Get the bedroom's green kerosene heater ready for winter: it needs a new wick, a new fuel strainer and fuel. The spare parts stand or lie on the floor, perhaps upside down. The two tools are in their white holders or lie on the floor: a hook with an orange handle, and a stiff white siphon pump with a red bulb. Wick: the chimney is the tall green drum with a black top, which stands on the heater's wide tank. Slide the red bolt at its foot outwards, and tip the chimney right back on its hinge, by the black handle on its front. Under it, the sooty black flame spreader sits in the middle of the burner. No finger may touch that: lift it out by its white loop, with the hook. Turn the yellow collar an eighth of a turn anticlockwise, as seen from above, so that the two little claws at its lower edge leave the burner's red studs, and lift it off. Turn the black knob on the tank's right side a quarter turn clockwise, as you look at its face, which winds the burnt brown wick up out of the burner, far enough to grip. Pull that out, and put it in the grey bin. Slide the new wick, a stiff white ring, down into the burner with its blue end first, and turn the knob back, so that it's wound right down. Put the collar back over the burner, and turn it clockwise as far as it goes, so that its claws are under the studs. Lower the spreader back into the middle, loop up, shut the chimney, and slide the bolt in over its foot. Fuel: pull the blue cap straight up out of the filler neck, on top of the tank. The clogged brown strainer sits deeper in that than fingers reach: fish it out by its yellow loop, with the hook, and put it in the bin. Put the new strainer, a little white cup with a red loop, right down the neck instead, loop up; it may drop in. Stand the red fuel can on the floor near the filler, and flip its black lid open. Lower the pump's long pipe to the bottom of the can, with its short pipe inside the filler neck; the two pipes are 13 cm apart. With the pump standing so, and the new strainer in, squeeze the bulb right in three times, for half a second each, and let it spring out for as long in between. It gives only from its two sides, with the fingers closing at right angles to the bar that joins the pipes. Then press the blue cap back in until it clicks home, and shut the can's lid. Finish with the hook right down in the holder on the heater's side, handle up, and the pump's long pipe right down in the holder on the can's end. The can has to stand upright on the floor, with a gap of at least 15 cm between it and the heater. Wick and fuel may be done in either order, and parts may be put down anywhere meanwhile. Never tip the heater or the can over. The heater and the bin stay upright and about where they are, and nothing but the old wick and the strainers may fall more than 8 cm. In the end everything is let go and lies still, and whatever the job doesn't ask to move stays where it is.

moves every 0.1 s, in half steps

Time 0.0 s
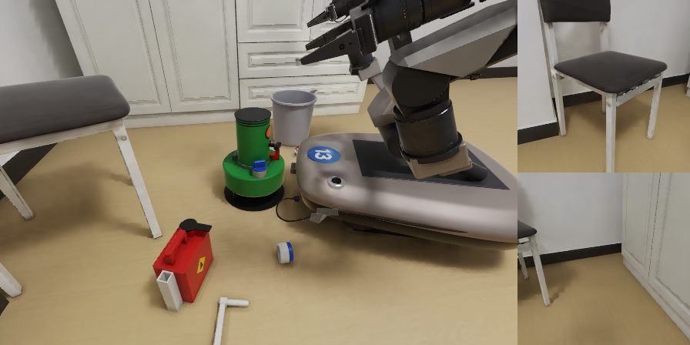C535 R550522524411544513515502599095 L523520364412543522522495597096

R480500504499500494460
R462500505498500488460 L498496502
R441512509496500476460 L498496502
R427516511497500470471
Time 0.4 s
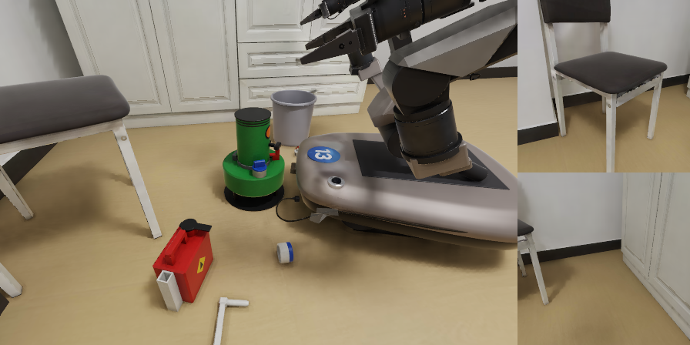C535 R542520526414549513516502599045 L523519364412543522522495597096

R417534511494498467484
R412550510494498467495 L500496500
R415574503498500468500
R416586483497494470500
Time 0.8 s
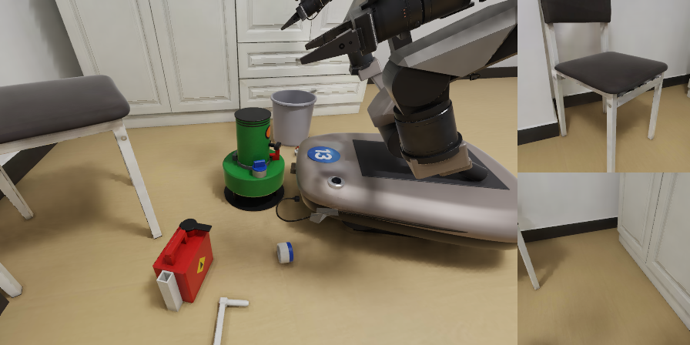C535 R525527528422561513517500599035 L523519364412543522522495597096

R426598451495484472500
R434600441497484474500
R448606426496484476500
R457606420498486478500
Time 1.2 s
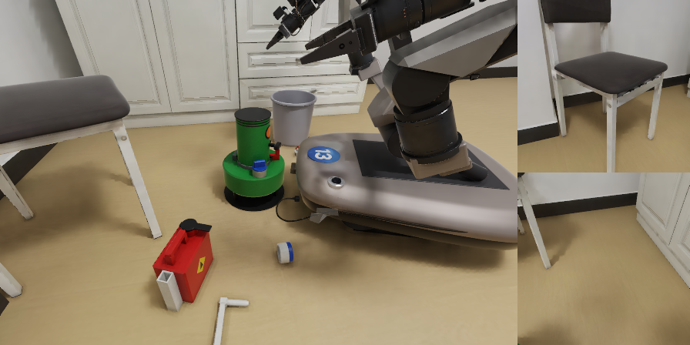C535 R512542519429570508510500599035 L523519364412543522522495597096

R474608413498484478500
R481606408498484480500
R495604405501486482500
R505602404499486482500
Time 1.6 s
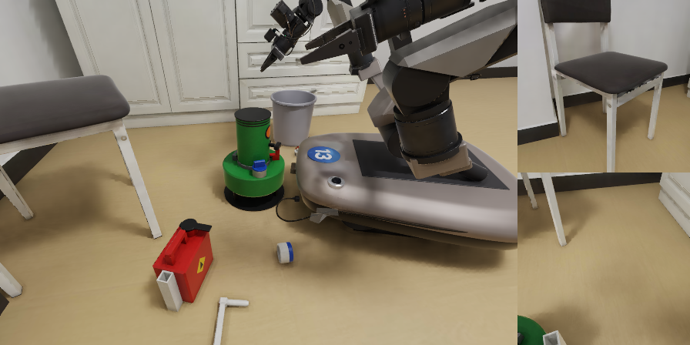C535 R507559504435576503504499600035 L523519364412543522522495597096

R516600401499486482500
R523596404501486484500
R535594404501486484500
R544592407501486486500
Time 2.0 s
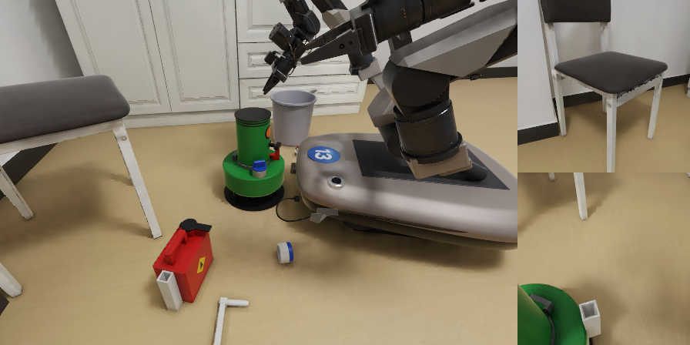C535 R510574488440580499498499600035 L523519364412543522522495597096

R554588409501486486500
R563588411501488486500
R572584416501486486500
R577580421502486487500
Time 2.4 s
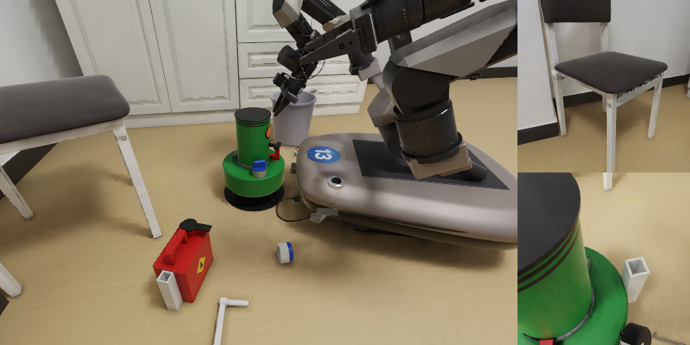C535 R520589472446584496492499600035 L523519364412543522522495597096

R579572433502488487500
R578566439500488488500
R565552454501490492500
R557542465501492494500
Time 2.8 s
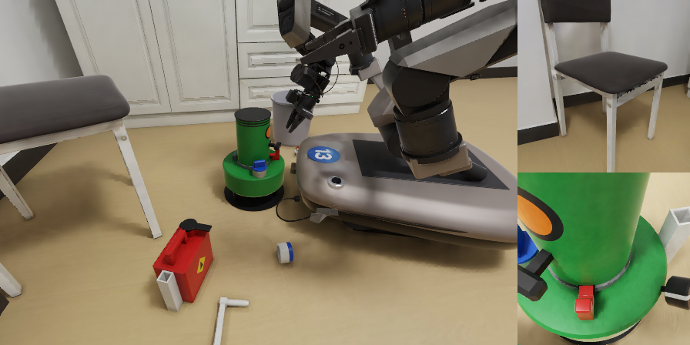C535 R532599463451587494487500599035 L523519364412543522522495597096

R542530474501494494500
R531524480501496496500
R516512489
R509506494
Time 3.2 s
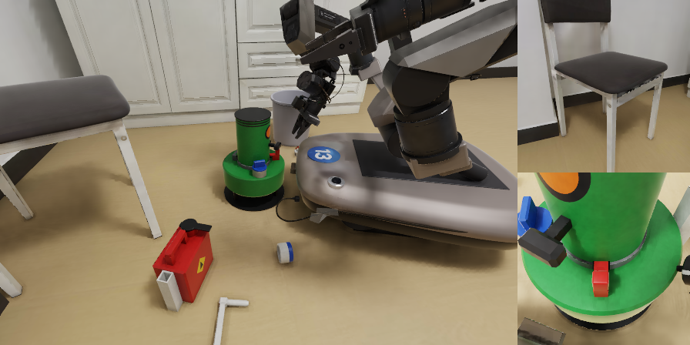C535 R536603460453588493485500599035 L523519364412543522522495597096

R504502497
R504502497
R503502495
hold
hold
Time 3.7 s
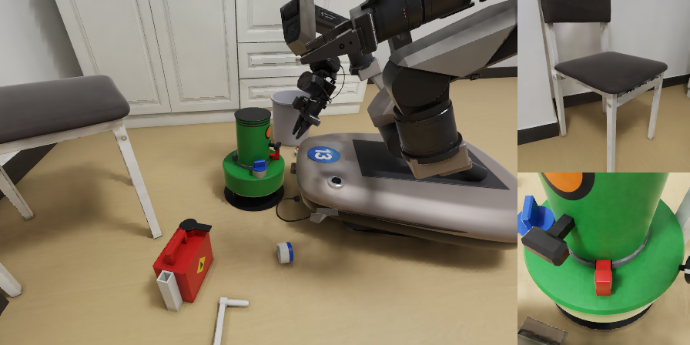C535 R537603459453588493485500599035 L523519364412543522522495597096

hold
hold
R475516496
R452532493
R457526498
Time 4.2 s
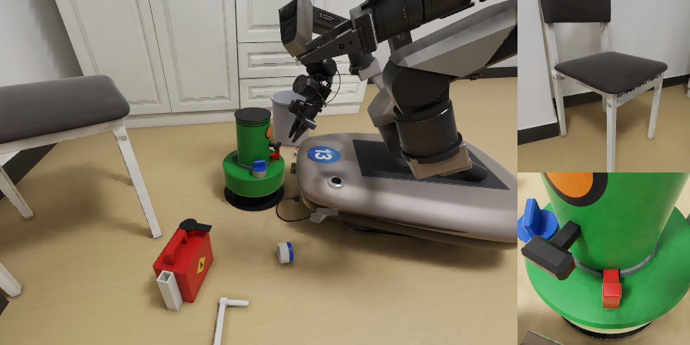C535 R532606457453588492485501599035 L523519364412543522522495597096

R460526503
R464528501
R460528501500504500500
R476518504
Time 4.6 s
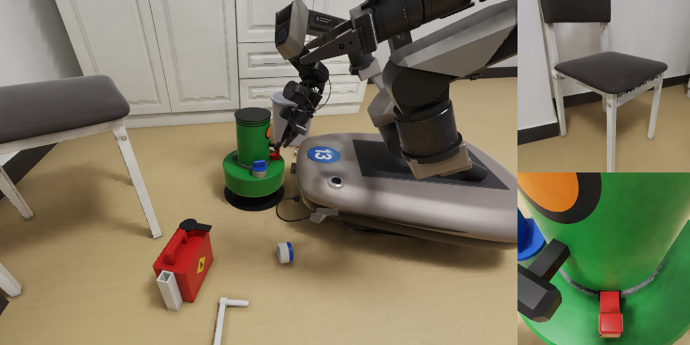C535 R525610456453588493486501599035 L523519364412543522522495597096

R483518505
R486520503
R487522505
R491518504
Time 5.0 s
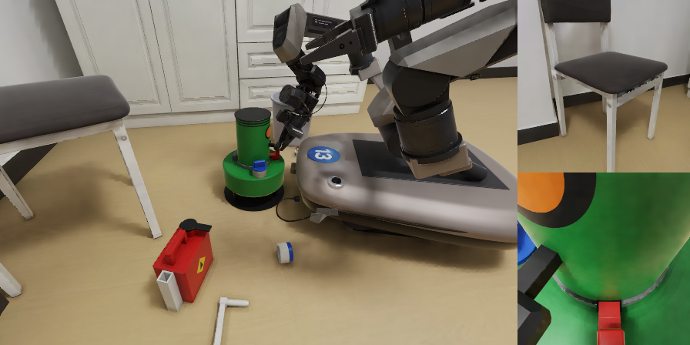C535 R523613456453588493486501599035 L523519364412543522522495597096

R493516505
R491516504
R491518506
R491518506
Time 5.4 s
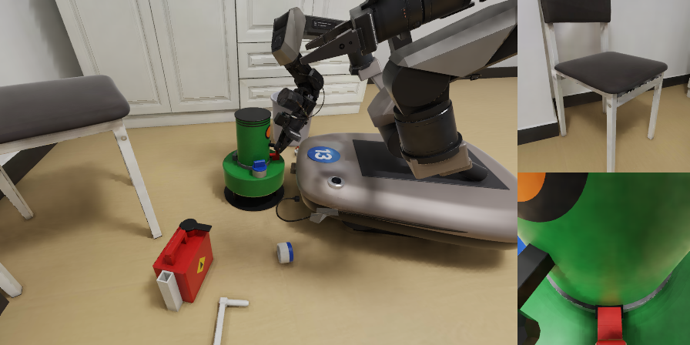C535 R521616456453588493486501599035 L523519364412543522522495597096

R497512505
R499506504
R499504504
R499502504
R499502504
R499502504
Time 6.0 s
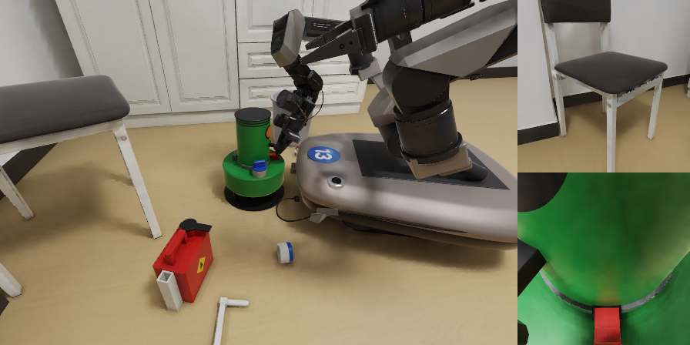C535 R521617456453588493486500599035 L523519364412543522522495597096

hold
R500500500502500500494
R500500500500500500494
R500498498500500500488
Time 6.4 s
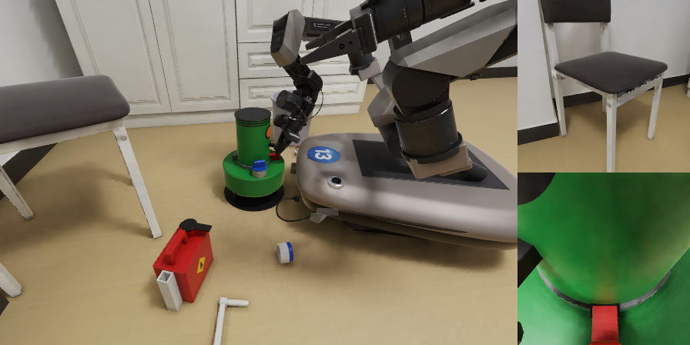C535 R521617457453588493486500599027 L523519364412543522522495597096

R500498500500500500488
R500500498500500500488
R500500500500500500489
R500498500500500500491
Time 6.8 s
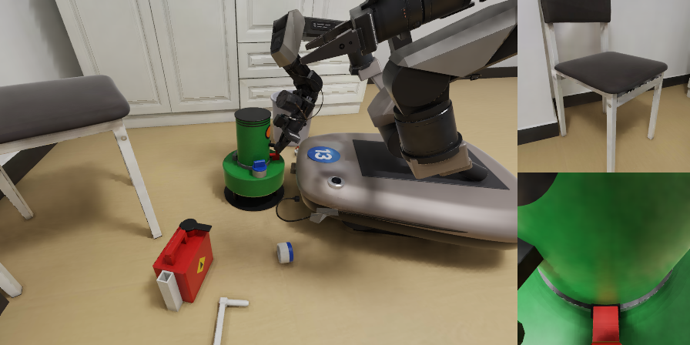C535 R521617456453588493486500599016 L523519364412543522522495597096

R500500500500500500491
R500500498500500500494
R500500500500500500504
R504500501
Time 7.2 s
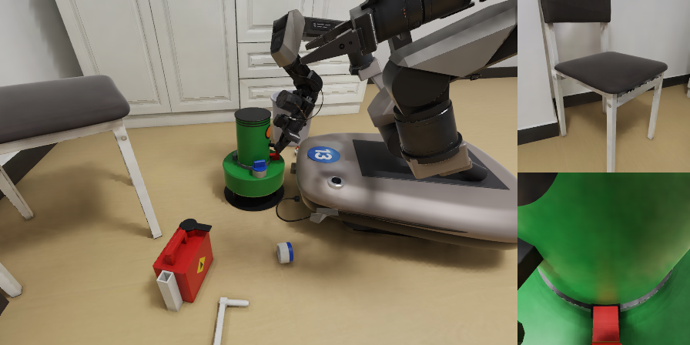C535 R521617456453588493486500599016 L523519364412543522522495597096

R511500502
R513500502
R515500505
R515502505
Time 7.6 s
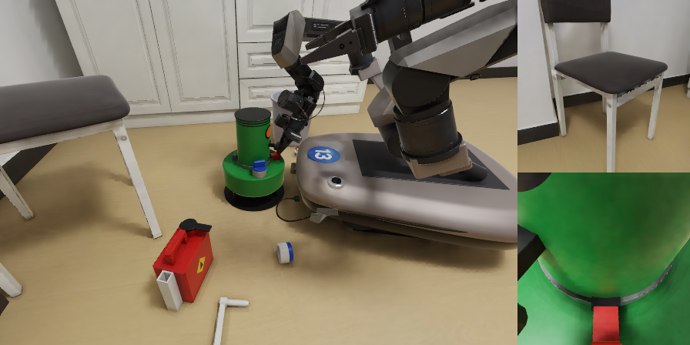C535 R523617457453588493486501599016 L523519364412543522522495597096

R517502505
R511502506
R509502504
R505502505
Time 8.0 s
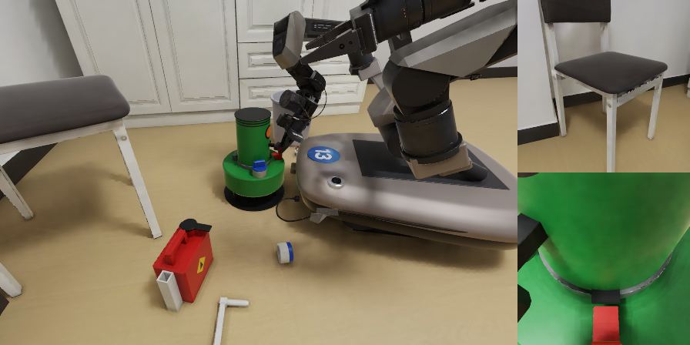C535 R524617457453588493486501599016 L523519364412543522522495597096

R505500505
R505500503
R505502503
R503500504
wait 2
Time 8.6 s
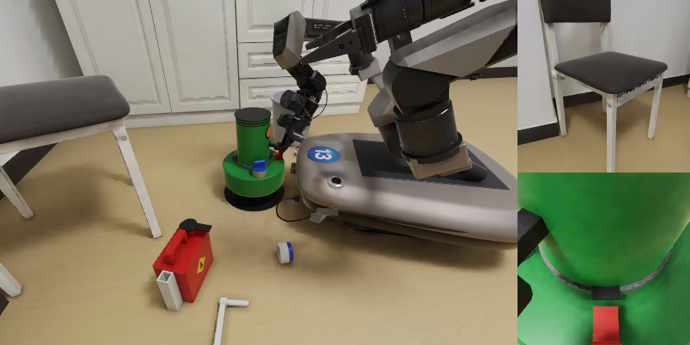C535 R524617457453588493486501599016 L523519364412543522522495597096

hold
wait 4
R500500502500500500519 L500500500500500500460
R500500502500500500519 L500500500500500500460
R499500496500498500512 L500500500500500500475
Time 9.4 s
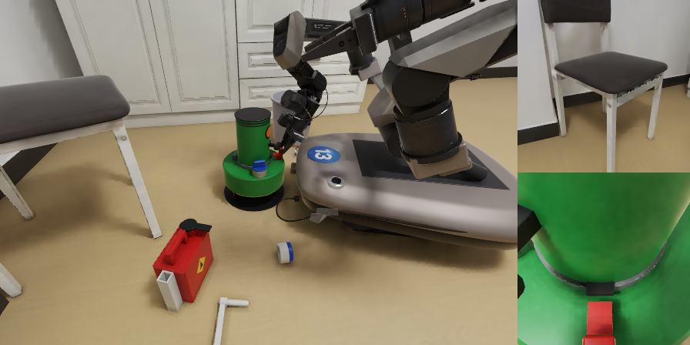C535 R525617458453588494487499599033 L523519364412543522522495597060

R497500492 L500500500500500500494
R497500494
R497500496
hold
R508488501 L478500504499500494500
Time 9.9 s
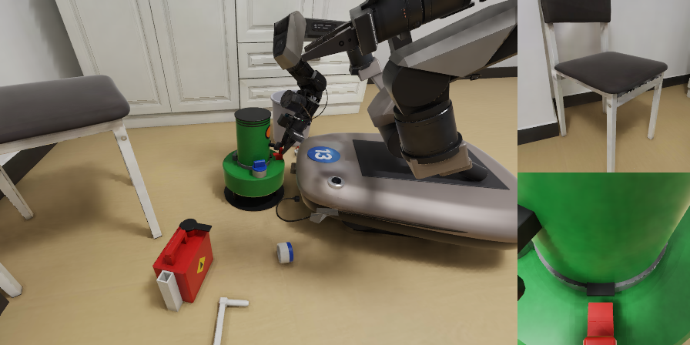C535 R525617458453588494487499599033 L522519364412542522522495597057

R519476503 L459498508497500486500
R532462506498502498500 L435510512495500474500
R534452508496506499500 L419516515494500467500
R526454522498514498500 L414536518495500464500
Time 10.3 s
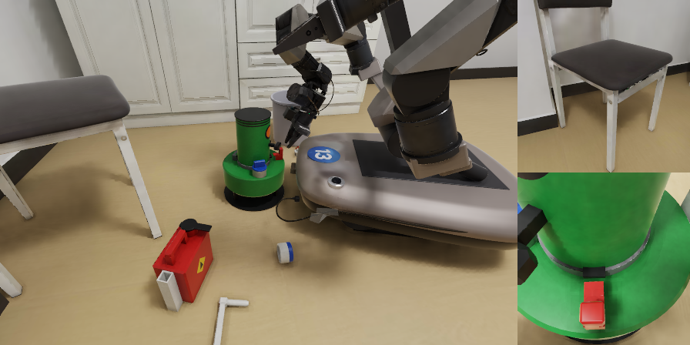C535 R531611460454589496491500600033 L510518366417552521522495597057

R518460529495520497500 L414548520496500466500
R501474538493524495500 L435572534497500464500
R488486545493530495500 L452584549499500464500
R480494555495536495500 L480594577502508467500
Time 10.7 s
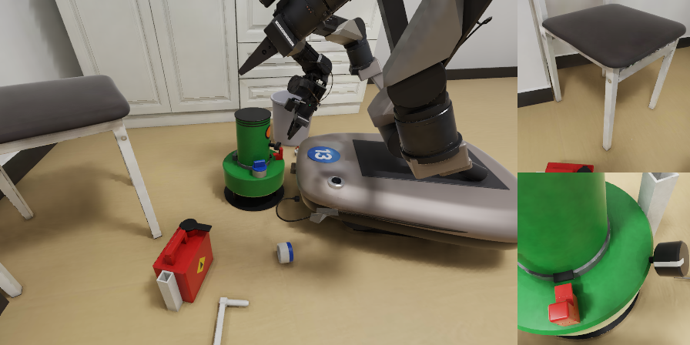C535 R531607467457590500509505599033 L497528372428566519518491598057

R478498559495536493500 L495598584500506469500
R477500561495536493500 L509600594501510471500
R475502564495538493500 L517602592497510474500
R477506563495540493500 L527602589494510477500
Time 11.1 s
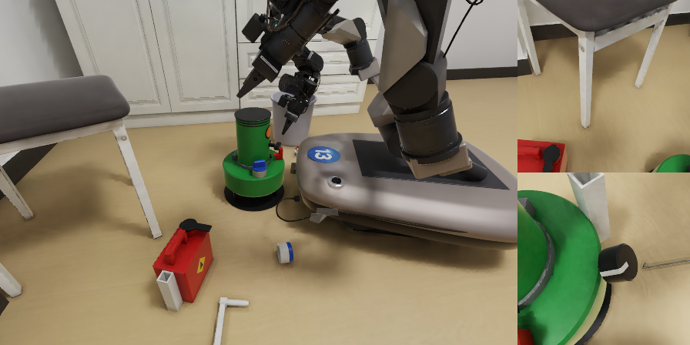C535 R528608478463593505534508593033 L496543389437575522518486597057

R477506563495540495500 L532602588492512477500
R477508561495538495500 L538598586490512481500
R477510561493538495500 L540594586489510484500
R475512562493540493500 L548594585489510486500
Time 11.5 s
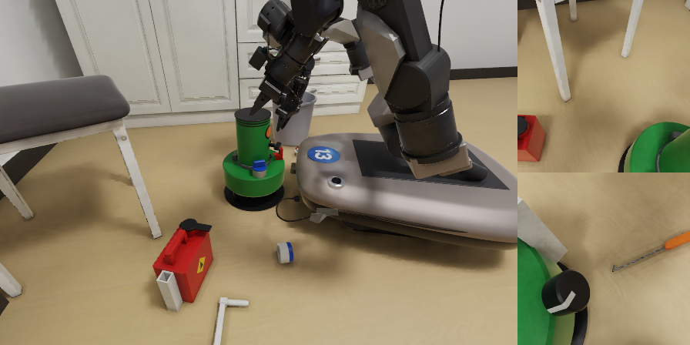C535 R525610489470595509558511581033 L502559405446582521521488597057

R475514564495540493500 L552590582490512490500
R473516564495538495500 L559590579490512490500
R475518564495538495500 L563588576488512492500
R477520565495540495500 L568586573489512496500
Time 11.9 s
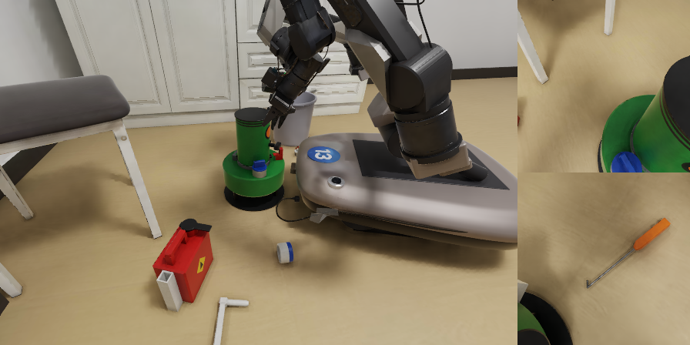C535 R521614499477597512577511562033 L510573421450584520526492596057

R477522563495538495500 L572584568489512496500
R479524561495538493500 L574580558489514498500
R480524559495538493500 L570572550492512499500
R481526561495536495500 L564564541492510499500
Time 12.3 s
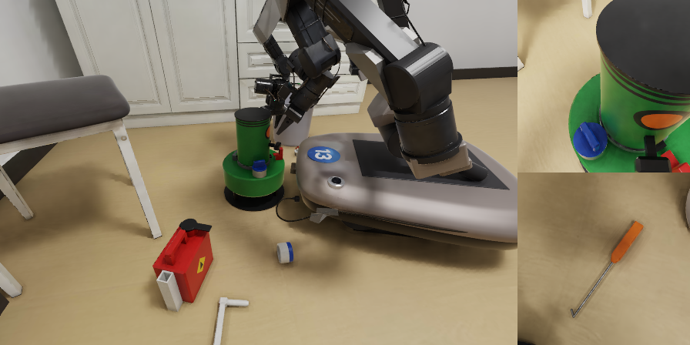C535 R517618509485598511591509540033 L522585432451585520532496595057

R481530561495536495500 L558556536492510501500
R483536564497538492500 L550548527494508501500
R485538564496538491500 L547542522496508501500
R485540564494538491500 L535532516496506501500
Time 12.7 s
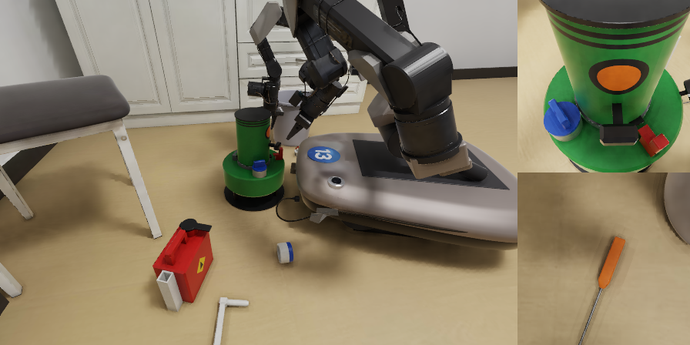C535 R513624520492599510599506515033 L530592438451585520536499593057

R485542564495538493500 L527524511
R487542561495536493500 L515516505
R490540557495534493500 L508510501
R494532544497526494500 L506506497
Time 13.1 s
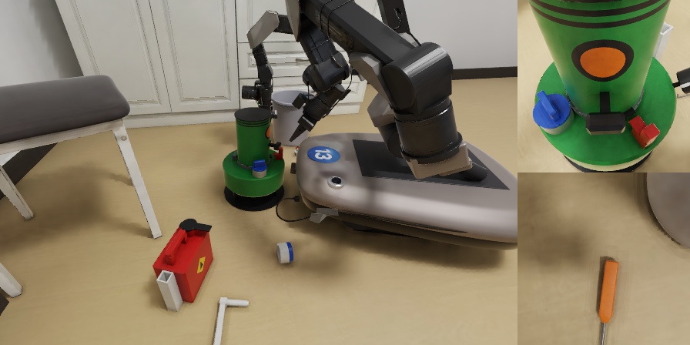C535 R510631530498600506600502492033 L532594440451585520537500593057

R498524531499516494500 L504504497
R503514516499508496500 L504504497
R501508508 L504504497
R502504502 L502502498
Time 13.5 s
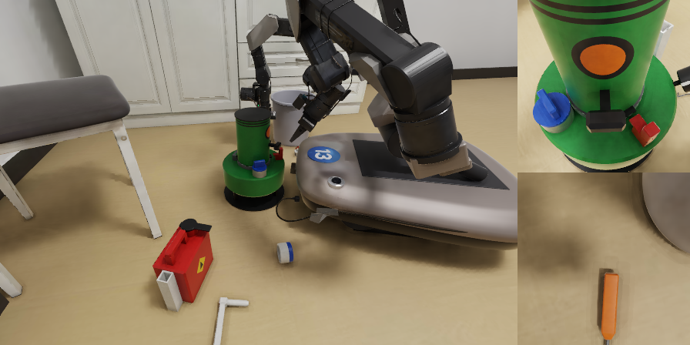C535 R509633533500600506599501487033 L532595440451585520537500593057

L502502500
R504502501
R504502501
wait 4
L475514509
L456526516500498502500
L448532516
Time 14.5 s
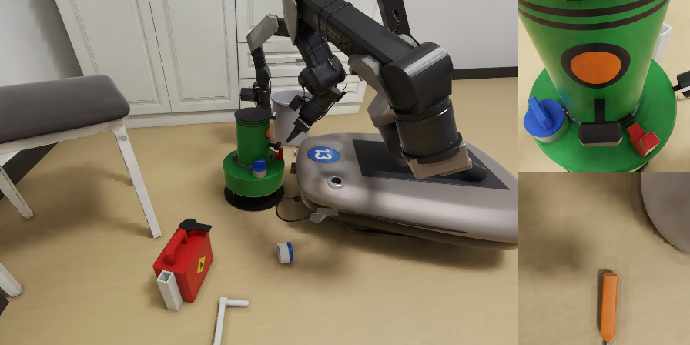C535 R510633533500600506599500486033 L528597442450584520537500593057

L469522506
L478520504
L481522506
L479524506
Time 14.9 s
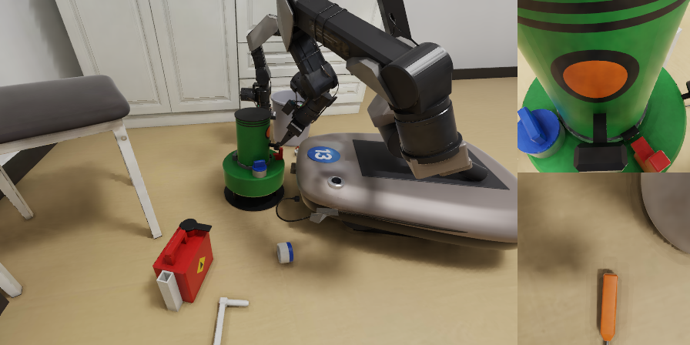C535 R510633533500600506599500486033 L524601444450584520537500593057

L480522502
L486514501
L490512502
L490512502
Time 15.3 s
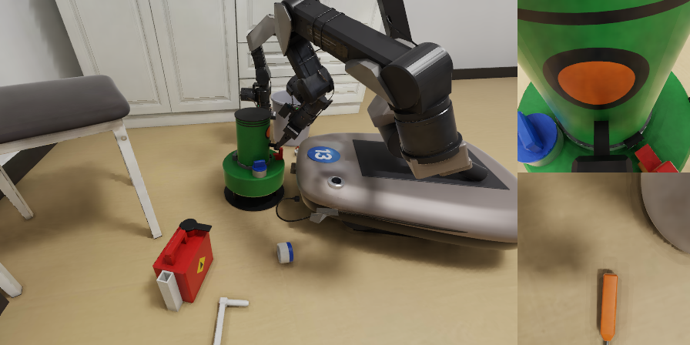C535 R510633533500600506599500486033 L522603445450584520537500593057

L490516502
L488516500
L490516500
L492510499
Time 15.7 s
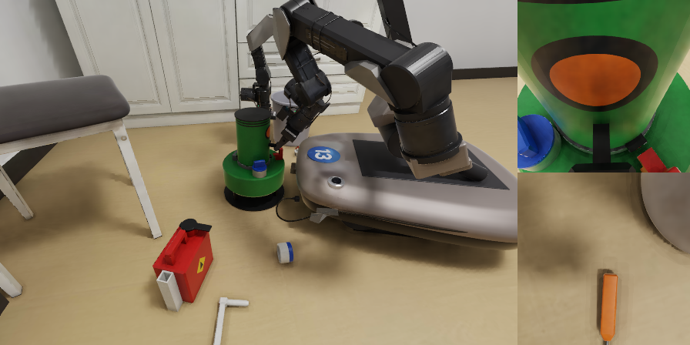C535 R510633533500600506599500486033 L521606445450585519537500593057

L496506499
L496502501
L496502501
L496502501
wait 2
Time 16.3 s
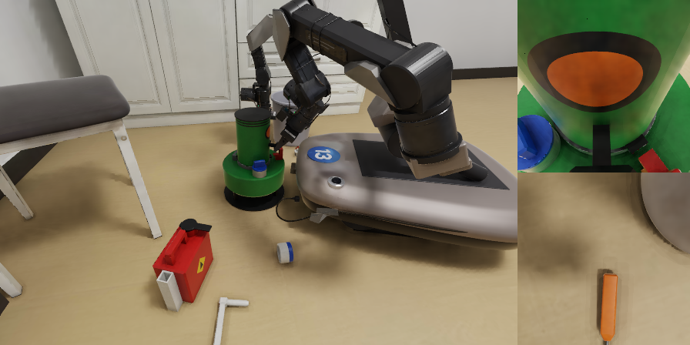C535 R510633533500600506599500486033 L520606445450584519537500593057

hold
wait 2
L500500500500500500494
L500500500500498500494
L500500500500500500488
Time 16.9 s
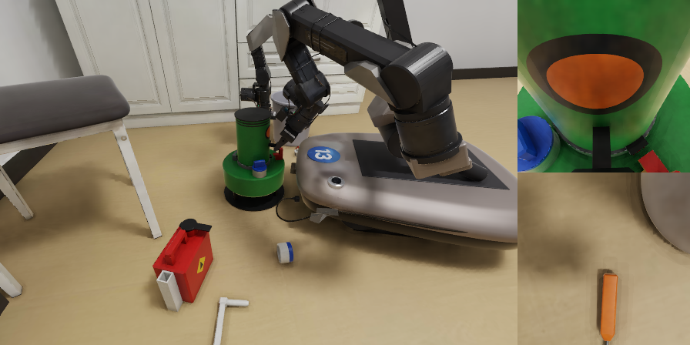C535 R510633533500600506599500486033 L520606445450584520537500593049

L500498500500500500488
L500500498500500500488
L500500500500500500488
L502498502500500500488
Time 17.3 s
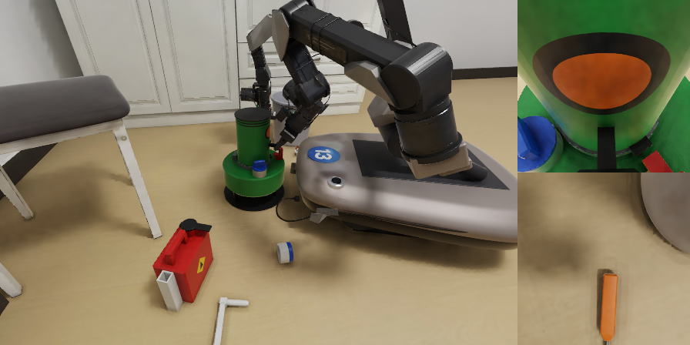C535 R510633533500600506599500486033 L520607445450584519536501593036

L502498502500500500488
L500498502500500500494
L498500500500500500494
L500500500500500500494
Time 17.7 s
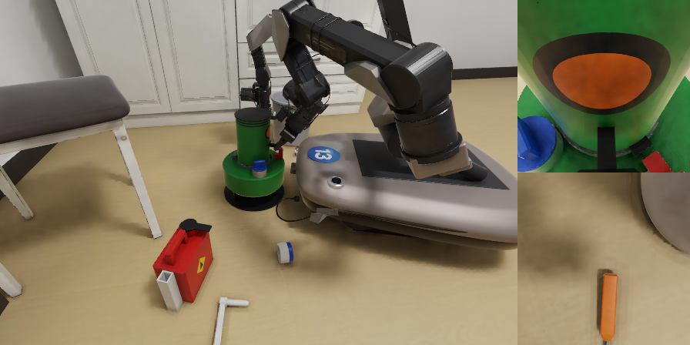C535 R510633533500600506599500486033 L520607445450584519536501593036

L500500500500500500504
L485470507503500504500
L472442511503500506500
L453424519504498509500
L441414523506496513500
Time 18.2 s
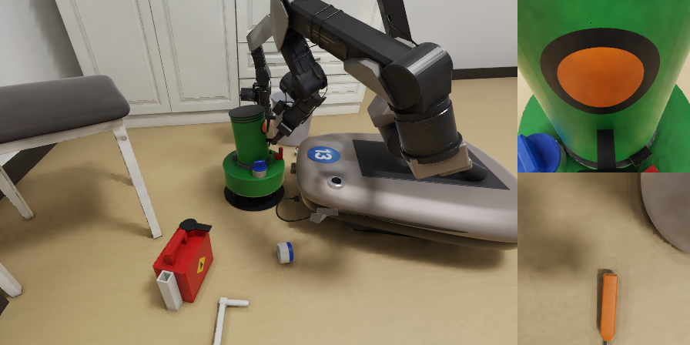C535 R510633533500600506599500486033 L517600446450584519538501593036

L433418524507496515500
L423420526507496515500
L416426532509494515500
L411430537511494516500
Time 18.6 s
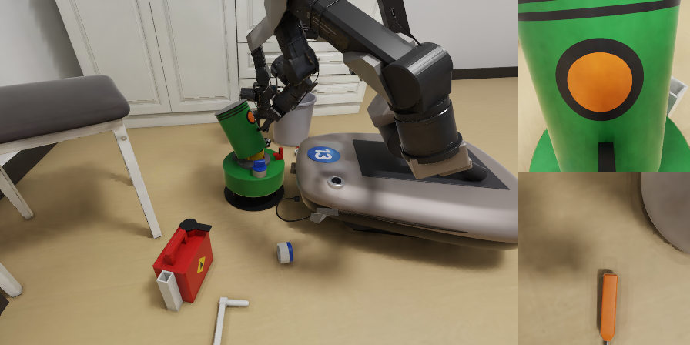C535 R510633533500600506599500486033 L507589450445581520539503592037

L408440539513494516500
L411454537512494512500
L440472525509496506500
L444480525507496507500
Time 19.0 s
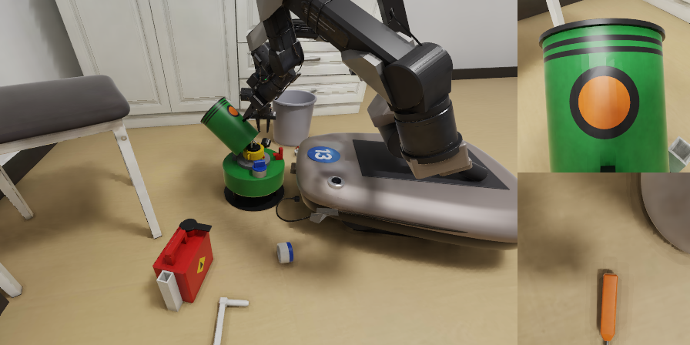C535 R510633533500600506599500486033 L493582455439576522537502593036

L436482526506498509500
L447486524507498507500
L447494522507496507500
L435500524506496509500
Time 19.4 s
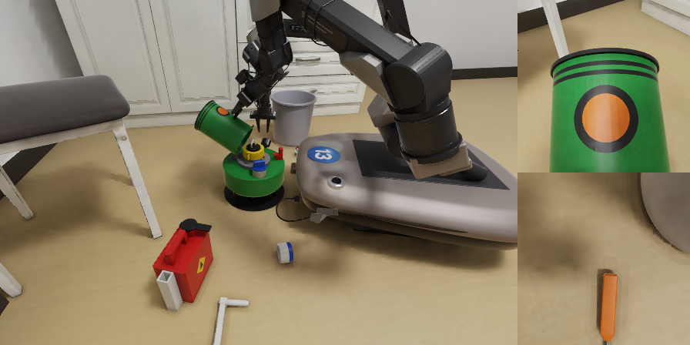C535 R510633533500600506599500486033 L482580459436573524537502593036

L451500521505498507500
L457506518503498506500
L452512517501498506500
L453512519503500506500
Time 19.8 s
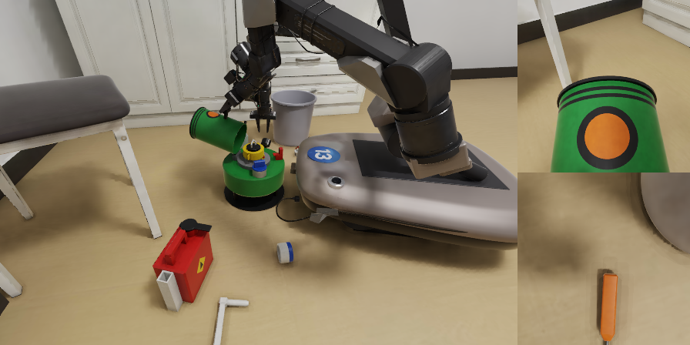C535 R510633533500600506599500486033 L473581463433570525536501593036

L474510511
L479510508503498504500
L479512508
L479512508
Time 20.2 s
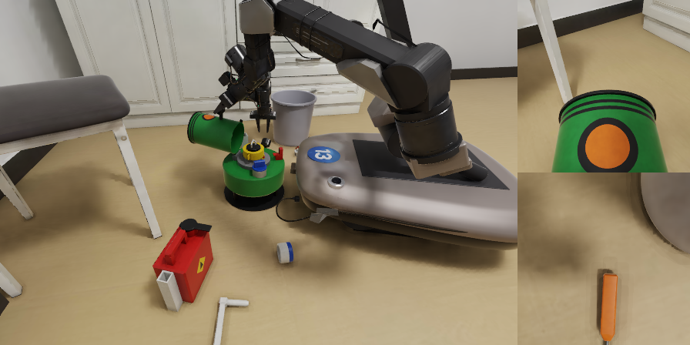C535 R510633533500600506599500486033 L468582465432568526536501593036

L483512507500500502500
L485512507
L487510506502500502500
L489510504
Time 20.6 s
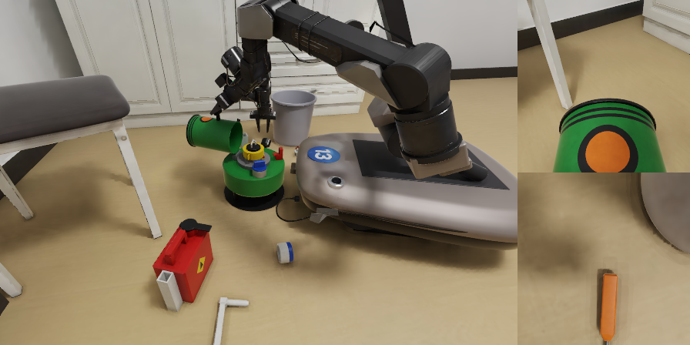C535 R510633533500600506599500486033 L465583466431568526536501593036

L489510504500500502500
L491508506
L496506503
L498504500
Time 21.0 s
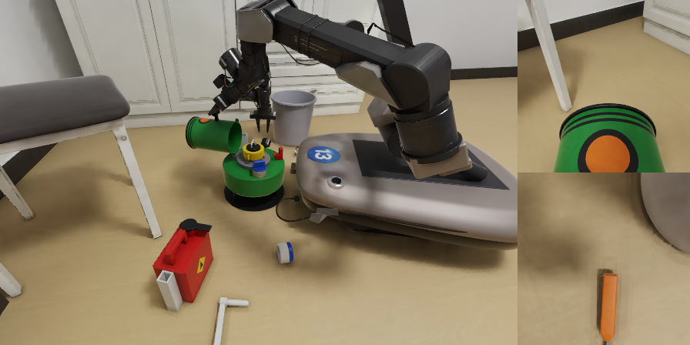C535 R510633533500600506599500486033 L463584466431567526536501593036

L500504500
L500504500
hold
hold
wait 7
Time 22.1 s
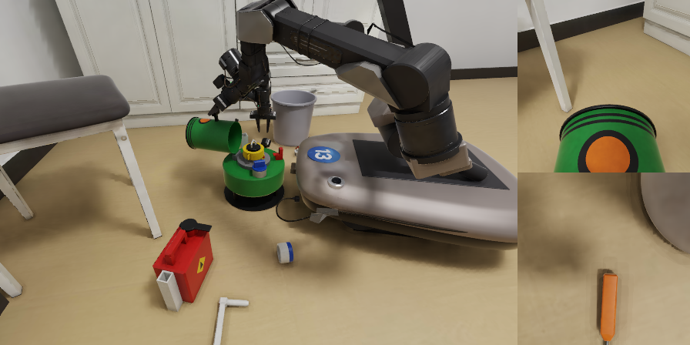C535 R510633533500600506599500486033 L463584467430567526536501593036

L502502500500500500521
L502502500500500500521
L500500500500500500512
L498496500
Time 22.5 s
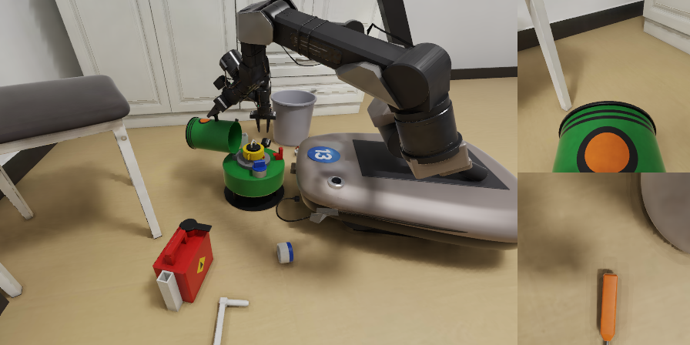C535 R510633533500600506599500486033 L463585467431567526536501593056

L498496500
L498496500
L498496500
L515488493
L530480488
L555476476501494494500
L572472470502490489500
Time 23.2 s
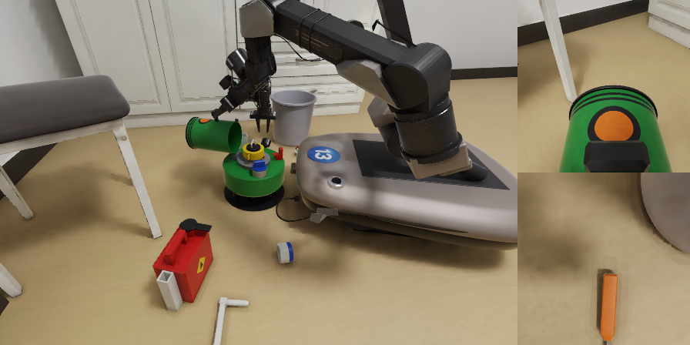C535 R510633533500600506599500486033 L471584462432569524533500595056

L582492458500482478500
L584510448500472467500
L585526442495470462500
L583532442495472460500
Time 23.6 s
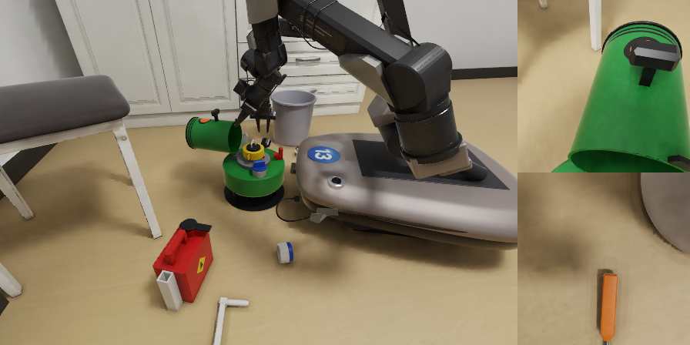C535 R510633533500600506599500486033 L488588452446584511511494599056

L583534442497472460500
L583536440497470460500
L577532445495474462500
L572530450496476466500
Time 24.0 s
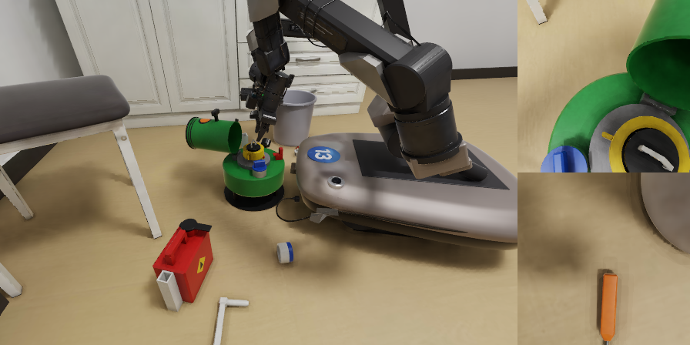C535 R510633533500600506599500486033 L505595441470595501488495599056

L558524459497480472500
L548522465496484476500
L532516474497488484500
L520512478498494490500
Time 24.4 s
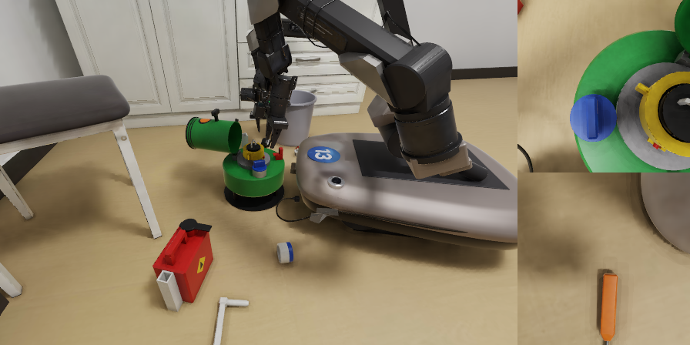C535 R510633533500600506599500486033 L513599436484599498477498597056

L510506486499496494500
L503502493
hold
hold
L482524491498498500494
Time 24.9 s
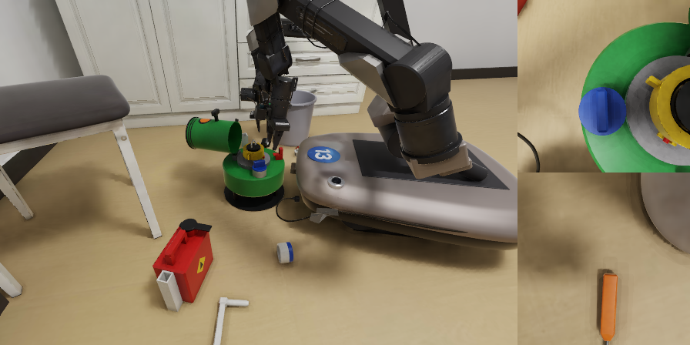C535 R510633533500600506599500486033 L514600434486599498476499597055

L463544486498498500494
L460552481498498498488
L473548485498498498488
L482542491500498500488
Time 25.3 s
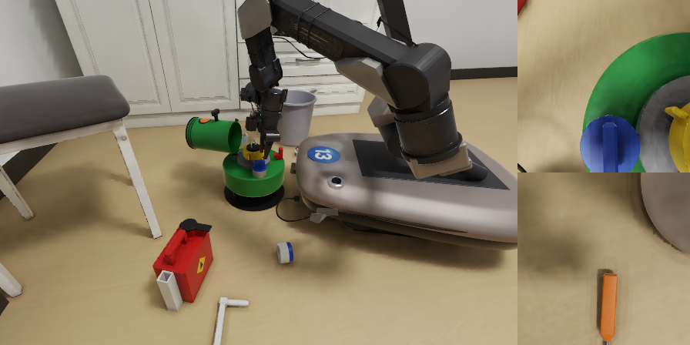C535 R510633533500600506599500486033 L507608432486599497475500597039

L487536494500500500489
L490530492498500498493
L493520495
L498518498
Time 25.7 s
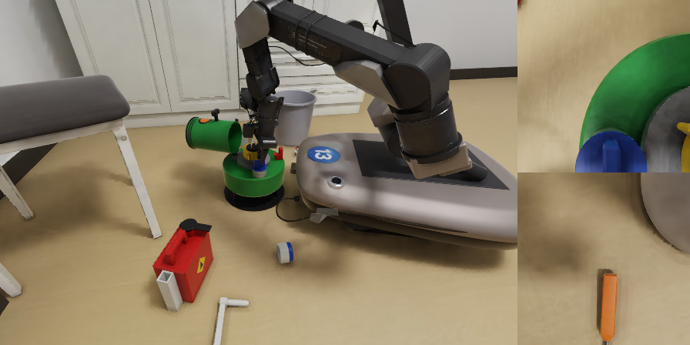C535 R510633533500600506599500486033 L505612431486599496474500597031

L500516500
L500518498
L500520498
L498520498
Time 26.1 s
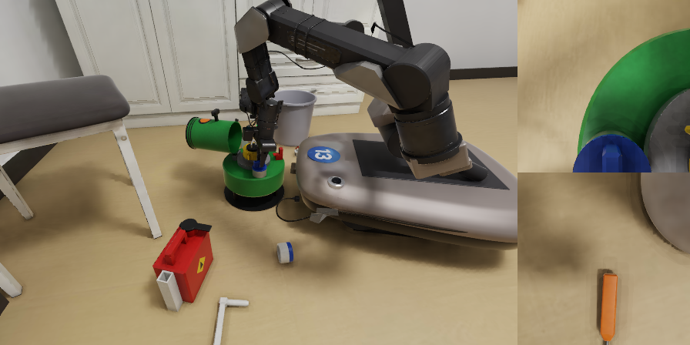C535 R510633533500600506599500486033 L505615431486599496474500597031

L500518498
L500510498
L500506500
hold
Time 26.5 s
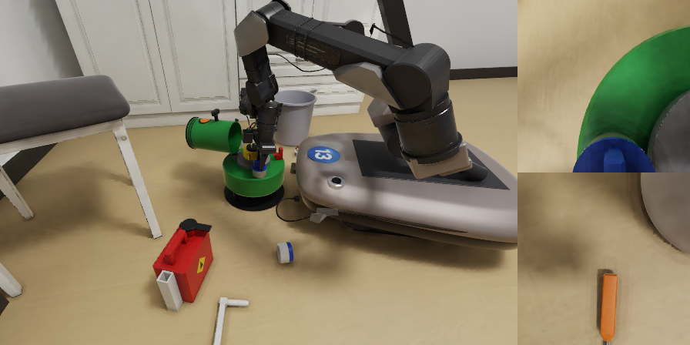C535 R510633533500600506599500486033 L505616431486599496474501597031

hold
hold
L502502500500500500470
L500500500500500500470
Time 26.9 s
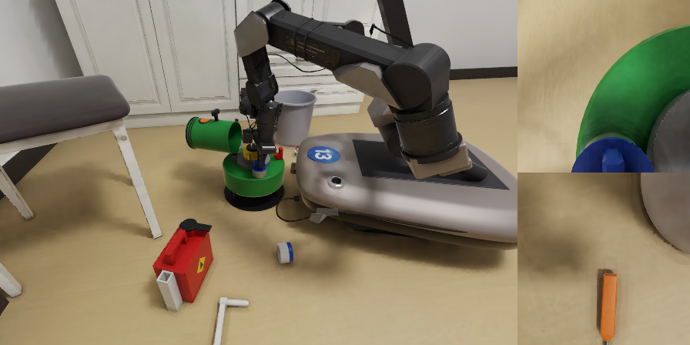C535 R510633533500600506599500486033 L505617431486599496474500597013

L500500500500500500485
L502500498500500500491
L502500498500500500491
L500500498500500500491
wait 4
L500492500
L500482500
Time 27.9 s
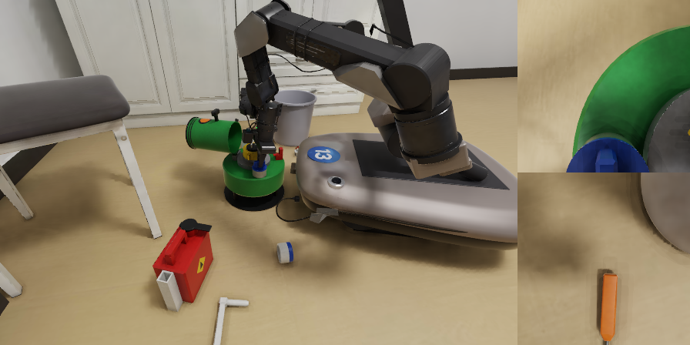C535 R510633533500600506599500486033 L505616431486599497474499597010

L500474500
L500464500
L510464498498510498491
L522466498499520496491
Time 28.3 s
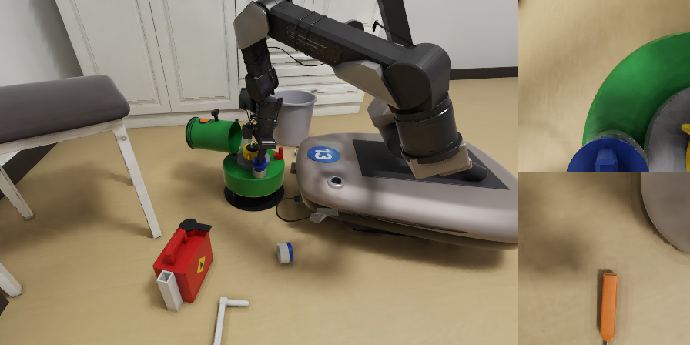C535 R510633533500600506599500486033 L505612430487599496478501598010

L533478500501526494491
L536486506503526493491
L532492508503522495491
L520494507504512497491
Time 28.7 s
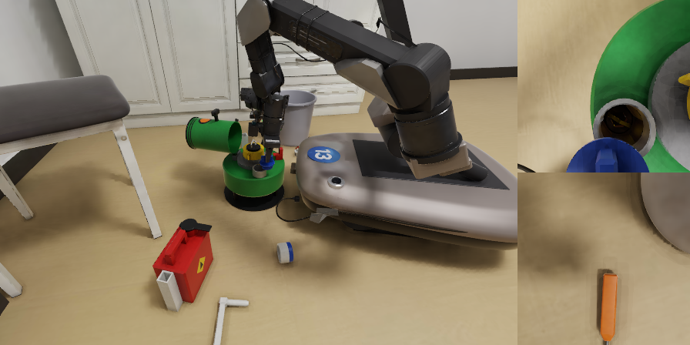C535 R510633533500600506599500486033 L511610429491600498494502600010

L516492507504510497491
L516492507502512498491
L518494507502514498491
L520494507504514497491
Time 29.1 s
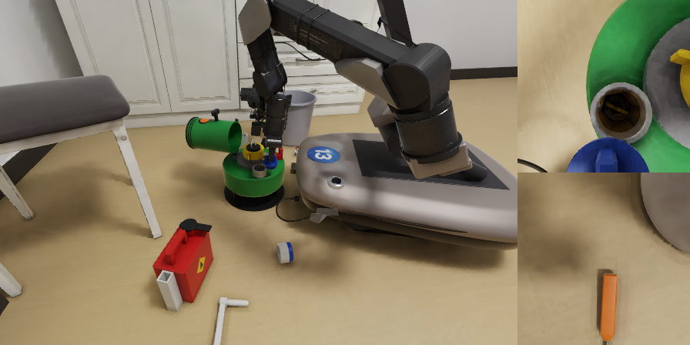C535 R510633533500600506599500486033 L514610429493600498502502600010

L519494505504512497491
L518494507502512498491
L512494508502508498491
L508496509
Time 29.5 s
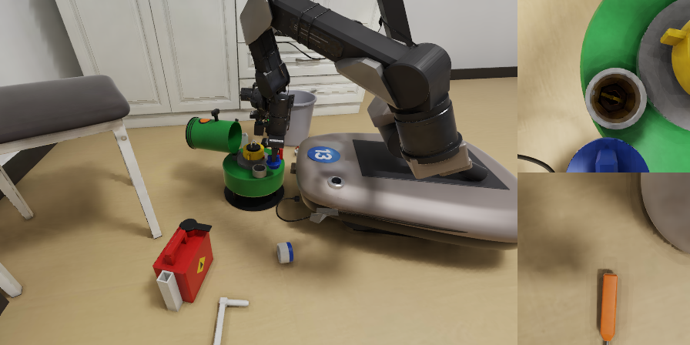C535 R510633533500600506599500486033 L516610429494600499508501600010

L503496508
L503496506
L503496506
L503496508
L501496506
L501498504
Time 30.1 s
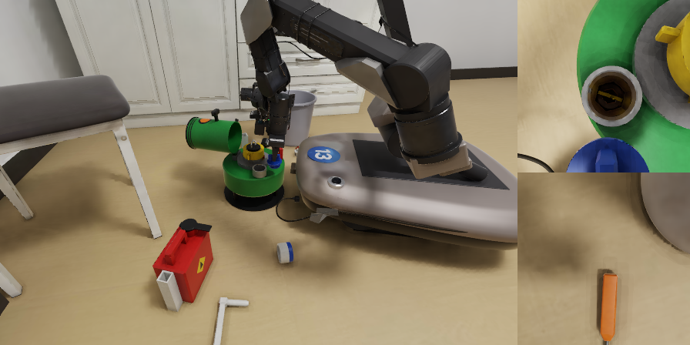C535 R510633533500600506599500486033 L517609429494600500509500600010

hold
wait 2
L470500502500500502491
L440502505501500506491
L440504505501496506491
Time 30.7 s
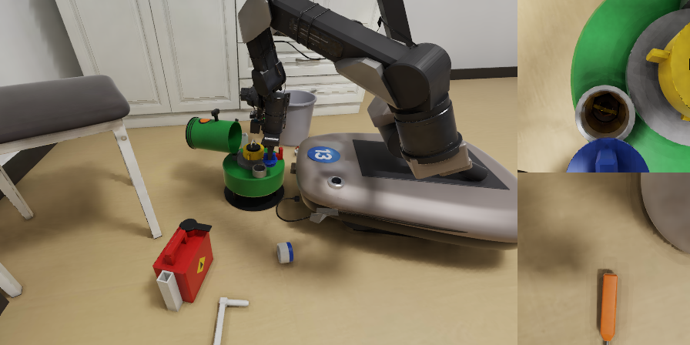C535 R510633533500600506599500486033 L511609431493600501511500599010

L437506499501496506491
L433508502499498506491
L443508502
L444510504499498504491
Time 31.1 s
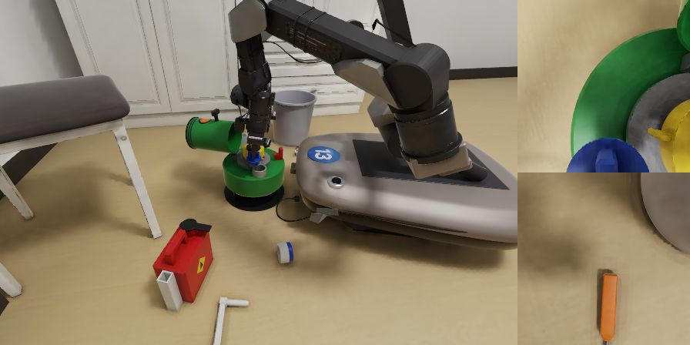C535 R510633533500600506599500486033 L500609432489599502510499600010

L440512507
L447512508499498504491
L454518506
L467526506498498502491
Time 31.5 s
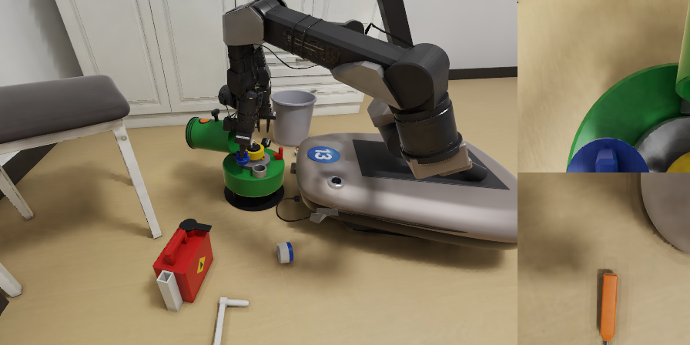C535 R510633533500600506599500486033 L490610435486599502510499600010

L470528505
L483522497
L495526495
L501528496
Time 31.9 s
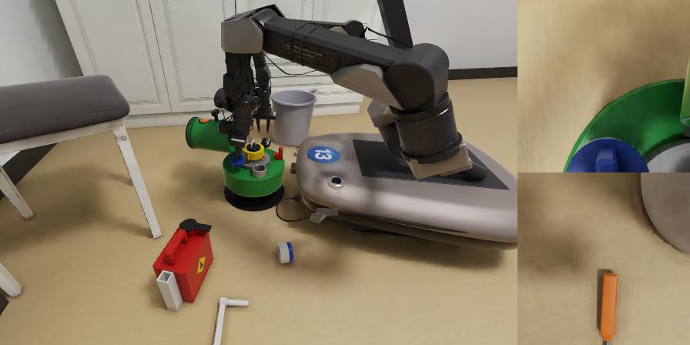C535 R510633533500600506599500486033 L486613436486599502509500600010

L503528493
L501526494
L497520496
L497520496
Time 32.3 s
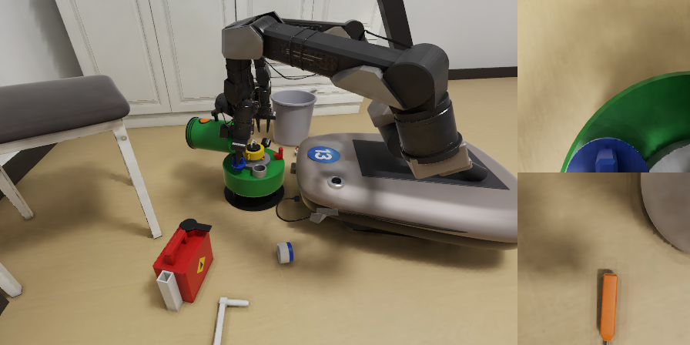C535 R510633533500600506599500486033 L487616436486599501509500600010

L499520494
L499522494
L499516494
L497510496
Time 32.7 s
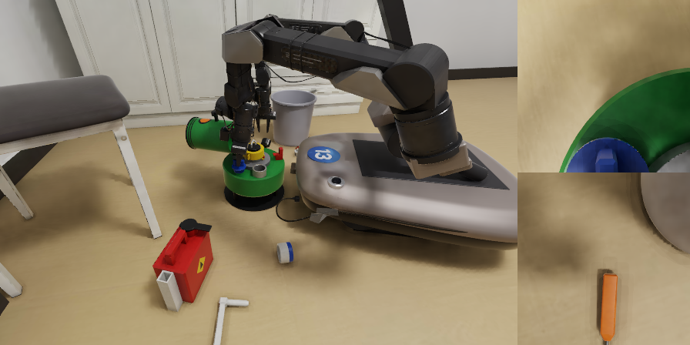C535 R510633533500600506599500486033 L487619436486599501509500600010

L497506496
L497506496
L499506496
L499506496
L497504496
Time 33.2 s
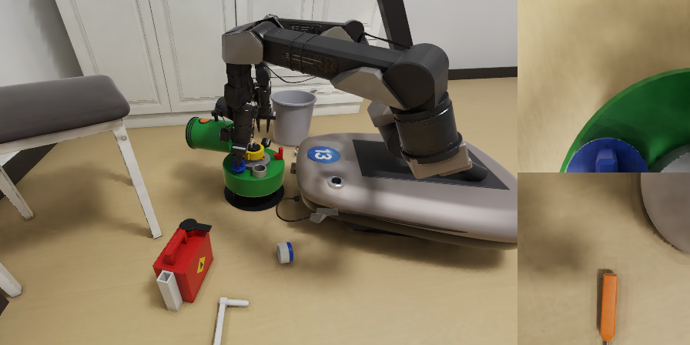C535 R510633533500600506599500486033 L487619436486599501509500600010

hold
hold
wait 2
R500500500500500500506 L500500500500500502521
R500500500500500500506 L500500500500500502521
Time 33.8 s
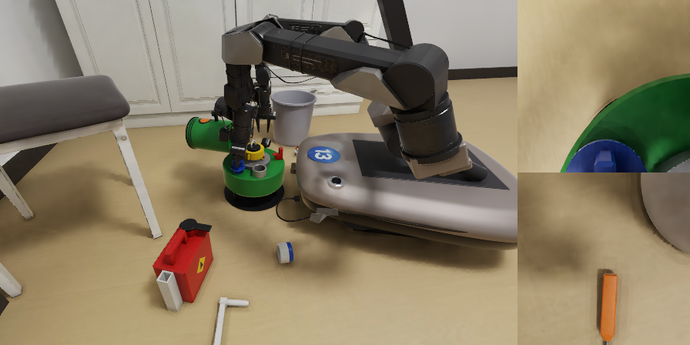C535 R510633533500600506599500486037 L486619436485599502509500600021

L502500500500502500515
hold
hold
hold
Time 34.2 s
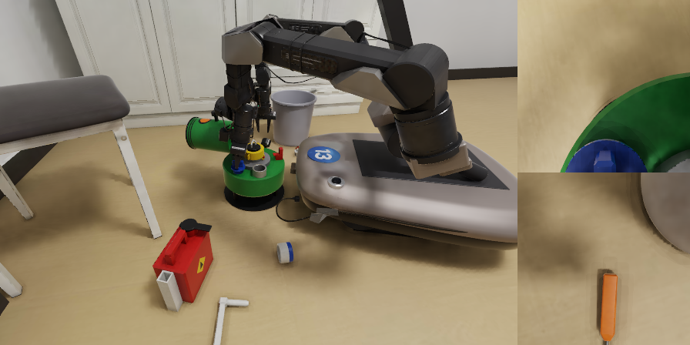C535 R510633533500600506599500486039 L486619436485599502509500600029

hold
R503520504500502500500 L504480499
R503538508 L506460497
R511564514500506500500 L503434483502506502500
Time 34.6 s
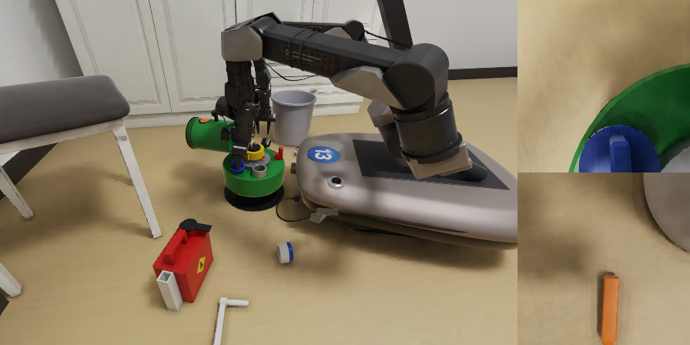C535 R509637534500600506599501485039 L488616433487599500511501599029

R515580517500508498500 L501418471503514504500
R519582515499508496500 L501412449503522504500
R521578512499506496500 L498414435505528505500
R518562507 L498416421505530505500
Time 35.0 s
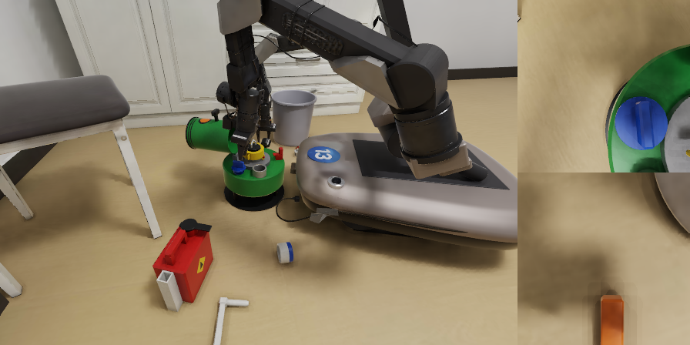C535 R510651537500600506598501482039 L492603423487599504531501595029

R515550505 L494418412503530506500
R511536502 L496418411503530506500
R506528501 L496420411505530505500
R504522501 L496420411505530505500
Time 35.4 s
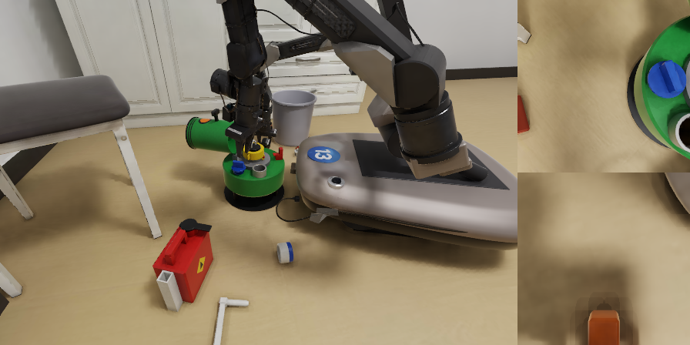C535 R512657537501600506598500481039 L494590405488599508554500584029

R504518501 L497422409503530506500
R504512501 L497424417503528506500
R504506499 L496428421503524506500
L498440433501520506500
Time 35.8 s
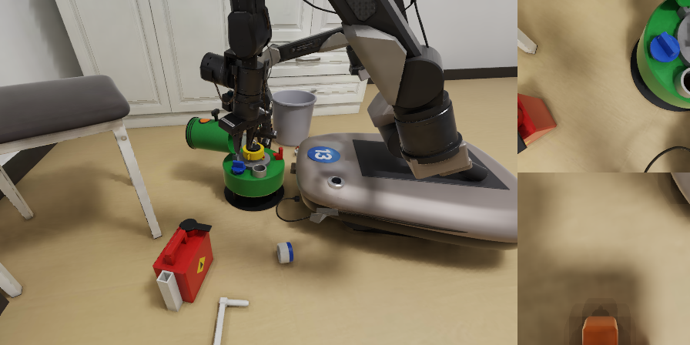C535 R512659537501600506598500481039 L494578389489599512572500570029

L498452443501514506500
L499466464501510504500
L499474472500506502500
L500486488
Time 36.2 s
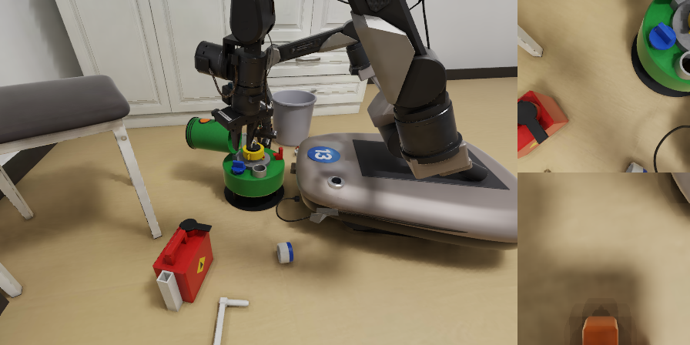C535 R512659537501600506598500481039 L495572382488598513577500564029

L497494494
hold
hold
R500500500500502500461
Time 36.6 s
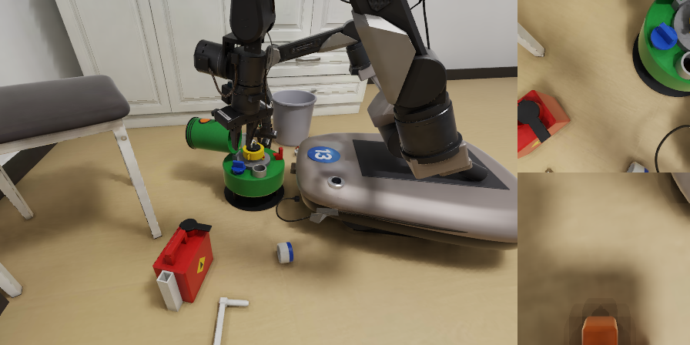C535 R512659537501600506598500481032 L495572382488598513577501564029

R500500500500502500461
R500500500500500500476
R500502500500500500485
R500502500500500500485
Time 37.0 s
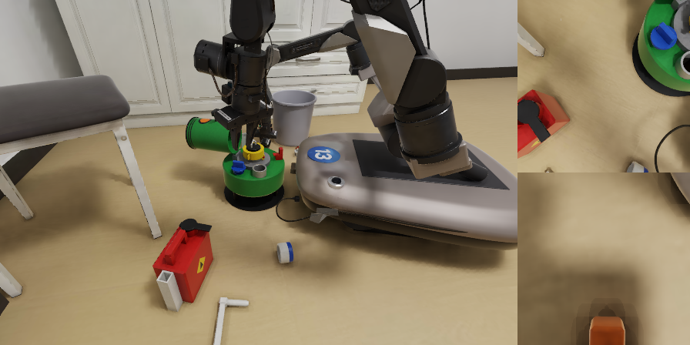C535 R512659537501600506598500481015 L495572382488598513577500564029

R500500500500500500485
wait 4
R500484500 L498500513506492497507
R500466500 L495502525513484494507
R496438501 L492504536517478491500
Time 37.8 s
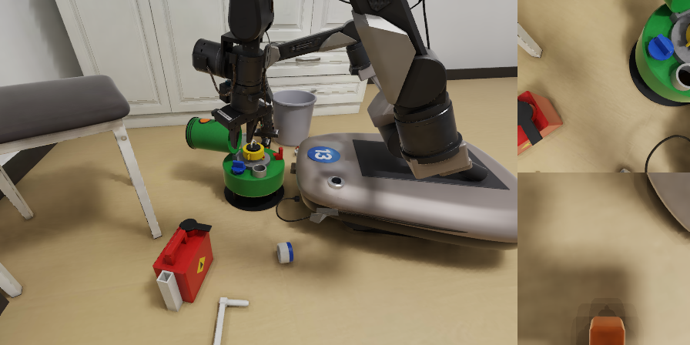C535 R515656537503600505598498480015 L494571385490598518571494570036

R484416503 L491508540519476490500
R478396500499496508490 L494510544520476486500
R475386495498490511490 L495510548519474484500
R468386481494478513490 L492510554521472484500
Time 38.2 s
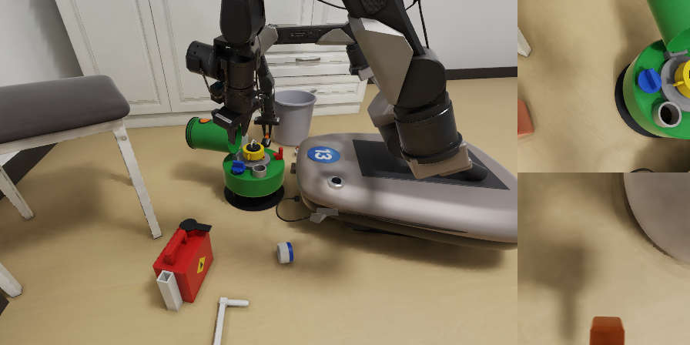C535 R514640536501600503599500486015 L492572393493595531554477581036

R464390468491468518490 L496510558523470480500
R461402456490458522490 L495508564526466475500
R461412444486452525490 L495506570527464471500
R464418439486450525490 L499506569526466467500
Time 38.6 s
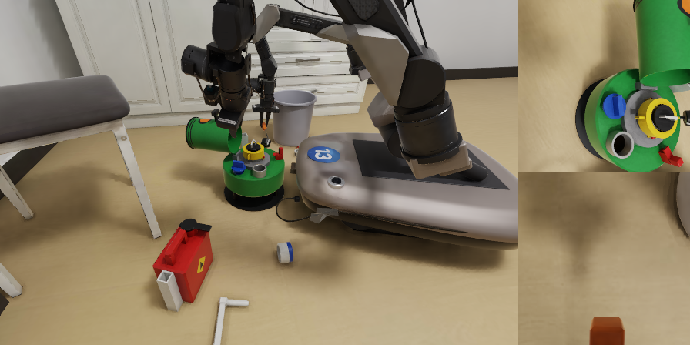C535 R509623527488599493598513516015 L490572406500588548525453585036

R469420443489450527490 L501506569526468467500
R471422442491450528490 L502504567524468463500
R471422442491452528490 L502502567523470461500
R473424440491452530490 L504500564523472459500
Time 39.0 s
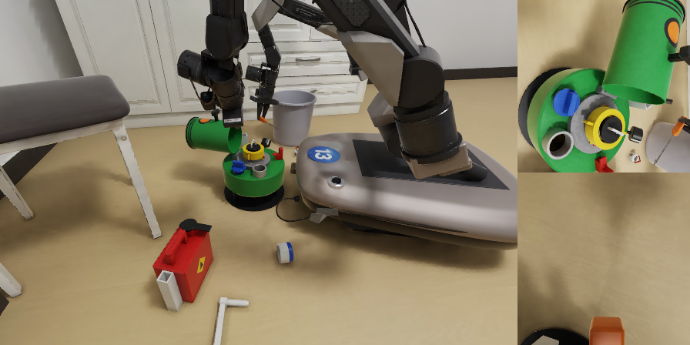C535 R505610517476595480583531547015 L490570419508576565489436576036

R475426442492452532490 L508500564520474456500
R479428441494452532490 L507498562520476454500
R481428442494452532490 L509498561520478454500
R483428442494452534490 L512498557516482452500
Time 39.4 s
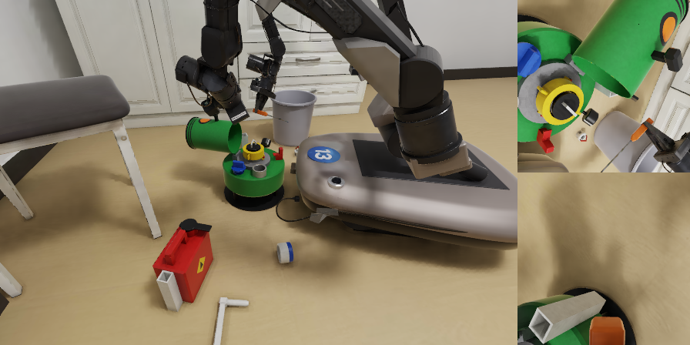C535 R502598506467588465553548570015 L491568430517561577454436561036

R484430444496454535490 L514496556515484450500
R486432444497456537490 L514492554513486449500
R488434443495456538490 L518494552513488447500
R492436445497456537490 L517492550510490445500
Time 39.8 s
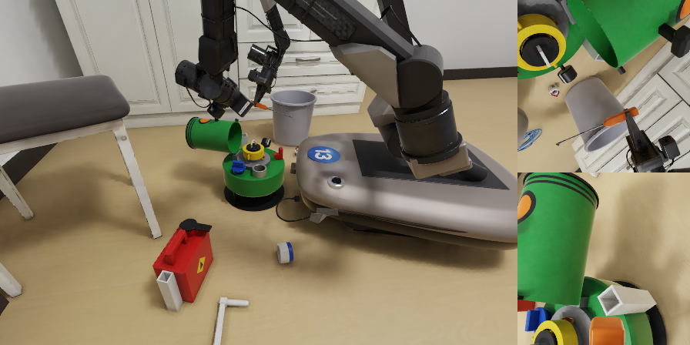C535 R501587495460578451515558580015 L492564441528544586426453548036

R494438446499458539490 L521494547508492446500
R496436444497460541490 L520492545508496446500
R498438445497460541490 L522492543508498444500
R499444449497462539490 L519494537505500448500
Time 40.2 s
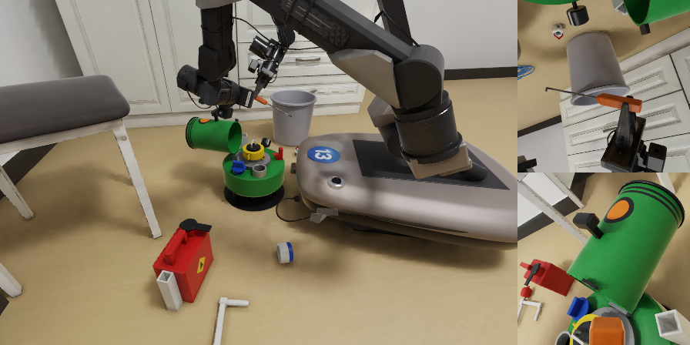C535 R500576485456566438475557578015 L495560449537525589411484542036

R500448453499466539490 L522496531504502457500
R501456459498470535490 L517496525502504467500
R503458463498474531490 L514498520501504473500
R502462467500476531490 L511500516502502477500
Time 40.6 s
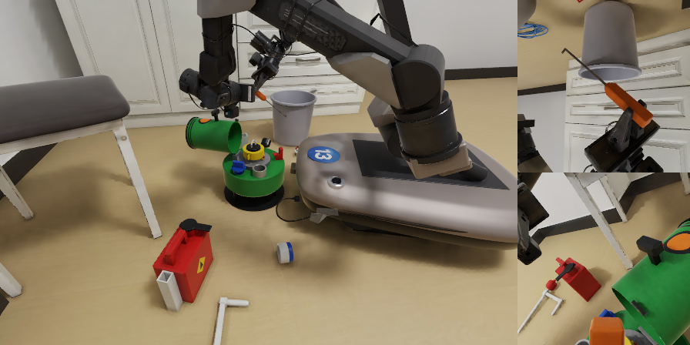C535 R500569478456555429447548570015 L497558453543514589410504543036

R504462465500476531490 L511502514501502482500
R506464464498476531490 L510502510500502488500
R506464466498476533490 L510502508501502492500
R508464468498476533490 L507502507
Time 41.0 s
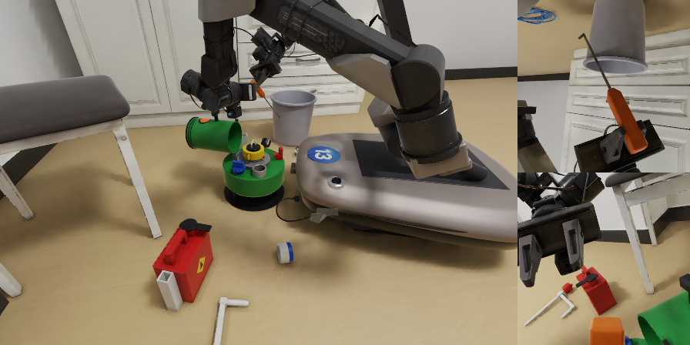C535 R501562472458545422427533559015 L498558454544510589410511543036

R508464466498476535490 L507504507
R506468468498480533490 L505504505
R507472470499482529490 L505504505
R508480478499486518490 L505504503
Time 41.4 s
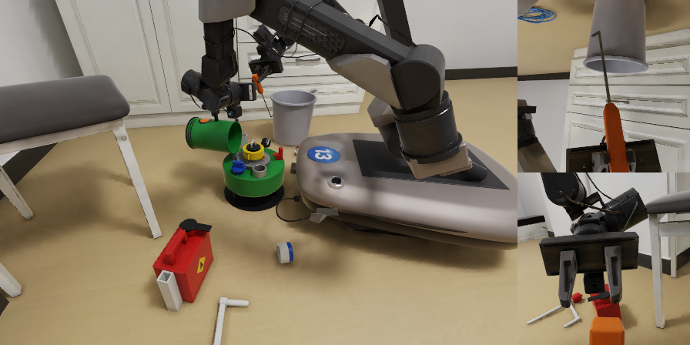C535 R502557467460537416414516548015 L498558454544510589411511543036

R505484485498490513490 L505504503
R502488491499494508490 L505502503
R501492494
R499494496
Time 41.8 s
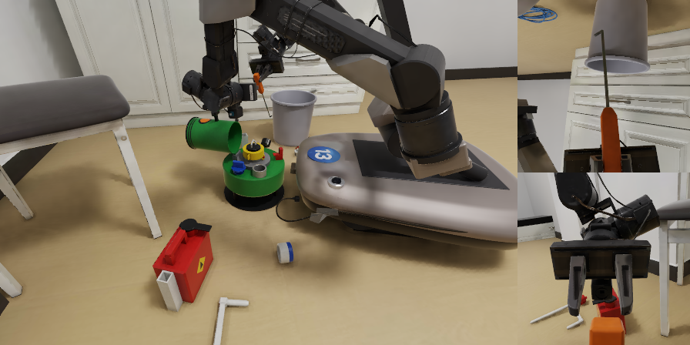C535 R503556466462535415412513545015 L499558455545510589411512544036

R499494496
R499494496
R499494496
R500494498
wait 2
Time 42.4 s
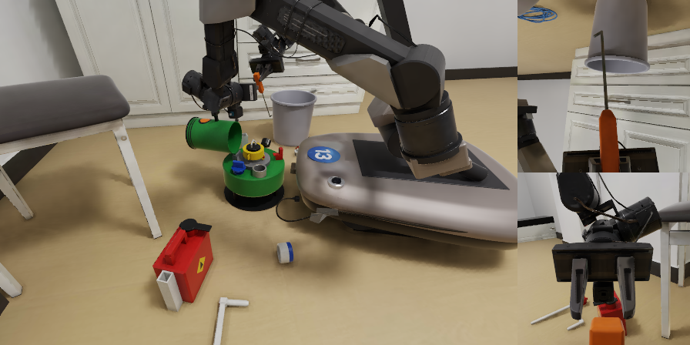C535 R503556465462535414412513545015 L499558455545510589411512544036

hold
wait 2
L513510524500500498500
L524520544499500496500
L533522547
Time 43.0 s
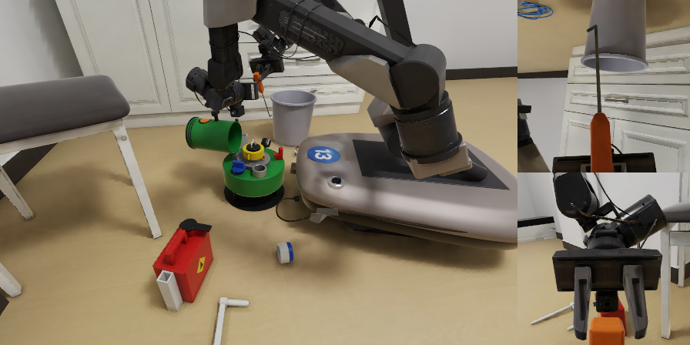C535 R503556465462535414412513545015 L500559460544509589411512543036

L531522537
L522516531
L517512525
L514508520
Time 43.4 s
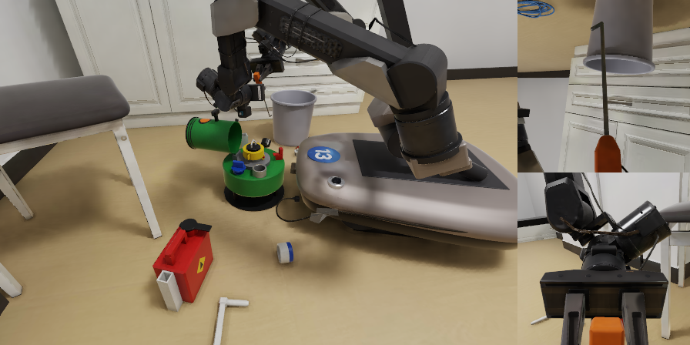C535 R503556465462535414412513545015 L505562466545509589411513544036

L511506516
L509504515
L506502513
L506502513
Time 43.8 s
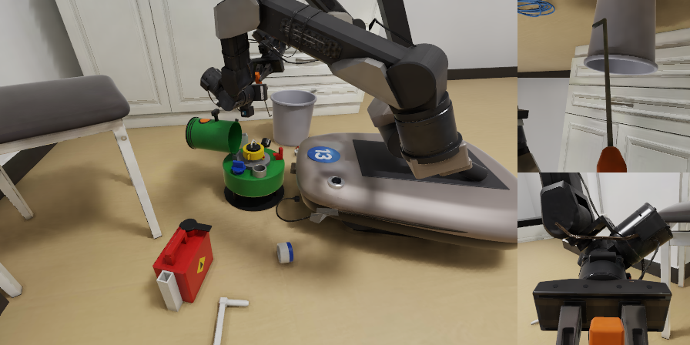C535 R503556465462535414412513545015 L506563469545509589411514544036

L506502513
L504502511
L501502506
hold
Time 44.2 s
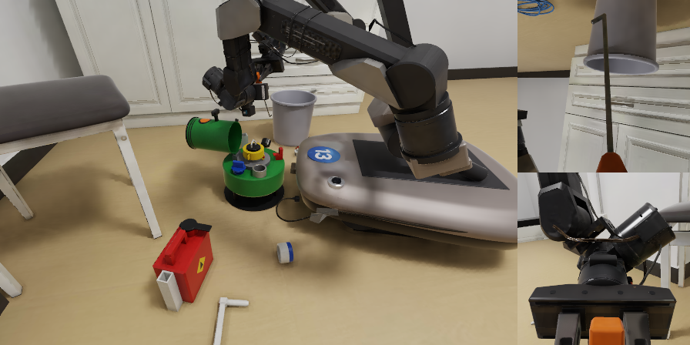C535 R503556465462535414412513545015 L507563470545509589411514544036

hold
hold
hold
L500500500500500500464
L500500500500502500464
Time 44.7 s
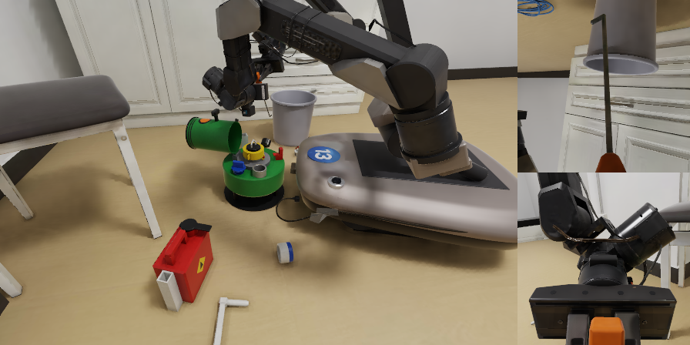C535 R503556465462535414411513545015 L507563471545509589411514544019

L500500500500502500479
L500500500502500500485
L500500500502500498485
L500500500500500500485
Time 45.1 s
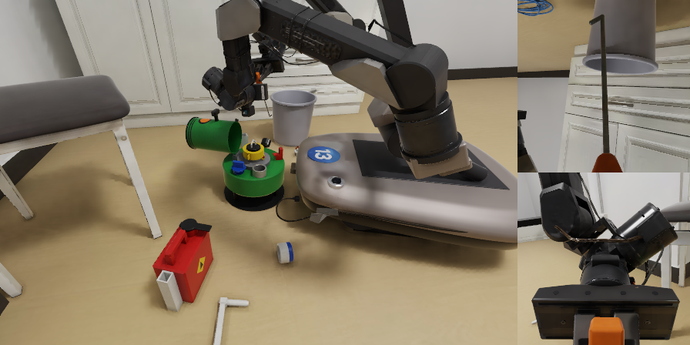C535 R503556465462535414411513545015 L507563471545508589411513544016

hold
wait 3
R498500500500502500521
R498502500500502500521
R500500500498500500516
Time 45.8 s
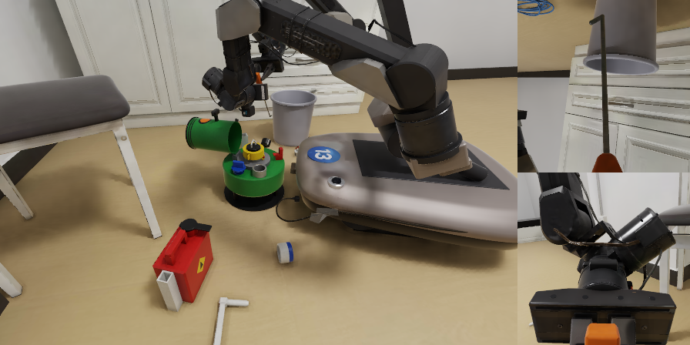C535 R503555465461534414411512545034 L507563471545509589411514544016

hold
hold
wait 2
R500504500515498491500
R502504500528496485500
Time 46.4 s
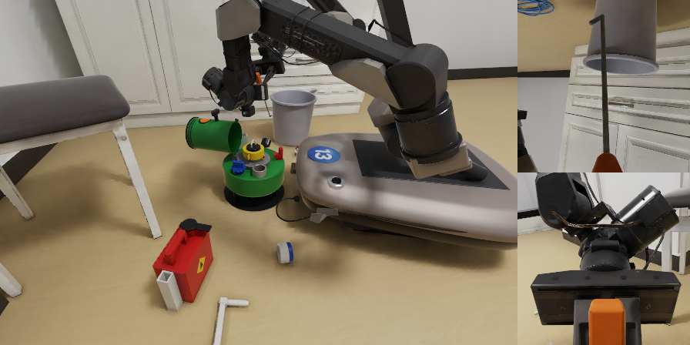C535 R504559466465543417412515545035 L507563471545509589411514544016

R493484497531494490500
R491476496529492493500
R491478494529492491500
R491482494530494488500
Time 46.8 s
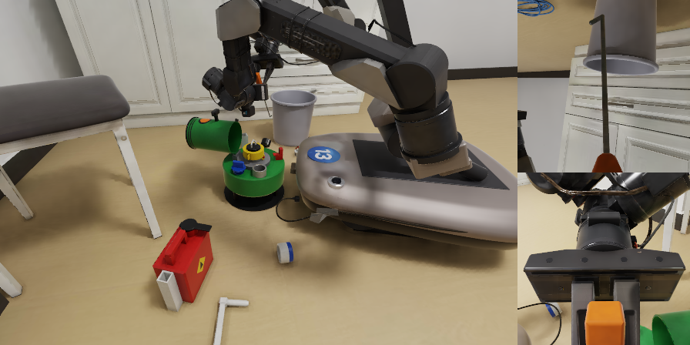C535 R504559467474565429412515546035 L507563471545509589411514544016

R493484493530494488500
R495484493530492488500
R497486492530492488500
R496488491528492487500
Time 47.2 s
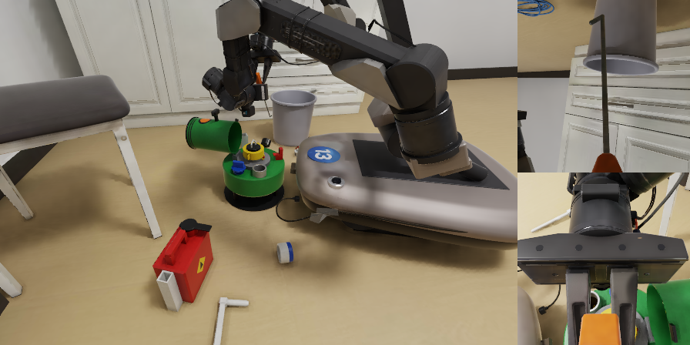C535 R504558467484583446412513546035 L507563471545509589411514544016

R496492491528492487500
R496496491530492484500
R500498490532492484500
R500500490532492484500
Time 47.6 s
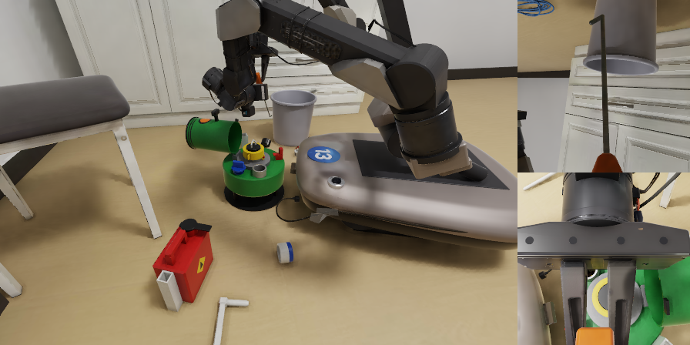C535 R503557468496594467412512546035 L507563471545509589411514544016

R502502489531492482500
R502504489531494482500
R502506487531492482500
R502506487531492482500
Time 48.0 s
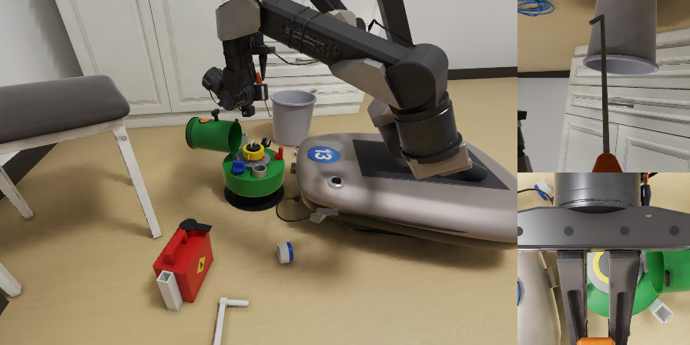C535 R503556468508599490412512546035 L507563471545509589411514544016

R502508487531492482500
R504510489531492482500
R504512489518494489500
R502514487505496495500
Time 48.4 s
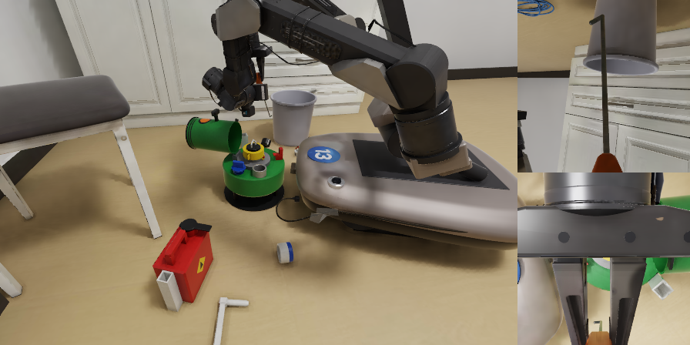C535 R504557467517598506412513545035 L507563471545509589411514544016

R503508495
hold
hold
hold
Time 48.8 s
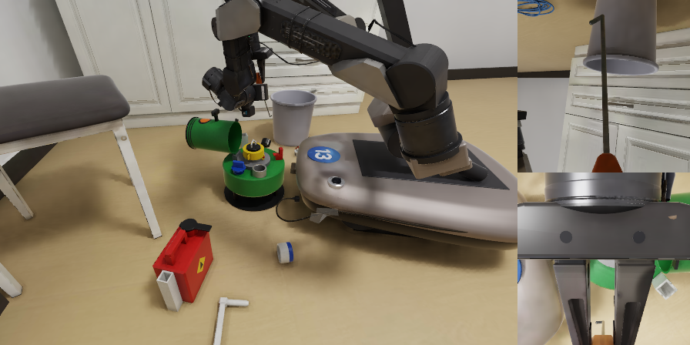C535 R504558467518598507411513545035 L507563471545509589411514544016

R500498498500500502465
R500498498500500500465
R502498500500500500480
R500500500500500500485
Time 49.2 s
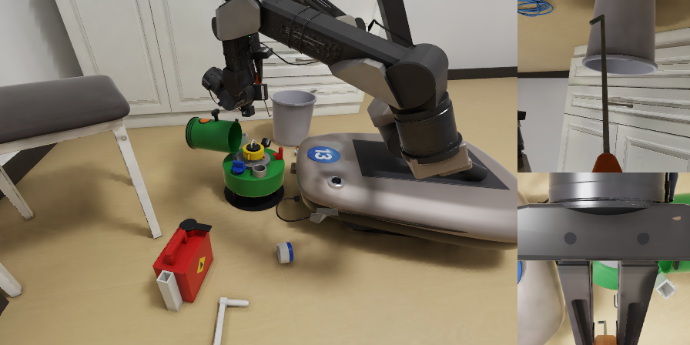C535 R504557467518598507411513545015 L507563471545509589411513544016

R498500500500500500485
R498500500500500500485
hold
hold
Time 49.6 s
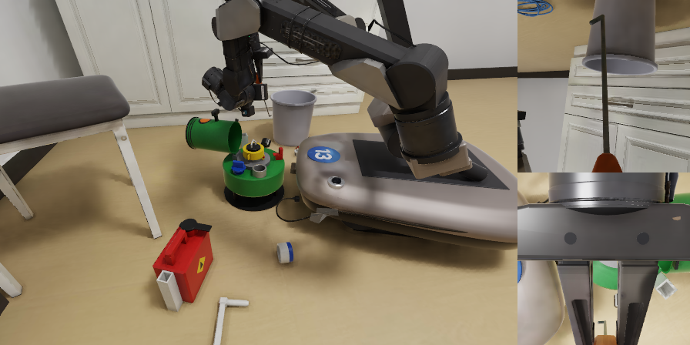C535 R504557467518598507411513545016 L507563471545509589411513544016

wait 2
L500498500500500500521
L500500500500500500521
L500500500500500500516
hold
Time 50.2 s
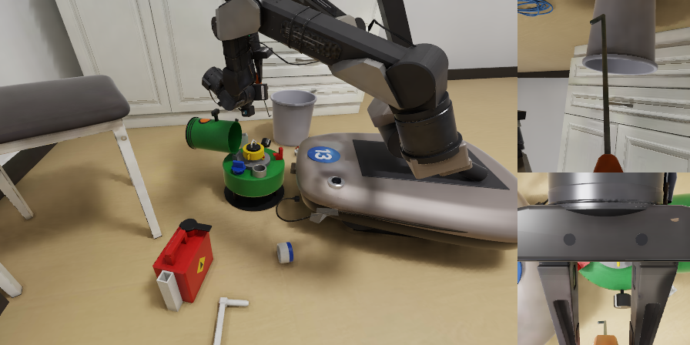C535 R504557467518598507411513545016 L507563471545509589411513544036

hold
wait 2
R502502502500506502490 L490498481
R503504504499512504490 L481498463
R503504508499522506490 L467496443499500508500
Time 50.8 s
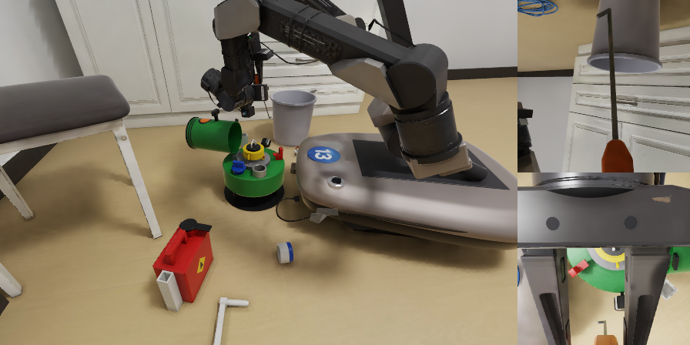C535 R504559466516599506414511550016 L507563467547508588412512546036

R501502508498528511490 L454498429499498514500
R502504512498536513490 L455500433497498527500
R503504516499544514490 L461504442495498542500
R503506518497548517490 L469504451495502548500
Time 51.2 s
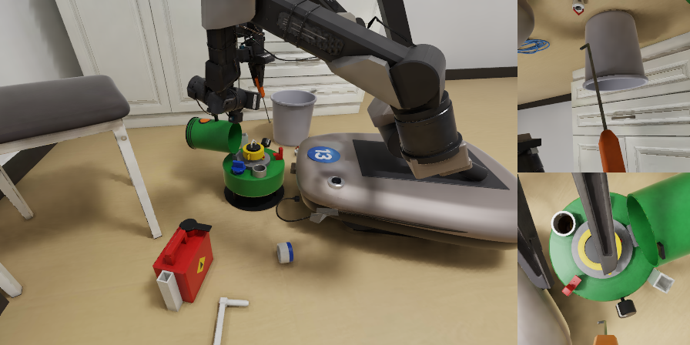C535 R505561467508600501431505572016 L500565455544521587412491547036

R503506518497550517490 L473504454495508552500
R504506520497550517490 L479506451493514548500
R503506518497548517490 L480504447492516546500
R505508517497550517490 L483502442490522545500
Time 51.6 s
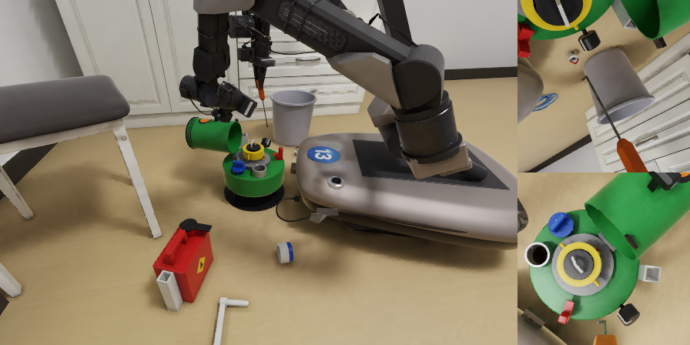C535 R505563469496600497461501592016 L498568445544540580427464558036

R505508517497552519490 L484502438488526545500
R505508517499546516490 L487500441489526541500
R506508513499540514490 L489500443490526536500
R503506508498532511490 L491500449489526530500
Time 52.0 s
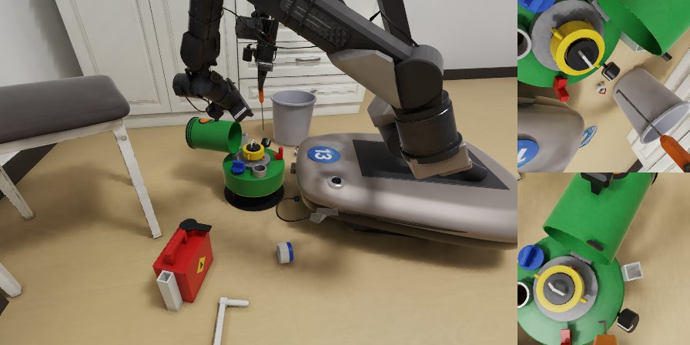C535 R505566472484599500494499600016 L497569433546558567454451574036

R505504507497524507490 L491498453489524527500
R503502504499518506490 L494498454490524524500
R503502504499514506490 L496498454490524524500
R502500500499510504490 L495498452490524524500
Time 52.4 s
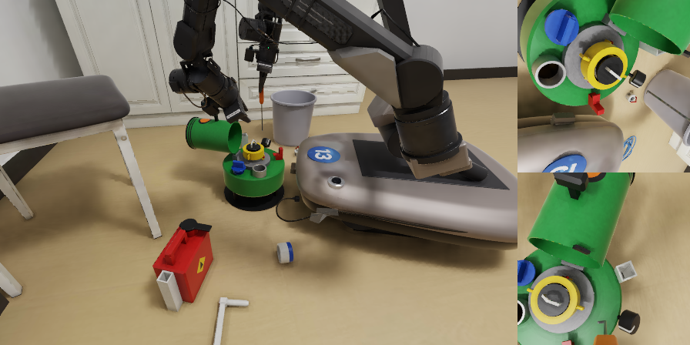C535 R506567473480598502507500600016 L496570424545571554478450584036

R502500502500508502490 L497496452490526524500
L498496445489530527500
L499496441487534529500
L500496435485536531500
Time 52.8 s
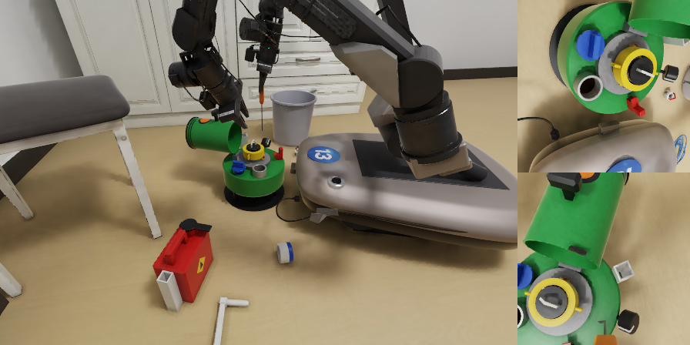C535 R506567474480598502509500600016 L497570413541584536509456589036

L499494431486538533500
L497494429488538537500
L495494430491538538500
L494494432493536542500
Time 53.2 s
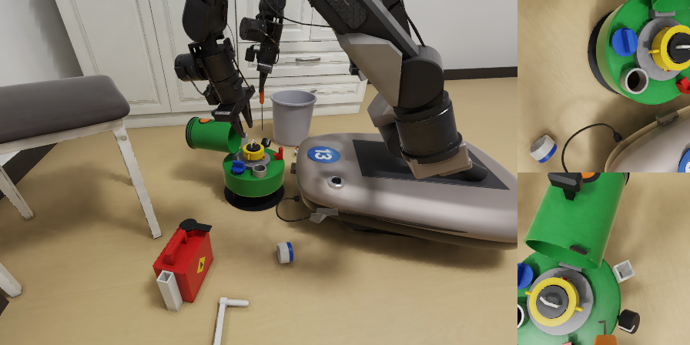C535 R506567473480598502509500600016 L497571399526595519546471584036

L490496433496534545500
L490496435496530543500
L492494436497528541500
L493494448499524537500
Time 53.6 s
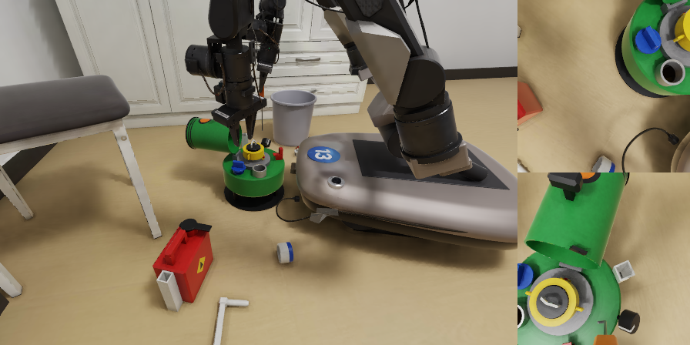C535 R506567473480598502510500600016 L495572388501599514571489570036

L494496454498516531500
L494496469498512521500
L498498476498508513500
L496498489499502508500
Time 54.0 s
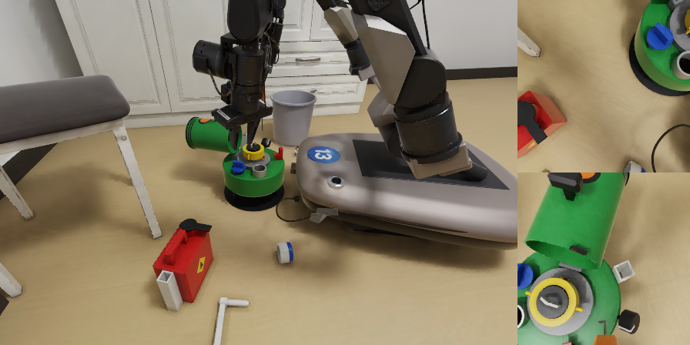C535 R506567473480598502510500600016 L495572383490599514577499563036

L499498492
L497498496
L497498496
L497498496
L497498496
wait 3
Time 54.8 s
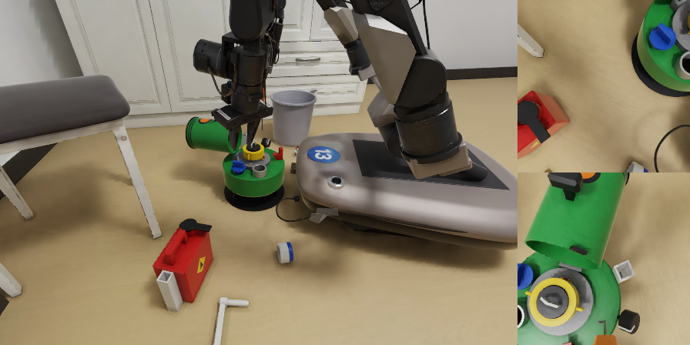C535 R506567473480598502510500600016 L494571382489598514577500564036

hold
R499490484
R496482466
R492474434498498502490
R491474416
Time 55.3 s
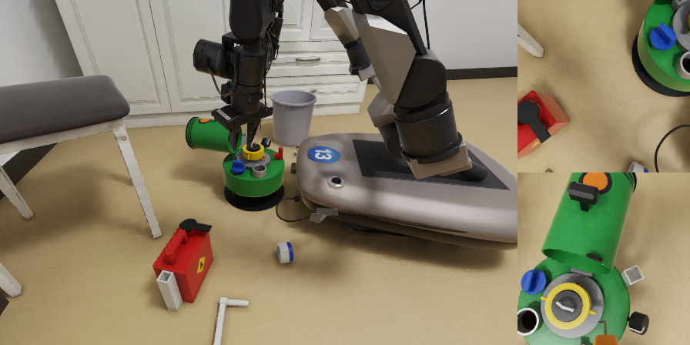C535 R504562466478598503512500599016 L494571382489598513577500564036

R494490399498498500490
R492506392
R497532393
R498550399
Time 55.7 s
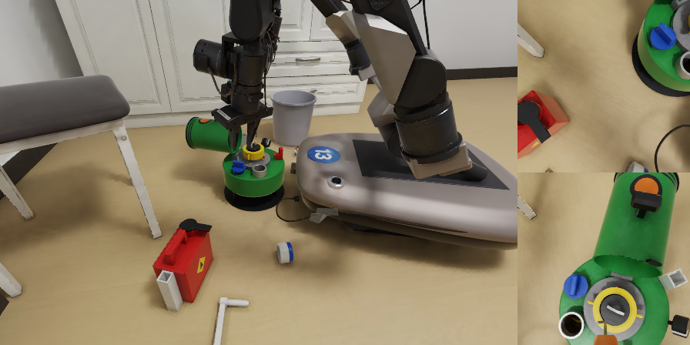C535 R501562447477597501512502599016 L494571382489598513577500564036

R503564416504496497490
R503570430
R506566456
R507562474502500500490
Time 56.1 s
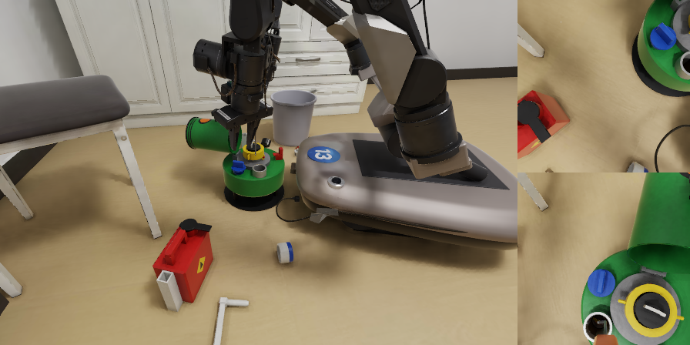C535 R501572436477597501512501599016 L494571382489598513577500564036

R506550489
R504536497
R502522502
R500512502
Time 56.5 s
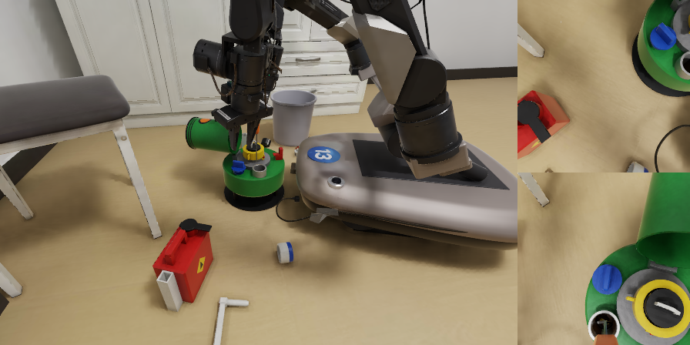C535 R502576434477597501512502599016 L494571382489598513577500564036

R499508504
R499506504
R499506504
R499506504
R501506504
R500504502
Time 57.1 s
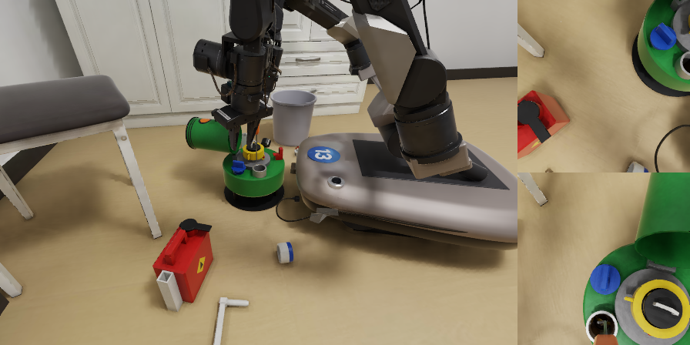C535 R501577434477597502512501599016 L494571382489598513577500564036

hold
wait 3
R502510502
R505522503502498498490
R505540505
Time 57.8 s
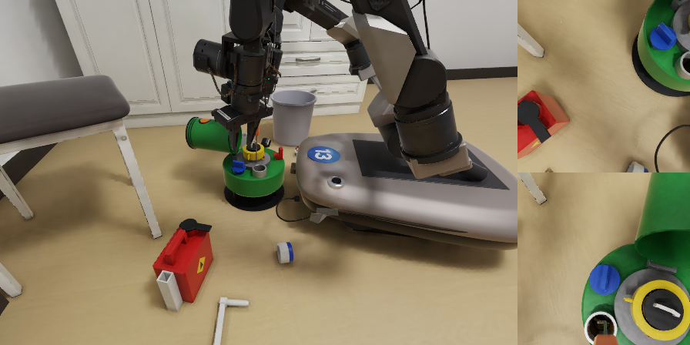C535 R501579434477597502511501599016 L494571382489598513577500564036

R503554504
R505562503
R505564503
R504564501
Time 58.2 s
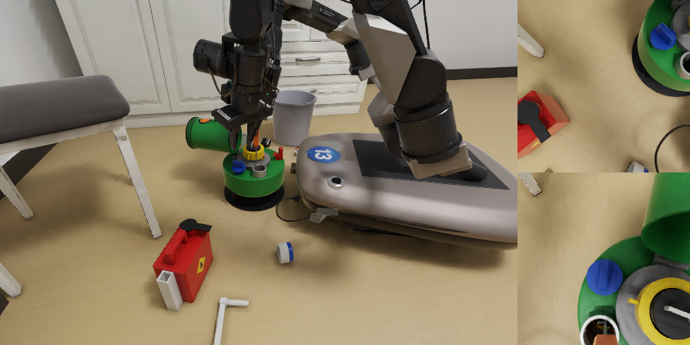C535 R501590434477597502511501599016 L494571382489598513577500564036

R505564503
R507554503
R505544503
R504524499500484500490
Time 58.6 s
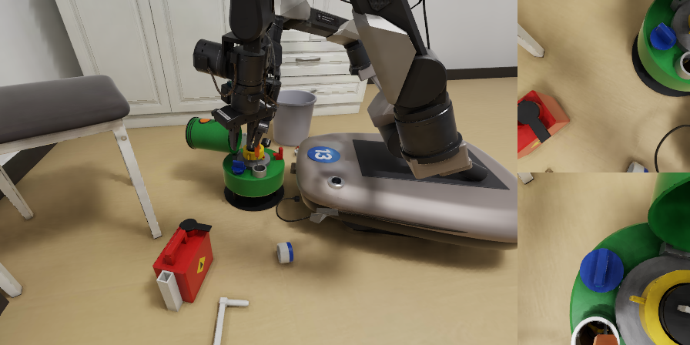C535 R502599435477597502508500600016 L494571382489598513577500564036

R504510497500470500490
R504502497500466500490
R500498498498464500490
R500498498498466500490
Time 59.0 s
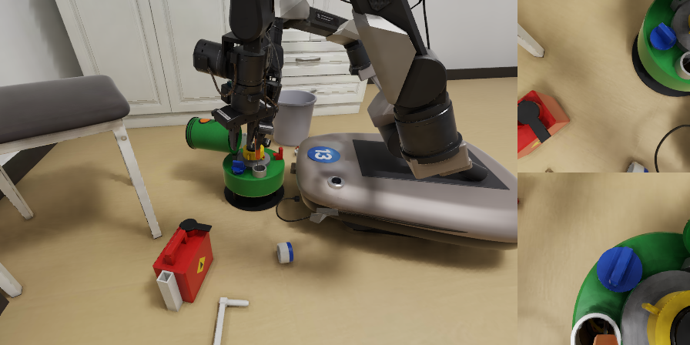C535 R502600434477597496482499598016 L494571382489598513577500564036

R500498500498466498490
R500498498500466498490
R500498500500466500490
R502498498500466500490
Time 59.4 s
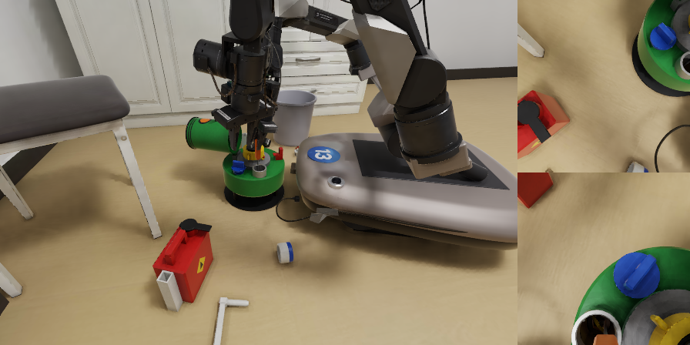C535 R502600433480597491456499590016 L494571382489598513577500564036

R502498500498466500490
R502498500498466500490
R500496500500466500490
R497496496500466500490
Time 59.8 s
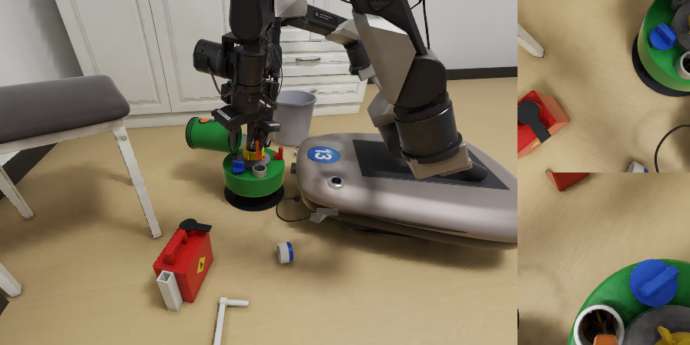C535 R504601433483598486434499575016 L494571382489598513577500564036

R499496496498466500490
R499496496498466500490
R500496498500466500490
R500496498500466500490
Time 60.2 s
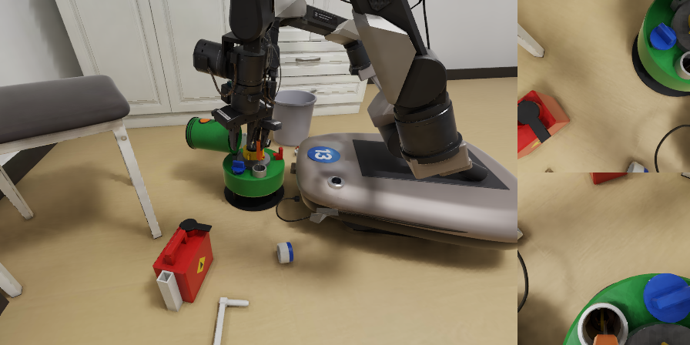C535 R504601432488598482416500554016 L494571382489598513577500564036

R499496496498466500490
R500490498498480500490
R498480500
R496468501
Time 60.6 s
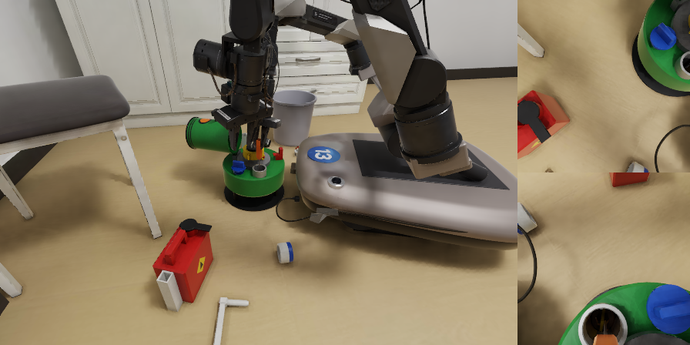C535 R504599433490598480410500544016 L494571382489598513577500564036

R495458497
R495438497
R497420494
R497406492
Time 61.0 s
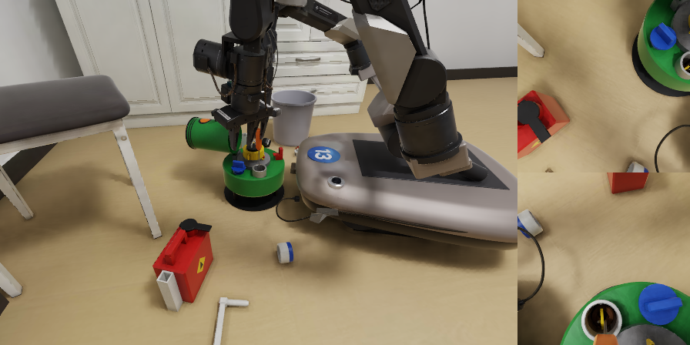C535 R504589433491598480410501544016 L494571382489598513577500564036

R497404492
R497404494
R495404495
R495406495
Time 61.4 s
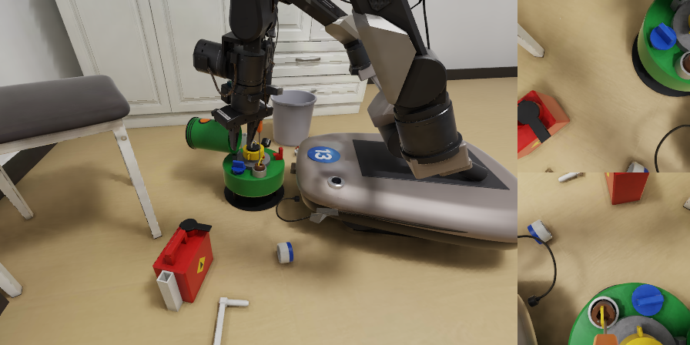C535 R504574434492598481410501544016 L494571382489598513577500564036

R495406493
R496436491
R496468491
R501490496
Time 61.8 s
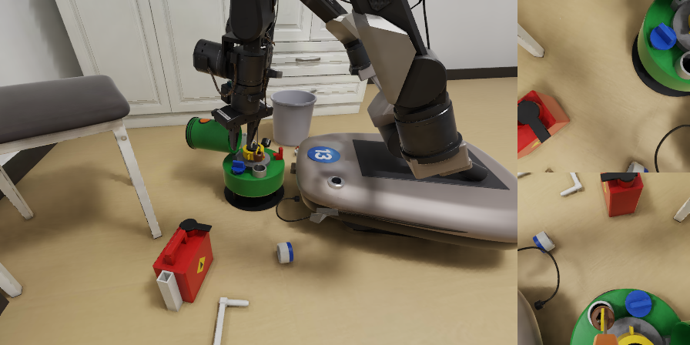C535 R503564433490597480410500544016 L494571382489598513577500564036

R504496497
R501496496
R501496496
R504496497
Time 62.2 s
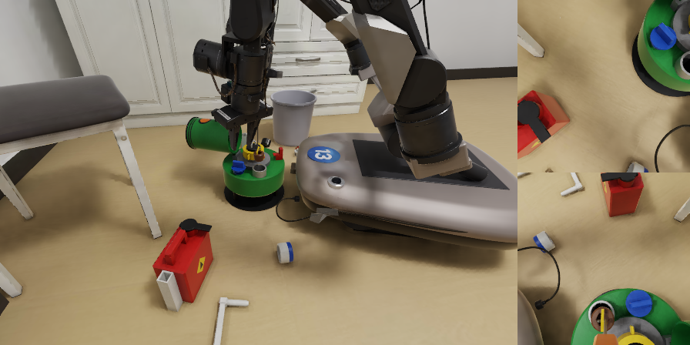C535 R503564433490597480410500544016 L494571382489598513577500564036

R502496498
hold
hold
hold
R509488525
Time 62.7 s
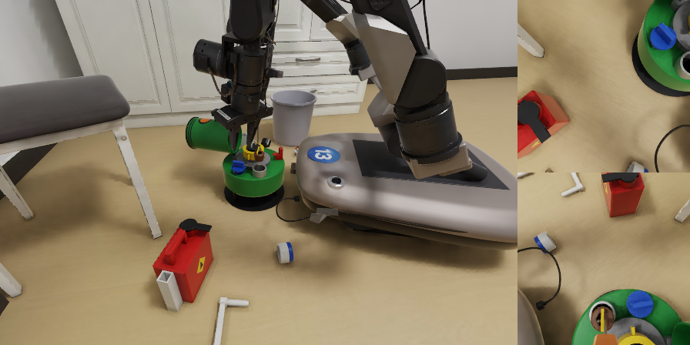C535 R504564433490597480410500544016 L494571382489598513577500564036

R518476552
R514468556
R509460559
R510462567
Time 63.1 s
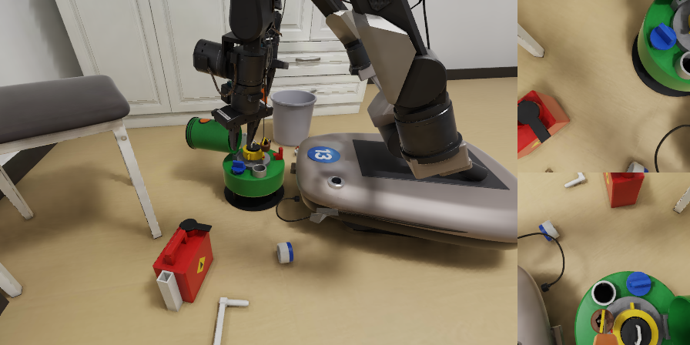C535 R509560442491598480410500543016 L494571382489598513577500564036

R509468561
R509470561
R513474569
R512478563
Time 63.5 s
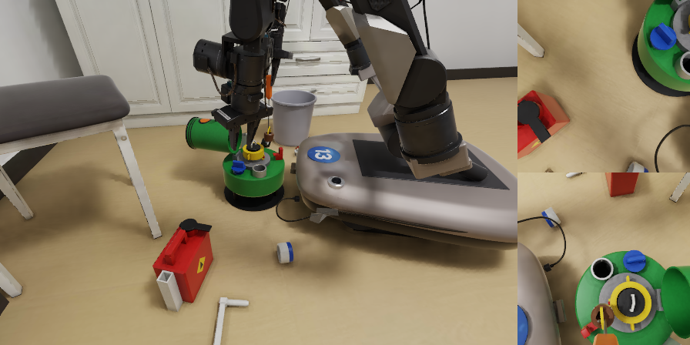C535 R512556454491598480410500543016 L494571382489598513577500564036

R510478565
R515480570
R514482565
R510482565
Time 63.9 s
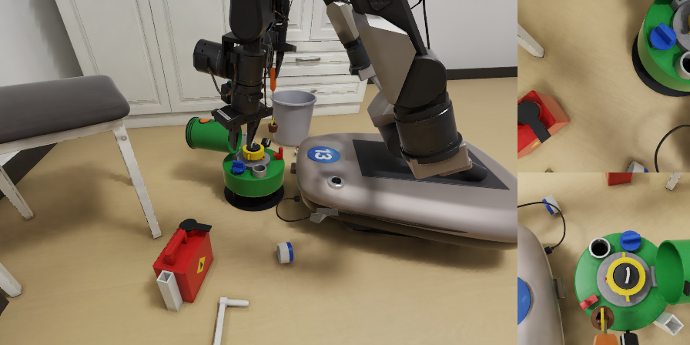C535 R516553465491598480410500543016 L494571382489598513577500564036

R513484571
R514486567
R512484567
R515484570
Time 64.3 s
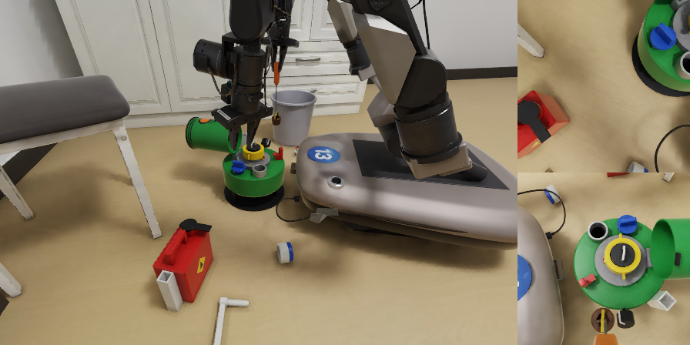C535 R520551477491598480409501542016 L494571382489598513577500564036

R514486565
R512486565
R515486570
R514488567
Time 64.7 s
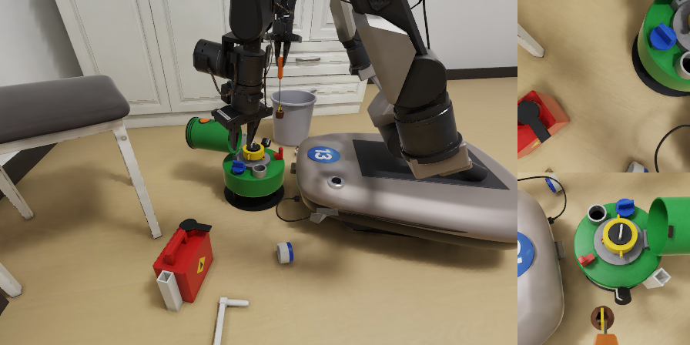C535 R524549489491597479409501542016 L494571382489598513577500564036

R515488568502506502490
R520488574
R516490566
R517490568502506502490
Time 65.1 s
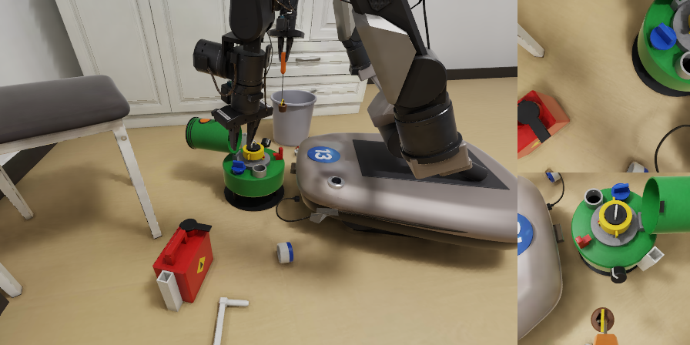C535 R527548500491597479409501542016 L494571382489598513577500564036

R520490574
R519492568502506502490
R517492570502508502490
R520492576
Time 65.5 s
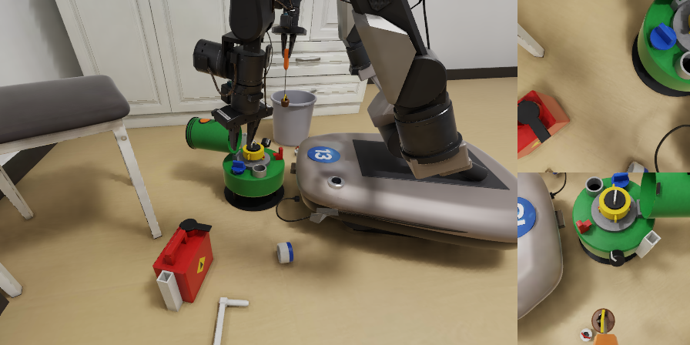C535 R531546512491597478409501541016 L494571382489598513577500564036

R517494570504508501490
R519496572504508501490
R524496575502506500490
R521496571504510499490
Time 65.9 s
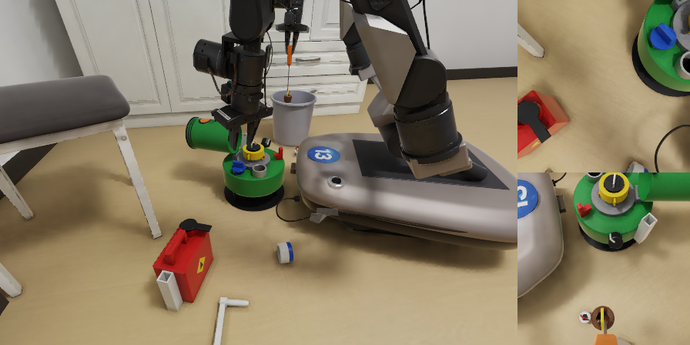C535 R536545524491597478409500541016 L494571382489598513577500564036

R522498573506510499490
R522498577504506499490
R521500569504508497490
R521502571504510497490
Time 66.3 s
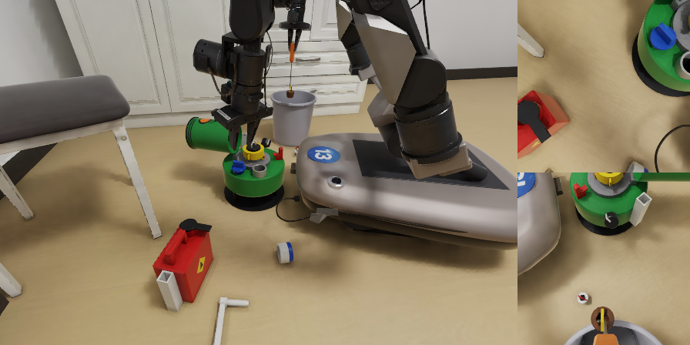C535 R539545536490597480409499540016 L494571382489598513577500564036

R524504575502508498490
R523504569502508498490
R523510569502508498490
R523512567500506498490
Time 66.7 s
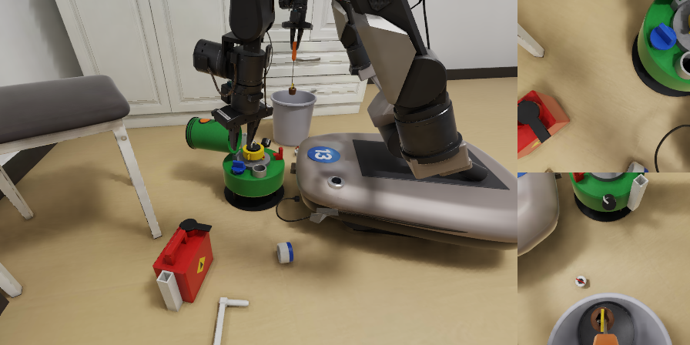C535 R543546548490598480409499541016 L494571382489598513577500564036

R524512563500508498490
R515508540500508498490
R514508532
R512508530
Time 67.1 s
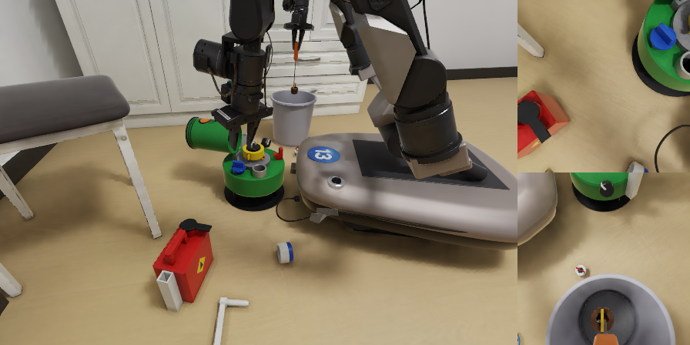C535 R546547555491598480410500543016 L494571382489598513577500564036

R512508532
R511508526
R508506523
R508504519
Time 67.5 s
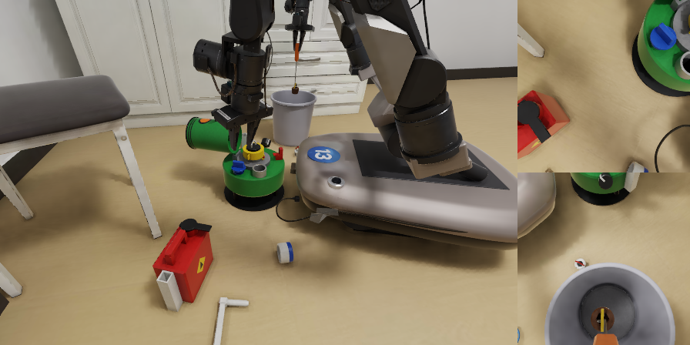C535 R547548560491598480410500543016 L494571382489598513577500564036

R507504517
R507504517
R505504517
R505502513
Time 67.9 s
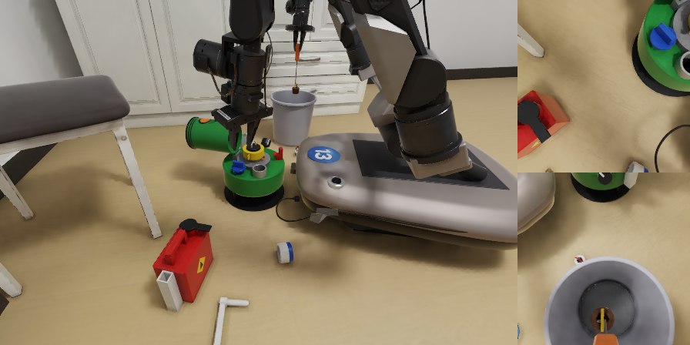C535 R548549562491598480410501543016 L494571382489598513577500564036

R503500508
R503500504
hold
hold
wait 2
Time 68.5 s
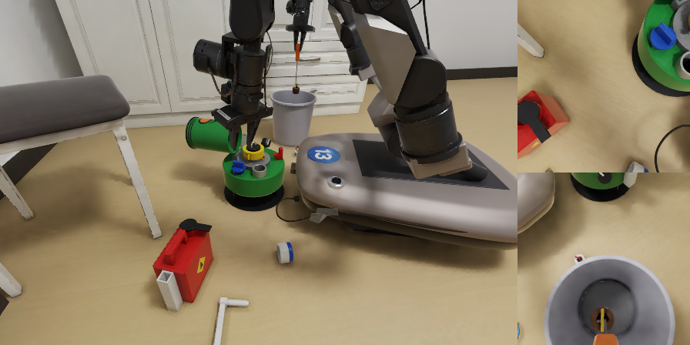C535 R549549563491598480410501544016 L494571382489598513577500564036

hold
hold
hold
R498530502
R496560503
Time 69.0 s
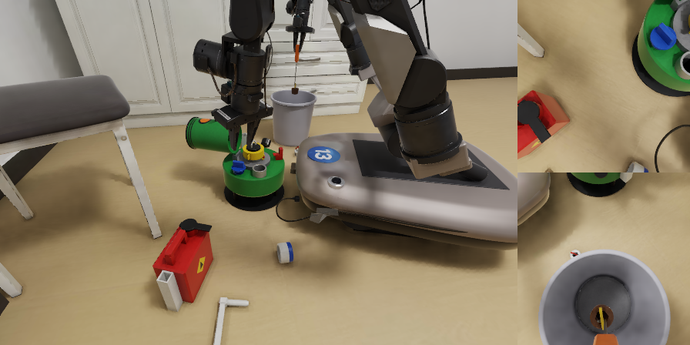C535 R548552565490598483410498544016 L494571382489598513577500564036

R499560496
R500562490
R499570494
R501564492
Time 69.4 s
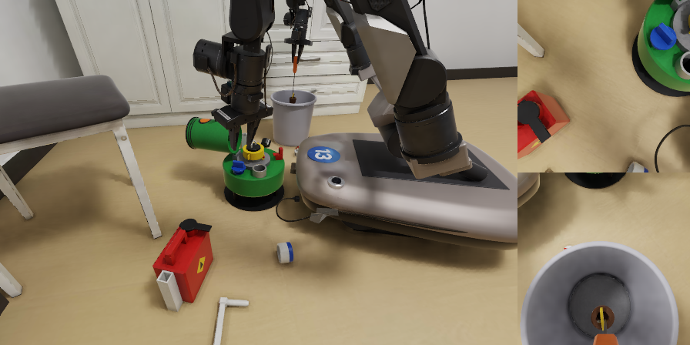C535 R547564565489598482410498544016 L494571382489598513577500564036

R502566489
R502574491
R504570489
R506572487495498497490
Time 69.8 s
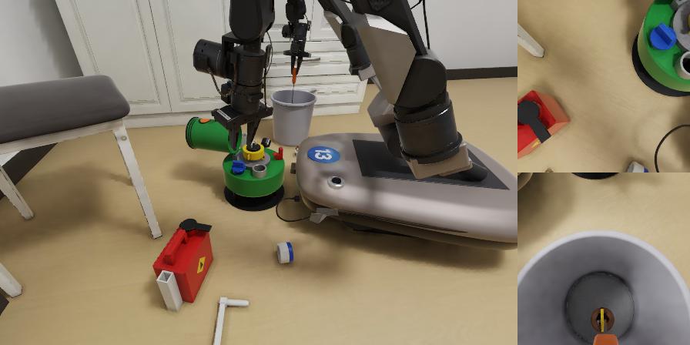C535 R547576565489598482410498544016 L494571382489598513577500564036

R504578489
R506572489
R508572486495500497490
R506576489
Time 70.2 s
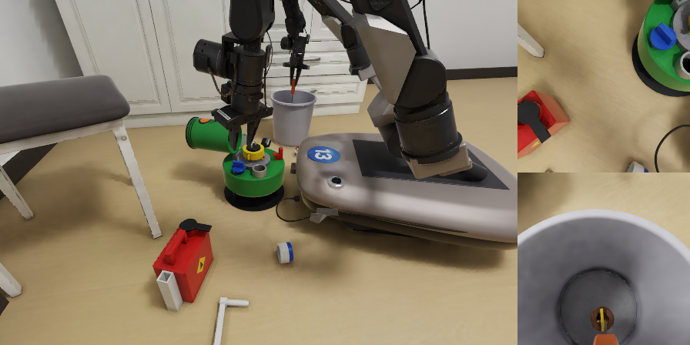C535 R547589566488598483410497543016 L494571382489598513577500564036

R506572487495500497490
R508574486495500495490
R504578489
R504568491
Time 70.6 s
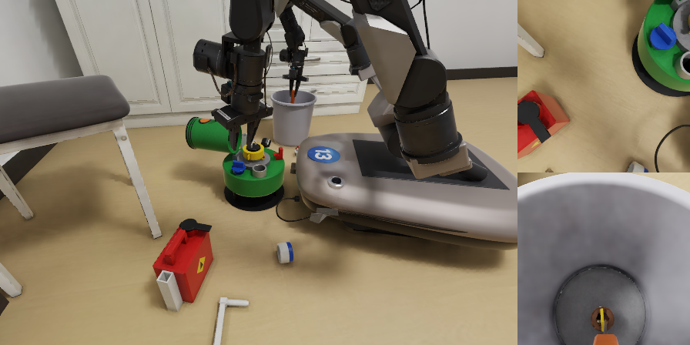C535 R547603565489598482410498543016 L494571382489598513577500564036

R506552489
R504540491
R501534494
R501532494
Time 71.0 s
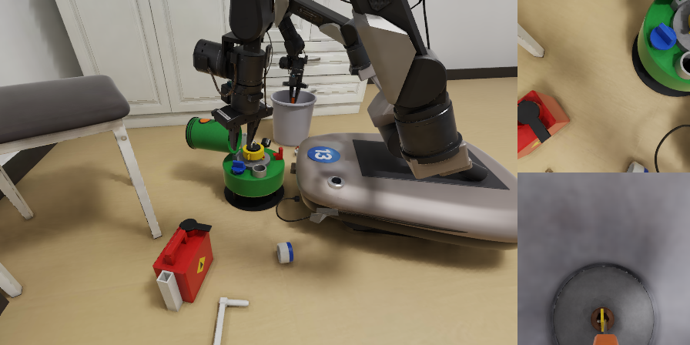C535 R548610565490598481410499543016 L494571382489598513577500564036

R501522494
R501512494
R492504499
R483502505
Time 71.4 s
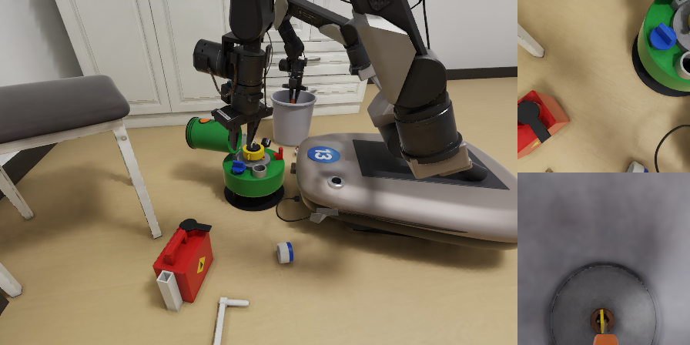C535 R547612565490598481410500544016 L494571382489598513577500564036

R477502508
R475502509
R482484503
R488466500
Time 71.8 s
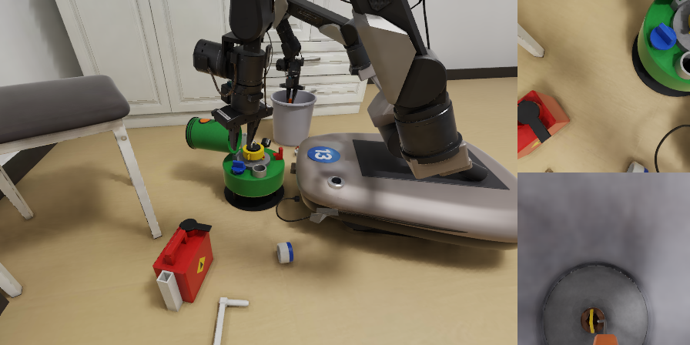C535 R544611566491598480410500544016 L494571382489598513577500564036

R492440499
R492426501
R493404505
R491390508
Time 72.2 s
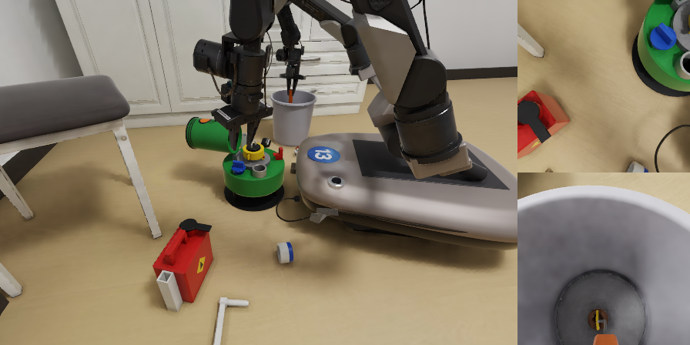C535 R544597565492597479410502543016 L494571382489598513577500564036

R491382508
R489380508505502503490
R490382510505500505490
R488382512507500505490
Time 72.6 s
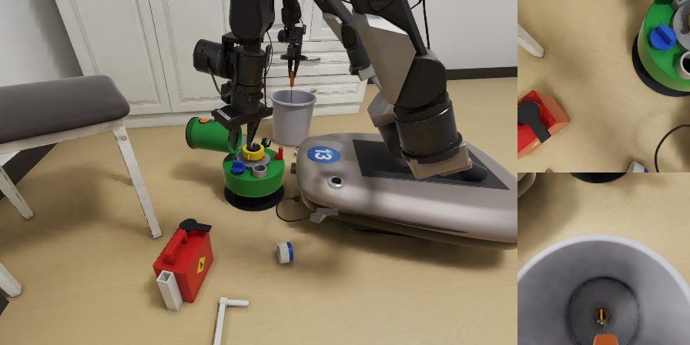C535 R544576565492597478410503543016 L494571382489598513577500564036

R492382510507500503490
R491382508505500503490
R492424510505500503490
R494468509507500503490
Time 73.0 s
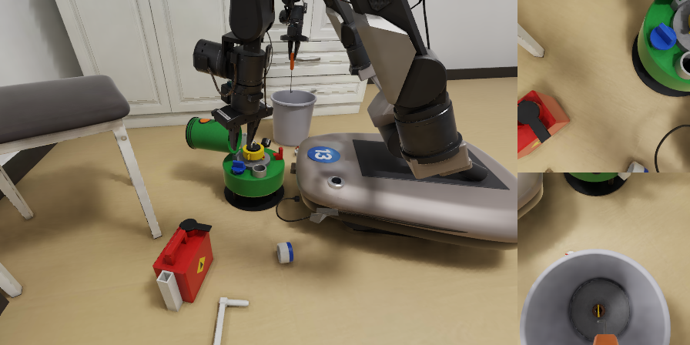C535 R543559566491598480410501543016 L494571382489598513577500564036

R498494502
hold
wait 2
R492498479
R483498462
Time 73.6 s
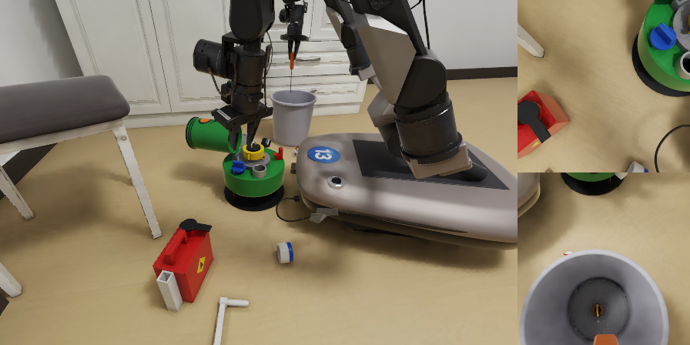C535 R543559564491598480411501545016 L494571382489598513577500564036

R467498431500500502490
R457498408
R451494389498494502490
R448492382499492504490
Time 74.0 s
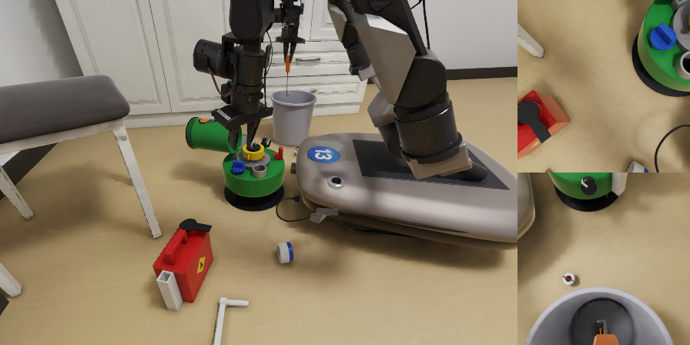C535 R536559548491598482413501549016 L494571382489598513577500564036

R445492380499492504490
R447494378497492505490
R447494376497490505490
R450494373496490503490
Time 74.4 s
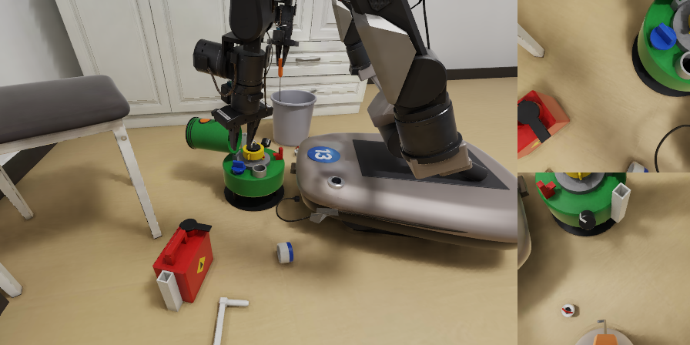C535 R526558528491598483414500551016 L494571382489598513577500564036

R450494373494490503490
R448496373495490505490
R448496373494492503490
R454500370494492501490
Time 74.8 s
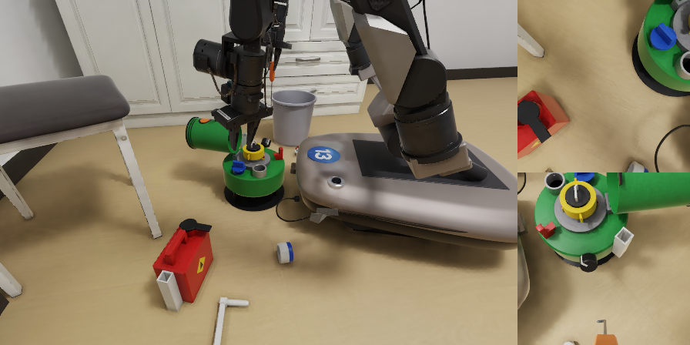C535 R516557507488598483414498552016 L494571382489598513577500564036

R456502372496492501490
R458502373496494499490
R458502373496494499490
R459504375498494498490
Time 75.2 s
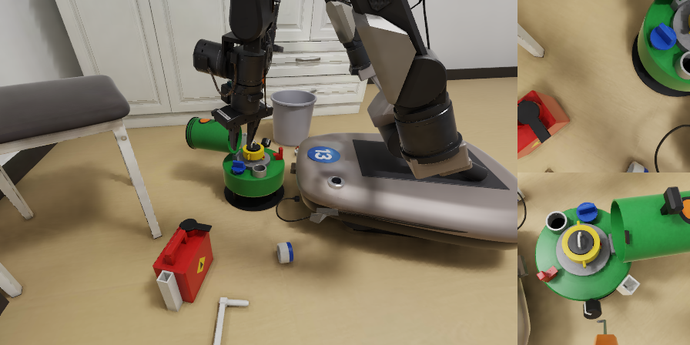C535 R506556485487597482415498552016 L494571382489598513577500564036

R461506375
R461508377498496498490
R465508388
R471510400
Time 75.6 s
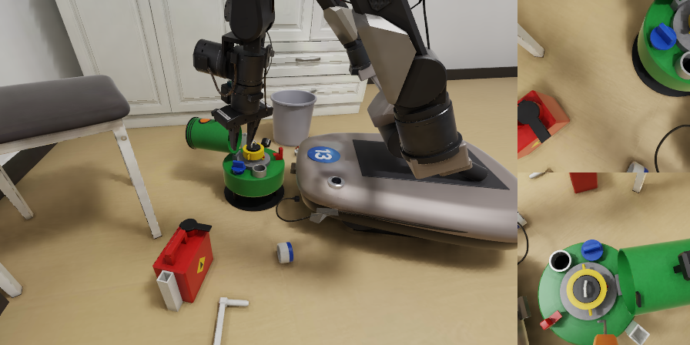C535 R498556465487597481415499552016 L494571382489598513577500564036

R480522426500498498490
R490534447
R498538470
R501534482
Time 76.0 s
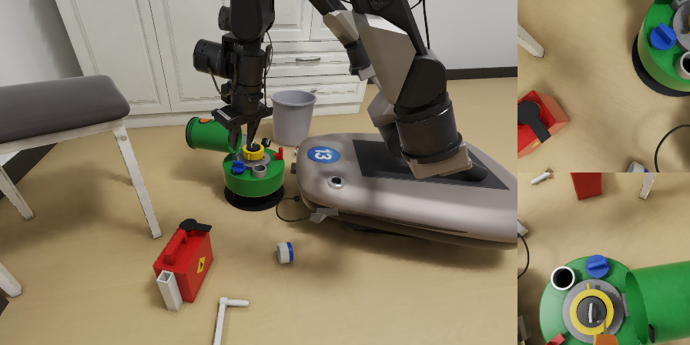C535 R495561457488597481414500552016 L494571382489598513577500564036

R500518490
R501508494
R499502496
R499500496
R499500496
R499500496
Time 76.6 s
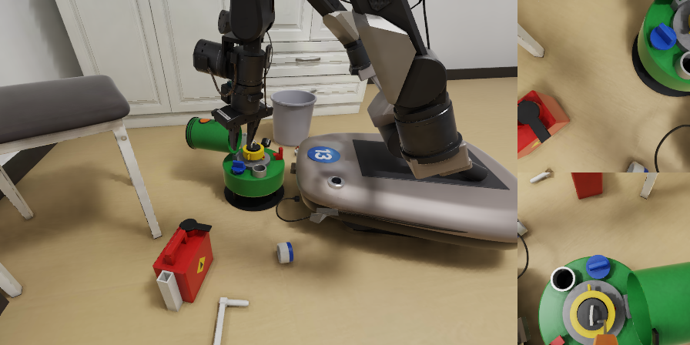C535 R495562456488597481414500552016 L494571382489598513577500564036

hold
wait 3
R499508494
R498514488502500500490
R500522490
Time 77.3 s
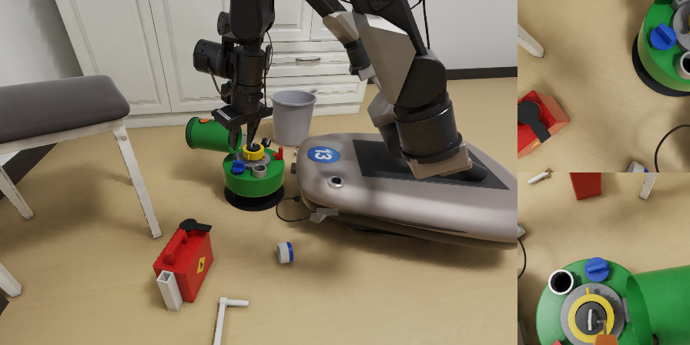C535 R494564455488597481414499552016 L494571382489598513577500564036

R503526493
R504528499
R505528503
R505528503
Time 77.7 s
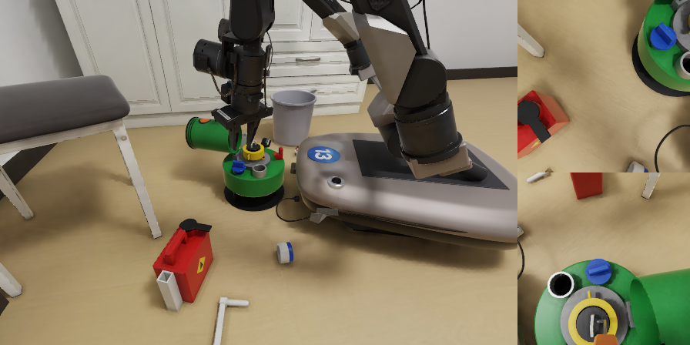C535 R495568453487597481414499552016 L494571382489598513577500564036

R503528504
R507518503
R513508502
R512500498
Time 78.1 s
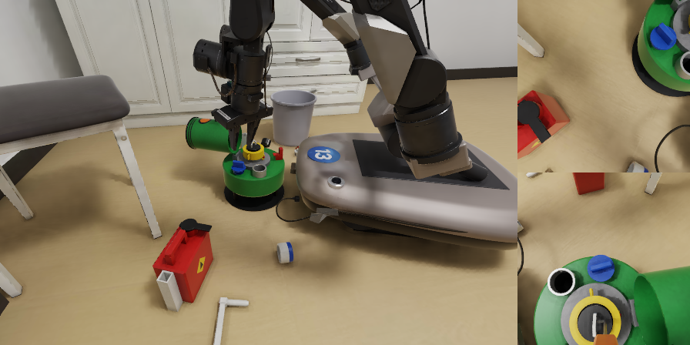C535 R496571453488598482414499552016 L494571382489598513577500564036

R511498496
R513496494
R515494493
R509486496
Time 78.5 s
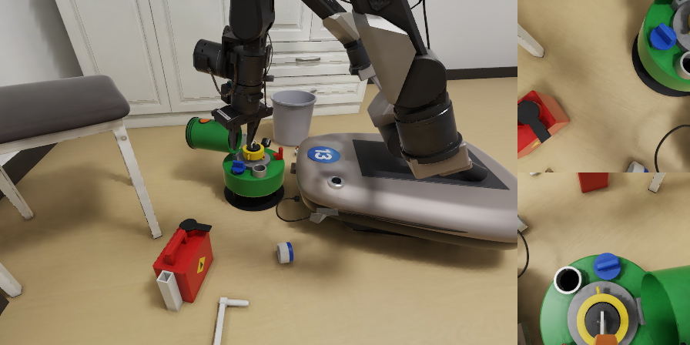C535 R498571452489598482414500552016 L494571382489598513577500564036

R504480497
R500476500
R500476500
R498470500
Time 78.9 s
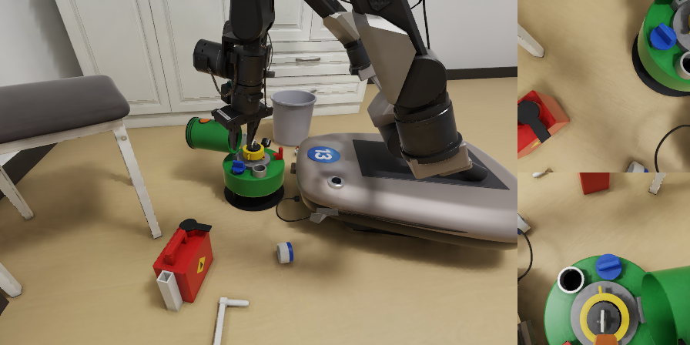C535 R499568452489598482414500551016 L494571382489598513577500564036

R498466500
R496460501
R496458501
R496456499
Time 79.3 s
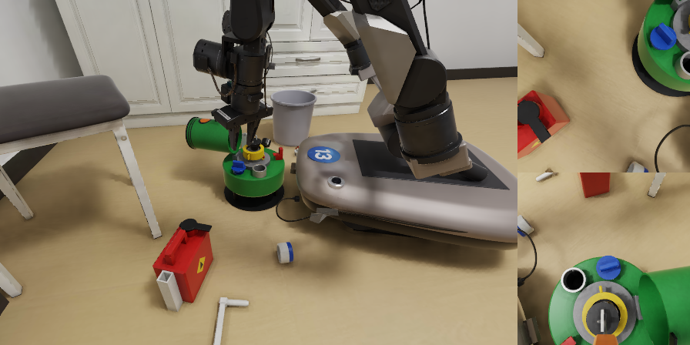C535 R499562452489598482414500551016 L494571382489598513577500564036

R496456499
R496470499
R496484501
R498494502
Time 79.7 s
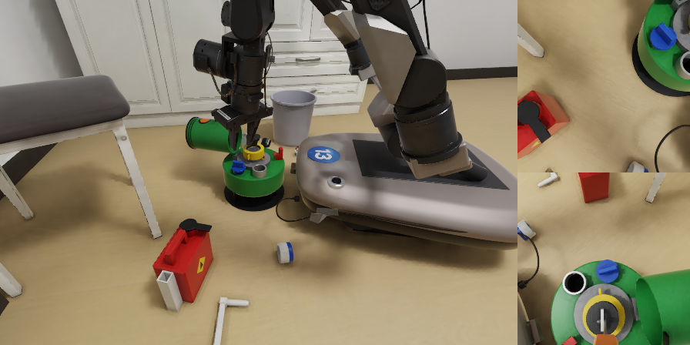C535 R498557452489598482414500551016 L494571382489598513577500564036

R500496502
R498496502
R498496502
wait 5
R515500491
R529500482
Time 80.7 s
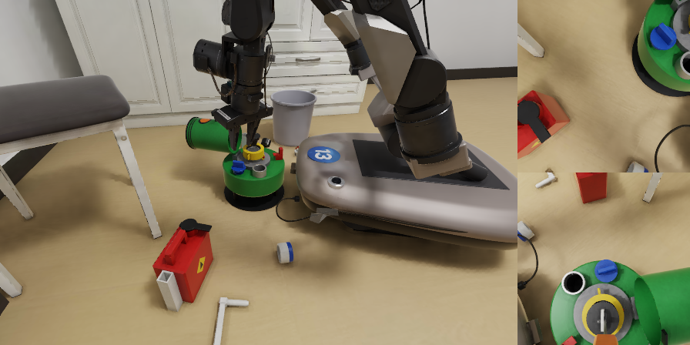C535 R499557452488598482415499553016 L494571382489598513577500564036

R540500474
R542500472
R542498472
R542498472
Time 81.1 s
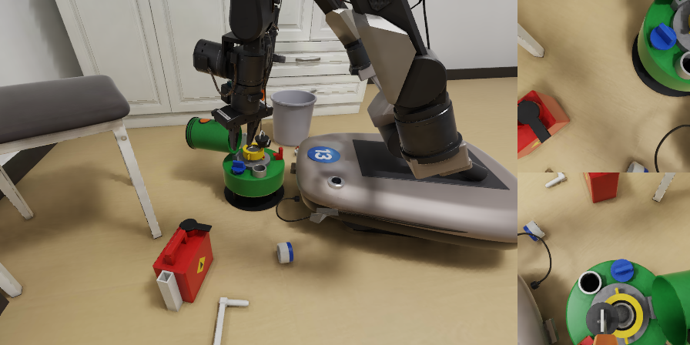C535 R507557447488598482415499553016 L494571382489598513577500564036

R542500472
R540500474
R540504474
R540508474
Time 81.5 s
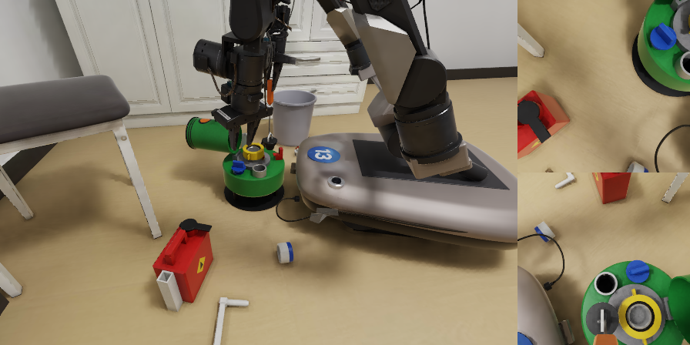C535 R513557443488598482415499553016 L494571382489598513577500564036

R527524483
R517538491
R510550498
R508552501
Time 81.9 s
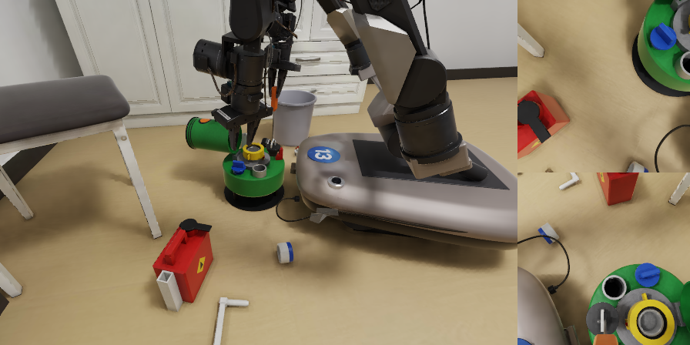C535 R516562440487597481415499552016 L494571382489598513577500564036

R505552505
R505546505
R505538505
R505532503
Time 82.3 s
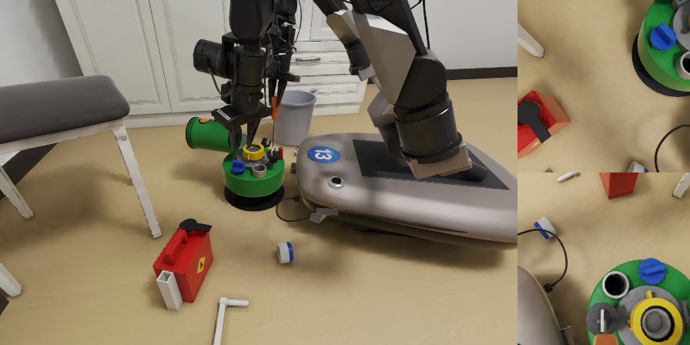C535 R516569441487597481415499552016 L494571382489598513577500564036

R502528502
R503524504
R503520504
R505520503
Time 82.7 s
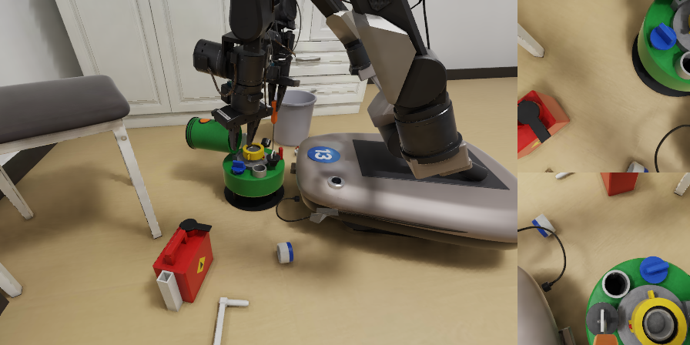C535 R516572441487597481415499552016 L494571382489598513577500564036

R504522501
R504522501
R503516504
R503512504
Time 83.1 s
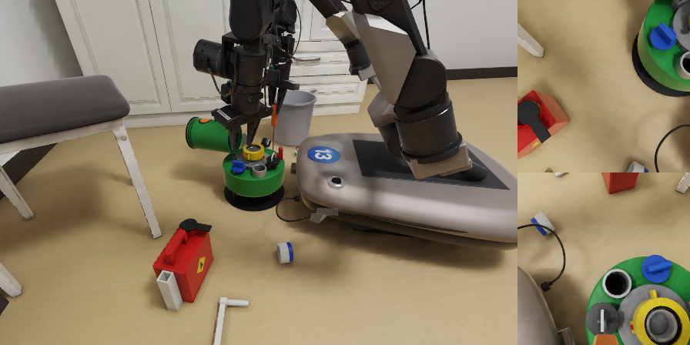C535 R516574441487597481415499552016 L494571382489598513577500564036

R502508502
R502506502
R502506502
R502506502
R502506502
R502504502
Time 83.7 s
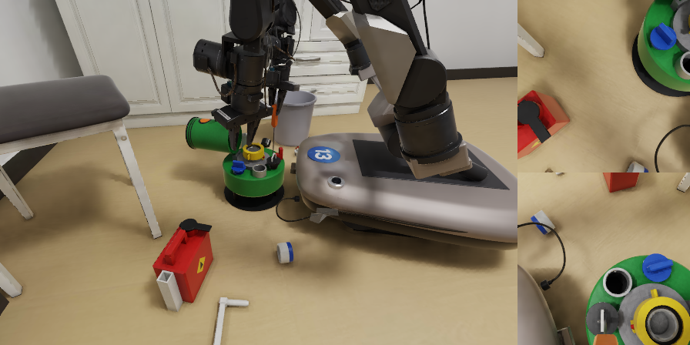C535 R516575441488598482415499552016 L494571382489598513577500564036

hold
hold
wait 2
R500506500
R500512500
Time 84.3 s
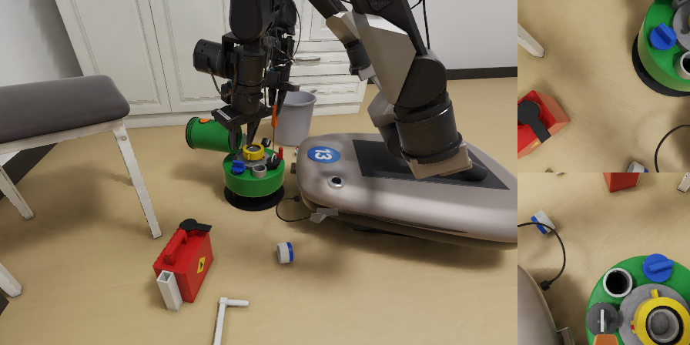C535 R516575441487597481414499552016 L494571382489598513577500564036

R500516502
R502516502
R502512502
R502508502
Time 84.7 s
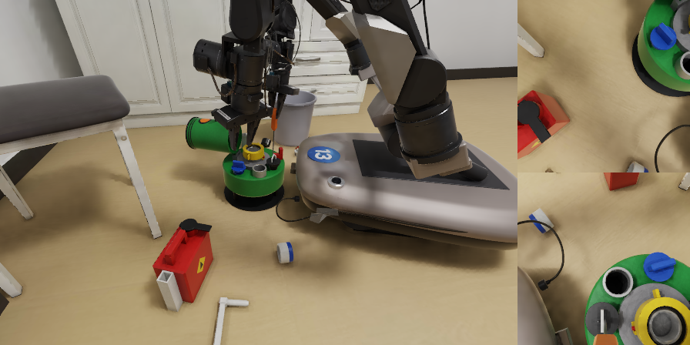C535 R516578441487597481415499552016 L494571382489598513577500564036

R497504505
R491504508
R487502508
R485500509
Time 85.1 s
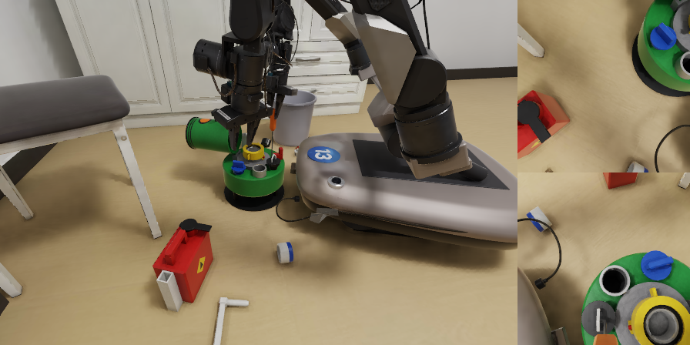C535 R515578442488598482414499552016 L494571382489598513577500564036

R483500509
R483500509
R487488508
R493476505
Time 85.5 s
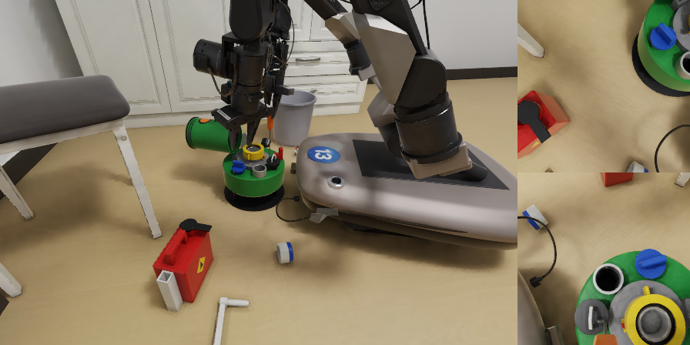C535 R513578444489598482414499551016 L494571382489598513577500564036

R494464501
R493454497
R493446497
R497438494
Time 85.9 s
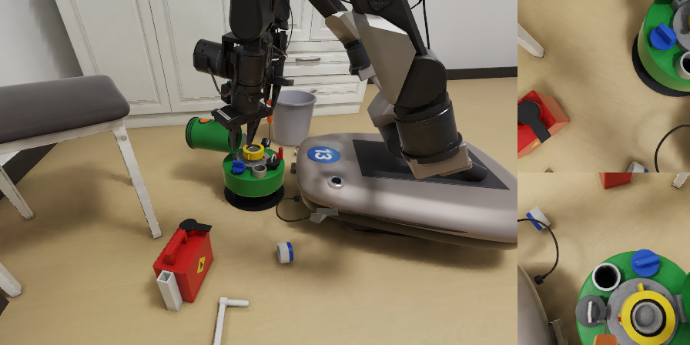C535 R513571445490598483414500551016 L494571382489598513577500564036

R495456495
R495476495
R499492496
R502496498
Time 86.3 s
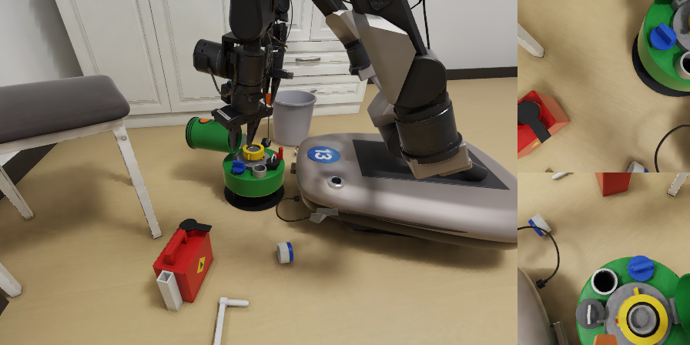C535 R512567444489598482414500552016 L494571382489598513577500564036

R502496498
R502496498
R502498498
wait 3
R491498516500508500490
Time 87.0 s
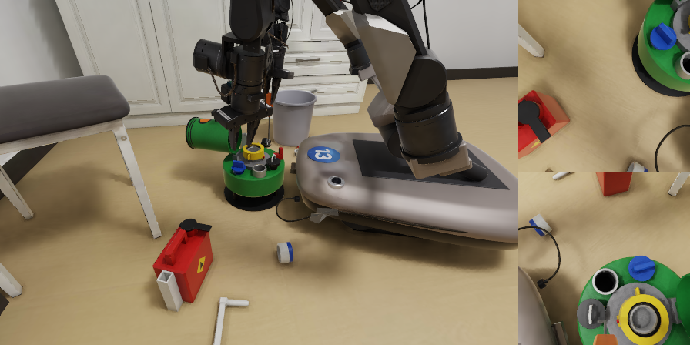C535 R512567444488598482415500552016 L494571382489598513577500564036

R481500532500516500490
R465500561500530500490
R450500584500540500490
R440500603500546500490
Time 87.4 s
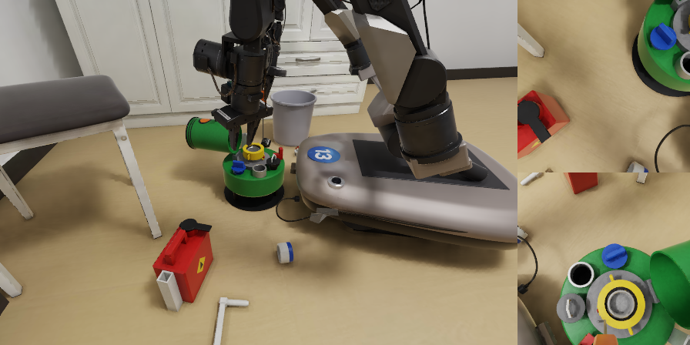C535 R506567454485598484427500568016 L494571382489598513577500564036

R435498610500550500490
R435500612502550502490
R439500609502550502490
R450500595500542500490
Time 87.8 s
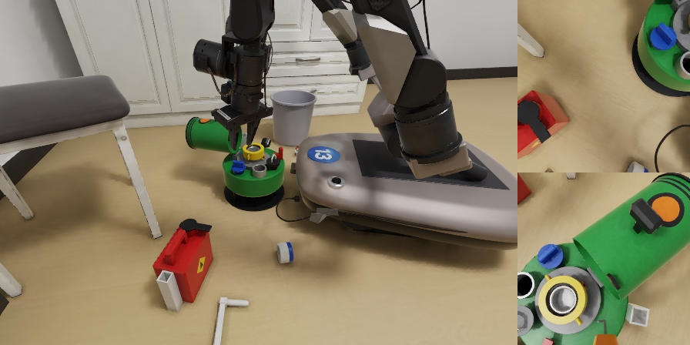C535 R495567473481598490453500588016 L494571382489598513577500564036

R456500583500536500490
R466512559502526502490
R477526541502516502490
R488530525500510500490
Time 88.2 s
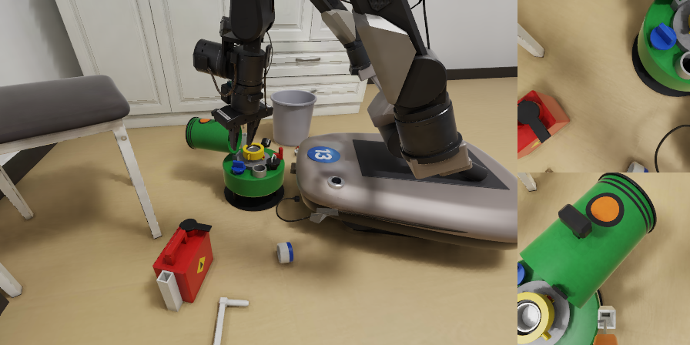C535 R489568483478597493467500595016 L494571382489598513577500564036

R497532517500506498490
R502522510
R503512508
R501506504
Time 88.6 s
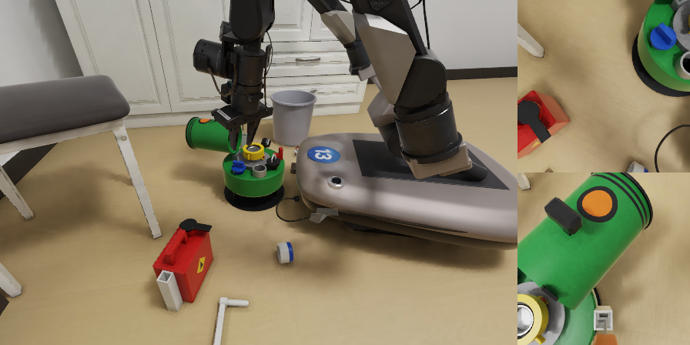C535 R488571484478597493469500595016 L494571382489598513577500564036

R501504504
R501504506
R501504506
R501504504
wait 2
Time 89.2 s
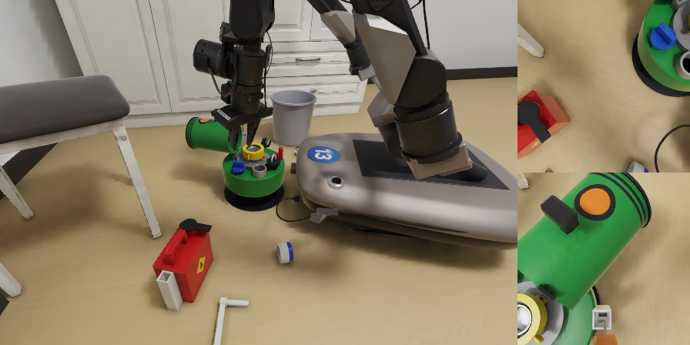C535 R488572484479597493469500595016 L494571382489598513577500564036

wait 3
R500510498
R500518498502502500490
R502528500
R502532500
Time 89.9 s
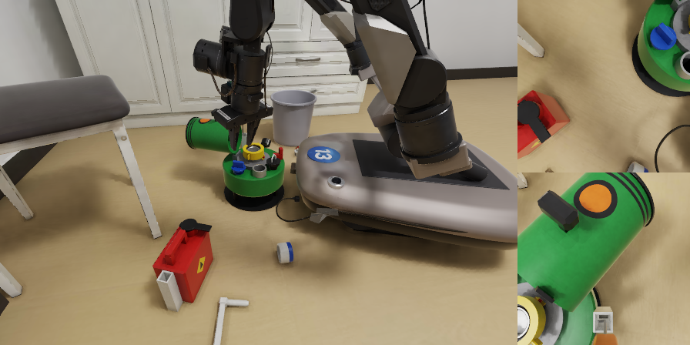C535 R488575484478597493470500595016 L494571382489598513577500564036

R502552500
R502570500
R509560502
R511562502
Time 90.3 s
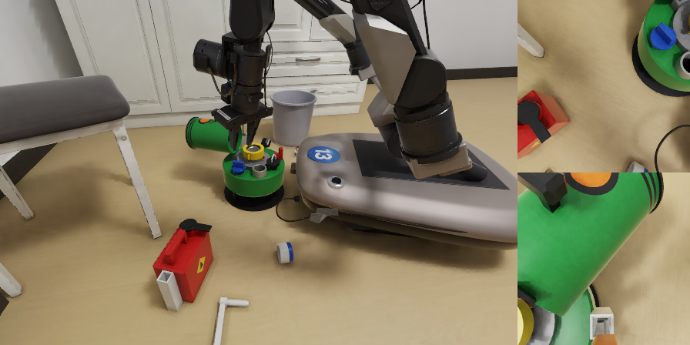C535 R488586484478597494471500596016 L494571382489598513577500564036

R504560499
R504560501
R506540501
R504532501
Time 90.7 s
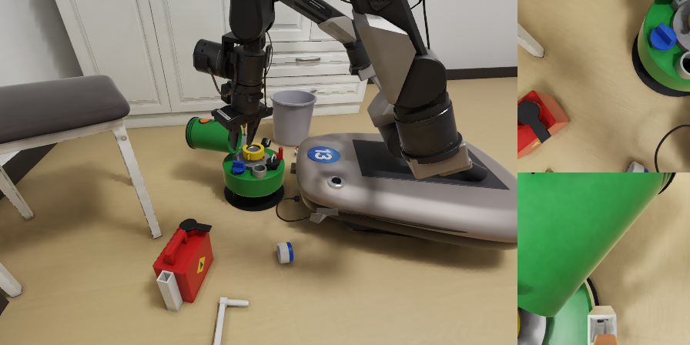C535 R489595484479598494470499596016 L494571382489598513577500564036

R502530498
R500528500
R502526500
R500518500
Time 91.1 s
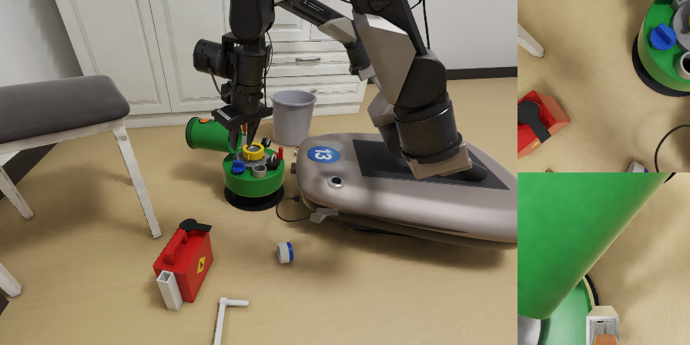C535 R489599484479598494470499596016 L494571382489598513577500564036

R498516498
R498516498
R498516498
R500516498
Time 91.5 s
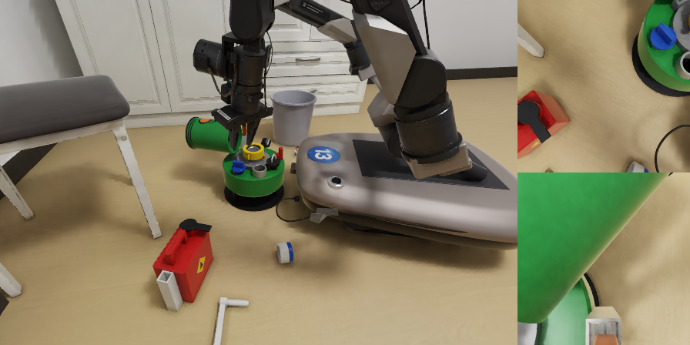C535 R489602484479598494471499596016 L494571382489598513577500564036

R498510498
R500504500
hold
hold
hold
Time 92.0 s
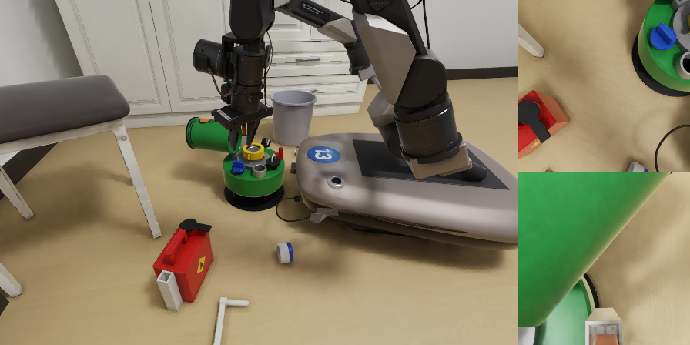C535 R489603483479598494471499596016 L494571382489598513577500564036

R498500500500498500521 L500500500500500500540
R498500500500500500521 L500500500500500500540
R500500500500500500516 L500500500500500500540
L500500500500500500523
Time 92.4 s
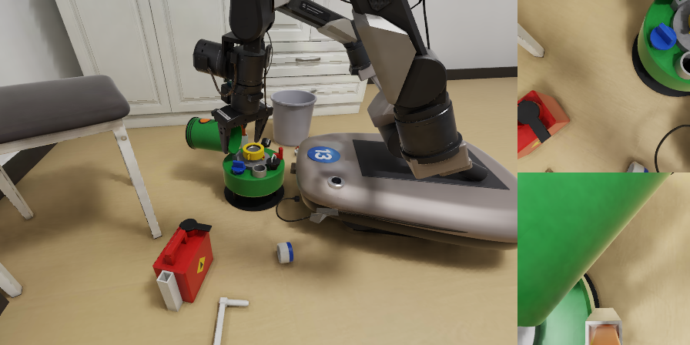C535 R489603483479598494470499595035 L494571382489598513577500564086

L500500500500500500510
hold
hold
hold
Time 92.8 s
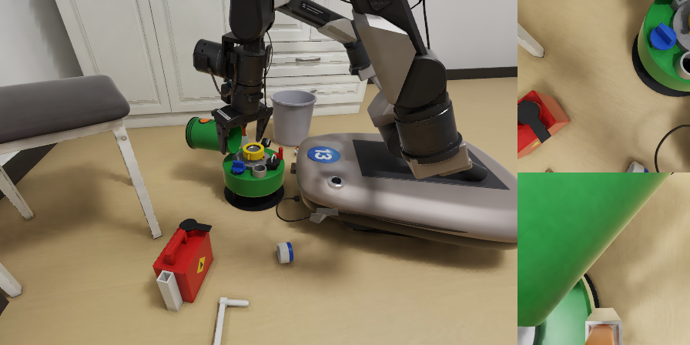C535 R489603483479598494470499595035 L494571382489598513577500564092

hold
R504486501 L503510518502502500500
R506470501 L507518535502504500500
R513456502494502501500 L514534565502510502500
R515448503490504502500 L518546586504514501500
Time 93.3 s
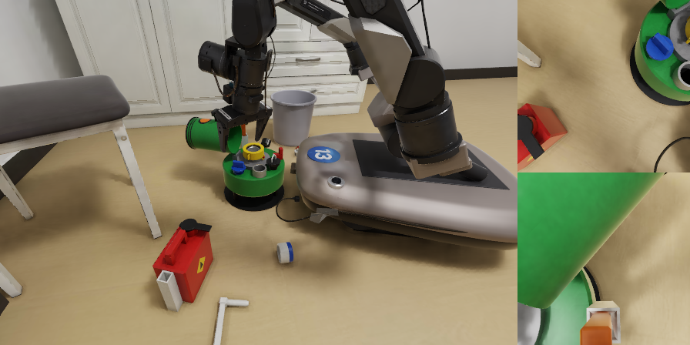C535 R492599484480598492471501596035 L494575390486598515578502562092

R528470509480506500500 L526554597506516499500
R535494512468510502500 L528558599504514497500
R543516525467514500500 L525558603504514499500
R548528528469514496500 L527560605506516499500
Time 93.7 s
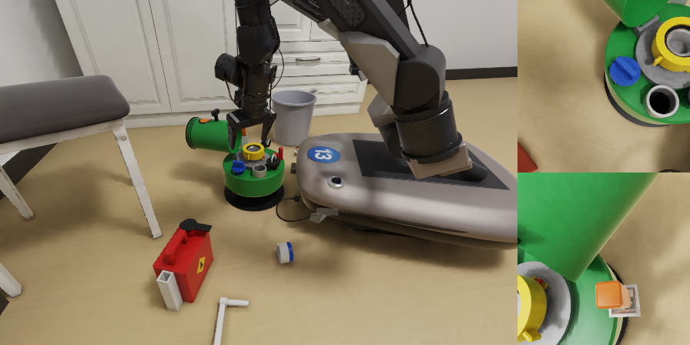C535 R498598485478593471476523594035 L497584409486597520584501555092

R545532524469514496500 L529560600504516499500
R547538524471514495500 L528560595504516499500
R549538523473512495500 L527554589504514499500
R549538523473512495500 L523550579502512502500
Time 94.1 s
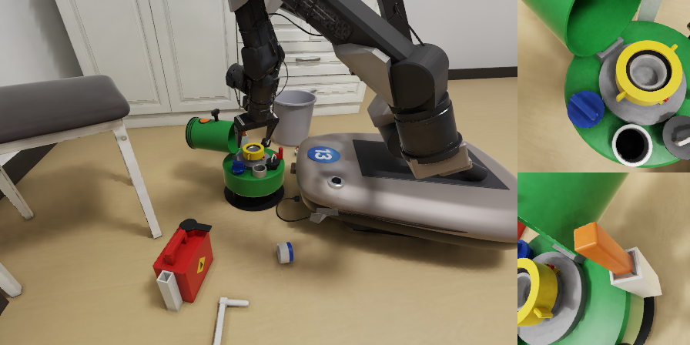C535 R505603487475584452483545588035 L500593427486596525588500547092

R551538523470512493500 L521546571502510500500
R553542523468514494500 L522542563502510500500
R555544522468514494500 L520536551500508500500
R559546522468512492500 L520532545500508500500
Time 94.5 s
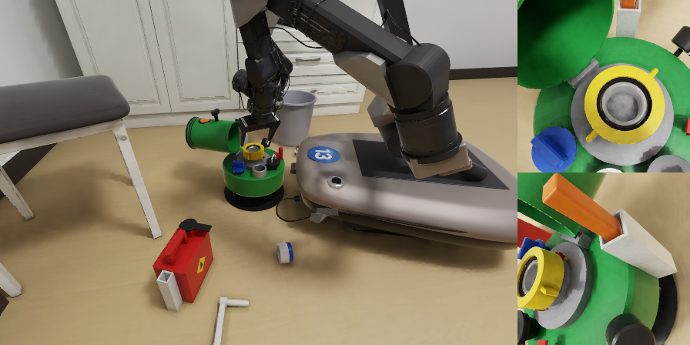C535 R513608490472570435489565575035 L502599439486595528590501543092

R555544522470512491500 L514524532
R551542521474512493500 L512518520
R541532515480510493500 L510512510
R532526510487506494500 L508508509
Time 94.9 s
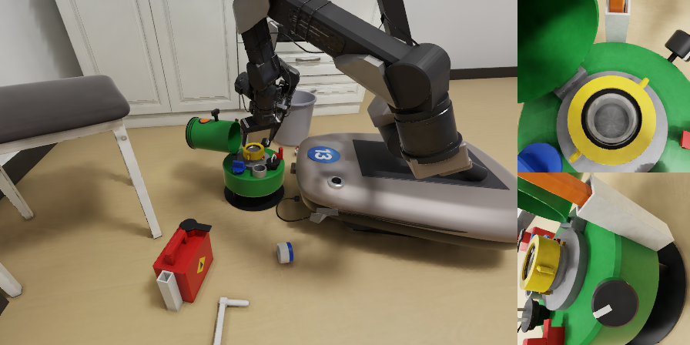C535 R520614492469559425495577563035 L503601442486595528591501541092

R519514505493504495500 L507506505
R507506503 L505504503
R502502500 L506502501
L504502501
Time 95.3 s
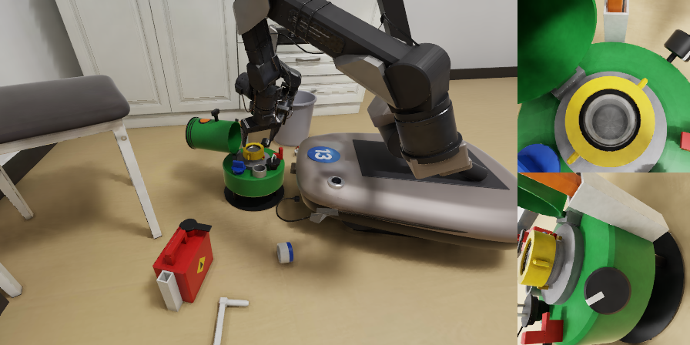C535 R522615493469558425497579562035 L503602443487595528591501541092

L504502501
L504502501
L504502501
hold
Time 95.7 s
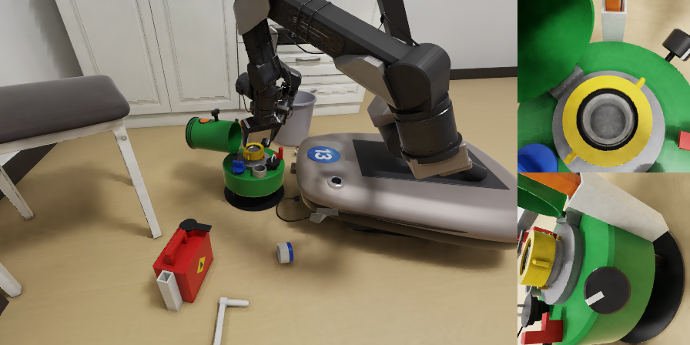C535 R522615493469558425497579562035 L504602443487595528591501541092

hold
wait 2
L491520520
L485536537
L487544539
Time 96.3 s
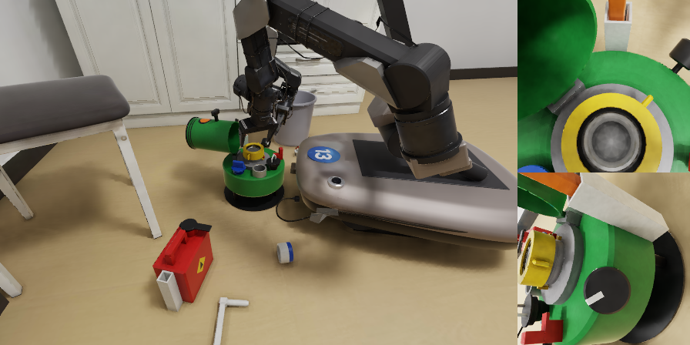C535 R522615493469558425497579562035 L501605448486595528591501542092

L500532520
L502530512
L498528513
L496528513
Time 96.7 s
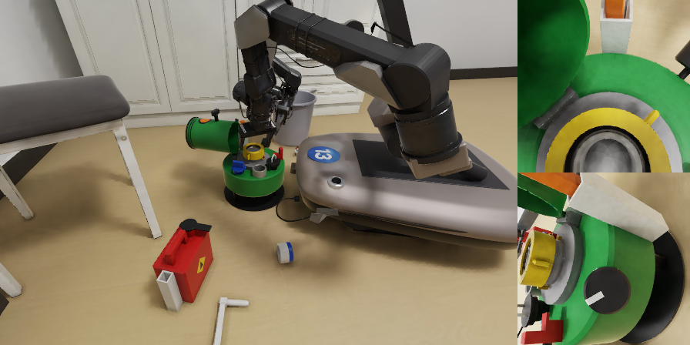C535 R522615493469558425497579562035 L500610451486595528591501541092

L498526509
L498516502
L500514500
L498514502
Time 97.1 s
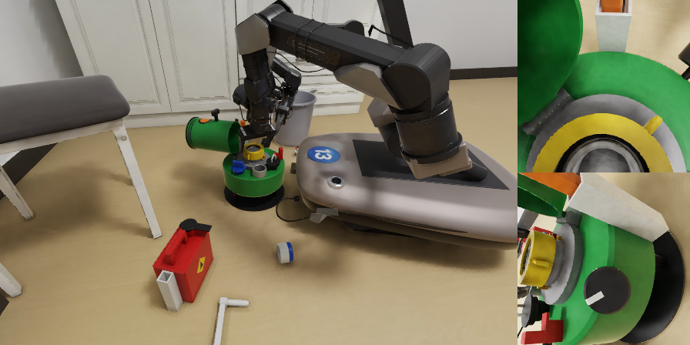C535 R522615493469558425497579562035 L500613453487595528591501541092

L496516503
L498518502
L498518502
L500514500
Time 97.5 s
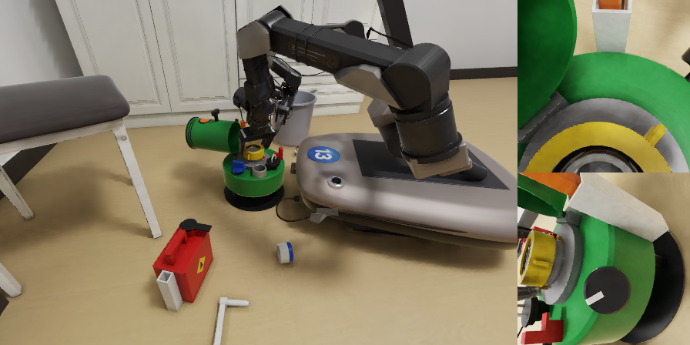C535 R522615493469558425497579562035 L500615454487595528591501541092

L500508498
L499502496
L497500496
L496500499
L496500499
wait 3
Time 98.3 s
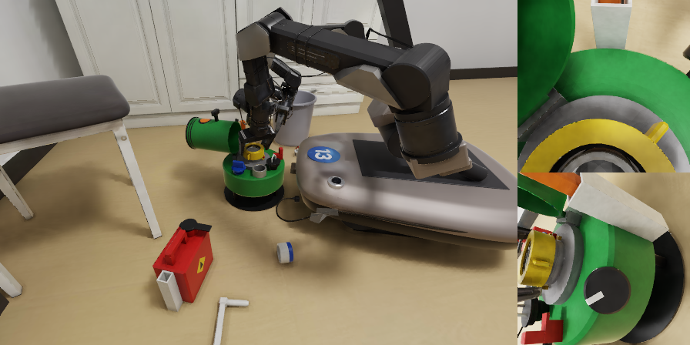C535 R522615493469558425497579562035 L500616454487595528591501541092

L498500500502500500460
L500500500502500500460
L502500502502502500460
L502500500500500500460
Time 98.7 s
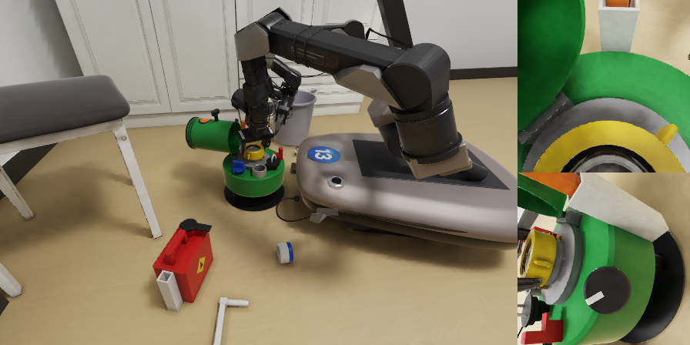C535 R522615493469558425497579562035 L499616454487595529591500541076

L502500500500500500460
L502500500500500500460
hold
hold
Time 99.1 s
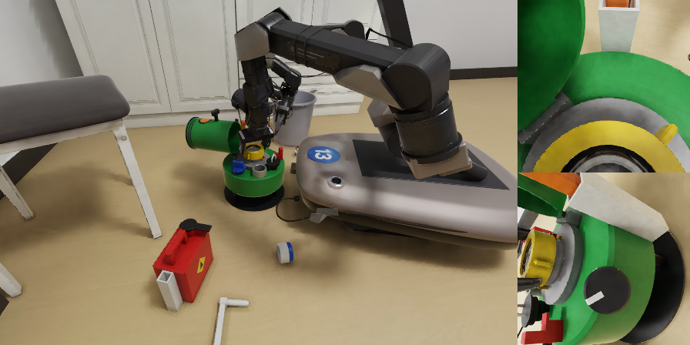C535 R522615493469558425497579562035 L499616454486595529591500541076

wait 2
L500500498500484500490
L500500498500468500490
L500500500498464500490
L500502502498466500490
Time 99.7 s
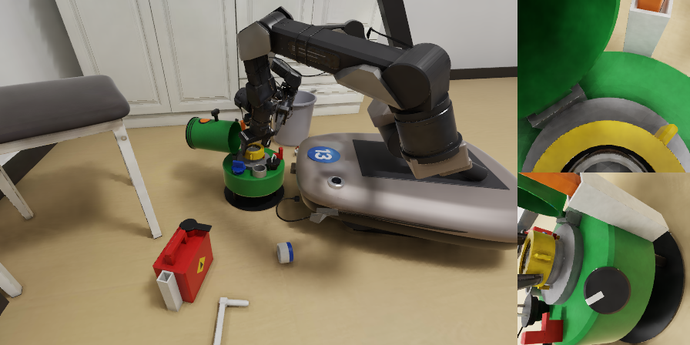C535 R522615493469558425497579562035 L499616453481595525580500560076

L500502500500466500490
L502502500500464500490
L500502500500464500490
L500502500498466500490
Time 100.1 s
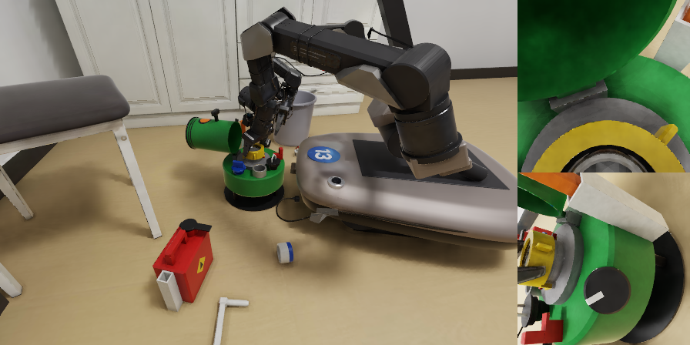C535 R522615493469558425497579562035 L498616453475595520561499580076

L504504499498466500490
L504504497498466500490
L504504499500466498490
L504504497498464498490
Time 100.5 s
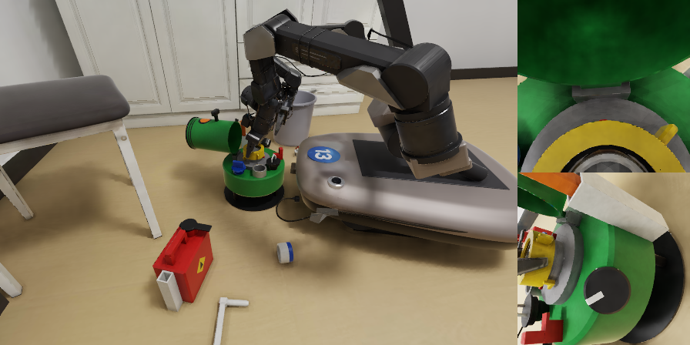C535 R522615493469558425497579562035 L498616453471595513537499593076

L504498497498480498490
L504492499
L500482502
L504476499
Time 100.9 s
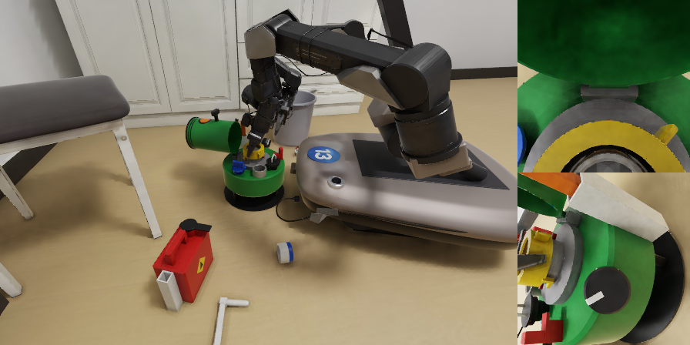C535 R522615493469558425497579562035 L498615453470595511531499595076

L504464501
L502456502
L502450502
L500448502
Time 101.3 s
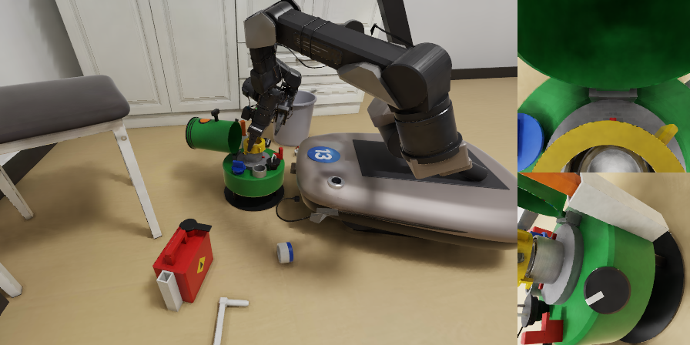C535 R522615493469558425497579562035 L499608452471595509532501595076

L498462509
L496478511
L497492505
L498494502
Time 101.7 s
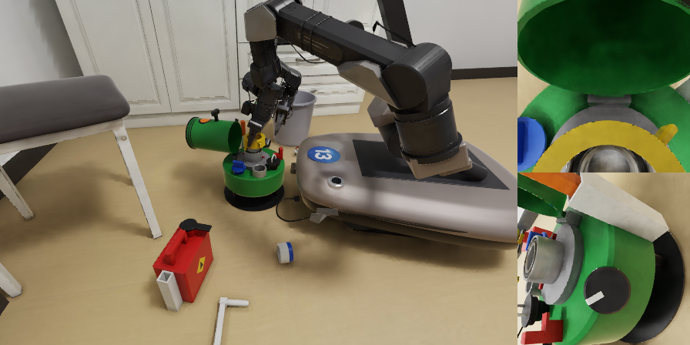C535 R522615493469558425497579562035 L499605452471595510532500595076

L499494504
L497494505
L497496505
L498496502
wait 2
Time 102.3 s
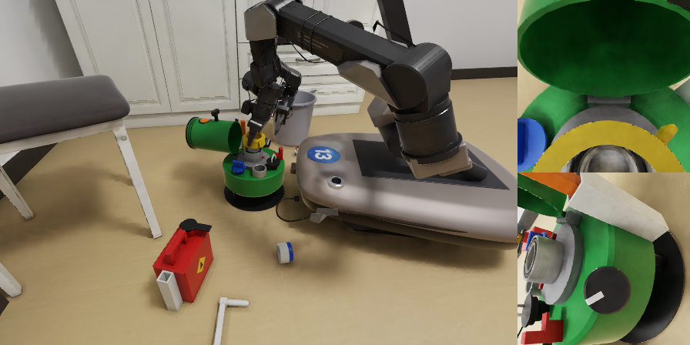C535 R522615493469558425497579562035 L499604452471595510532500595076

hold
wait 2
L497482494
L492464487
L478436478500502502490
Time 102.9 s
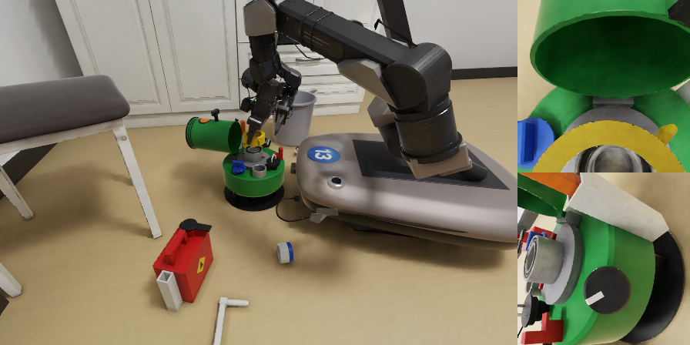C535 R522615493469558425497579562035 L499600451472595510533500595076

L468420467
L455428453502502502490
L447444445502504502490
L436488426
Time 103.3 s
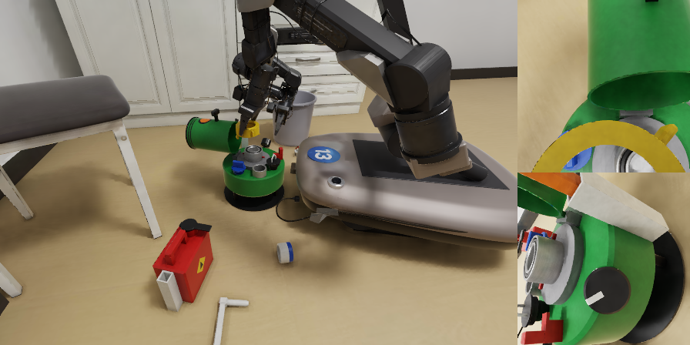C535 R522615493469558425497579562035 L492590442472595511537500593076

L433520421503502504490
L436552416
L444570417498500500490
L450584426498502498490
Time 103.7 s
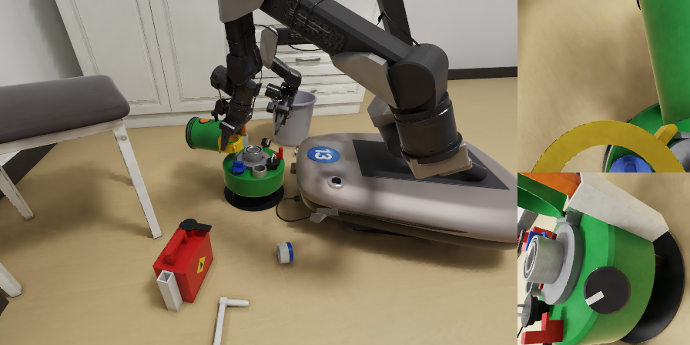C535 R522615493469558425497579562035 L480598429470594514540498592076

L458594426496502499490
L465604433496502499490
L471610440
L479618451
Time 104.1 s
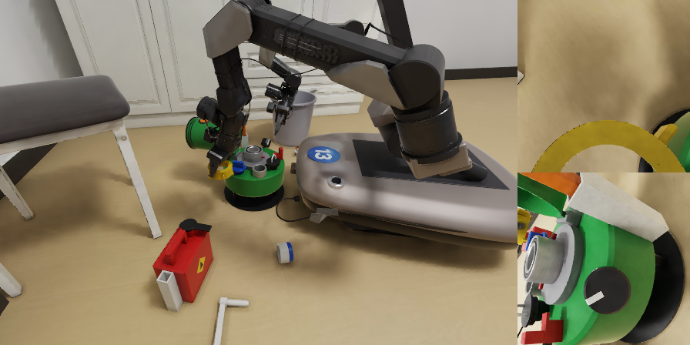C535 R522615493469558425497579562035 L472615418470594514541499591076

L486624458497502496490
L494626467
L498624466
L503612471
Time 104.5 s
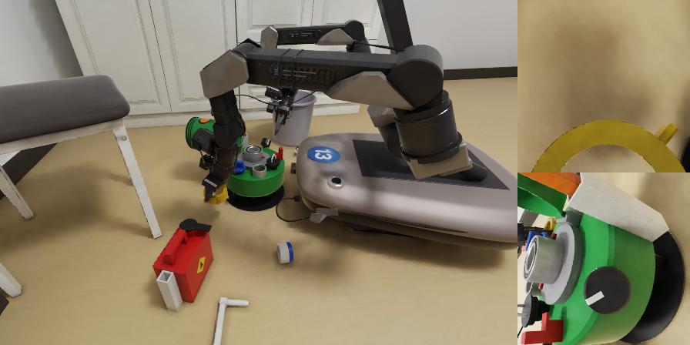C535 R522615493469558425497579562035 L468635413470594514542499591076

L508602476
L511586484
L514576485
L512560488
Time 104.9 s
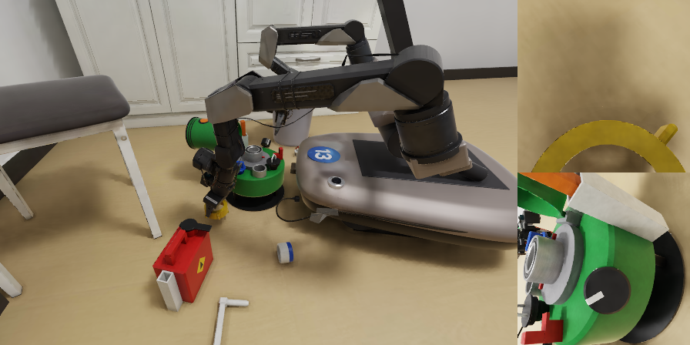C535 R522615493469558425497579562035 L467649412471595514542500591076

L510550490
L509538492
L509530492
L506520491
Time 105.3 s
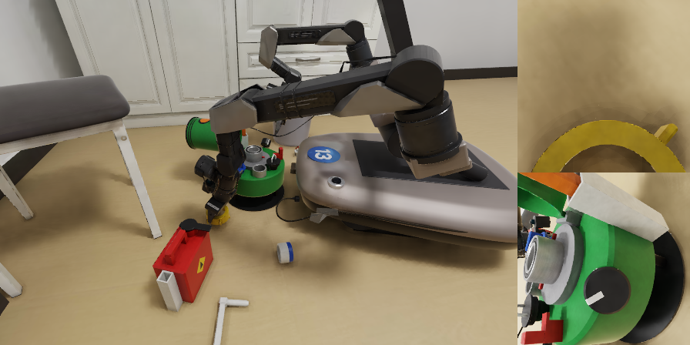C535 R522615493469558425497579562035 L468654412471595514542500591076

L504512491
L502506491
L501506494
L501504494
L503506493
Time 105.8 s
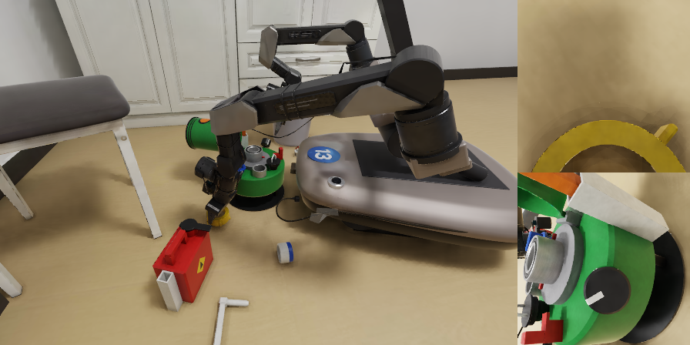C535 R522615493469558425497579562035 L468655411471595514542500591076

L501504494
L501504496
hold
hold
R500500500500498500520 L502502498500502500519
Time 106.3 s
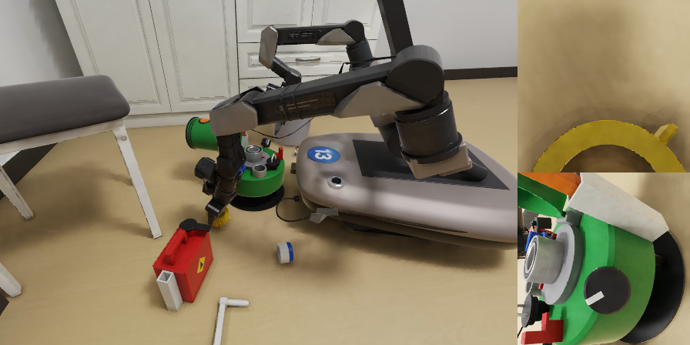C535 R522615493469558425497579561039 L468655411472595514543500590077

R500500500500498500520 L502502498500502500519
R498498500500500502511 L502502498500500500516
hold
L499498504
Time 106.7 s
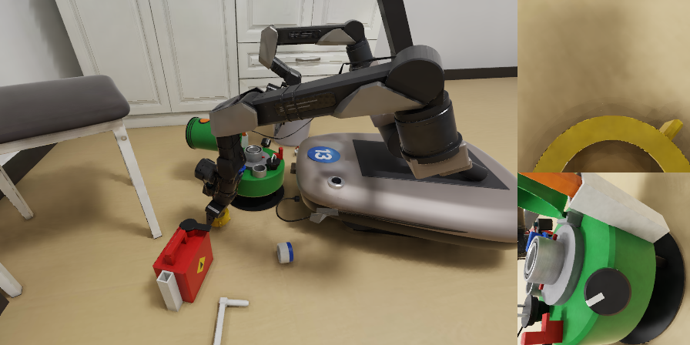C535 R522615493469558425497579562054 L468656410472595514543500590094

L499498504
L499498504
R484508493 L504482499
R468516483 L509466496
R457520475 L513448492498506498500
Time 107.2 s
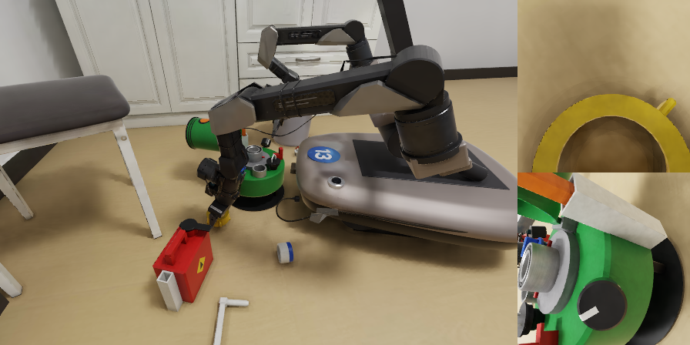C535 R518617492468558425497579562054 L472653409473596513544500590094

R459522467 L507434493500512502500
R470520467 L508440490500522502500
R480520471 L512450488500528500500
R489516476 L514468487498532498500
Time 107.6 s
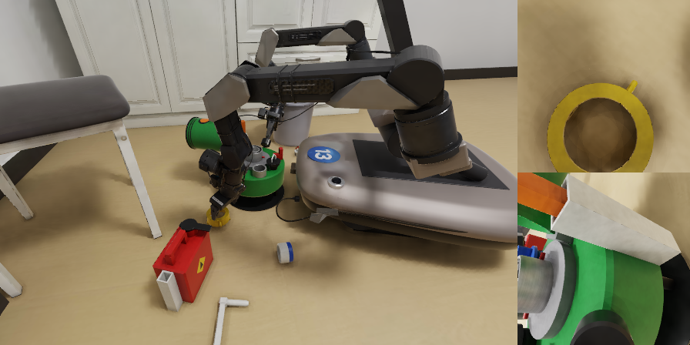C535 R512620487468558425497579562054 L476645407477596517559500580094

R494514479 L513480481498534498500
R497512482 L513486481498534498500
R499510486 L514490479498534498500
R500508490 L517490481497534496500
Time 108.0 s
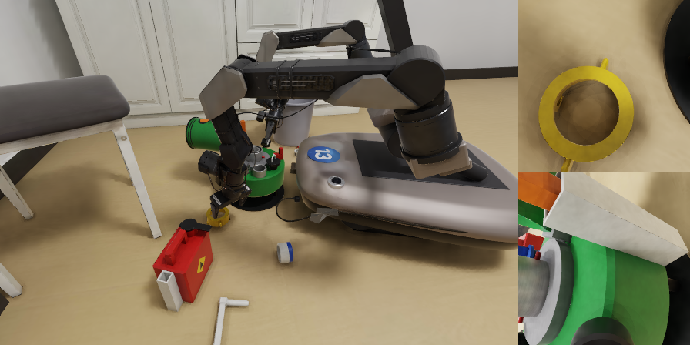C535 R511622485468557425496579562054 L480643404483596520579501562094

R501506492 L519490480495534497500
R501502494 L522488478495542497500
R501502496 L528488475495550495500
L529488470495550495500
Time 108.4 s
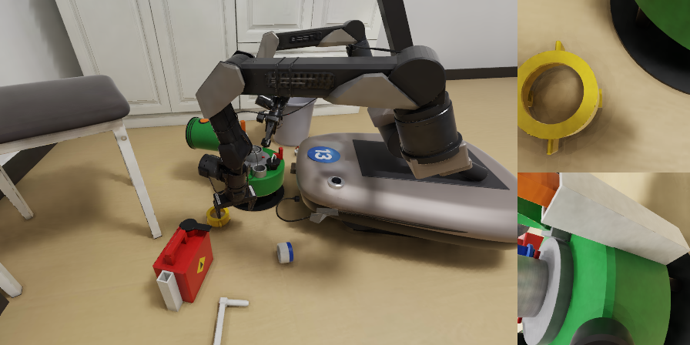C535 R511623484468557425496579561054 L486641400493598521595500531094

L527488471495550495500
L529488472495552495500
L529488472495552495500
L529488472495552493500
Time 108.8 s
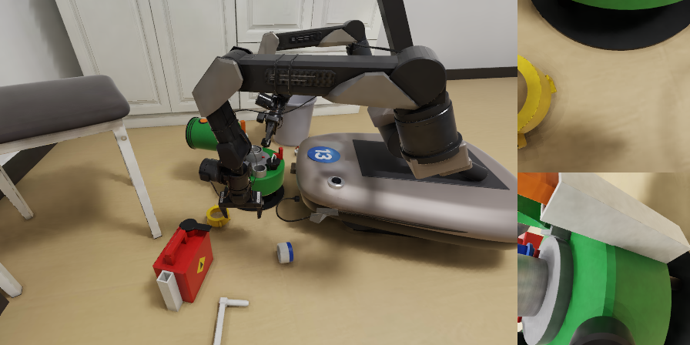C535 R511623484469557424497579561054 L492640394504598517600497491094

L529488472495552493500
L527488473495552495500
L529488472495552495500
L531490472495552495500
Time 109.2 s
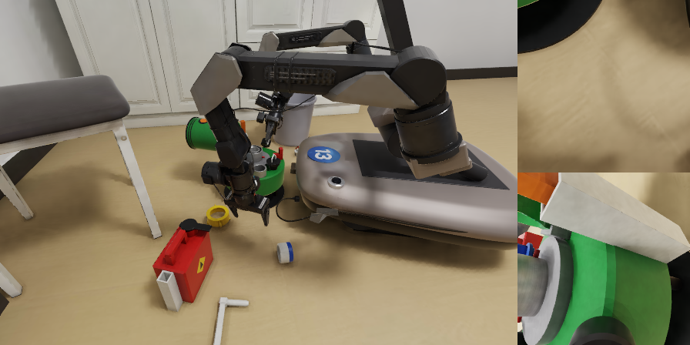C535 R511623484469557424497579561054 L499638389514598511588493453094

L531490470495552495500
L531488470495552495500
L531488470493552495500
L531488472493552495500
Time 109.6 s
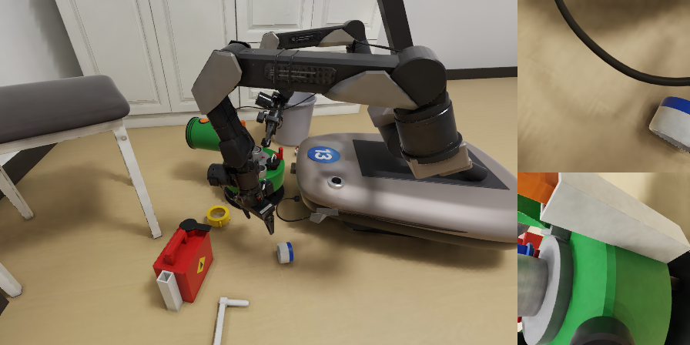C535 R511623484469557424497579561054 L505637382519598500563488423094

L534488475495552495500
L530490476495550495500
L529490480495548495500
L522492486497538496500
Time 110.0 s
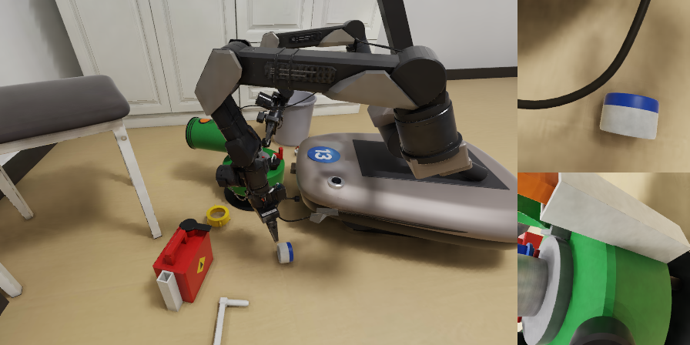C535 R511623484469557424497579561054 L512636377521597489531482407094

L518492489498532498500
L511494492498522500500
L509494496500514498500
L502496500500508500500
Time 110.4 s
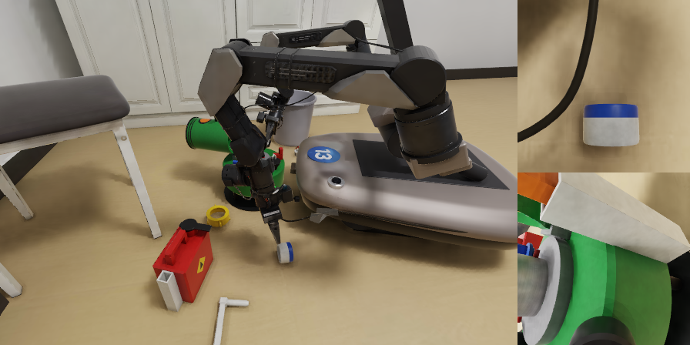C535 R511623484469557424497579561054 L515635375521597485518481403094

hold
L496498503
L498498502
L498498502
L498498502
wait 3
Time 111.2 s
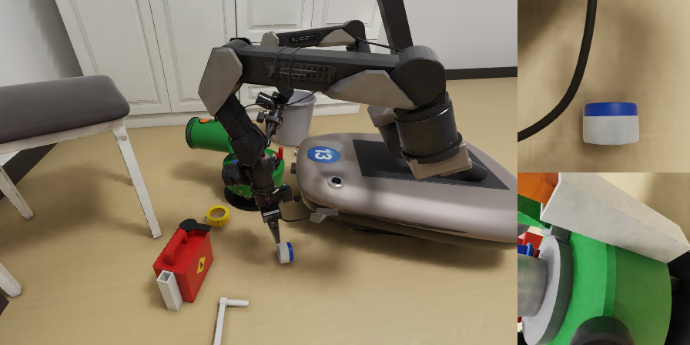C535 R511623484469557424497579561054 L514635375520597484517481403094

R500500500500500500460
R500500500500500500460
R500500500500500500460
R498502502502500500463
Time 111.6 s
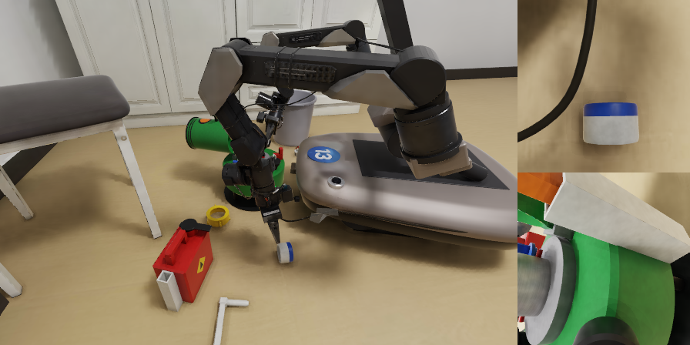C535 R511623484469557424496579561038 L514635375520597484517481403094

R498502502502500500463
R498502502502500500463
hold
hold
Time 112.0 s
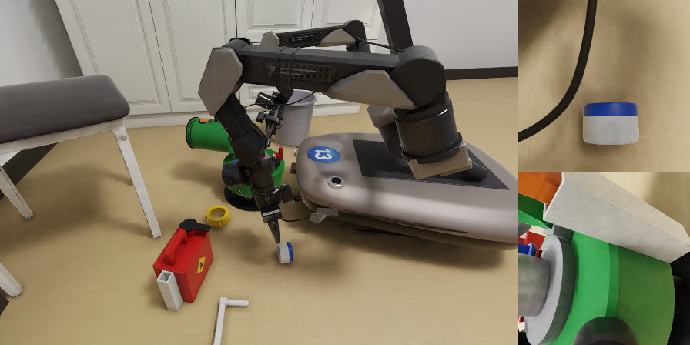C535 R511623484469557424497579561038 L514635375520597484517481403094

hold
hold
R500502502489522472490
R500502502477544443490
R500500502474550436490
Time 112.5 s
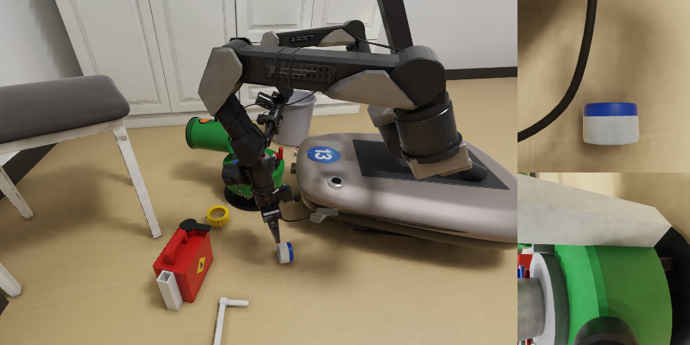C535 R511623484469557424531582549038 L514635375520597484517481403094

R500500500474550436490
R502500500474548436490
R502500500474548436490
R500500500472548436490
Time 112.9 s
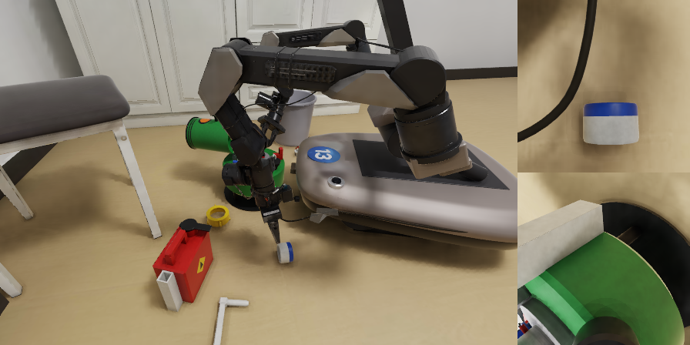C535 R511623484469558425579559513038 L514635375520597484517481403094

R500500498472548436490
R500500498472548436490
R500500498472548438490
R500500498484528466490
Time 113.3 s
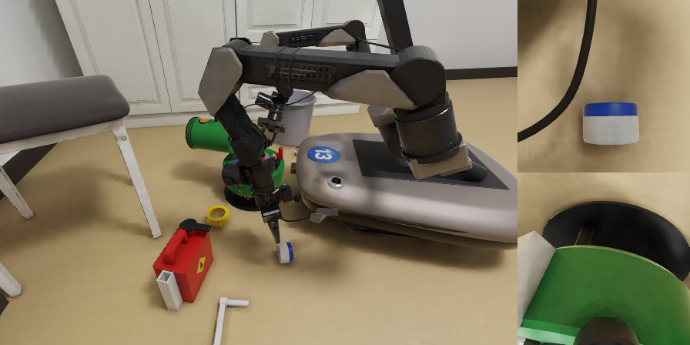C535 R511623484469558425595518475038 L514635375520597484517481403094

R502500498495506493490
hold
hold
R502498498498502498537
R500498498498502498537
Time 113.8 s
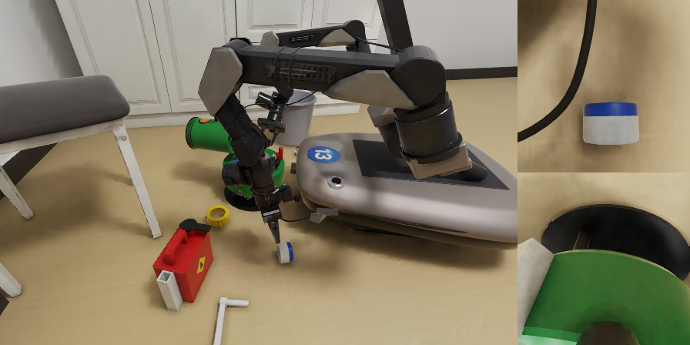C535 R511623484468559425595516473053 L514635375520597484517481403094

R502496498496498501531
R502496498496498501511
hold
hold
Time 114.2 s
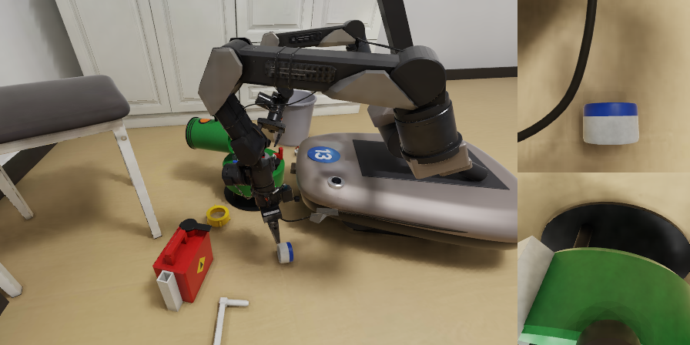C535 R511623484469558425595516473073 L514635375520597484517481403094

hold
hold
R507488515
R513476528502498500500
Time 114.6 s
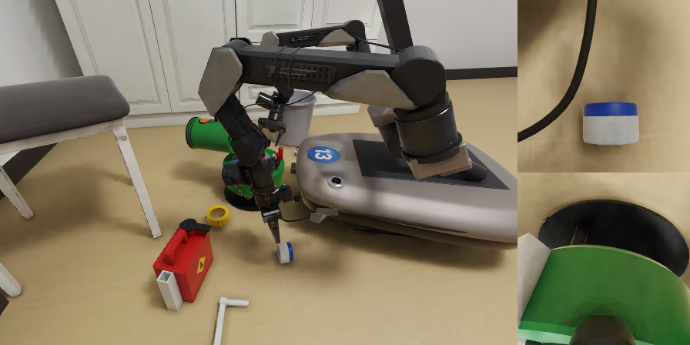C535 R512622484470557424595516474073 L514635375520597484517481403094

R513462536509490504500
R506452533516482511500
R493454507522470518500
R487462482526462522500
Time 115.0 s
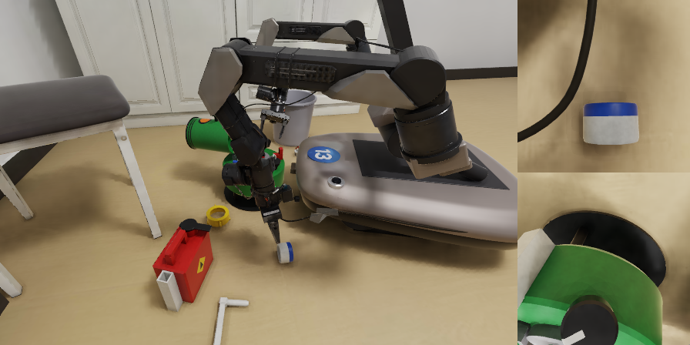C535 R516616489478565428597525493073 L514635375520597484517481403094

R481464465528458521500
R481464453527454524500
R479462453527454524500
R481464453527456524500
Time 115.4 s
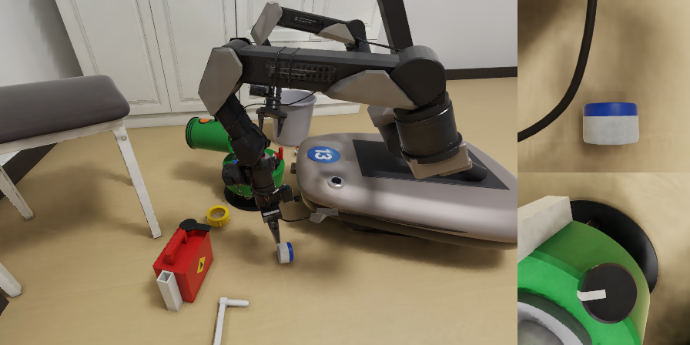C535 R515612482490578438589535530073 L514635375520597484517481403094

R481464453525456524500
R483466450524454522500
R485466452526454522500
R485466450527456524500
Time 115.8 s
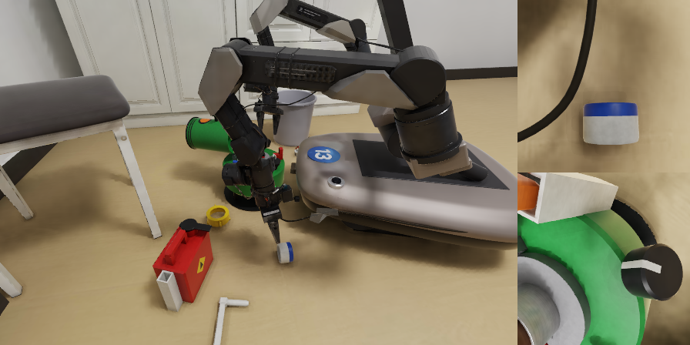C535 R513608475496589454569536563073 L514635375520597484517481403094

R487466450525456524500
R489468449524454522500
R489468449526454522500
R488468447526454522500
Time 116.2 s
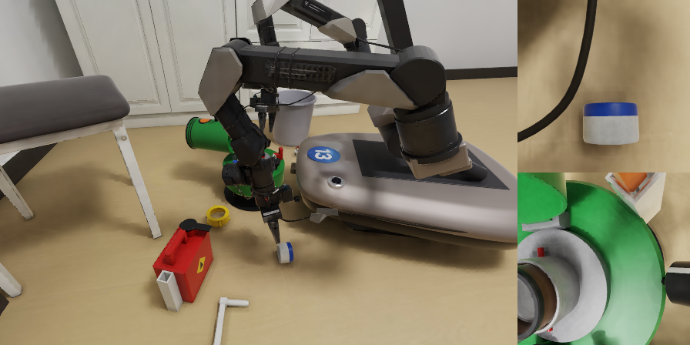C535 R511604468494596473540528588073 L514635375520597484517481403094

R490468447524454520500
R491470449524454520500
R491470451524458520500
R493472450524460520500
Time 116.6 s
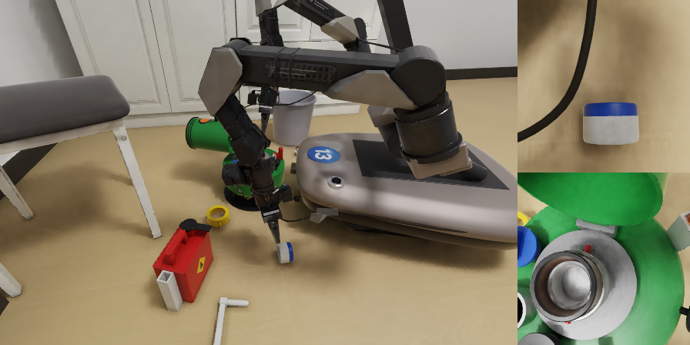C535 R509598461486598489508512599073 L514635375520597484517481403094

R496478458519464517500
R501484463516470511500
R502490475511480506500
R500494480507486505500
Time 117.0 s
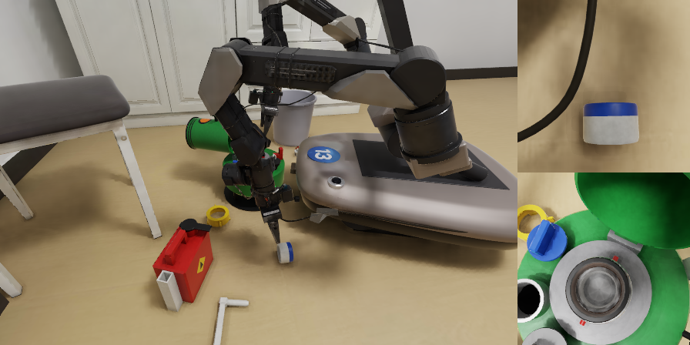C535 R508595456480598497490501599073 L514635375520597484517481403094

R500498490503492504500
R503500495
hold
hold
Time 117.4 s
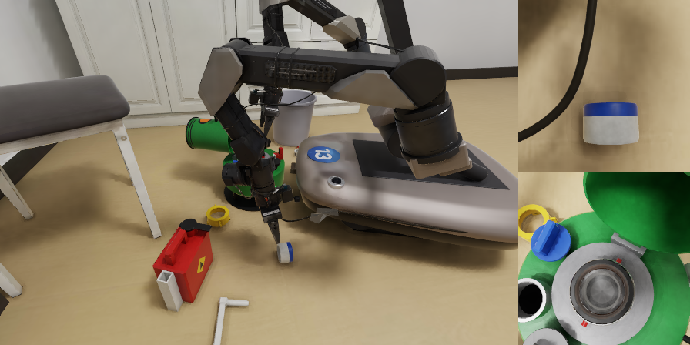C535 R508595455479598497487500599073 L514635375520597484517481403094

hold
hold
R481520495
R466538492
R462548493
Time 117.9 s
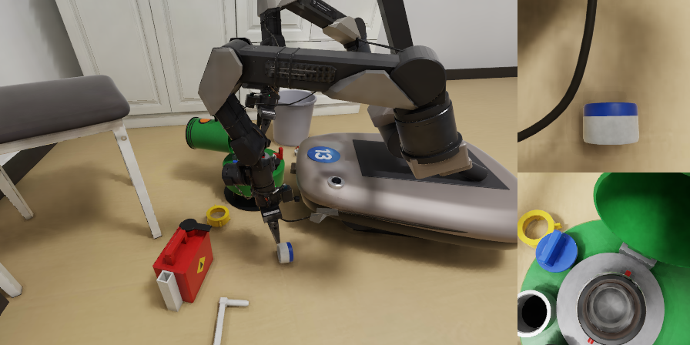C535 R504598453478597496486501599073 L514635375520597484517481403094

R480538504
R489534504
R491532504
R489532504
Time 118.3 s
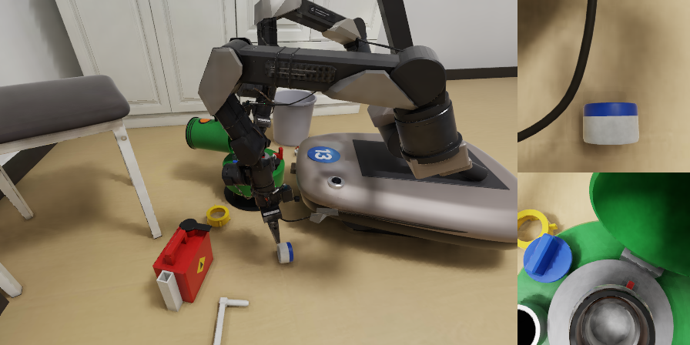C535 R501604453478598496486501599073 L514635375520597484517481403094

R491528504
R494518503
R497516505
R497516505
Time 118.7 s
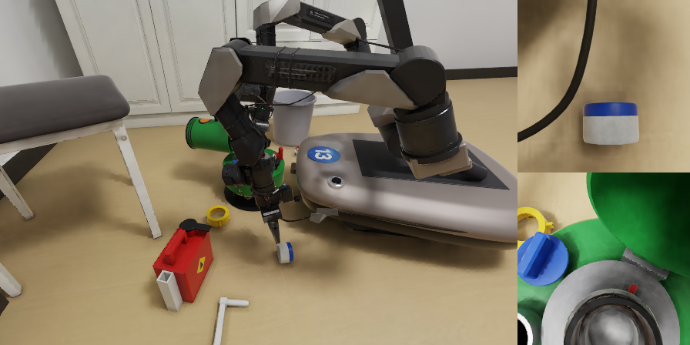C535 R500607452479598497486500599073 L514635375520597484517481403094

R495518505
R497520505
R497520505
R497514505
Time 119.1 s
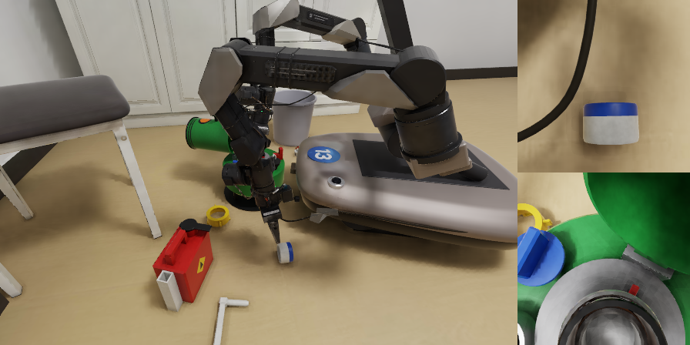C535 R500610453479598497486500599073 L514635375520597484517481403094

R497508505
R496504503
R496502503
R496502503
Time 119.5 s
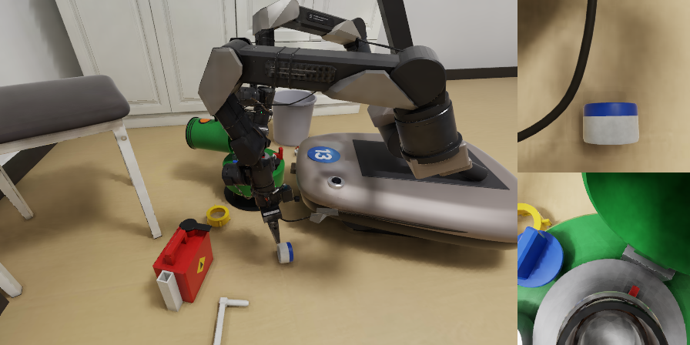C535 R500610453479598497486500599073 L514635375520597484517481403094

R499502504
hold
hold
R500500500502498500460
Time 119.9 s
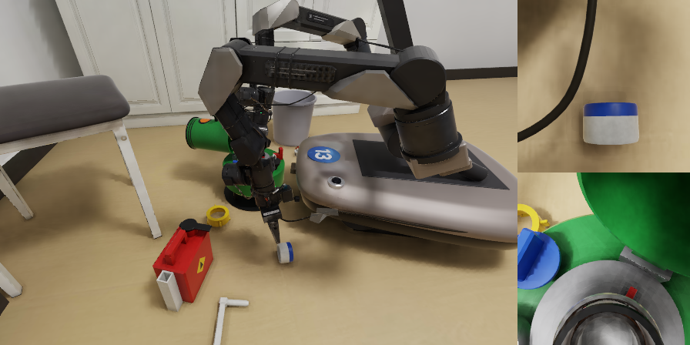C535 R499611453479598497486500599066 L514635375520597484517481403094

R500500500502498500460
R500500498500500500460
R502500498500500500460
R502500498500500500460
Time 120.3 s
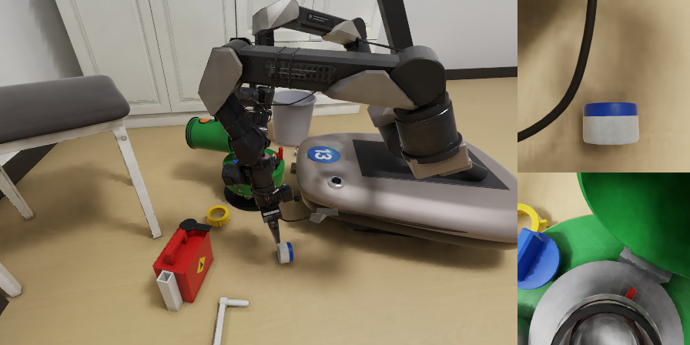C535 R499611453479598497486500599055 L514635375520597484517481403094

R502500500500500500460
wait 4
R500490500
R498482500
R500470500
R496460501
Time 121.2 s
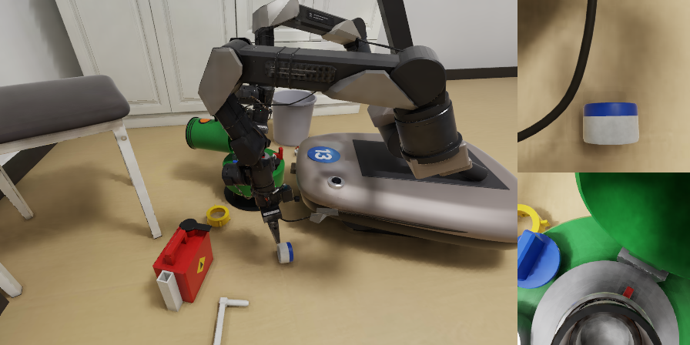C535 R500608453479598497486500599055 L514635375520597484517481403094

R502450510
R508446521
R514444542
R517444558
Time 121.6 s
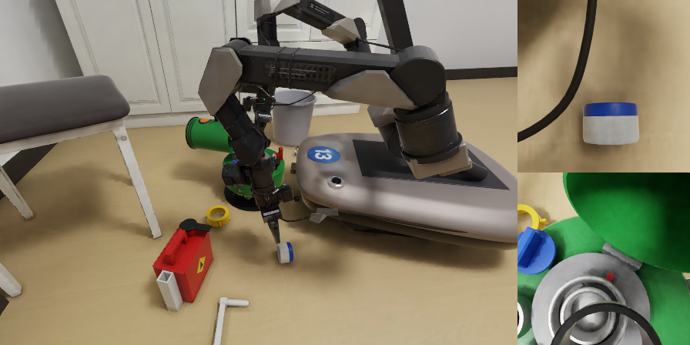C535 R503600459480598498485499599055 L514635375520597484517481403094

R525450581
R529456600
R532460610500502502490
R532462610
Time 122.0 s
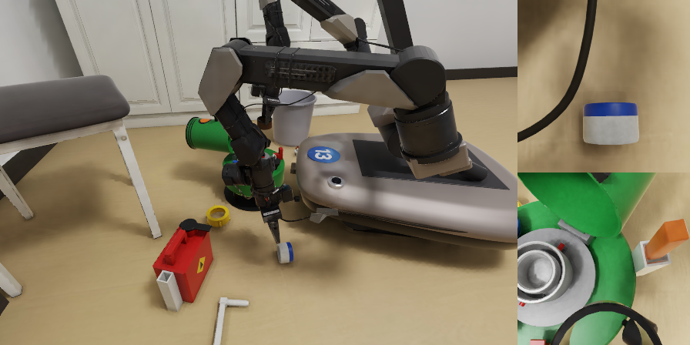C535 R511594476480598497484500599055 L514635375520597484517481403094

R532466610
R535468612
R537474613502502502490
R537476613
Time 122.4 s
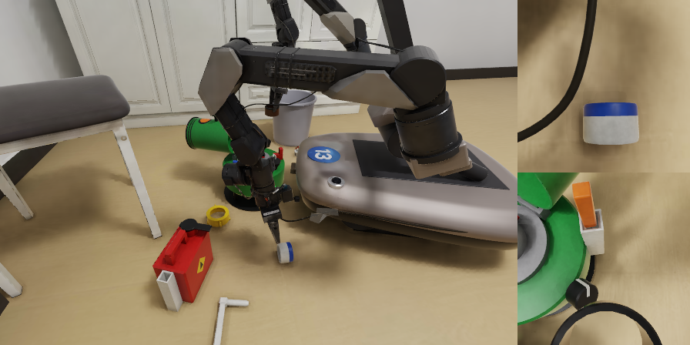C535 R519589495480598496482500598055 L514635375520597484517481403094

R537482615
R538484617502506502490
R540488617502506502490
R542492618502506502490
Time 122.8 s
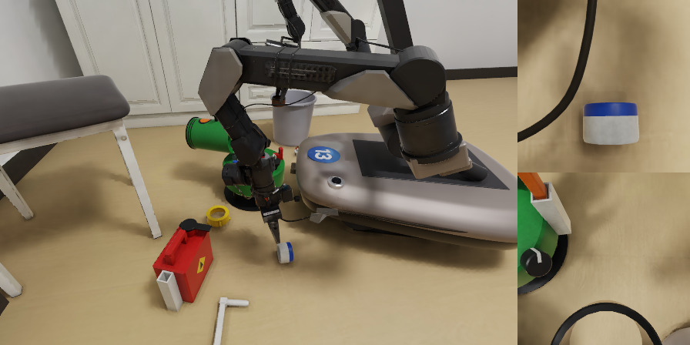C535 R526587515479598495480501598055 L514635375520597484517481403094

R544496620504508499490
R545500622506508499490
R544502620504508499490
R546506620504510499490
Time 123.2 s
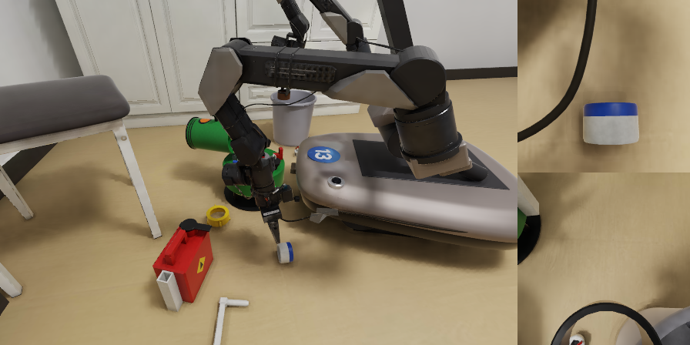C535 R534587536478597495479501598055 L514635375520597484517481403094

R550512619506510497490
R552516617504508497490
R549518611504508497490
R548520605504508497490
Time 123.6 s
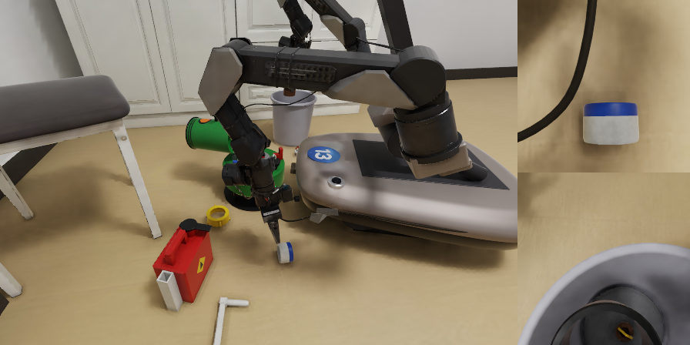C535 R542590556479598496479500598055 L514635375520597484517481403094

R537540579502508498490
R527558556502508498490
R519566525
R514564508
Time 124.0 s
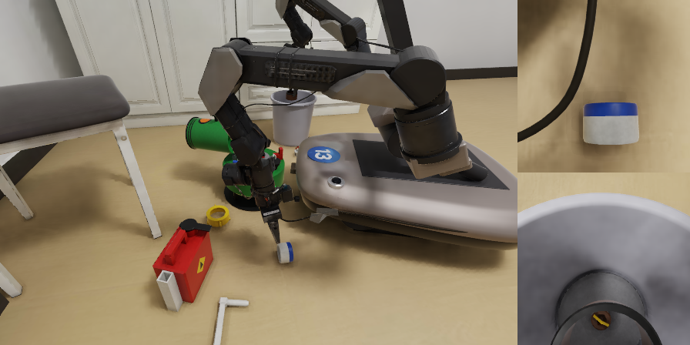C535 R546599565479598498482498598055 L514635375520597484517481403094

R510550498
R506536497
R503520495
R500508498
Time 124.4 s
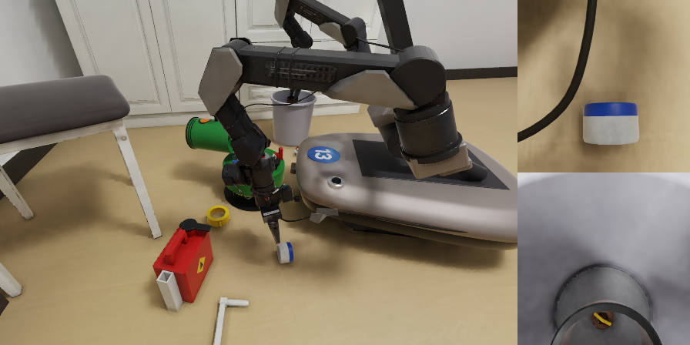C535 R547605565480598497483499599055 L514635375520597484517481403094

hold
hold
hold
R498500500500500500525
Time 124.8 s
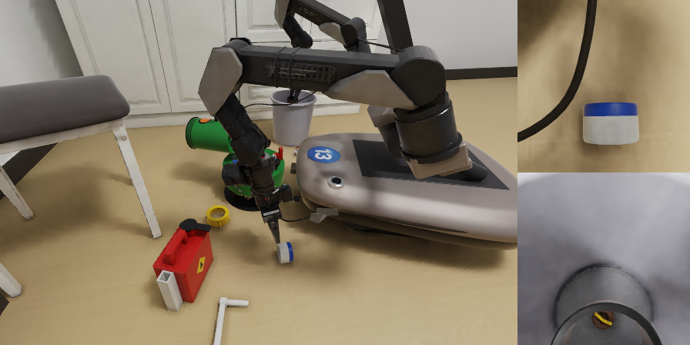C535 R547605565480598497483499599057 L514635375520597484517481403094

R498500500500500502525
R498500500500500502521
hold
hold
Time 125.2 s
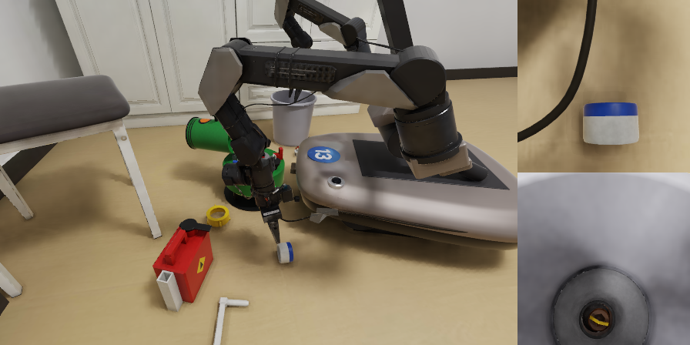C535 R546605566479598498483499598079 L514635375520597484517481403094

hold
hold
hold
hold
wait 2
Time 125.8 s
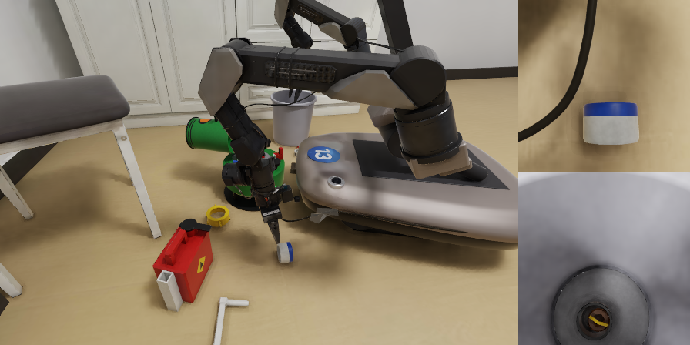C535 R546605566479598498483499598079 L514635375520597484517481403094

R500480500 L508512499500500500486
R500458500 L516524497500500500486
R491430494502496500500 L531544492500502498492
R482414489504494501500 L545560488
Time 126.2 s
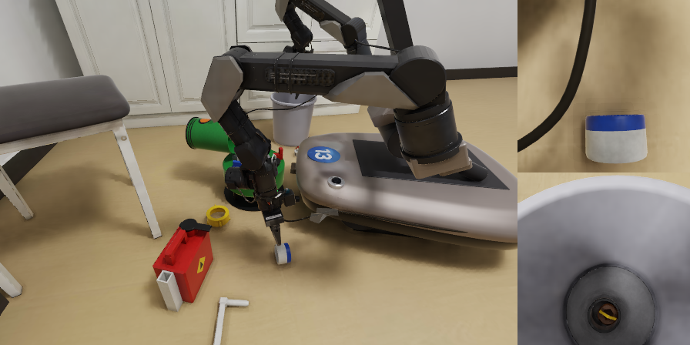C535 R547598563482598495482501598079 L516639375519597485517482403081

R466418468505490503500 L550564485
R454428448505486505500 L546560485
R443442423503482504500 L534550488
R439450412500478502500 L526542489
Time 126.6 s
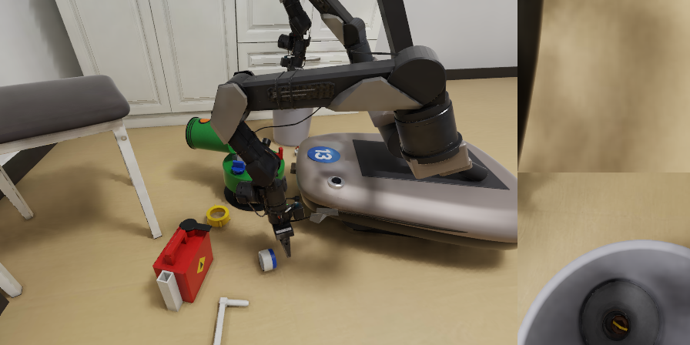C535 R541587552483598496476500597079 L523649373520597484516481403081

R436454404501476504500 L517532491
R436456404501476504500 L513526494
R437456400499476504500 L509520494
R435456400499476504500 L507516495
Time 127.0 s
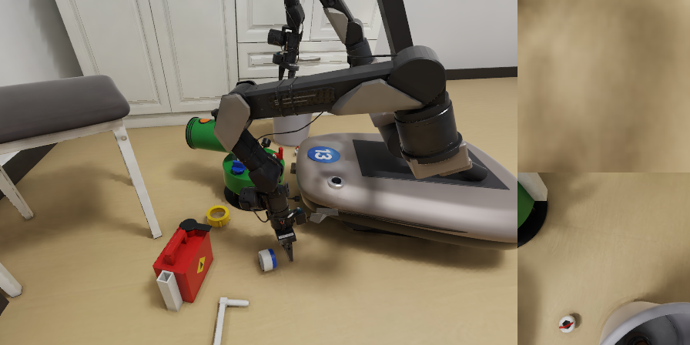C535 R531580535486599495465500594079 L525653373520597484515481403081

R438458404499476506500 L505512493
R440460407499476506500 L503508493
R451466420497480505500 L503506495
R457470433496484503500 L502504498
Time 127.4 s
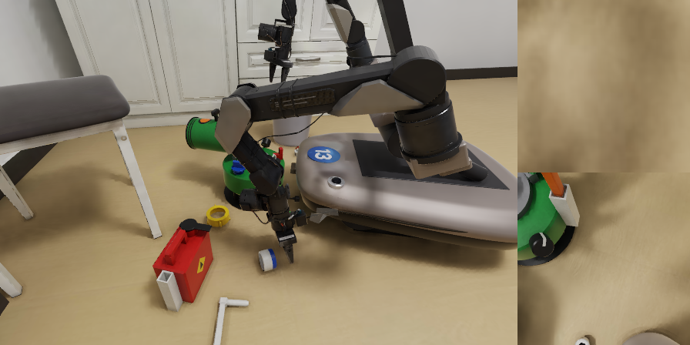C535 R522574520486599493454500589079 L525654373520597484515481403081

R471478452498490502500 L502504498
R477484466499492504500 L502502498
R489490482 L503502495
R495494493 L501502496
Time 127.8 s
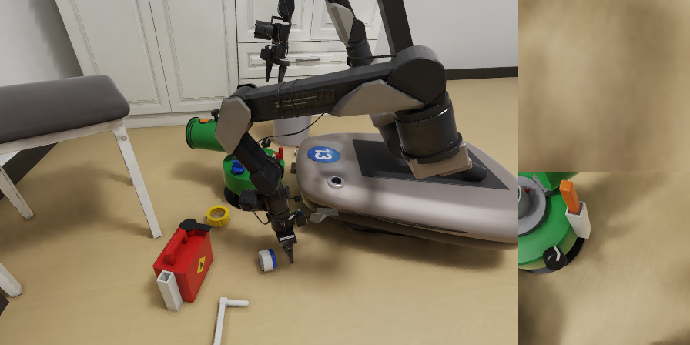C535 R519572515485599492450500587079 L525654372520597484515481403081

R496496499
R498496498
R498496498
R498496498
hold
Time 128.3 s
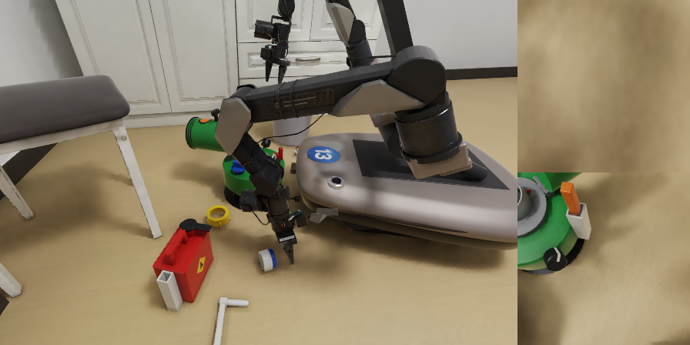C535 R519571514485598492450499587079 L525655372520597484515481403081

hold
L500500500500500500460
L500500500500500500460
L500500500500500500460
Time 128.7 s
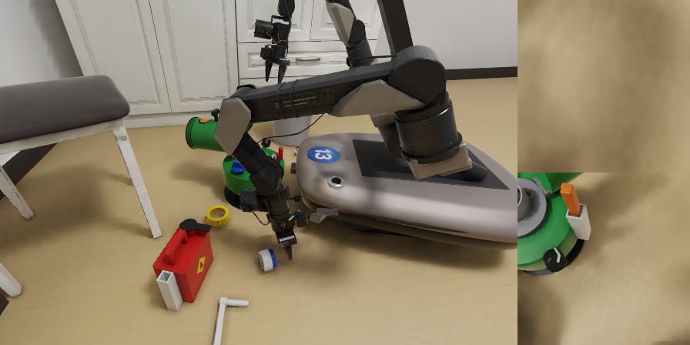C535 R519571514484598492450499587079 L525655372520597484515481403041

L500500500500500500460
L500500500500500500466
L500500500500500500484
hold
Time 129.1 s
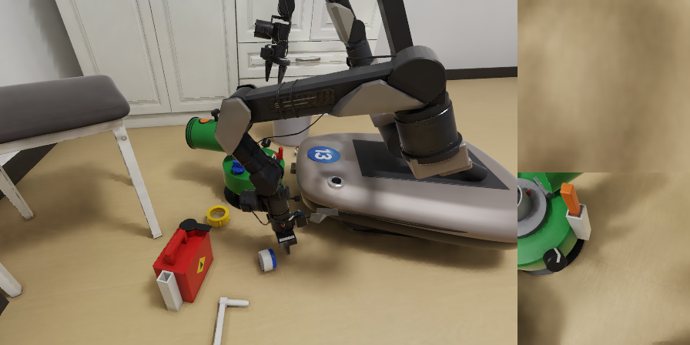C535 R519571514484598492450499587079 L525655372520597484515481403000

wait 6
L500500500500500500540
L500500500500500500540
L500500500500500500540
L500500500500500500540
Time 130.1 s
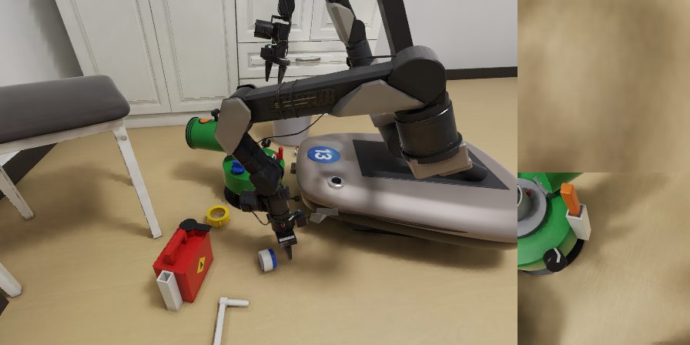C535 R519571514484598492450499587079 L525655372520597484515481403052

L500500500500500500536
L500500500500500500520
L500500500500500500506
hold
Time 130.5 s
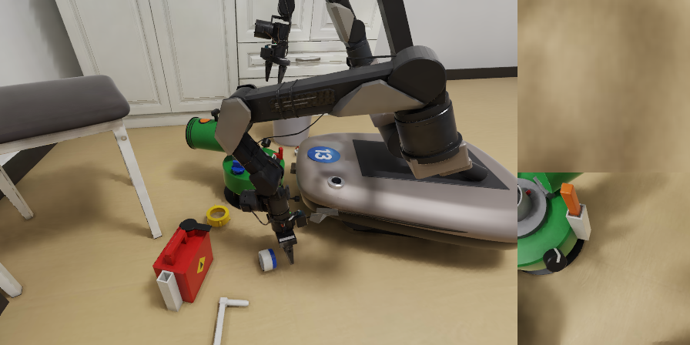C535 R519571514484598492450499587079 L525655372520597484515481403079

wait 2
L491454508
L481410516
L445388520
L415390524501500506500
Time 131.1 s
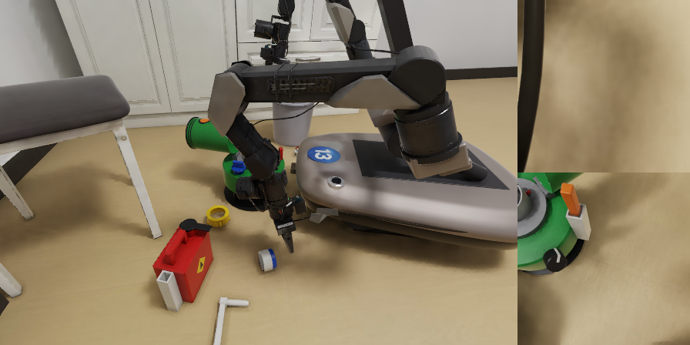C535 R519571514484598492450499587079 L522640373523596483515479403079

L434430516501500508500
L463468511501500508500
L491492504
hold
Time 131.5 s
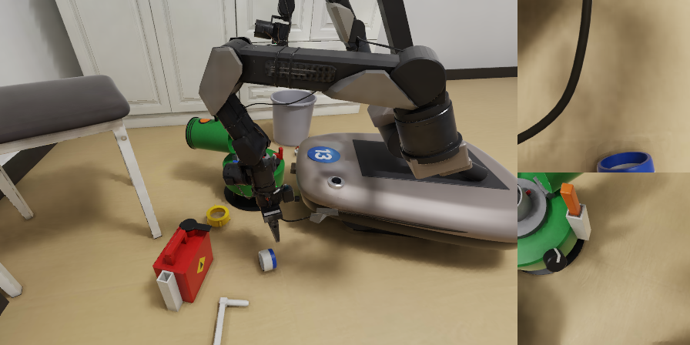C535 R519571514484598492450499587079 L515634375519597484516481403079

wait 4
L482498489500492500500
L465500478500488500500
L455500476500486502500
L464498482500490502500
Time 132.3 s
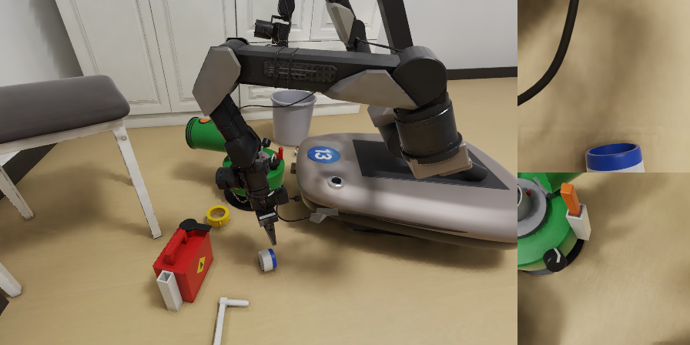C535 R519571514484598492450499587079 L511634371522596484521480404079

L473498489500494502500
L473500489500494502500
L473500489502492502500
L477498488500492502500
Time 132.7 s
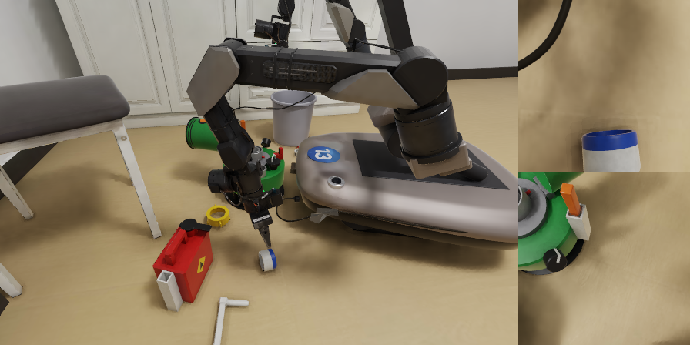C535 R519571514484598492450499587079 L508634369522596486525480405079

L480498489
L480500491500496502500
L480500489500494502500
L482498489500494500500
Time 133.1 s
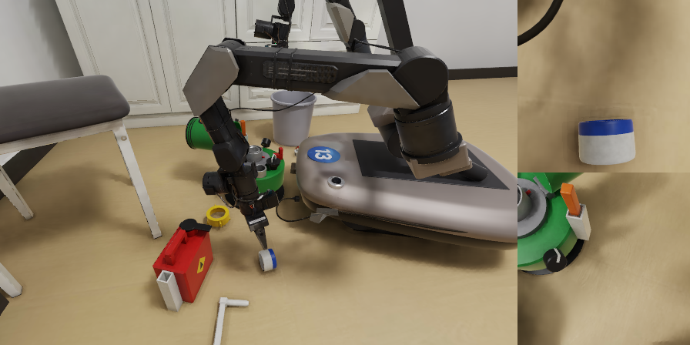C535 R519571514484598492450499587079 L505634368523596486527480406079

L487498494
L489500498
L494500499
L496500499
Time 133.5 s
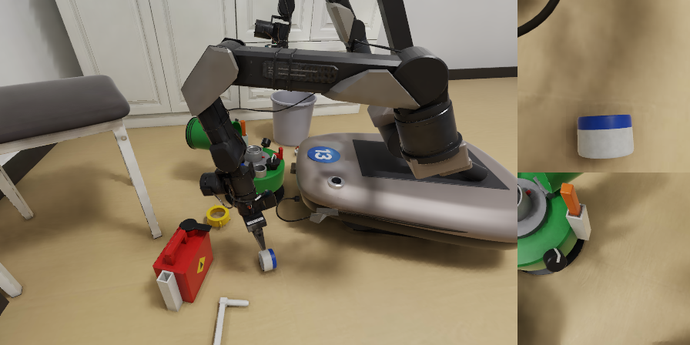C535 R519571514484598492450499587079 L504634367523596486528480406079

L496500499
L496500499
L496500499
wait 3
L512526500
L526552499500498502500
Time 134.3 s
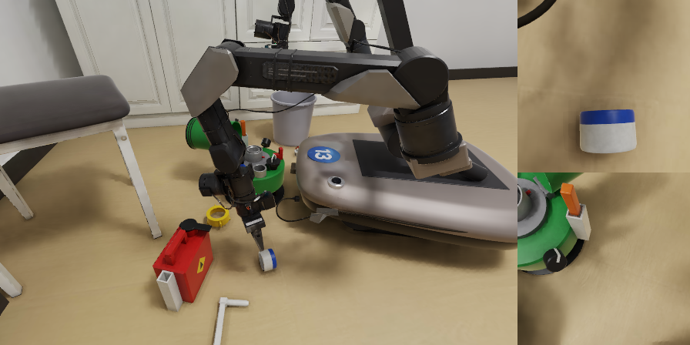C535 R519571514484598492450499587079 L503636368521597487529481406079

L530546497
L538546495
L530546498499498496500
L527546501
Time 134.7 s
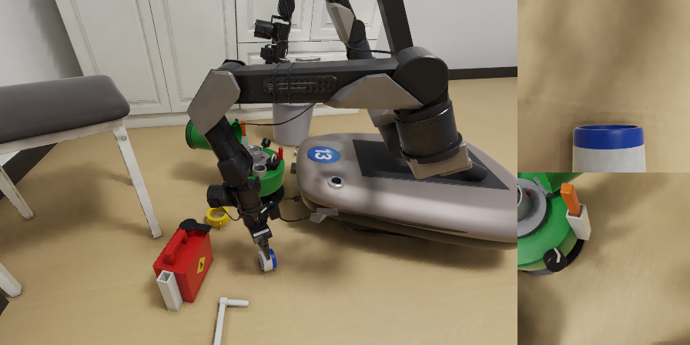C535 R519571514484598492450499587079 L507644367522597487531480407079

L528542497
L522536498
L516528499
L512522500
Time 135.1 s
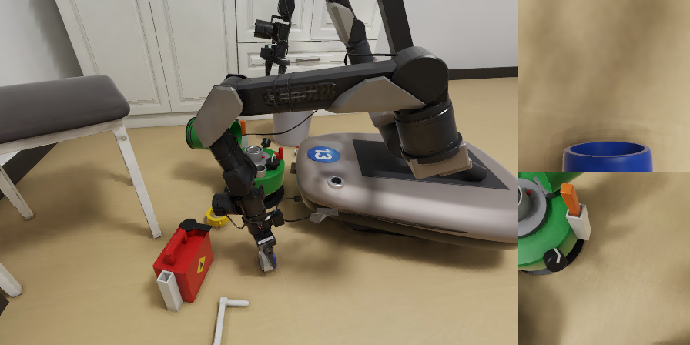C535 R519571514484598492450499587079 L510650366523596487531480407079

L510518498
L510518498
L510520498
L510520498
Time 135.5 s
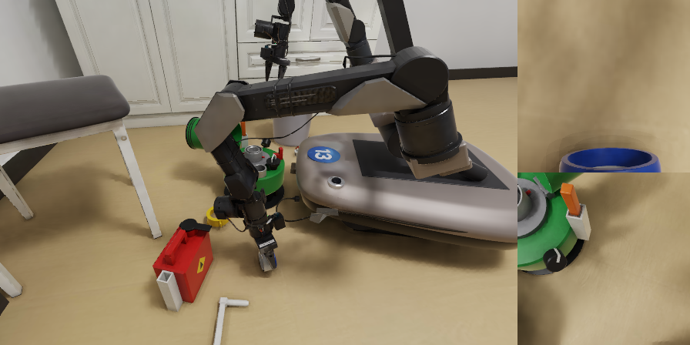C535 R519571514484598492450499587079 L511653366522597487531480407079

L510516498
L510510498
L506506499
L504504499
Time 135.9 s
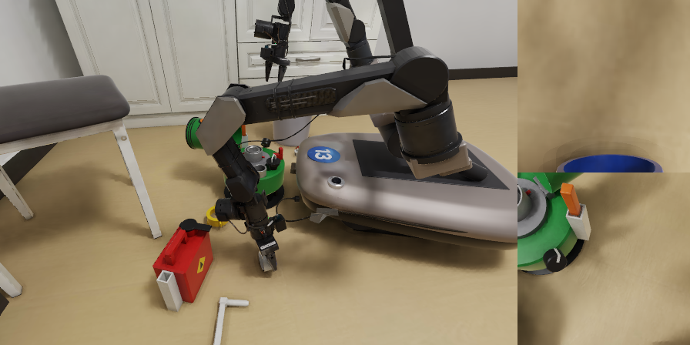C535 R519571514484598492450499587079 L511654366523596487531480407079

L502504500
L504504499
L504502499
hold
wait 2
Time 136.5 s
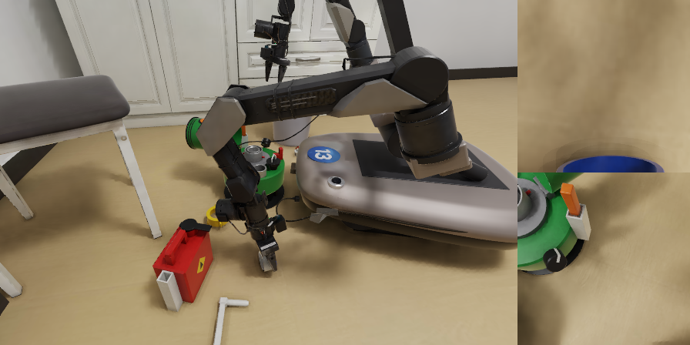C535 R519571514484598492450499587079 L511654366523596487531480407079

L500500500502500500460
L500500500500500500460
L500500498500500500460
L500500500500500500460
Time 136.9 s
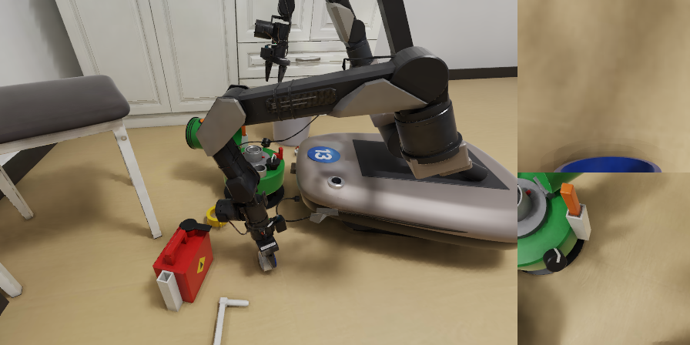C535 R519571514484598492450499587079 L511654366523597487531480407056

L500500500500500500460
L500500500500500500460
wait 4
R495498483500488502500 L500482500
R492494465501478504500 L500462500
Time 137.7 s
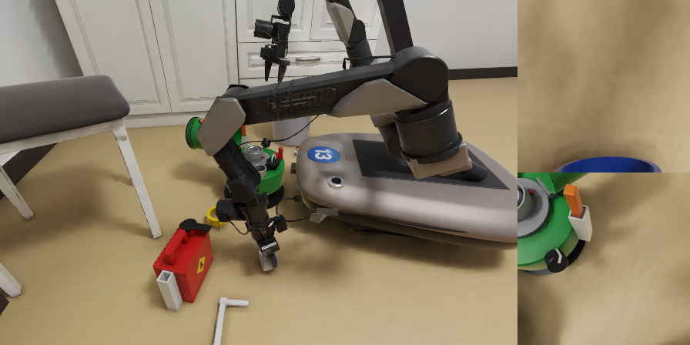C535 R518571513484598492447498584079 L513653366523596487530480407056

R489490451499468506500 L496434501
R488490443497464507500 L485416505
R485488432497460507500 L480396514501488504490
R484486422499452508500 L477384520501474504490
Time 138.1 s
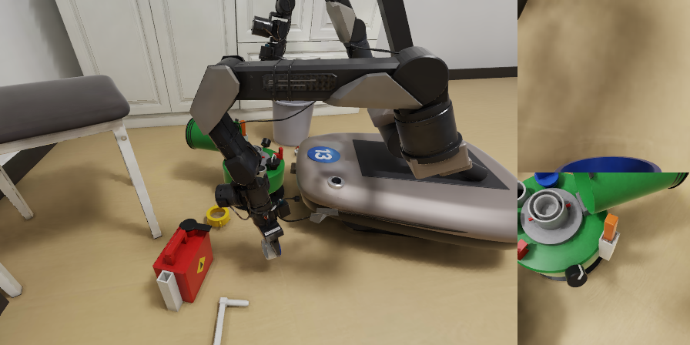C535 R515568502481597487427495568079 L514638366526596488537479410056

R481486410500446510500 L473410531501460504490
R482486402498442511500 L473444540500448502490
R483486399498440511500 L481470542500446500490
R483486399498440511500 L487478539499446496490
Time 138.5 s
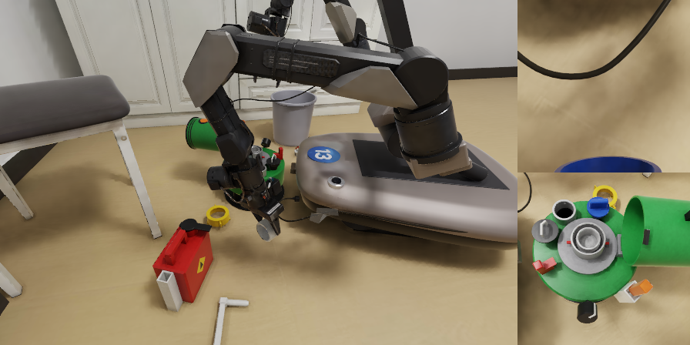C535 R510565485480596479407488533079 L512628372530595497568477431056

R483486399498442511500 L489478539499446494490
R483486399500442510500 L485478539497446494490
R484488401499442508500 L487476539496446491490
R483488399498442509500 L489476541496446491490
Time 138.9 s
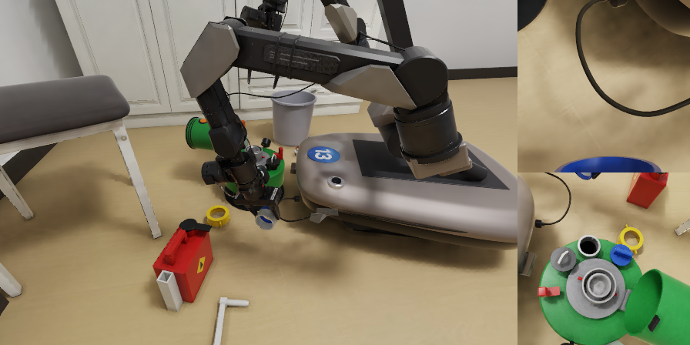C535 R506561467482594472402480493079 L510624379535594507589470466056

R484490401500442510500 L489474539496448489490
R484490401500442510500 L489472539495448487490
R485490399499442508500 L486472537493448485490
R483492399500442510500 L488470537493448485490
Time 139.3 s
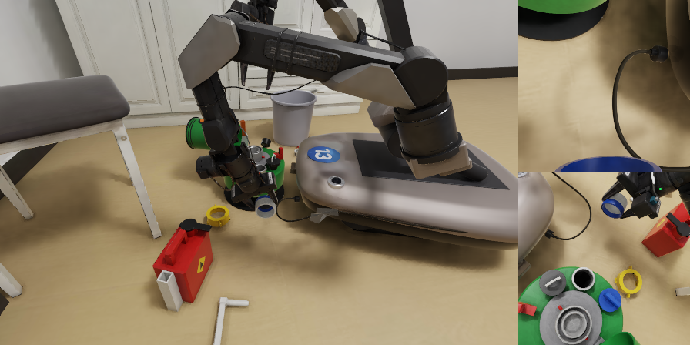C535 R501557449487593466416472455079 L509620386539590518591459506056

R488496411499450508500 L490470536493454485490
R492500422499458506500 L492472532493458485490
R495502440501466504500 L491474530494462487490
R497504452500474502500 L493474526494466487490
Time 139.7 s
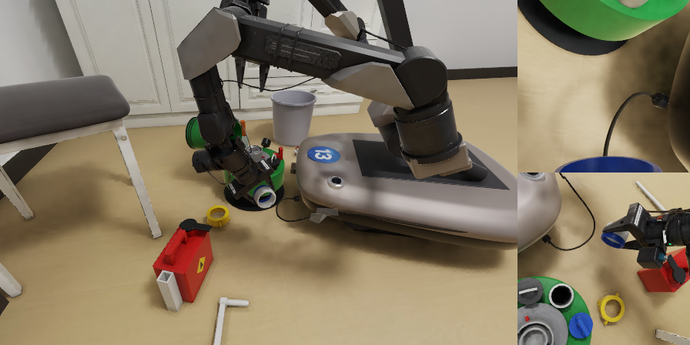C535 R499555436492593463433468433079 L508615391543587525579451536056

R499504464500480502500 L493474526495468485490
R498504470500484502500 L491474526495468485490
R500504478500488500500 L493474526493468485490
R501506484500492500500 L493472526493468485490
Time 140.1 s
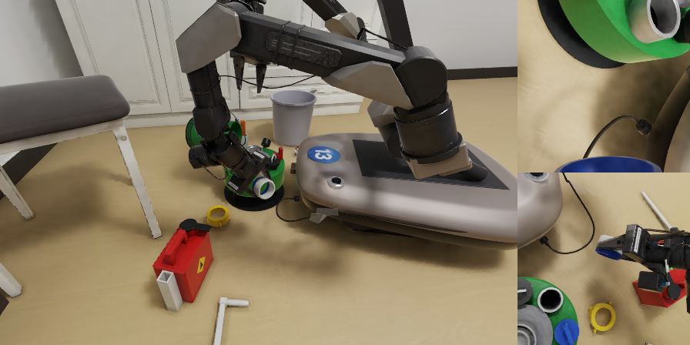C535 R498554431494592462440466427079 L507611395546583532561445557056

R502508491 L493468530492464481490
R503506495 L492464532489458476490
R504506499 L492460534487456474490
R504504499 L490460534487456472490
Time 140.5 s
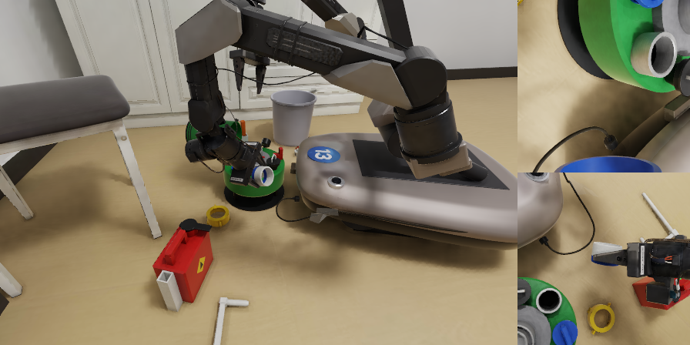C535 R498554430495592462441467427079 L506605401549578539528443578056

R504504499 L490456534487456472490
R502504500 L490456532486456470490
R502502500 L492454532486458468490
L492454532486460468490
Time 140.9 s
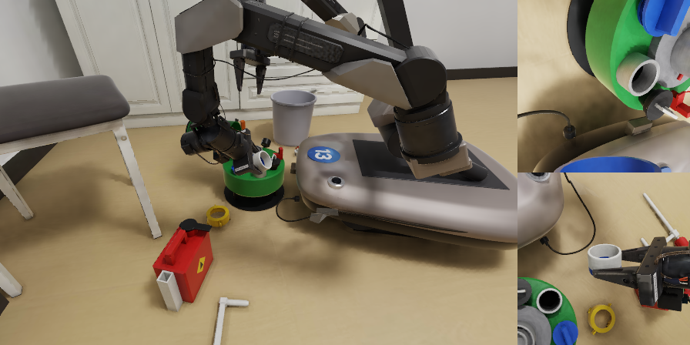C535 R498554430495592462441467427079 L505597407552571548486452586056

L492454532486462466490
L491452530486462466490
L491452530483462464490
L493450530483462464490
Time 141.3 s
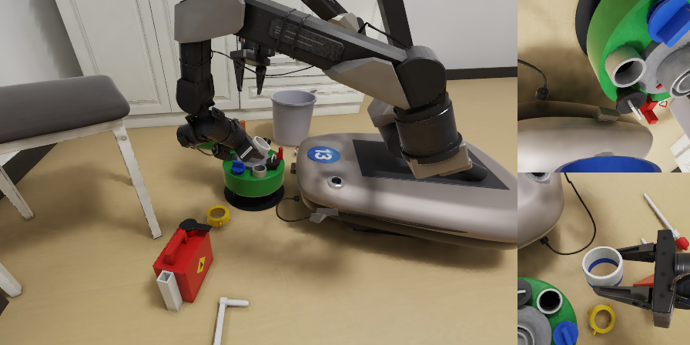C535 R498555430495592462441467426079 L504589412555563555450472582056

L493448530483464464490
L493448528483466461490
L491448526485468462490
L492452524485470464490
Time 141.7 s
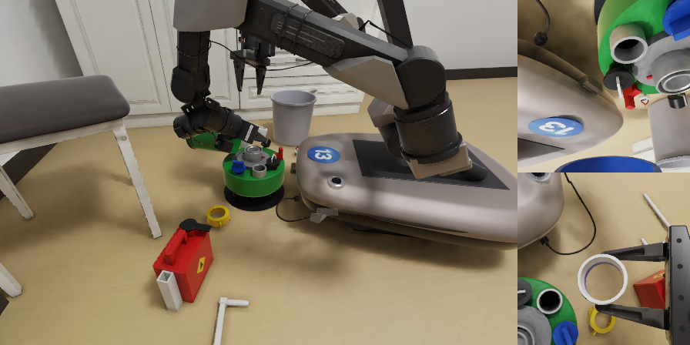C535 R498555430495592462441467426079 L503580417556554562426501567056

L496458521488476470490
L495464519492482477490
L496472513493488485490
L498478509496492489490
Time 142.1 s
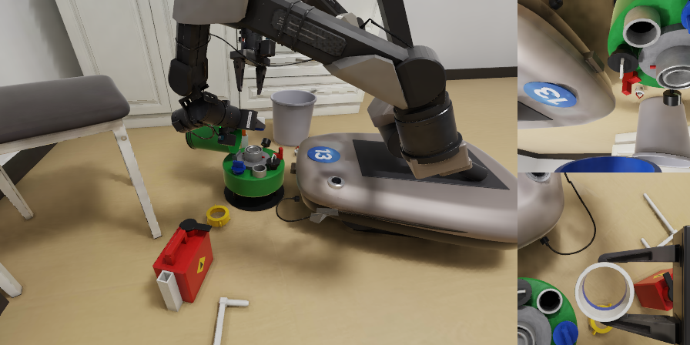C535 R498555430495592462441467426079 L502575419557550566419518556056

L499486506499496494490
L501492506
L501494504
L501492504
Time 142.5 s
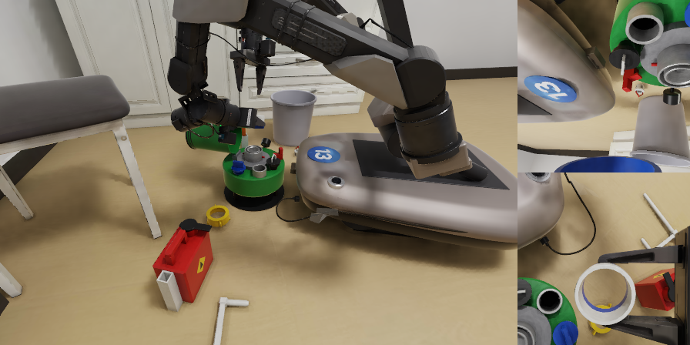C535 R498555430495592462441467426079 L502574420557549566419520555056

L501494504
L499494504
L500496502
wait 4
R509524482500500502500
R517544468501502504500
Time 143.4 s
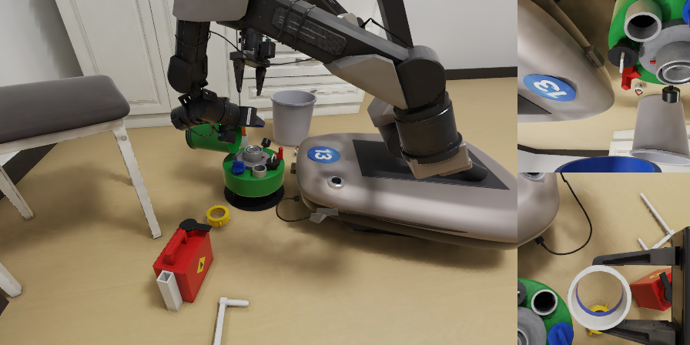C535 R498556428493592461441465427079 L502573420556549566419519555056

R526552465503500504500
R522548474
R512538479
R505532485
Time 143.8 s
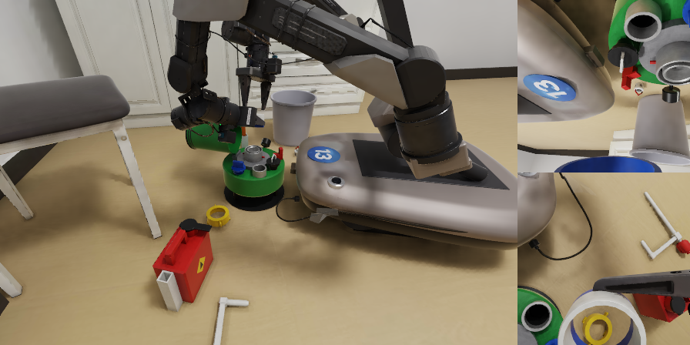C535 R501564423492592462442465426079 L502573420556549566419519555056

R504528489
R502522491
R499518492
R497516494
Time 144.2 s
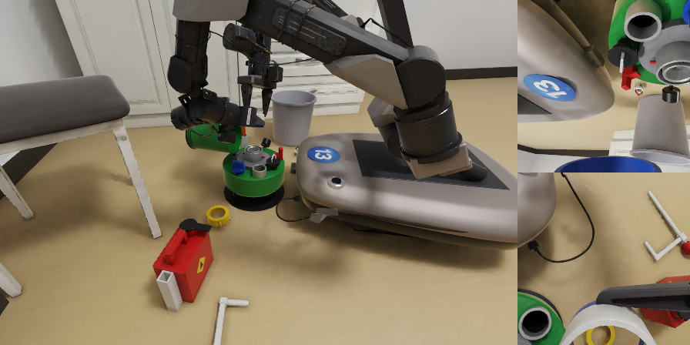C535 R502568421493592462442465426079 L502573420556549566419519555056

R497516494
R495516495
R495514497
R496508501
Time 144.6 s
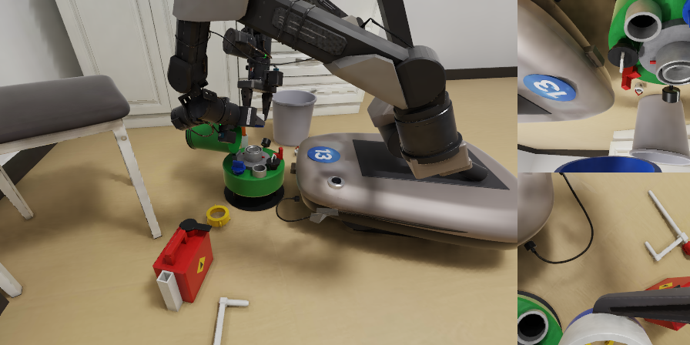C535 R502571420493592462442465426079 L502573420556549566419519555056

R496504503
R496502503
R496500503
hold
R498500500500502502460
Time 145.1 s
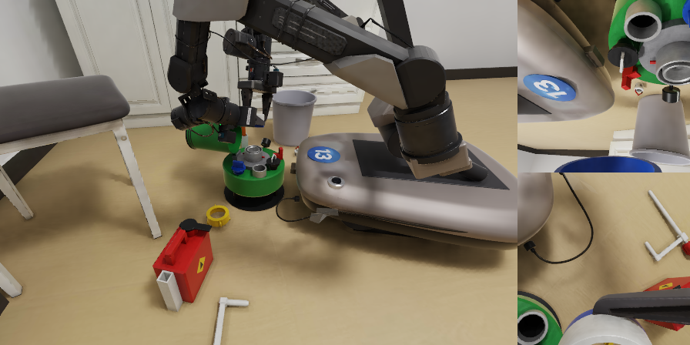C535 R502571419492592462442465426073 L502573420556549566419519555056

R498500500500502502460
R500500502500502500460
R498500500500502500460
R500500500500502500460
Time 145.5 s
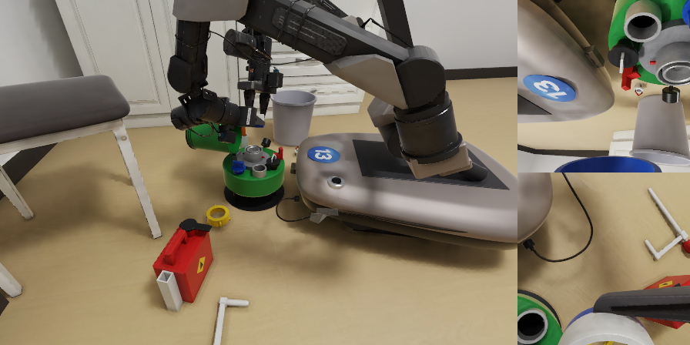C535 R502571420492592463442465426055 L502573420556549566419519555056

R500500500500500500460
hold
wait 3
L500500502500500500525
L498500502500500500525
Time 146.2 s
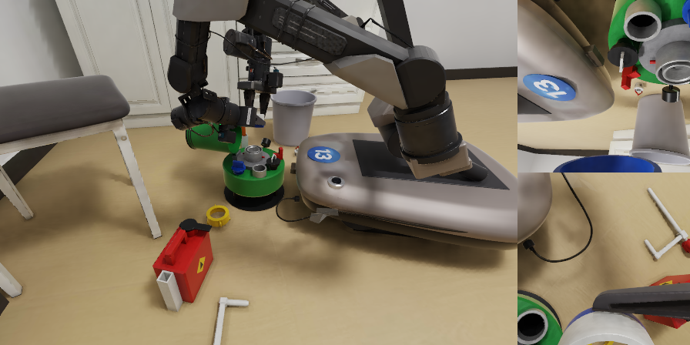C535 R502571420492592463442465426055 L502573420557549566419519555067

L500500500500500500521
hold
hold
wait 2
R499512514504498499490 L487492486
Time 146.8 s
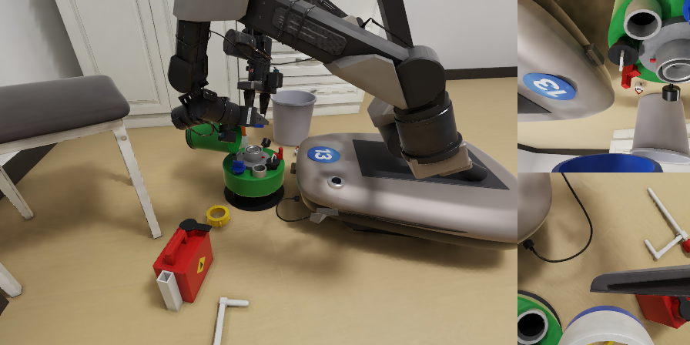C535 R502571420492592463442465426055 L502573420557548566419519556080

R498524531510498498490 L477484474500502502500
R496546558518496497490 L462482458499506508500
R494562576526494495490 L454484448498508511500
R494576591530492495490 L462508460497514517500
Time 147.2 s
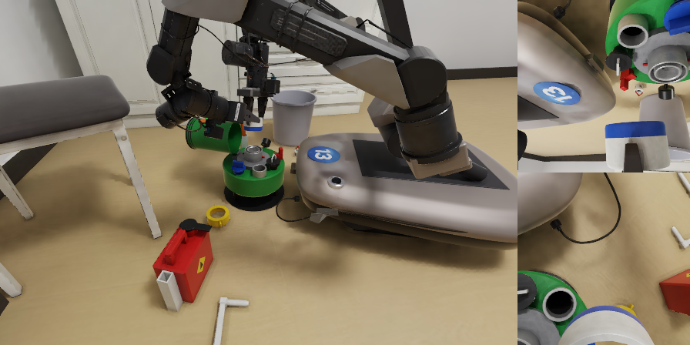C535 R501579430494596474445475420055 L495569413557553563421513560080

R495584594531492494490 L475534474498520523500
R496578590530494495490 L490544488500524520500
R499572582525494493490 L495542495499522518500
R501566569521494494490 L498544498498522521500
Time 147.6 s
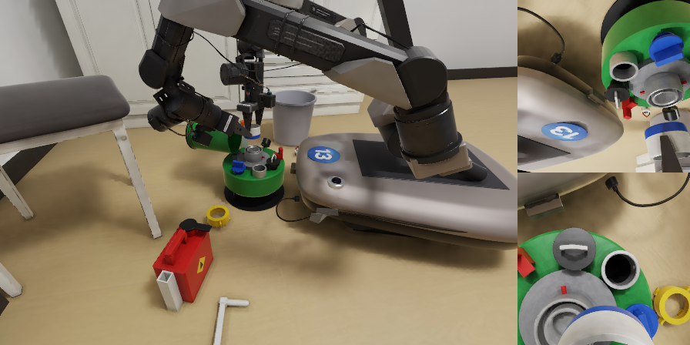C535 R499592446497600491449491414055 L491576409557563553430502572080

R499564561520496496490 L495546497498526525500
R501552540514498497490 L493546497501526526500
R504542522508500497490 L493548497501526526500
R502530510 L495546497500526524500
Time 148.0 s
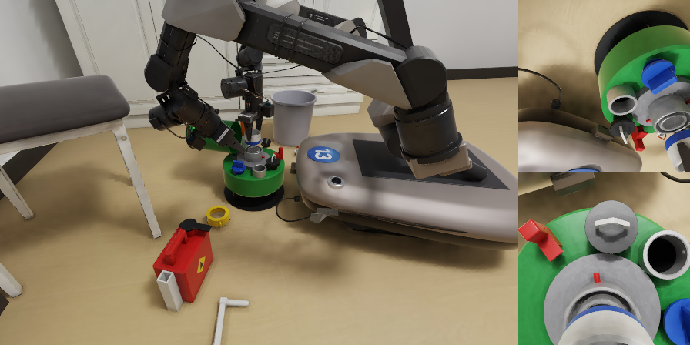C535 R500601453500600499451499413055 L489584408552574543446489583080

R501524506 L498546498498526525500
R499516504 L497548496498526525500
R498512502 L498546498500526524500
R498508502 L495550497499528529500
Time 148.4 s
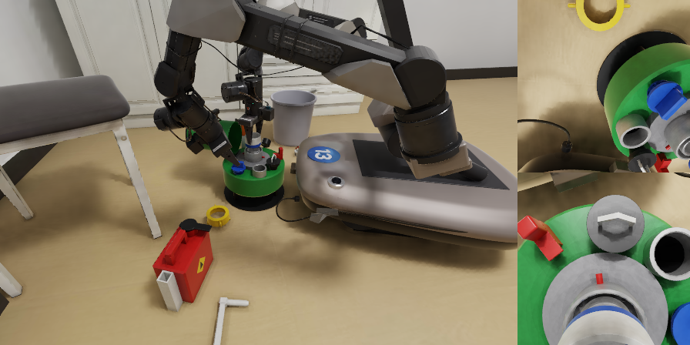C535 R500603453500600500451500413055 L487593407543584533465481592080

R498506502 L495554495500532531500
R498504502 L495558495500536533500
L491564494499536537500
L495566495499538537500
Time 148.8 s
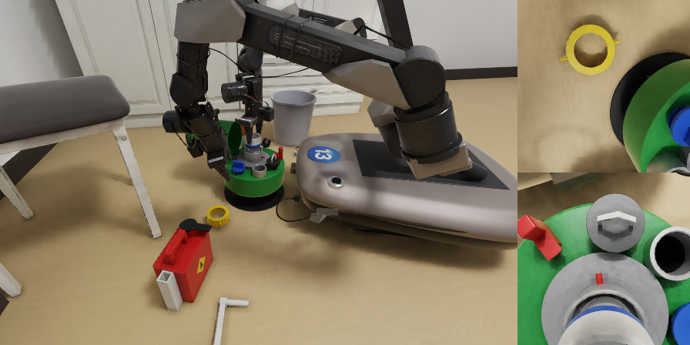C535 R500604453500600500451500413055 L483604406526594524496477597080

L497566494499538537500
L497566494499538537500
L497568492499538537500
L499568492498538535500
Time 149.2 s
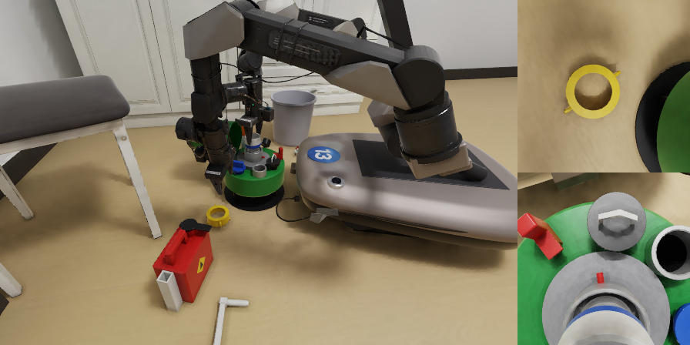C535 R500604453500600500451500413055 L479616405504598519530481594080

L501570492498536535500
L501568492498534533500
L504566491498534531500
L507558493496528525500
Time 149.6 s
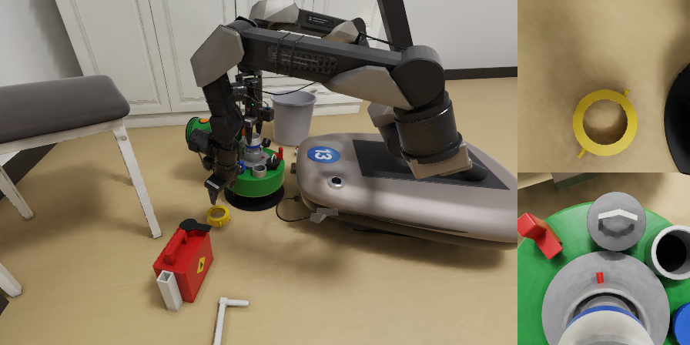C535 R500604453500600500451500413055 L476627404483597520555493583080

L508552490498522521500
L509538492499514514500
L511528492497508507500
L509518494498506502500
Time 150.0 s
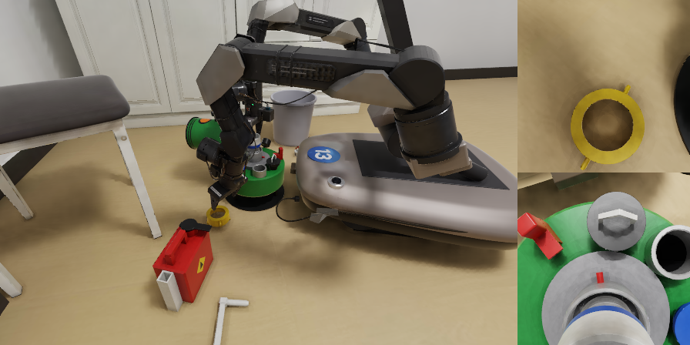C535 R500604453500600500451500413055 L477633404476595521564499577080

L504508497
L504506497
L504504497
L504504497
L504504497
L504504497
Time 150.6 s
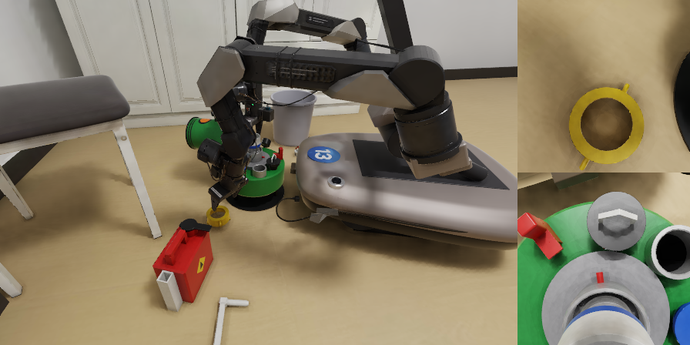C535 R500604453500600500451500413055 L477634404475595521564500577080

hold
hold
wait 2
R498504500
R496508501
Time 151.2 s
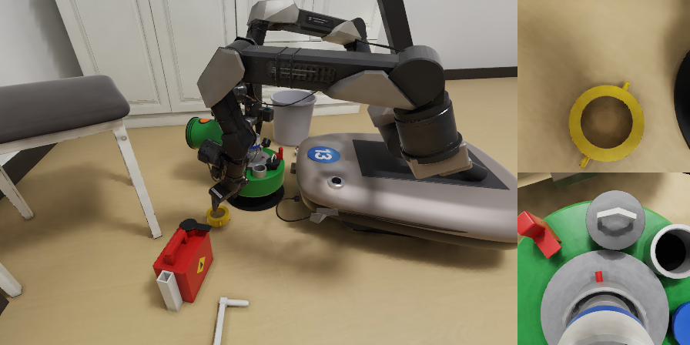C535 R499604453499600500451500413055 L478634404476595521564500577080

R496510501
R496512503
R500508502
R502504502
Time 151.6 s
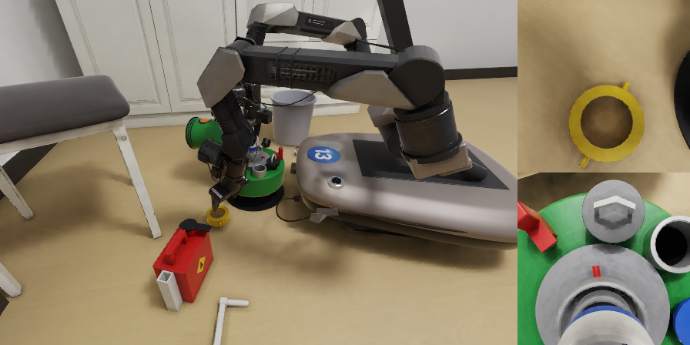C535 R498606453499600500450499413055 L478634404476595521564500577080

R502506502
R502512500
R502516500
R502516502
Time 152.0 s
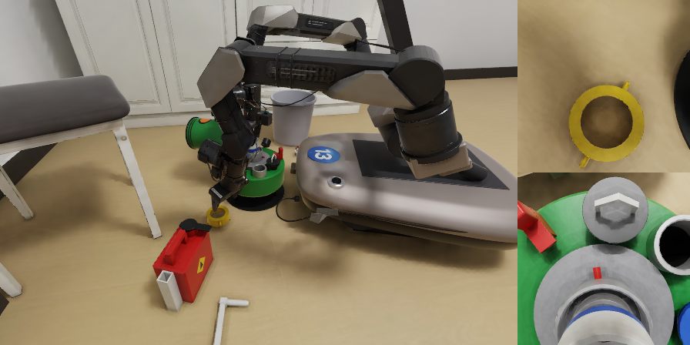C535 R498608453499600500451500413055 L478634404476595521564500577080

R502510500
R502508502
R502506502
R504506501
R504506501
R504506501
R504506501
R504506501
R504506501
R504506501
R502504502
R502504502
R502504502
R502504502
R502504502
R502504502
R502504502
R502504502
R502504502
R502510502
R502514502
R502518502
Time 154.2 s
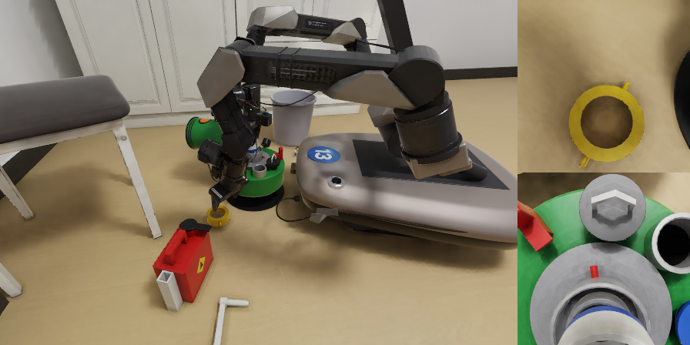C535 R498608453499600500451499413055 L478634404476595521564500577080

R502522502
R502522502
R505522503
R505522503
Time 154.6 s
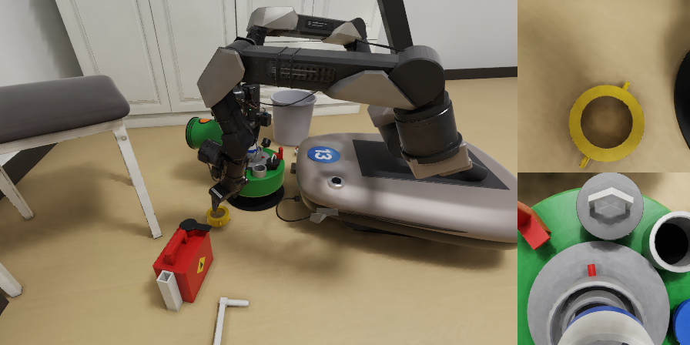C535 R497608453498600500451499413055 L478634404476595521564500576080

R507522503
R507522503
R507522503
R507520503
R507520503
R507522503
R505522503
R505520503
R507520505
R507522505
R507514505
R507506505
R507500505
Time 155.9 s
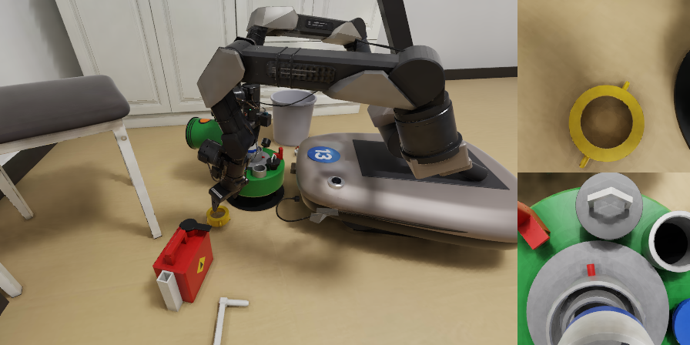C535 R497608453498600500451499413055 L478634404476595521564500576080

R507494505
R507488503
R505482503
R502484502
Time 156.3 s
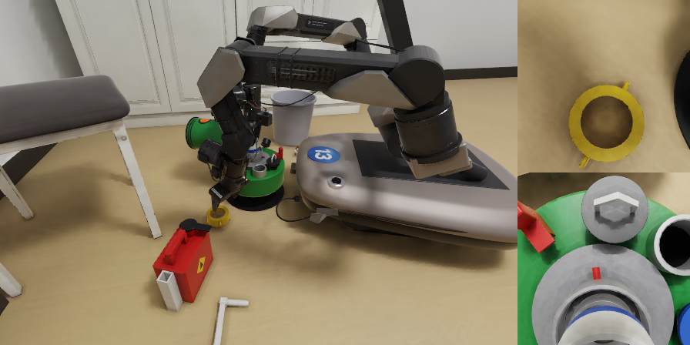C535 R498608453499600500451500413055 L478634404476595521564500576080

R498484500
R498486498
R498486498
R498486498
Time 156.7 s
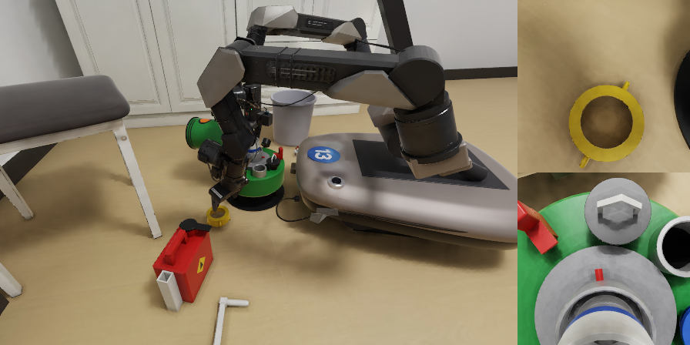C535 R499608454500600501451500413055 L478634404476595521564500576080

R496486499
R495488497
R495490497
R497494496
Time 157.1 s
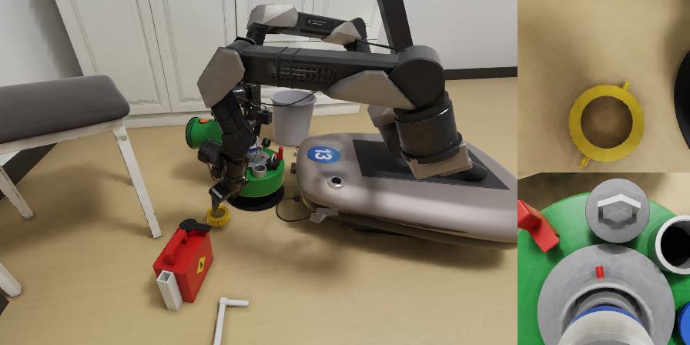C535 R498607454499600500451500413055 L478634404476595521564500576080

hold
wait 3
R494500501
R488500502
R490502500
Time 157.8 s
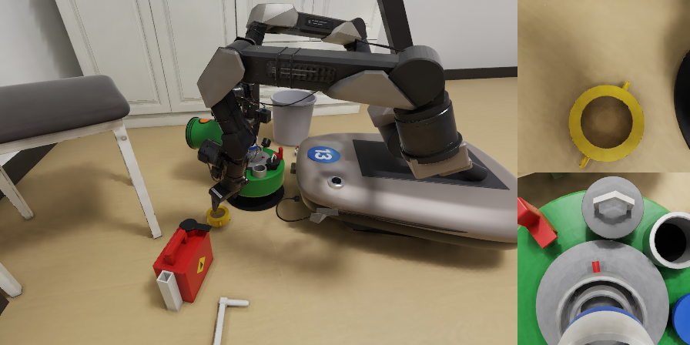C535 R497605454499600500450500413055 L478634404476595521564500576080

R498504500
R504510501
R502514502
R502516500
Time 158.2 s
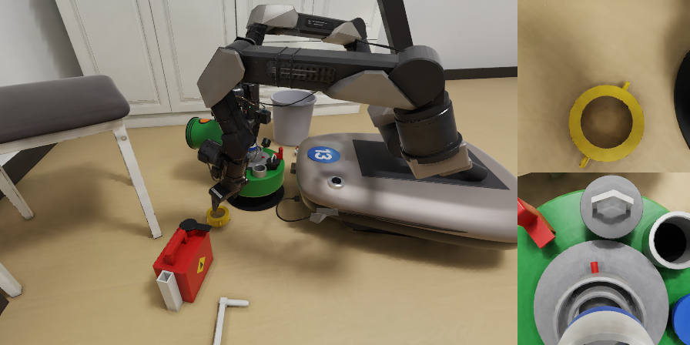C535 R497606453499600500450500413055 L478634404476595521564500576080

R500518502
R498512502
R498508502
R498504500
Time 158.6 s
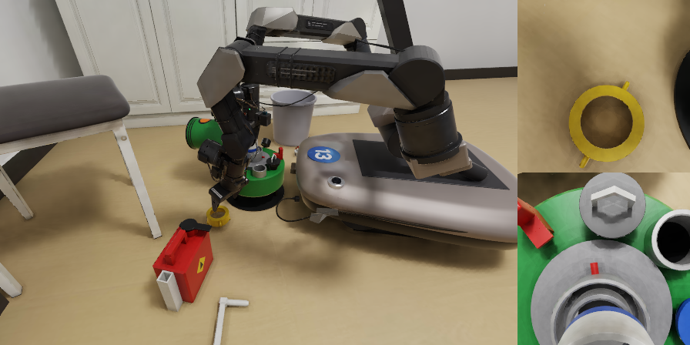C535 R497608453499600500450500413055 L478634404476595521564500576080

R498504502
R500504502
R500504502
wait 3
R500508500
R500512500
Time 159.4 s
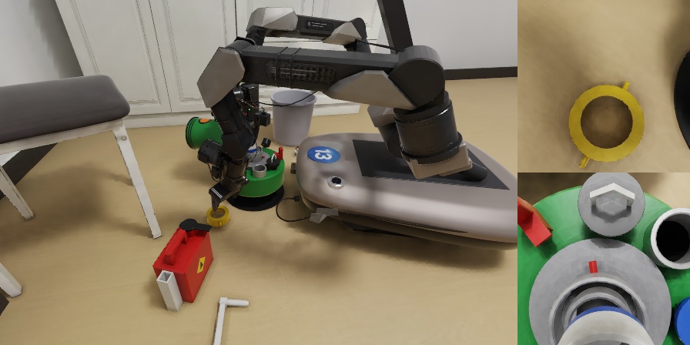C535 R497608453499600500451500413055 L478634404476595521564500576080

R502516502
R505520503
R505520503
R505520503
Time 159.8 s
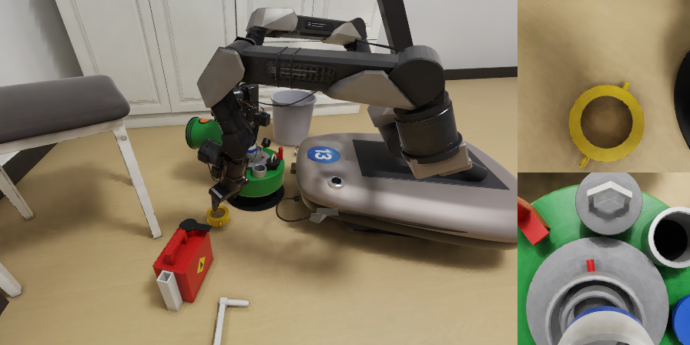C535 R496608453499600500451499413055 L478634404476595521564500576080

R505520503
R505520503
R507520505
R507520505
R505518503
R505518503
R505518503
R505518503
R505518503
R505518503
R505518503
R505512503
R505506503
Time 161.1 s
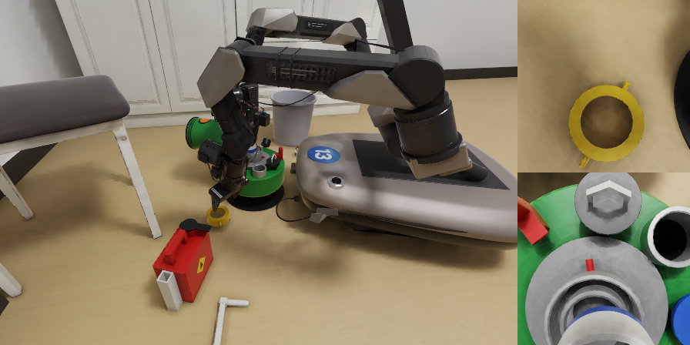C535 R496608453499600500451499413055 L478634404476595521564500576080

R505500503
R505494503
R505488503
R502484502
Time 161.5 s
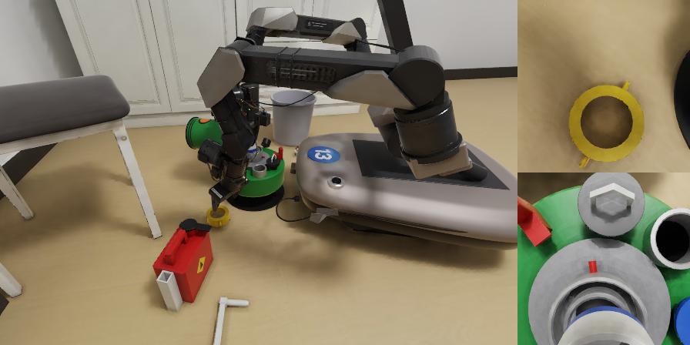C535 R497608453499600500451500413055 L478634404476595521564500576080

R500486502
R498488498
R498492498
R500494498
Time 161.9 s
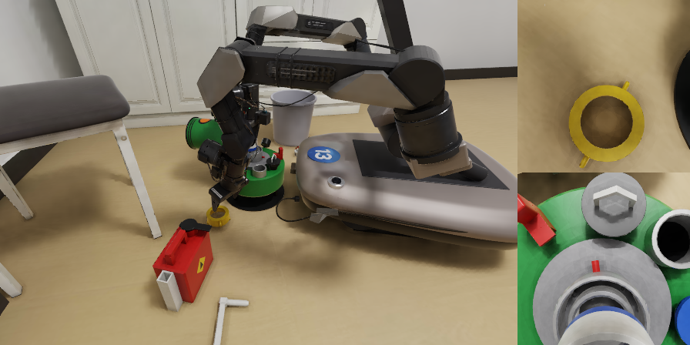C535 R497607454499600500451500413055 L478634404476595521564500576080

R500494498
R500494498
R500494498
R500496498
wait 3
R498500502
R495500507
R497500505
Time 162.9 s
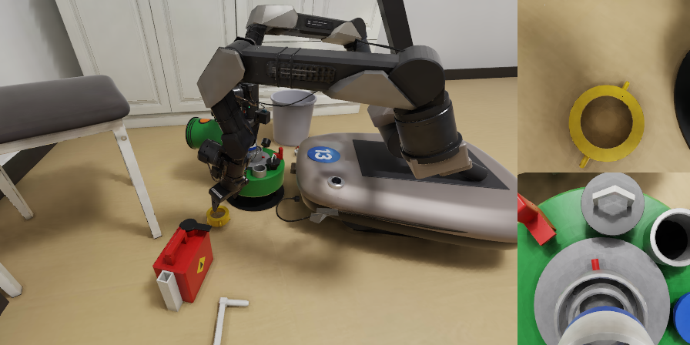C535 R497606454499600500450500413055 L478634404476595521564500576080

hold
R500506502
R500510502
R500514502
R498516502
R500514502
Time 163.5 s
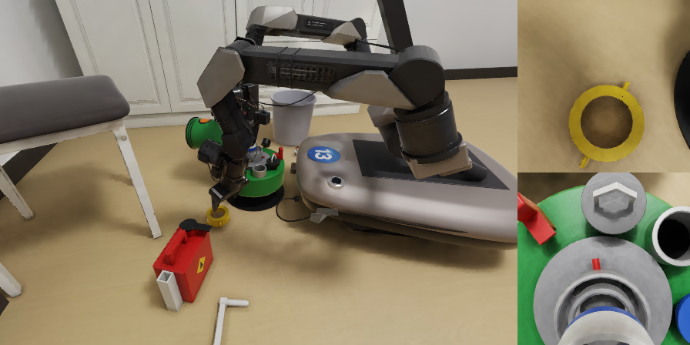C535 R497607454499600500450500413055 L478634404476595521564500576080

R500508502
R500506502
R498504502
R498504502
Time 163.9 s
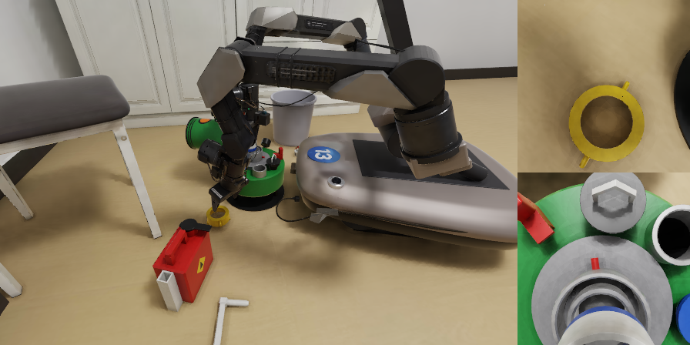C535 R497608454499600500450500413055 L478634404476595521564500576080

R500504502
R500504502
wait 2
R502506500
R502512500
R502516500
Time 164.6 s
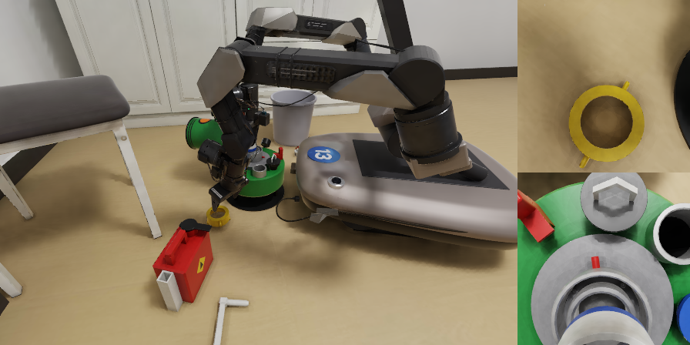C535 R496608454499600500451500413055 L478634404476595521564500576080

R502520502
R505520503
R505520503
R505518503
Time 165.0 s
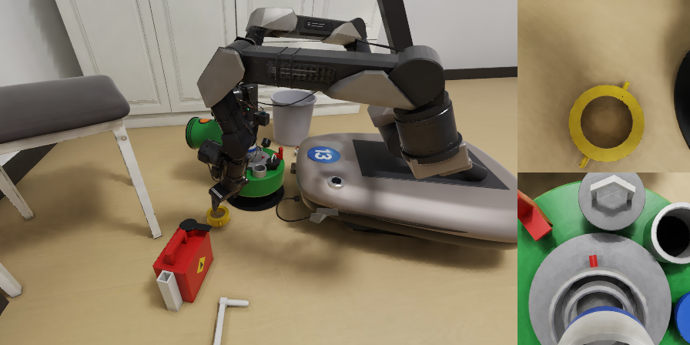C535 R496608454499600500451499413055 L478634404476595521564500576080

R505518503
R505520503
R505520503
R507520503
R507518503
R505518503
R505518503
R505518503
R503518504
R505518503
R505512503
R505506503
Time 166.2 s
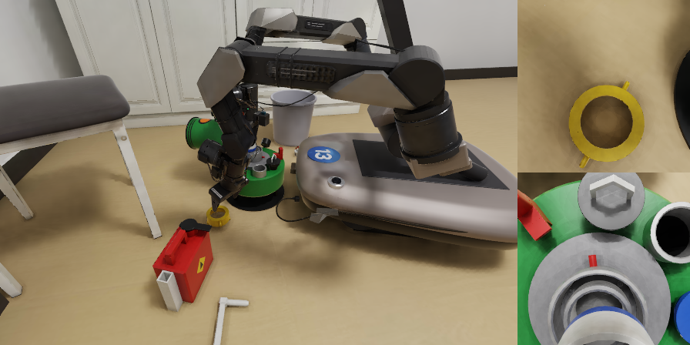C535 R496608454499600500451499413055 L478634404476595521564500576080

R505500503
R505494503
R505488503
R500482502
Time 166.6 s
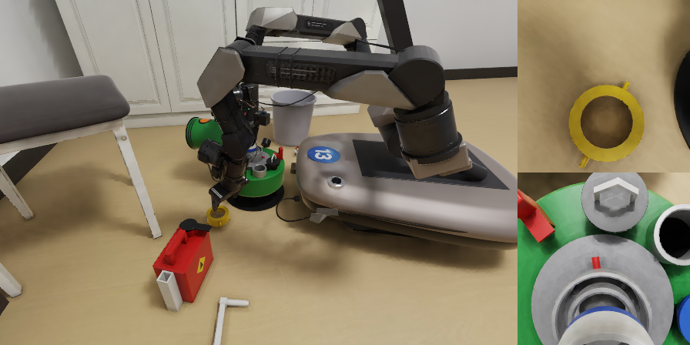C535 R497608454499600500451500413055 L478634404476595521564500576080

R500486500
R497488496
R497492496
R500494498
R500496498
R498494498
R498496498
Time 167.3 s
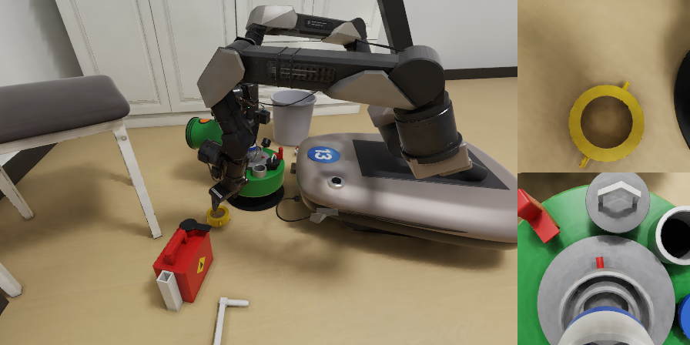C535 R497607455500600500451500413055 L478634403476595521564500576080

R498496498
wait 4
R498500500
R496500503
hold
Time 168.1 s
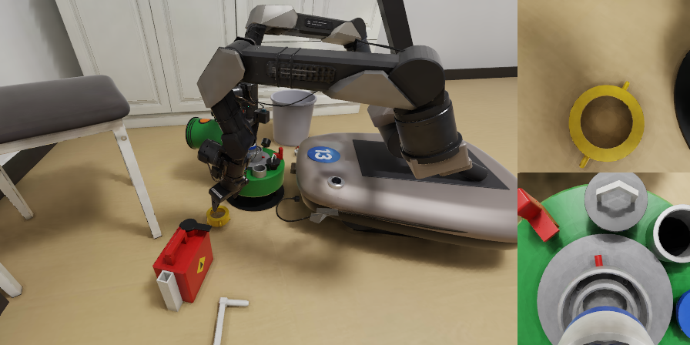C535 R496606455500600500450500413055 L478634403476595521564500576080

hold
R500506500
R500510500
R500514500
R502516500
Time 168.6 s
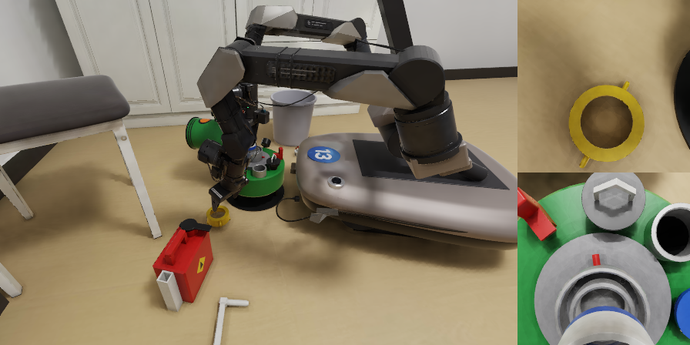C535 R496607454499600500450500413055 L478634403476595521564500576080

R502512500
R500508502
R498506502
R498504502
R500504502
R500504502
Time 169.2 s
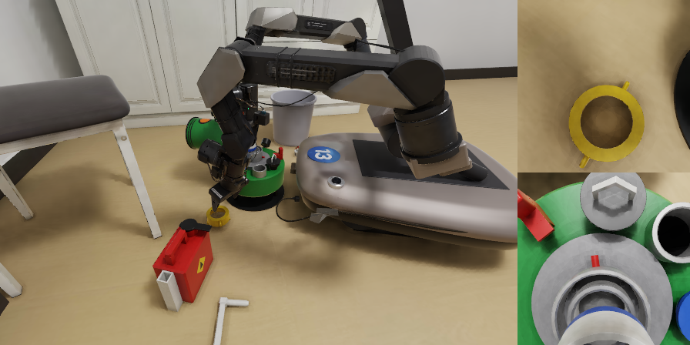C535 R496608454499600500450500413055 L478634403476595521564500576080

R500504502
hold
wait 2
R500506502
R500512500
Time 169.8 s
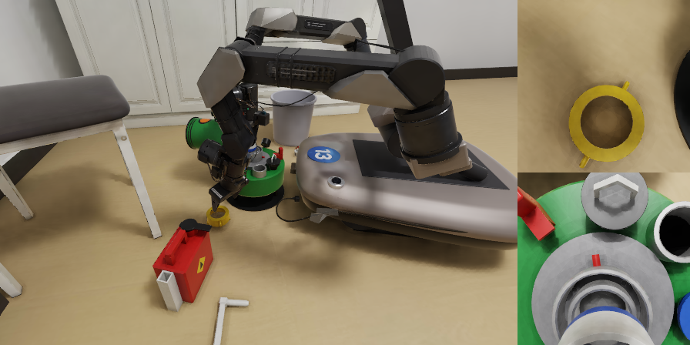C535 R496608454499600500451500413055 L478634403476595521564500576080

R500516500
R502520502
R505518503
R507518503
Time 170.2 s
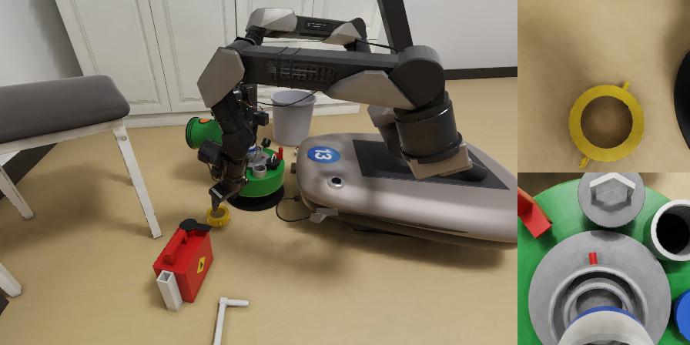C535 R496608454499600500451500413055 L478634403476595521564500576080

R505518503
R503518504
R503518504
R502518502
R502518502
R505518503
R505518503
R505518503
R505518503
R505518503
R503518504
R505512503
R504504501
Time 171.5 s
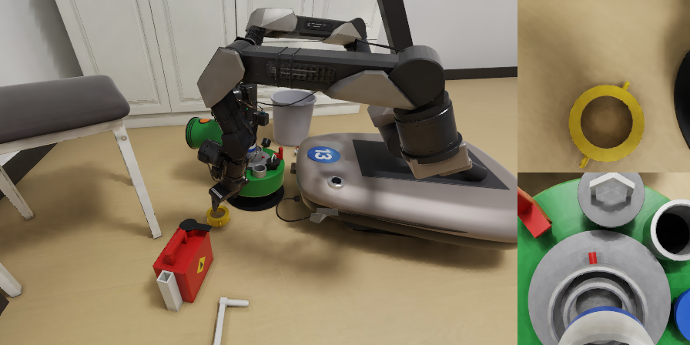C535 R495608454499600500451499413055 L478634403476595521564500576080

R505500503
R503494504
R505488503
R502484502
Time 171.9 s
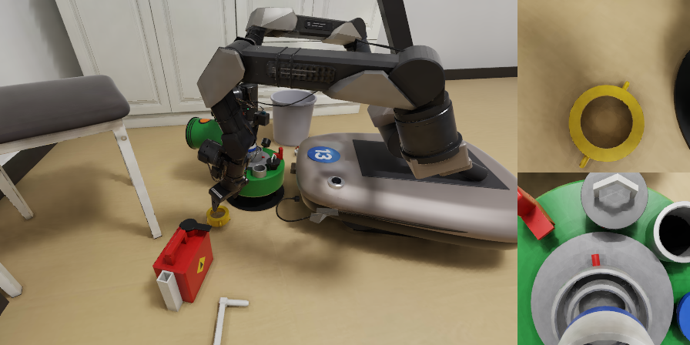C535 R496608455499600500451500413055 L478634403476595521564500576080

R500486500
R497488496
R497492496
R500494498
R500494498
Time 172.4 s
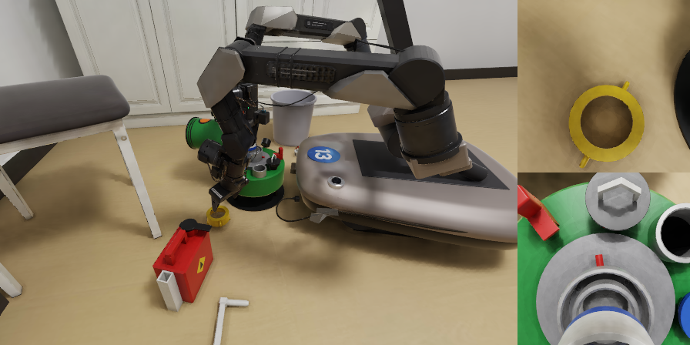C535 R496607455500600501451500413055 L478634403476595521564500576080

R499494496
R498494498
R498496498
hold
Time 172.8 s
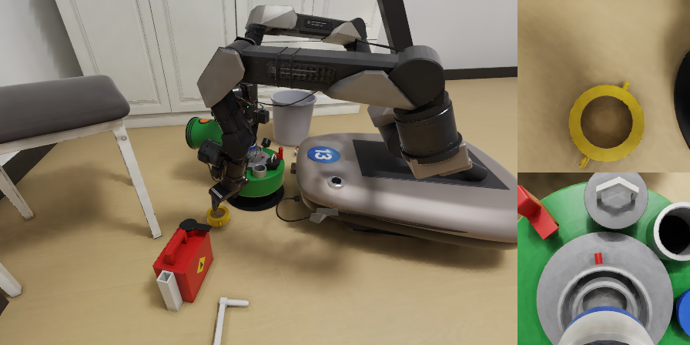C535 R496606455500600500451500413055 L478634403476595521564500576080

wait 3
R498500500
R498506500
R498510500
R500514500
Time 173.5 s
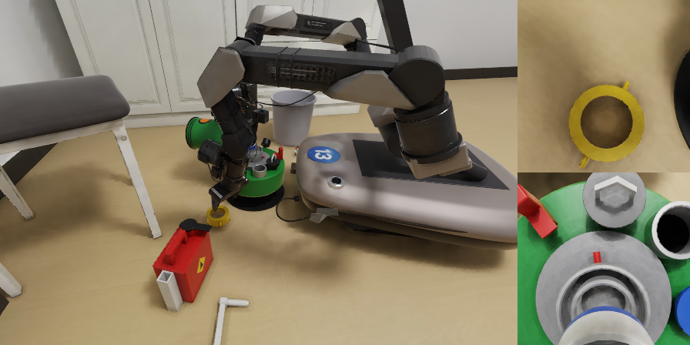C535 R496606455499600500450500413055 L478634403476595521564500576080

R502516500
R502512500
R500508502
R500504502
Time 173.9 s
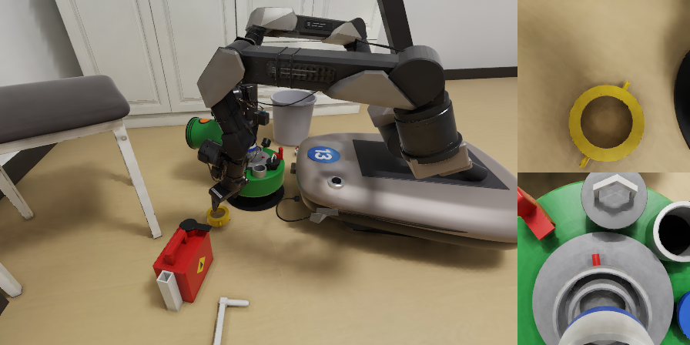C535 R496608455499600500450500413055 L478634403476595521564500576080

R500504502
R500504502
R500504502
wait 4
R500506500
R500510500
R502516500
R502520502
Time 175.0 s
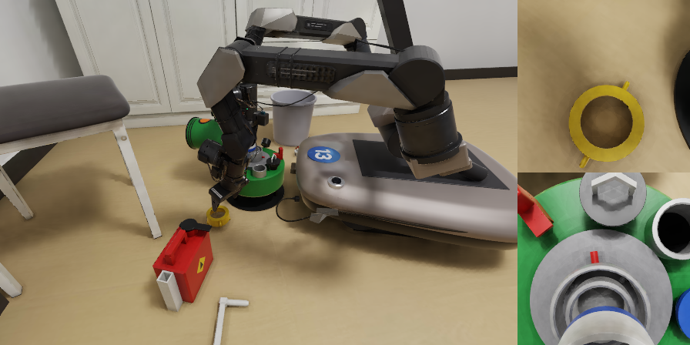C535 R495608454499600500451500413055 L478634403476595521564500576080

R504520501
R504518501
R504518501
R505520503
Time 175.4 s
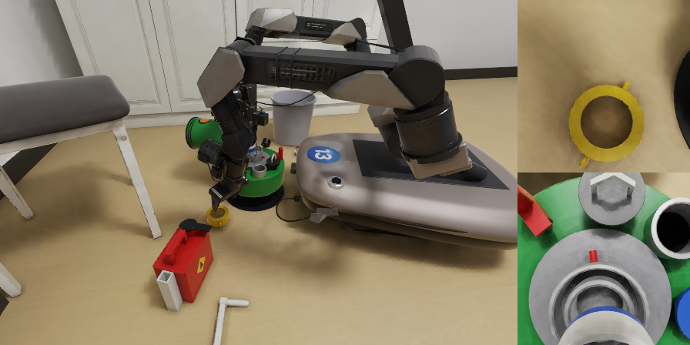C535 R495608454499600500451500413055 L478634403476595521564500576080

R505518503
R505518503
R505518503
R505518503
R505518503
R504518501
R504518501
R505518503
R505518503
R504512501
R504506501
R505500503
R502494502
R502488502
R502484502
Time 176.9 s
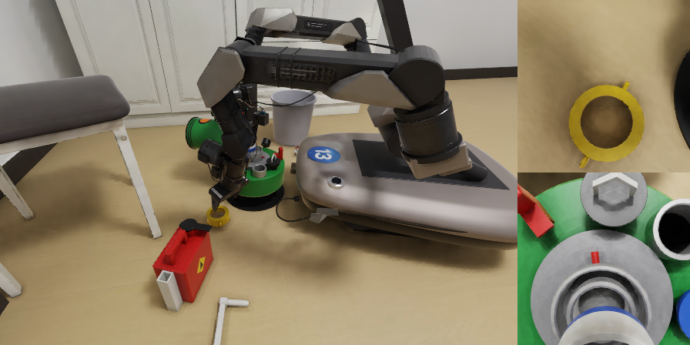C535 R496608455499600500451500413055 L478634403476595521564500576080

R502486500
R500488498
R500492498
R500494498
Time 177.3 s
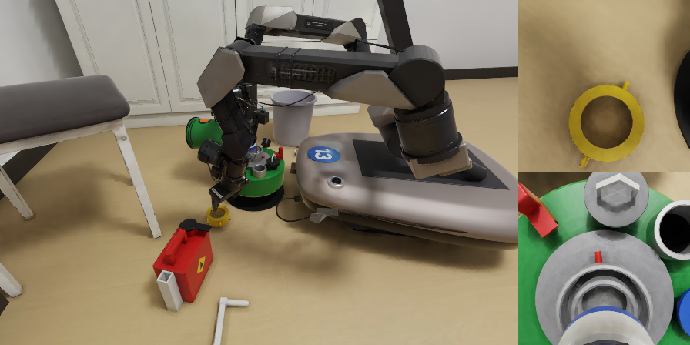C535 R496607455499600500451500413055 L478634403476595521564500576080

R500494498
R500496498
R498496498
hold
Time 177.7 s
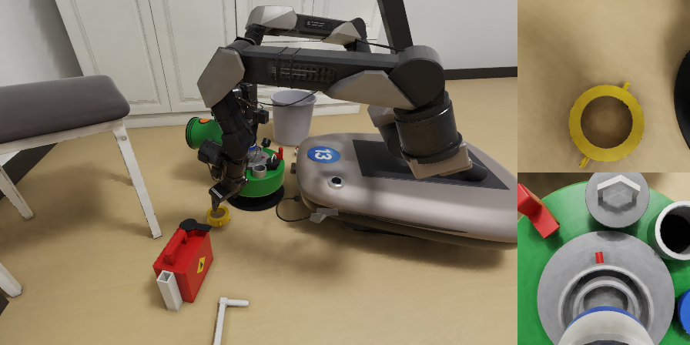C535 R496607455500600501451500413055 L478634403476595521564500576080

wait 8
R500504500
R498508500
R500512500
R502514500
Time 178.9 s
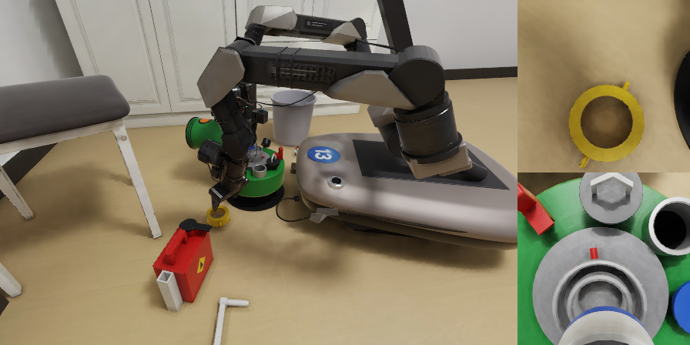C535 R495607455499600500450499413055 L478634403476595521564500576080

R504514501
R504510501
R504506501
R502504500
hold
R502504502
R504504501
hold
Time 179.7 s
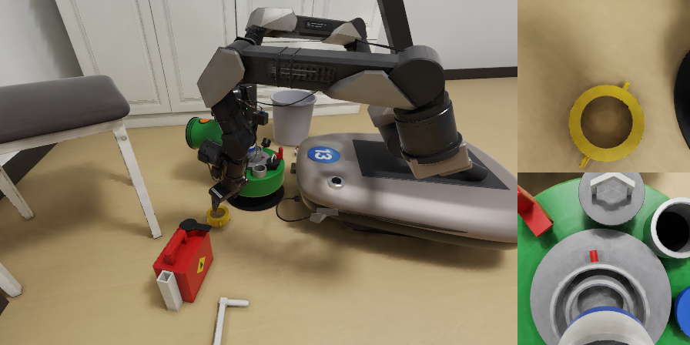C535 R495608455499600500450500413055 L478634403476595521564500576080

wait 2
R500506500
R500510500
R500514500
R502518502
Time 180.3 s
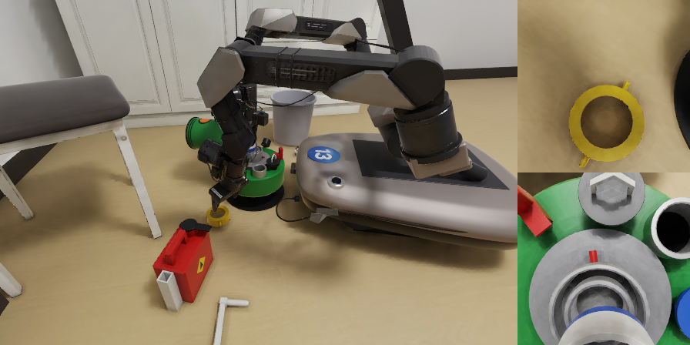C535 R495608454499600500451500413055 L478634403476595521564500576080

R502518502
R504516501
R505516503
R505516503
R502516502
R502516502
R502516502
R502516502
R502516502
R505516503
R505516503
R502516502
R502516502
R502508502
R502498502
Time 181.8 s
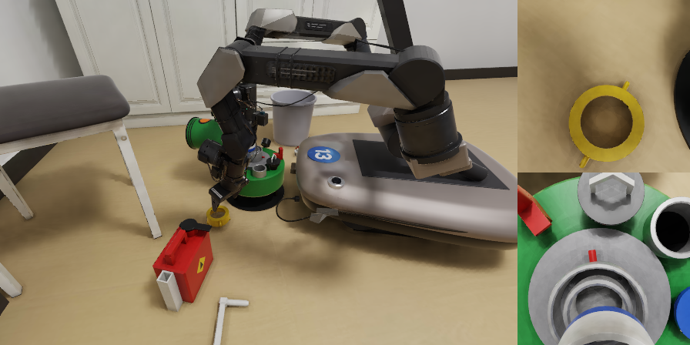C535 R495608454499600500451500413055 L478634403476595521564500576080

R502490502
R502482502
R500484500
R496488499
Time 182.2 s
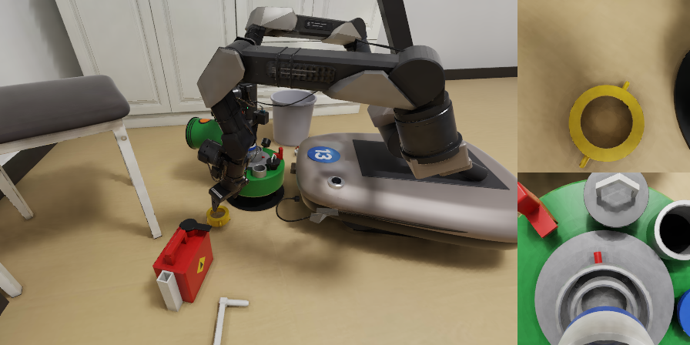C535 R496607455500600500451500413055 L478634403476595521564500576080

R496494499
R498496500
hold
R498496500
R498496498
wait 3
R500504502
R500508502
R500512500
R500514500
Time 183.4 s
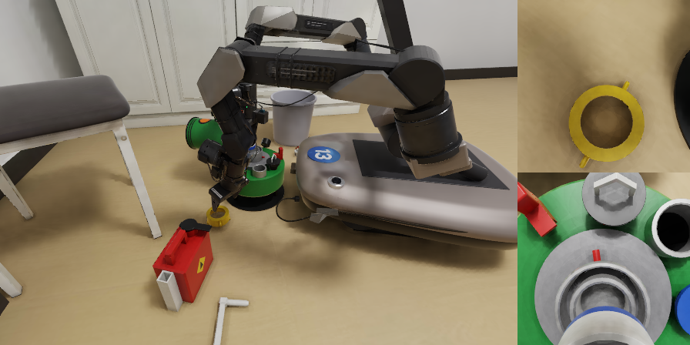C535 R495607455499600500450500413055 L478634403476595521564500576080

R502512500
R502510500
R500506500
R500504500
R500504500
R500504500
hold
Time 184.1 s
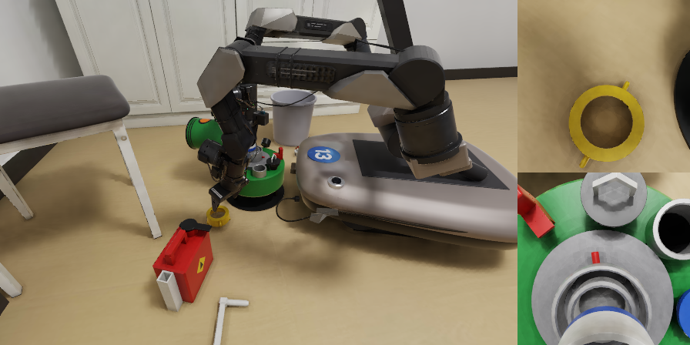C535 R496608455499600500451500413055 L478634403476595521564500576080

hold
R500506502
R500512502
R500516502
R500520502
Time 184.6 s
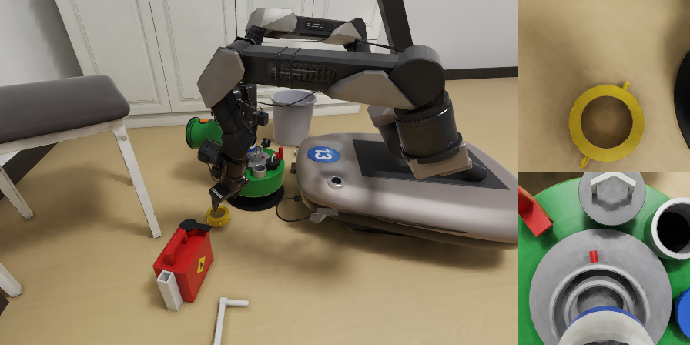C535 R495608454499600500451500413055 L478634403476595521564500576080

R503518504
R505518503
R503518504
R503518504
R505518503
R503518504
R502518502
R503518504
R505518503
R503518504
R503518504
R505518503
R503518504
R503512504
R503506504
R503500504
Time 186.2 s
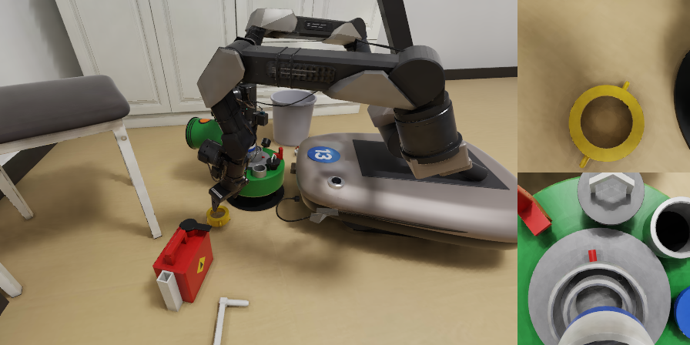C535 R495608454499600500451499413055 L478634403476595521564500576080

R503494504
R502488502
R502484502
R500486500
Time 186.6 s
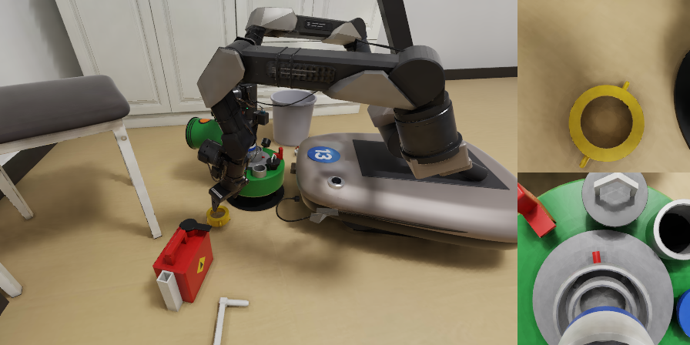C535 R496607455499600500451500413055 L478634403476595521564500576080

R498490500
R500494500
R500496498
R502496498
R502496498
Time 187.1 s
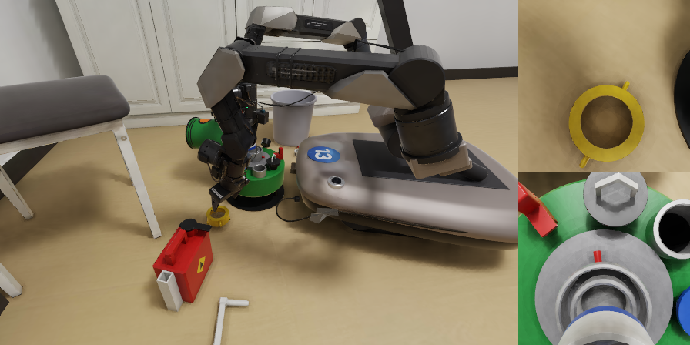C535 R496607455500600500451500413055 L478634403476595521564500576080

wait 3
R496500503
R495500505
R493500505
R491500506
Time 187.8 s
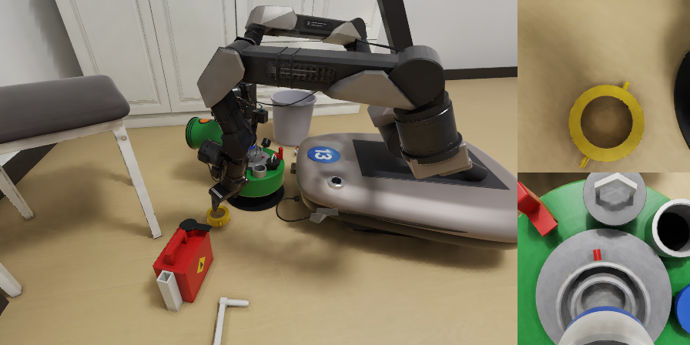C535 R495606455500600500451500413055 L478634403476595521564500576080

R493500505
R497502505
R500508502
R500512502
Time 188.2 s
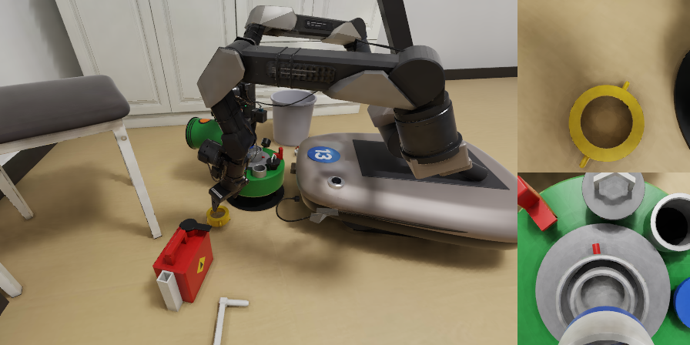C535 R494606456499600500450500413055 L478634403476595521564500576080

R500514502
R502516502
R500512502
R500508500
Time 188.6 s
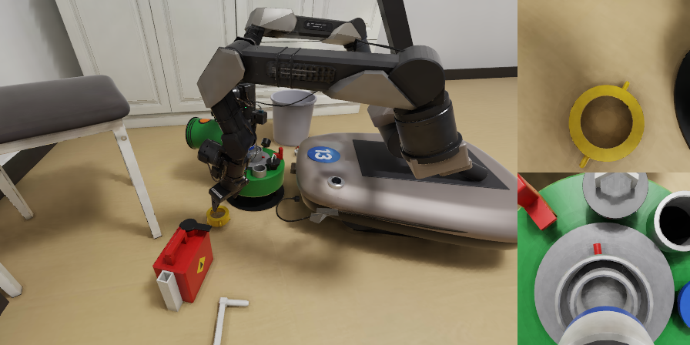C535 R494607456499600500450500413055 L478634403476595521564500576080

R498506500
R500506502
R500506502
R500504502
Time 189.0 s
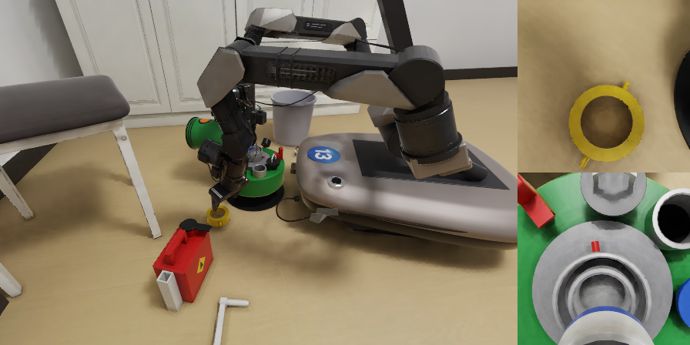C535 R494608456499600500450500413055 L478634403476595521564500576080

R502504502
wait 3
R500506500
R500510500
R500514500
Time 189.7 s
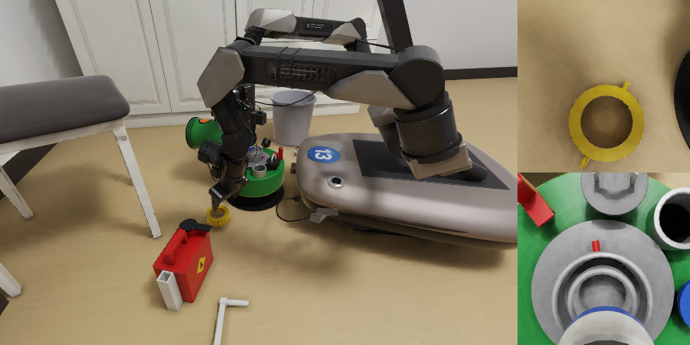C535 R494608456499600500451500413055 L478634403476595521564500576080

R502518502
R504518501
R504518501
R504518501
R504518501
R504518501
R504518501
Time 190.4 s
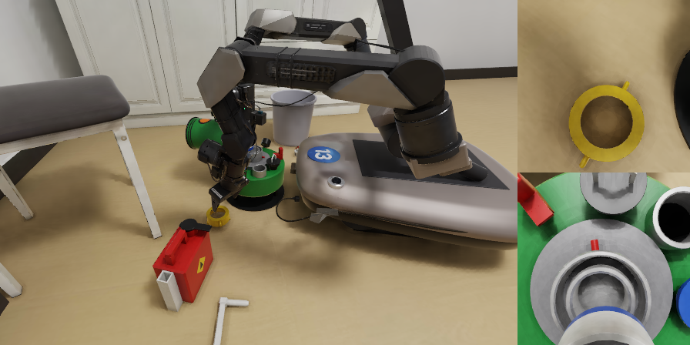C535 R494608456499600500451500413055 L478634403476595521564500576080

R504518501
R504518501
R504518501
R504518501
R504518501
R504518501
R504518501
R504512501
R505506503
R504500501
R502494502
R502488502
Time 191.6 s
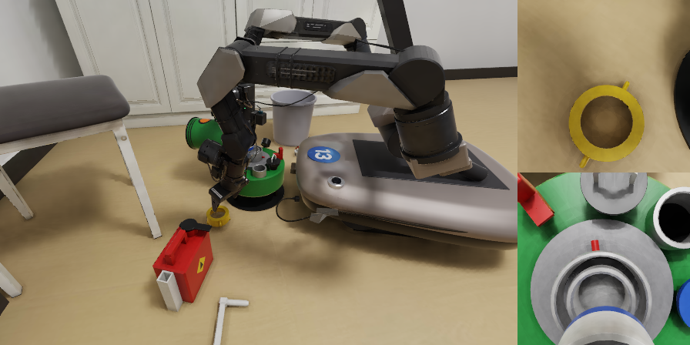C535 R494608456499600500451500413055 L478634403476595521564500576080

R502482500
R500486498
R498490498
R500494498
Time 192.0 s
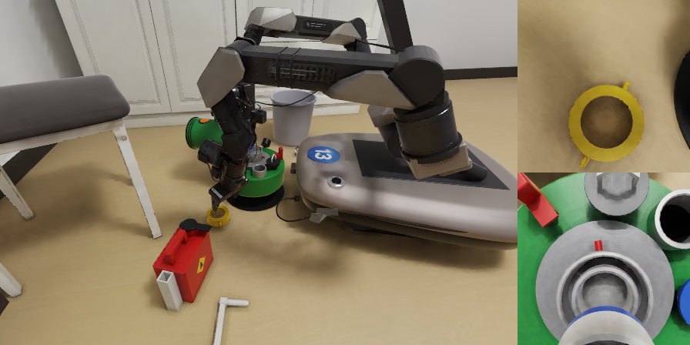C535 R494607456499600500451500413055 L478634403476595521564500576080

R500494498
R500494498
R500494500
hold
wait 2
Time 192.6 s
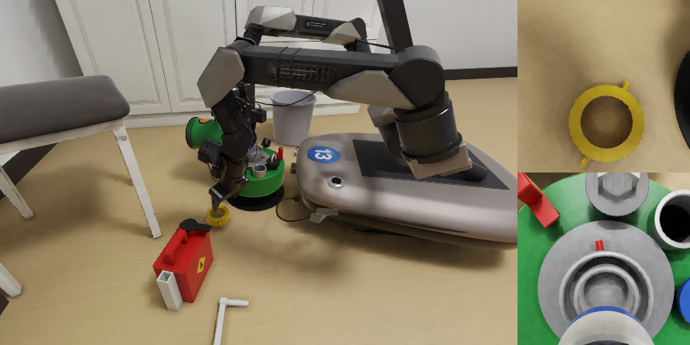C535 R494606456500600500450500413055 L478634403476595521564500576080

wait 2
R494500499
R489500498
R491502498
R498504500
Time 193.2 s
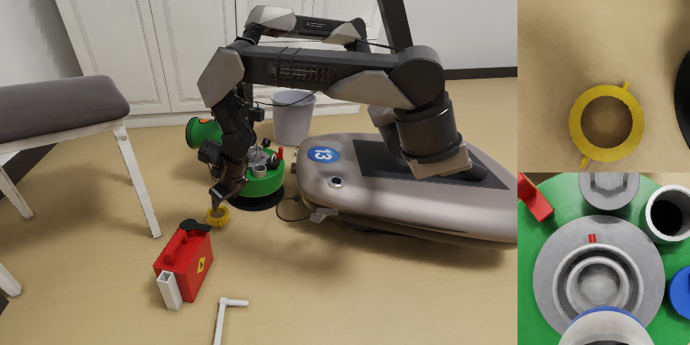C535 R492605456499600500450499413055 L478634403476595521564500576080

R504512501
R504514501
R502516500
R502518500
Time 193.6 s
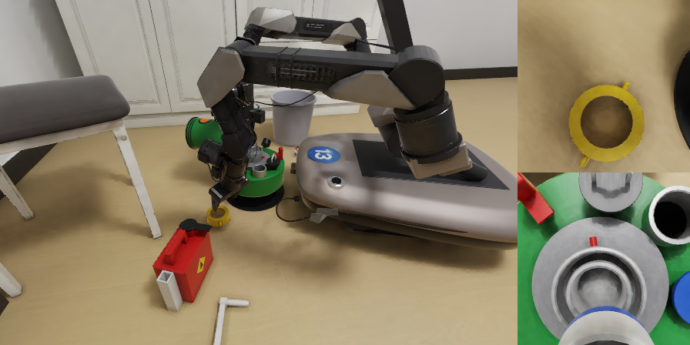C535 R493607456499600500450500413055 L478634403476595521564500576080

R502514500
R502510502
R498506502
R498504502
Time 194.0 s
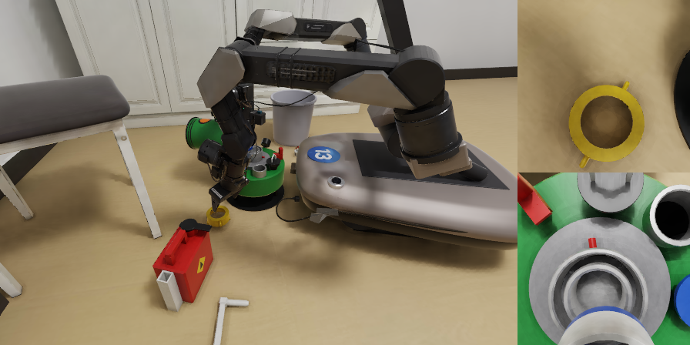C535 R493608456499600500450500413055 L478634403476595521564500576080

R498504502
R500504502
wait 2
R500506502
R500510502
R500516502
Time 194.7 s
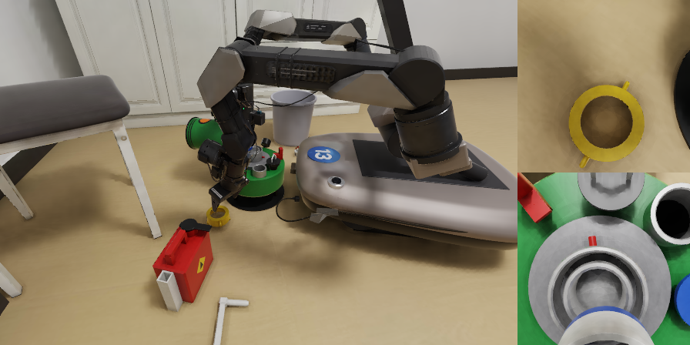C535 R493608456499600500451500413055 L478634403476595521564500576080

R502520502
R502520502
R502518502
R502518502
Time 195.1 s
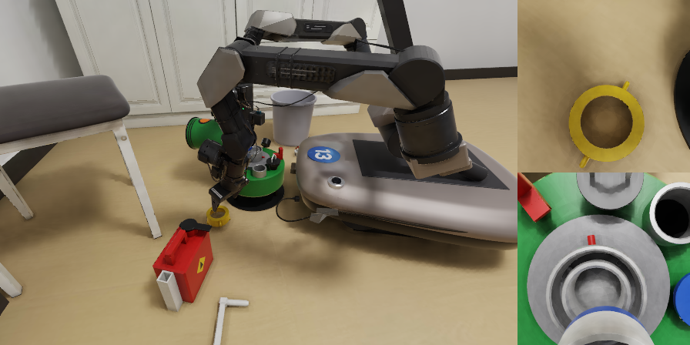C535 R492608455499600500451500413055 L478634403476595521564500576080

R505518503
R505518503
R502518502
R502518502
R500518502
R502518502
R505518503
R502518502
R502518502
R502518502
R502512502
R502506502
R503500504
R502494502
R502488502
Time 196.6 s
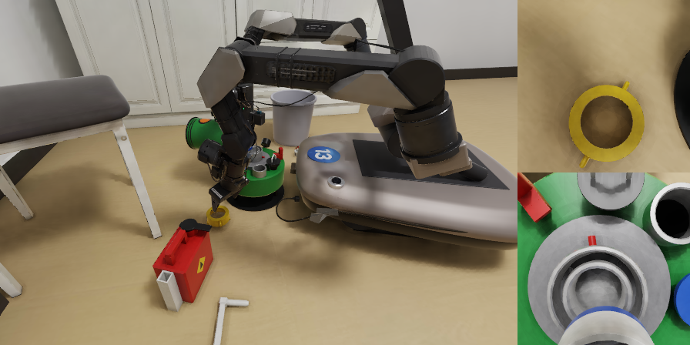C535 R493608456499600500451500413055 L478634403476595521564500576080

R500484502
R498486498
R498490498
R500494498
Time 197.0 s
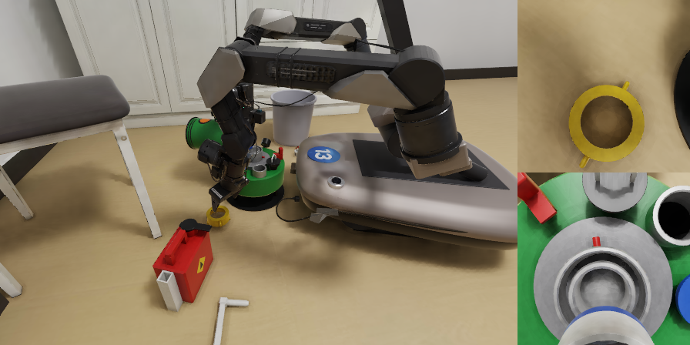C535 R493607456500600500451500413055 L478634403476595521564500576080

R500494498
R499494496
R497494496
R498496498
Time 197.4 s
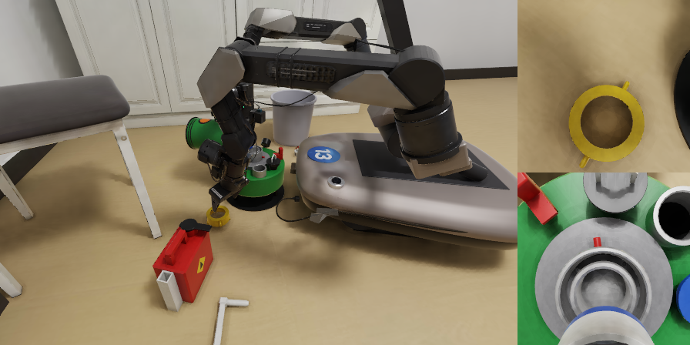C535 R493607456500600501451500413055 L478634403476595521564500576080

hold
hold
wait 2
R496500499
R494500499
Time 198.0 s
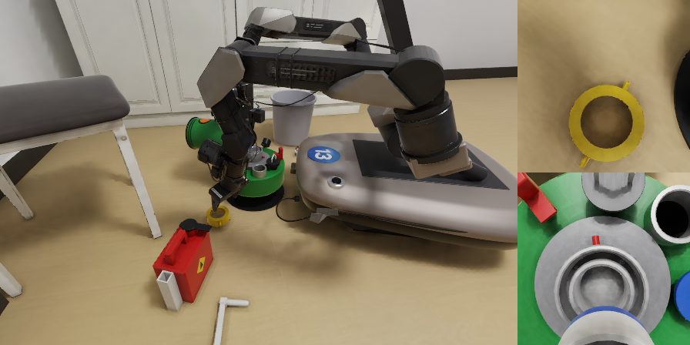C535 R492606456499600500451500413055 L478634403476595521564500576080

R496502499
hold
R504510501
R504512501
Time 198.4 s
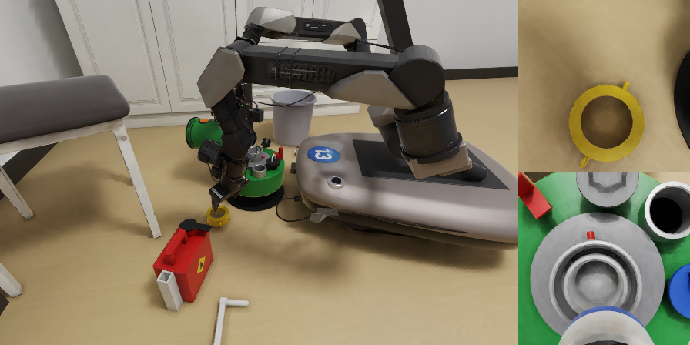C535 R492606456499600500450499413055 L478634403476595521564500576080

R504516501
R504516501
R502512502
R500508502
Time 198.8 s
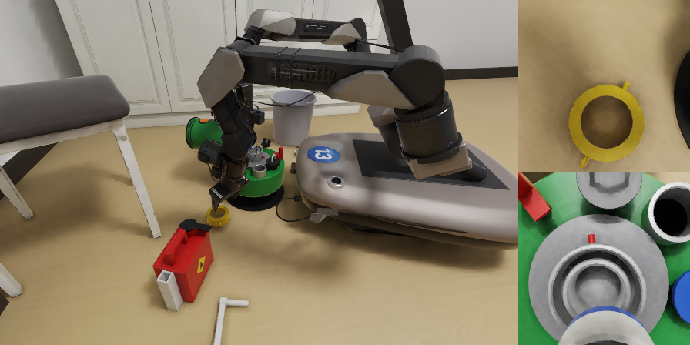C535 R492607456499600500450500413055 L478634403476595521564500576080

R500506502
R500506502
R500506502
R502506502
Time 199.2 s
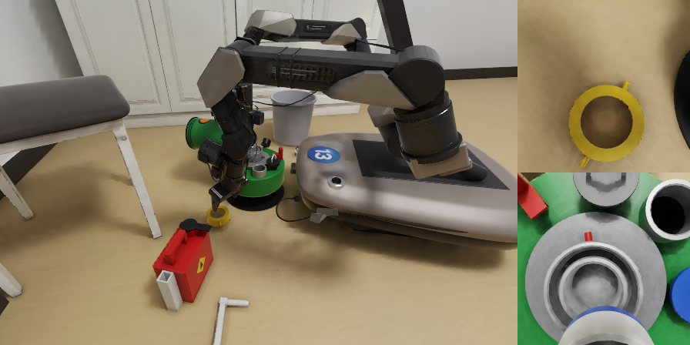C535 R492608455499600500450499413055 L478634403476595521564500576080

R503504504
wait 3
R500504500
R500510500
R500514500
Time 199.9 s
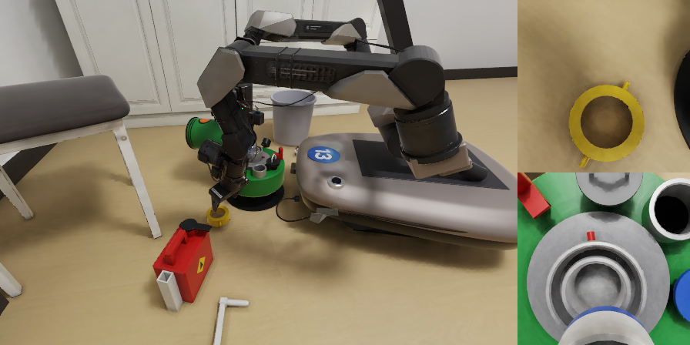C535 R492608456499600500451500413055 L478634403476595521564500576080

R502518500
R502518500
R502518502
R504518501
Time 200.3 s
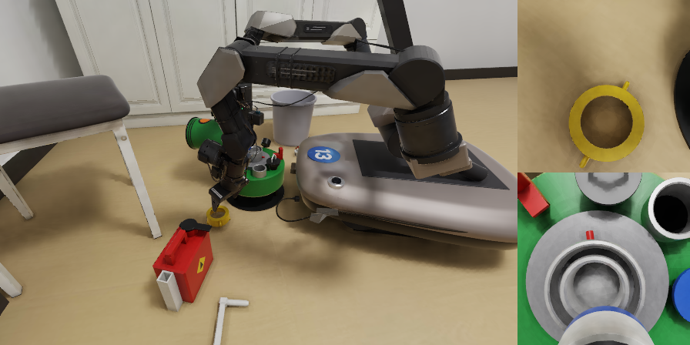C535 R492608456499600500451500413055 L478634403476595521564500576080

R504518501
R502518502
R502516500
R502518502
R504518501
R502518502
R502518502
R502516500
R502516500
R502518502
R504508501
R502500502
R502492502
R502482502
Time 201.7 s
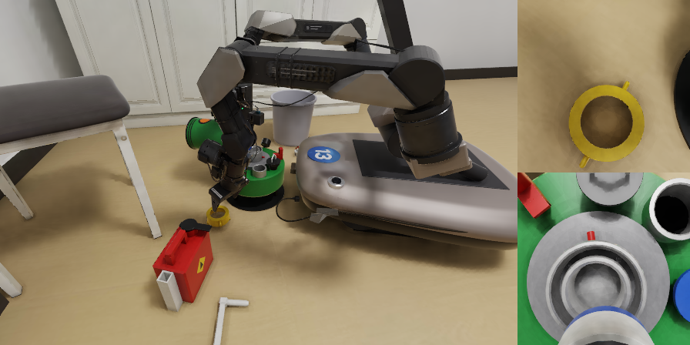C535 R492608456499600500451500413055 L478634403476595521564500576080

R500484500
R497488496
R497494496
R499496496
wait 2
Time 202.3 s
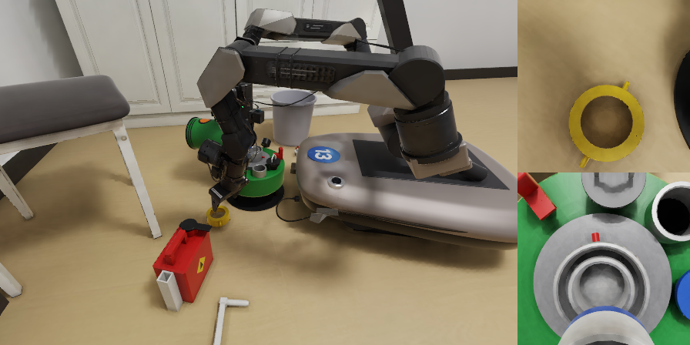C535 R492607456500600501451500413055 L478634403476595521564500576080

hold
R496498499
R496502501
R498508500
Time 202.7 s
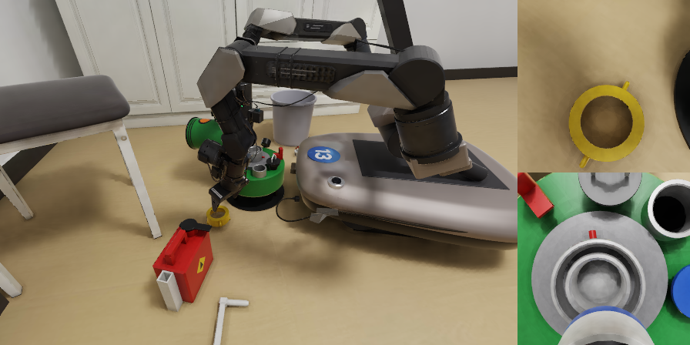C535 R491606456499600500450500413055 L478634403476595521564500576080

R502512500
R502514500
R502510500
R502506500
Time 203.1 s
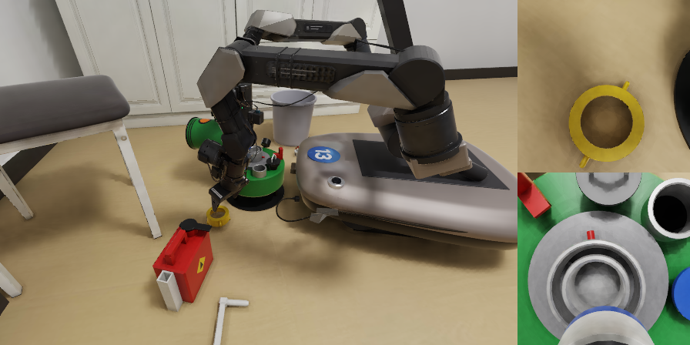C535 R492607456499600500450500413055 L478634403476595521564500576080

R502504500
hold
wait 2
R500506500
R500510500
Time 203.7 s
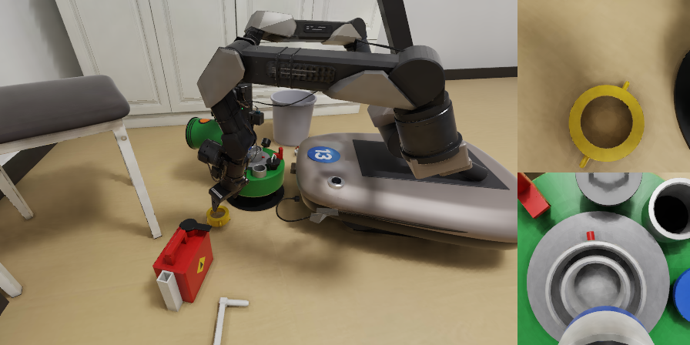C535 R492608456499600500450500413055 L478634403476595521564500576080

R500514500
R502518502
R502516502
R502516502
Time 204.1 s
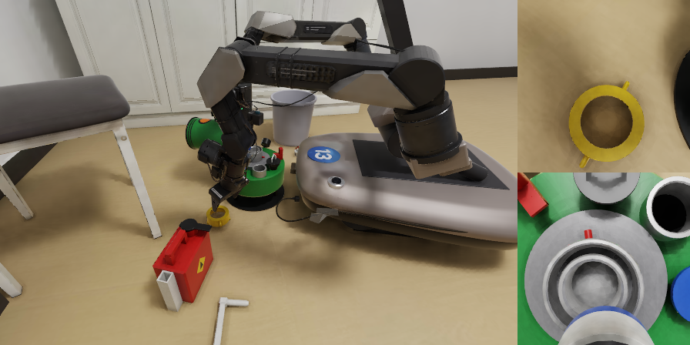C535 R491608456499600500451500413055 L478634403476595521564500576080

R504516501
R505516503
R503516504
R502516502
R502516502
R505516503
R505516503
R502516502
R502516502
R502516502
R505516503
R505508503
R502498502
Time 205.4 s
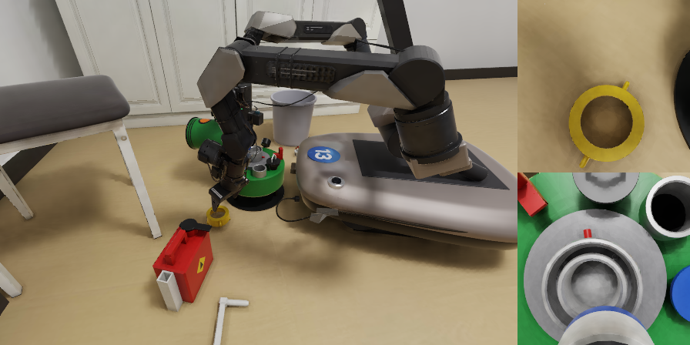C535 R491608455499600500451500413055 L478634403476595521564500576080

R502490502
R502482502
R502486502
R498488500
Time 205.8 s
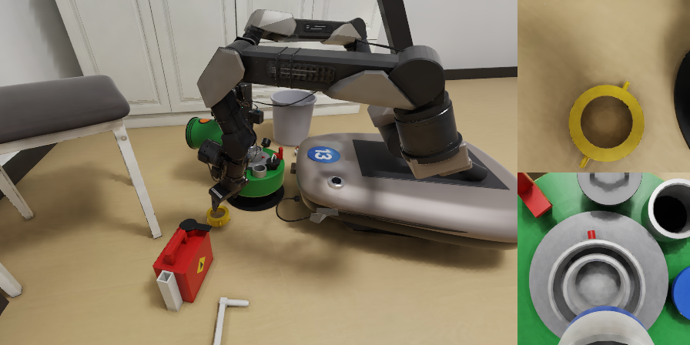C535 R491607456499600500451500413055 L478634403476595521564500576080

R500494500
hold
hold
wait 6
R500500502
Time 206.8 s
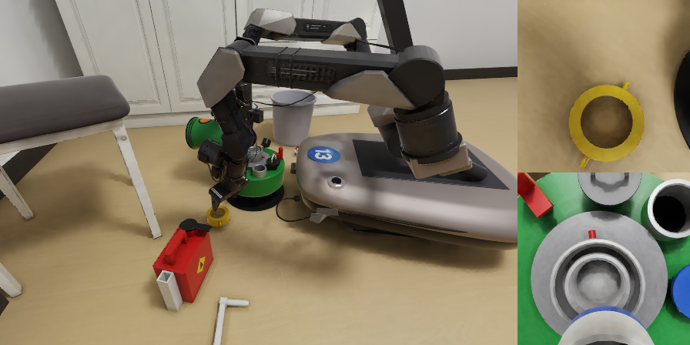C535 R492606456499600500450500413055 L478634403476595521564500576080

R501500504
hold
hold
R498504498
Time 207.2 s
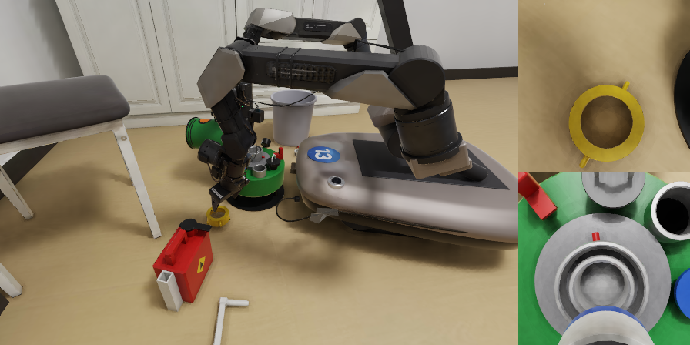C535 R492606457500600501451500413055 L478634403476595521564500576080

R500508498
R500512500
R500514500
R502512500
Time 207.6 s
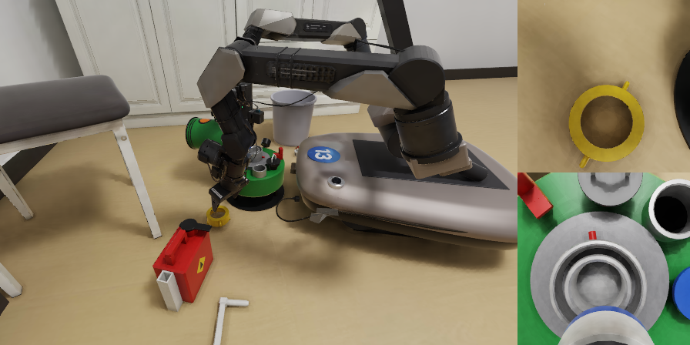C535 R492607456499600500450500413055 L478634403476595521564500576080

R502508502
R500504502
R500504502
R500504502
R500504502
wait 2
R502508500
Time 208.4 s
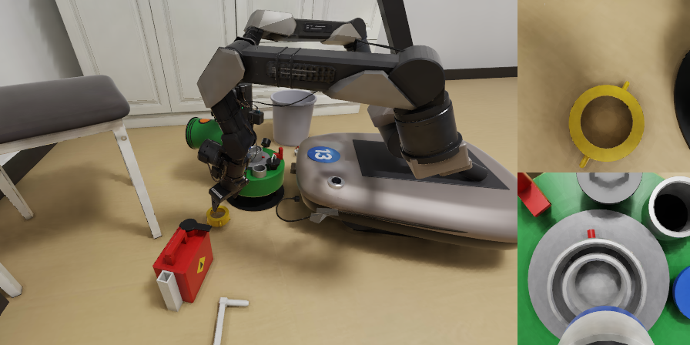C535 R492608456499600500450500413055 L478634403476595521564500576080

R502512500
R500514500
R502518500
R502518502
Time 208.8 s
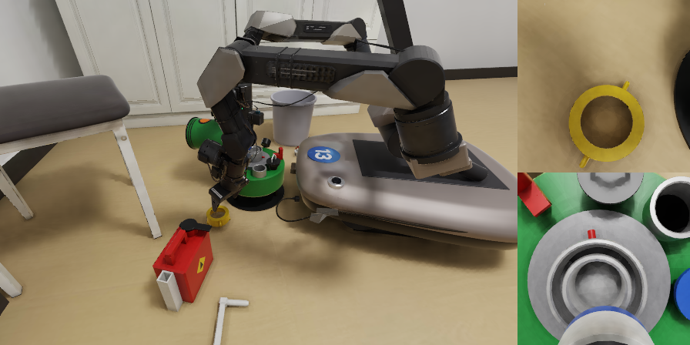C535 R492608456499600500451500413055 L478634403476595521564500576080

R502516502
R502516502
R502516502
R502516502
R500516500
R500516500
R502516502
R502516502
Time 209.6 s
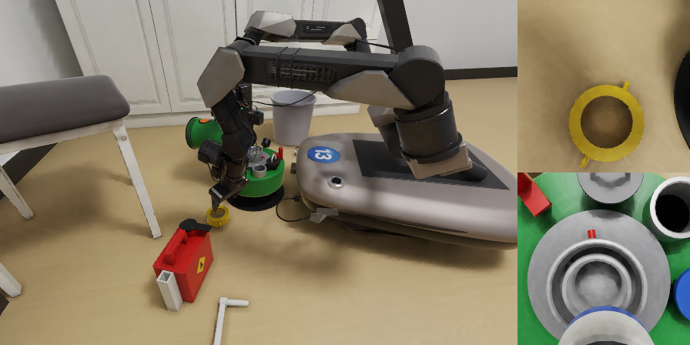C535 R492608456499600500451500413055 L478634403476595521564500576080

R502516502
R502516502
R502516502
R500516500
R500508500
R502500502
R502492502
R500484500
R500486500
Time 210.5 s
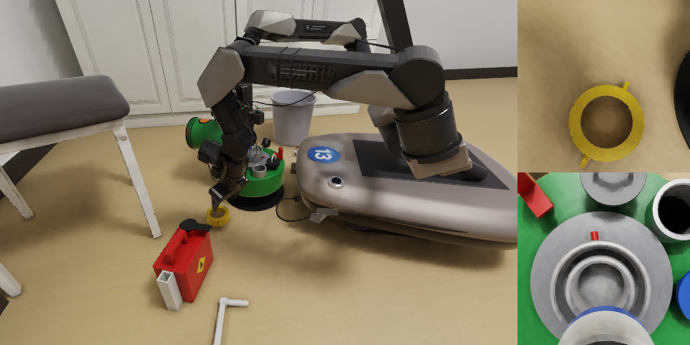C535 R492608456500600500451500413055 L478634403476595521564500576080

R498488498
R500492498
R500494498
R500496498
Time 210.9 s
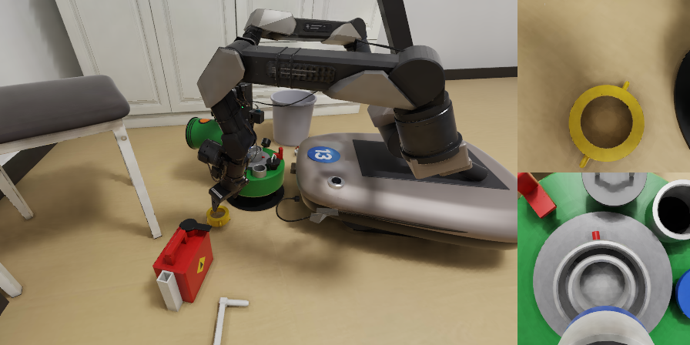C535 R492607457500600500451500413055 L478634403476595521564500576080

R498496498
R498496498
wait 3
R509498496
R519498490
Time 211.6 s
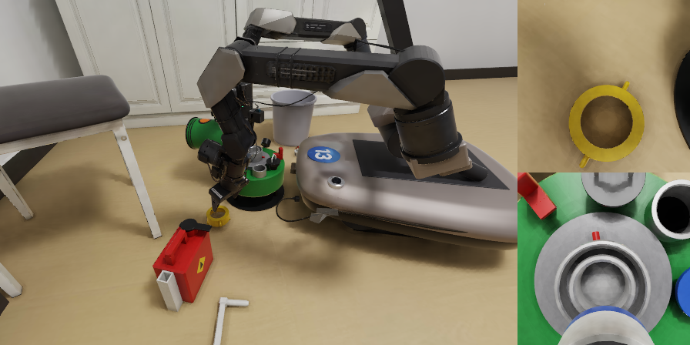C535 R493607457500600500450500413055 L478634403476595521564500576080

R524496487
R523496483
R520494486
R518496487
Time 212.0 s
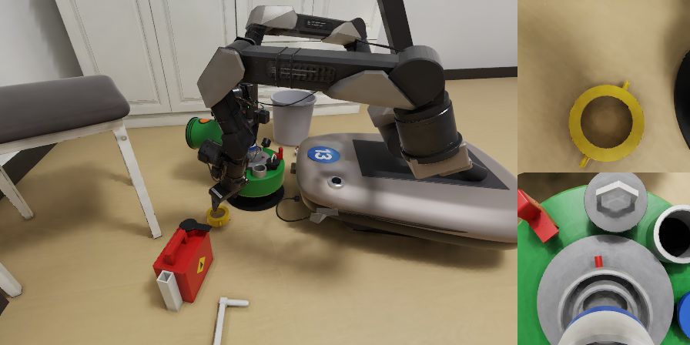C535 R497606455500600500450500413055 L478634403476595521564500576080

R514496489
R514496489
R512496490
R514496489
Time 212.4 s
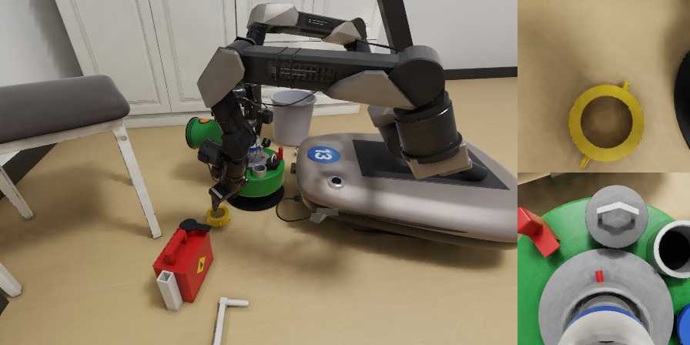C535 R500606453500600500450500413055 L478634403476595521564500576080

R511498492
R505498495
R501498496
hold
hold
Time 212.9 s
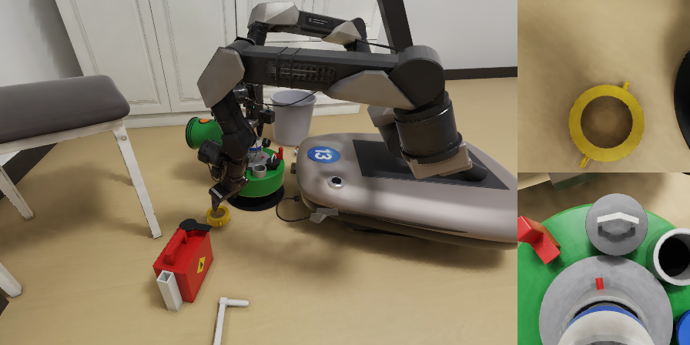C535 R501606453500600500450500413055 L478634403476595521564500576080

hold
hold
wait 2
R500502502
R500504502
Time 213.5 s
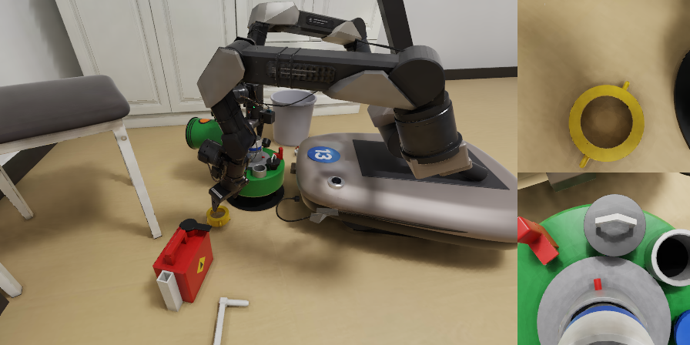C535 R501606452500600500450500413055 L478634403476595521564500576080

R500510502
R500514502
R501518504
R503522504
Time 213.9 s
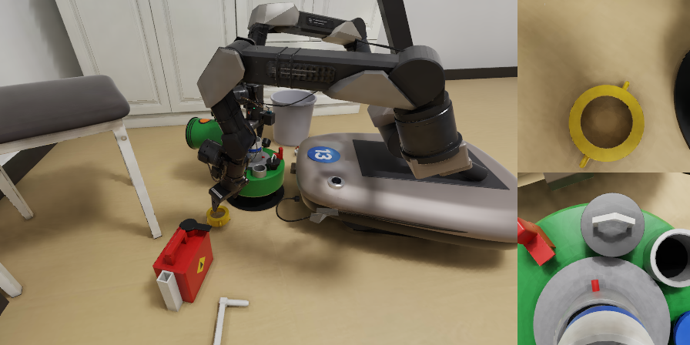C535 R501607452499600500450499413055 L478634403476595521564500576080

R502516502
R500510502
R499506504
R501506504
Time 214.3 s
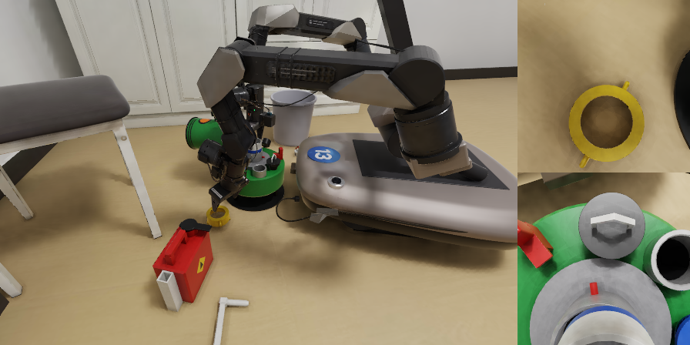C535 R501608451499600500450499413055 L478634403476595521564500576080

R501506504
R501506504
R501506506
R501506504
R499504504
R501504504
R501504504
R501504504
R500504502
R500504502
R503498504
R503492504
R500486502
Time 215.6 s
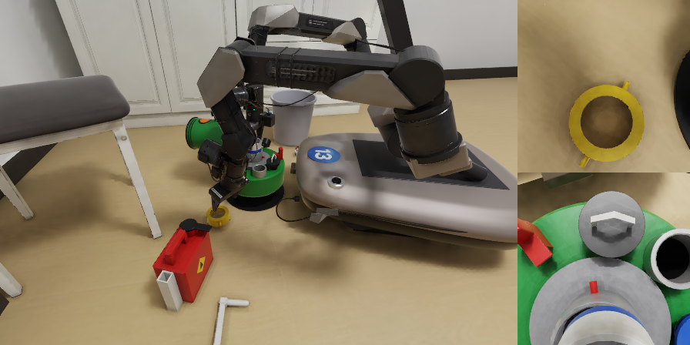C535 R501608452499600500450499413055 L478634403476595521564500576080

R500482500
R498482498
R499486496
R497486494
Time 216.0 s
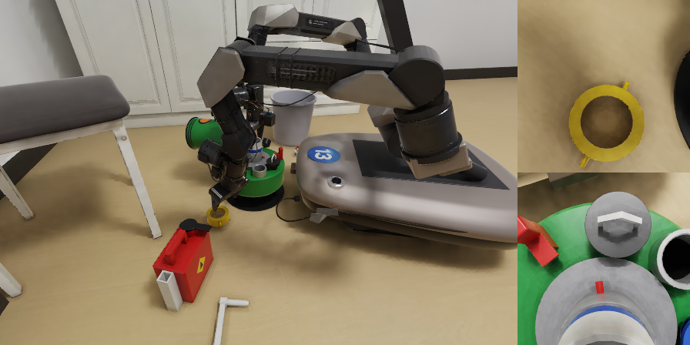C535 R501608453500600500451500413055 L478634403476595521564500576080

R497486494
R497486494
R497486494
R497488492
R499492494
R499496496
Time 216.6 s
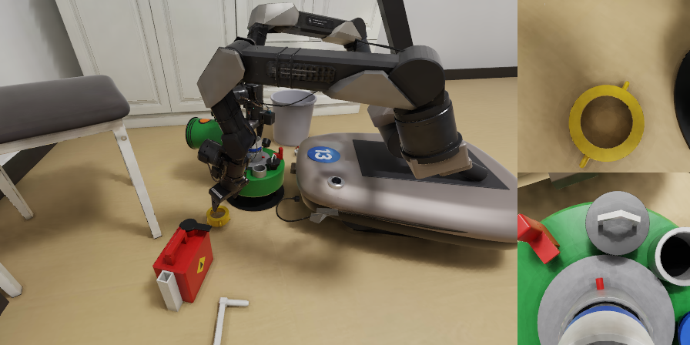C535 R501607453500600500450500413055 L478634403476595521564500576080

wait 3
R502500498
R503500495
R503504495
R502510498
R502514500
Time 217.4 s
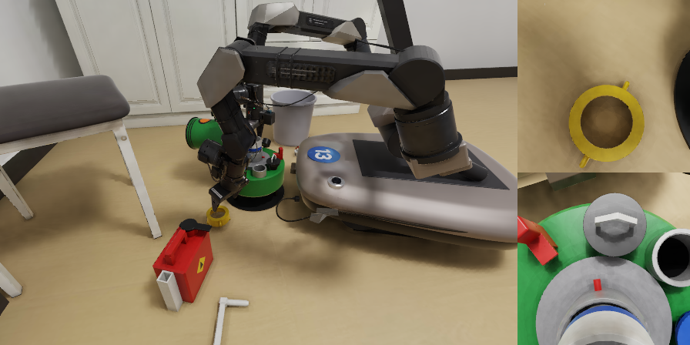C535 R501607452500600500450500413055 L478634403476595521564500576080

R500516502
R500514502
R500510502
R500506500
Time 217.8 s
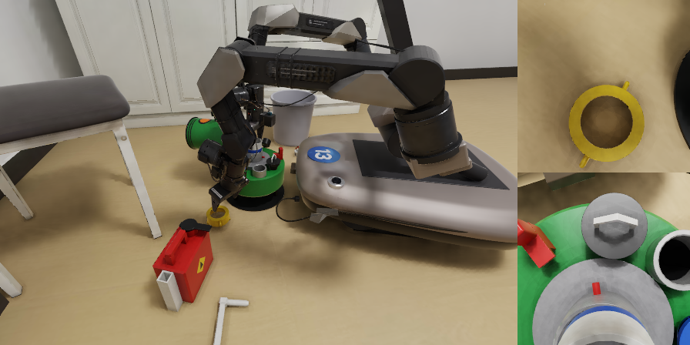C535 R501608452500600500450500413055 L478634403476595521564500576080

R500504500
R500504502
R500504502
R500504502
hold
R500508500
R500512500
R502516502
R502520502
R503520504
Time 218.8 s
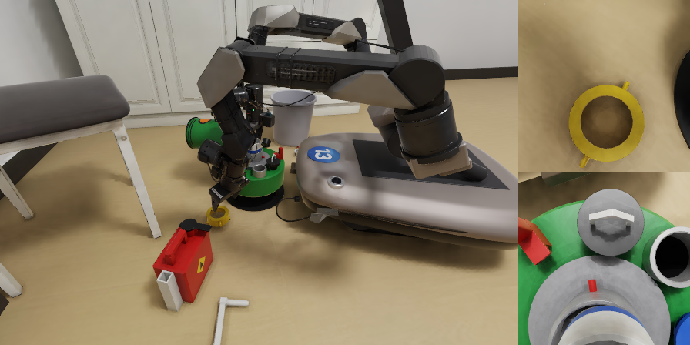C535 R500608451499600500451499413055 L478634403476595521564500576080

R505520503
R507518503
R507518503
R505518503
R505518503
R507520503
R507518503
R505518503
R505518503
R507518503
R507520503
R505518503
R505512503
R505506503
R505500503
R505494503
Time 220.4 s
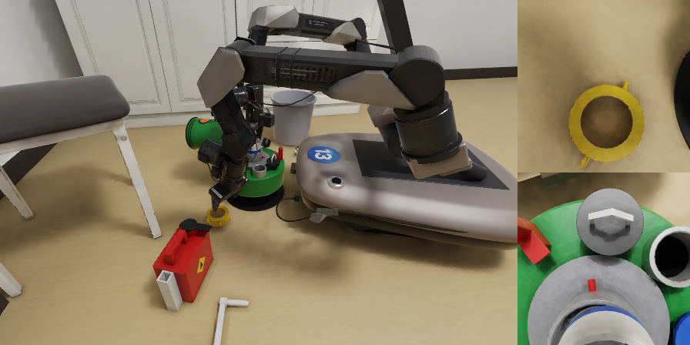C535 R500608451498600500451499413055 L478634403476595521564500576080

R505490503
R502484502
R500488502
R496490501
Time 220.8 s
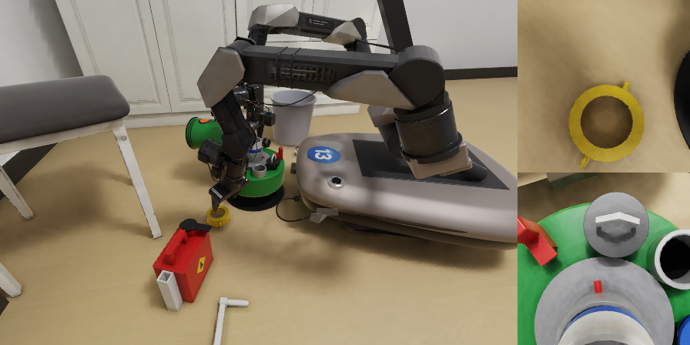C535 R501607452499600500451500413055 L478634403476595521564500576080

R498494500
R498494500
R498494500
R498496500
hold
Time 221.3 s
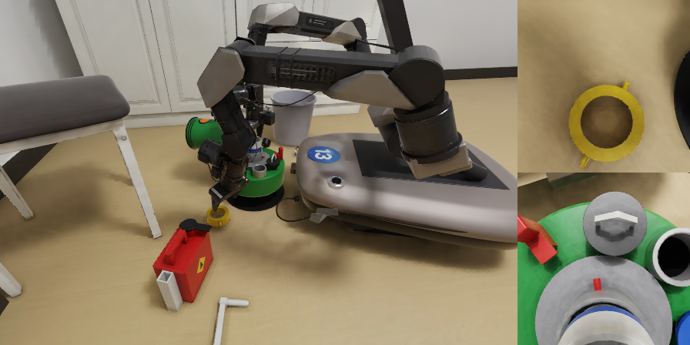C535 R501607452499600500451500413055 L478634403476595521564500576080

hold
hold
R500502502
R500506502
R502506502
R502504500
R502504500
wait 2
R502508500
R500510500
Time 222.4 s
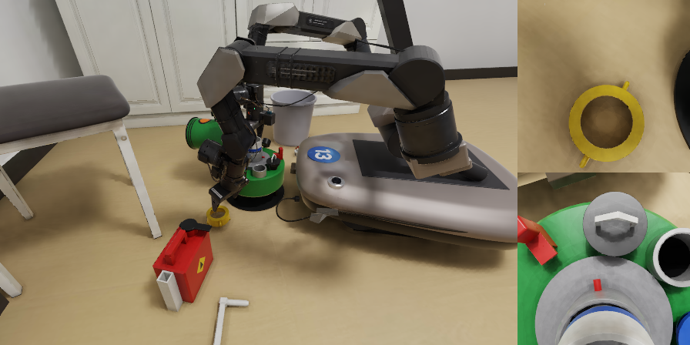C535 R501607452499600500450500413055 L478634403476595521564500576080

R502514500
R502516500
R500512500
R500508502
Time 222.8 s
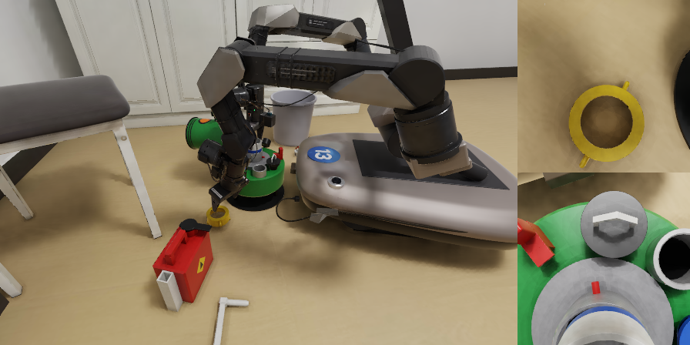C535 R501608452499600500450500413055 L478634403476595521564500576080

R502508502
R502508502
R500508502
R503508504
R502508502
R500508502
R500508502
R502508502
R502508502
R502508502
R502508502
R501508504
R501508506
R501506508
R500506510
R499506508
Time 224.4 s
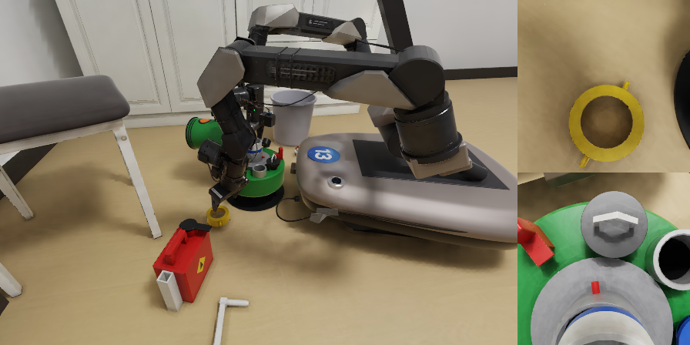C535 R501608452499600500451499413055 L478634403476595521564500576080

R499506508
R499506508
R499506508
R499506508
R499506508
R499506508
R499506508
R499506508
R498506509
R498506509
R498506509
R499506508
R499504508
R498502509
R499500508
R499500508
R499500508
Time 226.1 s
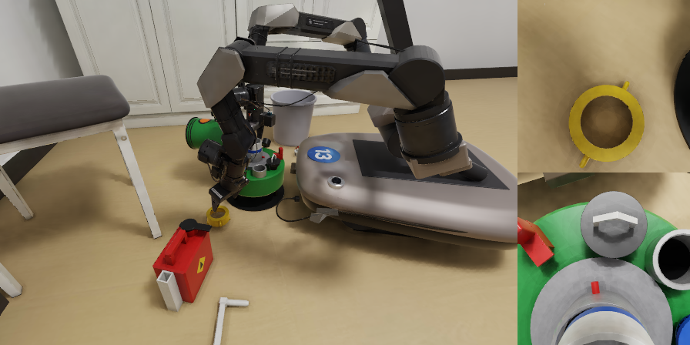C535 R501608452499600499451499413055 L478634403476595521564500576080

R499500508
R499500508
R499500506
R499500506
R499500504
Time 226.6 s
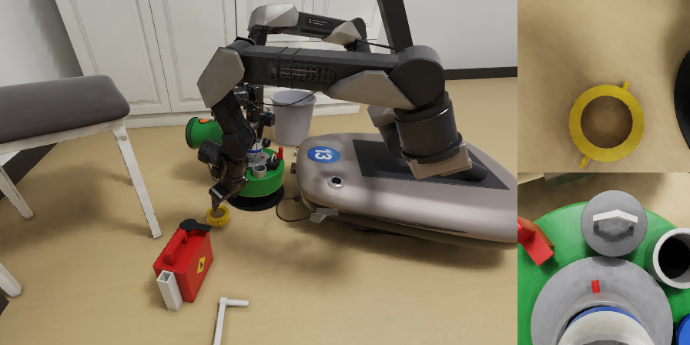C535 R500608452499600499450499413055 L478634403476595521564500576080

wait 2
R501496496
R501496496
R501496496
R501496496
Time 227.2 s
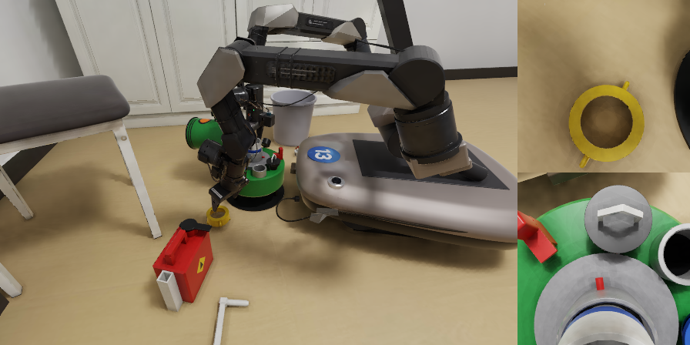C535 R500609453499600500450499413055 L478634403476595521564500576080

R501496496
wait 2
R500504500
R500510500
R500512500
R502516500
R502516498
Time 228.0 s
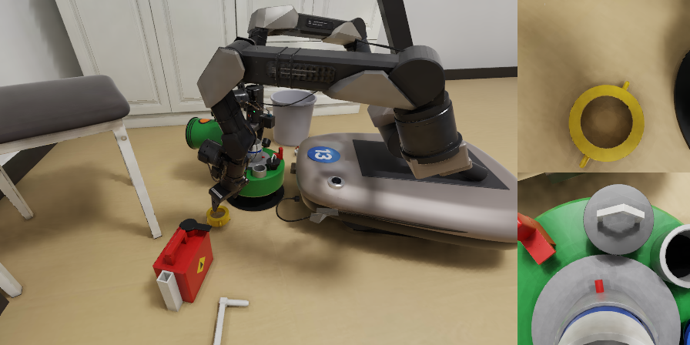C535 R501610453499600500450499413055 L478634403476595521564500576080

R500516498
R500512498
R502508500
R500504500
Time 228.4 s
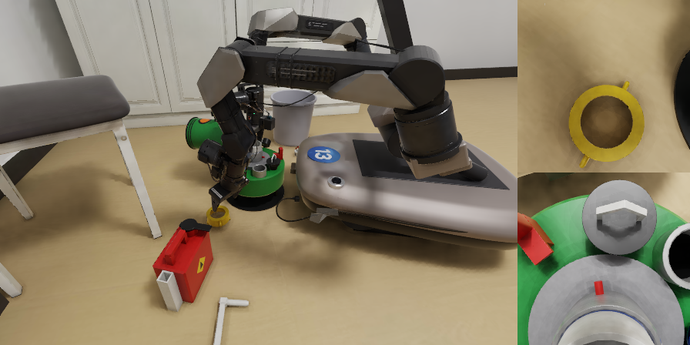C535 R501611453499600500450500413055 L478634403476595521564500576080

hold
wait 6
R500502500500498500520
R500502500500500500520
R500500500500500500516
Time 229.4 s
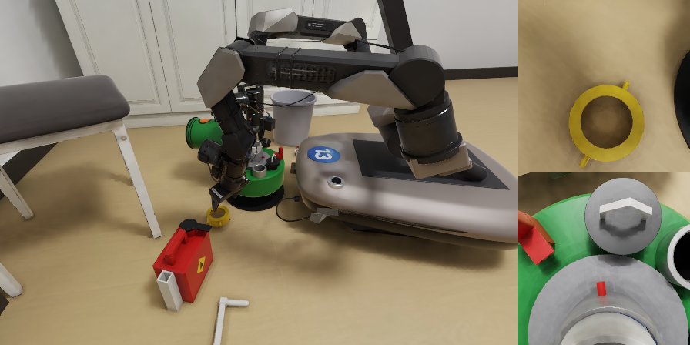C535 R501612453499600500451500413072 L478634403476595521564500576080

hold
hold
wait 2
R500478498
R502460500498502500500
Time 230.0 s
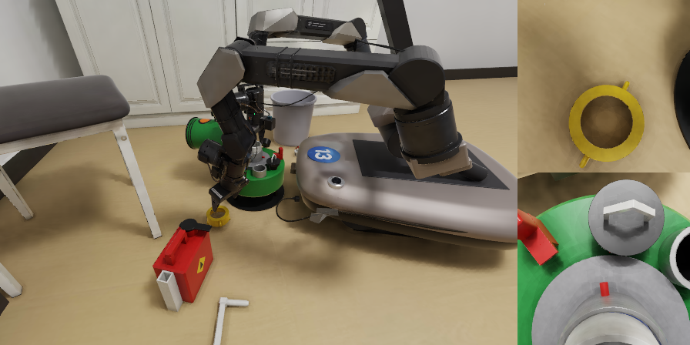C535 R501611454500600501451501413073 L478634403476595521564500576080

R502442510491512498500
R503432516485520497500
R504446532479532494500
R506462546472542493500
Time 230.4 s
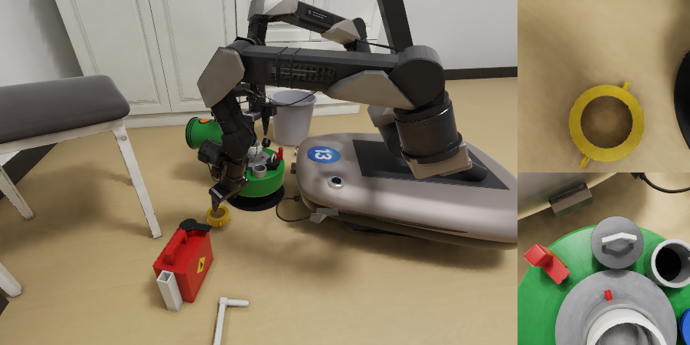C535 R504602456505599487437493423073 L478634403476595521564500576080

R510482563474546491500
R512490565473546489500
R511496561473546489500
R512500563475546488500
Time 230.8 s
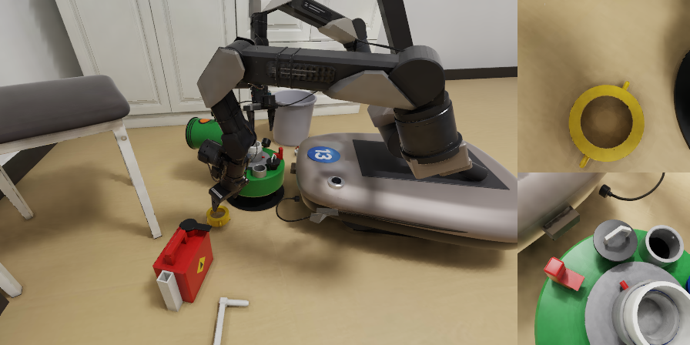C535 R508601466506593465415486449073 L478634403476595521564500576080

R516506562475544488500
R516512562473544487500
R518520564473546487500
R518526566475546486500
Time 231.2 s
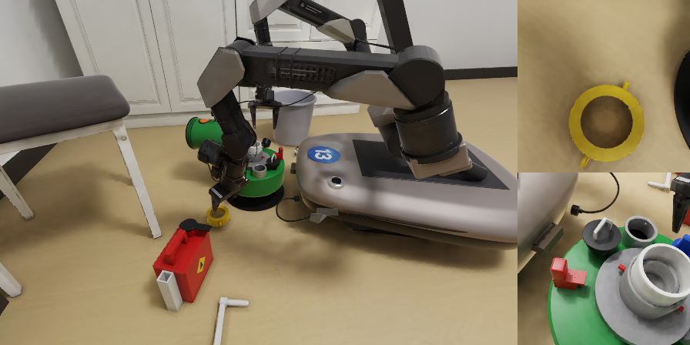C535 R510602475499583445403486480073 L478634403476595521564500576080

R522532563475546484500
R526540562475546484500
R530546562475544484500
R532552563474544482500
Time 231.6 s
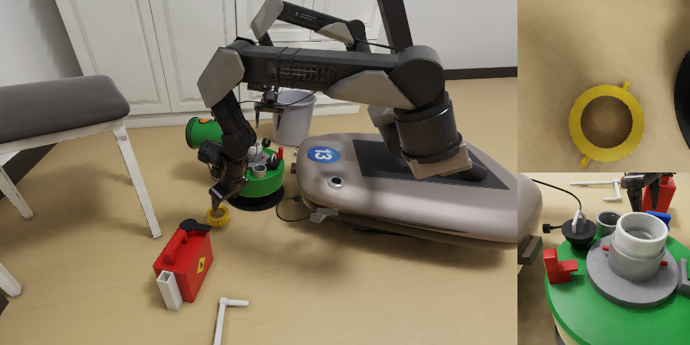C535 R513607485486570430401494514073 L478634403476595521564500576080

R531556559476544482500
R531556557477542484500
R531552545481532485500
R530548539485526486500
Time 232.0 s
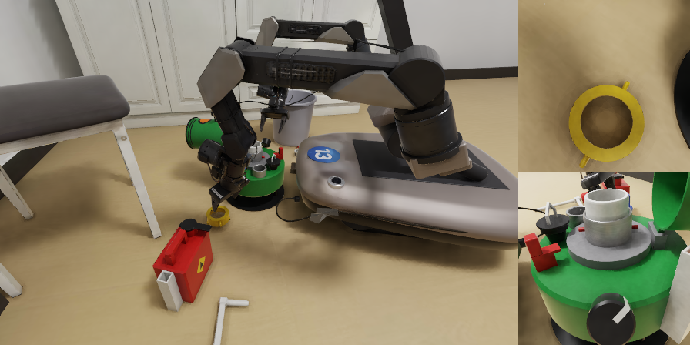C535 R516616494473560425408507538073 L478634403476595521564500576080

R521534525488520492500
R515524517493514493500
R512514508497506496500
R505506505
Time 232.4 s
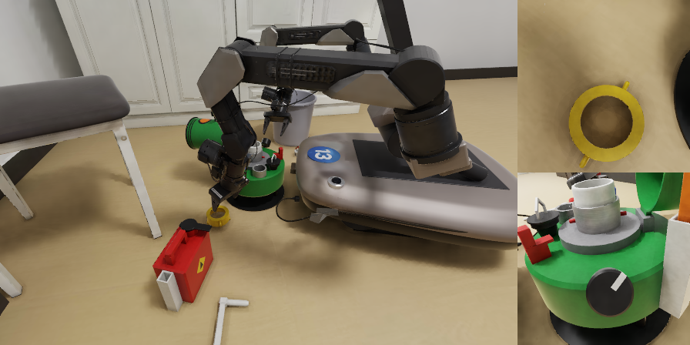C535 R518619497469558425412512545073 L478634403476595521564500576080

hold
hold
hold
hold
R486500478498500500481
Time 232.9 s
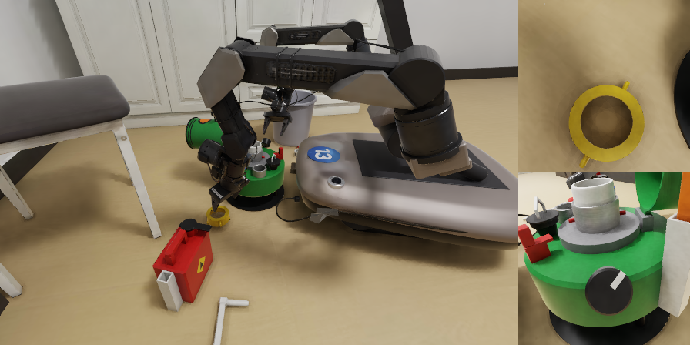C535 R518619497469558425412512546069 L478634403476595521564500576080

R474500460498500500481
R473498450500498502490
R483498462
R488502468
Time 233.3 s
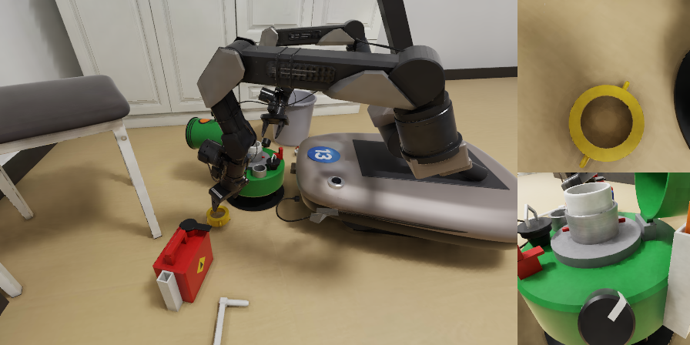C535 R514620491469558425412513546055 L478634403476595521564500576080

R487506472
R488506470
R491506473
R495504483
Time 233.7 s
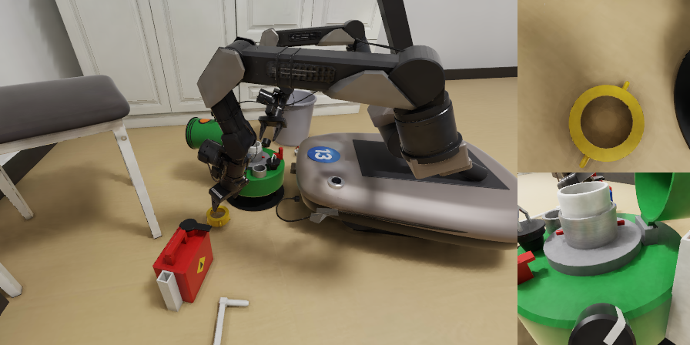C535 R512621487468558425412512546055 L478634403476595521564500576080

R497506486
R495508487
R495508483
R494508481
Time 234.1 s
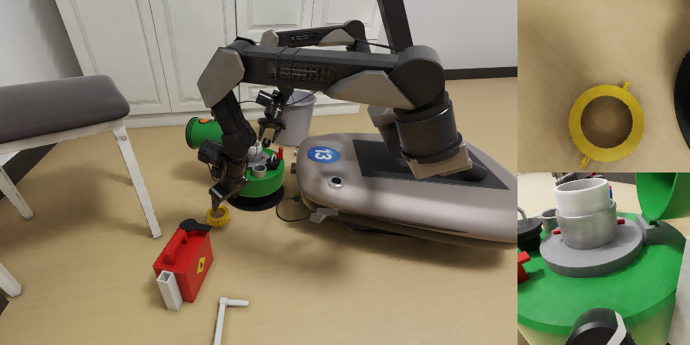C535 R511622486468558425412512546055 L478634403476595521564500576080

R497508482
R500504488
R501502494
R501500496
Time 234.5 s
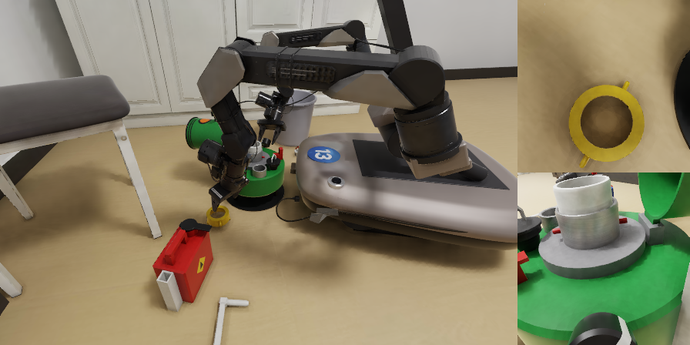C535 R511623484468558425412512546055 L478634403476595521564500576080

R499500496
R499500496
R499500496
hold
R500500498498500500460
R500500500500500500460
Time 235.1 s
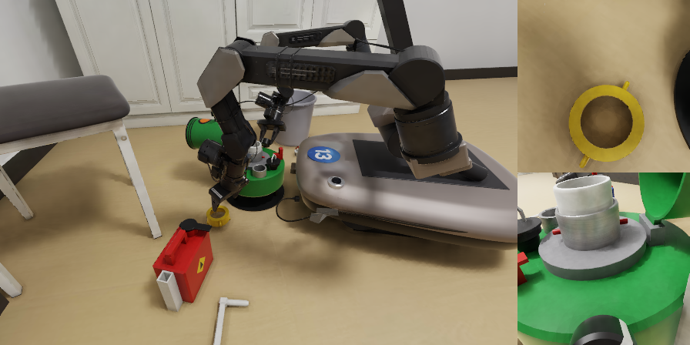C535 R511623484469557424412512546039 L478634403476595521564500576080

R500500500500500500460
R498500500500500500463
R498500500500500500463
R498500500500500500463
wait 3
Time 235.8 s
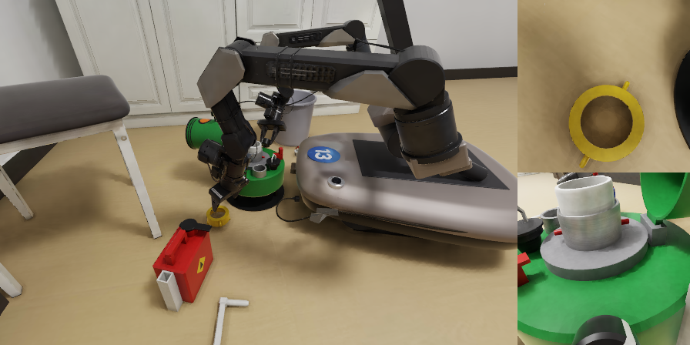C535 R511623484469557424412513546038 L478634403476595521564500576080

hold
R498500500512478530490
R498500500523456559490
R500500500526450566490
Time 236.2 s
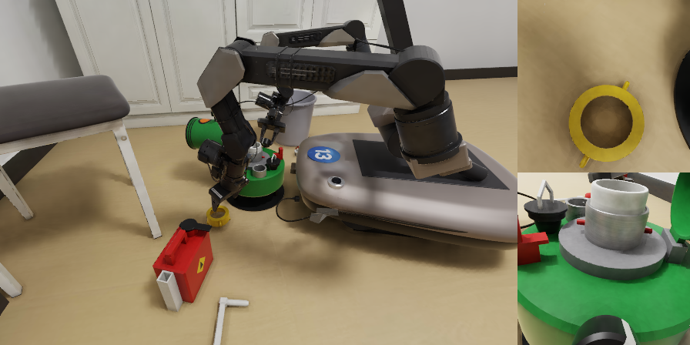C535 R511623484469557424405483525038 L478634403476595521564500576080

R498500500526450566490
R500500500526452566490
R498500500526452566490
R500500500528450566490
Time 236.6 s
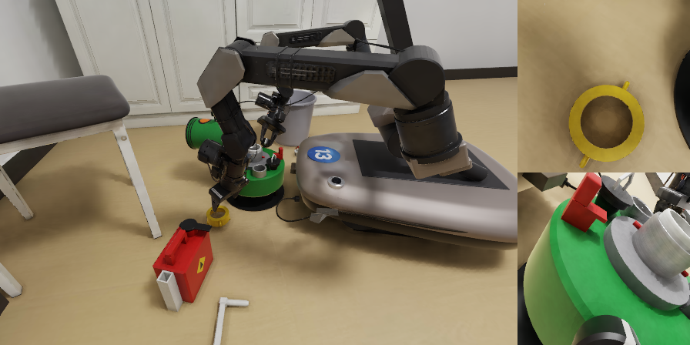C535 R511623484469557424425437483038 L478634403476595521564500576080

R500500500528450566490
R500500500526452566490
R502502500528452566490
R502502500517472538490
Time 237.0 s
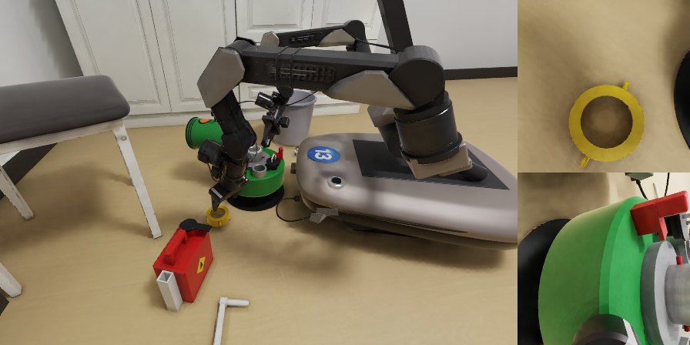C535 R511623484469557424470418451038 L478634403476595521564500576080

R500500500504492509490
hold
hold
hold
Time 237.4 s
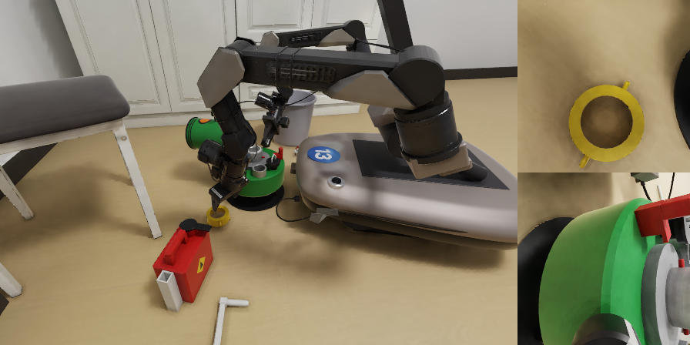C535 R511623484469557424472418450038 L478634403476595521564500576080

hold
R502500500501498504518 L500500500500500500512
R502500500500500502518 L500500500500500500512
R502500500500502498515 L500500500500500500506
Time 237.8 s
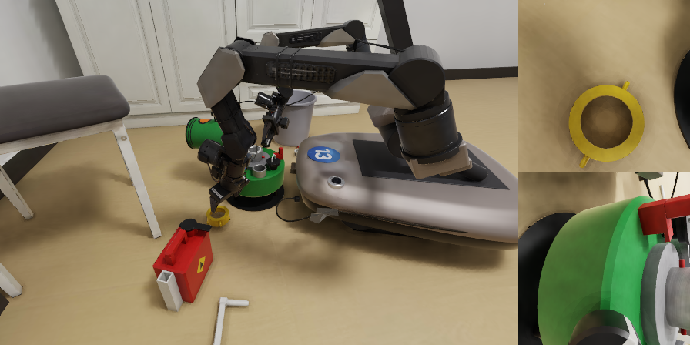C535 R510623484468557424476418448053 L478634403476595521564500576091

R506500499
R504500499
hold
hold
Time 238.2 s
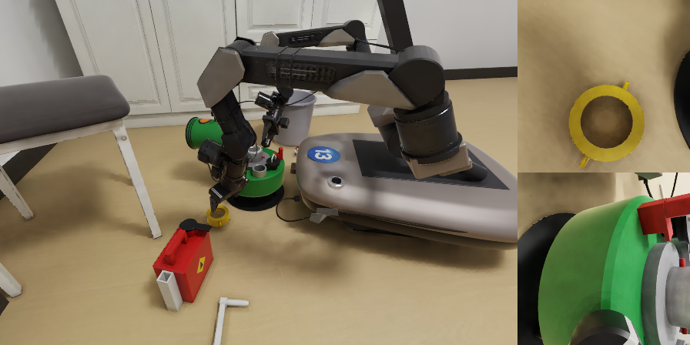C535 R510623484468557424475418449054 L478634403476595521564500576092

R507488515 L488524510
R514478530 L475550521
R507478529 L483550517498502500500
R501478536 L494554513
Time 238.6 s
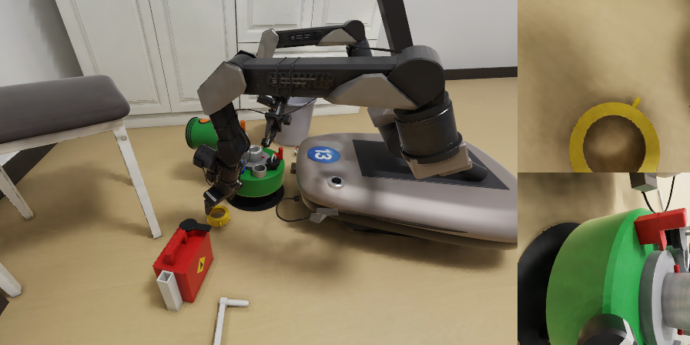C535 R513620487470557424473418449054 L472640406474594521564500577092

R505476536 L492552514
R505478536 L488550514
R501484526 L498534509
R497492515 L503530506
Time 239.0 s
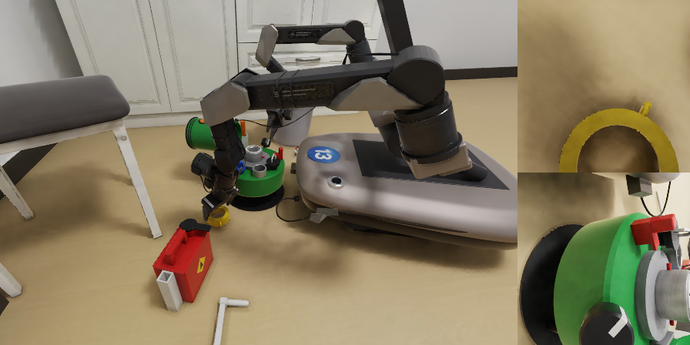C535 R515617491469558424473418449054 L470648408475595520564501577092

R497496507 L501530506
R497498505 L499528508
R497498505 L505524505
R497498505 L505520503
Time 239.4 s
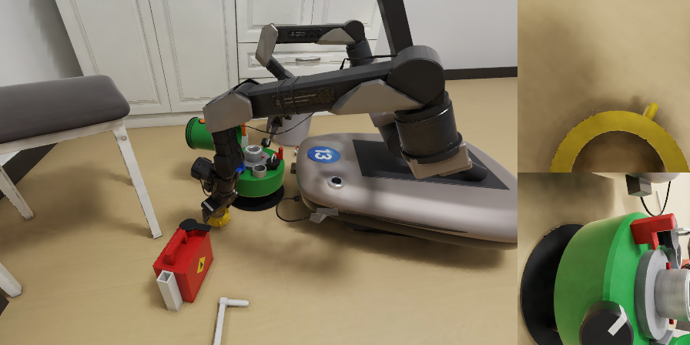C535 R515617491469558424473418449054 L469652409475595520564501577092

R497498505 L503520504
L503518504
L505520503
L505518503
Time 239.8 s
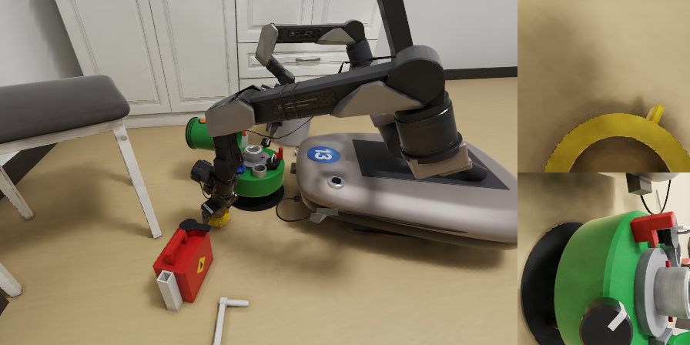C535 R514617492469558424474418449054 L468654410475595520564501577092

L505512503
L506506501
L506502501
L504502501
hold
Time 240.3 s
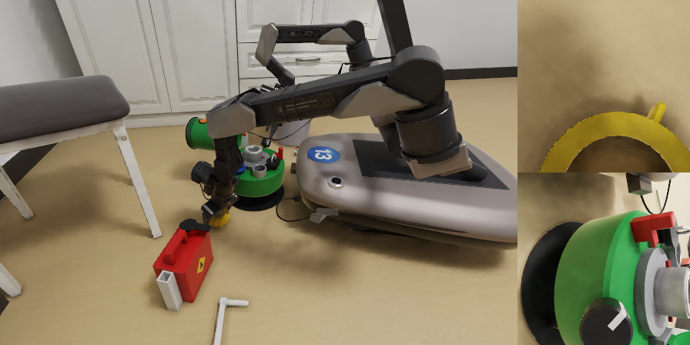C535 R514617492469558424474418449054 L468655410475595520564501577092

L502500502500502498460
L502500502498502498460
L500500502500500500460
L500500502500500500460
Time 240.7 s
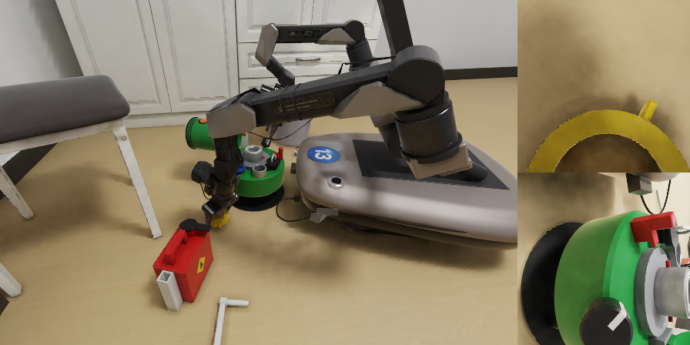C535 R514617492469558424474418449054 L469655410476595520565501576076

L500500500500500500460
L500500500500500500460
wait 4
L500484500
L500466500
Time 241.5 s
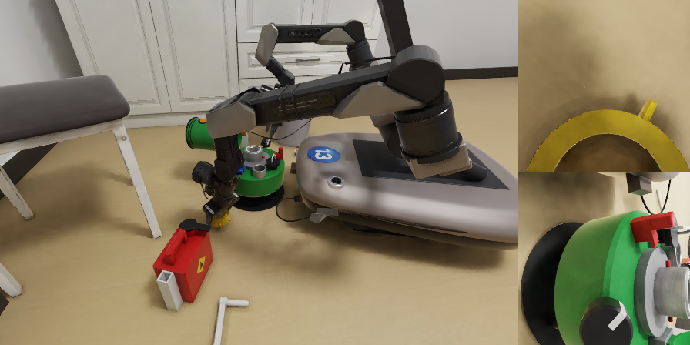C535 R514617492469558424474418449054 L470655409477595519565500576076

L496440501
L483418507
L478398512
L481386516503500506490
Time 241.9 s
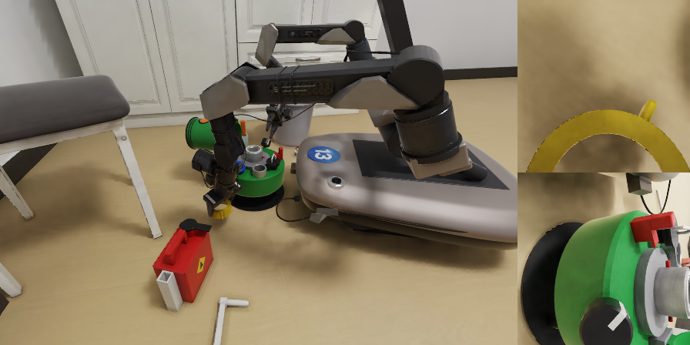C535 R514617492469558424474418449054 L472642409479596519566500576076

L489380528503498506490
L494380536503498506490
L505382548503498506490
L514386552503498506490
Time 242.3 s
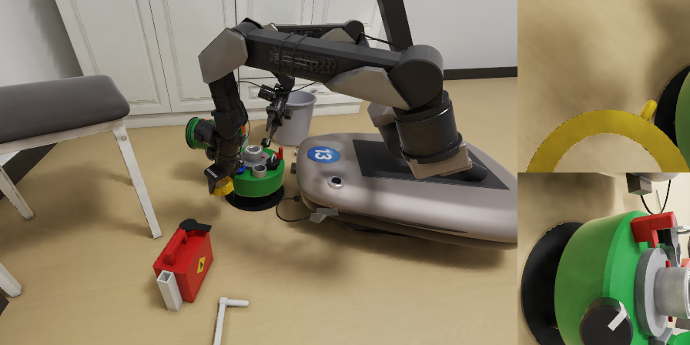C535 R514617492469558424474418449054 L475623415477596518564501577076

L519392560503498506490
L525398560
L530406566503498504490
L535412569
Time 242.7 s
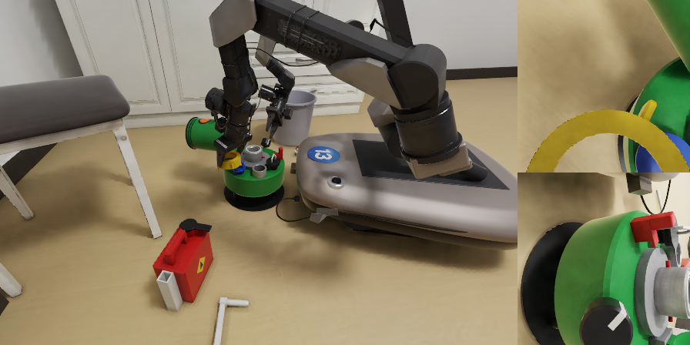C535 R514617492469558424474418449054 L481606426476595517562501578076

L542426576504498501490
L547436581
L552462584502498502490
L551480588502496502490
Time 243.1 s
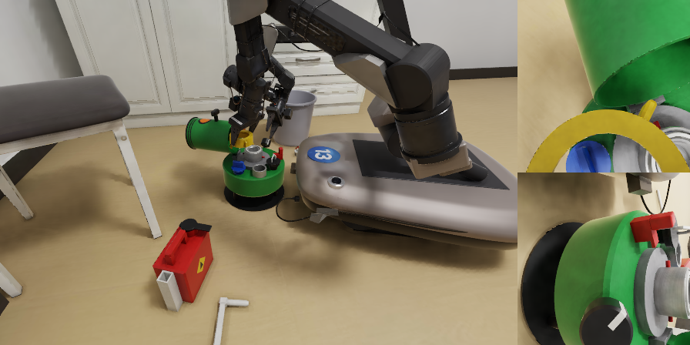C535 R514617492469558424474418449054 L491596441475595518559501581076

L548508574
L547534556
L535542534498500498490
L524540520
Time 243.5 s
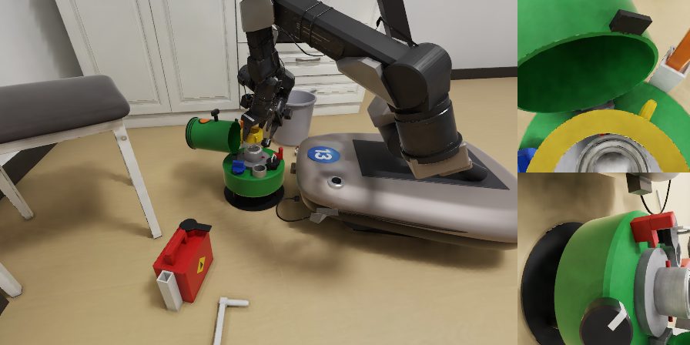C535 R514617492469558424474418449054 L498600452475595519559500581076

L512534508
L502528502
L498516500
L496506501
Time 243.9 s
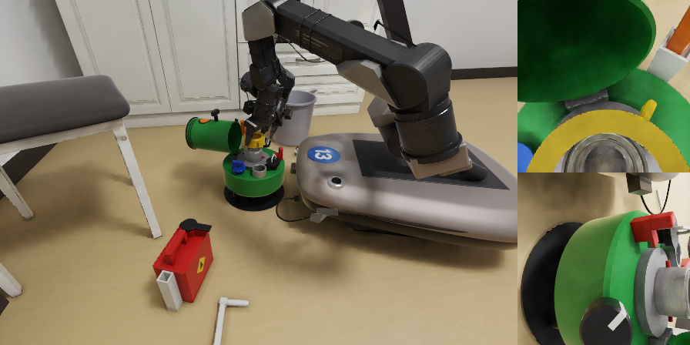C535 R514617492469558424474418449054 L500605453476595517559500580076

L496500501
L496498501
L496498501
L496498501
L496498501
hold
L496504499
L495510497
L497510496
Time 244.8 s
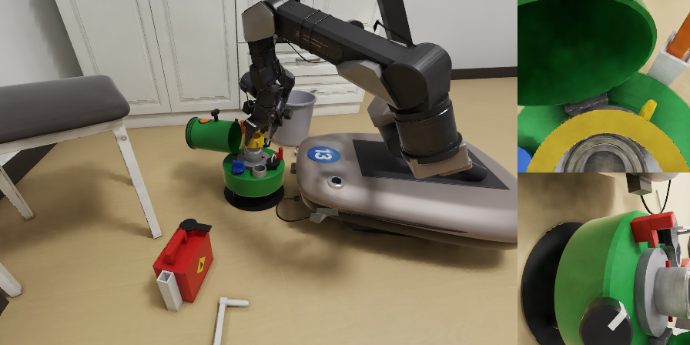C535 R514617492469558424474418449054 L499605453475595518559500581076

L499508496
L500504498
L500506500
L500510498
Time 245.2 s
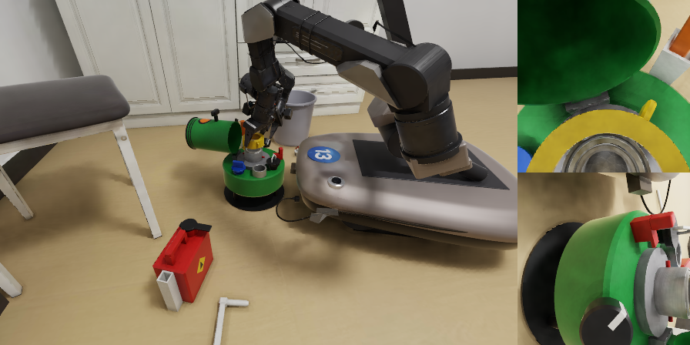C535 R514617492469558424474418449054 L499606453475595518559500581076

L500514498
L500516498
L502514498
L502514498
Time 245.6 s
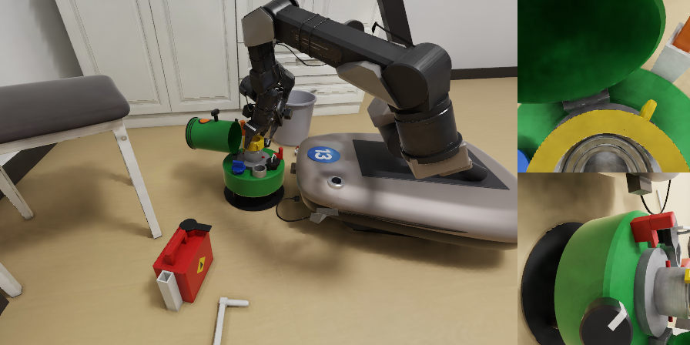C535 R514617492469558424474418449054 L499608453475595518559500581076

L502510498
L500506498
L500504498
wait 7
L500504500
L500508500
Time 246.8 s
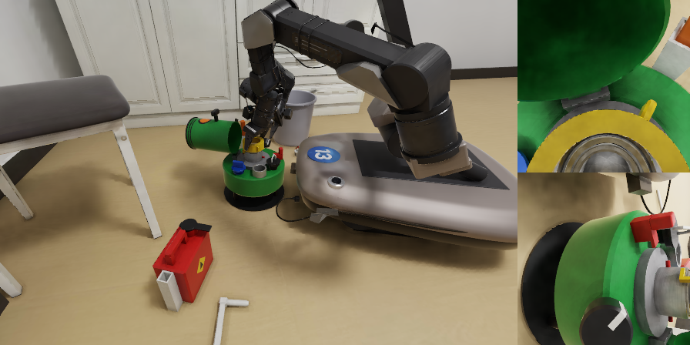C535 R514617492469558424474418449054 L499609453475595518559500581076

L500512498
L502514498
L502514500
L502512500
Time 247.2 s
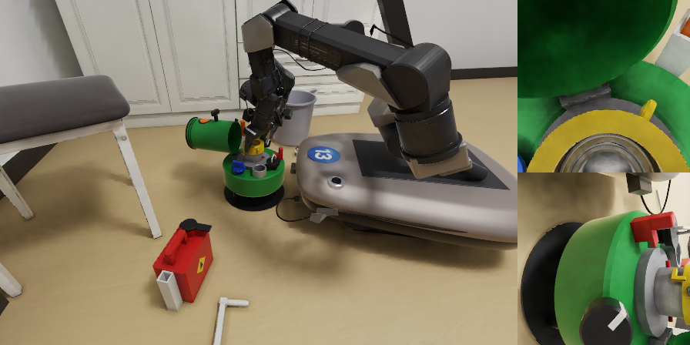C535 R514617492469558424474418449054 L499612453475595518559500581076

L500508500
hold
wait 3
L500504502
L500510502
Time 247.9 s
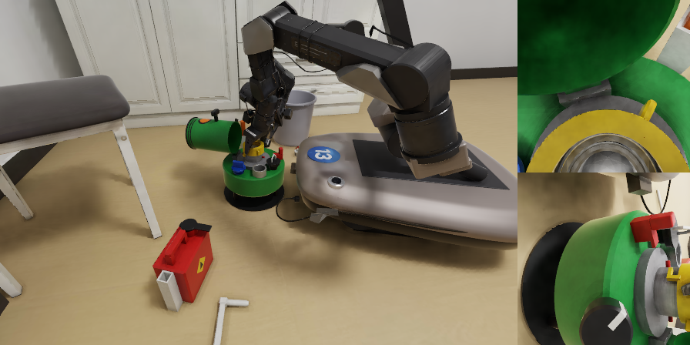C535 R514617492469558424474418449054 L499613453475595518559501581076

L500514502
L500514502
L500514502
L500514502
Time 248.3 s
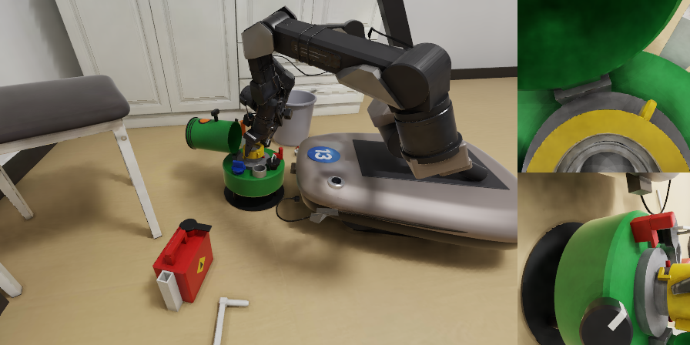C535 R514617492469558424474418449054 L499616453475595517559501581076

L500508502
hold
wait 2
L500502502500516500490
L500500502500532500490
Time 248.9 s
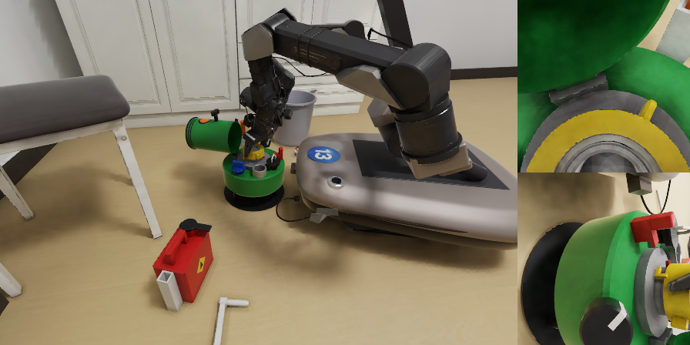C535 R514617492469558424474418449054 L499616453476595518566502575076

L500500502502536500490
L500500502504536499490
L500500502502536500490
L500500502502536500490
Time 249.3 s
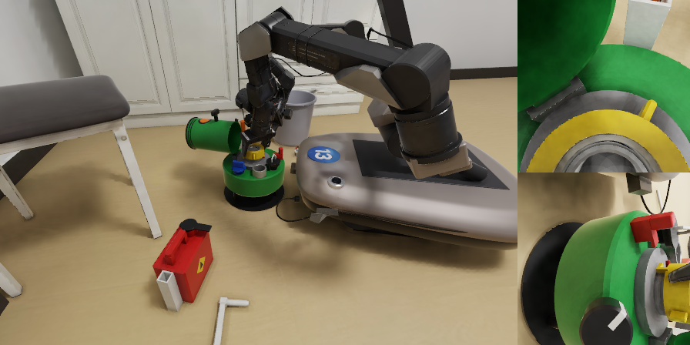C535 R514617492469558424474418449054 L499616452482595525584501555076

L500500502502538498490
L500500502502538498490
L500502502502536500490
L500502502502536500490
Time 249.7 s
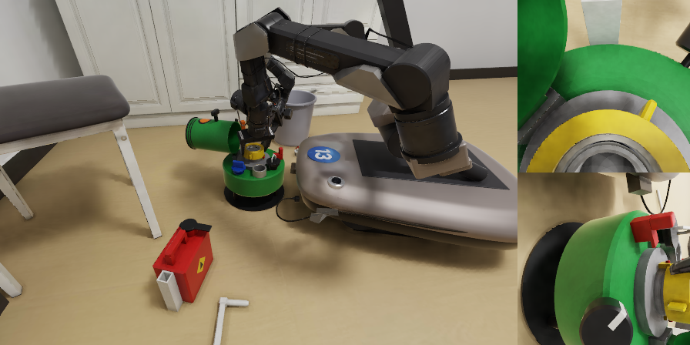C535 R514617492469558424474418449054 L499616452491595529596501529076

L500500502500538500490
L500502500500536500490
L500502500500520500490
L502502500500512500490
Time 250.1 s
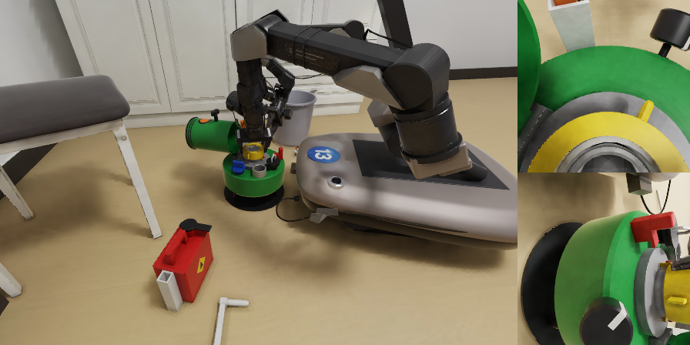C535 R514617492469558424474418449054 L499616453496595530599500513076

L502502500498506500490
hold
hold
hold
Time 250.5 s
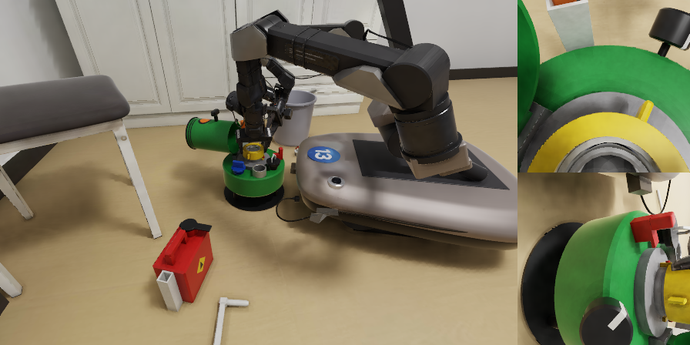C535 R514617492469558424474418449054 L499616453497595530599500512076

hold
R500500500500500500481 L502500500500504502519
R500500500500500500481 L502500500500502500519
R500500500500500500490 L502500498500496498515
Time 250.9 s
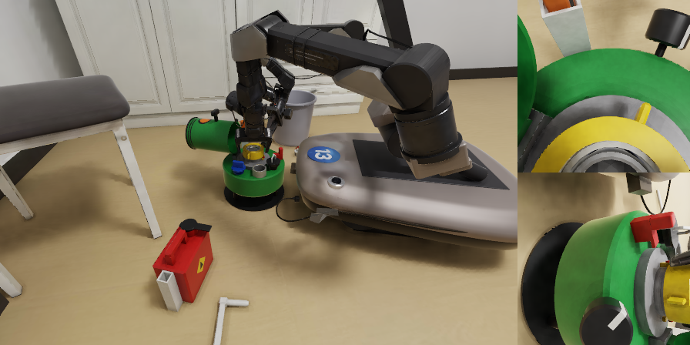C535 R514617492469558424474418449037 L499616453496595531600502508092

L502500498
L502500498
hold
hold
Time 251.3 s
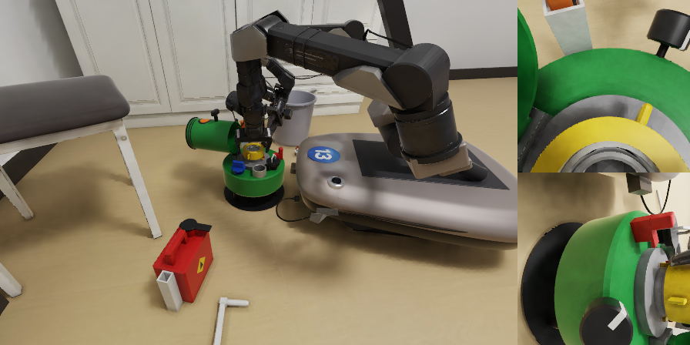C535 R514617492469558424474418449037 L499616453496595531600501509093

R496498499500506490500 L501480494
R493496497501512482500 L500462488
R487490494500518478500 L495440474500496500500
R486488490499520474500 L487426462500492502500
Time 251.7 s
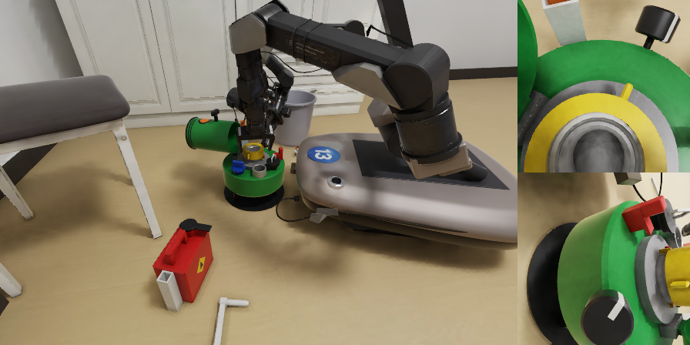C535 R513616493469562428456423453037 L501611448498596529599499510093

R488486488501520473500 L483422442501486504500
R486486488501520473500 L478424427500480502500
R485484486499522474500 L477430409496476503500
R483484487502524475500 L474430405496474503500
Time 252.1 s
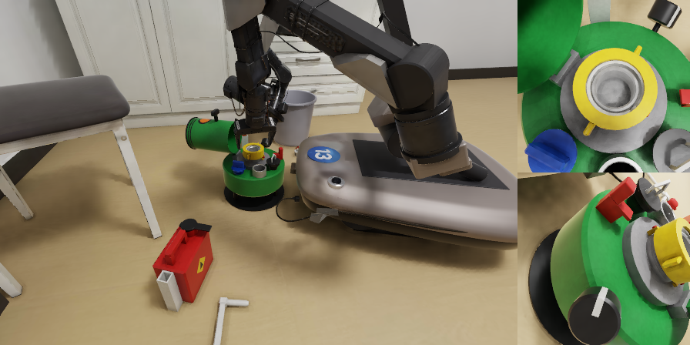C535 R511615492471569434433436462037 L500600433496597525597498523093

R484482489502524475500 L478432402498474502500
R487482486500522476500 L476432401498472502500
R486482488502524477500 L478432400496472503500
R486482488502526477500 L478432402496474503500
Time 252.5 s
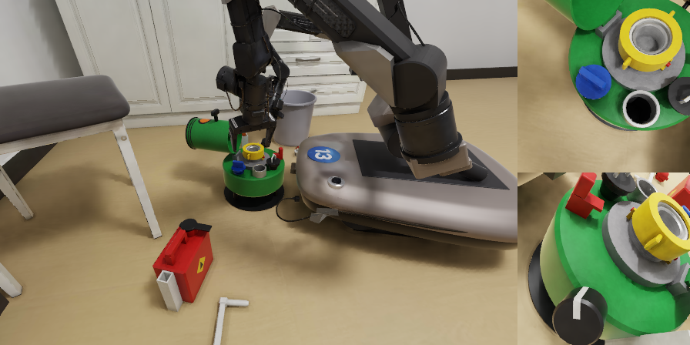C535 R509613491473575440416451477037 L498589413493598520592499540093

R486480488502526477500 L481436406498474502500
R486482488502526479500 L481438408498474502500
R484480489501524482500 L485444417496478503500
R486480488501524482500 L484450426496480503500
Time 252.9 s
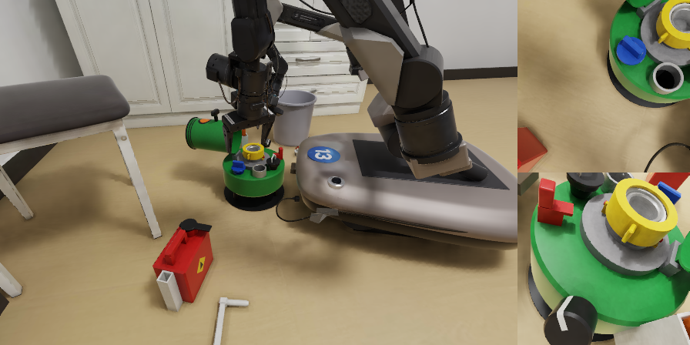C535 R508610490475581447406467494037 L496579396490598516584500554093

R484480489503528483500 L488456435498482502500
R484478489503530483500 L489462439498484502500
R487478486503528483500 L491468451498488500500
R486478488503530483500 L493472461498490500500
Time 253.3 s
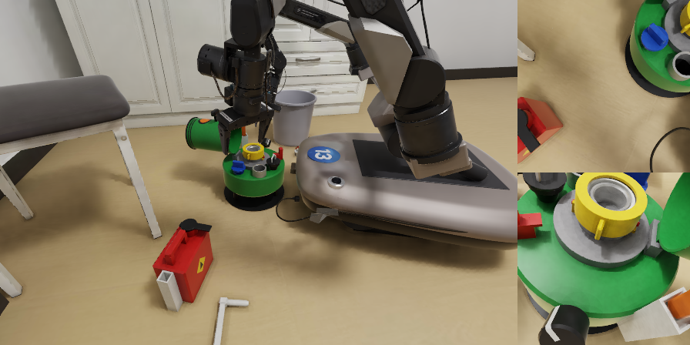C535 R506608489476586455403481516037 L495574385490599514578500562093

R483476487501532486500 L493480475500494502500
R484476489501530486500 L493486483501496504500
R484472489503538483500 L496492491
R482468489505546483500 L497496496
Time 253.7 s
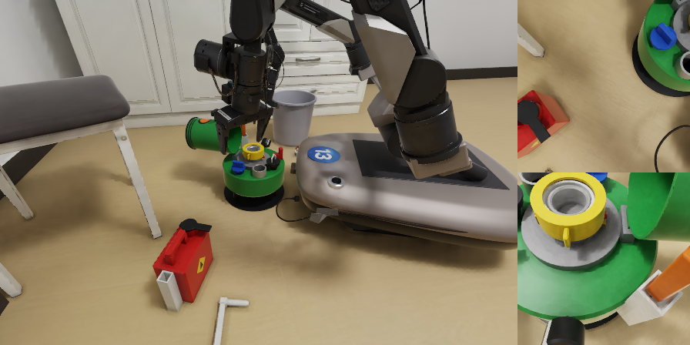C535 R504604489477591465410494543037 L495572382488598513577501564093

R481462485505548485500
R481460485504550487500
R481458485504550489500
R481458487504550491500
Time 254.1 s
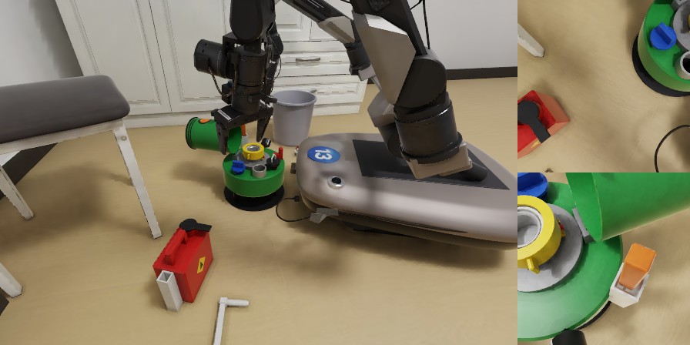C535 R502598488476595478434501575037 L495572382488598513577501564093

R481460487503548495500
R483460487502546498500
R488466488502538498500
R488470490502530500500
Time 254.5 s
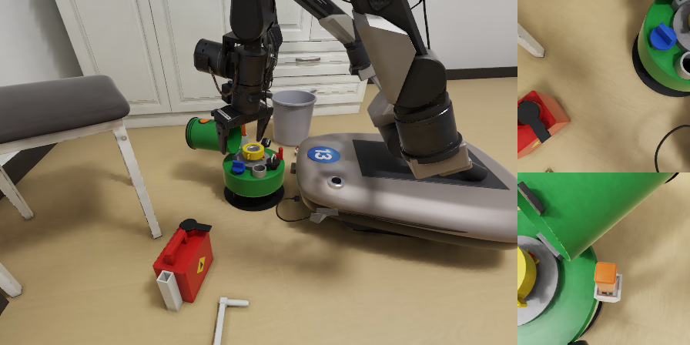C535 R500592488475596489461500592037 L495571382488598513577501564093

R490478492500520500500
R494484491500514500500
R495492493500508500500
R497496492
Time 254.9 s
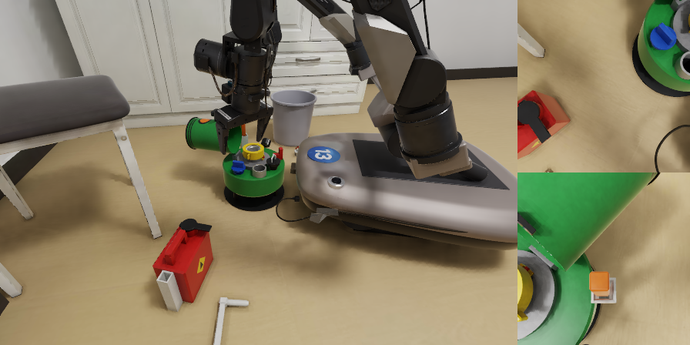C535 R499590487474596492470500595037 L495571382488598513577501564093

R497498496
R499498496
R499498496
R499498496
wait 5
R478520492500494500500
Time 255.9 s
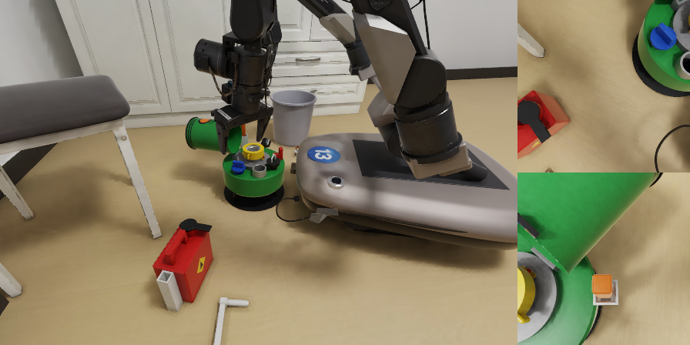C535 R498589486474596491469500595037 L495571382488598513577501564093

R461536485500490502500
R461544487502492500500
R480548491501494496500
R485544497
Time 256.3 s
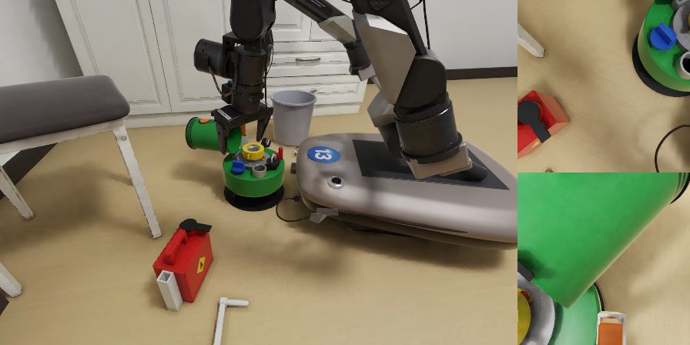C535 R491595482473596489464500593037 L495571382488598513577501564093

R490538500
R492532501502498498500
R496522503
R499520506
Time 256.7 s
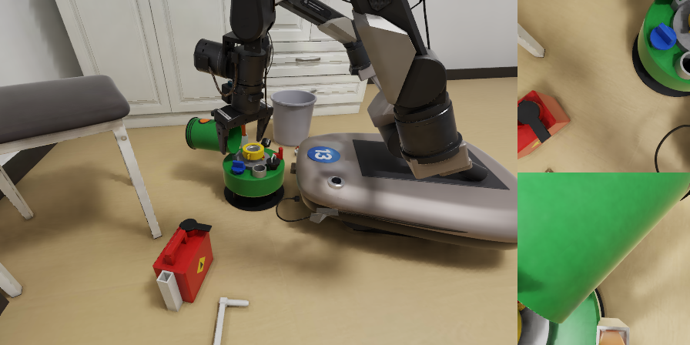C535 R489599482473596489464500593037 L495571382488598513577501564093

R501520504
R499522504
R499524504
R499524504
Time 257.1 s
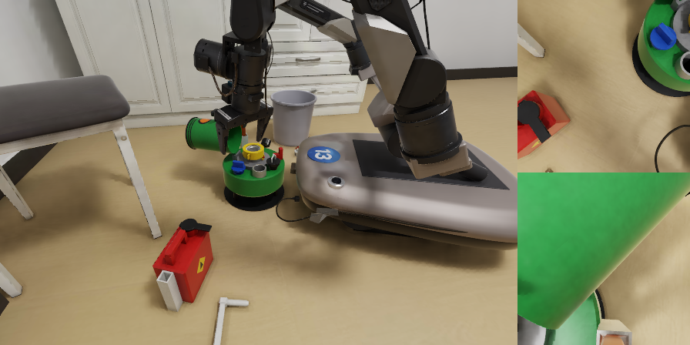C535 R488602481474596489464500593037 L495571382488598513577501564093

R501520506
R501512506
R501508506
R499506506
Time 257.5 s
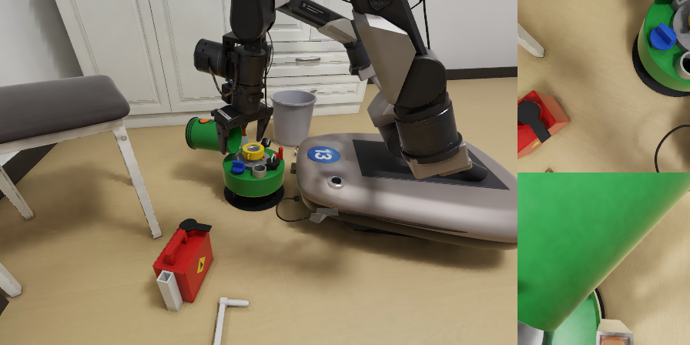C535 R488603481474596489464500593037 L495571382488598513577501564093

R501506506
R501506506
R501504504
hold
hold
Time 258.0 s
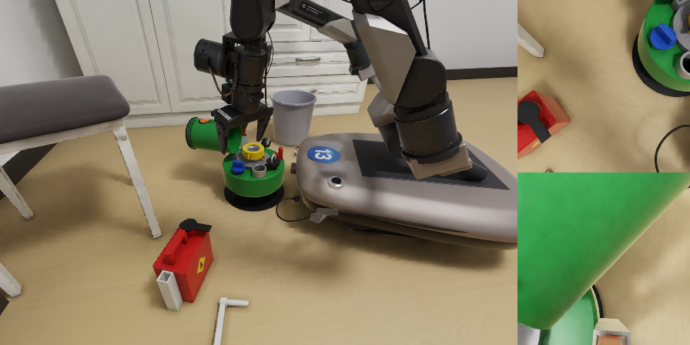C535 R488604482474596490464500593037 L495571382488598513577501564093

hold
R500500500500500500463
R500500500500500500463
R500500500500500500478
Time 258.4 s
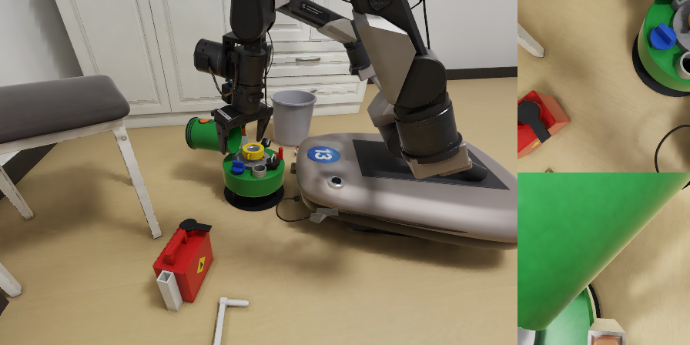C535 R488604483474596491464499593016 L495571382488598513577501564093

R501500496500498500485
R503500495500498500485
R502500498500500500485
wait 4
R500482500
R500464500
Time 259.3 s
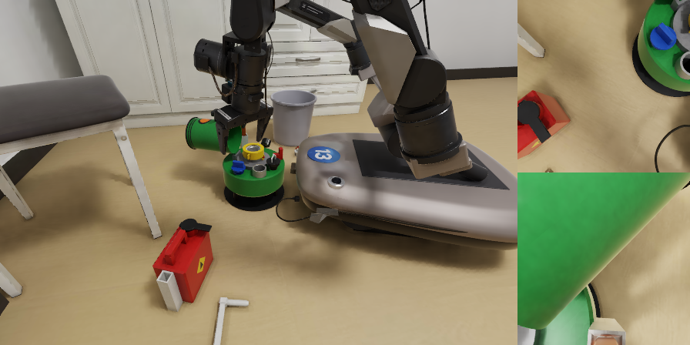C535 R488603483474596491464499593016 L495571382488598513577501564093

R498438500
R493416497
R493394497
R493382495
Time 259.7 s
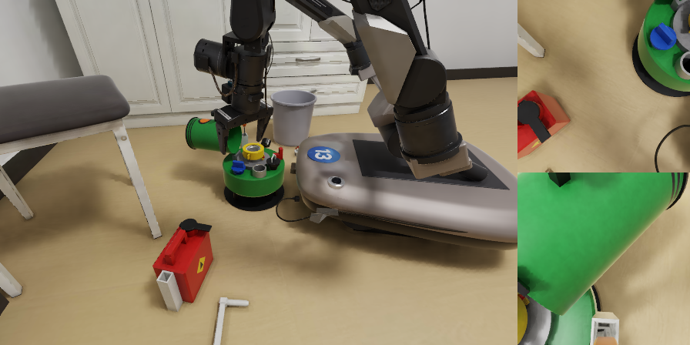C535 R489589483475597491464499593016 L495571382488598513577501564093

R491384496
R491392496
R515416481497490505490
R535432467497482505490
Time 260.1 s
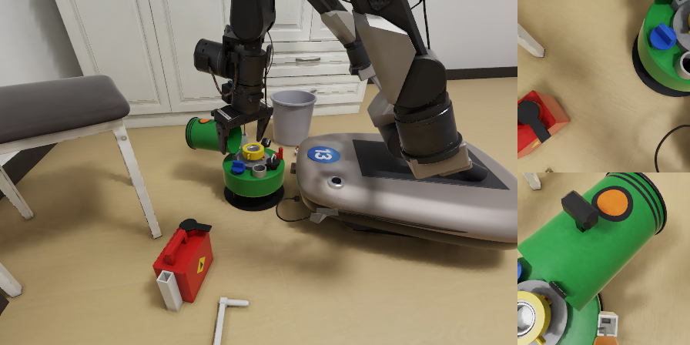C535 R491573481475596489460500592016 L495571382488598513577501564093

R555452457498476502490
R563464454500474502490
R554474462500478502490
R544480465500482502490
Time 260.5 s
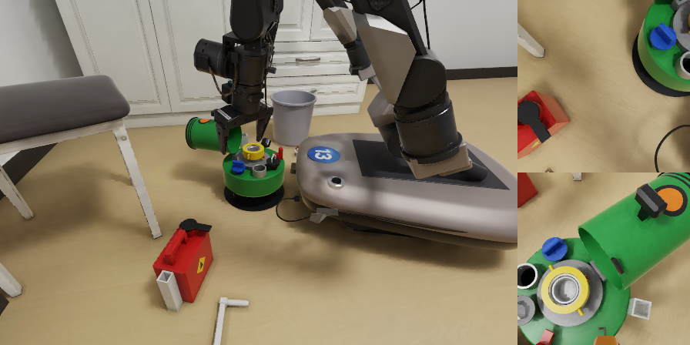C535 R502568473478596485447500585016 L495571382488598513577501564093

R530484476500488502490
R523488482500490502490
R509490492501494504490
R502492498
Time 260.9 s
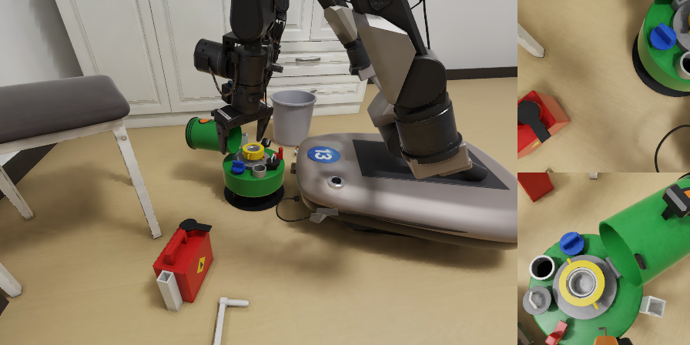C535 R506567470478596484442500581016 L495571382488598513577501564093

R498492500
R498494500
R498494500
R498496500
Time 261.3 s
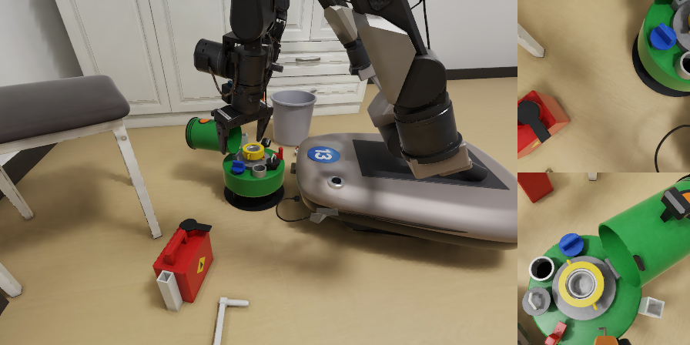C535 R506566470477596484442500581016 L495571382488598513577501564093

hold
hold
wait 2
R504498479500492500490
R510496457500484500490
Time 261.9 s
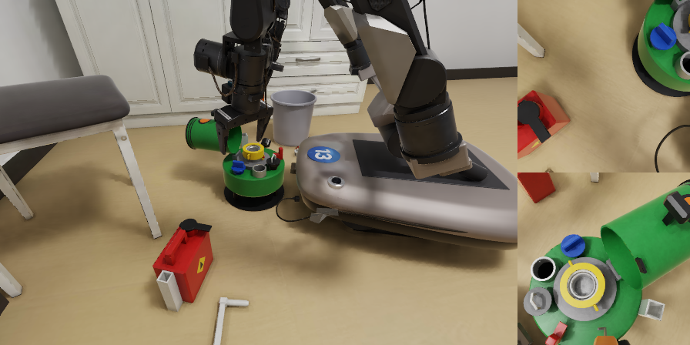C535 R506565468477596484439499580016 L495571382488598513577501564093

R518494421498470498490
R526494398498460498490
R527498393498462498490
R529502401498464498490
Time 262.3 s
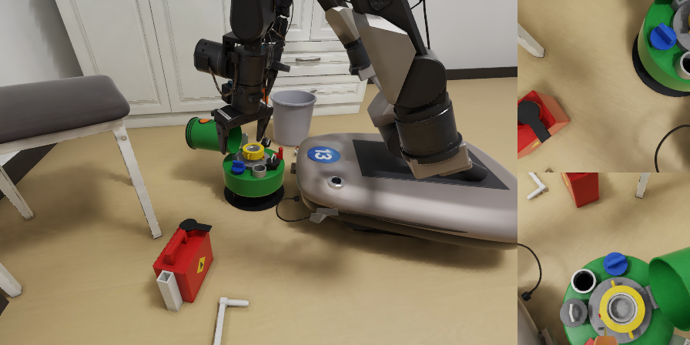C535 R509563451481596477422500563016 L495571382488598513577501564093

R521514429500474498490
R516526452500482498490
R510532476502490498490
R506534491
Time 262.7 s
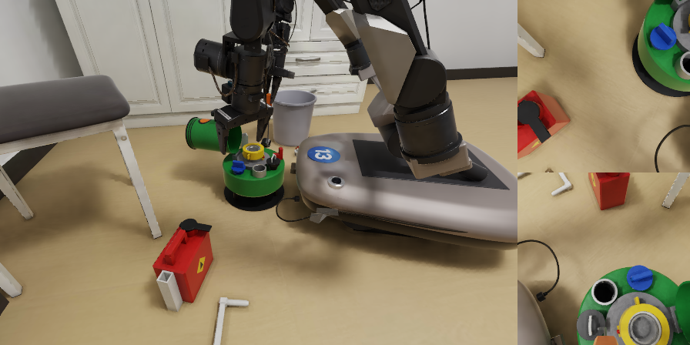C535 R512567443484596476416500554016 L495571382488598513577501564093

R503522495
R502512500
R500506502
R500504502
R500504500
R500504500
hold
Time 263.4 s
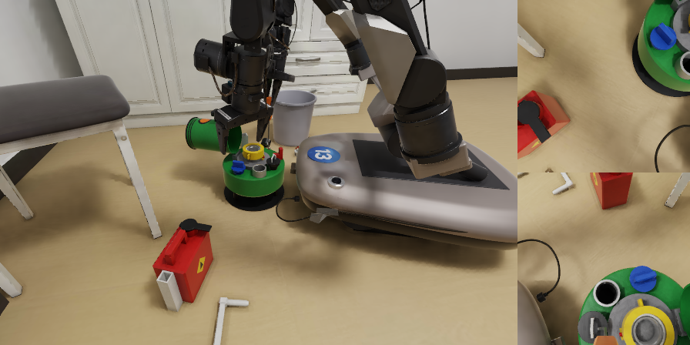C535 R512569442484596476415500553016 L495571382488598513577501564093

hold
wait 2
R500510502
R501518504500498500490
R501526506
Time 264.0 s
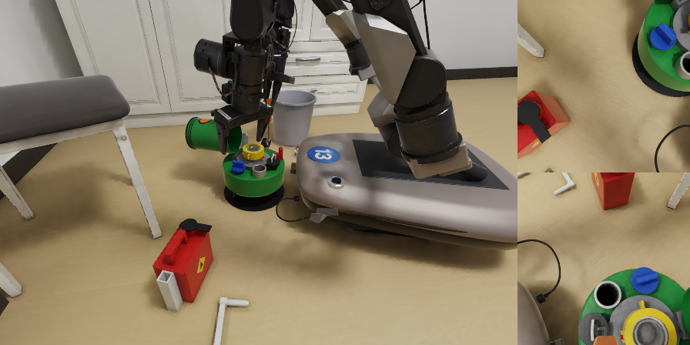C535 R512570442484595475415500553016 L495571382488598513577501564093

R501530506
R501530504
R503528504
R503528504
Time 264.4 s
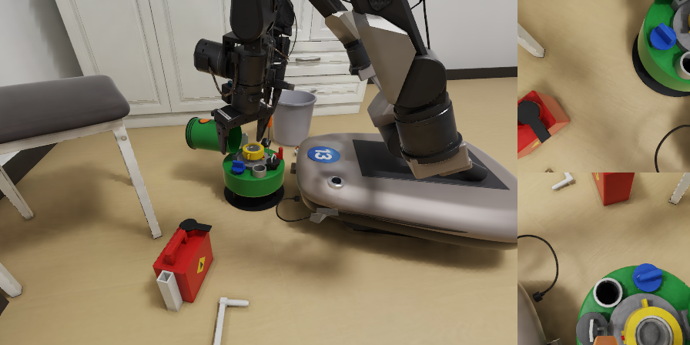C535 R512575442484596475415500553016 L495571382488598513577501564093

R502528502
R506518499
R512506498
R513498494
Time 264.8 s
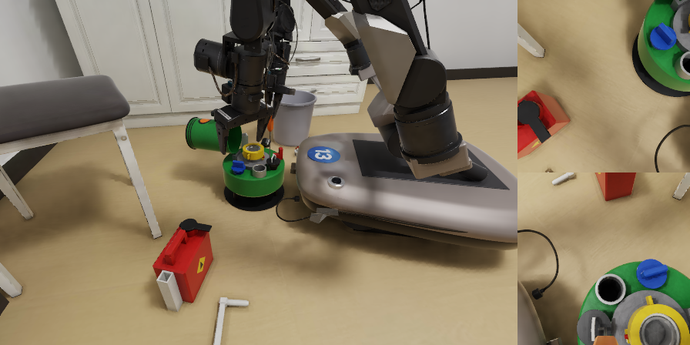C535 R513578442485596476415500553016 L495571382488598513577501564093

R513496492
R514494489
R514492489
R509486492
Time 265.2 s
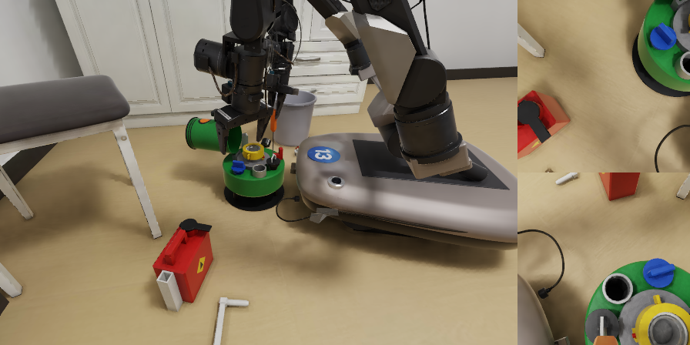C535 R516578441485596476415500553016 L495571382488598513577501564093

R503480495
R500476498
R498472498
R497462496
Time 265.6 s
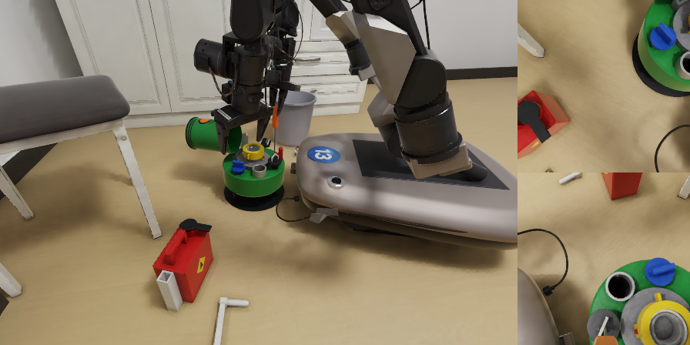C535 R517575441486596476415501552016 L495571382488598513577501564093

R495456497
R493450495
R493448495
R493448495
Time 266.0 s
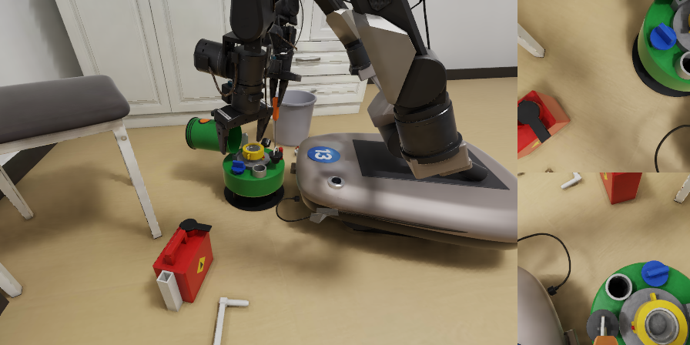C535 R517567441487596477415501552016 L495571382488598513577501564093

R493448495
R493448495
R495448495
R495464497
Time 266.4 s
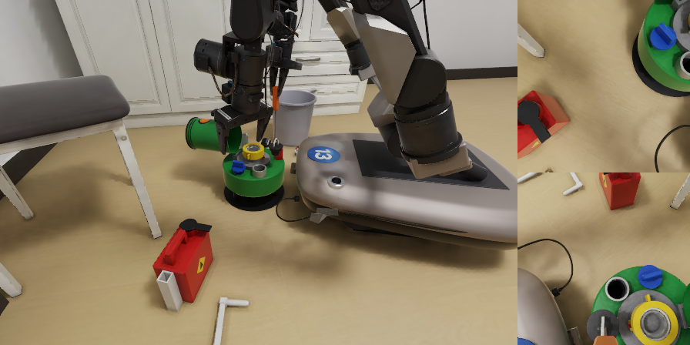C535 R516560441486596476415501552016 L495571382488598513577501564093

R495480497
R498492498
R498494498
R498494498
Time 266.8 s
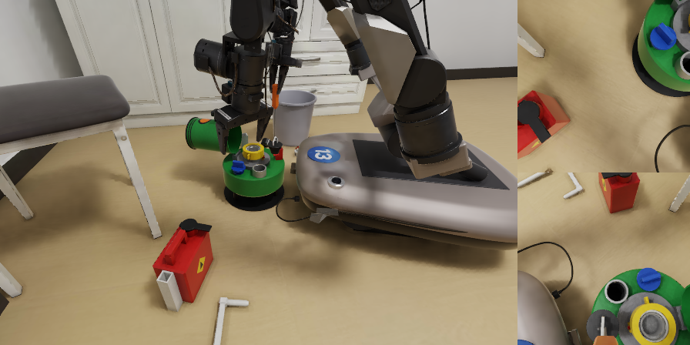C535 R516559441486596476415500552016 L495571382488598513577501564093

R498496498
hold
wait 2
R485498509500492500490
R471498520500486500490
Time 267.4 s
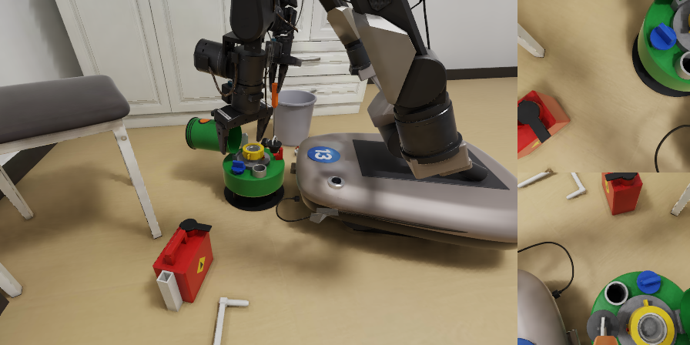C535 R515558441486596475412500548016 L495571382488598513577501564093

R460500528500488500490
R457502532500490500490
R457502532500488500490
R457502532502488500490
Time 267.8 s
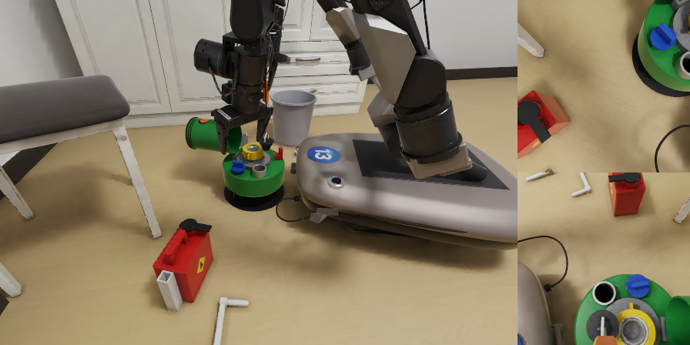C535 R508557446489596473408500538016 L495571382488598513577501564093

R457504532502490500490
R463506529500490500490
R474508523
R481510520502496500490
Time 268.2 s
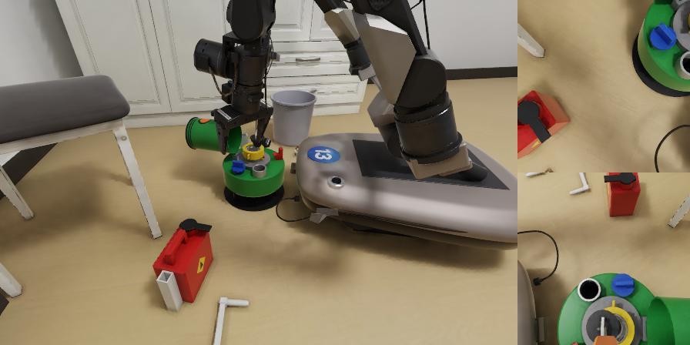C535 R502556450490596472406499533016 L495571382488598513577501564093

R483508515502492500490
R483508515502494498490
R484508513502496498490
R490510510
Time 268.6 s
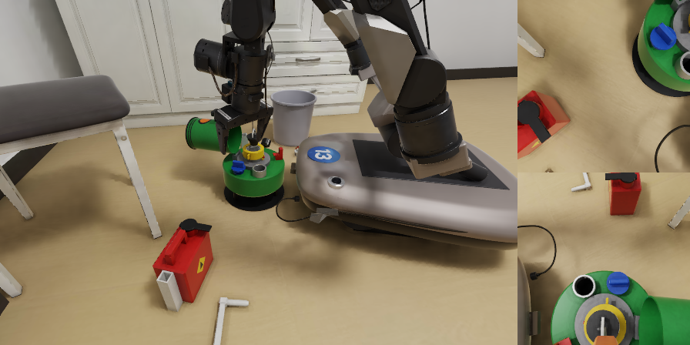C535 R499556452491596472404499529016 L495571382488598513577501564093

R495514507
R499520504
R501524506
R501520504
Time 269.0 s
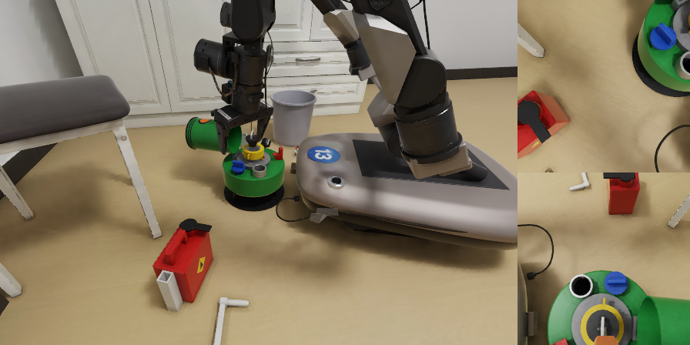C535 R498558452491596472404499529016 L495571382488598513577501564093

R503514506
R501510504
R501508504
R501508504
R500508502
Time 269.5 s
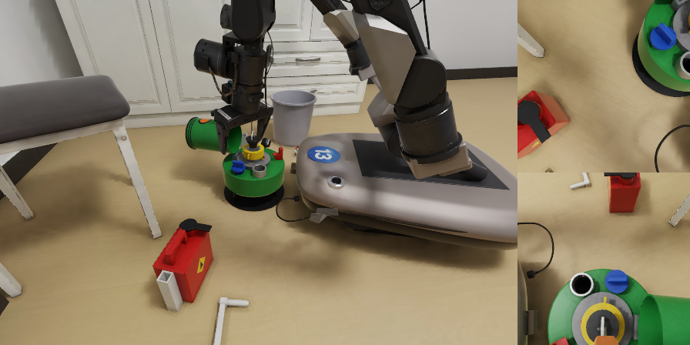C535 R498559453491596473404500529016 L495571382488598513577501564093

R500506502
R500504502
hold
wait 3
R500506500
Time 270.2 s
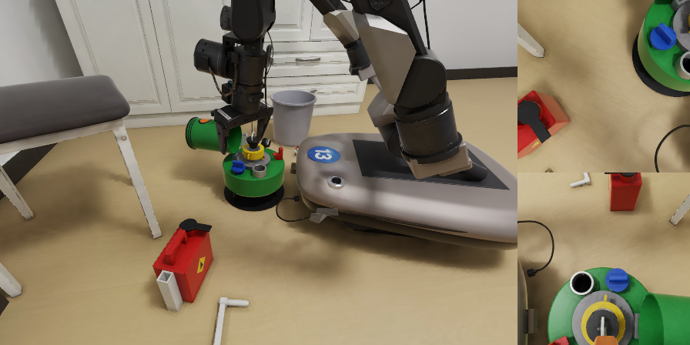C535 R498560453492596473404500529016 L495571382488598513577501564093

R500510500
R500516500
R502518500
R502520500
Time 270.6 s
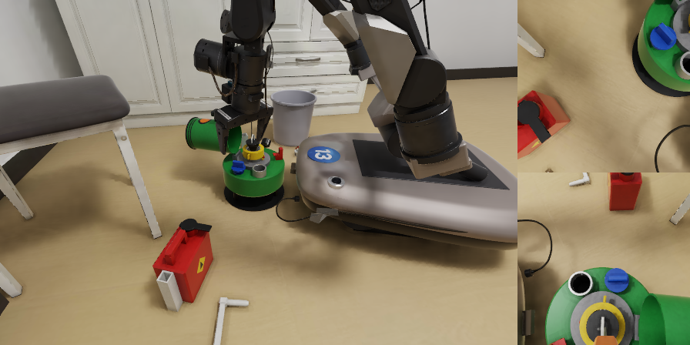C535 R498562453491596473404500529016 L495571382488598513577501564093

R502522500
R500520502
R500518502
R500514502
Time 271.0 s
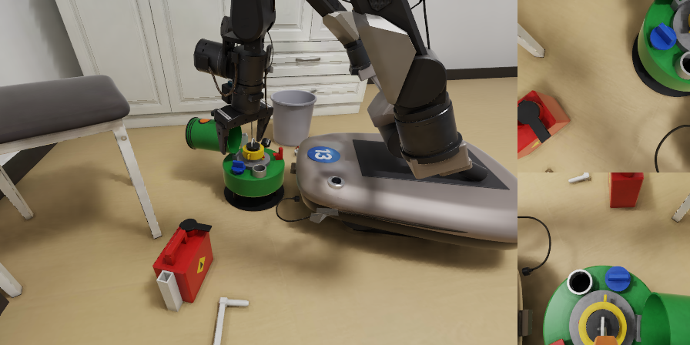C535 R498566453492596473404500529016 L495571382488598513577501564093

R502514500
R502516500
R502514500
R500508502
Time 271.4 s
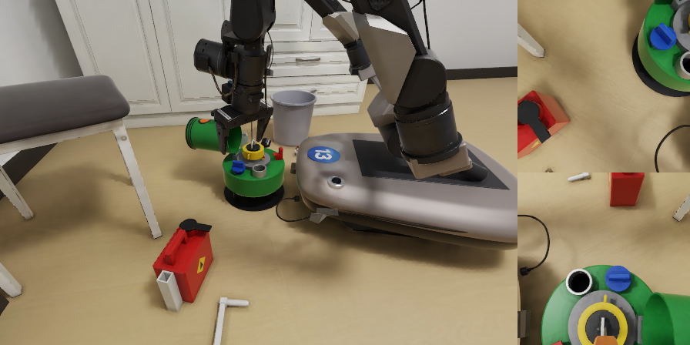C535 R498568452491596473404500529016 L495571382488598513577501564093

hold
hold
hold
R502508500
R502514500
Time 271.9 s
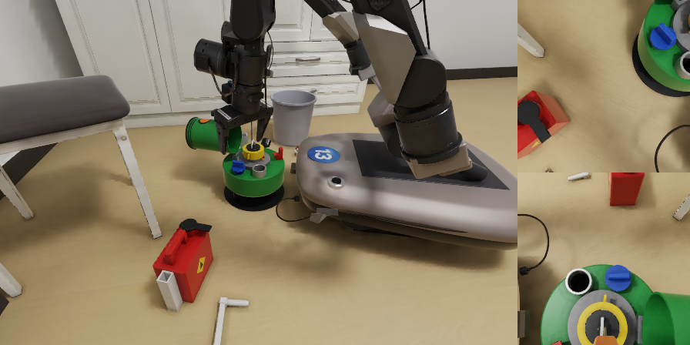C535 R498569452491596473404500529016 L495571382488598513577501564093

R502514500
R502508502
R494504503
R489502504
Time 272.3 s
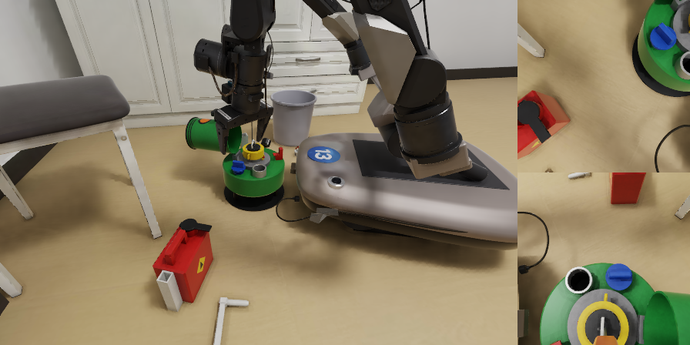C535 R498570453492596473404500528016 L495571382488598513577501564093

R483500505
R483500505
R483500505
R485502505
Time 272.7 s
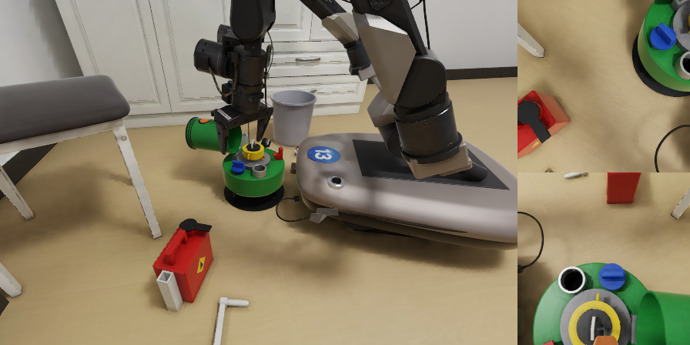C535 R495570454492596473404500528016 L495571382488598513577501564093

R488490502
R494478501
R496466501
R494456499
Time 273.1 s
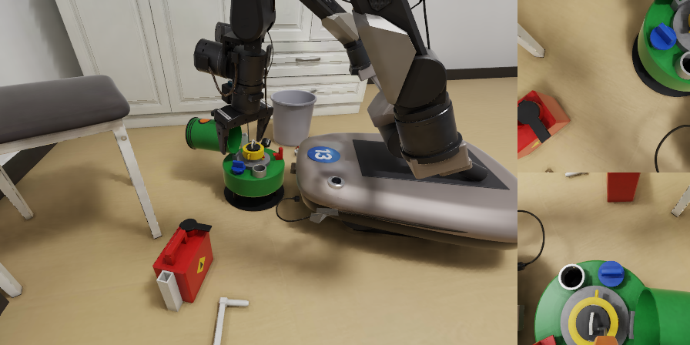C535 R494568455494596474404501528016 L495571382488598513577501564093

R491444498
R495438495
R497456494
R497478494
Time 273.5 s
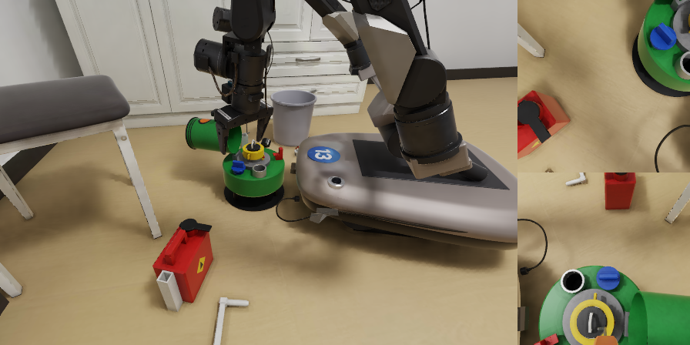C535 R493560455493596473404501528016 L495571382488598513577501564093

R499492496
R502494498
R502496498
R501496496
R500496498
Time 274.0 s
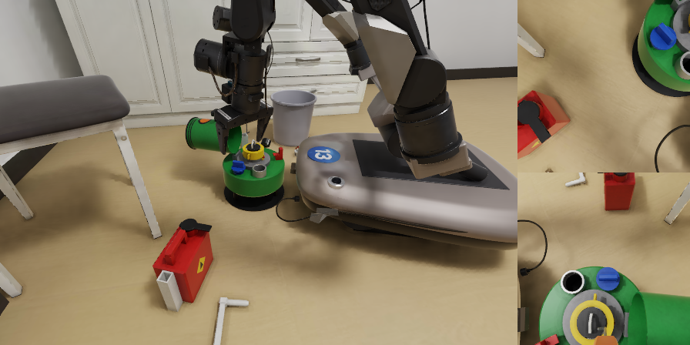C535 R494559455493596473404501528016 L495571382488598513577501564093

hold
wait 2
R498502513500512500490
R495506525500524500490
R493510548500538500490
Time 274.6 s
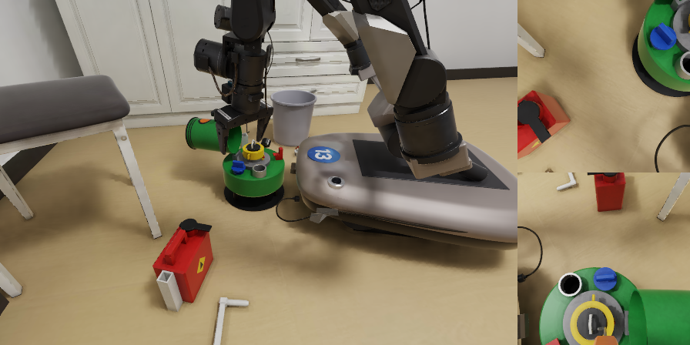C535 R493560456490596473408501539016 L495571382488598513577501564093

R487514563500550502490
R487516574502556502490
R489516575502556500490
R489516573502556500490
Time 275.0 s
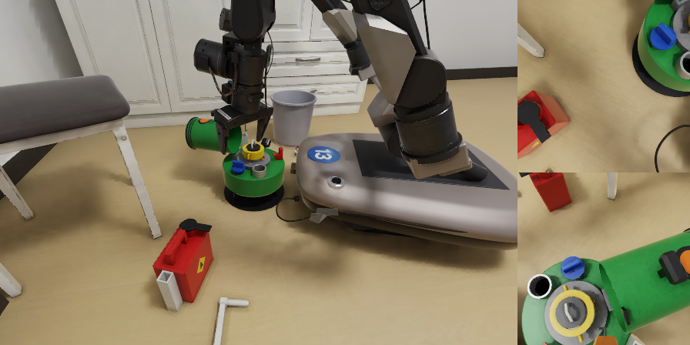C535 R491563468480596479430501572016 L495571382488598513577501564093

R487516574502556500490
R488516569502552500490
R490516567502550502490
R493524552502536502490
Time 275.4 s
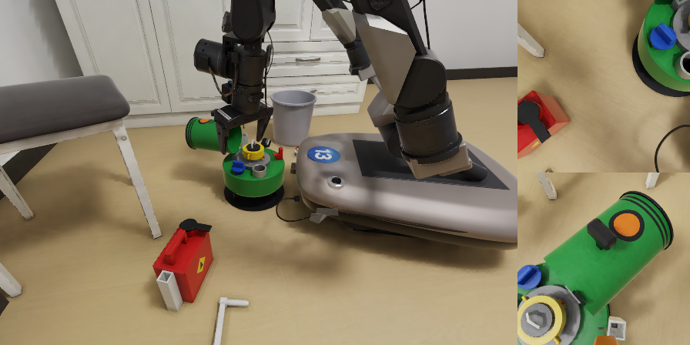C535 R489566479474596487460501592016 L495571382488598513577501564093

R497532537502524500490
R498534525502514498490
R501534516502506498490
R504526509
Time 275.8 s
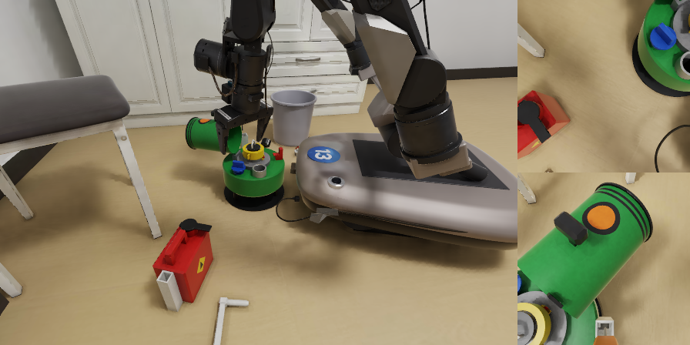C535 R488570483472595490468500595016 L495571382488598513577501564093

R503516508
R503508506
R501506506
R501506506
R501506506
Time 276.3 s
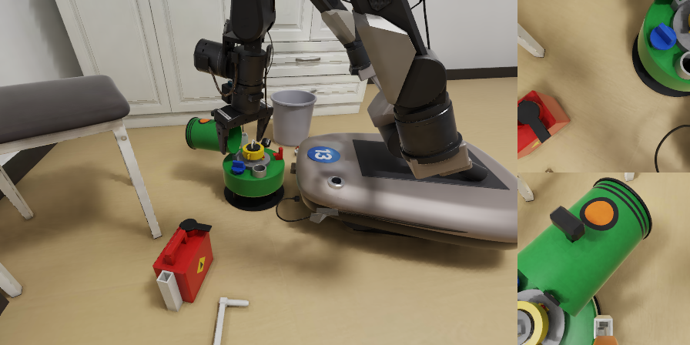C535 R488571484472596491468500595016 L495571382488598513577501564093

R501504504
hold
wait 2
R500510500500502500490
R500518500
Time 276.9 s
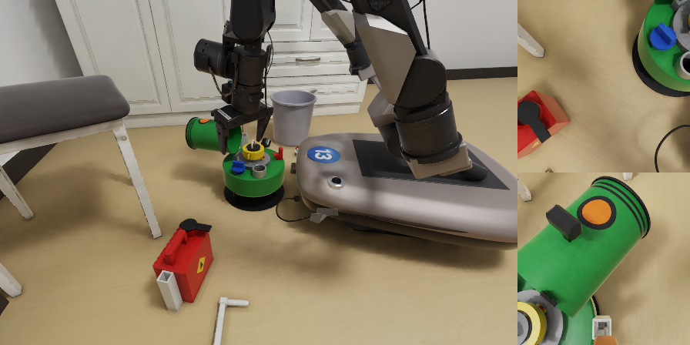C535 R488572484472596491469500595016 L495571382488598513577501564093

R504528501
R504532501
R504552501
R502570500
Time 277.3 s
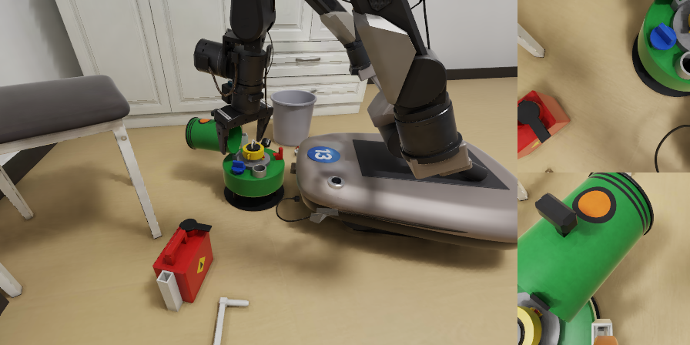C535 R487579484471595491470500595016 L495571382488598513577501564093

R508560501
R510562500
R504562499
R504562501
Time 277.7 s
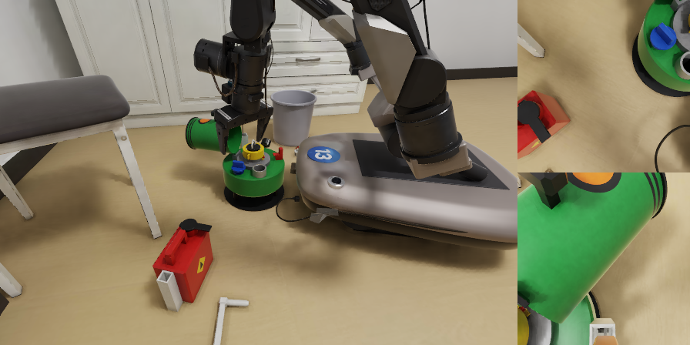C535 R488590484472595491470500595016 L495571382488598513577501564093

R507542503
R504532501
R500528498
R498528498
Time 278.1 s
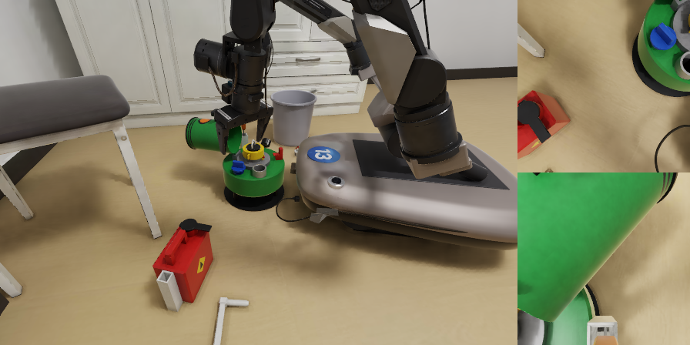C535 R489596484472596491470500595016 L495571382488598513577501564093

R502528500
R500520500
R498516498
R498516498
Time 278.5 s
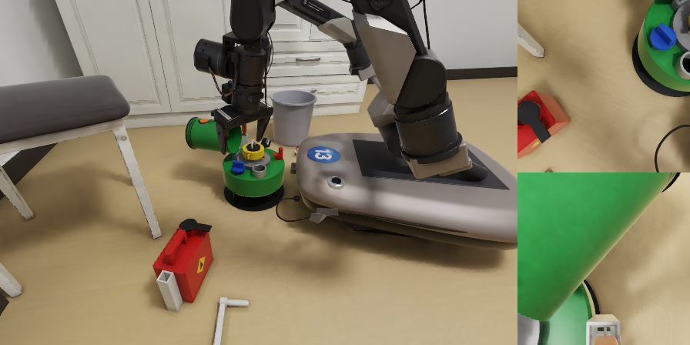C535 R489600484473596491470500595016 L495571382488598513577501564093

R500516498
R500516498
R500510498
R500504498
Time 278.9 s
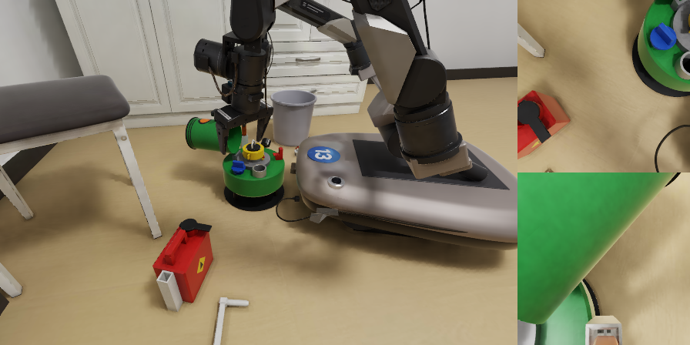C535 R489603484473596491470500595016 L495571382488598513577501564093

hold
hold
R500500500500500500540
R500500500500500500540
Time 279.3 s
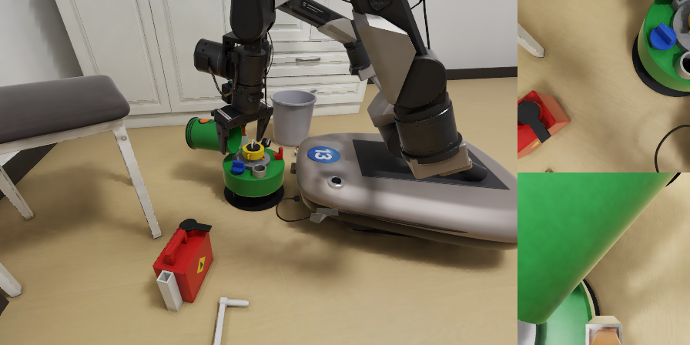C535 R489603484473596491470500595033 L495571382488598513577501564093

R500500500500500500531
R500500500500500500511
hold
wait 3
R507482503500502500500
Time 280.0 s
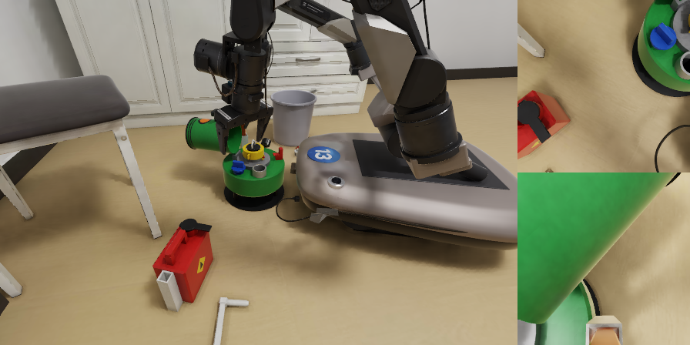C535 R489603484473596491470500595054 L495571382488598513577501564093

R513464506500504500500
R520456511500518502500
R525456514501530504500
R533484514503540504500
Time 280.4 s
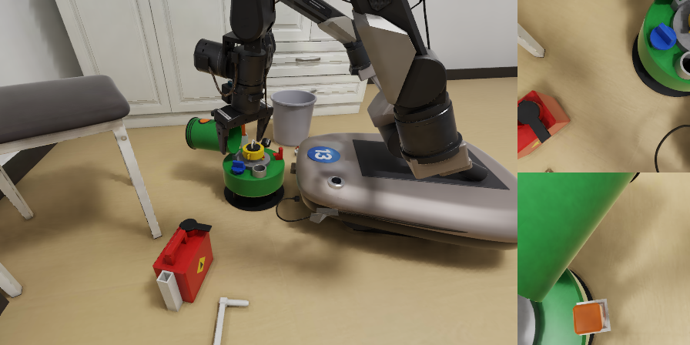C535 R493597487471596497487499599054 L495571382488598513577501564093

R537508515503550504500
R541526515502552502500
R548536516504550497500
R546538516504552499500
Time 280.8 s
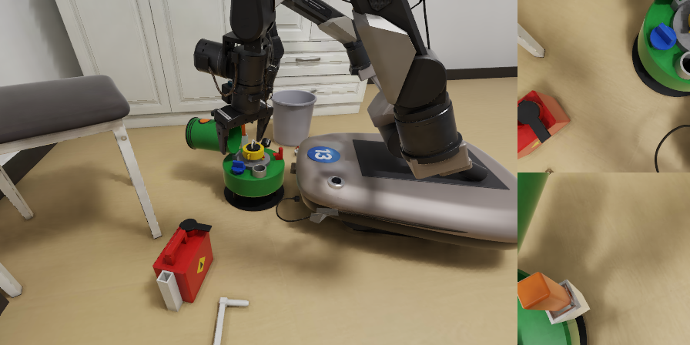C535 R500601492470595511527498596054 L495571382488598513577501564093

R546538516504552499500
R548538516504552499500
R546538518504552499500
R546538518504552499500
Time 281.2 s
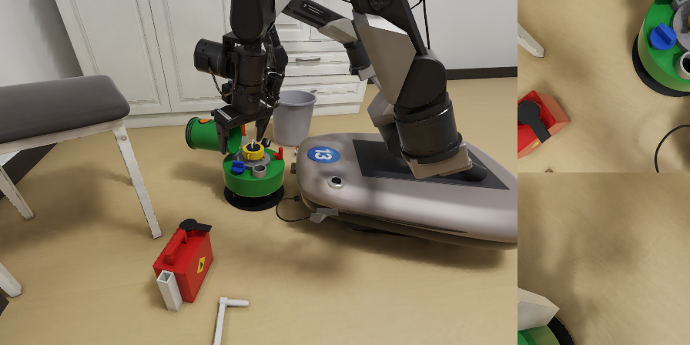C535 R508608496476594524564497577054 L495571382488598513577501564093

R546538518504552497500
R546540518504552497500
R540538519504552499500
R540538521504552499500
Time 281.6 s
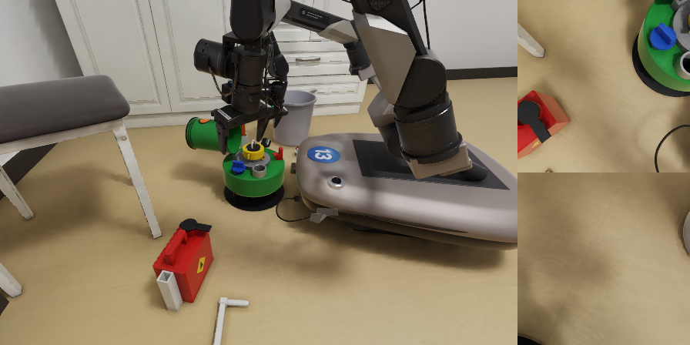C535 R516615499487594532589497546054 L495571382488598513577501564093

R541538523504554499500
R541538525506554499500
R541538525506554499500
R541538525504554499500
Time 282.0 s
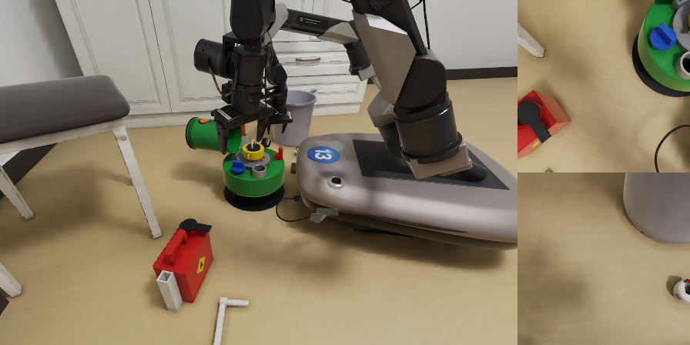C535 R523621503500593537600497507054 L495571382488598513577501564093

R544538527504554499500
R544536527504556499500
R544536527504556497500
R540538527504554497500
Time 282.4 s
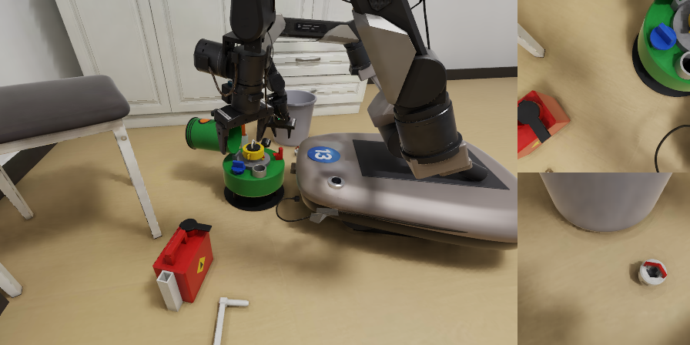C535 R531628507514592535594498467054 L495571382488598513577501564093

R540538527506556499500
R539536525506554499500
R539534523504550499500
R534528520502540500500
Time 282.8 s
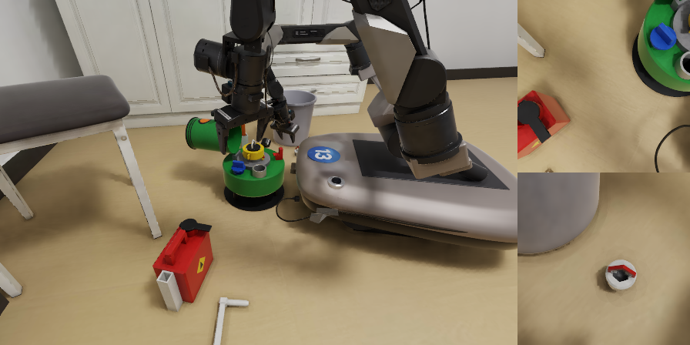C535 R538635511526592530576500435054 L495571382488598513577501564093

R528522519502534500500
R519516515502524500500
R514510512502516500500
R505506505502508500500
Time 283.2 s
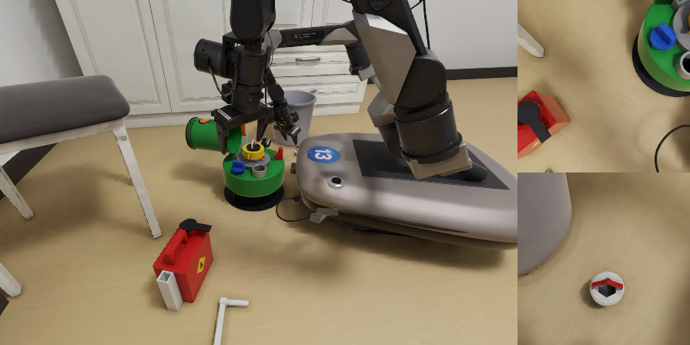C535 R541637514530592526565500424054 L495571382488598513577501564093

hold
hold
hold
hold
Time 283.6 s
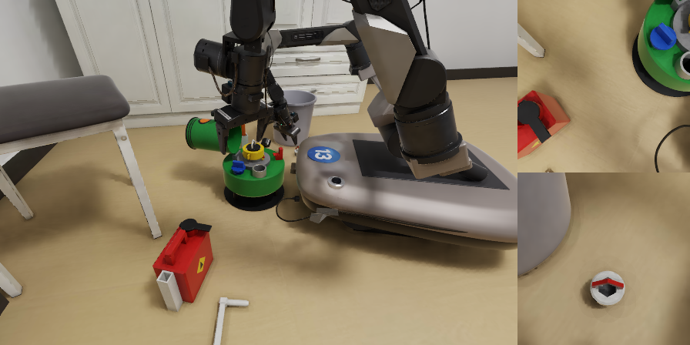C535 R541638514530592526565500424054 L495571382488598513577501564093

R514510510497514507500
R526520520492528514500
R542524531490534514500
R545524534492534514500
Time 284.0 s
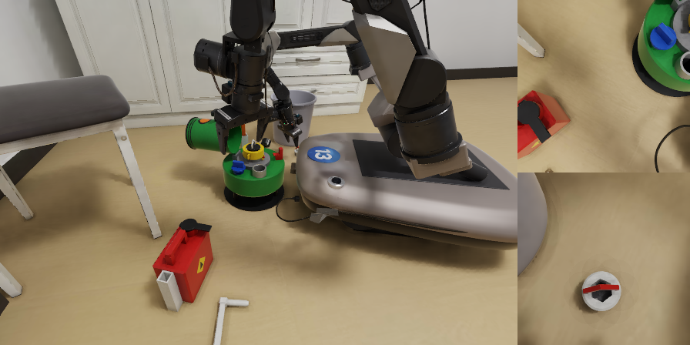C535 R544642516524596515550502413054 L495571382488598513577501564093

R542532531494532513500
R542538527494528509500
R534530518495516505500
R527528513500508500500
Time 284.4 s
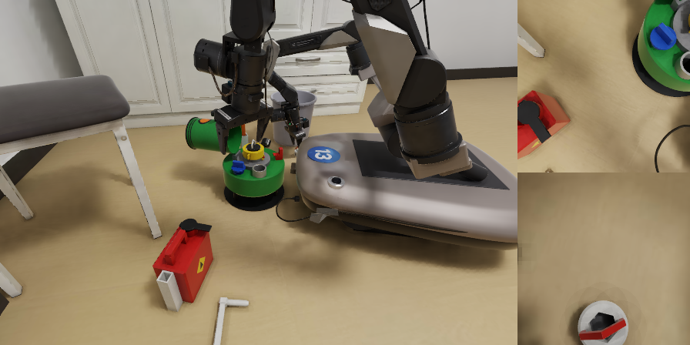C535 R550648521519598508536501407054 L495571382488598513577501564093

R517528505
R511528504500502500500
R507518503
R507516503
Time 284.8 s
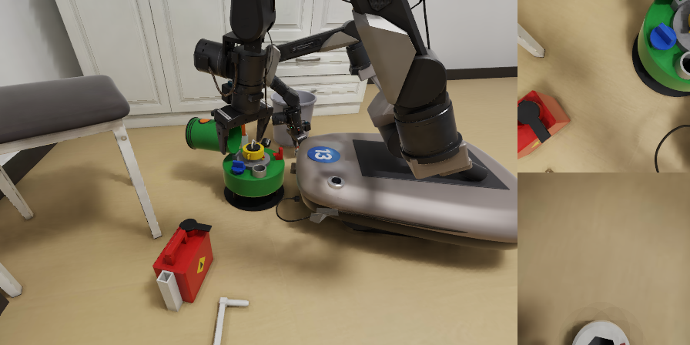C535 R552652521520598508534501406054 L495571382488598513577501564093

R502516502
R502518502
R504516501
R504516501
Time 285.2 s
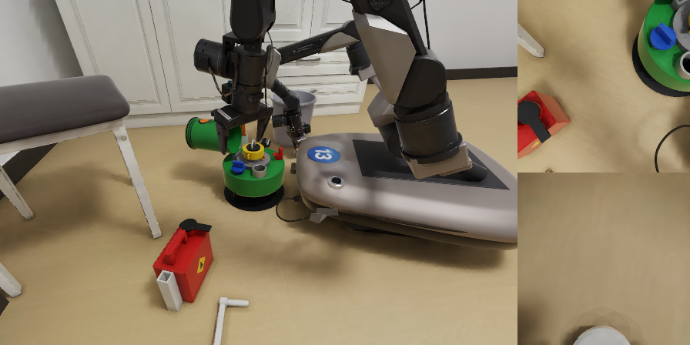C535 R552655522519598508534501406054 L495571382488598513577501564093

R504514499
R502508500
R502504500
hold
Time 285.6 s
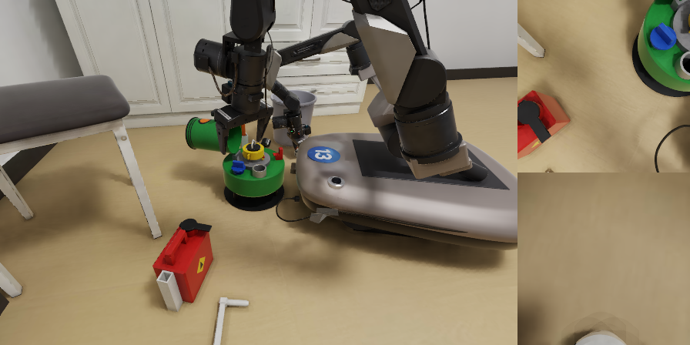C535 R553656522519598508534501406054 L495571382488598513577501564093

hold
hold
hold
R500500500498500500460
R500500500498500500460
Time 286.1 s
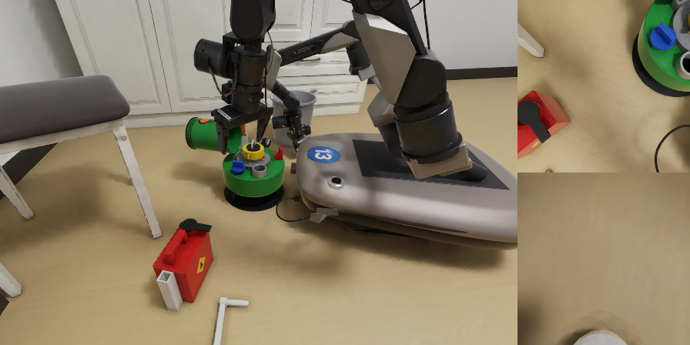C535 R553656521519598507534501406037 L495571382488598513577501564093

R500500502500500500460
R500498500500500500466
R500500500500500500466
R500500500500500500466
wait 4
R500480500
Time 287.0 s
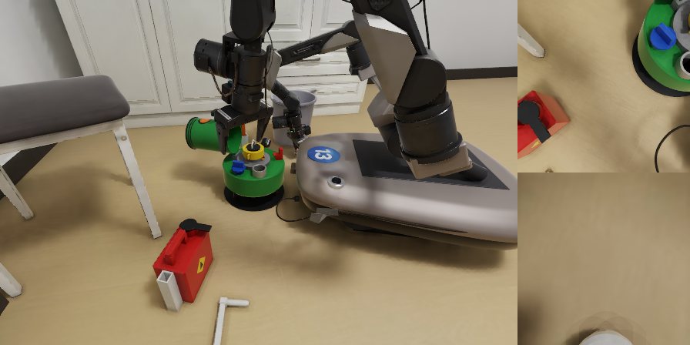C535 R553656521519598507534500406034 L495571382488598513577501564093

R500462500
R496438501
R488424500
R482412493501494504490
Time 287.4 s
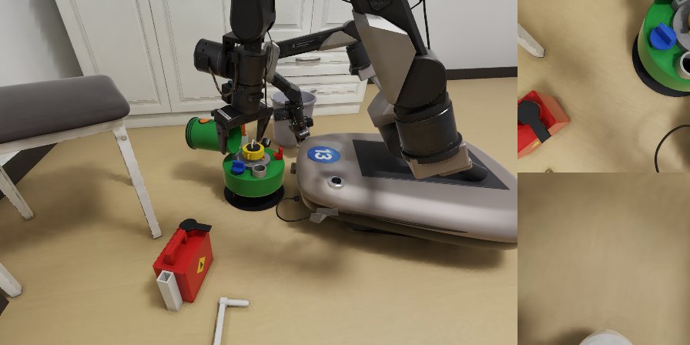C535 R555645522521597507534500406034 L495571382488598513577501564093

R479404486501488504490
R467416463499474504490
R456430447499462504490
R448450428497452505490
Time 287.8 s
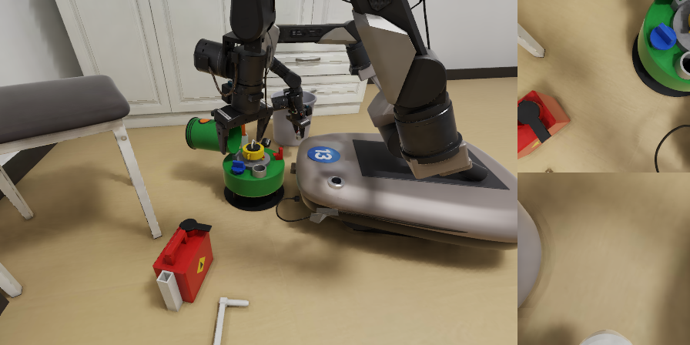C535 R550631516519597512551501414034 L495571382488598513577501564093

R448462418497444505490
R447470412497440505490
R446474408496440503490
R446474408496442503490
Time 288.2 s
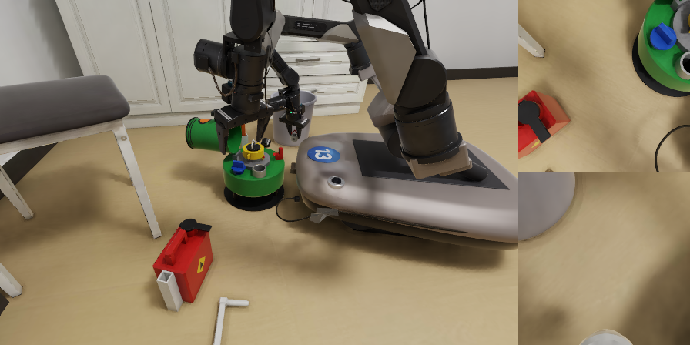C535 R542625502514597519581500441034 L495571382488598513577501564093

R446474408495442505490
R449472410494442503490
R451472411496442503490
R449472412497444505490
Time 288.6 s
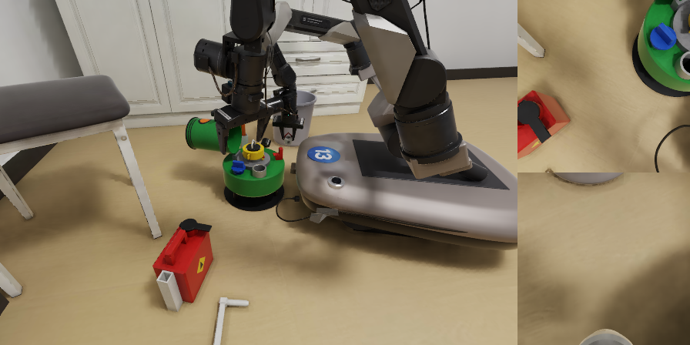C535 R533621487505597522598499479034 L495571382488598513577501564093

R451472409496444503490
R453472409496444503490
R453474409496444503490
R455474411496444503490
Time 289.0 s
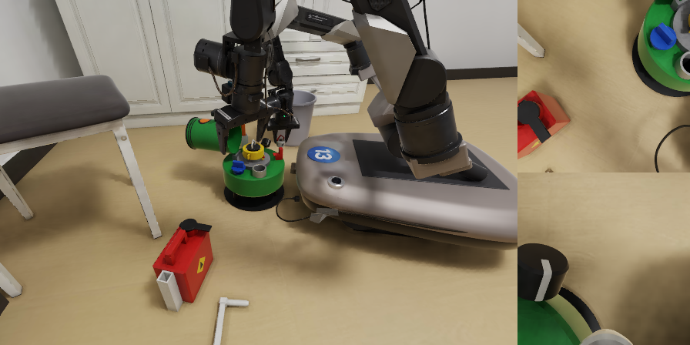C535 R524616472496598521598499519034 L495571382488598513577501564093

R457474412496444503490
R462476414498444502490
R462476414498444502490
R461476412498444500490
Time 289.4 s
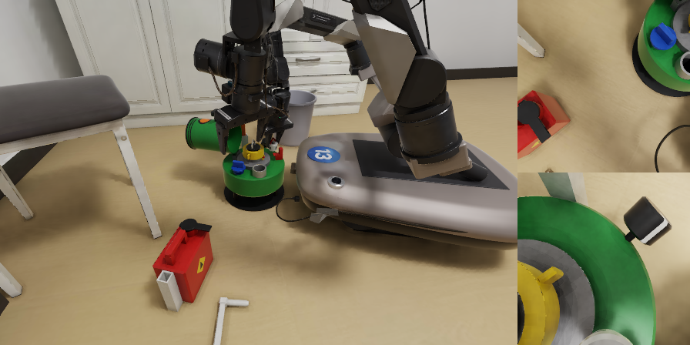C535 R515611457488598518582499557034 L495571382488598513577501564093

R462476414498444500490
R462478414496446503490
R462478415496446503490
R465484423498452502490
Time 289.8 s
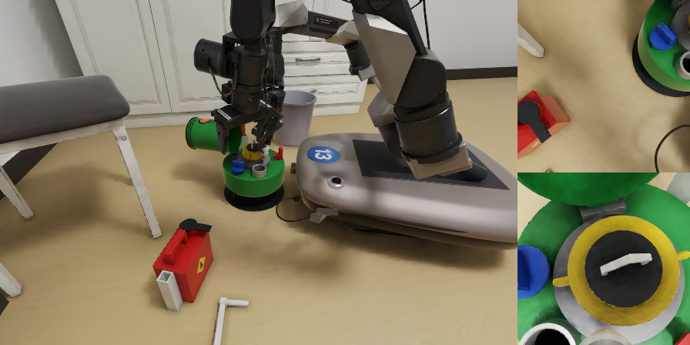C535 R507607442482598511553500584034 L495571382488598513577501564093

R471490430498458500490
R484506448500470500490
R493518463500480500490
R502526479500488498490
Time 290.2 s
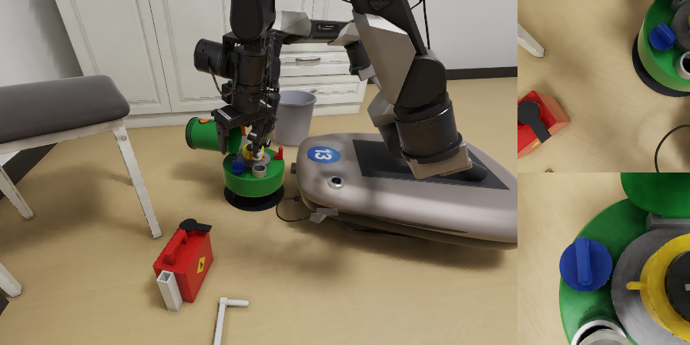C535 R502607434479598508536500593034 L495571382488598513577501564093

R506528491
R506516497
R503506495
R501500494
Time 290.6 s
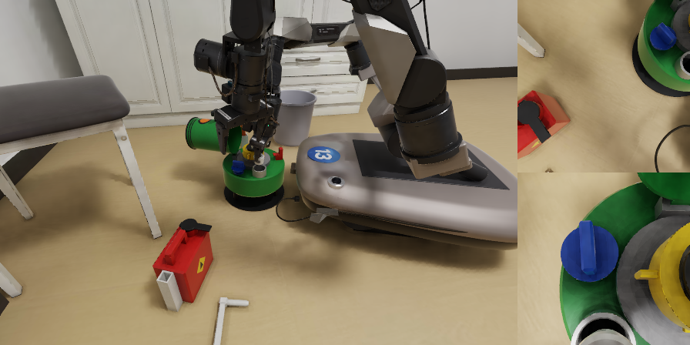C535 R503610433480598508535500594034 L495571382488598513577501564093

R501498496
hold
R501498496
hold
R500504498
R500508500
R502510500
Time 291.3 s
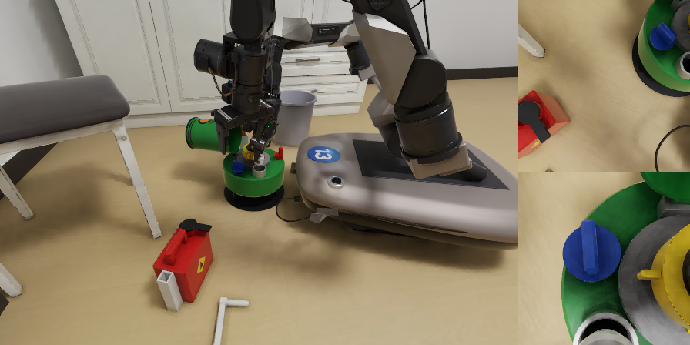C535 R503610432480598507535500594034 L495571382488598513577501564093

R502512500
R502514498
R500516500
R500518502
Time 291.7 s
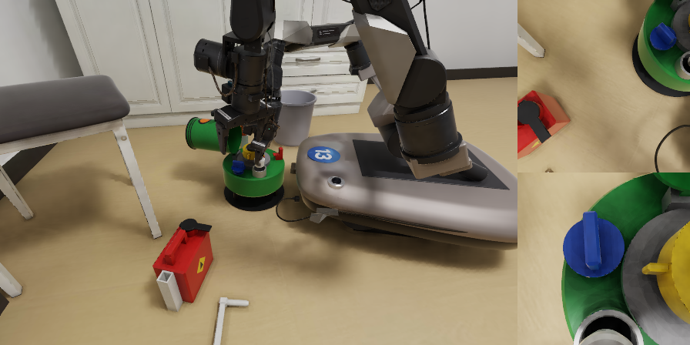C535 R504613432480598507534500594034 L495571382488598513577501564093

R498518502
R498518502
R498518502
R501512504
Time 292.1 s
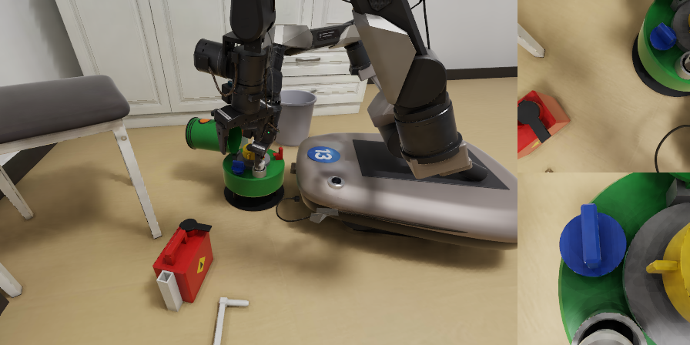C535 R504615432480598507534500594034 L495571382488598513577501564093

R500508502
hold
hold
hold
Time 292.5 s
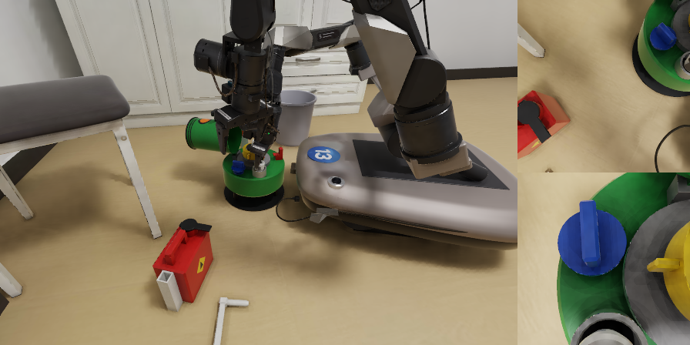C535 R504616432480598507534500594034 L495571382488598513577501564093

R498500502500500500514
R498500502500500500514
R498500502500500500512
hold
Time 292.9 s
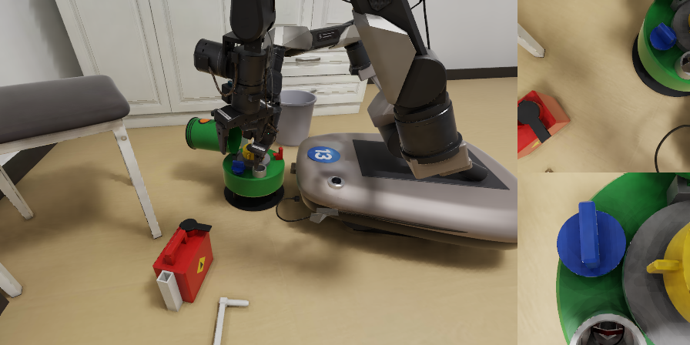C535 R503616432480598507534500594047 L495571382488598513577501564093

hold
hold
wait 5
R506478497
R509454496
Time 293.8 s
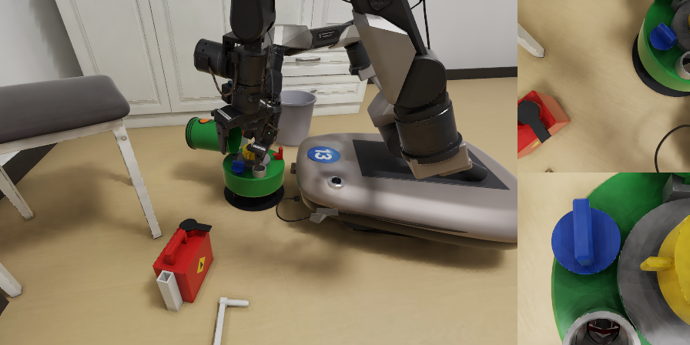C535 R505615433481598508534499594047 L495571382488598513577501564093

R513436492
R515428483
R533436478
R548446475
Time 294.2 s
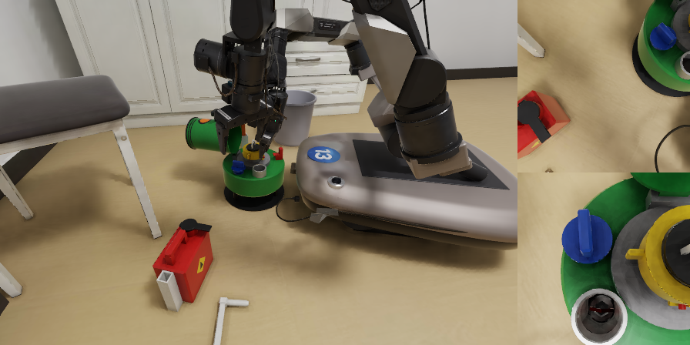C535 R509605432481598508535499594047 L495571382488598513577501564093

R537466479
R516482485
R501490494
R498494498
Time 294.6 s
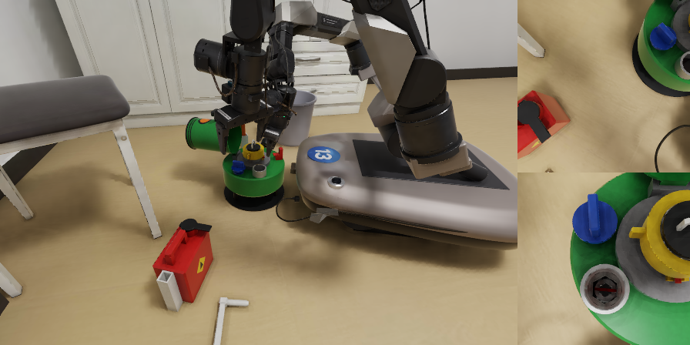C535 R513602429481598507533500594047 L495571382488598513577501564093

R498496498
R498496498
R500496498
R495492517500496500500 L491506494496506499460
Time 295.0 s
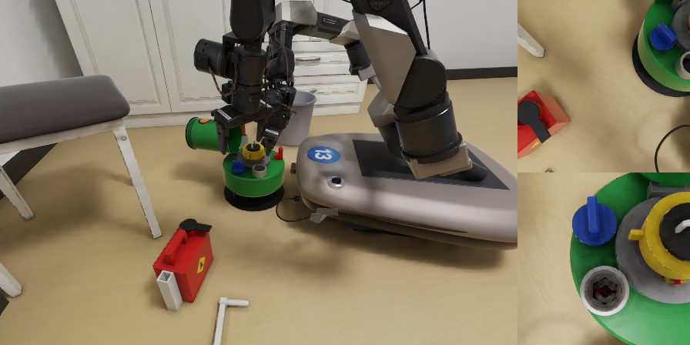C535 R513601429480598507533500594047 L495571382489598513578501563086

R490488536501492496500 L481514487493512497460
R483478572501484492500 L463528474489522498460
R473472596501480492500 L455540466487530494476
R471464617501480492500 L448546461484530493489
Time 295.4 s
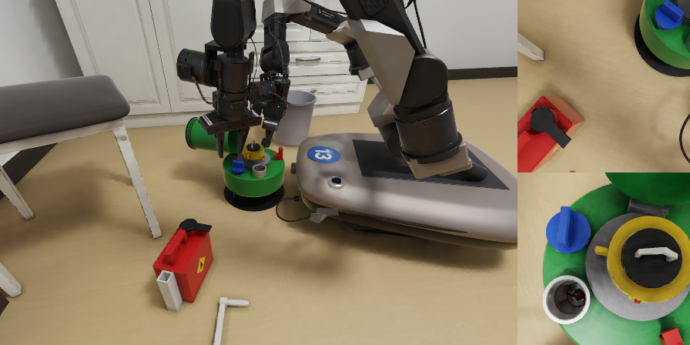C535 R512599443486599505519498598047 L487575377491599508588504547038

R471458619499478492500 L448550461484532493500
R478454622499478494500 L448552461482534493500
R482454621497478496500 L450552458482532493500
R490452622496478499500 L448554459482532493500
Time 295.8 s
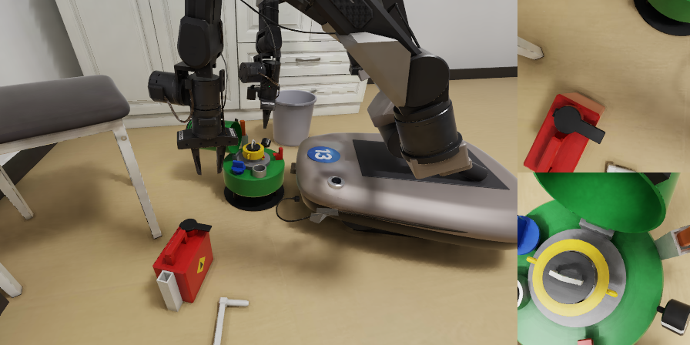C535 R509592464490600501498499600047 L475583370494600498597506522037

R495452627496478501500 L447554457482534493500
R503450628498476502500 L448556459482536493500
R507448625499476504500 L447556457482534493500
R512446622497476505500 L447556457482534493500
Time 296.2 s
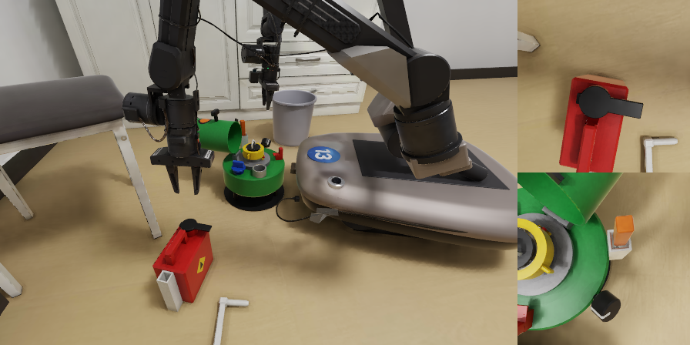C535 R512584487491600496475501597047 L463591362494599487600505494037

R516446621497474507500 L449556456482534493500
R521450612500478510500 L463548466486526492500
R522452600500482510500 L475542474491518494500
R521460580499484508500 L489526486495510495500
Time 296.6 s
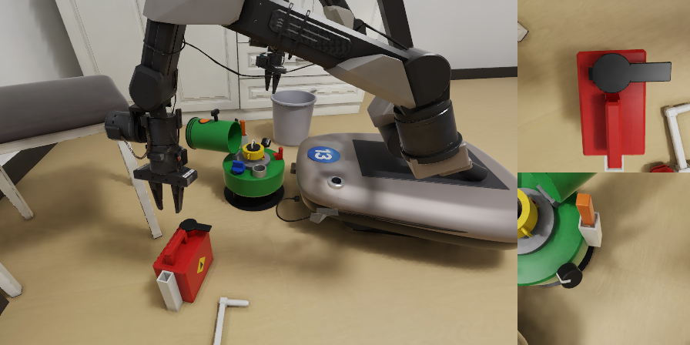C535 R516575505488599492456502590047 L454598356494598480597501476037

R516468566501488508500 L501514494
R513478548501492506500 L504506497
R510484535501494504500 L502504498
R504490520 L504504497
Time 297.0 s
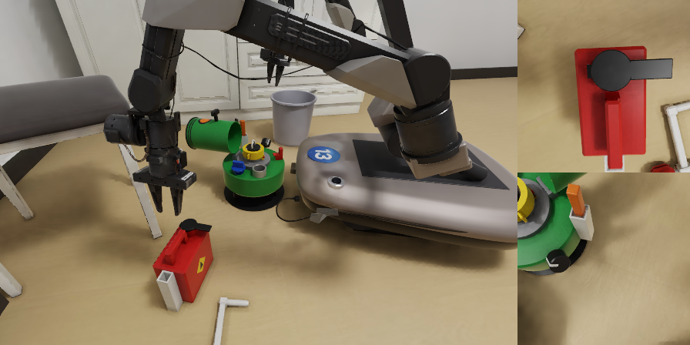C535 R519571513485598491450500587047 L454599356494598480597501476037

R502496510 L504504497
hold
hold
hold
hold
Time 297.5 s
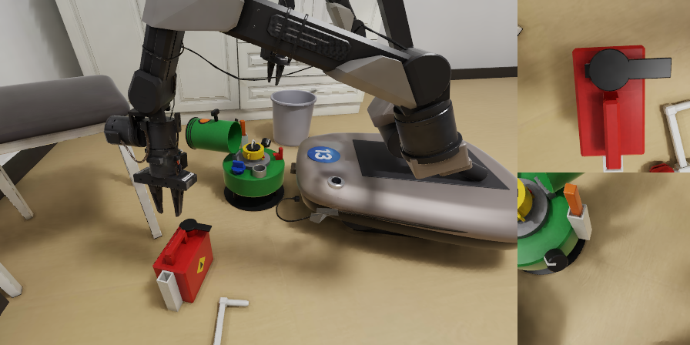C535 R519571514485598491450500587047 L455599356495598480597500476037

hold
L502530502
L507560503500498500500
L511554504
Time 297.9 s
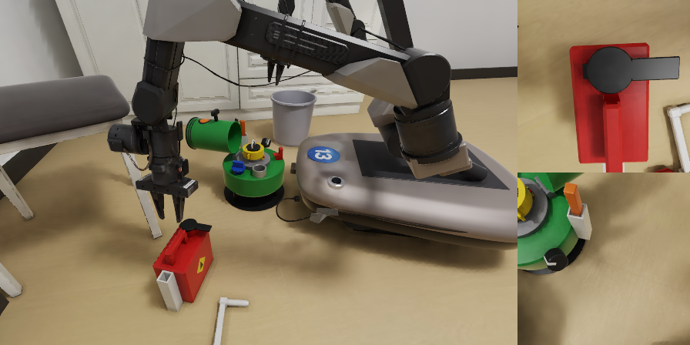C535 R519571514485598491450500587047 L455605355495598479597500476037

L513554504
L505552505
L501548506500498502500
L507546503
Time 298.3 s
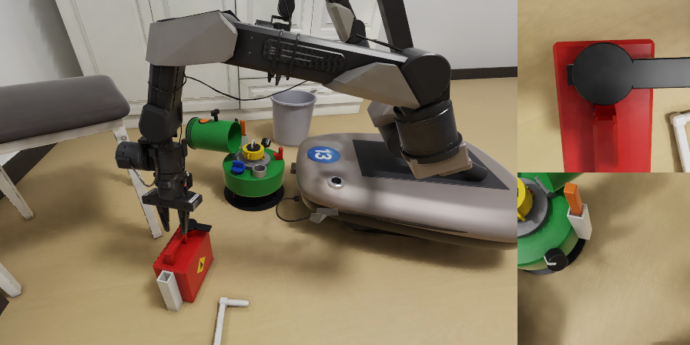C535 R519571514485598491450500587047 L456614355495598479597500477037

L504538501
L502530502
L500522502
L500516502
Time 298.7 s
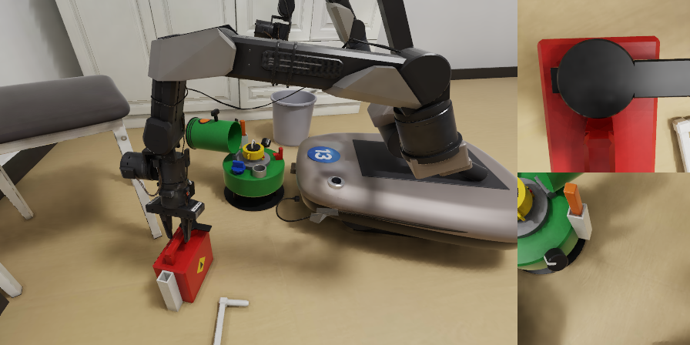C535 R519571514485598491450500587047 L457619354496598479597499477037

L498516502
L498516502
L498516500
L498516500
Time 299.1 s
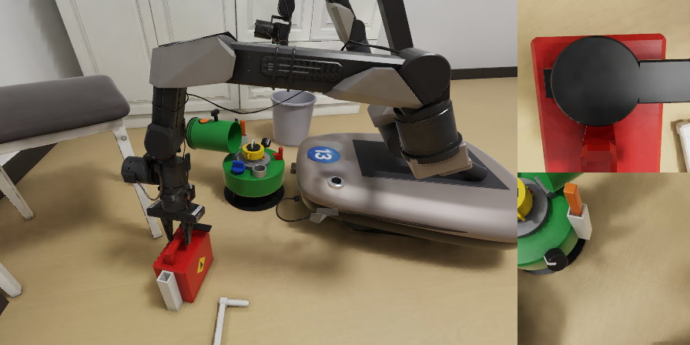C535 R519571514485598491450500587047 L456622354496598479597499477037

L498510502
L501504504
L499500504
L497500505
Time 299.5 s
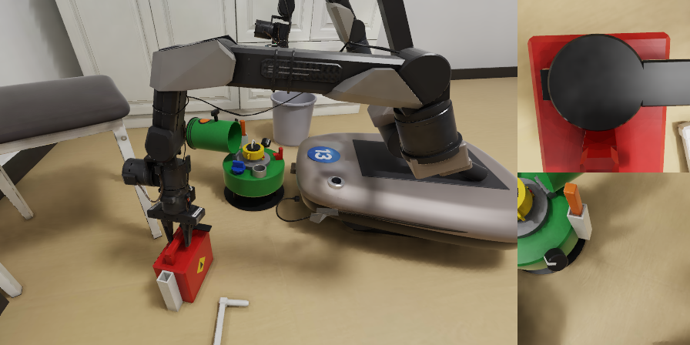C535 R519571514485598491450500587047 L456623354495598479597500477037

L497498505
L499500504
hold
L498500502502498500463
L500500502500500500463
L500500500500500500479
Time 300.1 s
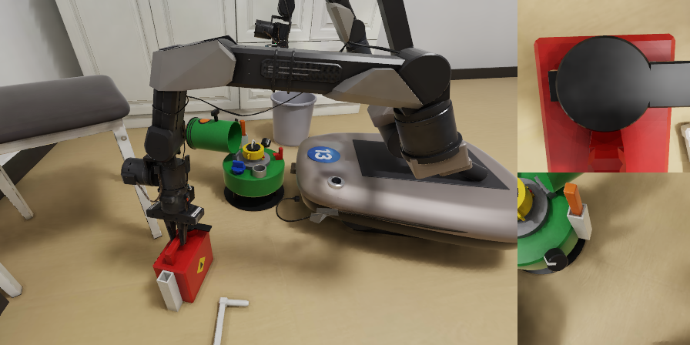C535 R519571514485598491450500587047 L456622355495598479597500477016

L500500500500500500485
L500498500500500500485
L502500500500500500485
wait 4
L500476500
L500454502
L511452526500508500490
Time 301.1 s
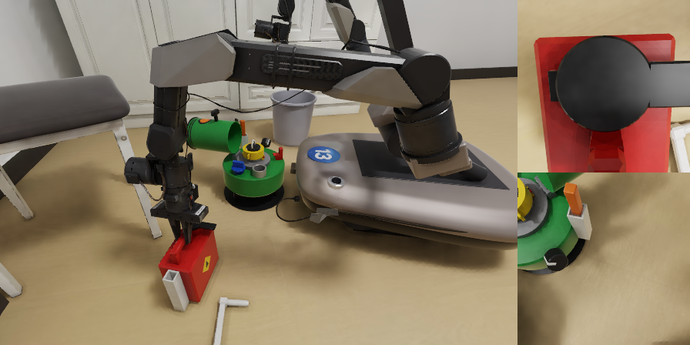C535 R519571514485598491450500587047 L460620354498598479597497477016

L512456553501518506490
L504468556501518508490
L512476563503518504490
L519484561501520504490
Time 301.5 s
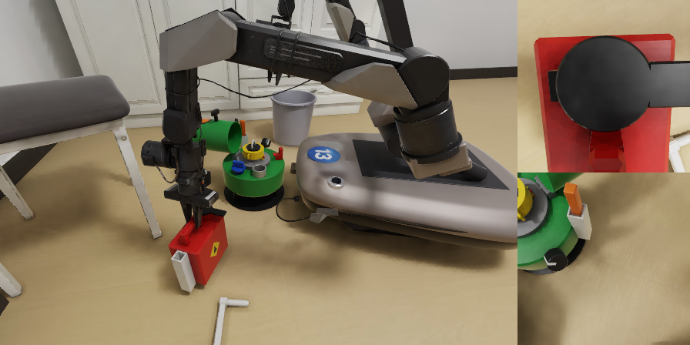C535 R519571514485598491450500587047 L464617365494598480594498466016

L519486558501520504490
L523486559501520504490
L524486567501522504490
L520486563501520504490
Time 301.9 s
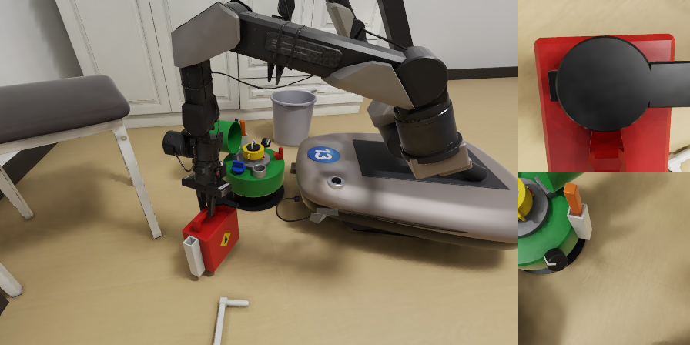C535 R519571514485598491450500587047 L471617375492598481588498453016

L522488565503520504490
L522488565501522504490
L521488561501520504490
L518496556503518504490
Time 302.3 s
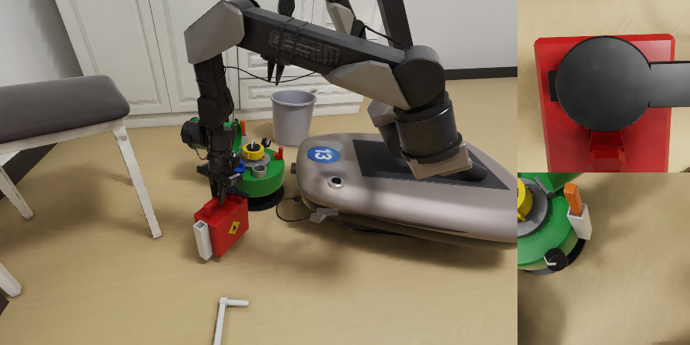C535 R519571514485598491450500587047 L476617387489598483581499442016

L512502545500514502490
L510506535500510502490
L507506527500508502490
L501510514
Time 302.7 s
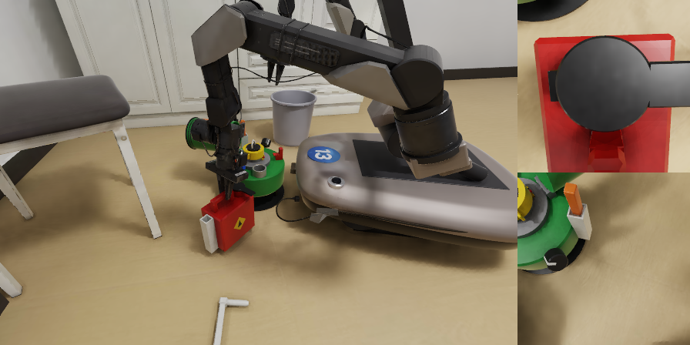C535 R519571514485598491450500587047 L480619392488598483577499437016

L497512507
L492514503
L492512501
L492512501
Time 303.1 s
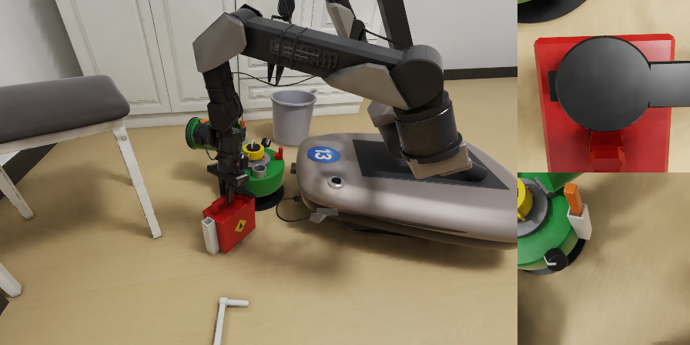C535 R519571514485598491450500587047 L480622393488598483577499436016

L492512501
L492510503
L492504503
L494502503
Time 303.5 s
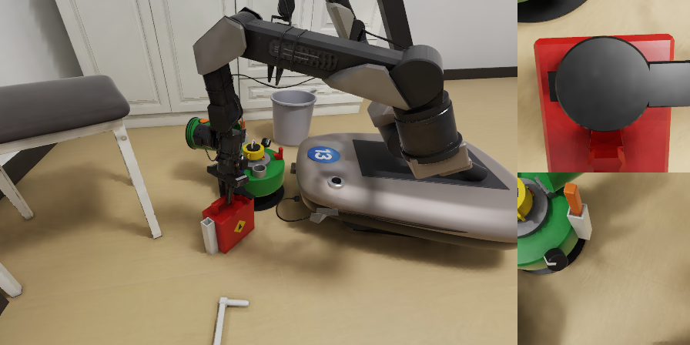C535 R519571514485598491450500587047 L480622393487598484577499436016

L494502503
L494502501
L494502501
L494502503
L494502503
L496502503
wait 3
L498502500500500500521
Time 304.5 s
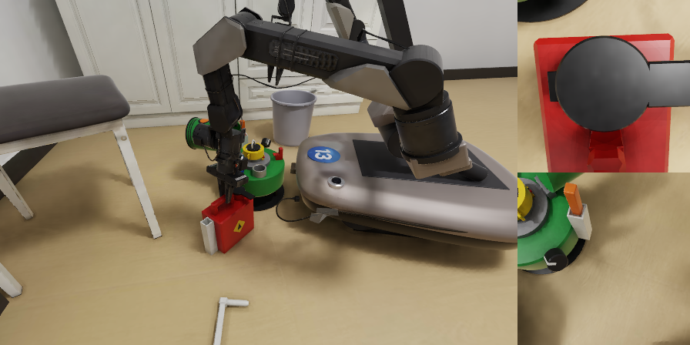C535 R519571514485598491450500587047 L479623393487598484577500436018

L498502500500500500521
L502500500500500500516
L508498497
L504496497
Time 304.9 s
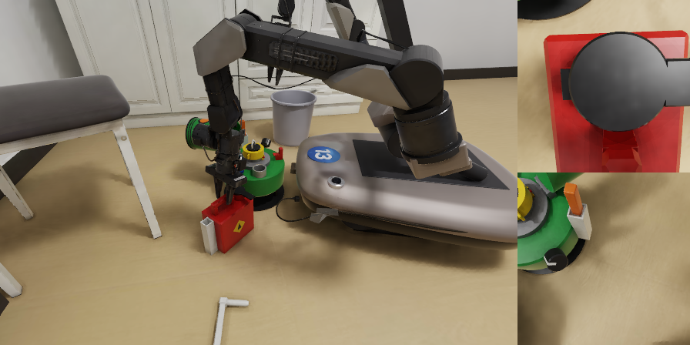C535 R519571514485598491450500587047 L478623394485598484577501436036

L502496498
hold
L504480501
L507462505
L510450508506486501500
L512446512511474502500
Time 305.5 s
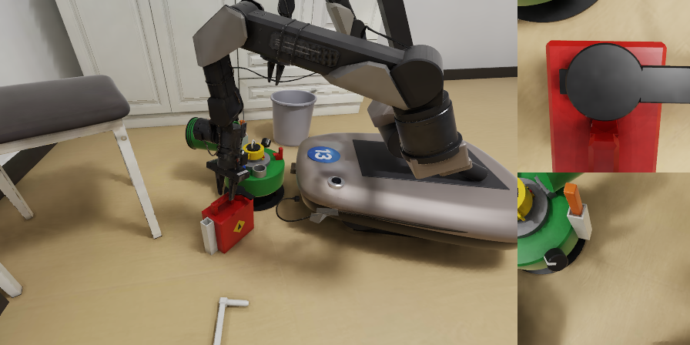C535 R519571514485598491450500587047 L481617393488598484581501442036

L520460507515464503500
L521476502517456503500
L524488498517452503500
L524492496517450503500
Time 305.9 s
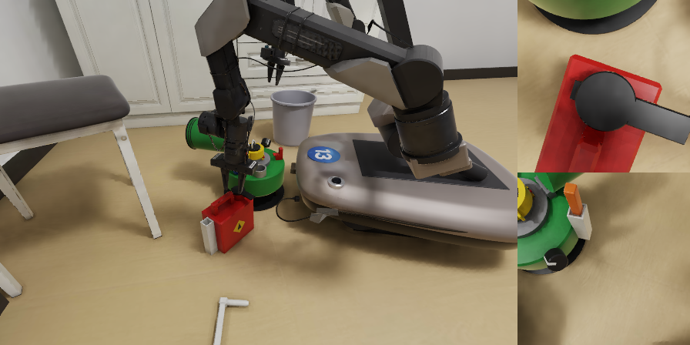C535 R519571514485598491450500587047 L487614394490599492596507472036

L524492496516452501500
L523492492516452501500
L521494492517450503500
L523494492517450503500
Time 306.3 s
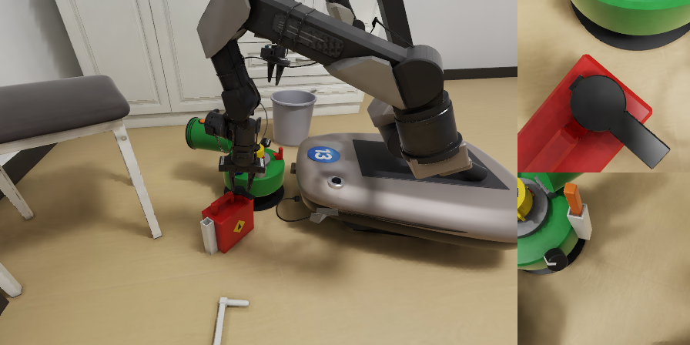C535 R519571514485598491450500587047 L492613394491600501599509509036

L525494491515452503500
L525494491514452501500
L525494493516452501500
L525494493517450503500
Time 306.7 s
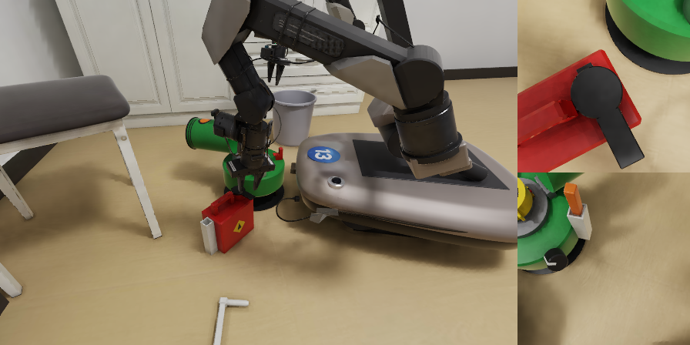C535 R519571514485598491450500587047 L497612392487599509589508546036

L525496491517452503500
L527498491514456501500
L525500491512464500500
L523502494510470498500
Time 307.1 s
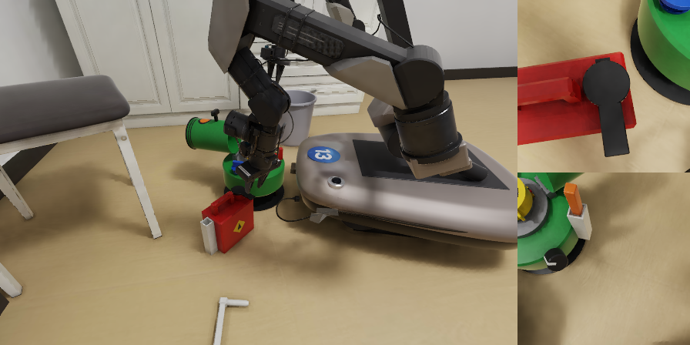C535 R519571514485598491450500587047 L501611392482597515571503571036

L515502495506478499500
L511502496504486499500
L508502499502494500500
L504502499
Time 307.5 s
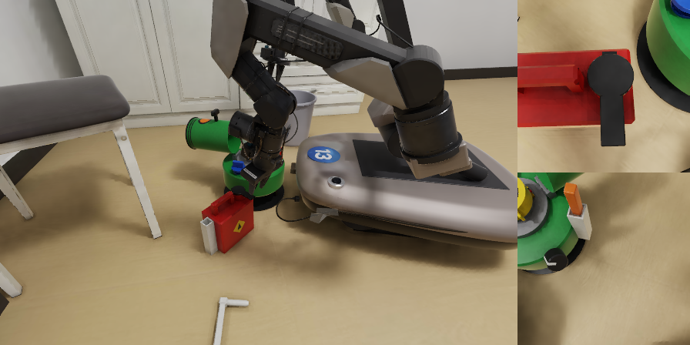C535 R519571514485598491450500587047 L503611391481597515564501577036

hold
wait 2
L492522512
L484536521
L484542521
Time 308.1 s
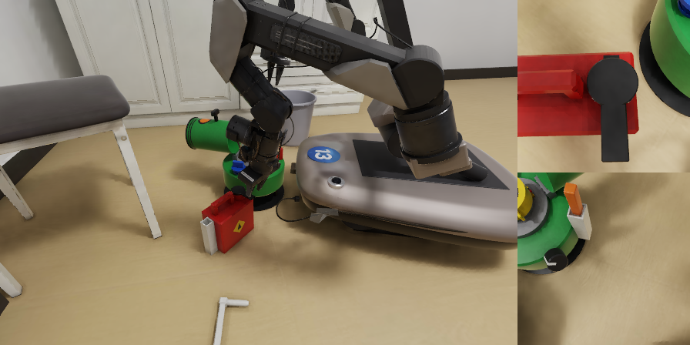C535 R519571514485598491450500587047 L500615393480597515564501577036

L494528513
L498524509500498498500
L497524507
L495524507
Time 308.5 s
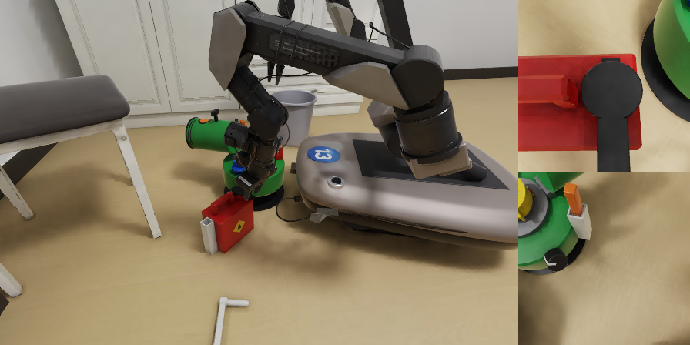C535 R519571514485598491450500587047 L499619395480597515563500578036

L499520504
L501518504
L500518502
L500518502
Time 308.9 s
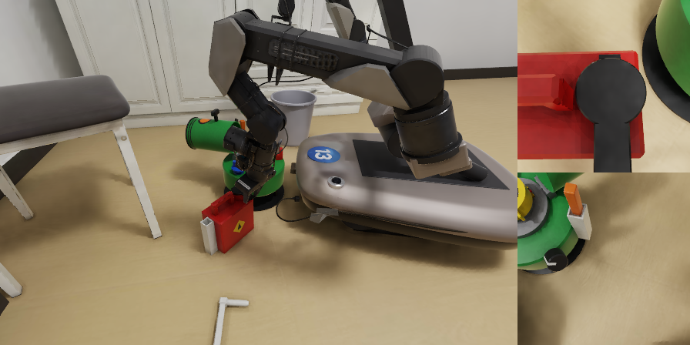C535 R519571514485598491450500587047 L498623395480597515563500578036

L500516502
L500512502
L500508500
hold
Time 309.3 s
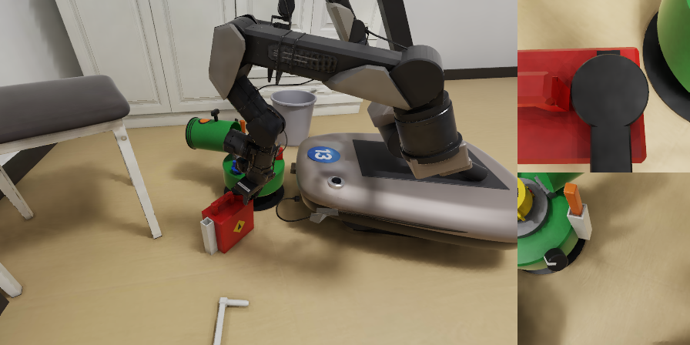C535 R519571514485598491450500587047 L498624396481597515563500578036

hold
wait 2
L500500500500500500495
L500500500500500500495
L500500500500500500495
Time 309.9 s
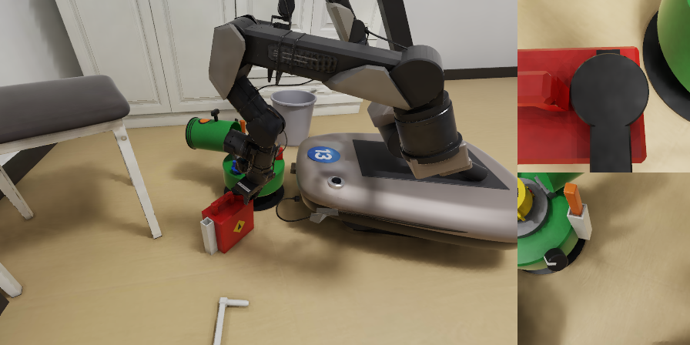C535 R519571514485598491450500587047 L498624396481597515563500578032

L500500500500500500495
L500500500500500500495
L500500500500500500495
L500500500500500500495
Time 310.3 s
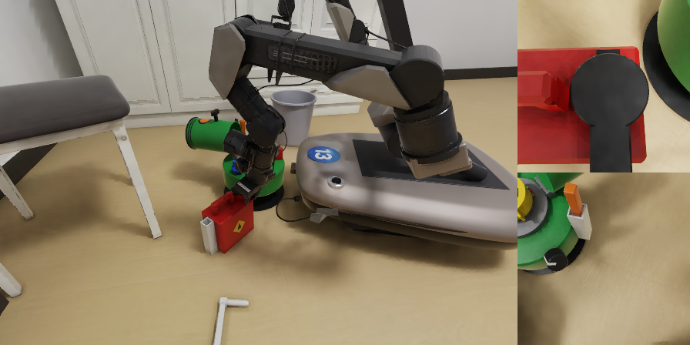C535 R519571514485598491450500587047 L498624396481597515563500578024

L500500500500500500495
L500500500500500500495
L500500500500500500495
L500500500500500500495
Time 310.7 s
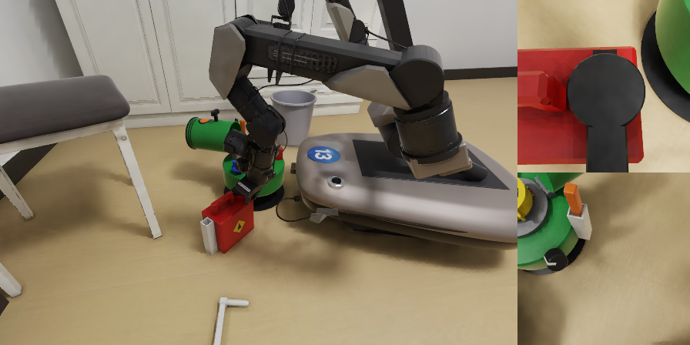C535 R519571514485598491450500587047 L498624396481597516563500577020

L500500500500500502495
L500500500500500500495
L500500500500500500509
hold
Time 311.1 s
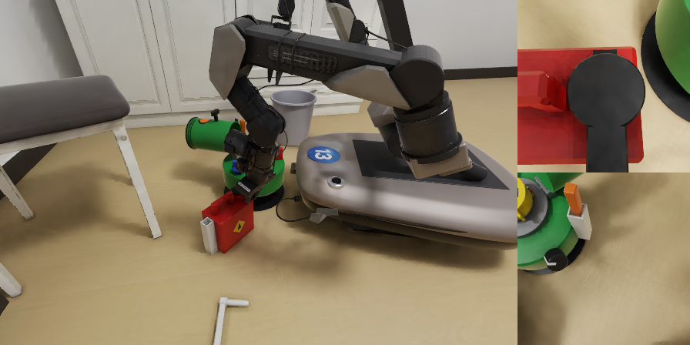C535 R519571514485598491450500587047 L498624396481597516563500577020

hold
hold
L500488498490500488500
L500478498480500477500
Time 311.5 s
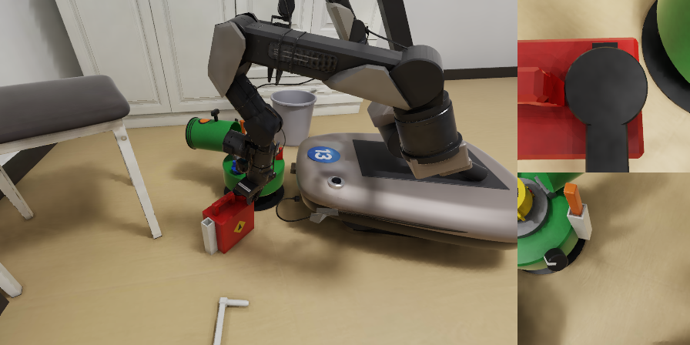C535 R519571514485598491450500587047 L500624395488599510563500577020

L491466504477500474500
L482460511479500475500
L480462514481500475500
L480464514479500475500
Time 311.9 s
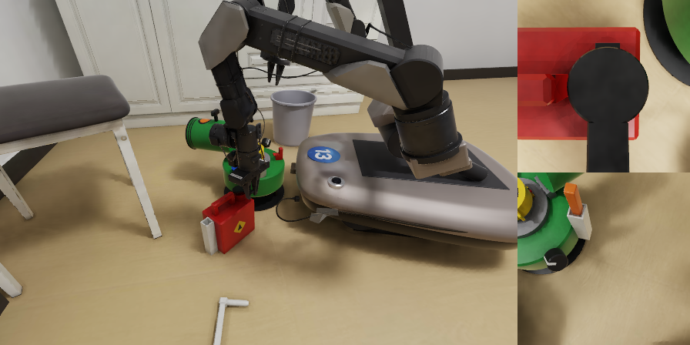C535 R519571514485598491450500587047 L499619395509599493563500577021

L480468514479500475500
L479472516479500475500
L481478516479500475500
L484482515477500474500
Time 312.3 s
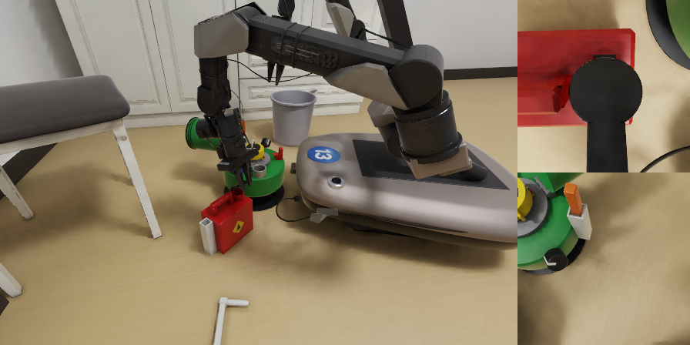C535 R519571514485598491450500587047 L495612398527594478563500578020

L492494510487500484500
L501506504497502494500
L504508499
L502504502
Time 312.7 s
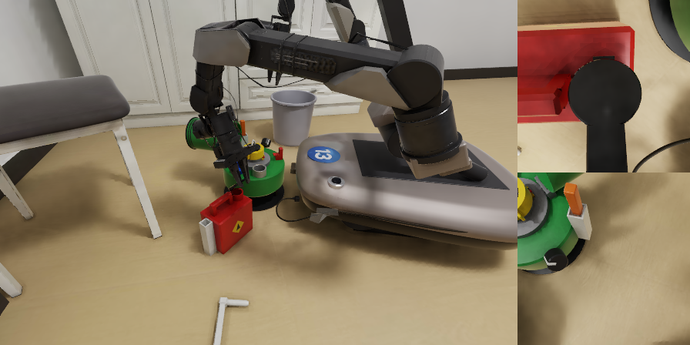C535 R519571514485598491450500587047 L494611398531592474564501577020

L500504502
hold
hold
hold
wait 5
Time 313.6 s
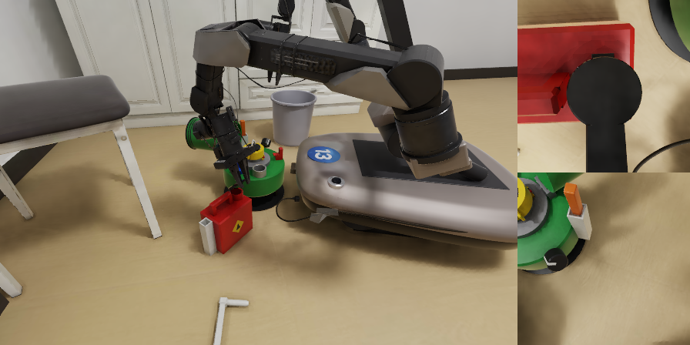C535 R519571514485598491450500587047 L495612398531592474564500577020

L500500502500500500514
L500498500500500500514
L502498498498500498508
L500496498
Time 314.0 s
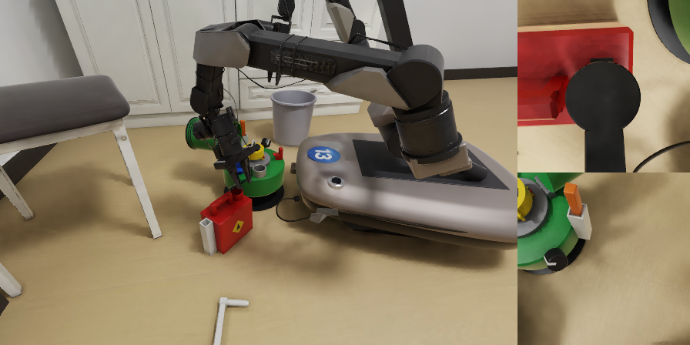C535 R519571514485598491450500587047 L494612399531592475563500577033

hold
hold
hold
L505502495508500513500
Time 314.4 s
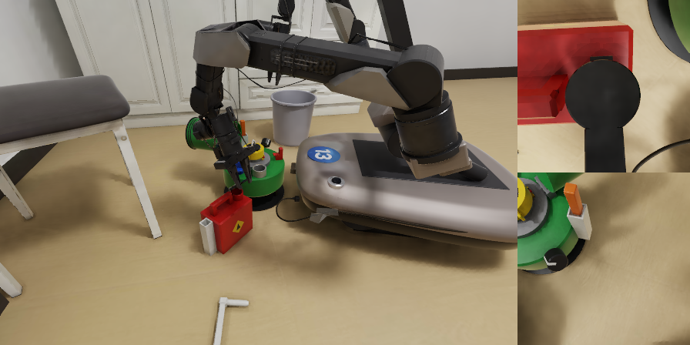C535 R519571514485598491450500587047 L495613399530592476563500577034

L511506492519500525500
L514498487523500528500
L504492491526498532500
L504492489526498532500
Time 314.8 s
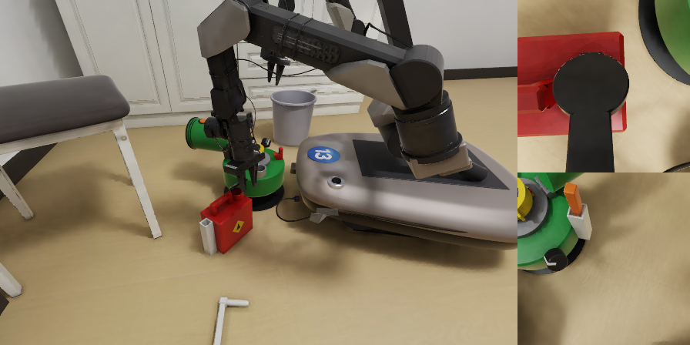C535 R519571514485598491450500587047 L498615398511599491564500577034

L508496486524500530500
L500498480521498527500
L493500475518498523500
L479496475514498520500
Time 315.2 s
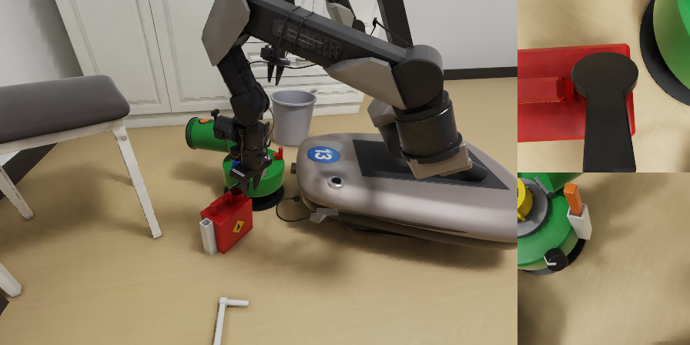C535 R519571514485598491450500587047 L498615394493600506564500577034

L474492478511498514500
L467482498508498509500
L466472512503498506500
L466466525500500500500
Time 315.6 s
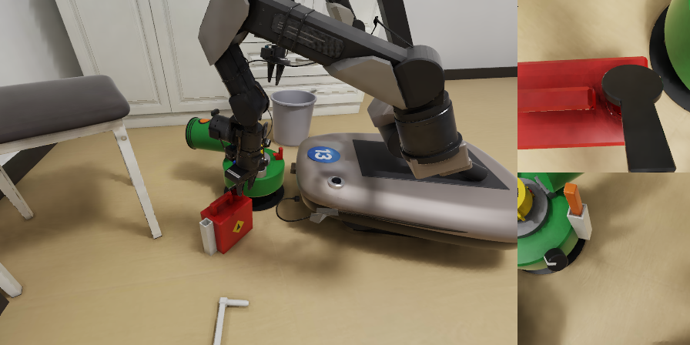C535 R519571514485598491450500587047 L494613393490599508563500577034

L461464530497500496500
L457466532495500497500
L456470535495500497500
L456478537495500495500
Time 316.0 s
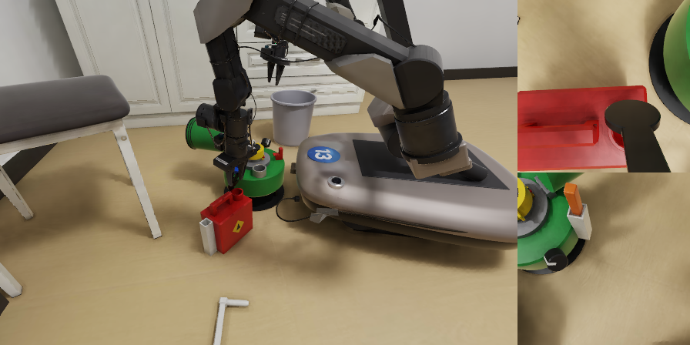C535 R519571514485598491450500587047 L487607398495600504563500577034

L456486537495500495500
L461496534495500495500
L474506525495500495500
L481508520497500494500
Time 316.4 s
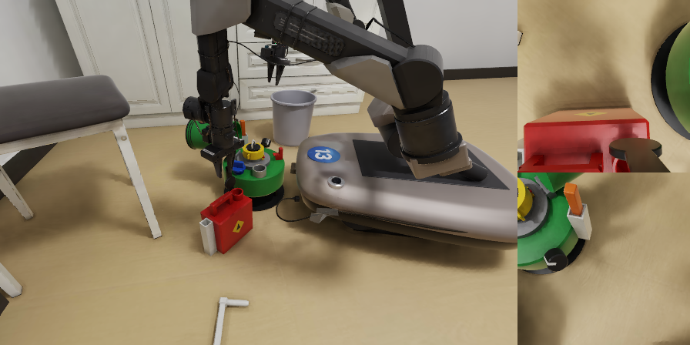C535 R519571514485598491450500587047 L479606403498600501563501577034

L490508512
L492508510498500498500
L492508510497500496500
L490508514
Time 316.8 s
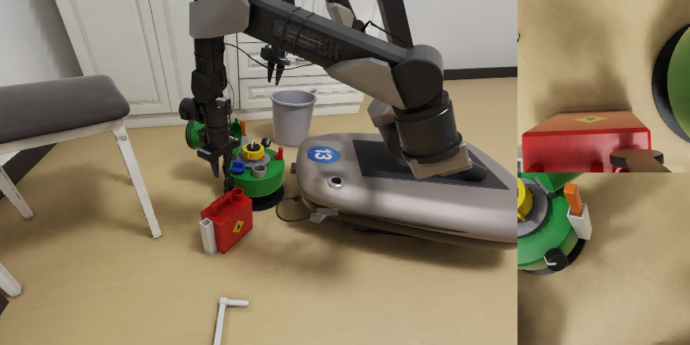C535 R519571514485598491450500587047 L477607405500600499563500577034

L490508512497500496500
L492510512
L492510512
L497508507
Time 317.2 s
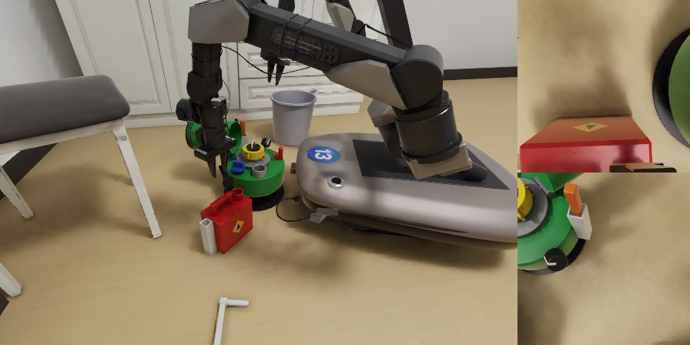C535 R519571514485598491450500587047 L475608407501600498563500577034

L501504504
hold
hold
hold
L506486489498498500524
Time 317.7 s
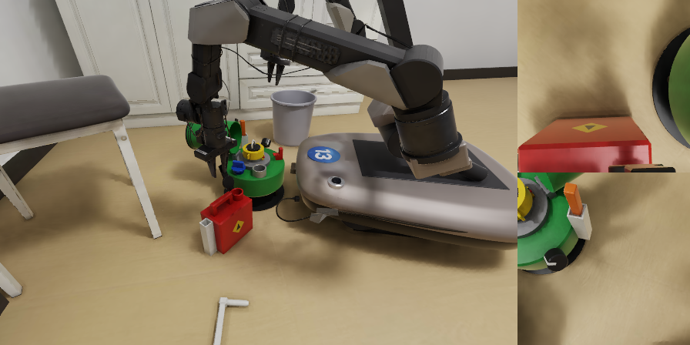C535 R519571514485598491450500587047 L475608407502600498563501577039

L510470476498496500524
L508466456501494504513
L498468443504490509500
L497492415502484512500
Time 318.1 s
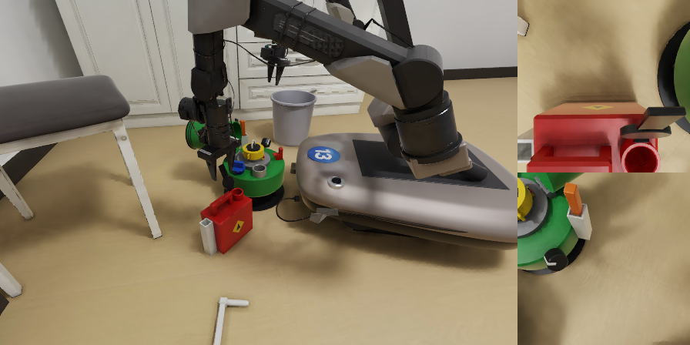C535 R519571514485598491450500587047 L479605399499600498560502580058

L496512399502480512500
L500524388500480512500
L500528388500480512500
L502528390500480512500
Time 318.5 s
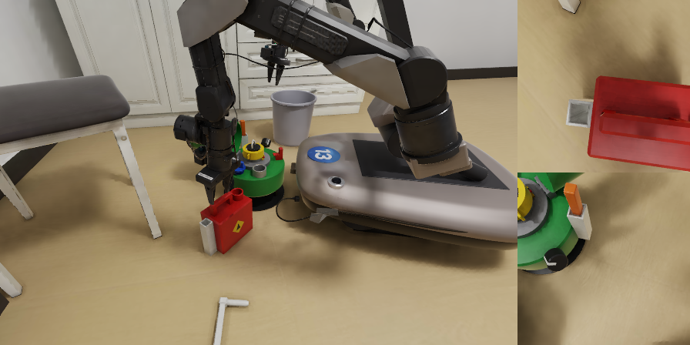C535 R519571514485598491450500587047 L478610379490600499549505587058

L502530388500480510500
L508534387500480510500
L510538386500478510500
L514538388499478508500
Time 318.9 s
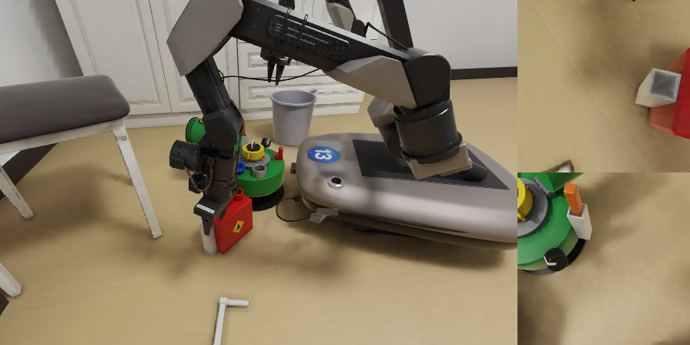C535 R519571514485598491450500587047 L477615358482598499536508593058

L512538388499480508500
L514540388499480508500
L515540385501480508500
L515540385501480508500
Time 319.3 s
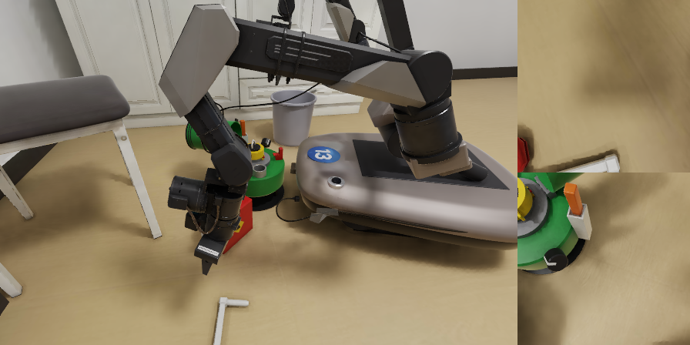C535 R519571514485598491450500587047 L479622338475597498523508597058

L515540385499478508500
L511538392500480510500
L512538398500480510500
L513532414499484506500
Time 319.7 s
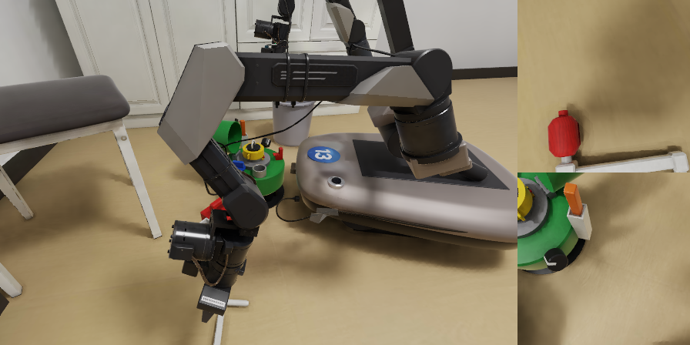C535 R519571514485598491450500587047 L480628318469595494510509599058

L513526428501486504500
L507518450501490504500
L506514464501494504500
L505508483
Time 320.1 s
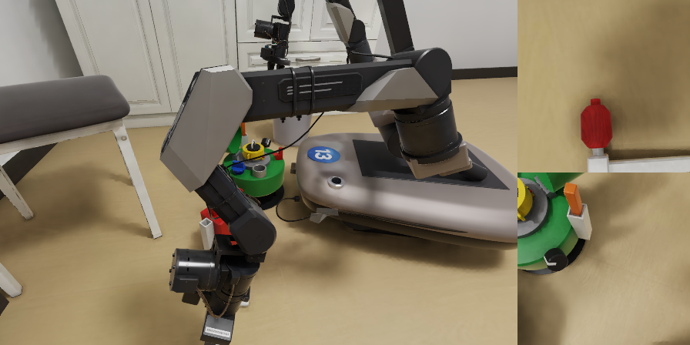C535 R519571514485598491450500587047 L481632310467594493504509600058

L502502491
L499498496
L497498496
L497498496
L497498496
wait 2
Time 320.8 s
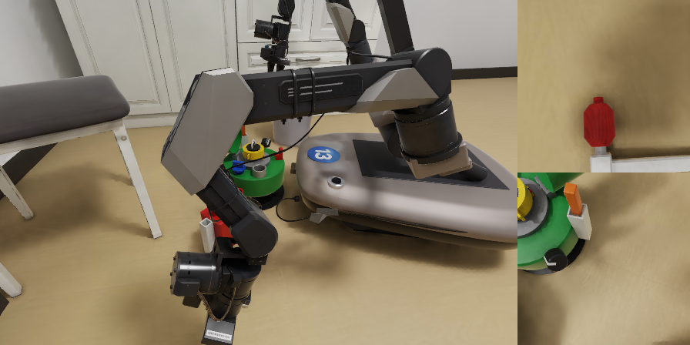C535 R519571514485598491450500587047 L481632309467594493504509600058

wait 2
L487526494500498500500
L472552491
L480554493
L487562498501496496500
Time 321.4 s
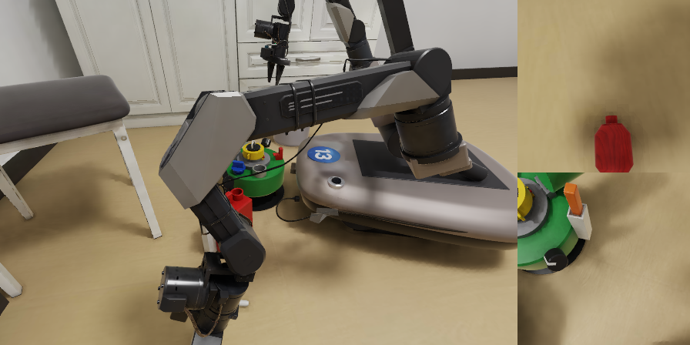C535 R519571514485598491450500587047 L475638306465593492502510600058

L483562497
L484558499
L494552499
L496544501
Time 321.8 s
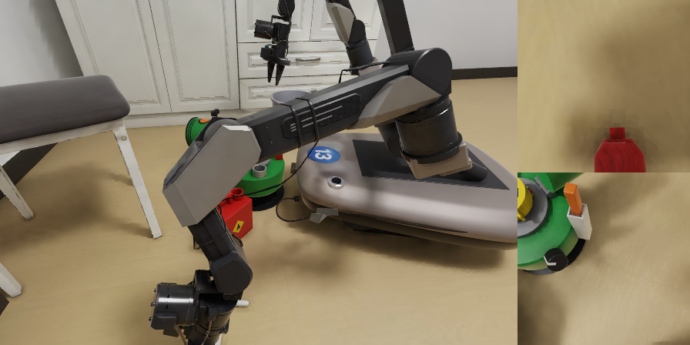C535 R519571514485598491450500587047 L470647304465593492501509600058

L499538504499498496500
L501532504
L503520508
L505518505
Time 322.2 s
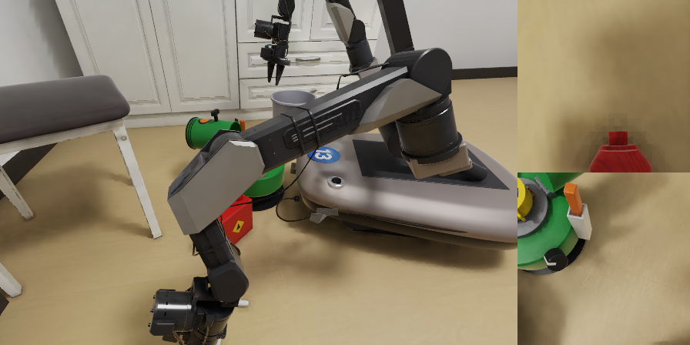C535 R519571514485598491450500587047 L470652304466593491500510600058

L501518504
L499520504
L501520504
L503520506
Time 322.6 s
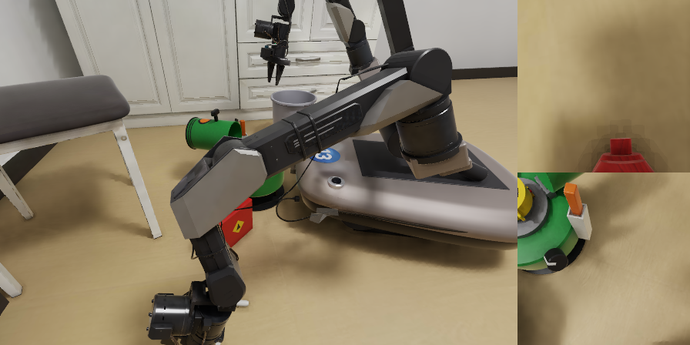C535 R519571514485598491450500587047 L468654303465593491500510600058

L505516505
L505512507
L505506505
L505504505
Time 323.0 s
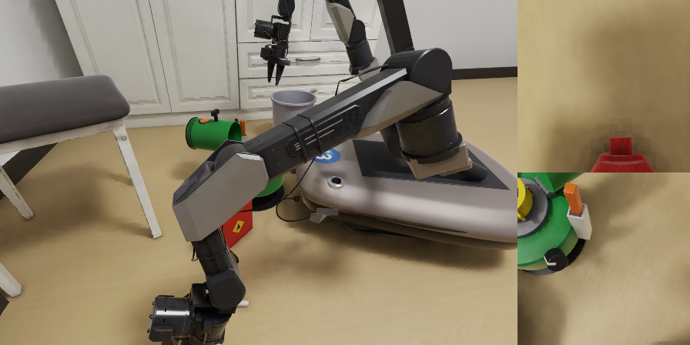C535 R519571514485598491450500587047 L468655304466594491500510600058

L503504506
L503504506
L503504504
hold
hold
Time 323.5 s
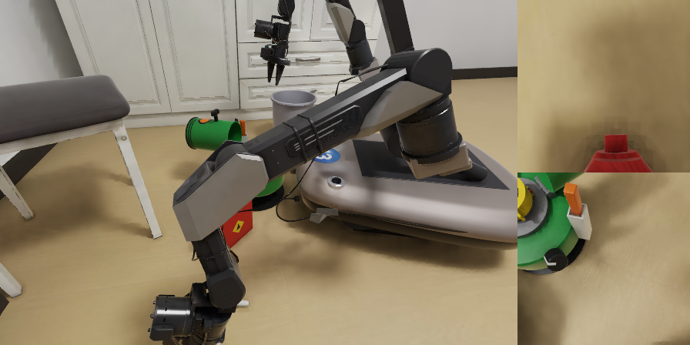C535 R519571514485598491450500587047 L469656304466594491500510600058

hold
L500500500500500500460
L500500500500500500460
L500500500500500500460
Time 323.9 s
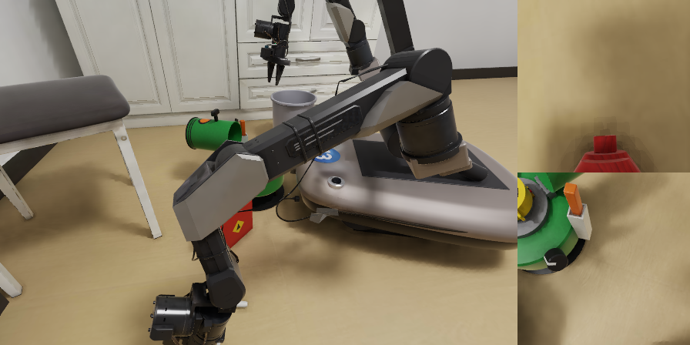C535 R519571514485598491450500587047 L469656304467594491500510600034

L500500500500500500467
L500500500500500500467
L500500500500500500467
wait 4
R495500487497492505493 L500480500
R491500473492482510493 L500464500
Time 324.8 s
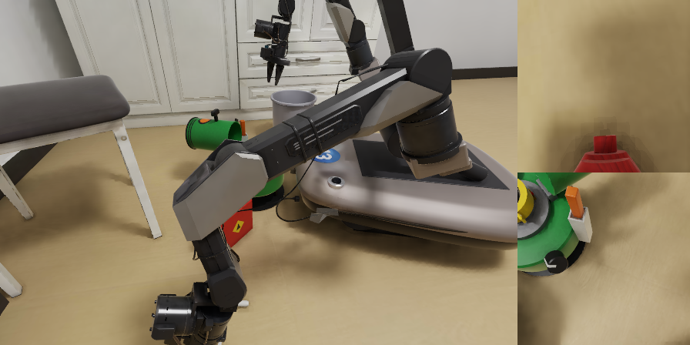C535 R518571513483598490447500585043 L471656305468594491500509600034

R489500461488476510495 L494434499
R490500455486472511500 L479410496
R489500451486470513500 L474386501501504508490
R491502451486468513500 L473374507502508510490
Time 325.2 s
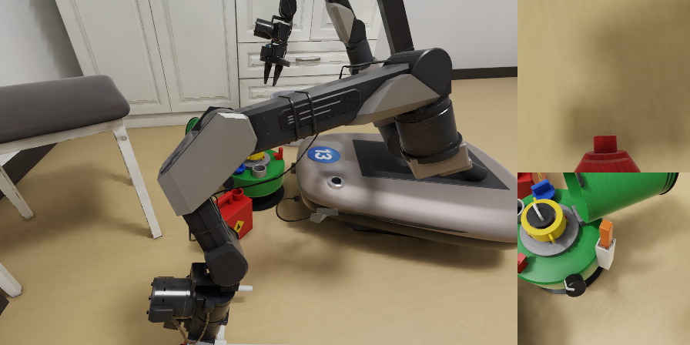C535 R515570505477594477431501573040 L472642307469595494502507600034

R490502447484466513500 L474378533504518509490
R488504447482466513500 L474386556508526513490
R488504443483464515500 L477400584513534514490
R487504441483462515500 L484414599515540514490
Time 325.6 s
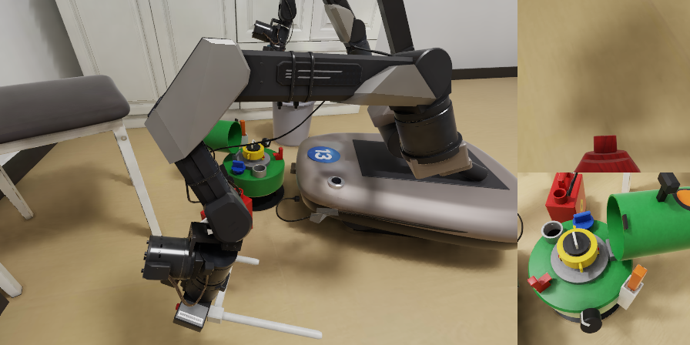C535 R512570495474588459415500553040 L471624319464593507520501598034

R486502437481460516500 L488424614517544515490
R483502438481462518500 L492426613519544515490
R484504438481462518500 L498428612519544515490
R486506437481460516500 L498428610518544519490
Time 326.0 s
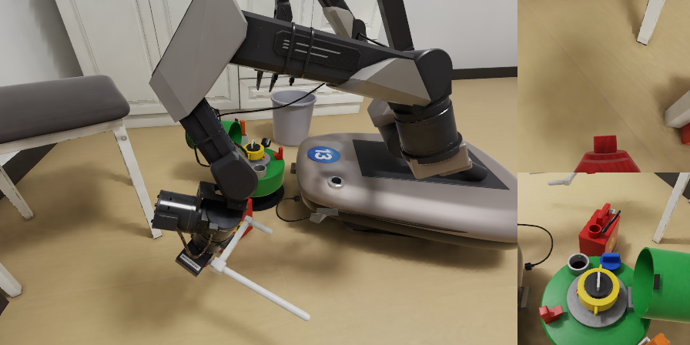C535 R508569483477578441404493527040 L472612341462587530549491587034

R484506438483460515500 L504428611518544519490
R484506438483460515500 L510430612519544517490
R486504435481460516500 L514430611520542519490
R486504435481460516500 L514430609522542520490
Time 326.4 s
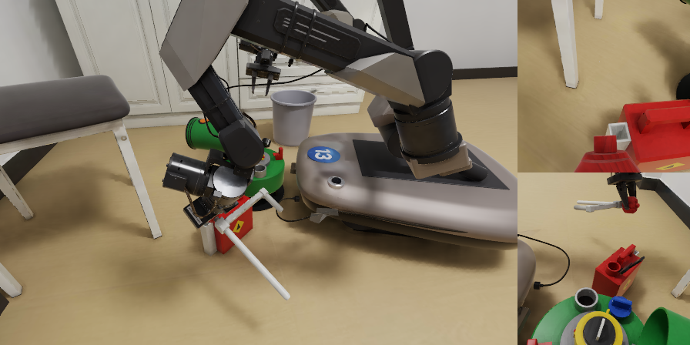C535 R505569472487566426402481501040 L476600363466578553574487566034

R486506435481460516500 L522430610522542520490
R484506436481460516500 L524430607522542520490
R486506435482460513500 L530430608524542520490
R486506435482460513500 L532430606524542522490
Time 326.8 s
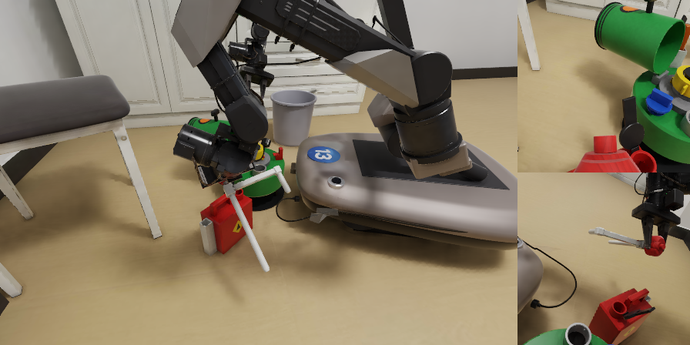C535 R501568460502555417409467476040 L482588384476564573591489540034

R489506443484464513500 L532434598522538522490
R491508451486470511500 L533438590522536520490
R495508460489478506500 L533442581522534518490
R495508464491482506500 L532446575521530516490
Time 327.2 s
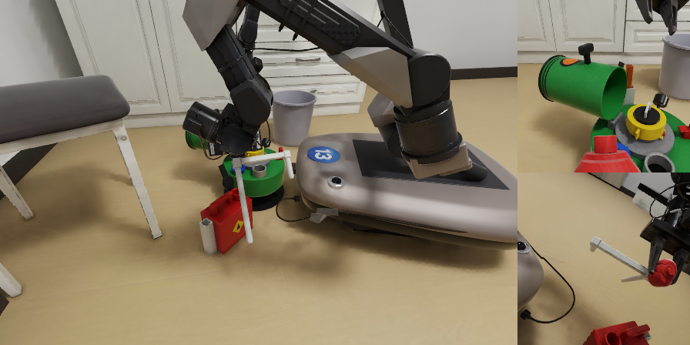C535 R499569452514548414418457463040 L489578401488551585599497516034

R499506472493484505500 L536448573524530518490
R500506476494488503500 L538448572524530518490
R501504484496492501500 L539448570524530518490
R502504487498494500500 L541446570526530520490
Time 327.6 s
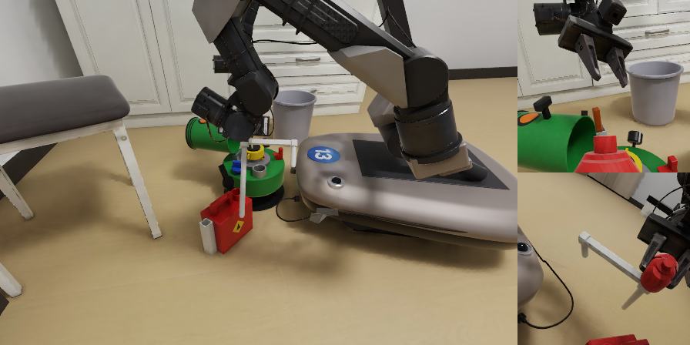C535 R498569449518546413421454459040 L496570414501536593600507496034

R502504491 L551442576531534523490
R503502493 L560438584535538524490
R505502495 L562440580535536522490
R503500495 L558446573534534520490
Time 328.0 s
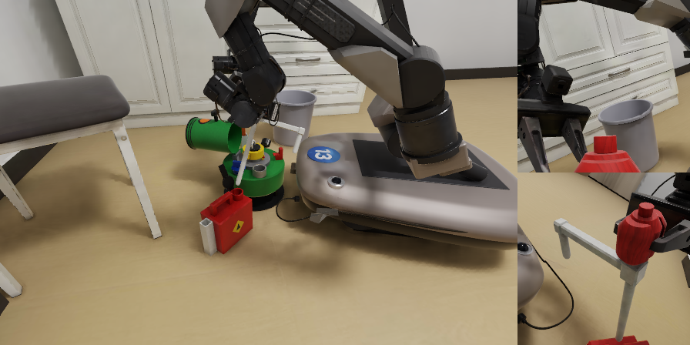C535 R498569448519546413422454458040 L508559429520517596594525476034

R503500495 L547456556530528517490
R504500497 L541464545525522514490
L528474531516516511490
L520482523512512508490
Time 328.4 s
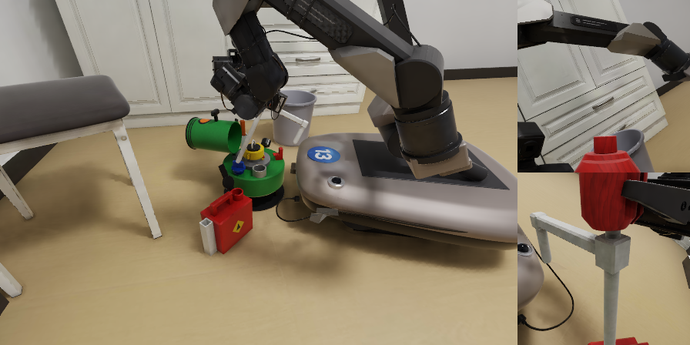C535 R498569448519546413422454458040 L514553437533506594587537468034

L510488510507506503490
L505492505504502501490
L500494502
L502494502
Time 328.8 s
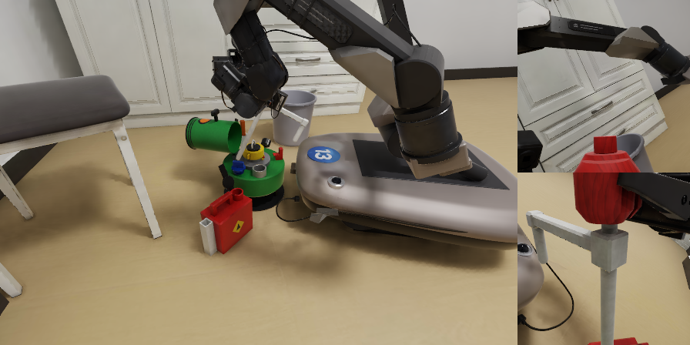C535 R498569448519546413422454458040 L515552439533505594586538467034

L502496500
L502494500
L500496500
hold
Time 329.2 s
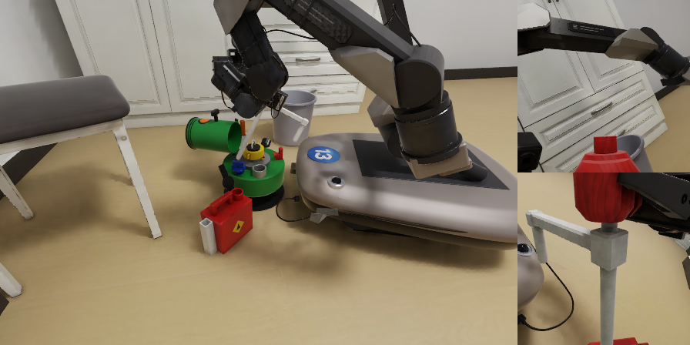C535 R498569448519546413422454458040 L515552439534504594586538467034

hold
R507502474
R516504454500500498500
R523502449497500496500
R521508460
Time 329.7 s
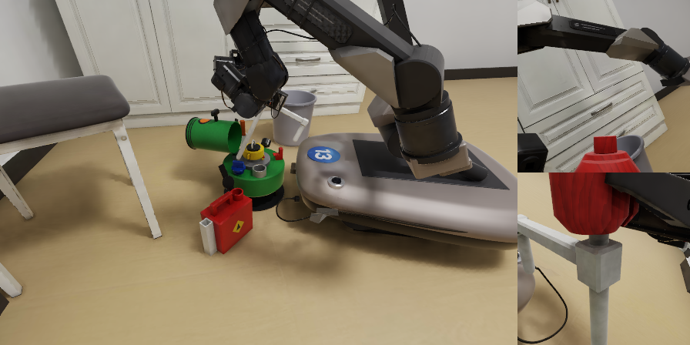C535 R500569441519544412422453459040 L515552439534504594586539467034

R517512468
R513512473
R511510480
R507510484
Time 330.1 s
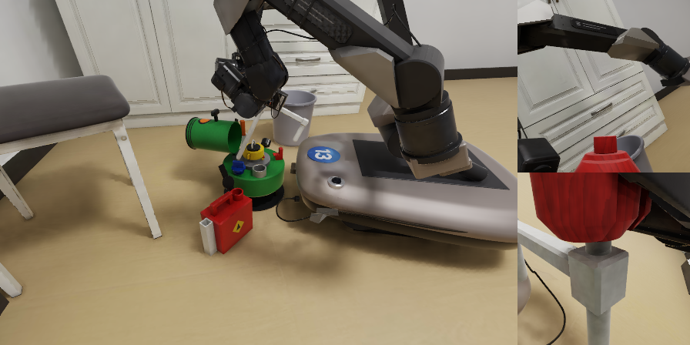C535 R502570436519544412422453459040 L515552439534504594586539467034

R506510487
R506512487
R506510487
R506510487
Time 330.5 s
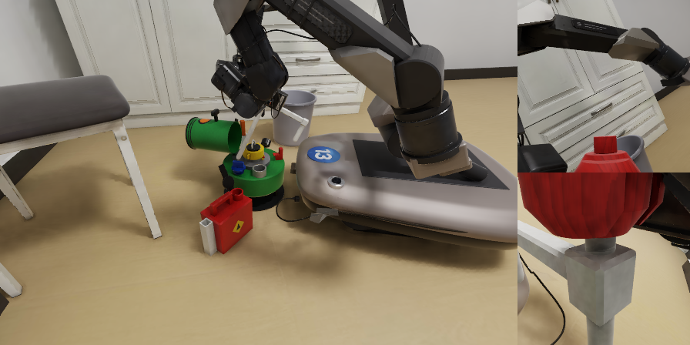C535 R503572434519544412421453459040 L515552439534504594586539467034

R504508491
R503506495
R500504500
hold
hold
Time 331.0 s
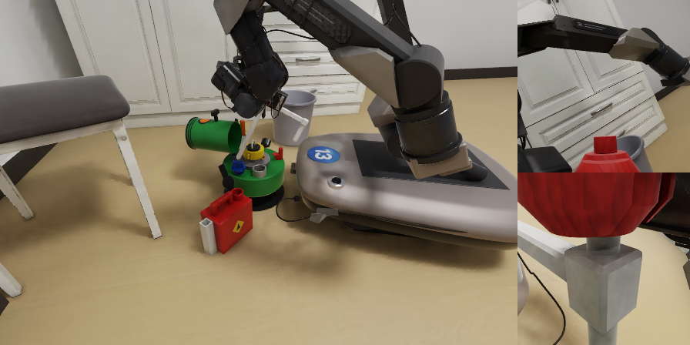C535 R503572433520544412421454459040 L515552439534504594586539467034

R500502500502500498460
R500502500502500498460
R500500500500500500475
R500500500500500500487
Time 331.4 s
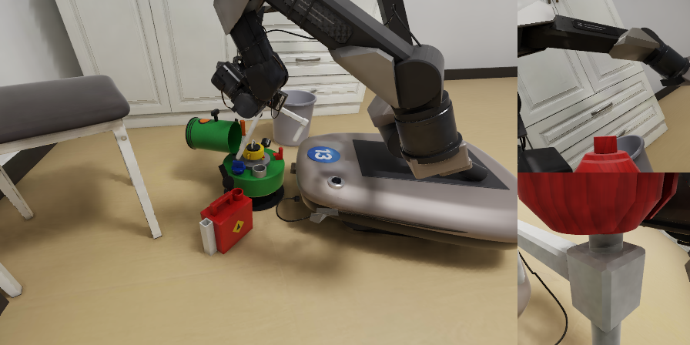C535 R504573433520545413421455459013 L515552439534504594586539467034

R500500500500500500487
R498500498500500500487
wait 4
L502500502500500500517
L502500502500500500517
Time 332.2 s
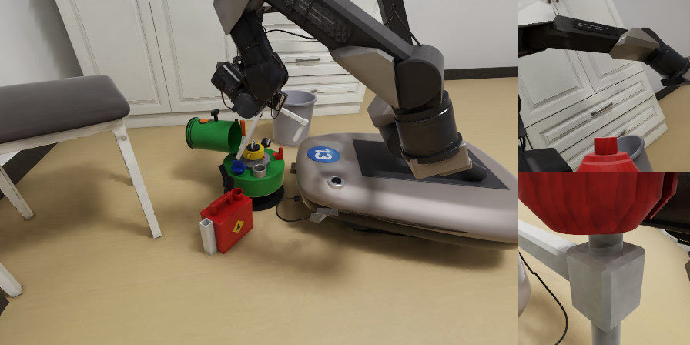C535 R503573433520545413421455458013 L515552439534504594586539467042

L500498502500500502514
R502496500
R502496500
hold
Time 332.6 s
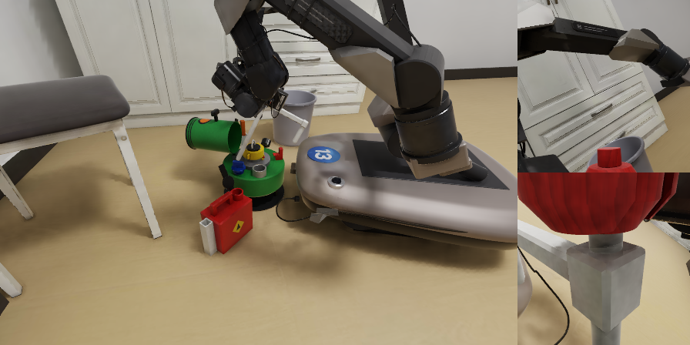C535 R504574433520545413421455458013 L515552439534504594586539467050

R500496500
L498502498487494505500
L498504498474488511500
L498492500470486514500
L498486502470486514500
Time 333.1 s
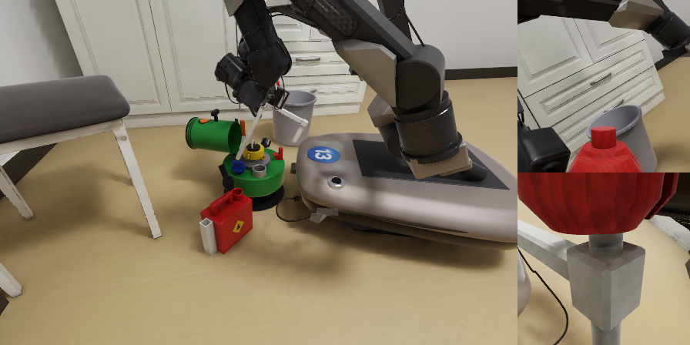C535 R503573433520545413421455458013 L514554439525524594587538468050

L500486500470486516500
L500486500470488516500
L500486500470488514500
L498486502470488516500
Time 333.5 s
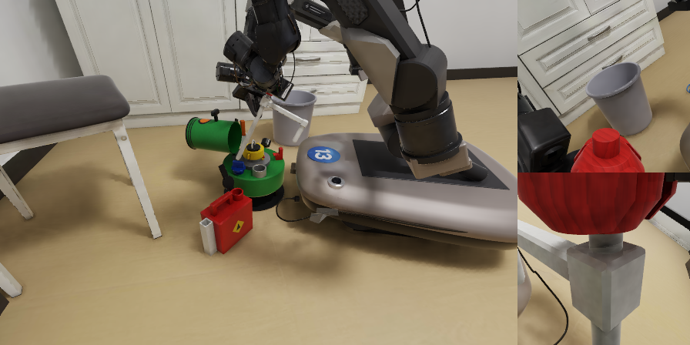C535 R503573433520545413421455458013 L514555438511549587586538467050

L500486502472488515500
L503486504472486513500
L501488504470486514500
L503488504470488514500
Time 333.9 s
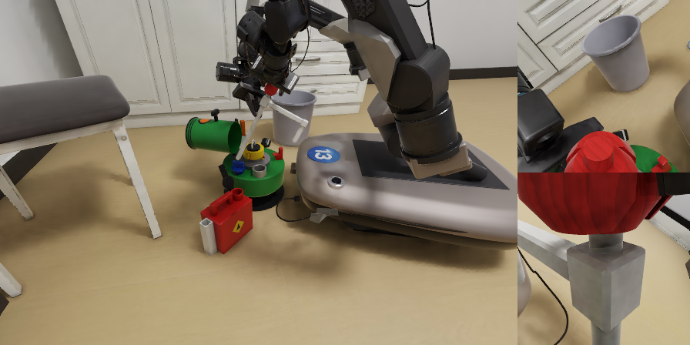C535 R503573433520545413421455458013 L514555437497569572587538467050

L501488506472488513500
L503488506472488513500
L503490506472488513500
L503492506472488511500
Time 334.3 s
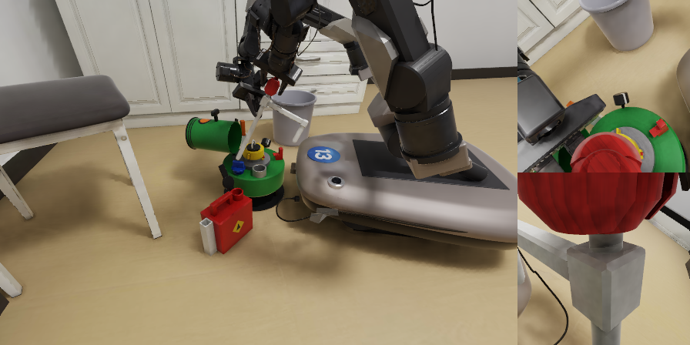C535 R503573433520545413421455458013 L513555436483583553586539468050

L503494506470488512500
L503496506468488512500
L507500507467490510500
L507504507467490510500
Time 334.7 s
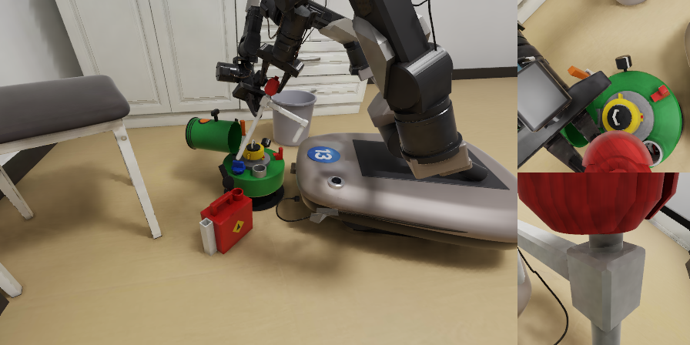C535 R503573433520545413421455458013 L512553436470590530586539468050

L507506505468488512500
L509506504468488512500
L509506506465490510500
L507508507465490510500
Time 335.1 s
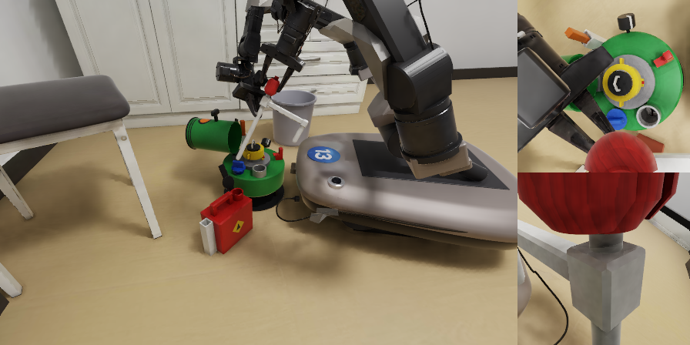C535 R503573433520545413421455458013 L512553435460591505587540470050

L507510505465490510500
L509512502463490511500
L509512506476496504500
L510514508490504500500
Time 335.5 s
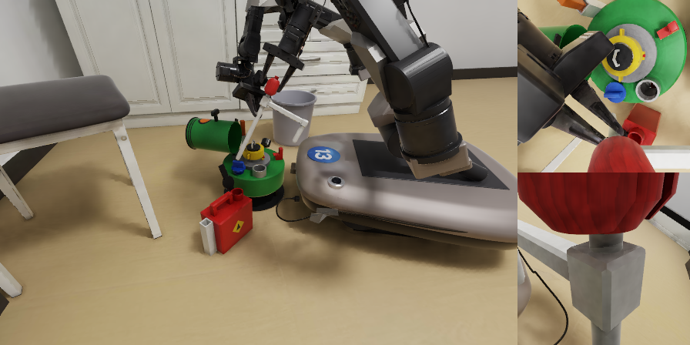C535 R503573433520545413421455458013 L512554436455588486586539468050

L506508501
hold
hold
L502500502500500500460
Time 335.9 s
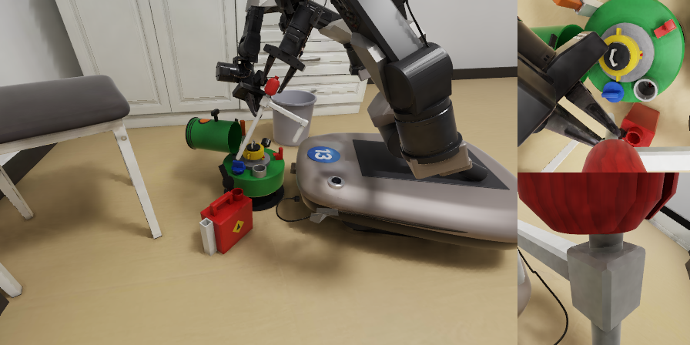C535 R503573433520545413421455459013 L513554436455588486586539468043

L500500502500500500460
L500500500500500500464
L500500500500500500467
L500500500500500500467
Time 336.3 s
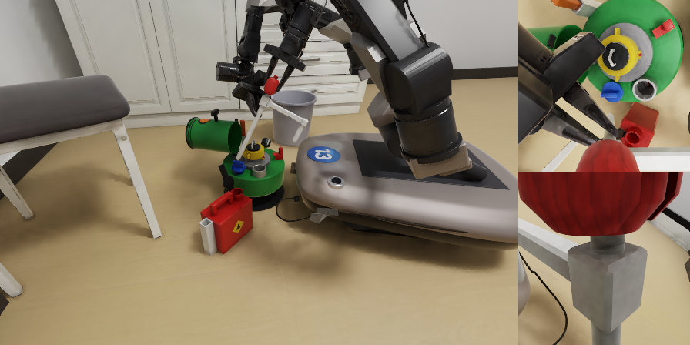C535 R503573433520545413421455459014 L513554436455588486586538467034

L498500500500500500468
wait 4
R500500500500500500527
R500500500500500500527
R500500500500500500521
hold
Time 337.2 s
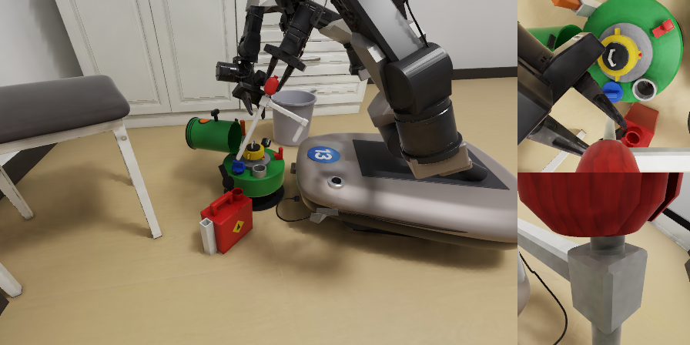C535 R503573433520545413421455459039 L513554436455588486586538467034

hold
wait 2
R495492519 L497500494502494500490
R492484536 L492500489504486497490
R485474564504508497500 L486500480509474494490
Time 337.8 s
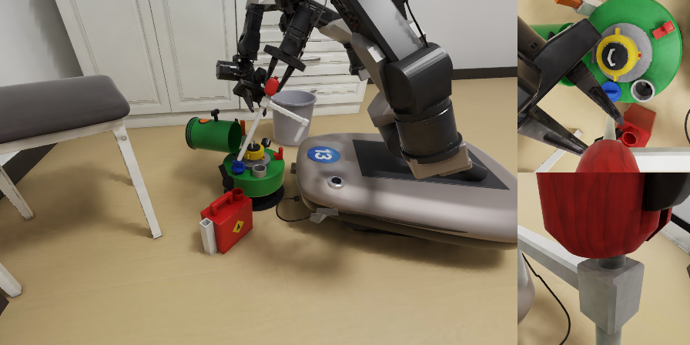C535 R504571436521545413421455458039 L513555435458589485589538473034

R479470587507516495500 L478500469511468494490
R489476596514532489500 L466496461515458493490
R497486594521544484500 L463496454517448491490
R510492588523546482500 L459496453519446490490
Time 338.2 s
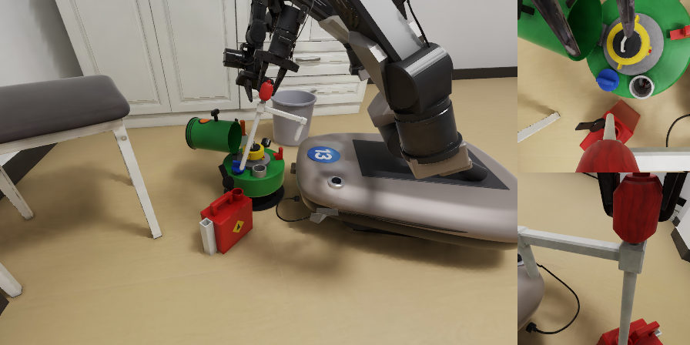C535 R504569452507552415409469473039 L508556428469593483594533505034

R511492583523546483500 L459494453519446490490
R513496581523546483500 L459494453519444490490
R514496579523546482500 L457494453519446492490
R514498579523546482500 L457494453519446492490
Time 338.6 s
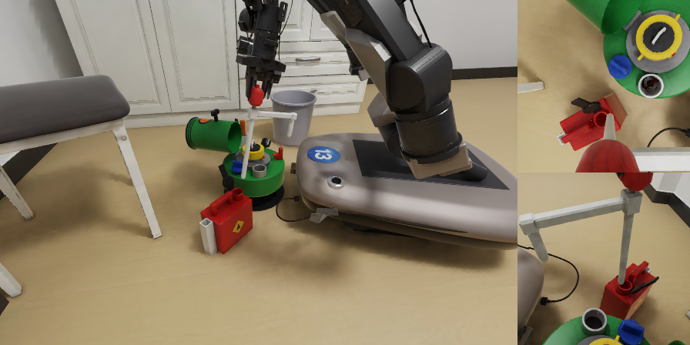C535 R507569467490566426401486501039 L501556419483597485588522543034

R514498579523546483500 L458494451519444490490
R514498579523546483500 L458494451519444490490
R514498579523546482500 L458494451517446493490
R514496575521542482500 L461494456515450493490
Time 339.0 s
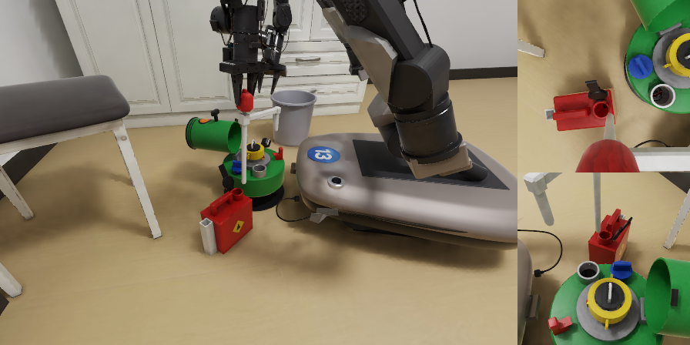C535 R510570481479579443405498531039 L494556410495600492567509574033

R511496571519540484500 L466496461515454493490
R510498563518538487500 L475502472511468496490
R511500557518534487500 L480506479508480499490
R512500553516530487500 L490510488506486499490
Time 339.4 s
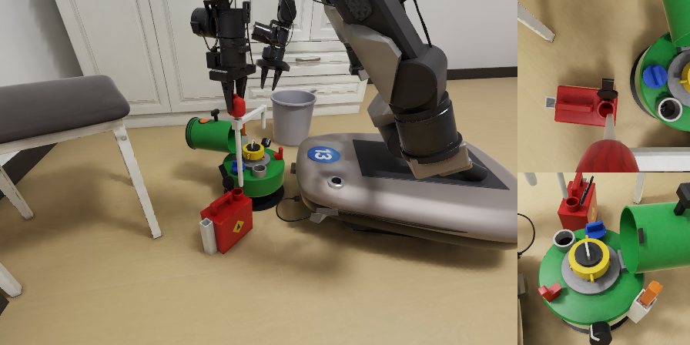C535 R513570493476588459416502554039 L490558405499600498551502586033

R512500553516530487500 L493512493504488499490
R512500553516532487500 L495508495502492500490
R512500553516532487500 L495508497
R512502557518532487500 L500506498
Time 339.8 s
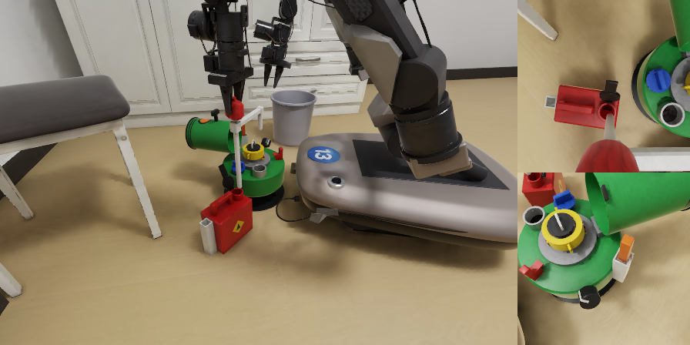C535 R516571502478594474430503571039 L489559404499600499548501588033

R513502559517534485500 L500504500502496500490
R510500553516532487500
R505500548514528489500
R505500536511520492500
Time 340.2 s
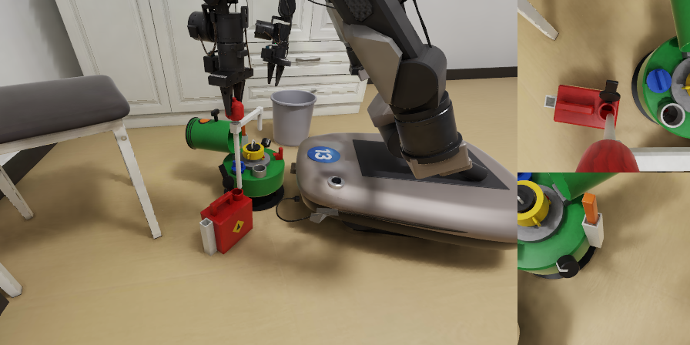C535 R519571511484598488446502584039 L489559404499600500547501588033

R503500528509514494500
R499498516506508497500
R498498509
R497498505
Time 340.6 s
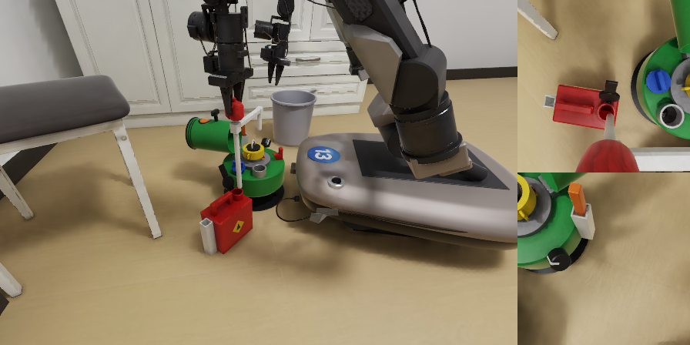C535 R519571513486599491449500586039 L489559404499600500546500589033

R499500504
R499500506
R499500504
R499500504
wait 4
L498506498498502500490
L498512498498506502490
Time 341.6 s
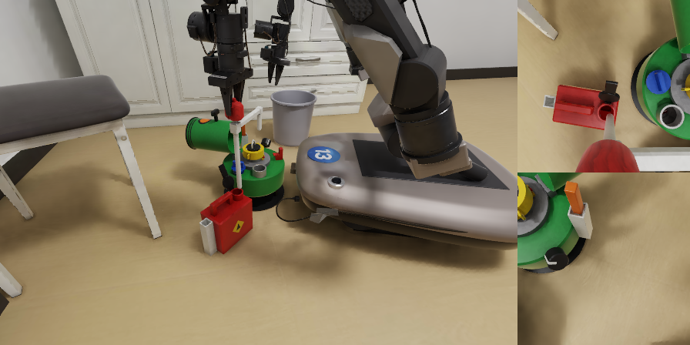C535 R519571514486599492450500587039 L489560404498600500547500588033

L497516496499506504490
L499516496496506503490
L499516496
L500516498
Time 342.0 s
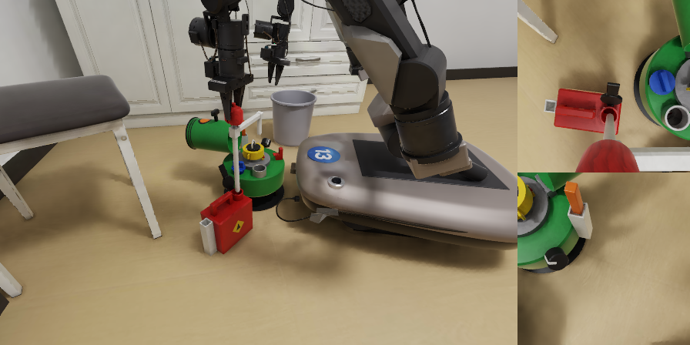C535 R519571514485599492450500587039 L488563404497600499549502587033

L500512498
L500512498
L500514500
L502512498
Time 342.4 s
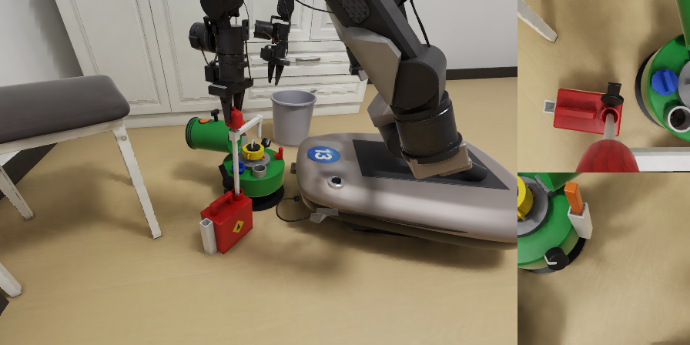C535 R519571514485599492450500587039 L488565404497600499549502587033

L502506498
hold
hold
hold
hold
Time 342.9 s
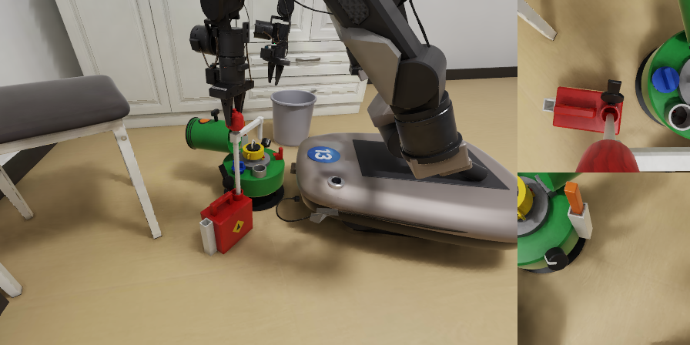C535 R519571514485599492450500587039 L489566403497600499549502587033

L500530500
L500560500
L506572497
L509578496
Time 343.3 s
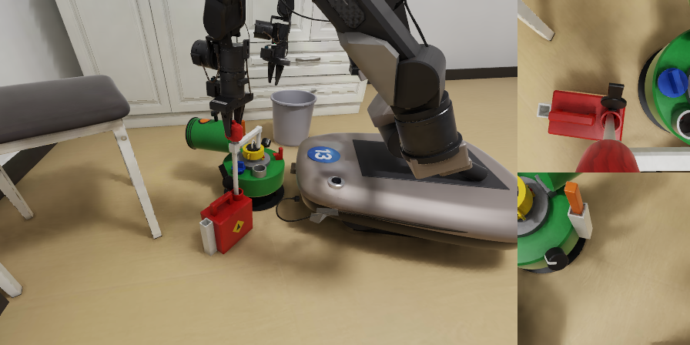C535 R519571514485599492450500587039 L488575404496600499549503587033

L506580499
L506570497
L509564496
L508558497
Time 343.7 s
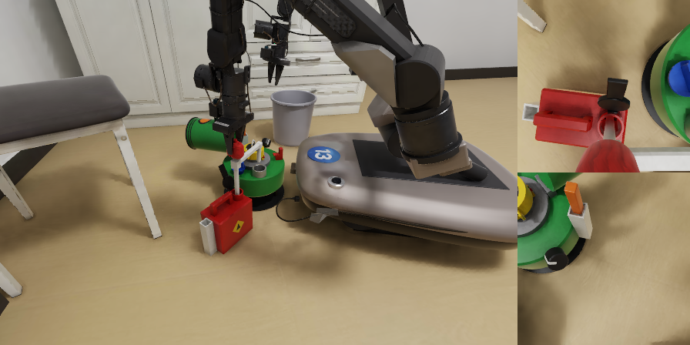C535 R519571514485599492450500587039 L488588404496600499549503587033

L504550499
L506544499
L506536499
L504528499
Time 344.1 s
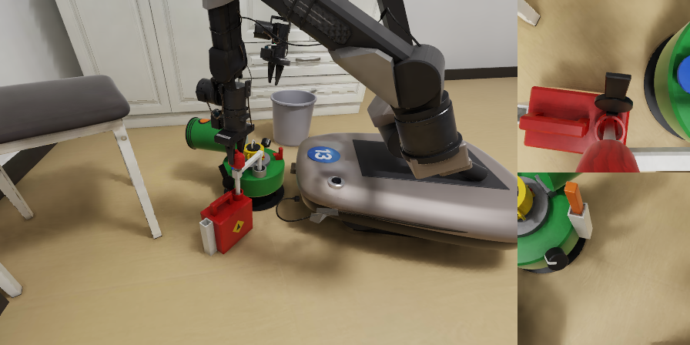C535 R519571514485599492450500587039 L488596403497600498550503587033

L504522499
L502518500
L502512500
L502512500
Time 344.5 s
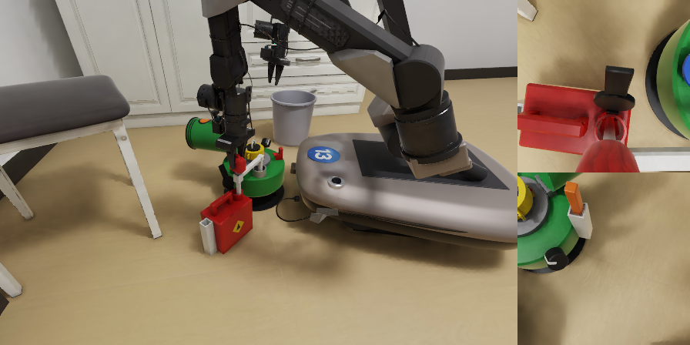C535 R519571514485599492450500587039 L489598403497600498550503587033

L502514500
L500516500
L502512500
L502510500
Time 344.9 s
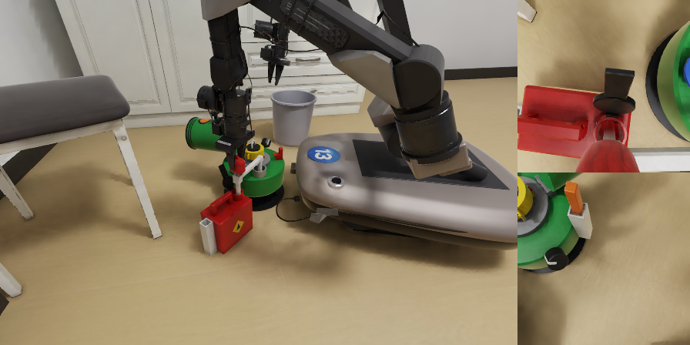C535 R519571514485599492450500587039 L488599403497600499550503587033

L504510499
L504510499
L504510499
L504510499
L506510497
L506508497
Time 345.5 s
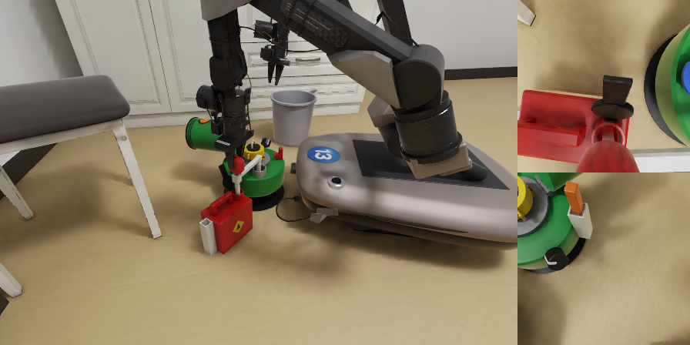C535 R519571514485599492450500587039 L488599404496600500550502587033

L503508495
L505508495
L505508495
L505508495
L505508495
L505508495
L505508495498500498540
L505508495498500498540
L505506495498500498532
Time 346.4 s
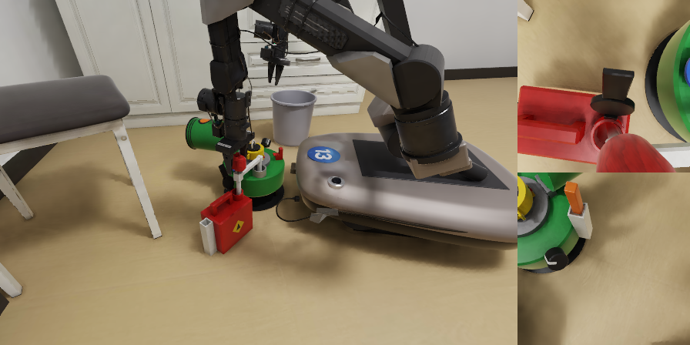C535 R519571514485599492450500587039 L489601404497600499550502587065

L498496498500500502513
L496492501
L496494501
L496494503
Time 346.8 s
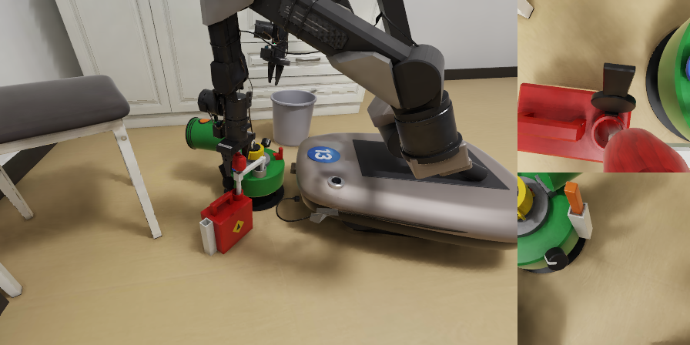C535 R519571514485599492450500587039 L489601403497600499550503587072

L496496503
L501498508502500500500
L506500513502500498500
L509500515501500496500
L511502514
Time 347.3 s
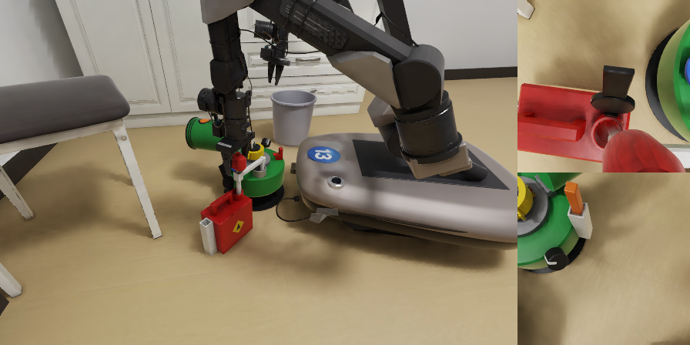C535 R519571514485599492450500587039 L489601404497600499549502587072

L511502518503500495500
L510504512
L507504507502456498500
L507504503500412498500
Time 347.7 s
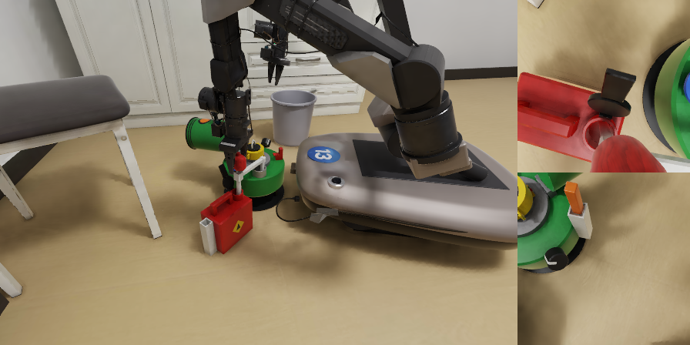C535 R519571514485599492450500587039 L489601406498600500526500596072

L507504503500400498500
L507504503500400498500
L507504503502400498500
L507502503502400498500
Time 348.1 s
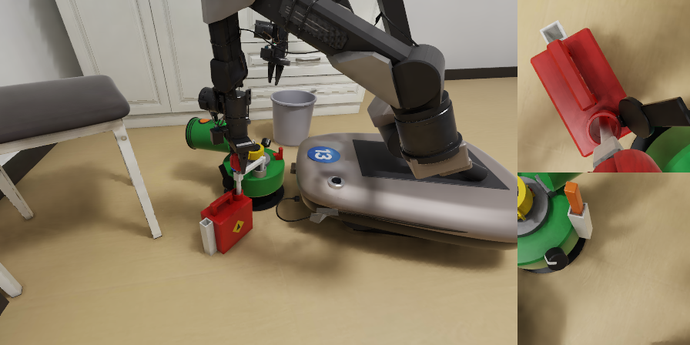C535 R519571514485599492450500587039 L489601406499600500450499587072

L506502501500400498500
L504502501500400498500
L505502503500446498500
L507502503500490498500
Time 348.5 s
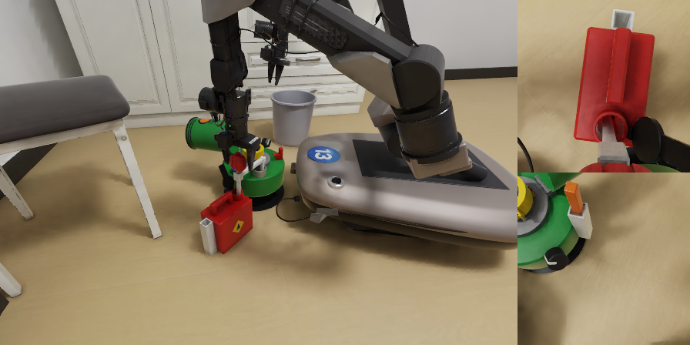C535 R519571514485599492450500587039 L490601406499600500413499549072

L505504503
L505504503
L505504503
L505504503
L504502501
hold
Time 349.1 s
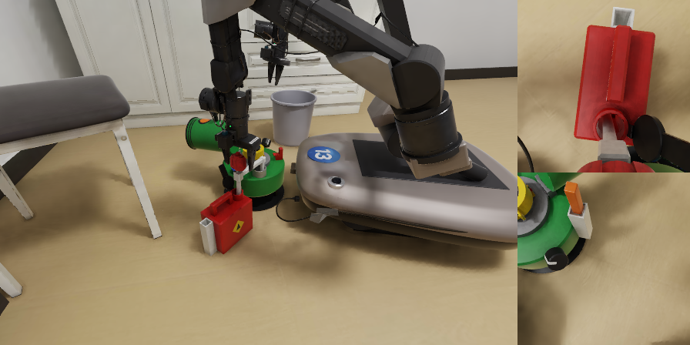C535 R519571514485599492450500587039 L490601406499600500413500549072

hold
hold
L502500500500500500460
L502500500500500500460
L500500500500500500467
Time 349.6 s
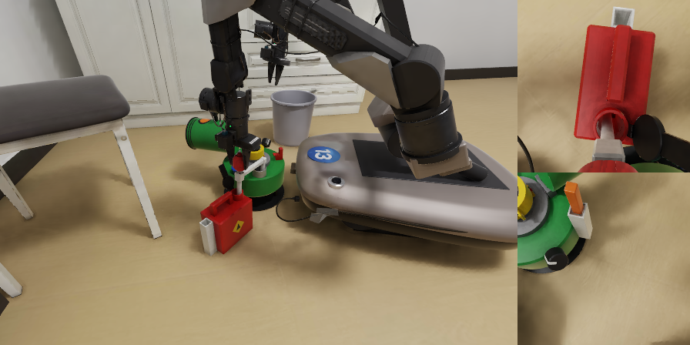C535 R519571514485599492450500587039 L490601406499600500413499549037

L498500500500500500485
L500500500500500500491
L502500500500500500491
L502500500500500500491
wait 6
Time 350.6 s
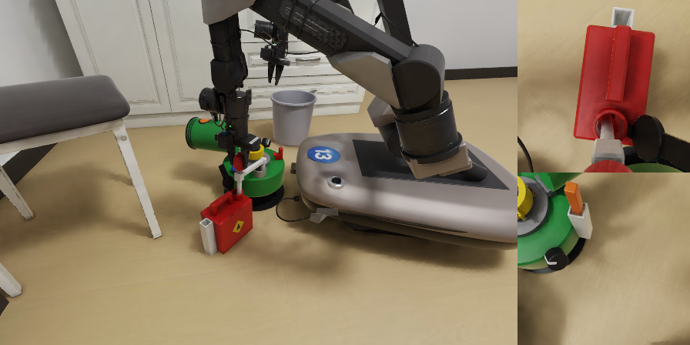C535 R519571514485599492450500587039 L490601406499600500413499549034

L498500500500500500524
L498500500500500500524
L500500500500500500513
hold
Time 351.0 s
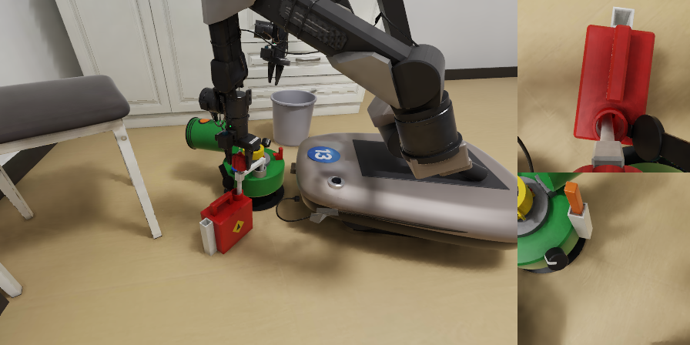C535 R519571514485599492450500587039 L490601406499600500413499549056

hold
hold
hold
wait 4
L500500500500500500468
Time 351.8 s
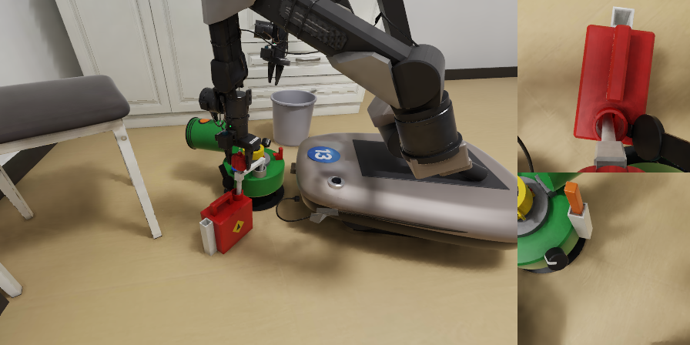C535 R519571514485599492450500587039 L490601406499600500413499549050

L500500500500500500468
L500500500500500500481
L500500500500500500491
L500500500500500500491
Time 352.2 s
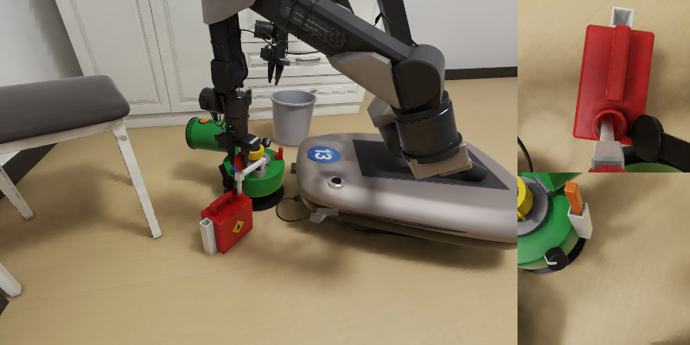C535 R519571514485599492450500587039 L490601406499600500413499549034

L500500500500500500491
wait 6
L500500500500500500524
L500500500500500500524
L500500500500500500513
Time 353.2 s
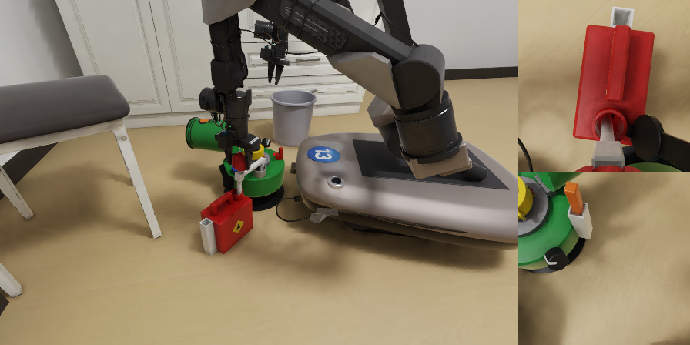C535 R519571514485599492450500587039 L490601406499600500413499549056

hold
hold
hold
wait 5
L500500500500500500468
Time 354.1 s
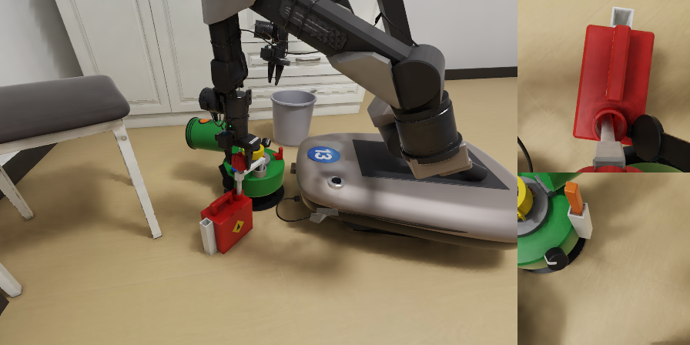C535 R519571514485599492450500587039 L490601406499600500413499549050

L500500500500500500468
L500500500500500500481
L500500500500500500491
L500500500500500500491
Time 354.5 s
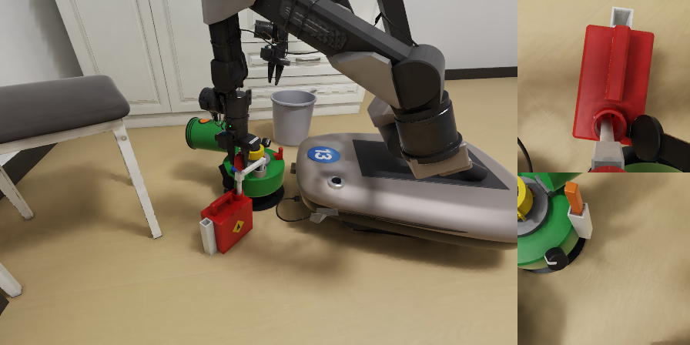C535 R519571514485599492450500587039 L490601406499600500413499549034

L500500500500500500491
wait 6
L500500500500500500524
L500500500500500500524
L500500500500500500513
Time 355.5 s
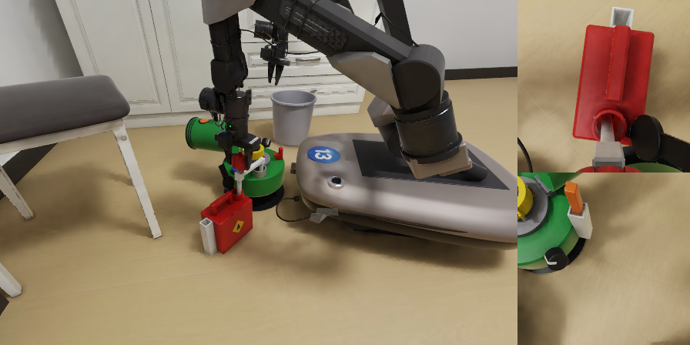C535 R519571514485599492450500587039 L490601406499600500413499549056

hold
hold
hold
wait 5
L497500494500500500516
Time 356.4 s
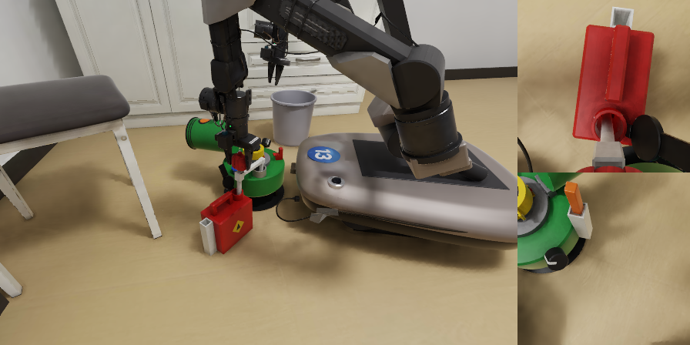C535 R519571514485599492450500587039 L490601406499600500413499549060

L494498489500500500516
L494498491500500500508
L497500492500544500500
L497498496500590500500
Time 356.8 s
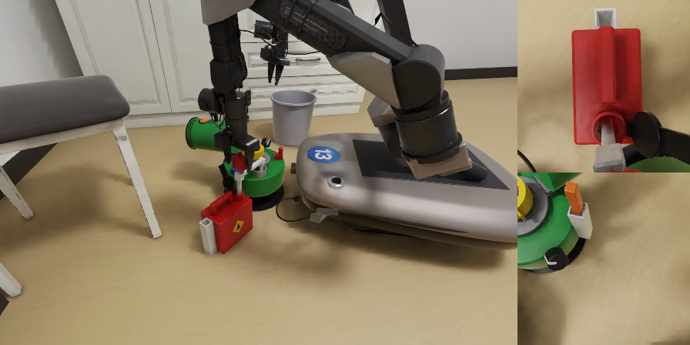C535 R519571514485599492450500587039 L489601406499600500428500570071

L500498498500600500500
L498498498500600500500
L498498498500600500500
L498498498500600500500
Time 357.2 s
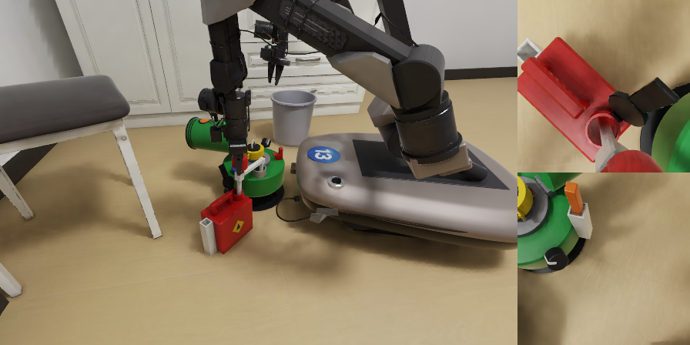C535 R519571514485599492450500587039 L490601406499600500498500600071

L498498498500600500500
L498498498500600500500
L500498500500556500500
L500498498500510500500
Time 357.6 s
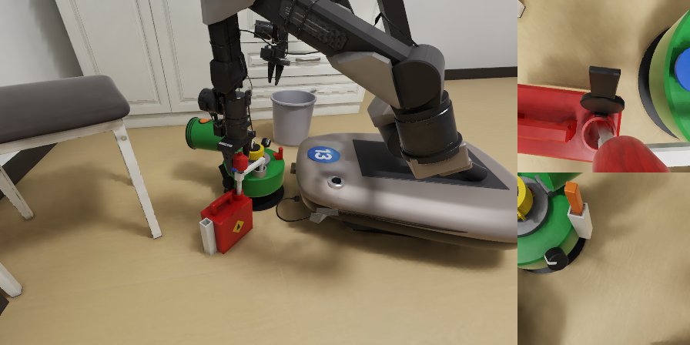C535 R519571514485599492450500587039 L490601405500600500550500587071

hold
hold
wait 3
L498500500500500500460
L500500500500500500460
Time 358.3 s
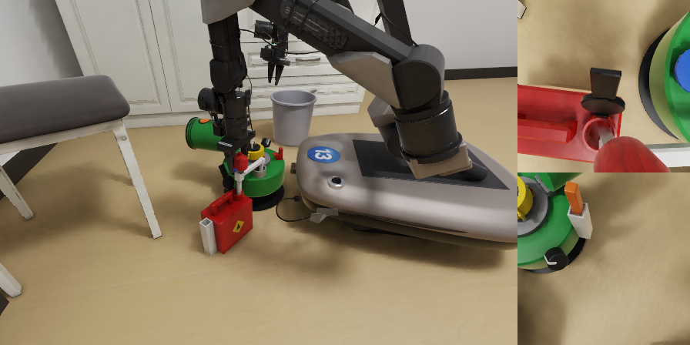C535 R519571514485599492450500587039 L489601405499600500550500587048

L500500500500500500460
L500500500500500500462
L498500500500500500466
L498500500500500500466
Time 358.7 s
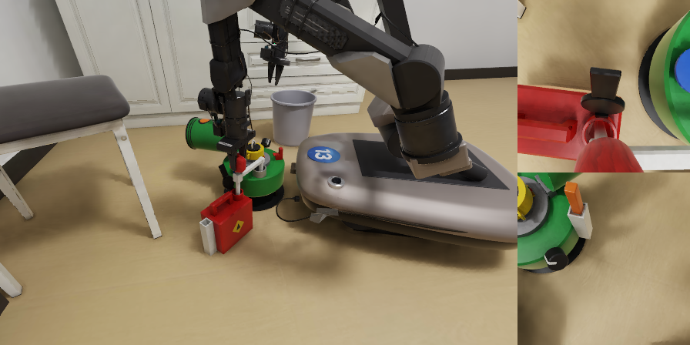C535 R519571514485599492450500587039 L489601405499600500550500587035

L502500500500500500466
L502502498
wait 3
L497482496
L496464491
L493432493
L489410496
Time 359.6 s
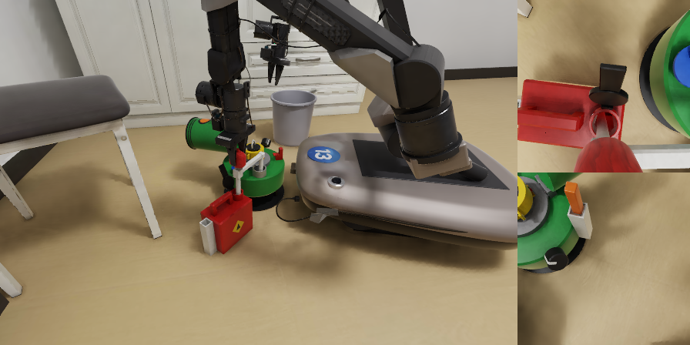C535 R519571514485599492450500587039 L490594403501600499550500587034

L490392502
L491382504
L493380505
L491378506
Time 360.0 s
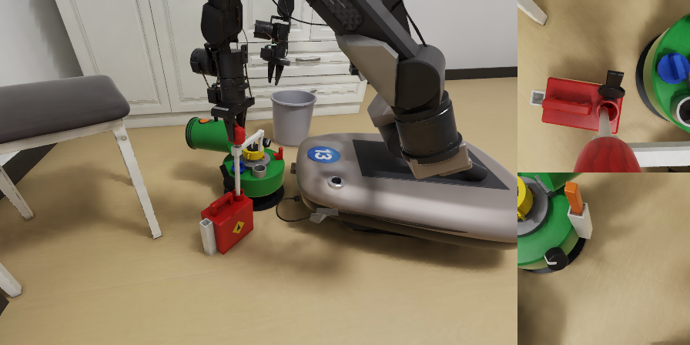C535 R519571514485599492450500587039 L490574402502600498549500587034

L491380508
L491380508503500506490
L491424508505502505490
L493466507505502503490
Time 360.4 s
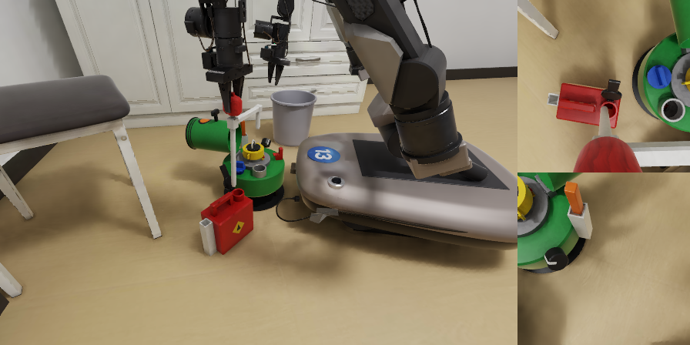C535 R519571514485599492450500587039 L488557402500600499549501587034

L499492504
L503498504
L501498504
L501498504
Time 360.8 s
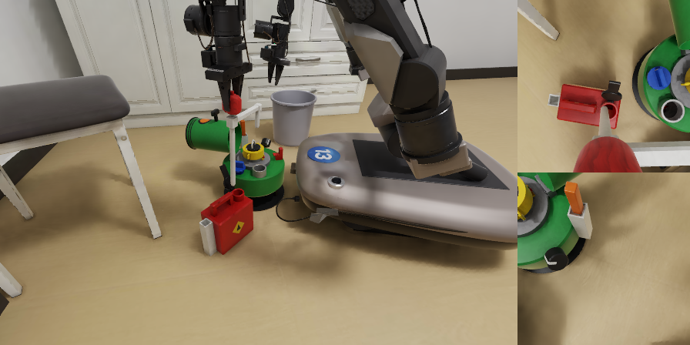C535 R519571514485599492450500587039 L488556402500600499549501587034

L501498504
hold
hold
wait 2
L495500493500488500490
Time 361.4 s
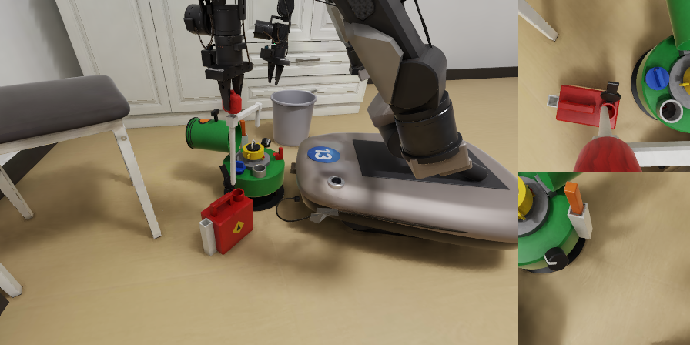C535 R519571514485599492450500587039 L488556403500600500548500588034

L489500486500476500490
L479500473500460500490
L471500463500448500490
L468500459500444500490
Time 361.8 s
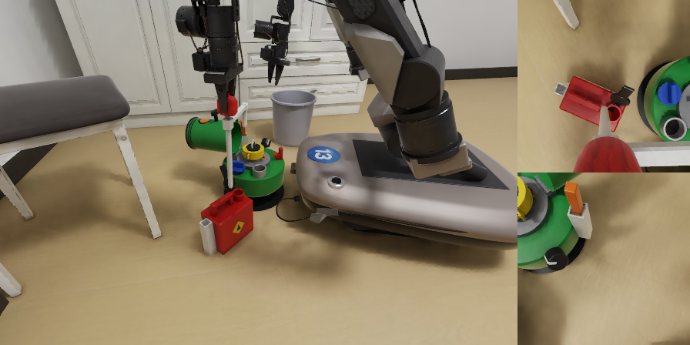C535 R519571514485599492450500587039 L485556399501600501521499598034

L466498459500444500490
L466496458500446500490
L466496458500444500490
L468498457500444498490
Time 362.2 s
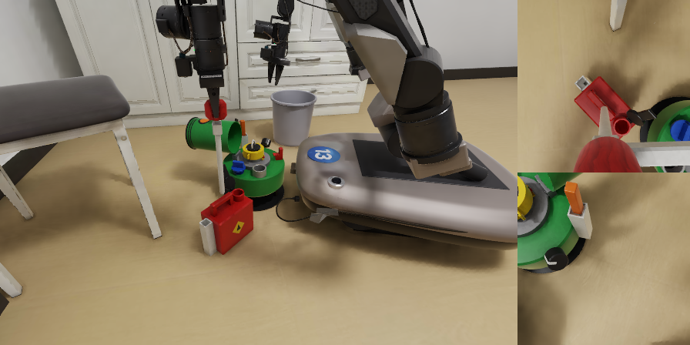C535 R519571514485599492450500587039 L479556392502600503481498598034

L468500459500444498490
L468500457500444500490
L468502457500446498490
L468502457500446498490
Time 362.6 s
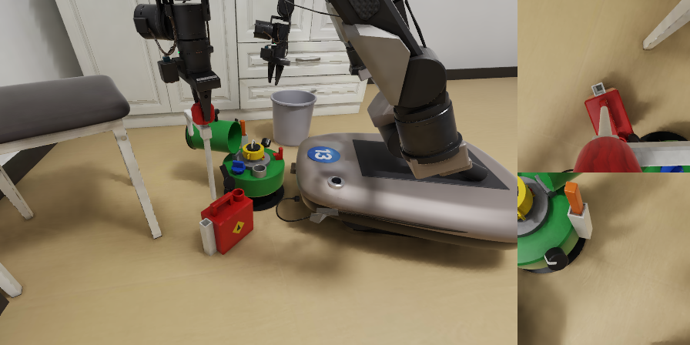C535 R519571514485599492450500587039 L473555385501600504444497583034

L468504459500444500490
L477526466500458498490
L483546475500474498490
L491558485498486500490
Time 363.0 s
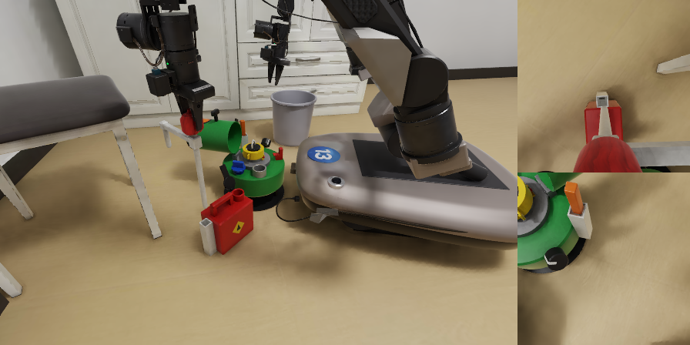C535 R519571514485599492450500587039 L469560380500600506425496566034

L498560490498492500490
L503548493
L501536492
L499520492
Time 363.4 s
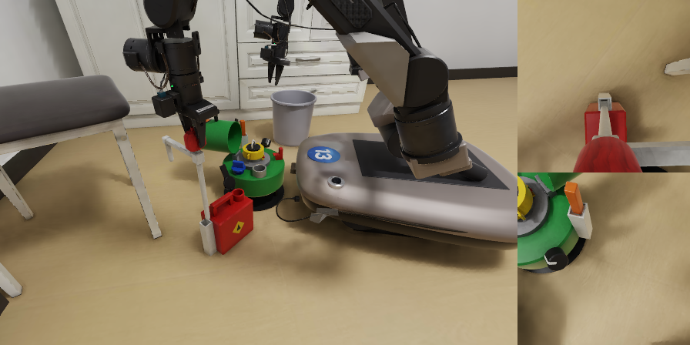C535 R519571514485599492450500587039 L469569380501600505424498565034

L499506494
L497502494
L497500494
L497500494
L497500494
L499500496
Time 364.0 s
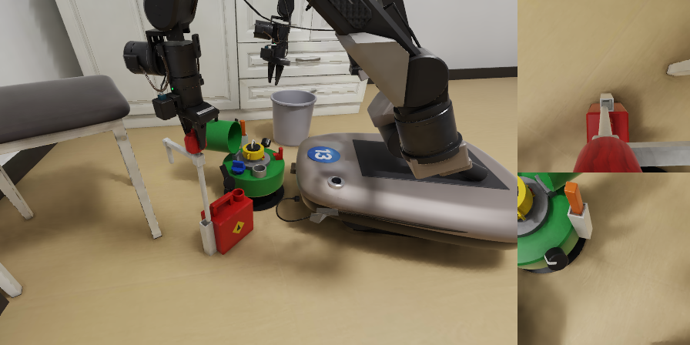C535 R519571514485599492450500587039 L469569379501600505424498565034

hold
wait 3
L494502501
L488506500
L492512499
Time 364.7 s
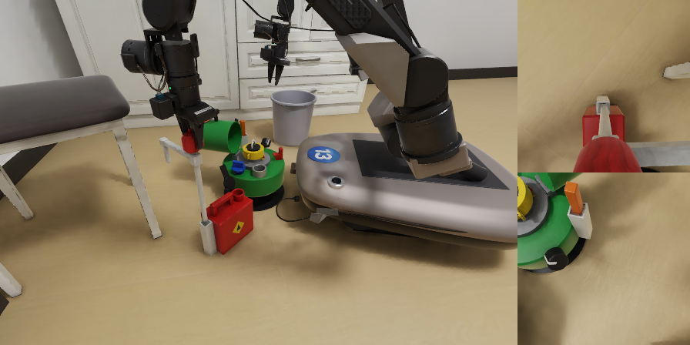C535 R519571514485599492450500587039 L468569379500600505423496564034

L498516498
L504520499
L502518500
L504518501
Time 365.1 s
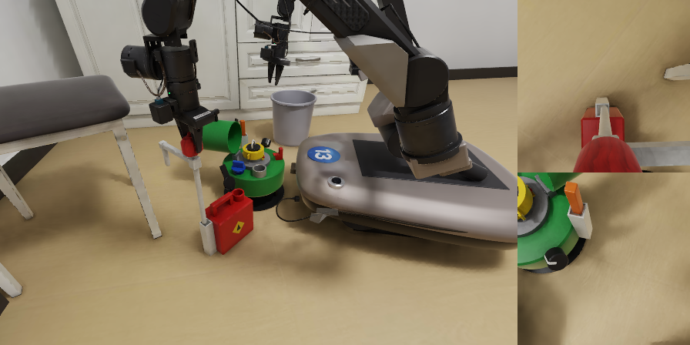C535 R519571514485599492450500587039 L467572379500600505423497564034

L502520502
L502514502
L502508502
L502504502
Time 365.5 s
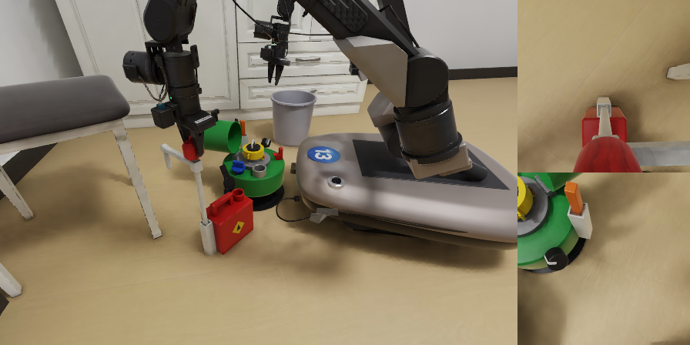C535 R519571514485599492450500587039 L468573379500600505423497564034

L502504502
L502504502
L502504502
hold
L502532500
L502560500
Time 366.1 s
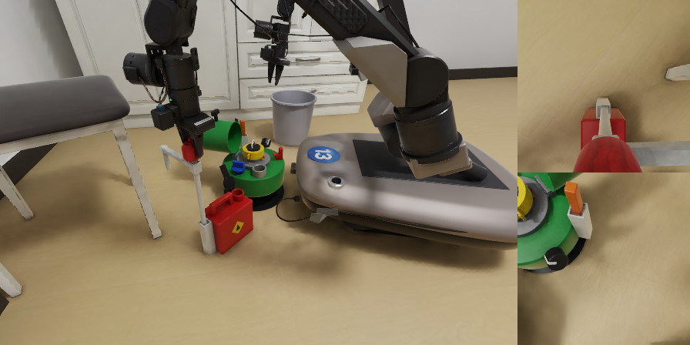C535 R519571514485599492450500587039 L467576379499600505423496564034

L502566502
L504568499
L504566499
L504560497
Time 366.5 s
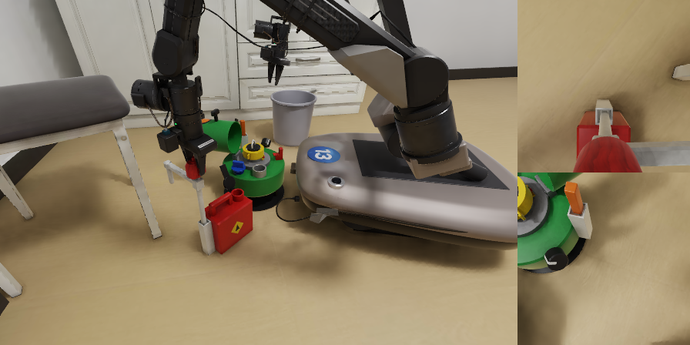C535 R519571514485599492450500587039 L467588380499600505423496564034

L504542497
L504536497
L502530498
L502528498
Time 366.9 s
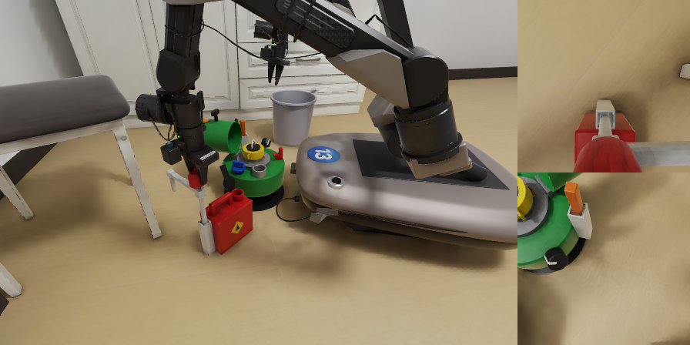C535 R519571514485599492450500587039 L467595380500600505423497564034

L502524498
L502520498
L504518497
L504518497
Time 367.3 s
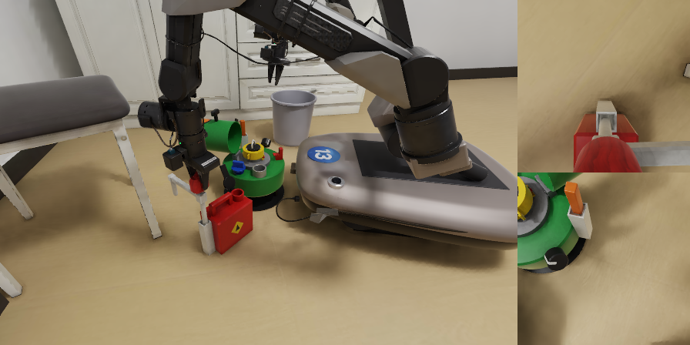C535 R519571514485599492450500587039 L467598379500600505423497564034

L504518497
L502516498
L502510498
L502506500
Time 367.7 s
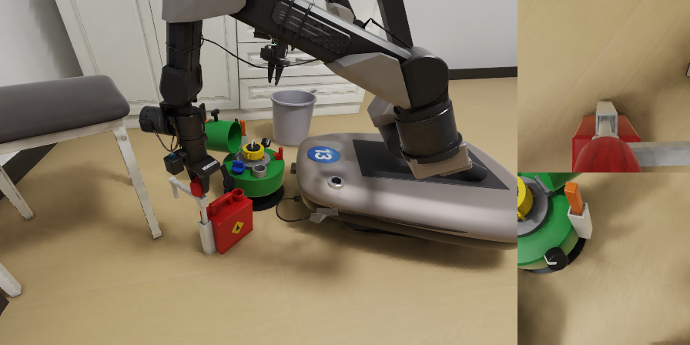C535 R519571514485599492450500587039 L467600379500600505423497564034

hold
hold
L502500498500500498529
L502500500500500498529
L500500500500500498524
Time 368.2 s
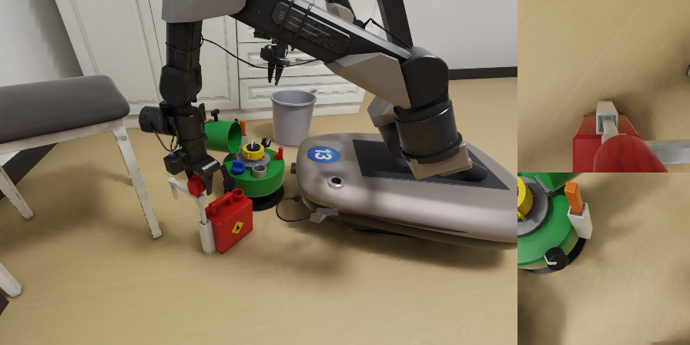C535 R519571514485599492450500587039 L467600379500600505423497564058

L500502498500500500506
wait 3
L500482500
L502464500
L501436506500510500500
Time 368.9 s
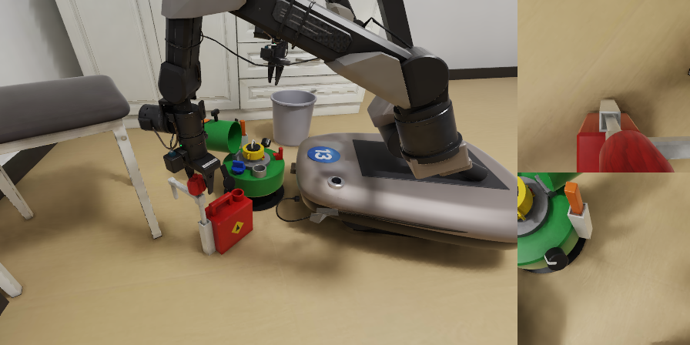C535 R519571514485599492450500587039 L468597379502600504424499565062

L499418514500518502500
L501424528501534506500
L505440540501548506500
L515460546501552504500
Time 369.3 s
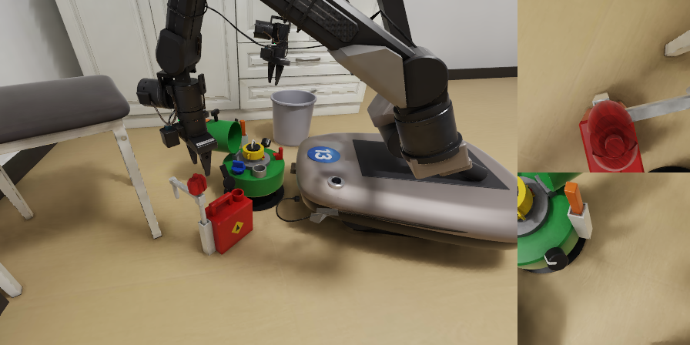C535 R519571514485599492450500587039 L469586383501600504444498583062

L514472544501552504500
L516482544500554502500
L518488543498554502500
L518496543498554502500
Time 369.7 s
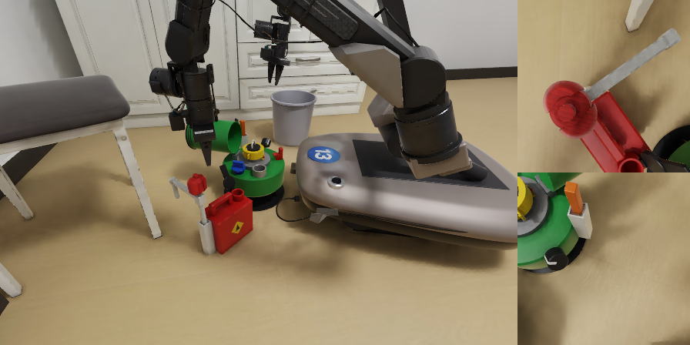C535 R519571514485599492450500587039 L473584391501600502480498598062

L519500545500554502500
L518508543500554502500
L520516543500554502500
L520526545498552500500
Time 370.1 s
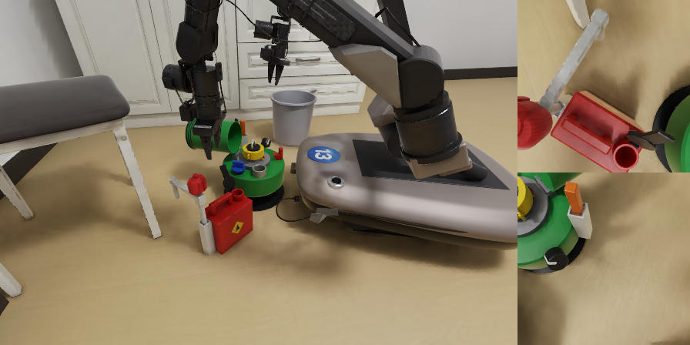C535 R519571514485599492450500587039 L476585399500600501520499598062

L522530545498552500500
L522536543500550500500
L519536537500546500500
L516534530498538500500
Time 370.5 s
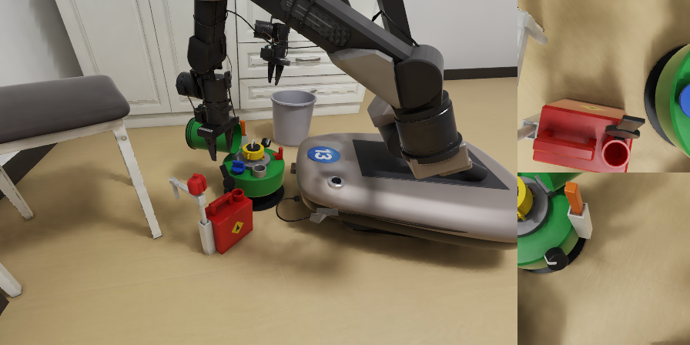C535 R519571514485599492450500587039 L479591405501600500552499585062

L513530526498530500500
L510522521500522500500
L507516515500514502500
L502506510500506502500
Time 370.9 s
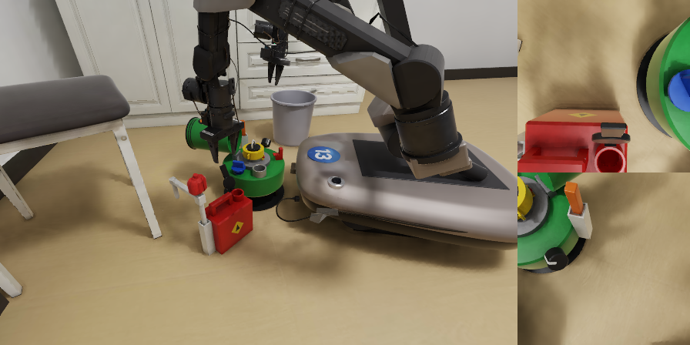C535 R519571514485599492450500587039 L480595409500600500563500578062

L501502506
hold
hold
hold
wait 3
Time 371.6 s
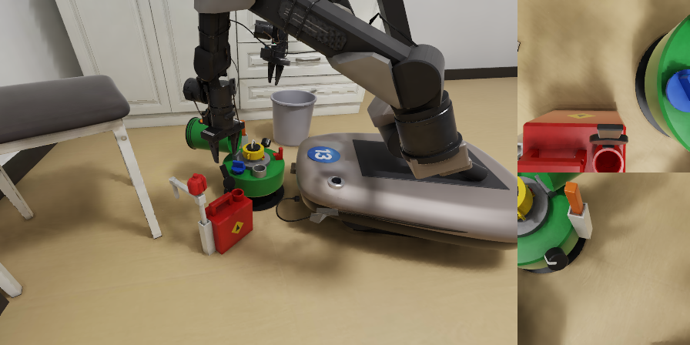C535 R519571514485599492450500587039 L481595409500600500564500577062

hold
hold
L500500500500500500460
L500500500500500500460
L500500500500500500460
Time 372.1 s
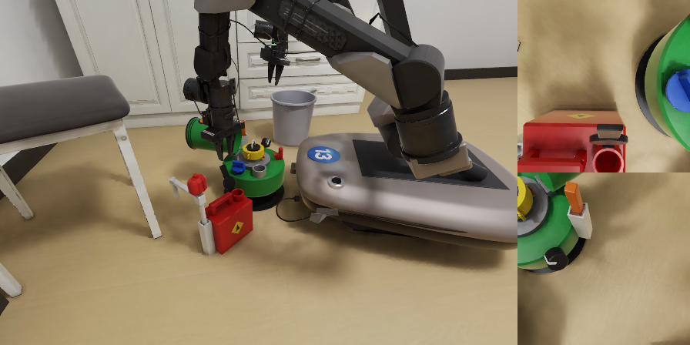C535 R519571514485599492450500587039 L481595409500600500564500577022

L500500500500500500478
L502500500500500500492
hold
hold
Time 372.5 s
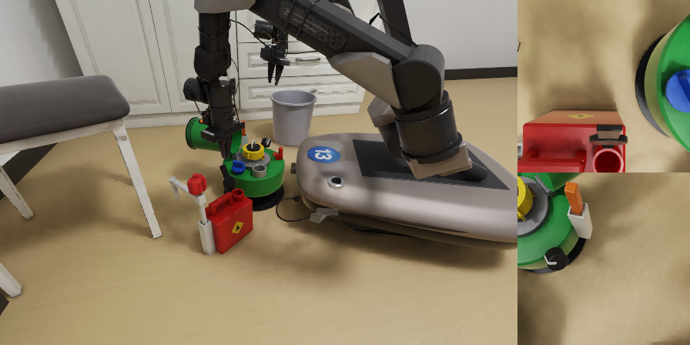C535 R519571514485599492450500587039 L481595409500600500564500577003

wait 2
L481514518500502500500
L462530536500506500500
L466536537
L486552525497504496500
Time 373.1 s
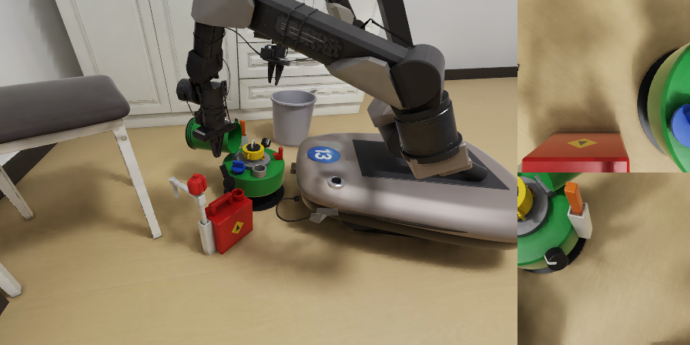C535 R519571514485599492450500587039 L473599415498600501566500576003

L489560520497504496500
L501560506
L515554491
L528526477
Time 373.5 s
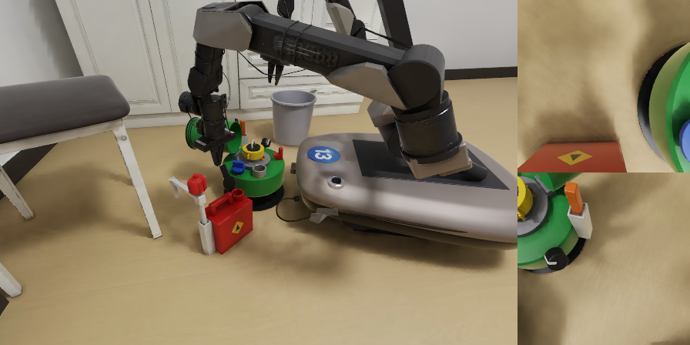C535 R519571514485599492450500587039 L474608417499600500567500574003

L537502467
L538486463
L526474465
L528482464
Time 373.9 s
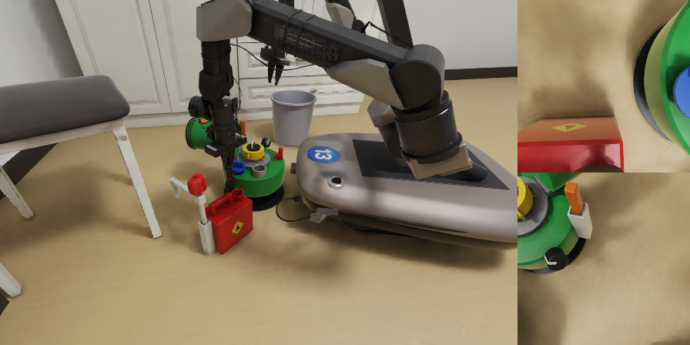C535 R519571514485599492450500587039 L482607411500600500568500574003

L530490462
L532502462
L532510464
L530520466
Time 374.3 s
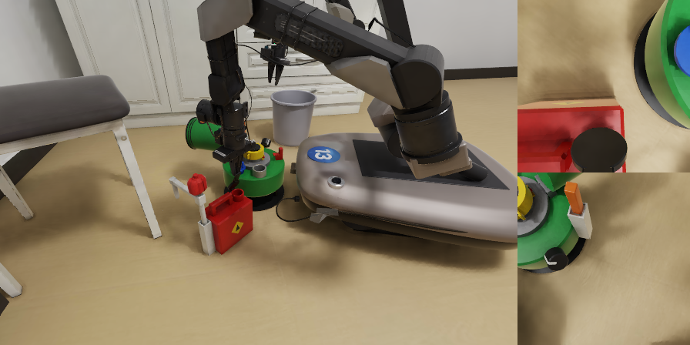C535 R519571514485599492450500587039 L488609405499600500568500574003

L531528468
L526534473
L520536478
L519534482
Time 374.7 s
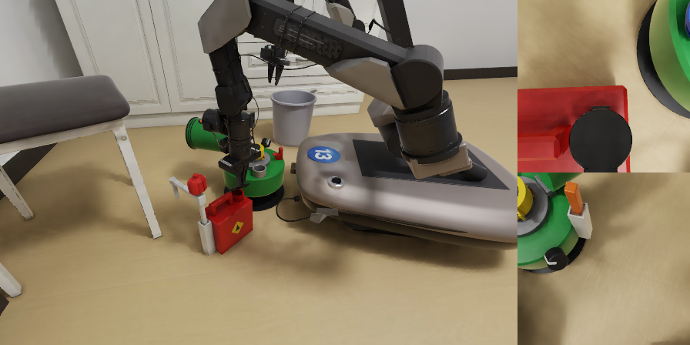C535 R519571514485599492450500587039 L492614401498600501567501574003

L512522488
L510518490
L505518493
L507520493
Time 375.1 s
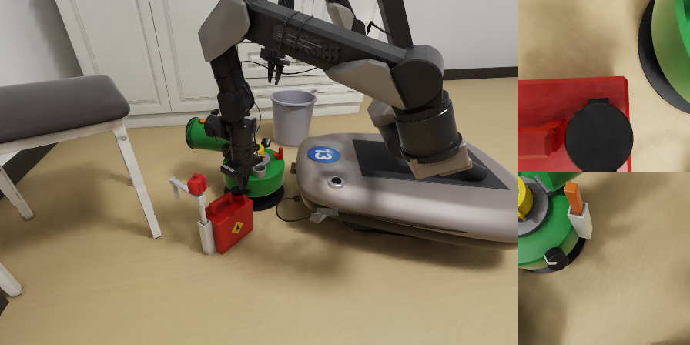C535 R519571514485599492450500587039 L493617400499600500567501574003

L506520491
L505516493
L503516493
L501516496
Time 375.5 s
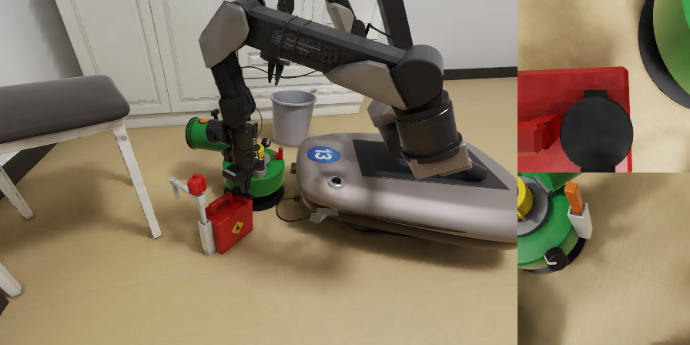C535 R519571514485599492450500587039 L494620399500600500568500574003

L501512496
L502506498
L502504498
L502504498
L502504498
L499504496
L502504498
L502504498
L501504496
L500504498
L500504498
L500504498
L502504498
L499482496498504500533
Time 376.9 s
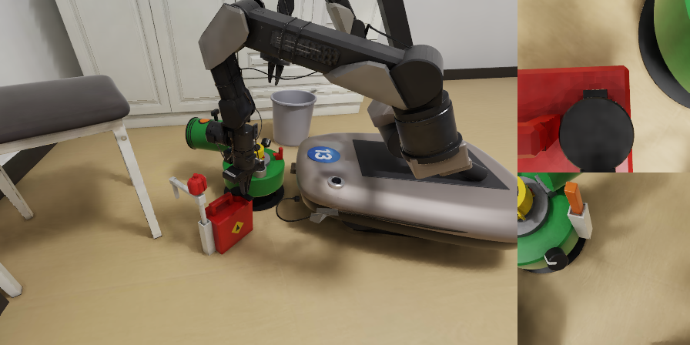C535 R519571514485599492450500587039 L494620399500600500568500573010

L497462494498510500533
L489450496496524501520
L479446498496534503500
L475458496494544503500
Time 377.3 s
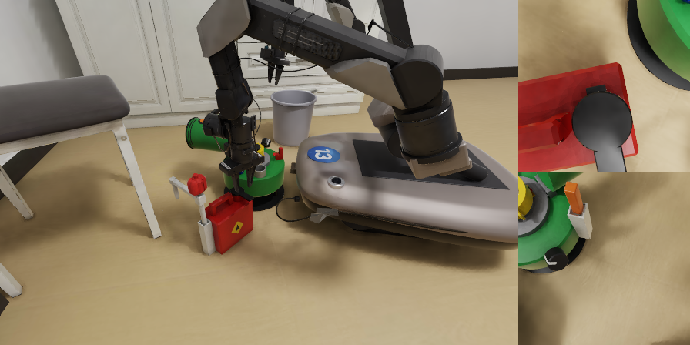C535 R519571514485599492450500587039 L493614397501600496581502558036

L472470493492552501500
L474476493492552501500
L474478493492552501500
L476478492492552501500
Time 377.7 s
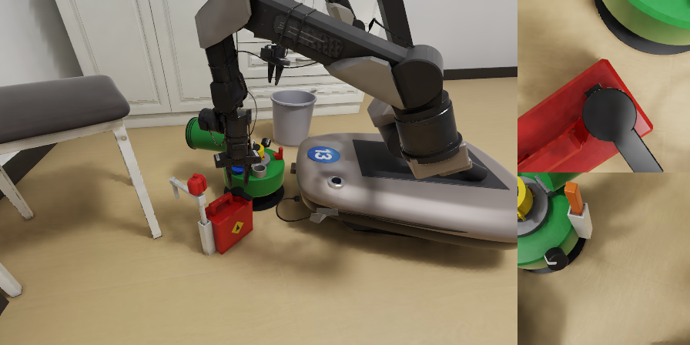C535 R519571514485599492450500587039 L489611396498600491598504521036

L475478495494552501500
L474478493492552501500
L474478491492552501500
L476480490492552501500
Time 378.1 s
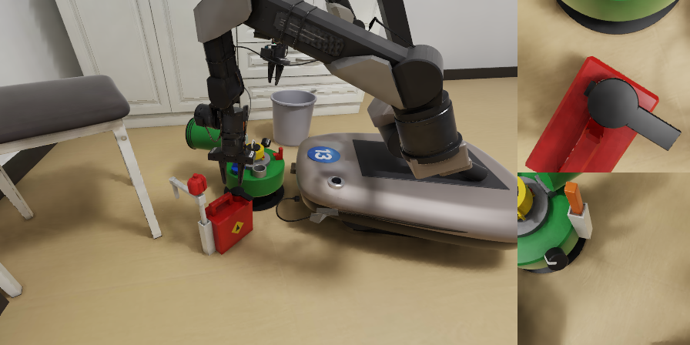C535 R519571514485599492450500587039 L485608394494599487598503480036

L476478490492552501500
L476478490492550501500
L474478491492548501500
L476482492494540501500
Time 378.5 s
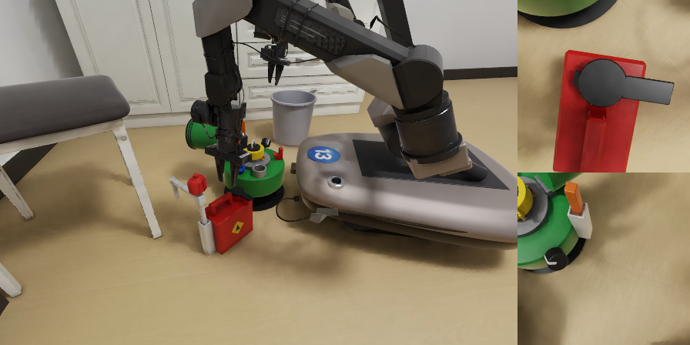C535 R519571514485599492450500587039 L482606393490598484583499445036

L479484494496532503500
L485486495496522503500
L489486496498514502500
L491490498498506502500
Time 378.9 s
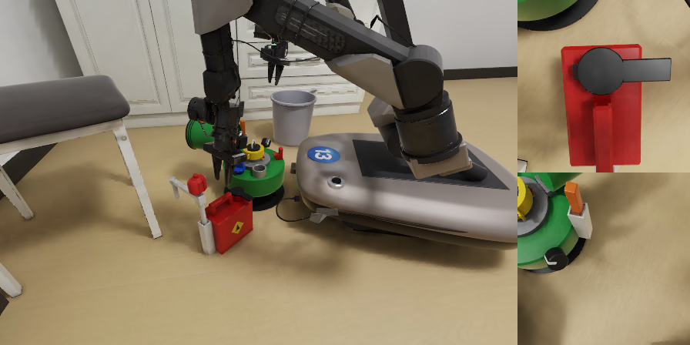C535 R519571514485599492450500587039 L479604392487598485574499433036

L494490499
L496492499
L498492498
L498492500
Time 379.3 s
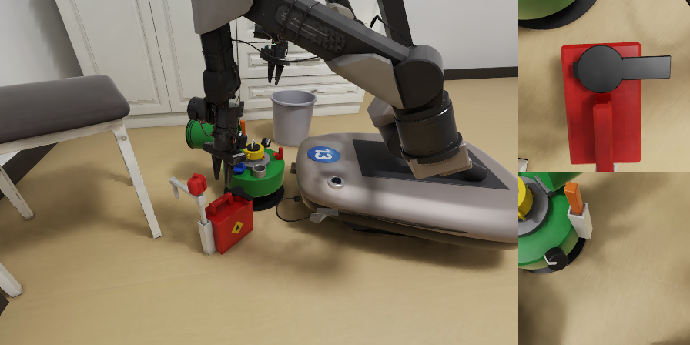C535 R519571514485599492450500587039 L479604392486598484574499433036

L496492501
L498494500
hold
hold
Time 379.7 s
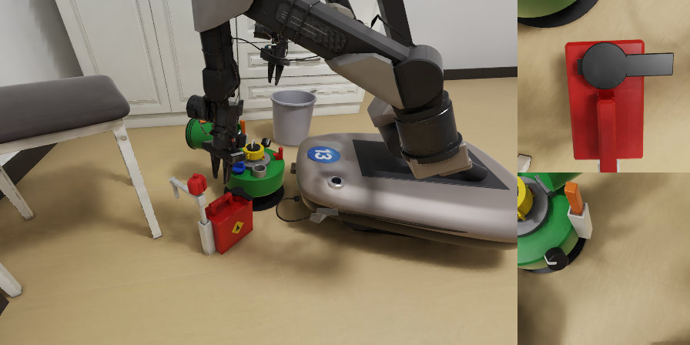C535 R519571514485599492450500587039 L478603392485598484574500433036

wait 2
L505530503
L508556509
L516566507
L516562501
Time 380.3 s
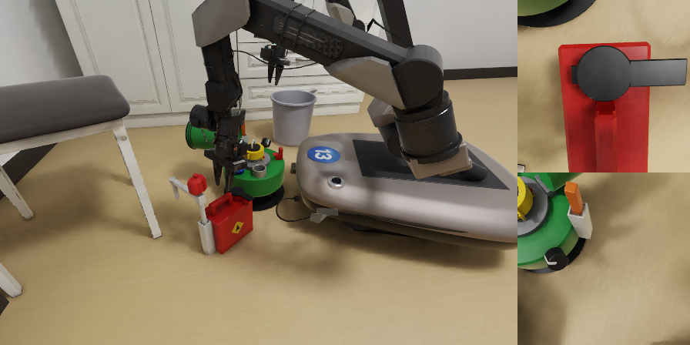C535 R519571514485599492450500587039 L479611393485598484574500433036

L510552500
L506542501
L506536499
L504524499
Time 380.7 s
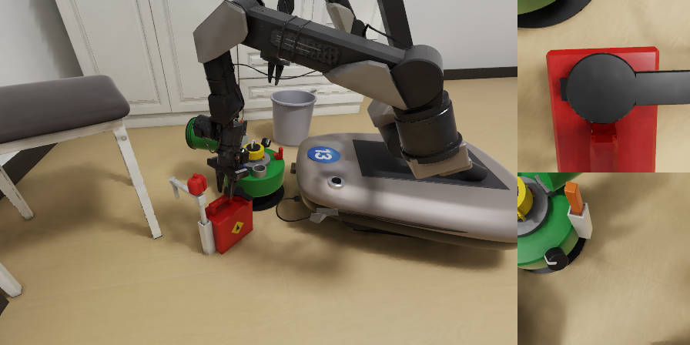C535 R519571514485599492450500587039 L480617393486598484574500433036

L502520498
L499518496
L499520496
L501522496
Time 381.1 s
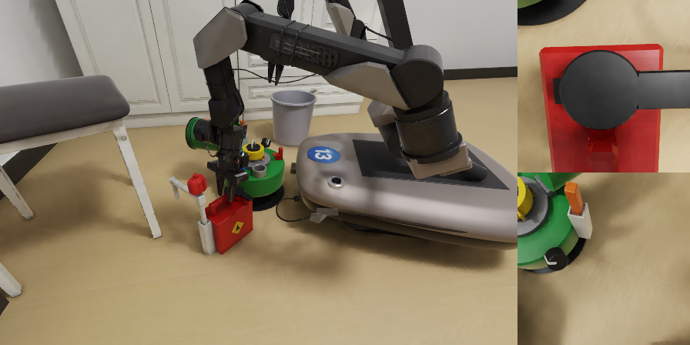C535 R519571514485599492450500587039 L480620393486598484574500433036

L499522496
L499518496
L501512496
L502508498
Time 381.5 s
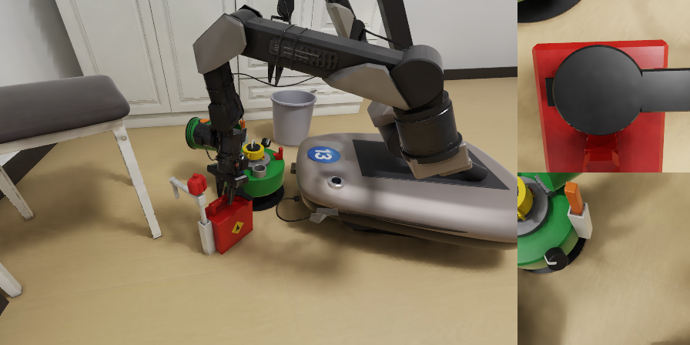C535 R519571514485599492450500587039 L479622393486598484574500433036

L502506500
L502506500
L502506500
hold
hold
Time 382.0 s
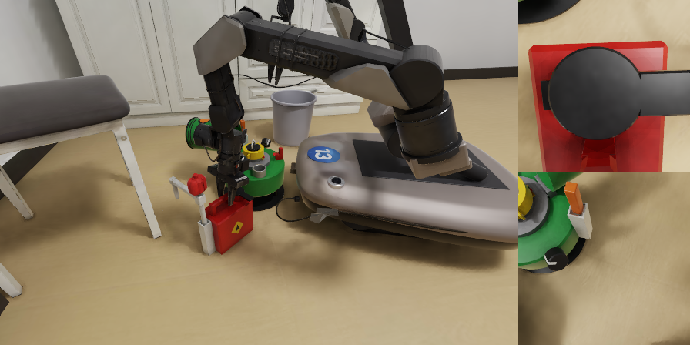C535 R519571514485599492450500587039 L480622393486598484574499433036

hold
hold
L500500500502500500464
L500500500500500500464
L500498498500498500479
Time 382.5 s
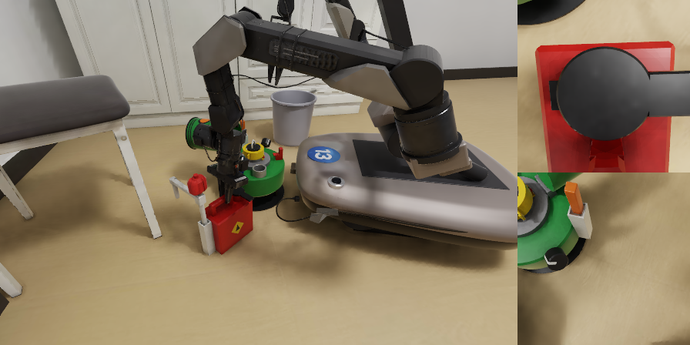C535 R519571514485599492450500587039 L479623393486598485574501433016

L502498498500498500485
L502500498498500500485
L498498498500500500485
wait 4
L500476498
L500452498
L478452478
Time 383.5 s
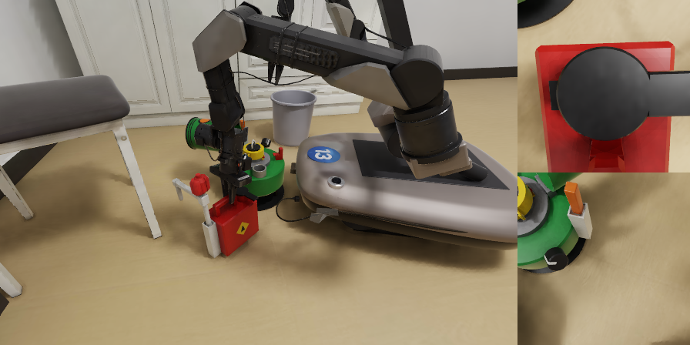C535 R519571514485599492450500587039 L483620390490598483574496433016

L450460460503500508490
L441470458502496510490
L448478451501496508490
L450486450503500506490
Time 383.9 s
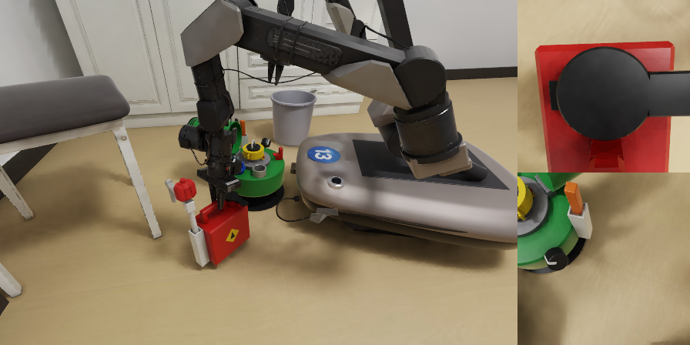C535 R519571514485599492450500587039 L475617380489598483574497433016

L451488452503500506490
L446486449501500506490
L445486443501498506490
L447488447501498508490
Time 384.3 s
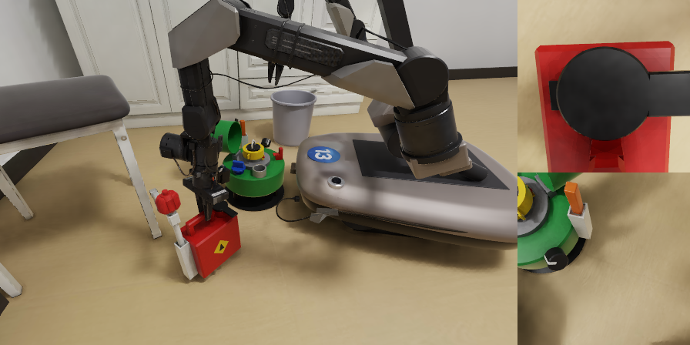C535 R519571514485599492450500587039 L468617369489598483574497433016

L453496454501498506490
L461502463
L468504471
L474502478
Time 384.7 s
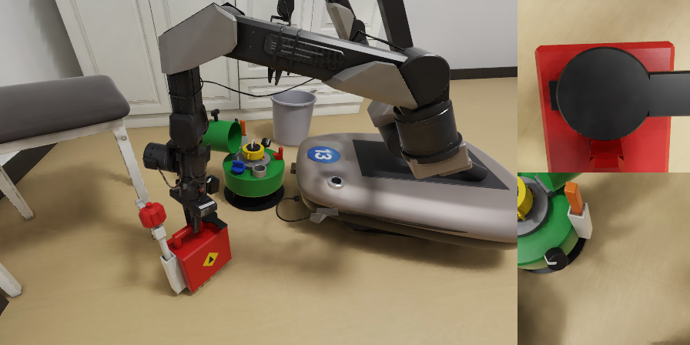C535 R519571514485599492450500587039 L463618361489598483575497434016

L480506493
L484510503503502506490
L487512508503502506490
L485510507
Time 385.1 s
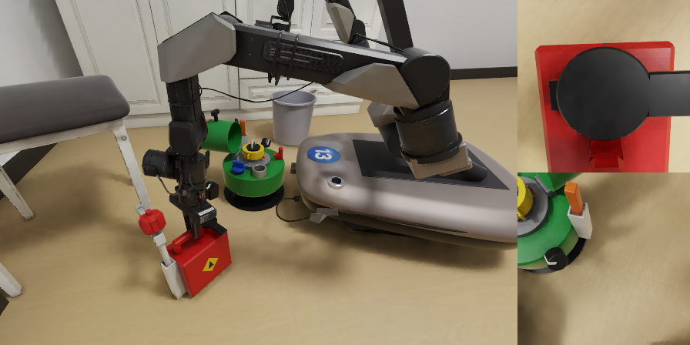C535 R519571514485599492450500587039 L463621360490598484575497434016

L483502507
L483502507501502506490
L483506507501502506490
L485510507
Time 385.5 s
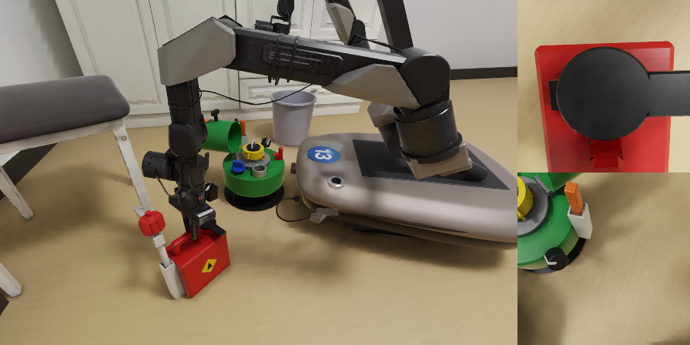C535 R519571514485599492450500587039 L462622360489598484575498434016

L487508506
L489504508
L491504508
L493504507
L493504507
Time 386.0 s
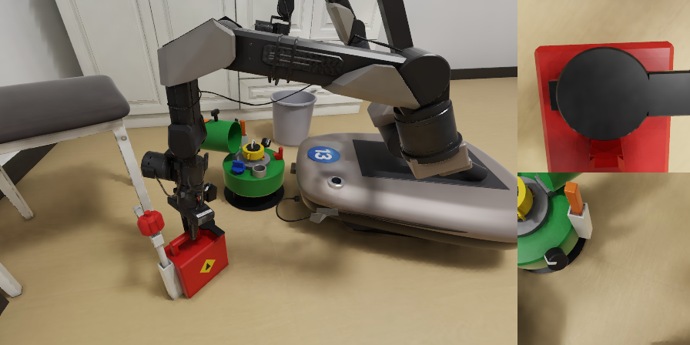C535 R519571514485599492450500587039 L462622360488598483575498434016

L493504507
L493504507
L495502505
L494502503
L494502503
L496502503
L496504503
L494504503
L495502505
L497502505
L496502503
L496502503
L496502503
L496502503502500502521
L496502503502500502521
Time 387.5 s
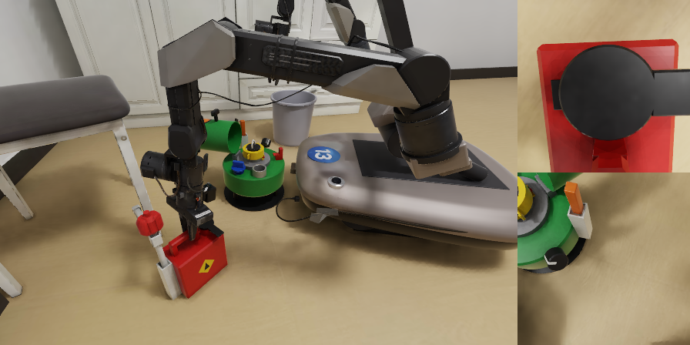C535 R519571514485599492450500587039 L460623360486598484575500434027

L500502502500500500516
L506498501
L506498499
L504498499
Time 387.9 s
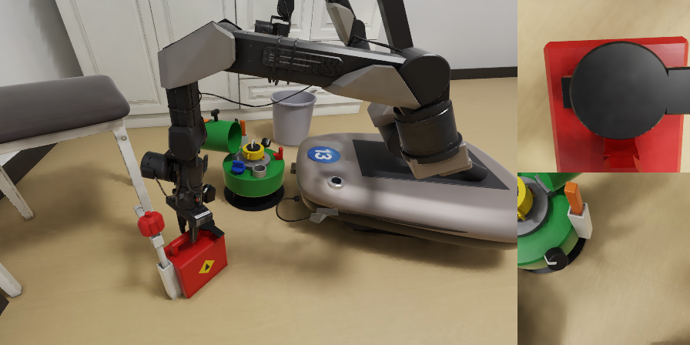C535 R519571514485599492450500587039 L460623360485598484575501433036

hold
L505480503
L505464507
L507450525500508500500
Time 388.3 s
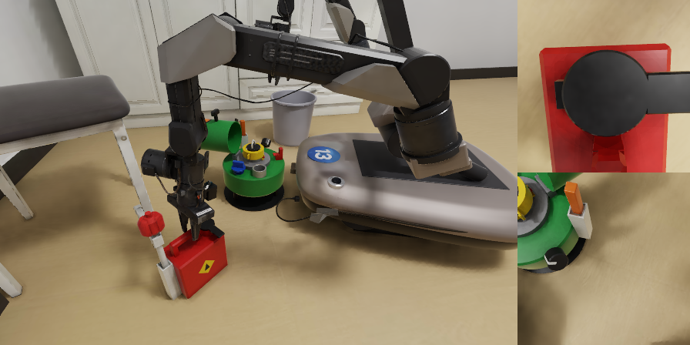C535 R519571514485599492450500587039 L462620360487598484574499433036

L506444546502514502500
L515450581502526500500
L518454600502534500500
L524464618504538499500
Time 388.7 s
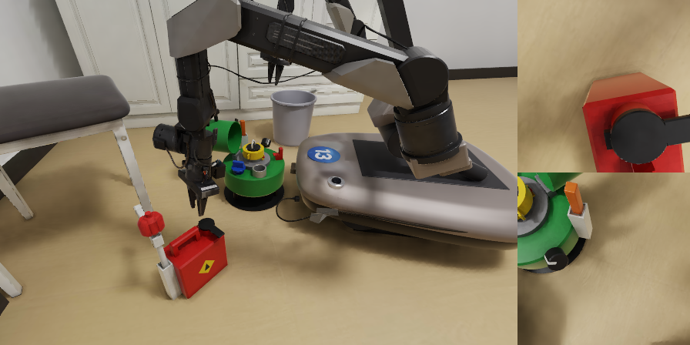C535 R519571514485599492450500587040 L465612375485598487561499421036

L526468619504540499500
L528472617504540497500
L530474617504540497500
L528476617502540498500
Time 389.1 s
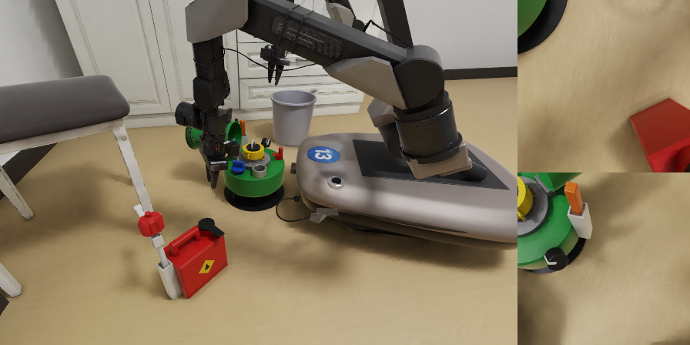C535 R519571514485599492450500587040 L471607397485598492537498407036

L526474617502540500500
L528476617504540499500
L531480612504540497500
L529484600501536496500
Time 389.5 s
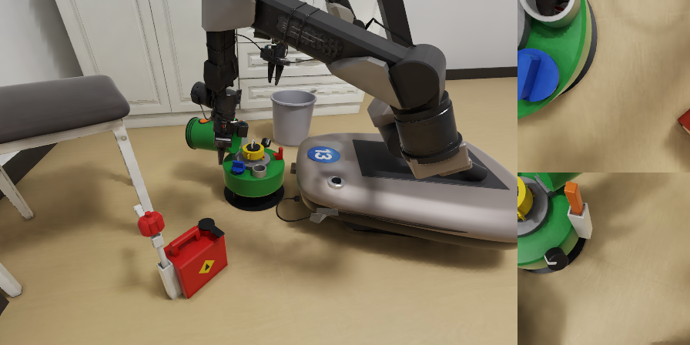C535 R519571514485599492450500587040 L475602419484599498510499401036

L527488591502530498500
L523492571502524498500
L520496555502520498500
L513498538500514498500
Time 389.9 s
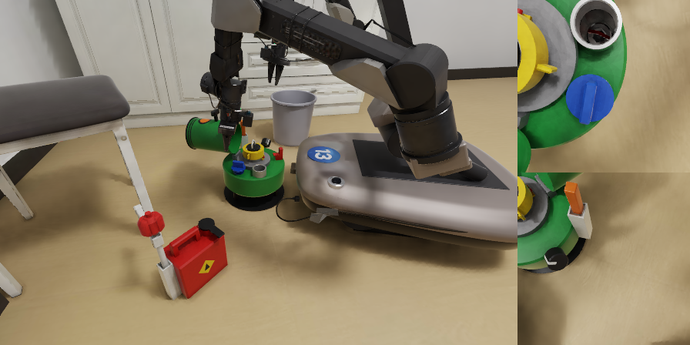C535 R519571514485599492450500587040 L479599432485599501495500400036

L511498528500510498500
L509502517500506500500
L505502507
L502502502
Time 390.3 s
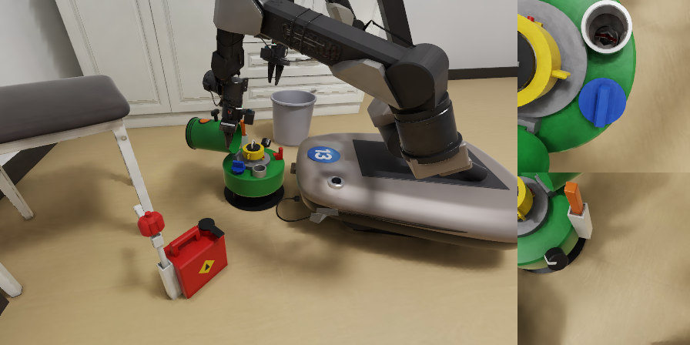C535 R519571514485599492450500587040 L480599434485599501491500400036

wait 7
L514528501500510500494
L529550501500520498494
L540560497497520496500
L532556496497516496500
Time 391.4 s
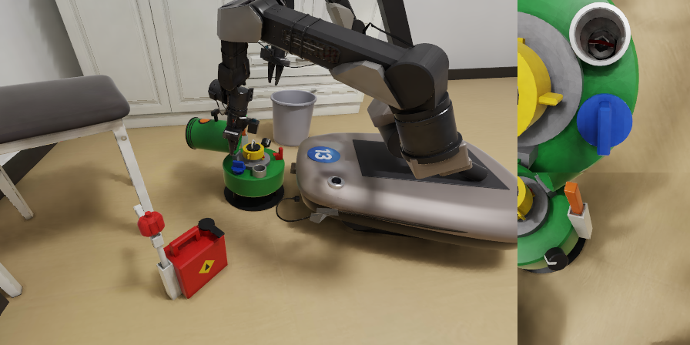C535 R519571514485599492450500587040 L483607435485599503479500402031

L520546500500510498500
L514538499500506498500
L511532496500506498500
L508522497
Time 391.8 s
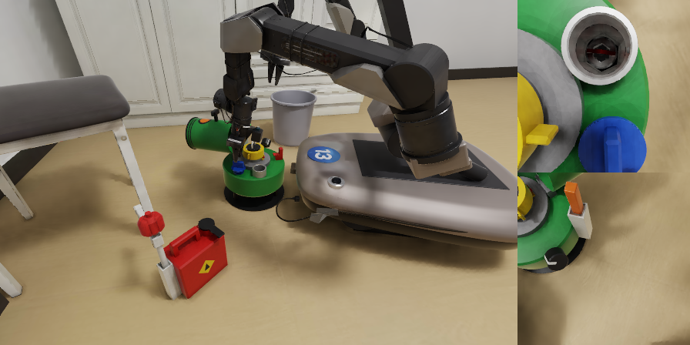C535 R519571514485599492450500587040 L486613436485599504474500403031

L504516497
L500516498
L498518498
L498518498
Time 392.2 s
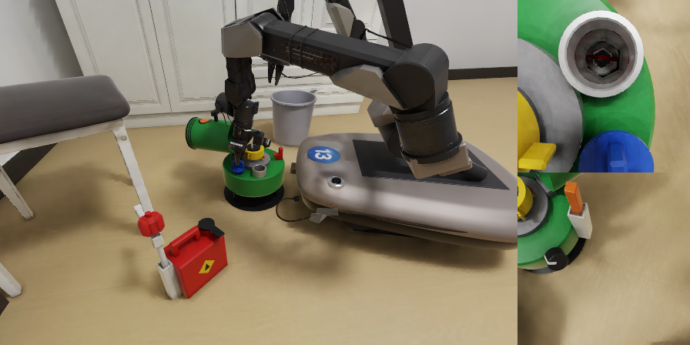C535 R519571514485599492450500587040 L487616436486599504473500404031

L496518499
L495516497
L497510496
L499506496
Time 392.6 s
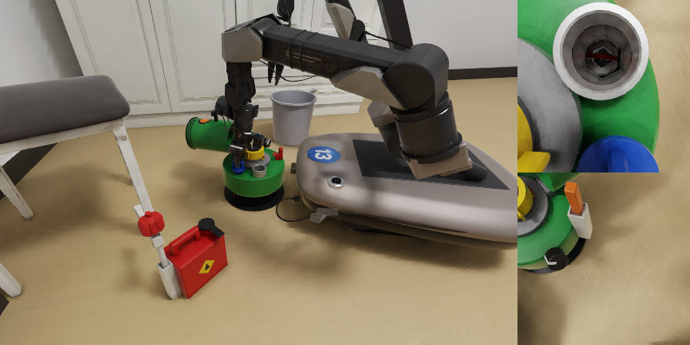C535 R519571514485599492450500587040 L487618436486599504473500404031

L497502496
L495500497
L495500497
L495500497
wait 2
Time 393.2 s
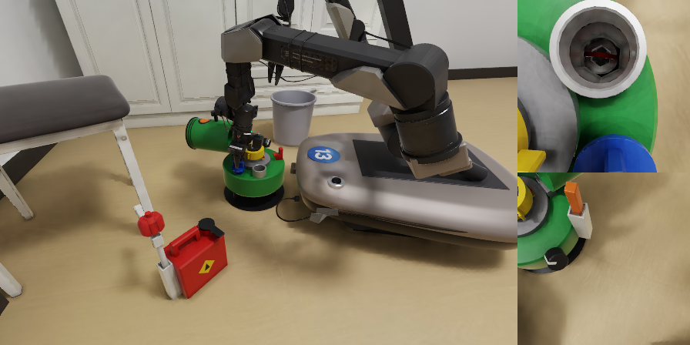C535 R519571514485599492450500587040 L487618436486599504473500404031

hold
hold
L500500500500500500470
L500500500500500500470
L500500500500500500484
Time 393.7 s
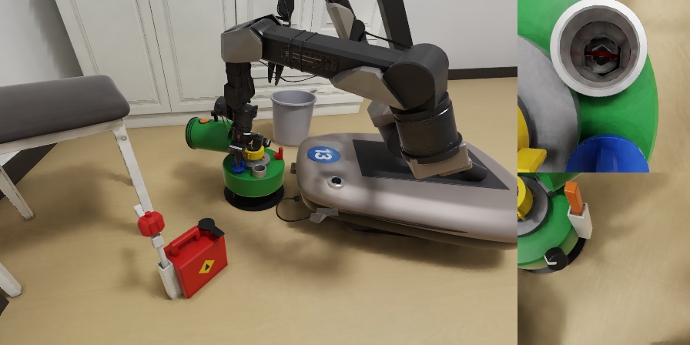C535 R519571514485599492450500587040 L487618436486599504473500404010

L500500500498500500491
L500500500498500500491
L502500500500500500491
L504502499
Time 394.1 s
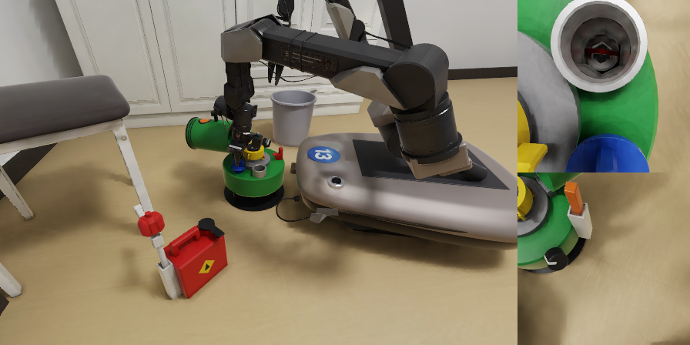C535 R519571514485599492450500587040 L486618436486599504473500404010

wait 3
L500474500
L500448500
L500430502
L499420506
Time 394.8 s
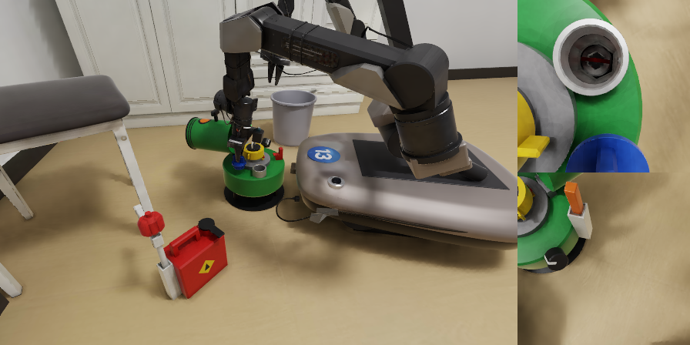C535 R519571514485599492450500587040 L487611434487599503474499404010

L531442502
L552466496
L542482498
L538490497
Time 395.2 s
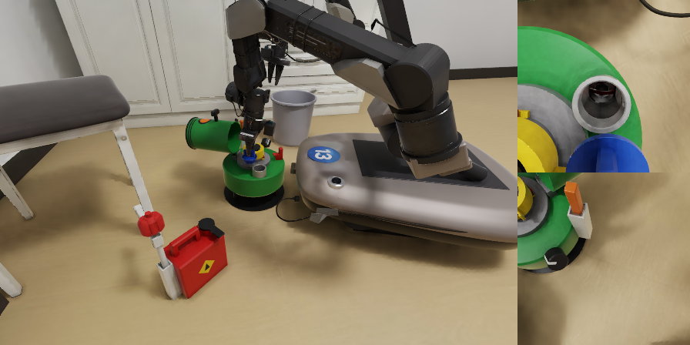C535 R519571514485599492450500587040 L496607433487599503473499404010

L536490495
L536490495
L530492498
L516500501
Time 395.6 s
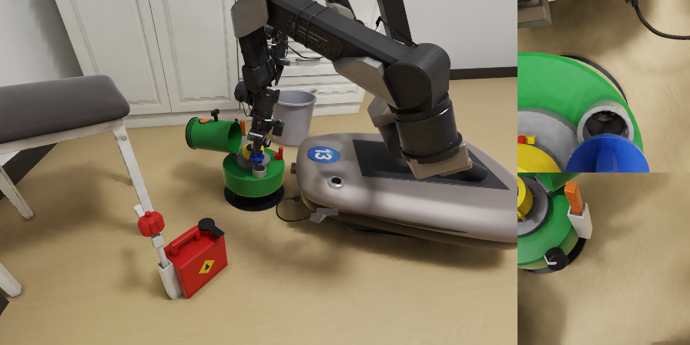C535 R519571514485599492450500587040 L503606432487599503473499404010

L509508502
L506512501
L506510501
L506514499
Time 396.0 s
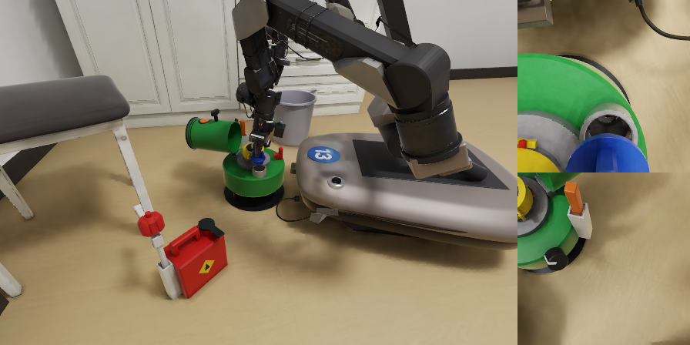C535 R519571514485599492450500587040 L503607432486599504474500404010

L502514500
L502516500
L500514500
L500508500
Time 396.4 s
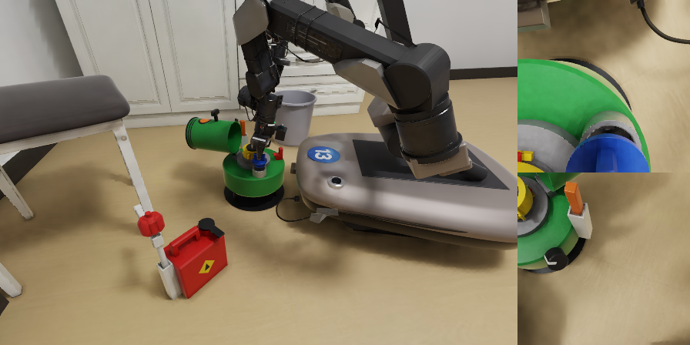C535 R519571514485599492450500587040 L505610432486599503473500404010

hold
hold
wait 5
L500502498
L497504496
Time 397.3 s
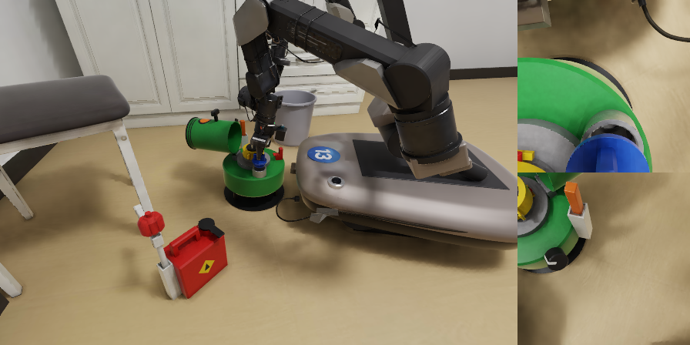C535 R519571514485599492450500587040 L504610432486599504473500404010

L499504496
L499504496
L500508498
L500514498
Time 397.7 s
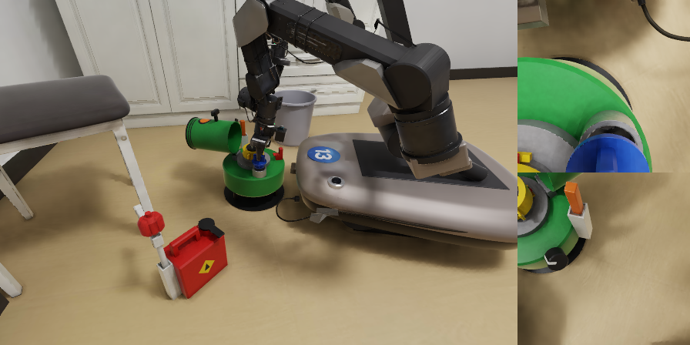C535 R519571514485599492450500587040 L504611432486599504473500404010

L499518496
L501518496
L502512498
L500506500
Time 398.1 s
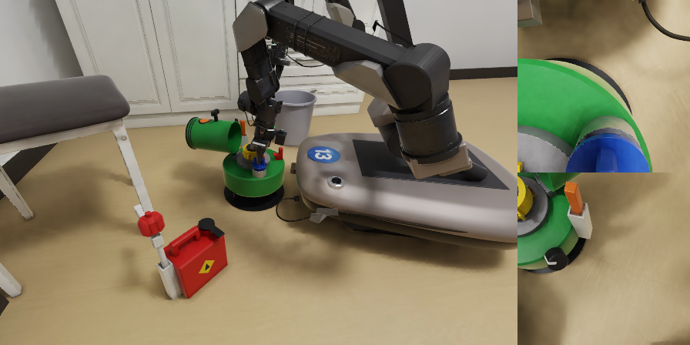C535 R519571514485599492450500587040 L504613432486599503473499404010

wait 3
L498506500
L500510500
L500514500
L500514500
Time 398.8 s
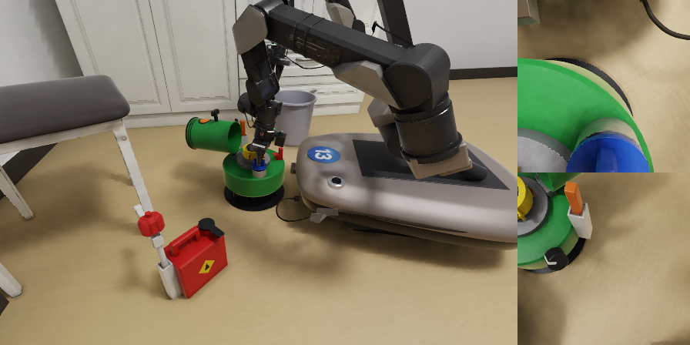C535 R519571514485599492450500587040 L504615432486599503473500404010

L500516500
L500516500
L500510500
L500510500
L500510500
L500510500
L500510500
L500510500
L500510500
L500510500
L500510500
L500510500
L500510500
L500510500
L500510500
L500510500500500500540
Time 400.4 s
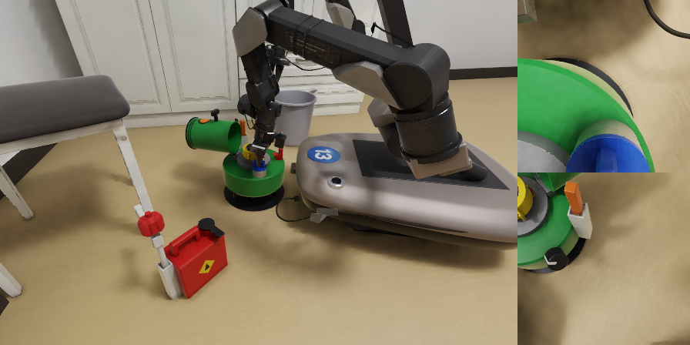C535 R519571514485599492450500587040 L504616432486599504473500404015

L500510500500500500540
L502508498498500500537
L502502498500500500517
L502502498498500498505
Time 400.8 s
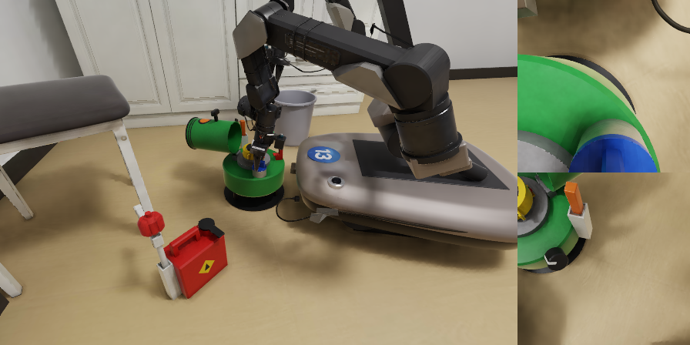C535 R519571514485599492450500587040 L504617432486599504473500404055

hold
hold
hold
L502478500502498500500
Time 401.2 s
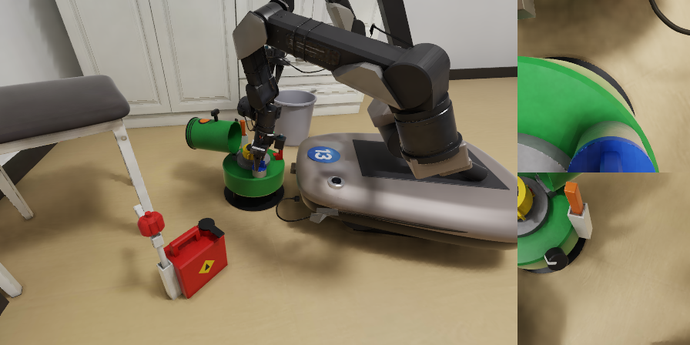C535 R519571514485599492450500587040 L504617432487599503473500404056

L504456499502496500500
L497438507508484499500
L491430516514472499500
L484440525522462498500
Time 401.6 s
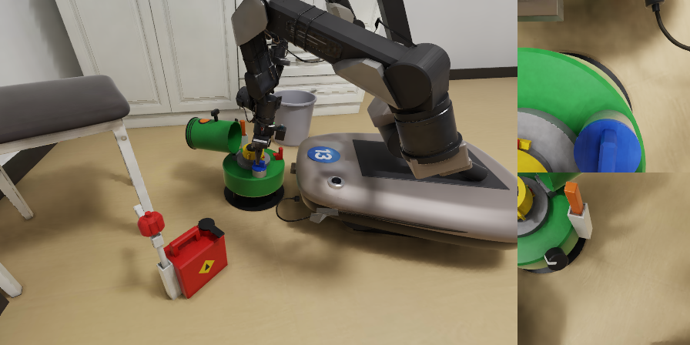C535 R519571514485599492450500587040 L504609432488599507489505401056

L481454528526454495500
L476466527525448493500
L478470524525448493500
L476472523526448495500
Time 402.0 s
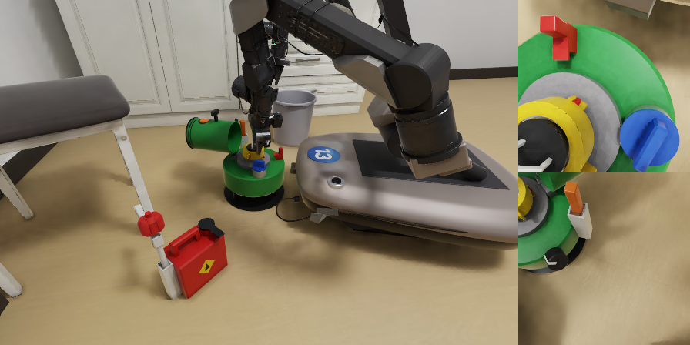C535 R519571514485599492450500587040 L501603437488597520526522406056

L475472521523448494500
L478470522523450494500
L476470523526450495500
L478470522526448495500
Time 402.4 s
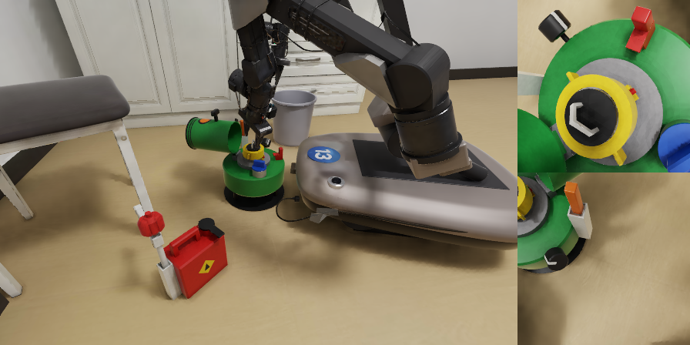C535 R519571514485599492450500587040 L497598442483594530560534428056

L477472520523448494500
L480472522525450493500
L480472524526450495500
L482472522523450494500
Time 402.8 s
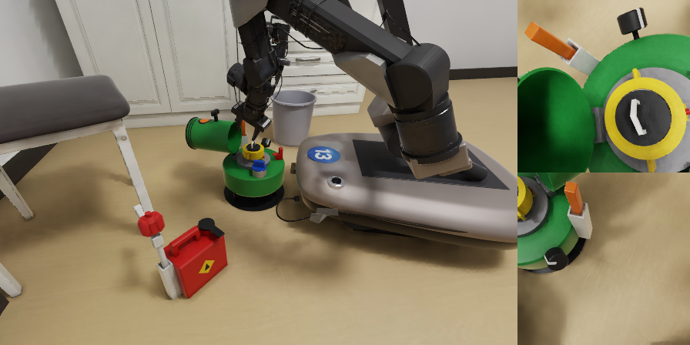C535 R519571514485599492450500587040 L493594445474589537584540464056

L482472522523450494500
L482470526526450495500
L482470526526450495500
L484472525523452494500
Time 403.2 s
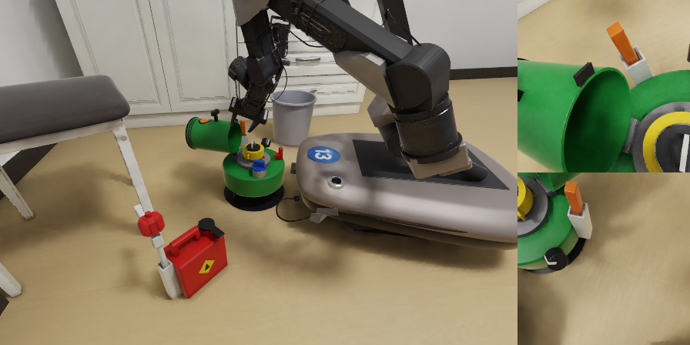C535 R519571514485599492450500587040 L489590448463584540592538505056

L484472525523452494500
L483472528526450495500
L483472528526450495500
L485472527523450494500
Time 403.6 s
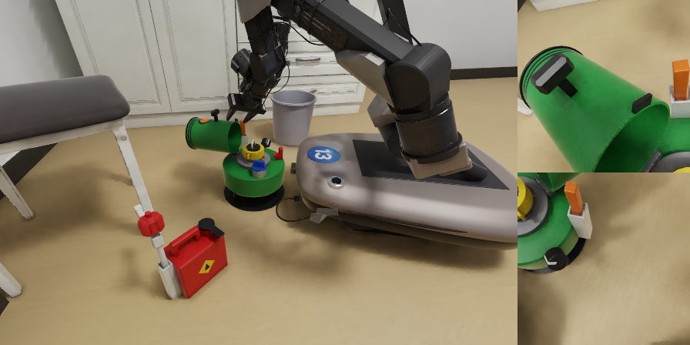C535 R519571514485599492450500587040 L485585452452579537584529546056

L485474527523450494500
L487476529523452494500
L489478527523452494500
L488480525523454494500
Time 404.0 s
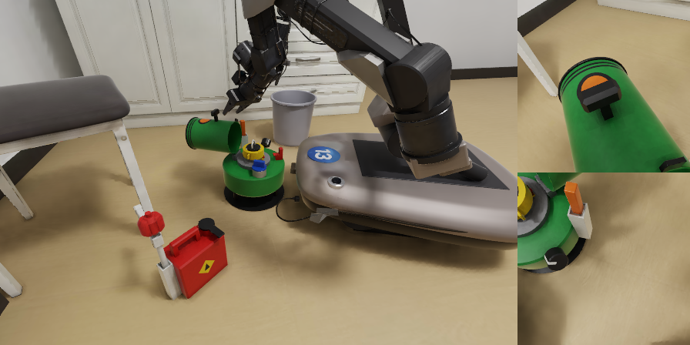C535 R519571514485599492450500587040 L481580456442575531560515578056

L490480524521456494500
L492484522517464495500
L496486521513472495500
L498492513509482496500
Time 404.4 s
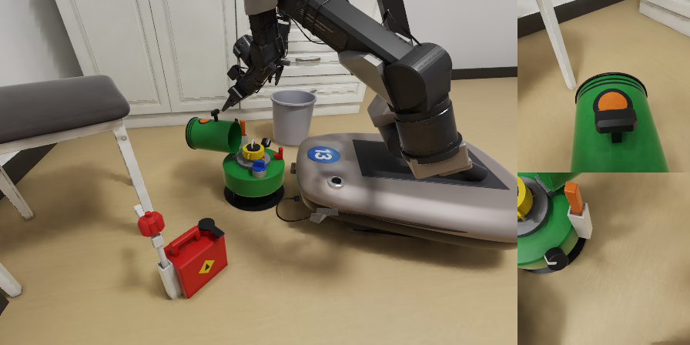C535 R519571514485599492450500587040 L478577459437574524538503592056

L500494512506490497500
L501498506502494498500
L503498506
L505500505
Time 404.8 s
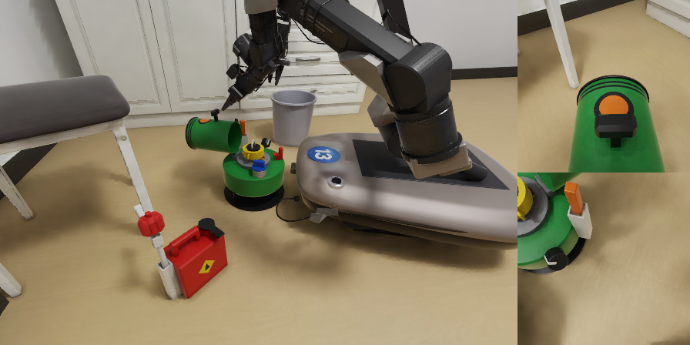C535 R519571514485599492450500587040 L478576459437574522535501594056

L505500503
L505498505
L503500504
hold
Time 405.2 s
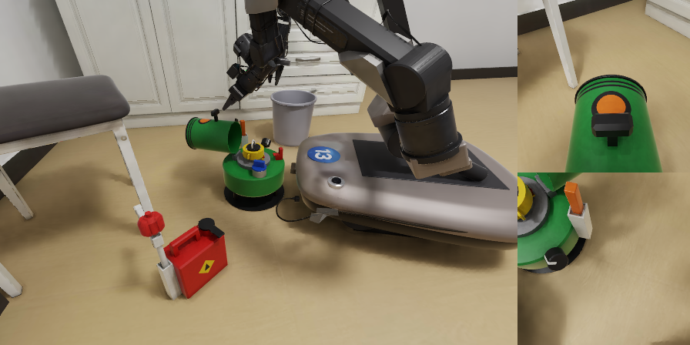C535 R519571514485599492450500587040 L478576460437574523535501594056

hold
hold
L474510513
L455518522
L451522523
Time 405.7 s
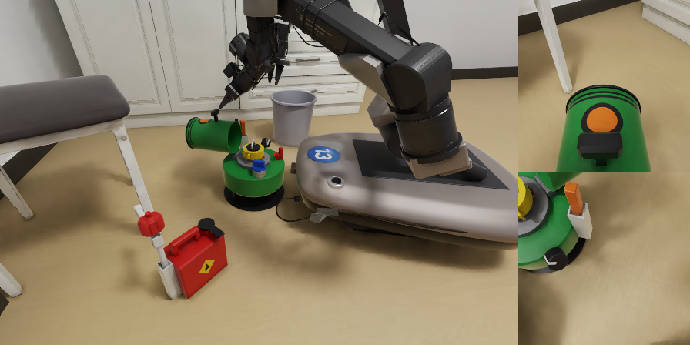C535 R519571514485599492450500587040 L474576464437574524535500594056

L470522505
L478522504
L477522508
L475522509
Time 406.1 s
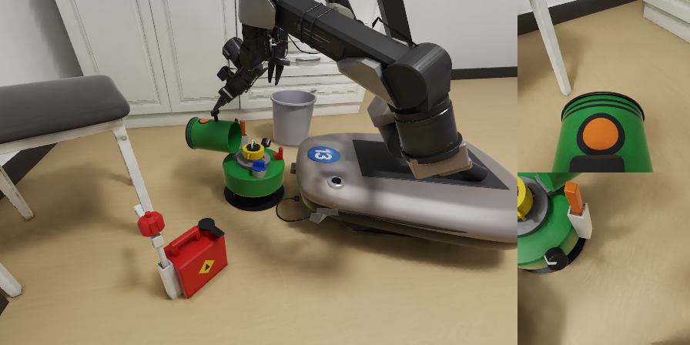C535 R519571514485599492450500587040 L469579466437574524535500594056

L478522502
L488516500
L490514500
L490514500
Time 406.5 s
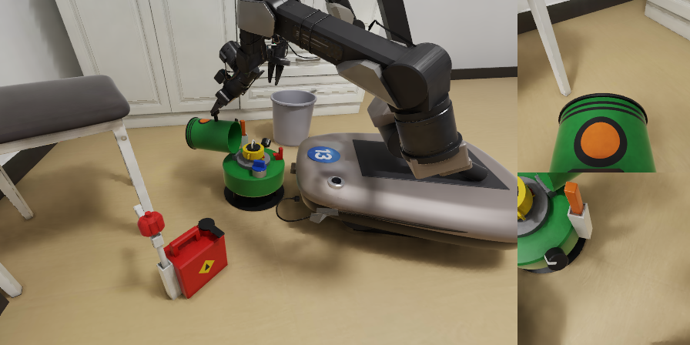C535 R519571514485599492450500587040 L467582467437574523535500594056

L488516500
L487518498
L487518498
L491512498
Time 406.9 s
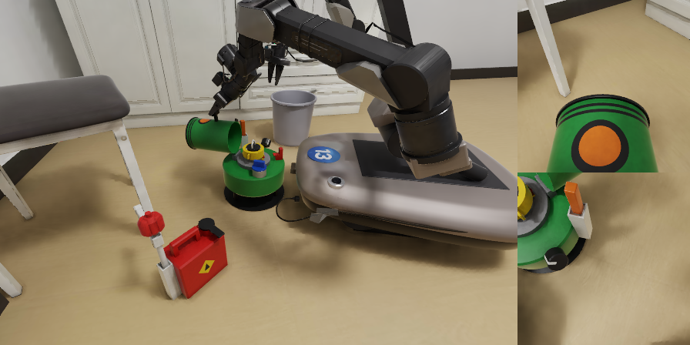C535 R519571514485599492450500587040 L465584468437574523535500594056

L495508497
L497504496
L497502496
L497502496
L498502498
L497502496
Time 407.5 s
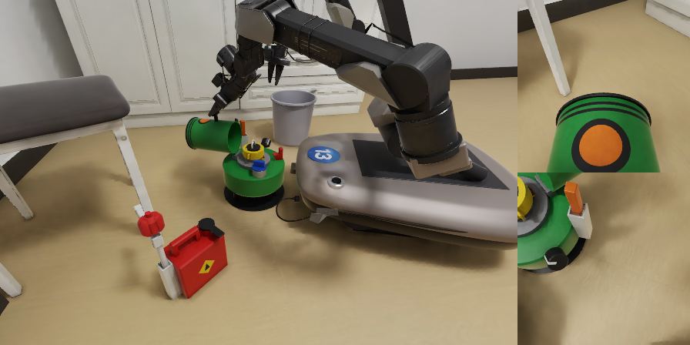C535 R519571514485599492450500587040 L464584468437574523535500594056

L498502498
hold
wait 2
L500500500502500502493
L500500500502500502493
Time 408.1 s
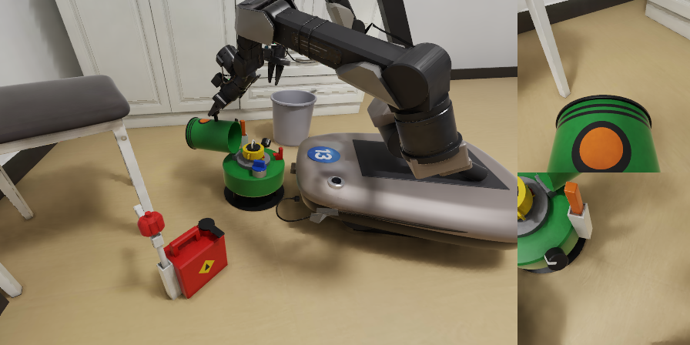C535 R519571514485599492450500587040 L464585468437574524535500594052

L500500500500500500486
L500498500500500500486
L502500500500500500486
L502498502502500500486
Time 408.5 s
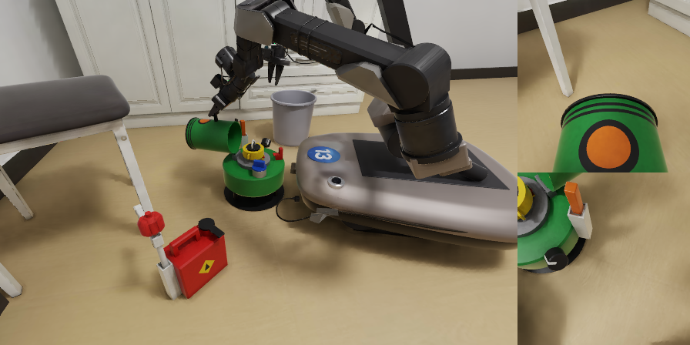C535 R519571514485599492450500587040 L463585467437574523534501594036

L500498502502500500486
L500498502500500500493
L500500502500500500493
L500498502500500500493
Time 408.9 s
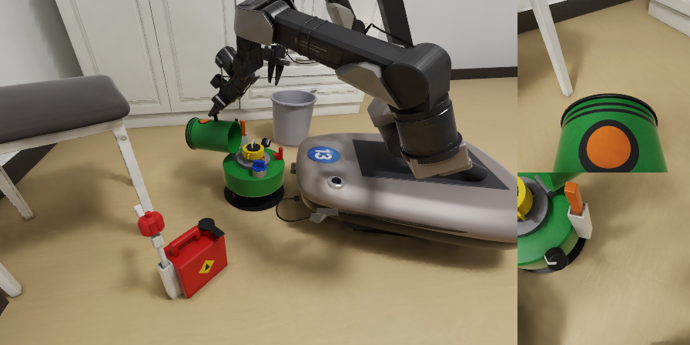C535 R519571514485599492450500587040 L463585467437574523534501594036

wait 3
L526490489
L553478478500500498490
L546480483
L550482483497500496490
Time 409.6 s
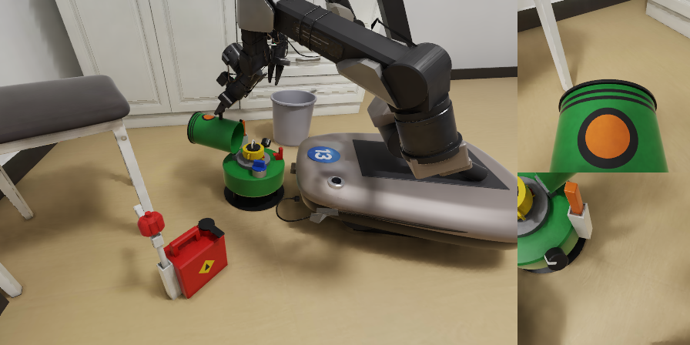C535 R519571514485599492450500587040 L470582464437574524535499594036

L559482477497500496490
L549488481
L549492481
L563494476498500498490
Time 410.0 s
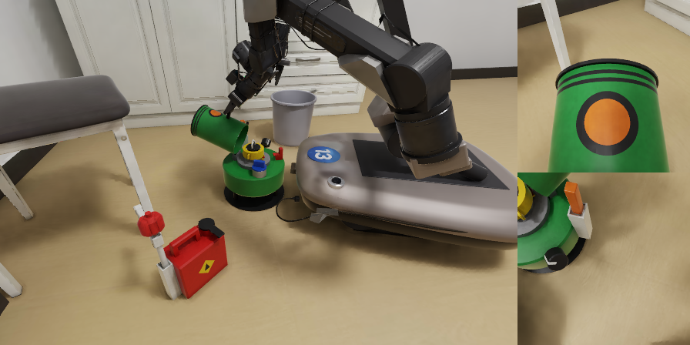C535 R519571514485599492450500587040 L479581460438575523535499594036

L551498480
L551504480497500496490
L565510476497500496490
L553510480495502495490
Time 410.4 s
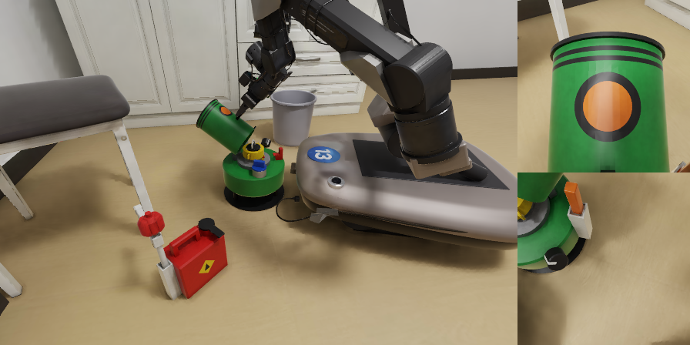C535 R519571514485599492450500587040 L489581457439576523534499594036

L551514480495502495490
L563524476495502497490
L553520480495502497490
L555528480495502495490
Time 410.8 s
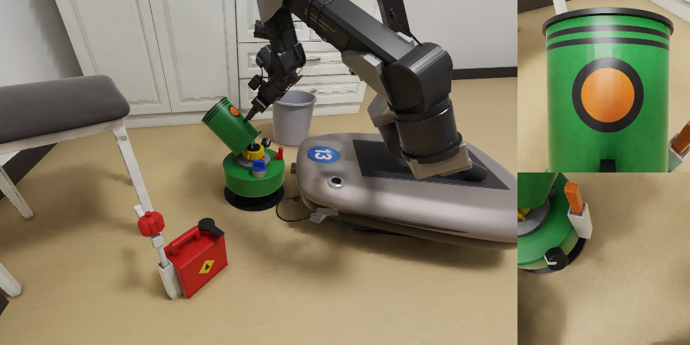C535 R519571514485599492450500587040 L496583454440577523534498594037

L563538476495502495490
L555534478493502495490
L557546477491504496490
L563556476493504495490
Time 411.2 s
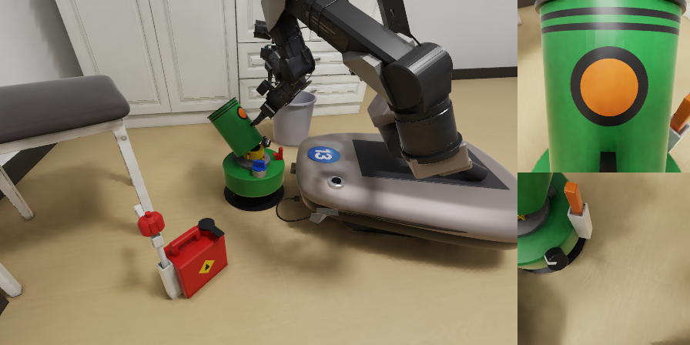C535 R519571514485599492450500587040 L503587451440577523532497595037

L557552477493506493490
L556564475490506492490
L551566478492504491490
L545562481493504493490
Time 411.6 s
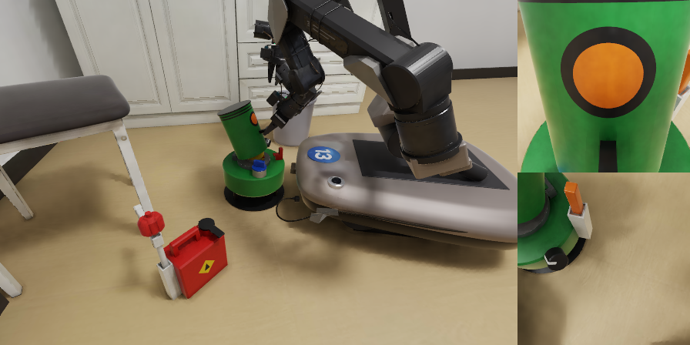C535 R519571514485599492450500587040 L511595448442579521533499594037

L538558483495504493490
L528550487497502494490
L524544487
L521538490
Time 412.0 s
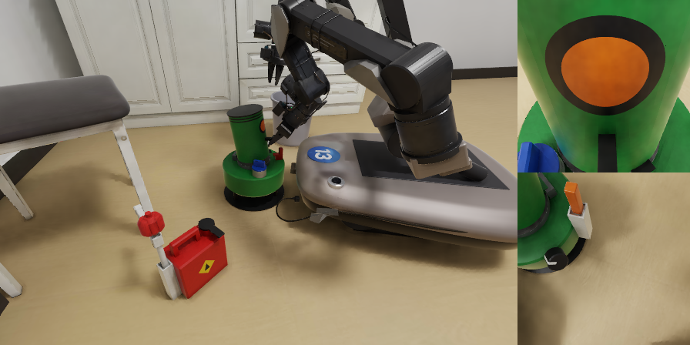C535 R519571514485599492450500587040 L516602446444580521535500594036

L515530493
L513526494
L511524494
L509524494
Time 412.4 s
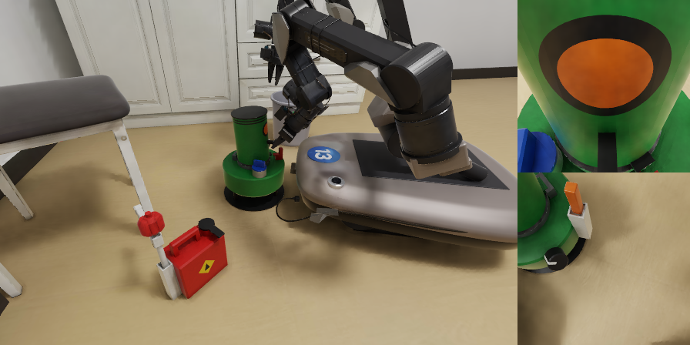C535 R519571514485599492450500587040 L517605445445581521535500594036

L509524494497500496490
L509524496
L508520497
L506514497
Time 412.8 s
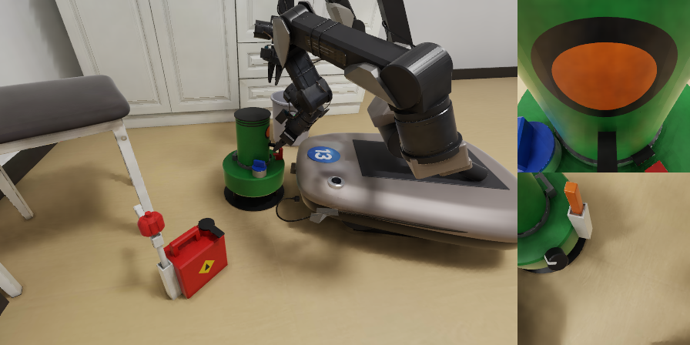C535 R519571514485599492450500587040 L518608445445581520535500594036

L504510497
L504508497
L504508497
L502508498
L504506497
L504506499
L504506499
L504506499
L504506499
L504506499
L504506499
L504506499
R500500500500500500494 L504506499500502498521
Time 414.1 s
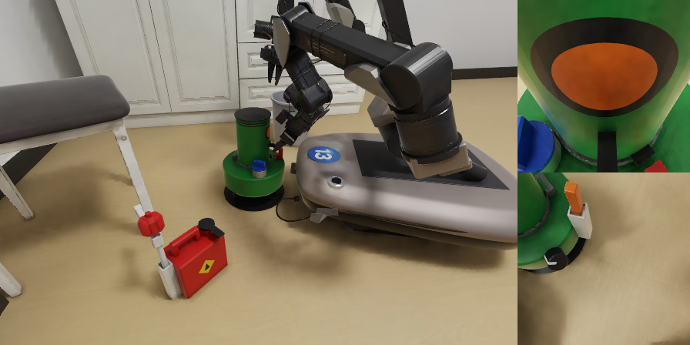C535 R519571514485599492450500587039 L519608445446581521535500594039

R500500500500500500494 L504506499500502498521
L499504496498500500513
L496498499
L496496501
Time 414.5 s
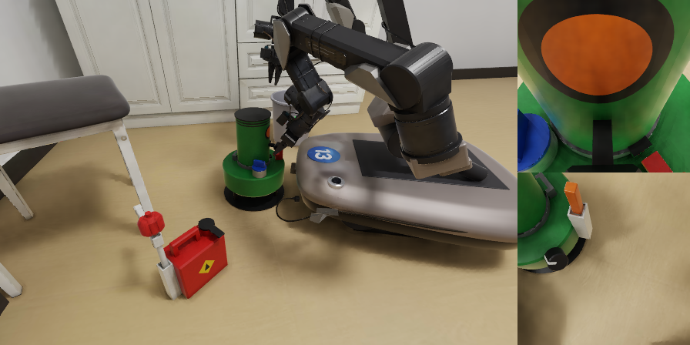C535 R519571514485599492450500587035 L520609445447582521536500593055

L496496501
L496496501
R501512484502502502500 L509486496
R502526467504506501500 L521476490
R511546437504506501500 L527460479500502498500
R517558417504506501500 L530448474499506496500
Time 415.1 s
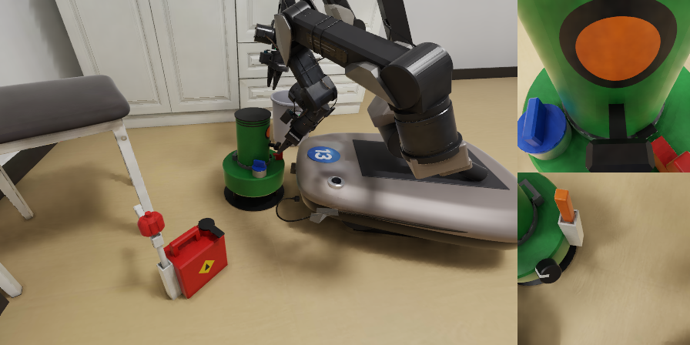C535 R517576508480598498458494591035 L523606441448583519536502593056

R528568399504506501500 L501440451497510492500
R533572392505506503500 L476438433496516491500
R542570386505506507500 L451438420494516489500
R550568385504506509500 L439442414494514489500
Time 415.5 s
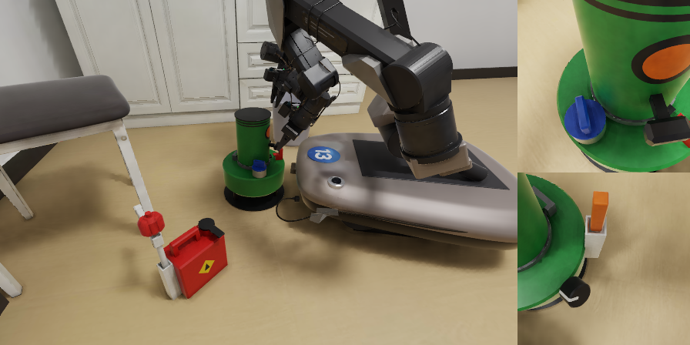C535 R520587490472596505470487595035 L521596428458588521549502587056

R558564386502504510500 L435440414494514489500
R563562391500504510500 L437442412492514489500
R563556401498504513500 L435440414494514489500
R561548410497504515500 L435440414494514489500
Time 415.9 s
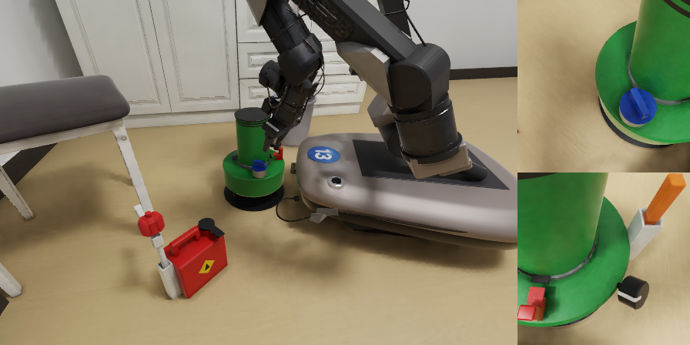C535 R528596472461592507481484597035 L512588410472594520562502578056

R557540424496504513500 L433438411492512491500
R553534435496502511500 L435438412492512491500
R542526452498502509500 L434440419495512493500
R536522461497500507500 L436444420495512495500
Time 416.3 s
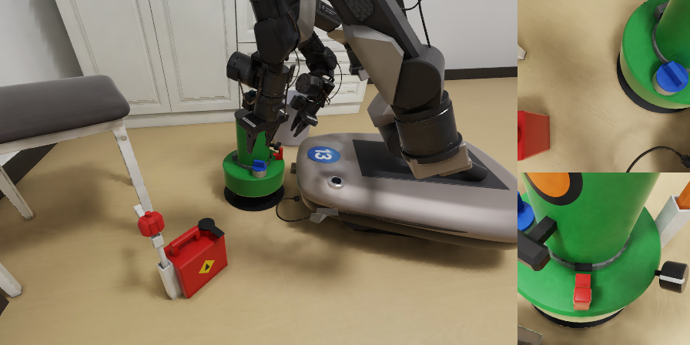C535 R535602461454588507487486598035 L503579393484598516573500569056

R522514474499500504500 L447454431495510495500
R516510485498500502500 L455462443495506497500
R508506490 L468472461498504498500
R507504493 L479480473498502498500
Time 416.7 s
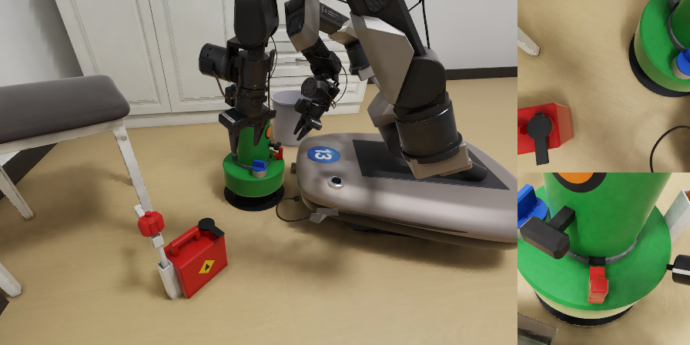C535 R538603458452588506487486598035 L496573383489598513577500564056

R505502495 L490490488
R503500495 L495494497
hold
hold
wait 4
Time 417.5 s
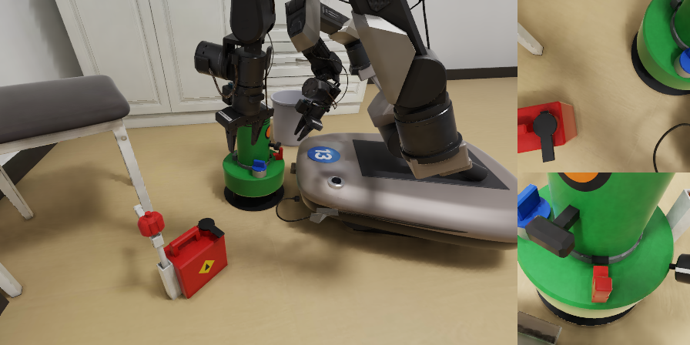C535 R538603458452588506487487598035 L495572382489599513577500564056

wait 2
R475518498
R455532498
R445538502500502502500
R467526508
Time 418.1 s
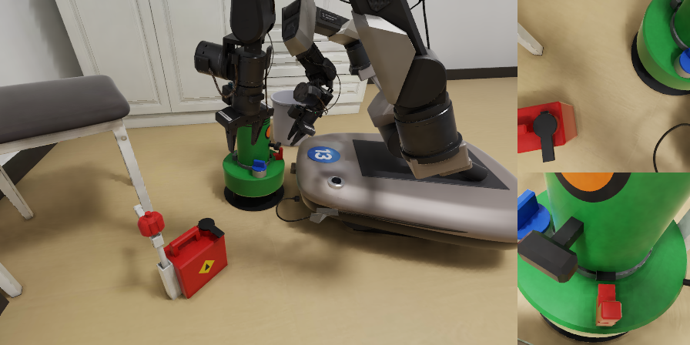C535 R531608456451587505487487598035 L495572382489599513577500564056

R477524508
R476526504
R474528505
R479524506
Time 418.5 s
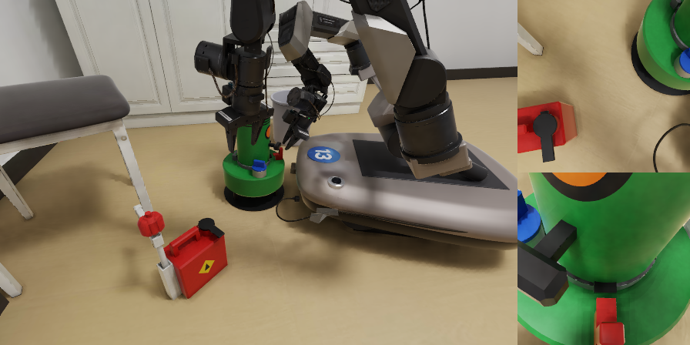C535 R527612456451587505487487598035 L495572382489599513577500564056

R487516506
R489514508
R491516506
R491516506
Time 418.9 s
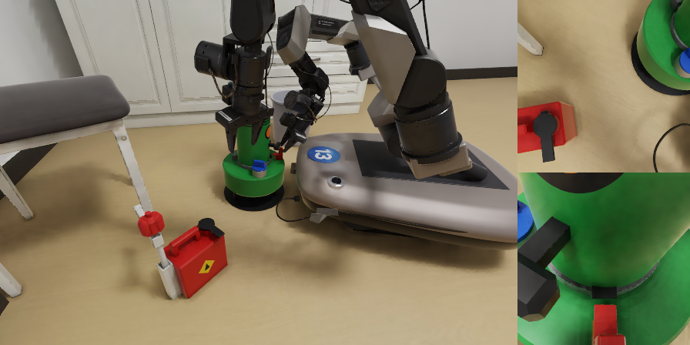C535 R525614456451587505487487598035 L495572382489599513577500564056

R491516506
R491516506
R493512505
R495508505
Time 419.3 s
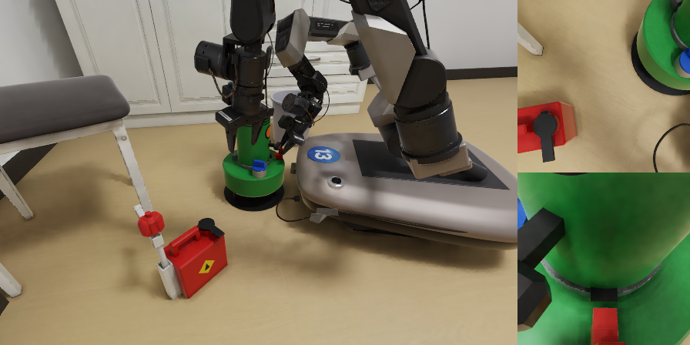C535 R524616456451587506487487598035 L495572382489599513577500564056

R497504505
R497502505
R499502504
R499502504
R499502504
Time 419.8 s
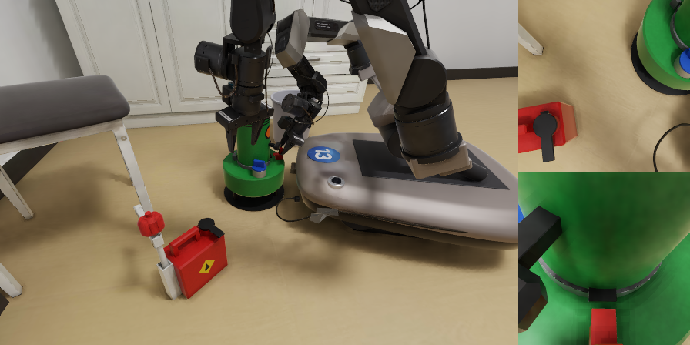C535 R524617457451587506487486598035 L495572382489599513577500564056

hold
hold
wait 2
R500500500500500500494
R500498500500500500494
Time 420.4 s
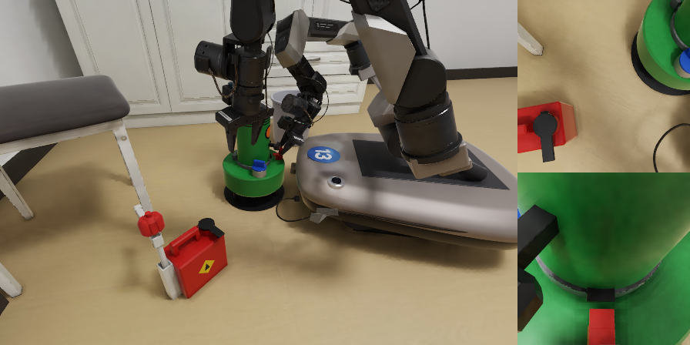C535 R524617457451587506487486598031 L495572382489599513577500564056

R500498500500500500488
R500500500500500500488
R500498498500500500488
R500498498500500500489
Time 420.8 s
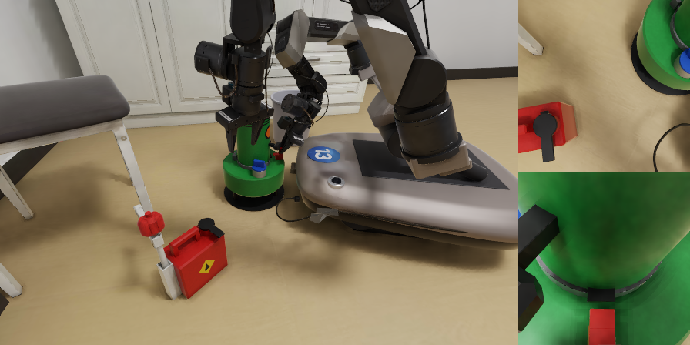C535 R524617457451587506487486598018 L495572382489599513577500564056

R500498500500500500490
R500500500500500500494
R500500500500500500494
R496500499500500500494
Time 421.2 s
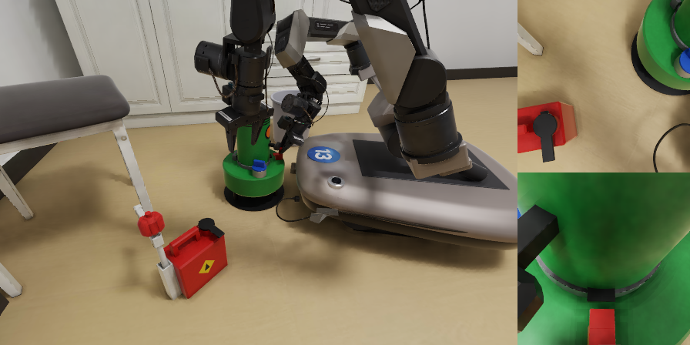C535 R524617457451587506487486598018 L495572382489599513577500564056

R489500498500500500504
R487500498
R484500499
R484500499
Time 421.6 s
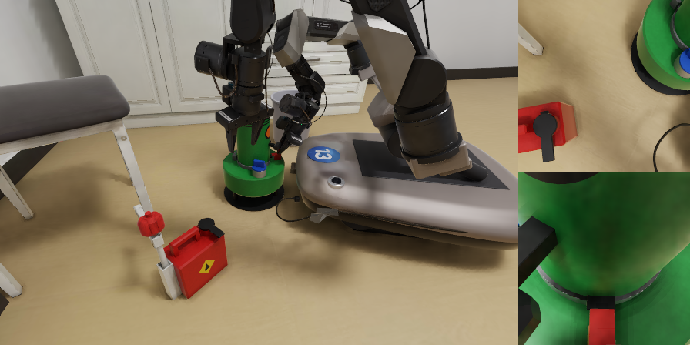C535 R522617457452587506487486598018 L495572382489599513577500564056

R484500499
R490500500
R494500499
R496500501
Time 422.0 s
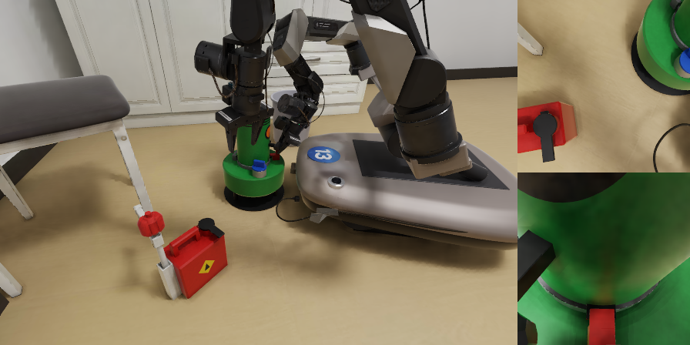C535 R521617457452587506487486598018 L495572382489599513577500564056

R496500501
hold
R496500501
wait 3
R498500500500500500517
R498500500500500500517
R500500500500500500511
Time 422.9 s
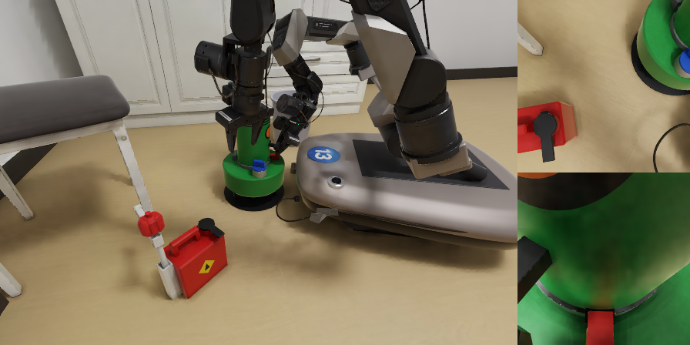C535 R520617457452587506487486598033 L495572382489599513577500564056

hold
hold
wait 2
R516486499
R530472498
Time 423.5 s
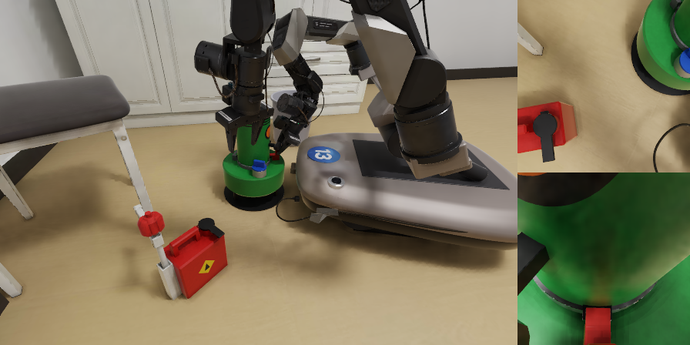C535 R522616457452587506487486598033 L495572382489599513577500564056

R542454505
R544440508500496498500
R530434529499492494500
R512434545497490492500
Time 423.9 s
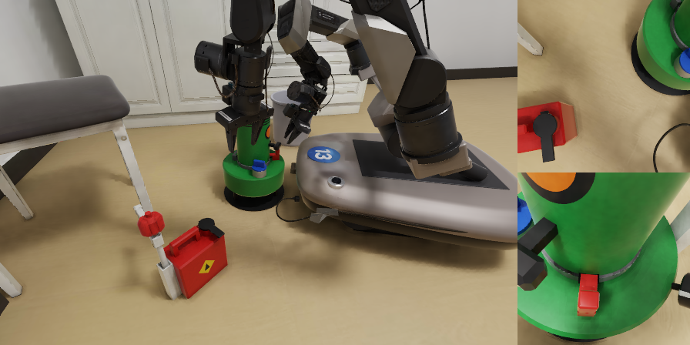C535 R530606461455589504482486597033 L495572382489599513577500564056

R490434569496490491500
R476436588498490490500
R467434598498492490500
R466434600498492490500
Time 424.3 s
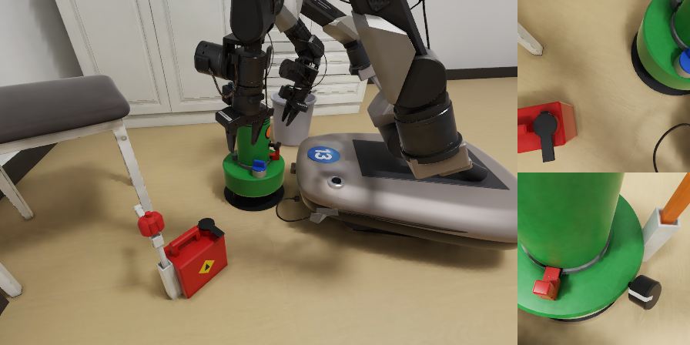C535 R528595476464593498469490595033 L495572382489599513577500564056

R466434602500492490500
R464432602500494490500
R464432600498494490500
R462430601499494492500
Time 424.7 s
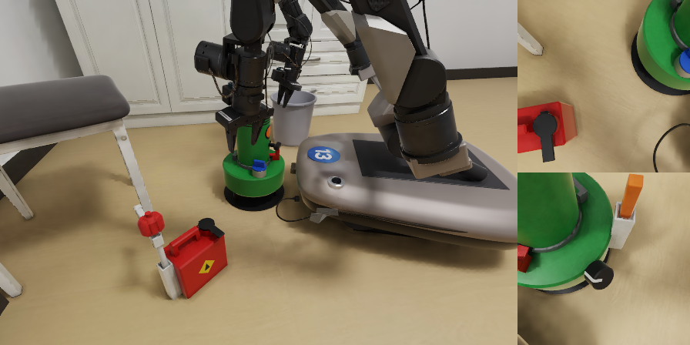C535 R526585493477597494457496590033 L495572382489599513577500564056

R459434599499496496500
R461436595501496496500
R468448581501498496500
R472456566502500498500
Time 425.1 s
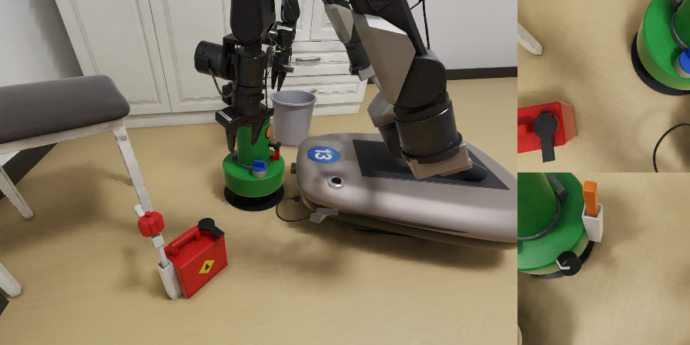C535 R521575508484598491451500587033 L495572382489599513577500564056

R480470548502500500500
R486478535502500500500
R493490520
R496496509
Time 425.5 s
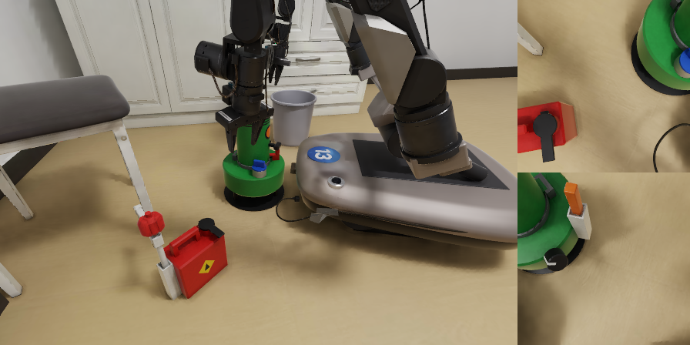C535 R519571514485599492450499587033 L495572382489599513577500564056

hold
hold
hold
hold
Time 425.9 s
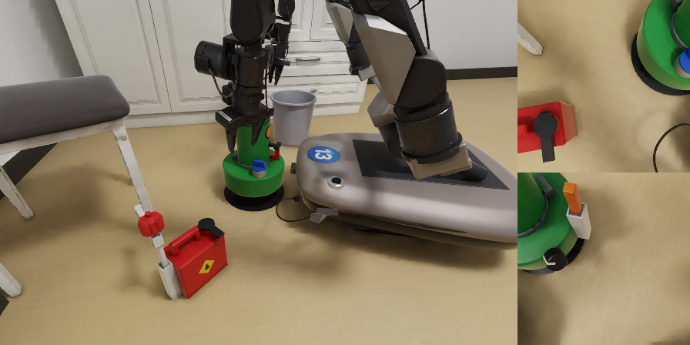C535 R519571514485599492450499587033 L495572382489599513577500564056

hold
hold
hold
hold
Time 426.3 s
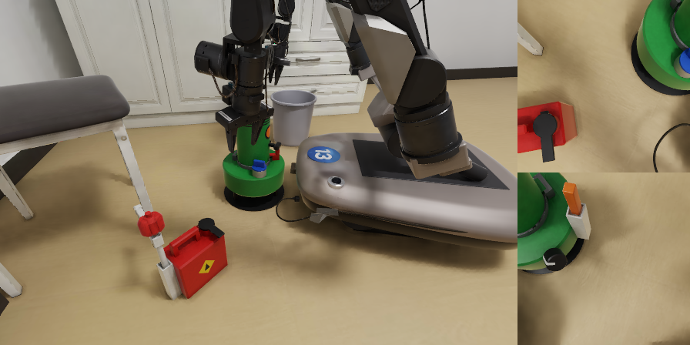C535 R519571514485599492450499587033 L495572382489599513577500564056

hold
hold
hold
hold
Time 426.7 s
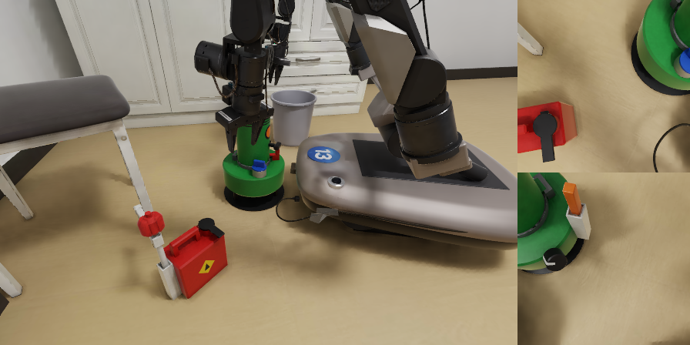C535 R519571514485599492450499587033 L495572382489599513577500564056

done
